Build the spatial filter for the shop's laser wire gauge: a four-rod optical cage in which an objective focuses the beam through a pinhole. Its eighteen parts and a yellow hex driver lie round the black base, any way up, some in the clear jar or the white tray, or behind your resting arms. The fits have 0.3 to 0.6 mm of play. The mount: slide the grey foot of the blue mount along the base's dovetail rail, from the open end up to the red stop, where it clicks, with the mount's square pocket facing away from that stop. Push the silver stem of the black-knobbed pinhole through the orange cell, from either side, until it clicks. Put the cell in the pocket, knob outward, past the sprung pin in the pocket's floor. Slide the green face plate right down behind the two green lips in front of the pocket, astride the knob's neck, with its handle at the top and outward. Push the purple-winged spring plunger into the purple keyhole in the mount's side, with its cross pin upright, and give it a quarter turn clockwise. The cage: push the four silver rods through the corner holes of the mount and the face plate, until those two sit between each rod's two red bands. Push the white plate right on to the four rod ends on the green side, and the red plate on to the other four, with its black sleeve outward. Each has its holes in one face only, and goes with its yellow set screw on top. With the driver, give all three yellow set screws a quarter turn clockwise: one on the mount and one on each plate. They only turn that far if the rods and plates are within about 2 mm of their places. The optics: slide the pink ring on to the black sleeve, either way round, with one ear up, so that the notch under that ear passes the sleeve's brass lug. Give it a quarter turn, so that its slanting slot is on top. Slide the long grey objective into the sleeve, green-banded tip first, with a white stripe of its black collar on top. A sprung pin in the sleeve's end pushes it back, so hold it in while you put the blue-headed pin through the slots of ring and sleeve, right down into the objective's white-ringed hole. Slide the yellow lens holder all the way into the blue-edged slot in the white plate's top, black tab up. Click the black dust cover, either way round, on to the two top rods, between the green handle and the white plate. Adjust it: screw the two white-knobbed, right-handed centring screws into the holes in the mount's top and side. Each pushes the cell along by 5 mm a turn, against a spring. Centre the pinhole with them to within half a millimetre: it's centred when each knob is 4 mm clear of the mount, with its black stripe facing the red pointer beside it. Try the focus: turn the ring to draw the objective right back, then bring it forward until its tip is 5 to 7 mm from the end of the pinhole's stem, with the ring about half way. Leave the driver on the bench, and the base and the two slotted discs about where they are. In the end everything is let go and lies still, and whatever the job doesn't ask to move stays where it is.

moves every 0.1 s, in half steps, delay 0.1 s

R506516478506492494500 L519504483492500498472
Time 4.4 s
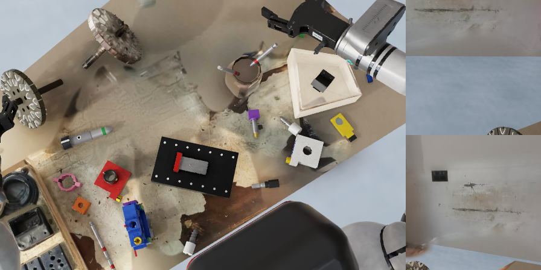C574 R535686365430524567570502572065e587680258 L408689318473559576593496535065e450675221

R514532457511482485500 L536510466486502496472
R520542449509482484500e545486475 L550510458481504496482e477494491
R519538451511482485500e547482474 L552512451478502494500e466490492
R524538454509484484500 L545510447479502497500
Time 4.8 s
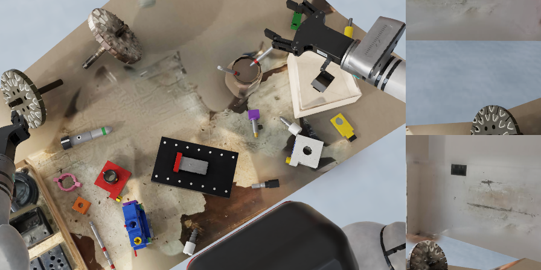C574 R536692357425526561560490579065e591678255 L416691311477568570594496535037e448674221

R523538453508484486500 L546506448479502497500
R519536451510484487500 L550506450477502496500e468478516
R520538449509484484500e529484478 L550504450477504496500e460474516
R515522470505490491500e530484485 L525500468485504498500
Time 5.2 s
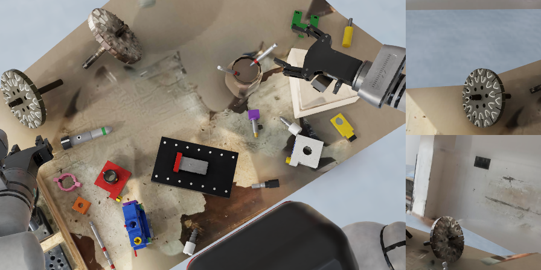C574 R540699347421529553548477584065e596676251 L426693300480579558594498535037e444672223

R520524470505492491500 L528500468486502496500
R520530458510486487500 L542502455480502495500e475474523
R521540448509484484500 L553502450476504493500e472470528
R514524469503490490500 L525500468487504499500
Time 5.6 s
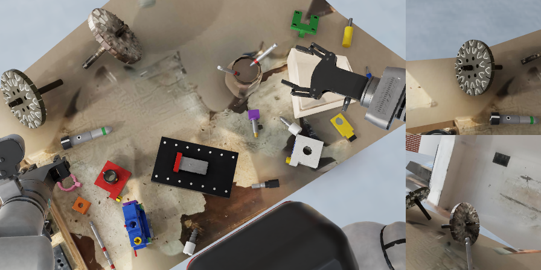C574 R543705339419533548538467587065e600674248 L434694291484587547594498534037e439667227

R515524467503490490500e520486489 L527500469487504499500
R517532455510484487500e522484485 L541502454478502494500e425432505
R526540448509484484500 L543498446474506497500e429422514
R514522469504492493500 L520496470486504501500
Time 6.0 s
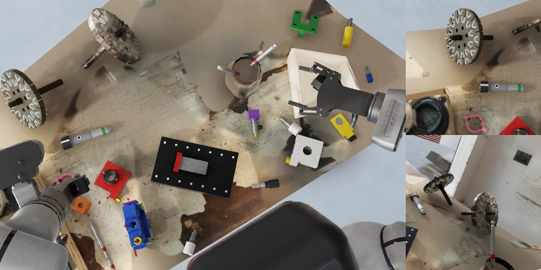C574 R547711331417537542526459588065e603671246 L443695283489593535594499533037e430659229

R514524469505490491500 L523498472487504499500
R515534458510484487500 L540502456481502493500e482460519
R520540449508482486500 L547500447476506493500e481452524
R518540450508484486500 L546500448476506493500
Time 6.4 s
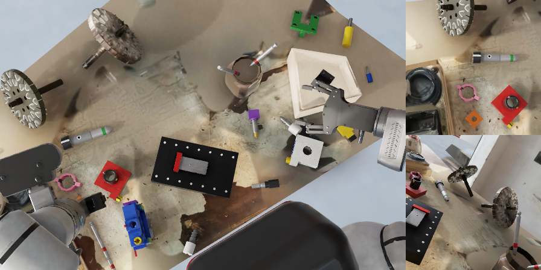C574 R549717323417541537514452587065e604670244 L450695275493597523595499532037e425650233

R517540452509484484500 L550502450478506494500
R514536457508484486500 L546504453480506495500e503476523
R510524471505490491500 L533502468486504496500e495476513
R505510487 L524506479492504498500
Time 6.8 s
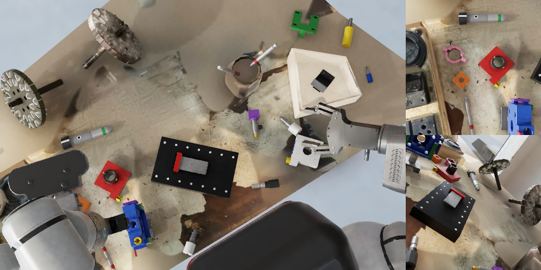C574 R552724315417547530500446584065e605669242 L460696265498600508596500529037e426645238

R501504494e510492499 L524512482494504499500
Re511492502 L526514483494504499500
R504500500 L521510487494504499500e488474505
L516508488e480462502
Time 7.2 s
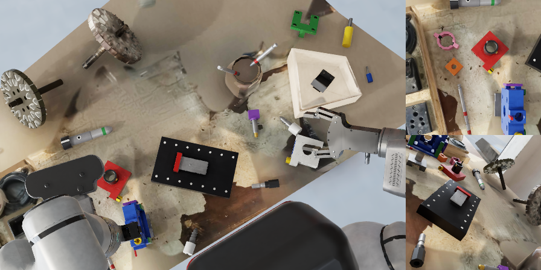C574 R552725313417548530499446584065e606668242 L465698261499600503596500527037e426644239

L508504493498502499500
L508504493
L511506493e491474504
L512506491497502501500e490466506
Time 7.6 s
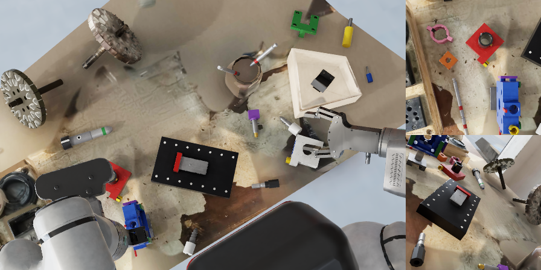C574 R553725313417548530499446584065e606668242 L467699259500600501597500526037e424640240

L506502494
hold
Le496490500
Le496492500
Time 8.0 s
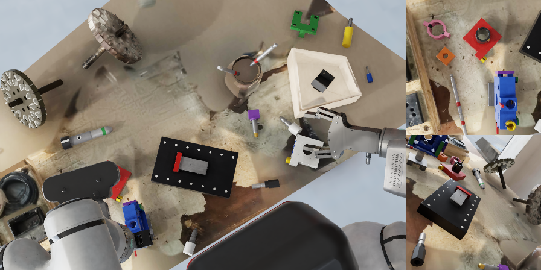C574 R553725313417548530499446584065e606668242 L469700258500600500597500525037e423636241

hold
hold
hold
L495508520
L493516540
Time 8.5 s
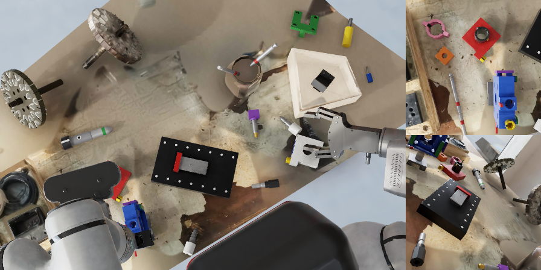C574 R553725313417548530499446584065e606668242 L468700259500600500597500525037e423636241

L491530551
L491542551e504508500
L494552538499498497500e505518496
L497550526
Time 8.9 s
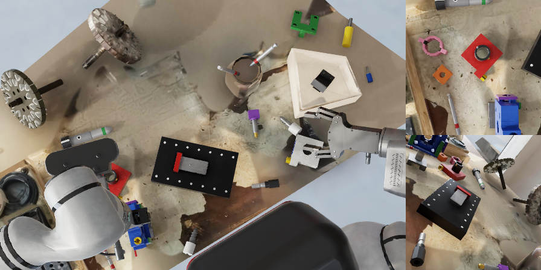C574 R553725313417548530499446584065e606668242 L466707268499600501597500525037e424637241

L499540513
L502534508
L502532504
L502528501
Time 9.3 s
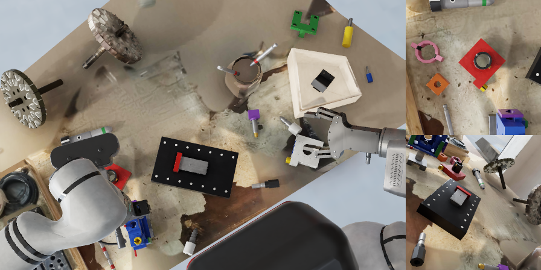C574 R553725313417548530499446584065e606668242 L466715272500600500597500525037e425641240

L500524500
L500518500
L502516501
L502516501
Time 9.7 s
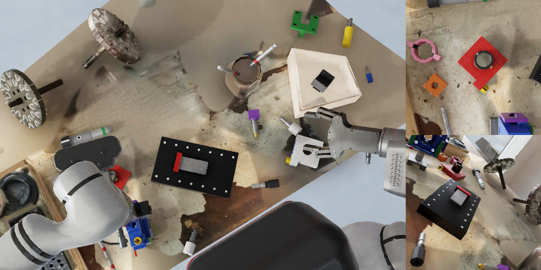C574 R553725313417548530499446584065e606668242 L466719272500600500597500525037e425643239

L501516498
L501514498
L500510500
L500506500
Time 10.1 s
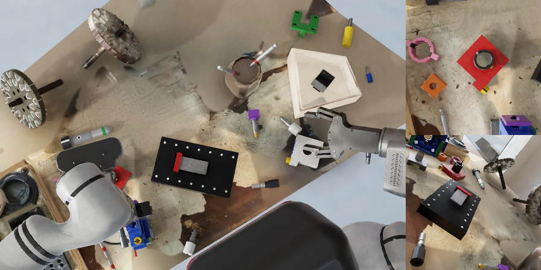C574 R553725313417548530499446584065e606668242 L466722272500600500597500525037e426645238

L500504500498500499462
L503502499498502499462
L503502499500500500476
L503502499500500500477
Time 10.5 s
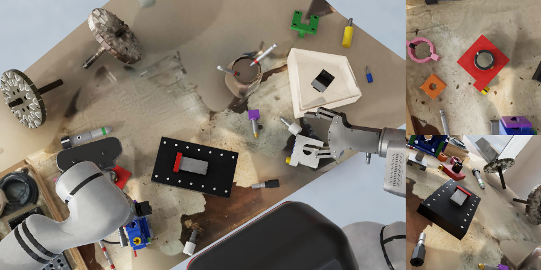C574 R553725313417548530499446584065e606668242 L466722272500600500597500525023e426645238

L503502499500500500477
L501500498500500500477
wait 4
L500474500
L500448500
L525436524502510501490
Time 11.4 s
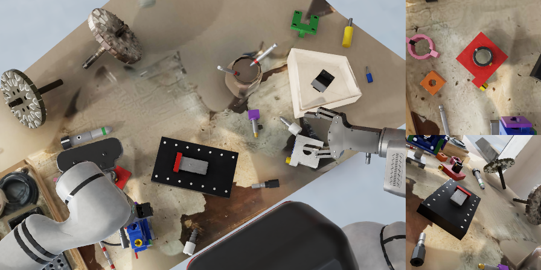C574 R553725313417548530499446584065e606668242 L466719271501600499597499525023e427643240

L553438540502520504490
L571456546503522502490
L566474541501520503490
L561482538499518502490
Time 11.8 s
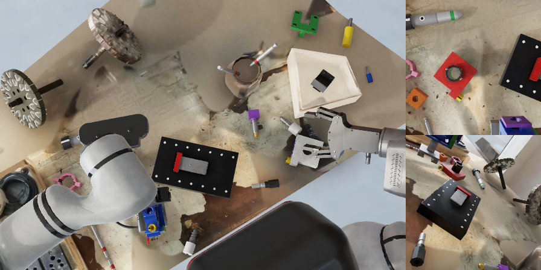C574 R553725313417548530499446584065e606668242 L476709278499600500599501514023e433637250

L540486526500512500490
L540492526500512500490
L552494535499516502490
L567492539500518500490
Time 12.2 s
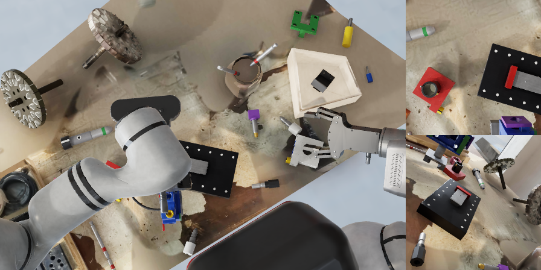C574 R553725313417548530499446584065e606668242 L485708284498600499600502505023e443634257

L544494523500512500490e546498520
L543496525501512498490e547498516
L550502534498514499490
L568500542501518498490
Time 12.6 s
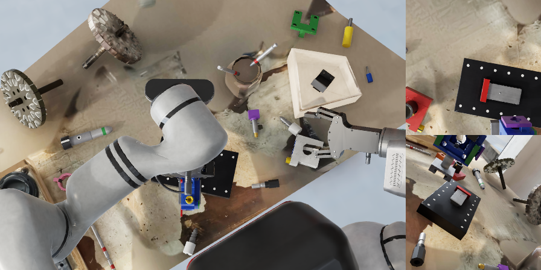C574 R553725313417548530499446584065e606668242 L495707290498600498600501495023e454633262

L546498524500512500490
L539504520501512498490
L535512523501512498490
L540510523501512498490
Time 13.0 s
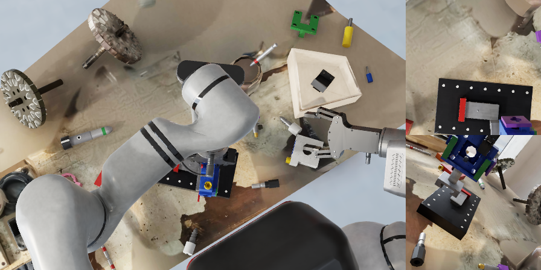C574 R553725313417548530499446584065e606668242 L504709296499600498599501485023e464631264

L533508519501510498490
L524504514501508498490
L514510508e511486502
L504514505e501490503
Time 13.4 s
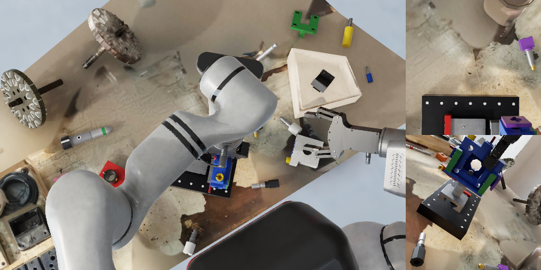C574 R553725313417548530499446584065e606668242 L510711299500600498598500478023e471630265

L500510507503502499490
L498510508
L499512506
L500514504503502499490
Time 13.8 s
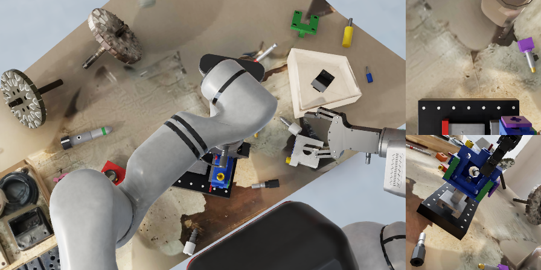C574 R553725313417548530499446584065e606668242 L510714300500600499597499477023e471629265

L500510504
L499504502e497492501
Le499488502
L500496504
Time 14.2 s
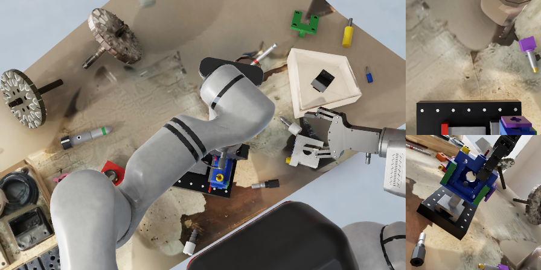C574 R553725313417548530499446584065e606668242 L510716300501600500597499476023e471630265

L500496504
L498496503
hold
hold
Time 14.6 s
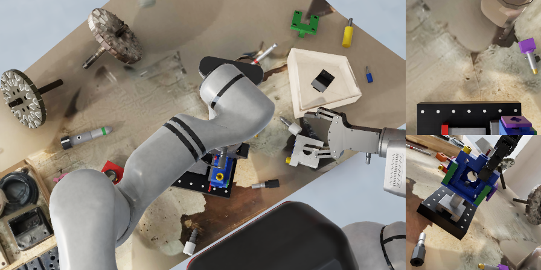C574 R553725313417548530499446584065e606668242 L510716300501600500597499477023e471629265

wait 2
L500502500
L497504501
L497504501499502502490
L496506500
L498504499
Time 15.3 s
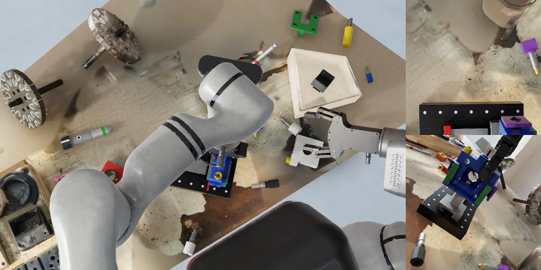C574 R553725313417548530499446584065e606668242 L509716300500600500597500476023e471629265

L496504500
L496502500e496486502
L495502501e496484502
L496500502
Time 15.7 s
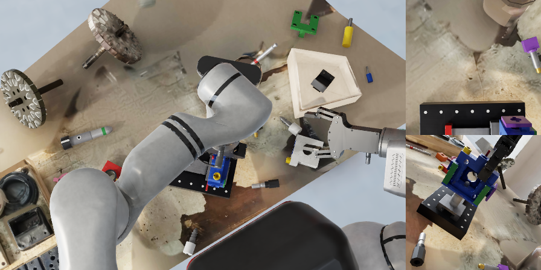C574 R553725313417548530499446584065e606668242 L508716300500600500597500476023e470628265

L495500501
L491500504
L486502504
L485502505
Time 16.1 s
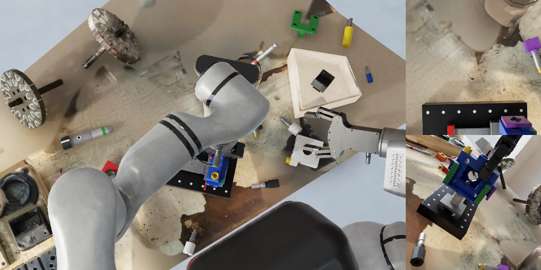C574 R553725313417548530499446584065e606668242 L507716301500600500597500475023e470627265

L484500504
L484500504
L484500504
L484500504
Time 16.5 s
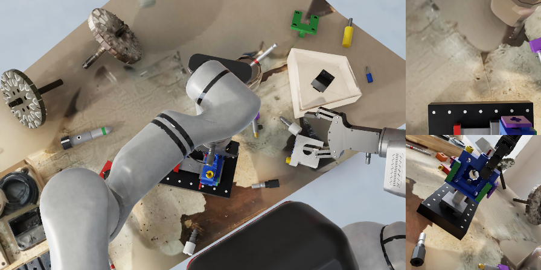C574 R553725313417548530499446584065e606668242 L505716301500600500597500476023e468627265

L482502503e490488501
L482502503e490486501
L483500506
L483500506
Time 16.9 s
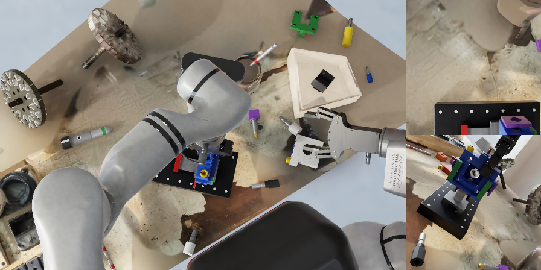C574 R553725313417548530499446584065e606668242 L502716302500600500597500475023e466626265

L486500504
L484500504
L484500504
L484500504
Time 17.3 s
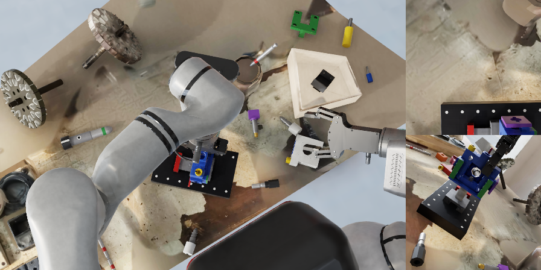C574 R553725313417548530499446584065e606668242 L500716302500600500597500476023e464625265

L484500504
L478500506
L476500505
L476502505
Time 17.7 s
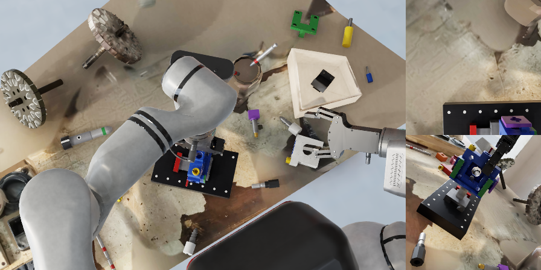C574 R553725313417548530499446584065e606668242 L499716303502600499597498475023e463626265

L500500500500500500490
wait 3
L497500501
L497500501500500500514
L497500501500500500511
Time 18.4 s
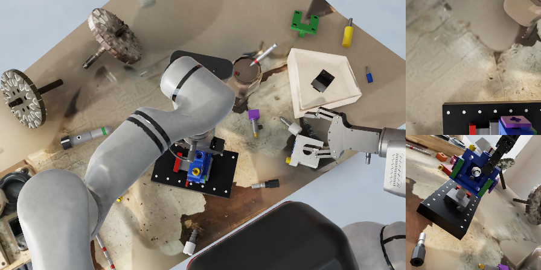C574 R553725313417548530499446584065e606668242 L499716303502600499597498475024e462626265

L497500501500500500510
hold
hold
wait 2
R473508498489502496460 L500490500
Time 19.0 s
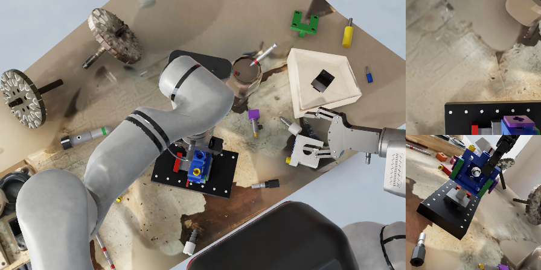C574 R553725313417548530499446584065e606668241 L498716303502600499597498475034e462625265

R448516498478504490460 L500478500
R432512493479504488460 L499466502
R433508489480506486466 L502460501
R433506484482506487478 L499460502
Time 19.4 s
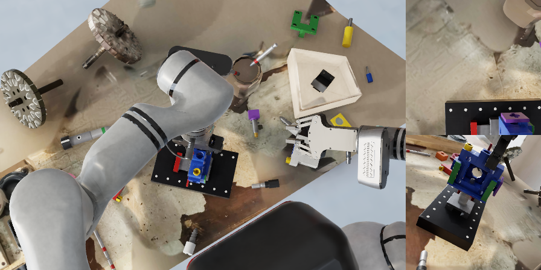C574 R542727312422558524499459591015e604669241 L499711303502600499597498475034e461623265

R434504482484506488492 L492460502504498498500
R434500478483506490500e496506507 L483458502508496493500
R430496478483506490500e497508517 L476458502509496492500
R460498488492502491500 L482474503506498497500
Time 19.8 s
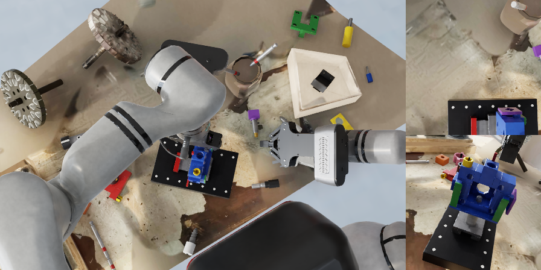C574 R528728307428567519502474597000e601671241 L497703302505600503597496476034e455619264

R461496487492504491500 L466496506508496491500
R449500473482512487500 L446510505512496484500
R437494473485510489500e478520526 L432512509511494485500
R446498478486512487500e477520535 L438522508511494481500
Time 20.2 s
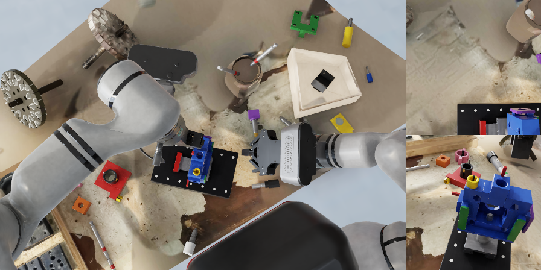C574 R519728302435574515506485599000e596674244 L490702303513599509597489477034e442620258

R457502479486514485500 L443532506513494478500
R465500484488510488500 L448530502509492484500
R466504487486514487500e459520539 L477512500504496493500e476528474
R468512484482522483500e449520547 Le495516493
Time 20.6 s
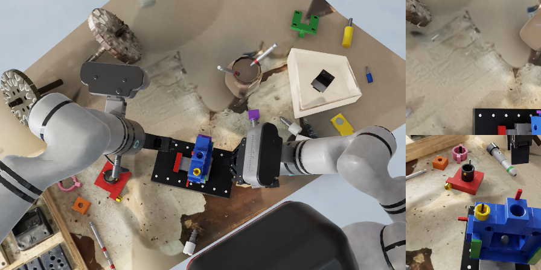C574 R511729298444582513516495599000e589678249 L480707304524596517596479479034e428627249

R468516491491512488500
R475520499496504495500
R484520500e506500529
R487514502e520498537
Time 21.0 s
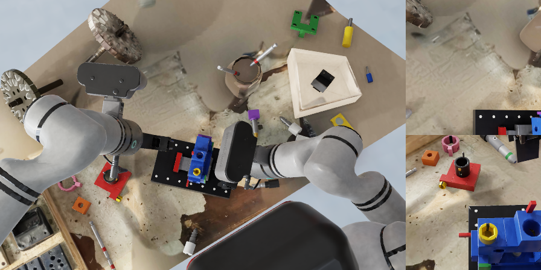C574 R506732297451587511525501597000e582680255 L480707304525595517595479479034e428628248

R495514504
R495514504
R492514502e512496530
R490512501e518494541
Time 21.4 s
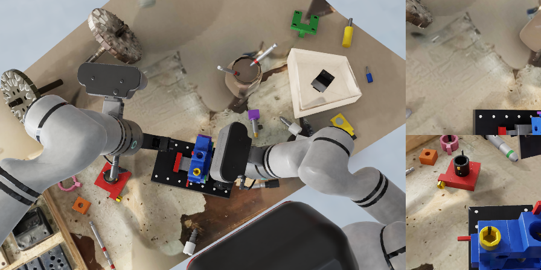C574 R504735297451587511525501597000e585680259 L480707304525595517595479479034e428628248

R495510504
R498506503
Re502498513
Re502498513
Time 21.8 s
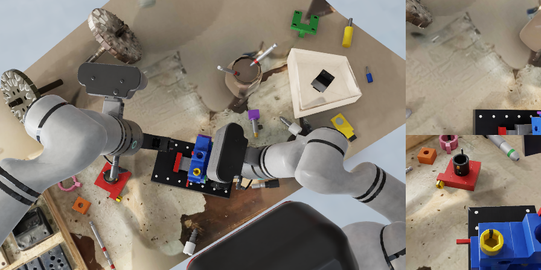C574 R503737297451587511524501597000e587679263 L480707304525595517595479479034e428628248

hold
hold
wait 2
R500502500
R497502501e514492531
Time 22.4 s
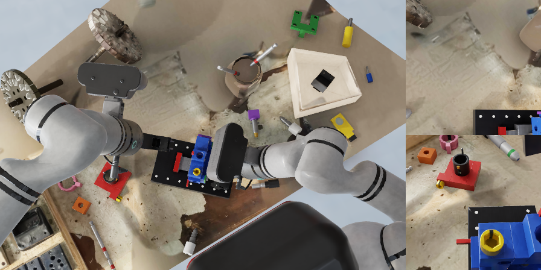C574 R503737297451587511524501597000e588679265 L480707304525595517595479478034e428628248

R495502501e515490541
R497500505
R498500503
R496500502
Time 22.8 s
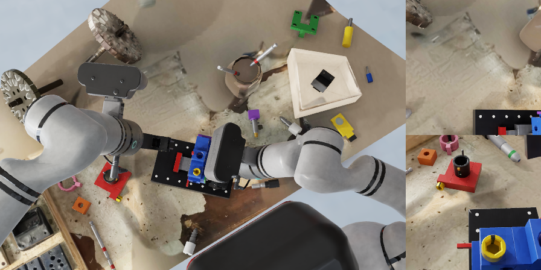C574 R502737297451587511524501597000e590678270 L480707304525595517595479479034e428628248

R496500502e506492529
R495500501e509490533
R496500502
R494500503
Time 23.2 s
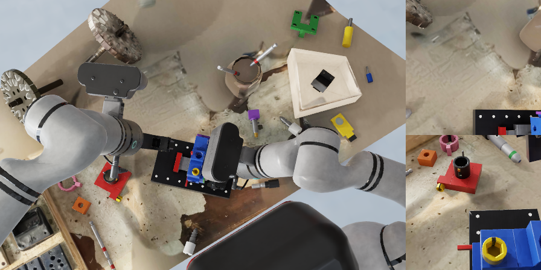C574 R501737297451587511524501597000e590677274 L480707304525595517595479479034e428628248

R491500504
R488498505e498494524
R488498505e498492527
R490498506
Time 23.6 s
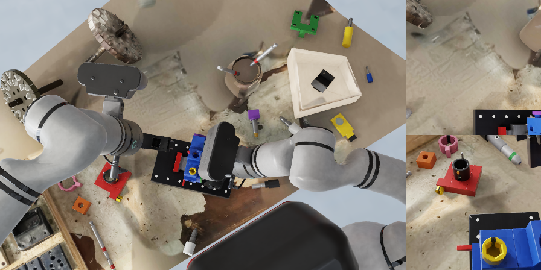C574 R500737298452587511525501597000e590677276 L480707304525595517595479479034e428628248

R491500504
R492500502
R492498502e499494518
R494498503e501492522
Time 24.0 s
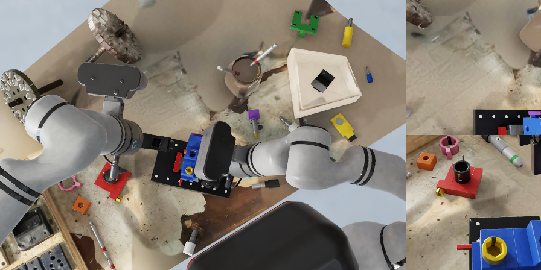C574 R498738298452587511524501597000e589676278 L480707304525595517595479479034e428628248

R495498504
R496500502
R495500501
R495498501
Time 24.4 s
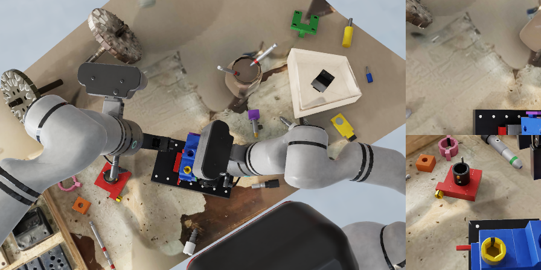C574 R497738299452587511524501597000e588675281 L480707304525595517595479479034e428628248

R495498501
R495498501e500494516
R495498501e500492521
R495500504
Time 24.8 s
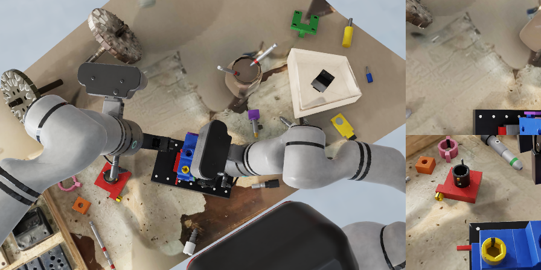C574 R497737299452587511525501597000e588675282 L480707304525595517595479479034e428628248

R494500503
R494498503
R500500500
hold
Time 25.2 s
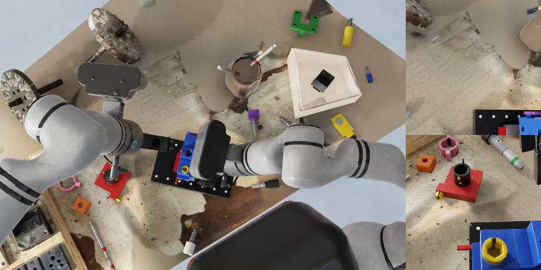C574 R497738299452587511524501597000e588674284 L480707304525595517595479479034e428628248

hold
hold
hold
R515500497501500498500 L478512490501500503508
R531498495 L458524480500502507508
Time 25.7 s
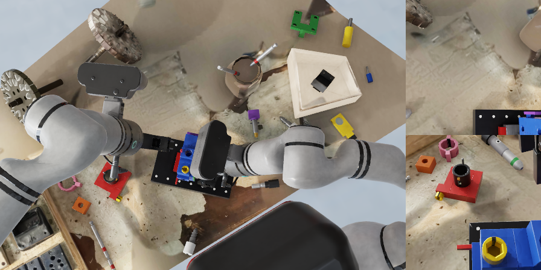C574 R497737298452587511524501597000e589674283 L479708304525595517595479478035e427629247

R535498495 L440530472500502512505
R530496497 L439528469503504511500
R526494495 L436528467504504509500
R526482495499500497530 L435524464504504509500
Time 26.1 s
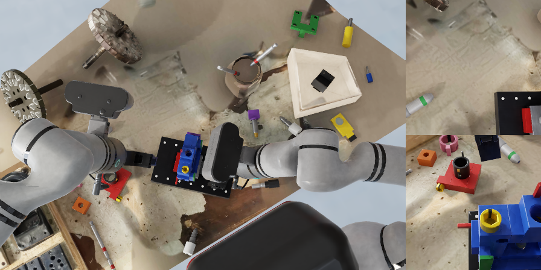C574 R502736297452587512524500597000e593673282 L469713298519597518596486475041e422630241

R526470495499500497530 L436520463504506509500
R524462498500500500524 L437520461504506509500
R516478500500500500506 L459514476501502505500e483512465
R533490507500496507500 L460512474502504504500e483512462
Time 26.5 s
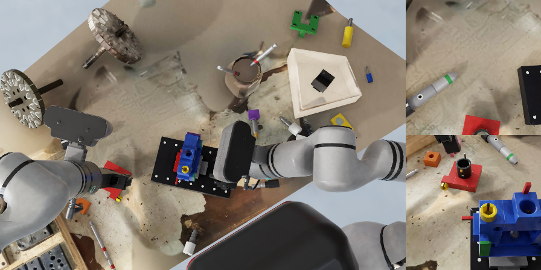C574 R507730296452587511524501597029e598670282 L457717291514597519595493470041e416631232

R550492513501490514500 L452514467504508505500
R568494519501490514500 L436518456503506506500
R546498513499496509500 L460510474
R549504508499498509500e558448476 L462510471501504503500
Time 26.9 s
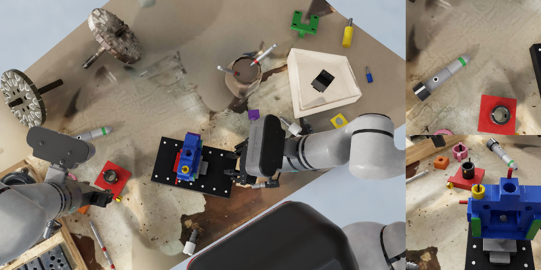C574 R515728298444582508516502599029e613660280 L448720284512597521593496465041e412632222

R557502501500492516500 L454512464502510504500
R579508504498494515500 L438516452504508505500
R553504505498498508500 L462510471
R554508503498500508500 L461516475500504500500
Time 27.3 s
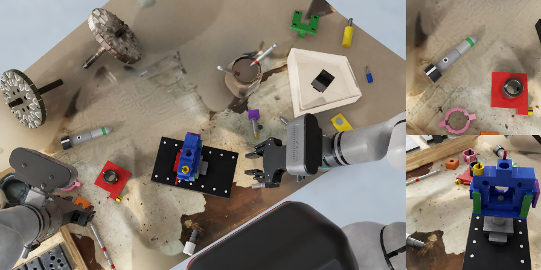C574 R525729298435576504510503599029e624646278 L440722277511597523591499458041e409631212

R550510490498492511500 L455522474501510498500
R557512510497502505500 L463518476e499510467
R545504503496502511500e515522419 L471514478500502500500e501512470
R555514481494498515500e508542398 L485510489
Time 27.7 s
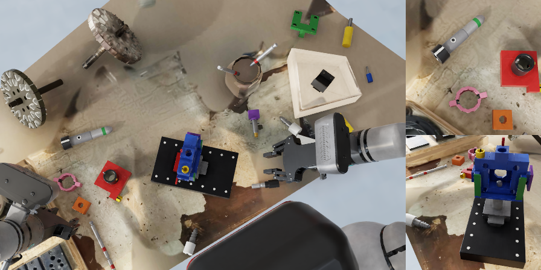C574 R534730298430571501503502600029e628639277 L433726273512597523588500453041e409631206

R557520470491498516500 L489506491
R546518473492498514500 L499500502
R530510485497498510500
R519514488500498507500
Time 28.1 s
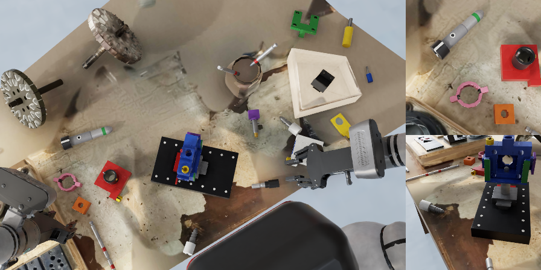C574 R544734294424565496499505600029e628645263 L431727272513597522588499453041e409632204

R513518489502496508500
R512518488501498505500
R507512492501498505500
R507510492501498505500
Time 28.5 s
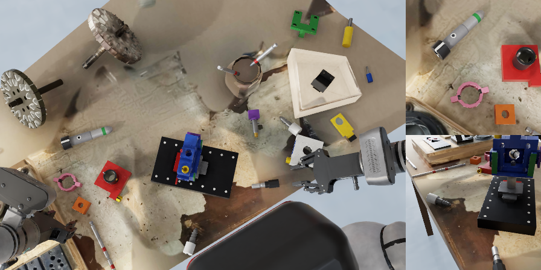C574 R548737292421562495496503600029e626649261 L431727272513597522588500453041e409632204

R507512495502498504500
R505510496502498504500
R505510496502498504500
R505508496
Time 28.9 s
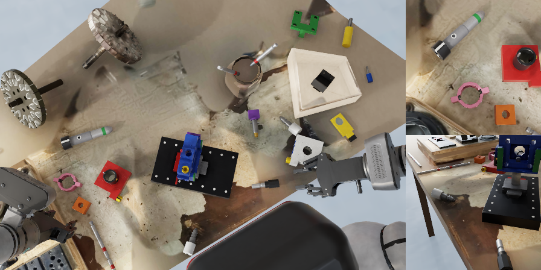C574 R550739291420560495495501600029e625652260 L431727272512597522588500453041e409632204

hold
hold
hold
hold
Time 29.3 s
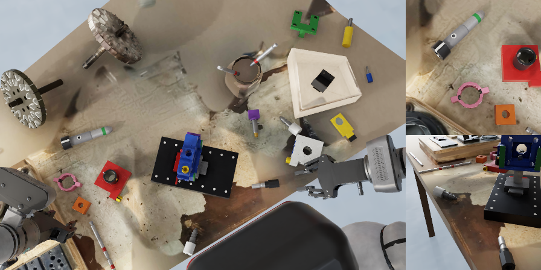C574 R550740290420559495494501600029e624653260 L431727272512597522588500453041e409632204

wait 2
R477496500502496501500
R456496500
R463496499
R475508499500496500500
R476514498
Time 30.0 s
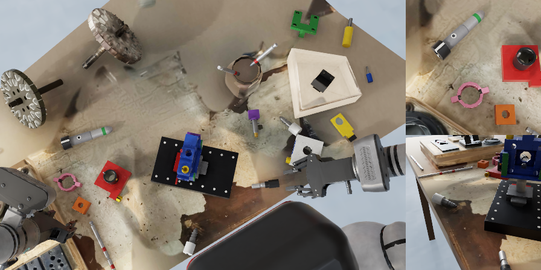C574 R544740290419558494492500600029e623654261 L431727272512597522588500453041e409632204

R473514498
R480512498
R487508499500498500500
R489508498
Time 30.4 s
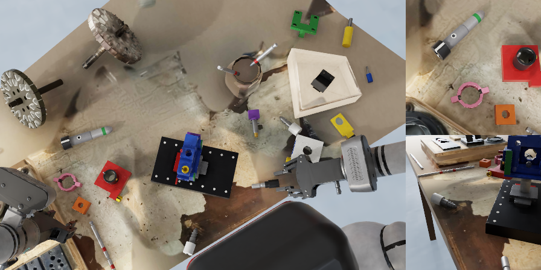C574 R539742290419558493491500600029e621656262 L431727272512597522588500453041e409632204

R488510497
R488510497
R489508498
R494506499
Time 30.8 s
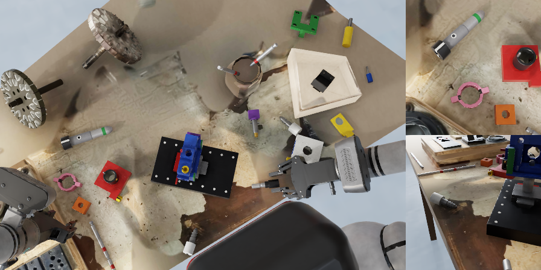C574 R537743290419558492490500600029e620658263 L431727272512597522588500453041e409632204

R497506498
R499504497500500500470
R499502497500500500470
R501502498500500500482
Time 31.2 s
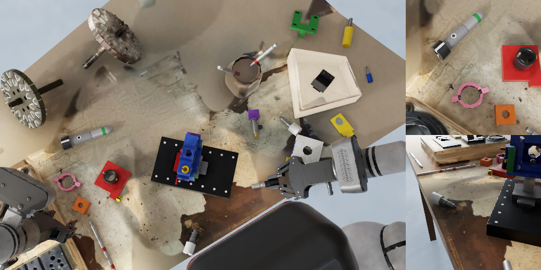C574 R536744290419558492490500600018e620658263 L431727272512597522588500453041e409632204

R501502498500500500484
R501502498500500500484
R501502498500500500484
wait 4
L511510518
L521522535
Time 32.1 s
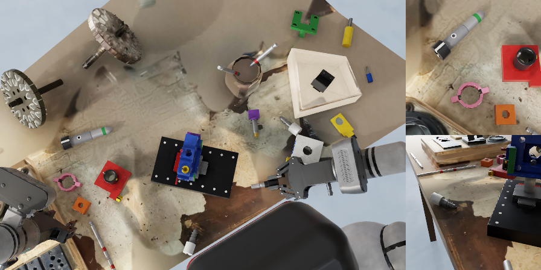C574 R536744290419558492490500600017e619659263 L431727272512597522588500453041e409633205

L527538541
L523546532
L517538522501500498500
L514532515
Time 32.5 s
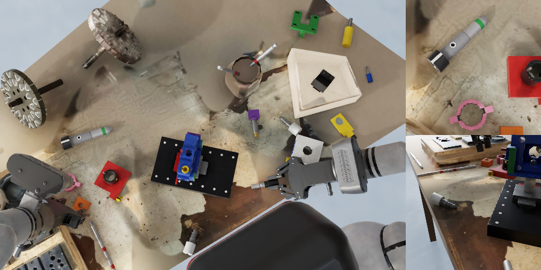C574 R536744290419558492490500600017e619659263 L435735279512597522589500453041e411639212

L509530512
L509528508
L507522508
L506516506
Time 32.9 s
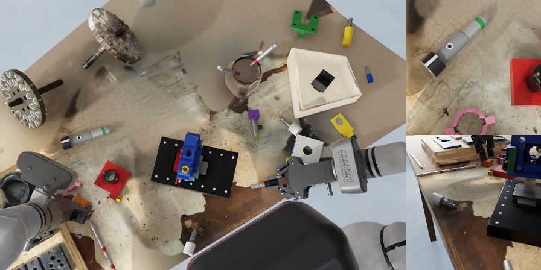C574 R536744290419558492490500600017e619659263 L436740281513597523589499454041e413643214

L504514505
L504514505
L503514502
L505512503
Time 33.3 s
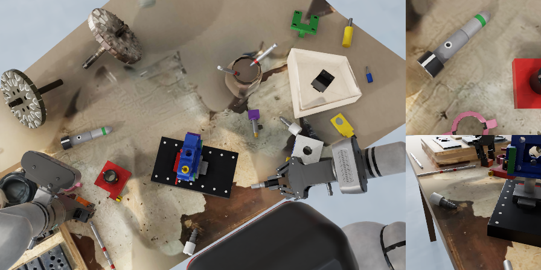C574 R536744290419558492490500600017e619659263 L436743282513597523589499454041e415645215

L503510502
L503508502
L502504501500500500460
L502502501500500500460
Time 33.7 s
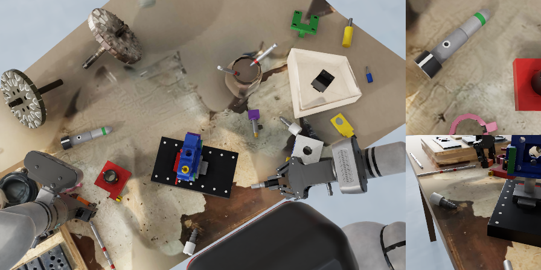C574 R536744290419558492490500600017e619659263 L437745282513597523589499454035e415646216

L500500500500500500472
L502500501500500500473
L500500500500500500473
L500500500500500500473
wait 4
L500476500
L500452500
L501438505498496487490
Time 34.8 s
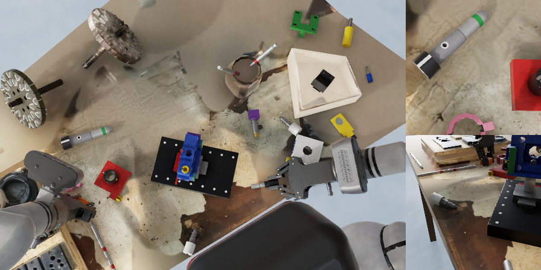C574 R536744290419558492490500600017e619659263 L438742282513597523589499454028e415645216

L506438506496490475490
L514438508496486467490
L524440507496486467490
L533442507496486467490
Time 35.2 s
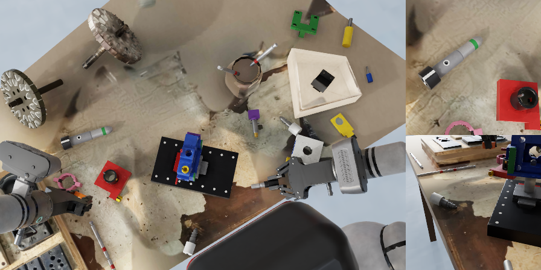C574 R536744290419558492490500600017e619659263 L440730284529593522590482460028e412640215

L539442509494486466490
R499474502 L546444513494486466490
R497448501 L554444515496486467490
R482430503505498512490 L555454513497488470490e507518500
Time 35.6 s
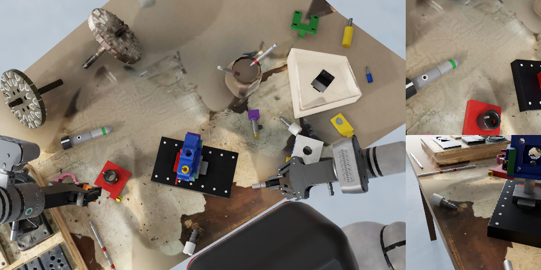C574 R536741290419558492491500600017e621657263 L449718286548585523586459470028e412639215

R472430504508496518490 L551464511498490476490e509520501
R465432505506496522490 L547472507497492477490
R456434509504498525490 L548470509497492477490
R449438512501500526490 L546470513497490477490
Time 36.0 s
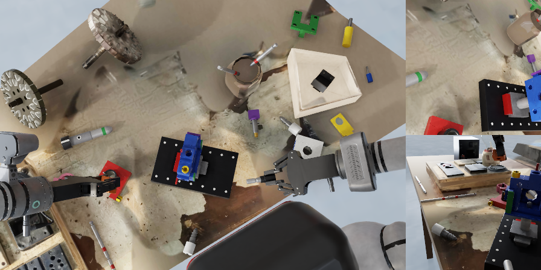C574 R531729291413549493488494599017e622655261 L459711288560576525580444477028e413642216

R444438513501500526490 L549472512499492478490
R459456511501500519490 L533482507499496486490
R457458510499502518490 L532482509499496486490
R445450514499504522490 L540476514497492482490
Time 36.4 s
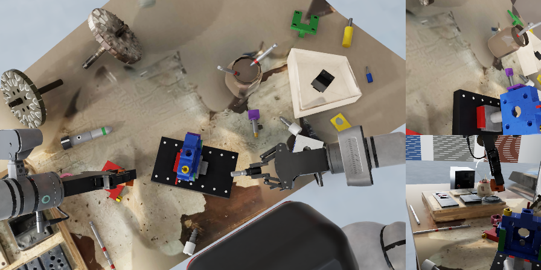C574 R523720293407537494490493599017e620658261 L467706291568568527573434482028e415645216

R435440516499504530490e467538497 L549472515497492477490
R457460510500502521490e474528497 L532482509499496486490
R456460509501500519490 L529482510499494486490
R445452512501502522490 L535476516498492480490
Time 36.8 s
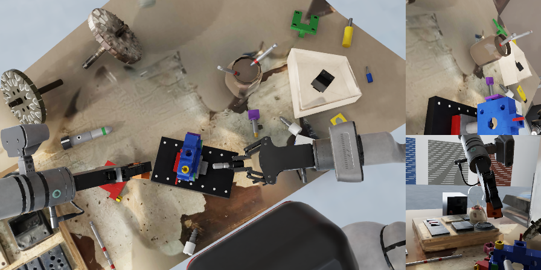C574 R514713295403524496494492599017e615663260 L474702293575560529565425486028e416647217

R440448511500502523490 L540476514499494478490
R461464507500500516490 L526486511499496486490
R461464507502500517490 L529478514496494479490
R452456507504500521490 L538466522495490469490
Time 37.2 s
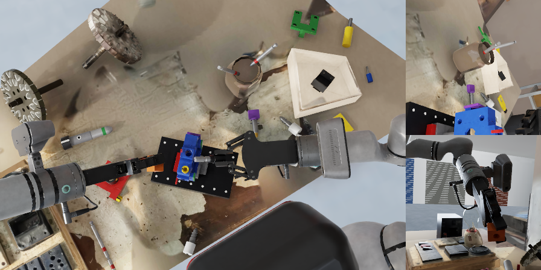C574 R505706297401512497496491600017e610668261 L481697296581550532555417490028e418651217

R458460501503500515490 L529476514498494480490e520528505
R474474501500500507490 L511492504500500493490e512516503
R482482499
R482484499
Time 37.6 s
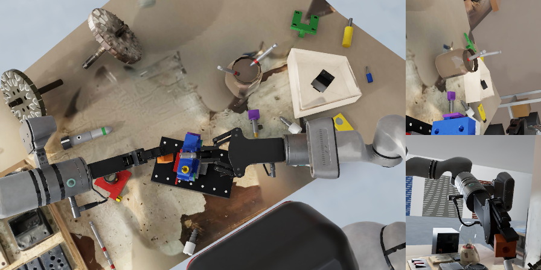C574 R499702297400506497497490599017e607670262 L485694298585541534546411493028e421654218

R482482499
R487484499
R491486499
R496490500
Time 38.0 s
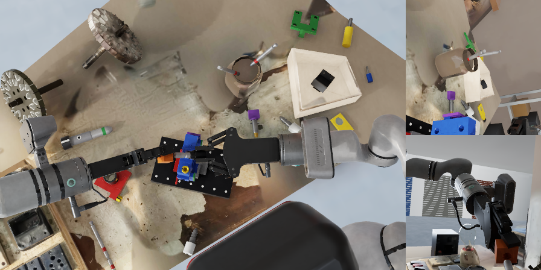C574 R497701297400506497497490599017e606671262 L485694298585541534546411493028e421654219

R496490500
R496490500
R496490500
R498492499
R498494499
hold
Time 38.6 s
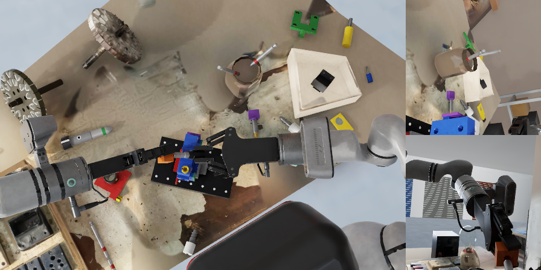C574 R496700297400505497497490599017e606671262 L485694298585541533546411493028e421654219

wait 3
R499500502
R496500502503498499490
R496500502
R498502503504498498490
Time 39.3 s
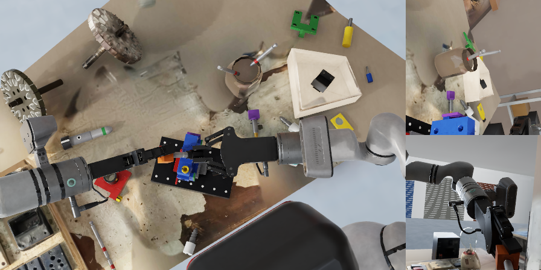C574 R496699297400504496496489599017e606671263 L485694298585541533546411493028e421654219

R499502502
R497500501
R497500501
R497500501
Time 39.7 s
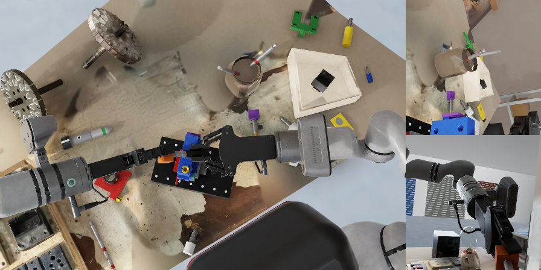C574 R495699297400505496495488599017e606671263 L485694298585541533546411493028e421654219

R497500498
R497498498
R492496498
R489494498
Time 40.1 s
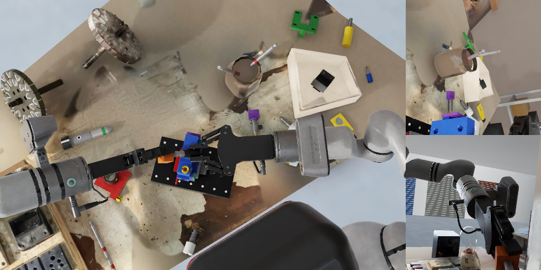C574 R494699297400506496495488599017e606671264 L485694298585541533545411493028e421654219

R489494498
R488494497
R486494496
R488494497
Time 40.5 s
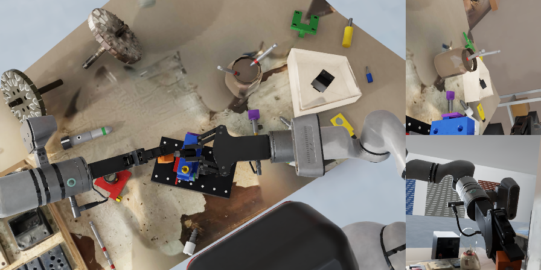C574 R492698297400506496495488599017e606671264 L485694298585541533545411493028e421654219

R488494497
R487494499
R488494497
R492494498
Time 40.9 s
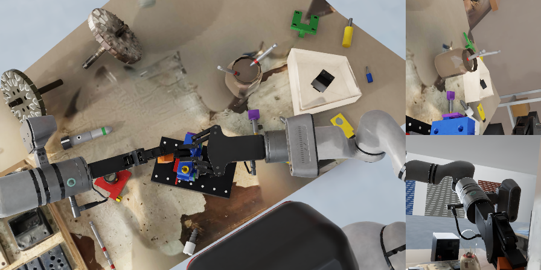C574 R490697297400506496495488599017e605671264 L485694298585541534546411493028e421654219

R494496499
R496498500
R496498500
R494496499
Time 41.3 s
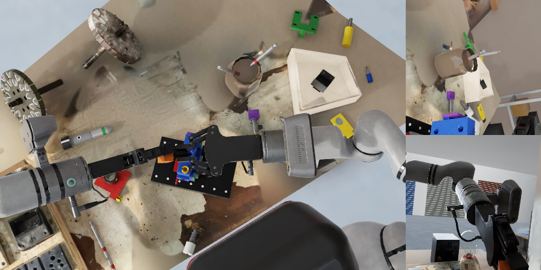C574 R489696297400506496495488599017e605671265 L485694298585541534546411493028e421654219

R494496499
R495496497
R500500500
L504500498
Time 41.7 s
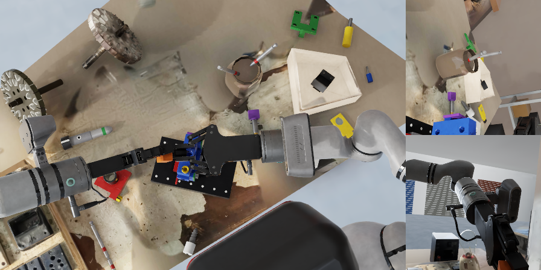C574 R488696297400506496495488599017e605671265 L485694298585541534546411493028e421654219

L504498498
hold
hold
L501500498500500500514
L501500498500500500513
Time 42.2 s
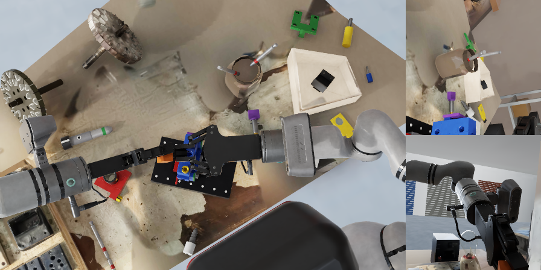C574 R488696297400506496495488599017e604672265 L485694298585541534546411493028e421654219

L501500498500500500511
L496502502
L496500502
hold
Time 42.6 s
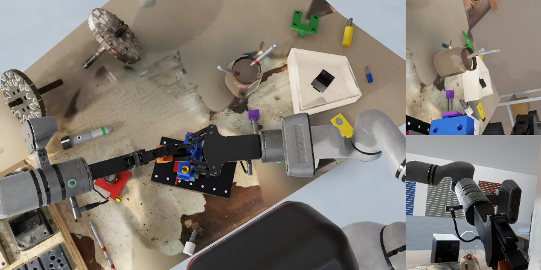C574 R488696297400505496495488599017e605671265 L485694298585541533546411493039e421654218

hold
R523504500496504491490 L480492495
R548506498494508483490 L463484488
R566522494494510478490 L456480484
R571534493494512478490 L461482484
R562532492492512482490 L466484487
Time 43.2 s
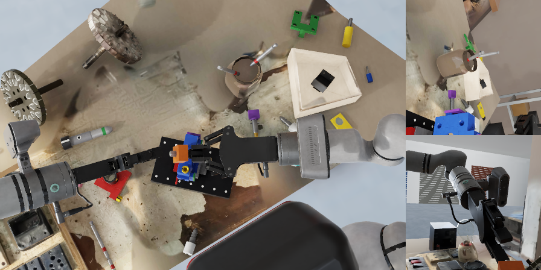C574 R497697296401516501500492600017e613665261 L479691295585541534546411493039e419652217

R556538491492512482490 L482492492
R556548491491512479490 L495498497
R549544491492510482490
R535550495493514480490
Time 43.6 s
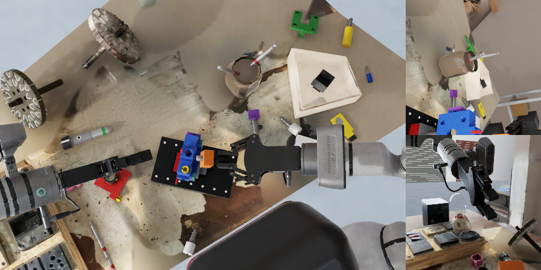C574 R508705295405529508507496600017e619658254 L475689294585541534546411493039e418651216

R525558496492516474490
R517540498495510481490
R499528506499508486490e505496515
R484528507497508485490e505498542
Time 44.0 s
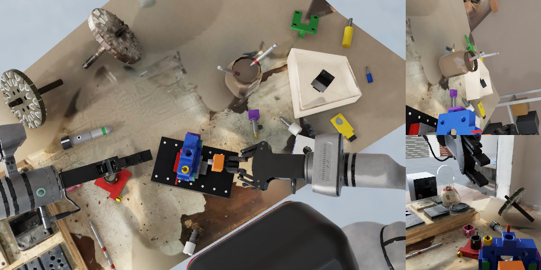C574 R512714295411542515516500599017e622654254 L475689294585541534546411493039e418651216

R480522507501506487490
R488518509503504488490
R488510509504500493490e500468627
R487500514507498495490
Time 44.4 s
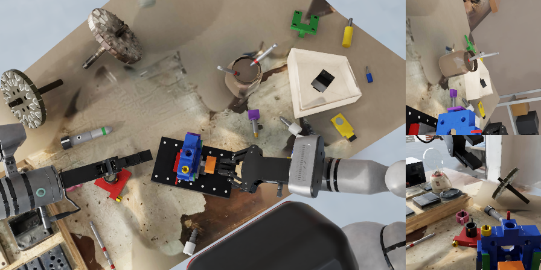C574 R509719295415550518522502598017e623652269 L475689294585541534546411493039e418651216

R487498511505498496490
R488500512e486498531
R488500509e489506515
R486502501
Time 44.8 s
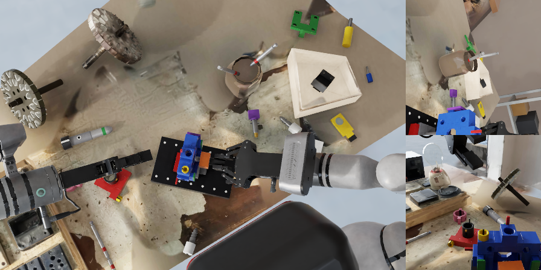C574 R506719297416551518520499598017e620649284 L475689294585541534546411493039e418651216

R490502501
hold
hold
hold
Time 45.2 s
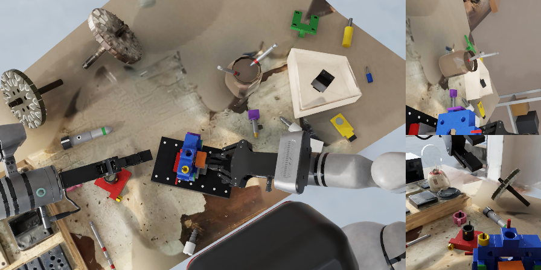C574 R504719297416551518521499598017e619650286 L475689294585541534546411493039e418651216

hold
R500502500500502500490
R497502501
R497500501497502501490
R496500502
R496500502
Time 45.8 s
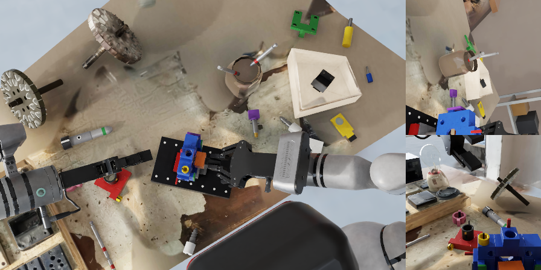C574 R504720297416551519522500598017e618650287 L475689294585541534546411493039e418651216

R495500501e500506493
R495500501e500506493
hold
R497500501
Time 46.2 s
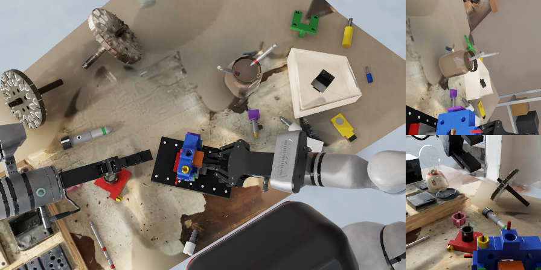C574 R503720298416551519522500598017e618651286 L475689294585541534546411493039e418651216

R496500502
R495500501
R495500501
R495500501
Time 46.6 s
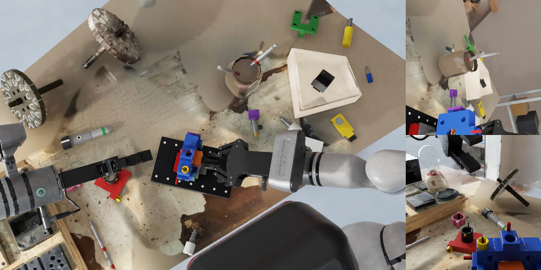C574 R502720298416551519522500598017e617651287 L475689294585541534546411493039e418651216

R495500501
hold
R495498501
R495498501
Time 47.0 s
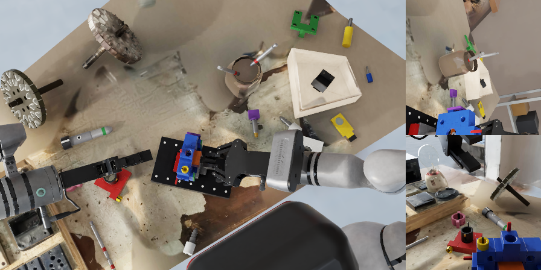C574 R502720298416552519522501598017e617651288 L475689294585541534546411493039e418651216

R500500500
hold
hold
hold
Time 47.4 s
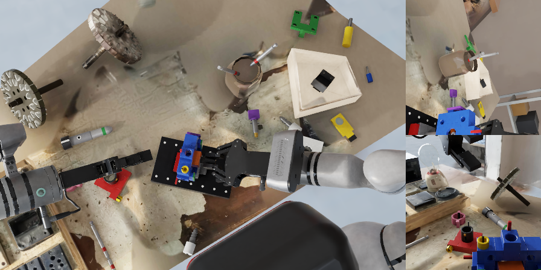C574 R502720298416551519522500598017e617651288 L475689294585541534546411493039e418651216

hold
R497498501
R496496502499502502490
R495494501
R493496500
R492496502
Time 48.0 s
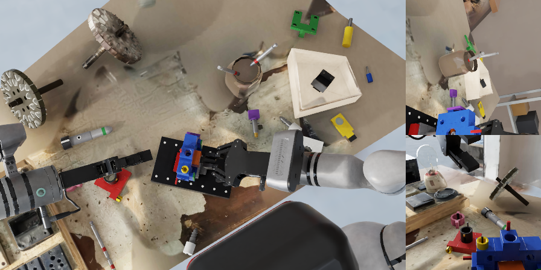C574 R502720298416551519523501597017e617652287 L475689294585541534546411493039e418651216

R500500500
R500500500500500500490
hold
hold
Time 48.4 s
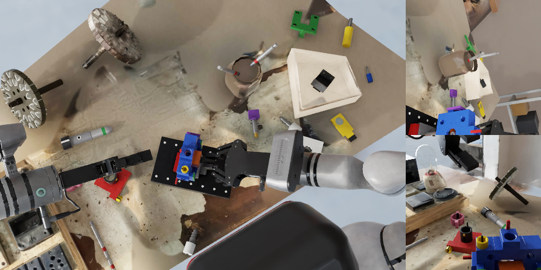C574 R502721298416552519523502597017e617652287 L475689294585541534546411493039e418651216

hold
hold
R503498499
R508498498
R513500498
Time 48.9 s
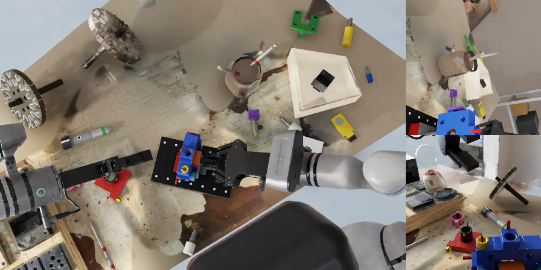C574 R502720298416551519523502597017e617652287 L475689294585541534546411493039e418651216

R515502497
R511504497
R505502499
hold
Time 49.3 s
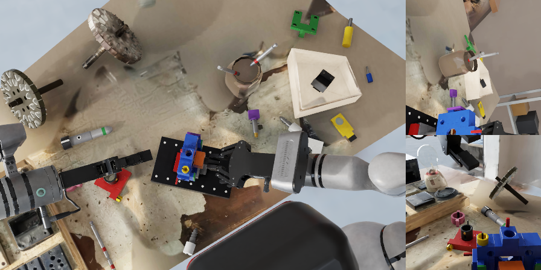C574 R504720297416551519523501597017e619651285 L475689294585541534546411493039e418651216

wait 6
R500498500
R499496502502498501490
R497494501503496502490
R500496500502498504490
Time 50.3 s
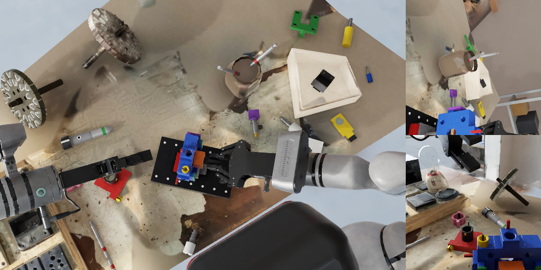C574 R504719298416551519522500598017e619651284 L475689294585541534546411493039e418651216

R498498499
R498502499
R496502500
R495500501
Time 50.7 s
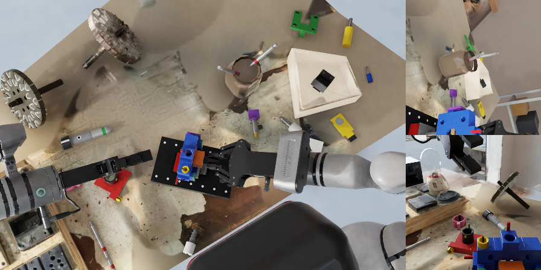C574 R503719298415550518521500598017e619652282 L475689294585541534546411493039e418651216

R495500501
R495500501
R495500501
R495500501
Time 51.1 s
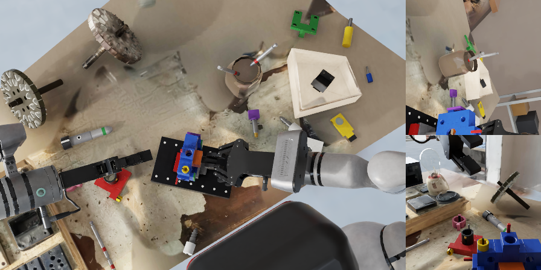C574 R502719298415550518521500598017e619652284 L475689294585541534546411493039e418651216

R495500501
R495500501
R495500501
R495500501
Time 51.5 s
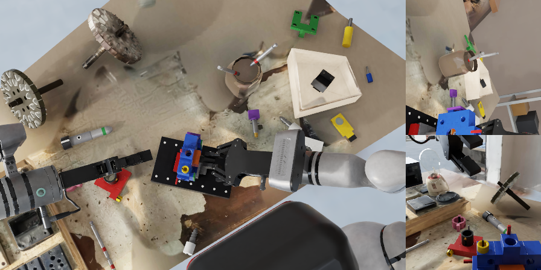C574 R502719298415550518521500598017e618652285 L475689294585541534546411493039e418651216

R493500500
R493500500
R496500500
R496500500
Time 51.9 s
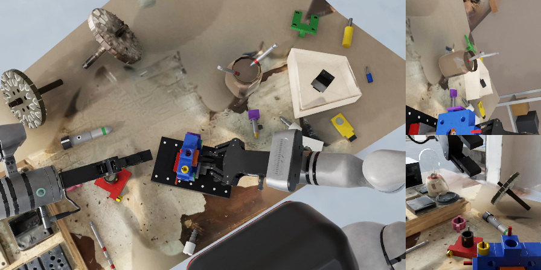C574 R501719298415550519521500598017e617652286 L475689294585541534546411493039e418651216

R495500501
R492500502
R492500502
R493500500
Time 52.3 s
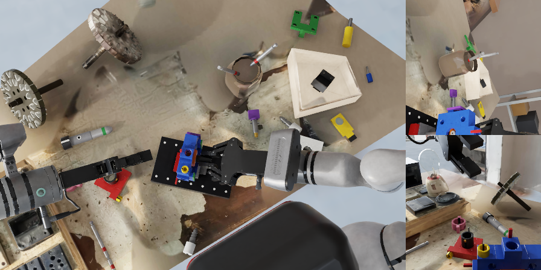C574 R500719299415550518521500598017e616653288 L475689294585541534546411493039e418651216

R493500500
R495500501
R495500501
R495500501
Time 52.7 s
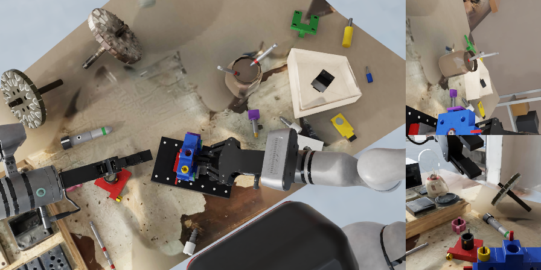C574 R499719299415550518521500598017e615653289 L475689294585541534546411493039e418651216

R500500500
hold
hold
hold
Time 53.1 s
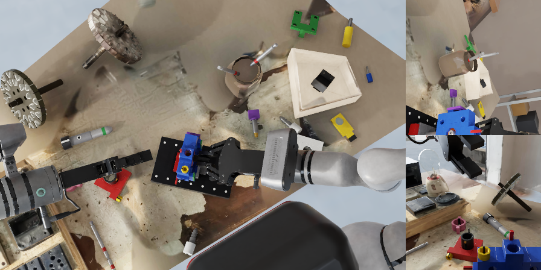C574 R499719299415550518521500598017e615653289 L475689294585541534546411493039e418651216

hold
R500502500498500499514
R500502500500500500511
R500500500500500500508
hold
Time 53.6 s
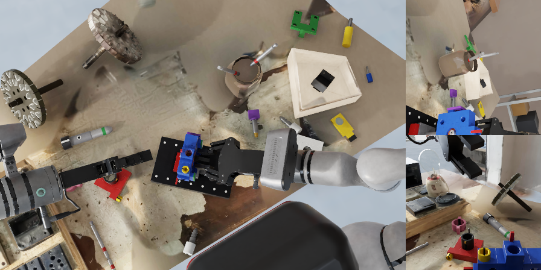C574 R499719299415550518521500598026e615653289 L475689294585541534546411493039e418651216

hold
hold
hold
R511492497
R524486495
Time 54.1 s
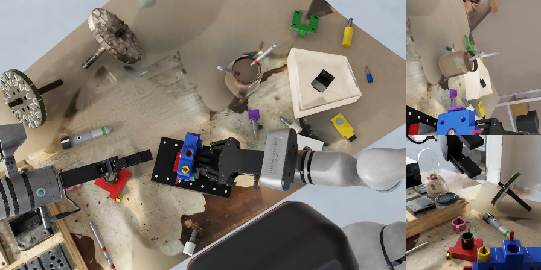C574 R499719299415550518521501598027e616652288 L475689294585541534546411493039e418651216

R546476492500500500537
R560470489500502500537
R544484491499502497526
R548500505492514498508
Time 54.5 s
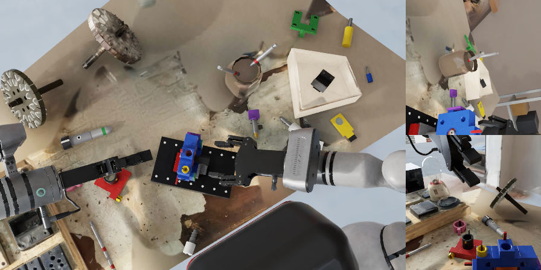C574 R507714297415549519522501598059e623647279 L475689294585541534546411493039e418651216

R562500520488526500500
R554506511489522498500
R549504515489520498500
R554500534490524501500e508490426
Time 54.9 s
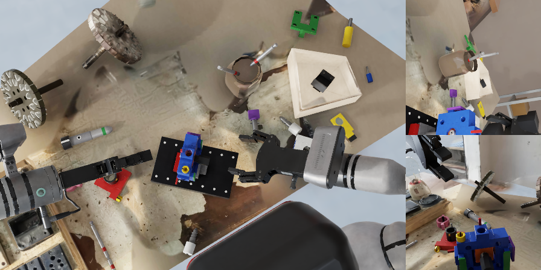C574 R517713300418551527535507593063e628644265 L475689294585541534546411493039e418651216

R559504534489524498500e504488433
R553506536487526499500
R551504544496522495500
R554504550493524496500
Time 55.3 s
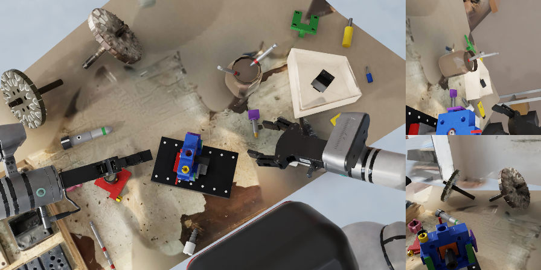C574 R528714308424554537551513585063e629642256 L475689294585541534546411493039e418651216

R535502532498514496500
R530504536498514496500
R536506549495520497500
R545504561496524495500
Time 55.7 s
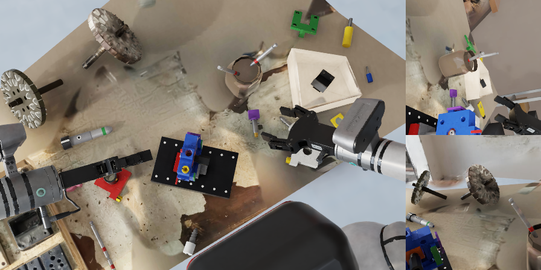C574 R536715317431557545562515577063e631637260 L475689294585541534546411493039e418651216

R544506560494526494500
R542506564495526493500
R533504559497522494500e494490545
R530506559496526495500e491498543
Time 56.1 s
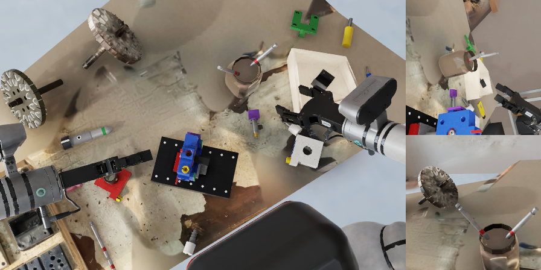C574 R545716329443561554576515564063e631633271 L475689294585541534546411493039e418651216

R531510562493532496500
R522506550498522496500
R517506550498524496500
R524514558494532494500
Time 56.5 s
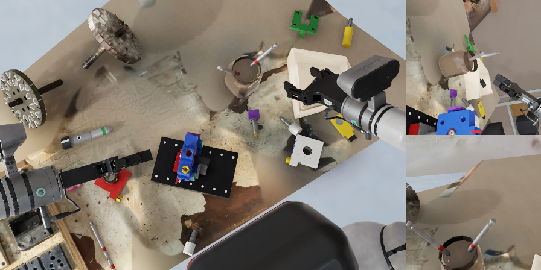C574 R551718340456565562587514547063e628633281 L475689294585541534546411493039e418651216

R518514564492536493500
R514516559492536493500
R509516552494536494500
R505516547494536494500
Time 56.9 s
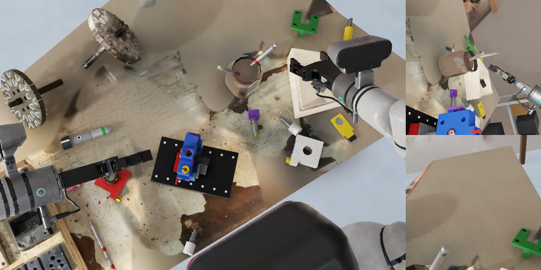C574 R556721352477570567597511522063e621638292 L475689294585541534546411493039e418651216

R498518543491536495500
R495516536493534496500
R492510521495520497500
R492512514495518497500
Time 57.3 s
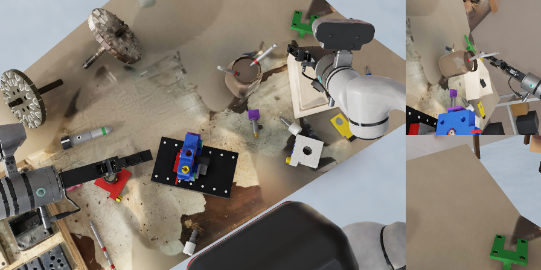C574 R557724361496574567600507498063e609646301 L475689294585541534546411493039e418651216

R497512517496522495500
R491512516495522497500
R492508509496514500500
R493508508497512498500
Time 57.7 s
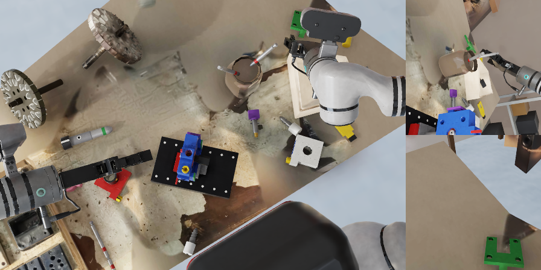C574 R557727364508576565599504483063e601650306 L475689294585541534546411493039e418651216

R497510510498514496500
R491508508497516498500
R492510509495516497500
R492508507497512498500
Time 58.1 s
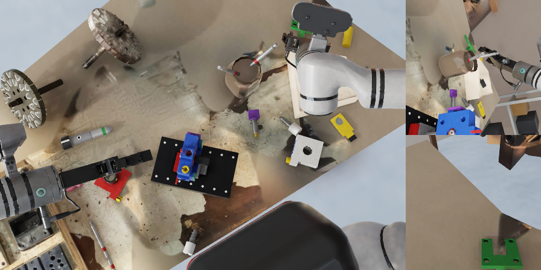C574 R557728366517577562596501473063e594652308 L475689294585541534546411493039e418651216

R493504500
R497502498
hold
hold
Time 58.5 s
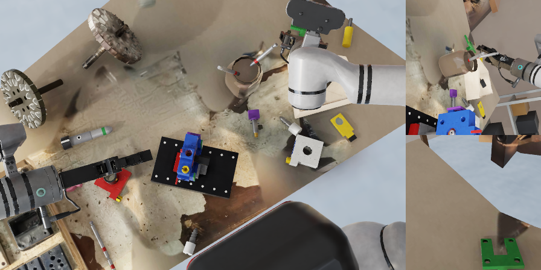C574 R556729367519577560595500470063e590653309 L475689294585541534546411493039e418651216

R506502522
R512504544
R519512559
R519524562
R517534554
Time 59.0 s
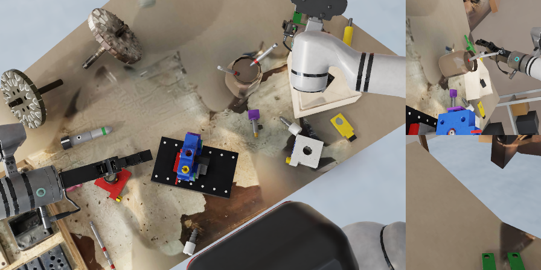C574 R559731375520577560595500469063e590652310 L475689294585541534546411493039e418651216

R510536543
R503530527
R501526522
R502526520
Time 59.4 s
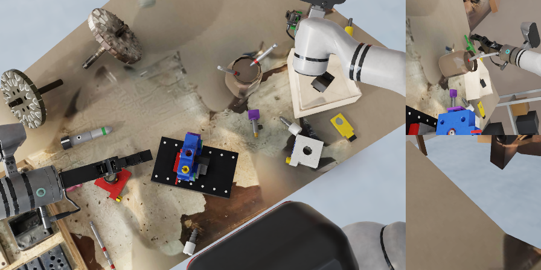C574 R562738384520577560595500469063e587653310 L475689294585541534546411493039e418651216

R503522515
R500518512
R499514509
R500512507
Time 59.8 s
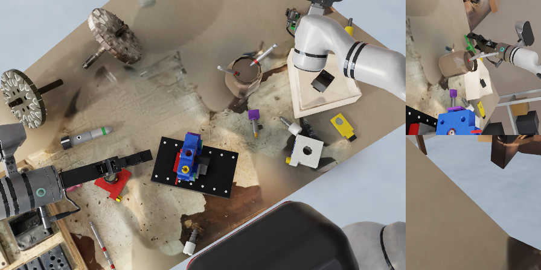C574 R563742387520577560595500469063e585654310 L475689294585541534546411493039e418651216

R499512509
R499512509
R497510505
R498508503
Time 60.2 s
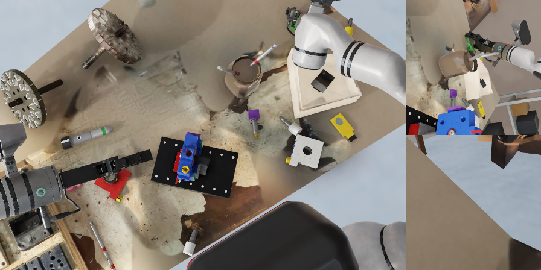C574 R564744389520577560595500469063e583655310 L475689294585541534546411493039e418651216

R499506502
R499504502498498499460
R497502501498498499460
R498500499499500502460
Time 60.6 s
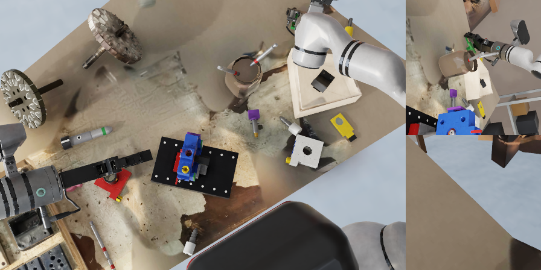C574 R564745389520578560595500469059e582655310 L475689294585541534546411493039e418651216

R498500499500500500460
R500500500500500500460
hold
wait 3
R500476500 L515490506506500513485
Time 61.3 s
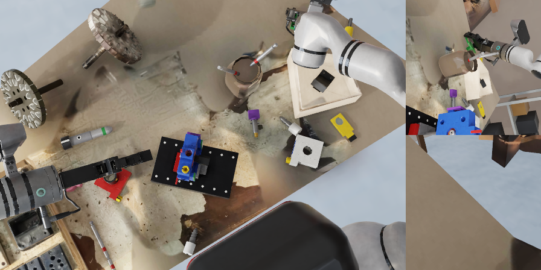C574 R563745389520578560595500469059e583654310 L475689294585541534546411493039e418650215

R500452500 L530482513515500525485
R496438491492500502490 L530482513518500529490
R490438478484500504490 L522488510513500526500
R484440479484500504490 L517488510510500522500
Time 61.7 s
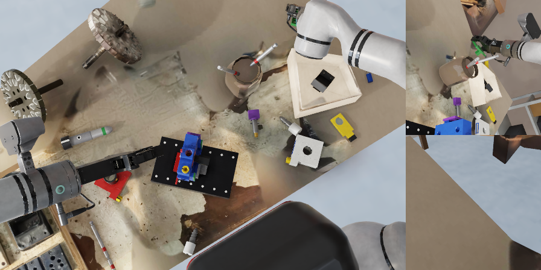C574 R562736387518581556595500470059e586650312 L481686296578551537559420485025e416648213

R478442478484498504490 L518488513510502522500
R475440472483498506490 L519488511511502525500
R473440470483500506490 L521486512511502525500
R471444469481500505490 L521486512511502525500
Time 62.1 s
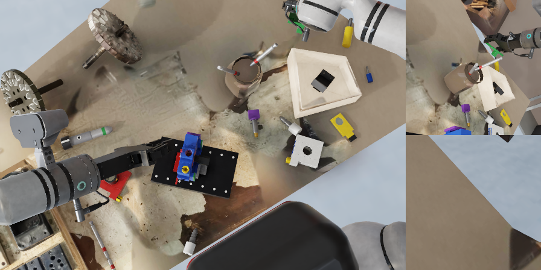C574 R557725381514588545596500471059e588641316 L486683298569560541570432481025e413642215

R465446465481500505490 L520488514510502527500
R465446465484500504490 L518488513511504525500
R462452462484500504490 L517490515511504525500e505472540
R459456460484500504490 L515494514511504525500
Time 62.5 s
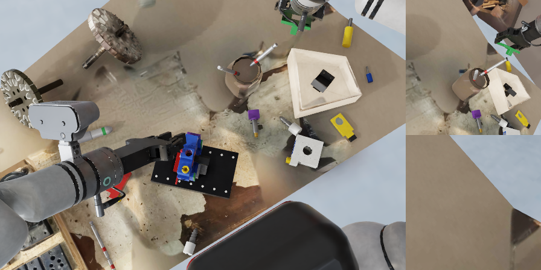C574 R550714373511594532596499471059e585635319 L490681301558568544581446476025e413635222

R459458460484500504490 L519494511511506525500
R457464459485502503490e460492509 L516498509509504524500
R454468455486502501490e456496509 L515500511511504525500
R450474450484502500490 L514502513509504524500
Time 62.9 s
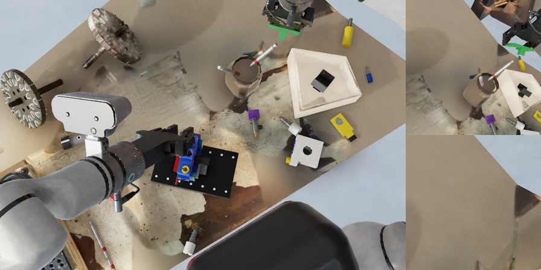C574 R542707364509597521595498470059e579631321 L493681303547574548588462472025e415629230

R448476451486502501490 L512502512512506523500
R448480451487502502490 L510506511512504523500
R449482449487502502490 L510510511512504523500
R450486447487502499490 L508504507508504514500
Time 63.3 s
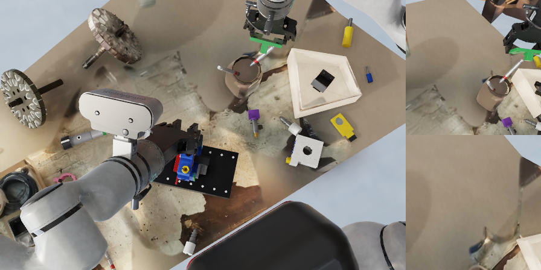C574 R532702354509599510595495468059e571629322 L494682305535577553593480468025e418626238

R448488446488502500490 L504500500
R448490446488502500490
R450492447488502500490
R449494445488502500490
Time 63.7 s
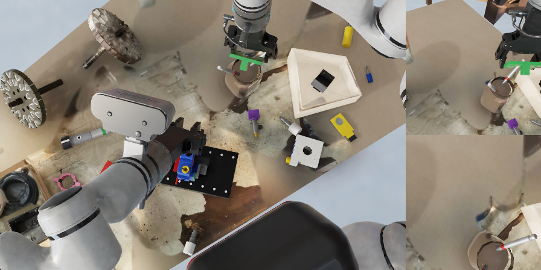C574 R522700343509600501594492466059e561628322 L495682306533577554593484467025e420625240

R452494444489502498490
R452496444489500498490
R451496441489500498490
R455496446489500498490
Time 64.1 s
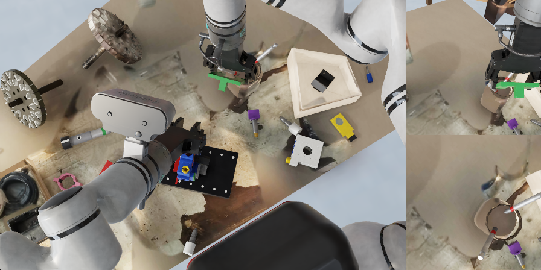C574 R513699332510599493593489465059e553628320 L495682306533577554593484467025e420625240

R472496465493500500490
R479496472496500500490
R481498473494500499490
R478498471
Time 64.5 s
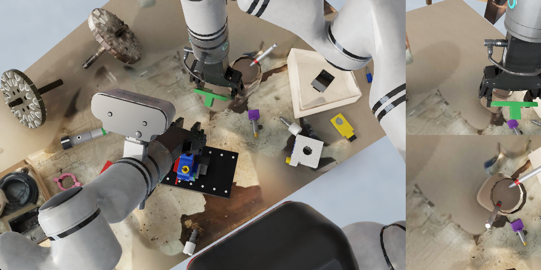C574 R507698325510599488593486465059e547628318 L495682306533578554593484467025e420625240

R484498477496500500490
R486498480
R488498484
R490498485497500498490
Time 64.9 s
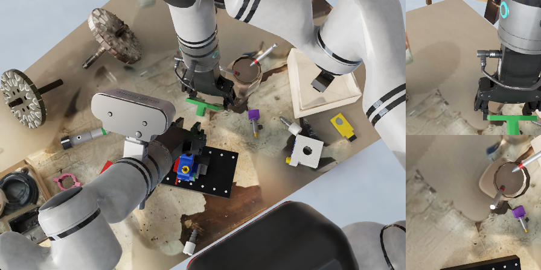C574 R504698321510598486593486466059e544627317 L495682306533578554593484467025e420625240

R489498487e490486497
R489498487e492486498
R490496489499500502490
R496498495
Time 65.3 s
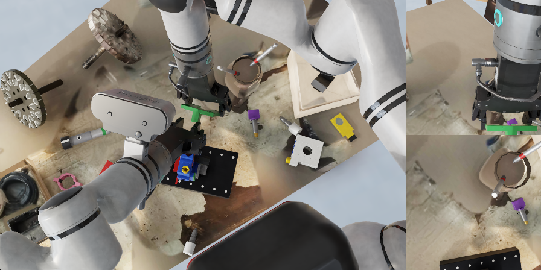C574 R502698318511598484593484466059e542626316 L495682306533578554593484467025e420626240

hold
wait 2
L506512506
L509522512503502499500
L512522512
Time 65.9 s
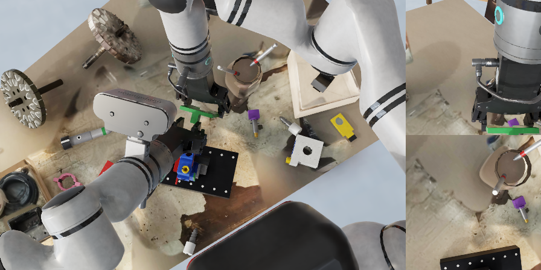C574 R501697317511598483593484466059e542626316 L495684306533577554593485466025e421626241

L506514506
L505510507
L504512509
L505512507
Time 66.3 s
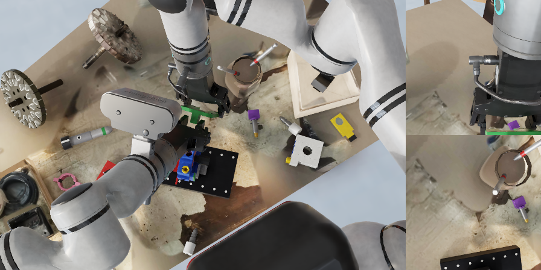C574 R501697317511598483593484466059e542626316 L497687308533577555593484466025e422629241

L507512508
L505510507
L504506505
L501504505
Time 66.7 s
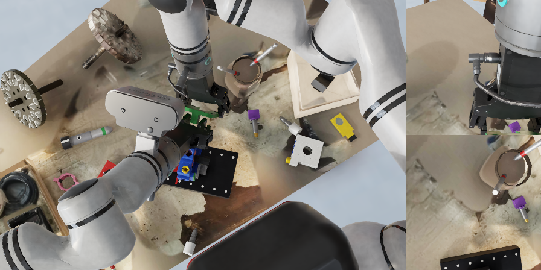C574 R501697317511598483593484466059e542626316 L498689309533577555593484466025e423631242

L500502504501500498475
L501502503501500498475
L500502500500500500486
L501500498500500500489
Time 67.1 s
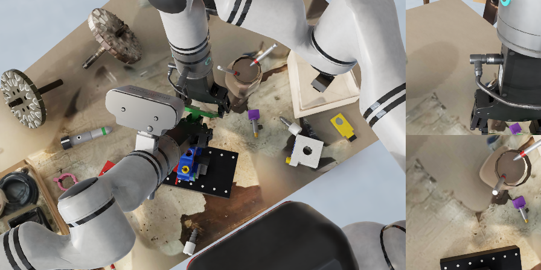C574 R501697317511598483593484466059e542626316 L498690310534576555593484466011e423632242

L501500498500500500489
L501500498500500500489
hold
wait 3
R499500502500500500514
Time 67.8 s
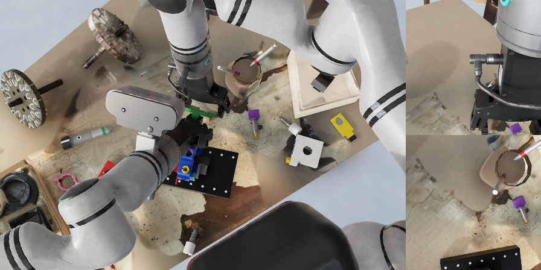C574 R501697317511598483593484466059e542626316 L498689310533576555593484466011e423632242

R499500502500500500505
R500500500500500500505
hold
hold
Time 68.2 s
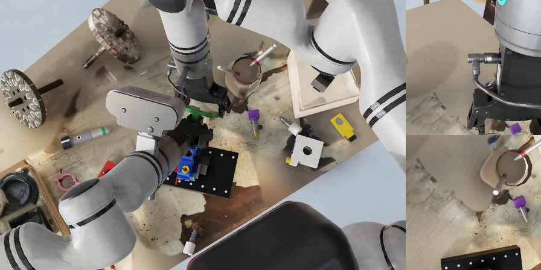C574 R501697318510598483593484466063e541625316 L498689310533576555593484466011e423632242

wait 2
R498478503
R496454507
R492440509499500502500
R492440509497500505500
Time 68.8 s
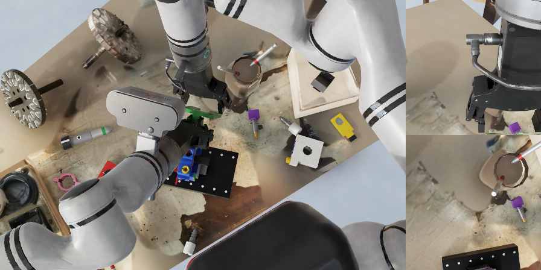C574 R501692318510598483593484466063e541623316 L498690310533577555593484466011e423632242

R501454505492498518500 L496500502491486499490
R511468502487498530500 L495500504485472498490
R533480499485502533500 L500498504482468499490
R543484493484502535500 L500500500481470501490
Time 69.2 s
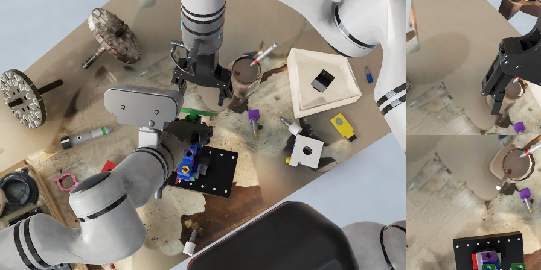C574 R501683318496597477595497469063e550621319 L497690310527580553596481480011e427630246

R559490486484502535500e641536517 L503498499483470502490
R568494482484502535500e646538500 L504496498484470500490
R573496478484500532500 L506496497484470500490
R574502476485502530500 L505498496484470500490
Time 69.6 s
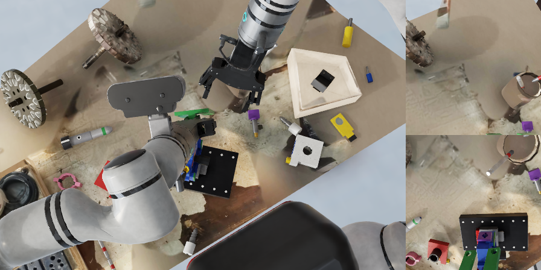C574 R511680315471590466593518469063e576629322 L497690310515587547598479507011e435627254

R550502483489502519500 L506498497490482501490
R548504482488502521500 L506496497490480501490
R552498475485498530500 L506496494487470499490
R561504475480500530500 L511494493486468501490e551496523
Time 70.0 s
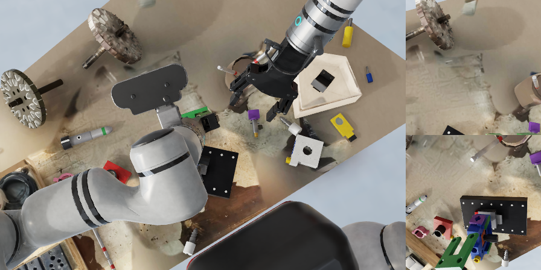C574 R522680310455579458588533468063e594637315 L497690309507591541594481527011e443624259

R549500475481500533500 L512496491486468501490e554496522
R526500483487500518500 L516498488486468501490
R509502492494502503500 L515498486487466502490
Re509488501 L516498484489466503490
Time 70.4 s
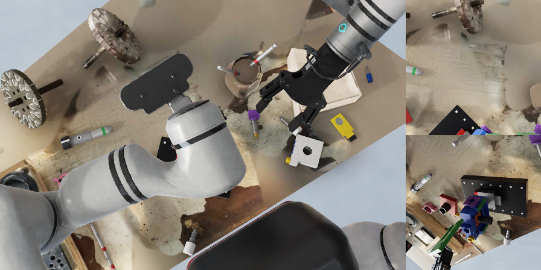C574 R530680307443566451582544464063e604644307 L499689307497595531584485552011e453623263

Re509486501 L516500484489466503490
L516502484491466504490
L517504482493466505490
L516510481493466505490
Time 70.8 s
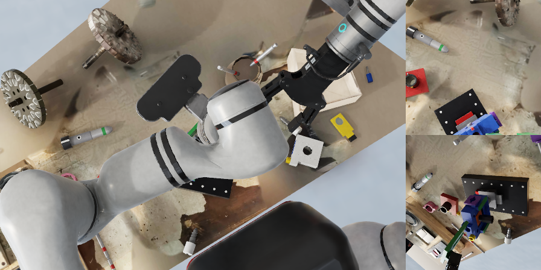C574 R529680307443566451582544464063e605642307 L502690304488597523567491574011e464621265

L511514481493466505490
L508518482494464506490
L506522482497464505490
L502528485497466505490
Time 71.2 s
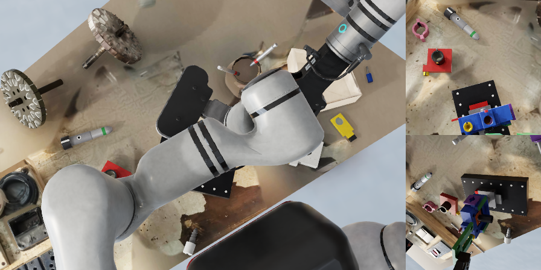C574 R530680307443566451582544464063e605642307 L503693300480597514545496589011e474621266

L496528486495470504490
L498520492498480503490
L497516498499490502490e504492500
L495516501e497490501
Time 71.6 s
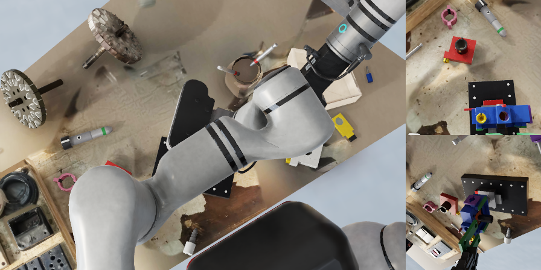C574 R530680307443566451582544464063e605642307 L503698298475597508528500596012e478623265

Re506490501 L494510503500496500490
Re506490501 L495512501
L495514501
L495514501500496500490
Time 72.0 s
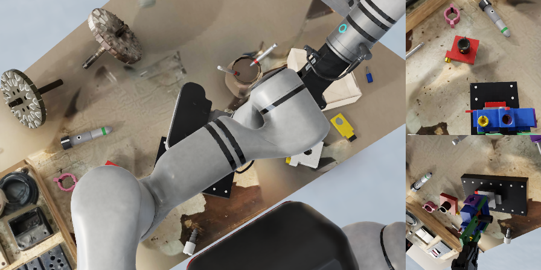C574 R530680307443566451582544464063e606641307 L502701298475597507526500597012e478622265

L495510501
L497506501
Le499490502
Le499488502
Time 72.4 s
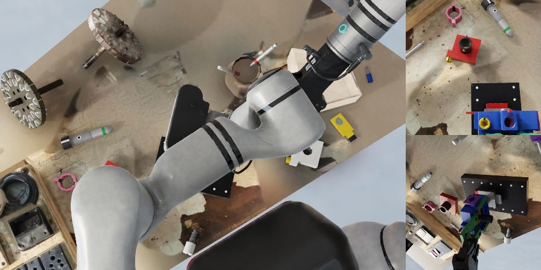C574 R530680307443566451582544464063e606641307 L501703298475597506524500597012e478623265

L501496503
L501496503
hold
hold
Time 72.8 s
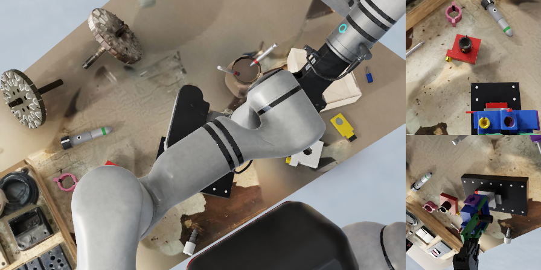C574 R530680307443566451582544464063e606641307 L501702298475597506524500597012e478622265

hold
hold
hold
hold
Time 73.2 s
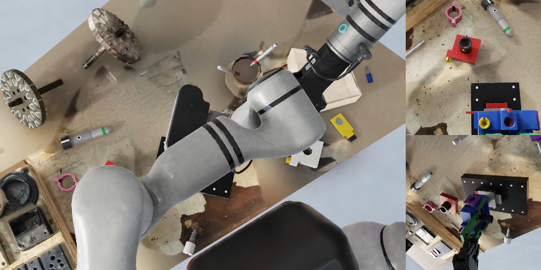C574 R530680307443566451582544464063e606641307 L501702298475597506524500597012e478622265

L497504501
L496508500
L494512499
L495512501
L497510501
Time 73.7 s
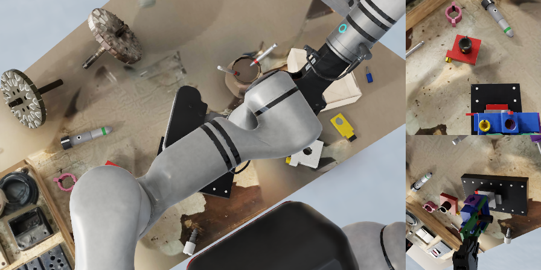C574 R530680307443566451582544464063e606641307 L500704298475597507524500597012e477622265

L499508497e504490500
L499506497e506488501
L502502501
L502504501
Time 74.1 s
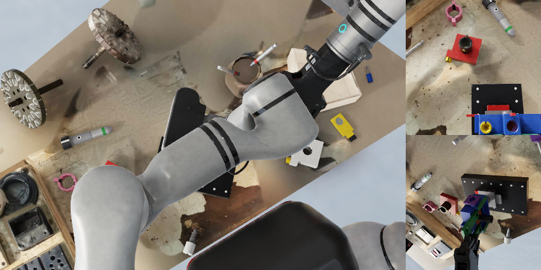C574 R530680307443566451582544464063e606641307 L500705298475597506524500597012e477621265

L500504500
L501510498
L500516500
L500516500e507496500
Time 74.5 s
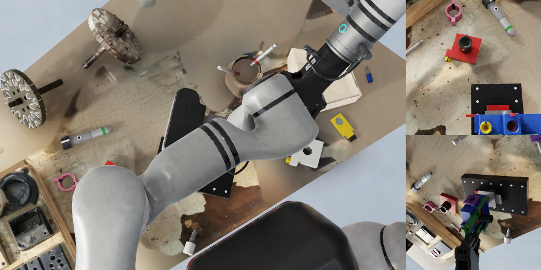C574 R530680307443566451582544464063e606641307 L500706298475597506524500597012e477622265

L500514500e509494501
L502512501
L500512500
L500516500
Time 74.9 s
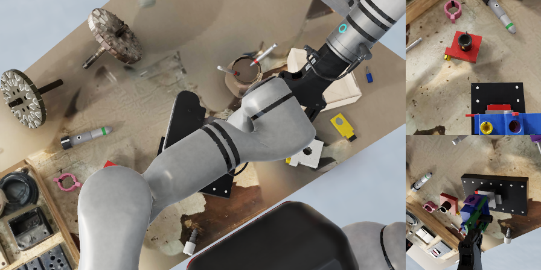C574 R530680307443566451582544464063e606641307 L500709298475597506524500597012e477621265

L500516500
L500516500
L500516500e510498499
L500516500e510498499
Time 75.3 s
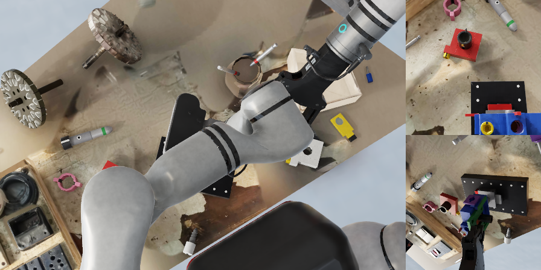C574 R530680307443566451582544464063e606641307 L500712298475597506524500597012e478623265

L502510501
L500512500
L500514500
L500512500
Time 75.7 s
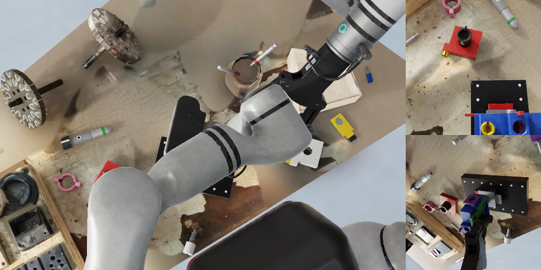C574 R530680307443566451582544464063e606641307 L500714298475597506524500597012e478623265

L500508500
L500508500e510494499
L500506500e512492500
L500500500
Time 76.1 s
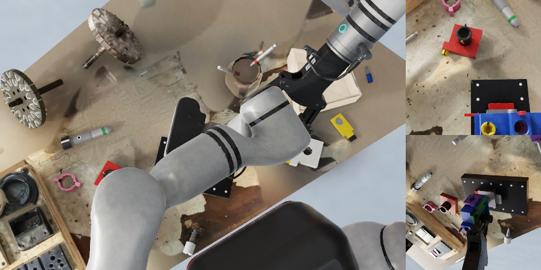C574 R530680307443566451582544464063e606641307 L500715298475597506524500597012e479623265

hold
hold
hold
L500500500500500500514
L500500500500500500512
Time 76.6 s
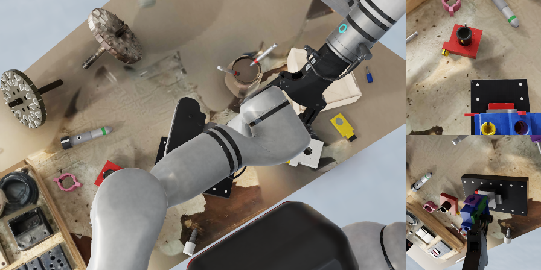C574 R530680307443566451582544464063e606641307 L500715298475597506524500597012e479622265

L500500500500500500509
hold
hold
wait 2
R494522506499508497475 L503488499
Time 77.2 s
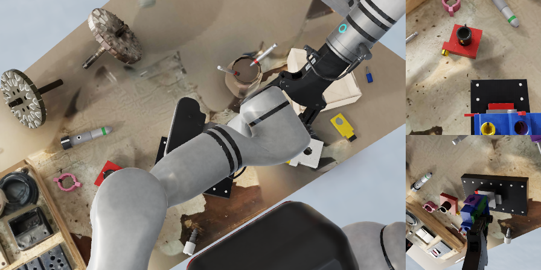C574 R530680307443566451582544464063e606642307 L500715298475597506524500597022e479622265

R490546513496516495475 L505474499
R488564516492526493483 L513452498
R483566520492532491500 L516438496
R488544512495522493500 L513456498
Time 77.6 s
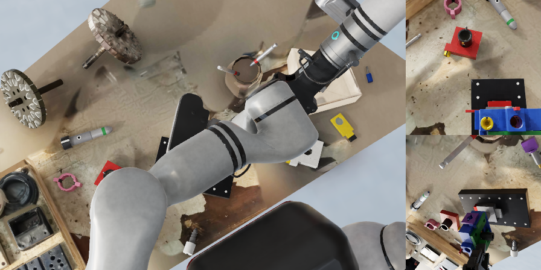C574 R527689310439567457578540451040e607645304 L502709298475597506524500597022e478618265

R490536513497522494500 L504472500505506487500
R491544520495532493500 L503476499508510475500
R493546519492536491500 L484468512510510467500
R493538519492536491500 L473466514511510465500
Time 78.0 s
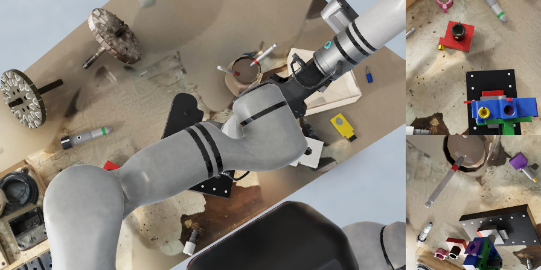C574 R525698314435569468568533435039e609649299 L504702297487599511529493595022e468614265

R493530519493536492500 L454462519510510467500
R496526519493536492500 L446460522510512467500
R498522515492534493500 L439460525509508468500
R498520515494532494500e504520473 L439460522506508469500
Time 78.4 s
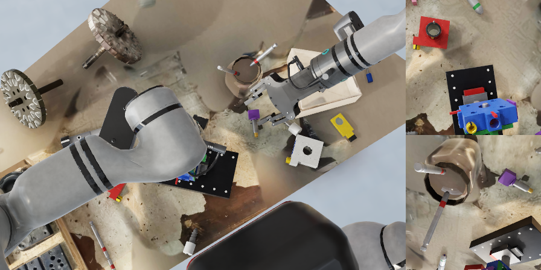C574 R524704318433572481550525417039e612652293 L496694301513598518536478591022e442613259

R499514509496522495500e499516481 L454472515503504479500
R497510510496522495500 L454472515503502479500
R499512513494530494500 L453462517507510472500
R499510509495520497500 L454472515505504480500
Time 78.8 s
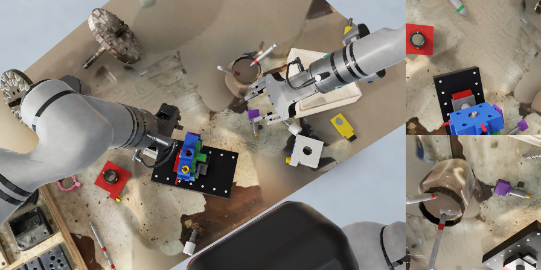C574 R524707320434574491534519408039e613655289 L487687304531593520539468586022e428616249

R501510510495522497500 L461472512504504477500
R501510514493534496500 L462458513508512470500
R500512512491536495500 L451458513507508467500
R502514513491536495500 L463458508506510466500
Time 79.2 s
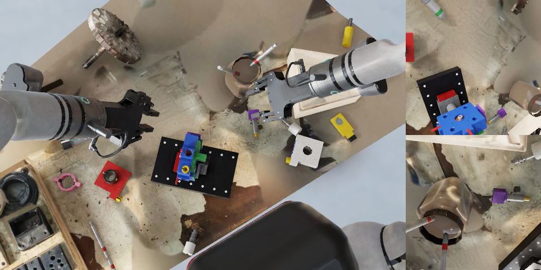C574 R524709323435576501514513402039e614656285 L478679308550584523538456581022e420620241

R501512514494536494500 L482476503503504479500
R502512513493536496500 L498494499500500493500
R500510512493534496500 L504500498
R503512511491534495500
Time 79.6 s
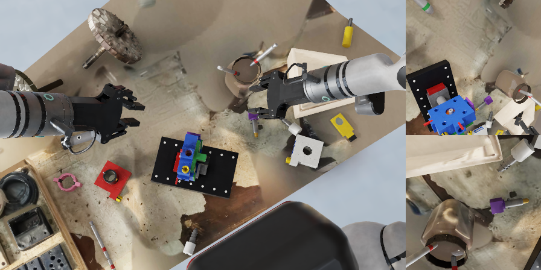C574 R525711326440579514487507401039e614659282 L474675309560577523535449579022e419623239

R501512510493534496500
R498512511492536498500
R499512509492536498500
R499514509493534496500
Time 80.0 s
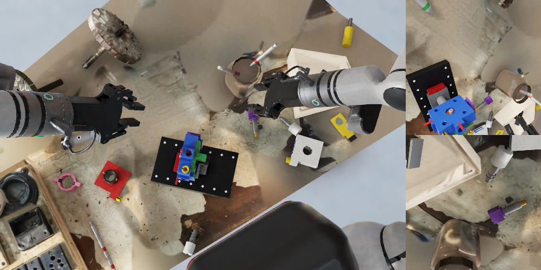C574 R526714328448582523460501408039e610663280 L475675309560577523535450579022e419623239

R498514508493534496500
R498514508492536498500
R499516506492536498500
R499516506492534498500
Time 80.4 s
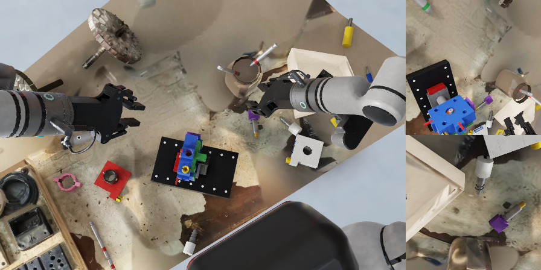C574 R527718330458585531437497422039e603669279 L475675309560577523535449579022e419623239

R497518505492536498500
R498520503493536496500
R498524503491536495500
R498524503491536495500
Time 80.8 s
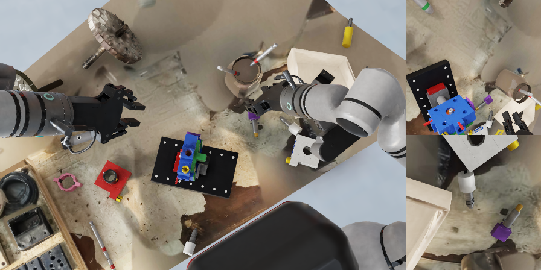C574 R528722331469588536419495442039e593674278 L475675309560577523535449579022e419623239

R497526501493536496500
R496528500493534496500
R497530501491534495500e467502518
R496526500493528496500e478496526
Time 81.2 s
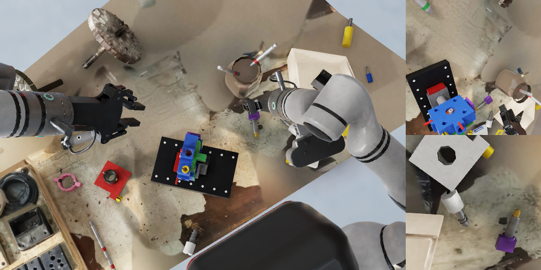C574 R529728332483591537406496467039e583678278 L475675309560577523535449579022e419623239

R500518504496520495500
R501514503498516496500
R497514501498514496500
R498514499498514496500e495492525
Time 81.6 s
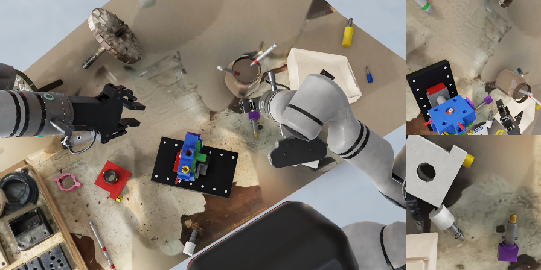C574 R529732332491593536402498481039e579677281 L475675309560577523535449579022e419623239

R497512498497514498500e498488531
R502512504498512496500
R501510503499508497500
R497504501
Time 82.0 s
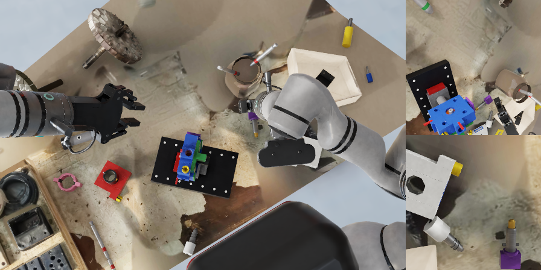C574 R529735332496594535400500491039e578676284 L475675309560577523535449579022e419623239

Re504494514
Re504494514
hold
hold
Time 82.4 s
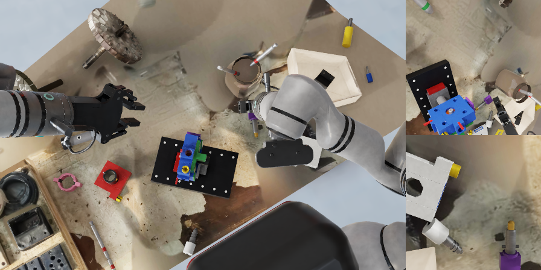C574 R529736332497594535400500491039e578676286 L475675309560577523535449579022e419623239

hold
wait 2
R502514489
R502524480500502500500
R505524480
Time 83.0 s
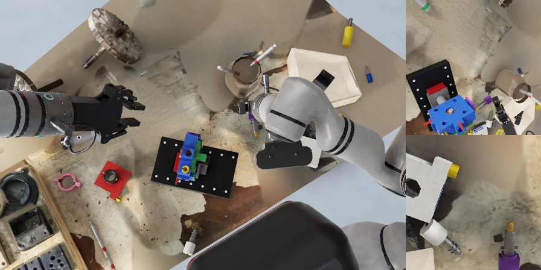C574 R529737331497594535400500491039e578676285 L475675309560577523535449579022e419623239

R501520491e513494510
R500520500e512490519
R504516509
R501516505
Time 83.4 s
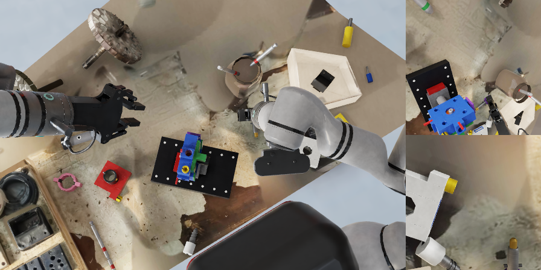C574 R529741329497594535400500492039e580676285 L475675309560577523535449579022e419623239

R500512500
R502510501e505492515
R501512503e506490517
R502510508
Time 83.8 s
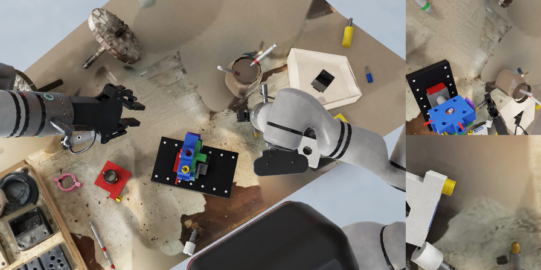C574 R529744330497594535400499493039e581675286 L475675309560577523535449579022e419623239

R500506504
R499504502
R500502500500502500461
R500502500500502500461e501496510
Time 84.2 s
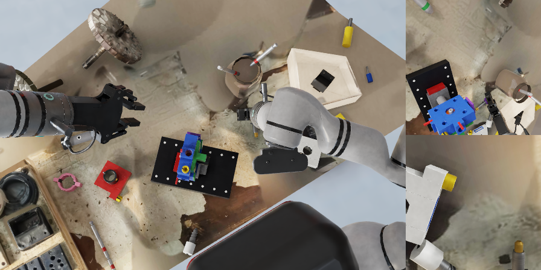C574 R529745331497594535400500493033e581674287 L475675309560577523535449579022e419623239

R498500499500500500473e501496510
R500500500498498499477
R500500500500500500477
R500500500500500500476
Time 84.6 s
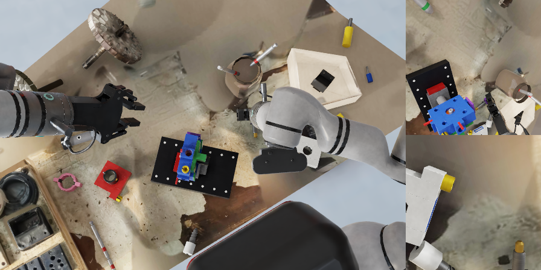C574 R529745331497594535400500493024e581674288 L475675309560577523535449579022e419623239

hold
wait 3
R500474500
R500448500
R491440499503498518490
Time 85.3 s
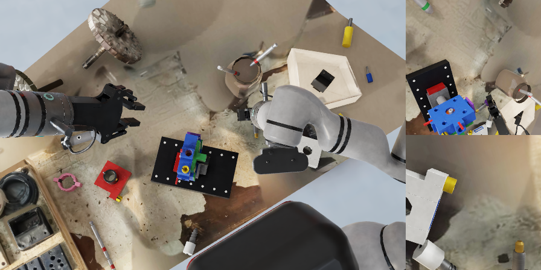C574 R529742330497594534400500493024e583673288 L475675309560577523535449579022e419623239

R487448495504496533490
R491460495502500536490
R487462499501502538490
R480468502501504538490
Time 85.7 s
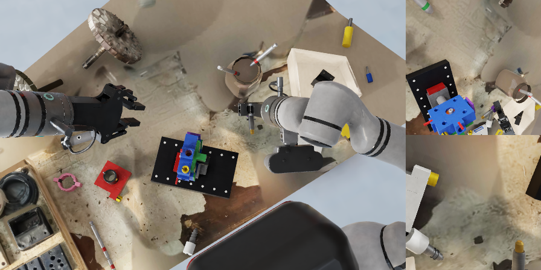C574 R524731329475590536403477491024e592672284 L475675309560577523535449579022e419623239

R478472506502506536490
R473478507501506538490
R469480510501506538490
R471486511499508537490e517504443
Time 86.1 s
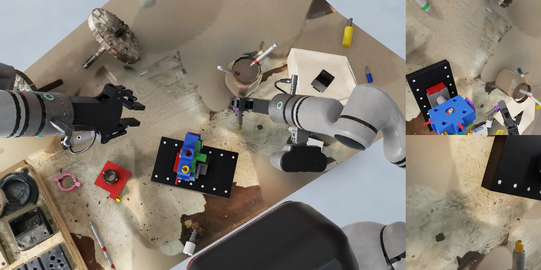C574 R518725330452580537413451493024e602671274 L475675309560577523535449579022e419623239

R470488512499508537490e511504446
R469492510498510538490
R468492511500510539490
R470496508498510538490
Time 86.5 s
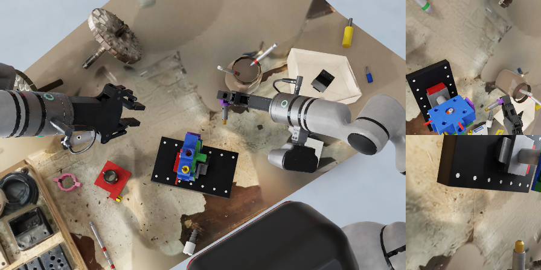C574 R511723332435564540429430496024e605671266 L475675309560577523535449579022e419623239

R474496508499508537490
R479496509501508538490
R482496511501508538490
R487496514502508536490
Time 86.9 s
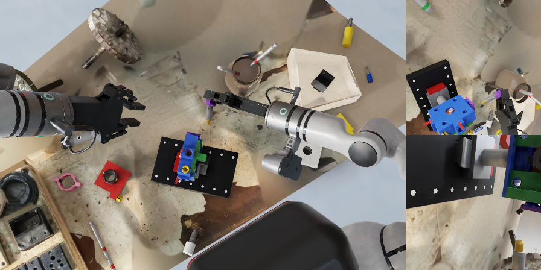C574 R503722331421544543452412501024e609667269 L475675309560577523535449579022e419623239

R492490521505506535490
R485484510508502537490
R480486498508500537490
R480490486506498538490
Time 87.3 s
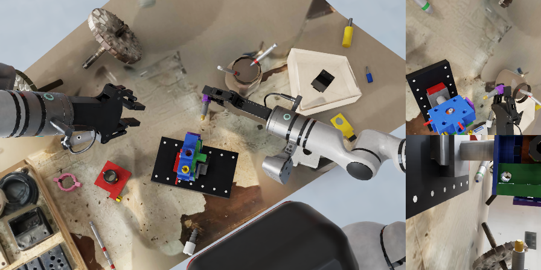C574 R502722334415522548477403502024e605664286 L475675309560577523535449579022e419623239

R481488484505500540490
R484492479502498524490
R485494475501498510490
R492494482e497512477
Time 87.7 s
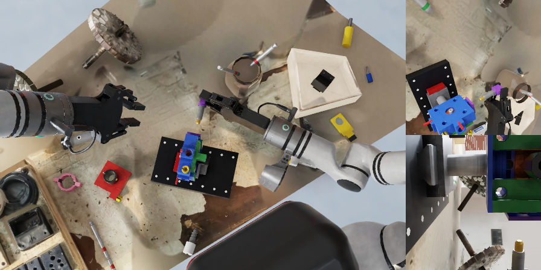C574 R500721331412503548497400500024e595672284 L475675309560577523535449579022e419623239

R496500484501500503490e499510474
R497502482
R496500484500500504490
R496498491
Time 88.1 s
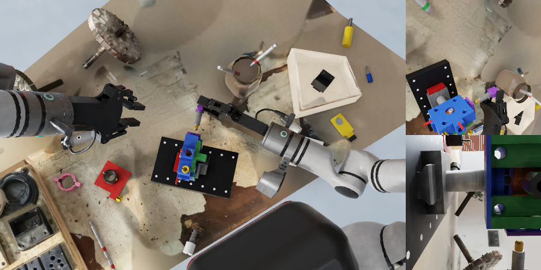C574 R499721328412501548499400500024e594673281 L475675309560577523535449579022e419623239

R497500494
R499498497
R499500497
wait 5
R500500496
R500500493
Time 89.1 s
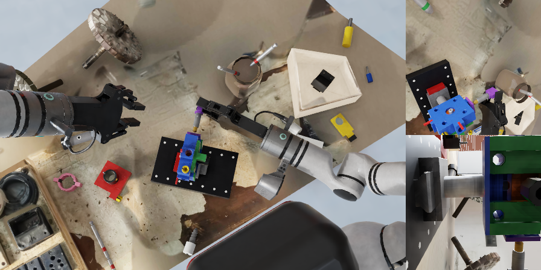C574 R499721327412500548500400500024e594674280 L475675309560577523535449579022e419623239

R499498490
R497498489
R499502490
R498502492
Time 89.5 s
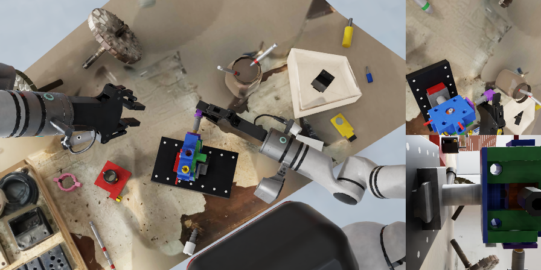C574 R498720326412500548501400500024e594674279 L475675309560577523535449579022e419623239

R498500492
R499500495
R499502495
R498502496
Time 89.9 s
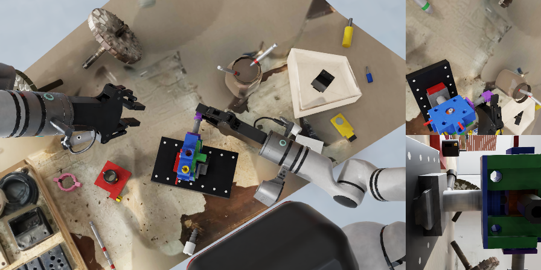C574 R498720324412500548501400500024e594674278 L475675309560577523535449579022e419623239

R498500496
R498500496
R498502492e502504485
R498502487e504504481
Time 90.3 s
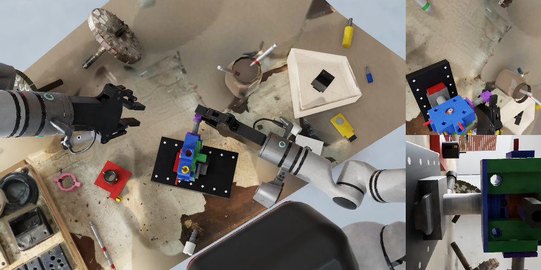C574 R498720324412499548501400500024e594674277 L475675309560577523535449579022e419623239

R498502487
R495500488
R498498496
R498500496
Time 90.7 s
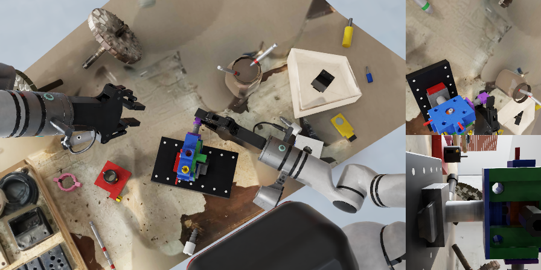C574 R498720322412500548500400500024e595675275 L475675309560577523535449579022e419623239

R498500496
R499498495
R499498495
R496500491
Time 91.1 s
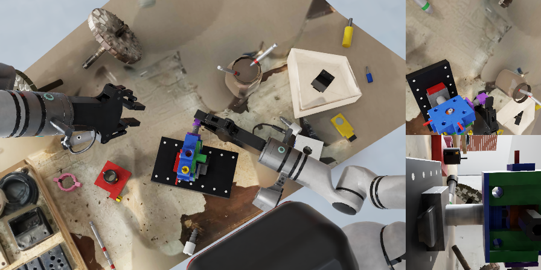C574 R497720321412500548500400500024e595675275 L475675309560577523535449579022e419623239

R496500486
R497498489
R499498495
R498500496
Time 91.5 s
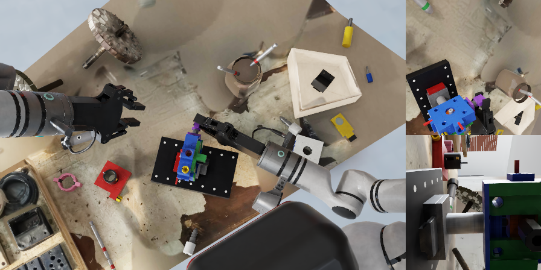C574 R497720319412500548500400500024e595675274 L475675309560577523535449579022e419623239

R498500496
R498498496
R499498495
R499498495
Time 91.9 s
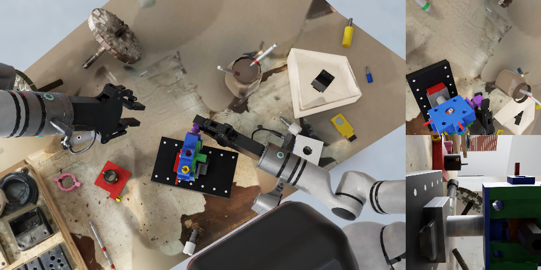C574 R497720318412500548500400500024e595675273 L475675309560577523535449579022e419623239

R497500494
R498500492
R498500492
R496500491
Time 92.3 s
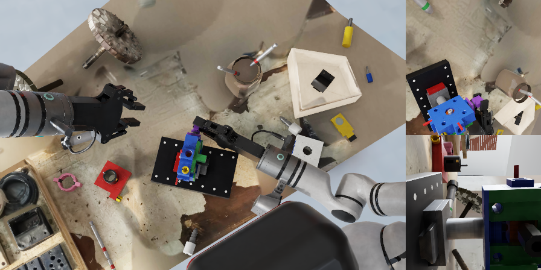C574 R497720318413500549500400500024e595675273 L475675309560577523535449579022e419623239

R496500491
R496500491
R495500493
R495500493
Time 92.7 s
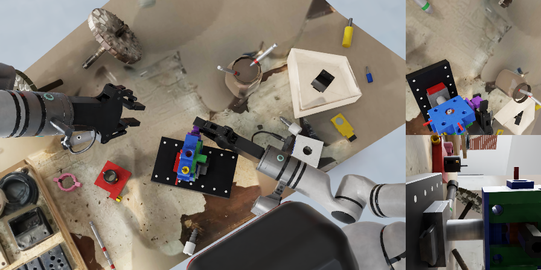C574 R497720317413500549500400500024e596675272 L475675309560577523535449579022e419623239

R495500493
R495500493
R497500494
R498500496
R498500496
R498500496
R498500496497498485490
R499502497493498468490
R504502500490498462490
R503504499490500462490
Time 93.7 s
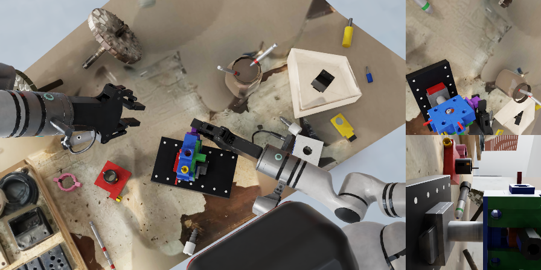C574 R496720317413514548485401502024e602672269 L475675309560577523535449579022e419623239

R503504499489500463490
R503504499486502464490
R504504498485502466490
R504504498485504466490e388530382
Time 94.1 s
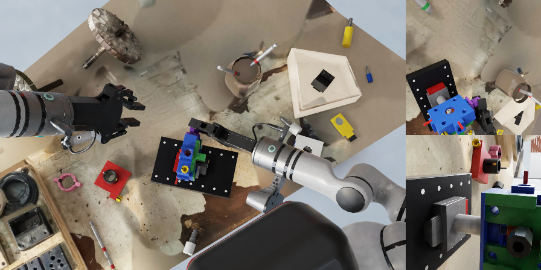C574 R496721317420540546459409507024e603672253 L475675309560577523535449579022e419623239

R501504498488504465490
R501504498489502463490
R501502498489502463490
R498502499492498463490e475528599
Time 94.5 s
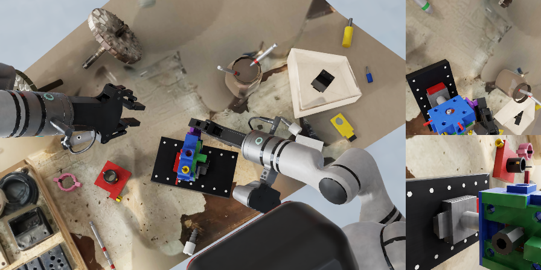C574 R497721317435562543437424515024e584677242 L475675309560577523535449579022e419623239

R498502499493496461490
R499502497493496461490
R499502497490496462490e436500629
R498502496490496462490e426486623
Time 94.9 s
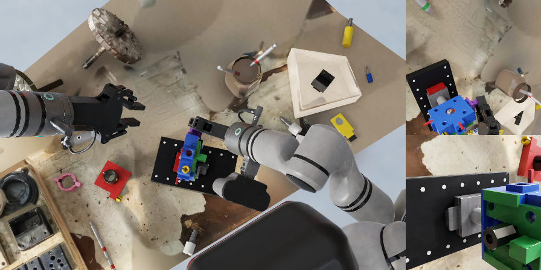C574 R497721317454580539420444520024e575681263 L475675309560577523535449579022e419623239

R499502497491496460490
R498502496490496462490
R500502493490498462490
R501502494490498462490e419450564
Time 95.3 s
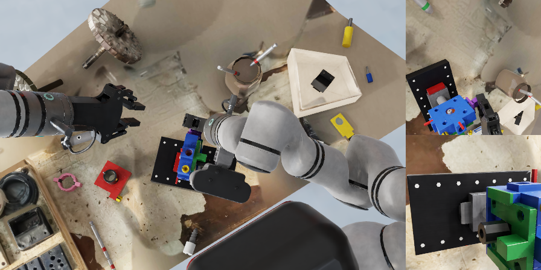C574 R497721317477592533408469522024e559677282 L475675309560577523535449579022e419623239

R500500500500500500490
R500500500500500500490
R506504501497504494490
R501500498497500494490
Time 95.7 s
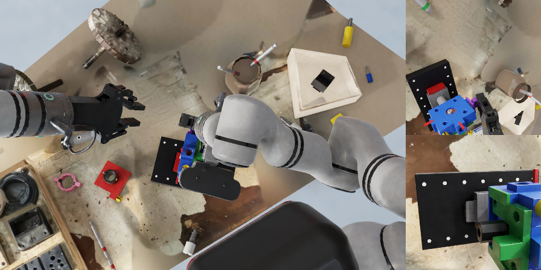C574 R497721317485594532405477523024e554673287 L475675309560577523535449579022e419623239

hold
hold
hold
hold
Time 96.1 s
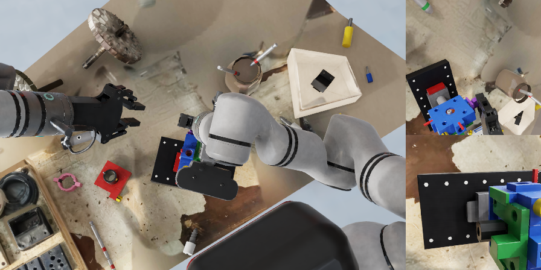C574 R498721317486594531405479523024e552672288 L475675309560577523535449579022e419623239

hold
hold
hold
Re505494515
Re505494515
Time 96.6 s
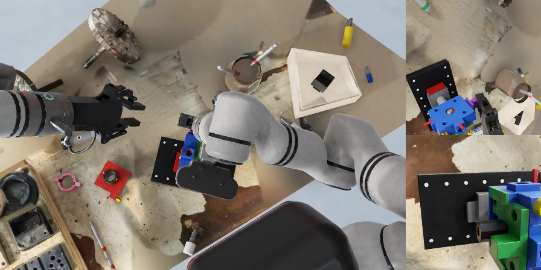C574 R498721317487594531405479523024e552672288 L475675309560577523535449579022e419623239

hold
hold
hold
R500500500497500485490
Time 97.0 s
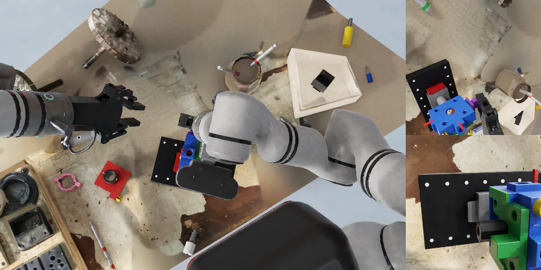C574 R498721317487594531405479523024e552671290 L475675309560577523535449579022e419623239

R501500498493500468490
R501498498493500473490
R500500500500500500490
R500500500500500500490
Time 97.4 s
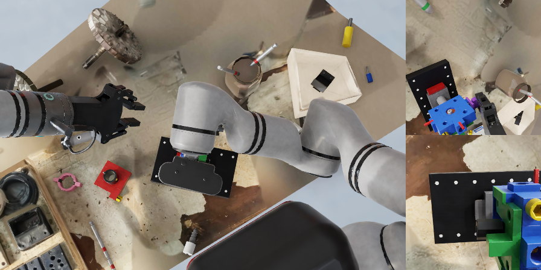C574 R498721317500596528403493524024e543666292 L475675309560577523535449579022e419623239

hold
hold
hold
hold
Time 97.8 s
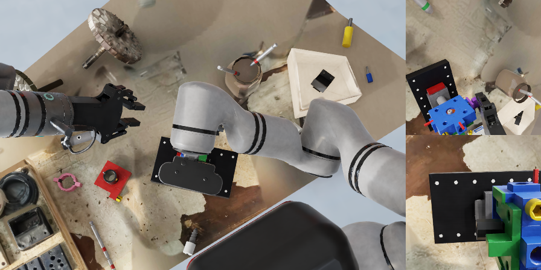C574 R498721317501596527403494524024e544666292 L475675309560577523535449579022e419623239

hold
R500498500
hold
Re504492514
Re504492514
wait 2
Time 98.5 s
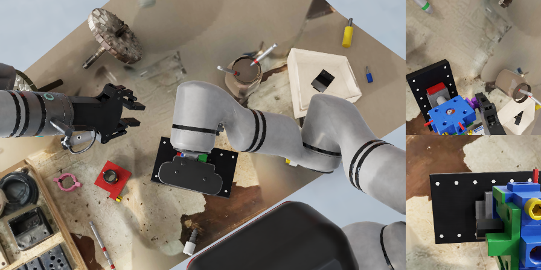C574 R498721317501596527403494524024e544665293 L475675309560577523535449579022e419623239

hold
R500500500500500496490
R500500500498500492490
R500498500499500495490
Re498488515
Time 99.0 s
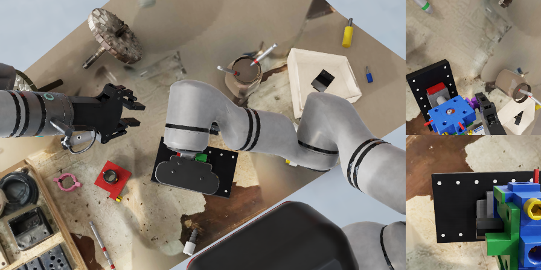C574 R498721317504596526403497524024e542664294 L475675309560577523535449579022e419623239

Re502490513
hold
hold
hold
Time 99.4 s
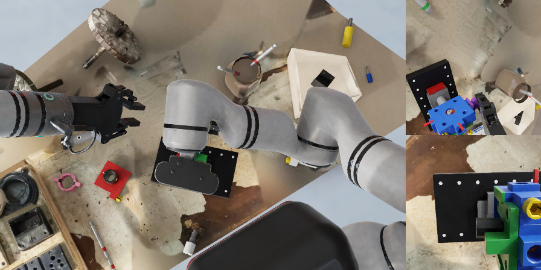C574 R498721317504596526403498524024e542663295 L475675309560577523535449579022e419623239

R499500502500500500514
R499500502500500500512
R500500500500500500510
hold
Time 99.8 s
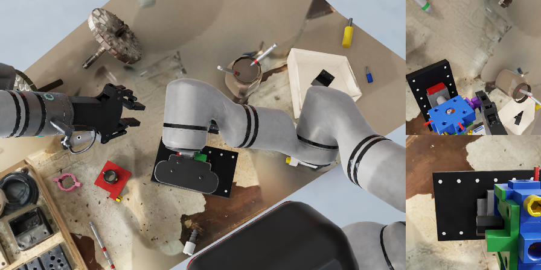C574 R498721317504596527403498524034e542662296 L475675309560577523535449579022e419623239

hold
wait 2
R500490496 L503516488506494494500
R500478493 L505532475512486488500
R497456489 L497552461514480485500
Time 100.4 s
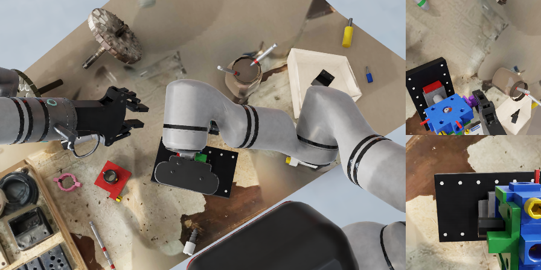C574 R498720316504596526403498524035e542662296 L476677307562574526532446578022e417626235

R495442485e480464526 L496556459516478484500
R494458490e488464528 L495540469509484489500
R515460511501506503487 L497536470512484488500
R534450522499516509487 L503540467517482487500
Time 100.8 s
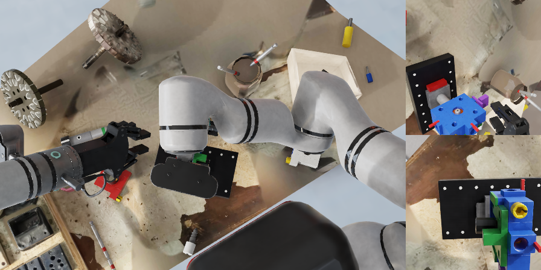C574 R498711314504596526403497525033e540657300 L477686300564565541517436575022e412638215

R532460521500514507491 L501542463510486487500
R540478530499516506500 L506532469512488488500
R548484542495518509500 L514528469514486487500
R553484547495520509500 L515534462513484486500
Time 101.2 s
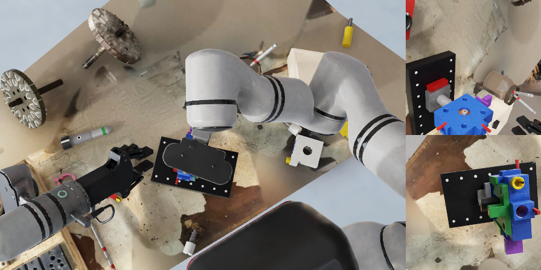C574 R504704319501597525407492535023e546654306 L478693294565555553505427568022e416649198

R555490548495522509500e568488535 L527522469514486485500
R556494551494522510500 L540514475514486485500
R553494552494520510500 L544508480514488485500
R552498549495520509500 L545506482514486485500e583548442
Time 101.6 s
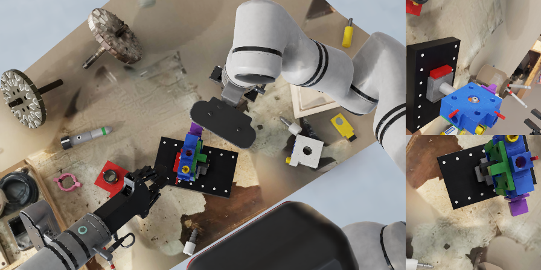C574 R515702329497598520414487549023e559652312 L484697287564542564493420560022e427659183

R552502549495520509500e575482518 L548502489515484483500e592546445
R552504549493520508500e578476518 L549500491515486483500
R555502553493520508500 L543502493512486484500
R555504553495522509500 L543504493513484482500
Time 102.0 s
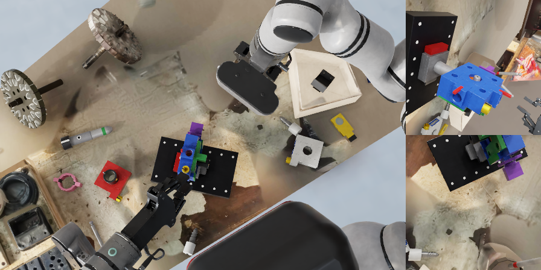C574 R525702339493598517422484561023e572650315 L494698285562529573480416550022e444667172

R552508549495520509500 L542504492513484482500
R551510548493520508500e552486498 L524502495505490487500
R549512547493520508500e547484499 L506498501500496496500
R545510542494518506500
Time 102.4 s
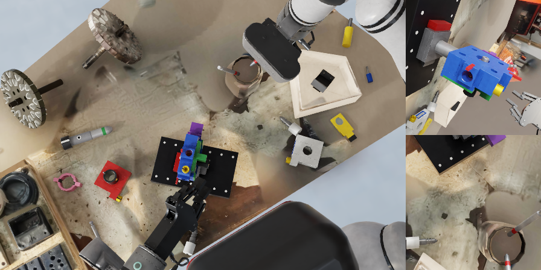C574 R534703349489598514433483572023e582648314 L500699283558519579469415542022e459670167

R531506527495512504500
R523510520498510503500
R519516518499510502500
R519518516497510501500
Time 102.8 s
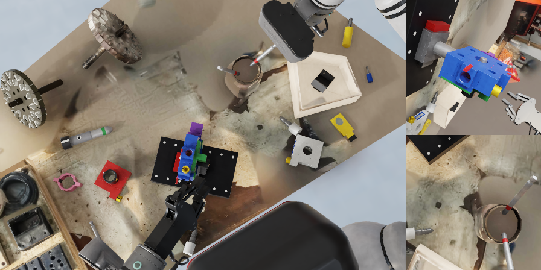C574 R540705355487598512440483578023e587647314 L500698284558519580469415542022e459670167

R514512513499508502500
R512510512500506500500
R511510509500506500500
R509510508
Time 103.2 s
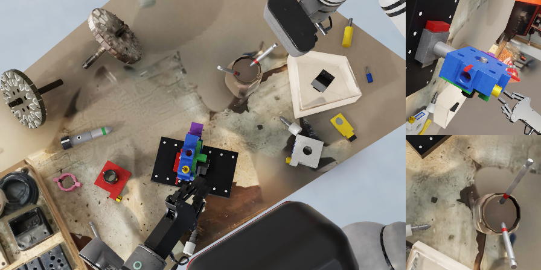C574 R543708357488598512445483582023e588647313 L500698284558519580469415542022e459670167

R509510508499506502500
R509508508497506501500
R506506506
hold
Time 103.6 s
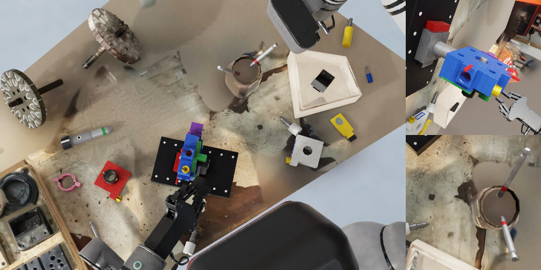C574 R545710358488599511448484584023e588648313 L500698284558519580470415542022e459670167

hold
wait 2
R481502489
R463506476
R447516467499500497500
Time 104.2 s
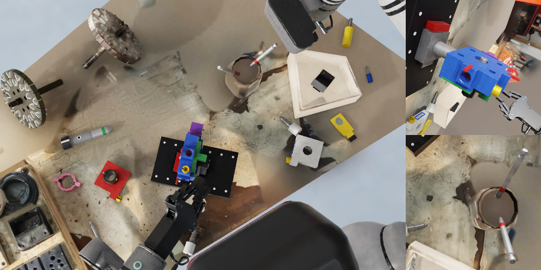C574 R543710358488599512448483584023e587648313 L500698284558519580470415542022e459670167

R450522471
R458518478501500498500
R475522488
R483528493
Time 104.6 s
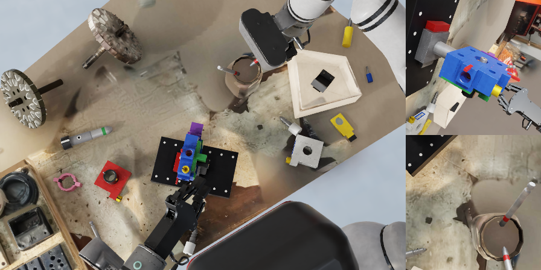C574 R534713353490599512449484584023e581651313 L500698284558519580470415542022e459670167

R487528495499502497500
R491524495
R490514497
R495512497
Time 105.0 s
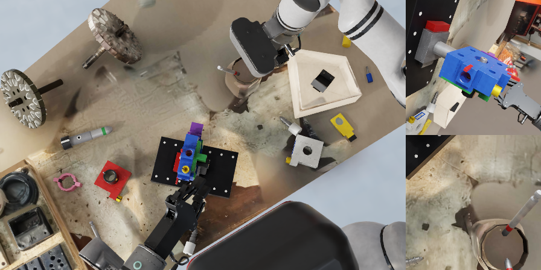C574 R532718352491599513449484585023e579653312 L500698284558519580470415542022e459670167

R497514498
R498516499
R500518500
R501514498
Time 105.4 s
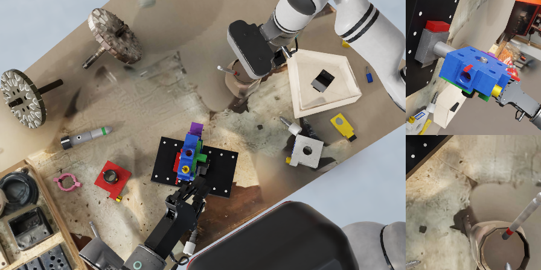C574 R531720353491599513449484585023e578654311 L500698284558519580470415542022e459670167

R499510497
R499506497500500500477
R501504498500500500477
R501502498500500500488
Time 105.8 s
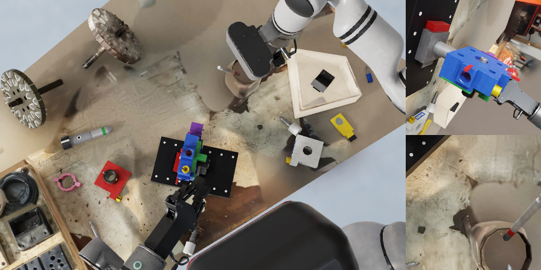C574 R531722353491599513449484585010e578655311 L500698284558519580470415542022e459670167

R501502498500500500493
R501502498500500500493
R501502498498500499493
hold
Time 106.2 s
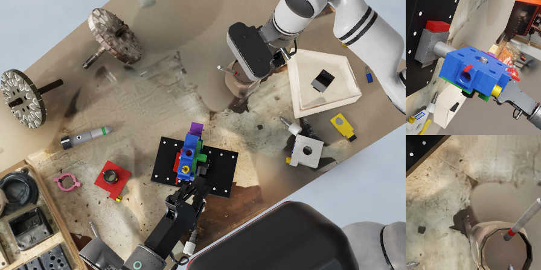C574 R531722353491599513449484585008e578655311 L500698284558519580470415542022e459670167

Re496508495
Re496508495
hold
hold
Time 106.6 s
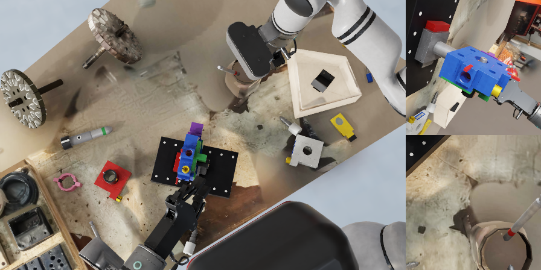C574 R531722353491599513449484585008e578655311 L500698284558519580470415542022e459670167

hold
R510476499
R519452499
R524436502
R525432501
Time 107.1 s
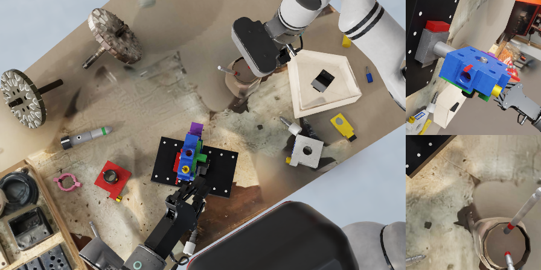C574 R534716352491599512449485585008e579653312 L500698284558519580470415542022e459670167

R527432502
R526432503
R524430502501500503493
R522430501501500505493
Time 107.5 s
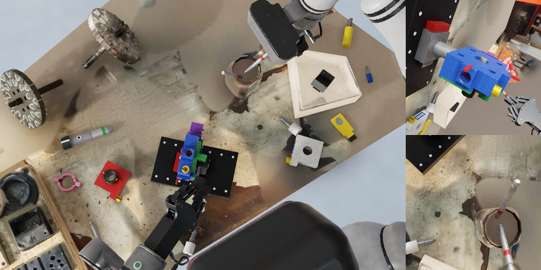C574 R539703352491599512449485585008e583648314 L500698284558519580470415542022e459670167

R524460479499508518493
R523486456496514530493
R529516438493514528493e590536441
R524526435495512525493e588536429
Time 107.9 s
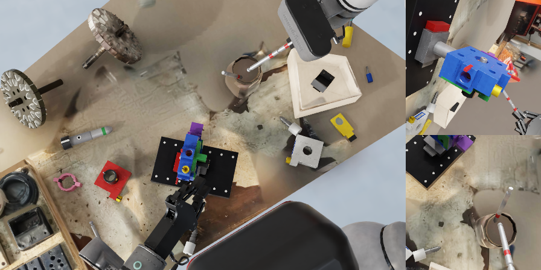C574 R543696346477597512457479588008e592649310 L500698284558519580470415542022e459670167

R523524444498510520493
R519526444498512520493
R515530439498514524493
R516534437498514524493
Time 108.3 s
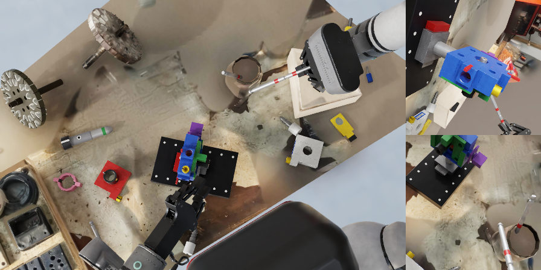C574 R546701334463592513467474591008e605658294 L500698284558519580470415542022e459670167

R512536435498514524493
R508536435498514524493e516538370
R507534440496514523493e504530370
R506534441498514524493
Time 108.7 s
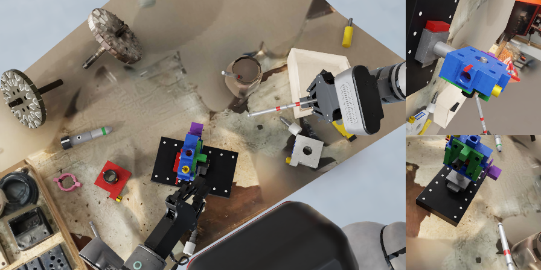C574 R548708321449585515479471593008e609667269 L500698284558519580470415542022e459670167

R502536441499516525493
R499534446499518522493
R491534448498518524493
R486536445498518527493
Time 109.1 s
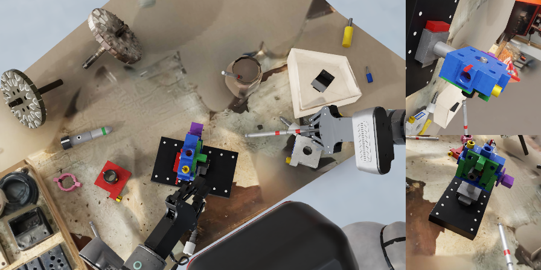C574 R548715309437575520492468595008e603670244 L500698284558519580470415542022e459670167

R488530456499516522493e466480415
R477530464500516523493e470476429
R471536462501516526493
R477526473500514521493
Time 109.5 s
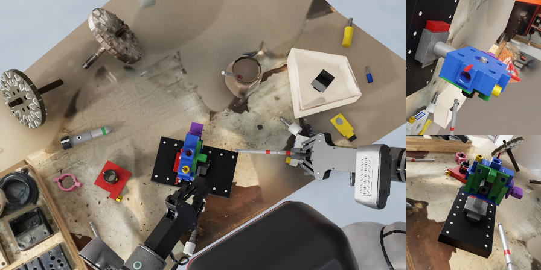C574 R543722300427563527506467594008e594667227 L500698284558519580470415542022e459670167

R469516489502514517493
R462514494502512517493e487488479
R462512494500510516493e501486482
R480514495501508510493
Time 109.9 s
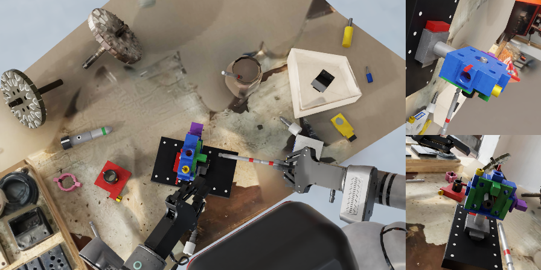C574 R535725297421552533518469593008e587666221 L500698284558519580470415542022e459670167

R489508498501504505493
R487502502e515492497
R485500505e526490499
R491504504502502501493
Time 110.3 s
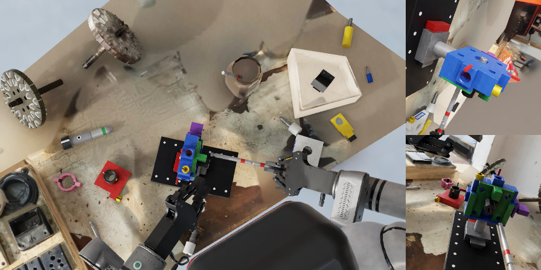C574 R531726296420549535522469593008e588665220 L500698284558519580470415542022e459670167

R493504505
R488502505e520492502
R488500505e530490504
R494502503
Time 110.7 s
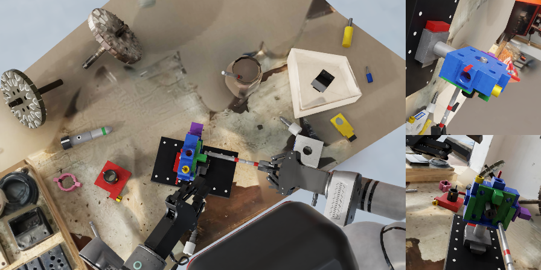C574 R528727297420548536523469592008e591664220 L500698284558519580470415542022e459670167

R498502503
Re510498503
Re510498503
hold
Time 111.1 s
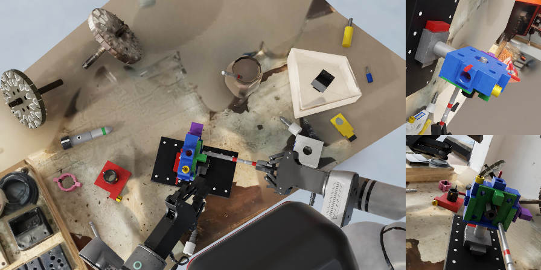C574 R528727297420548536523469592008e593663220 L500698284558519580470415542022e459670167

hold
hold
R498500503
R496500502498500499493
R495500501497502498493e528490507
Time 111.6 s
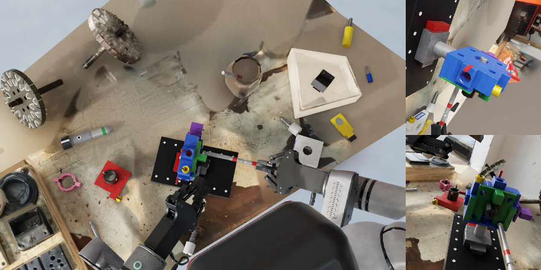C574 R528727297420548536523469592008e594663221 L500698284558519580470415542022e459670167

R493500500497502498493e536488509
R500502500
R499500502
R496500502
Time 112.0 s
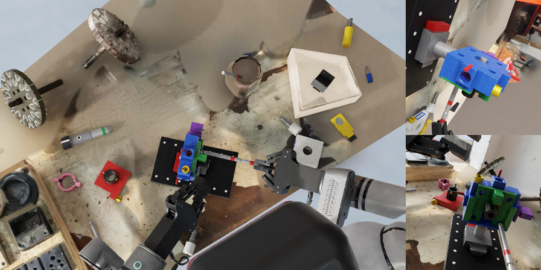C574 R526727297421550536524471593008e598661222 L500698284558519580470415542022e459670167

R496500502e523496511
R496500502e527494513
R499500502
R497500501
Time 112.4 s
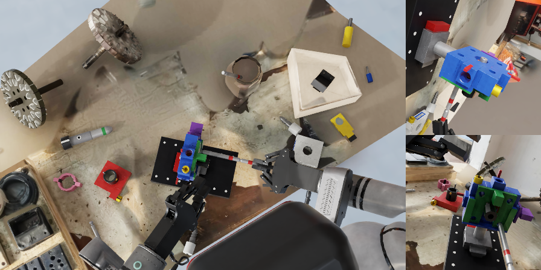C574 R526727298421550536524471593008e601661223 L500698284558519580470415542022e459670167

R495500501
R495500501
R495500501e515498511
R495500501e519496511
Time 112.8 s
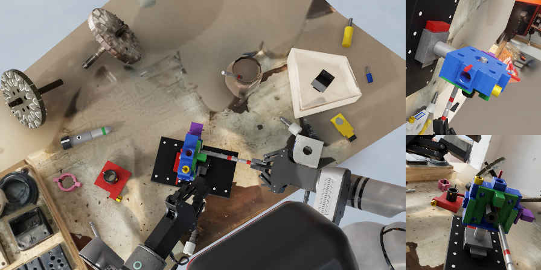C574 R525727298421550536524471593008e601661223 L500698284558519580470415542022e459670167

R499500502
R497500501
R496500502
R491500504
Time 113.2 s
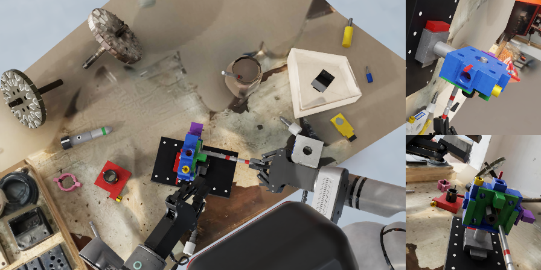C574 R524727298421550536524471593008e603660225 L500698284558519580470415542022e459670167

R486500504
R486500504
R488500505e511502513
R486498504e513502514
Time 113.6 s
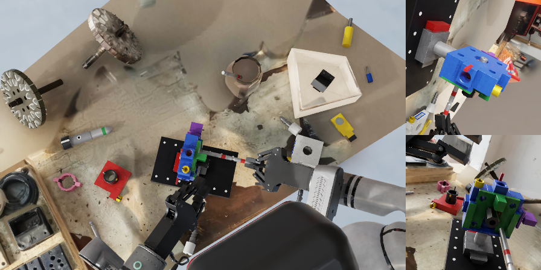C574 R522727299421550536524471593008e603661225 L500698284558519580470415542022e459670167

R489498503
R488500505
R486500504
R486500504
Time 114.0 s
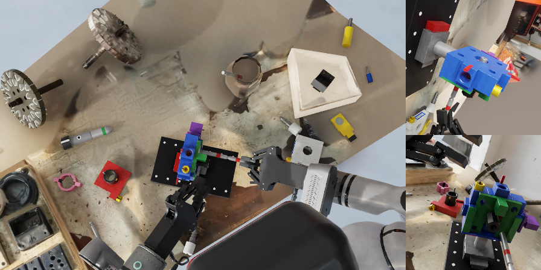C574 R519727299421550536524471593008e604661227 L500698284558519580470415542022e459670167

R486500504
R485498505e508504514
R486498504e510504515
R488500505
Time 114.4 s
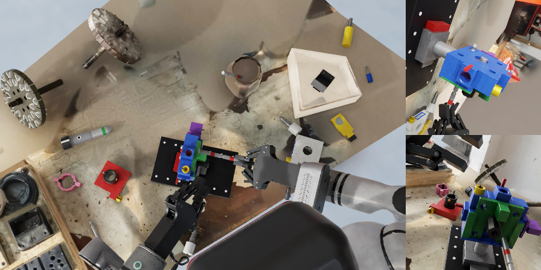C574 R516727300421550536524471593008e604663229 L500698284558519580470415542022e459670167

R486500504
R486498504
R486498504
R486500504
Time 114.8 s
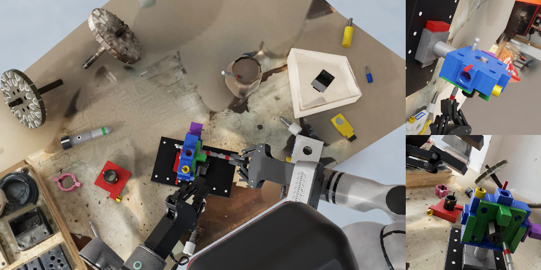C574 R514727301421550536524471593008e604663230 L500698284558519580470415542022e459670167

R486500504
R486498504e507506516
R485498505e508506518
R488500505
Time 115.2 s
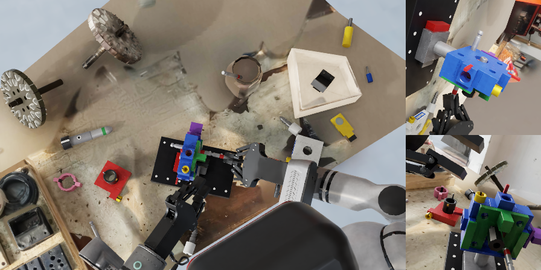C574 R511727301421550536524471593008e604665232 L500698284558519580470415542022e459670167

R486500504
R486498504
R486498504
R486500504
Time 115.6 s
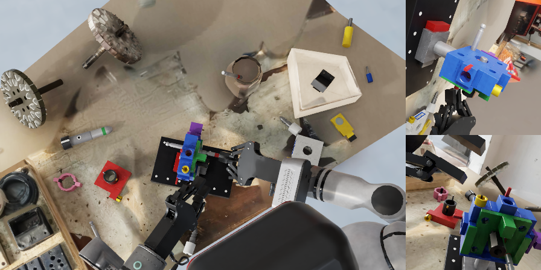C574 R509727302421550536524471593008e603666233 L500698284558519580470415542022e459670167

R484500504e503506515
R486500504e506506517
R489498503
R488500505
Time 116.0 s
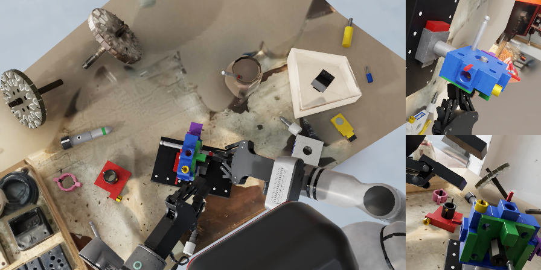C574 R506727303421550536524471593008e603667235 L500698284558519580470415542022e459670167

R486500504
R486500504
R486498504e499508513
R486498504e503506515
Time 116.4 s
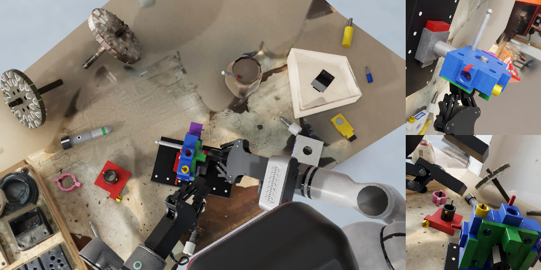C574 R504727303421550536524471593008e601668235 L500698284558519580470415542022e459670167

R491500504
R494500503
R496500500
R498500499
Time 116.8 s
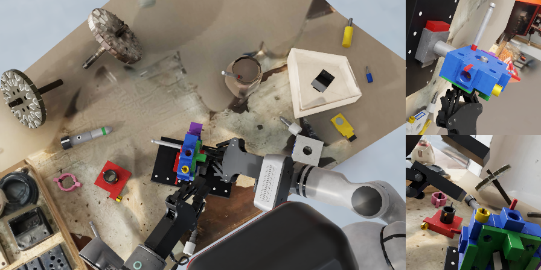C574 R502727304421550536523471593008e601669237 L500698284558519580470415542022e459670167

R500500500
hold
R500500500498500499514
R500500500498500499512
R500500500500500500509
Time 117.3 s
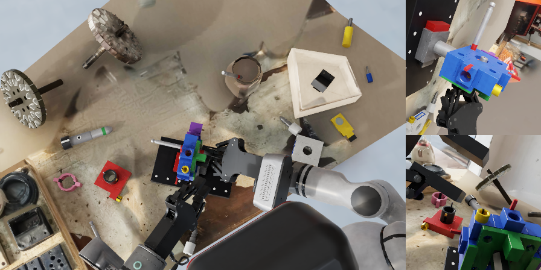C574 R502727304421550535523471593013e601669237 L500698284558519580470415542022e459670167

hold
hold
hold
hold
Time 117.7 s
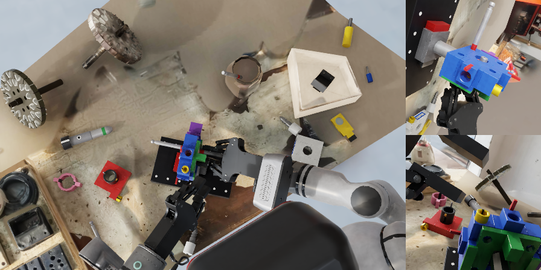C574 R502727304421550536523471593019e601669237 L500698284558519580470415542022e459670167

R511492497 L486506487504502505500
R520486493 L476510474508502509500
R540480484 L460518461510500515500
R551474476e562450497 L455518453513502517500
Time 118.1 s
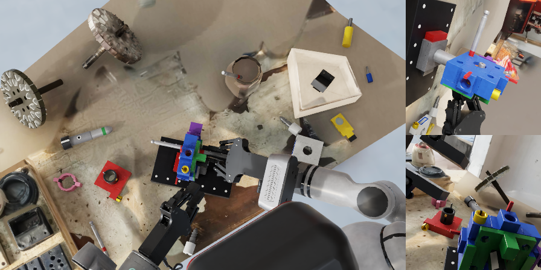C574 R505725303421550536524471593019e604667237 L497700280557518580475411538022e459669166

R559468490495494501500e584446539 L470512471507500508500
R561462506488486505500 L492502491
R547468516491486504500 L503498499
R531480530494486503500
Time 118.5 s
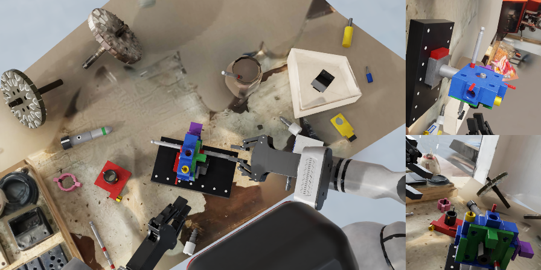C574 R515718302418549529520476595019e618658244 L492702276556518581481408534022e461667163

R525486549494482503500e514500568
R524484562493482505500
R515486562495482504500
R510490566498484503500
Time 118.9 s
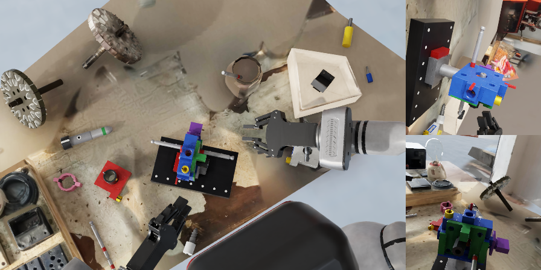C574 R521715312414548517509482598019e621656258 L492702276557518580481408534022e461667163

R507492564499484502500
R504494565499484502500
R502494568499484502500
R499494562500486500500
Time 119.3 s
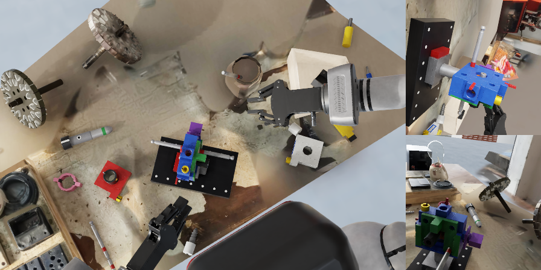C574 R524715325412548507499483599019e618657274 L492702276557518580481408534022e461667163

R497494540502492501500
R493494533500494500500
R492498530499494497500
R489496531502494497500
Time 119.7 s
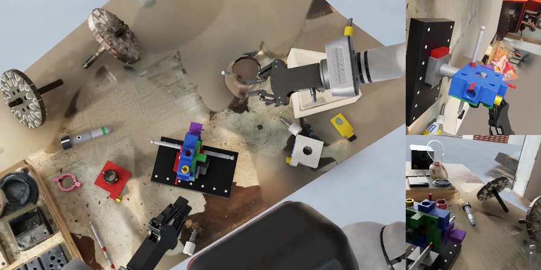C574 R523714334413548502493484598019e613657286 L492702276557518580481408534022e461667163

R493498524
R493498519501496498500
R495498516
R494498515501496498500
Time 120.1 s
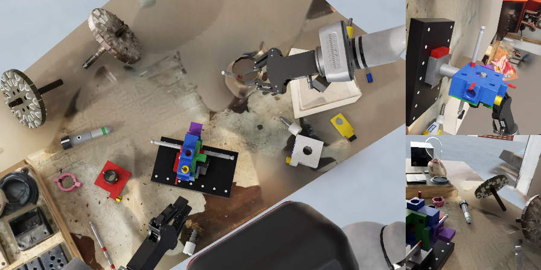C574 R522714339413550500490484598019e610656292 L492702276557518580481408534022e461667163

R495500513
R494498515
R497498510500498500500
R497498505
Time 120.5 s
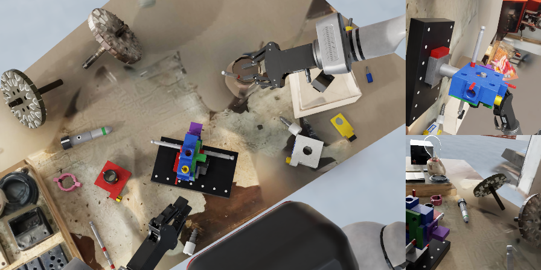C574 R522714341414551498489484598019e608655295 L492702276557518580481408534022e461667163

hold
hold
hold
hold
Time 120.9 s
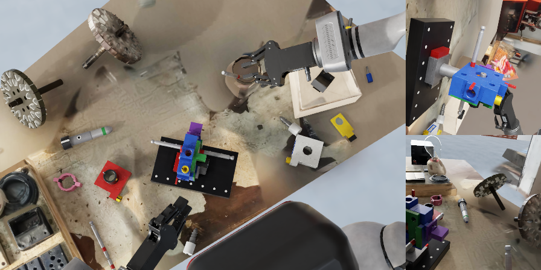C574 R522714342414551498488484598019e607655296 L492702276557518580481408534022e461667163

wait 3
R484492495501502498500
R472486493503502499500
R480490495
R488506500503504499500
R486510501
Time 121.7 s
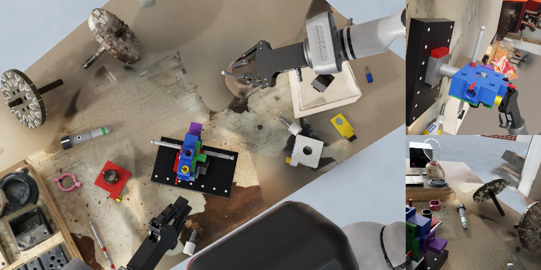C574 R517712341414550500489482598019e608655295 L492702276557518580481408534022e461667163

R486510496
R487508499
R488504500
R488506500
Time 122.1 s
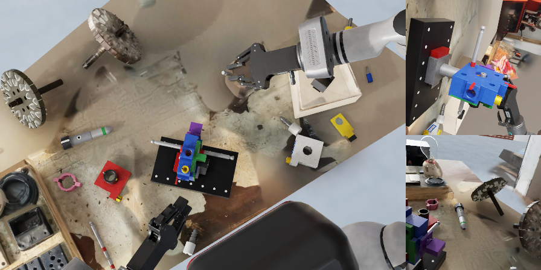C574 R514714341414550501490481598019e607657295 L492702276557518580481408534022e461667163

R488508500
R491508499
R495504501
R497504501
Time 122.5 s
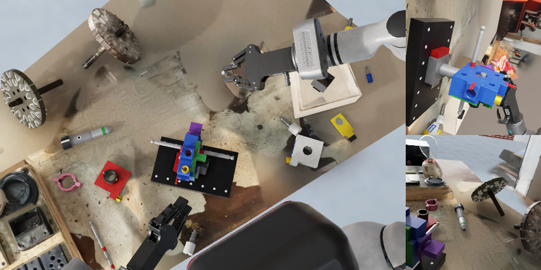C574 R512715341414550501490481598019e606657295 L492702276557518580481408534022e461667163

R497502501500502500481
R500502500500502500481
R502502501500500500491
R502502501500500500493
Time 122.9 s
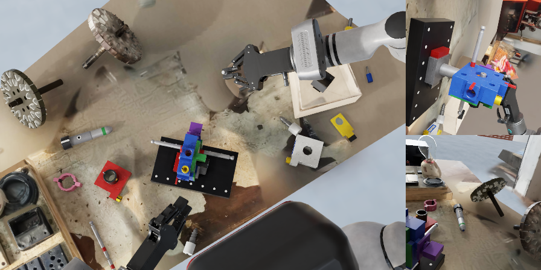C574 R512715341414550501490481598008e606658295 L492702276557518580481408534022e461667163

R500502500500500500493
R500502500500500500493
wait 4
R490476497
R480452495
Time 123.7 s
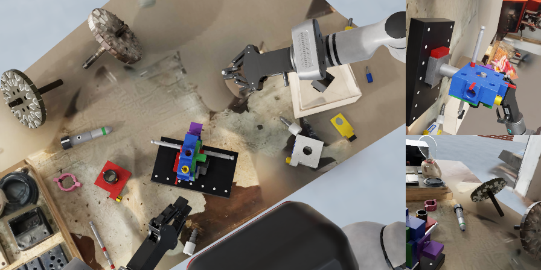C574 R511714340414550501490482598008e606657295 L492702276557518580481408534022e461667163

R474434494
R477436496
R475434495
R474434494
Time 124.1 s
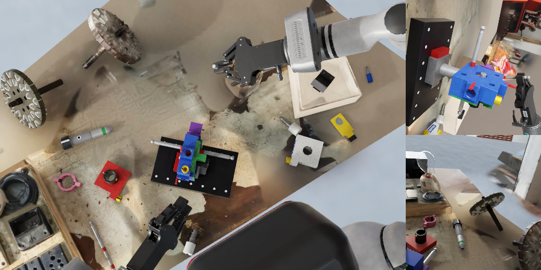C574 R506702339413550501491482598008e609652297 L492702276557518580481408534022e461667163

R476438493504494500493
R478444494507492500493
R483464497512480500493
R488484497518468501493e464502530
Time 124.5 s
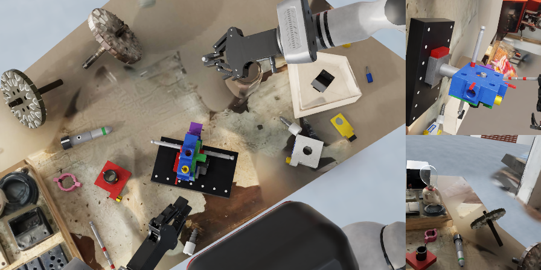C574 R502691338414550498485479597008e609647301 L492702276557518580481408534022e461667163

R492492498516468500493e457506530
R490488489516466500493
R494488490518466501493
R497486489519466504493
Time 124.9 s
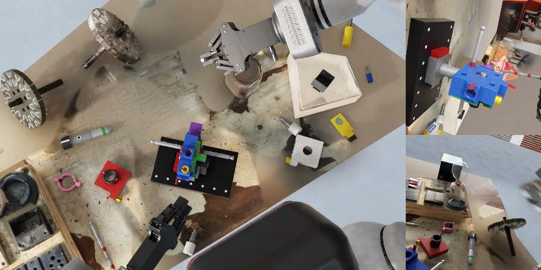C574 R501690337416552485463466587008e602646307 L492702276557518580481408534022e461667163

R503488488519468504493
R506486485520468502493
R511486481520468502493
R516486481520468502493
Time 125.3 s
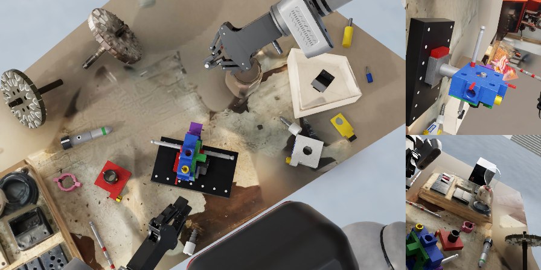C574 R502689335420554473445454570008e596644312 L492702276557518580481408534022e461667163

R524488479520468502493
R529486478521468503493
R537488473521470503493
R540488470522470501493
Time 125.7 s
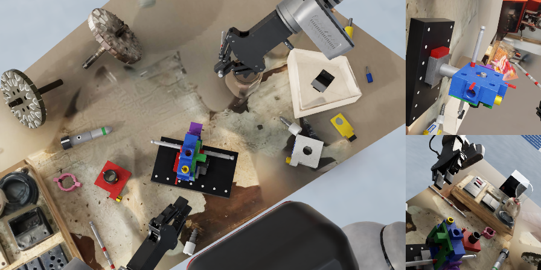C574 R508687330427557463432443547008e594640314 L492702276557518580481408534022e461667163

R552492463522470501493
R558492460524470502493
R538496474513484501493
R537498476512486500493e523504484
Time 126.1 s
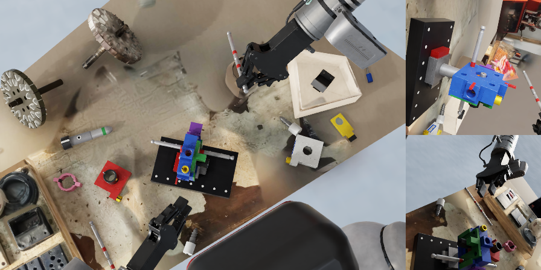C574 R517685323434562458426437523008e599638312 L492702276557518580481408534022e461667163

R551498465516480500493e531504479
R549502464513482501493
R549504464513482501493
R555504458514480499493
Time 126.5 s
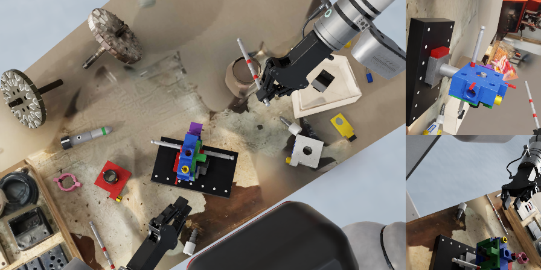C574 R526685316439566457425434507008e605638309 L492702276557518580481408534022e461667163

R556504459514480496493
R555508458515480497493
R555514453514478499493
R551516456513480498493
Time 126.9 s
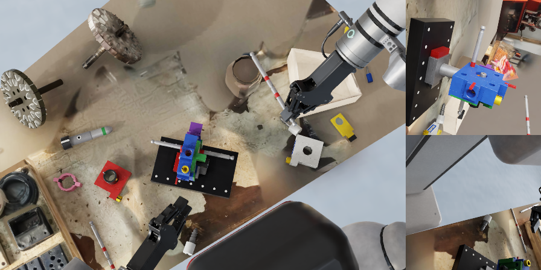C574 R536687307446571455425435488008e612637303 L492702276557518580481408534022e461667163

R547520455515480497493
R547526451517476498493
R536522463511480497493
R527528465512478495493
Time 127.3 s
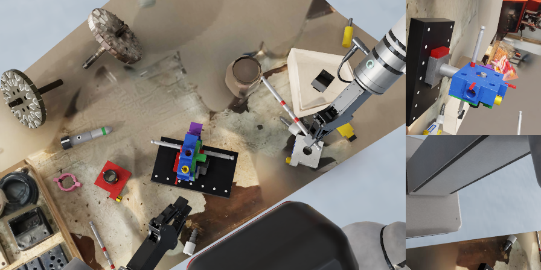C574 R546691298454577455428438469008e618637297 L492702276557518580481408534022e461667163

R530540457518470497493
R522550455518468497493
R509552461517468498493
R496552467517466498493
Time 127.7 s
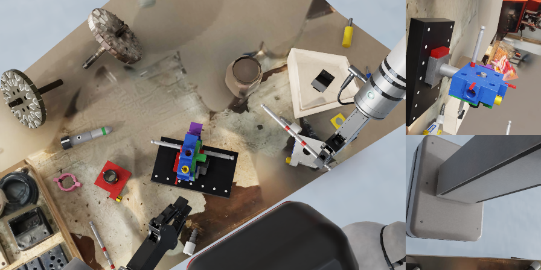C574 R551700290465583457435445447008e619640294 L492702276557518580481408534022e461667163

R488554472515466497493
R475554479517464498493
R471554483517464498493
R464554486517464498493
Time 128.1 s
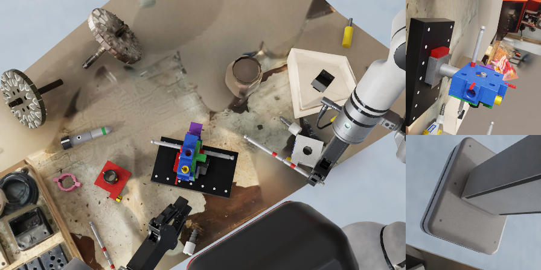C574 R549712285478589460450454427008e614646297 L492702276557518580481408534022e461667163

R459554490517466498493
R469532494511480502493
R473524496509484501493
R474530497508480498493
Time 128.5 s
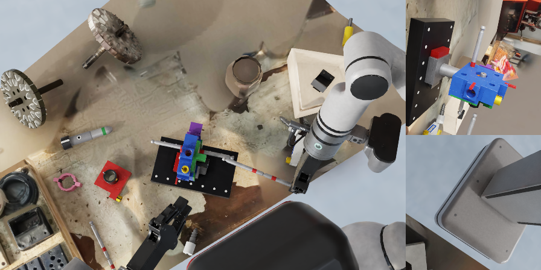C574 R543721283487593465464463414008e604652301 L492702276557518580481408534022e461667163

R470528496507480500493
R476522498507484500493
R478512499504490500493
R478506501
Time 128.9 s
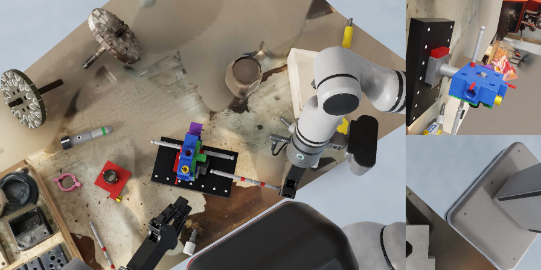C574 R538726283492595469474468409008e597655304 L492702276557518580481408534022e461667163

R483504502502498501493
R485504503503496499493
R485502503
R486502501
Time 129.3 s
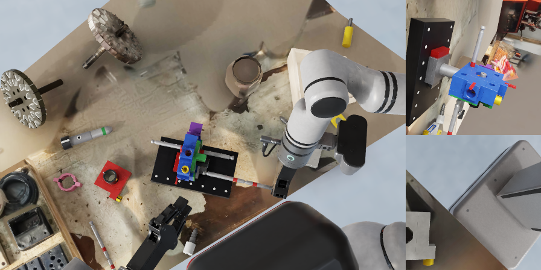C574 R535728284493595470476469408008e593656305 L492702276557518580481408534022e461667163

R488502500
R491502499
hold
hold
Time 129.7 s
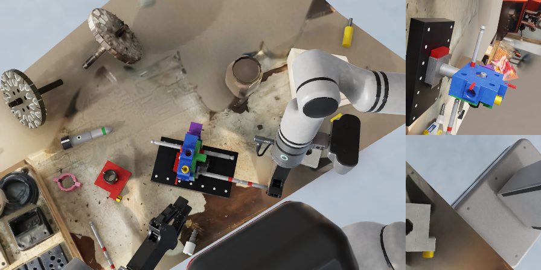C574 R533728284493595470477469408008e591656306 L492702276557518580481408534022e461667163

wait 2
R498498499
R496498500498498499493
R495498501
R495498501
R496500500
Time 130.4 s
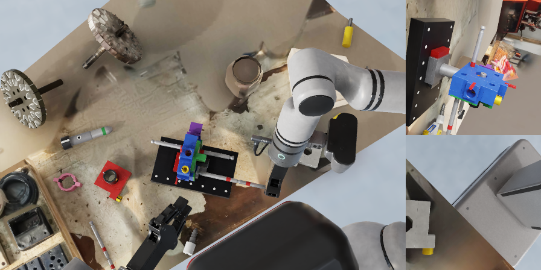C574 R532728284494595470477469408008e589656307 L492702276557518580481408534022e461667163

R496500500
R497500501
R497500501
R496500502
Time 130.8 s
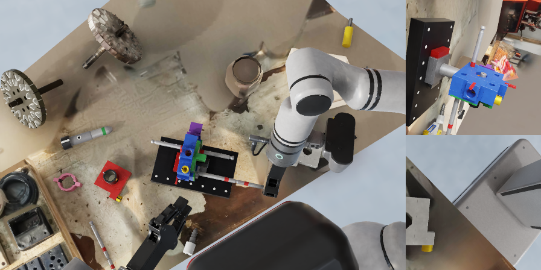C574 R531728284494595470477469408008e588656307 L492702276557518580481408534022e461667163

R496500502
R496500500
R496498500
R496500500
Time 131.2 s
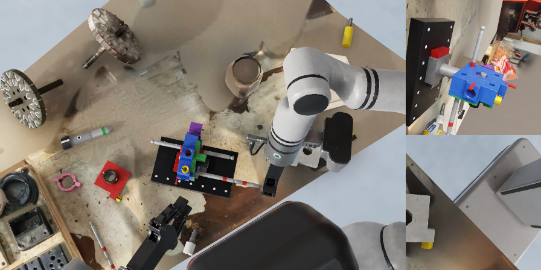C574 R530728284494595470477469408008e588656307 L492702276557518580481408534022e461667163

R495500501
R496500502
R497500501
R496500500
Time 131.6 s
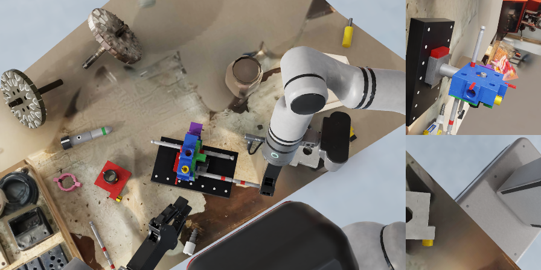C574 R530728285494595470477469408008e587656308 L492702276557518580481408534022e461667163

R496498500
R492498502
R489500503
R486500504
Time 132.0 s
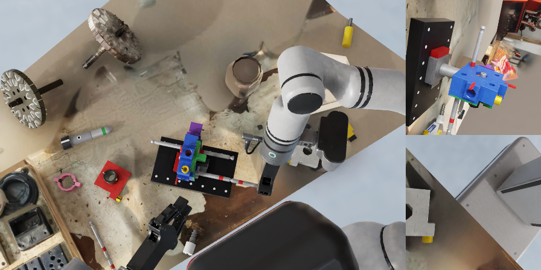C574 R528728285494595470477469408008e585656308 L492702276557518580481408534022e461667163

R486500504
R486500504
R487500502
R486498504
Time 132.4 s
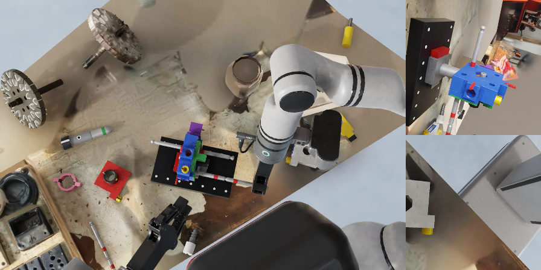C574 R526728285494595470477469408008e583656309 L492702276557518580481408534022e461667163

R485498503
R486500504
R486500504
R485500503
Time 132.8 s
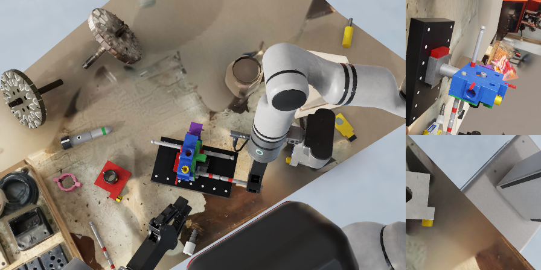C574 R523728286494595470477469408008e580656309 L492702276557518580481408534022e461667163

R486498504
R486498504
R485500503
R486500504
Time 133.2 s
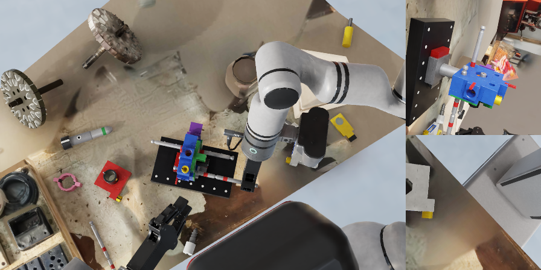C574 R521728287494595469477469408008e578656310 L492702276557518580481408534022e461667163

R486498504
R485498503
R486500504
R486500504
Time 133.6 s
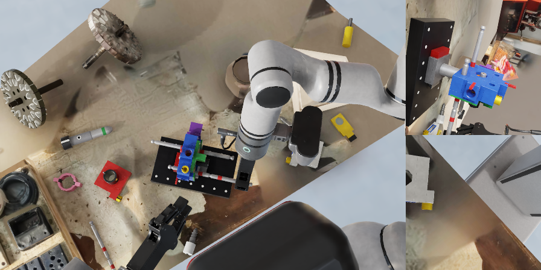C574 R518728287494595470477469408008e575656310 L492702276557518580481408534022e461667163

R484498504
R485498503
R486498504
R485500503
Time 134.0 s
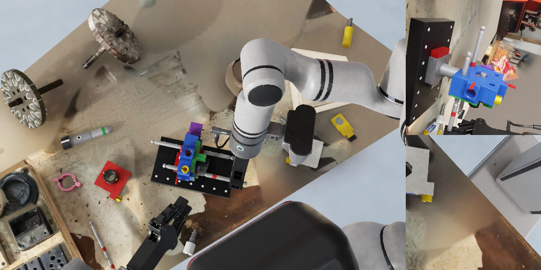C574 R516728288494595470477469408008e572656311 L492702276557518580481408534022e461667163

R485500503
R486498504
R485498505
R485498503
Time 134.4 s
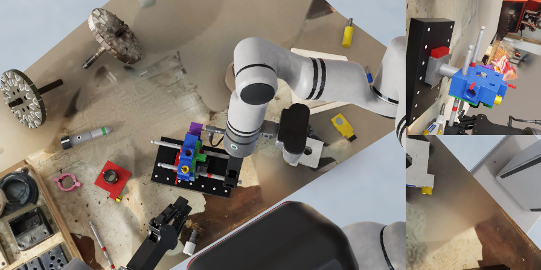C574 R513728289494595470477469408008e570655311 L492702276557518580481408534022e461667163

R485500503
R484500504
R486498504
R486498504
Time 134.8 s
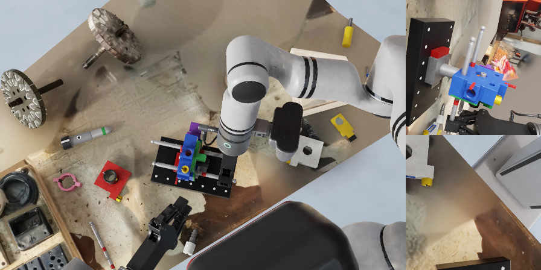C574 R510728289494595470477469408008e567655311 L492702276557518580481408534022e461667163

R485500503
R485498503
R489498503
R492498502
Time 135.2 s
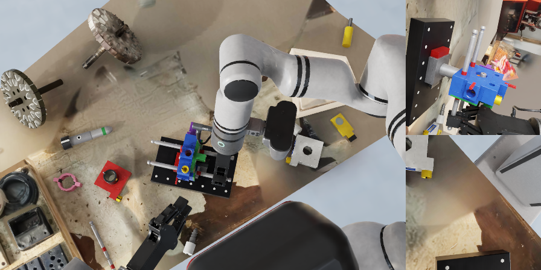C574 R508728290494595470477469408008e565655311 L492702276557518580481408534022e461667163

R495498501
hold
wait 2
R497500501499500502514
R498500499499500502512
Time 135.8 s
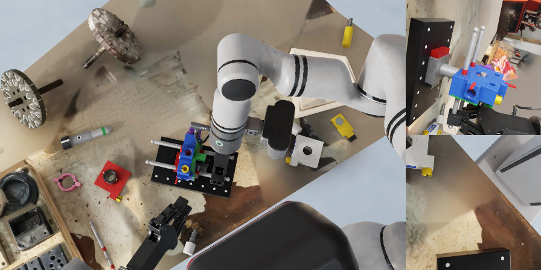C574 R507728290494595470477469408008e564654311 L492702276557518580481408534022e461667163

R500500500498500499509
hold
hold
hold
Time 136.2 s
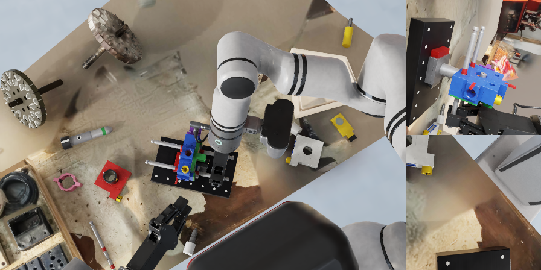C574 R507728290494595469477468408018e564654312 L492702276557518580481408534022e461667163

hold
R502486504 L478508490492498502492
R505474507 L457518482485494503492
R504458516 L442528473480492507495
R505450519 L440530467475492506500
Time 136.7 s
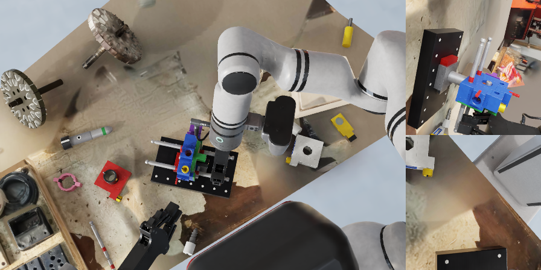C574 R507724291494595468478468408018e564653313 L487704273554524580480411540015e458665161

R503452518 L443528467477492507500
R499448525500506507500 L447526467480492507500
R493440535499510518500 L451526465478490506500
R497442540498512520500 L451526465476490505500
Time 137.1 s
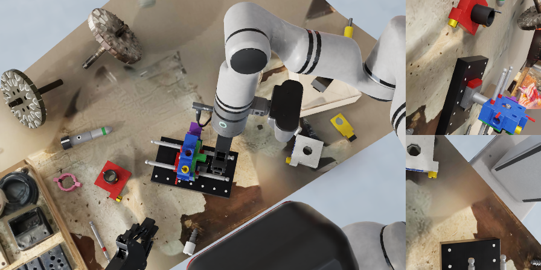C574 R507713295489594468477466409018e566648316 L476709267548538579480418553015e452658156

R491444539496512519500 L454524464476492505500
R482444538496514519500 L456524465477492507500
R479444541498516520500 L457522466477490507500e487470486
R489466526497510512500e512500500 L474514478486494504500e499484490
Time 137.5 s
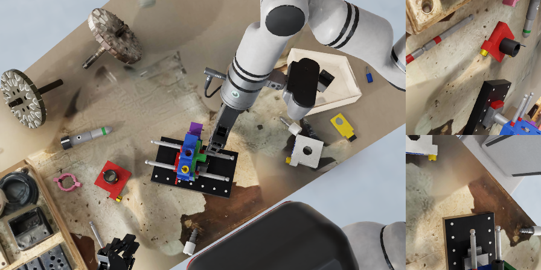C574 R504701302473591468475461412018e573645317 L467713260542553574477427564015e448651153

R485468526498508511500e504500500 L476514477488496505500
R474458529496512514500 L471518469482492503500
R467446536496514519500 L463522464478490506500
R480466526497510512500 L476514477486494504500
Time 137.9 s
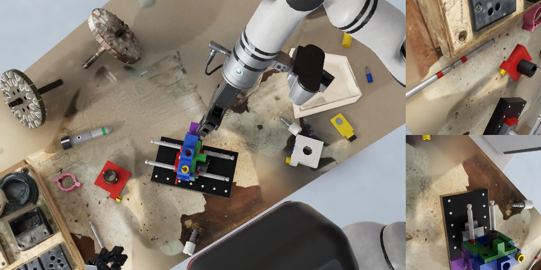C574 R499692308461586468472456415018e575644317 L461717255536562570474435571015e446646151

R483464525498508511500 L480514479486496504500
R476450530496512514500 L475516472482492503500
R471440538494514518500 L468520467478492506500
R481464524496508511500 L480512479486494504500
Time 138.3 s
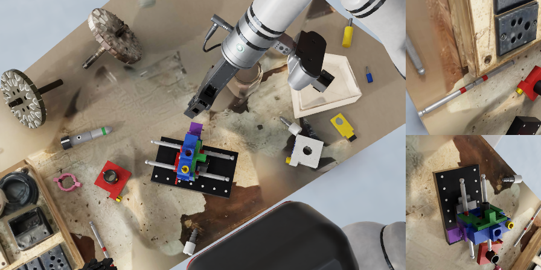C574 R494683314450581469471451418018e576642318 L456720250531571563470444577015e442641150

R495488509 L476516474483494506500
L466524459472486504500
L457528452467488509500
L458528453467488509500
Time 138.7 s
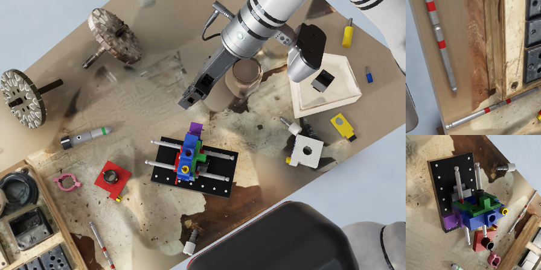C574 R493680315447579470471449419018e577641319 L450724243525581553464457583015e438638151

L460528458468488511500e484512516
L461526459468488511500e482522522
L465524465469488510500
L465524468469488510500
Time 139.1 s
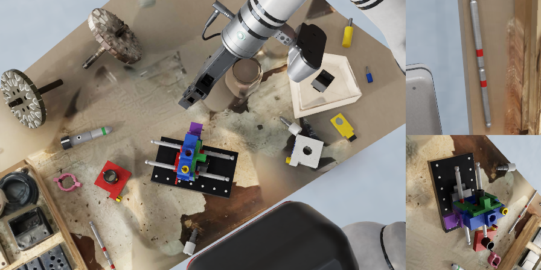C574 R493680315447579470470449419018e577641319 L442730233514593533456476587015e434639155

L481514484483494506500
L484512488485496505500
L480516479480492507500
L480516483482494508500
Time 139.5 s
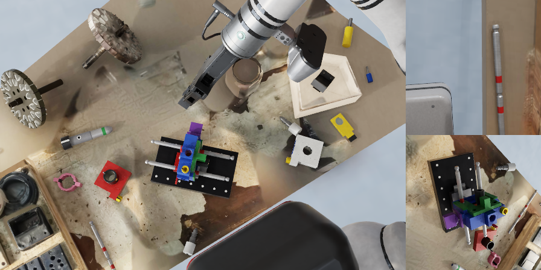C574 R493680315447579470470449419018e577641319 L438734228508598519451488586015e429643161

L488510493489496503500
L490508494492496502500
L491508492489496503500
L491508492488498505500
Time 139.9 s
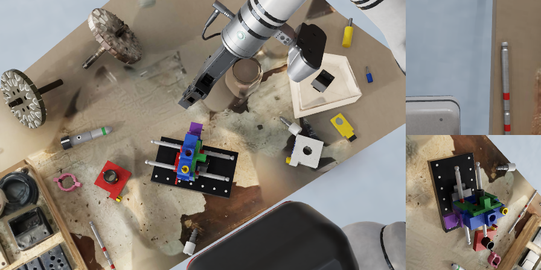C574 R493680315447579470470449419018e577641319 L435736226505599510448494585015e426646166

L489508496491498504500
L490508494491496504500
L490508494491496504500
L494506499494498503500
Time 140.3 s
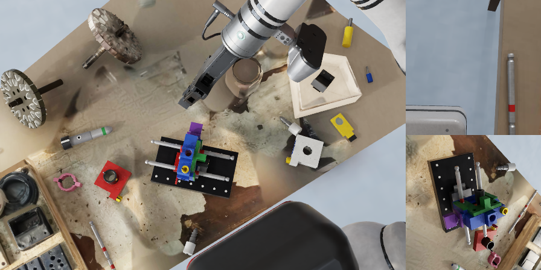C574 R493680315447579470470449419018e577641319 L433738224502600502445499584015e425648170

hold
hold
hold
hold
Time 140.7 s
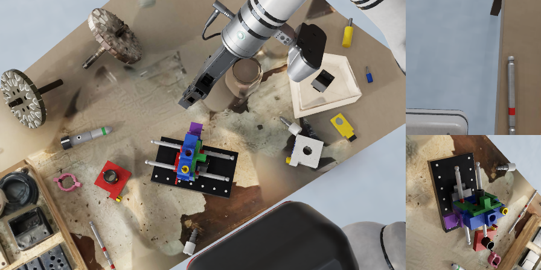C574 R493680315447579470470449419018e577641319 L432738224501600501445500583015e424649172

L484502488
L466504478
L455508469
L459510471
L466510475
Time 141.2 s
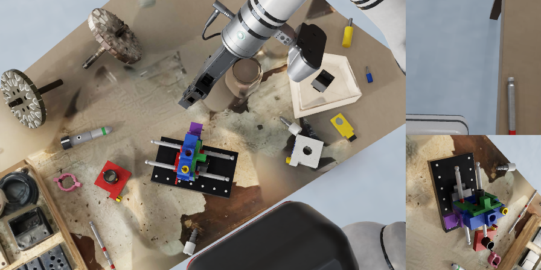C574 R493680315447579470470449419018e577641319 L426740220501600500445500584015e424646169

L482506487
L490512494
L492518498
L494518494
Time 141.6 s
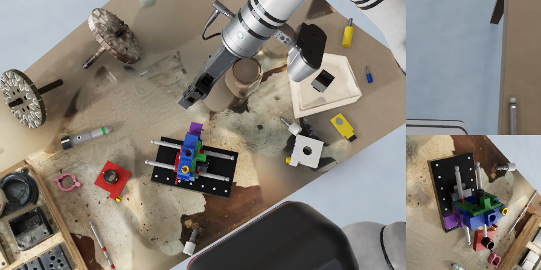C574 R493680315447579470470449419018e577641319 L422742217501600500445500583015e425645167

L496514495
L498510496
L500510500
L500514500
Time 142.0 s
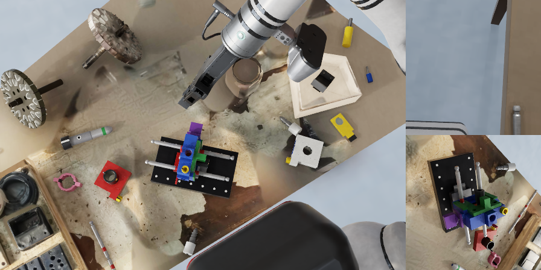C574 R493680315447579470470449419018e577641319 L421745216501600500445500583015e425646167

L500516500
L501508503
L501504503
hold
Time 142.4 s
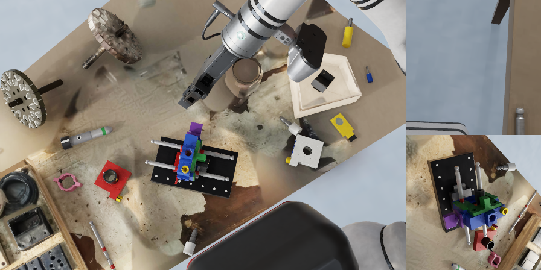C574 R493680315447579470470449419018e577641319 L421747216501600500445500583015e426647167

L499502502500502500485
L499502502500502500485
L501500503501500498493e506508497
L502500501500500500493e506508497
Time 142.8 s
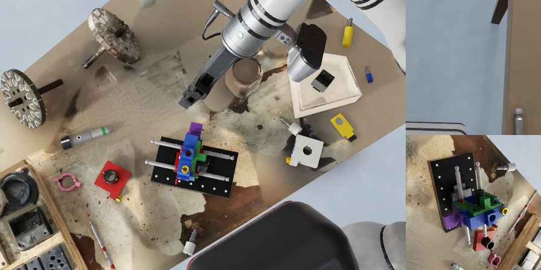C574 R493680315447579470470449419018e577641319 L420747217501600500445500584007e426647167

L502502497500500500493
hold
hold
hold
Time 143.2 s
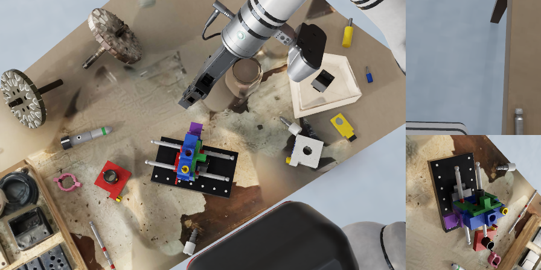C574 R493680315447579470470449419018e577641319 L421747217501600500446500584007e426647167

hold
L500474500
L500448500
L505428524499510506493
L512420544496518511493
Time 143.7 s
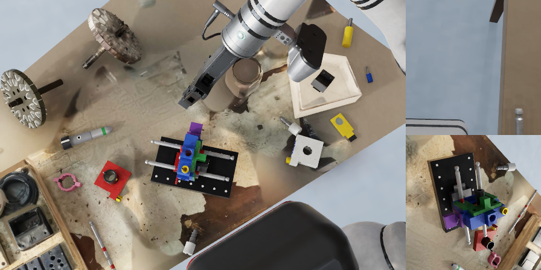C574 R493680315447579470470449419018e577641319 L422740217501600500446500584007e424645168

L512426579500524512493
L508438593499526509493
L509456591501522505493e470520596
L509472584502518501493e484520583
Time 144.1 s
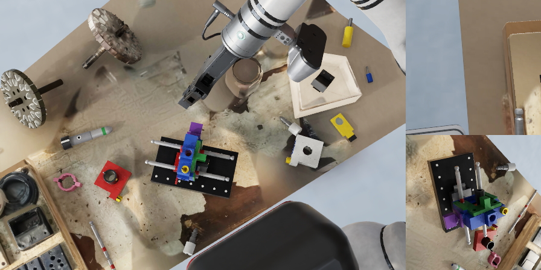C574 R493680315447579470470449419018e577641319 L424727232494600499459498591007e417644181

L511480573500516500493
L508484551503512499493
L509488549503512499493
L509490561501512498493
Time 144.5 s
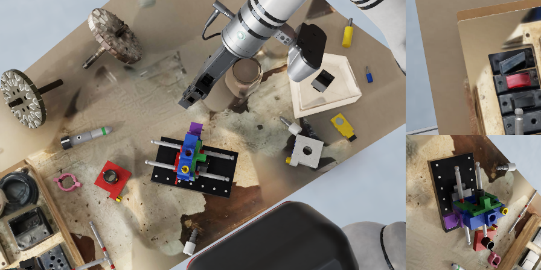C574 R493680315447579470470449419018e577641319 L426723244494600500468498595007e414646195

L513486577501516498493
L511490548500510500493
L514492548501510498493
L515496557501514498493
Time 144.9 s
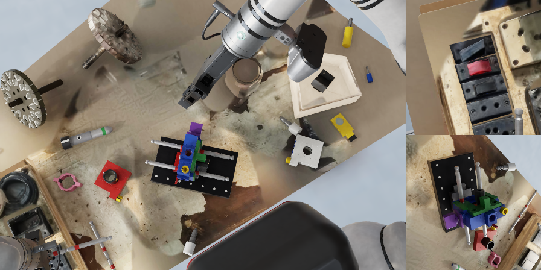C574 R493680315447579470470449419018e577641319 L427721256494600501475498597007e414645207

L518492576504516498493
L515494550501510498493
L518494548501512498493e515508546
L522496557499516497493e521506556
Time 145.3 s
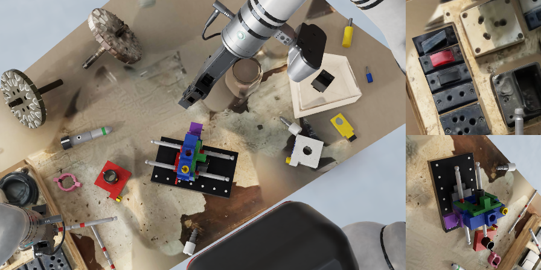C574 R493680315447579470470449419018e577641319 L430720267495600502484497599007e415645217

L527494573500516496493
L520496549502510497493
L527496546501512498493
L532496553499516497493
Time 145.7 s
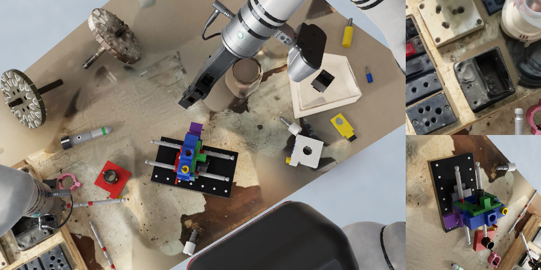C574 R493680315447579470470449419018e577641319 L433720278497600502492497600007e419645228

L539494569500520496493
L526496543499512497493
L534494541501512498493
L542494547499518497493
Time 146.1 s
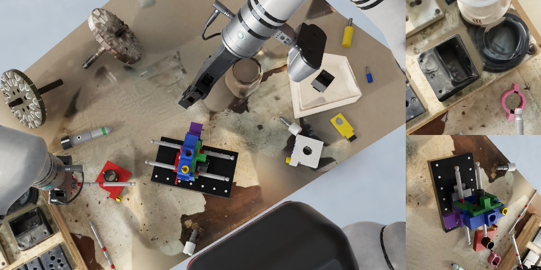C574 R493680315447579470470449419018e577641319 L438719288499600502502498600007e424642238

L553492561499522497493
L536496537499512497493
L538494529499512497493
L538494527497514498493
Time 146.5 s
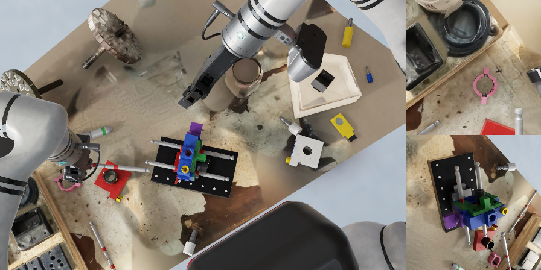C574 R493680315447579470470449419018e577641319 L445718297500600502513498599007e431640246

L546492529498514499493
L538496522498512499493
L528498516498510499493
L524498507
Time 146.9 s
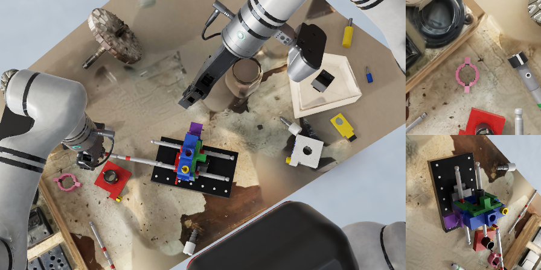C574 R493680315447579470470449419018e577641319 L451717303500600501521499598007e436638252

L523498500
L523500497
L521500496498504499493
L521500496
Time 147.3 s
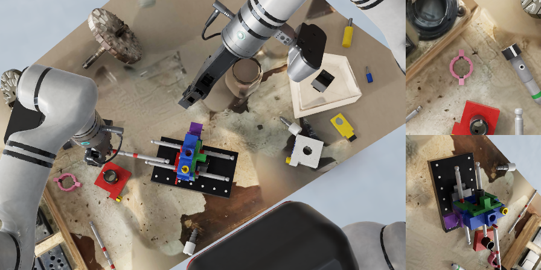C574 R493680315447579470470449419018e577641319 L455716304500600501522499598007e438637254

L521500496
L518500497
L511500497
L505500496
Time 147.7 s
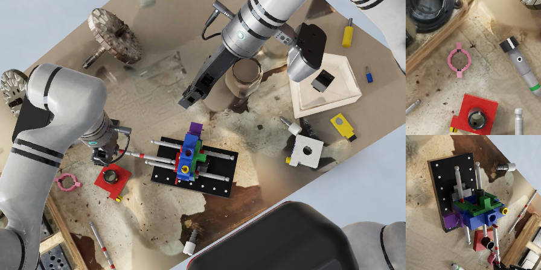C574 R493680315447579470470449419018e577641319 L458716304500600501523499597007e440637254

L505502496
L504502498
hold
hold
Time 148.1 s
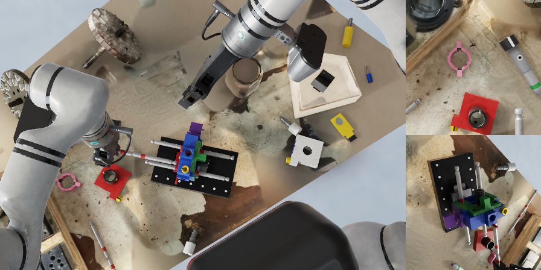C574 R493680315447579470470449419018e577641319 L458716303500600500523500597007e440637254

hold
L501500498498502499493
L504498498496502500493
L505498499
L507498500497502501493
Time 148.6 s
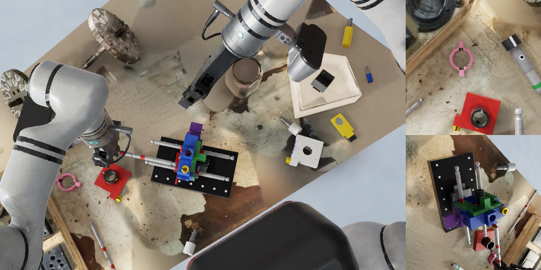C574 R493680315447579470470449419018e577641319 L458716303500600498524501597007e441637255

L504498498
L505498499
L505500499
L505500499
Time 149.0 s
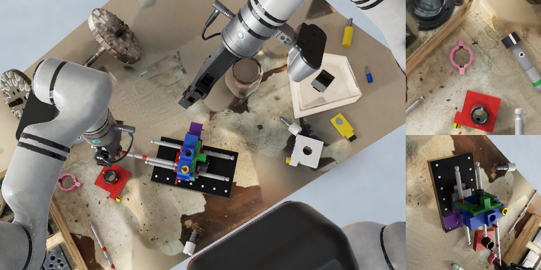C574 R493680315447579470470449419018e577641319 L459716303500600497524502597007e442637256

L505500499
L504500498
L508500498
L514500496
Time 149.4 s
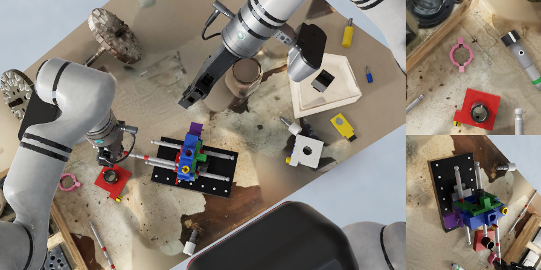C574 R493680315447579470470449419018e577641319 L460716302500600498524502597007e442637256

L516500496
L514500496
L514500496
L514500496
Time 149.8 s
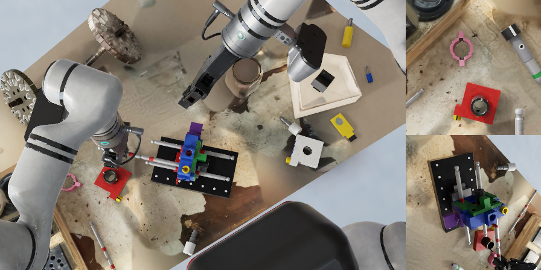C574 R493680315447579470470449419018e577641319 L463716302500600497524502597007e443637256

L513500498
L511500497
L508500498
L505500499
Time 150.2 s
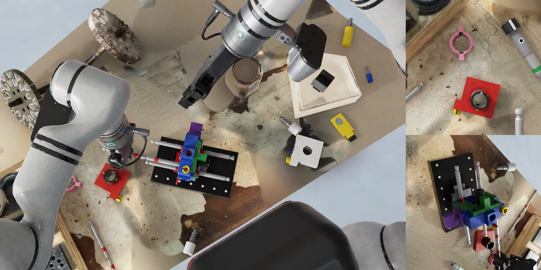C574 R493680315447579470470449419018e577641319 L465716301500600497524502597007e443638256

L505500499
L505500499
L505500499
L504500498
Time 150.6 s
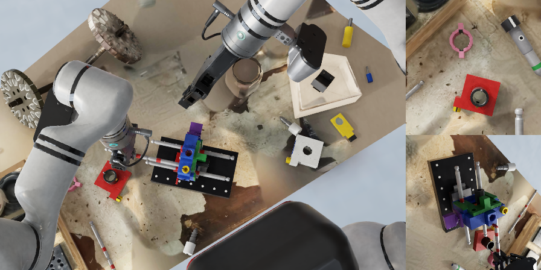C574 R493680315447579470470449419018e577641319 L466716301500600497524502597007e444638256

L508500498
L514500496
L514500496
L514500496
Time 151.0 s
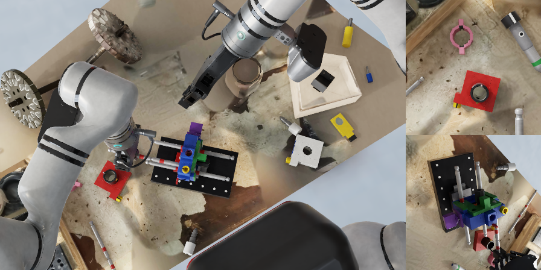C574 R493680315447579470470449419018e577641319 L467716301500600497524502597007e444638256

L514500496
L514500496
L514500496
L514500496
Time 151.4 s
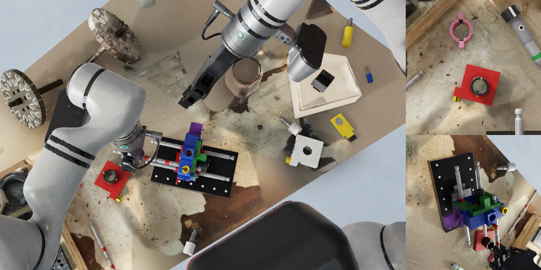C574 R493680315447579470470449419018e577641319 L470716300500600497524502597007e445639257

L514500496
L514500496
L514500496
L514500496
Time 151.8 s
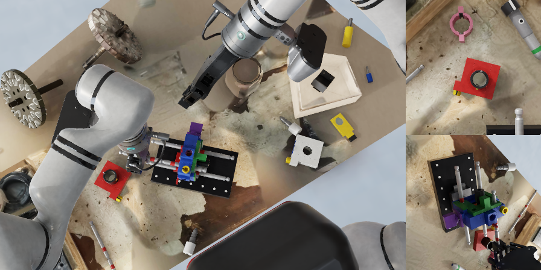C574 R493680315447579470470449419018e577641319 L473716299500600497524502597007e446639257

L514500496
L514500496
L514500496
L514500496
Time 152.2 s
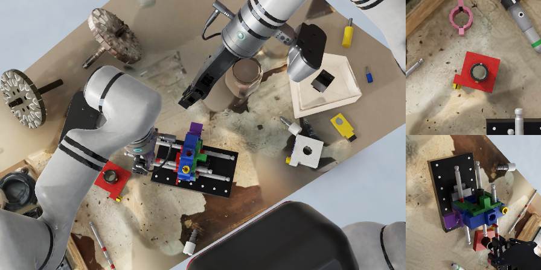C574 R493680315447579470470449419018e577641319 L475716299500600497524502597007e447639257

L514500496
L514500496
L514500496
L514500496
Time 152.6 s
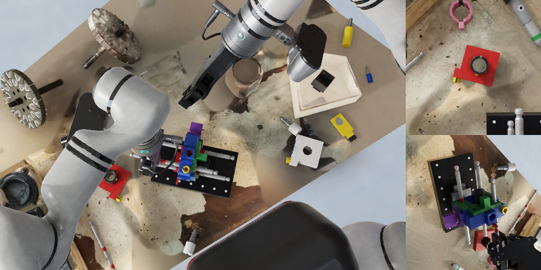C574 R493680315447579470470449419018e577641319 L478716298500600497524502597007e448640258

L512500495
L514500496
L514500496
L514500496
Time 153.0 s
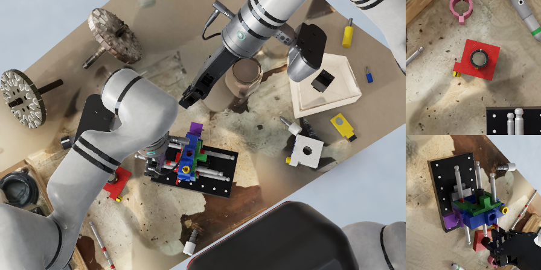C574 R493680315447579470470449419018e577641319 L480716297500600497524502597007e449640258

L514500496
L516500496
L514500496
L508500498e498490503
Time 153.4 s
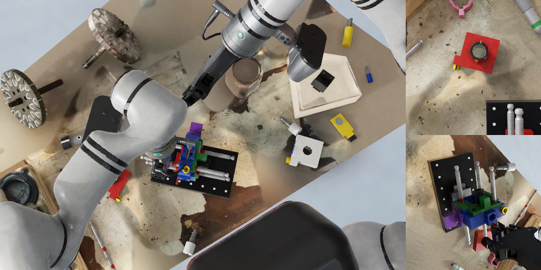C574 R493680315447579470470449419018e577641319 L483716297500600497524502597007e451640258

L504498498e494488503
hold
hold
L500500500
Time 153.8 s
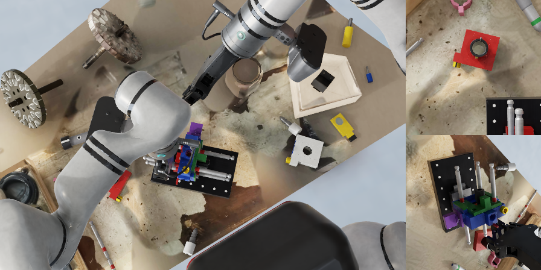C574 R493680315447579470470449419018e577641319 L484716296500600497524502597007e451639259

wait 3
L500500500500500500514
L500500500500500500512
L500500500500500500510
hold
hold
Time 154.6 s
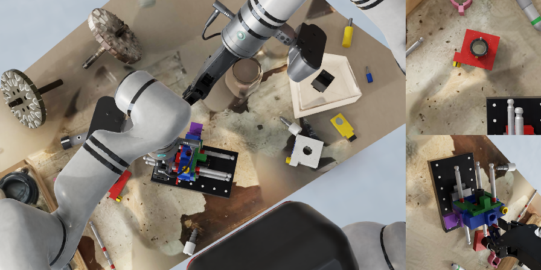C574 R493680315447579470470449419018e577641319 L484716296500600497524503597018e450639259

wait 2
R494482518508498509500 L500488500
R489464535517496519500 L500476500
R494474526513500514500 L499454502
R499494509 L499438502
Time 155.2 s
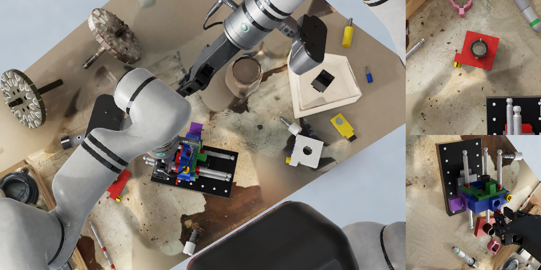C574 R491676319441576474476453415018e578641319 L484713296500600497524503597018e449637259

L487456474504510498500
L476482446506520494500
L475500455500512496500
L476512458499512497500
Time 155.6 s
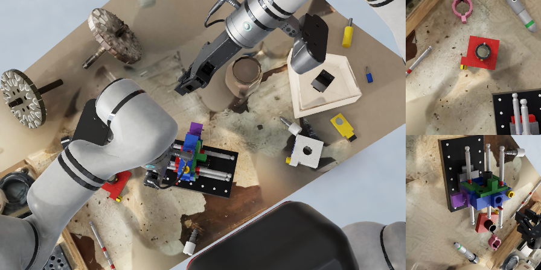C574 R491676320440576475476453415018e579641318 L482705290502600500533500595018e443636256

L478520446501520498500
L472524437498518499500
L470526441498520499500
L470530441498522499500
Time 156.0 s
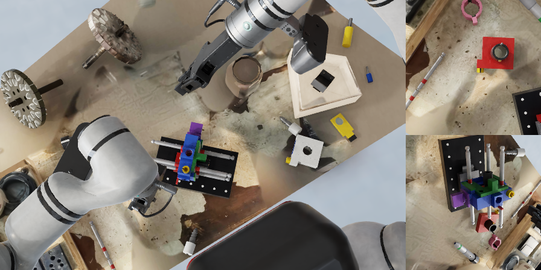C574 R492676320440576475476453415018e579641318 L477709280503600500546499589018e435641249

L471530442499518497500
L472532444499518497500
L468534444498520499500
L471532446498520499500
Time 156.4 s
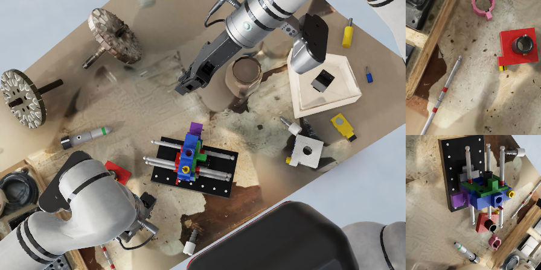C574 R492676320440576475476453415018e579641318 L471715268504600499560499580018e427645239

L469536450500520500500
L467540449500522500500
L466538450500520500500
L465542457500520500500e482518436
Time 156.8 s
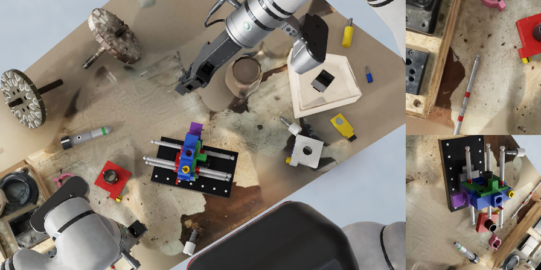C574 R492676320440576475476453415018e579641318 L465722258504600498573499569018e421648228

L466544464502520501500e485518438
L471540467502518501500
L483524478500510500500
L484522488500506500500
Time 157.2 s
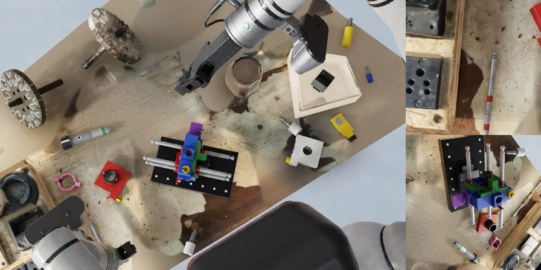C574 R492676320440576475476453415018e579641318 L459730251503600498582499557018e418650217

L484526495502510501500
L482524494501508503500
L488520497501506503500
L490516497502506501500
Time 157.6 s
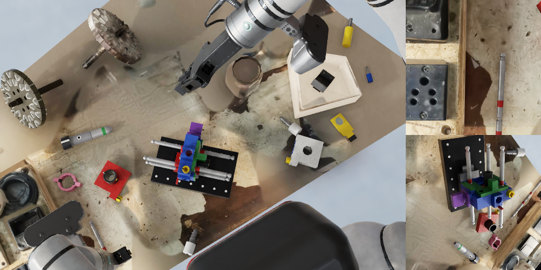C574 R492676320440576475476453415018e579641318 L456734250501600499586499552018e417651214

L491514495502506501500
L490512497
L492512498502504501500
L492514498502506501500
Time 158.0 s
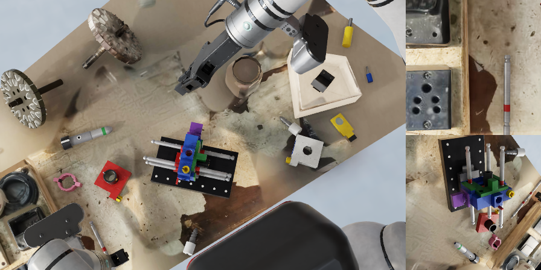C574 R492676320440576475476453415018e579641318 L454737250500600500588500548018e417651212

L495510497
L497504498
hold
hold
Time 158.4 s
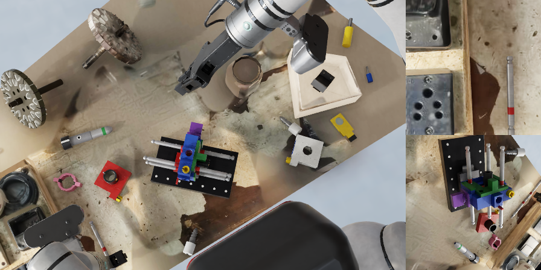C574 R492676320440576475476453415018e579641318 L453738249500600501589500546018e417651211

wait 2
L492502518
L482504536
L478506550
L484510544
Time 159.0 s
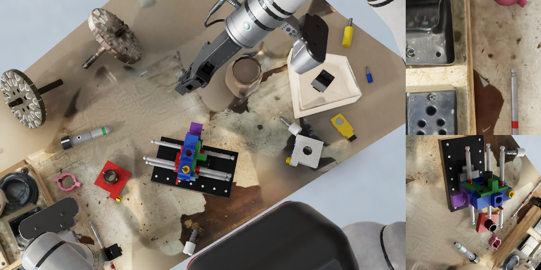C574 R492676320440576475476453415018e579641318 L450739253500600500589500546018e417650213

L487510539
L497504521
L499510513
L500518512
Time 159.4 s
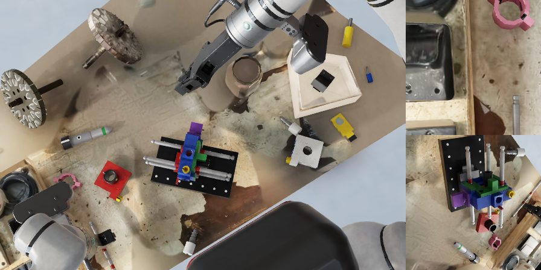C574 R492676320440576475476453415018e579641318 L447741259500600500589500546018e418650217

L498518511
L502514508
L501508505
L502510504
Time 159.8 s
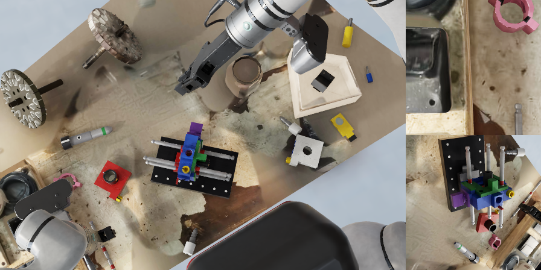C574 R492676320440576475476453415018e579641318 L446744261500600500589500546018e419651217

L502514504
L503514502
L503508499
L503506499
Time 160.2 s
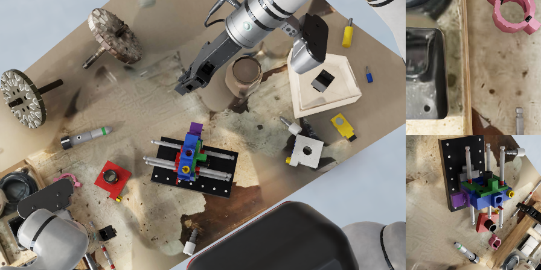C574 R492676320440576475476453415018e579641318 L446746261500600501589500546018e419652218

L503506499
L503504499500500500481
L503504499500500500481
L504502500499500497491
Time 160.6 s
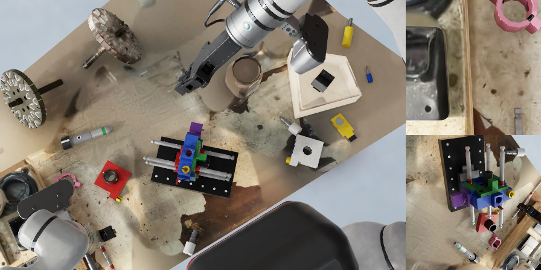C574 R492676320440576475476453415018e579641318 L446747261500600500589500546008e420653217

L502500501501500498493
L503500499500498500493
L503502499500498500493
hold
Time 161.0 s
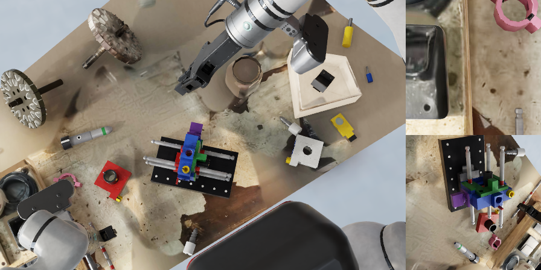C574 R492676320440576475476453415018e579641318 L446747261500600501588500547007e419652217

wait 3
L502476501
L500450500
L491426523503484499493
L486418540505470499493
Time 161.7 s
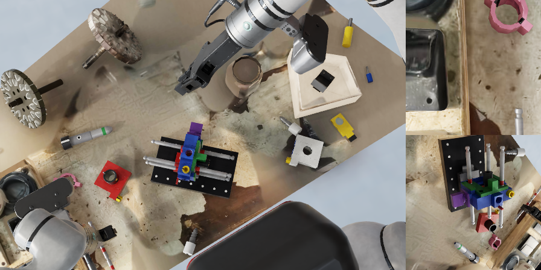C574 R492676320440576475476453415018e579641318 L447741262501600501587499549007e418650218

L486416564508468493493
L486420571508468491493
L484428583506464490493
L488434588505466487493e511482545
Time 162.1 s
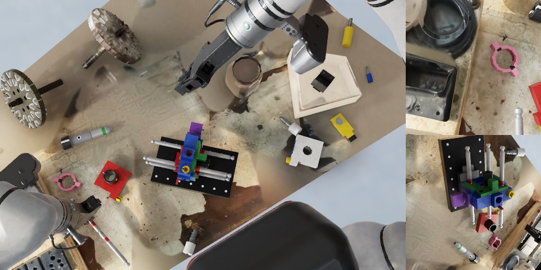C574 R492676320440576475476453415018e579641318 L444725275505600506573492568007e416643223

L494448582504472489493e514488543
L502464568504478489493
L504468565504478489493
L506472569505476491493
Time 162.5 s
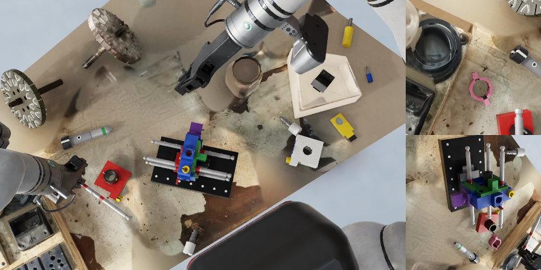C574 R492676320440576475476453415018e579641318 L442715290511599511556485581007e419640231

L513476573507476492493
L515480569507480492493
L523490567508478493493
L535500567510474494493
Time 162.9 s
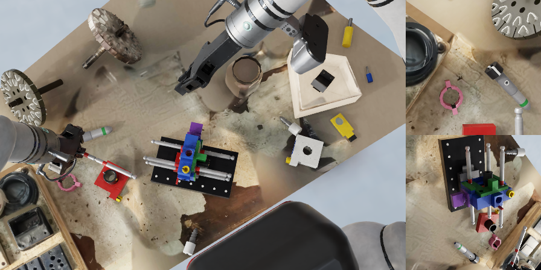C574 R492676320440576475476453415018e579641318 L443711304514598517540479589007e423638239

L536502553509480496493
L538510534508486502493
L542518520509488505493
L544520512507494504493
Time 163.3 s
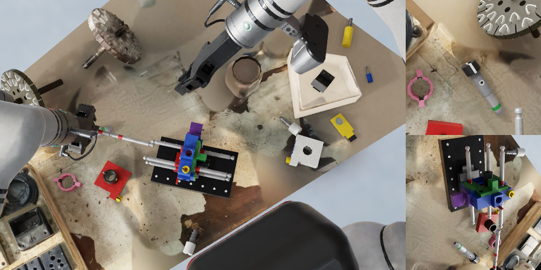C574 R492676320440576475476453415018e579641318 L450713313511596525526473593007e427640243

L530518508505494503493
L519510507503496502493e514522499
L519506499e510520499
L519504495502498501493
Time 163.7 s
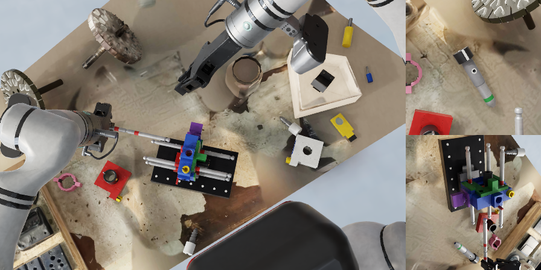C574 R492676320440576475476453415018e579641318 L456715315508595529523470593007e430644243

L519502495
L514504496
L514504496
L515502495
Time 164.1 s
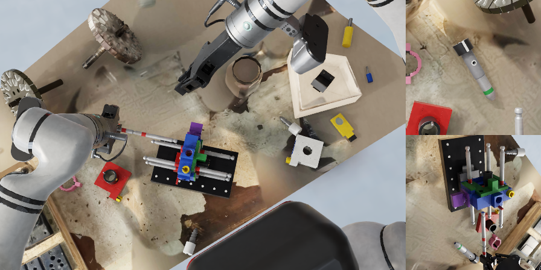C574 R492676320440576475476453415018e579641318 L459716314507595530522469593007e431646243

L514502496
L505502499
hold
hold
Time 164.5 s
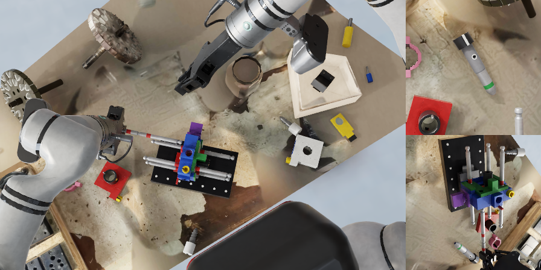C574 R492676320440576475476453415018e579641318 L461717314508595530522469593007e432646243

hold
L503498499
L504498498499498502493
L505498499
L505498499498500503493
L505500499
L505500499
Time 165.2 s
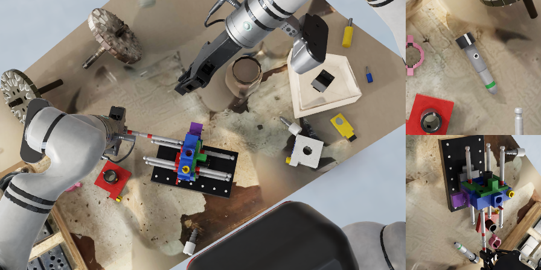C574 R492676320440576475476453415018e579641318 L462716313506596529522471593007e432646244

L505500499
L505500499
L505500499
L505500499
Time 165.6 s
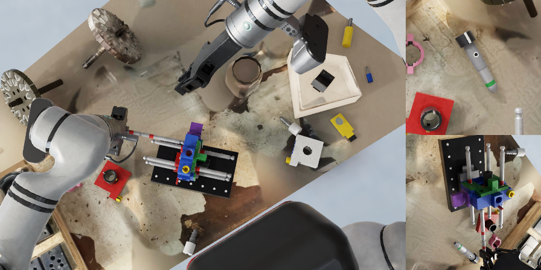C574 R492676320440576475476453415018e579641318 L462716313505596529522471593007e433646245

L511500497
L516500496
L519500495
L500500500500500500493
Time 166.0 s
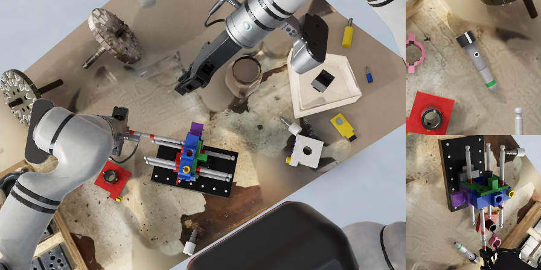C574 R492676320440576475476453415018e579641318 L463716313504596529521471593007e433646245

hold
hold
hold
hold
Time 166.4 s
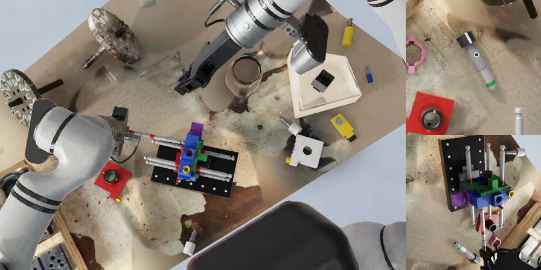C574 R492676320440576475476453415018e579641318 L463716313504596529521471593007e433646245

L497500501
L495500501
L495500501
L495498501
hold
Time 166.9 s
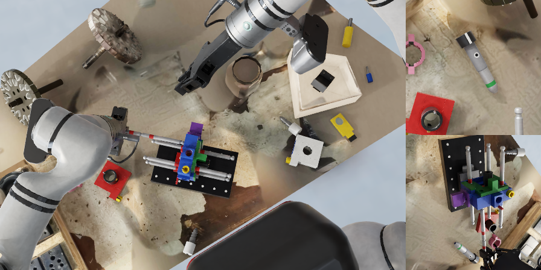C574 R492676320440576475476453415018e579641318 L462716313504596529522471593007e433646245

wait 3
L500500500
L500500500499502502493
L502500501
L503500502497502501493
L505502499
L507500500
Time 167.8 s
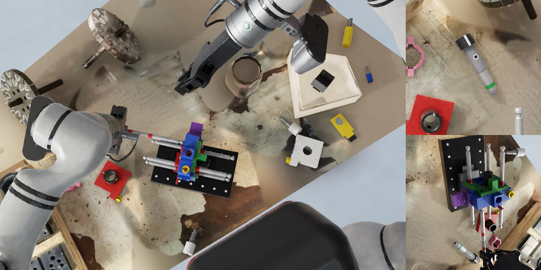C574 R492676320440576475476453415018e579641318 L462716314504596528522472593007e433645246

L508500498
L508500498
L506500497
L505502499
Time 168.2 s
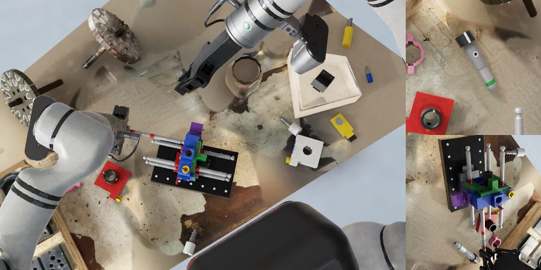C574 R492676320440576475476453415018e579641318 L463716313504596528522472593007e434645246

L507502500
L508502498
L508500498
L508500498
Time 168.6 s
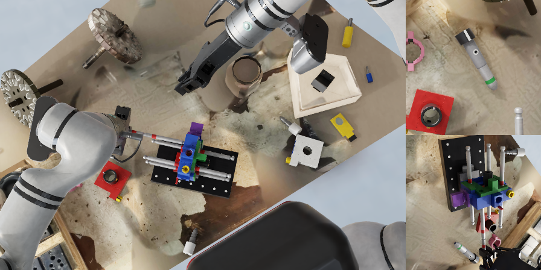C574 R492676320440576475476453415018e579641318 L464716313504596528522472593007e434646246

L508500498
L508502498
L508502498
L508500498
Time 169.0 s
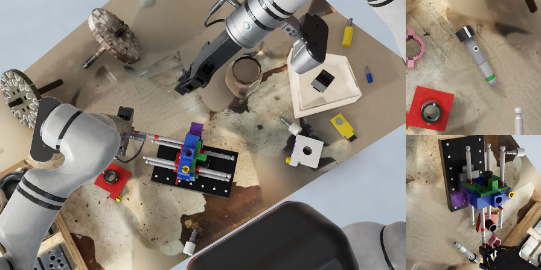C574 R492676320440576475476453415018e579641318 L465716313504596528522472593007e434646246

L511500497
L510500499
L508502498
L508502498
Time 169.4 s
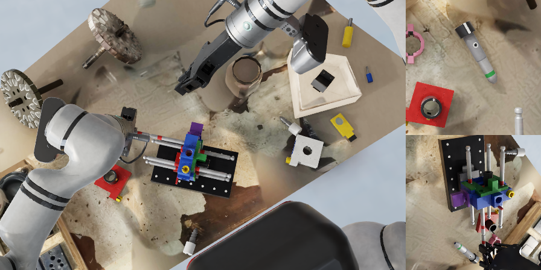C574 R492676320440576475476453415018e579641318 L466716313504596528522472593007e435646247

L508500498
L508500498
L508500498
L508500498
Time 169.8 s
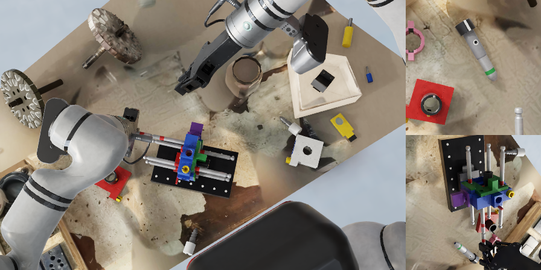C574 R492676320440576475476453415018e579641318 L468716312504596528522472593007e435646247

L505500499
L505500499
L508502498
L508502498
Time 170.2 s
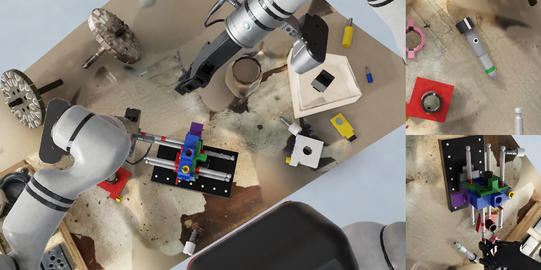C574 R492676320440576475476453415018e579641318 L468716312504596528522472593007e436646247

L505500499
L505500499
L508500498
L508500498
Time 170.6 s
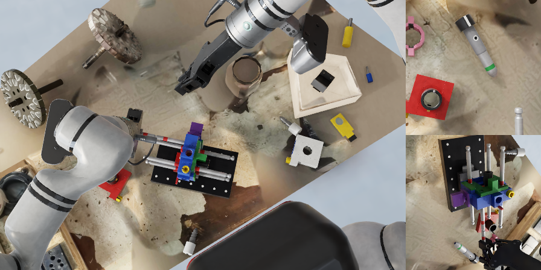C574 R492676320440576475476453415018e579641318 L469716312504596528522472593007e436646247

L508500498
L508500498
L511502497
L511502497
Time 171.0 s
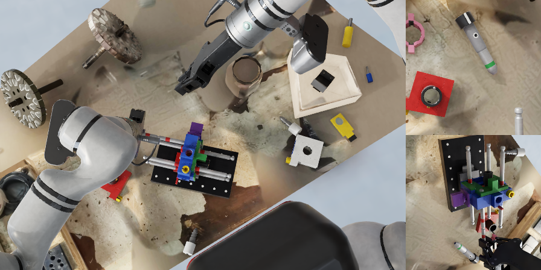C574 R492676320440576475476453415018e579641318 L470716312504596528522472593007e436647248

L508500498
L508500498
L508500498
L508500498
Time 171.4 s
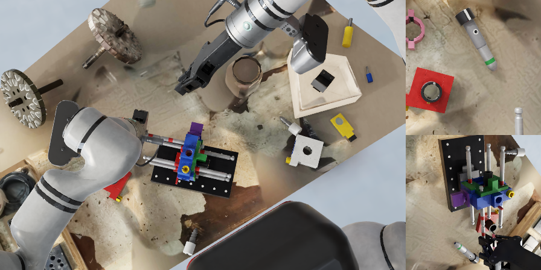C574 R492676320440576475476453415018e579641318 L472716311504596528522472593007e437647248

L508500498
L511500497
L511500497
L508500498
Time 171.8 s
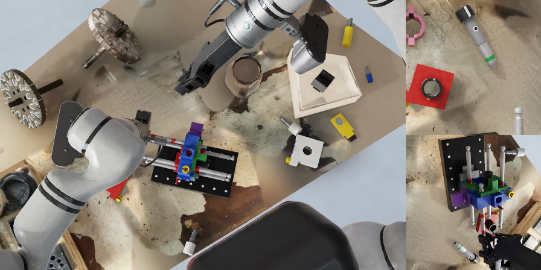C574 R492676320440576475476453415018e579641318 L473716311504596528522472593007e438647248

L508500498
L511500497
L511502497
L511502497
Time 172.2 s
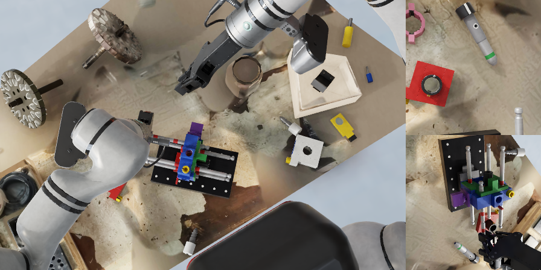C574 R492676320440576475476453415018e579641318 L474716311504596528522472593007e438647248

L508500498
L508500498
L508500498
L509500496
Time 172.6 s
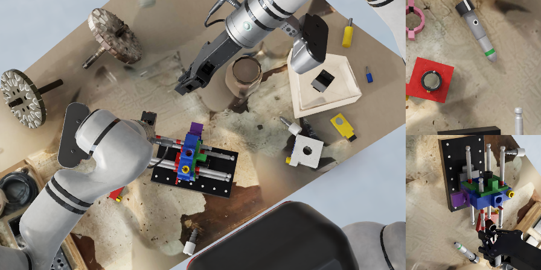C574 R492676320440576475476453415018e579641318 L476716310504596528522472593007e439647249

L508500498
L510500499
L511502497
L509502496
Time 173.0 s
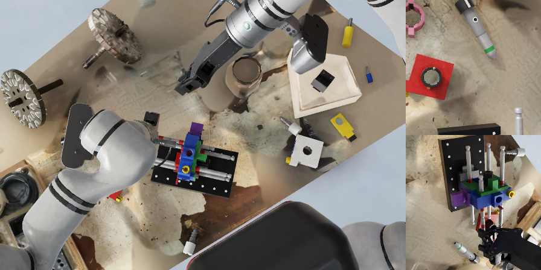C574 R492676320440576475476453415018e579641318 L477716310504596528522472593007e439647249

L508500498
L508500498
L508500498
L509500496
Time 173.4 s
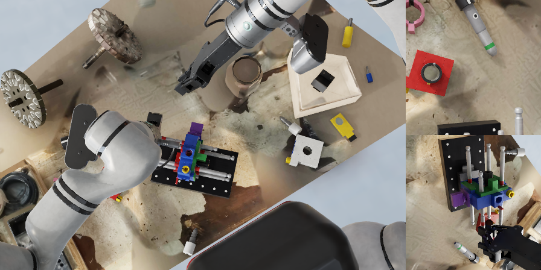C574 R492676320440576475476453415018e579641318 L478716310504596528522472593007e440648249

L509500496
L511500497
L510500499
L510500499
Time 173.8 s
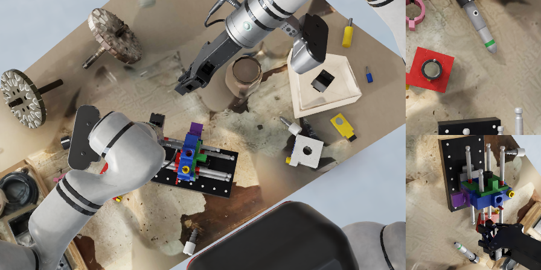C574 R492676320440576475476453415018e579641318 L479716309504596528522472593007e441648250

L508502498
L508500498
L509500496
L509500496
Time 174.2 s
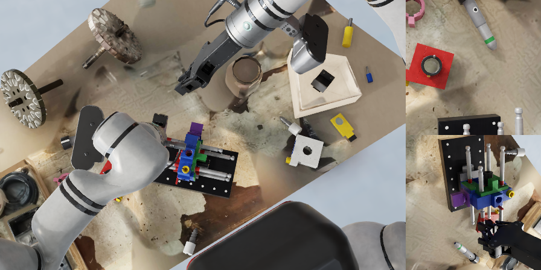C574 R492676320440576475476453415018e579641318 L480716309504596528522472593007e441648250

L511500497
L510500499
L507500500
L504500498
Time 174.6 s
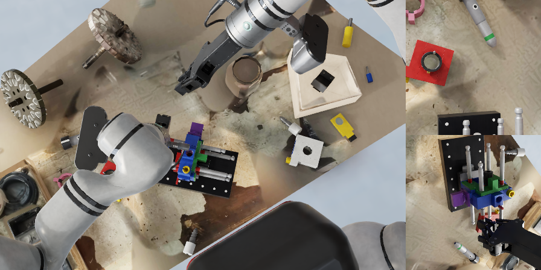C574 R492676320440576475476453415018e579641318 L482716309504596528522472593007e442648250

L503500499
hold
L505502499
L508502498
L507500500
L505500499
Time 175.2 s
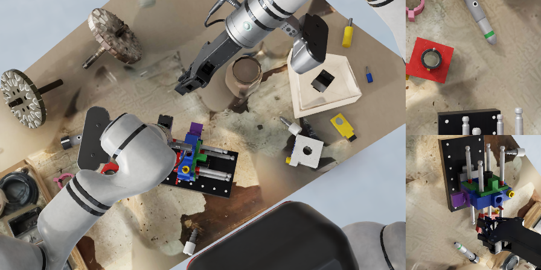C574 R492676320440576475476453415018e579641318 L483716309504596527523472593007e443648251

L505500499
L505500499
L505500499
L505500499
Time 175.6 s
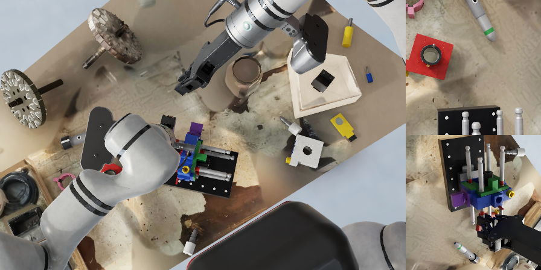C574 R492676320440576475476453415018e579641318 L484716308504596527523472593007e443648251

L506500497
L506500497e495490504
L505500499e495488504
L505500499
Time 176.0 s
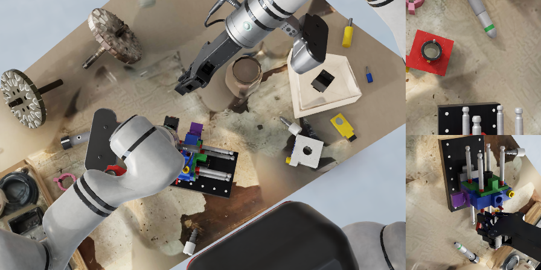C574 R492676320440576475476453415018e579641318 L486716308504596528523472593007e443647252

L505500499
L505500499
L505500499
L505500499
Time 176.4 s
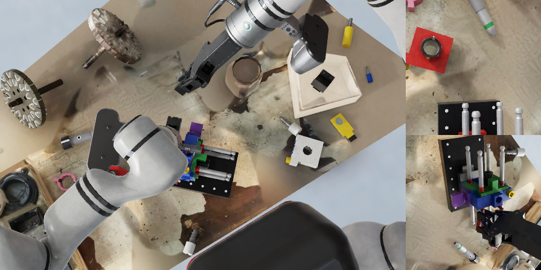C574 R492676320440576475476453415018e579641318 L487716308504596527523472593007e444647252

hold
hold
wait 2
L500500500500500500514
L500500500500500500512
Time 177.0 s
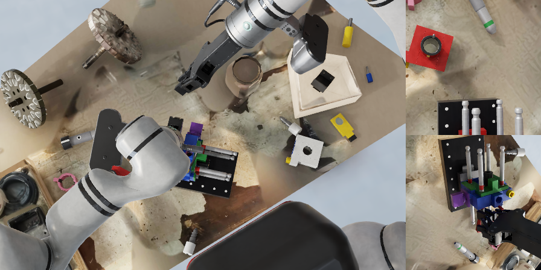C574 R492676320440576475476453415018e579641318 L487716308504596527523472593008e444647252

L500500500500500500510
hold
hold
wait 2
R519522499501498491540 L500490496
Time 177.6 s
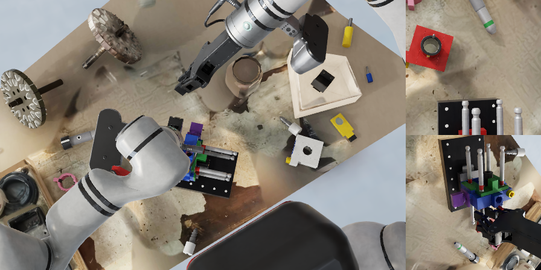C574 R492676320440576475476453415018e579641318 L487716308504596527523472593018e444647252

R538544499503496483540 L500480493
R547556499504496477534 L498468492
R549558499505498475515 L494462490
R548558498505496475505 L494460490
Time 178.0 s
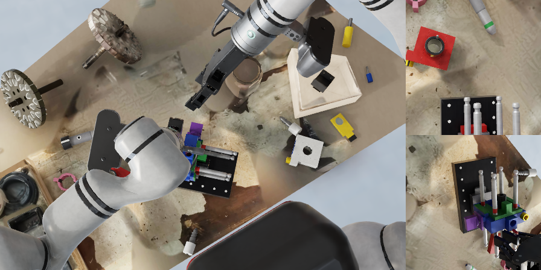C574 R498684319450583475472458414060e580641318 L487712306504596527523472593018e443645253

R531536499504498486500 L496476495
R529534498504498486500 L505476491498502496500
R540548495505496480500 L514466485495502493500
R548560493505496475500 L519458483493504492500
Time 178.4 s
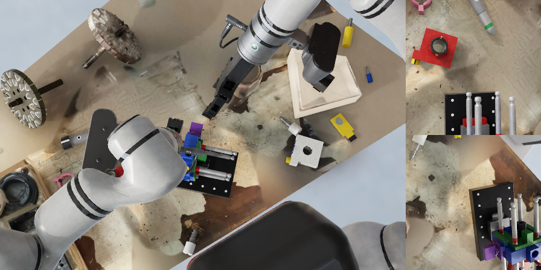C574 R506693319462590477469465412063e580641318 L488706303506596526523473594018e442643254

R530538497504498486500 L512472488496502495500
R528536496504496486500 L523478488497502494500
R538550494505496480500 L540474479496504491500
R545558489505494475500 L551470476495506488500
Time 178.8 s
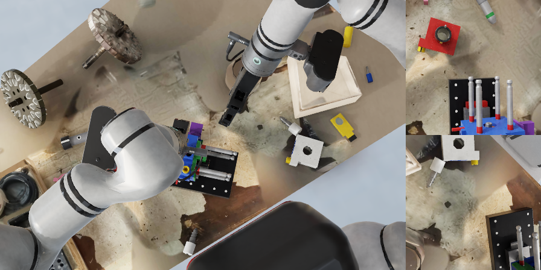C574 R513703318475595479467472410063e580642318 L493700300512597523523475594018e443640255

R529536494505496484500 L532482484495504493500
R529536494505498484500 L532482484495504493500
R539548493505496480500 L543478481494504490500
R545556489504494477500 L554474478495504488500
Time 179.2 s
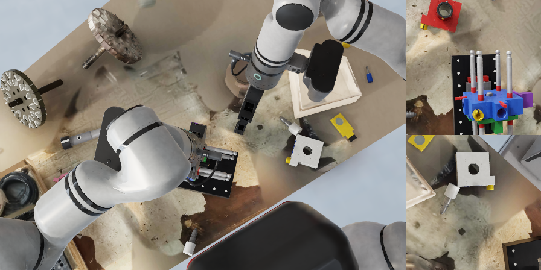C574 R521712317489598483466480408063e578644317 L501695297519596519525477594018e445639257

R527536493504498486500 L534482485497502494500
R527536493504498486500e490522489 L533480487493504492500
R540548491505496480500 L541472485491504488500
R546554485504496477500 L547468483491506488500
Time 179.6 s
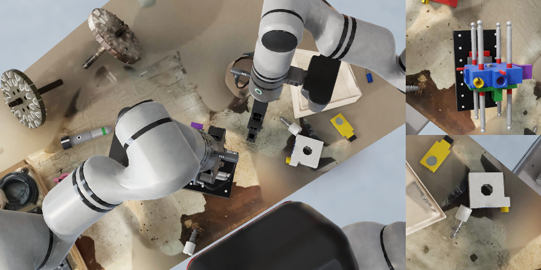C574 R528721316502599486466487407063e576648316 L509690293526596515525479594018e448637258

R530536492502498485500 L533478487493504492500
R525528494503498488500 L515490495
R525528494503498488500
R523526493502498489500
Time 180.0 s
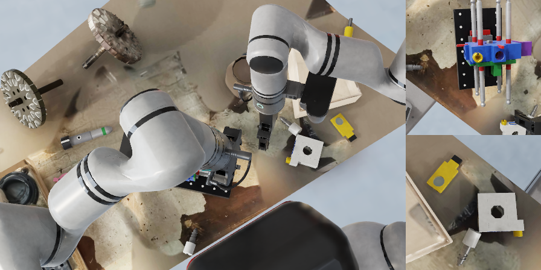C574 R535729314514598488467494406063e574651314 L514687291530595511526481595018e451636260

R519522495502500492500
R515518495502500492500
R512514495501500494500
R508512498500500496500
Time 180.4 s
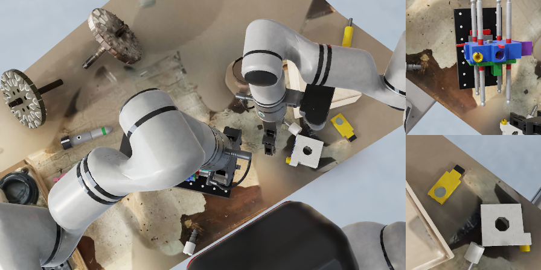C574 R539733313520597490468497405063e573653313 L514687291531595511526481595018e451636260

R510510499500500496500
R511512497501498494500 Le495490501
R511512497 Le495490501
R504506498
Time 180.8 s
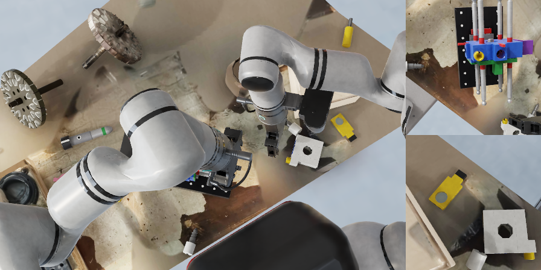C574 R541735313524597491468499405063e573653312 L514687291531595510526481595018e450635260

hold
hold
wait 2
R523500493
R543498486
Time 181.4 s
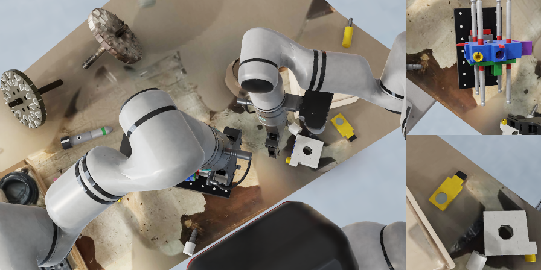C574 R541736312524597491468499405063e574654312 L514687291531595511526481595018e450635260

R561506482
R557512485
R545512489
R529518494
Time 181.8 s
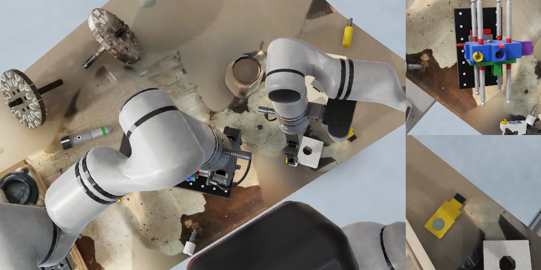C574 R551737308524597491469499405063e583655310 L514687291531595511526481595018e450635260

R521524496
R516522496
R512518495
R508514498
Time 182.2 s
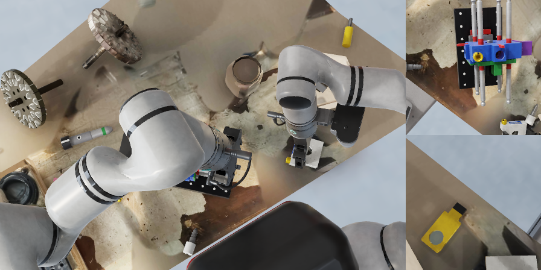C574 R555741308524597491468499405063e587656308 L514687291531595511526481595018e450635260

R505512499
R505514499
R504514498
R504512498
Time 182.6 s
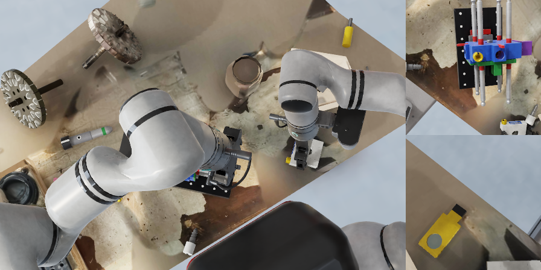C574 R556744307524597491468499405063e588657307 L514687291531595511526481595018e450635260

R503510499
R503508499
R500504500501500498460
R500500500501500498460
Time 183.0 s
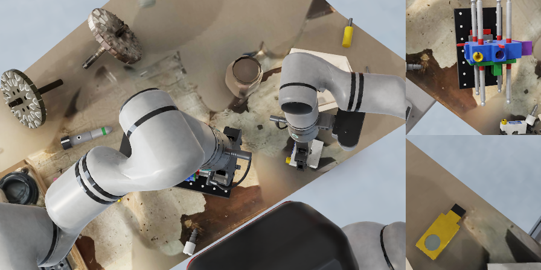C574 R557746307524597491468499405060e588658306 L514687291531595511526481595018e450635260

R500500500500500500460
R500500500500500500460
R500500500500500500460
hold
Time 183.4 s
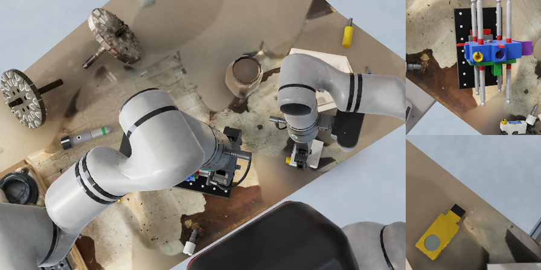C574 R557746307525596491468499405058e588658306 L514687291531595511526481595018e450635260

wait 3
R500474500
R502450501
R500458504505500515490
R496476502508500530490
R503484499509502536490
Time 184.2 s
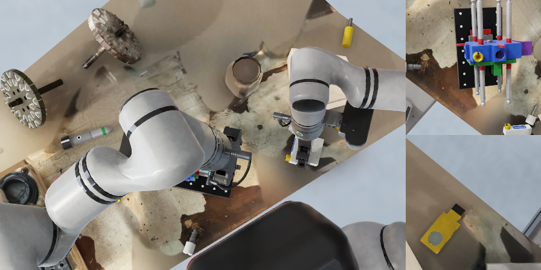C574 R555739307517598493469498405058e593655305 L514687291531595511526481595018e450635260

R503484499509504536490
R501484494510502534490
R499484490510502534490
R495484488509502536490
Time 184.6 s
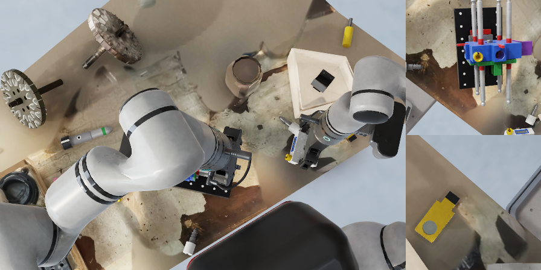C574 R553735306490599500469497405058e613651293 L514687291531595511526481595018e450635260

R496486486509502536490
R492486482509502536490
R489486480508502535490
R484484479509502536490
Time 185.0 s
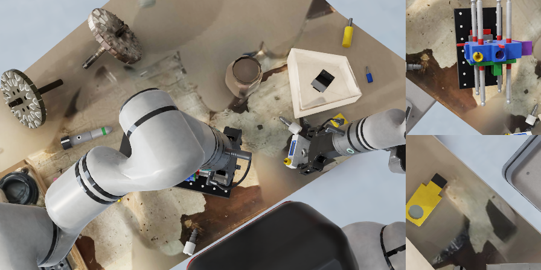C574 R550732303463593507472496404058e626645274 L514687291531595511526481595018e450635260

R483486481509504536490e522470415
R478486478508504535490
R475486479507504536490
R469484482508502537490
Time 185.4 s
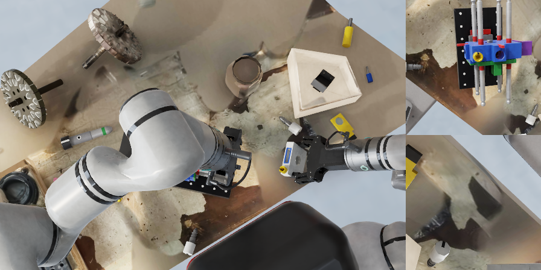C574 R544728298440579512475497403058e630640258 L514687291531595511526481595018e450635260

R469486486507506536490
R455484485505508540490
R447482483505506540490
R441480486507504539490
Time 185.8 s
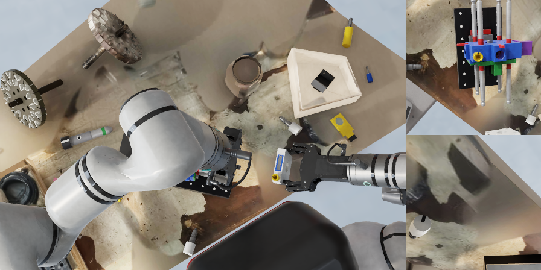C574 R538726295422560518477499403058e626645246 L514687291531595511526481595018e450635260

R438478492507502539490
R442480496507502536490
R449482500508502530490
R457484503506502525490
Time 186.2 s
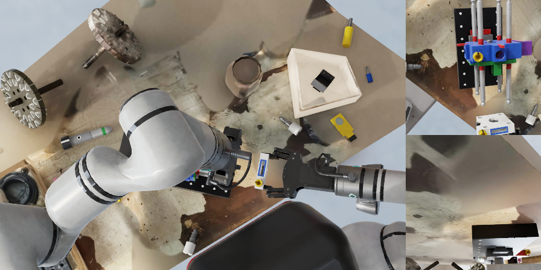C574 R527723293410538521477499403058e616657237 L514687291531595511526481595018e450635260

R471488502504500516490
R476492505502500508490
R478494506
R479496504501500503490
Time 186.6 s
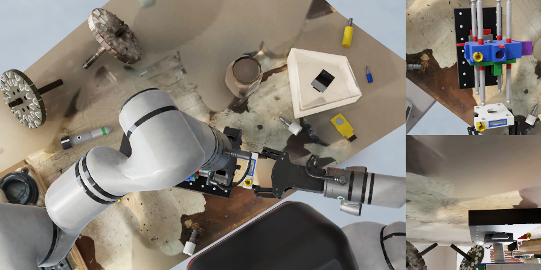C574 R521721293407529523476499403058e610662237 L514687291531595511526481595018e450635260

R483496502
R485498503502498504490
R482496503
R484496504
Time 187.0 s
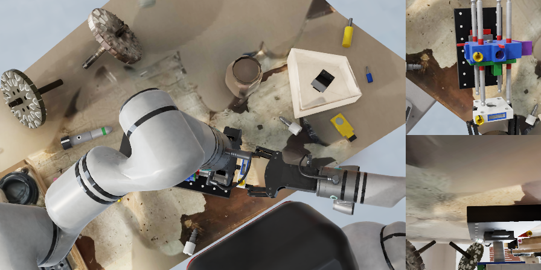C574 R518721294407528522477500403058e609664238 L514687291531595511526481595018e450635260

R490496501
R496498500e491504495
Re491504495
hold
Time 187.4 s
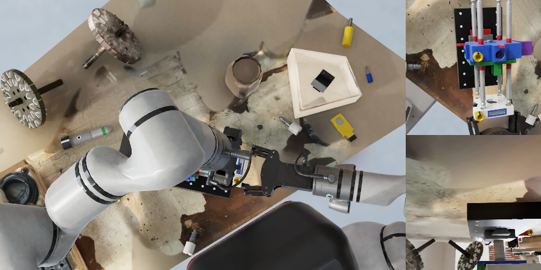C574 R517721294406527522477500403058e608665238 L514687291531595511526481595018e450635260

hold
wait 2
R499498502
R496500502
R494500503
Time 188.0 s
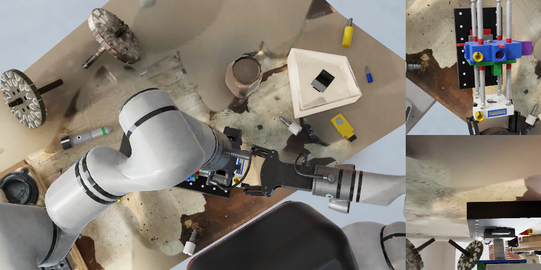C574 R517721294406527522477500403058e608665237 L514687291531595511526481595018e450635260

R494500503499500502490
R492500502
R493500500
R495500501
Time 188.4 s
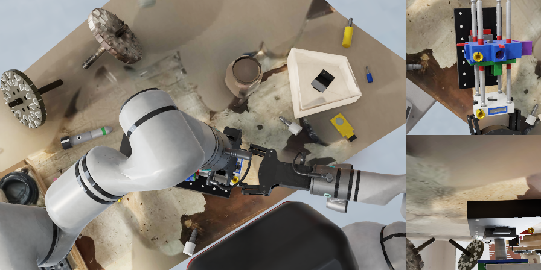C574 R516721295406527522477499403058e607665238 L514687291531595511526481595018e450635260

R495500501
R493500500
R493500500
R490500501
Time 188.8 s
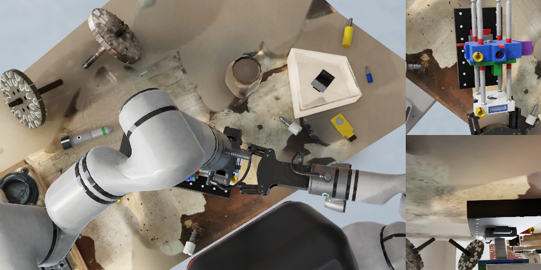C574 R515721295406527522477499403058e607666238 L514687291531595511526481595018e450635260

R485500503
R485498503
R487498502
R489500503
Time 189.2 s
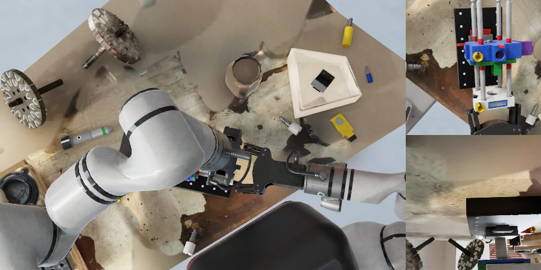C574 R513721295406527522477499403058e606666238 L514687291531595511526481595018e450635260

R492500502
R496500500
hold
hold
R498500499500500500514
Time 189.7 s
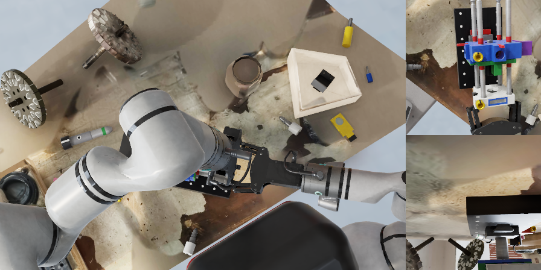C574 R512721296406526522477499403058e606667239 L514687291531595511526481595018e450635260

R498500499500500500507
R499500502500500500506
hold
hold
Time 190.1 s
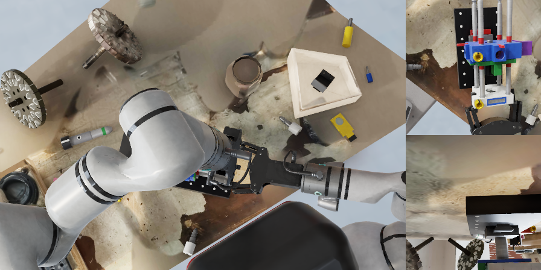C574 R512721296406526522477499403063e606667239 L514687291531595511526481595018e450635260

hold
hold
R511496497 L484504507503504502523
R525494494 L467510513510508503523
R540490491 L446516522515508506515
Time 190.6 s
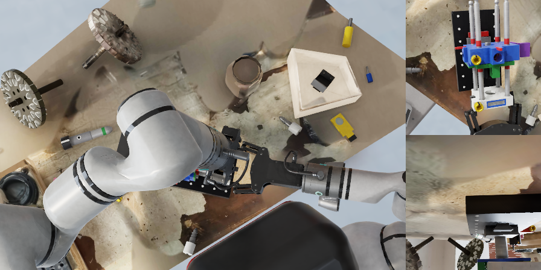C574 R513720295406526522477499403063e606666238 L512687292530595512529479593032e448635259

R545490489 L435520524517510507500
R543490490 L440518520515510506500
R523480488504500498500 L439520518515510506500
R508470486507498495500 L434524517517512507500
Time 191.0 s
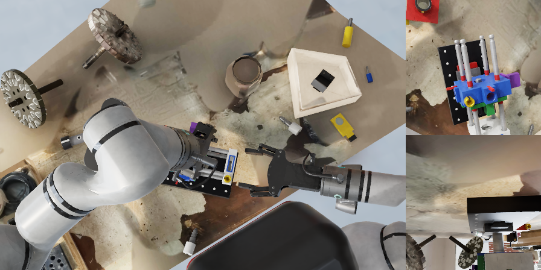C574 R520717293406526522477500403063e609663236 L501691296527594520538470588041e440638254

R502464485507498495500 L428528516518510508500
R482466487507498492500 L429530510518512508500
R457464486507496492500 L431530506518514508500
R451464488508494493500e497494489 L435530504517510507500
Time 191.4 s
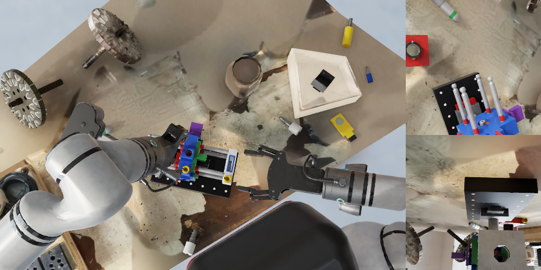C574 R517710291407529522479505402063e612658232 L488696299524592530550461578041e431643245

R448472493513492494500e495506501 L437534498518512508500e466538431
R442476496517490494500 L436536491520514509500e467540421
R444476497516490496500 L443536487517510507500
R469486501511494497500 L444538481516510509500
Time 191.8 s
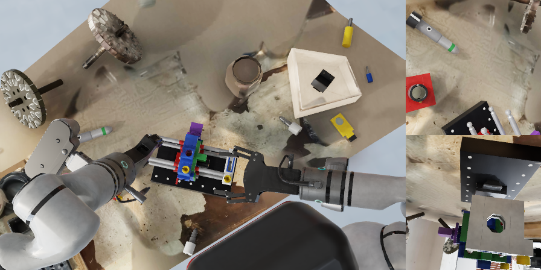C574 R506704289407531519485514402063e611659233 L475702299522589541560455566041e424649231

R492496502 L445542475516514512500
L451540474515510511500
L456540468515510511500
L461544459516512512500
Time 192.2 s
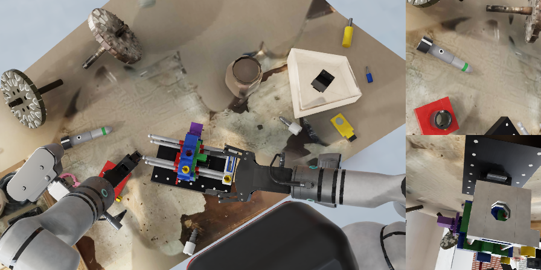C574 R503703289407531518487518402063e611660235 L466710295520585549570453553041e420654213

L463544456515510511500
L470544452514508513500
L475544448514508515500e534518390
L478544446514508515500e540512391
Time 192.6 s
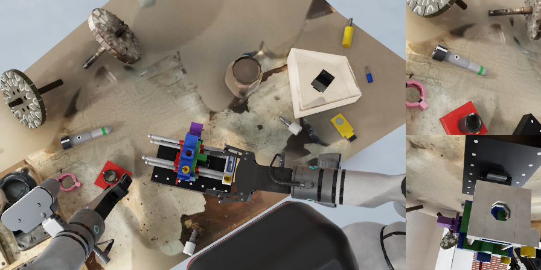C574 R503703289407531518487518402063e611660235 L459718286516580557579455541041e422657193

L487544444516506516500
L490546441517508519500
L495538449513506514500
L497536454513502517500
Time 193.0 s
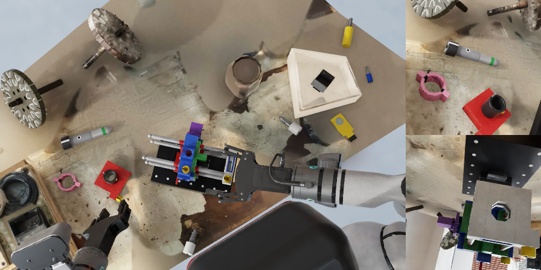C574 R503703289407531518487518402063e612660235 L457727275511575565587461530041e432658172

L499532458515502522500e606512421
L506530462512500516500e602510437
L505522475514498515500
L507520481514500520500
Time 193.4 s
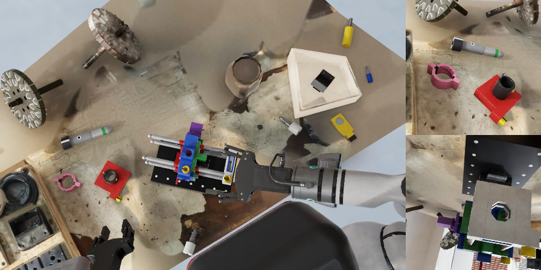C574 R503703289407531518487518402063e612660235 L456733268502569572593472524041e449659159

L510518483512498519500e599506477
L505508491507496508500
L502508497510494511500
L503508502515498522500
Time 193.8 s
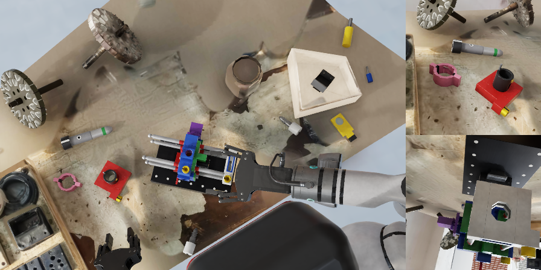C574 R503703289407531518487518402063e612660235 L458736265494563577596482522041e465660155

L505512499512494516500
L502502508513494514500
L502502513512496519500
L504504514514494520500
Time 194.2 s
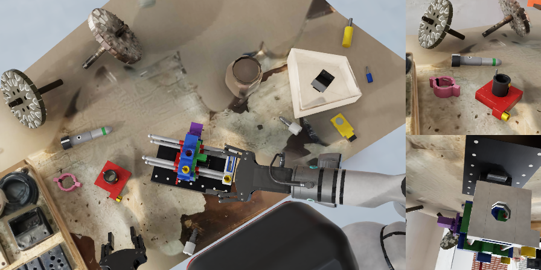C574 R503703289407531518487518402063e612660235 L459738266485554582597495522041e478661156

L501500510510494511500
L500498504
L498498503
hold
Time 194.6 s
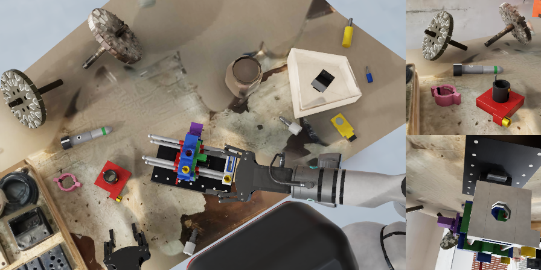C574 R503703289407531518487518402063e612660235 L459738267479549585597500524041e485663159

hold
L495486520
L491474539
L486472559
L482482566
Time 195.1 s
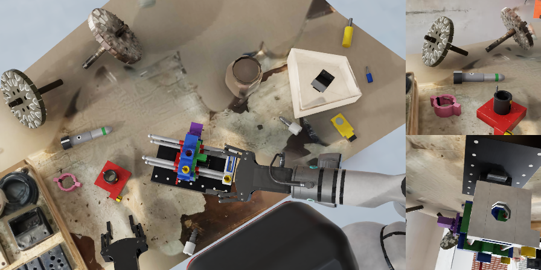C574 R503703289407531518487518402063e612660235 L458735272479549585597500525041e485664161

L489488547
L490498550
L487512555
L491504551
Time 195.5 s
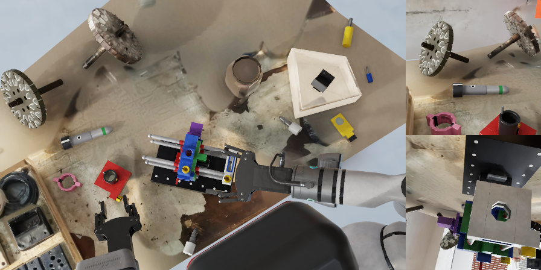C574 R503703289407531518487518403063e612660235 L455735283479549584597500525041e484669167

L496508539
L494514534
L494512534
L496508527
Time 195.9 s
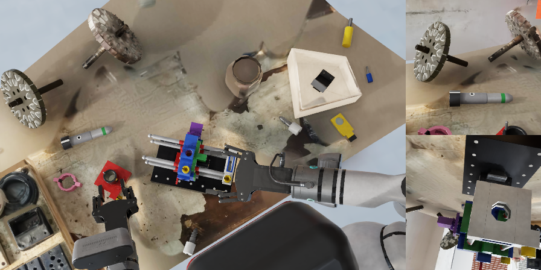C574 R503703289407531518487518403063e612660235 L453737290479549585597500525041e483674174

L498506520e506508522
L497506517e508506518
L498508515
L501506514
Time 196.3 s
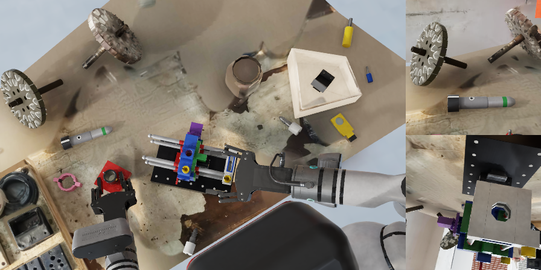C574 R503703289407531518487518403063e612660235 L452738294479549585597501524041e483676178

L498506515
L497504512
L499502509
L500500507
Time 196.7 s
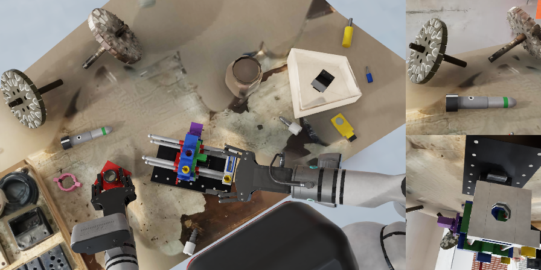C574 R503703289407531518487518403063e612660235 L452740296479549585597499524041e481677180

L500500504499500502460
L499500502499500502460
L499500502499500502472
L502500501499500502473
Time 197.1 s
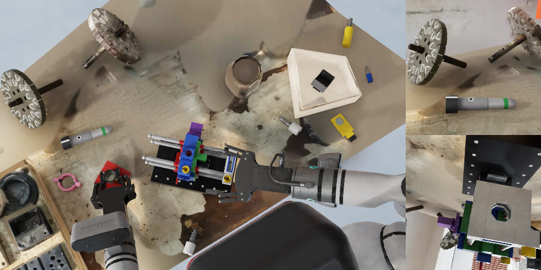C574 R503703289407531518487518403063e612660235 L451740297479549585597499524028e481677181

L502500501499500502473
hold
hold
hold
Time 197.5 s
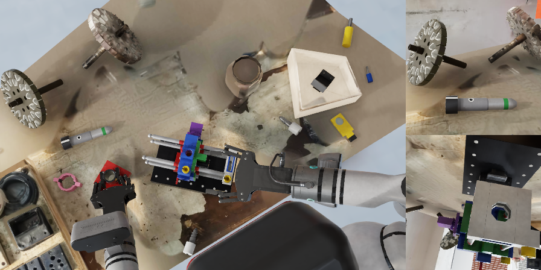C574 R503703289407531518487518403063e612660235 L451740297479549585597500524028e481677181

hold
L500476500
L500450500
L499456502496498484490
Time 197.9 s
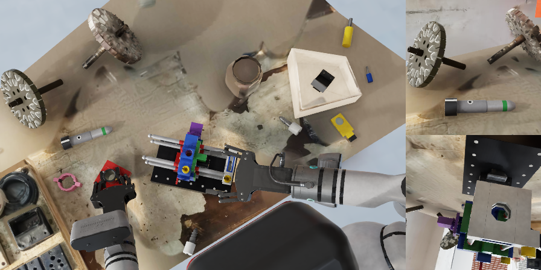C574 R503703289407531518487518403063e612660235 L452736297479549585597500524028e481677180

L501482498489496468490
L502488501488496465490e480510518
L503484506488496465490e476512525
L506482513490494462490
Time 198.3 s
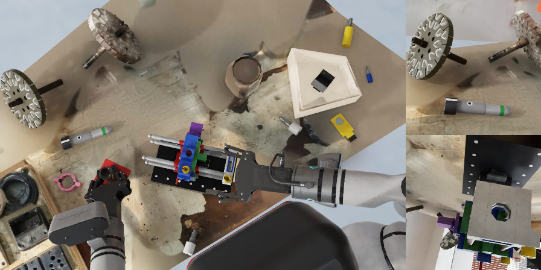C574 R503703289407531518487518403063e612660235 L452732297488559580594481528028e477678181

L505480515490498466490
L505484515490498466490e420508530
L506482517490498466490e407502529
L503484515489500468490
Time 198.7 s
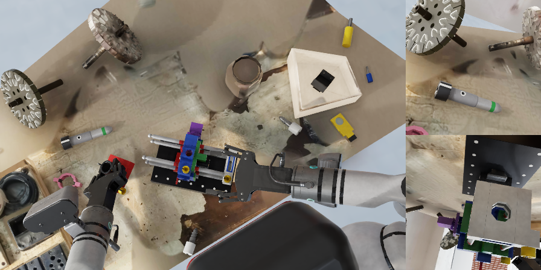C574 R503703289407531518487518403063e612660235 L454729299503567574584459534028e466679188

L502484517490500466490
L507484520488498465490e417484539
L507482520488498465490e417478539
L502484520488500470490
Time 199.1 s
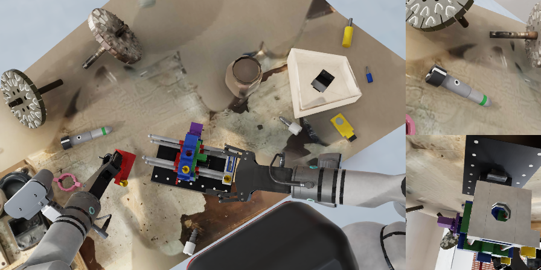C574 R503703289407531518487518403063e612660235 L455727302520570568570441540028e451678196

L502486520487498467490
L509484521485498466490
L507484520485498466490
L510484519487498467490
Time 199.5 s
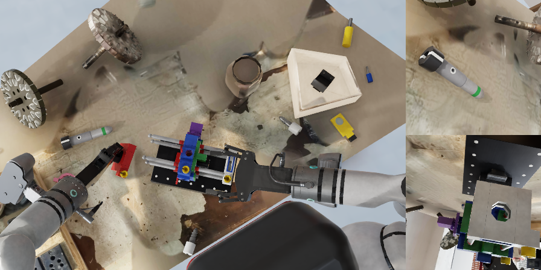C574 R503703289407531518487518403063e612660235 L457725305537570561553431548028e441674205

L508486518485496466490
L512488516483496465490e472474548
L510488515485496466490
L509488512485494466490
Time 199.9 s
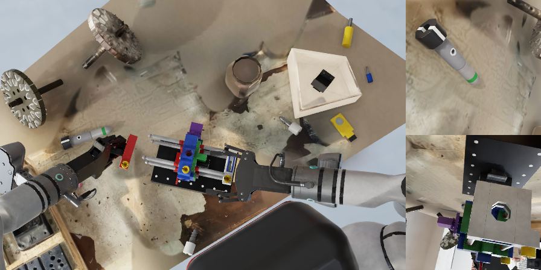C574 R503703289407531518487518403063e612660235 L459723308553566554533426558028e436669215

L511490509484494468490
L516492505490496481490
L514492504498498492490
L514496499
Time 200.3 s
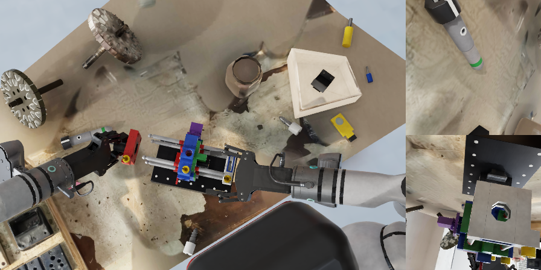C574 R503703289407531518487518403063e612660235 L462722309562560550518427565028e434666221

L514500496
L514500496499498497490
L513500498
L504502500
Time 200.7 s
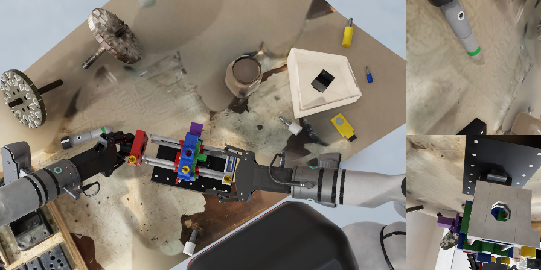C574 R503703289407531518487518403063e612660235 L465722308563559550517426565028e435668220

hold
hold
hold
hold
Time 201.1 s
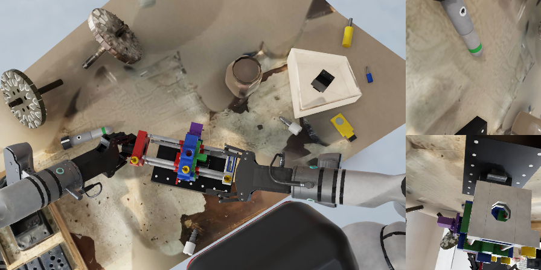C574 R503703289407531518487518403063e612660235 L466722308563559550516426566028e436668219

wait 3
L503498499
L504498500497498501490
L505498499
L506498497
L506500497
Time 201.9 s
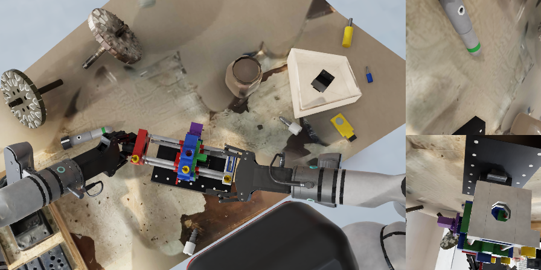C574 R503703289407531518487518403063e612660235 L466721308563559550516427567028e436668219

L506502497
L506502497
L505500499
L505500499
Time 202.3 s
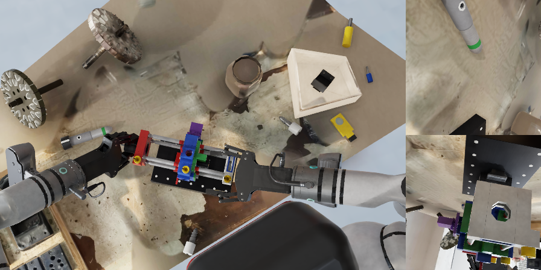C574 R503703289407531518487518403063e612660235 L467721308563560550516427567028e436669218

L505500499
L509502496
L514502496
L515502495
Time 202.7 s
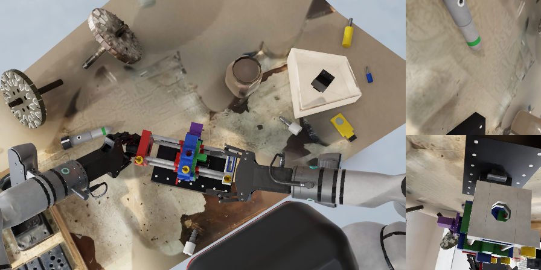C574 R503703289407531518487518403063e612660235 L468721308563560550516427567028e437669218

L512500495e495502488
L511500497e495500488
hold
hold
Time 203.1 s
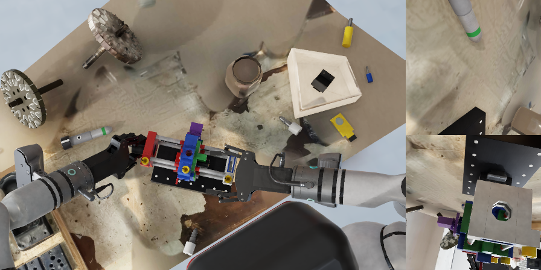C574 R503703289407531518487518403063e612660235 L471721307563560550516427567028e437670216

hold
hold
L501502498500500500514
L501500498500500500511
L500500500500500500509
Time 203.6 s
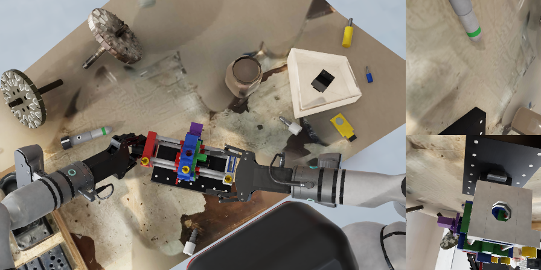C574 R503703289407531518487518403063e612660235 L471721307563560550516427567033e437670216

hold
hold
hold
R513500517504494493468 L490492494
R527502534506488485468 L482484487
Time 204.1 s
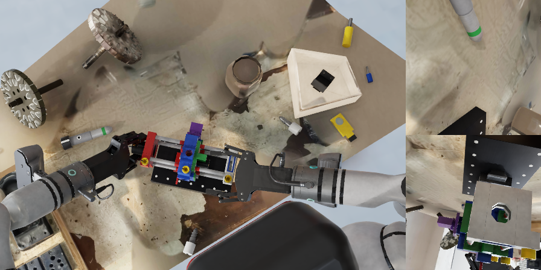C574 R504703290407532518487518402059e613660237 L471721307563560550516427567037e436670216

R537502547514482480478 L467472476
R545502550515480479495 L460466470
R536502537510484483500 L464474474
R536504537510484483500 L482490487
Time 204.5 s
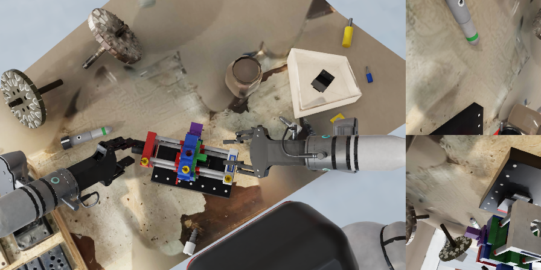C574 R511703299410542511500526403032e620657252 L465715303563559550516427566037e433668213

R541504545512482479500 L496498495
R538504543513486482500
R538504538512484484500
R546506545511482481500
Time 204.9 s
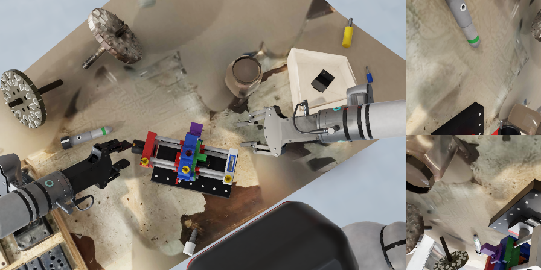C574 R519704307415553505514532406032e624652265 L464715302563560550516427566037e432668212

R541504545512486484500
R541506540513486482500
R548508544512486479500
R544504544513486482500
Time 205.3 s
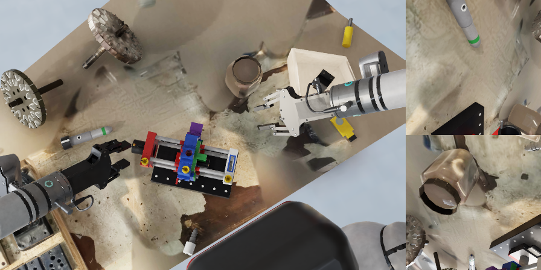C574 R528706316423563502529537412032e625646275 L464715301563560550516427567037e432668212

R543506541512486484500e494486534
R550510545511486481500e493486535
R545510542511488481500
R545510542513488482500
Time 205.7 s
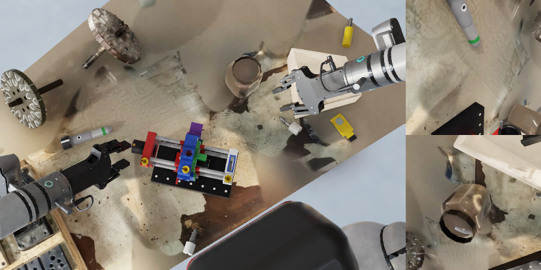C574 R538708325431573500542540418032e625642282 L464715301563560550516427567037e432668212

R550512545514486480500
R547512543511488481500
R546514541511488481500
R551518544512486479500
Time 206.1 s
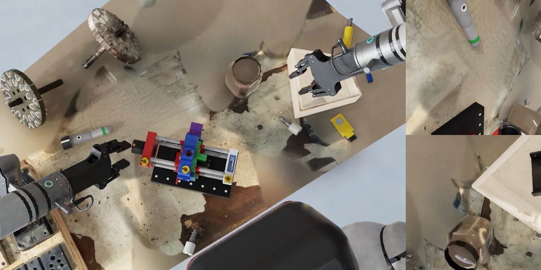C574 R548710334442581501554540426032e623638288 L464715301563560550516427567037e432668212

R546516541511488481500
R544516540512488479500
R550522541513486478500
R544518540511490481500e486502520
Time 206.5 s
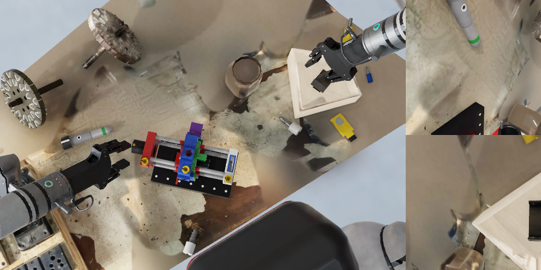C574 R558714343454589504566537435032e621636294 L464715301563560550516427567037e432668212

R541522538509490480500
R542528539510486478500
R535522535508488482500
R534524536509488480500
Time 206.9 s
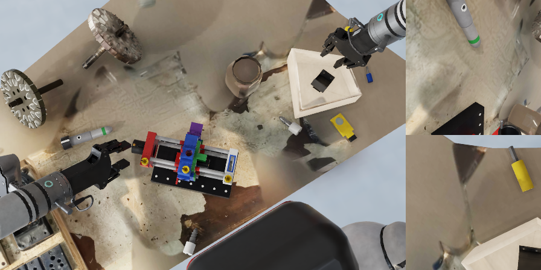C574 R568719351467594508577531444032e618635298 L464715301563560550516427567037e432668212

R539532541511484477500
R528524532510488483500
R525526533510488483500
R534536541511484477500
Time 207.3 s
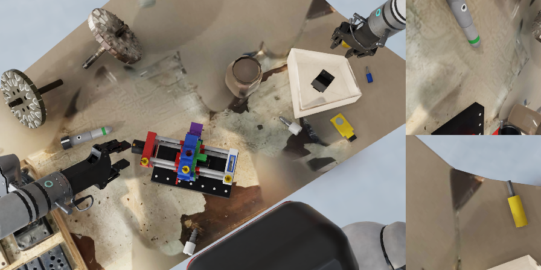C574 R575725358480597512585523453032e615636302 L464715301563560550516427567037e432668212

R521526531507488483500
R513524529506488485500
R518530529508488482500
R516528528508488482500
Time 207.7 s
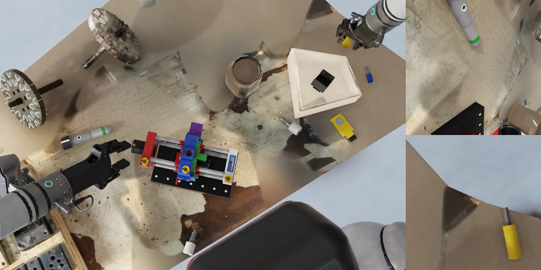C574 R581731365493598517592513463032e610638305 L464715301563560550516427567037e432668212

R506516517505492491500
R503514515504494493500
R505516515505494491500
R504516514505492491500
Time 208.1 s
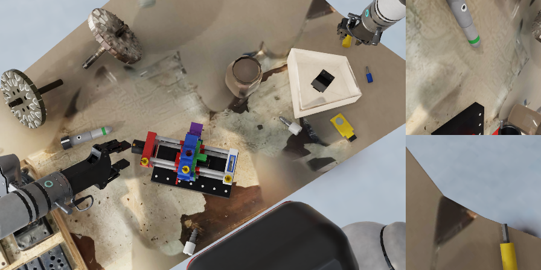C574 R584734369500598521595507468032e607639307 L464715301563560550516427567037e432668212

R503514511504494493500
R504512509501496494500
R502510508501496494500
R501510510503494495500
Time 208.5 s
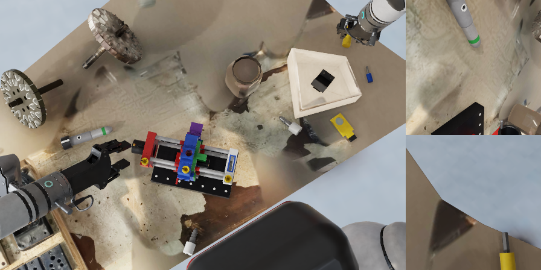C574 R585737371505597523596502472032e605641308 L464715301563560550516427567037e432668212

R501510510503494495500
R501506505
R497504501
hold
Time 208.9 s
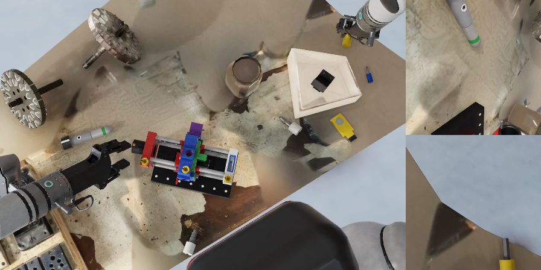C574 R586738372507597524597500474032e604642309 L464715301563560550516427567037e432668212

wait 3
R503506515
R506510529
R501508526
R494512515
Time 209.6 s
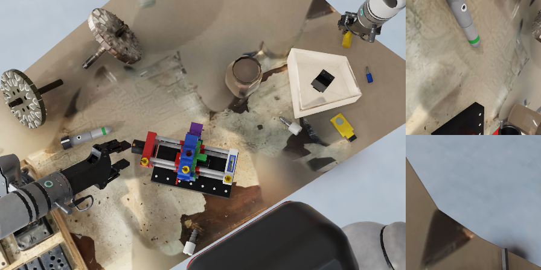C574 R587740376508597524597499475032e601642310 L464715301563560550516427567037e432668212

R497516510
R496516507
R496514507
R495510504
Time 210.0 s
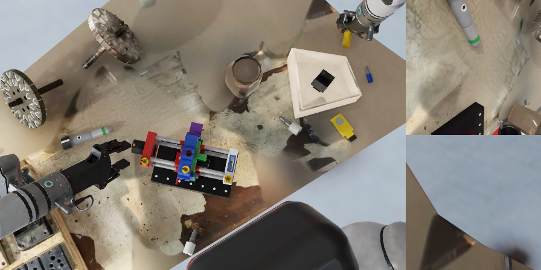C574 R588743378507597524597499475032e597644311 L464715301563560550516427567037e432668212

R495510504
R495512504
R495510504
R495506501
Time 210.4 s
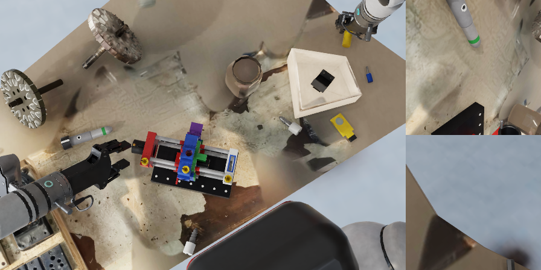C574 R588745378507597524597499475032e595645311 L464715301563560550516427567037e432668212

R496504502
R496502502502500501468
R496500502502500501468
R500500500500500500479
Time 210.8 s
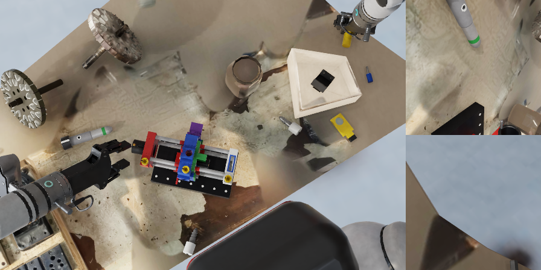C574 R587746379507597525597500475019e595646311 L464715301563560550516427567037e432668212

R504500498500502500483
R501500498500502500483
R502500501500500500483
R502500501
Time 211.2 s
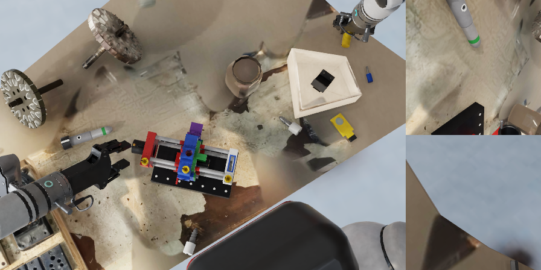C574 R587746379507597525597500475018e595646311 L464715301563560550516427567037e432668212

hold
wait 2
R500476500 L506480506494492499493
R500452500 L513458510488482497493
R483436485492502509490 L524440514485478498495
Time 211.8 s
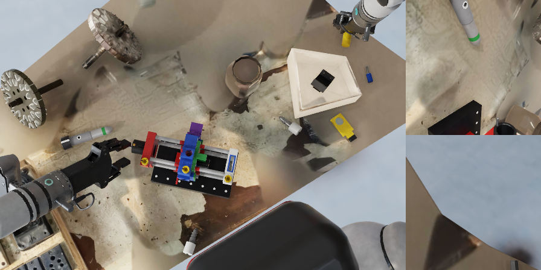C574 R586743378506597525597500475018e596644311 L465711302561561551511430570034e432668212

R462432466484506519490 L529434514483474497500
R443434455481508524490 L538430515483474497500
R437438449479510525490 L540430514480474498500
R440452451479508520490 L542440515484480500500
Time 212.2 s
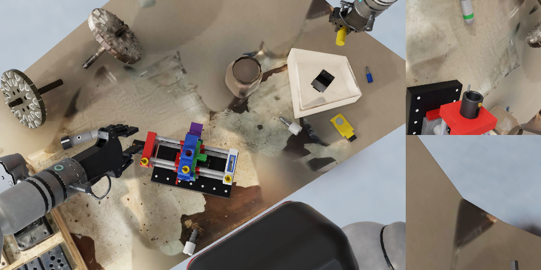C574 R577730371494599514595510470018e601638312 L471697305553566554492441580031e431666214

R444460461483506518490 L540448514488484500500
R447466464484506516490 L538456510489484498500
R448470463485508514490 L545456510489484498500
R444470461485508514490e493508500 L550456510488484497500
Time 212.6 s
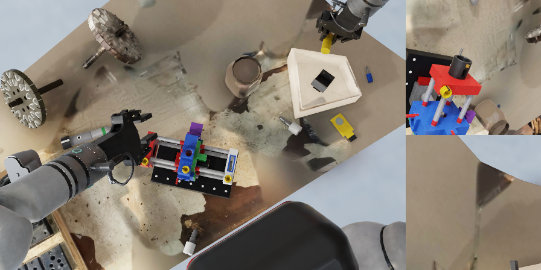C574 R566722362482598501591517463018e601636313 L479687307546570554477450584031e431662224

R446470462485506514490e493510500 L551456511488486497500
R448478458484506512490 L554460511488486497500e533472575
R442476457483508513490 L557462510489484498500e540472574
R441476459485506514490 L559466509488486497500
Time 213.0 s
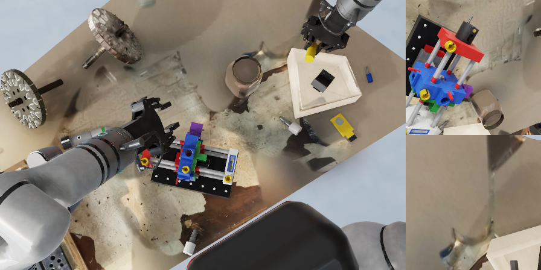C574 R555717354473596492587520455018e599637313 L489679309541575552464461585031e435656238

R443478460485506514490 L553476508488486497500
R442478457483508513490 L552482507488484497500
R442478457483508513490 L550488506488484497500
R441478459485506514490 L535500504488484497500
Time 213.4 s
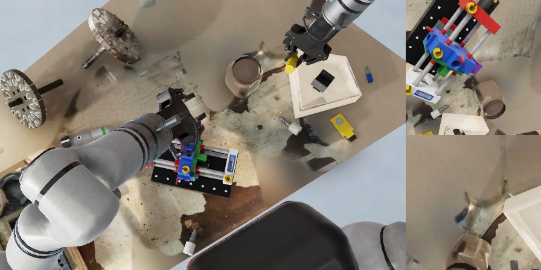C574 R544712345464592483582522447018e598638313 L499674311536579550452470582031e442650249

R439478458485506514490 L521514503488484497500
R442478457483506513490 L515518502486484496500
R445480456483508513490 L512510500492490498500
R442480457483508513490e488530493 L504504500
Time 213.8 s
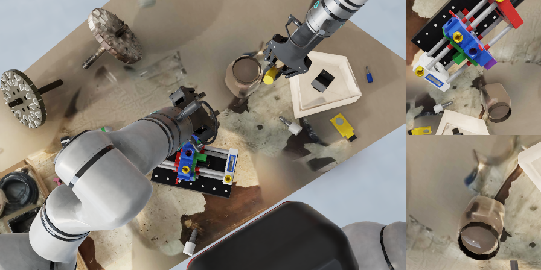C574 R532708337454585475576523440018e597641313 L503676312533582547441479578031e448648253

R444480458485506514490e486534492
R445484456482506515490
R443482455482508515490
R444480458482508515490
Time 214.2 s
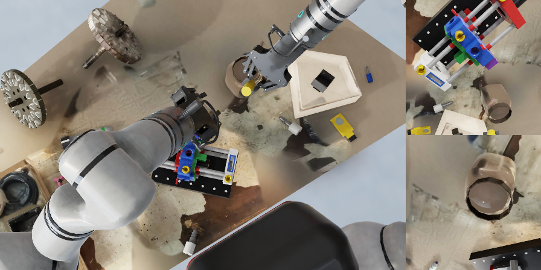C574 R521704329445577468570523433018e595646311 L503677312532582547441479578031e449648253

R443478460484506516490
R443478460484506516490 Le509506501
R446478462486506515490 Le509506501
R467486476491504511490
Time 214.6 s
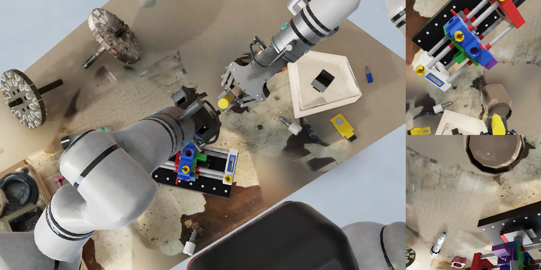C574 R509700320436567463565521427018e593651309 L503677312532582547441479578031e449649253

R473488482492502509490
R472488484492502509490
R473486482492502509490
R479488485493502508490
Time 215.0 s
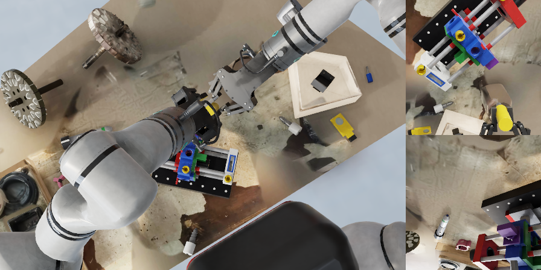C574 R504697316431560460562521425018e592654308 L503677312533582547441479578031e449649253

R481492489494502506490
R484492491494502506490
R486492492496502507490
R488494493497502505490
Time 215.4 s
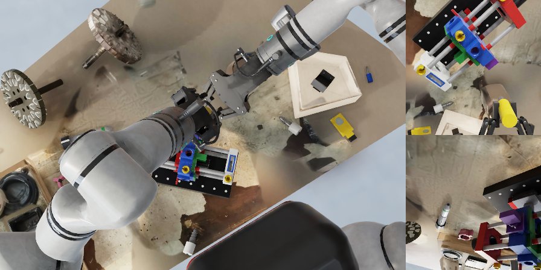C574 R500696314428556459560521423018e591656307 L503677312533582547441479578031e450649253

R486494492495502504490
R488494493
R493496496
R498498499
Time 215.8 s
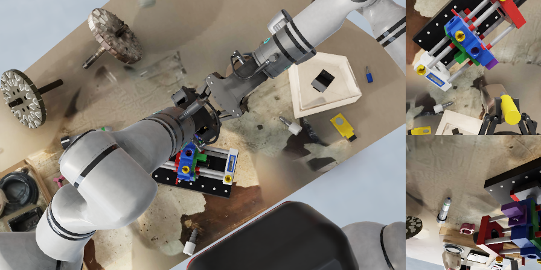C574 R498695313427554458559520422018e590657306 L503677312533582547441479578031e450649253

hold
hold
L483514490
L471526483
L471526486
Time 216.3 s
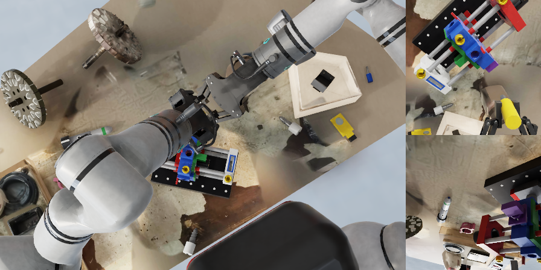C574 R498695313427554458559520422018e590657306 L501678310533582547441479578031e449651252

L484526495
L494528503
L500526504
L501516503
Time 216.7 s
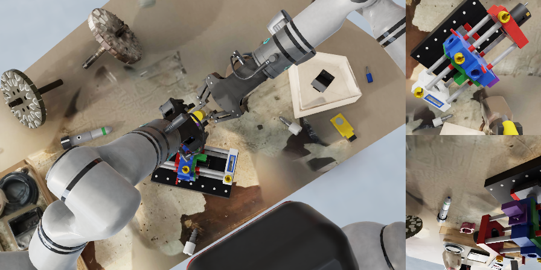C574 R498694313426553458559520422018e590657306 L498684310532582547441479578031e446655248

L504512505
L505512507
L506512506
L506512506
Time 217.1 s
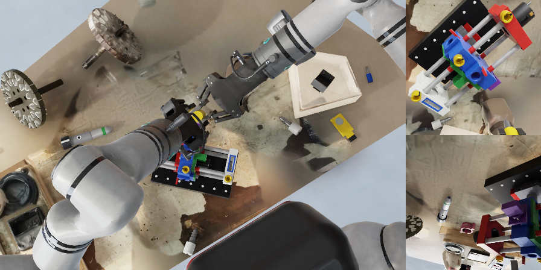C574 R498694313426553458559520422018e590657306 L498687311532582547441479578031e447657247

L506510506
L506506506
L504506505e489496498
L503504502501502498468e489496498
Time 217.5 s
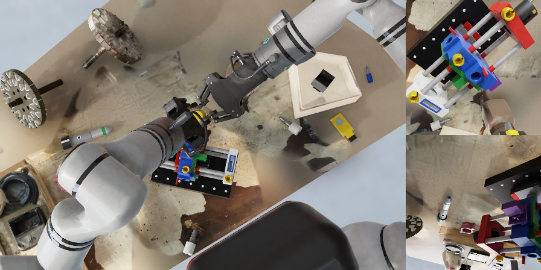C574 R498694313426553458559520422018e590657306 L499689312532582547441479578031e447657246

L499500502500502500468
L500500500500500500481
L500498500500500500483
L500498500500500500483
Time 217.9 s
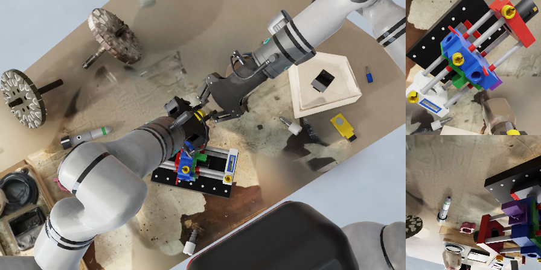C574 R498694313426553458559520422018e590657306 L500689312533582546441479578018e446657246

L500500500500500500483
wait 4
R500500500500500500514
R500500500500500500510
R500500500500500500508
hold
hold
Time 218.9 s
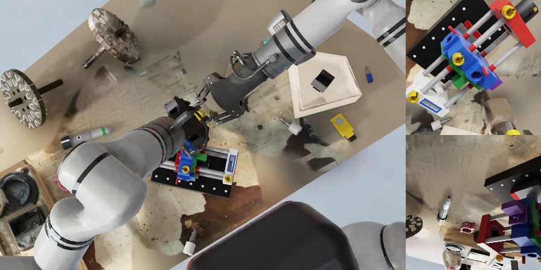C574 R498694313426553458559520422027e591657306 L500689312533582546441479578018e446657246

hold
R516488509
R531476518
R541470524 L499500497505516503490
R544470523 L500500496510530506490
R527482513 L496502495512532507490
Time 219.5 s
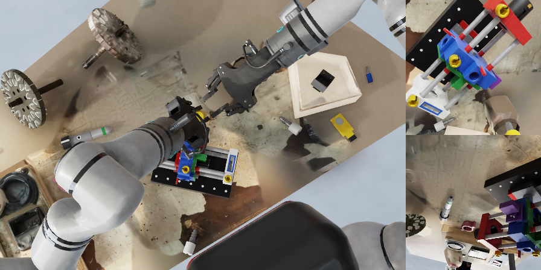C574 R504690316426553458559520422027e593654307 L500689312536581546449476582018e445657245

R509496505 L498504496512532507490e465490484
L496504495512532507490e464488486
L495502497514532508490
L495502497514532508490
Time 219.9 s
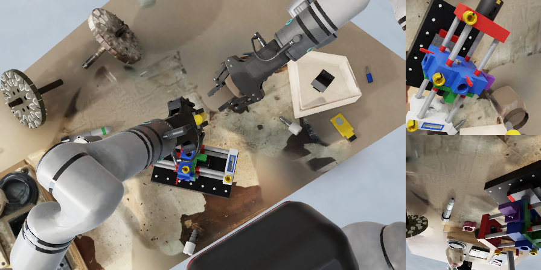C574 R506688318426553459559520422027e594652308 L500689311542579544473465590018e439655242

L498502496512532507490
L496502495512532507490
L499500495514532508490
L497502494515532506490
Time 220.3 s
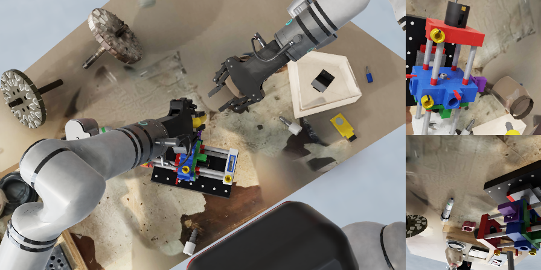C574 R506688317426553458559520422027e594652308 L499689310548578541498454589017e435654240

L499502495515532506490
L496502495512530507490
L499500495514532508490
L499500495517532507490
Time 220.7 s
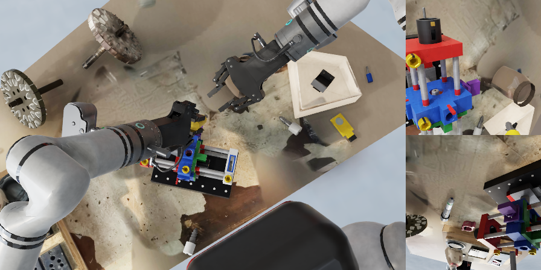C574 R506688317426553458559520422027e594652308 L499690308553576537522446581017e433654239

L500500496515532506490
L499502495515532506490
L499500495517532507490
L499500495517530507490
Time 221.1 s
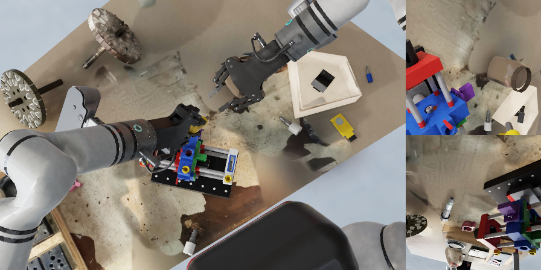C574 R506688317426553458559520422027e594652308 L499690307557575532544438565017e432652239

L498500496517530507490
L499500495517532507490
L499500495515532506490
L500500493515532506490
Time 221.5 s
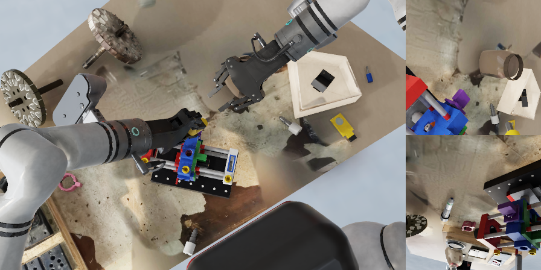C574 R506688317426553458559520422027e594652308 L498691306560575528561434544017e431651239

L499498495517532507490
L499498495517532507490
L499498495517530507490e507500508
L500498493518530506490e508500507
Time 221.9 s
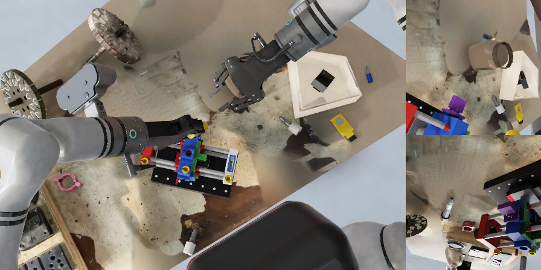C574 R506688317426553458559520422027e594652308 L498691305562575523573434519017e431649241

L502500492518532506490
L501500494518532506490
L500500496519532507490
L500500493517532507490
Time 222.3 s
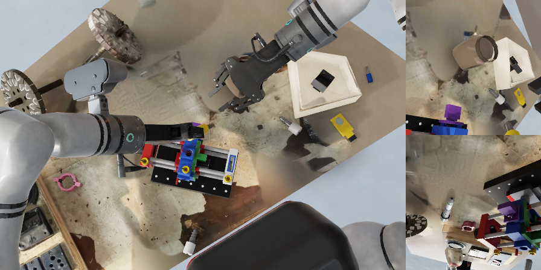C574 R506688317426553458559520422027e594652308 L498691304563575519577437492017e432648242

L498500492517532507490
L500498493518532506490
L498500492518532506490
L500500493518532506490
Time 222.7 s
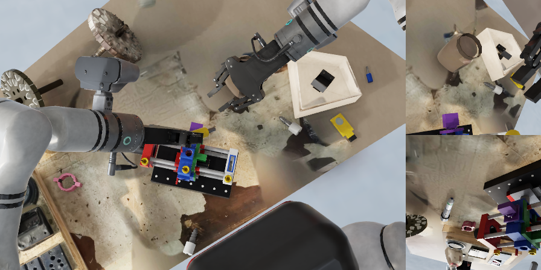C574 R506688317426553458559520422027e594652308 L497691302564576514575444465017e432647244

L500500493518530506490
L500498493518532506490
L498500492518532508490
L497498494518532508490
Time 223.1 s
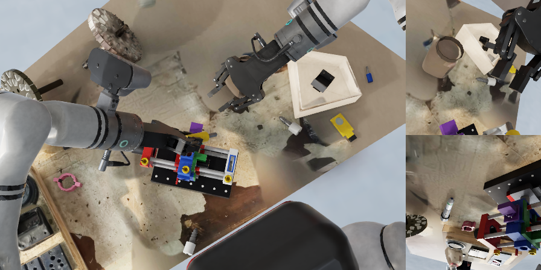C574 R506688317426553458559520422027e594652308 L497691301563577509566454441017e433645246

L498500492518532506490
L499500495518532506490
L498500492518532506490
L500498496510518503490
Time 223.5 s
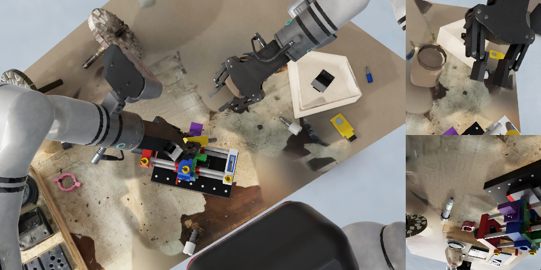C574 R506688317426553458559520422027e594652308 L496691300561579505551466421017e433643247

hold
hold
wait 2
L499500497508514502490
L497500494514528504490
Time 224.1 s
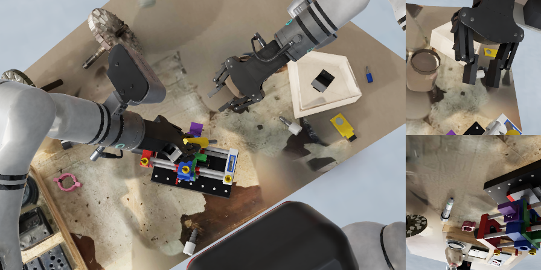C574 R506688317426553458559520422027e594652308 L496691299560580504546470416017e434642248

L497498494516532505490
L499498495518532506490
L500498493518532506490
L497500494518532506490
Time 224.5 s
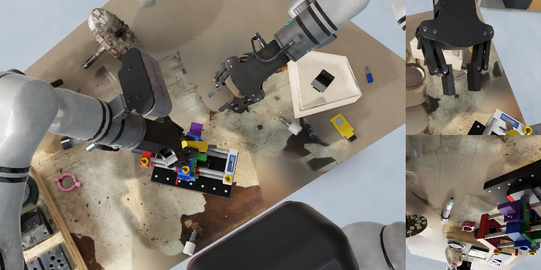C574 R506688317426553458559520422027e594652308 L496691298558581501525483405017e435640250

L497500494519534504490
L499498495516534505490
L499498495516532505490
L499498495519532504490
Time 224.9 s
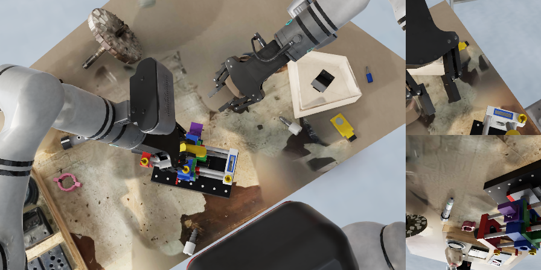C574 R506688317426553458559520422027e594652308 L495691297555584497501496400017e436638251

L497500494518532506490
L496500495516532505490
L498498496516534505490
L499500495516534505490
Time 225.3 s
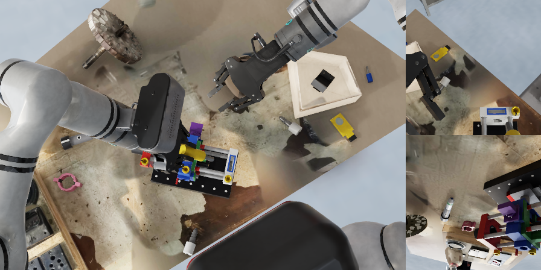C574 R506688317426553458559520422027e594652308 L495691296551586495477508403017e436636252

L499498495517534503490
L498500496517532503490
L498500496516532505490
L498500496518534506490
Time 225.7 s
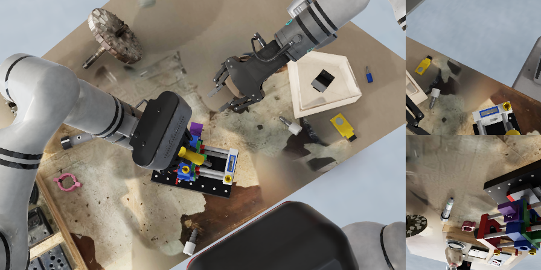C574 R506688317426553458559520422027e594652308 L495691295548587493453519414017e437635254

L498498496518534506490
L498500496516534505490
L498500496517534503490
L498500496517534503490
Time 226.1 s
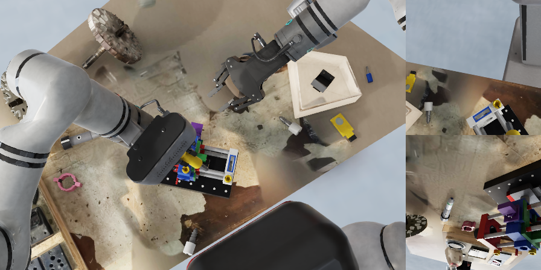C574 R506688317426553458559520422027e594652308 L494691294543590493432527431017e438634255

L497500498516532505490
L497500498516532505490e507504504
L498500496516534505490e506506501
L500502496517534503490
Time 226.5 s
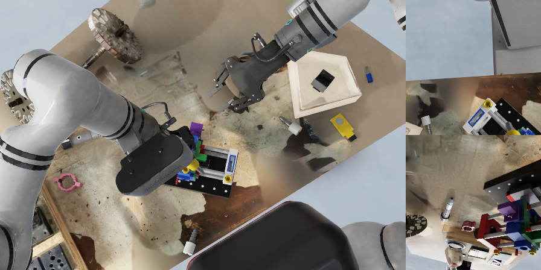C574 R506688317426553458559520422027e594652308 L493691293539592494417532454017e439633255

L501500498519534504490
L498502499518532506490
L497502501518532506490
L500500500518532506490
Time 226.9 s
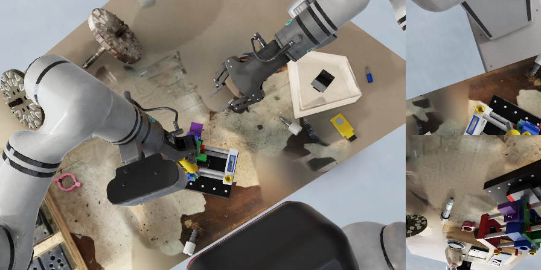C574 R506688317426553458559520422027e594652308 L493691292535594496408533480017e439634255

L500500500518532506490
L499500502518534506490
L499502502518532506490
L499502502519532507490
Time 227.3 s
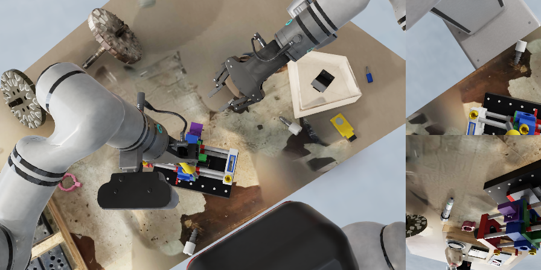C574 R506688317426553458559520422027e594652308 L493691292530595500405530508017e438633255

L497502501518532508490
L497500501517532507490
L499500502518532508490
L498502503518530508490
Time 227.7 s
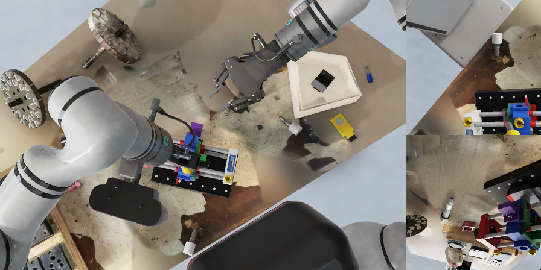C574 R506688317426553458559520422027e594652308 L493691292526597506409522534017e437633254

L499502502518532508490
L499502502518532508490
L499502502519530511490
L498502503519530511490
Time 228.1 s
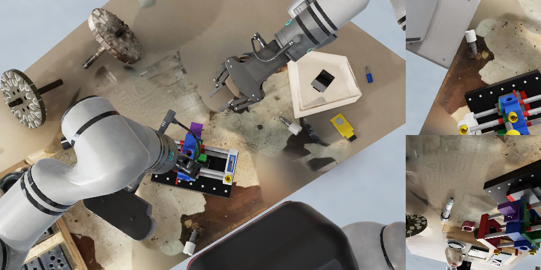C574 R506688317426553458559520422027e594652308 L493692292521597513419510557017e436633254

L501506503512520507490
L499512502505508503490
L500514500503506502490
L502516501503506502490
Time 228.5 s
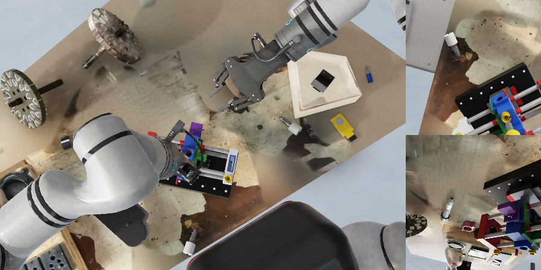C574 R506688317426553458559520422027e594652308 L492693292518597518426501567017e436633253

L502512501e502518497
L503506499
L503502499
hold
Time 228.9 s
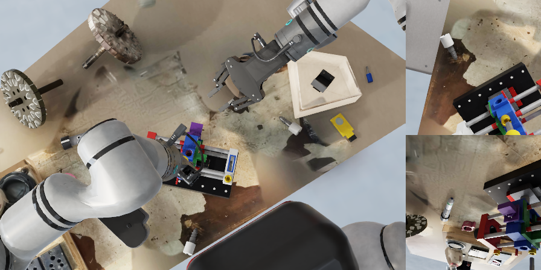C574 R506688317426553458559520422027e594652308 L492695293518597518427500569017e436635253

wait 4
L500502500
L500504500
L500504500
L503504499
L503506499
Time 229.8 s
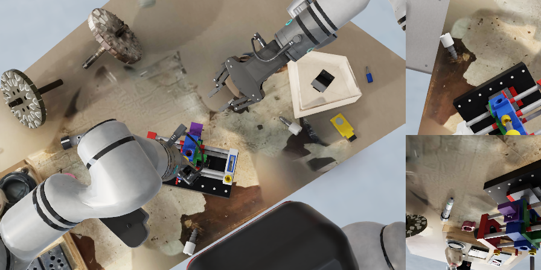C574 R506688317426553458559520422027e594652308 L493696293518597519427500569017e436636253

L500506500
L500504500
L500504500
L500506500
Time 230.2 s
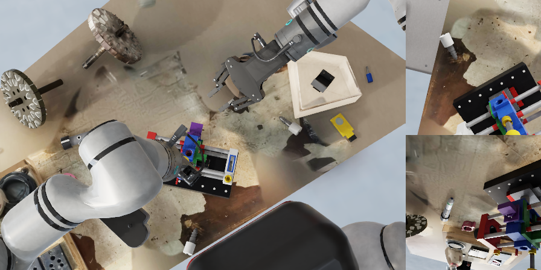C574 R506688317426553458559520422027e594652308 L493696293518597519427500569017e436636252

L500506500
L501508498
L501510498
L500508500
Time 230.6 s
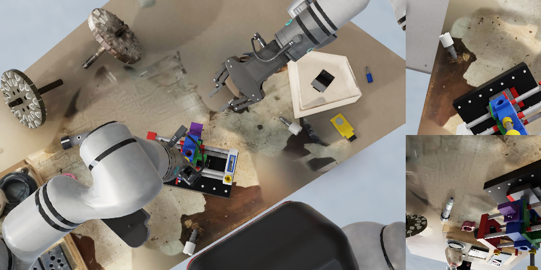C574 R506688317426553458559520422027e594652308 L493698293518597519427500569017e436637252

hold
hold
hold
L501500498500516500490
L501500498500532500490
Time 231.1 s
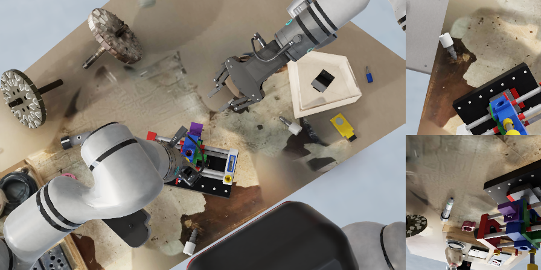C574 R506688317426553458559520422027e594652308 L493698293518597518429500571017e436637252

L498500499498536499490
L498500499498536499490
L500500500500534500490
L500500500500534500490
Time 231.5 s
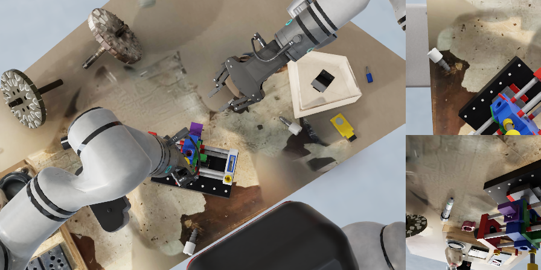C574 R506688317426553458559520422027e594652308 L493698293523597513451500587017e435636252

L500498500500536500490
L500498500500536500490
L500498500500536500490
L500498500500536500490
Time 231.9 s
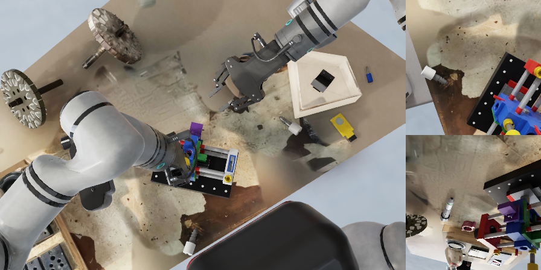C574 R506688317426553458559520422027e594652308 L493699292525597506477500597017e436635253

L500498500499536502490
L500498500499536502490
L500498500500536500490
L500498500500536500490
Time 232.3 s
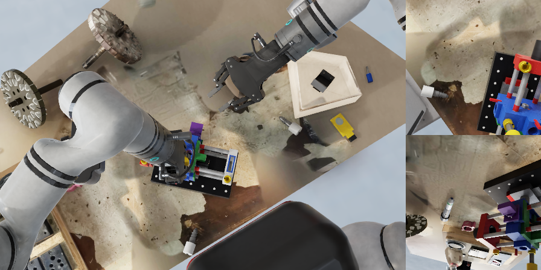C574 R506688317426553458559520422027e594652308 L493699292526597499505500600017e439633255

L500498500500536500490
L500498500500536500490
L500498500499536502490
L502498501499538502490
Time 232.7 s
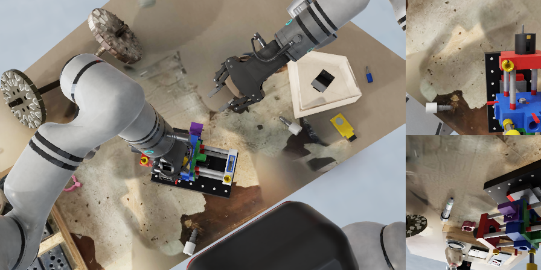C574 R506688317426553458559520422027e594652308 L493699292525596492532500595017e442630258

L502498501500538500490
L500498500500536500490
L500498500500536500490
L502498501500536500490
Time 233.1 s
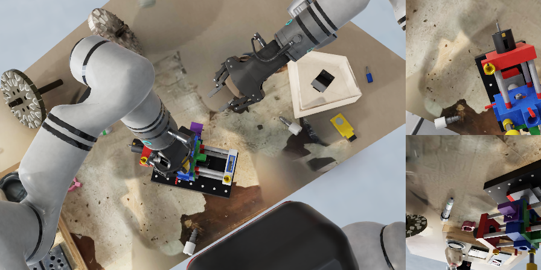C574 R506688317426553458559520422027e594652308 L492698292522596485557500582017e448628261

L502498501499528502490
L502498501501520503490
L502498501502518501490
L500500500500518500490
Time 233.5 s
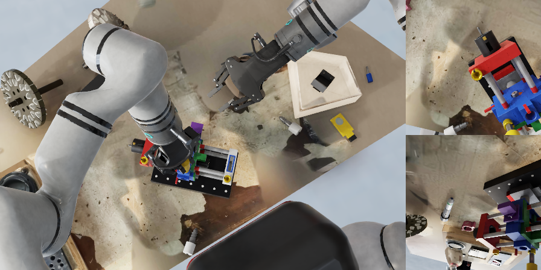C574 R506688317426553458559520422027e594652308 L493698292518596481572500569017e453626263

L500500500500510500490
L502498501500504500490
hold
hold
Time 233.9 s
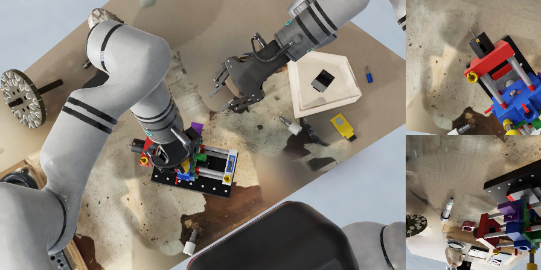C574 R506688317426553458559520422027e594652308 L492698292517596480576500565017e454625263

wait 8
L500496500
L500496500
L500494500
L500490500
L500486500
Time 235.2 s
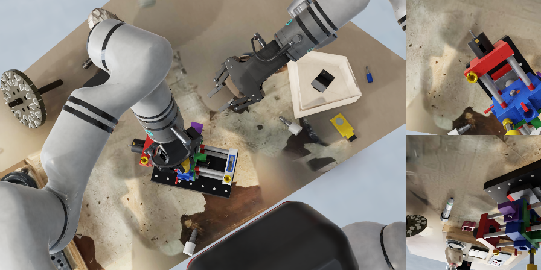C574 R506688317426553458559520422027e594652308 L493698292517596480577500564017e454625263

L500486500
L500486500
L498494499
hold
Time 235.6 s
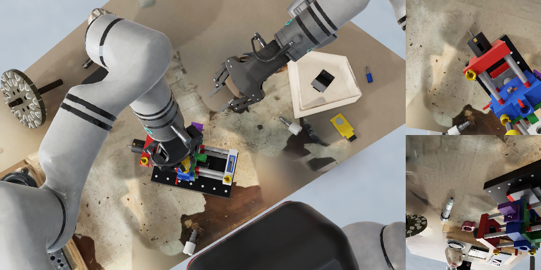C574 R506688317426553458559520422027e594652308 L493695292517596480577500564017e454623263

hold
hold
L498484499501506503490
L500468500501512503490
L500468504502524504490
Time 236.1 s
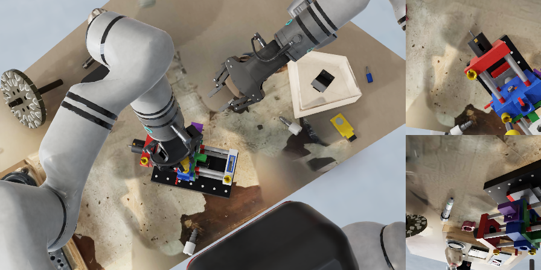C574 R506688317426553458559520422027e594652308 L493693292515597479579501562017e455622264

L493476505504534505490
L485484505504536505490
L481490505502534504490
L478494506501534503490
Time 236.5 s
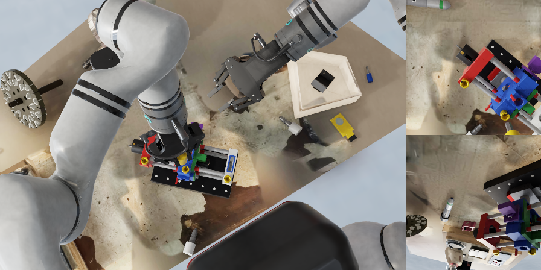C574 R506688317426553458559520422027e594652308 L491688293509597479591501541017e460617265

L476494505502536501490
L475498504502534501490
L472498504502534501490
L469500505502534501490
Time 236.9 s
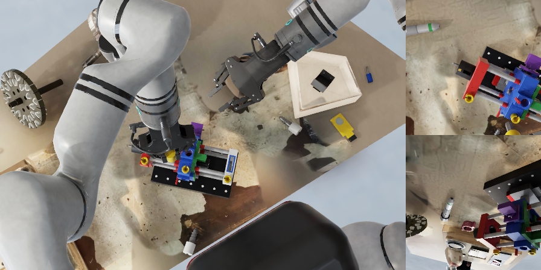C574 R506688317426553458559520422027e594652308 L486688294503598479599501515017e461615265

L469502505501534498490
L469504505501534498490
L469506505500534500490
L472508504500534500490
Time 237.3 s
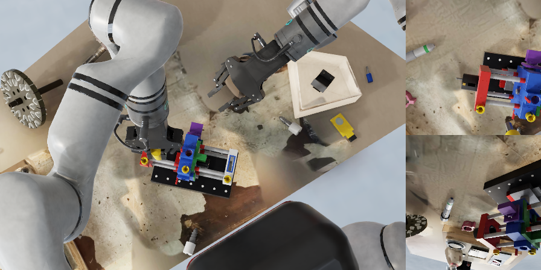C574 R506688317426553458559520422027e594652308 L480688295498598479599499488017e460615265

L475510504500534500490
L476510505500534500490
L476510505500534500490
L479512504499534502490
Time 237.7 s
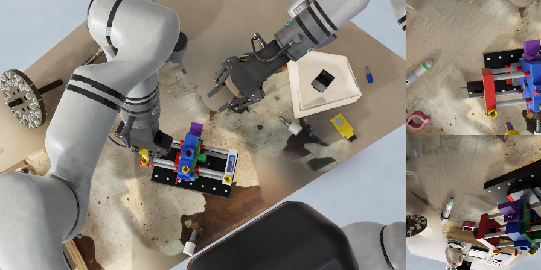C574 R506688317426553458559520422027e594652308 L476689295494598480593498462017e460615265

L481514505499534502490
L488514505496536502490
L492516502495536504490
L499516502498522503490
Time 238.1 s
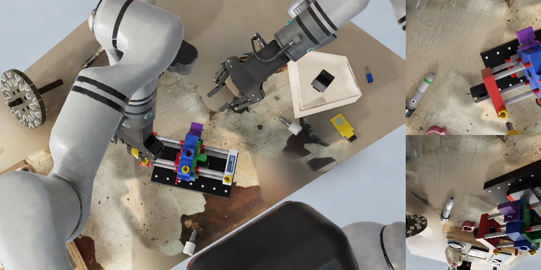C574 R506688317426553458559520422027e594652308 L472692296487597481580498439017e461616265

L500516500499508502490
L497516501499504502490
L497518501499506502490
L500518500
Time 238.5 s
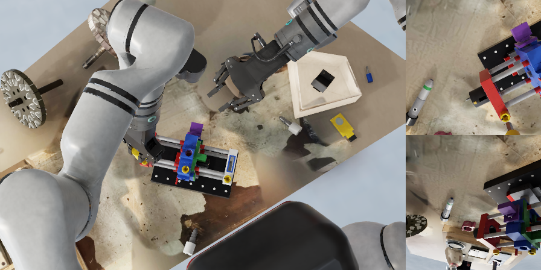C574 R506688317426553458559520422027e594652308 L472695297484597481575499433017e462618265

L500512500
L498506499
hold
hold
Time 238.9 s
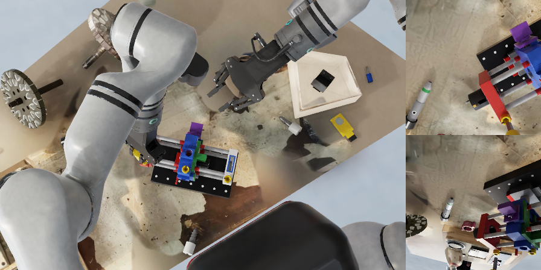C574 R506688317426553458559520422027e594652308 L472696296484597481574499432017e462619265

hold
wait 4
L500502500498502499490
L499504502
L501506503
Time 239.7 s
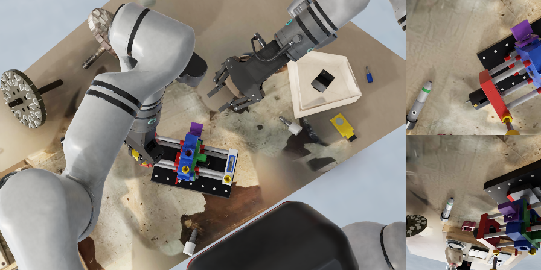C574 R506688317426553458559520422027e594652308 L472697296484597481573498432017e462619265

L501506503
L500504500
L500504500
L500504500
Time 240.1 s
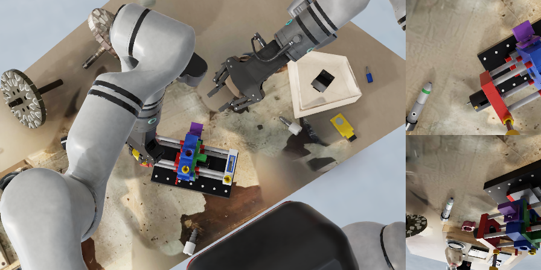C574 R506688317426553458559520422027e594652308 L472698297484597481573498432017e463619265

L501504498
L501506498
L500506500
L500508500
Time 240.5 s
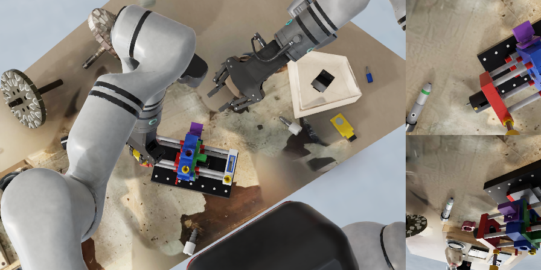C574 R506688317426553458559520422027e594652308 L472698297484597481573498432017e463620265

L500510500
L500508500
hold
hold
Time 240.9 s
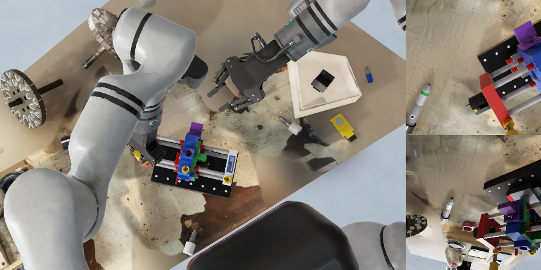C574 R506688317426553458559520422027e594652308 L472700297484597481573498432017e463620265

hold
L501500498
L504500498
L504500498
L504500498
L504500498501516498490
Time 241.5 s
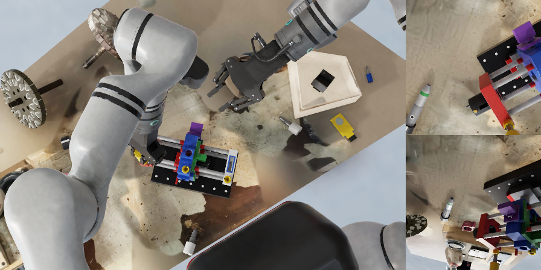C574 R506688317426553458559520422027e594652308 L472700297484597481573498432017e463621265

L503500499501532498490
L500500500501536498490
L500500500501538498490
L500500500501538498490
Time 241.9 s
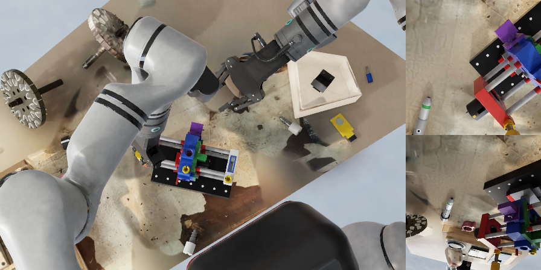C574 R506688317426553458559520422027e594652308 L473700297481597485556499417017e460621265

L500500500500536500490
L500498500500536500490
L502498501501536498490
L499500502501536498490
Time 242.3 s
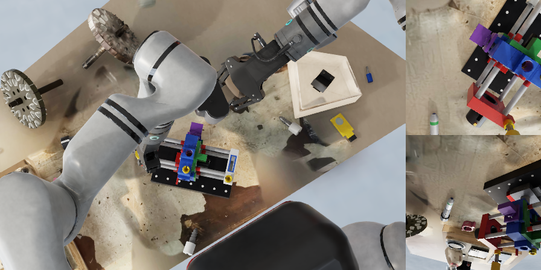C574 R506688317426553458559520422027e594652308 L473700297477597491531499405017e457621264

L500500500501538498490
L500500500501538498490
L500500500501536498490
L500500500501536498490
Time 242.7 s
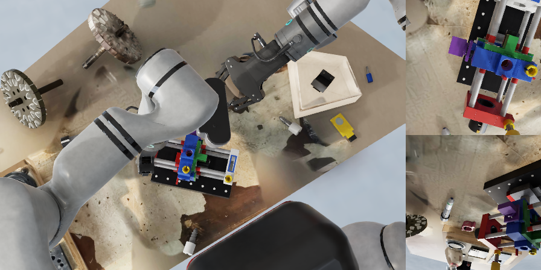C574 R506688317426553458559520422027e594652308 L473700297476597498503499400017e453621263

L500500500500536500490
L500500500502536501490
L500500500503538499490
L500500500501538498490
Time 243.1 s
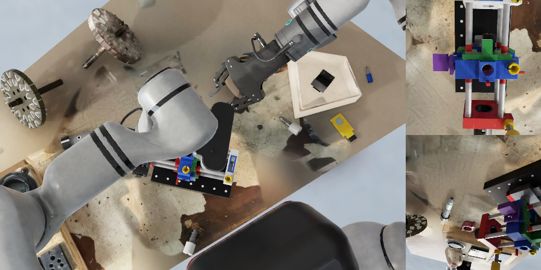C574 R506688317426553458559520422027e594652308 L473700297477597506476500403017e449621262

L499498502501536498490
L499498502500536500490
L499500502500536500490
L500500500501536498490
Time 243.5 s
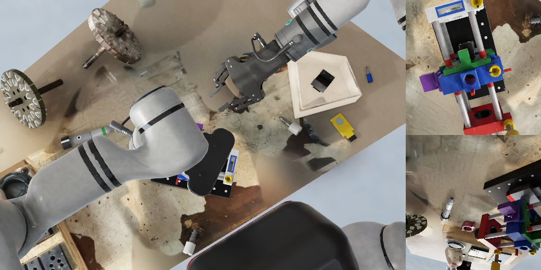C574 R506688317426553458559520422027e594652308 L473700297479597512449500414017e445621260

L500500500501536498490
L500500500501528498490
L500500500501518498490
L500500500500516500490
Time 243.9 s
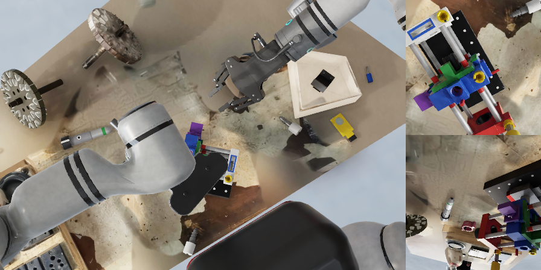C574 R506688317426553458559520422027e594652308 L473700297483597517431501428017e441620258

L500498500500516500490
L500498500500512500490e491510495
Le493510496
hold
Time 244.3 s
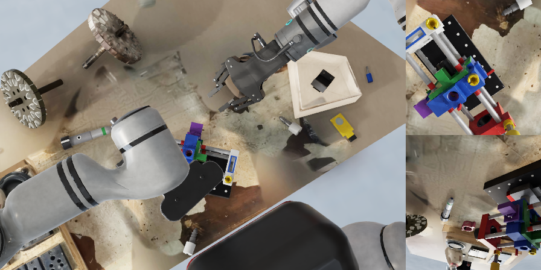C574 R506688317426553458559520422027e594652308 L473700298485597519424501435017e439621257

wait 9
L500498500
L500496500
L500494500
L500490500
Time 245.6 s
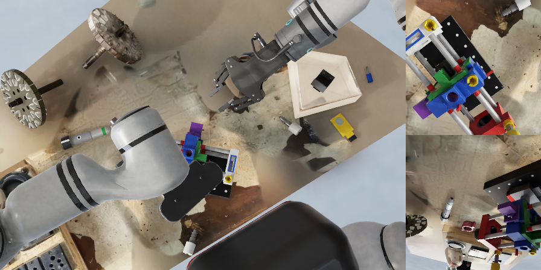C574 R506688317426553458559520422027e594652308 L473699297485597519424501435017e439621257

L499486502
L497484501
L497486501
L499492502
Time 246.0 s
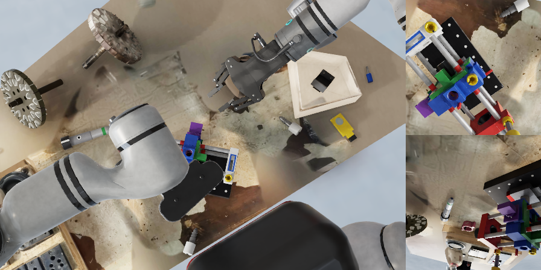C574 R506688317426553458559520422027e594652308 L473697297485597518424501435017e439620257

L499496502
hold
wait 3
R513500478501504505500 L499486502501494498490
R528500456505508512500 L500474500499486497490
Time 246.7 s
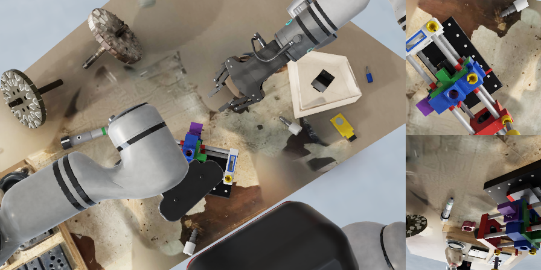C574 R506688317426553459559521422027e595653306 L473696297485597518425501434017e439619257

R539506442503512515500 L499480502499478497490
R540506440502514517500 L500490500501476498490
R539504442502514517500 L501496498501476498490
R539502442503514515500 L503498499499476497490
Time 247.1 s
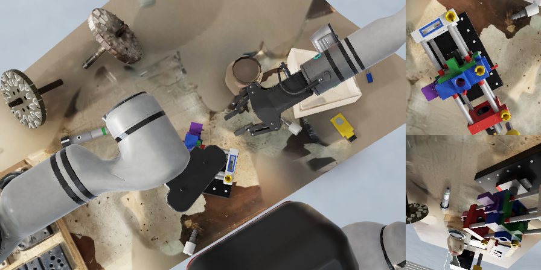C574 R513689305418546466550530419027e607660289 L472693297484597516436503423017e440618258

R537502441503514515500 L503498499499476497490
R537504441502514517500 L503496499499476497490
R537504441502514517500 L503496499499476497490
R538502439502514517500 L503496499499474497490
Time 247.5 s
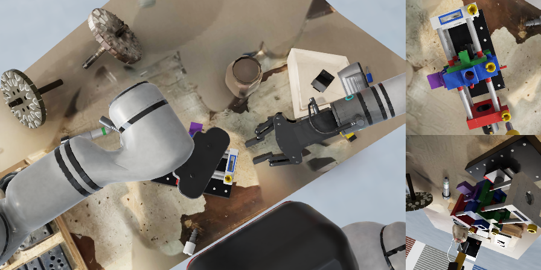C574 R521689293410536475539539416027e613664265 L473692297483598513451504413017e442617259

R538500439502514517500e484502380 L505498499499476497490
R537502441503514515500e477496389 L505498499499476497490
R537500441503514515500 L505498499501476498490
R539500442501514514500 L504498498501476498490
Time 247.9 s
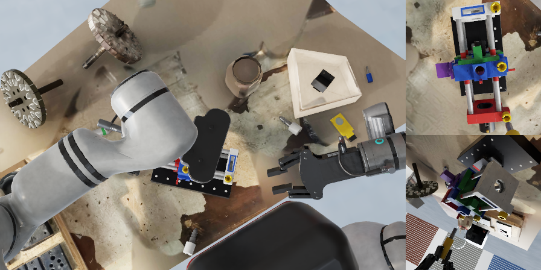C574 R529689281405526484527546415027e611664243 L473691297483598510469504405017e444617260

R522500466499508509500 L505496499500470496490
R505500491 L505496499500464496490
L508496498502462497490
L509496496502464497490
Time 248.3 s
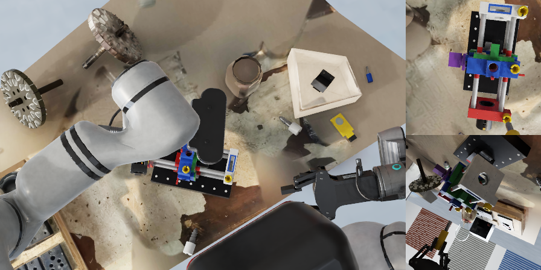C574 R533690275403521488521547414027e609662233 L474690297484598507493506400017e445617261

L511496497500464496490
L510498499499464497490
L511498497499464497490
L512496495502464497490
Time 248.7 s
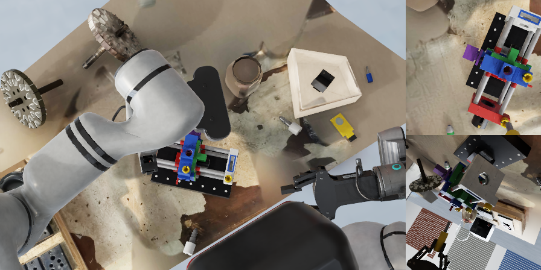C574 R533690275403521488521547414027e609662233 L476690296484599503521506402017e448617262

L511496497502462497490
L511498497502464497490
L514498496502464497490
L514498496500464496490
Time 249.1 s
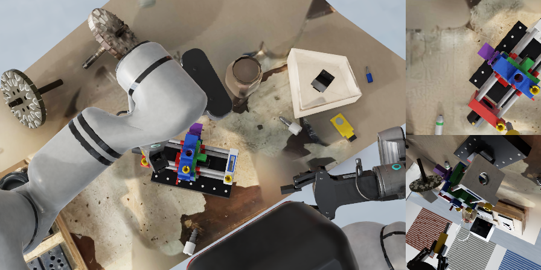C574 R533690275403521488521547414027e609662233 L478689296486599501548507412017e449617262

L514500496500464496490
L514500496502462497490
L516498496502462497490
L516498496500464496490
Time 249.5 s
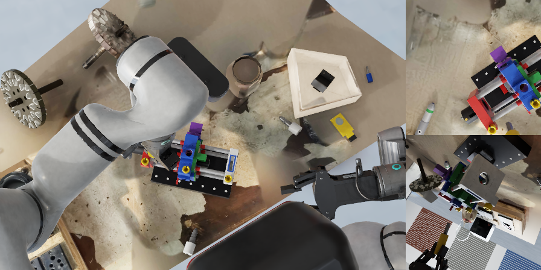C574 R533690275403521488521547414027e609662233 L480688295489599499571507430017e450617263

L516500496500464496490
L516500496502464497490
L516500496502464497490
L516500496500464496490
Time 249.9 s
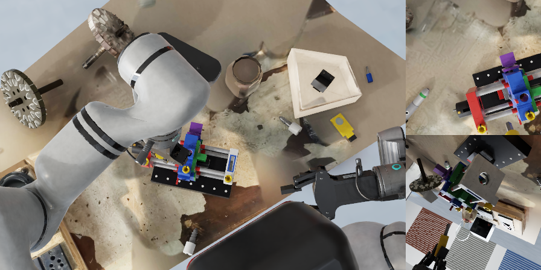C574 R533690275403521488521547414027e609662233 L483688294493600498588505452017e451618263

L516500496500464496490
L517502494500464496490
L517502494500464496490
L519502495500464496490e500494500
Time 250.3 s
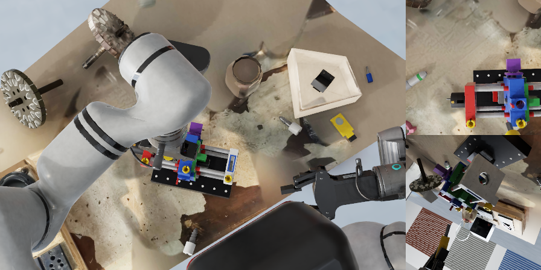C574 R533690275403521488521547414027e609662233 L487688294496600497598503478017e452618263

L519502495500464496490e500494500
L518500497500464496490
L518500497500462496490
L521502496500462496490
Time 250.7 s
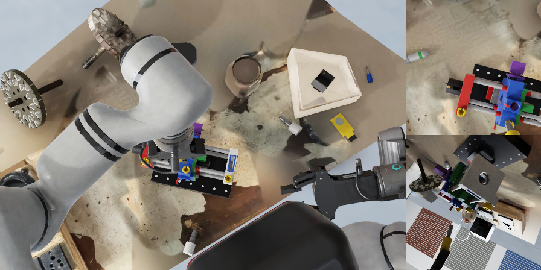C574 R533690275403521488521547414027e609662233 L490688293500600497600500507018e451618263

L521504496499464495490
L521504496500464493490
L521504496499464495490
L521502496499464495490
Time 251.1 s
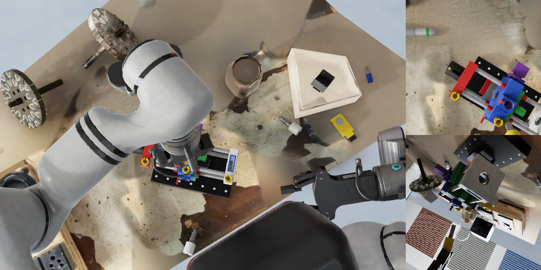C574 R533690275403521488521547414027e609662233 L494688292504600497594497535018e451619263

L521502496499464495490
L519504495499464495490
L519504495499464495490
L521504496499464495490
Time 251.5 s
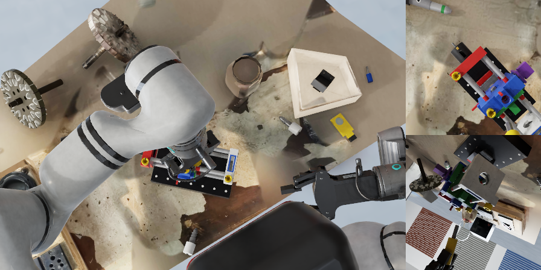C574 R533690275403521488521547414027e609662233 L498688291508600498580495559018e451621263

L521504496499464495490
L521506496499464495490
L518506497499464495490
L518504497499462495490
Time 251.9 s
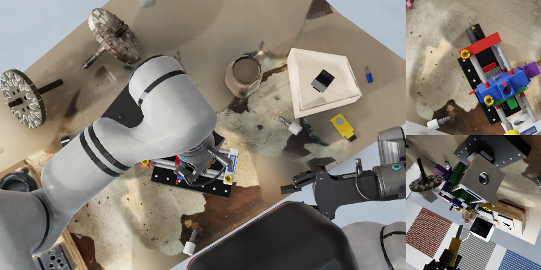C574 R533690275403521488521547414027e609662233 L502689290512599500561493579018e451623262

L517504498499462495490
L518504497499464495490
L516506496499464495490e504522498
L517506498499464495490e504524498
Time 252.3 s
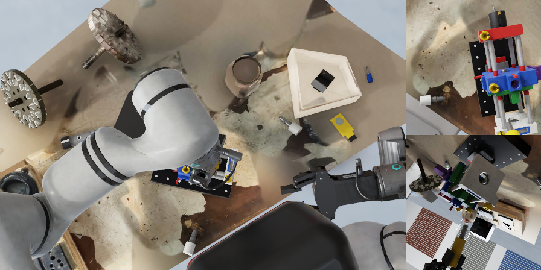C574 R533690275403521488521547414027e609662233 L505689289516599502535492593017e450625262

L514506496496464495490
L514506496496464495490
L514506496499464495490
L514506496499464495490
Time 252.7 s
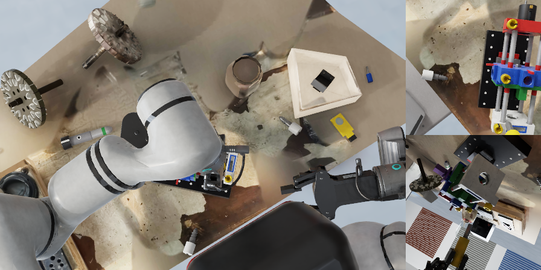C574 R533690275403521488521547414027e609662233 L508690289518598505508494600017e450628262

L513504498499464495490
L513504498499464495490
L512506500498464496490
L510506499498464496490
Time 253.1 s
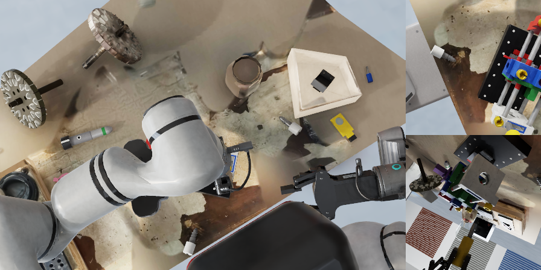C574 R533690275403521488521547414027e609662233 L510691288519598509480495598017e450631261

L508506498499464495490
L506506497500464496490
L505506499499462497490
L504506498499464497490
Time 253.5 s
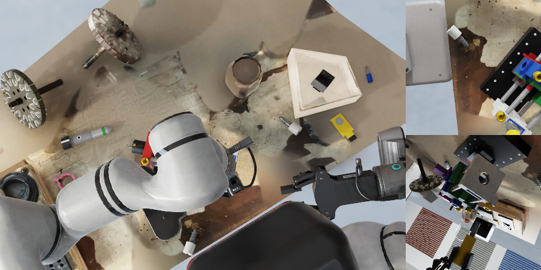C574 R533690275403521488521547414027e609662233 L512692288519597513452497588017e451633261

L503506499500464496490
L501508498500464496490
L500512500499478497490
L500516500500490500490
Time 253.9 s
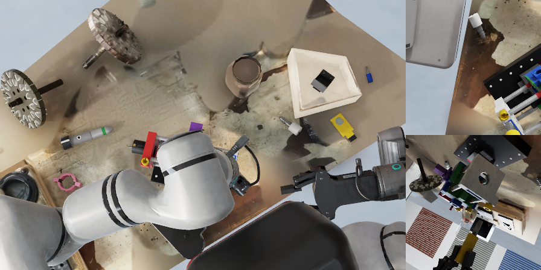C574 R533690275403521488521547414027e609662233 L512693288518597518432499573017e452635260

L500516500500492500490
L501516498500494500490
L501514498
L503508499e493494500
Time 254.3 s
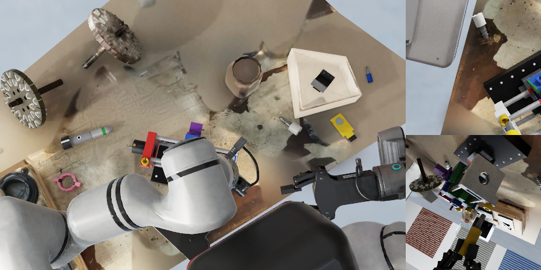C574 R533690275403521488521547414027e609662233 L512696288516597519428499569017e452637260

L503504499e493492500
L501500503
hold
hold
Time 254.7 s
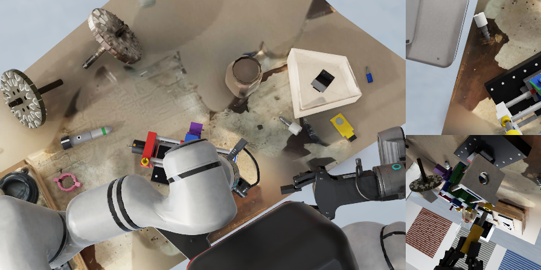C574 R533690275403521488521547414027e609662233 L512697288516597519428499569017e451636260

hold
L501502503
L502504501499500497490
L502504501
L500504500
L500504500
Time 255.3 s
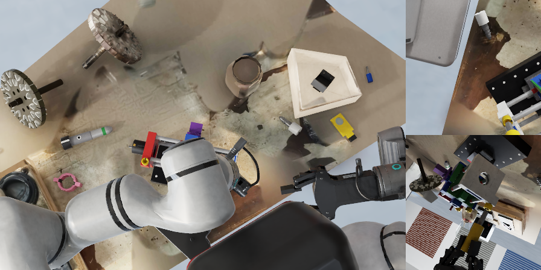C574 R533690275403521488521547414027e609662233 L512697288518597519428500569017e451637260

L500506500
L502506501e493490500
L502506501e493490500
L499502502
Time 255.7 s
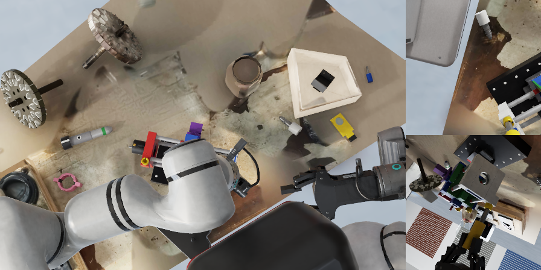C574 R533690275403521488521547414027e609662233 L513698288518597519428500569017e450636260

L498506499
L500510500
L500508500
hold
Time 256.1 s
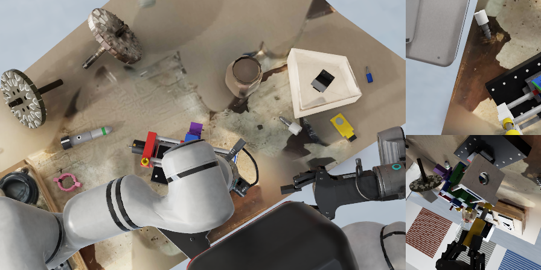C574 R533690275403521488521547414027e609662233 L512699288517597519428500569017e450636259

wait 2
L500500500
L497500501
L495500501
L495500501
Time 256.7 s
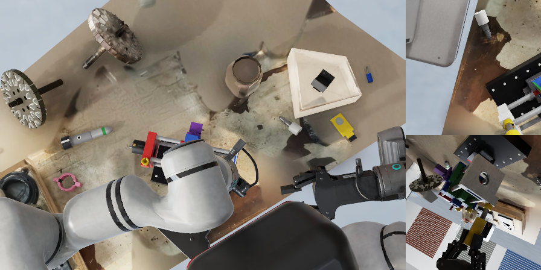C574 R533690275403521488521547414027e609662233 L512700288518597519428500569017e450636259

L497500501500516500490
L498500499500532500490
L497498501500534500490
L497498501500536500490
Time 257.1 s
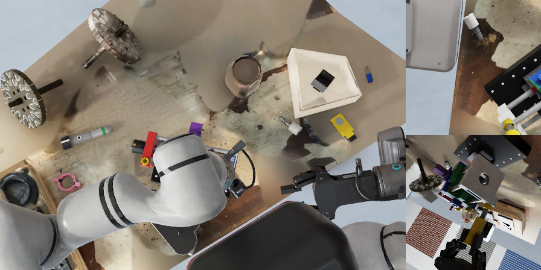C574 R533690275403521488521547414027e609662233 L512700288520597516440499580017e448636259

L499498502500536500490
L499498502498534499490
L499498502500534500490
L499498502500534500490
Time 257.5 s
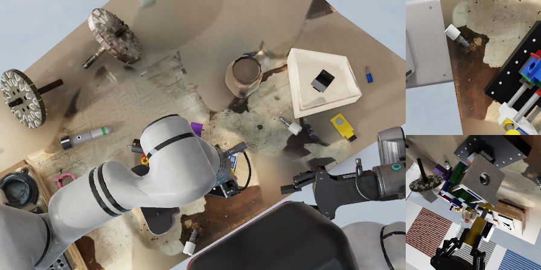C574 R533690275403521488521547414027e609662233 L512700288524597509464500593018e447635259

L499498502500536500490
L499498502500536500490
L497498501500536500490
L497498501500534500490
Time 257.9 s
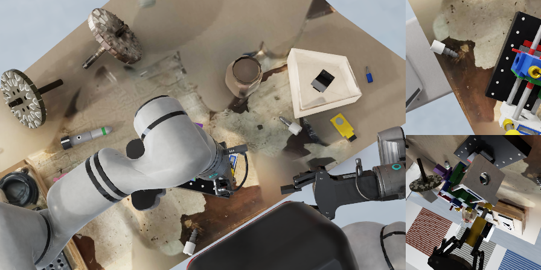C574 R533690275403521488521547414027e609662233 L512700288526597502492500600018e448634259

L499498502500534500490
L499498502499536502490
L500498500499536502490
L500498500500536500490
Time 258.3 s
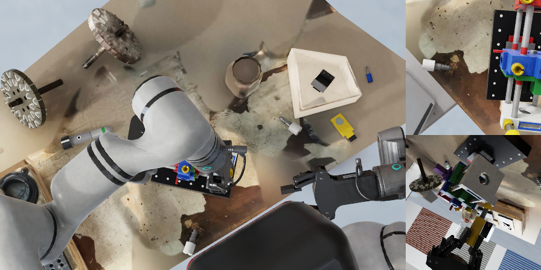C574 R533690275403521488521547414027e609662233 L512700288525597495519500598018e450632261

L500498500500536500490
L500498500500536500490
L500498500500536500490
L499498502500536500490
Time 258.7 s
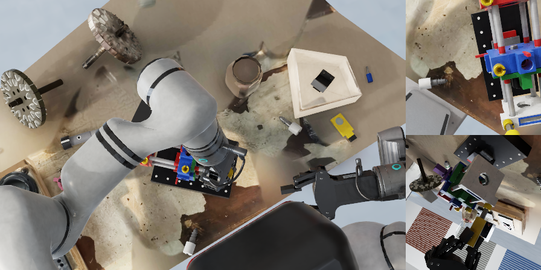C574 R533690275403521488521547414027e609662233 L511700287523597488545500589018e454630263

L500498500501536503490
L500498500501536503490
L500498500500528500490
L500500500500520500490
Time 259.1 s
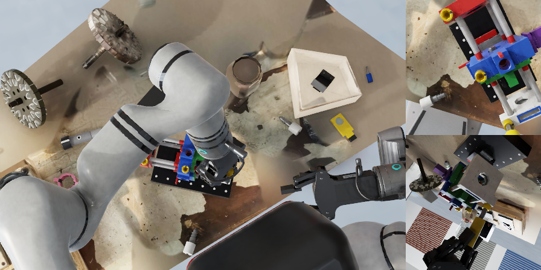C574 R533690275403521488521547414027e609662233 L511700287519597483567500574017e460627264

L500500500499518502490
L500498500499516502490
L500498500500510500490
L500498500500506500490
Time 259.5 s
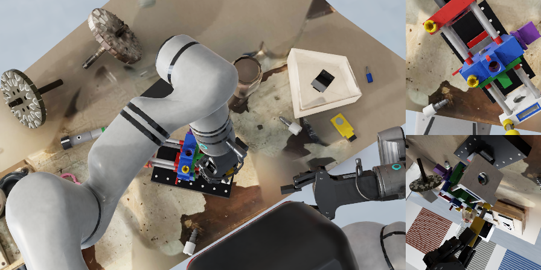C574 R533690275403521488521547414027e609662233 L511700288517597480576500565017e463626265

hold
hold
hold
hold
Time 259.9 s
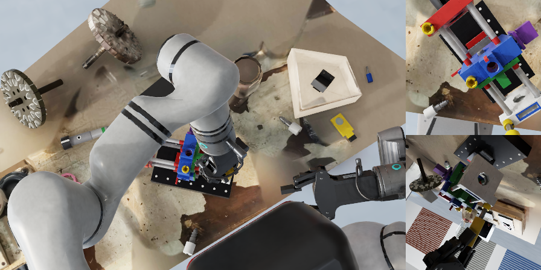C574 R533690275403521488521547414027e609662233 L511700287516597480577500564018e464626265

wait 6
L500498500
L500496500
L500494500
L500490500
L500488500
L502486501
L502486501
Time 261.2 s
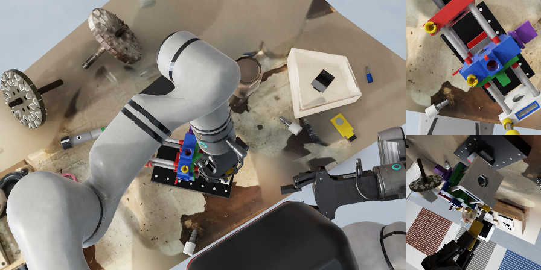C574 R533690275403521488521547414027e609662233 L511698287516597480577500564018e464625265

L500490500
L498496499
hold
hold
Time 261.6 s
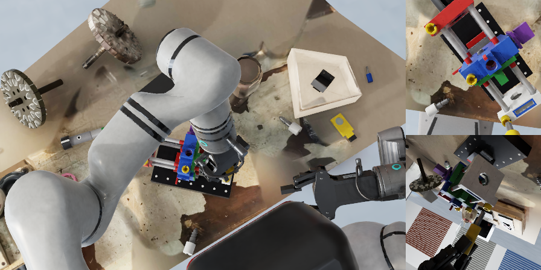C574 R533690275403521488521547414027e609662233 L511696288516597480577500564018e463624265

hold
L487482499504500500490
L471464497511500502490
L448464502518498501490
L432474502521498500490
L424480504522498501490
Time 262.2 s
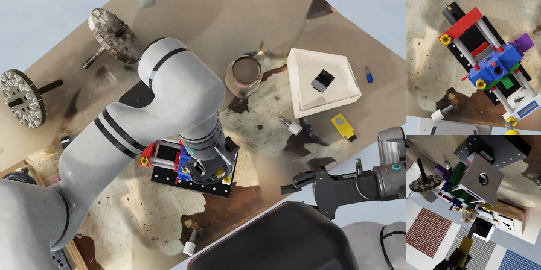C574 R533690275403521488521547414027e609662233 L505691287516598489577495563018e454623263

L425484505522498501490
L424490507524498502490
L424492507524498502490
L453494505513498501490
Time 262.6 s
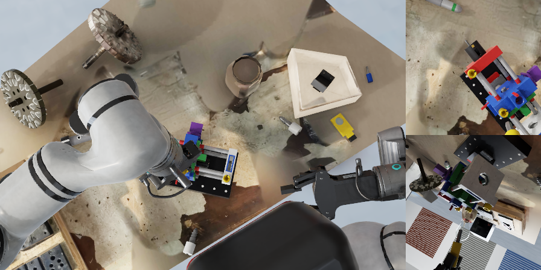C574 R533690275403521488521547414027e609662233 L490688287514599506578485561017e438623256

L452500507513498501490
L440504507520502502490
L423508509522500501490
L453504505513498501490e463522460
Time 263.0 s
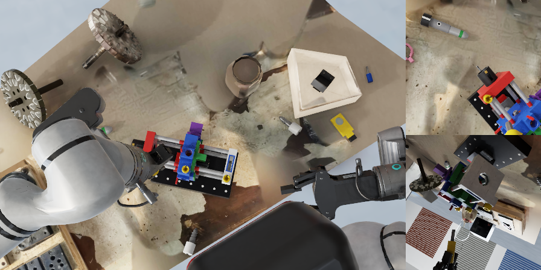C574 R533690275403521488521547414027e609662233 L479688289513597518578479558017e427626248

L453514505513498501490e468528456
L447522508521502500490
L429528507522498501490
L434536506522498501490
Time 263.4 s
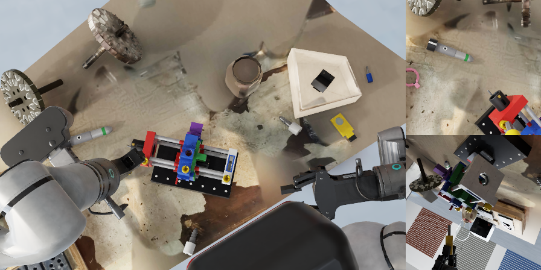C574 R533690275403521488521547414027e609662233 L468691290513594530579472554017e419632236

L438546503522498501490
L442550501522498501490
L452556495524496502490
L459564490524496502490
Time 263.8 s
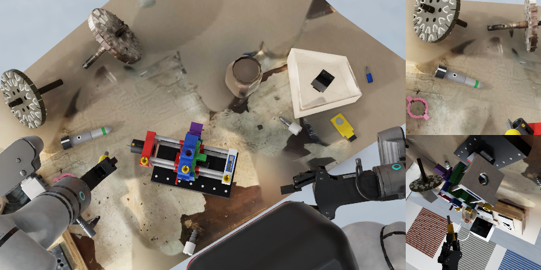C574 R533690275403521488521547414027e609662233 L456699292511588547580464548017e414641216

L469566486522496501490
L480566479522492501490
L496568472524492502490
L503564471523494504490
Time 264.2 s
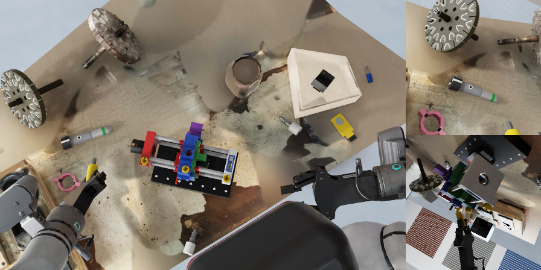C574 R533690275403521488521547414027e609662233 L450712289506579562580459544017e420653193

L508558466523490504490
L517554459523488504490
L522552458521488503490
L526544455521488503490
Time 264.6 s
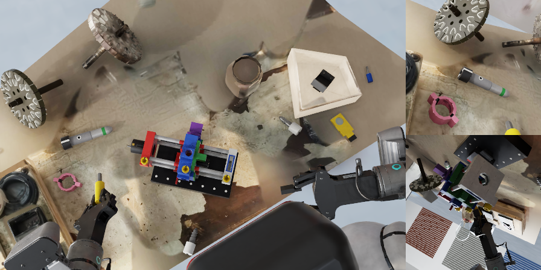C574 R533690275403521488521547414027e609662233 L451724282499567574580456541017e440663171

L531538451522486506490
L529534450521480500490
L531528451520482502490
L530520457519486504490
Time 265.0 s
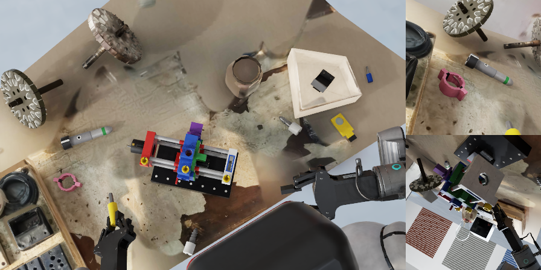C574 R533690275403521488521547414027e609662233 L457732272490555583579454541017e470663158

L527516462515488502490
L518508478511492502490
L509514492506496501490
L504518500
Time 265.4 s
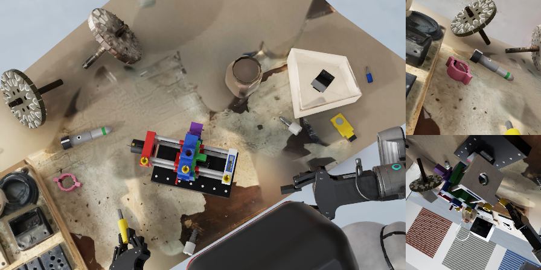C574 R533690275403521488521547414027e609662233 L461736265483548586577452542017e482661156

L502520501
L501512503
L501506503e482508503
L500506504e477508503
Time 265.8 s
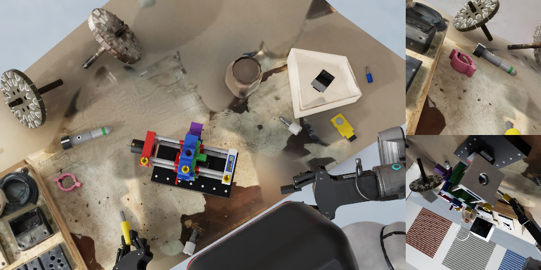C574 R533690275403521488521547414027e609662233 L462740265483547586577452542017e482662158

L501510503
L502510501
L502508504
L502508504
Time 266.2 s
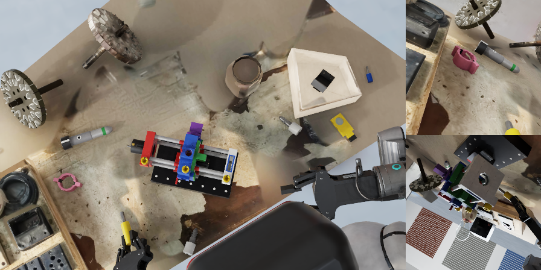C574 R533690275403521488521547414027e609662233 L462742265482547586577452542018e479663158

L501504503e484506504
L500498504e483504502
hold
hold
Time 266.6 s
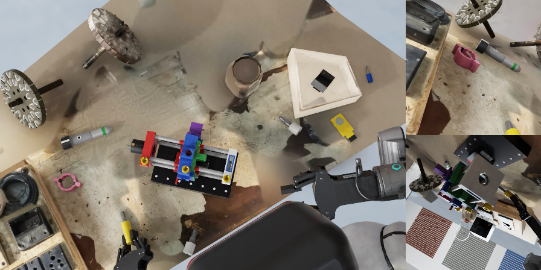C574 R533690275403521488521547414027e609662233 L462743265482547586577452542018e477664159

hold
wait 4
L500500500502500501514
L500500500502500501507
L502502501500500500505
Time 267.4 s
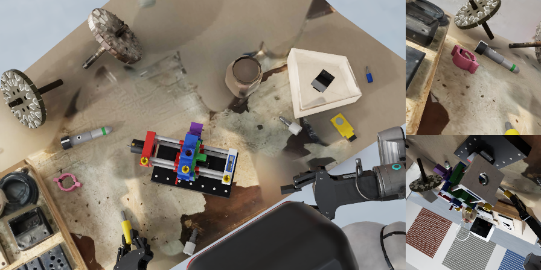C574 R533690275403521488521547414027e609662233 L462743265482546587577452541022e477664159

L502500501
hold
hold
L501494487
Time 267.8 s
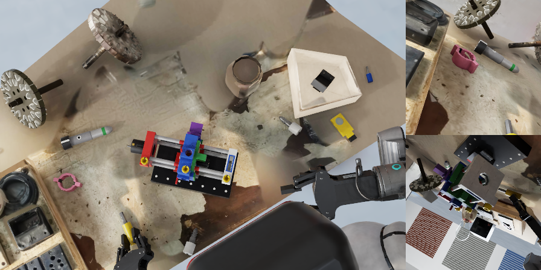C574 R533690275403521488521547414027e609662233 L462743265483546587577452541025e477664159

L503488474498498499500
L507478453498500499521
L511472437498500499521
L506484455498500499514
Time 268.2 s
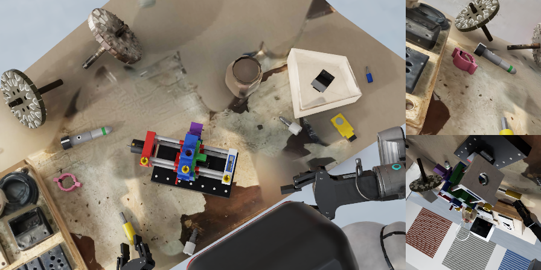C574 R533690275403521488521547414027e609662233 L463739259482546587577451542037e476660155

L492484474497506485500
L480474483497512470500
L470472487491518472500
L472474493486520473500
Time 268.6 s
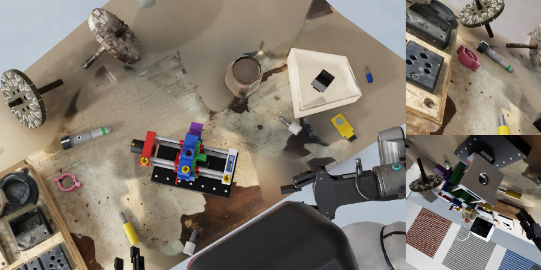C574 R533690275403521488521547414027e609662233 L461734254493550586570441539045e464653150

L470474515480520479500
L469478529472522484500
L472480548469518494500
L470486559466516503500
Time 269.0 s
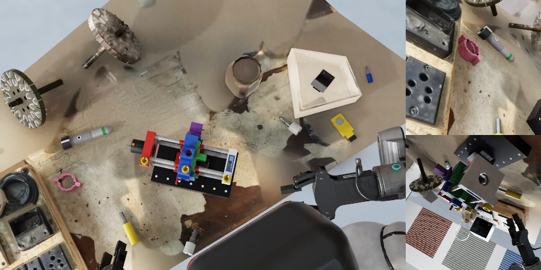C574 R533690275403521488521547414027e609662233 L455729258512563577566437541045e439646155

L481494565466510506500
L480498570465508512500
L482504566466504515500e442550640
L480504570470504520500e445532658
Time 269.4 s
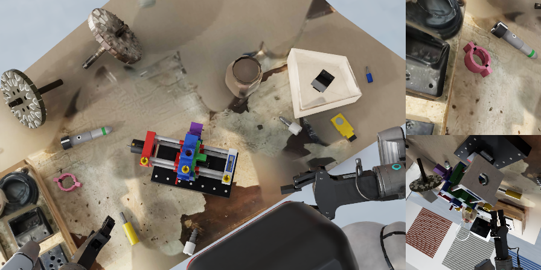C574 R533690275403521488521547414027e609662233 L450730270512582557570453553045e428653173

L475512562471500522500
L477512559472498521500
L478516545475494520500
L482516536478492517500
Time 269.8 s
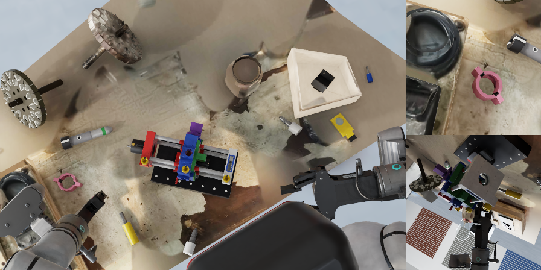C574 R533690275403521488521547414027e609662233 L443733281498593537574476563045e421658202

L486516524483494513500
L487512518488496509500
L486514508491494508500
L488512505493494508500
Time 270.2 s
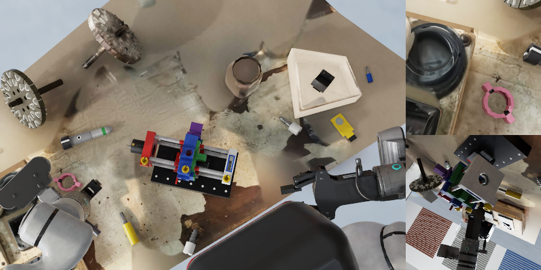C574 R533690275403521488521547414027e609662233 L439736285488596526572490569045e424658218

L491510504494496506500
L491508504495496504500
L491508504495496504500
L491508504493496505500
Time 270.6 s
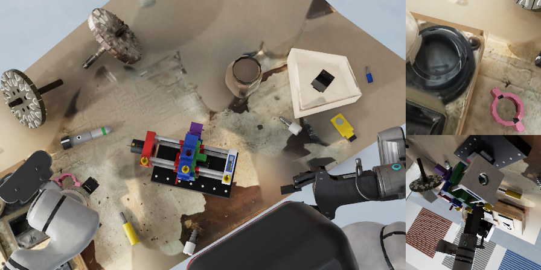C574 R533690275403521488521547414027e609662233 L437738286483596521569496572045e426658222

L494506503495498504500
hold
hold
hold
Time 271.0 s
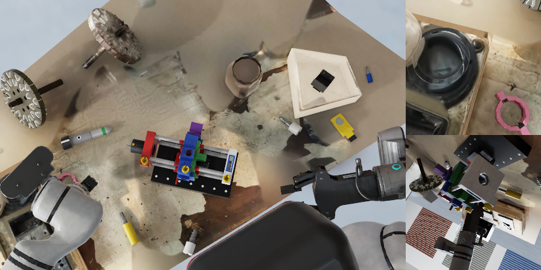C574 R533690275403521488521547414027e609662233 L436739286481596519569500573045e427658225

hold
L484498516
L469498529
L475494527
L483504518
L485514517
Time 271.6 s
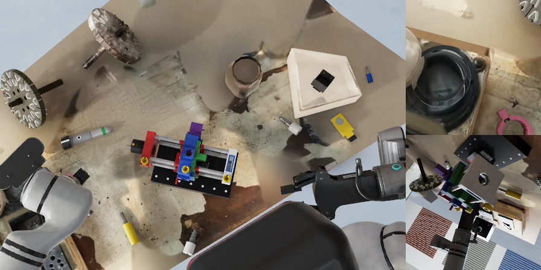C574 R533690275403521488521547414027e609662233 L431740290481596518568500573045e427657227

L486514515
L492510514
L494506510
L499508506
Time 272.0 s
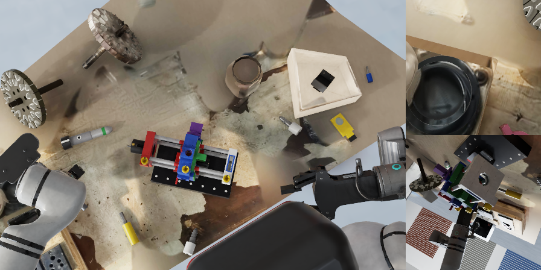C574 R533690275403521488521547414027e609662233 L428742292480596518568500573045e427657228

L501512505
L500514504
L498512503
L499508502
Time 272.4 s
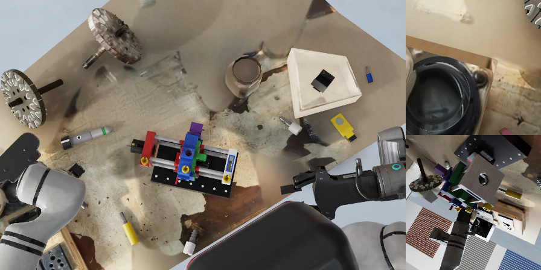C574 R533690275403521488521547414027e609662233 L428745293481596518568500573045e428657229

L499506502
L499504502500500500460
L500502500500500500460
L503500502500500500463
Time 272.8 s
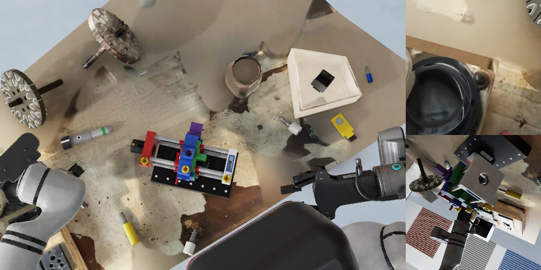C574 R533690275403521488521547414027e609662233 L427746293481596518568500573038e429658229

L503500502500500500463
L503500499500500500463
hold
hold
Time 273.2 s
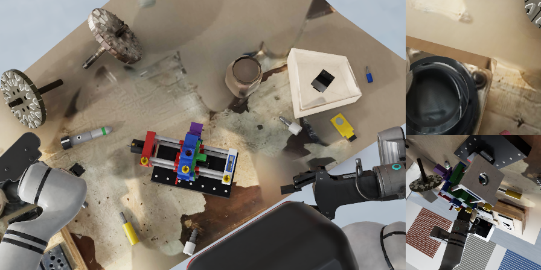C574 R533690275403521488521547414027e608662233 L428746294481596519568500573038e429658229

hold
hold
R495502501513498505537 L500476500
R490504506529494510537 L500452500
R486504508532494512526 L504444505509506489490
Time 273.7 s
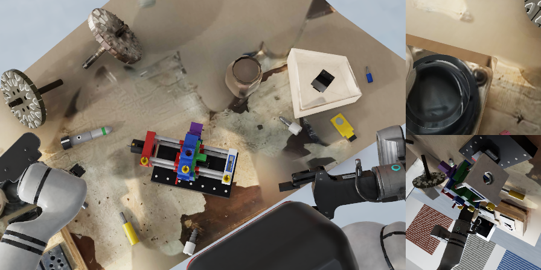C574 R532690275403520489521554418047e608663234 L428743293481596518568500573038e428657228

R486504508534494513508 L509448505517512480490
R486506508534494513500 L508452498520510474490
R488506509532494512500 L514452499520510474490
R488504509532494512500 L523450500520512474490
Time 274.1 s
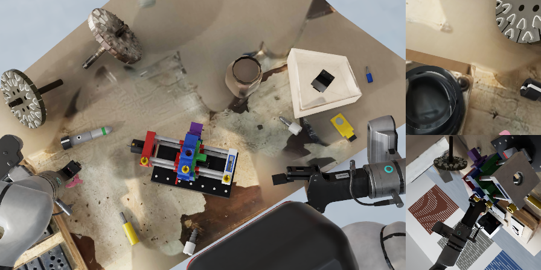C574 R530691277402514488518575436063e604667236 L432732294497595530573482566038e421654219

R489504510533494510500 L532446500521514473490
R489504510533496510500 L540446503520512474490
R489506510531496511500 L543448502519510476490
R493504508519496507500e510500515 L531464502512508484490
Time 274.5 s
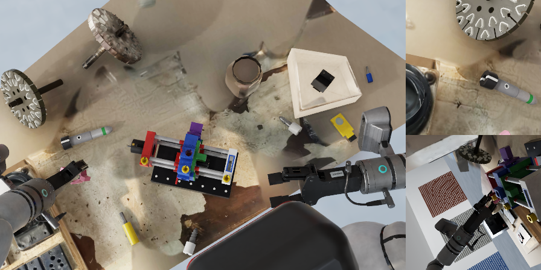C574 R528692279401509488514589457063e602670239 L440721295518589542574459554038e417652208

R493502508518496506500e513498517 L534468501511506485490
R497504510524496507500 L549458503513510482490
R495504509521496508500 L549460503513510482490
R493504508519496507500 L548464505512508484490
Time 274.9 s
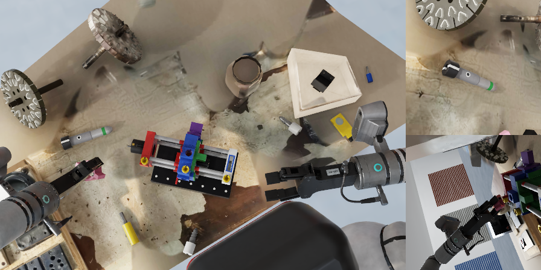C574 R526693280401506486510596472063e603670243 L449714295532582548571446545038e417653204

R494506510524496507500 L557462505513510482490
R494504510522498506500 L559462506514510480490
R494504510524496507500 L560464505515510479490
R493506512527496509500e504504525 L564464505516510477490
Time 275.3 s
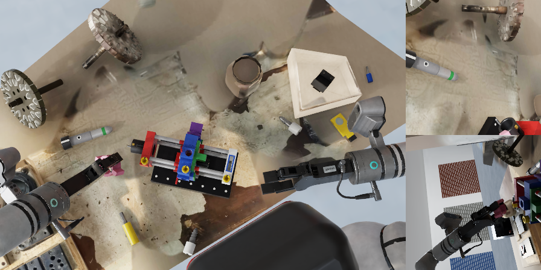C574 R525694282401504485506599489063e601672246 L460706295545573552567434534038e419655201

R494504510521496508500e507500520 L551472504511508481490
R495506513522496506500 L548474505514508480490
R493506517532496509500 L553470505517510475490
R490506517534494508500 L556472503518512469490
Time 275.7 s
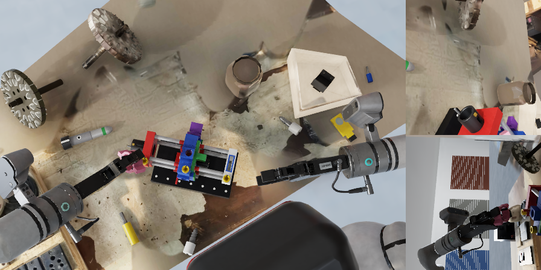C574 R524695285401501483500600508063e601673251 L471701296559559555559422521038e423660199

R488508516533494510500 L549474503520512470490
R488508516535494511500 L543478502518510469490
R487508518533494510500 L538476502518510469490
R486506520533494510500 L533478503518510469490
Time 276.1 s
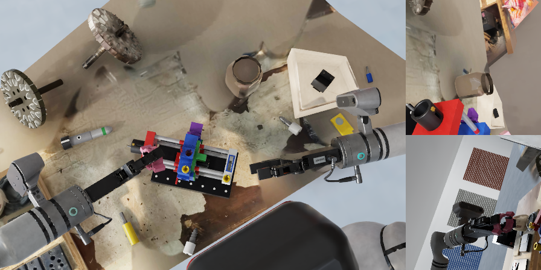C574 R522697288402499479492594534063e599675259 L480696296574538555543410505038e430666199

R484508519534494508500 L529480503518512469490
R482508519534494508500 L518486501511508481490
R479508520533492510500 L510490503504502493490
R475506520533492510500 L502494504
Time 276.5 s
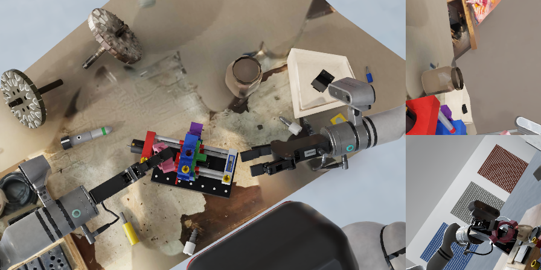C574 R519699292403497475484581556063e596676267 L485694296582520553528404494038e434670203

R471506518534492508500 L499498502
R465508517534492508500 L498498503
R460508516533492510500
R452506514532490509500
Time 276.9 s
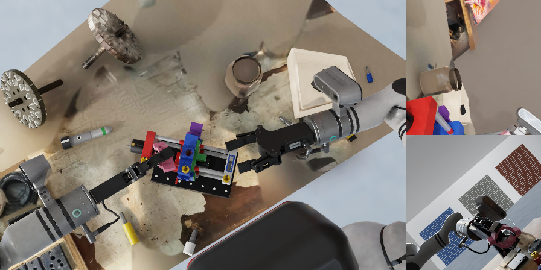C574 R512700296405498469475563574063e591676276 L485693296582520553528404493038e435670203

R451504509527492509500
R463502504519494507500
R469502501514494504500
R472502500511496504500
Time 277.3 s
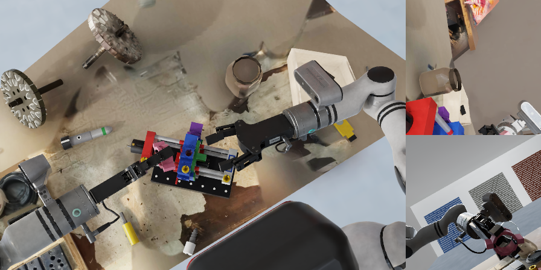C574 R504701298407498464468547582063e586675283 L485693296582520554528404493038e435670203

R475500499510496503500
R479502500508496502500
R481500501508496502500
R482502499506498501500
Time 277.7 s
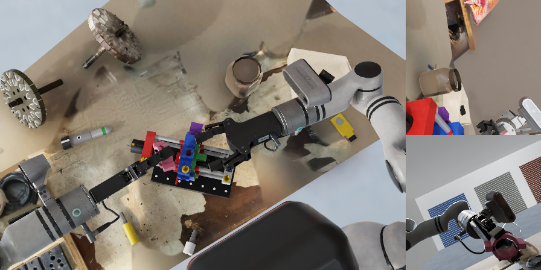C574 R500701298408499462465541584063e583675285 L485693296582520554528404493038e435670203

R485500498508498502500
R485500498508498502500
R487500499
R494502499
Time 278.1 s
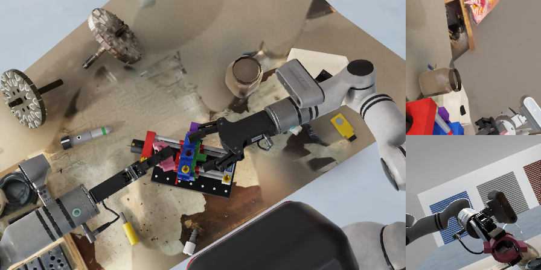C574 R497701298408499461463536586063e581675286 L485693297582520554528404493038e435670203

Re504494509
Re504494509
R501500505
hold
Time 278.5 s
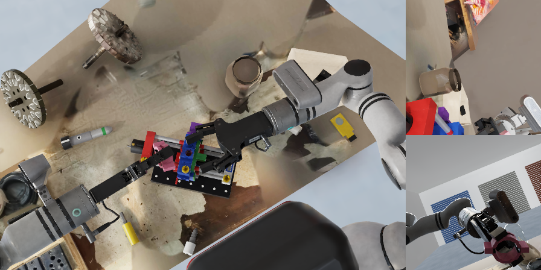C574 R496702298408499461463536586063e581675287 L485693297582520554528404493038e435670203

hold
hold
hold
hold
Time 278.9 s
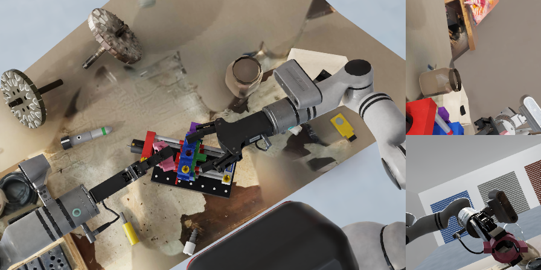C574 R496702298408499461463536586063e582675287 L485693297582520554528404493038e435670203

hold
R491480504
R482460508
R467458501
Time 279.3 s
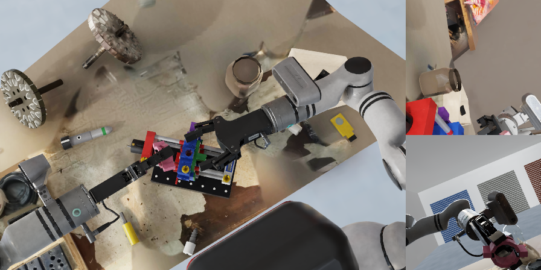C574 R495699298408500460463536586063e582675286 L485693297582520554528404493038e435670203

R457466494
R460482488
R472494488
R479500488
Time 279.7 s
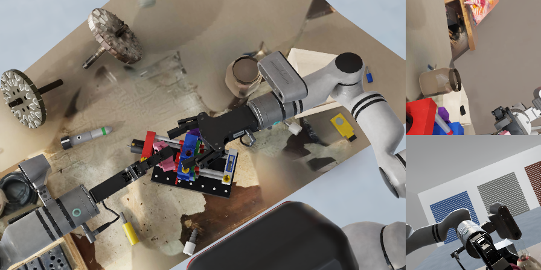C574 R488693297408499461463536586063e581676283 L485693297582520554528404493038e435670203

R483500490
R486502492
R485500494e507498500
R485498494e509498501
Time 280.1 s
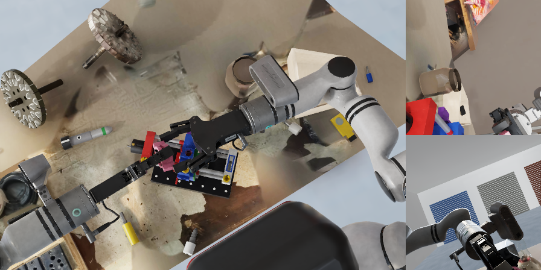C574 R485693296408499461463536586063e579677282 L485693297582520554528404493038e435670203

R491498499
R495500497
R495500497
R498500496500500500460
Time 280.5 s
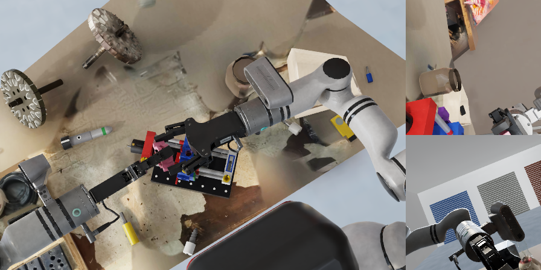C574 R483693295408499461463536586063e580677283 L485693297582520554528404493038e435670203

R498500496500500500460e509498501
R498500499500500500460
R498500499500500500460
R499500497500500500460
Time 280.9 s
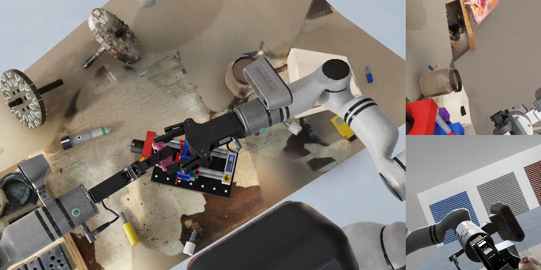C574 R483693295408499461463536586058e581676283 L485693297582520554528404493038e435670203

hold
hold
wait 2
L501500498500500500514
L501500498500500500510
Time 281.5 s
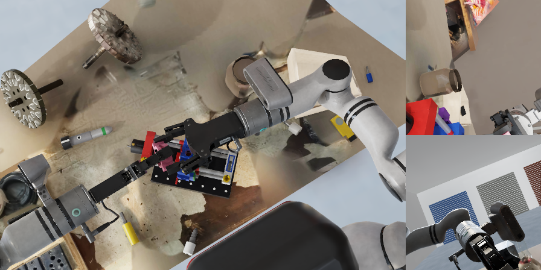C574 R483693295408499461463536586058e581676283 L485693297582520554528404493038e435670203

L501500498500500500508
hold
hold
hold
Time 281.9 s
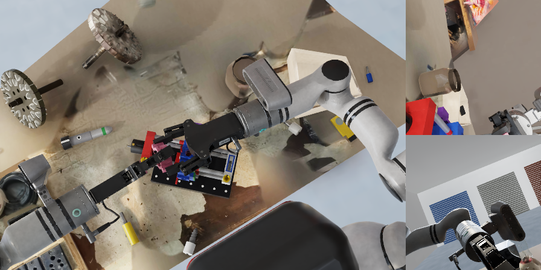C574 R482693295408499461463536586058e581676283 L485693296582520554528404493047e434670203

L479496488
L460492477
R492494518489506496490 L447490472497498501500
R484490535476512493490 L449490468496496502500
R483488537474516494490 L459486479488486509500
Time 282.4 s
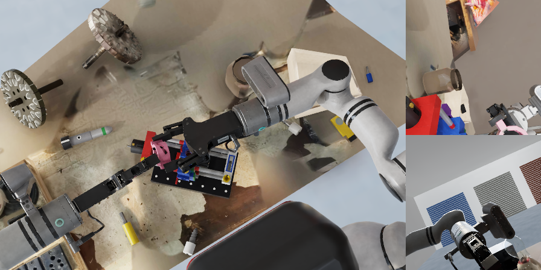C574 R481693297407499464467542585058e581677282 L478691292582520554528404494047e432668199

R482488531472516493490 L470482487479478513500
R486490524470516492490e518502485 L476474493477474516500
R488492521470516492490e522502483 L477470496474474517500
R492494521472516493490 L482456499476476518500e464458479
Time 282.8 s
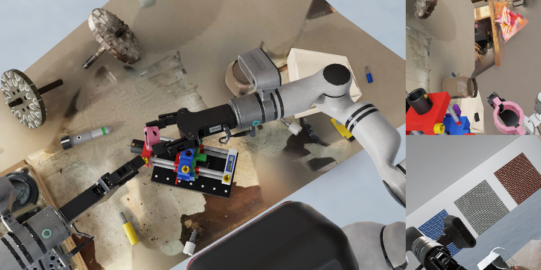C574 R478690303403498475479561576058e582677280 L473686290571535561533407515047e428663190

R491494520472516493490 L484448500476478518500e454446499
R488494516470516492490 L490438506477480519500
R488494516470516492490 L492434509477480519500
R488494521472516493490 L496430514480480523500
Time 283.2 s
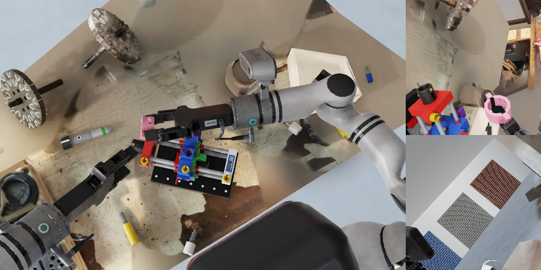C574 R476689307401500486491577563058e585678275 L471674290556554563536416540047e418650191

R488494525472516493490e522496494 L499434513480480523500
R494498515484510495490e521492503 L498458511490490517500
R500500507 L500462512491488516500
L501464510483480513500
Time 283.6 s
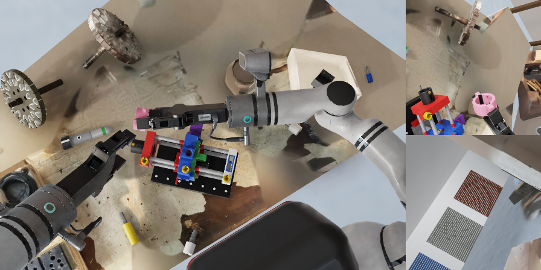C574 R474688310400502495499586551058e588678274 L471664292541568561537426557047e409631205

L505462512491490516500
L505472512491486516500
Re512494512 L506476510487480514500
Re514492513 L506474513492486514500
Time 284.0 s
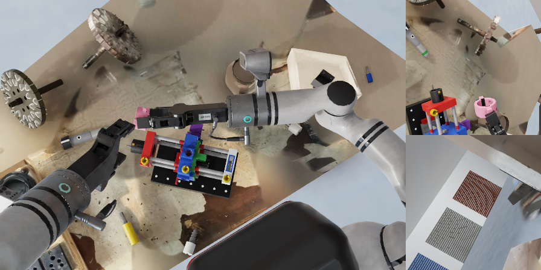C574 R474688310400502495499586550058e589677274 L472658294527577558533436569047e410615219

L507484511490482513500
L507492511487478514500e548446577
L510490511493488512500
L509500508497488510500
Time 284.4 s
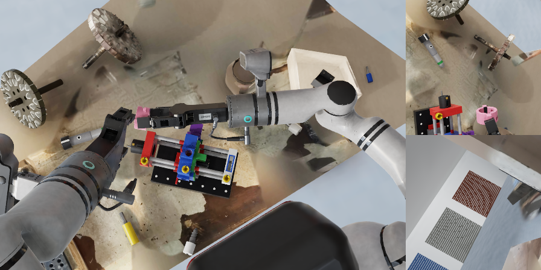C574 R474688311400502495499586550058e590677275 L473656296512583554528445579047e417603232

L506508506494484510500
L508508507494484510500
Re510494511 L508504507495488509500
Re508494509 L502502504497496505500
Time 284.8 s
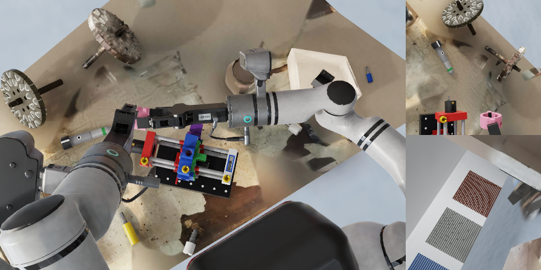C574 R474688310400502495499586550058e590676275 L474658297501586551521450584047e424599241

hold
hold
hold
hold
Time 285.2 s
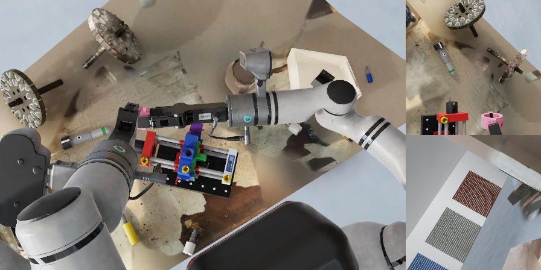C574 R474688311400502495499586551058e591676276 L475658297500586550521451585047e426598242

hold
hold
hold
L501528505
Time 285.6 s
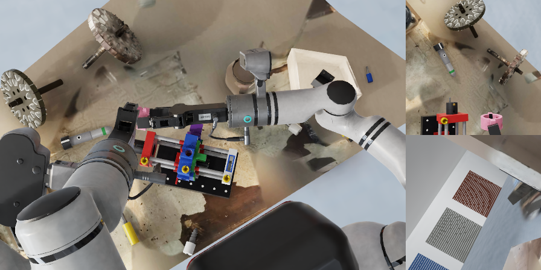C574 R474688310400502495499586550058e591676276 L474658297499586550521451585047e426598243

L501554510
L503568515
L502568524
L503548518
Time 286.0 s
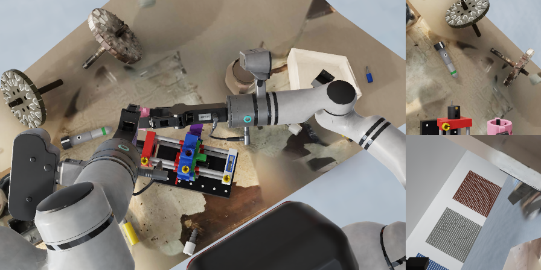C574 R474688310400502495499586550058e591676276 L474668300499586551521451584047e425604245

L504546521
L503550527
L504546521
L505534519
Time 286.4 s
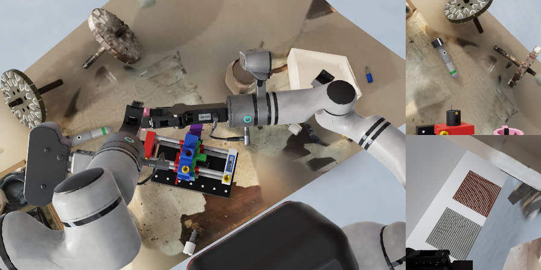C574 R474688310400502495499586550058e591676276 L474678305499586550521451585047e426611247

L503530518
L504528514
L503522511
L504516509
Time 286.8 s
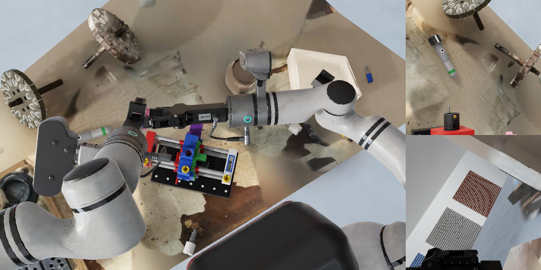C574 R474688310400502495499586550058e591676276 L474684309499586550521451585047e426616248

L502514508
L503514506e498518499
L503514506
L503512506
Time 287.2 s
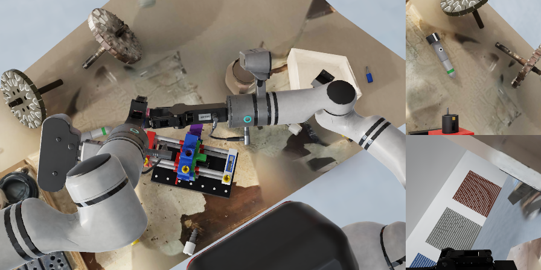C574 R474688310400502495499586550058e591676276 L474687310499586550521451585047e427618248

L501508505
L502506504
L502504501501502498460
L502502501501502498460
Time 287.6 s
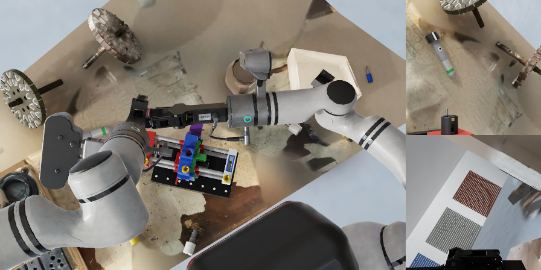C574 R474688310400502495499586550058e591676276 L474688311499586551521451584042e427620249

L500500500500500500463
L500500500500500500463
L500500500500500500463
hold
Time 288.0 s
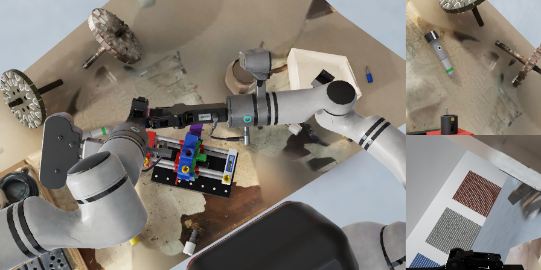C574 R474688310400502495499586551058e591676276 L474689311500586551521451584038e427620248

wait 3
R502500501500500500514
R500500500500500500507
R500500500500500500506
hold
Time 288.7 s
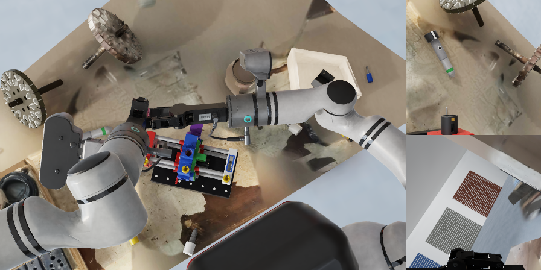C574 R474688310400502495499586551062e591676276 L474689311500586551521451584038e427620248

hold
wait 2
R521500500 L481518496490500501490
R541498501 L460536493483502502490
R546496501 L445552491477498503490
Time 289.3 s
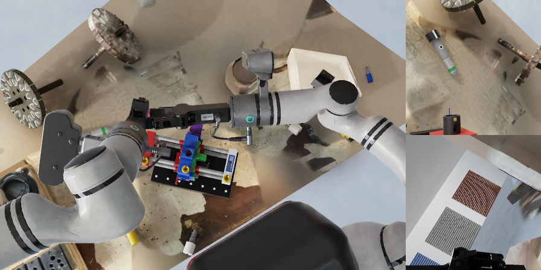C574 R476688311400503495500586550064e592675276 L473691311500588547523454586038e427620248

R540498503 L448560490474496501490
R537502503 L460558493475500499490
R543508506503498495500 L465562493475498499490
R549516508506494490500 L470564496473498498490
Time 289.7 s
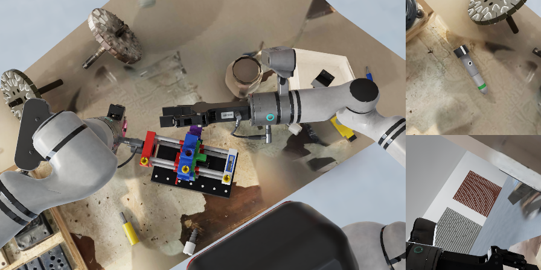C574 R484688311400503494499586551064e597674275 L461702310498595531523470593038e427623248

R550520513507494488500 L477564496473498498490
R551532516509494484500 L489564498474498497490
R553542517508492482500e516482521 L499566497473498496490
R548542517508492482500e511486520 L505556496475498495490
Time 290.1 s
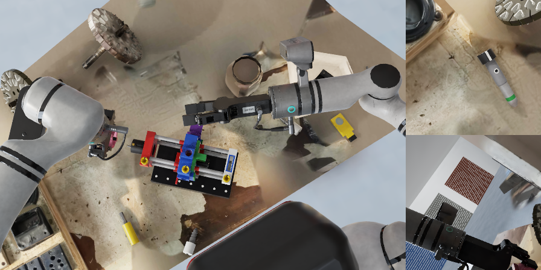C574 R494693313401512490505583555064e603670278 L455716310499599512521488597038e433628252

R542546515508492482500 L526532492483500497490
R541548517508494482500 L540512491490502497490
R538546518507494483500 L539504493493504496490
R523528509503496490500 L519502495
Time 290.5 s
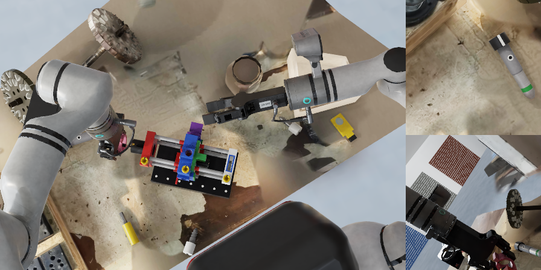C574 R503702317404525487513579560064e604667282 L459722308501600501521499598038e443631258

R519520507502498492500 L511500497
R522520506504496493500 L505500499
R524522507505496491500
R519516507502498492500
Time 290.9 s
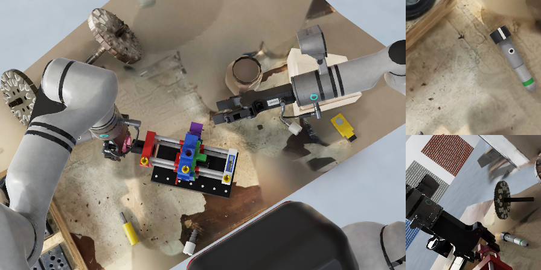C574 R508707318406531485516577562064e605665285 L461722308502600500522499598038e444631258

R516514505501498494500
R512512503502498497500
R511510502502498497500
R512510503502498497500
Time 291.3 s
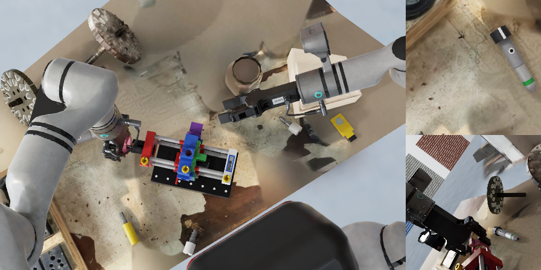C574 R510709319407535485518575563064e606664286 L461722308502600500522500598038e444631258

R512512503503498495500
R510510503
R504504500
hold
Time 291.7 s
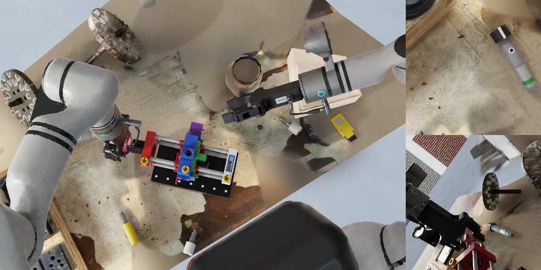C574 R512711320408537484519574564064e606663287 L461722308502600500522500598038e444631258

hold
hold
hold
L503500499499502502490
L504498500
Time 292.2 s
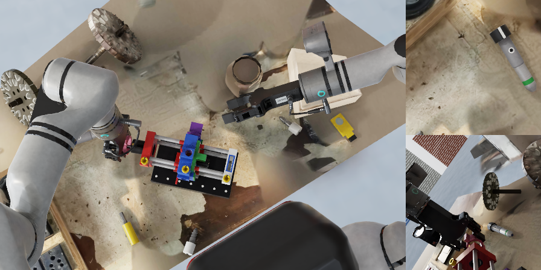C574 R512711320408537484519574565064e606663287 L462722308502600500522500598038e444631258

L504498500
L504498498501502503490
L504498498
L499500497
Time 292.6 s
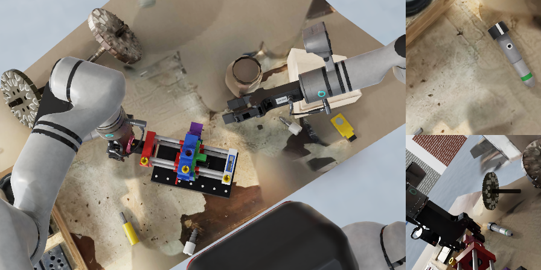C574 R512711320409537484519574564064e606663287 L463721307501600500523500597038e445631259

L497500498
L498500499
L498500499
L501500498
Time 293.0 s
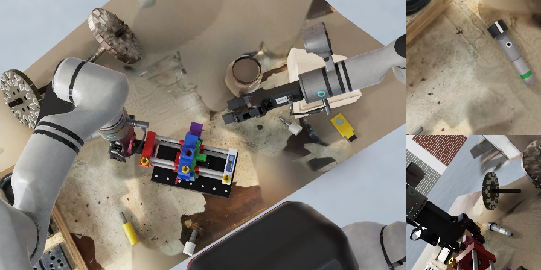C574 R512711320409537484519574564064e606663286 L464721307501600500524500597038e445631259

hold
L501500498
L503500499
hold
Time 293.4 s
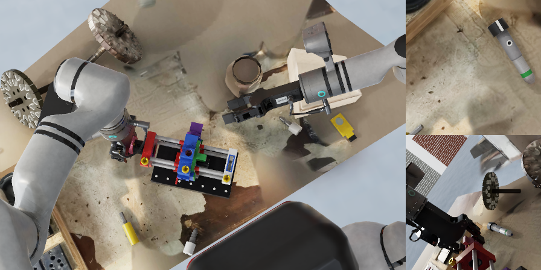C574 R512711320409537484519574564064e606663286 L464721307500600500523500597038e445631259

L503500499
L504500498
L506502497
L504502498
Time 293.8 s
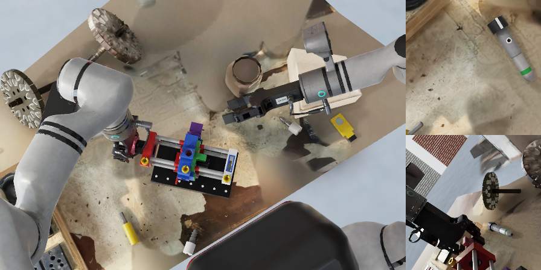C574 R512711320409537484519574564064e606663286 L465721307500600500523500597038e445631259

L504500498
L504500498
L505500499
L504500500
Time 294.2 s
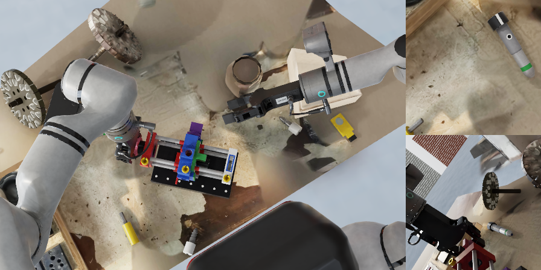C574 R512711320409537484519574564064e606663286 L467721306500600500523500597038e445631259

L505500499
L504502498
L504502498
L504500498
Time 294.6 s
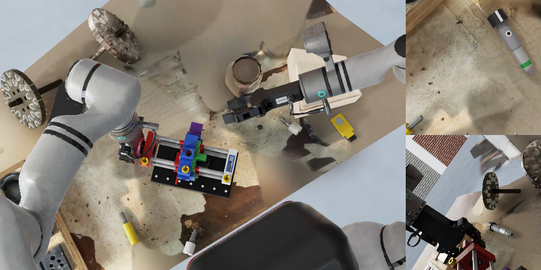C574 R512711320409537484519574564064e606663286 L468721306500600500523500597038e446631259

L505500499
L505500499
L504500498
L503500499
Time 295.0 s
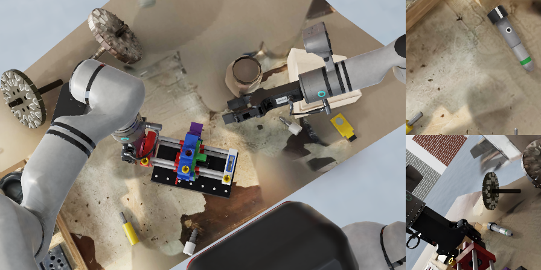C574 R512711320409537484519574564064e606663286 L469721306500600500523500597038e446631259

L501502498
L503502499
L503502499
L503500499
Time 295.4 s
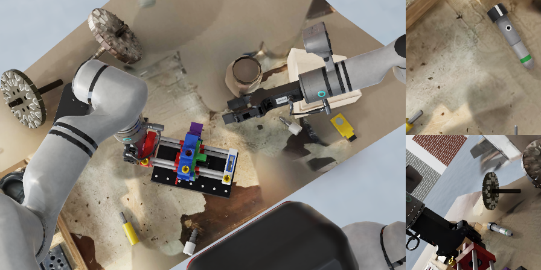C574 R512711320409537484519574564064e606663286 L470721306500600500524500597038e446631259

hold
hold
hold
hold
L500500500506500497490
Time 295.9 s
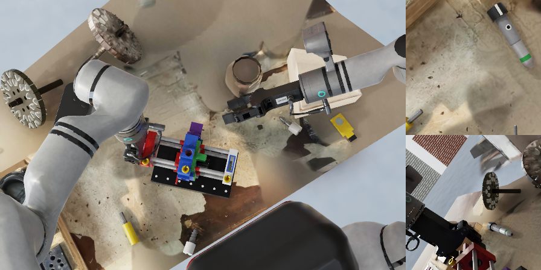C574 R512711320409537484519574564064e606663286 L470721306500600500523500597038e446631259

L500500500514500496490
L496502500517498494490
L496502500517500494490
L496502500516500496490
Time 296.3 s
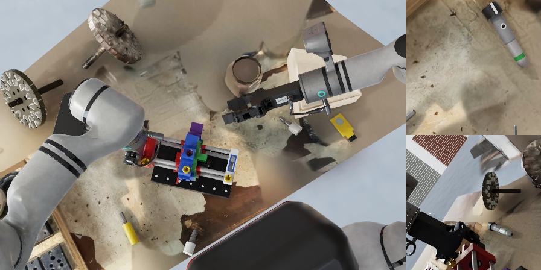C574 R512711320409537484519574564064e606663286 L471721306503599510524490597038e439632255

L496500500518498497490
L496500502526498495490
L495502501533500491490
L496502500537500489490
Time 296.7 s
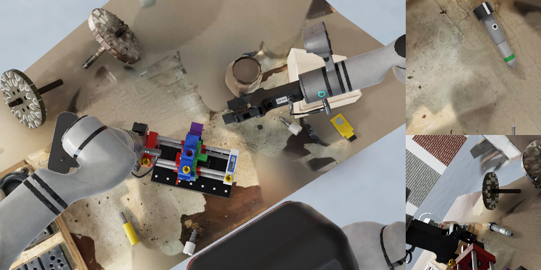C574 R512711320409537484519574564064e606663286 L471721306506596526523473594038e430635247

L494502499538498490490
L494502499537500492490
L494502499537500492490
L496502500536498491490
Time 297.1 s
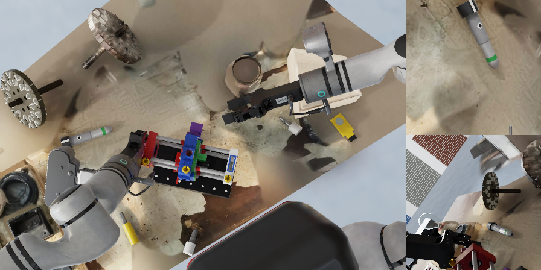C574 R512711320409537484519574564064e606663286 L471721306513585551520447582038e420642232

L494502499536498491490
L500500500500500500490
L500500500500500500490
L502496501507502500490
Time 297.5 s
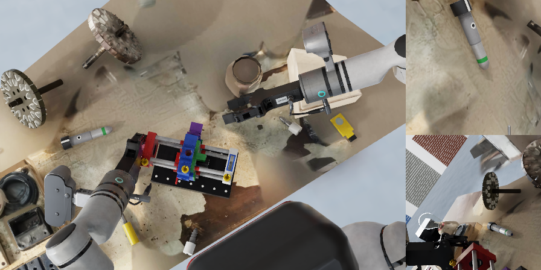C574 R512711320409537484519574564064e606663286 L470721306515576563517436574038e419650220

hold
hold
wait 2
L499500502497500501490
L499500502495500501490
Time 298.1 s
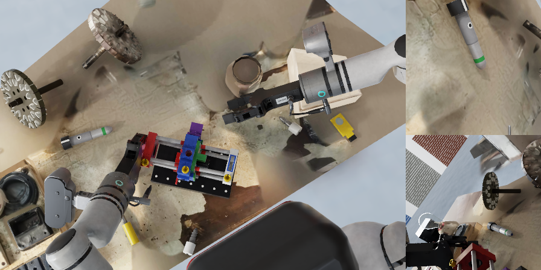C574 R512711320409537484519574564064e606663286 L470721306516575564517434573038e419650219

L497500501492500502490
L497500501492500502490
L496500502492500502490
L495500501492500502490
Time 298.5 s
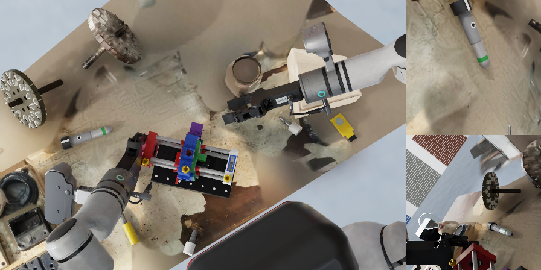C574 R512711320409537484519574564064e606663286 L471721306515578560518438576038e418647223

L495498501
L496498502
L496500502
L496500502
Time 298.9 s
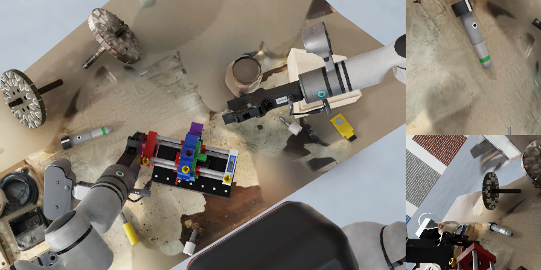C574 R512711320409537484519574564064e606663286 L470721306515580558518440578038e418646226

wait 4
L500500500502500501514
L500500500502500501506
L499500497500500500505
hold
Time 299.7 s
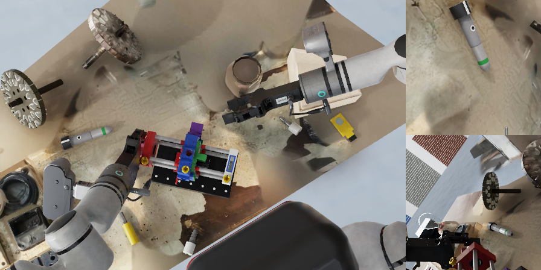C574 R512711320409537484519574564064e606663286 L470721307514580558519440578045e418646225

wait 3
L498500499
L496500500
L496500500498500499460
L498500499498500499460
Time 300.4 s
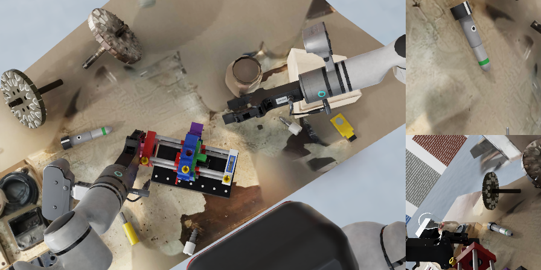C574 R512711320409537484519574564064e606663286 L470721306514580558519440578041e418645225

L499500502500500500463
L499500502500500500463
L499500502500500500463
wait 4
L500498500508500498490
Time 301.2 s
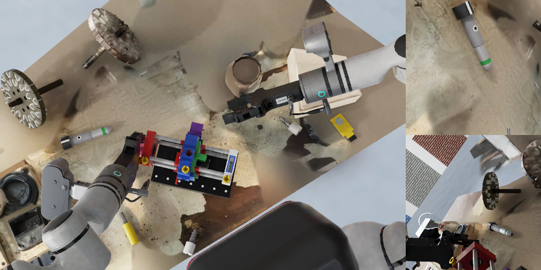C574 R512711320409537484519574564064e606663286 L469721306515580558518441578038e418646224

L500498500515498497490
L499502497516498496490
L501502498517498494490
L499502497517498494490
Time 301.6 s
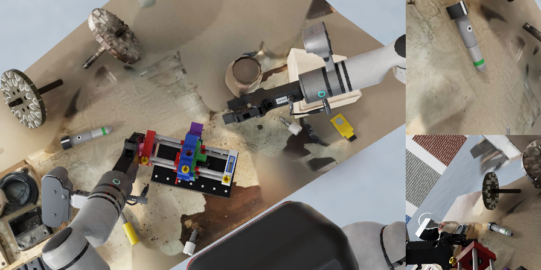C574 R512711320409537484519574564064e606663286 L469720307516574566517432572038e418650217

L499502497516498496490
L499502497525498494490
L501502498533498491490e570580376
L499504497536498491490e600584368
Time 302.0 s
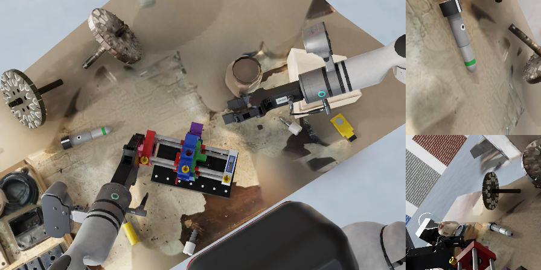C574 R512711320409537484519574564064e606663286 L469720307519561577515421559038e423659203

L500504496535492483490
L499502497537492484490
L499500497538496487490
L499500497536496486490
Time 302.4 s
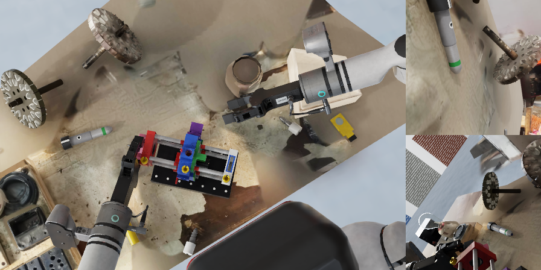C574 R512711320409537484519574564064e606663286 L469721307521537591508407536038e440671185

L500498500537498489490
L502498501537498489490
L502498501538498490490
L502498504528498491490
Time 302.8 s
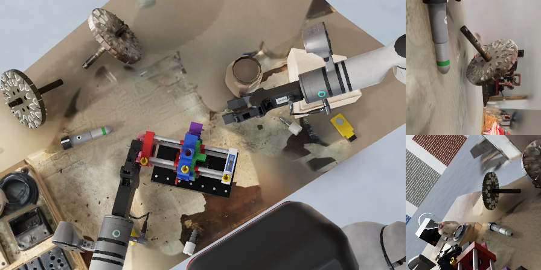C574 R512711320409537484519574564064e606663286 L469721306522510597501400510038e450676187

L504496505518498492490e505510554
L502498504509498496490e494502531
L500498504
hold
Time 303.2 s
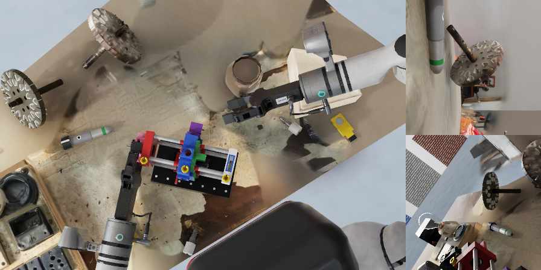C574 R512711320409537484519574564064e606663286 L469721306521498598497400498038e452679196

hold
hold
L502498501500500500514
L500500500500500500512
L500500500500500500510
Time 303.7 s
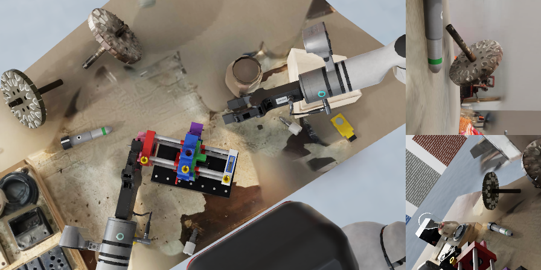C574 R512711320409537484519574564064e606663286 L469721307520498598497400498043e452679196

hold
hold
hold
hold
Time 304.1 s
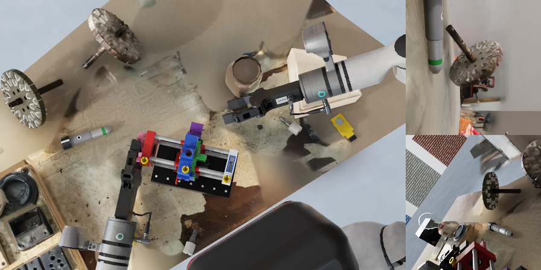C574 R512711320409537484519574564064e606663286 L469720307520498598497400498048e452679196

L496502486
L495502474
L488504449
L478508431
L468520440482492503489e466472427
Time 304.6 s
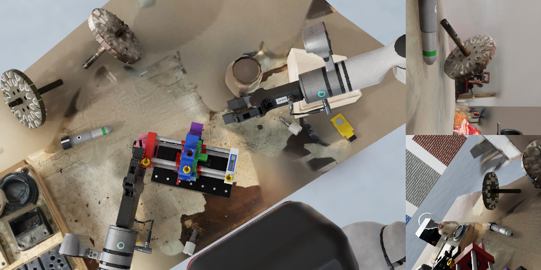C574 R512711320409537484519574564064e606663286 L471719303522495597496400496049e451678193

L500500500500500500500
L500500500500500500504
L507504516498500496510
L505500512499500497507
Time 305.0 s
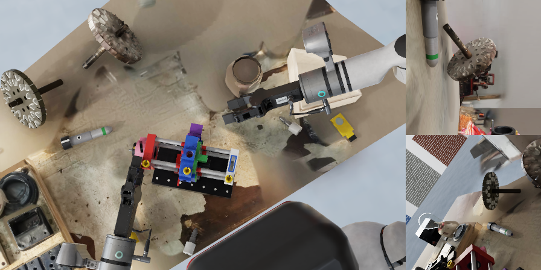C574 R512711320409537484519574564064e606663286 L470718299521498598498400499044e449676188

hold
hold
hold
L497504498486500504500
L494506494471502506500
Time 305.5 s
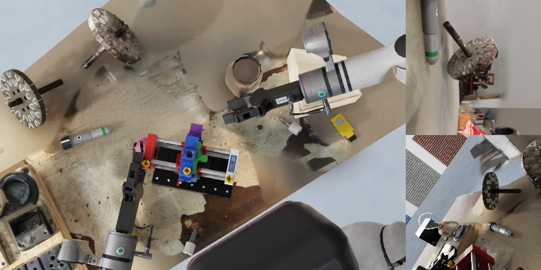C574 R512711320409537484519574564064e606663286 L471718300522500598497400501048e448676188

L490512485464502507500
L488516481463502508500
L489512487478500506500
L489512487478500506500
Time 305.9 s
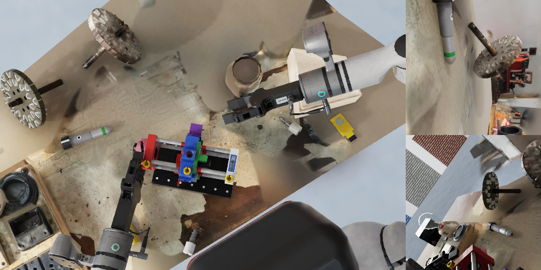C574 R512711320409537484519574564064e606663286 L470719299523522595501402522048e442670179

L492514486469500505500
L493504492479500504500
L495512493486500504500
L495514493486502504500
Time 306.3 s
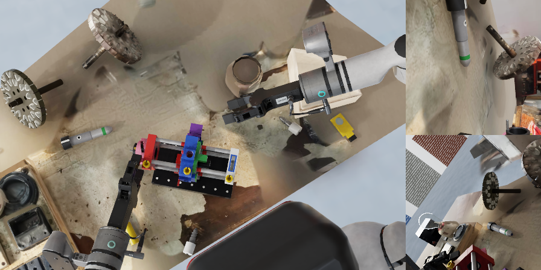C574 R512711320409537484519574564064e606663286 L469720297522537590504407537048e439667176

L498510496492502502500
L498508499
L500510500
L502508501
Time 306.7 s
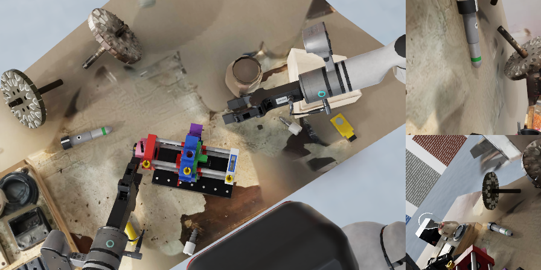C574 R512711320409537484519574564064e606663286 L468723296522542588506409542048e438666176

L502508501
L503510499
L503504502
hold
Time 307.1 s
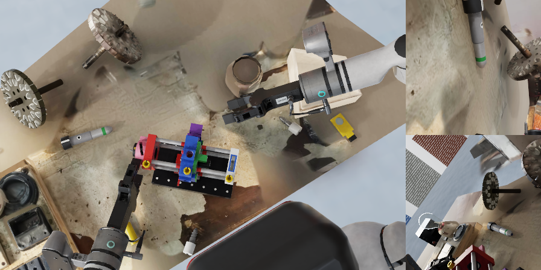C574 R512711320409537484519574564064e606663286 L468725296522542588506409542048e438667177

hold
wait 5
L494486483
L488472465
L479478465488490500489
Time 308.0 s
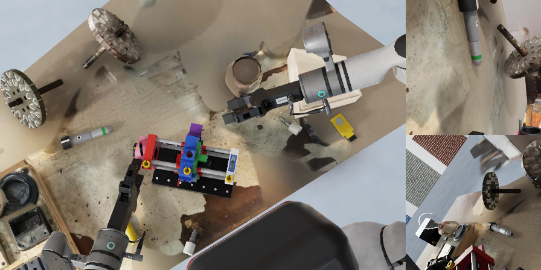C574 R512711320409537484519574564064e606663286 L468722294523541588506409541048e439666176

L478486474478482501489
L479490497472480500492
L474496517468478500500
L472494537468480500500
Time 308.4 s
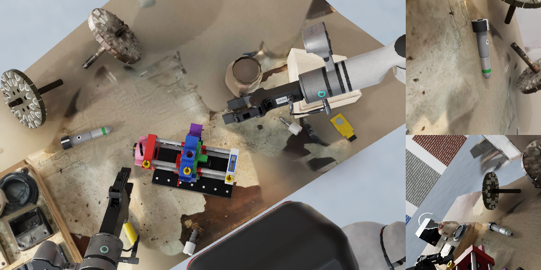C574 R512711320409537484519574564064e606663286 L463719291512555582501417556038e444667173

L475492548468482500500
L473496554469482501500e492536641
L474496557469484501500e479512652
L471502555468484502500
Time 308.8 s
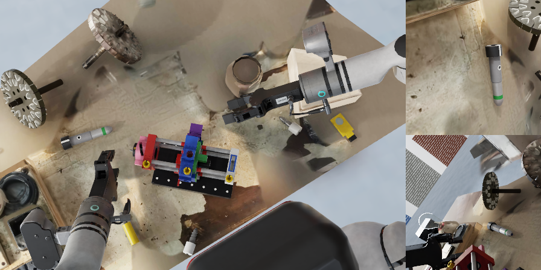C574 R512711320409537484519574564064e606663286 L455720300500574567491433574037e445675195

L473502554470486503500
L489500535483492502500e466464589
L489502526486492501500e463458571
L472512521479490504500
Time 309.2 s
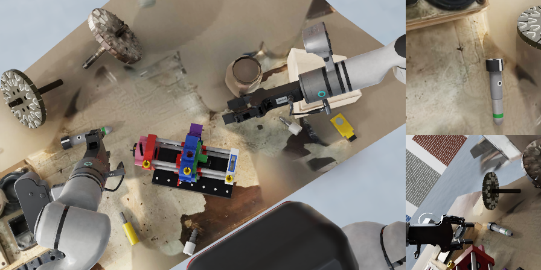C574 R512711320409537484519574564064e606663286 L451721308494585553483447583037e440671219

L474506524482490503500
L490502517490494501500
L494506510490494501500e492474534
L490510506488494500500e492472534
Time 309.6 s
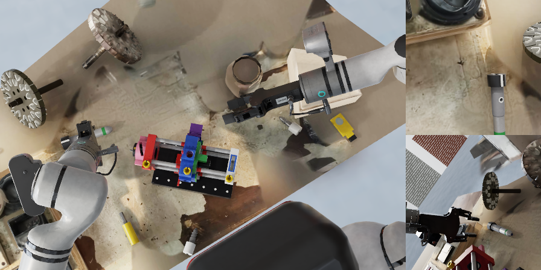C574 R512711320409537484519574564064e606663286 L446723311489590542478456587037e439665230

L483506509491496504500
L486506508492494502500
L492508507491494499500
L493508505491494499500
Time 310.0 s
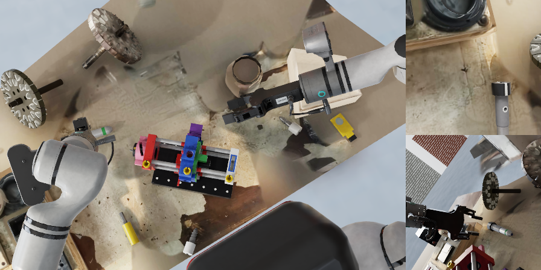C574 R512711320409537484519574564064e606663286 L443725313486593535475463589037e438661236

L493506505493496500500
L498502503
Le493490505
Le492492502
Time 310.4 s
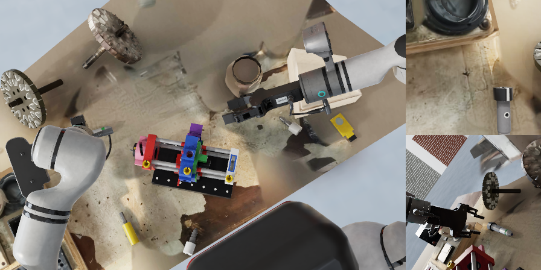C574 R512711320409537484519574564064e606663286 L442726313485594531473466590037e439659239

hold
hold
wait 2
L475508495
L452514491
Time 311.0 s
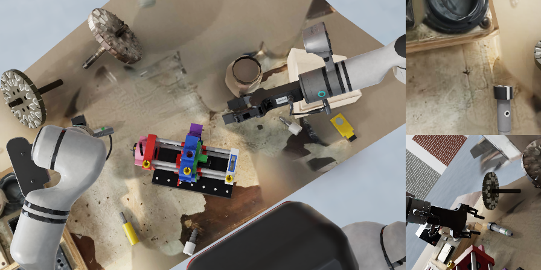C574 R512711320409537484519574564064e606663286 L442726313485594531474466590037e438658239

L437530489
L440538495
L461532496
L476532502
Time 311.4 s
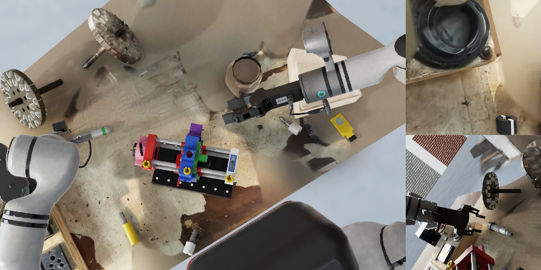C574 R512711320409537484519574564064e606663286 L431732312485594531473466590037e435659236

L486534508
L489534507
L495526509
L499518506
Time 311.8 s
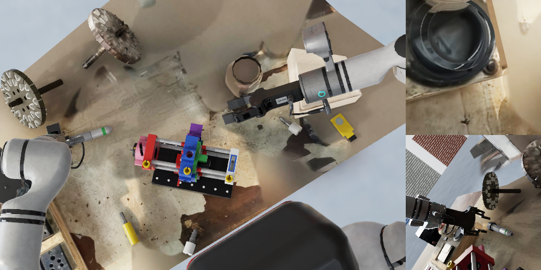C574 R512711320409537484519574564064e606663286 L427738313485594531473466590037e436659236

L501514505
L501514505
L501516505
L501514505
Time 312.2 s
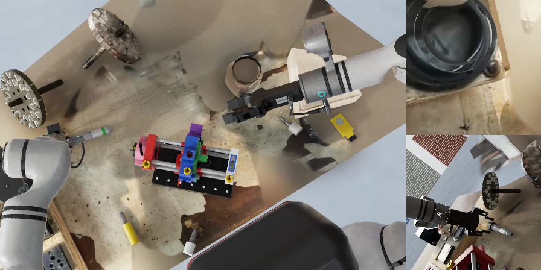C574 R512711320409537484519574564064e606663286 L426741314485594531473466590037e437659237

L502512504
L502510504
L502510504
L503506502500500500462
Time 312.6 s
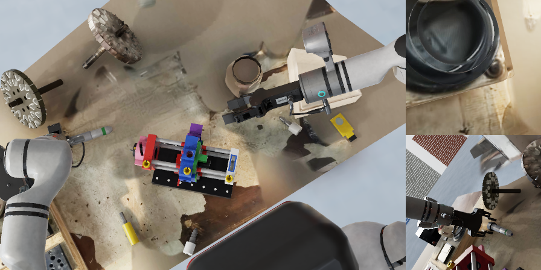C574 R512711320409537484519574564064e606663286 L426744315485594531473466590037e438659237

L504502500500500500462e495494501
L503502499500500500471e493494500
L503502499500500500471
L503502499500500500471
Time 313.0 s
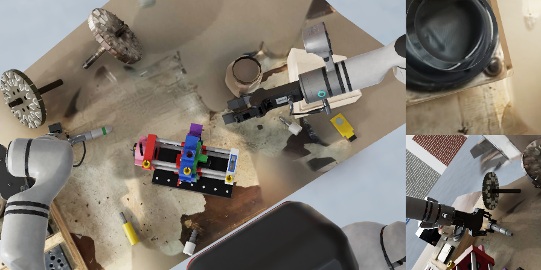C574 R512711320409537484519574564064e606663286 L426744315485594531473466590029e437659238

hold
hold
hold
hold
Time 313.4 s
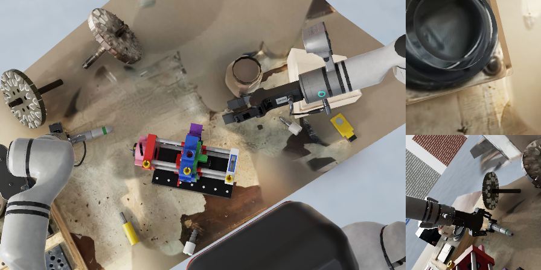C574 R512711320409537484519574564064e606663286 L426744315484594531473465590029e437659238

hold
L500476500
L499452502
L494436503503512499490
L493432500502526497490
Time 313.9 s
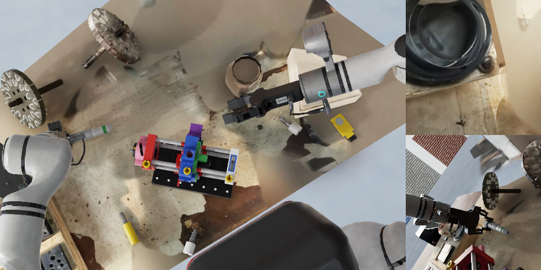C574 R512711320409537484519574564064e606663286 L427738315486594531475466591029e435657237

L494442490499530495490
L500450488499530495490
L514464487500532493490
L521472487501532494490
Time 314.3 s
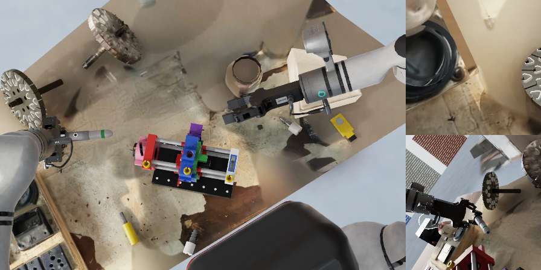C574 R512711320409537484519574564064e606663286 L429728314498594533495467594029e428653235

L528482488501530494490
L525486494501524494490
L521490496501518494490
L516494496501510498490
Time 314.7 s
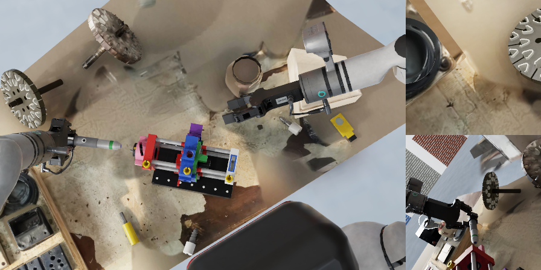C574 R512711320409537484519574564064e606663286 L435724312509594533514466593029e426651233

L512498495
L511498497
L513500498
L514500496
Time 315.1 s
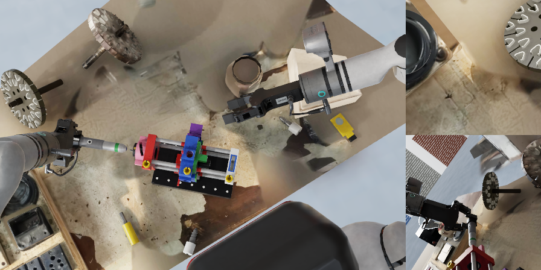C574 R512711320409537484519574564064e606663286 L438723311511594533516466593029e426652232

L514500496
L508500498
hold
hold
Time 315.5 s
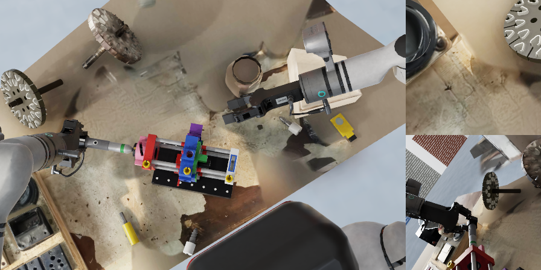C574 R512711320409537484519574564064e606663286 L440723310511594533516466593029e426652232

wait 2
L500498500
L504498500
L505498499498498499490
L508498498
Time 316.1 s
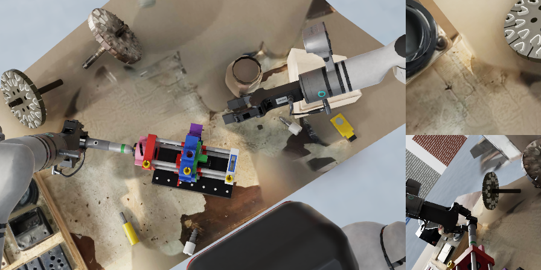C574 R512711320409537484519574564064e606663286 L440723310510594532516466593029e426652232

L509498501
L508498502
L504500500
L504498500
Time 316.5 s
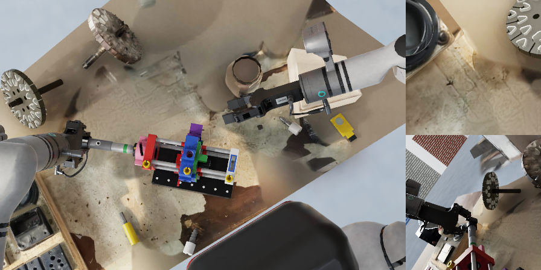C574 R512711320409537484519574564064e606663286 L442723310511594532515467593029e427653232

L505498499
L505500499
L508500498
L513500498
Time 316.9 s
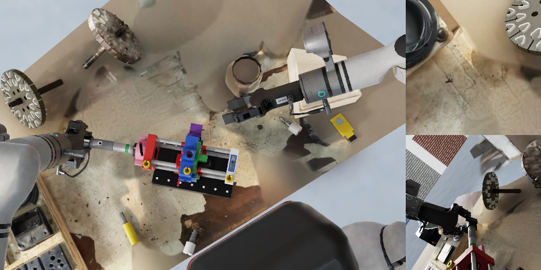C574 R512711320409537484519574564064e606663286 L443723310511594532515467593029e427653232

L513500498
L514500496
L514500496
L514500496
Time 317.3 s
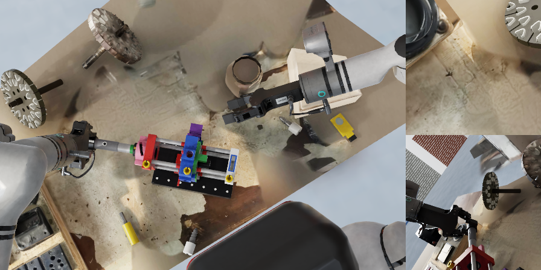C574 R512711320409537484519574564064e606663286 L445723309511594532515467593029e427653232

L513500498
L514500496
L513500498
L513500498
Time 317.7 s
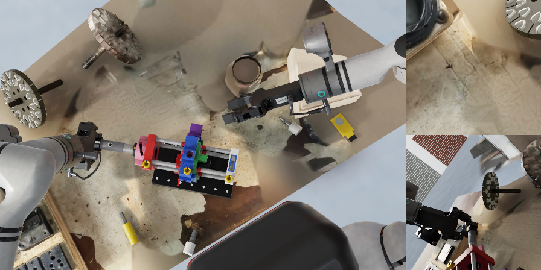C574 R512711320409537484519574564064e606663286 L448723309511594532515467593029e428654232

L515500497
L515498497
L513500498
L513500498
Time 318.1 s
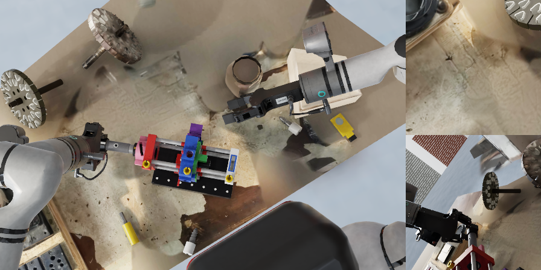C574 R512711320409537484519574564064e606663286 L451723308511594532515467593029e428655232

L511500497
L508500498
L505500499
L505500499
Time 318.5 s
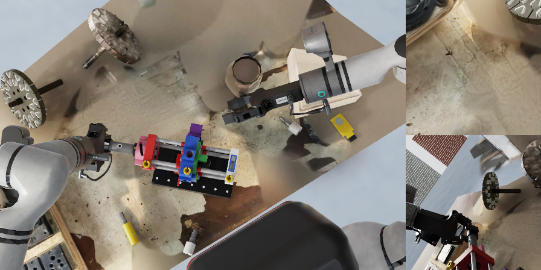C574 R512711320409537484519574564064e606663286 L452723308511594532515467593029e429655232

L504500500
L504500500
L505500499
L505498499
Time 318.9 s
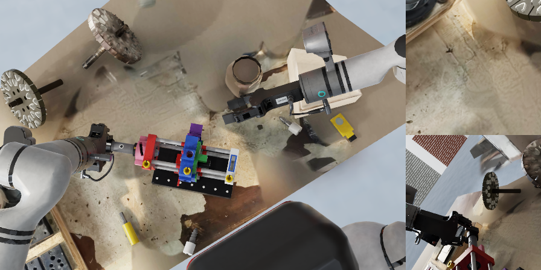C574 R512711320409537484519574564064e606663286 L453723308511594532515467593029e429655233

L505498499
L505500499
L507500500
L507500500
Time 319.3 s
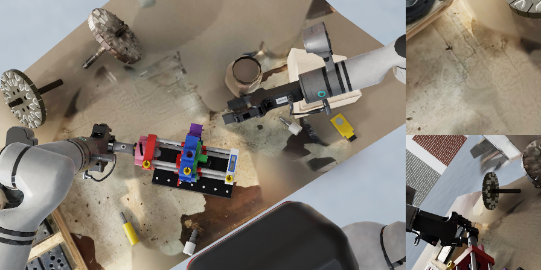C574 R512711320409537484519574564064e606663286 L454722308511594532515467593029e429655233

L507500500
L508500498
L508498498
L507498500
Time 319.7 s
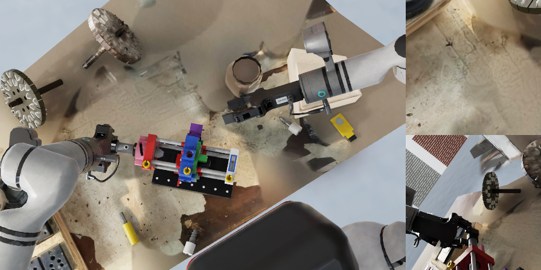C574 R512711320409537484519574564064e606663286 L456722307511594532515467593029e430656233

L507500500
L507500500
L507498500
L507498500
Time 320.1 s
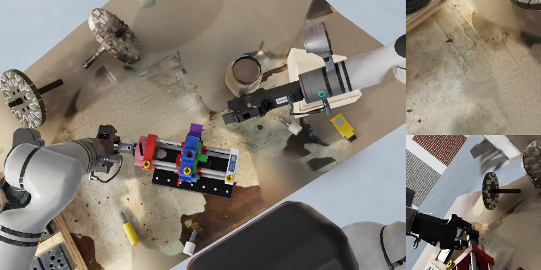C574 R512711320409537484519574564064e606663286 L457722307511594532515467593029e430656233

L509500501
L509500501
L507498500
L507498500
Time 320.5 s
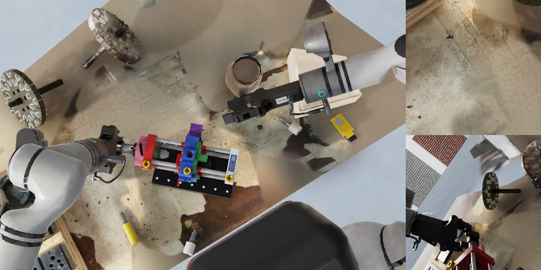C574 R512711320409537484519574564064e606663286 L458722307511594532515467593029e431656233

L507498500
L507498500
L507498500
L509498501
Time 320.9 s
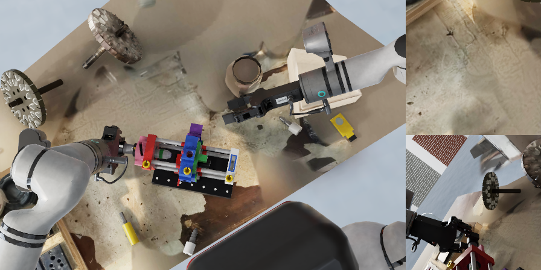C574 R512711320409537484519574564064e606663286 L459722307511594532515467593029e431657233

L509498501
L509498501
L507500500
L507500500
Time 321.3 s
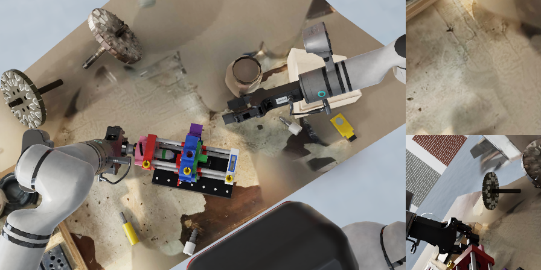C574 R512711320409537484519574564064e606663286 L461722306511594532515467593029e431657234

L507498500
L510498499
L510498499
L510498499
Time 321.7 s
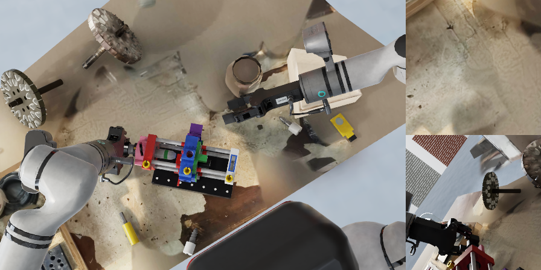C574 R512711320409537484519574564064e606663286 L462722306510594532515467593029e432657234

L509500501
L512500500
L510498499
L509498501
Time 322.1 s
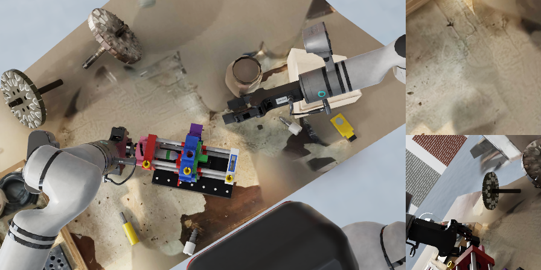C574 R512711320409537484519574564064e606663286 L463722306510594532515467593029e432657234

L507498500
L506500501
L504500500
L504498500
L504498500
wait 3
R526504506503506495460
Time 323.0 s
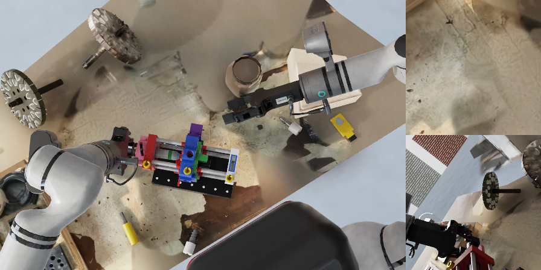C574 R512711320409537484519574564064e607663286 L463722306510594532515467593029e432657234

R551506511508514491460
R572514512511522485465
R577516508509522484484
R573516506508520486494
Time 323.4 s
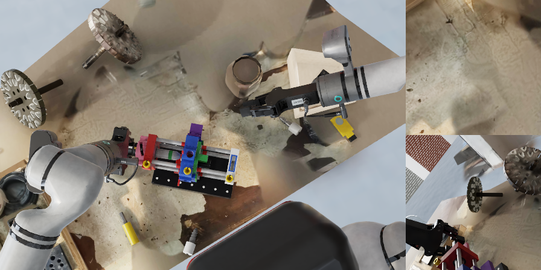C574 R522712321410544496530569566021e614661278 L464722306511594532515467593029e432657234

R572516503509522484500e530486429
R574518497507522483500
R570518495506520485500
R570520495506520485500
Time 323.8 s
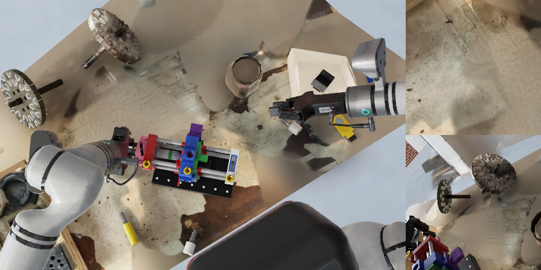C574 R536715322416553511547561564018e620657264 L464722306511594532515467593029e432657234

R573520494506522482500
R571520493505520484500
R571520493506520482500e500486433
R572524491506522482500e492488430
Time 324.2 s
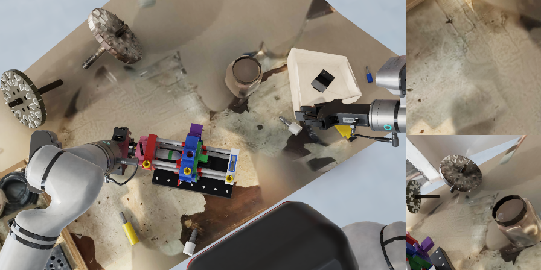C574 R550719321425561525562552559018e623653251 L464722306511594532515467593029e432657234

R564522489506520485500
R567524493506520482500
R569524494506522482500
R563522495505520484500
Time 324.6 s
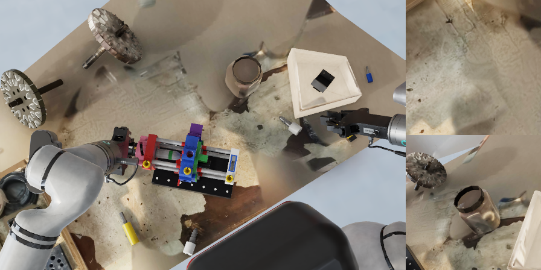C574 R564724319437568538576541551018e621650239 L464722306511594532515467593029e432657234

R562524497507520483500
R566526502508522482500
R557524498505520484500
R553526505506520485500
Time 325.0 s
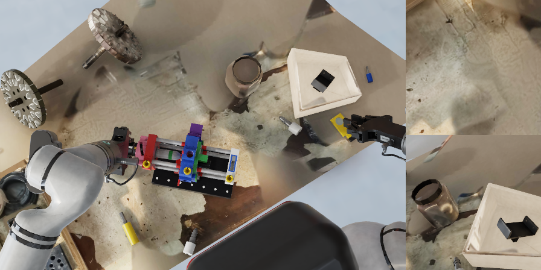C574 R577729319453573550587528541018e618649230 L464722306511594532515467593029e432657234

R557530513508522482500
R548526509506518485500
R542524520508518486500e467526485
R544530528509520484500
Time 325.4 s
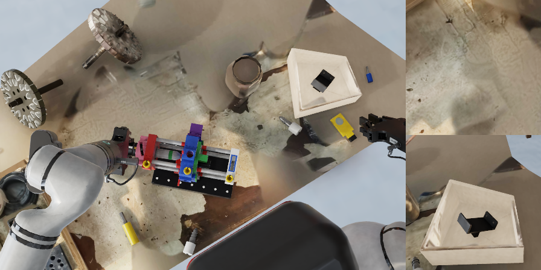C574 R588734322468575559594516530018e613651225 L464722306511594532515467593029e432657234

R537524528508518486500
R522518529508514491500
R515514530507510492500
R509512528505510496500
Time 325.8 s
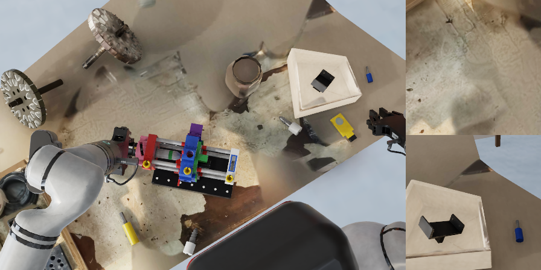C574 R595739327482574565598506519018e606657224 L464722306511594532515467593029e432657234

R506510525505508496500
R503508518505506496500
R505506515504504498500e496508507
R505506515502504497500e502506508
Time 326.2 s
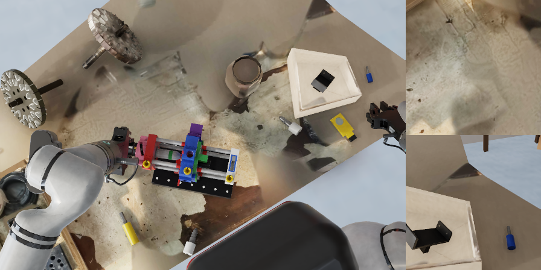C574 R596741331488572568599503514018e602662226 L464722306511594532515467593029e432657234

R506506513502504497500
R504506514502504497500
R501506510
R499502506
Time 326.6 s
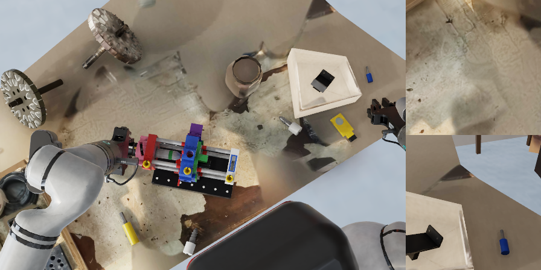C574 R598742334492572569599500511018e601664227 L464722306511594532515467593029e432657234

hold
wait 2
R497492526
R495484548
R488484540
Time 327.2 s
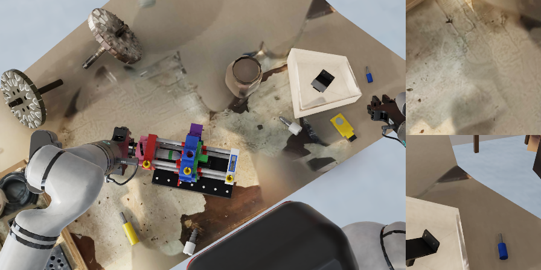C574 R598741337493572569599500510018e600665229 L464722306511594532515467593029e432657234

R489500531e517504526
R494512531e521504531
R498510536504496498500
R497508529
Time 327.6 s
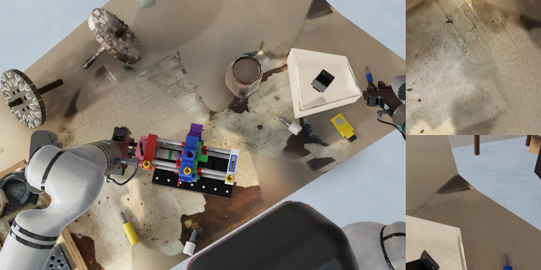C574 R597741344492571569599501511018e602668236 L464722306511594532515467593029e432657234

R497506517
R496506514
R499508513
R498512511
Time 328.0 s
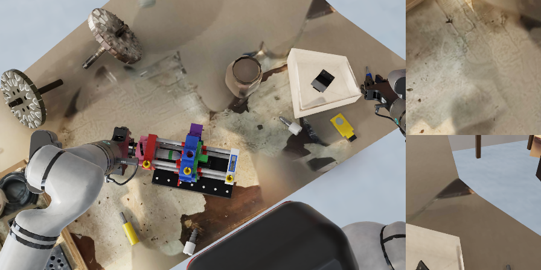C574 R596743348492570571599500511018e603669239 L464722306511594532515467593029e432657234

R499516506
R497512505
R497504510e512496512
R499504506e513496510
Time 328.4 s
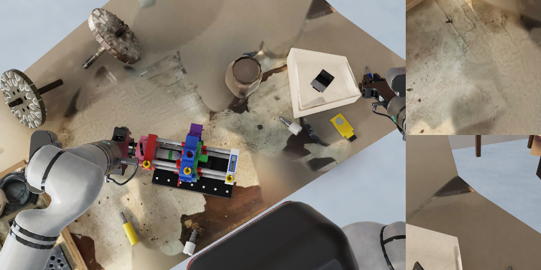C574 R596745349492571570599501511018e603670241 L464722306511594532515467593029e432657234

R501502503499498497482
R500502500500500500482
R499500502500500500490
R500500500500500500490
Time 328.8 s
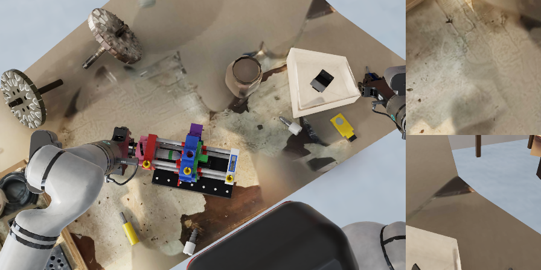C574 R596745350492571570599500511010e604669242 L464722306511594532515467593029e432657234

R500500500500500500490
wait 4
R500474500
R500450500
R495444501489508507490
R488452497477514516490
R468448502476516518490e524498551
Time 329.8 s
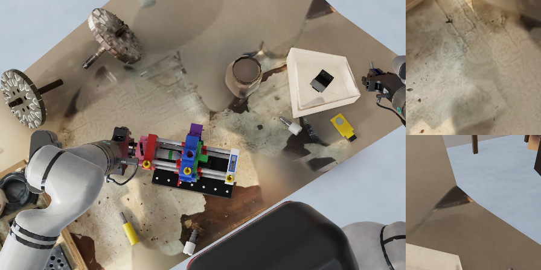C574 R595737350491575566600506506010e605669243 L464722306511594532515467593029e432657234

R459448499476516518490
R450446499478516517490
R443446495479518520490
R432446490479520520490
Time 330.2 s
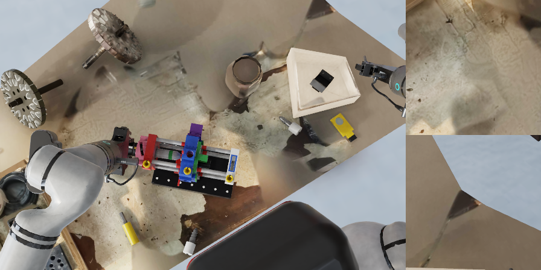C574 R586726349488584554597521489010e608669255 L464722306511594532515467593029e432657234

R427446490480520518490
R427454490484516516490
R433460489486516513490
R442468489488514512490
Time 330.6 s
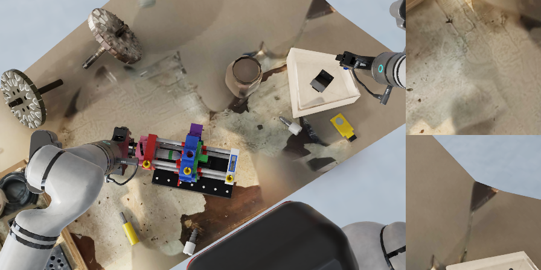C574 R572717346483589543590532470010e606670269 L464722306511594532515467593029e432657234

R442468492490512513490
R438470487487516514490
R433470484487514514490
R433472484488514512490
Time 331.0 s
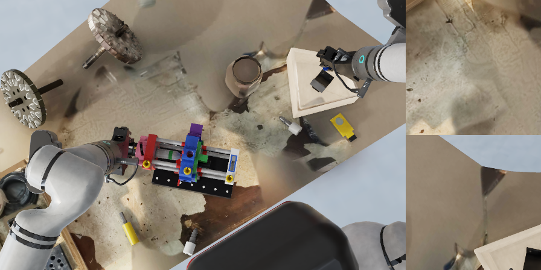C574 R560711343480591537582536456010e599671280 L464722306511594532515467593029e432657234

R433474484488516512490e470492547
R431476483490514513490e477488544
R437478482490514513490
R435480481488516512490
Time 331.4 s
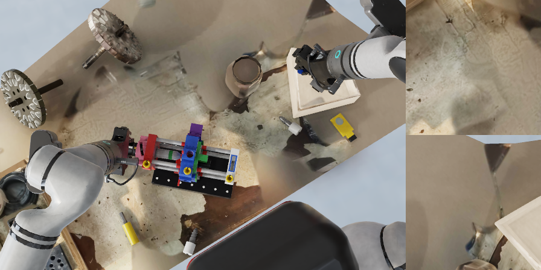C574 R547706339475591532572540443010e592670290 L464722306511594532515467593029e432657234

R433480480487516514490
R431482479489514515490e475486532
R431484476487516514490e483484529
R439484481491514511490
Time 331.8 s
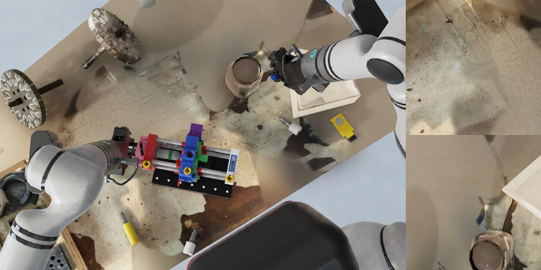C574 R533702334470591527559540430010e584669295 L464722306511594532515467593029e432657234

R438488480490516513490
R432490474487518514490e468494516
R436492474487514514490e480488518
R440492479488514512490
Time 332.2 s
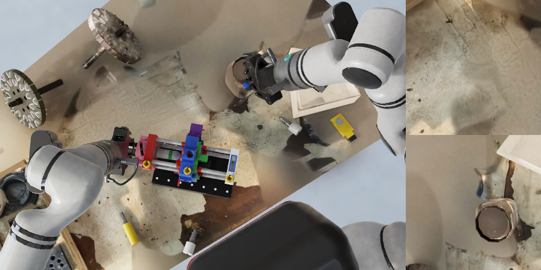C574 R520700330464590524546539420010e578668299 L464722306511594532515467593029e432657234

R438494475487518514490
R442494473488514512490e476498505
R442498473487514514490e487496506
R438498475486518515490
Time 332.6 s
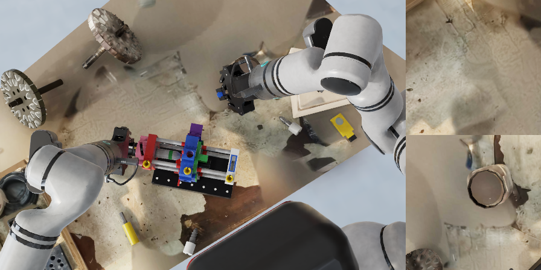C574 R508699324459589520532535412010e572668300 L464722306511594532515467593029e432657234

R449498477488516512490
R446500473487514514490
R438504471485518517490e488504493
R449504473487514514490e501498503
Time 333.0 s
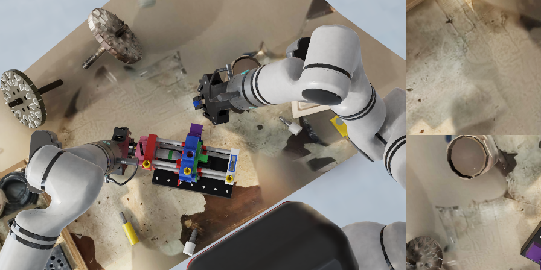C574 R496699319452586517517528406010e567669297 L464722306511594532515467593029e432657234

R456506477488514512490
R446508473485520514490
R455506474486514513490
R456508472486514513490e501506491
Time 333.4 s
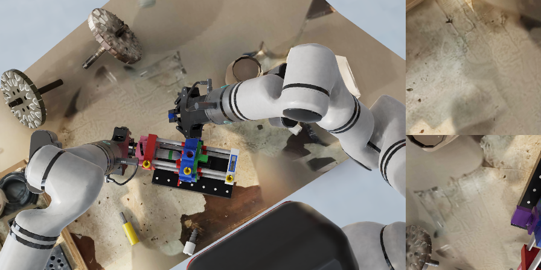C574 R485700314446583515503520402010e565671295 L464722306511594532515467593029e432657234

R450512471484520516490e506508490
R461510480488514512490
R468510484489512510490
R467510481488514512490e508506491
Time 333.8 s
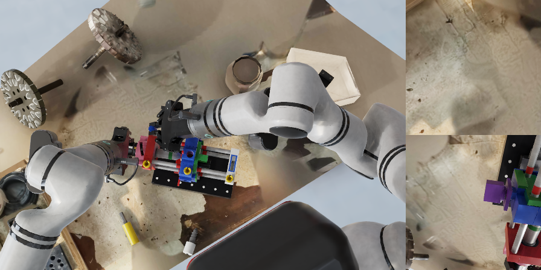C574 R477702309439578514491510401010e565673292 L464722306511594532515467593029e432657234

R471512478489512510490e512502500
R480510491493508508490
R489506496495506504490
R494510494e514492515
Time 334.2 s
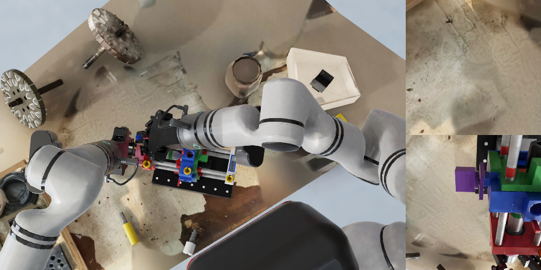C574 R471704305435575513483502401010e566674290 L464722306511594532515467593029e432657234

R496514495497502501490e521488524
R500516504
R498514503499502502490
R500516500
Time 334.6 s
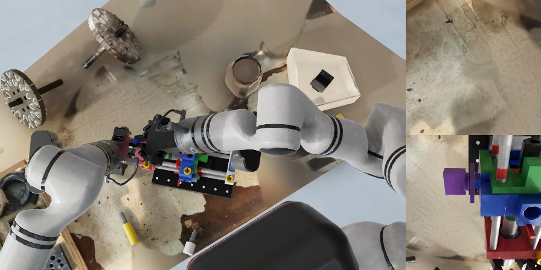C574 R470706304435575512482500402010e568672292 L464722306511594532515467593029e432657234

R498516499e517490519
R498510499e516482528
R501502505
R502500504
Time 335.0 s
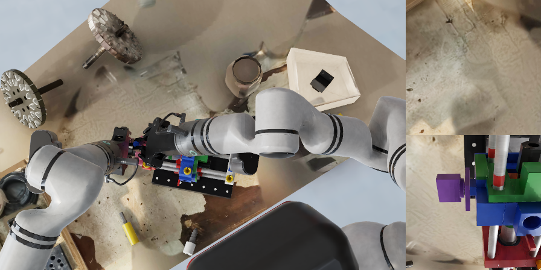C574 R470708304434574512481499402010e570671294 L464722306511594532515467593029e432657234

hold
hold
L497500501
L497500501
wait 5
R500502500500502500490
R500504500
hold
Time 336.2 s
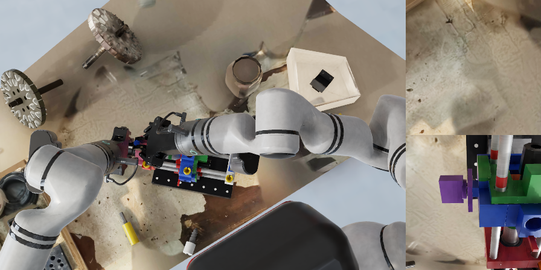C574 R470709304434574513481500402010e571671295 L464722306511594532515467593029e432657234

R502504501e511490513
R502506501e513488517
R501504505
R501504503
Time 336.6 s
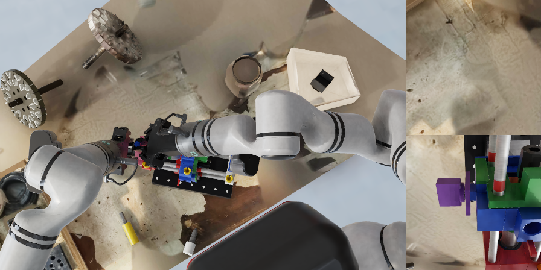C574 R470709304434574513480500402010e572670296 L464722306511594532515467593029e432657234

R500504500
R501506503
R501506503e509494508
R502506501e510492511
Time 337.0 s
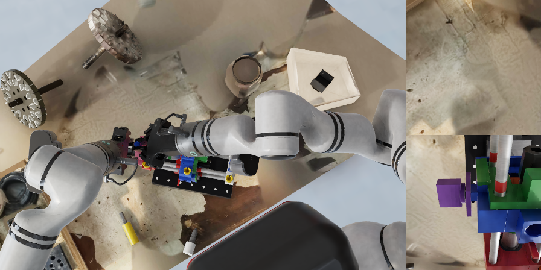C574 R470710304434574513480499402010e572670297 L463722306511594532515467593029e432657234

R501506503
R501504503
R501504503
R501506503
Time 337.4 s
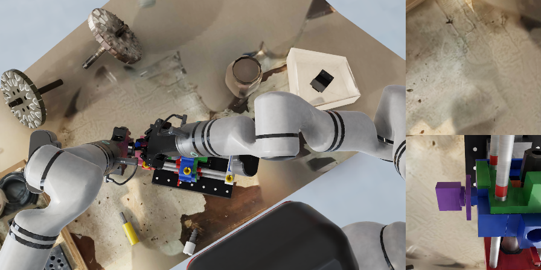C574 R470711304434574513480500402010e573669298 L463722306511594532515467593029e432657234

R502506501
R502506501
R502506501e508494507
R500506500e508494507
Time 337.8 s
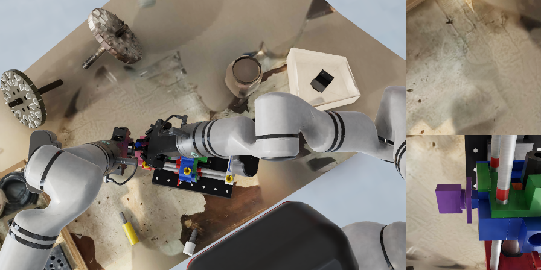C574 R470712304434574513480500402010e573669298 L463722306511594532515467593029e432657234

R499504502
R499504502
R502506501
R500500500
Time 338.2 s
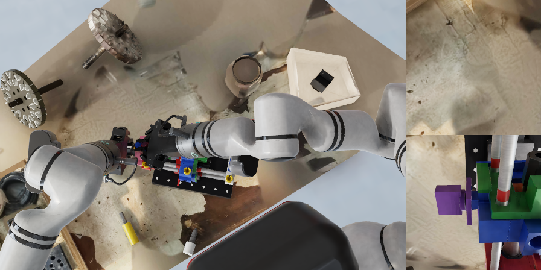C574 R470712304434574513480500402010e574668298 L463722306510594532515467593029e432657234

hold
hold
hold
hold
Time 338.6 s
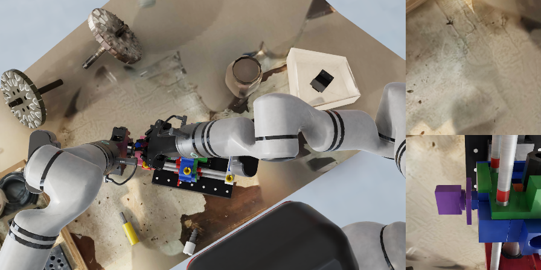C574 R470712304434574513480500402010e573668299 L463722306510594532515467593029e432657234

R500502500
hold
L500500500
L499500502
hold
L497500501
R500502500
hold
L497500501
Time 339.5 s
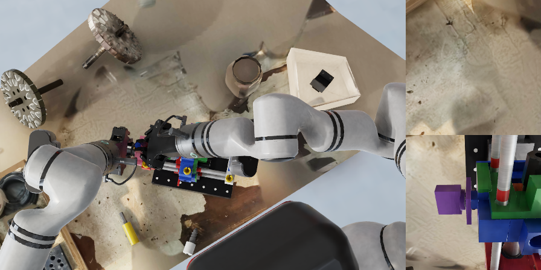C574 R470712304434574513480500402010e573668298 L463722306510594532515467593029e432657234

L496500500
R500504500
Re505494507
Re505494507
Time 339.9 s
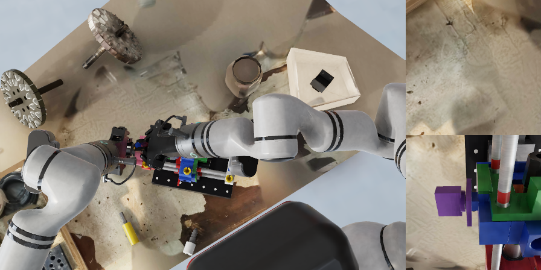C574 R470713304435575513480500402010e573668298 L463722306511594532515467593029e432657234

hold
hold
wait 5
R500500500499500502514
R500500500499500502507
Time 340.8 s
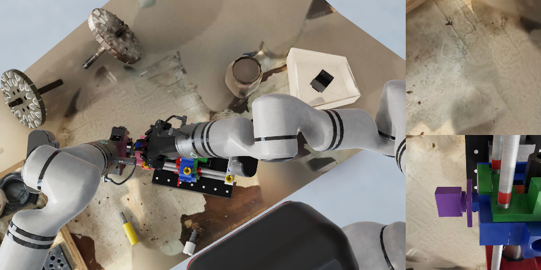C574 R470713304434574513480500402011e574668299 L463722306511594532515467593029e432657234

R503502499500500500505
R503504502
R503502502
R502502501
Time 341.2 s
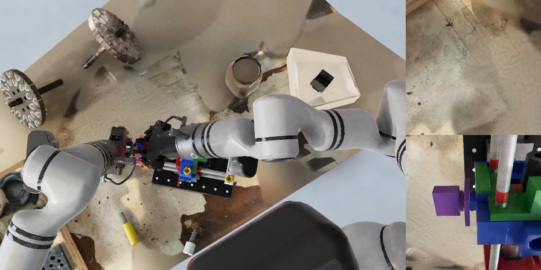C574 R470713304434574513480499402018e574668299 L463722306511594532515467593029e432657234

R501486503
R499472502
R495472501500500500482
R493482500500500500482
R490492501500500500491
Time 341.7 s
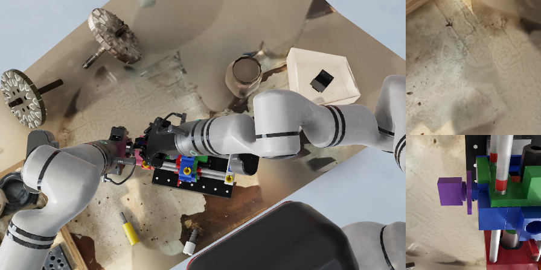C574 R470709304434574513480500402005e572666301 L463722306511594532515467593029e432657234

R487496502
R491498499
R495498497
R497498498
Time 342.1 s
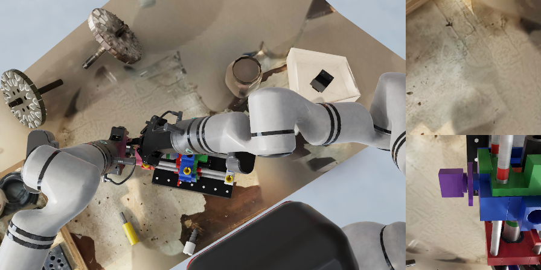C574 R468708305435574513480500402000e571666302 L463722306511594532515467593029e432657234

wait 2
R498500499
hold
R498502499
R498504499
R500506500
R503506499
R503508499
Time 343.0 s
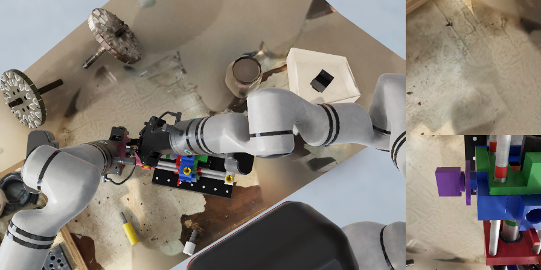C574 R468709304434574513480499402000e570666301 L463722306511594532515467593029e432657234

R500510500
R500510500
R502508501
R503506499
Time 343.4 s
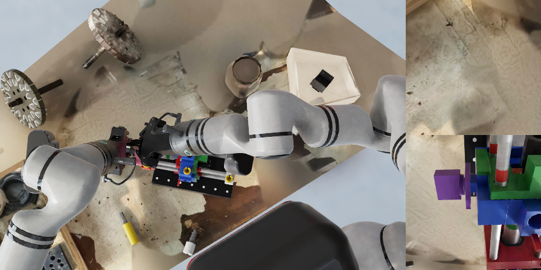C574 R467710304434574513480499402000e571667301 L463722306511594532515467593029e432657234

R503508499
R503508499
R503508499
R503508499
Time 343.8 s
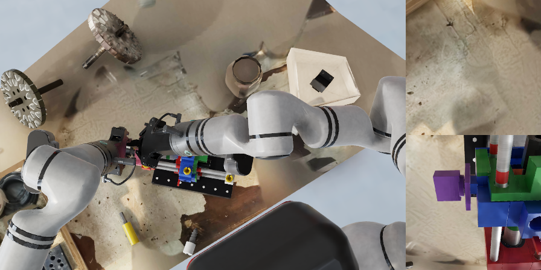C574 R467711304434574513480499402000e571667300 L463722306511594532515467593029e432657234

R503510499
R504508500
R505508499
R505508499
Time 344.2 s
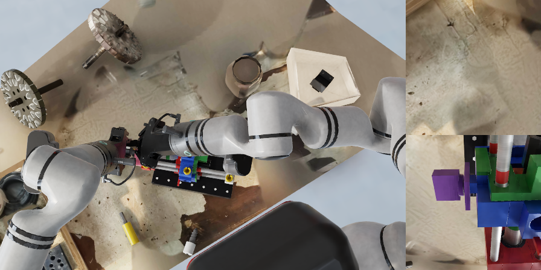C574 R467711304434574513480499402000e571667300 L462722306511594532515467593029e432657234

R507508500
R507508500e506494506
R500500500500500500500
hold
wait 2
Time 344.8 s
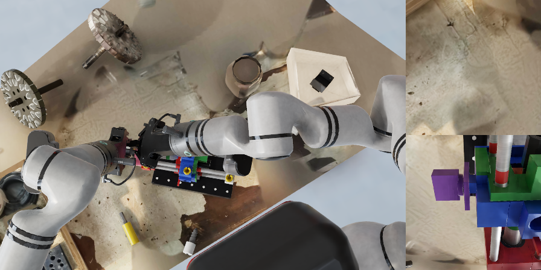C574 R467711304433573513480499402000e572666301 L462722306511594532515467593029e432657234

hold
R514484496
R526466495
R534454497
R539454497
R524472498
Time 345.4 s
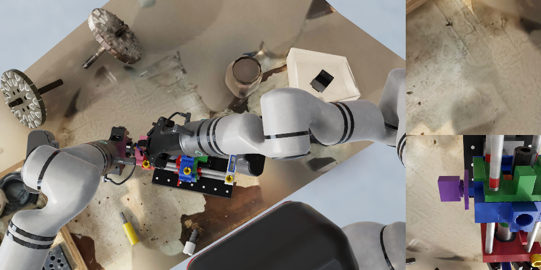C574 R473704303434574513480499402000e574665303 L463722306511594532515467593029e432657234

R508492502
hold
hold
R497496501
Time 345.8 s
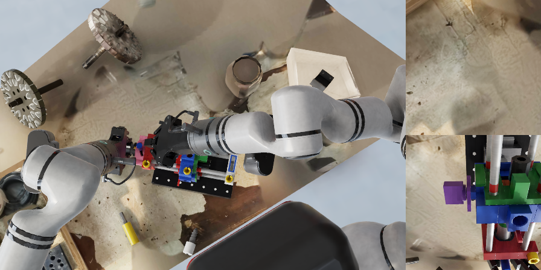C574 R475702303434574513480499402000e575664304 L463722306511594532515467593029e432657234

R497496501
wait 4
L500498500
L500494500
L500492500
L501490503
L501494503
L501496503
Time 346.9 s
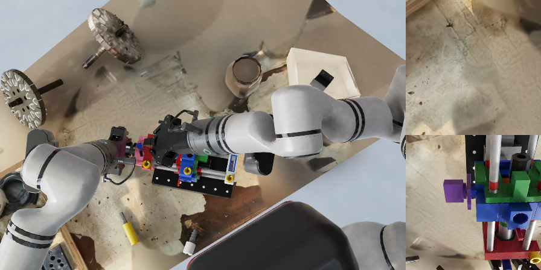C574 R475702303434574513480499402000e575664304 L463721306510594532515467593029e432657234

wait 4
L499498502
L496498502
L494498503
L494498503
L494500503
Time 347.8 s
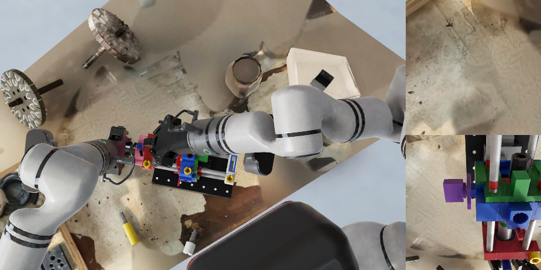C574 R475702303434574513480499402000e575664304 L462721306511594531515467593029e432657234

L494500503
L494500503
L496500502
L496500502
L496500502
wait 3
L499504502
L502510501
L502508501
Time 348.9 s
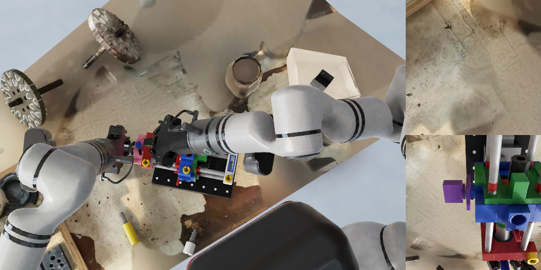C574 R475702303434574513480499402000e575664304 L462721306511594532515467593029e432656234

L504506500
L504504500
L503502499
L503502499
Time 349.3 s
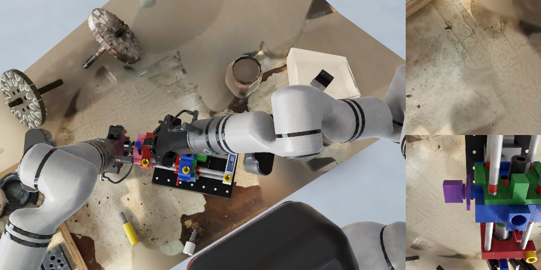C574 R475702303434574513480499402000e575664304 L462722307511594532515467593029e432657234

L505502499
L505502499
L503502499
L503502499500500500514
L504502498500500500512
L504502498500500500510
L504504493
L503502495
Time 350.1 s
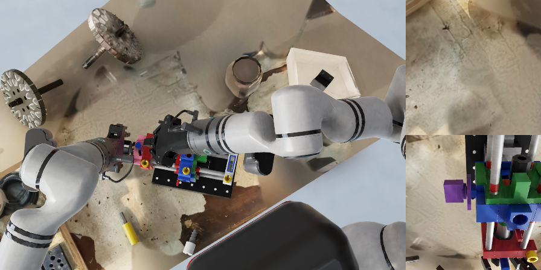C574 R475702303434574513480499402000e575664304 L462721307510594533515466593039e432657234

L502502497
hold
R522502510495504497523 L498486496
R545502522488508493523 L494472494
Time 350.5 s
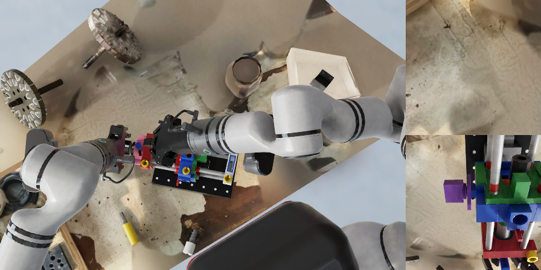C574 R475702303434574513480499402002e576663304 L462721306511594532515466593039e432657234

R565506531486510487518 L491456492
R571506532486512487500 L489450487
R568506530488512488500 L489450487
R572506528489512487500 L492472493
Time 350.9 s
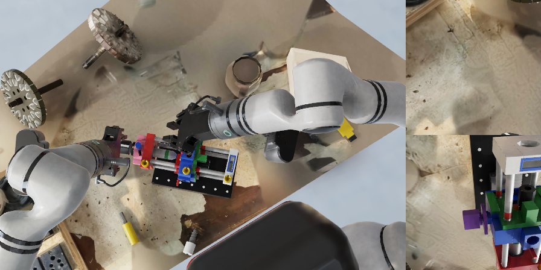C574 R486702308439579510473491404022e583660306 L461713304511594532515467593039e429654234

R573506526490512485500 L497492501
R573506526492514486500 L499498502
R574506524492514486500
R576508524491514483500
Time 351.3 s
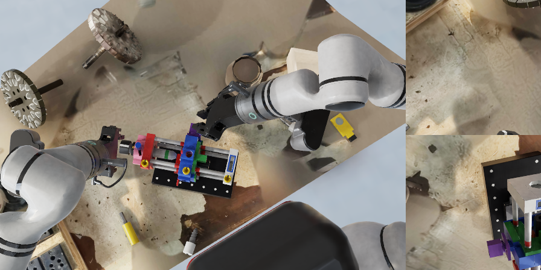C574 R500703313447585509464487408022e591655307 L461711303511594532515466593039e428653234

R575508523493516484500
R574508520493516484500e531486495
R577508519493514484500
R575508518493516484500
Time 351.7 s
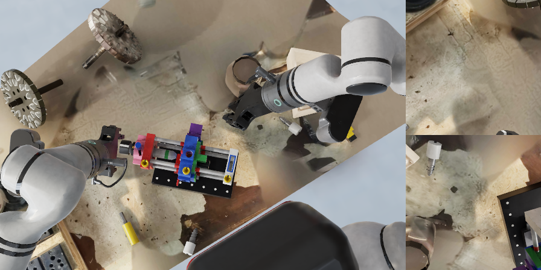C574 R515704317457590509453487413022e597651307 L461711303510594532515466593039e428653234

R575508518493516484500
R576510517495516485500
R578510518496516484500
R577512515496518484500
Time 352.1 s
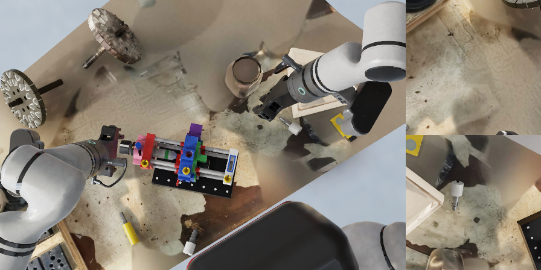C574 R529705321468594509443488419022e603648305 L460711303510594532515466593039e428653234

R575512514496518484500
R576514512493516484500
R576514512495516485500
R577516510496518484500
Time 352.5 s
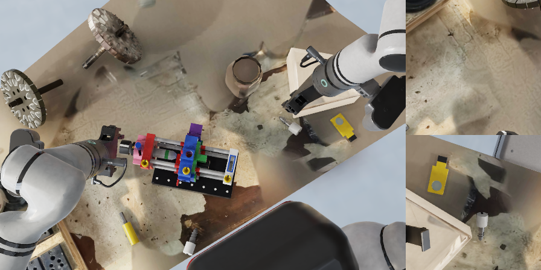C574 R544708323479597509433492426022e609645303 L460711303510594532515466593039e428653234

R576518509496518484500
R575520511495518485500
R574524508492516486500
R568522507494514487500
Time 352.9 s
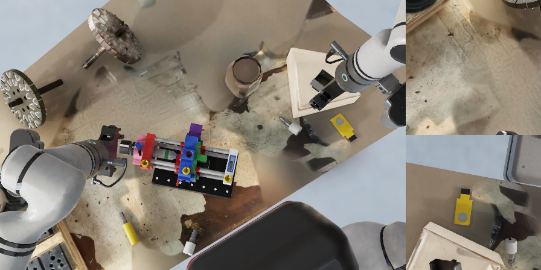C574 R558711325490599507424497435022e613643300 L460711303510594532515466593039e428653234

R545514503496510491500
R537516501495508493500
R534518501494508494500
R534518501496508495500
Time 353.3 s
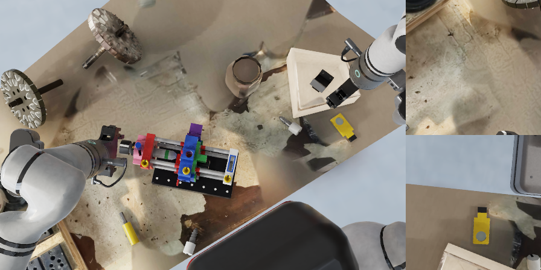C574 R567715326496600504420499440022e615642298 L460711303510594532515466593039e428653234

R527514502496506495500
R523512500496504495500
R518510501
R516510500499504497500
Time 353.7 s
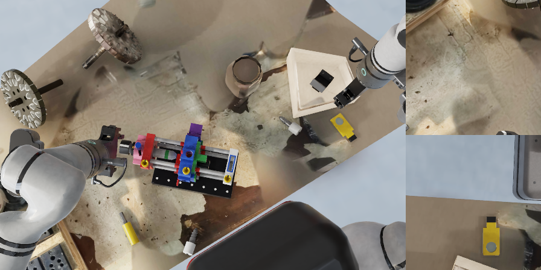C574 R571717326498600501418499443022e616642297 L460711303510594532515466593039e428653234

R516508500498504496500
R516508500498504496500
R514508499
R510506499
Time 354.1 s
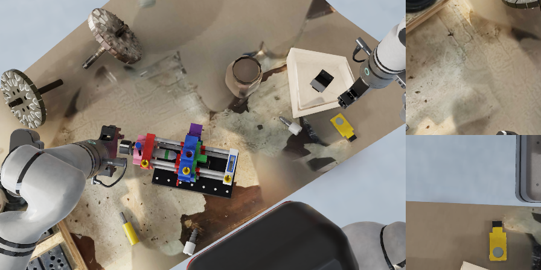C574 R574719327500600501417500444022e616642296 L460711303510594532515466593039e428653234

R505502499
hold
hold
R513512482
R526522464
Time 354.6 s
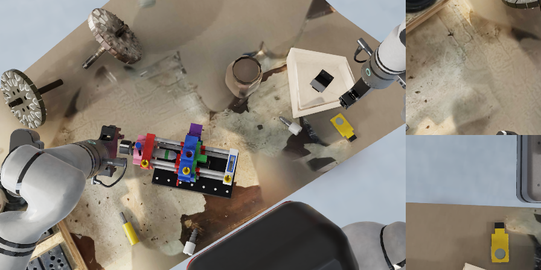C574 R575720326500600501417500445022e617643295 L460711303510594532515466593039e428653234

R532540454
R531552455
R520536470
R513542478497502501500
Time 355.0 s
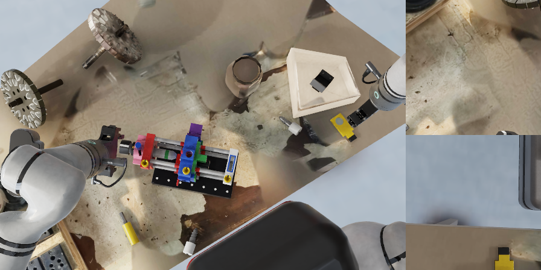C574 R580727318500600500417501445022e621645286 L460711303510594532515466593039e428653234

R509554484
R510546483
R505538491
R503538495
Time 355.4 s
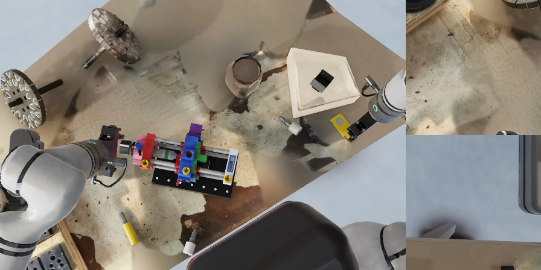C574 R582736316500600500417500445022e622649282 L460711303510594532515466593039e428653234

R501534494
R502528497
R502520497
R502516497
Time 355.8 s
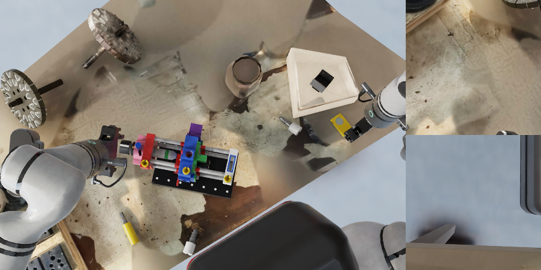C574 R582742315500600500416500445022e620652280 L460711303510594532515466593039e428653234

R501516498
R501516498
R501516498
R500512500
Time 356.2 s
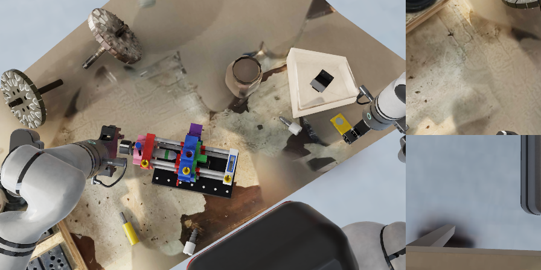C574 R583745315500600500416500445022e620653279 L460711303510594532515466593039e428653234

R500508500
R500506500
R500504500500502500478
R500502500500502500478
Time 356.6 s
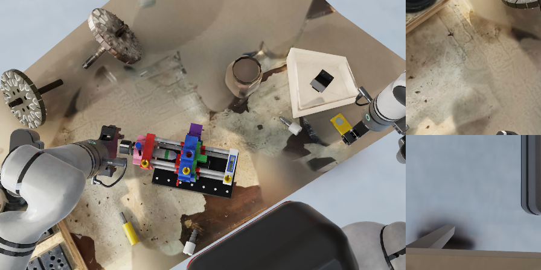C574 R583747315500600500416500445019e619654279 L460711303510594532515466593039e428653234

R500502500500500500485
R500500500500500500485
R500500500500500500485
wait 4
R500476500
R500450500
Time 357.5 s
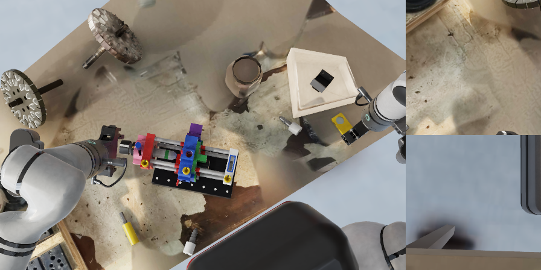C574 R582746315500600499416499446015e620653279 L460711303510594532515466593039e428653234

R503458502512490503490
R507478500523478504490
R508488493525476505490
R505488496527476504490
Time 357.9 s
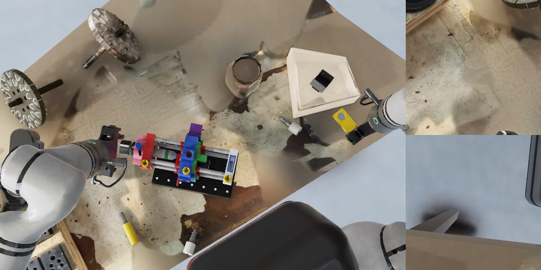C574 R582739315496599510422503437015e624649273 L460711303510594532515466593039e428653234

R503486495527474504490
R502486492526474503490
R503486495526476503490
R500486496527476502490
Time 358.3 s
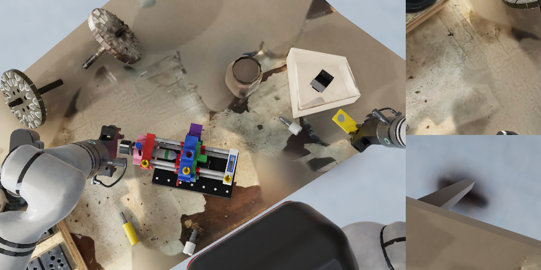C574 R581736315489595529436515425015e628645257 L460711303510594532515466593039e428653234

R499484495527476502490
R495484493527476502490
R497484494526476499490
R494484494526476499490
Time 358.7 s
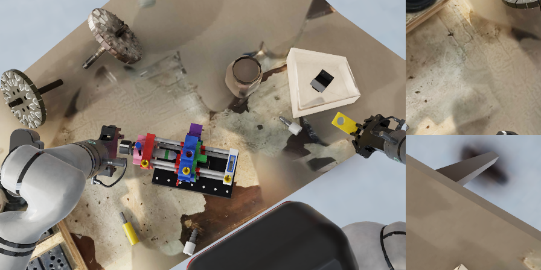C574 R580733315481588544451530418015e628639243 L460711303510594532515466593039e428653234

R493482496527476497490
R492482493527476497490
R490482494527476497490
R491482495526476495490
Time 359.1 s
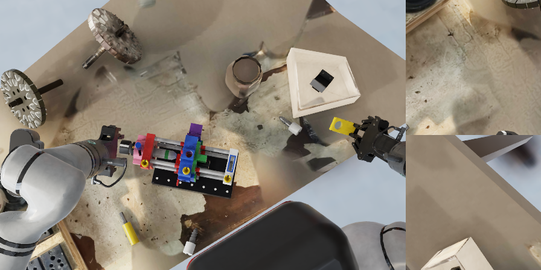C574 R578729315472578557467548419015e626635233 L460711303510594532515466593039e428653234

R487480495526476495490
R487480495527476493490
R485480494527476493490
R482480494527476493490
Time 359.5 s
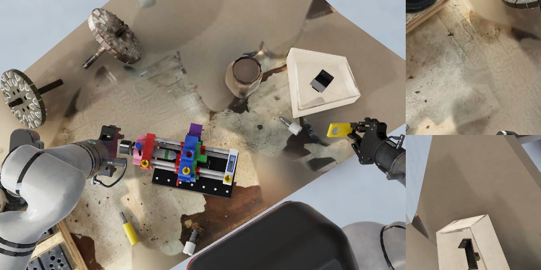C574 R575725314464567565485565425015e622634226 L460711303510594532515466593039e428653234

R480480495528476491490
R480478495528478491490
R479476497528478491490
R479476497529478489490
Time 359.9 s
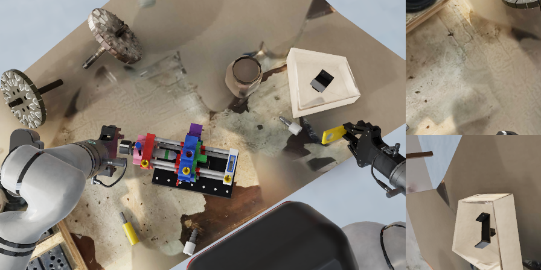C574 R571721313456555571502579439015e618636221 L460711303510594532515466593039e428653234

R476476498528480488490
R474476497528480488490
R473474496529480487490
R473474496529480487490
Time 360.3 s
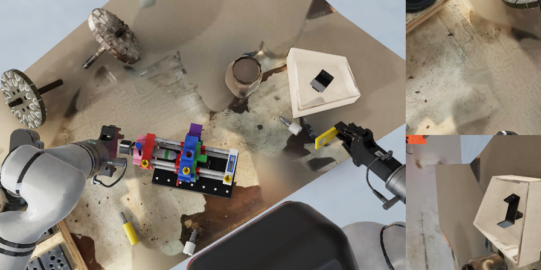C574 R565715312449544574518589459015e614639218 L460711303510594532515466593039e428653234

R470474496529480487490
R468474495529480487490
R465472493529482487490
R464474495530482485490
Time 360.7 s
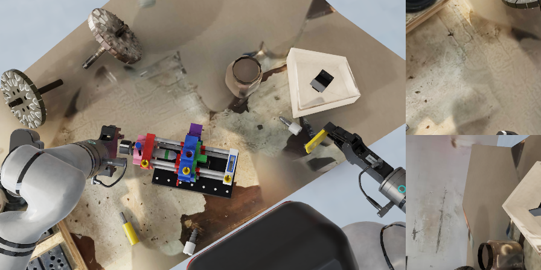C574 R558710310441534573532593482016e611641216 L460711303510594532515466593039e428653234

R464474495528482484490
R462472494528482484490
R459470495530482485490
R459472495530484485490
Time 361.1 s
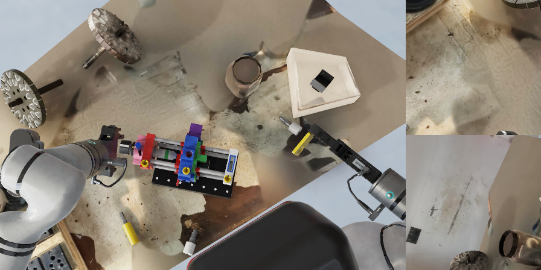C574 R550705309435526571544590507016e608644215 L460711303510594532515466593039e428653234

R455472494530484485490
R453470493529484482490
R452472491529484482490
R452474491528484484490e478514494
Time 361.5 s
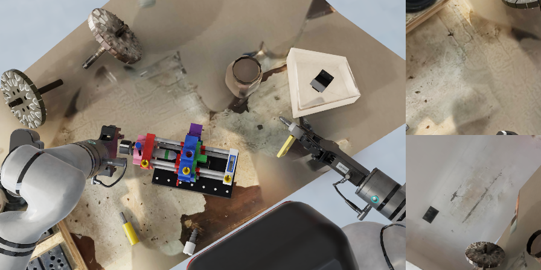C574 R541699307429520568552579532016e604646214 L460711303510594532515466593039e428653234

R452476491528482484490e480516495
R454474492531482483490
R452478491531482483490
R450478490530482485490
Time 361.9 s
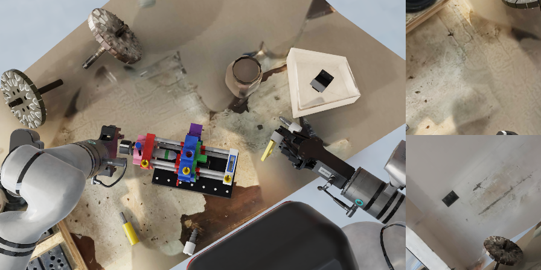C574 R531694305423515561555563554016e601649213 L460711303510594532515466593039e428653234

R453480489530482488490
R455484490531482486490
R456488488530480488490
R459488487530480488490
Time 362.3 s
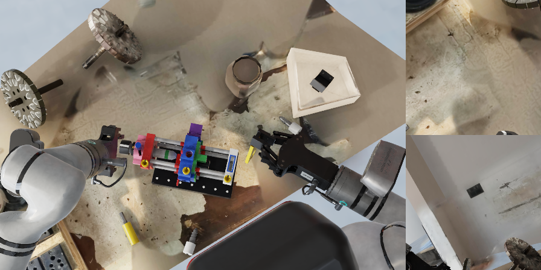C574 R521691302416511553552543573016e601653215 L460711303510594532515466593039e428653234

R466494487529478489490
R470496487530478492490
R478502487530478492490
R480504486529476494490e521526547
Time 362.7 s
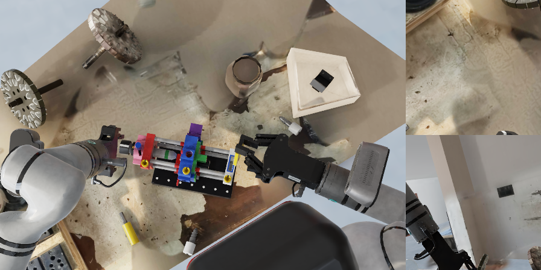C574 R514690299409507542542522588016e602658221 L460711303510594532515466593039e428653234

R487510486528474496490e523528555
R493514484529474498490
R496516491518484501490
R498514499504494500490
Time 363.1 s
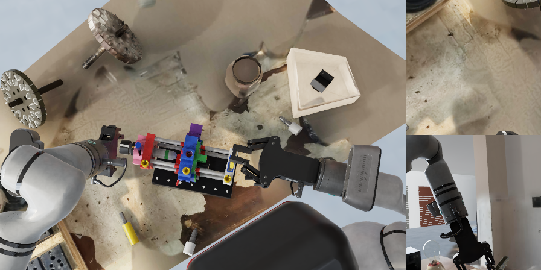C574 R512693295404503527527503596016e605663230 L460711303510594532515466593039e428653234

R499512502
R499512502
R499514502502500501490
R499512502
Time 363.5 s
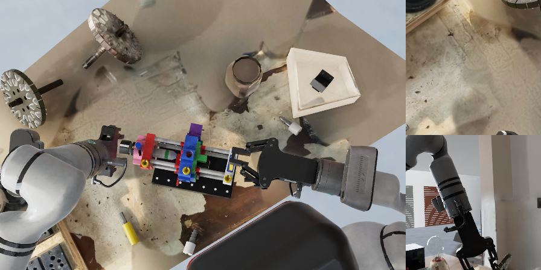C574 R512696295403503525525502597016e604664232 L460711303510594532515466593039e428653234

R501508503e506502513
Re510500511
R502502504
hold
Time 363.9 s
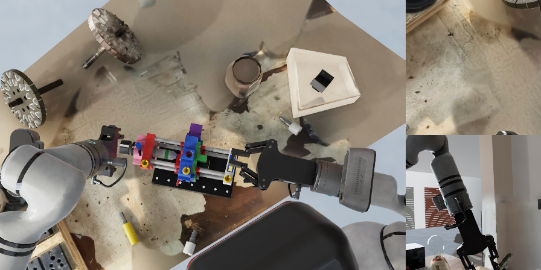C574 R512697295403502525525502597016e605665233 L460711303510594532515466593039e428653234

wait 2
R501502503503500499490
hold
R502502501
R500502500503500502490
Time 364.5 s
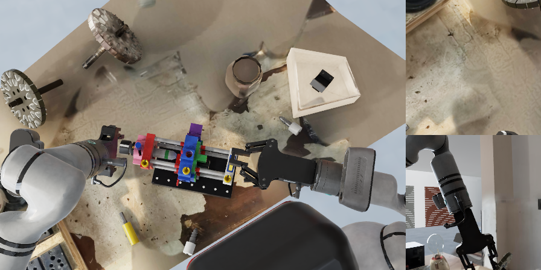C574 R512697295403502525525501597016e605665234 L460711303510594532515466593039e428653234

R500504500
hold
R499502502
R499504502
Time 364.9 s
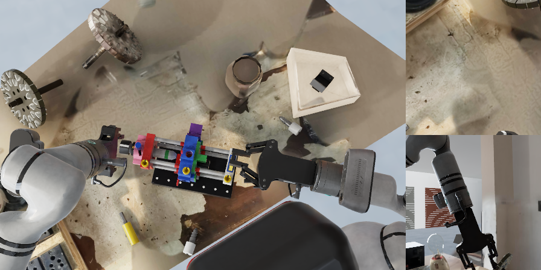C574 R512698295403501525525500597016e605666234 L460711303510594532515466593039e428653234

R499504502e508498509
R500504500e509498508
R501510498
R500514500
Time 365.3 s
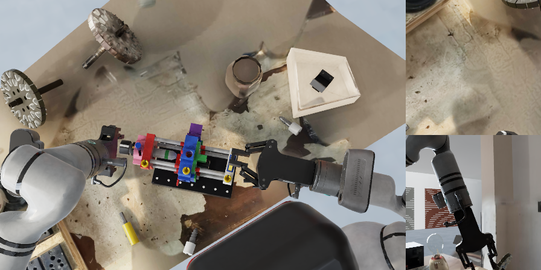C574 R512699295403501525525500597016e605666236 L460711303510594532515466593039e428653234

R500512500
R500512500
R500514500
R499512502
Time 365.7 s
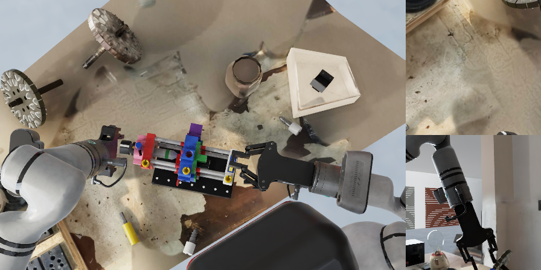C574 R512702295403501525525500597016e604667236 L460711303510594532515466593039e428653234

R499512502
R499512502
R500512500
R500512500
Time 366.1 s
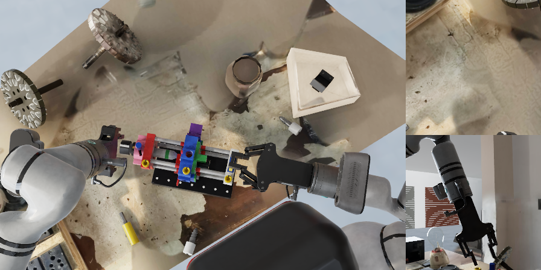C574 R512705295403501525525500597016e604668238 L460711303510594532515466593039e428653234

R499512502e504502514
R499510502e506502513
R500514500
R500516500
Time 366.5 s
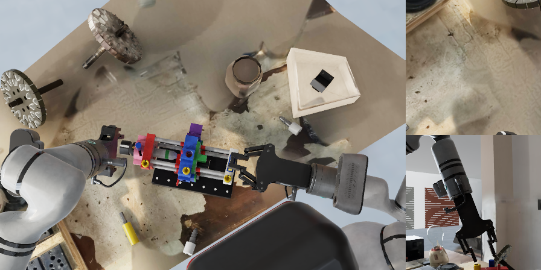C574 R512707295403501525525500597016e604669240 L460711303510594532515466593039e428653234

R500512500
R499504502
R499502502
R498502499
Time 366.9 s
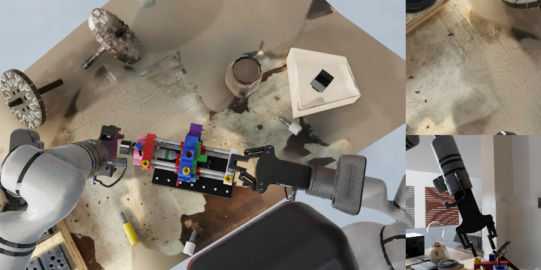C574 R512709295403501525525500597016e603669241 L460711303510594532515466593039e428653234

R498504499
R500504500
R499504502e507498511
R499504502e508498509
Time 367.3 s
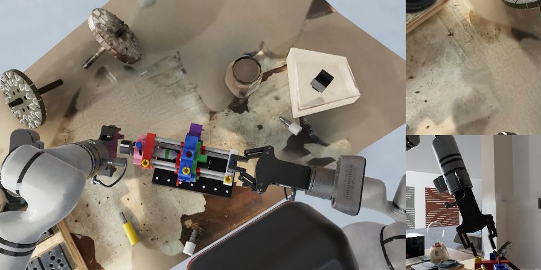C574 R512709295403501525525500597016e603670241 L460711303510594532515466593039e428653234

R502504501
R502504501
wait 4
R501502498498500499514
R500502500498500499511
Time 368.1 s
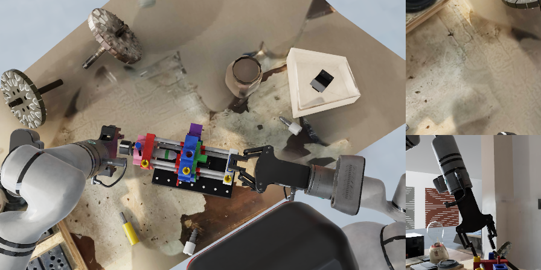C574 R512710295403501525525500597016e604670242 L460711303510594532515466593039e428653234

R500500500500500500509
hold
hold
hold
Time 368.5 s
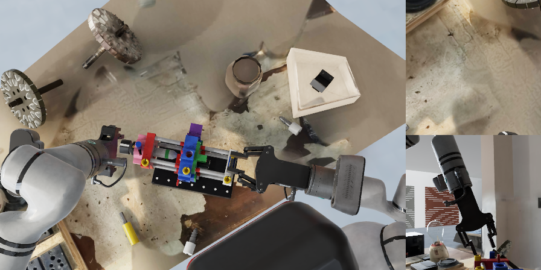C574 R512710295403501525525500597025e604669242 L460711303510594532515466593039e428653234

hold
R513498498
R526498495
R552500491
R566498485
R544500491
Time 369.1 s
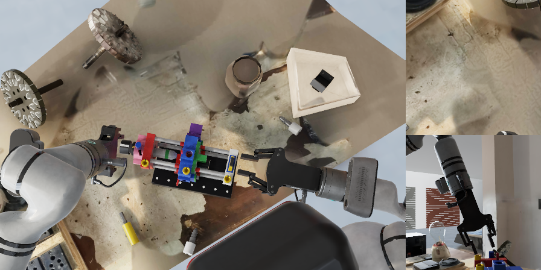C574 R519710294403501524524500597025e606668242 L460711303510594532515466593039e428653234

R532502498503492488521
R533502499507484476521
R545508506511480469514
R548510509509480468500
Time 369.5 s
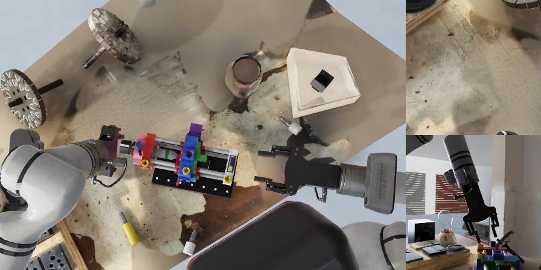C574 R527710293402510518517495598044e613662244 L460711303510594532515466593039e428653234

R550508522509480468500
R551508527512480468500
R553510540512480468500
R553510547512480468500
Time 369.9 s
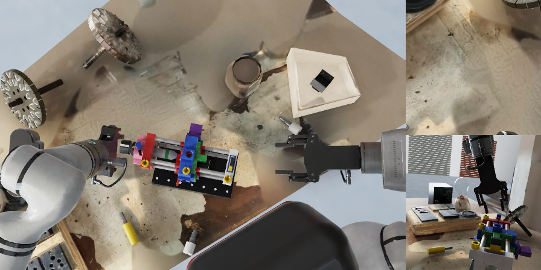C574 R536712297405531506501486599046e623653253 L460711303510594532515466593039e428653234

R551508555511482469500
R549506554510482471500
R534504541509488480500e507480543
R533504542508488482500e501484542
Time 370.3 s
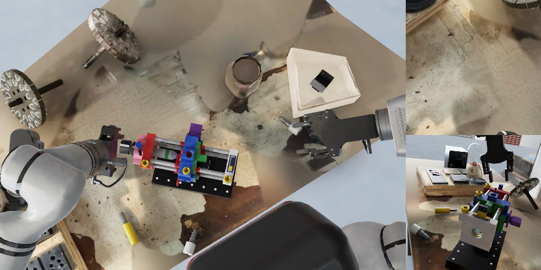C574 R546714308413550498487481597046e628645266 L460711303510594532515466593039e428653234

R537508547507486476500
R533504554508488479500
R534502552508488479500
R538506554507488476500
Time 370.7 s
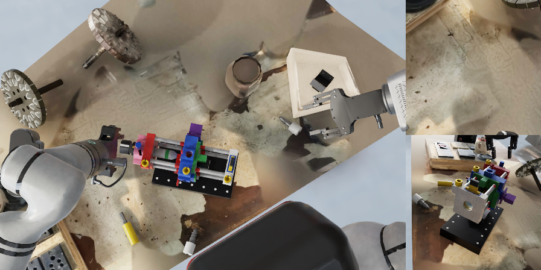C574 R553715317422562494476479595046e627641276 L460711303510594532515466593039e428653234

R532504556508488479500
R532506556506486478500
R535506560506486478500
R528502556507488481500
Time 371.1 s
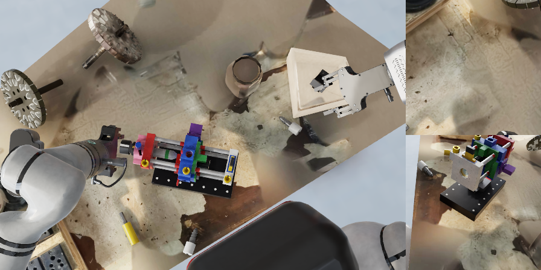C574 R561717328434574490464480591046e624636288 L460711303510594532515466593039e428653234

R526504555508486479500
R530506559508484475500
R522502550507488481500
R518504545507486481500
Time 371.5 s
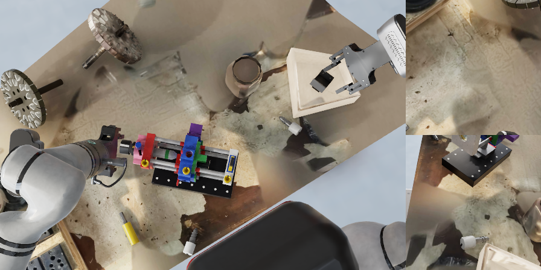C574 R567719340447584489453482587046e618633299 L460711303510594532515466593039e428653234

R522508545506484478500
R513502542506488482500
R508504530506488482500
R508508526504486481500
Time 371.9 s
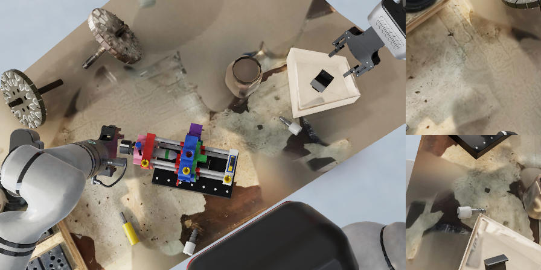C574 R572720348461591488443486581046e611631307 L460711303510594532515466593039e428653234

R504506525505488484500
R500502516504492489500
R503506511504490486500
R505508512506486482500
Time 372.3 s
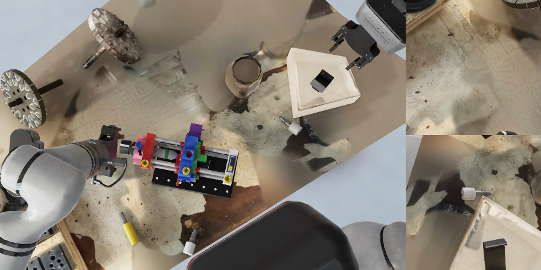C574 R574722352473596488436491576046e606630311 L460711303510594532515466593039e428653234

R498506515507486481500
R494508506508484479500
R491510499509482477500e491502504
R495506497507486483500e494504503
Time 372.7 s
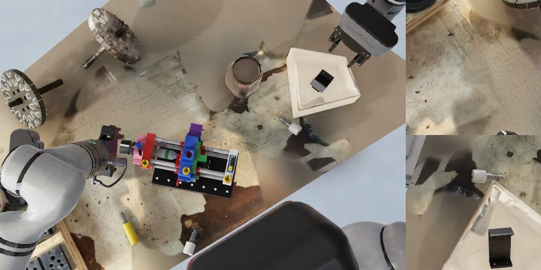C574 R574724353489599491428498569046e602629314 L460711303510594532515466593039e428653234

R495502497502492492500
hold
hold
hold
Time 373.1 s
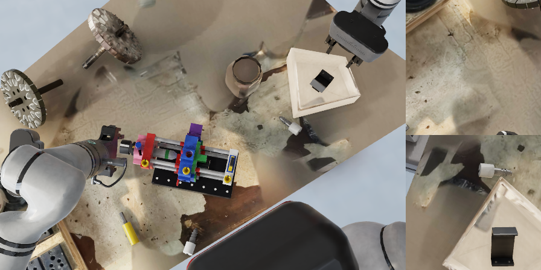C574 R573724353495600493424501565046e602629314 L460711303510594532515466593039e428653234

hold
R485504482
R471506467
R467514458
R472520461
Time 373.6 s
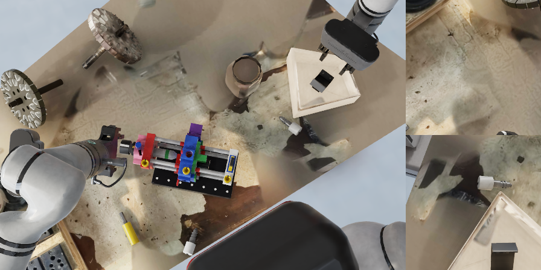C574 R569725348494600492425501566046e602630313 L460711303510594532515466593039e428653234

R479518469
R486524480
R491528488
R493528489
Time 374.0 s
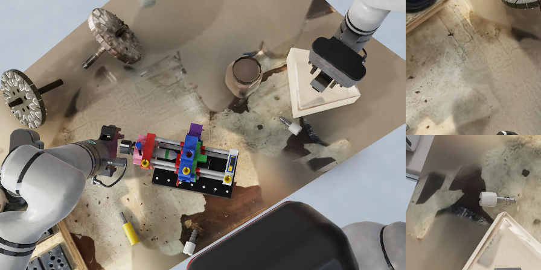C574 R565729343495600493424501566046e603631312 L460711303510594532515466593039e428653234

R493522492
R497516494
R499514495
R499514497
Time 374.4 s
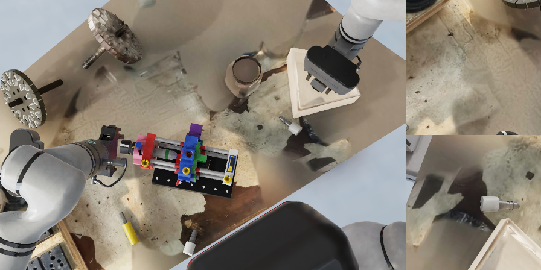C574 R563733342495600493424501565046e602634312 L460711303510594532515466593039e428653234

R501516498
R501516498
R501512498
R501508498
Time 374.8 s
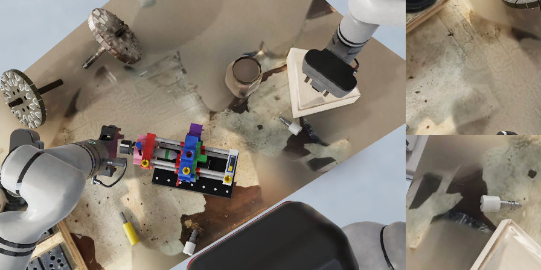C574 R563736342495600492424501566046e602635312 L460711303510594532515466593039e428653234

R501504498501500503460
R501502498499500502460
R502500501500500500466
R500500500500500500468
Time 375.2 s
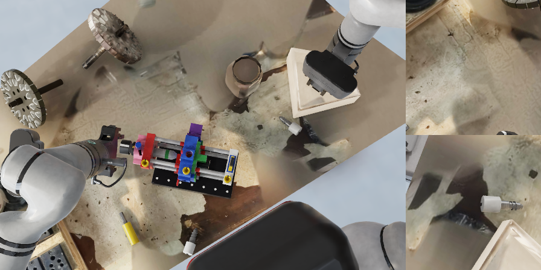C574 R563737341494600492425500566033e602636312 L460711303510594532515466593039e428653234

R498500499500500500468
R500500500500500500468
hold
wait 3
R500474500 L505490487507510495481
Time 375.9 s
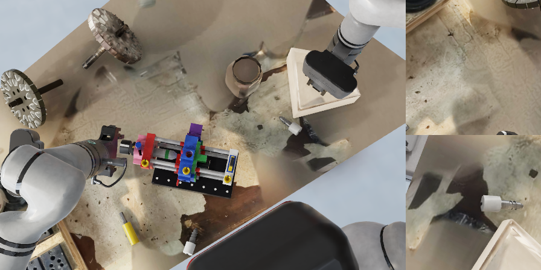C574 R563737341494600492425500566033e602635312 L460711303510594532515466593039e428653233

R500450500 L511482477516520488481
R501434505 L510478467518522485488
R502428504 L513474461518524485500
R496434502495504509490 L519470460518524485500
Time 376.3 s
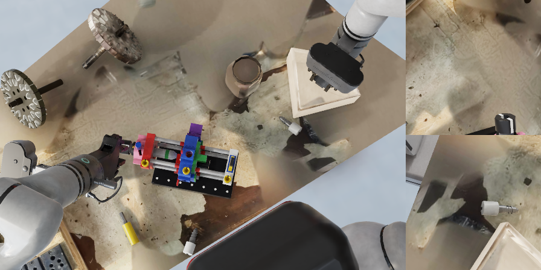C574 R563727341494599492424501565033e604631312 L464706299523589540526455585021e424656223

R493440500489508519490 L521466457517524487500
R488448493483512525490 L525462457517524487500
R481450484481512528490 L528460456517524487500
R468452479480512530490 L530462460517524487500
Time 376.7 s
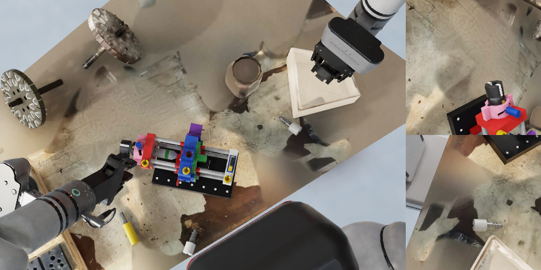C574 R560715340479596484428496569033e607626311 L469699290539580545537441572021e421657210

R462454473478512529490 L531462463517524487500
R454456468478510529490 L530468473517524487500
R447458467479508527490 L525474480516522488500
R465474477485506517490 L516484488509512492500
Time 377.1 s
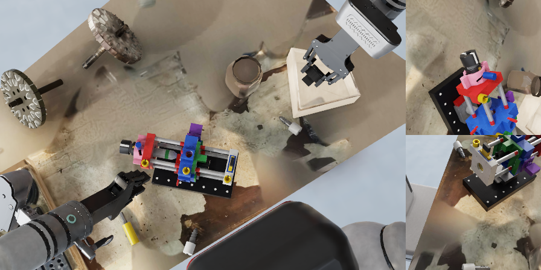C574 R551705335458587473434491575033e608627310 L475691284555570546544429555021e422659201

R463478476485504517490 L513488494509512492500
R451472469483506520490 L515488497513518489500
R453474470484504519490 L514490499512514488500
R454476468484504519490e496530495 L512494500511514490500
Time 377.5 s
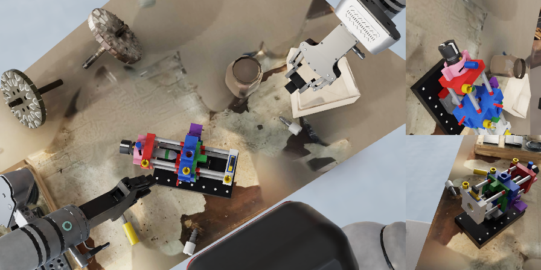C574 R543700329446577466438491578033e608631309 L478689282564563545545422544021e423660198

R446474466483504520490e494536494 L510496503513516489500
R447478464483504518490 L509496505512514488500
R444480465483504518490 L510498506511514490500
R441480463483504520490 L509500508513516489500
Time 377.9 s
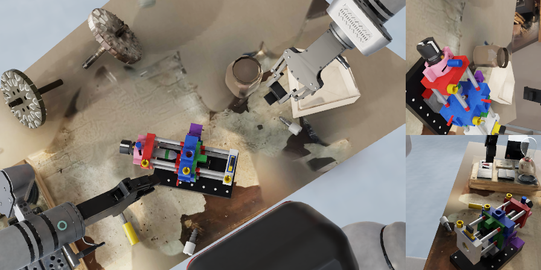C574 R532695323435565460442492581033e607636309 L480688283572554543544416531021e425662199

R441480463483504520490 L508500509513516489500
R440482465482504519490 L506498506507508492500
R438484464482506519490 L505496503
R436484463483506520490
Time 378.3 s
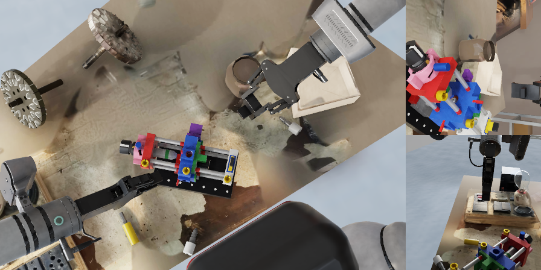C574 R520691316426550455445494583033e605643307 L481689284578547540542412522021e427664202

R438486464483504520490
R436488463482504519490
R438490464482504519490
R438494464483506520490
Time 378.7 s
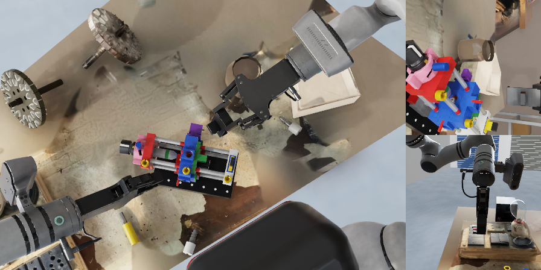C574 R507688308419534452448497586033e601652304 L481689284579547540542412522021e427664202

R441496466483506520490
R449496468484504519490e468550472
R465498480488504512490e475536479
R472500484492502509490
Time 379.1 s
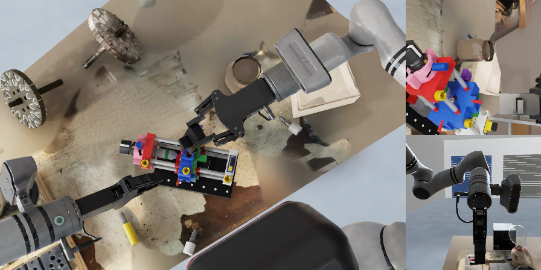C574 R496687302414518453452499588033e596661299 L481688284579547540541412522021e427664202

R475502488494502510490
R475502488492502509490
R479500488493502508490
R483498490496502507490
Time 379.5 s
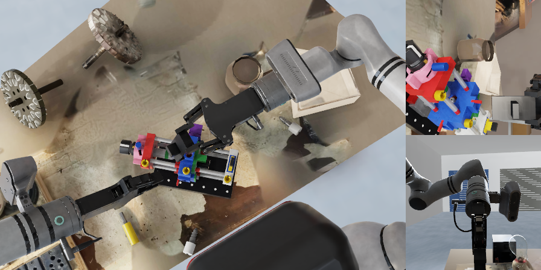C574 R491688300412510453453500588033e592665297 L481688284579547540541412522021e427664202

R485500494494502506490
R487502495494502506490
R486500492497502505490
R485498489497500505490
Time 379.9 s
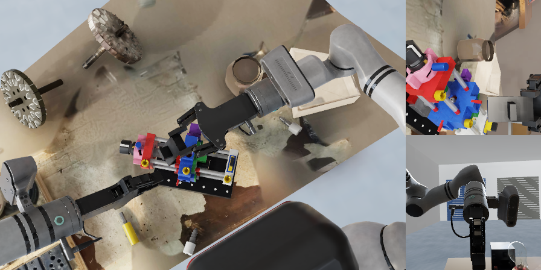C574 R488688298411505455455501589033e590667295 L481688284579547540541412522021e427664202

R492500493
hold
hold
hold
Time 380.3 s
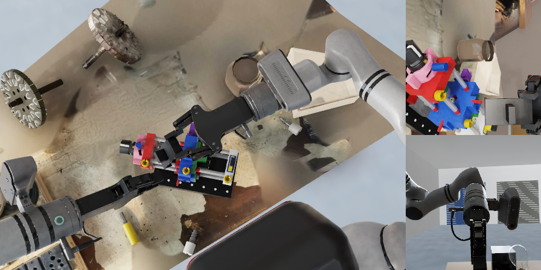C574 R487688297411503455455501589033e589668294 L481688284579547540541412522021e427664203

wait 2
L491502523
L483502541
L486500536
L503506527
L512512523
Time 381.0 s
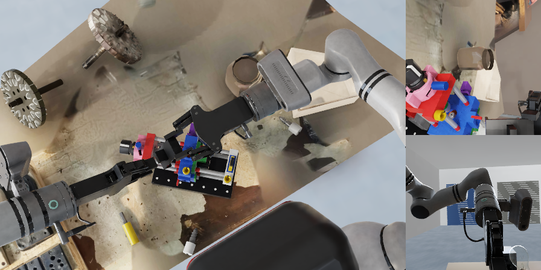C574 R487688297411503454454501589033e589668294 L479689291579547540541412522021e426663208

L514512520497500501500
L506508513
L508506509
L510508506
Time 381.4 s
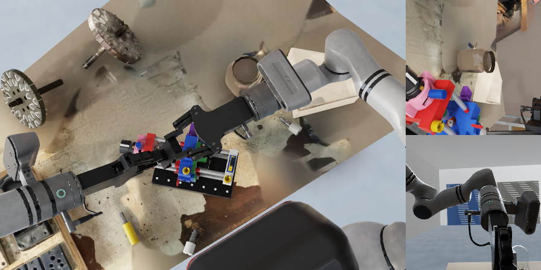C574 R487688297411503454454501589033e589668294 L481691294579547540541412523021e427663211

L513508505
L512508507
L510508506
L507506504
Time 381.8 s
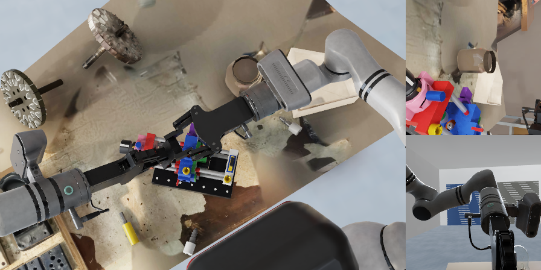C574 R487688297411503454454501589033e589668294 L483692295579547540541412522021e428664212

L505506503
L503504502500500500478
L502502501500500500478
L500502500500500500489
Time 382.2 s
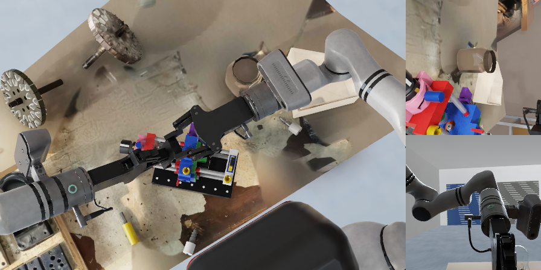C574 R487688297411503454454501589033e589668294 L484693296579547540541412522009e429664212

L500500500500500500493
L500500500500500500493
L500500500500500500493
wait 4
R500500500500500500514
R500500500500500500510
R500500500500500500508
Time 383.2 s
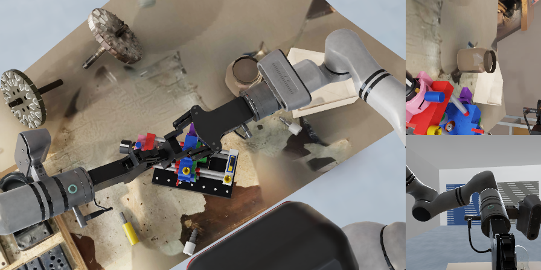C574 R487688297411503454454501589037e589668294 L484693296579547540541412522007e429664213

hold
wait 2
R522500510
R543498521
R554498531503502499500 L502504501491490508493
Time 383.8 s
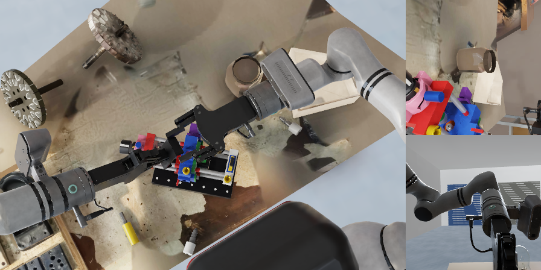C574 R489688298411503454454501589042e590667295 L484693296579547540541412522007e428664213

R556500530 L505506503481482517493
R559506530519504499500 L508506502480482523493
R560512528533504499500 L509506505480482523493
R562528525535504495500 L516502505481484521493
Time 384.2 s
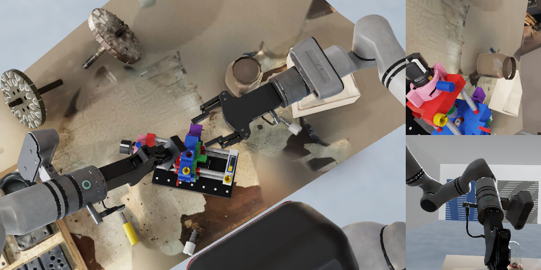C574 R500688304411507456455492589042e595664296 L486694296568561541546421541007e426662214

R563538523534506494500 L520500505481484521493
R543530514522504494500 L514500504489490515493
R541534513519504495500 L514498504492494514493
R547544516524502495500 L518502501485488514493
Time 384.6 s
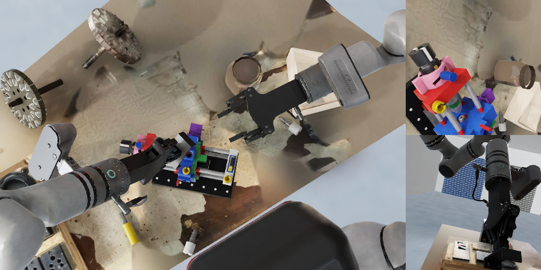C574 R511694308410518461457474586042e602662293 L489694297555573540549433555007e425657222

R554552515522504494500 L527496502487490514493
R554546518525502496500 L528498500485490514493
R559544518525502496500 L531498502484488516493
R551536516523504497500 L529496503487492514493
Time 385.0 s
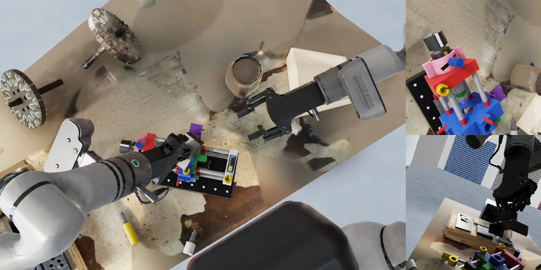C574 R521704311410527466457459580042e605661292 L493694297544583535549445568007e428652234

R528520507511502497500 L534498501484490516493
R510506503 L537502501477482519493
L544502500479484520493
L539506500479484520493
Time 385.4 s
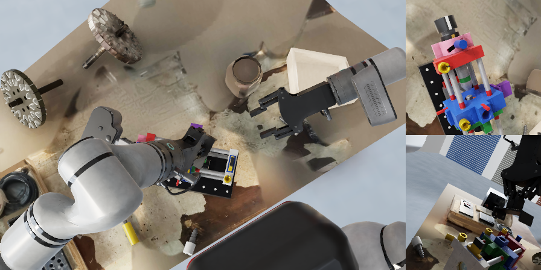C574 R526707312410531469457454578042e607660291 L500694297530591527545461581007e437645249

L533508499477482519493
L529510498477482519493
L522516494477482519493
L518518492477480519493
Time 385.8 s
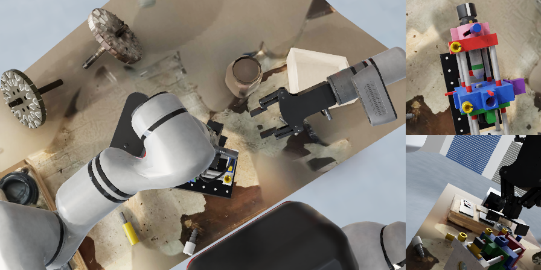C574 R526707312410531469457454578042e607660291 L505696298514598515535481592007e453637260

L511522493477480519493
L507522492478480517493
L504522493487488511493e536476509
L505518496e507486504
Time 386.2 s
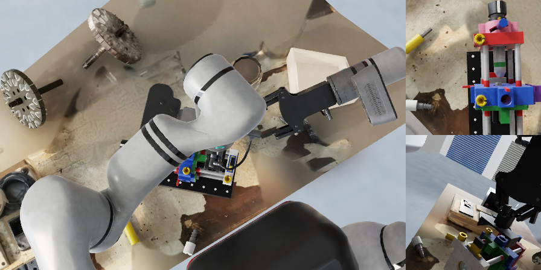C574 R526707312410531469457454578042e607660291 L506701297501600501523499597007e466631264

L500514500
L500514500
L499516497
L501516498
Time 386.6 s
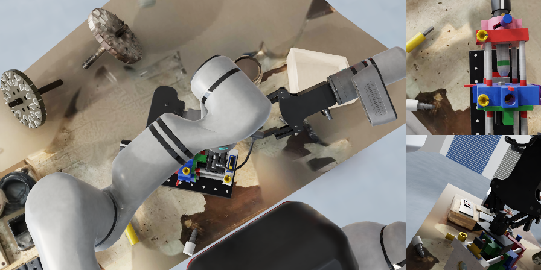C574 R526707312410531469457454578042e607660291 L507704297500600500522500598007e467630265

L498512499
L501508498e496492502
L499504497e496490502
hold
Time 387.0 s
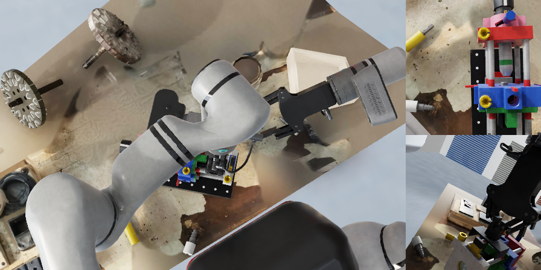C574 R526707312410531469457454578042e607660291 L507706296500600500522500598007e466631264

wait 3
L500502500
L500502500
L498504499
L499506497499500497493
L500506500
L499504502e495488501
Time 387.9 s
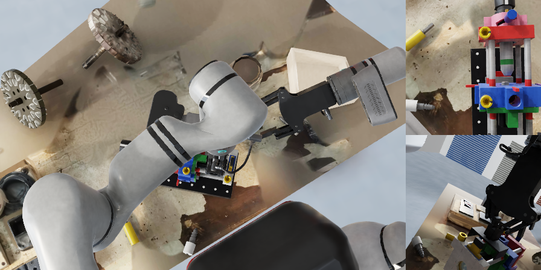C574 R526707312410531469457454578042e607660291 L507707296501600500522500598007e465630264

L500504500e496484502
L501502503
hold
L500504500
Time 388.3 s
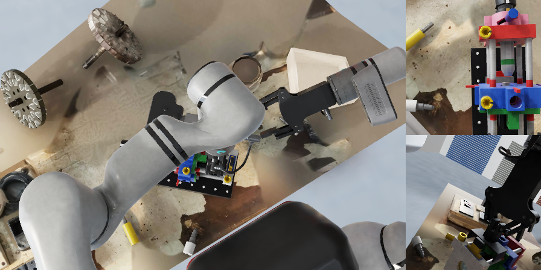C574 R526707312410531469457454578042e607660291 L507707296501600500522500598007e465629265

L500508500
L500510500
L500508500
L500508500e501490503
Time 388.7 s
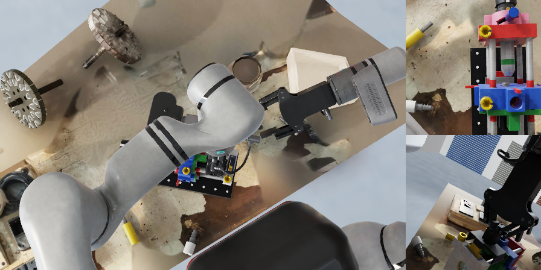C574 R526707312410531469457454578042e607660291 L507709296501600500522500598007e465629265

L500506500e501486503
L501502503
hold
L502504501
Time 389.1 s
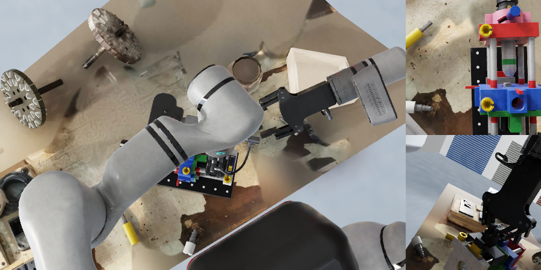C574 R526707312410531469457454578042e607660291 L507710296501600500522500598007e464628265

L500506500
L500506500
L500506500
L502506501
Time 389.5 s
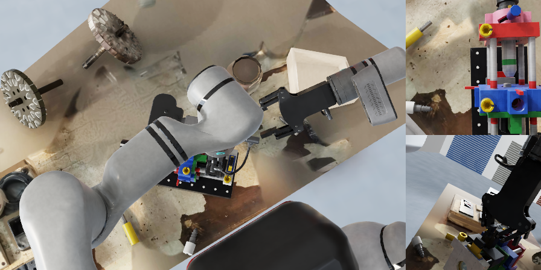C574 R526707312410531469457454578042e607660291 L507710296501600500522500598007e464628265

L500508500e502490501
L500512500e502490501
L499506502
L500504500
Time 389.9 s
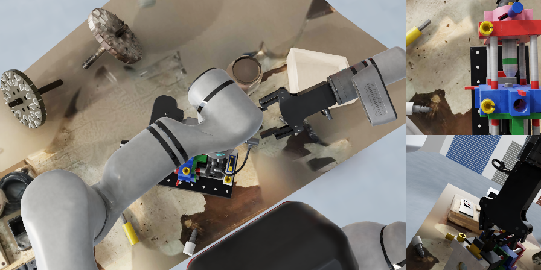C574 R526707312410531469457454578042e607660291 L507712296501600500522500598007e464627265

L500504500
L500506500
L500506500
L500504500
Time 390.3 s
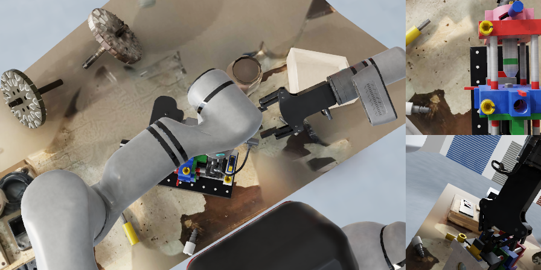C574 R526707312410531469457454578042e607660291 L507713296501600500522500598007e464627265

L500504500
L500504500
L500500500
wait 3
L500500500500500500514
L500500500500500500512
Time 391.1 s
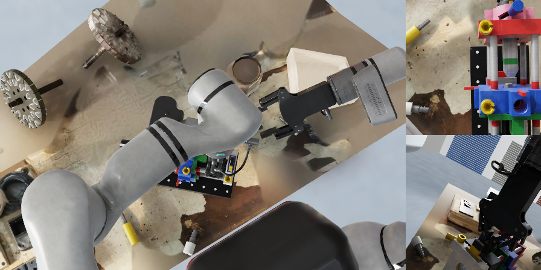C574 R526707312410531469457454578042e607660291 L507713296501600500522500598008e464628265

L500500500500500500509
hold
hold
hold
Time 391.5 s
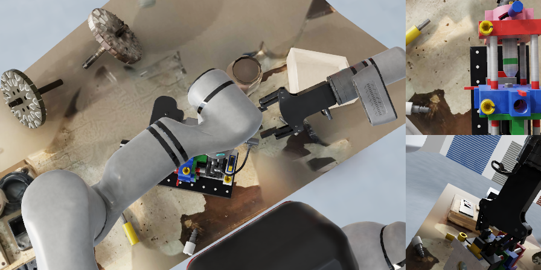C574 R526707312410531469457454578042e607660289 L507713296501600500522500598018e464627265

hold
R515518497493514500492 L500488500
R530536497488528500492 L500476500
R545548489485536498495 L501454503
R550546490485538498500 L499438502
R551544488487534499500 L489432496507500492500
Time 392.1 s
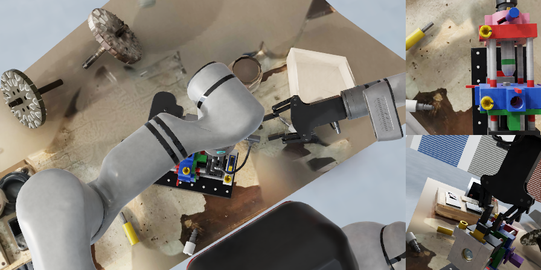C574 R532714312406530484473460588035e611663280 L507706296501600499522500598018e463624265

R549538487488530500500 L478432490513500486500
R537528492489524498500 L472448493512496488500
R536526491489522498500 L469450494513496486500
R537526492490524501500 L464444486515498483500
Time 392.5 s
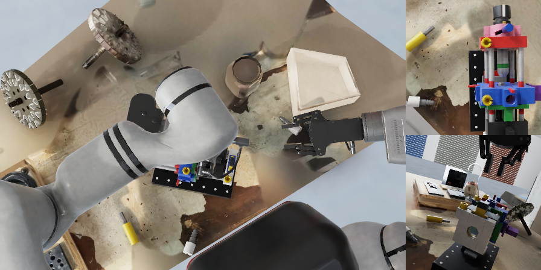C574 R541721310405530500490468594035e613664268 L504694294509599507522491597018e451620262

R539530488489524498500 L459446487515496483500
R537526489489524498500 L458450485515496483500
R540526491490526501500 L454450480516496481500
R537526492490524501500 L454454480513496482500
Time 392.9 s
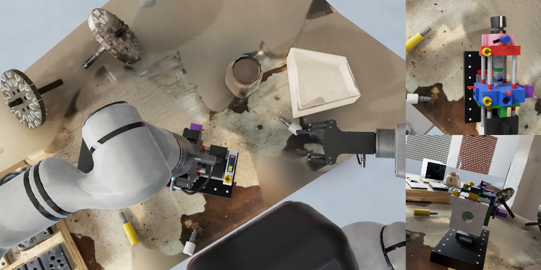C574 R549726308406531514506475597035e614665260 L497683291522596517519478596018e434619254

R533522491488524500500 L450458478513496482500
R533522491489526498500 L450456475514496480500
R533524491489524498500 L450462475512496484500
R527520493491522499500 L455460478512496484500e451522421
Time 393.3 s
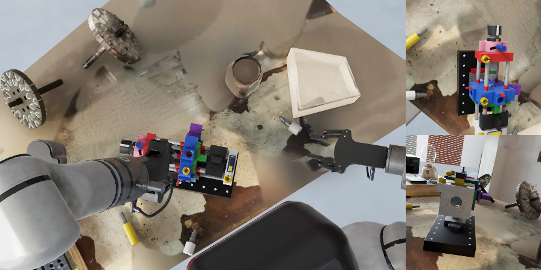C574 R556731306410533528523482596035e613665253 L488674286534590527515466593018e419621239

R524518495491522499500 L461460480512496484500e462524427
R520516493493520500500 L464468479508496486500
R516512496495516501500 L471474483506496490500
R511508497496510500500 L483486490503496495500
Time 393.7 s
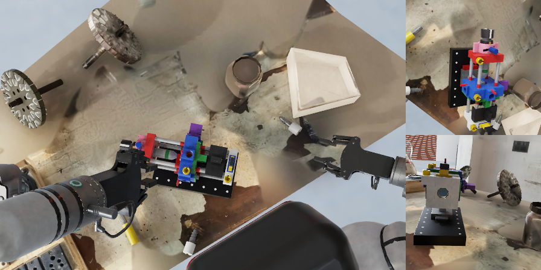C574 R561734305414535538536487593035e612665247 L481665282543583535509458590018e412624226

R513510498494516499500 L493496496
R515512497491520499500
R516514496491520499500
R512508500496514500500
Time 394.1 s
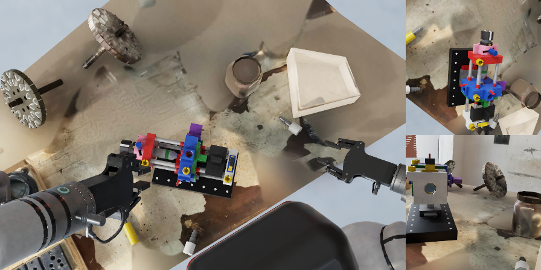C574 R564736305419537545546492589035e610665242 L479664282543583536508457590018e411625222

R510510499493520500500
R509512501491526499500
R508512498491524499500
R500510500489526498500
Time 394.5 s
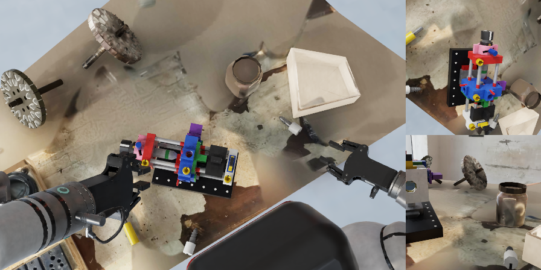C574 R566738305426540555558496581035e607664234 L479664281543583536508457590018e411625222

R495508504487532499500
R496506500491522499500
R501504498498508499500e481502484
hold
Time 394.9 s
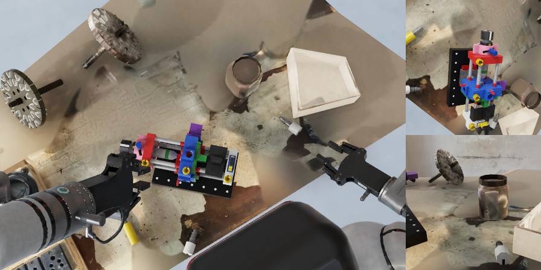C574 R565739306436544563570501571035e602662226 L479664281543583536507457590018e411625222

hold
hold
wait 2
R485498514
R468494530
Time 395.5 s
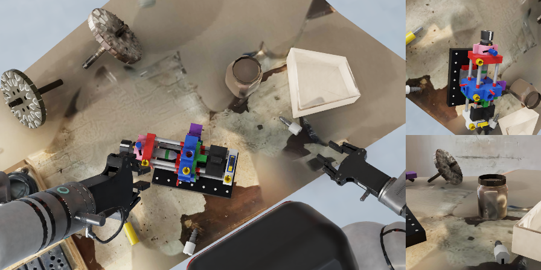C574 R565740306436544563571501571035e601663226 L479664282544583536507457590018e411625222

R457500538
R460510537
R467512529
R473510526e507510520
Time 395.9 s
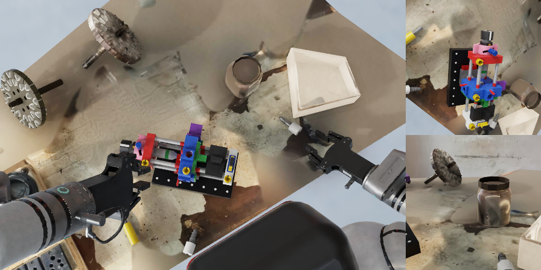C574 R558740313436544563571501571035e599665227 L479664282544583536507457590018e411625222

R479510520e509508521
R487510518
R487508514
R487506511
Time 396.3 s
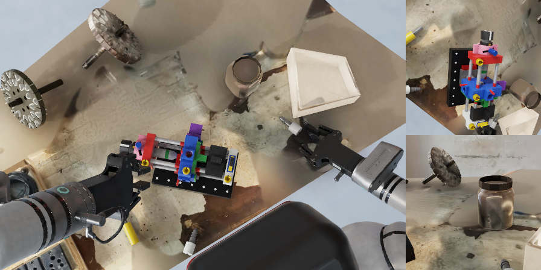C574 R554742317436544563571501571035e600667230 L479664282544583536507457590018e411625222

R488506509
R489506510
R489506510e510502515
R492506507e513500514
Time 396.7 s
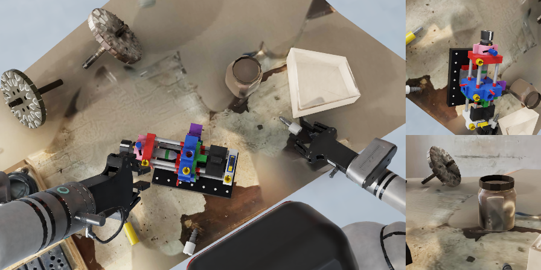C574 R552744319436544563571501571035e599668232 L479664282544582536507457590018e411625222

R499502506
R500502504
R499500502500498500465
R499500502500498500465
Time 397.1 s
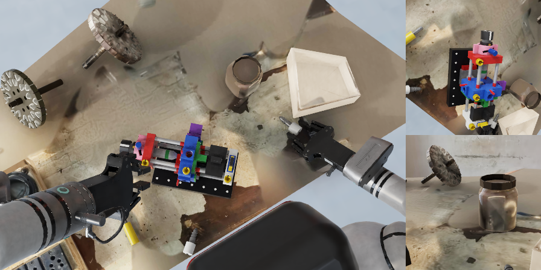C574 R551744320436544563571501571029e601668233 L479664282544582536507457590018e411625222

R500500500500498500477
R500500500500500500481
R500500500500500500481
R500500500500500500481
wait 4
R500474500
R500450500
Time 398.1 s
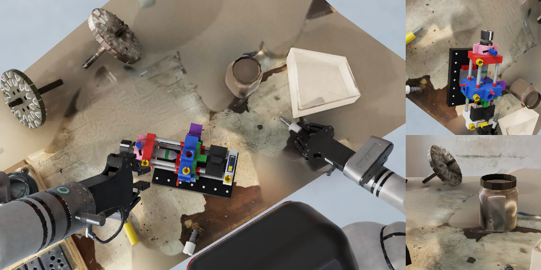C574 R551743320436544563570501571020e603666234 L479664282544582536507457590018e411625222

R492426507486496496490
R483414513470494492490
R481400521470490487490
R485404521471488486490
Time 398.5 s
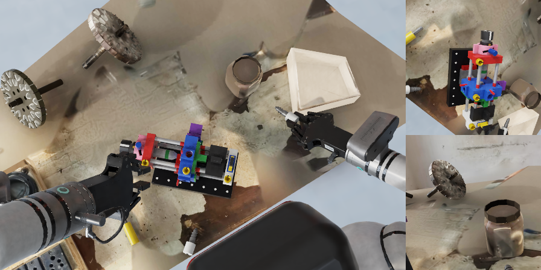C574 R546727321435553555570514570020e617652240 L479664282544582536507457590018e411625222

R483402525473486487490
R482398527473488487490
R477396528473492487490
R473396523472494488490
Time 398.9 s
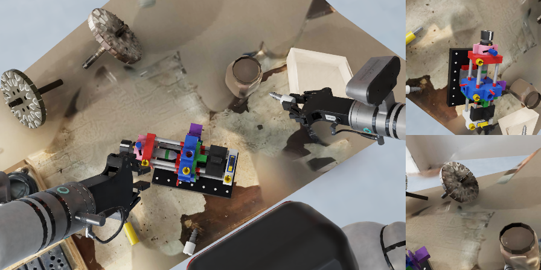C574 R541708324435567536567528569020e630617278 L479664282544582536507457590018e411625222

R468394523472494488490
R464394518471496490490
R454388519477500491490
R446388513477502491490
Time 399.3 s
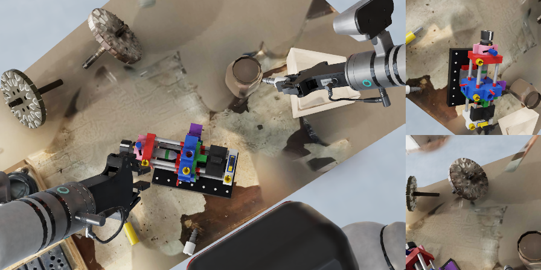C574 R535689327440578518570540559020e615586292 L479664282544582536507457590018e411625222

R435394497477504489490
R433406491479508488490
R437444470482512487490
R437472461485518486490
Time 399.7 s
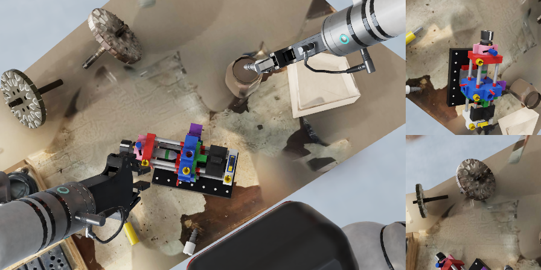C574 R523670325447585507579546542020e606577293 L479664282544582536507457590018e411625222

R462488471493506492490e479508527
R465504473493508492490e473512535
R466526464483524485490
R450532450485518482490
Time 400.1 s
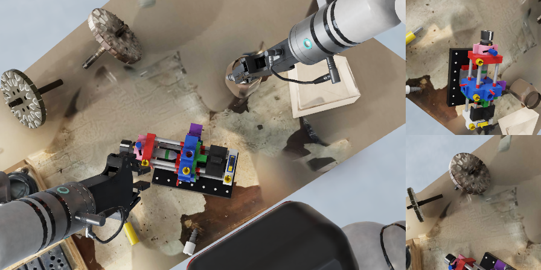C574 R515669319455589505587543525020e599578300 L479664282544582536507457590018e411625222

R451536453485518482490
R469522470493508489490
R472526472491508488490e445522535
R467538469484518484490e425532542
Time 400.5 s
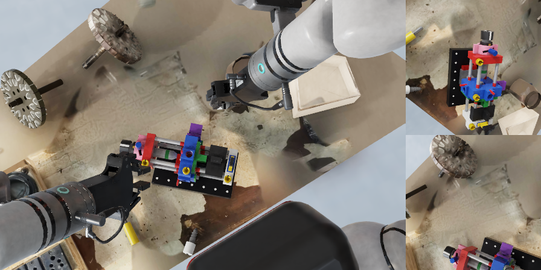C574 R507675312465594501593535509020e585580308 L479664282544582536507457590018e411625222

R461548459478518478490
R463548460476516477490
R463544460476514477490
R470542464476514477490
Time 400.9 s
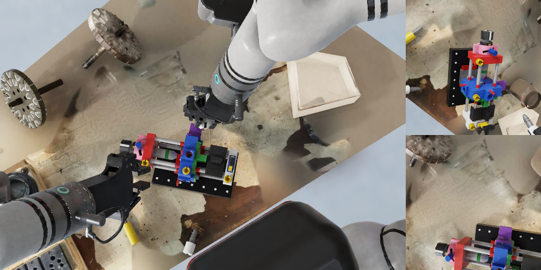C574 R500683305478597491597521491020e568586315 L479664282544582536507457590018e411625222

R480526475486506485490e448546514
R484524479487506486490e456548512
R484528484486508485490
R483526481485508486490
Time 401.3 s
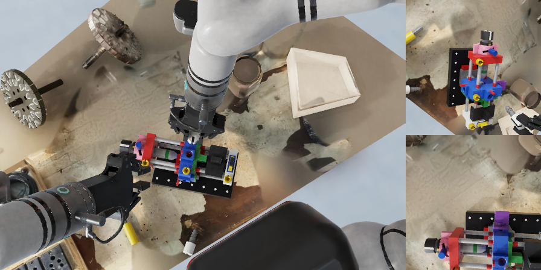C574 R495689301489598481598508482020e556595317 L479664282544582536507457590018e411625222

R490516485489504491490
R496514491496500495490
R499516495
R499516497
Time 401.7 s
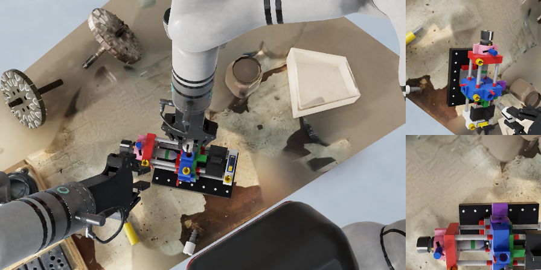C574 R494693299494597475598501479020e550600317 L479664282544582536507457590018e411625222

R497516501498500499490e497524505
R498516499e496526507
R499518497
R501512498
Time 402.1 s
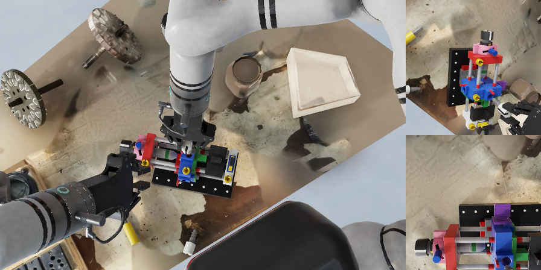C574 R493696299494597475598500479020e549603318 L479664282544582536507457590018e411625222

R500506500
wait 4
R500502500
R500504500499500497490
hold
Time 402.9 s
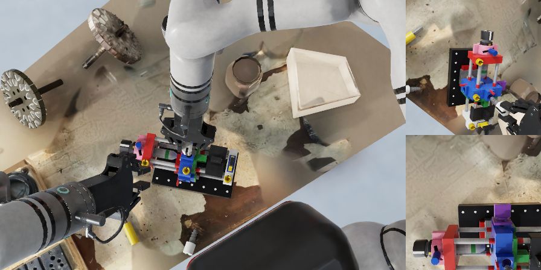C574 R493697299495597475598500479020e549604318 L479664282544582536507457590018e411625222

R500502500
R500502500
R500504500
hold
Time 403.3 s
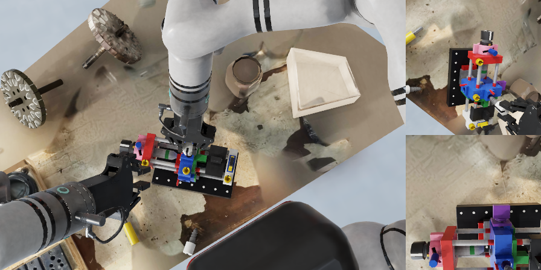C574 R493698299495597474598499479020e548605318 L479664282544582536507457590018e411625222

R500504500
R499504502
R500510500
R500514500
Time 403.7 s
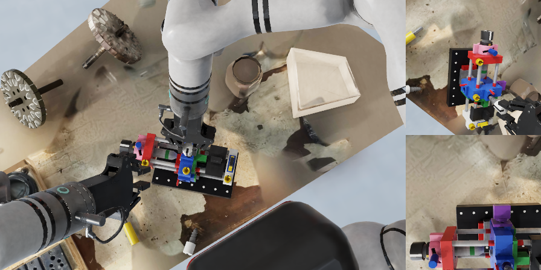C574 R493699299495597474598499479020e548605318 L479664282544582536507457590018e411625222

R500512500
R500508500
R500506500
R500500500
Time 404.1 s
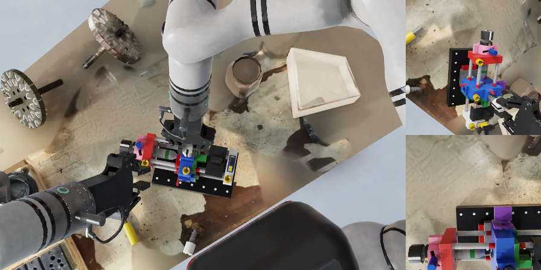C574 R493701299495597474598499479020e547606318 L479664282544582536507457590018e411625222

R500500500
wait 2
R500502500
hold
R500504500
R500504500
R500506500
R500500500
R500500500
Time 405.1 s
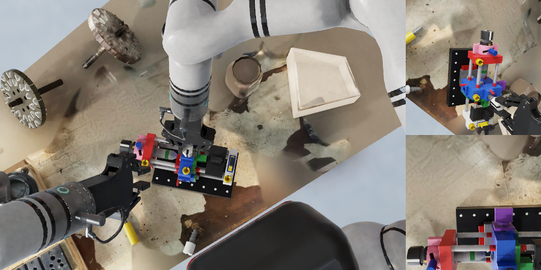C574 R493702299496597474598499479020e547607318 L479664282544582536507457590018e411625222

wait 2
R500494500
R500490500
R500486500
R500486500
R500486500
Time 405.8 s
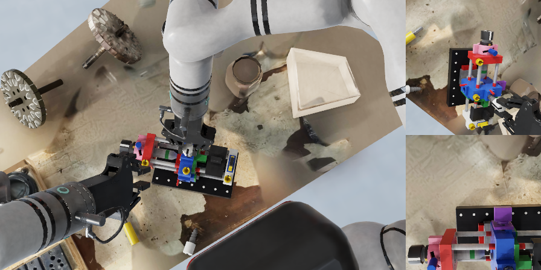C574 R494700299496597474598499479020e548606318 L479664282544582536507457590018e411625222

R497486501
R497486501
R497486501
R499490502
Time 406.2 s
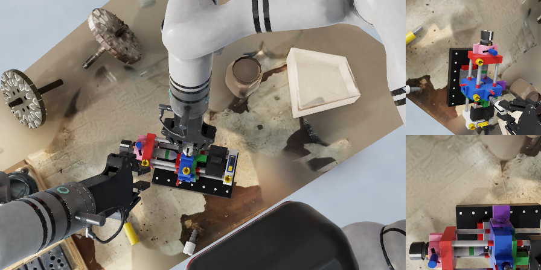C574 R494698299496597474598499479020e548605318 L479664282544582536507457590018e411625222

R497494501
hold
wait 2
R498498499
R500500500
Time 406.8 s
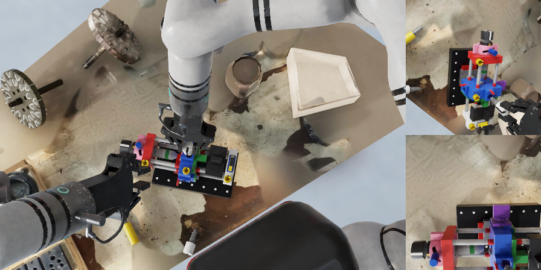C574 R493697299496597474598499479020e548604318 L479664282544582536507457590018e411625222

hold
R500502500
R500504500
R500506500
R502506501
R502508501
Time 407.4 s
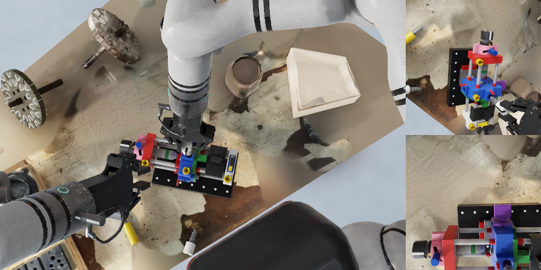C574 R493697299495597474598499479020e548605318 L479664282544582536507457590018e411625222

R502508501
R502508501
R502510501
R502510501
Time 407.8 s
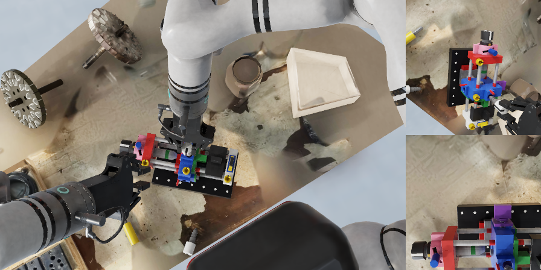C574 R493698299495597474598499479020e548605318 L479664282544582536507457590018e411625222

R503510499
R502510501
R503510499
R503510499
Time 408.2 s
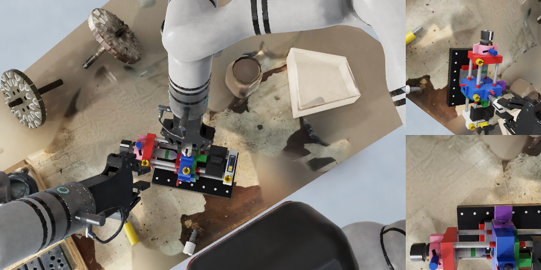C574 R493700299495597474598499479020e547606318 L479664282544582536507457590018e411625222

R502508501
R502508501
R502508501e506512506
R503508499e507512504
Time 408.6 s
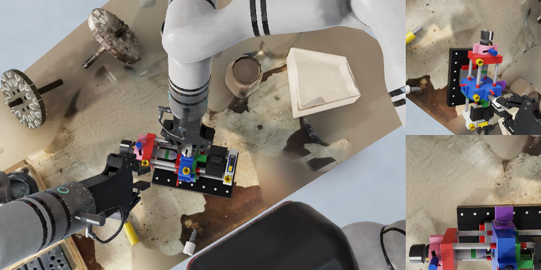C574 R493701299495597475598499479020e547607318 L479664282544582536507457590018e411625222

R503508499
R502508501
R500500500
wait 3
R500502500
R502504501
R502506501
R502508501
R502510501
R500500500
hold
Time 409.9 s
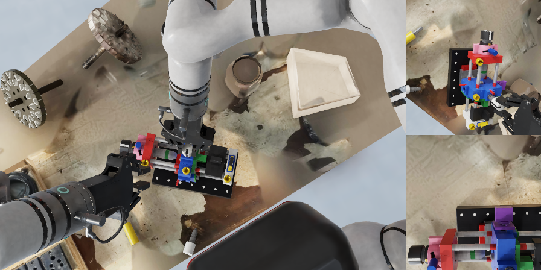C574 R493701299495597474598499479020e548608318 L479664282544582536507457590018e411625222

R500500500
hold
R500494500
R500488500
R500484500
R502486501
R502486501
R500486500
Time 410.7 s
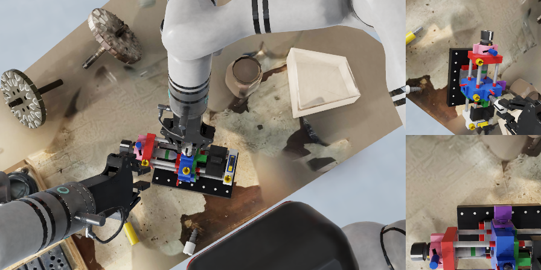C574 R493698299496597474598499479020e548606318 L479664282544582536507457590018e411625222

R500490500
R500496500
hold
hold
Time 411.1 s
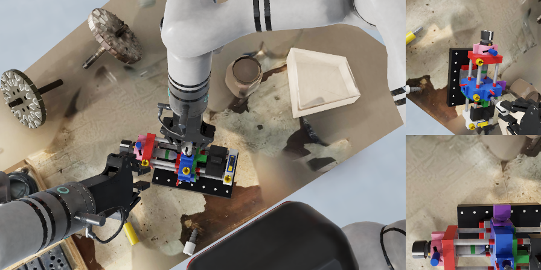C574 R493697299496597474598499479020e548606318 L479664282544582536507457590018e411625222

hold
R502500501
R502502501
hold
R503504499
R503506499
R502506501
R501506503
R502506501
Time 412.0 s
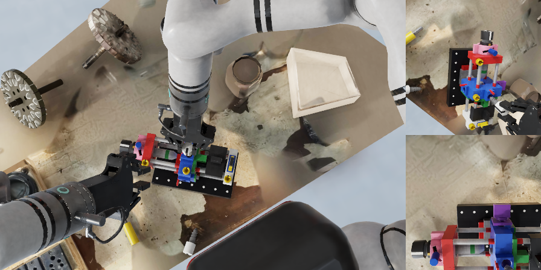C574 R493697299495597474598499479020e548606318 L479664282544582536507457590018e411625222

R502508501
R502510501
R502510501
R502510501
R502510501
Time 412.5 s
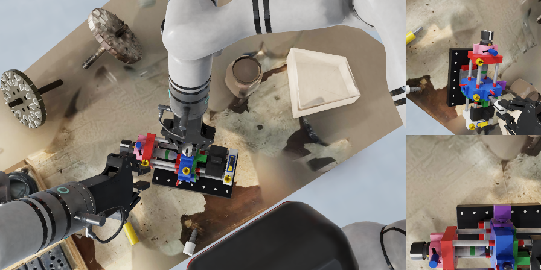C574 R493699299495597474598499479020e548606318 L479664282544582536507457590018e411625222

R502510501
R502510501
R502508501
R502508501
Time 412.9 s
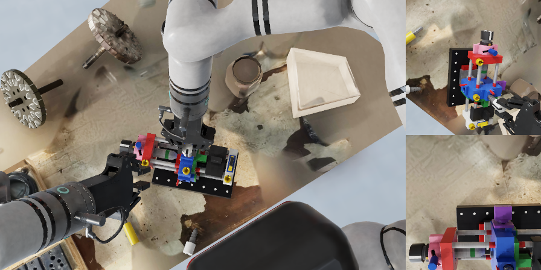C574 R493700299495597474598499479020e548607318 L479664282544582536507457590018e411625222

R502508501
R502508501
R502508501
R502508501
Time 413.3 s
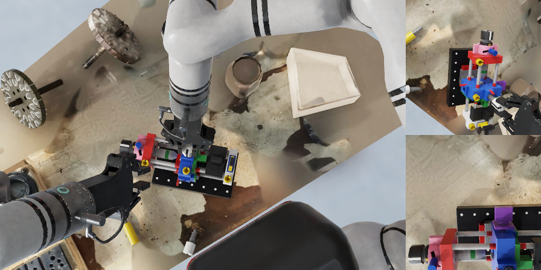C574 R493701299495597475598499479020e548608318 L479664282544582536507457590018e411625222

R502508501
R503510499
R500500500
hold
hold
hold
R500504500
R501504498
R503506499
R500500500
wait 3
R500496500
R500490500
R500486500
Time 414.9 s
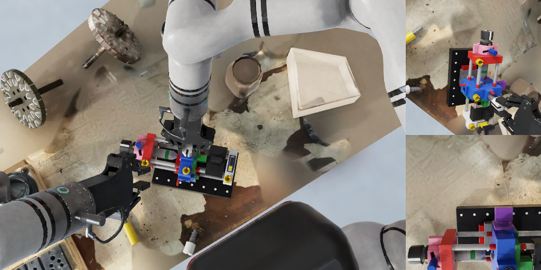C574 R493701299496597474598499479020e548608318 L479664282544582536507457590018e411625222

R500484500
R500484500
R500484500
R500490500
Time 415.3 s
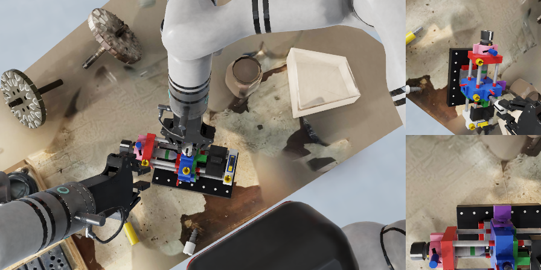C574 R493698299496597474598499479020e548606318 L479664282544582536507457590018e411625222

R499496502
R500498500
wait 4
R502502501
R502504501
R502506501
R503508502
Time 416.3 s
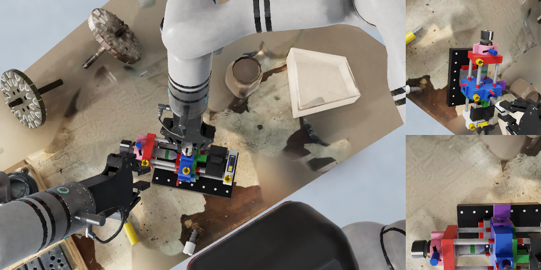C574 R493697299495597474598499479020e548606318 L479664282544582536507457590018e411625222

R503514502
R503518502
R502516501
R502512501
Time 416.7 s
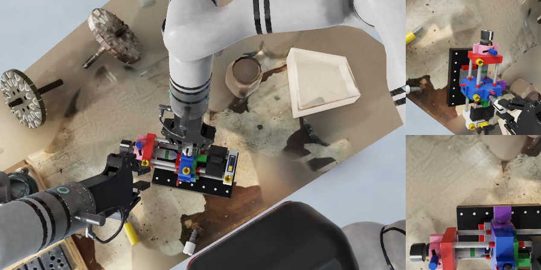C574 R493699299495597474598499479020e548607318 L479664282544582536507457590018e411625222

R502508501
R502508501
R502508501
R502508501
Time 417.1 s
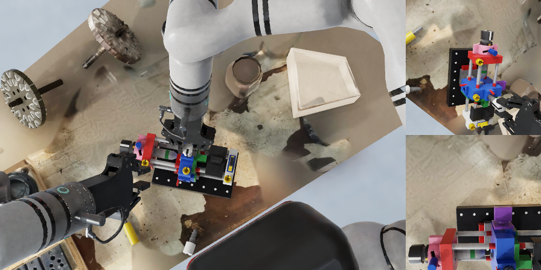C574 R493700299495597474598499479020e548607318 L479664282544582536507457590018e411625222

R502508501
R502508501
R502508501
R502510501
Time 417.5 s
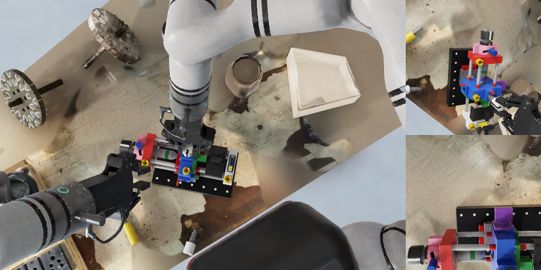C574 R493701299495597474598499479020e548608318 L479664282544582536507457590018e411625222

R502512501
R502510501
R502508501
R502508501
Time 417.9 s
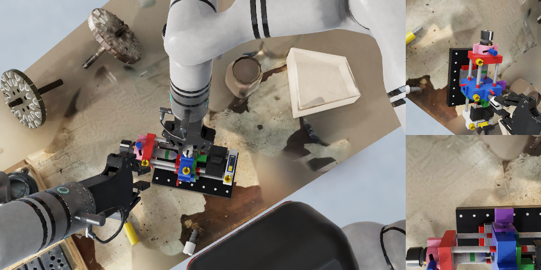C574 R493703299495597474598499479020e548609318 L479664282544582536507457590018e411625222

R502508501
R502508501
R502508501
R502508501
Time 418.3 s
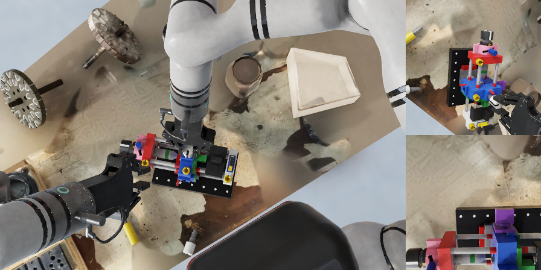C574 R493703299495597474598499479020e548609318 L479664282544582536507457590018e411625222

R502506501
R502504501
R502504501
R502504501
hold
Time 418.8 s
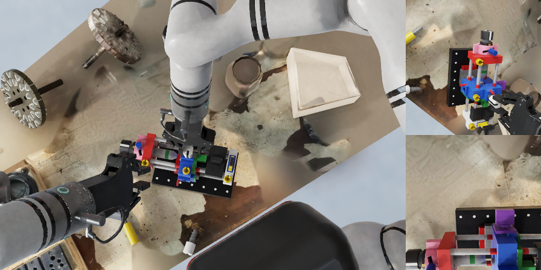C574 R493704299495597474598499479020e548610318 L479664282544582536507457590018e411625222

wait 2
R502502501500500500514
R500502500500500500511
R500502500500500500509
hold
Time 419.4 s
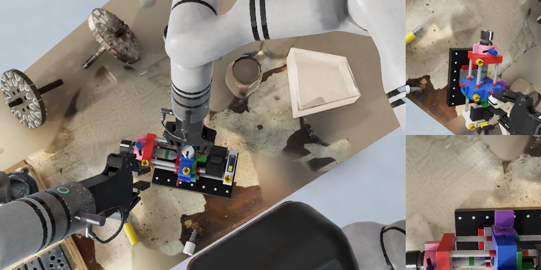C574 R494705299496597474598499479029e548610319 L479664282544582536507457590018e411625222

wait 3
R501484503
R500472507
R501448514
R503432518
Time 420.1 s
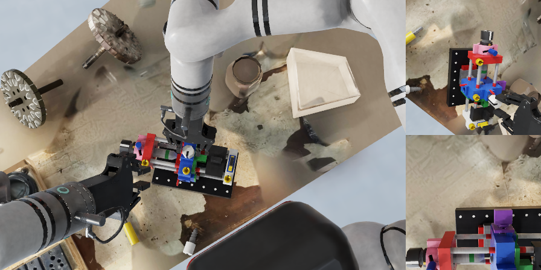C574 R494701300496596474598499479030e548608318 L479664282544582536507457590018e411625222

R501454514
R500484507
hold
hold
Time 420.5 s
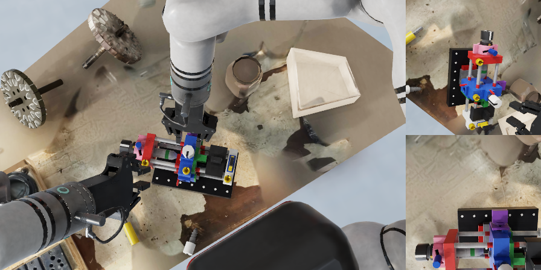C574 R494694302495597474598499479030e549605318 L479664282544582536507457590018e411625222

hold
Re505528507
Re509556512
R505506499e506572510
R504504500e501578505
R508508502e497586501
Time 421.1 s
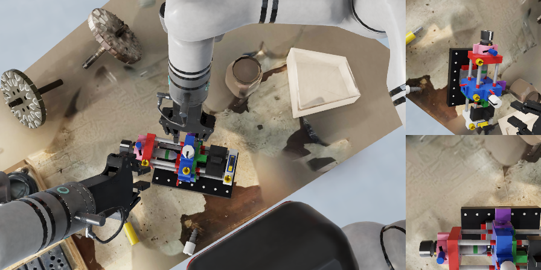C574 R493692302494597475598501480030e550613320 L479664282544582536507457590018e411625222

R514510504500506496500e492592493
R512508507500506496500e487594486
R507504508499506497500e486580485
R504502509498508499500
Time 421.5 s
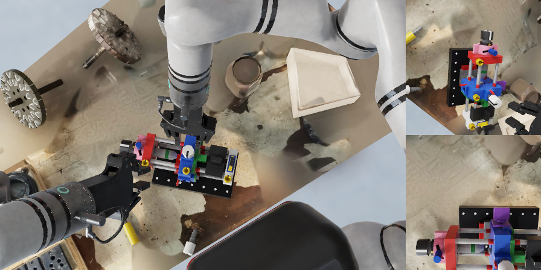C574 R494693301496597475598500482030e548623319 L479664282544582536507457590018e411625222

R506502506498506499500
R504500505
Re493528492
hold
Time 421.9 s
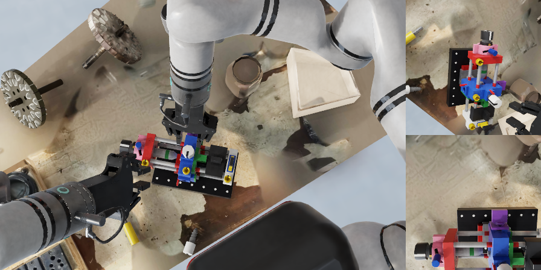C574 R494694302496597474598499480030e548628318 L479664282544582536507457590018e411625222

hold
hold
hold
hold
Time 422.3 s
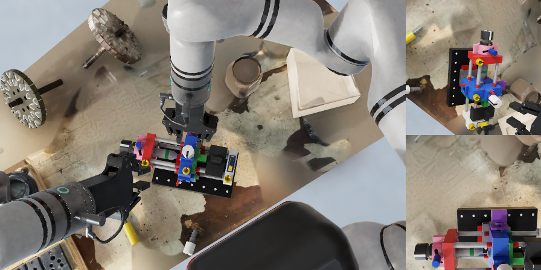C574 R494694302496597474598499479030e547630318 L479664282544582536507457590018e411625222

hold
hold
hold
R518504513503496506500 L511518513493500508515
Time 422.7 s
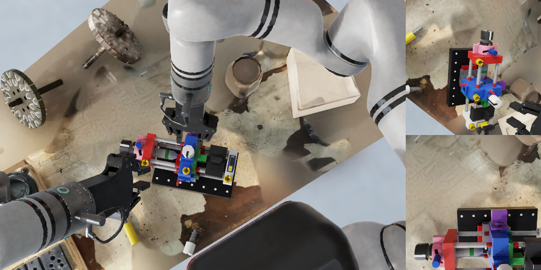C574 R494694302495597474598499479030e548631318 L479664282544582536507457590018e411624224

R537508524506490510500 L523538525488500516515
R553512536506488513500 L539540532488504521510
R556512539508486514500 L547540534485504521500
R549512535507490511500 L543532530489504519500
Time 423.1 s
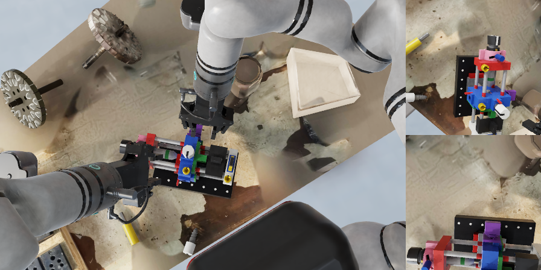C574 R502695306490597477599507488030e558634320 L483672286534590528511466594032e417621236

R549512535508490514500 L544534528489506519500
R557512538510486515500 L546540529485504521500
R556512535507490511500 L546534524485504517500
R553512536509490512500 L542536520485504517500
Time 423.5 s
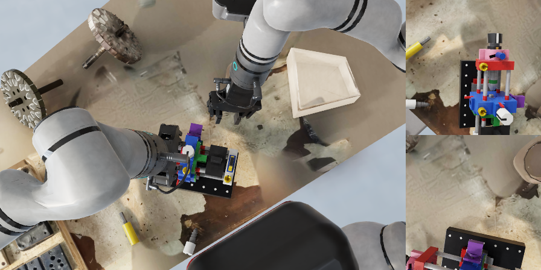C574 R512698313483597481598518499030e574638320 L492680293521596519516478596033e431617252

R553512536509488512500 L533542519484504519500
R553512533508490509500 L532538516488506516500
R530506520506496506500 L521522508492504509500
R523506516504498505500 L510520503493502508500
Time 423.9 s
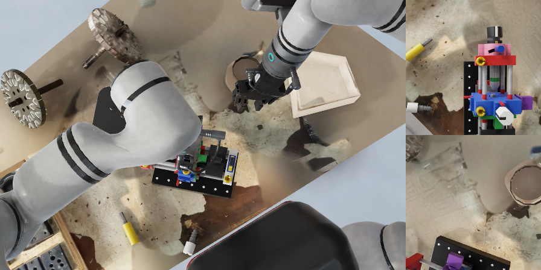C574 R522700319477596485597525508030e588640317 L498687297511599509520489597033e446616261

R522504518505494507500 L501526503492500509500
R528506516504494505500 L502526501492502509500
R521504512504496505500 L502520501493502508500
R516502509 L501516503495502504500
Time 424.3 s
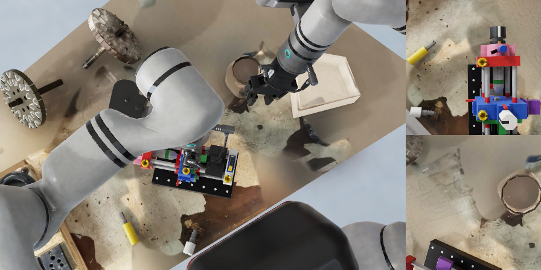C574 R526701322473595487595528513030e594640314 L498691297505600504521495598033e452617263

R514502508503498502500 L502514501495502504500
R511502509503496502500 L501514503497500505500
R513502510502496504500 L502514501497500505500
R513502510502498504500 L502514501495500504500
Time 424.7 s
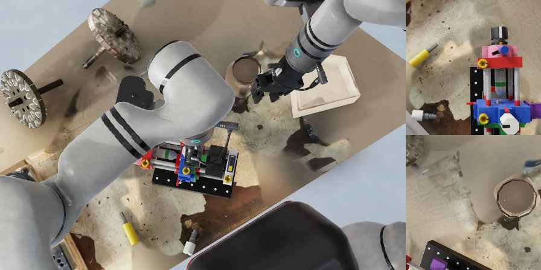C574 R529702324472595488594530516030e597641313 L498694298502600501521498598033e456618264

R509502508 L502510501
R502500504 L501504498
hold
hold
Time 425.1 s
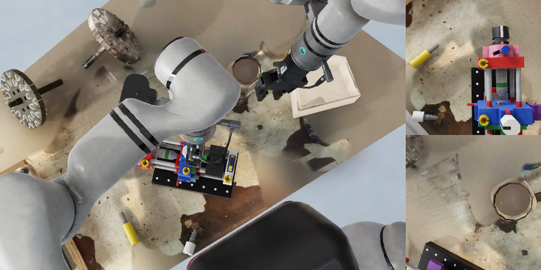C574 R531702325471595489594531517030e599641312 L498696298501600500521500598033e458618265

hold
L485510503
L472518504503502499500
L474516505
L486516504
L496518502
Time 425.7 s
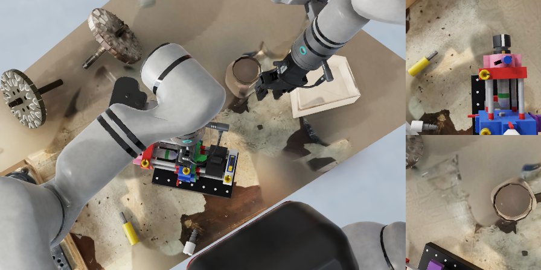C574 R531702325471595489594531517030e599641312 L494698299501600501522499598033e455620264

L498520499
L498518499
L500512500
L500512500
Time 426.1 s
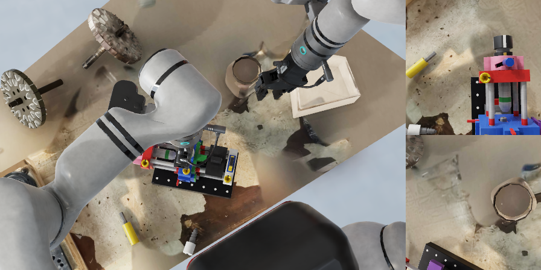C574 R530702325471595489594531517030e599641312 L494702299501600501522499598033e454622263

L502514501
L500514500
L502510501
L500506500
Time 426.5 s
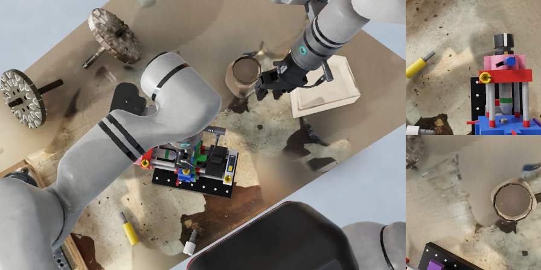C574 R530702325471595489594531517030e599641312 L494704299501600501522499598033e454623263

L500504500501502498467
L500502500500502500467
L499500502500500500479
L499500502500500500481
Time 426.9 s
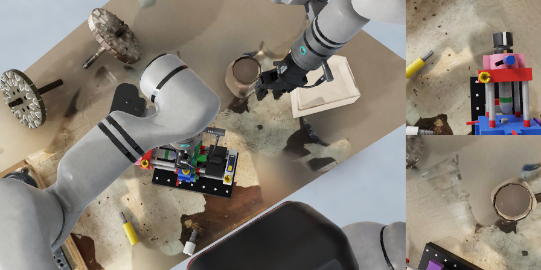C574 R530702325471595489594531517030e599641312 L494704299502600501523499597019e454624263

L500500500500500500481
L500500500500500500481
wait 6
L500500500500546500490
L500502500502594501490
L500502500502606501490
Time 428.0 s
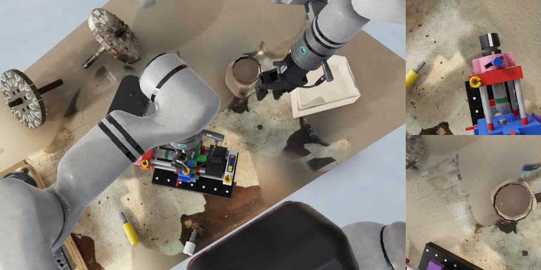C574 R530702325471595489594531517030e599641312 L494704299502600501547499588020e454624263

L500500500502604501490
L500500500502604501490
L500502500502606501490
L500502500502606501490
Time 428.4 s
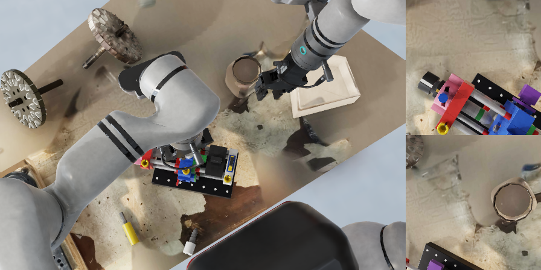C574 R530702325471595489594531517030e599641312 L494705299502600501597498526020e454623263

L500500500502604501490
L500500500502604501490e503510499
L500502500502606501490e503512499
L501502498502606501490
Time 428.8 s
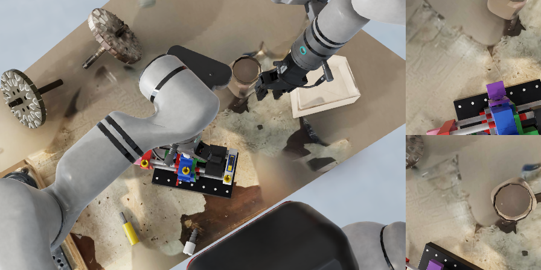C574 R530702325471595489594531517030e599641312 L493705299501600501585499447020e453623263

L501502498502606501490
L501502498500604500490
L501500498499606502490
L501500498501606503490
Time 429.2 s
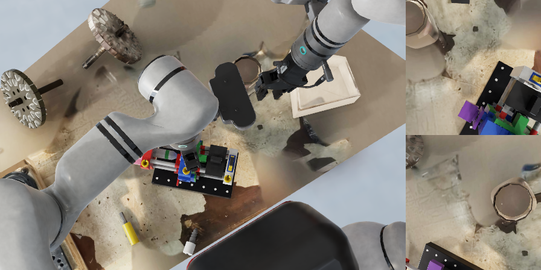C574 R530702325471595489594531517030e599641312 L493705299502600501519501402019e453624263

L501502498502604501490
L501502498502604501490e498510499
L501502498500606500490e501512498
L499502497499606502490
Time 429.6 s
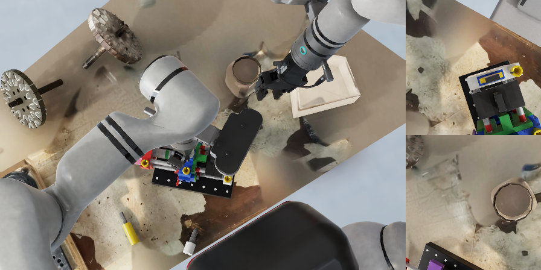C574 R530702325471595489594531517030e599641312 L494705299501600501441502419019e453624263

L499502497502604501490
L499502497502604501490
L499502497501606503490
L499502497501606503490
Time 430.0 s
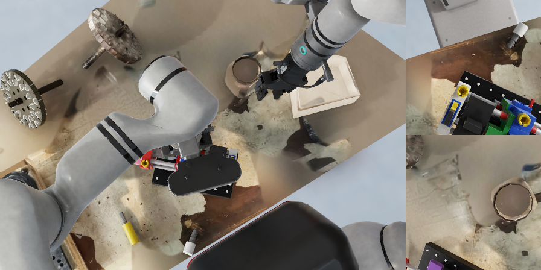C574 R530702325471595489594531517030e599641312 L494705299502600502401502488019e453624263

L499502497499604502490
L499500497499574502490
L499500497500544500490e500508500
L499500497500522500490e498510499
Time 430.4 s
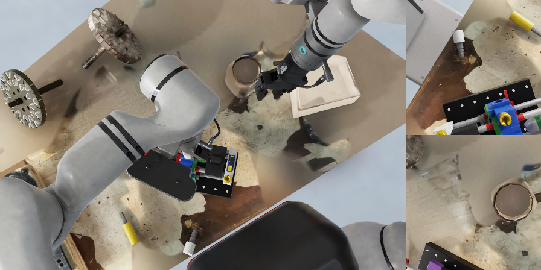C574 R530702325471595489594531517030e599641312 L494705299502600501414501550019e454623263

hold
hold
hold
L499502497500500500514
L499502497500500500510
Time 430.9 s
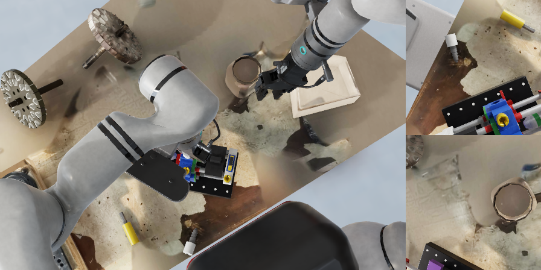C574 R530702325471595489594531517030e599641312 L494705299502600501417501555020e454624263

L498500499499500502508
hold
hold
hold
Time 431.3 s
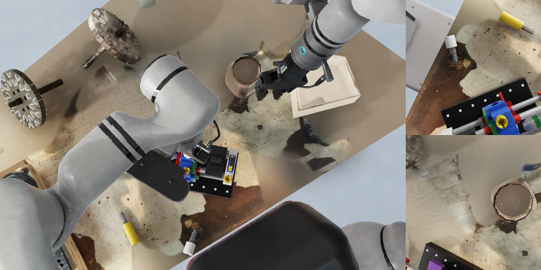C574 R530702325471595489594531517030e599641312 L494705299501600501417500555029e454624263

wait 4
L502500501499452497500
L502500501499406497500
L500500500498394499500
L501500498498394499500
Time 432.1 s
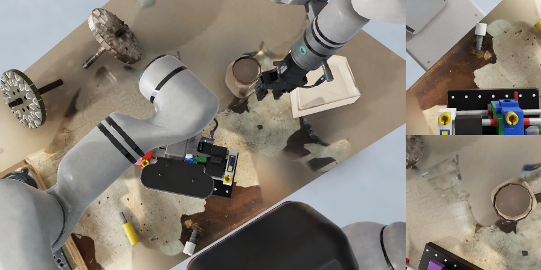C574 R530702325471595489594531517030e599641312 L494705299502600501401501512029e454625263

L500500500498394499500
L498502499498396499500
L498502499498394499500e504522498
L500500500498394499500e505524499
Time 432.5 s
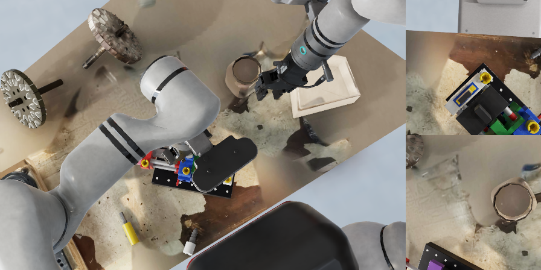C574 R530702325471595489594531517030e599641312 L494705299502600501424502436029e454626263

L501502498498396499500
L500502500498394499500
L498500499498394499500
L498500499498396499500
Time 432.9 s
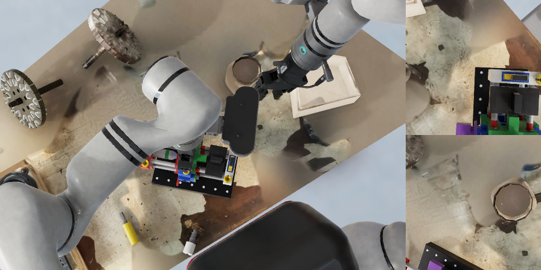C574 R530702325471595489594531517030e599641312 L494705299501600501495502400029e455630263

L498500499498396499500
L500502500497394498500
L499502502498410499500
L498500499498426499500
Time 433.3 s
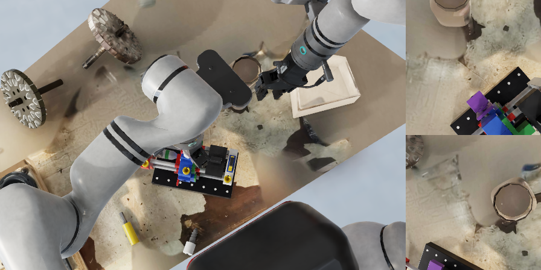C574 R530702325471595489594531517030e599641312 L494705300501600501567500426029e456632263

L499500497498460499500
L498500499500492500500
hold
hold
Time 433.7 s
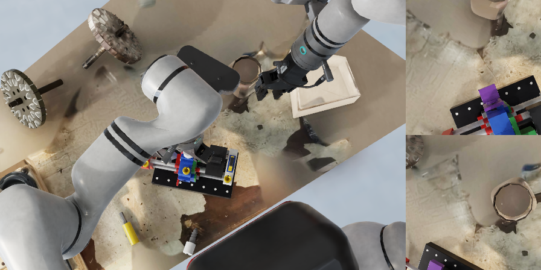C574 R530702325471595489594531517030e599641312 L494705299502600501583499444029e456633262

hold
hold
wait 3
L500500500500500500471
L500500500500500500471
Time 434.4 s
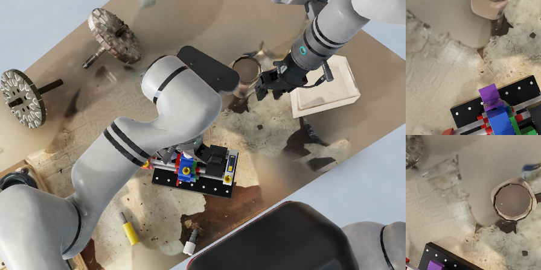C574 R530702325471595489594531517030e599641312 L494705299502600501583499445024e456633262

L500500500500500500481
L500500500500500500481
L500500500500500500481
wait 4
L500500500500546500490
L498502499502594501490
L498502499502604501490
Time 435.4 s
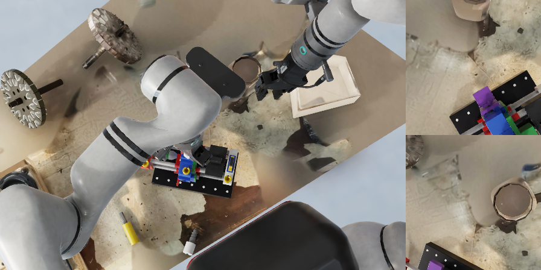C574 R530702325471595489594531517030e599641312 L494705299502600501567500425020e456632262

L498500499502606501490
L498500499502606501490
L498500499502606501490
L497502501503604502490
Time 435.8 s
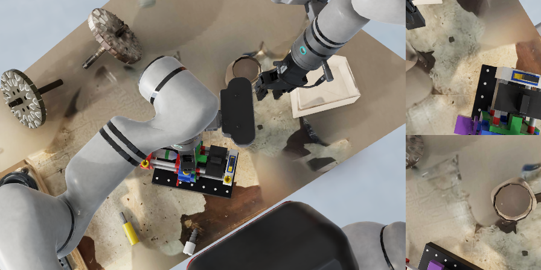C574 R530702325471595489594531517030e599641312 L494706299502600501491501400020e455630263

L497500501503606502490
L497500501501606503490
L497502501501604503490
L497502501502606501490
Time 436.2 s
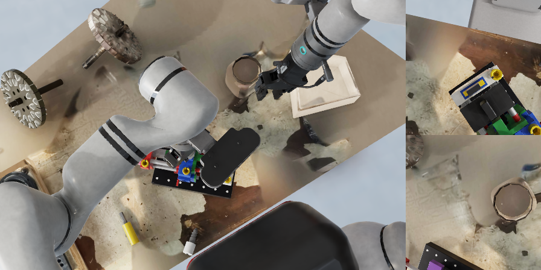C574 R530702325471595489594531517030e599641312 L494706299502600501421502439019e454628263

L497500501502606501490
L497500501503596502490
L499502502502586501490
L499500502500546500490
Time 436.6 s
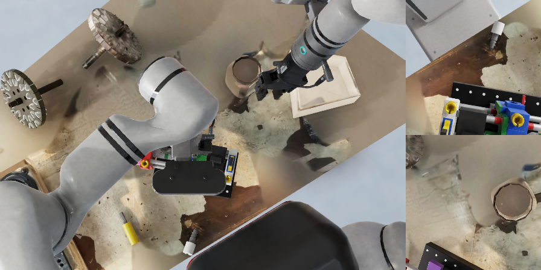C574 R530702325471595489594531517030e599641312 L494706299502600501401502511020e454627263

L499500502500508500490
hold
hold
L499500502502500501514
L499500502502500501510
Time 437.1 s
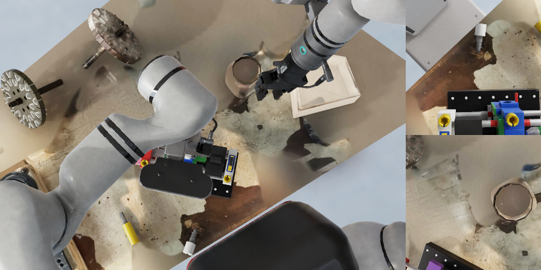C574 R530702325471595489594531517030e599641312 L494706299502600501403502522020e454627263

L499500502500502500508
hold
hold
hold
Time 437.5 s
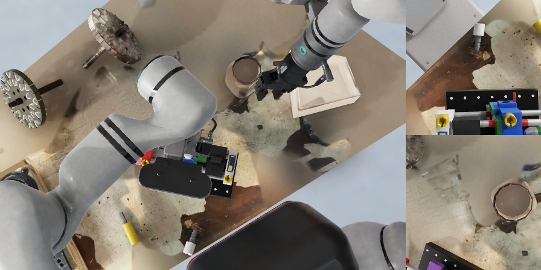C574 R530702325471595489594531517030e599641312 L493706299502600501403501523029e454626263

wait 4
R491500476497498498500 L498476499
R481500454491498495500 L498452499
R470500436490498494500 L492452507
R468498432491498492500 L484464512502502501500
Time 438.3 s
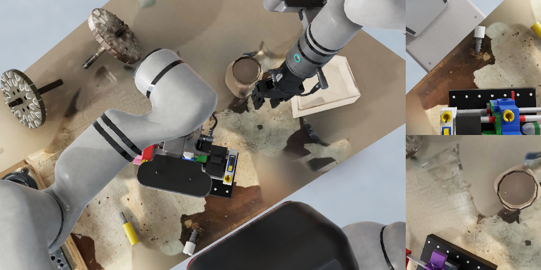C574 R528702319473595486594529515030e596641313 L494700299502600501403502523029e453624263

R470496432491496492500 L481468512502504501500
R469496434490500494500 L469490526503508499500
R469498434489504491500 L456514539504512498500
R469498434489502491500 L449526544503510499500
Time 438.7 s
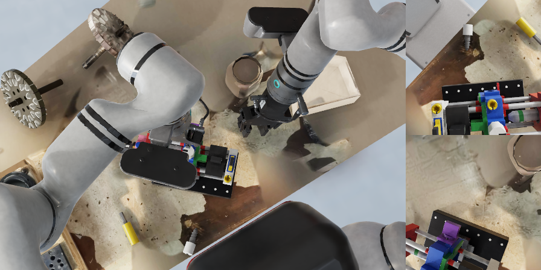C574 R522702305478595479596524511030e588643315 L489696304503600503405502530029e452621263

R467502434492504493500 L450526542503510495500
R468506432492506493500 L451528541504512493500
R467508434492506493500 L448528541504512493500
R466514436495508493500 L470516524505506496500
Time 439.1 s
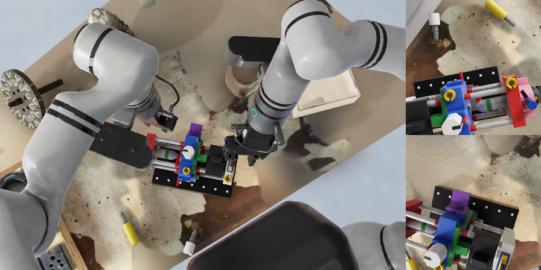C574 R516702292483595474598519504030e578645317 L479702313507600505408504540029e450623262

R463518437495510493500 L490504506
R463520437495510493500
R463526441497510494500
R463532444500512493500
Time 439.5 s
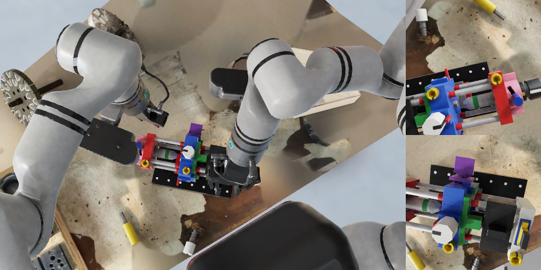C574 R510707280486595472599513495030e567649315 L477703315508599507409505541029e448623262

R465534445500512493500
R464538447501512494500
R465544449501514494500
R466544450501512494500
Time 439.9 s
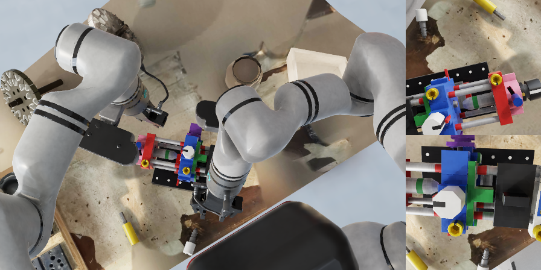C574 R503714270489596474598507484030e557653311 L476703315508599506409505541029e448623261

R467546453503512495500
R468548456504512493500
R470546460503512495500
R479528472502506497500e473494491 Le503490502
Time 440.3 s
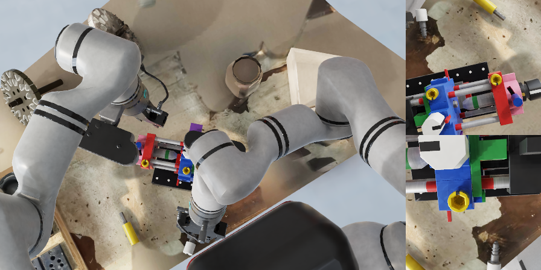C574 R497724262491597477597503474030e548658304 L476703315508599506409505541029e448623261

R485524478502506497500e475486499 Le503488502
R485526486504506498500 L501498503
R486526485503504499500
R488520484503504499500
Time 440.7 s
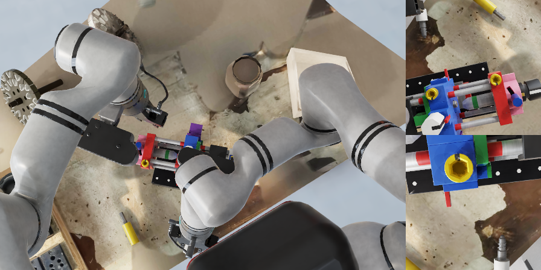C574 R493730258493598480595501469030e543657302 L476703315508599507409505541029e448622261

R492516486501504498500e479484500
R493514489501502498500e480478507
R492510498503502499500
R494510494503504499500
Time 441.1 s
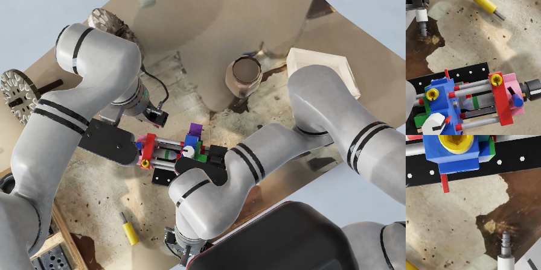C574 R492733255493598481594500467030e540656301 L476703314508599506409505541029e448622262

R493512492
R493512492501502498500e481482501
R496506495e485480505
hold
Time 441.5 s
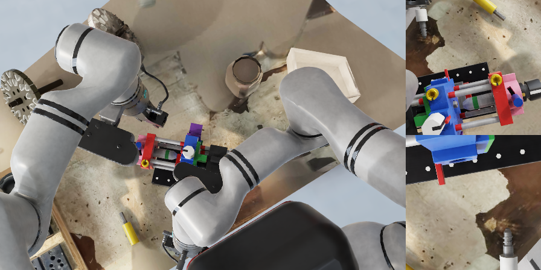C574 R491736254494598482594500465030e538655301 L476703314508599506409505541029e448622262

hold
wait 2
R506512513
R510522522
R510520522
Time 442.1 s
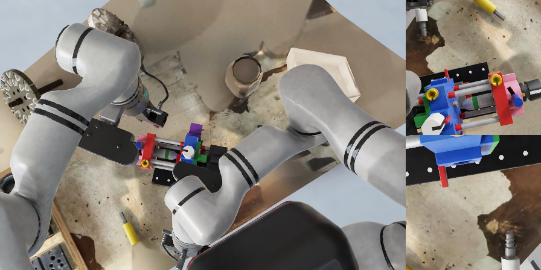C574 R491737255494598482594500465030e538654301 L476703314508599506409505541029e448622262

R502518508e502490508
R500520500e494490506
R498518499
R500516500
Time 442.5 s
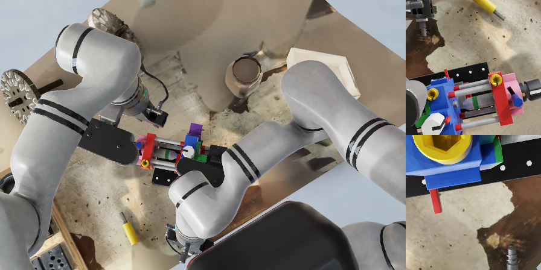C574 R492741257494598482593500464030e539653303 L476703314508599506409505541029e448622262

R501510498
R500510496
R499514495e492490502
R501514494e489488503
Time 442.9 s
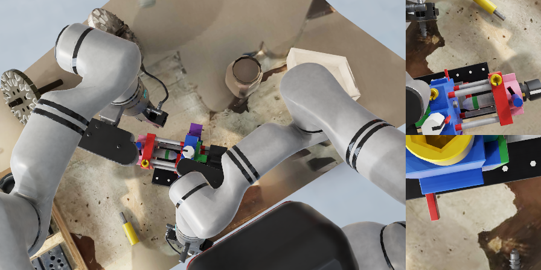C574 R492744257494598482593500464030e539653302 L476703314508599506409505541029e448622262

R498506499
R500504500
R500502500500500500470
R501502498500500500470
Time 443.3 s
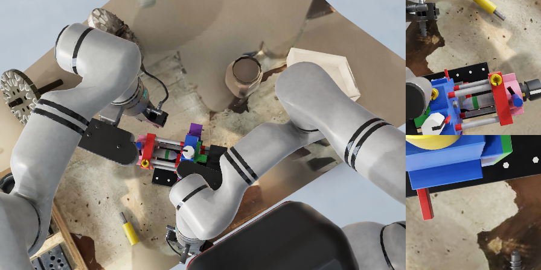C574 R492745257494598482593500464025e538652302 L476703314508599506409505541029e448622262

R499500497500500500481
R499500497500500500480
R499500497500500500480
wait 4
R500474500
R499448502
R499444518500500516490
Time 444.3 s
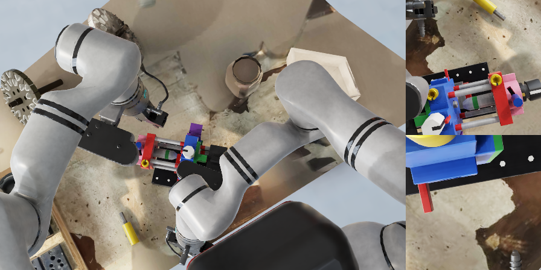C574 R492742256494598482593499464020e539651304 L476703314508599506409505541029e448622262

R503450534498498531490
R505458542498500536490
R503460543497502537490
R503466534497502537490
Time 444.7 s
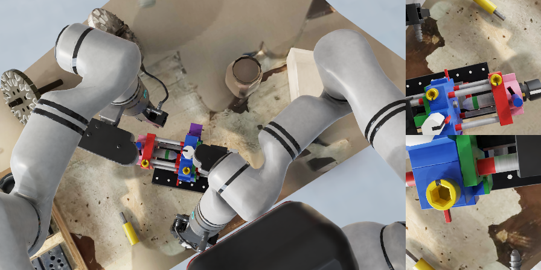C574 R491731261473594479592519466020e553648312 L476703314508599506409505541029e448622262

R503472534499502537490
R501478526500500535490
R500482523502502536490
R499490518504502537490
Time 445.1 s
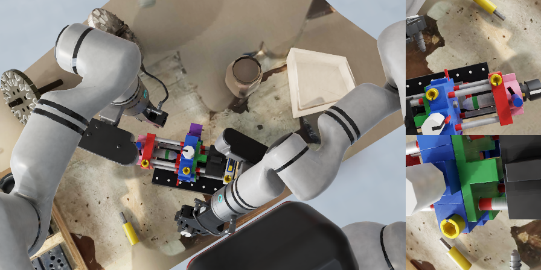C574 R491725266449583479584543466020e575650314 L476703314508599506409505541029e448622262

R499498513504502537490
R498504508507504536490
R497510505509506533490
R494510499510506534490
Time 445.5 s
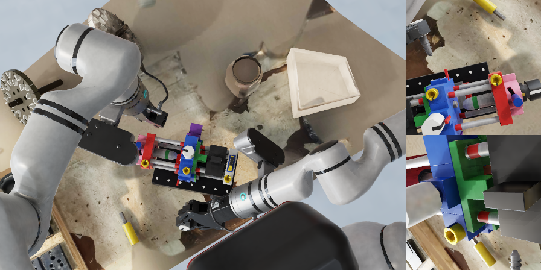C574 R490724268428567483569566469020e596657302 L476703314508599506409505541029e448622262

R490510497512508535490e564548378
R492510493514510531490e550544370
R490504497512512530490
R491500499514512531490
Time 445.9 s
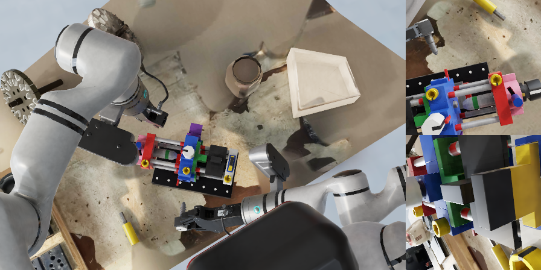C574 R488727268413550493550583475020e607665280 L476703314508599506409505541029e448622262

R494496503516514532490
R494492503517514531490
R493486508517516531490
R494482510517516531490
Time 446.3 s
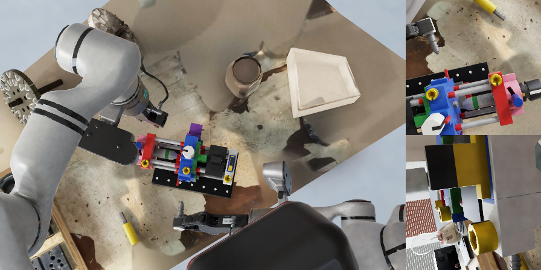C574 R487726269405529506528595484020e607670262 L476703314508599506409505541029e448622262

R494480510518516529490
R496476511518514529490
R495472513518514529490e447526495
R497480517512510519490e466518515
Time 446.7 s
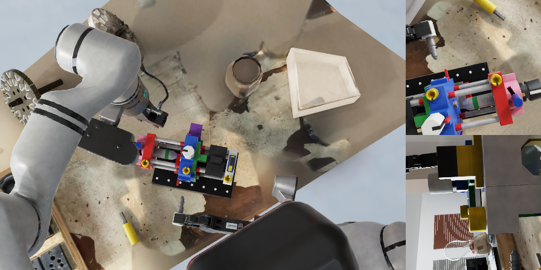C574 R487723271402508518507600496020e600674254 L476703314508599506409505541029e448622262

R496488519502504508490
R502494517
R504498514502500501490
R504500516e496502530
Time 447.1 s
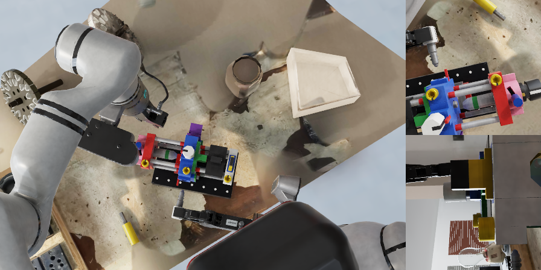C574 R486720274402501521501600499020e597676256 L476703314508599506409505541029e448622262

R503500515501502503490e497502533
R502500513
R500498504
hold
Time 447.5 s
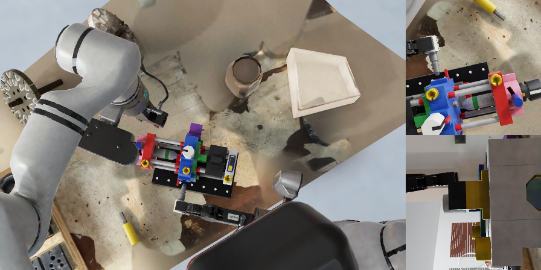C574 R487721276403500522500600499020e596676260 L476703314508599506409505541029e448622262

hold
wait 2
R502500501
R502500504502498501490
R503500506
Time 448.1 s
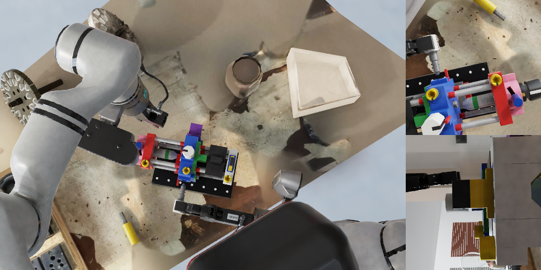C574 R487720276402500522500600500020e596676260 L476703314508599506409505541029e448622262

R501500505501500503490
R501498505
R500498504
R499496506
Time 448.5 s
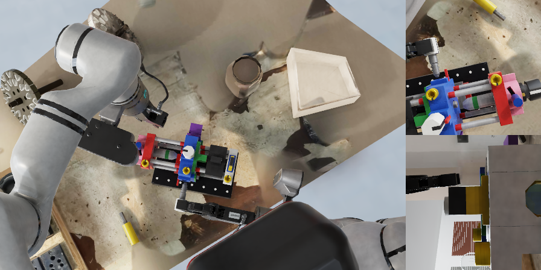C574 R488721277402499522499600500020e596677261 L476703314508599506409505541029e448622262

R500498507
R500500507
R501500505
R503498511
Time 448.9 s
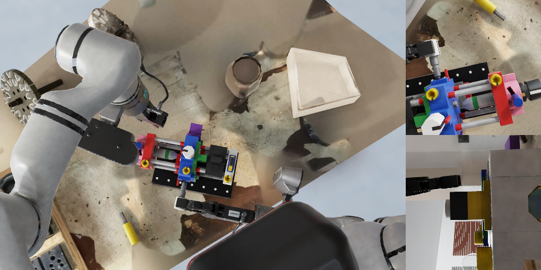C574 R487720278402499522499600500020e595677262 L476703314508599506409505541029e448622262

R503498515
R503500515
R501500510
R502500508
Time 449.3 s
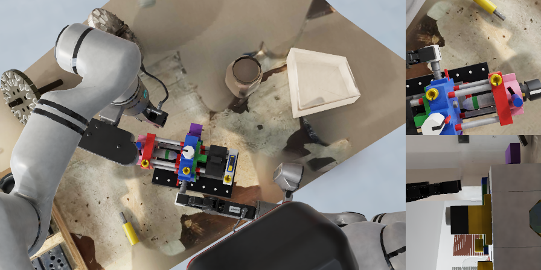C574 R488720280402498522498600500020e596676263 L476703314508599506409505541029e448622262

R503500506
R502498508
R502500508
R500500507
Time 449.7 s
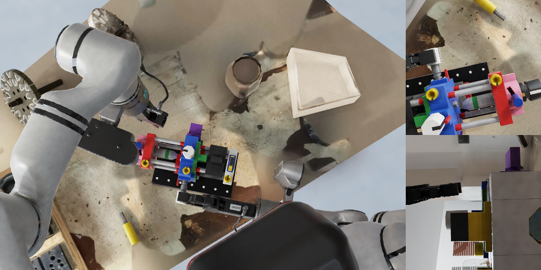C574 R488720281402498522499600500020e596676264 L476703314508599506409505541029e448622262

R502498508
R502498508
R501500510
R501500510
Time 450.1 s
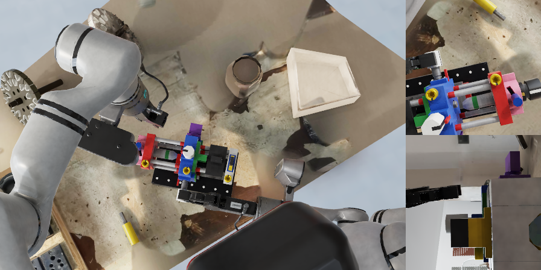C574 R488720282402499522499600500020e596676264 L476703314508599506409505541029e448622262

R502498508
R502498508
R500500507
R500500507
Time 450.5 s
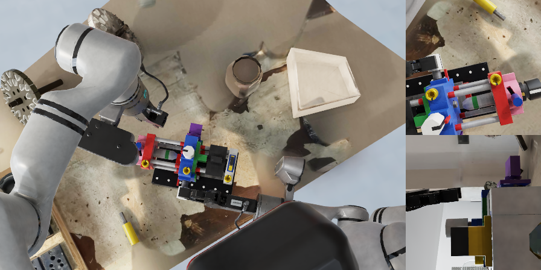C574 R489720283402499522499600500020e596676265 L476703314508599506409505541029e448622262

R500498507
R500498507
R500500507
R501500505
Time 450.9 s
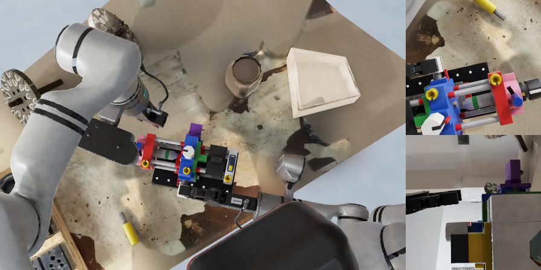C574 R489720284402499522499600500020e596676265 L476703314508599506409505541029e448622262

R500498504
hold
hold
hold
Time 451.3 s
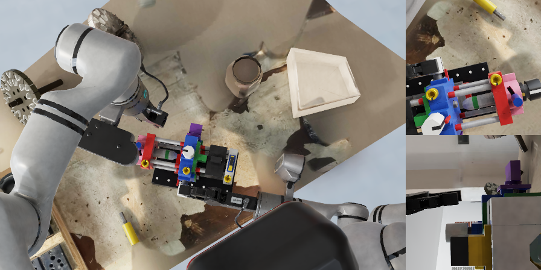C574 R489720284402499522499600500020e596676266 L476703314508599506409505541029e448622262

R501500503500500500514
R501500503500500500512
R501500503500500500510
hold
hold
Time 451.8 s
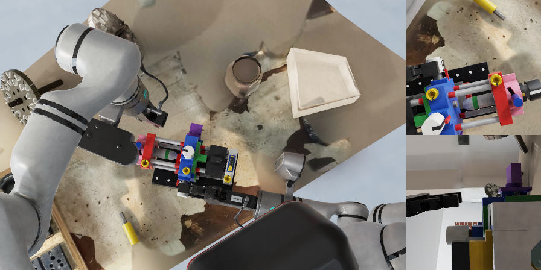C574 R489720285402498522498600500030e596676266 L476703314508599506409505541029e447622261

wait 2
R515500495 L497500494509492492505
R528500491 L494498487522486483505
R550502485 L482500480524484479500
R566502483 L482502480524484479500
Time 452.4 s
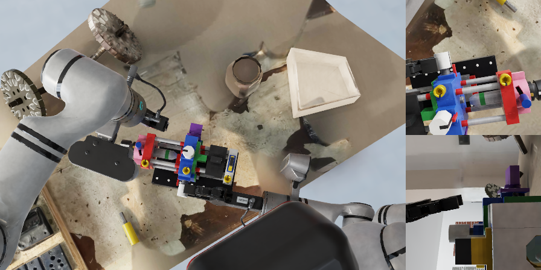C574 R493720284402498522498600500030e598675265 L477703313516597517407509536033e437625255

R548504489 L486502487515490486500
R545492482511506493500 L489502487512490488500
R552478470521510487500 L496498486516488484500
R555484469517510487500 L495502481515490486500
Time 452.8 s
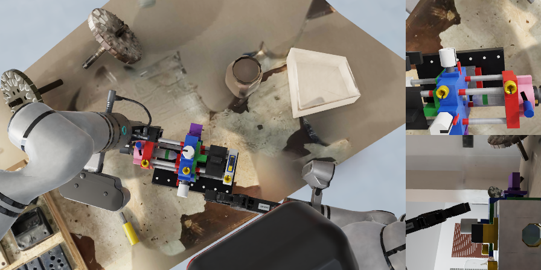C574 R503718280403499524501600507030e605671262 L476703310525592530406515530033e424630243

R556480491517510491500 L490502481515490486500
R559468506518512492500 L496500479516490484500
R562460513520512493500 L495504476514488485500
R538478506512506495500e525474496 L497504485508492491500
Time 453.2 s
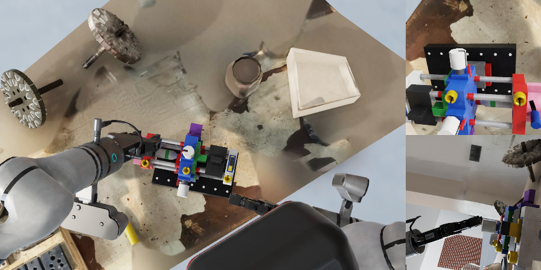C574 R514712279405501531508598520030e614664255 L476703305532585542406523526033e417636230

R526478522508512498500e517480498 L498502483509492489500
R526464543512518500500 L501500478514492485500
R535456551513522498500 L500506468515490483500
R522476529508514498500 L498504483508492491500
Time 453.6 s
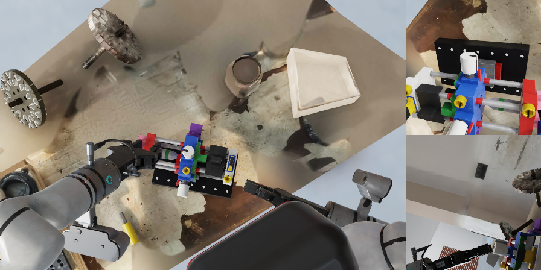C574 R520705285409499541511595528030e619659253 L476703301537578551407530523033e414642218

R508498507 L503504471511490485500
L511502458519488476500
L514514436517484471500
L515514435517484471500
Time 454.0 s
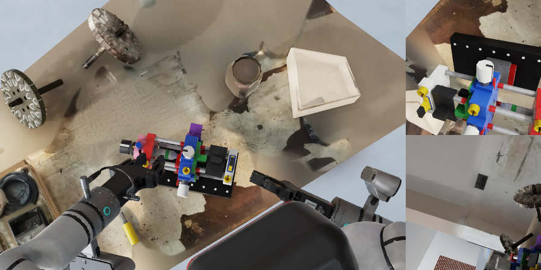C574 R522703287410499544513595529030e620657251 L478703295543566561410539521033e415648200

L521516431515484470500e523486386
L520516438513484470500e503460428
L509510461510490483500
L503510474509488484500
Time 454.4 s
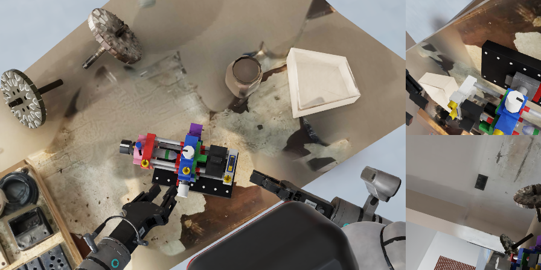C574 R522703287410499544513595530030e620657251 L483706282549550572418554518033e419647180

L512508475510488483500
L511512474509490484500
L507502488508494491500e515512483
L508504493511492490500e529528470
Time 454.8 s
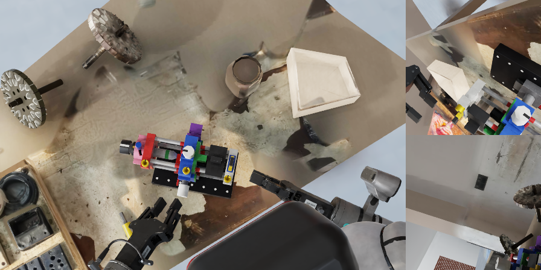C574 R522703287410499544513595530030e620657251 L485708277548540578423563515033e418645180

L509510492513490489500
L513512489510490487500
L509502496511490490500e530528480
L509506501512488488500e541538478
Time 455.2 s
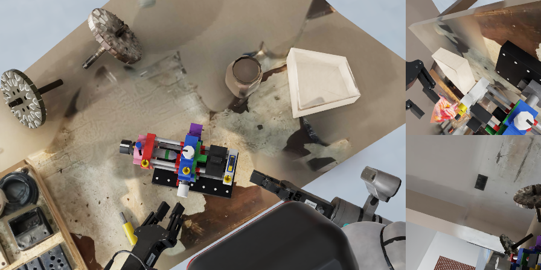C574 R522703287410499544513595530030e620657251 L486710275545530584427567515033e423651176

L506508506514486487500
L507506508516486488500
L506502506509492492500
L505498503503496495500e518512492
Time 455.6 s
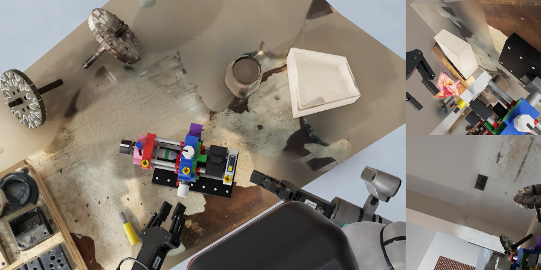C574 R522703287410499544513595530030e620657251 L487712276539520590431570515033e430658173

L503496502e511504490
hold
hold
hold
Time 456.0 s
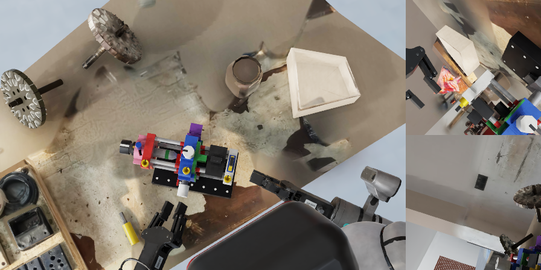C574 R522703287410499544513595530030e620657251 L487712276539518590432571515033e432659173

L502522504502500504500
L503540506503500506500
L506532506
L510514515503500502500e528522500
L511512520e532522498
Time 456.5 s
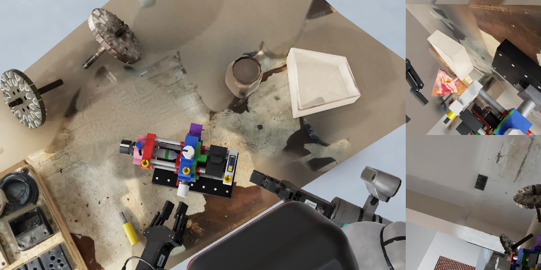C574 R522703287410499544513595530030e620657251 L488717277538518591429569516033e435663175

L511514520502500504500
L509512517
L506506510502500504500
L506502510
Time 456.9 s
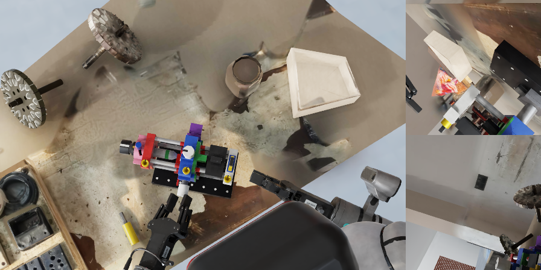C574 R522703287410499544513595530030e620657251 L490720281538517591428567517033e439667176

L505504512
L505504515
L505502512e514508499
L502502508e514506496
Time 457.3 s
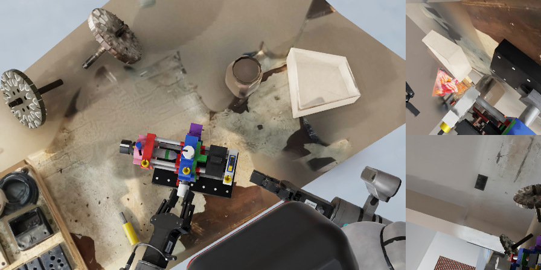C574 R522703287410499544513595530030e620657251 L491720283537517591428567517033e440668177

L502504504
L501504503498500499466
L500502500498500499466
L500500500500500500479
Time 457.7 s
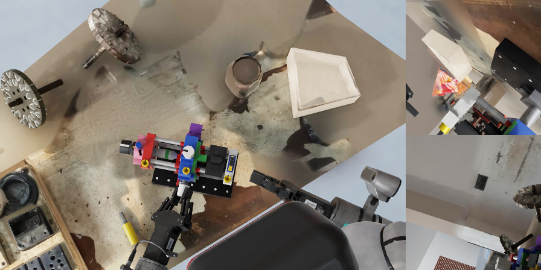C574 R522703287410499544513595530030e620657251 L491720284538517591428567517020e442669177

L498502499500500500481
L498502499500500500481
L500502500500500500481
hold
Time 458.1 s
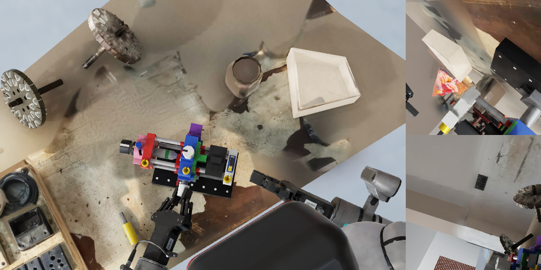C574 R522703287410499544513595530030e620657251 L491720284538517591428567517019e442669177

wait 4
L501500503
L499500502503500515490
L499500502507500532490
L500502500507498536490
L500500500508498535490
L498500499508498535490
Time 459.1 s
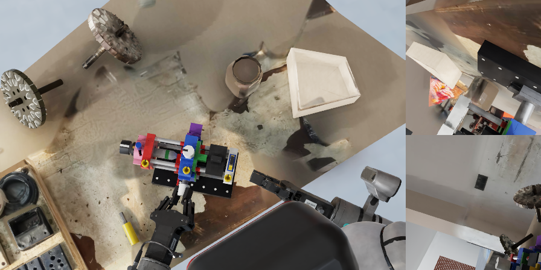C574 R522703287410499544513595530030e620657251 L491721284534520592415548520019e446669173

L500500500508498535490
L500500500506498529490
L500500500503500523490
L500500500503500511490
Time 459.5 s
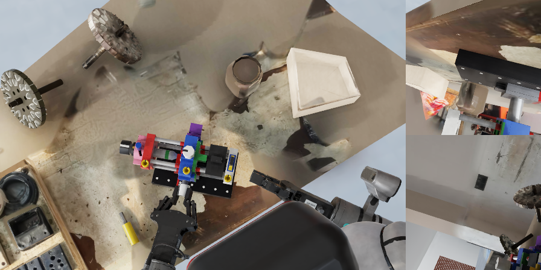C574 R522703287410499544513595530030e620657251 L491721284528523593406526522019e453669169

hold
hold
hold
hold
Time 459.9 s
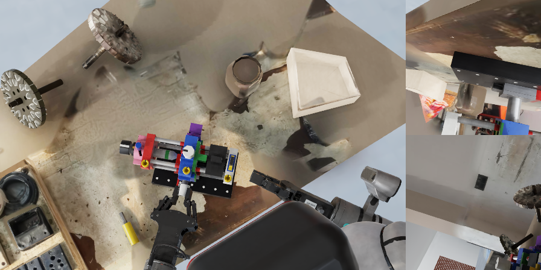C574 R522703287410499544513595530030e620657251 L491721284527523593405523522019e454669168

L500500500500500500514
L500500500500500500510
L500500500500500500508
hold
hold
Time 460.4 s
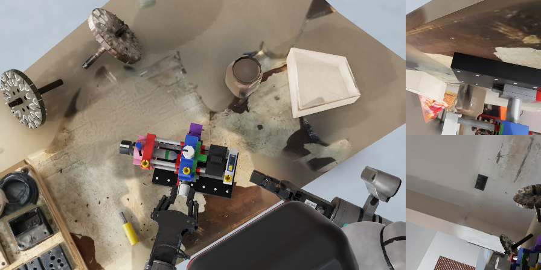C574 R522703287410499544513595530030e620657251 L491721284527523593405523522029e453669169

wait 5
L500498500496500484500
L500498500492500470500
L500500500492502465500
L500502500492502465500
L500500500492500465500
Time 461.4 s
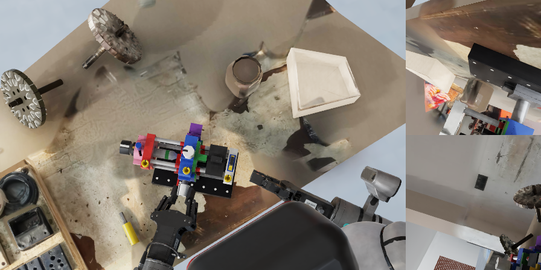C574 R522703287410499544513595530030e620657251 L491721284532521592413545520029e448669171

L500498500492500465500
L500500500492502465500
L498500499495502465500
L500498500495500465500
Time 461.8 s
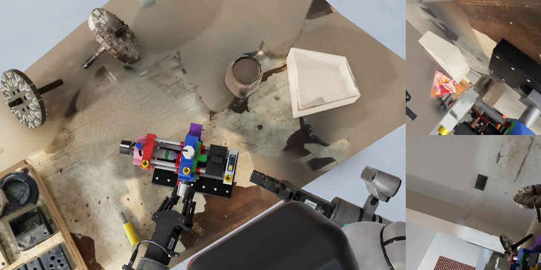C574 R522703287410499544513595530030e620657251 L491721284537517591428567516029e442669177

L501498503492500465500
L502496504493502464500
L499498502493502464500
L502496501494500466500e509510512
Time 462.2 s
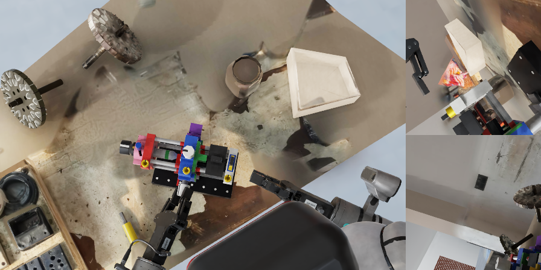C574 R522703287410499544513595530030e620657251 L491721284541512590449585512029e439670182

L503496502495500465500e517512507
L504498500493500464500
L503498502493502464500
L503496502493502464500
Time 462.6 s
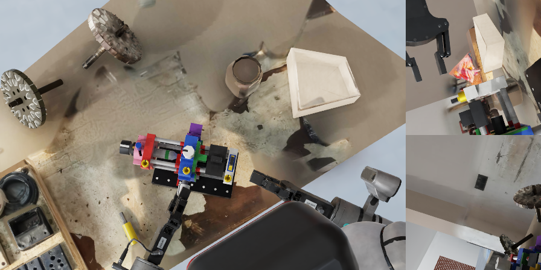C574 R522703287410499544513595530030e620657251 L491721284543506590474596507029e441672185

L501496503494500466500e520514514
L502494504495500465500e526516511
L503498499493500464500
L504496500493500464500
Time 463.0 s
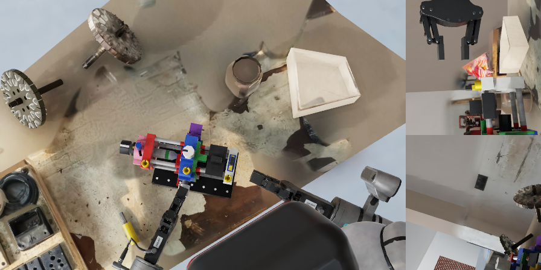C574 R522703287410499544513595530030e620657251 L491721284544499590501600501029e444674189

L503496502493500464500
L502496504495500476500
L502496504500500488500
hold
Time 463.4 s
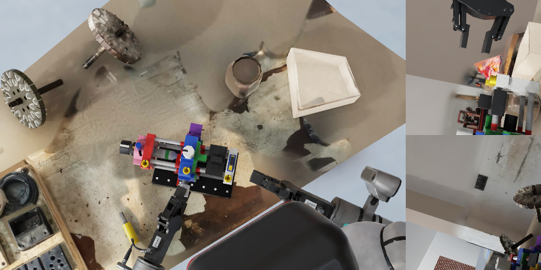C574 R522703287410499544513595530030e620657251 L491720284543494590521598497029e448676192

hold
hold
hold
hold
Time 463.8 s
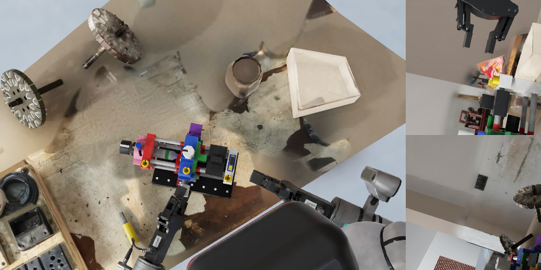C574 R522703287410499544513595530030e620657251 L491720284543493590523597497029e448677193

hold
L500500500500500500471
L500500500500500500471
L500502500500500500481
L500502500500500500481
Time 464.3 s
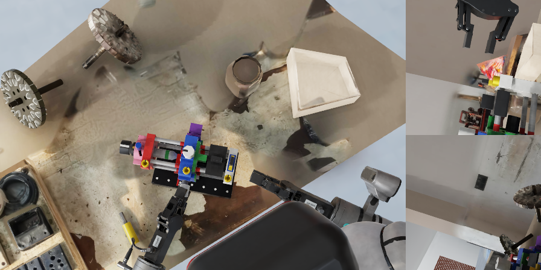C574 R522703287410499544513595530030e620657251 L491720284543492590523597497019e448677193

L500500500500500500481
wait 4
L502500501
L501500503
L502502501503500515490
L502502501505500531490
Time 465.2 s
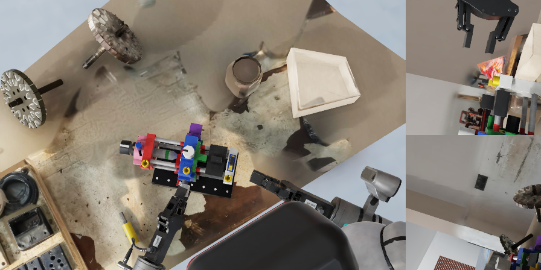C574 R522703287410499544513595530030e620657251 L491720284543493590521598498020e448677193

L500502500507500536490
L500500500500500500490
L500500500500500500490
L502500501503500511490
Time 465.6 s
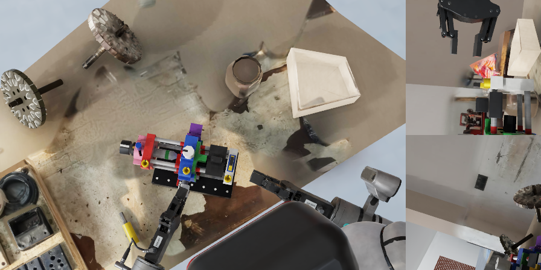C574 R522703287410499544513595530030e620657251 L491720284543496590508600501020e446675191

hold
hold
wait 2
L500498500
hold
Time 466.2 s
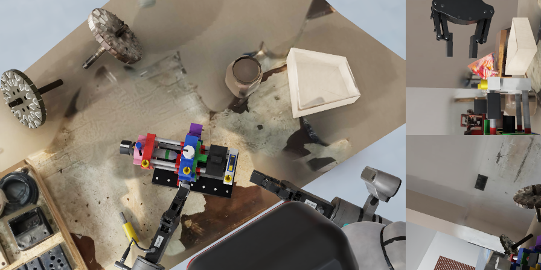C574 R522703287410499544513595530030e620657251 L491720284544497590504600501020e445675190

hold
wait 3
L500500500504500516490
L500500500508500530490
L500500500508500535490
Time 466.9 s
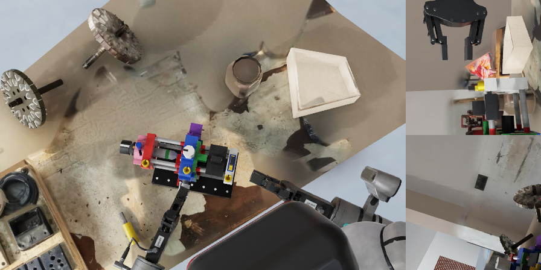C574 R522703287410499544513595530030e620657251 L491720284544499590496600504020e445674189

L500500500507500536490
L500500500507500536490
L500500500508500535490
L500500500508500535490
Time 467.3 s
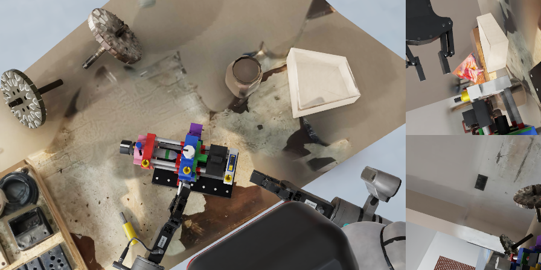C574 R522703287410499544513595530030e620657251 L491720285543505590469595509020e443672184

L500500500508500535490
L500500500508500535490
L501500498507500536490
L501500498507498536490e497492485
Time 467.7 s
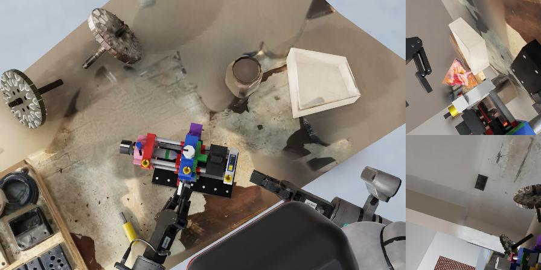C574 R522703287410499544513595530030e620657251 L491720285541511590445582515020e443671179

L503500499506498534490e498492487
L502500501505500531490
L500502500508500535490
L501502498507500536490
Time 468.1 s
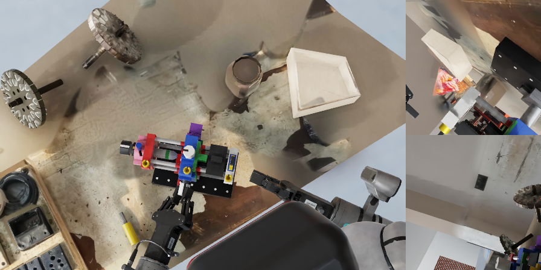C574 R522703287410499544513595530030e620657251 L491720285537517591425563519020e445669175

L502500501506500534490
L502500501508500535490
L503502499508500535490
L503502499507498532490e524500486
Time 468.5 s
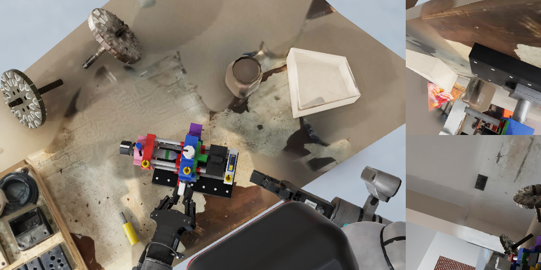C574 R522703287410499544513595530030e620657251 L491721285532521592411539522020e450669171

L502502501506498529490e524500486
L502500501502498513490
hold
hold
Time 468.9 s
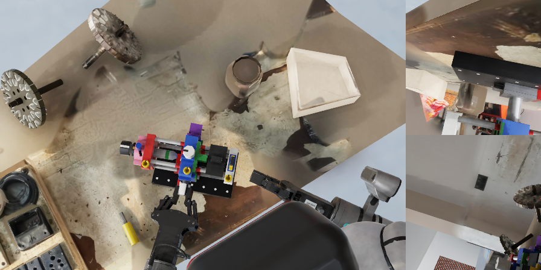C574 R522703287410499544513595530030e620657251 L491721285528522593405523522020e454669169

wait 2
L503500499500500500514
L503500499500500500510
L502500501500500500508
L500500500
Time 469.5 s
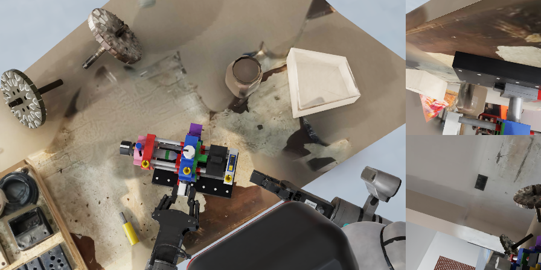C574 R522703287410499544513595530030e620657251 L492721285527523593405523522029e454669169

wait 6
L500500500496500484500
L500500500493500468500
L498500499492502465500
L498500499492502465500
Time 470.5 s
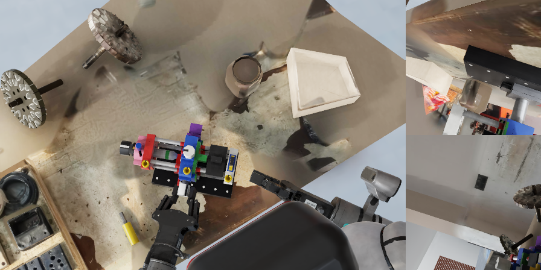C574 R522703287410499544513595530030e620657251 L492721285531521593410538521029e451669171

L499498502494502466500
L499498502495502465500
L499498502493500464500
L499498502492500465500
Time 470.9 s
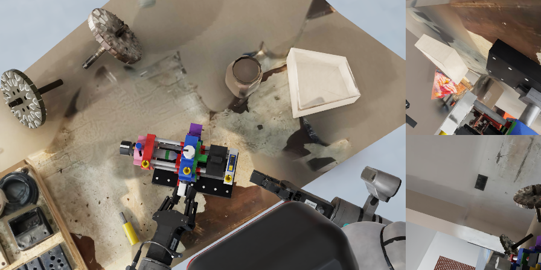C574 R522703287410499544513595530030e620657251 L492721284536517592424562519029e444669176

L499498502492500465500
L499500502492502465500
L499498502495502465500
L499496502495500465500e504510516
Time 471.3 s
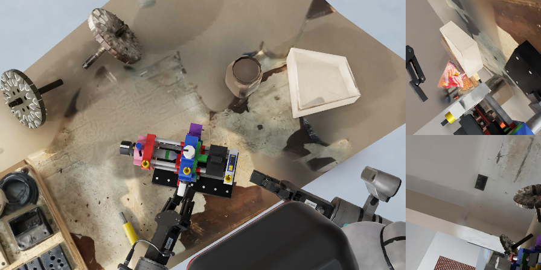C574 R522703287410499544513595530030e620657251 L492721284540512591444581514029e441670181

L502496504493500464500e512512512
L502496504495500465500
L501496503495500465500
L502494504493500464500
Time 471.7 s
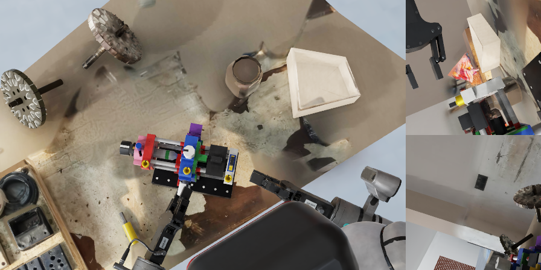C574 R522703287410499544513595530030e620657251 L491721284542506590468594509029e442672185

L502496504493500464500
L501496503495500465500
L502496504495502465500e527516513
L502494504493502464500e531516511
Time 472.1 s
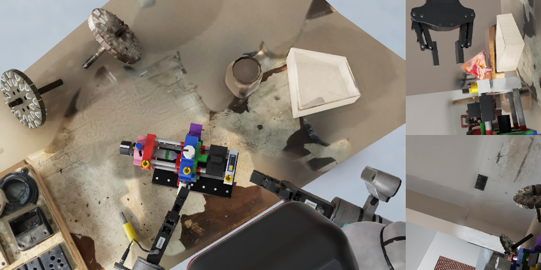C574 R522703287410499544513595530030e620657251 L491720284543499590494600504029e444674189

L504496500493500464500
L502498501493498464500
L502496504498500476500
L504496505500500488500
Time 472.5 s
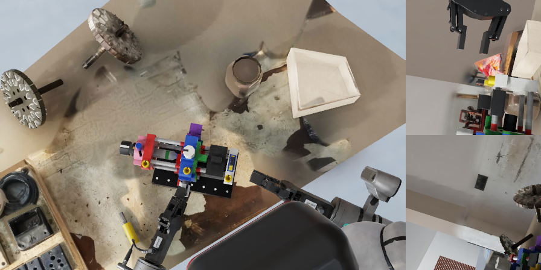C574 R522703287410499544513595530030e620657251 L491720284542493590520598498029e449677192

L502496504
hold
hold
hold
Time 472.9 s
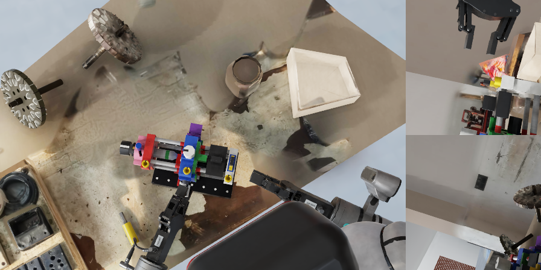C574 R522703287410499544513595530030e620657251 L492719285542491590523597499029e450677193

hold
L500502500500500500471
L500500500500500500471
L500500500500500500481
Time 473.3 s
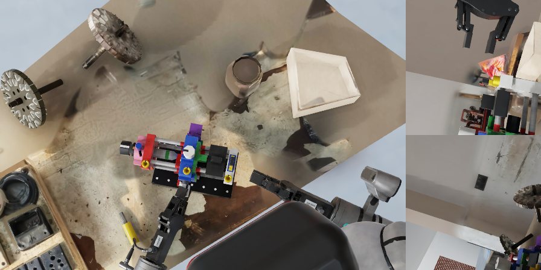C574 R522703287410499544513595530030e620657251 L492720285542492590523597498020e450677193

L500500500500500500481
L500500500500500500481
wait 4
L500500500503500515490
L500500500507500532490
L500502500507502536490
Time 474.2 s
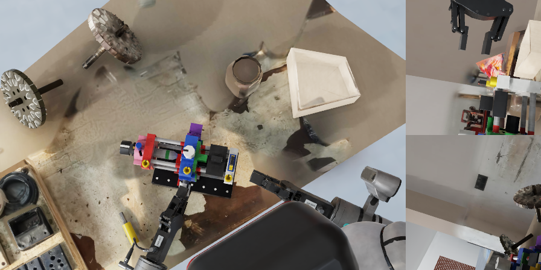C574 R522703287410499544513595530030e620657251 L492720285542494590515599500020e449677192

L500502500508500535490
L500502500507500536490
L501500498507500536490
L499502497507500536490
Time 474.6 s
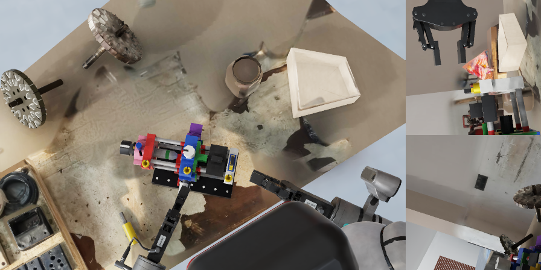C574 R522703287410499544513595530030e620657251 L492720285543500590488599506020e445674187

L501502498507500536490
L500500500507500536490
L500502500507500536490e487488486
L500502500507500536490e488490488
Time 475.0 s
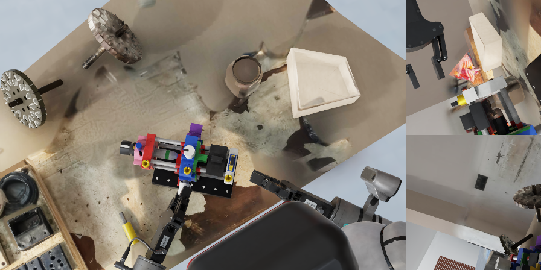C574 R522703287410499544513595530030e620657251 L492720285542507591461592511020e444672182

L500500500506502534490
L501502498507500536490
L501502498507500536490
L501502498506500534490
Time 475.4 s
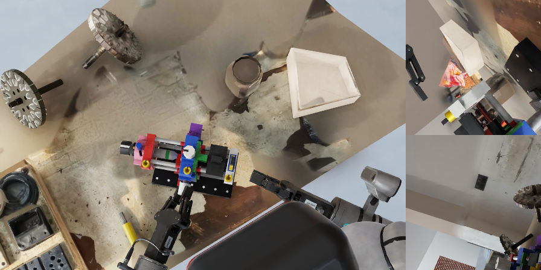C574 R522703287410499544513595530030e620657251 L492720285539513591438577516020e444670178

L500502500507500536490
L500502500507500536490e506496485
L500502500507500536490e507496488
L500502500506500534490
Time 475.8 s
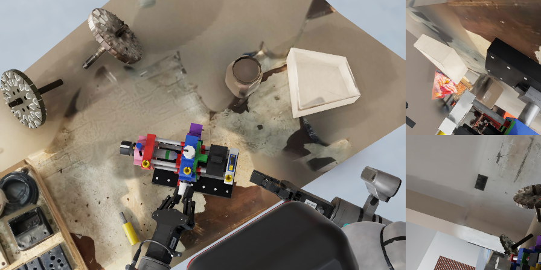C574 R522703287410499544513595530030e620657251 L492720285535518592420556520020e447670174

L501502498508500535490
L500502500507500536490
L500502500507498536490
L502502501504498521490
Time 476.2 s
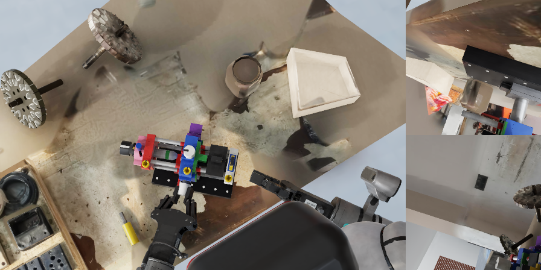C574 R522703287410499544513595530030e620657251 L491721285530521593408531523020e451669170

L502502501500498507490
hold
Le492500502
Le491500504
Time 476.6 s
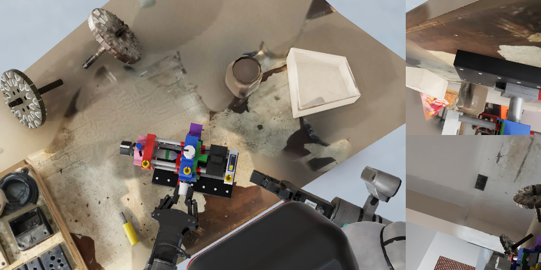C574 R522703287410499544513595530030e620657251 L491721285528522593406524522020e454670169

hold
hold
hold
L501500498500502500514
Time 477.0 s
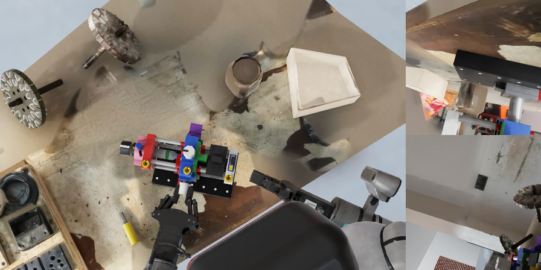C574 R522703287410499544513595530030e620657251 L492721285528522593406525522020e453670169

L501500498500502500510
L500500500500500500508
hold
hold
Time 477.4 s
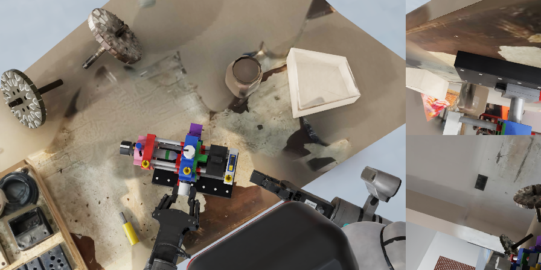C574 R522703287410499544513595530030e620657251 L492721285528522593406525523029e453670170

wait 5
L500500500497500485500
L500500500493500468500
L501500498492502465500
L501498498492502465500
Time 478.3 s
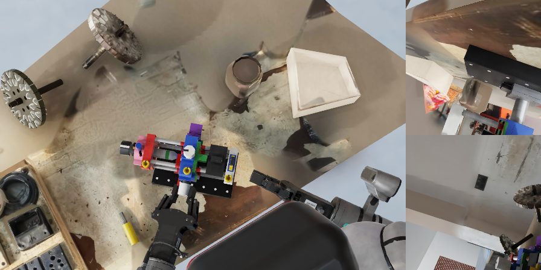C574 R522703287410499544513595530030e620657251 L492721285531521593411540521029e449670172

L503500499492502465500
L502500501495502465500
L500498500495502465500
L500498500492500465500
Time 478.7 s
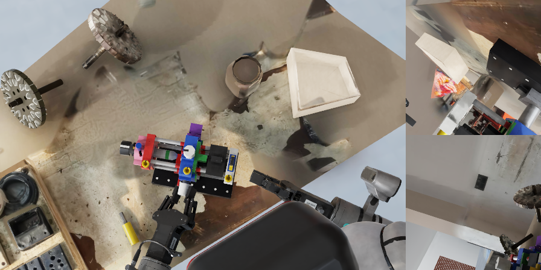C574 R522703287410499544513595530030e620657251 L492721285536517592425564518029e443670177

L502498501492500465500
L502498501492502465500
L502496501495502465500
L502496501495500465500e511510513
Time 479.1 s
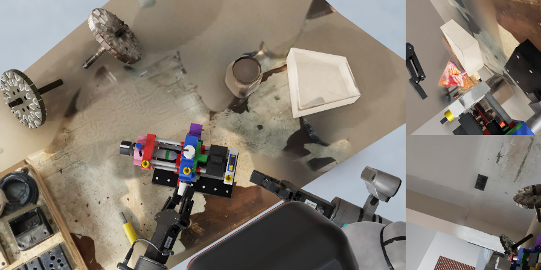C574 R522703287410499544513595530030e620657251 L491721285540512591445582514029e440670182

L503498502493500464500e517512507
L504496500495502465500
L504498500495502465500
L503496502493500464500
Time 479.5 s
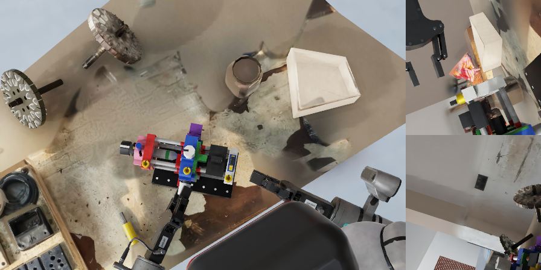C574 R522703287410499544513595530030e620657251 L491721285543505590469595509029e442672185

L503496502493500464500
L503496502495502465500e523514511
L506496501495502465500e529516510
L507496500493500464500
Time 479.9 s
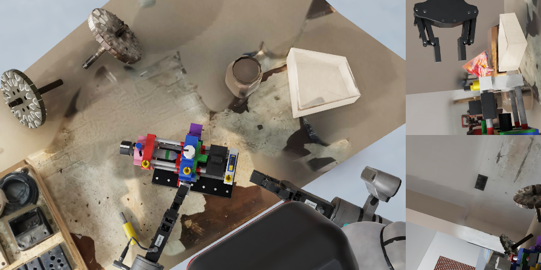C574 R522703287410499544513595530030e620657251 L491720285543498590496600504029e445675190

L504496500493500464500
L503496502493500464500
L504496500495500476500
L506496501500502488500
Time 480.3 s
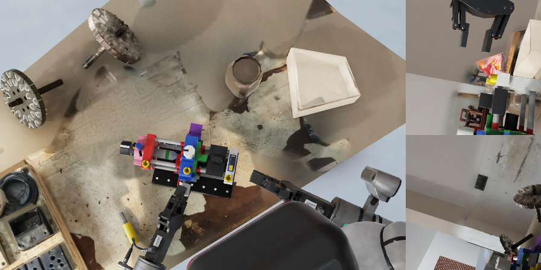C574 R522703287410499544513595530030e620657251 L491720285542493591521598498029e449677193

hold
L503498502
hold
hold
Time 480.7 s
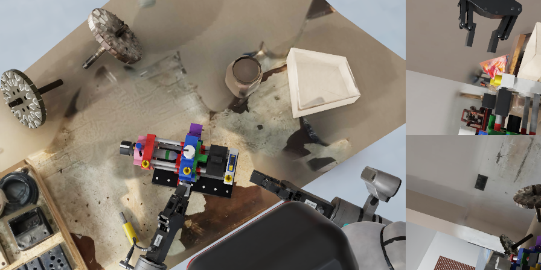C574 R522703287410499544513595530030e620657251 L491720285542491590525597498029e450678194

hold
hold
L500500500500500500471
L500500500500500500471
L500500500500500500480
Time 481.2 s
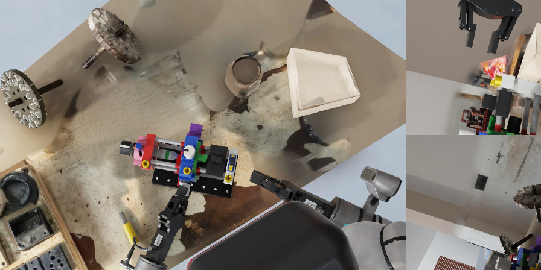C574 R522703287410499544513595530030e620657251 L492720285542491590525597498020e450678194

L500500500500500500480
L500500500500500500480
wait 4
L500500500503500515490
L500502500507500532490
L499502497507500536490
L501502498507500536490
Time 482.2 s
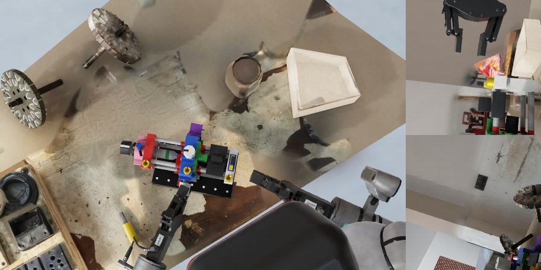C574 R522703287410499544513595530030e620657251 L492720285543494590510599502020e448676192

L501502498507500536490
L501502498507500536490
L499502497507500536490
L499502497507500536490
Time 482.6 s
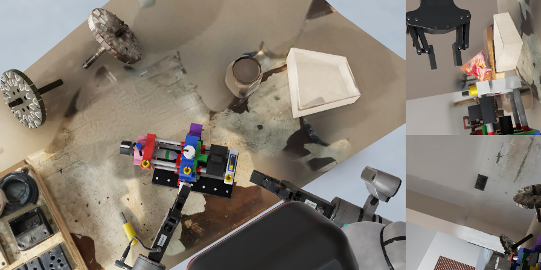C574 R522703287410499544513595530030e620657251 L492720285543501590483598507020e444674187

L500502500507500536490
L500502500507500536490
L499502497507500536490
L499502497507500536490
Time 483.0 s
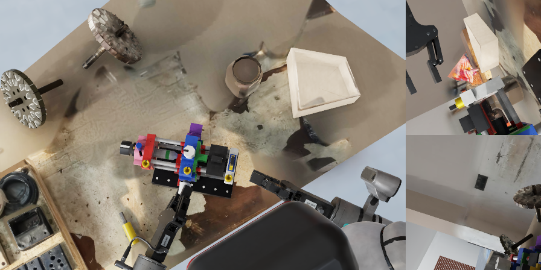C574 R522703287410499544513595530030e620657251 L492720285542508590457589512020e444672182

L501502498507500536490e495490485
L500502500507500536490e494492487
L500502500506500534490
L498502499507500536490
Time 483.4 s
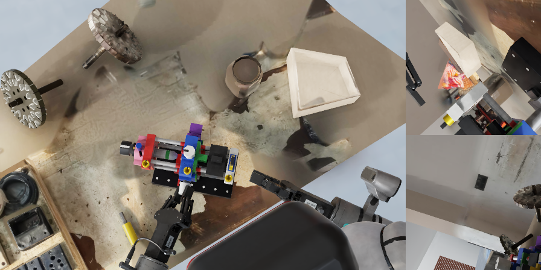C574 R522703287410499544513595530030e620657251 L492720285539514591434573517020e444670178

L499502497507500536490
L501502498507498536490
L500502500508498535490
L500502500508500535490e513498486
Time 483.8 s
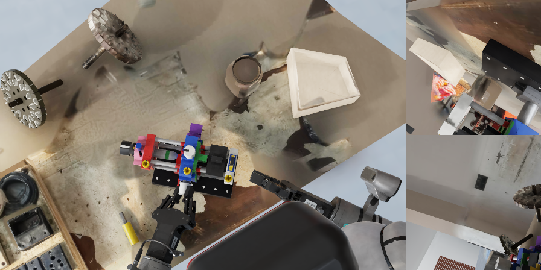C574 R522703287410499544513595530030e620657251 L492721285534519592417552521020e448670173

L500500500507500536490e513498486
L501500498506500534490
L501500498503498523490
L503500499501498510490
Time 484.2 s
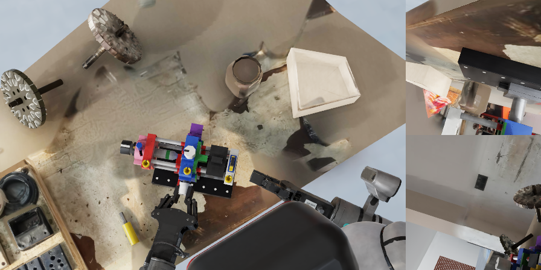C574 R522703287410499544513595530030e620657251 L492721285529522593407528523020e452670170

hold
hold
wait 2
L500500500501502503514
L500500500501502503510
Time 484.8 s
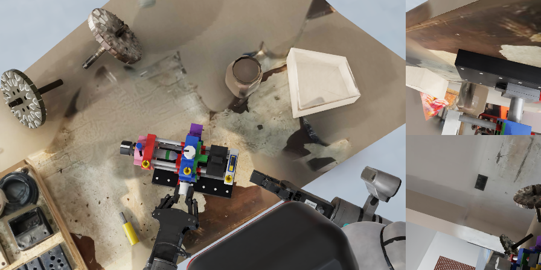C574 R522703287410499544513595530031e620657251 L492721285528522593406526522020e454670169

L500500500500500500507
L497502501
L496502502
L496502502
L497502501
L497502501
L496502502
L496502502
L497502501
L497502501
L496502502
L496502502
L497502501496500484500
L497502501493500468500
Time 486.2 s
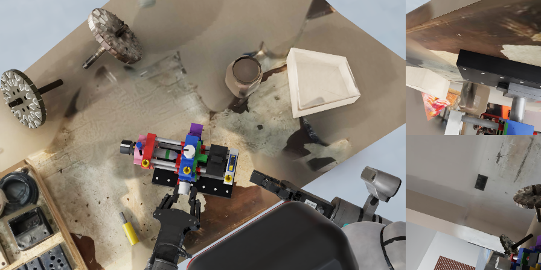C574 R522703287410499544513595530031e620657251 L492721285529522593407528522028e453670170

L496500502492500465500
L496498502492500465500
L497498501492500465500
L497498501492500465500
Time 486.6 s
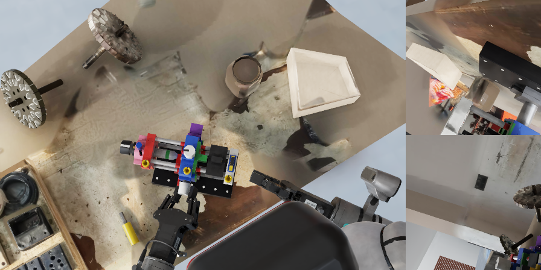C574 R522703287410499544513595530031e620657251 L493721285534519592417552520028e447670174

L496498502493500464500
L495498501493500464500
L495496501492500465500
L496496502492500465500
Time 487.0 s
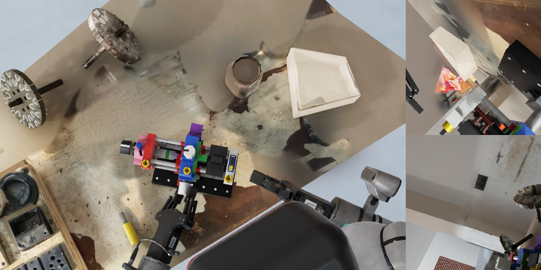C574 R522703287410499544513595530031e620657251 L493720285539515591435574516028e442670179

L495498504495498465500
L495498504495498465500e505510515
L498494503493500464500e510510511
L498494503492500465500
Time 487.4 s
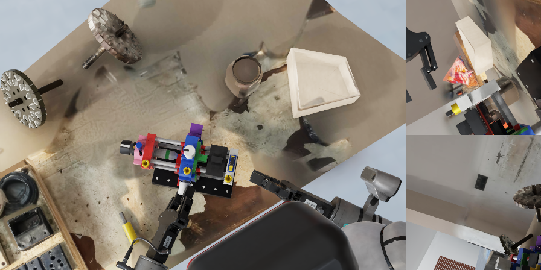C574 R522703287410499544513595530031e620657251 L492720285542509590457590511028e441671184

L498496503492500465500
L498496503493500464500
L495496504495498465500
L497494505495498465500e523514511
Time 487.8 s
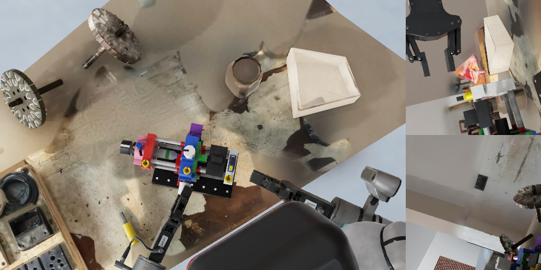C574 R522703287410499544513595530031e620657251 L492720285544503590482598505028e442673187

L500494504493498464500e526516511
L499496502493498464500
L498496503493500464500
L497494505493500464500
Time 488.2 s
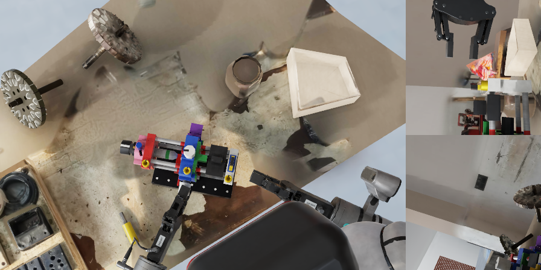C574 R522703287410499544513595530031e620657251 L492720285543497590510600499028e446675190

L498494503496498475500
L498496503500498488500e520508502
L498498503
hold
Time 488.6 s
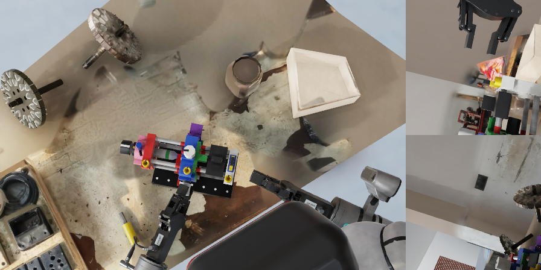C574 R522703287410499544513595530031e620657251 L492720285543493590524597496028e449677193

L497498501
L495498501
L495498501
L495498501
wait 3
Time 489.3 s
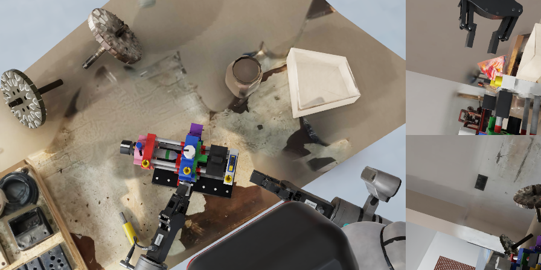C574 R522703287410499544513595530031e620657251 L492720285542493590525597496028e449677192

hold
L500500500500500500472
L500500500500500500472
L500500500500500500480
L500500500500500500480
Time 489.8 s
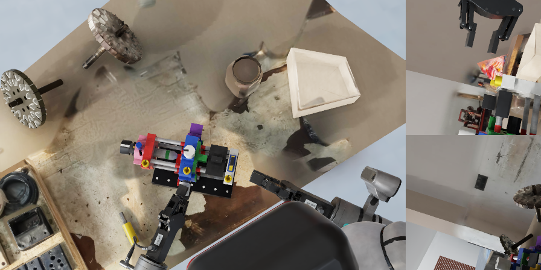C574 R522703287410499544513595530031e620657251 L492720285542493590525597496021e449677192

L500500500500500500480
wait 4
L500500500503500515490
L502500501507500532490
L501502498507500536490
L501502498508500535490
L501502498508502535490
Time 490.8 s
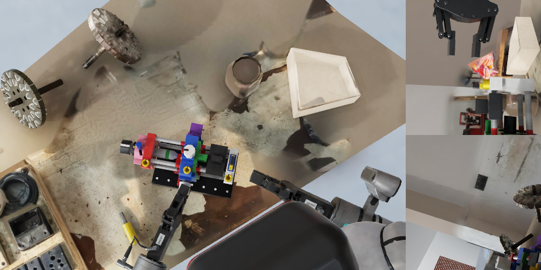C574 R522703287410499544513595530031e620657251 L492720285543498590503600501021e446675189

L500502500507502536490
L500502500507500536490
L501502498507500536490
L501502498507500536490e487488486
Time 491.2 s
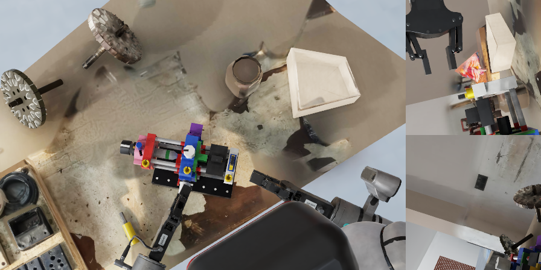C574 R522703287410499544513595530031e620657251 L492720285543504590476597507021e444673184

L501502498508500537490e488490488
L500500500508500535490
L500500500508500535490
L500500500508500535490
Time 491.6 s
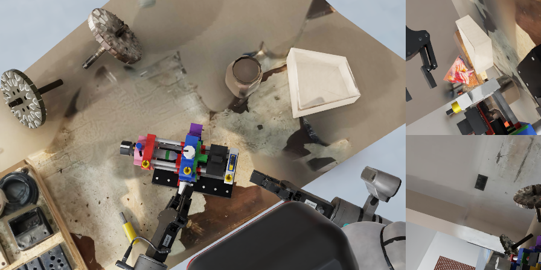C574 R522703287410499544513595530031e620657251 L492720285541510591451586513021e443671181

L501500498507500536490
L501500498505500526490e498494492
L503500499503500515490e492496502
hold
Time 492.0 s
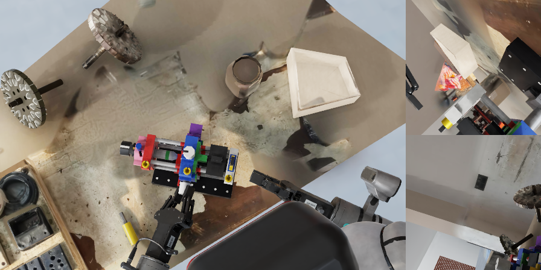C574 R522703287410499544513595530031e620657251 L492720285538515591433572516021e444670177

hold
hold
hold
L500500500500500500514
L500500500500500500509
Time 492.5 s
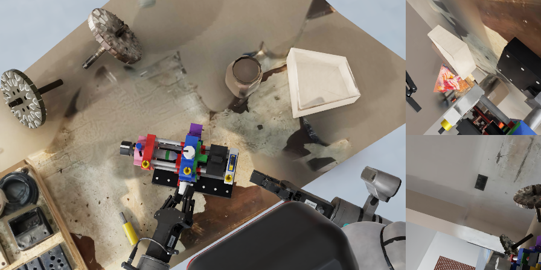C574 R522703287410499544513595530031e620657251 L492720285538516591432571516021e443670177

L500500500500500500507
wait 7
L500500496
L498500492
L498500492500500500470
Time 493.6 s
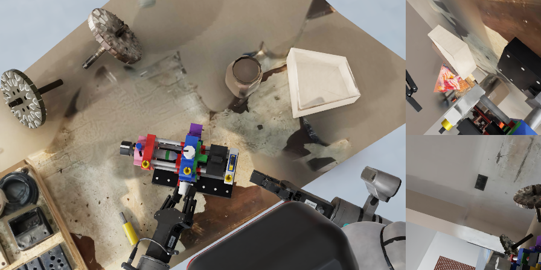C574 R522703287410499544513595530031e620657251 L492720285538516591432571516029e443670177

L499500497500500500470
L501500498501500498480
L501500498501500498480
L500500500500500500480
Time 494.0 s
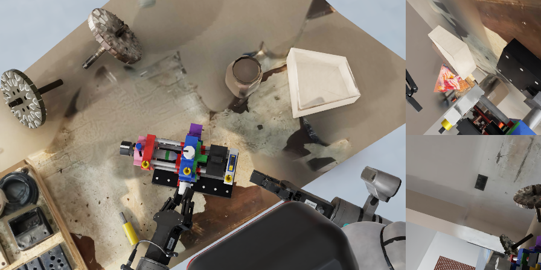C574 R522703287410499544513595530031e620657251 L492720284538515591432572516020e443670177

L500500500501500505490
L500500500502500508490
L501500498501500510490
L501500498503500511490
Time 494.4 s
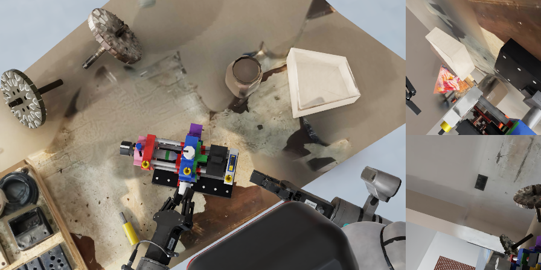C574 R522703287410499544513595530031e620657251 L492720284538516591429569517020e444669176

L500500500503500511490
L500500500503500511490
L501500498501500505514e496498500
L501500498500500500509e494498503
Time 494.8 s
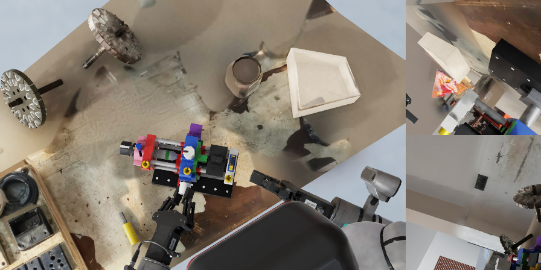C574 R522703287410499544513595530031e620657251 L492721284536517592424562518021e445669175

L500500500498500499507
hold
hold
hold
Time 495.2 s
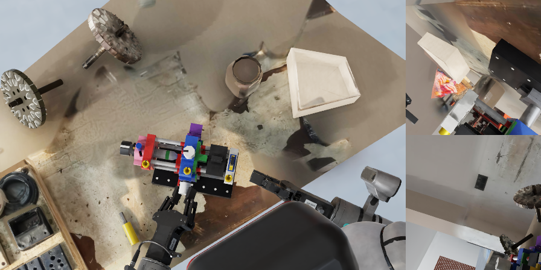C574 R522703287410499544513595530031e620657251 L492720284536518591424563518029e444669175

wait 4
R495496516499502497500 L491496476
R491494532500504496500 L482490452
R490494550502508492500 L479494448500498493471
R485494558502508489500 L483494458497496485471
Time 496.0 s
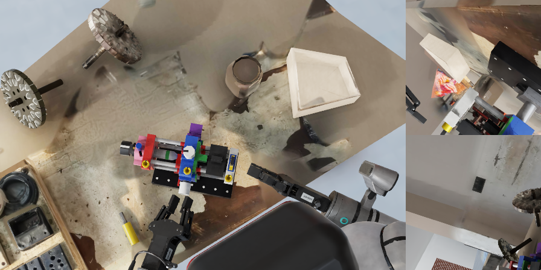C574 R521702292411501546516594529031e621657251 L490719279536517592425564518023e443667172

R483490564502510489500 L489496475496496479483
R482490566502510489500 L490498489496494475500
R482492566499510490500 L493498496498494476500
R481492565499510490500 L496496500498496476500
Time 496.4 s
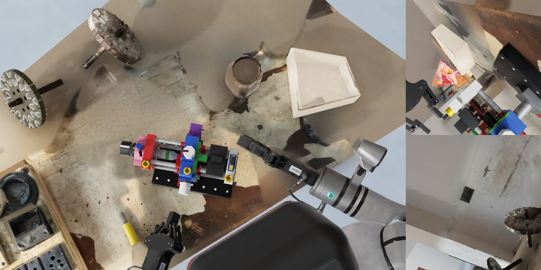C574 R517701305415507553525592529031e621656252 L487719274535514593435575513000e441665171

R480490567500510488500 L496496500496496475500
R478488566499508490500 L493496500495496476500e507504500
R478488566497508489500 L493496500495496476500e508504498
R478488566495508488500 L491496499497494477500
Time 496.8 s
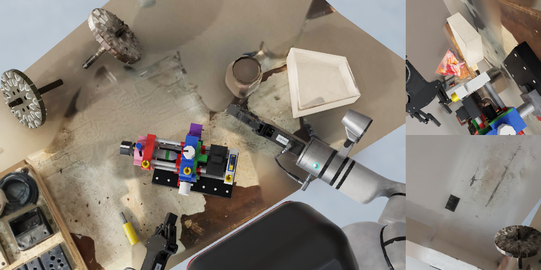C574 R514699319420514558535590527031e619659251 L486719273534511593450586508000e441666172

R476486565495510488500 L493498500495496476500
R476488565494508487500 L492498502494496475500
R474488564491506488500 L488496505495496476500
R472486565493506489500 L486498504495496476500
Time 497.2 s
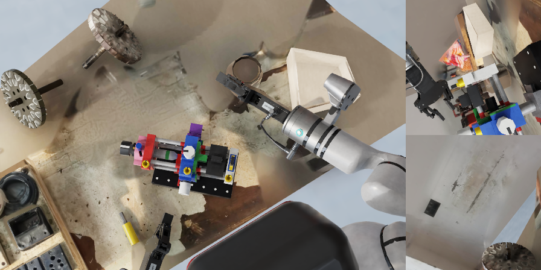C574 R510697334426525562546586521031e610667249 L484718273533509594466594502000e441666172

R468482562487502483500 L485498505493496473500
R466482561480498479500 L483496506491496467500e501500498
R469482537487496486500 L485498505493498480500e506500494
R474488508487490486500 L485500505493498480500
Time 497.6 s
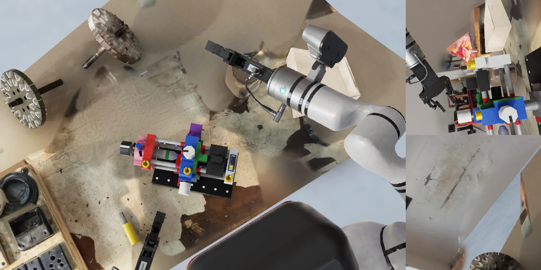C574 R505694346431540560557581511031e595676259 L480718274532508594486599496000e440666173

R483494497478484482500e512478623 L483498509490496469500
R488492481479478481500e528462627 L476496514490496466500
R496496467482474480500 L477496516491496464500
R499502446481472482500 L476498518490496466500e497502505
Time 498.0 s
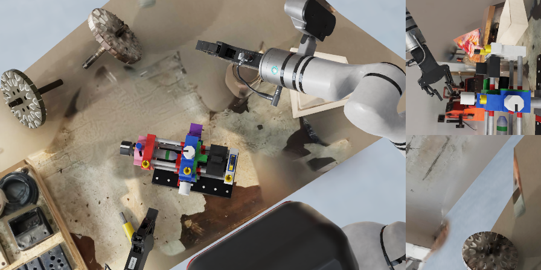C574 R502694344430556545565576506031e596673279 L476718276531508595510599489000e439666175

R501502438481472482500 L477498519490496466500e502502501
R504506430481474484500 L483498518490494469500
R504506430485474486500 L486498520490494469500
R504506449490482489500 L488496516494496478500
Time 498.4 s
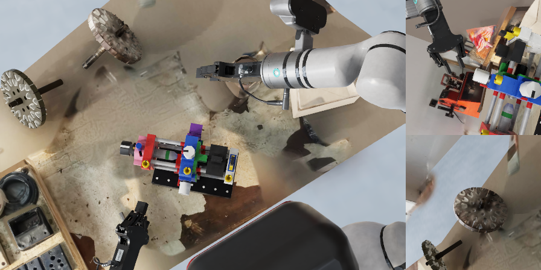C574 R502695330431569522572569509031e598666291 L471718280529508595535592482000e438666176

R501504450492482491500 L491498516496498479500
R501508436491478488500 L491500516495496474500
R501508436493480489500 L492496518497496477500e506506506
R500508437494482487500 L494494518497496477500
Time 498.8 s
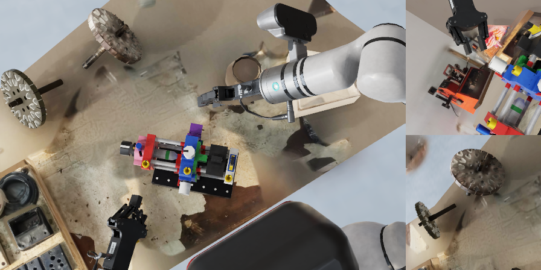C574 R503697318435575508575564515031e598662296 L469717283527507596551583479000e437666179

R498510432494480487500 L493498517497496477500
R496506431495478488500 L494498518497496477500
R495510432497482482500 L498496520498496476500
R489510431500482479500 L498496520497496473500
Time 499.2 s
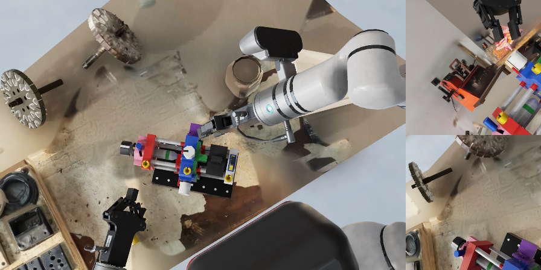C574 R503699305443582496579557522031e593660301 L467717286525506597565573479000e438668180

R486508436503482483500 L498496520498496476500
R479510444506488478500 L500494521500494472500e520516509
R474510453506492474500 L504496521501494470500e524518510
R473504463507490481500 L504496516501494478500
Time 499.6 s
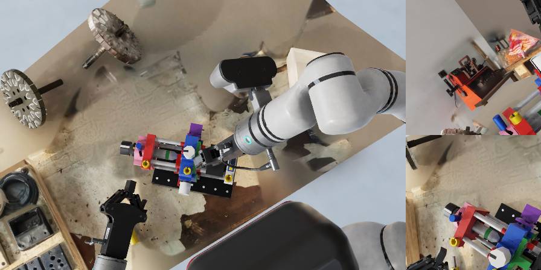C574 R500702292457590492586543529031e577657309 L466717290522502597579558481000e439670183

R473504479509498480500 L506496522501498487500
R471506490510504478500 L504496528501498494500
R470502492510502483500 L504496528500498496500
R483502493506500490500 L504498516
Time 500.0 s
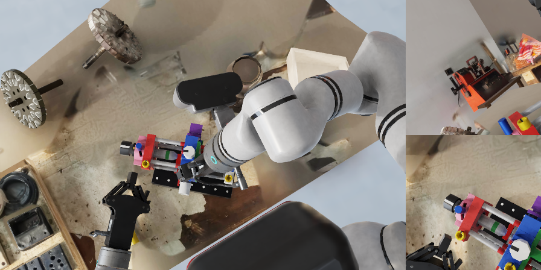C574 R495703288472596498591528531031e558652312 L467717294520501598585550483000e442672186

R493500496e486480508 L504496514
Re500482512 L504498516
R500498504 L503498518
L504498516
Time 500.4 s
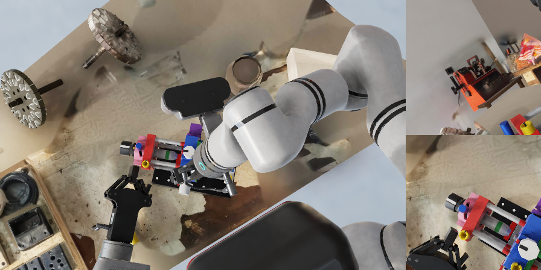C574 R493703288474597499592525532031e553649312 L468717297520500598585549483000e442673187

L504498516
L504498516
L501498510
L500498504
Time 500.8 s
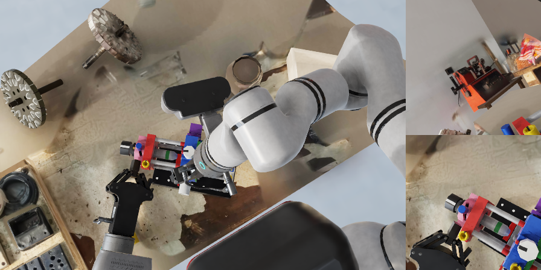C574 R494703288475597499592524532031e553649313 L469716299520500598585549483000e443674189

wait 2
L501502503
L501506503
L502508504
L503508502
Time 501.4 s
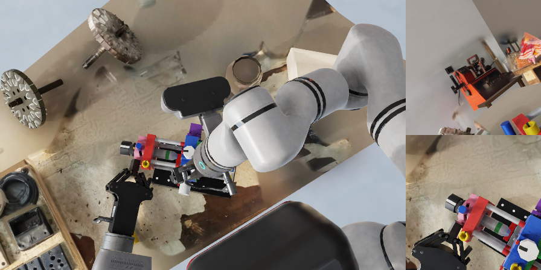C574 R493703288474597499592524532031e553649313 L468718300519501598585550483000e443674190

L505506503
L505506503
L505506503
L505508503
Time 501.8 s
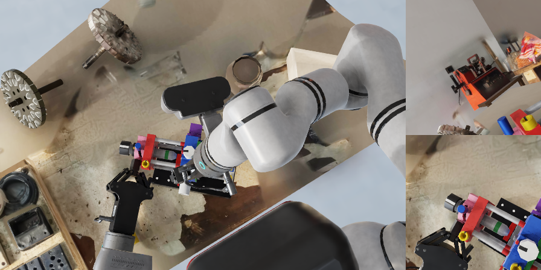C574 R493703288474597499592524532031e553649313 L468720300519501598585549483000e444675192

L505506503
L505504503
L505504503
L503504502
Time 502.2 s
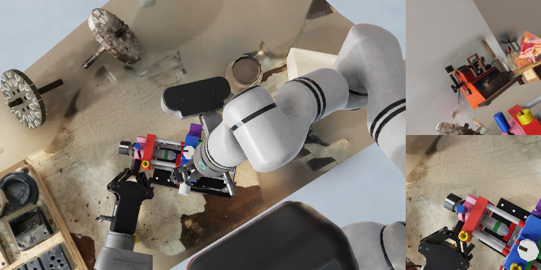C574 R493703288474597499592524532031e553649313 L468721301519501598585549483000e445676193

L503504502
L504504500
L504506500
L504506500
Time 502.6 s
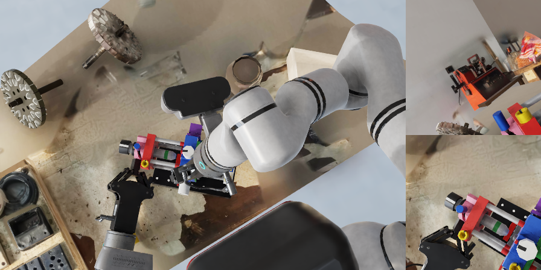C574 R493703288474597499592524532031e553649313 L468722301519500598585549483000e446676194

L504506500
L504506500
L504504500
L504504500
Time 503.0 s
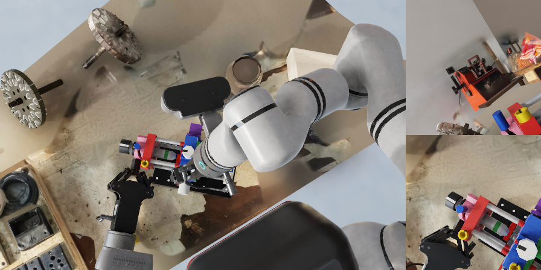C574 R493703288474597499592524532031e553649313 L468722301519499598585549484000e446676195

L503506499
L503504499
L503504499
L500500500
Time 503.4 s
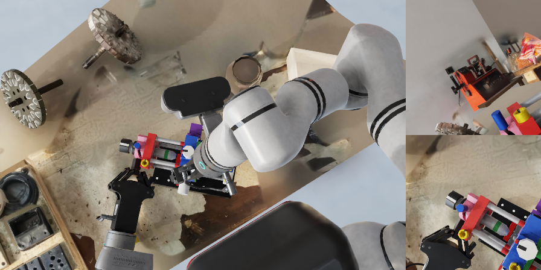C574 R493703288474597499592524532031e553649313 L468722301519500598585549483000e446676195

hold
hold
hold
hold
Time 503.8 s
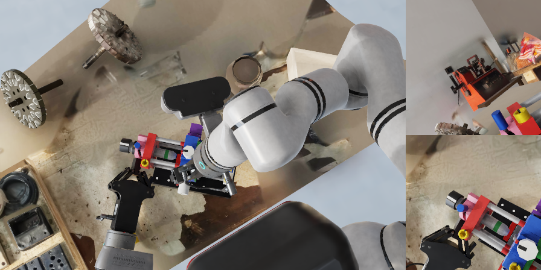C574 R493703288474597499592524532031e553649313 L468722301520500598585549483000e446676195

L499502495
L497504489498500503500
L496504484
L494498487499500502500
L495502493497502505500
L498508496493502508500
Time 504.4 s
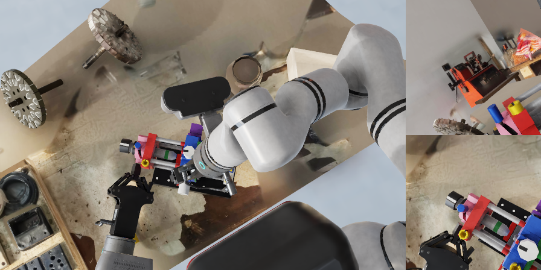C574 R493703288474597499592524532031e553649313 L468723299520503598584551481000e445675192

L497510494492502509500
L496508495495502509500
L494510499495502509500
L496508502492502509500
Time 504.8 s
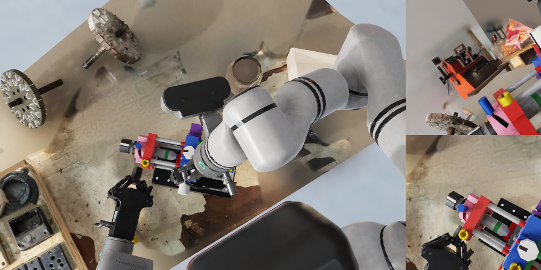C574 R493703288474597499592524532031e553649313 L468727297522510597580555476000e442674190

L496506502492502509500
L493508500493500508500
L493508505493500508500
L497506510492502509500
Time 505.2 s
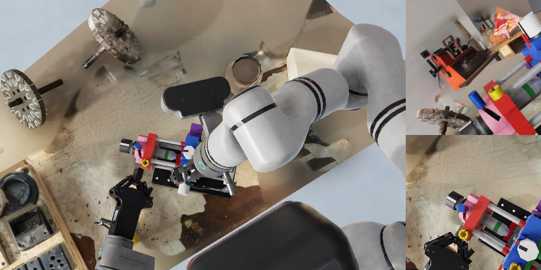C574 R493703288474597499592524532031e553649313 L468729297523518596576559471000e440672189

L497504512493502512500
L497502512495502509500
L499498513
L498496515
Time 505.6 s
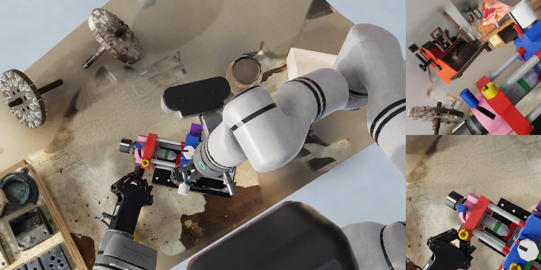C574 R493703288474597499592524532031e553649313 L469731299523525594571562466000e439671188

L501494519
L501496519
L500494512
L499492506
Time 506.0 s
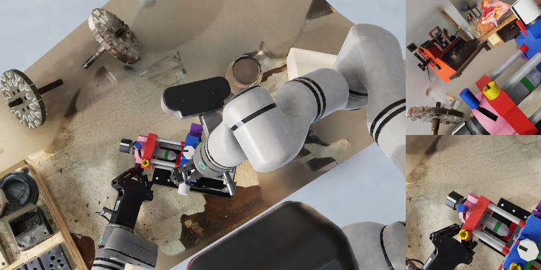C574 R493703288474597499592524532031e553649313 L469732301523525594571562466000e439672190

L497492505
L497494505
L498492503
L500492504
L500494504
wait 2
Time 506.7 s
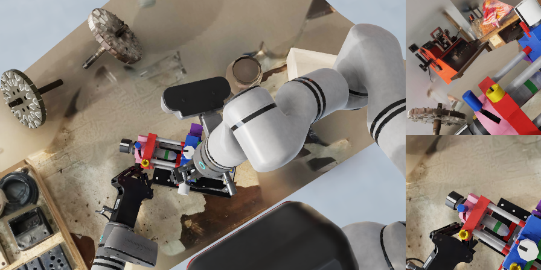C574 R493703288474597499592524532031e553649313 L469731302523524594571562467000e439672190

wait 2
L500496500
L499494502
L498494499
L497496498
L496496495
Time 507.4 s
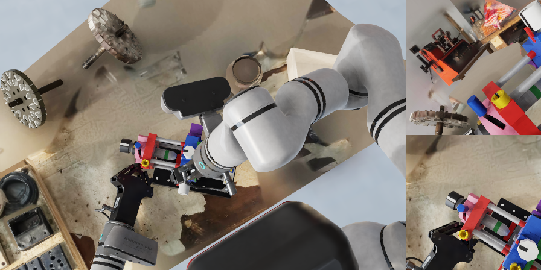C574 R493703288474597499592524532031e553649313 L469729303523523594571562467000e439672190

L495496493
L496496491
L496494491
L497494494
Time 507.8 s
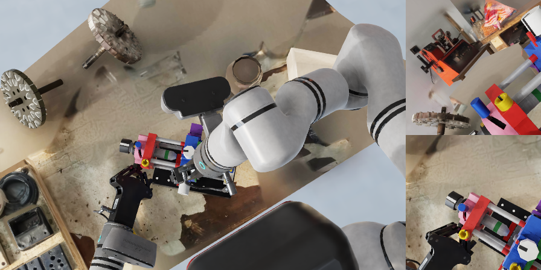C574 R493703288474597499592524532031e553649313 L469728302523523594571562467000e438671188

L497494494
L496494495
L496494495
L498492496
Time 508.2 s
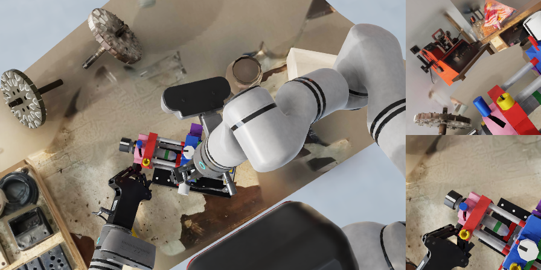C574 R493703288474597499592524532031e553649313 L468726301523524594571562467000e438670187

L498490496
L498492499
L498492499
L498494499
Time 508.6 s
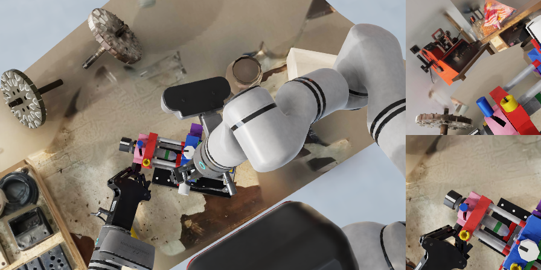C574 R493703288474597499592524532031e553649313 L468725300523524594571562467000e437670186

hold
hold
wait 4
L500496500
L501494498
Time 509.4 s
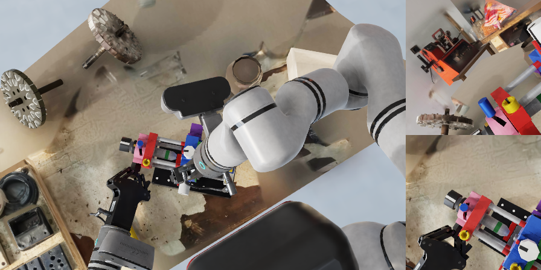C574 R493703288474597499592524532031e553649313 L468725300523524594571562467000e437669185

L501492498
L501490498
L501492498
L501494498
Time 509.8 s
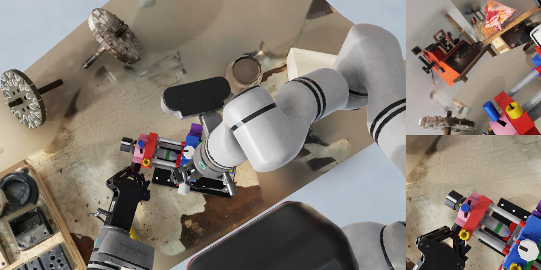C574 R493703288474597499592524532031e553649313 L468723300523524594571562467000e437669184

L500494500
L502494501
hold
hold
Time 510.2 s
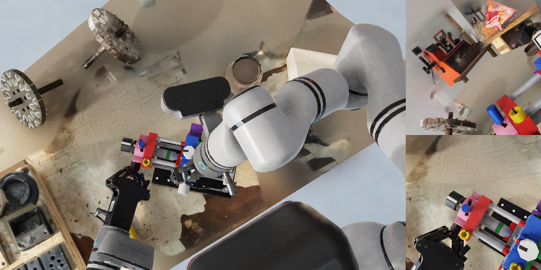C574 R493703288474597499592524532031e553649313 L468722300523524594571562467000e437669183

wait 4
L500502500
L500504500
L500506500
L502506501
L503508499
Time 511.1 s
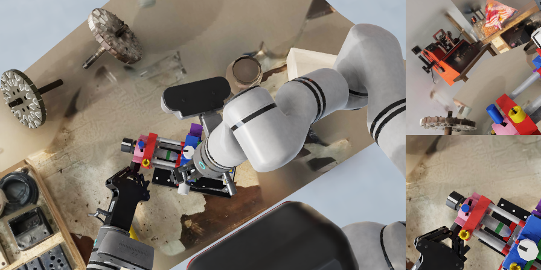C574 R493703288474597499592524532031e553649313 L468722300523524594571562467000e437669184

L502510497
L500512496
L500512496
L501508498
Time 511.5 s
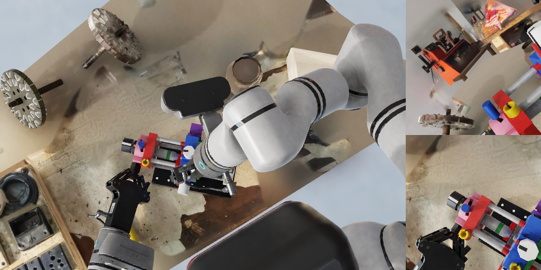C574 R493703288474597499592524532031e553649313 L468724299523524594571562467000e437669184

hold
hold
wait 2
L497484485
L492468470
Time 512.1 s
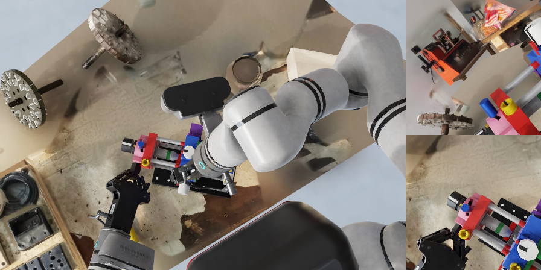C574 R493703288474597499592524532031e553649313 L468724299523523594571562467000e437669184

L484466460499498502540
L481470457499498502540
L484468456497498501531
L484468456497500501511
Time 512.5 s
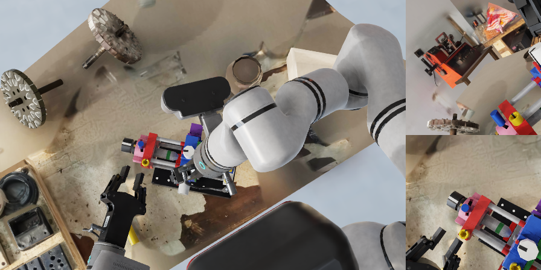C574 R493703288474597499592524532031e553649313 L467716292523523595571562468033e435664176

L487484474
L493500489e505496487
Le509502492
hold
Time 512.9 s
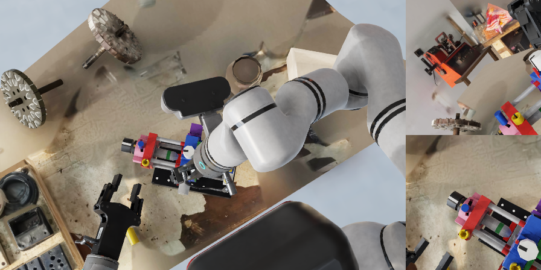C574 R493703288474597499592524532031e553649313 L465713288523524594571562467039e434660171

hold
hold
hold
hold
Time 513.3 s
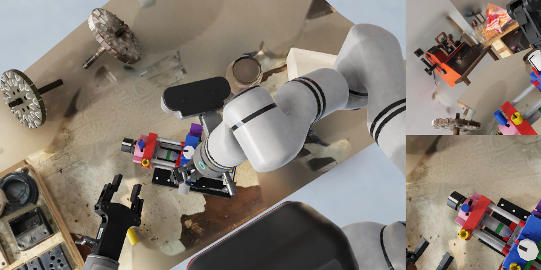C574 R493703288474597499592524532031e553648313 L465713287523524594571562467039e434660170

R504480500500500500509
R509460501500500500509
R525454505502500501506
R539456509
R545466510e536454530
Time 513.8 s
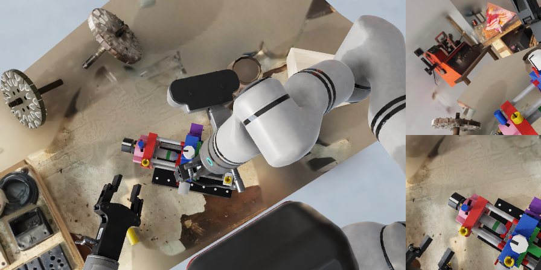C574 R497696288474597499592525531039e553645315 L465713287523524594571562467039e435660170

R542476511e543454530
R536482514
R519490507
R519496504
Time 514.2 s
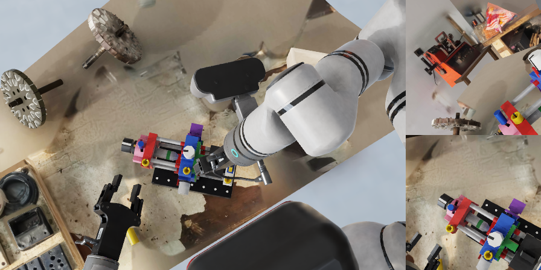C574 R504691290474597500592525532039e560638319 L465713287523524594571562467039e435660170

R519496504e528478512
R520496505e530474513
R518496506
R516496505
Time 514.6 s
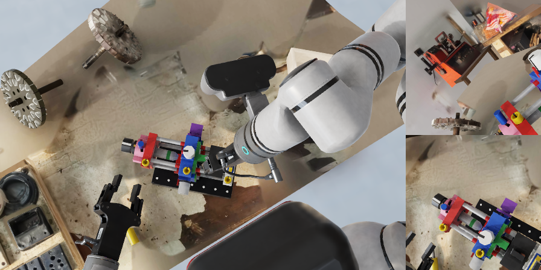C574 R508690290474597500592525532039e564635321 L465713287523524594571562467039e435660170

R514496504
R516496505
R512498503
R508500502e511488504
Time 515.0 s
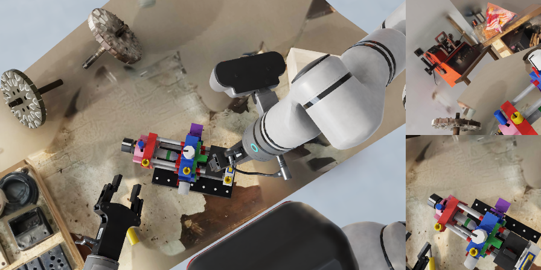C574 R510689291474597500592525531039e567634321 L465713287523524594571562467039e435660170

Re510488503
hold
hold
hold
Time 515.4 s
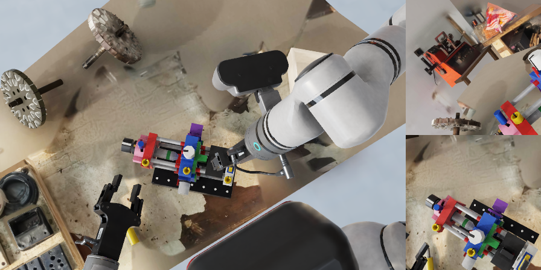C574 R511689291474597500592525531039e568633321 L465713287523524594571562467039e435660170

hold
hold
hold
hold
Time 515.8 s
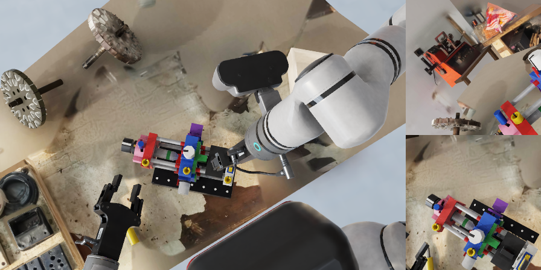C574 R511689291474597500592525531039e568633321 L465713287523524594571562467039e435660170

hold
hold
hold
hold
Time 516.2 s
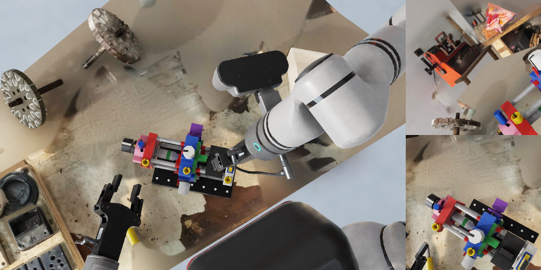C574 R511689291474597500592525531039e568633321 L465713287523524594571562467039e435660170

hold
hold
hold
hold
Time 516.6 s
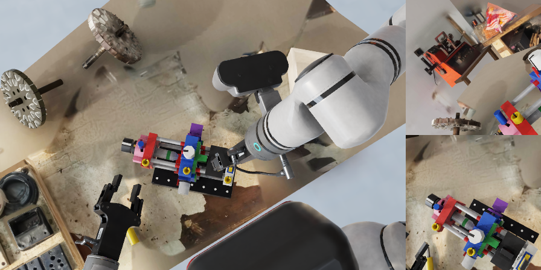C574 R511689291474597500592525531039e568633321 L465713287523524594571562467039e435660170

done
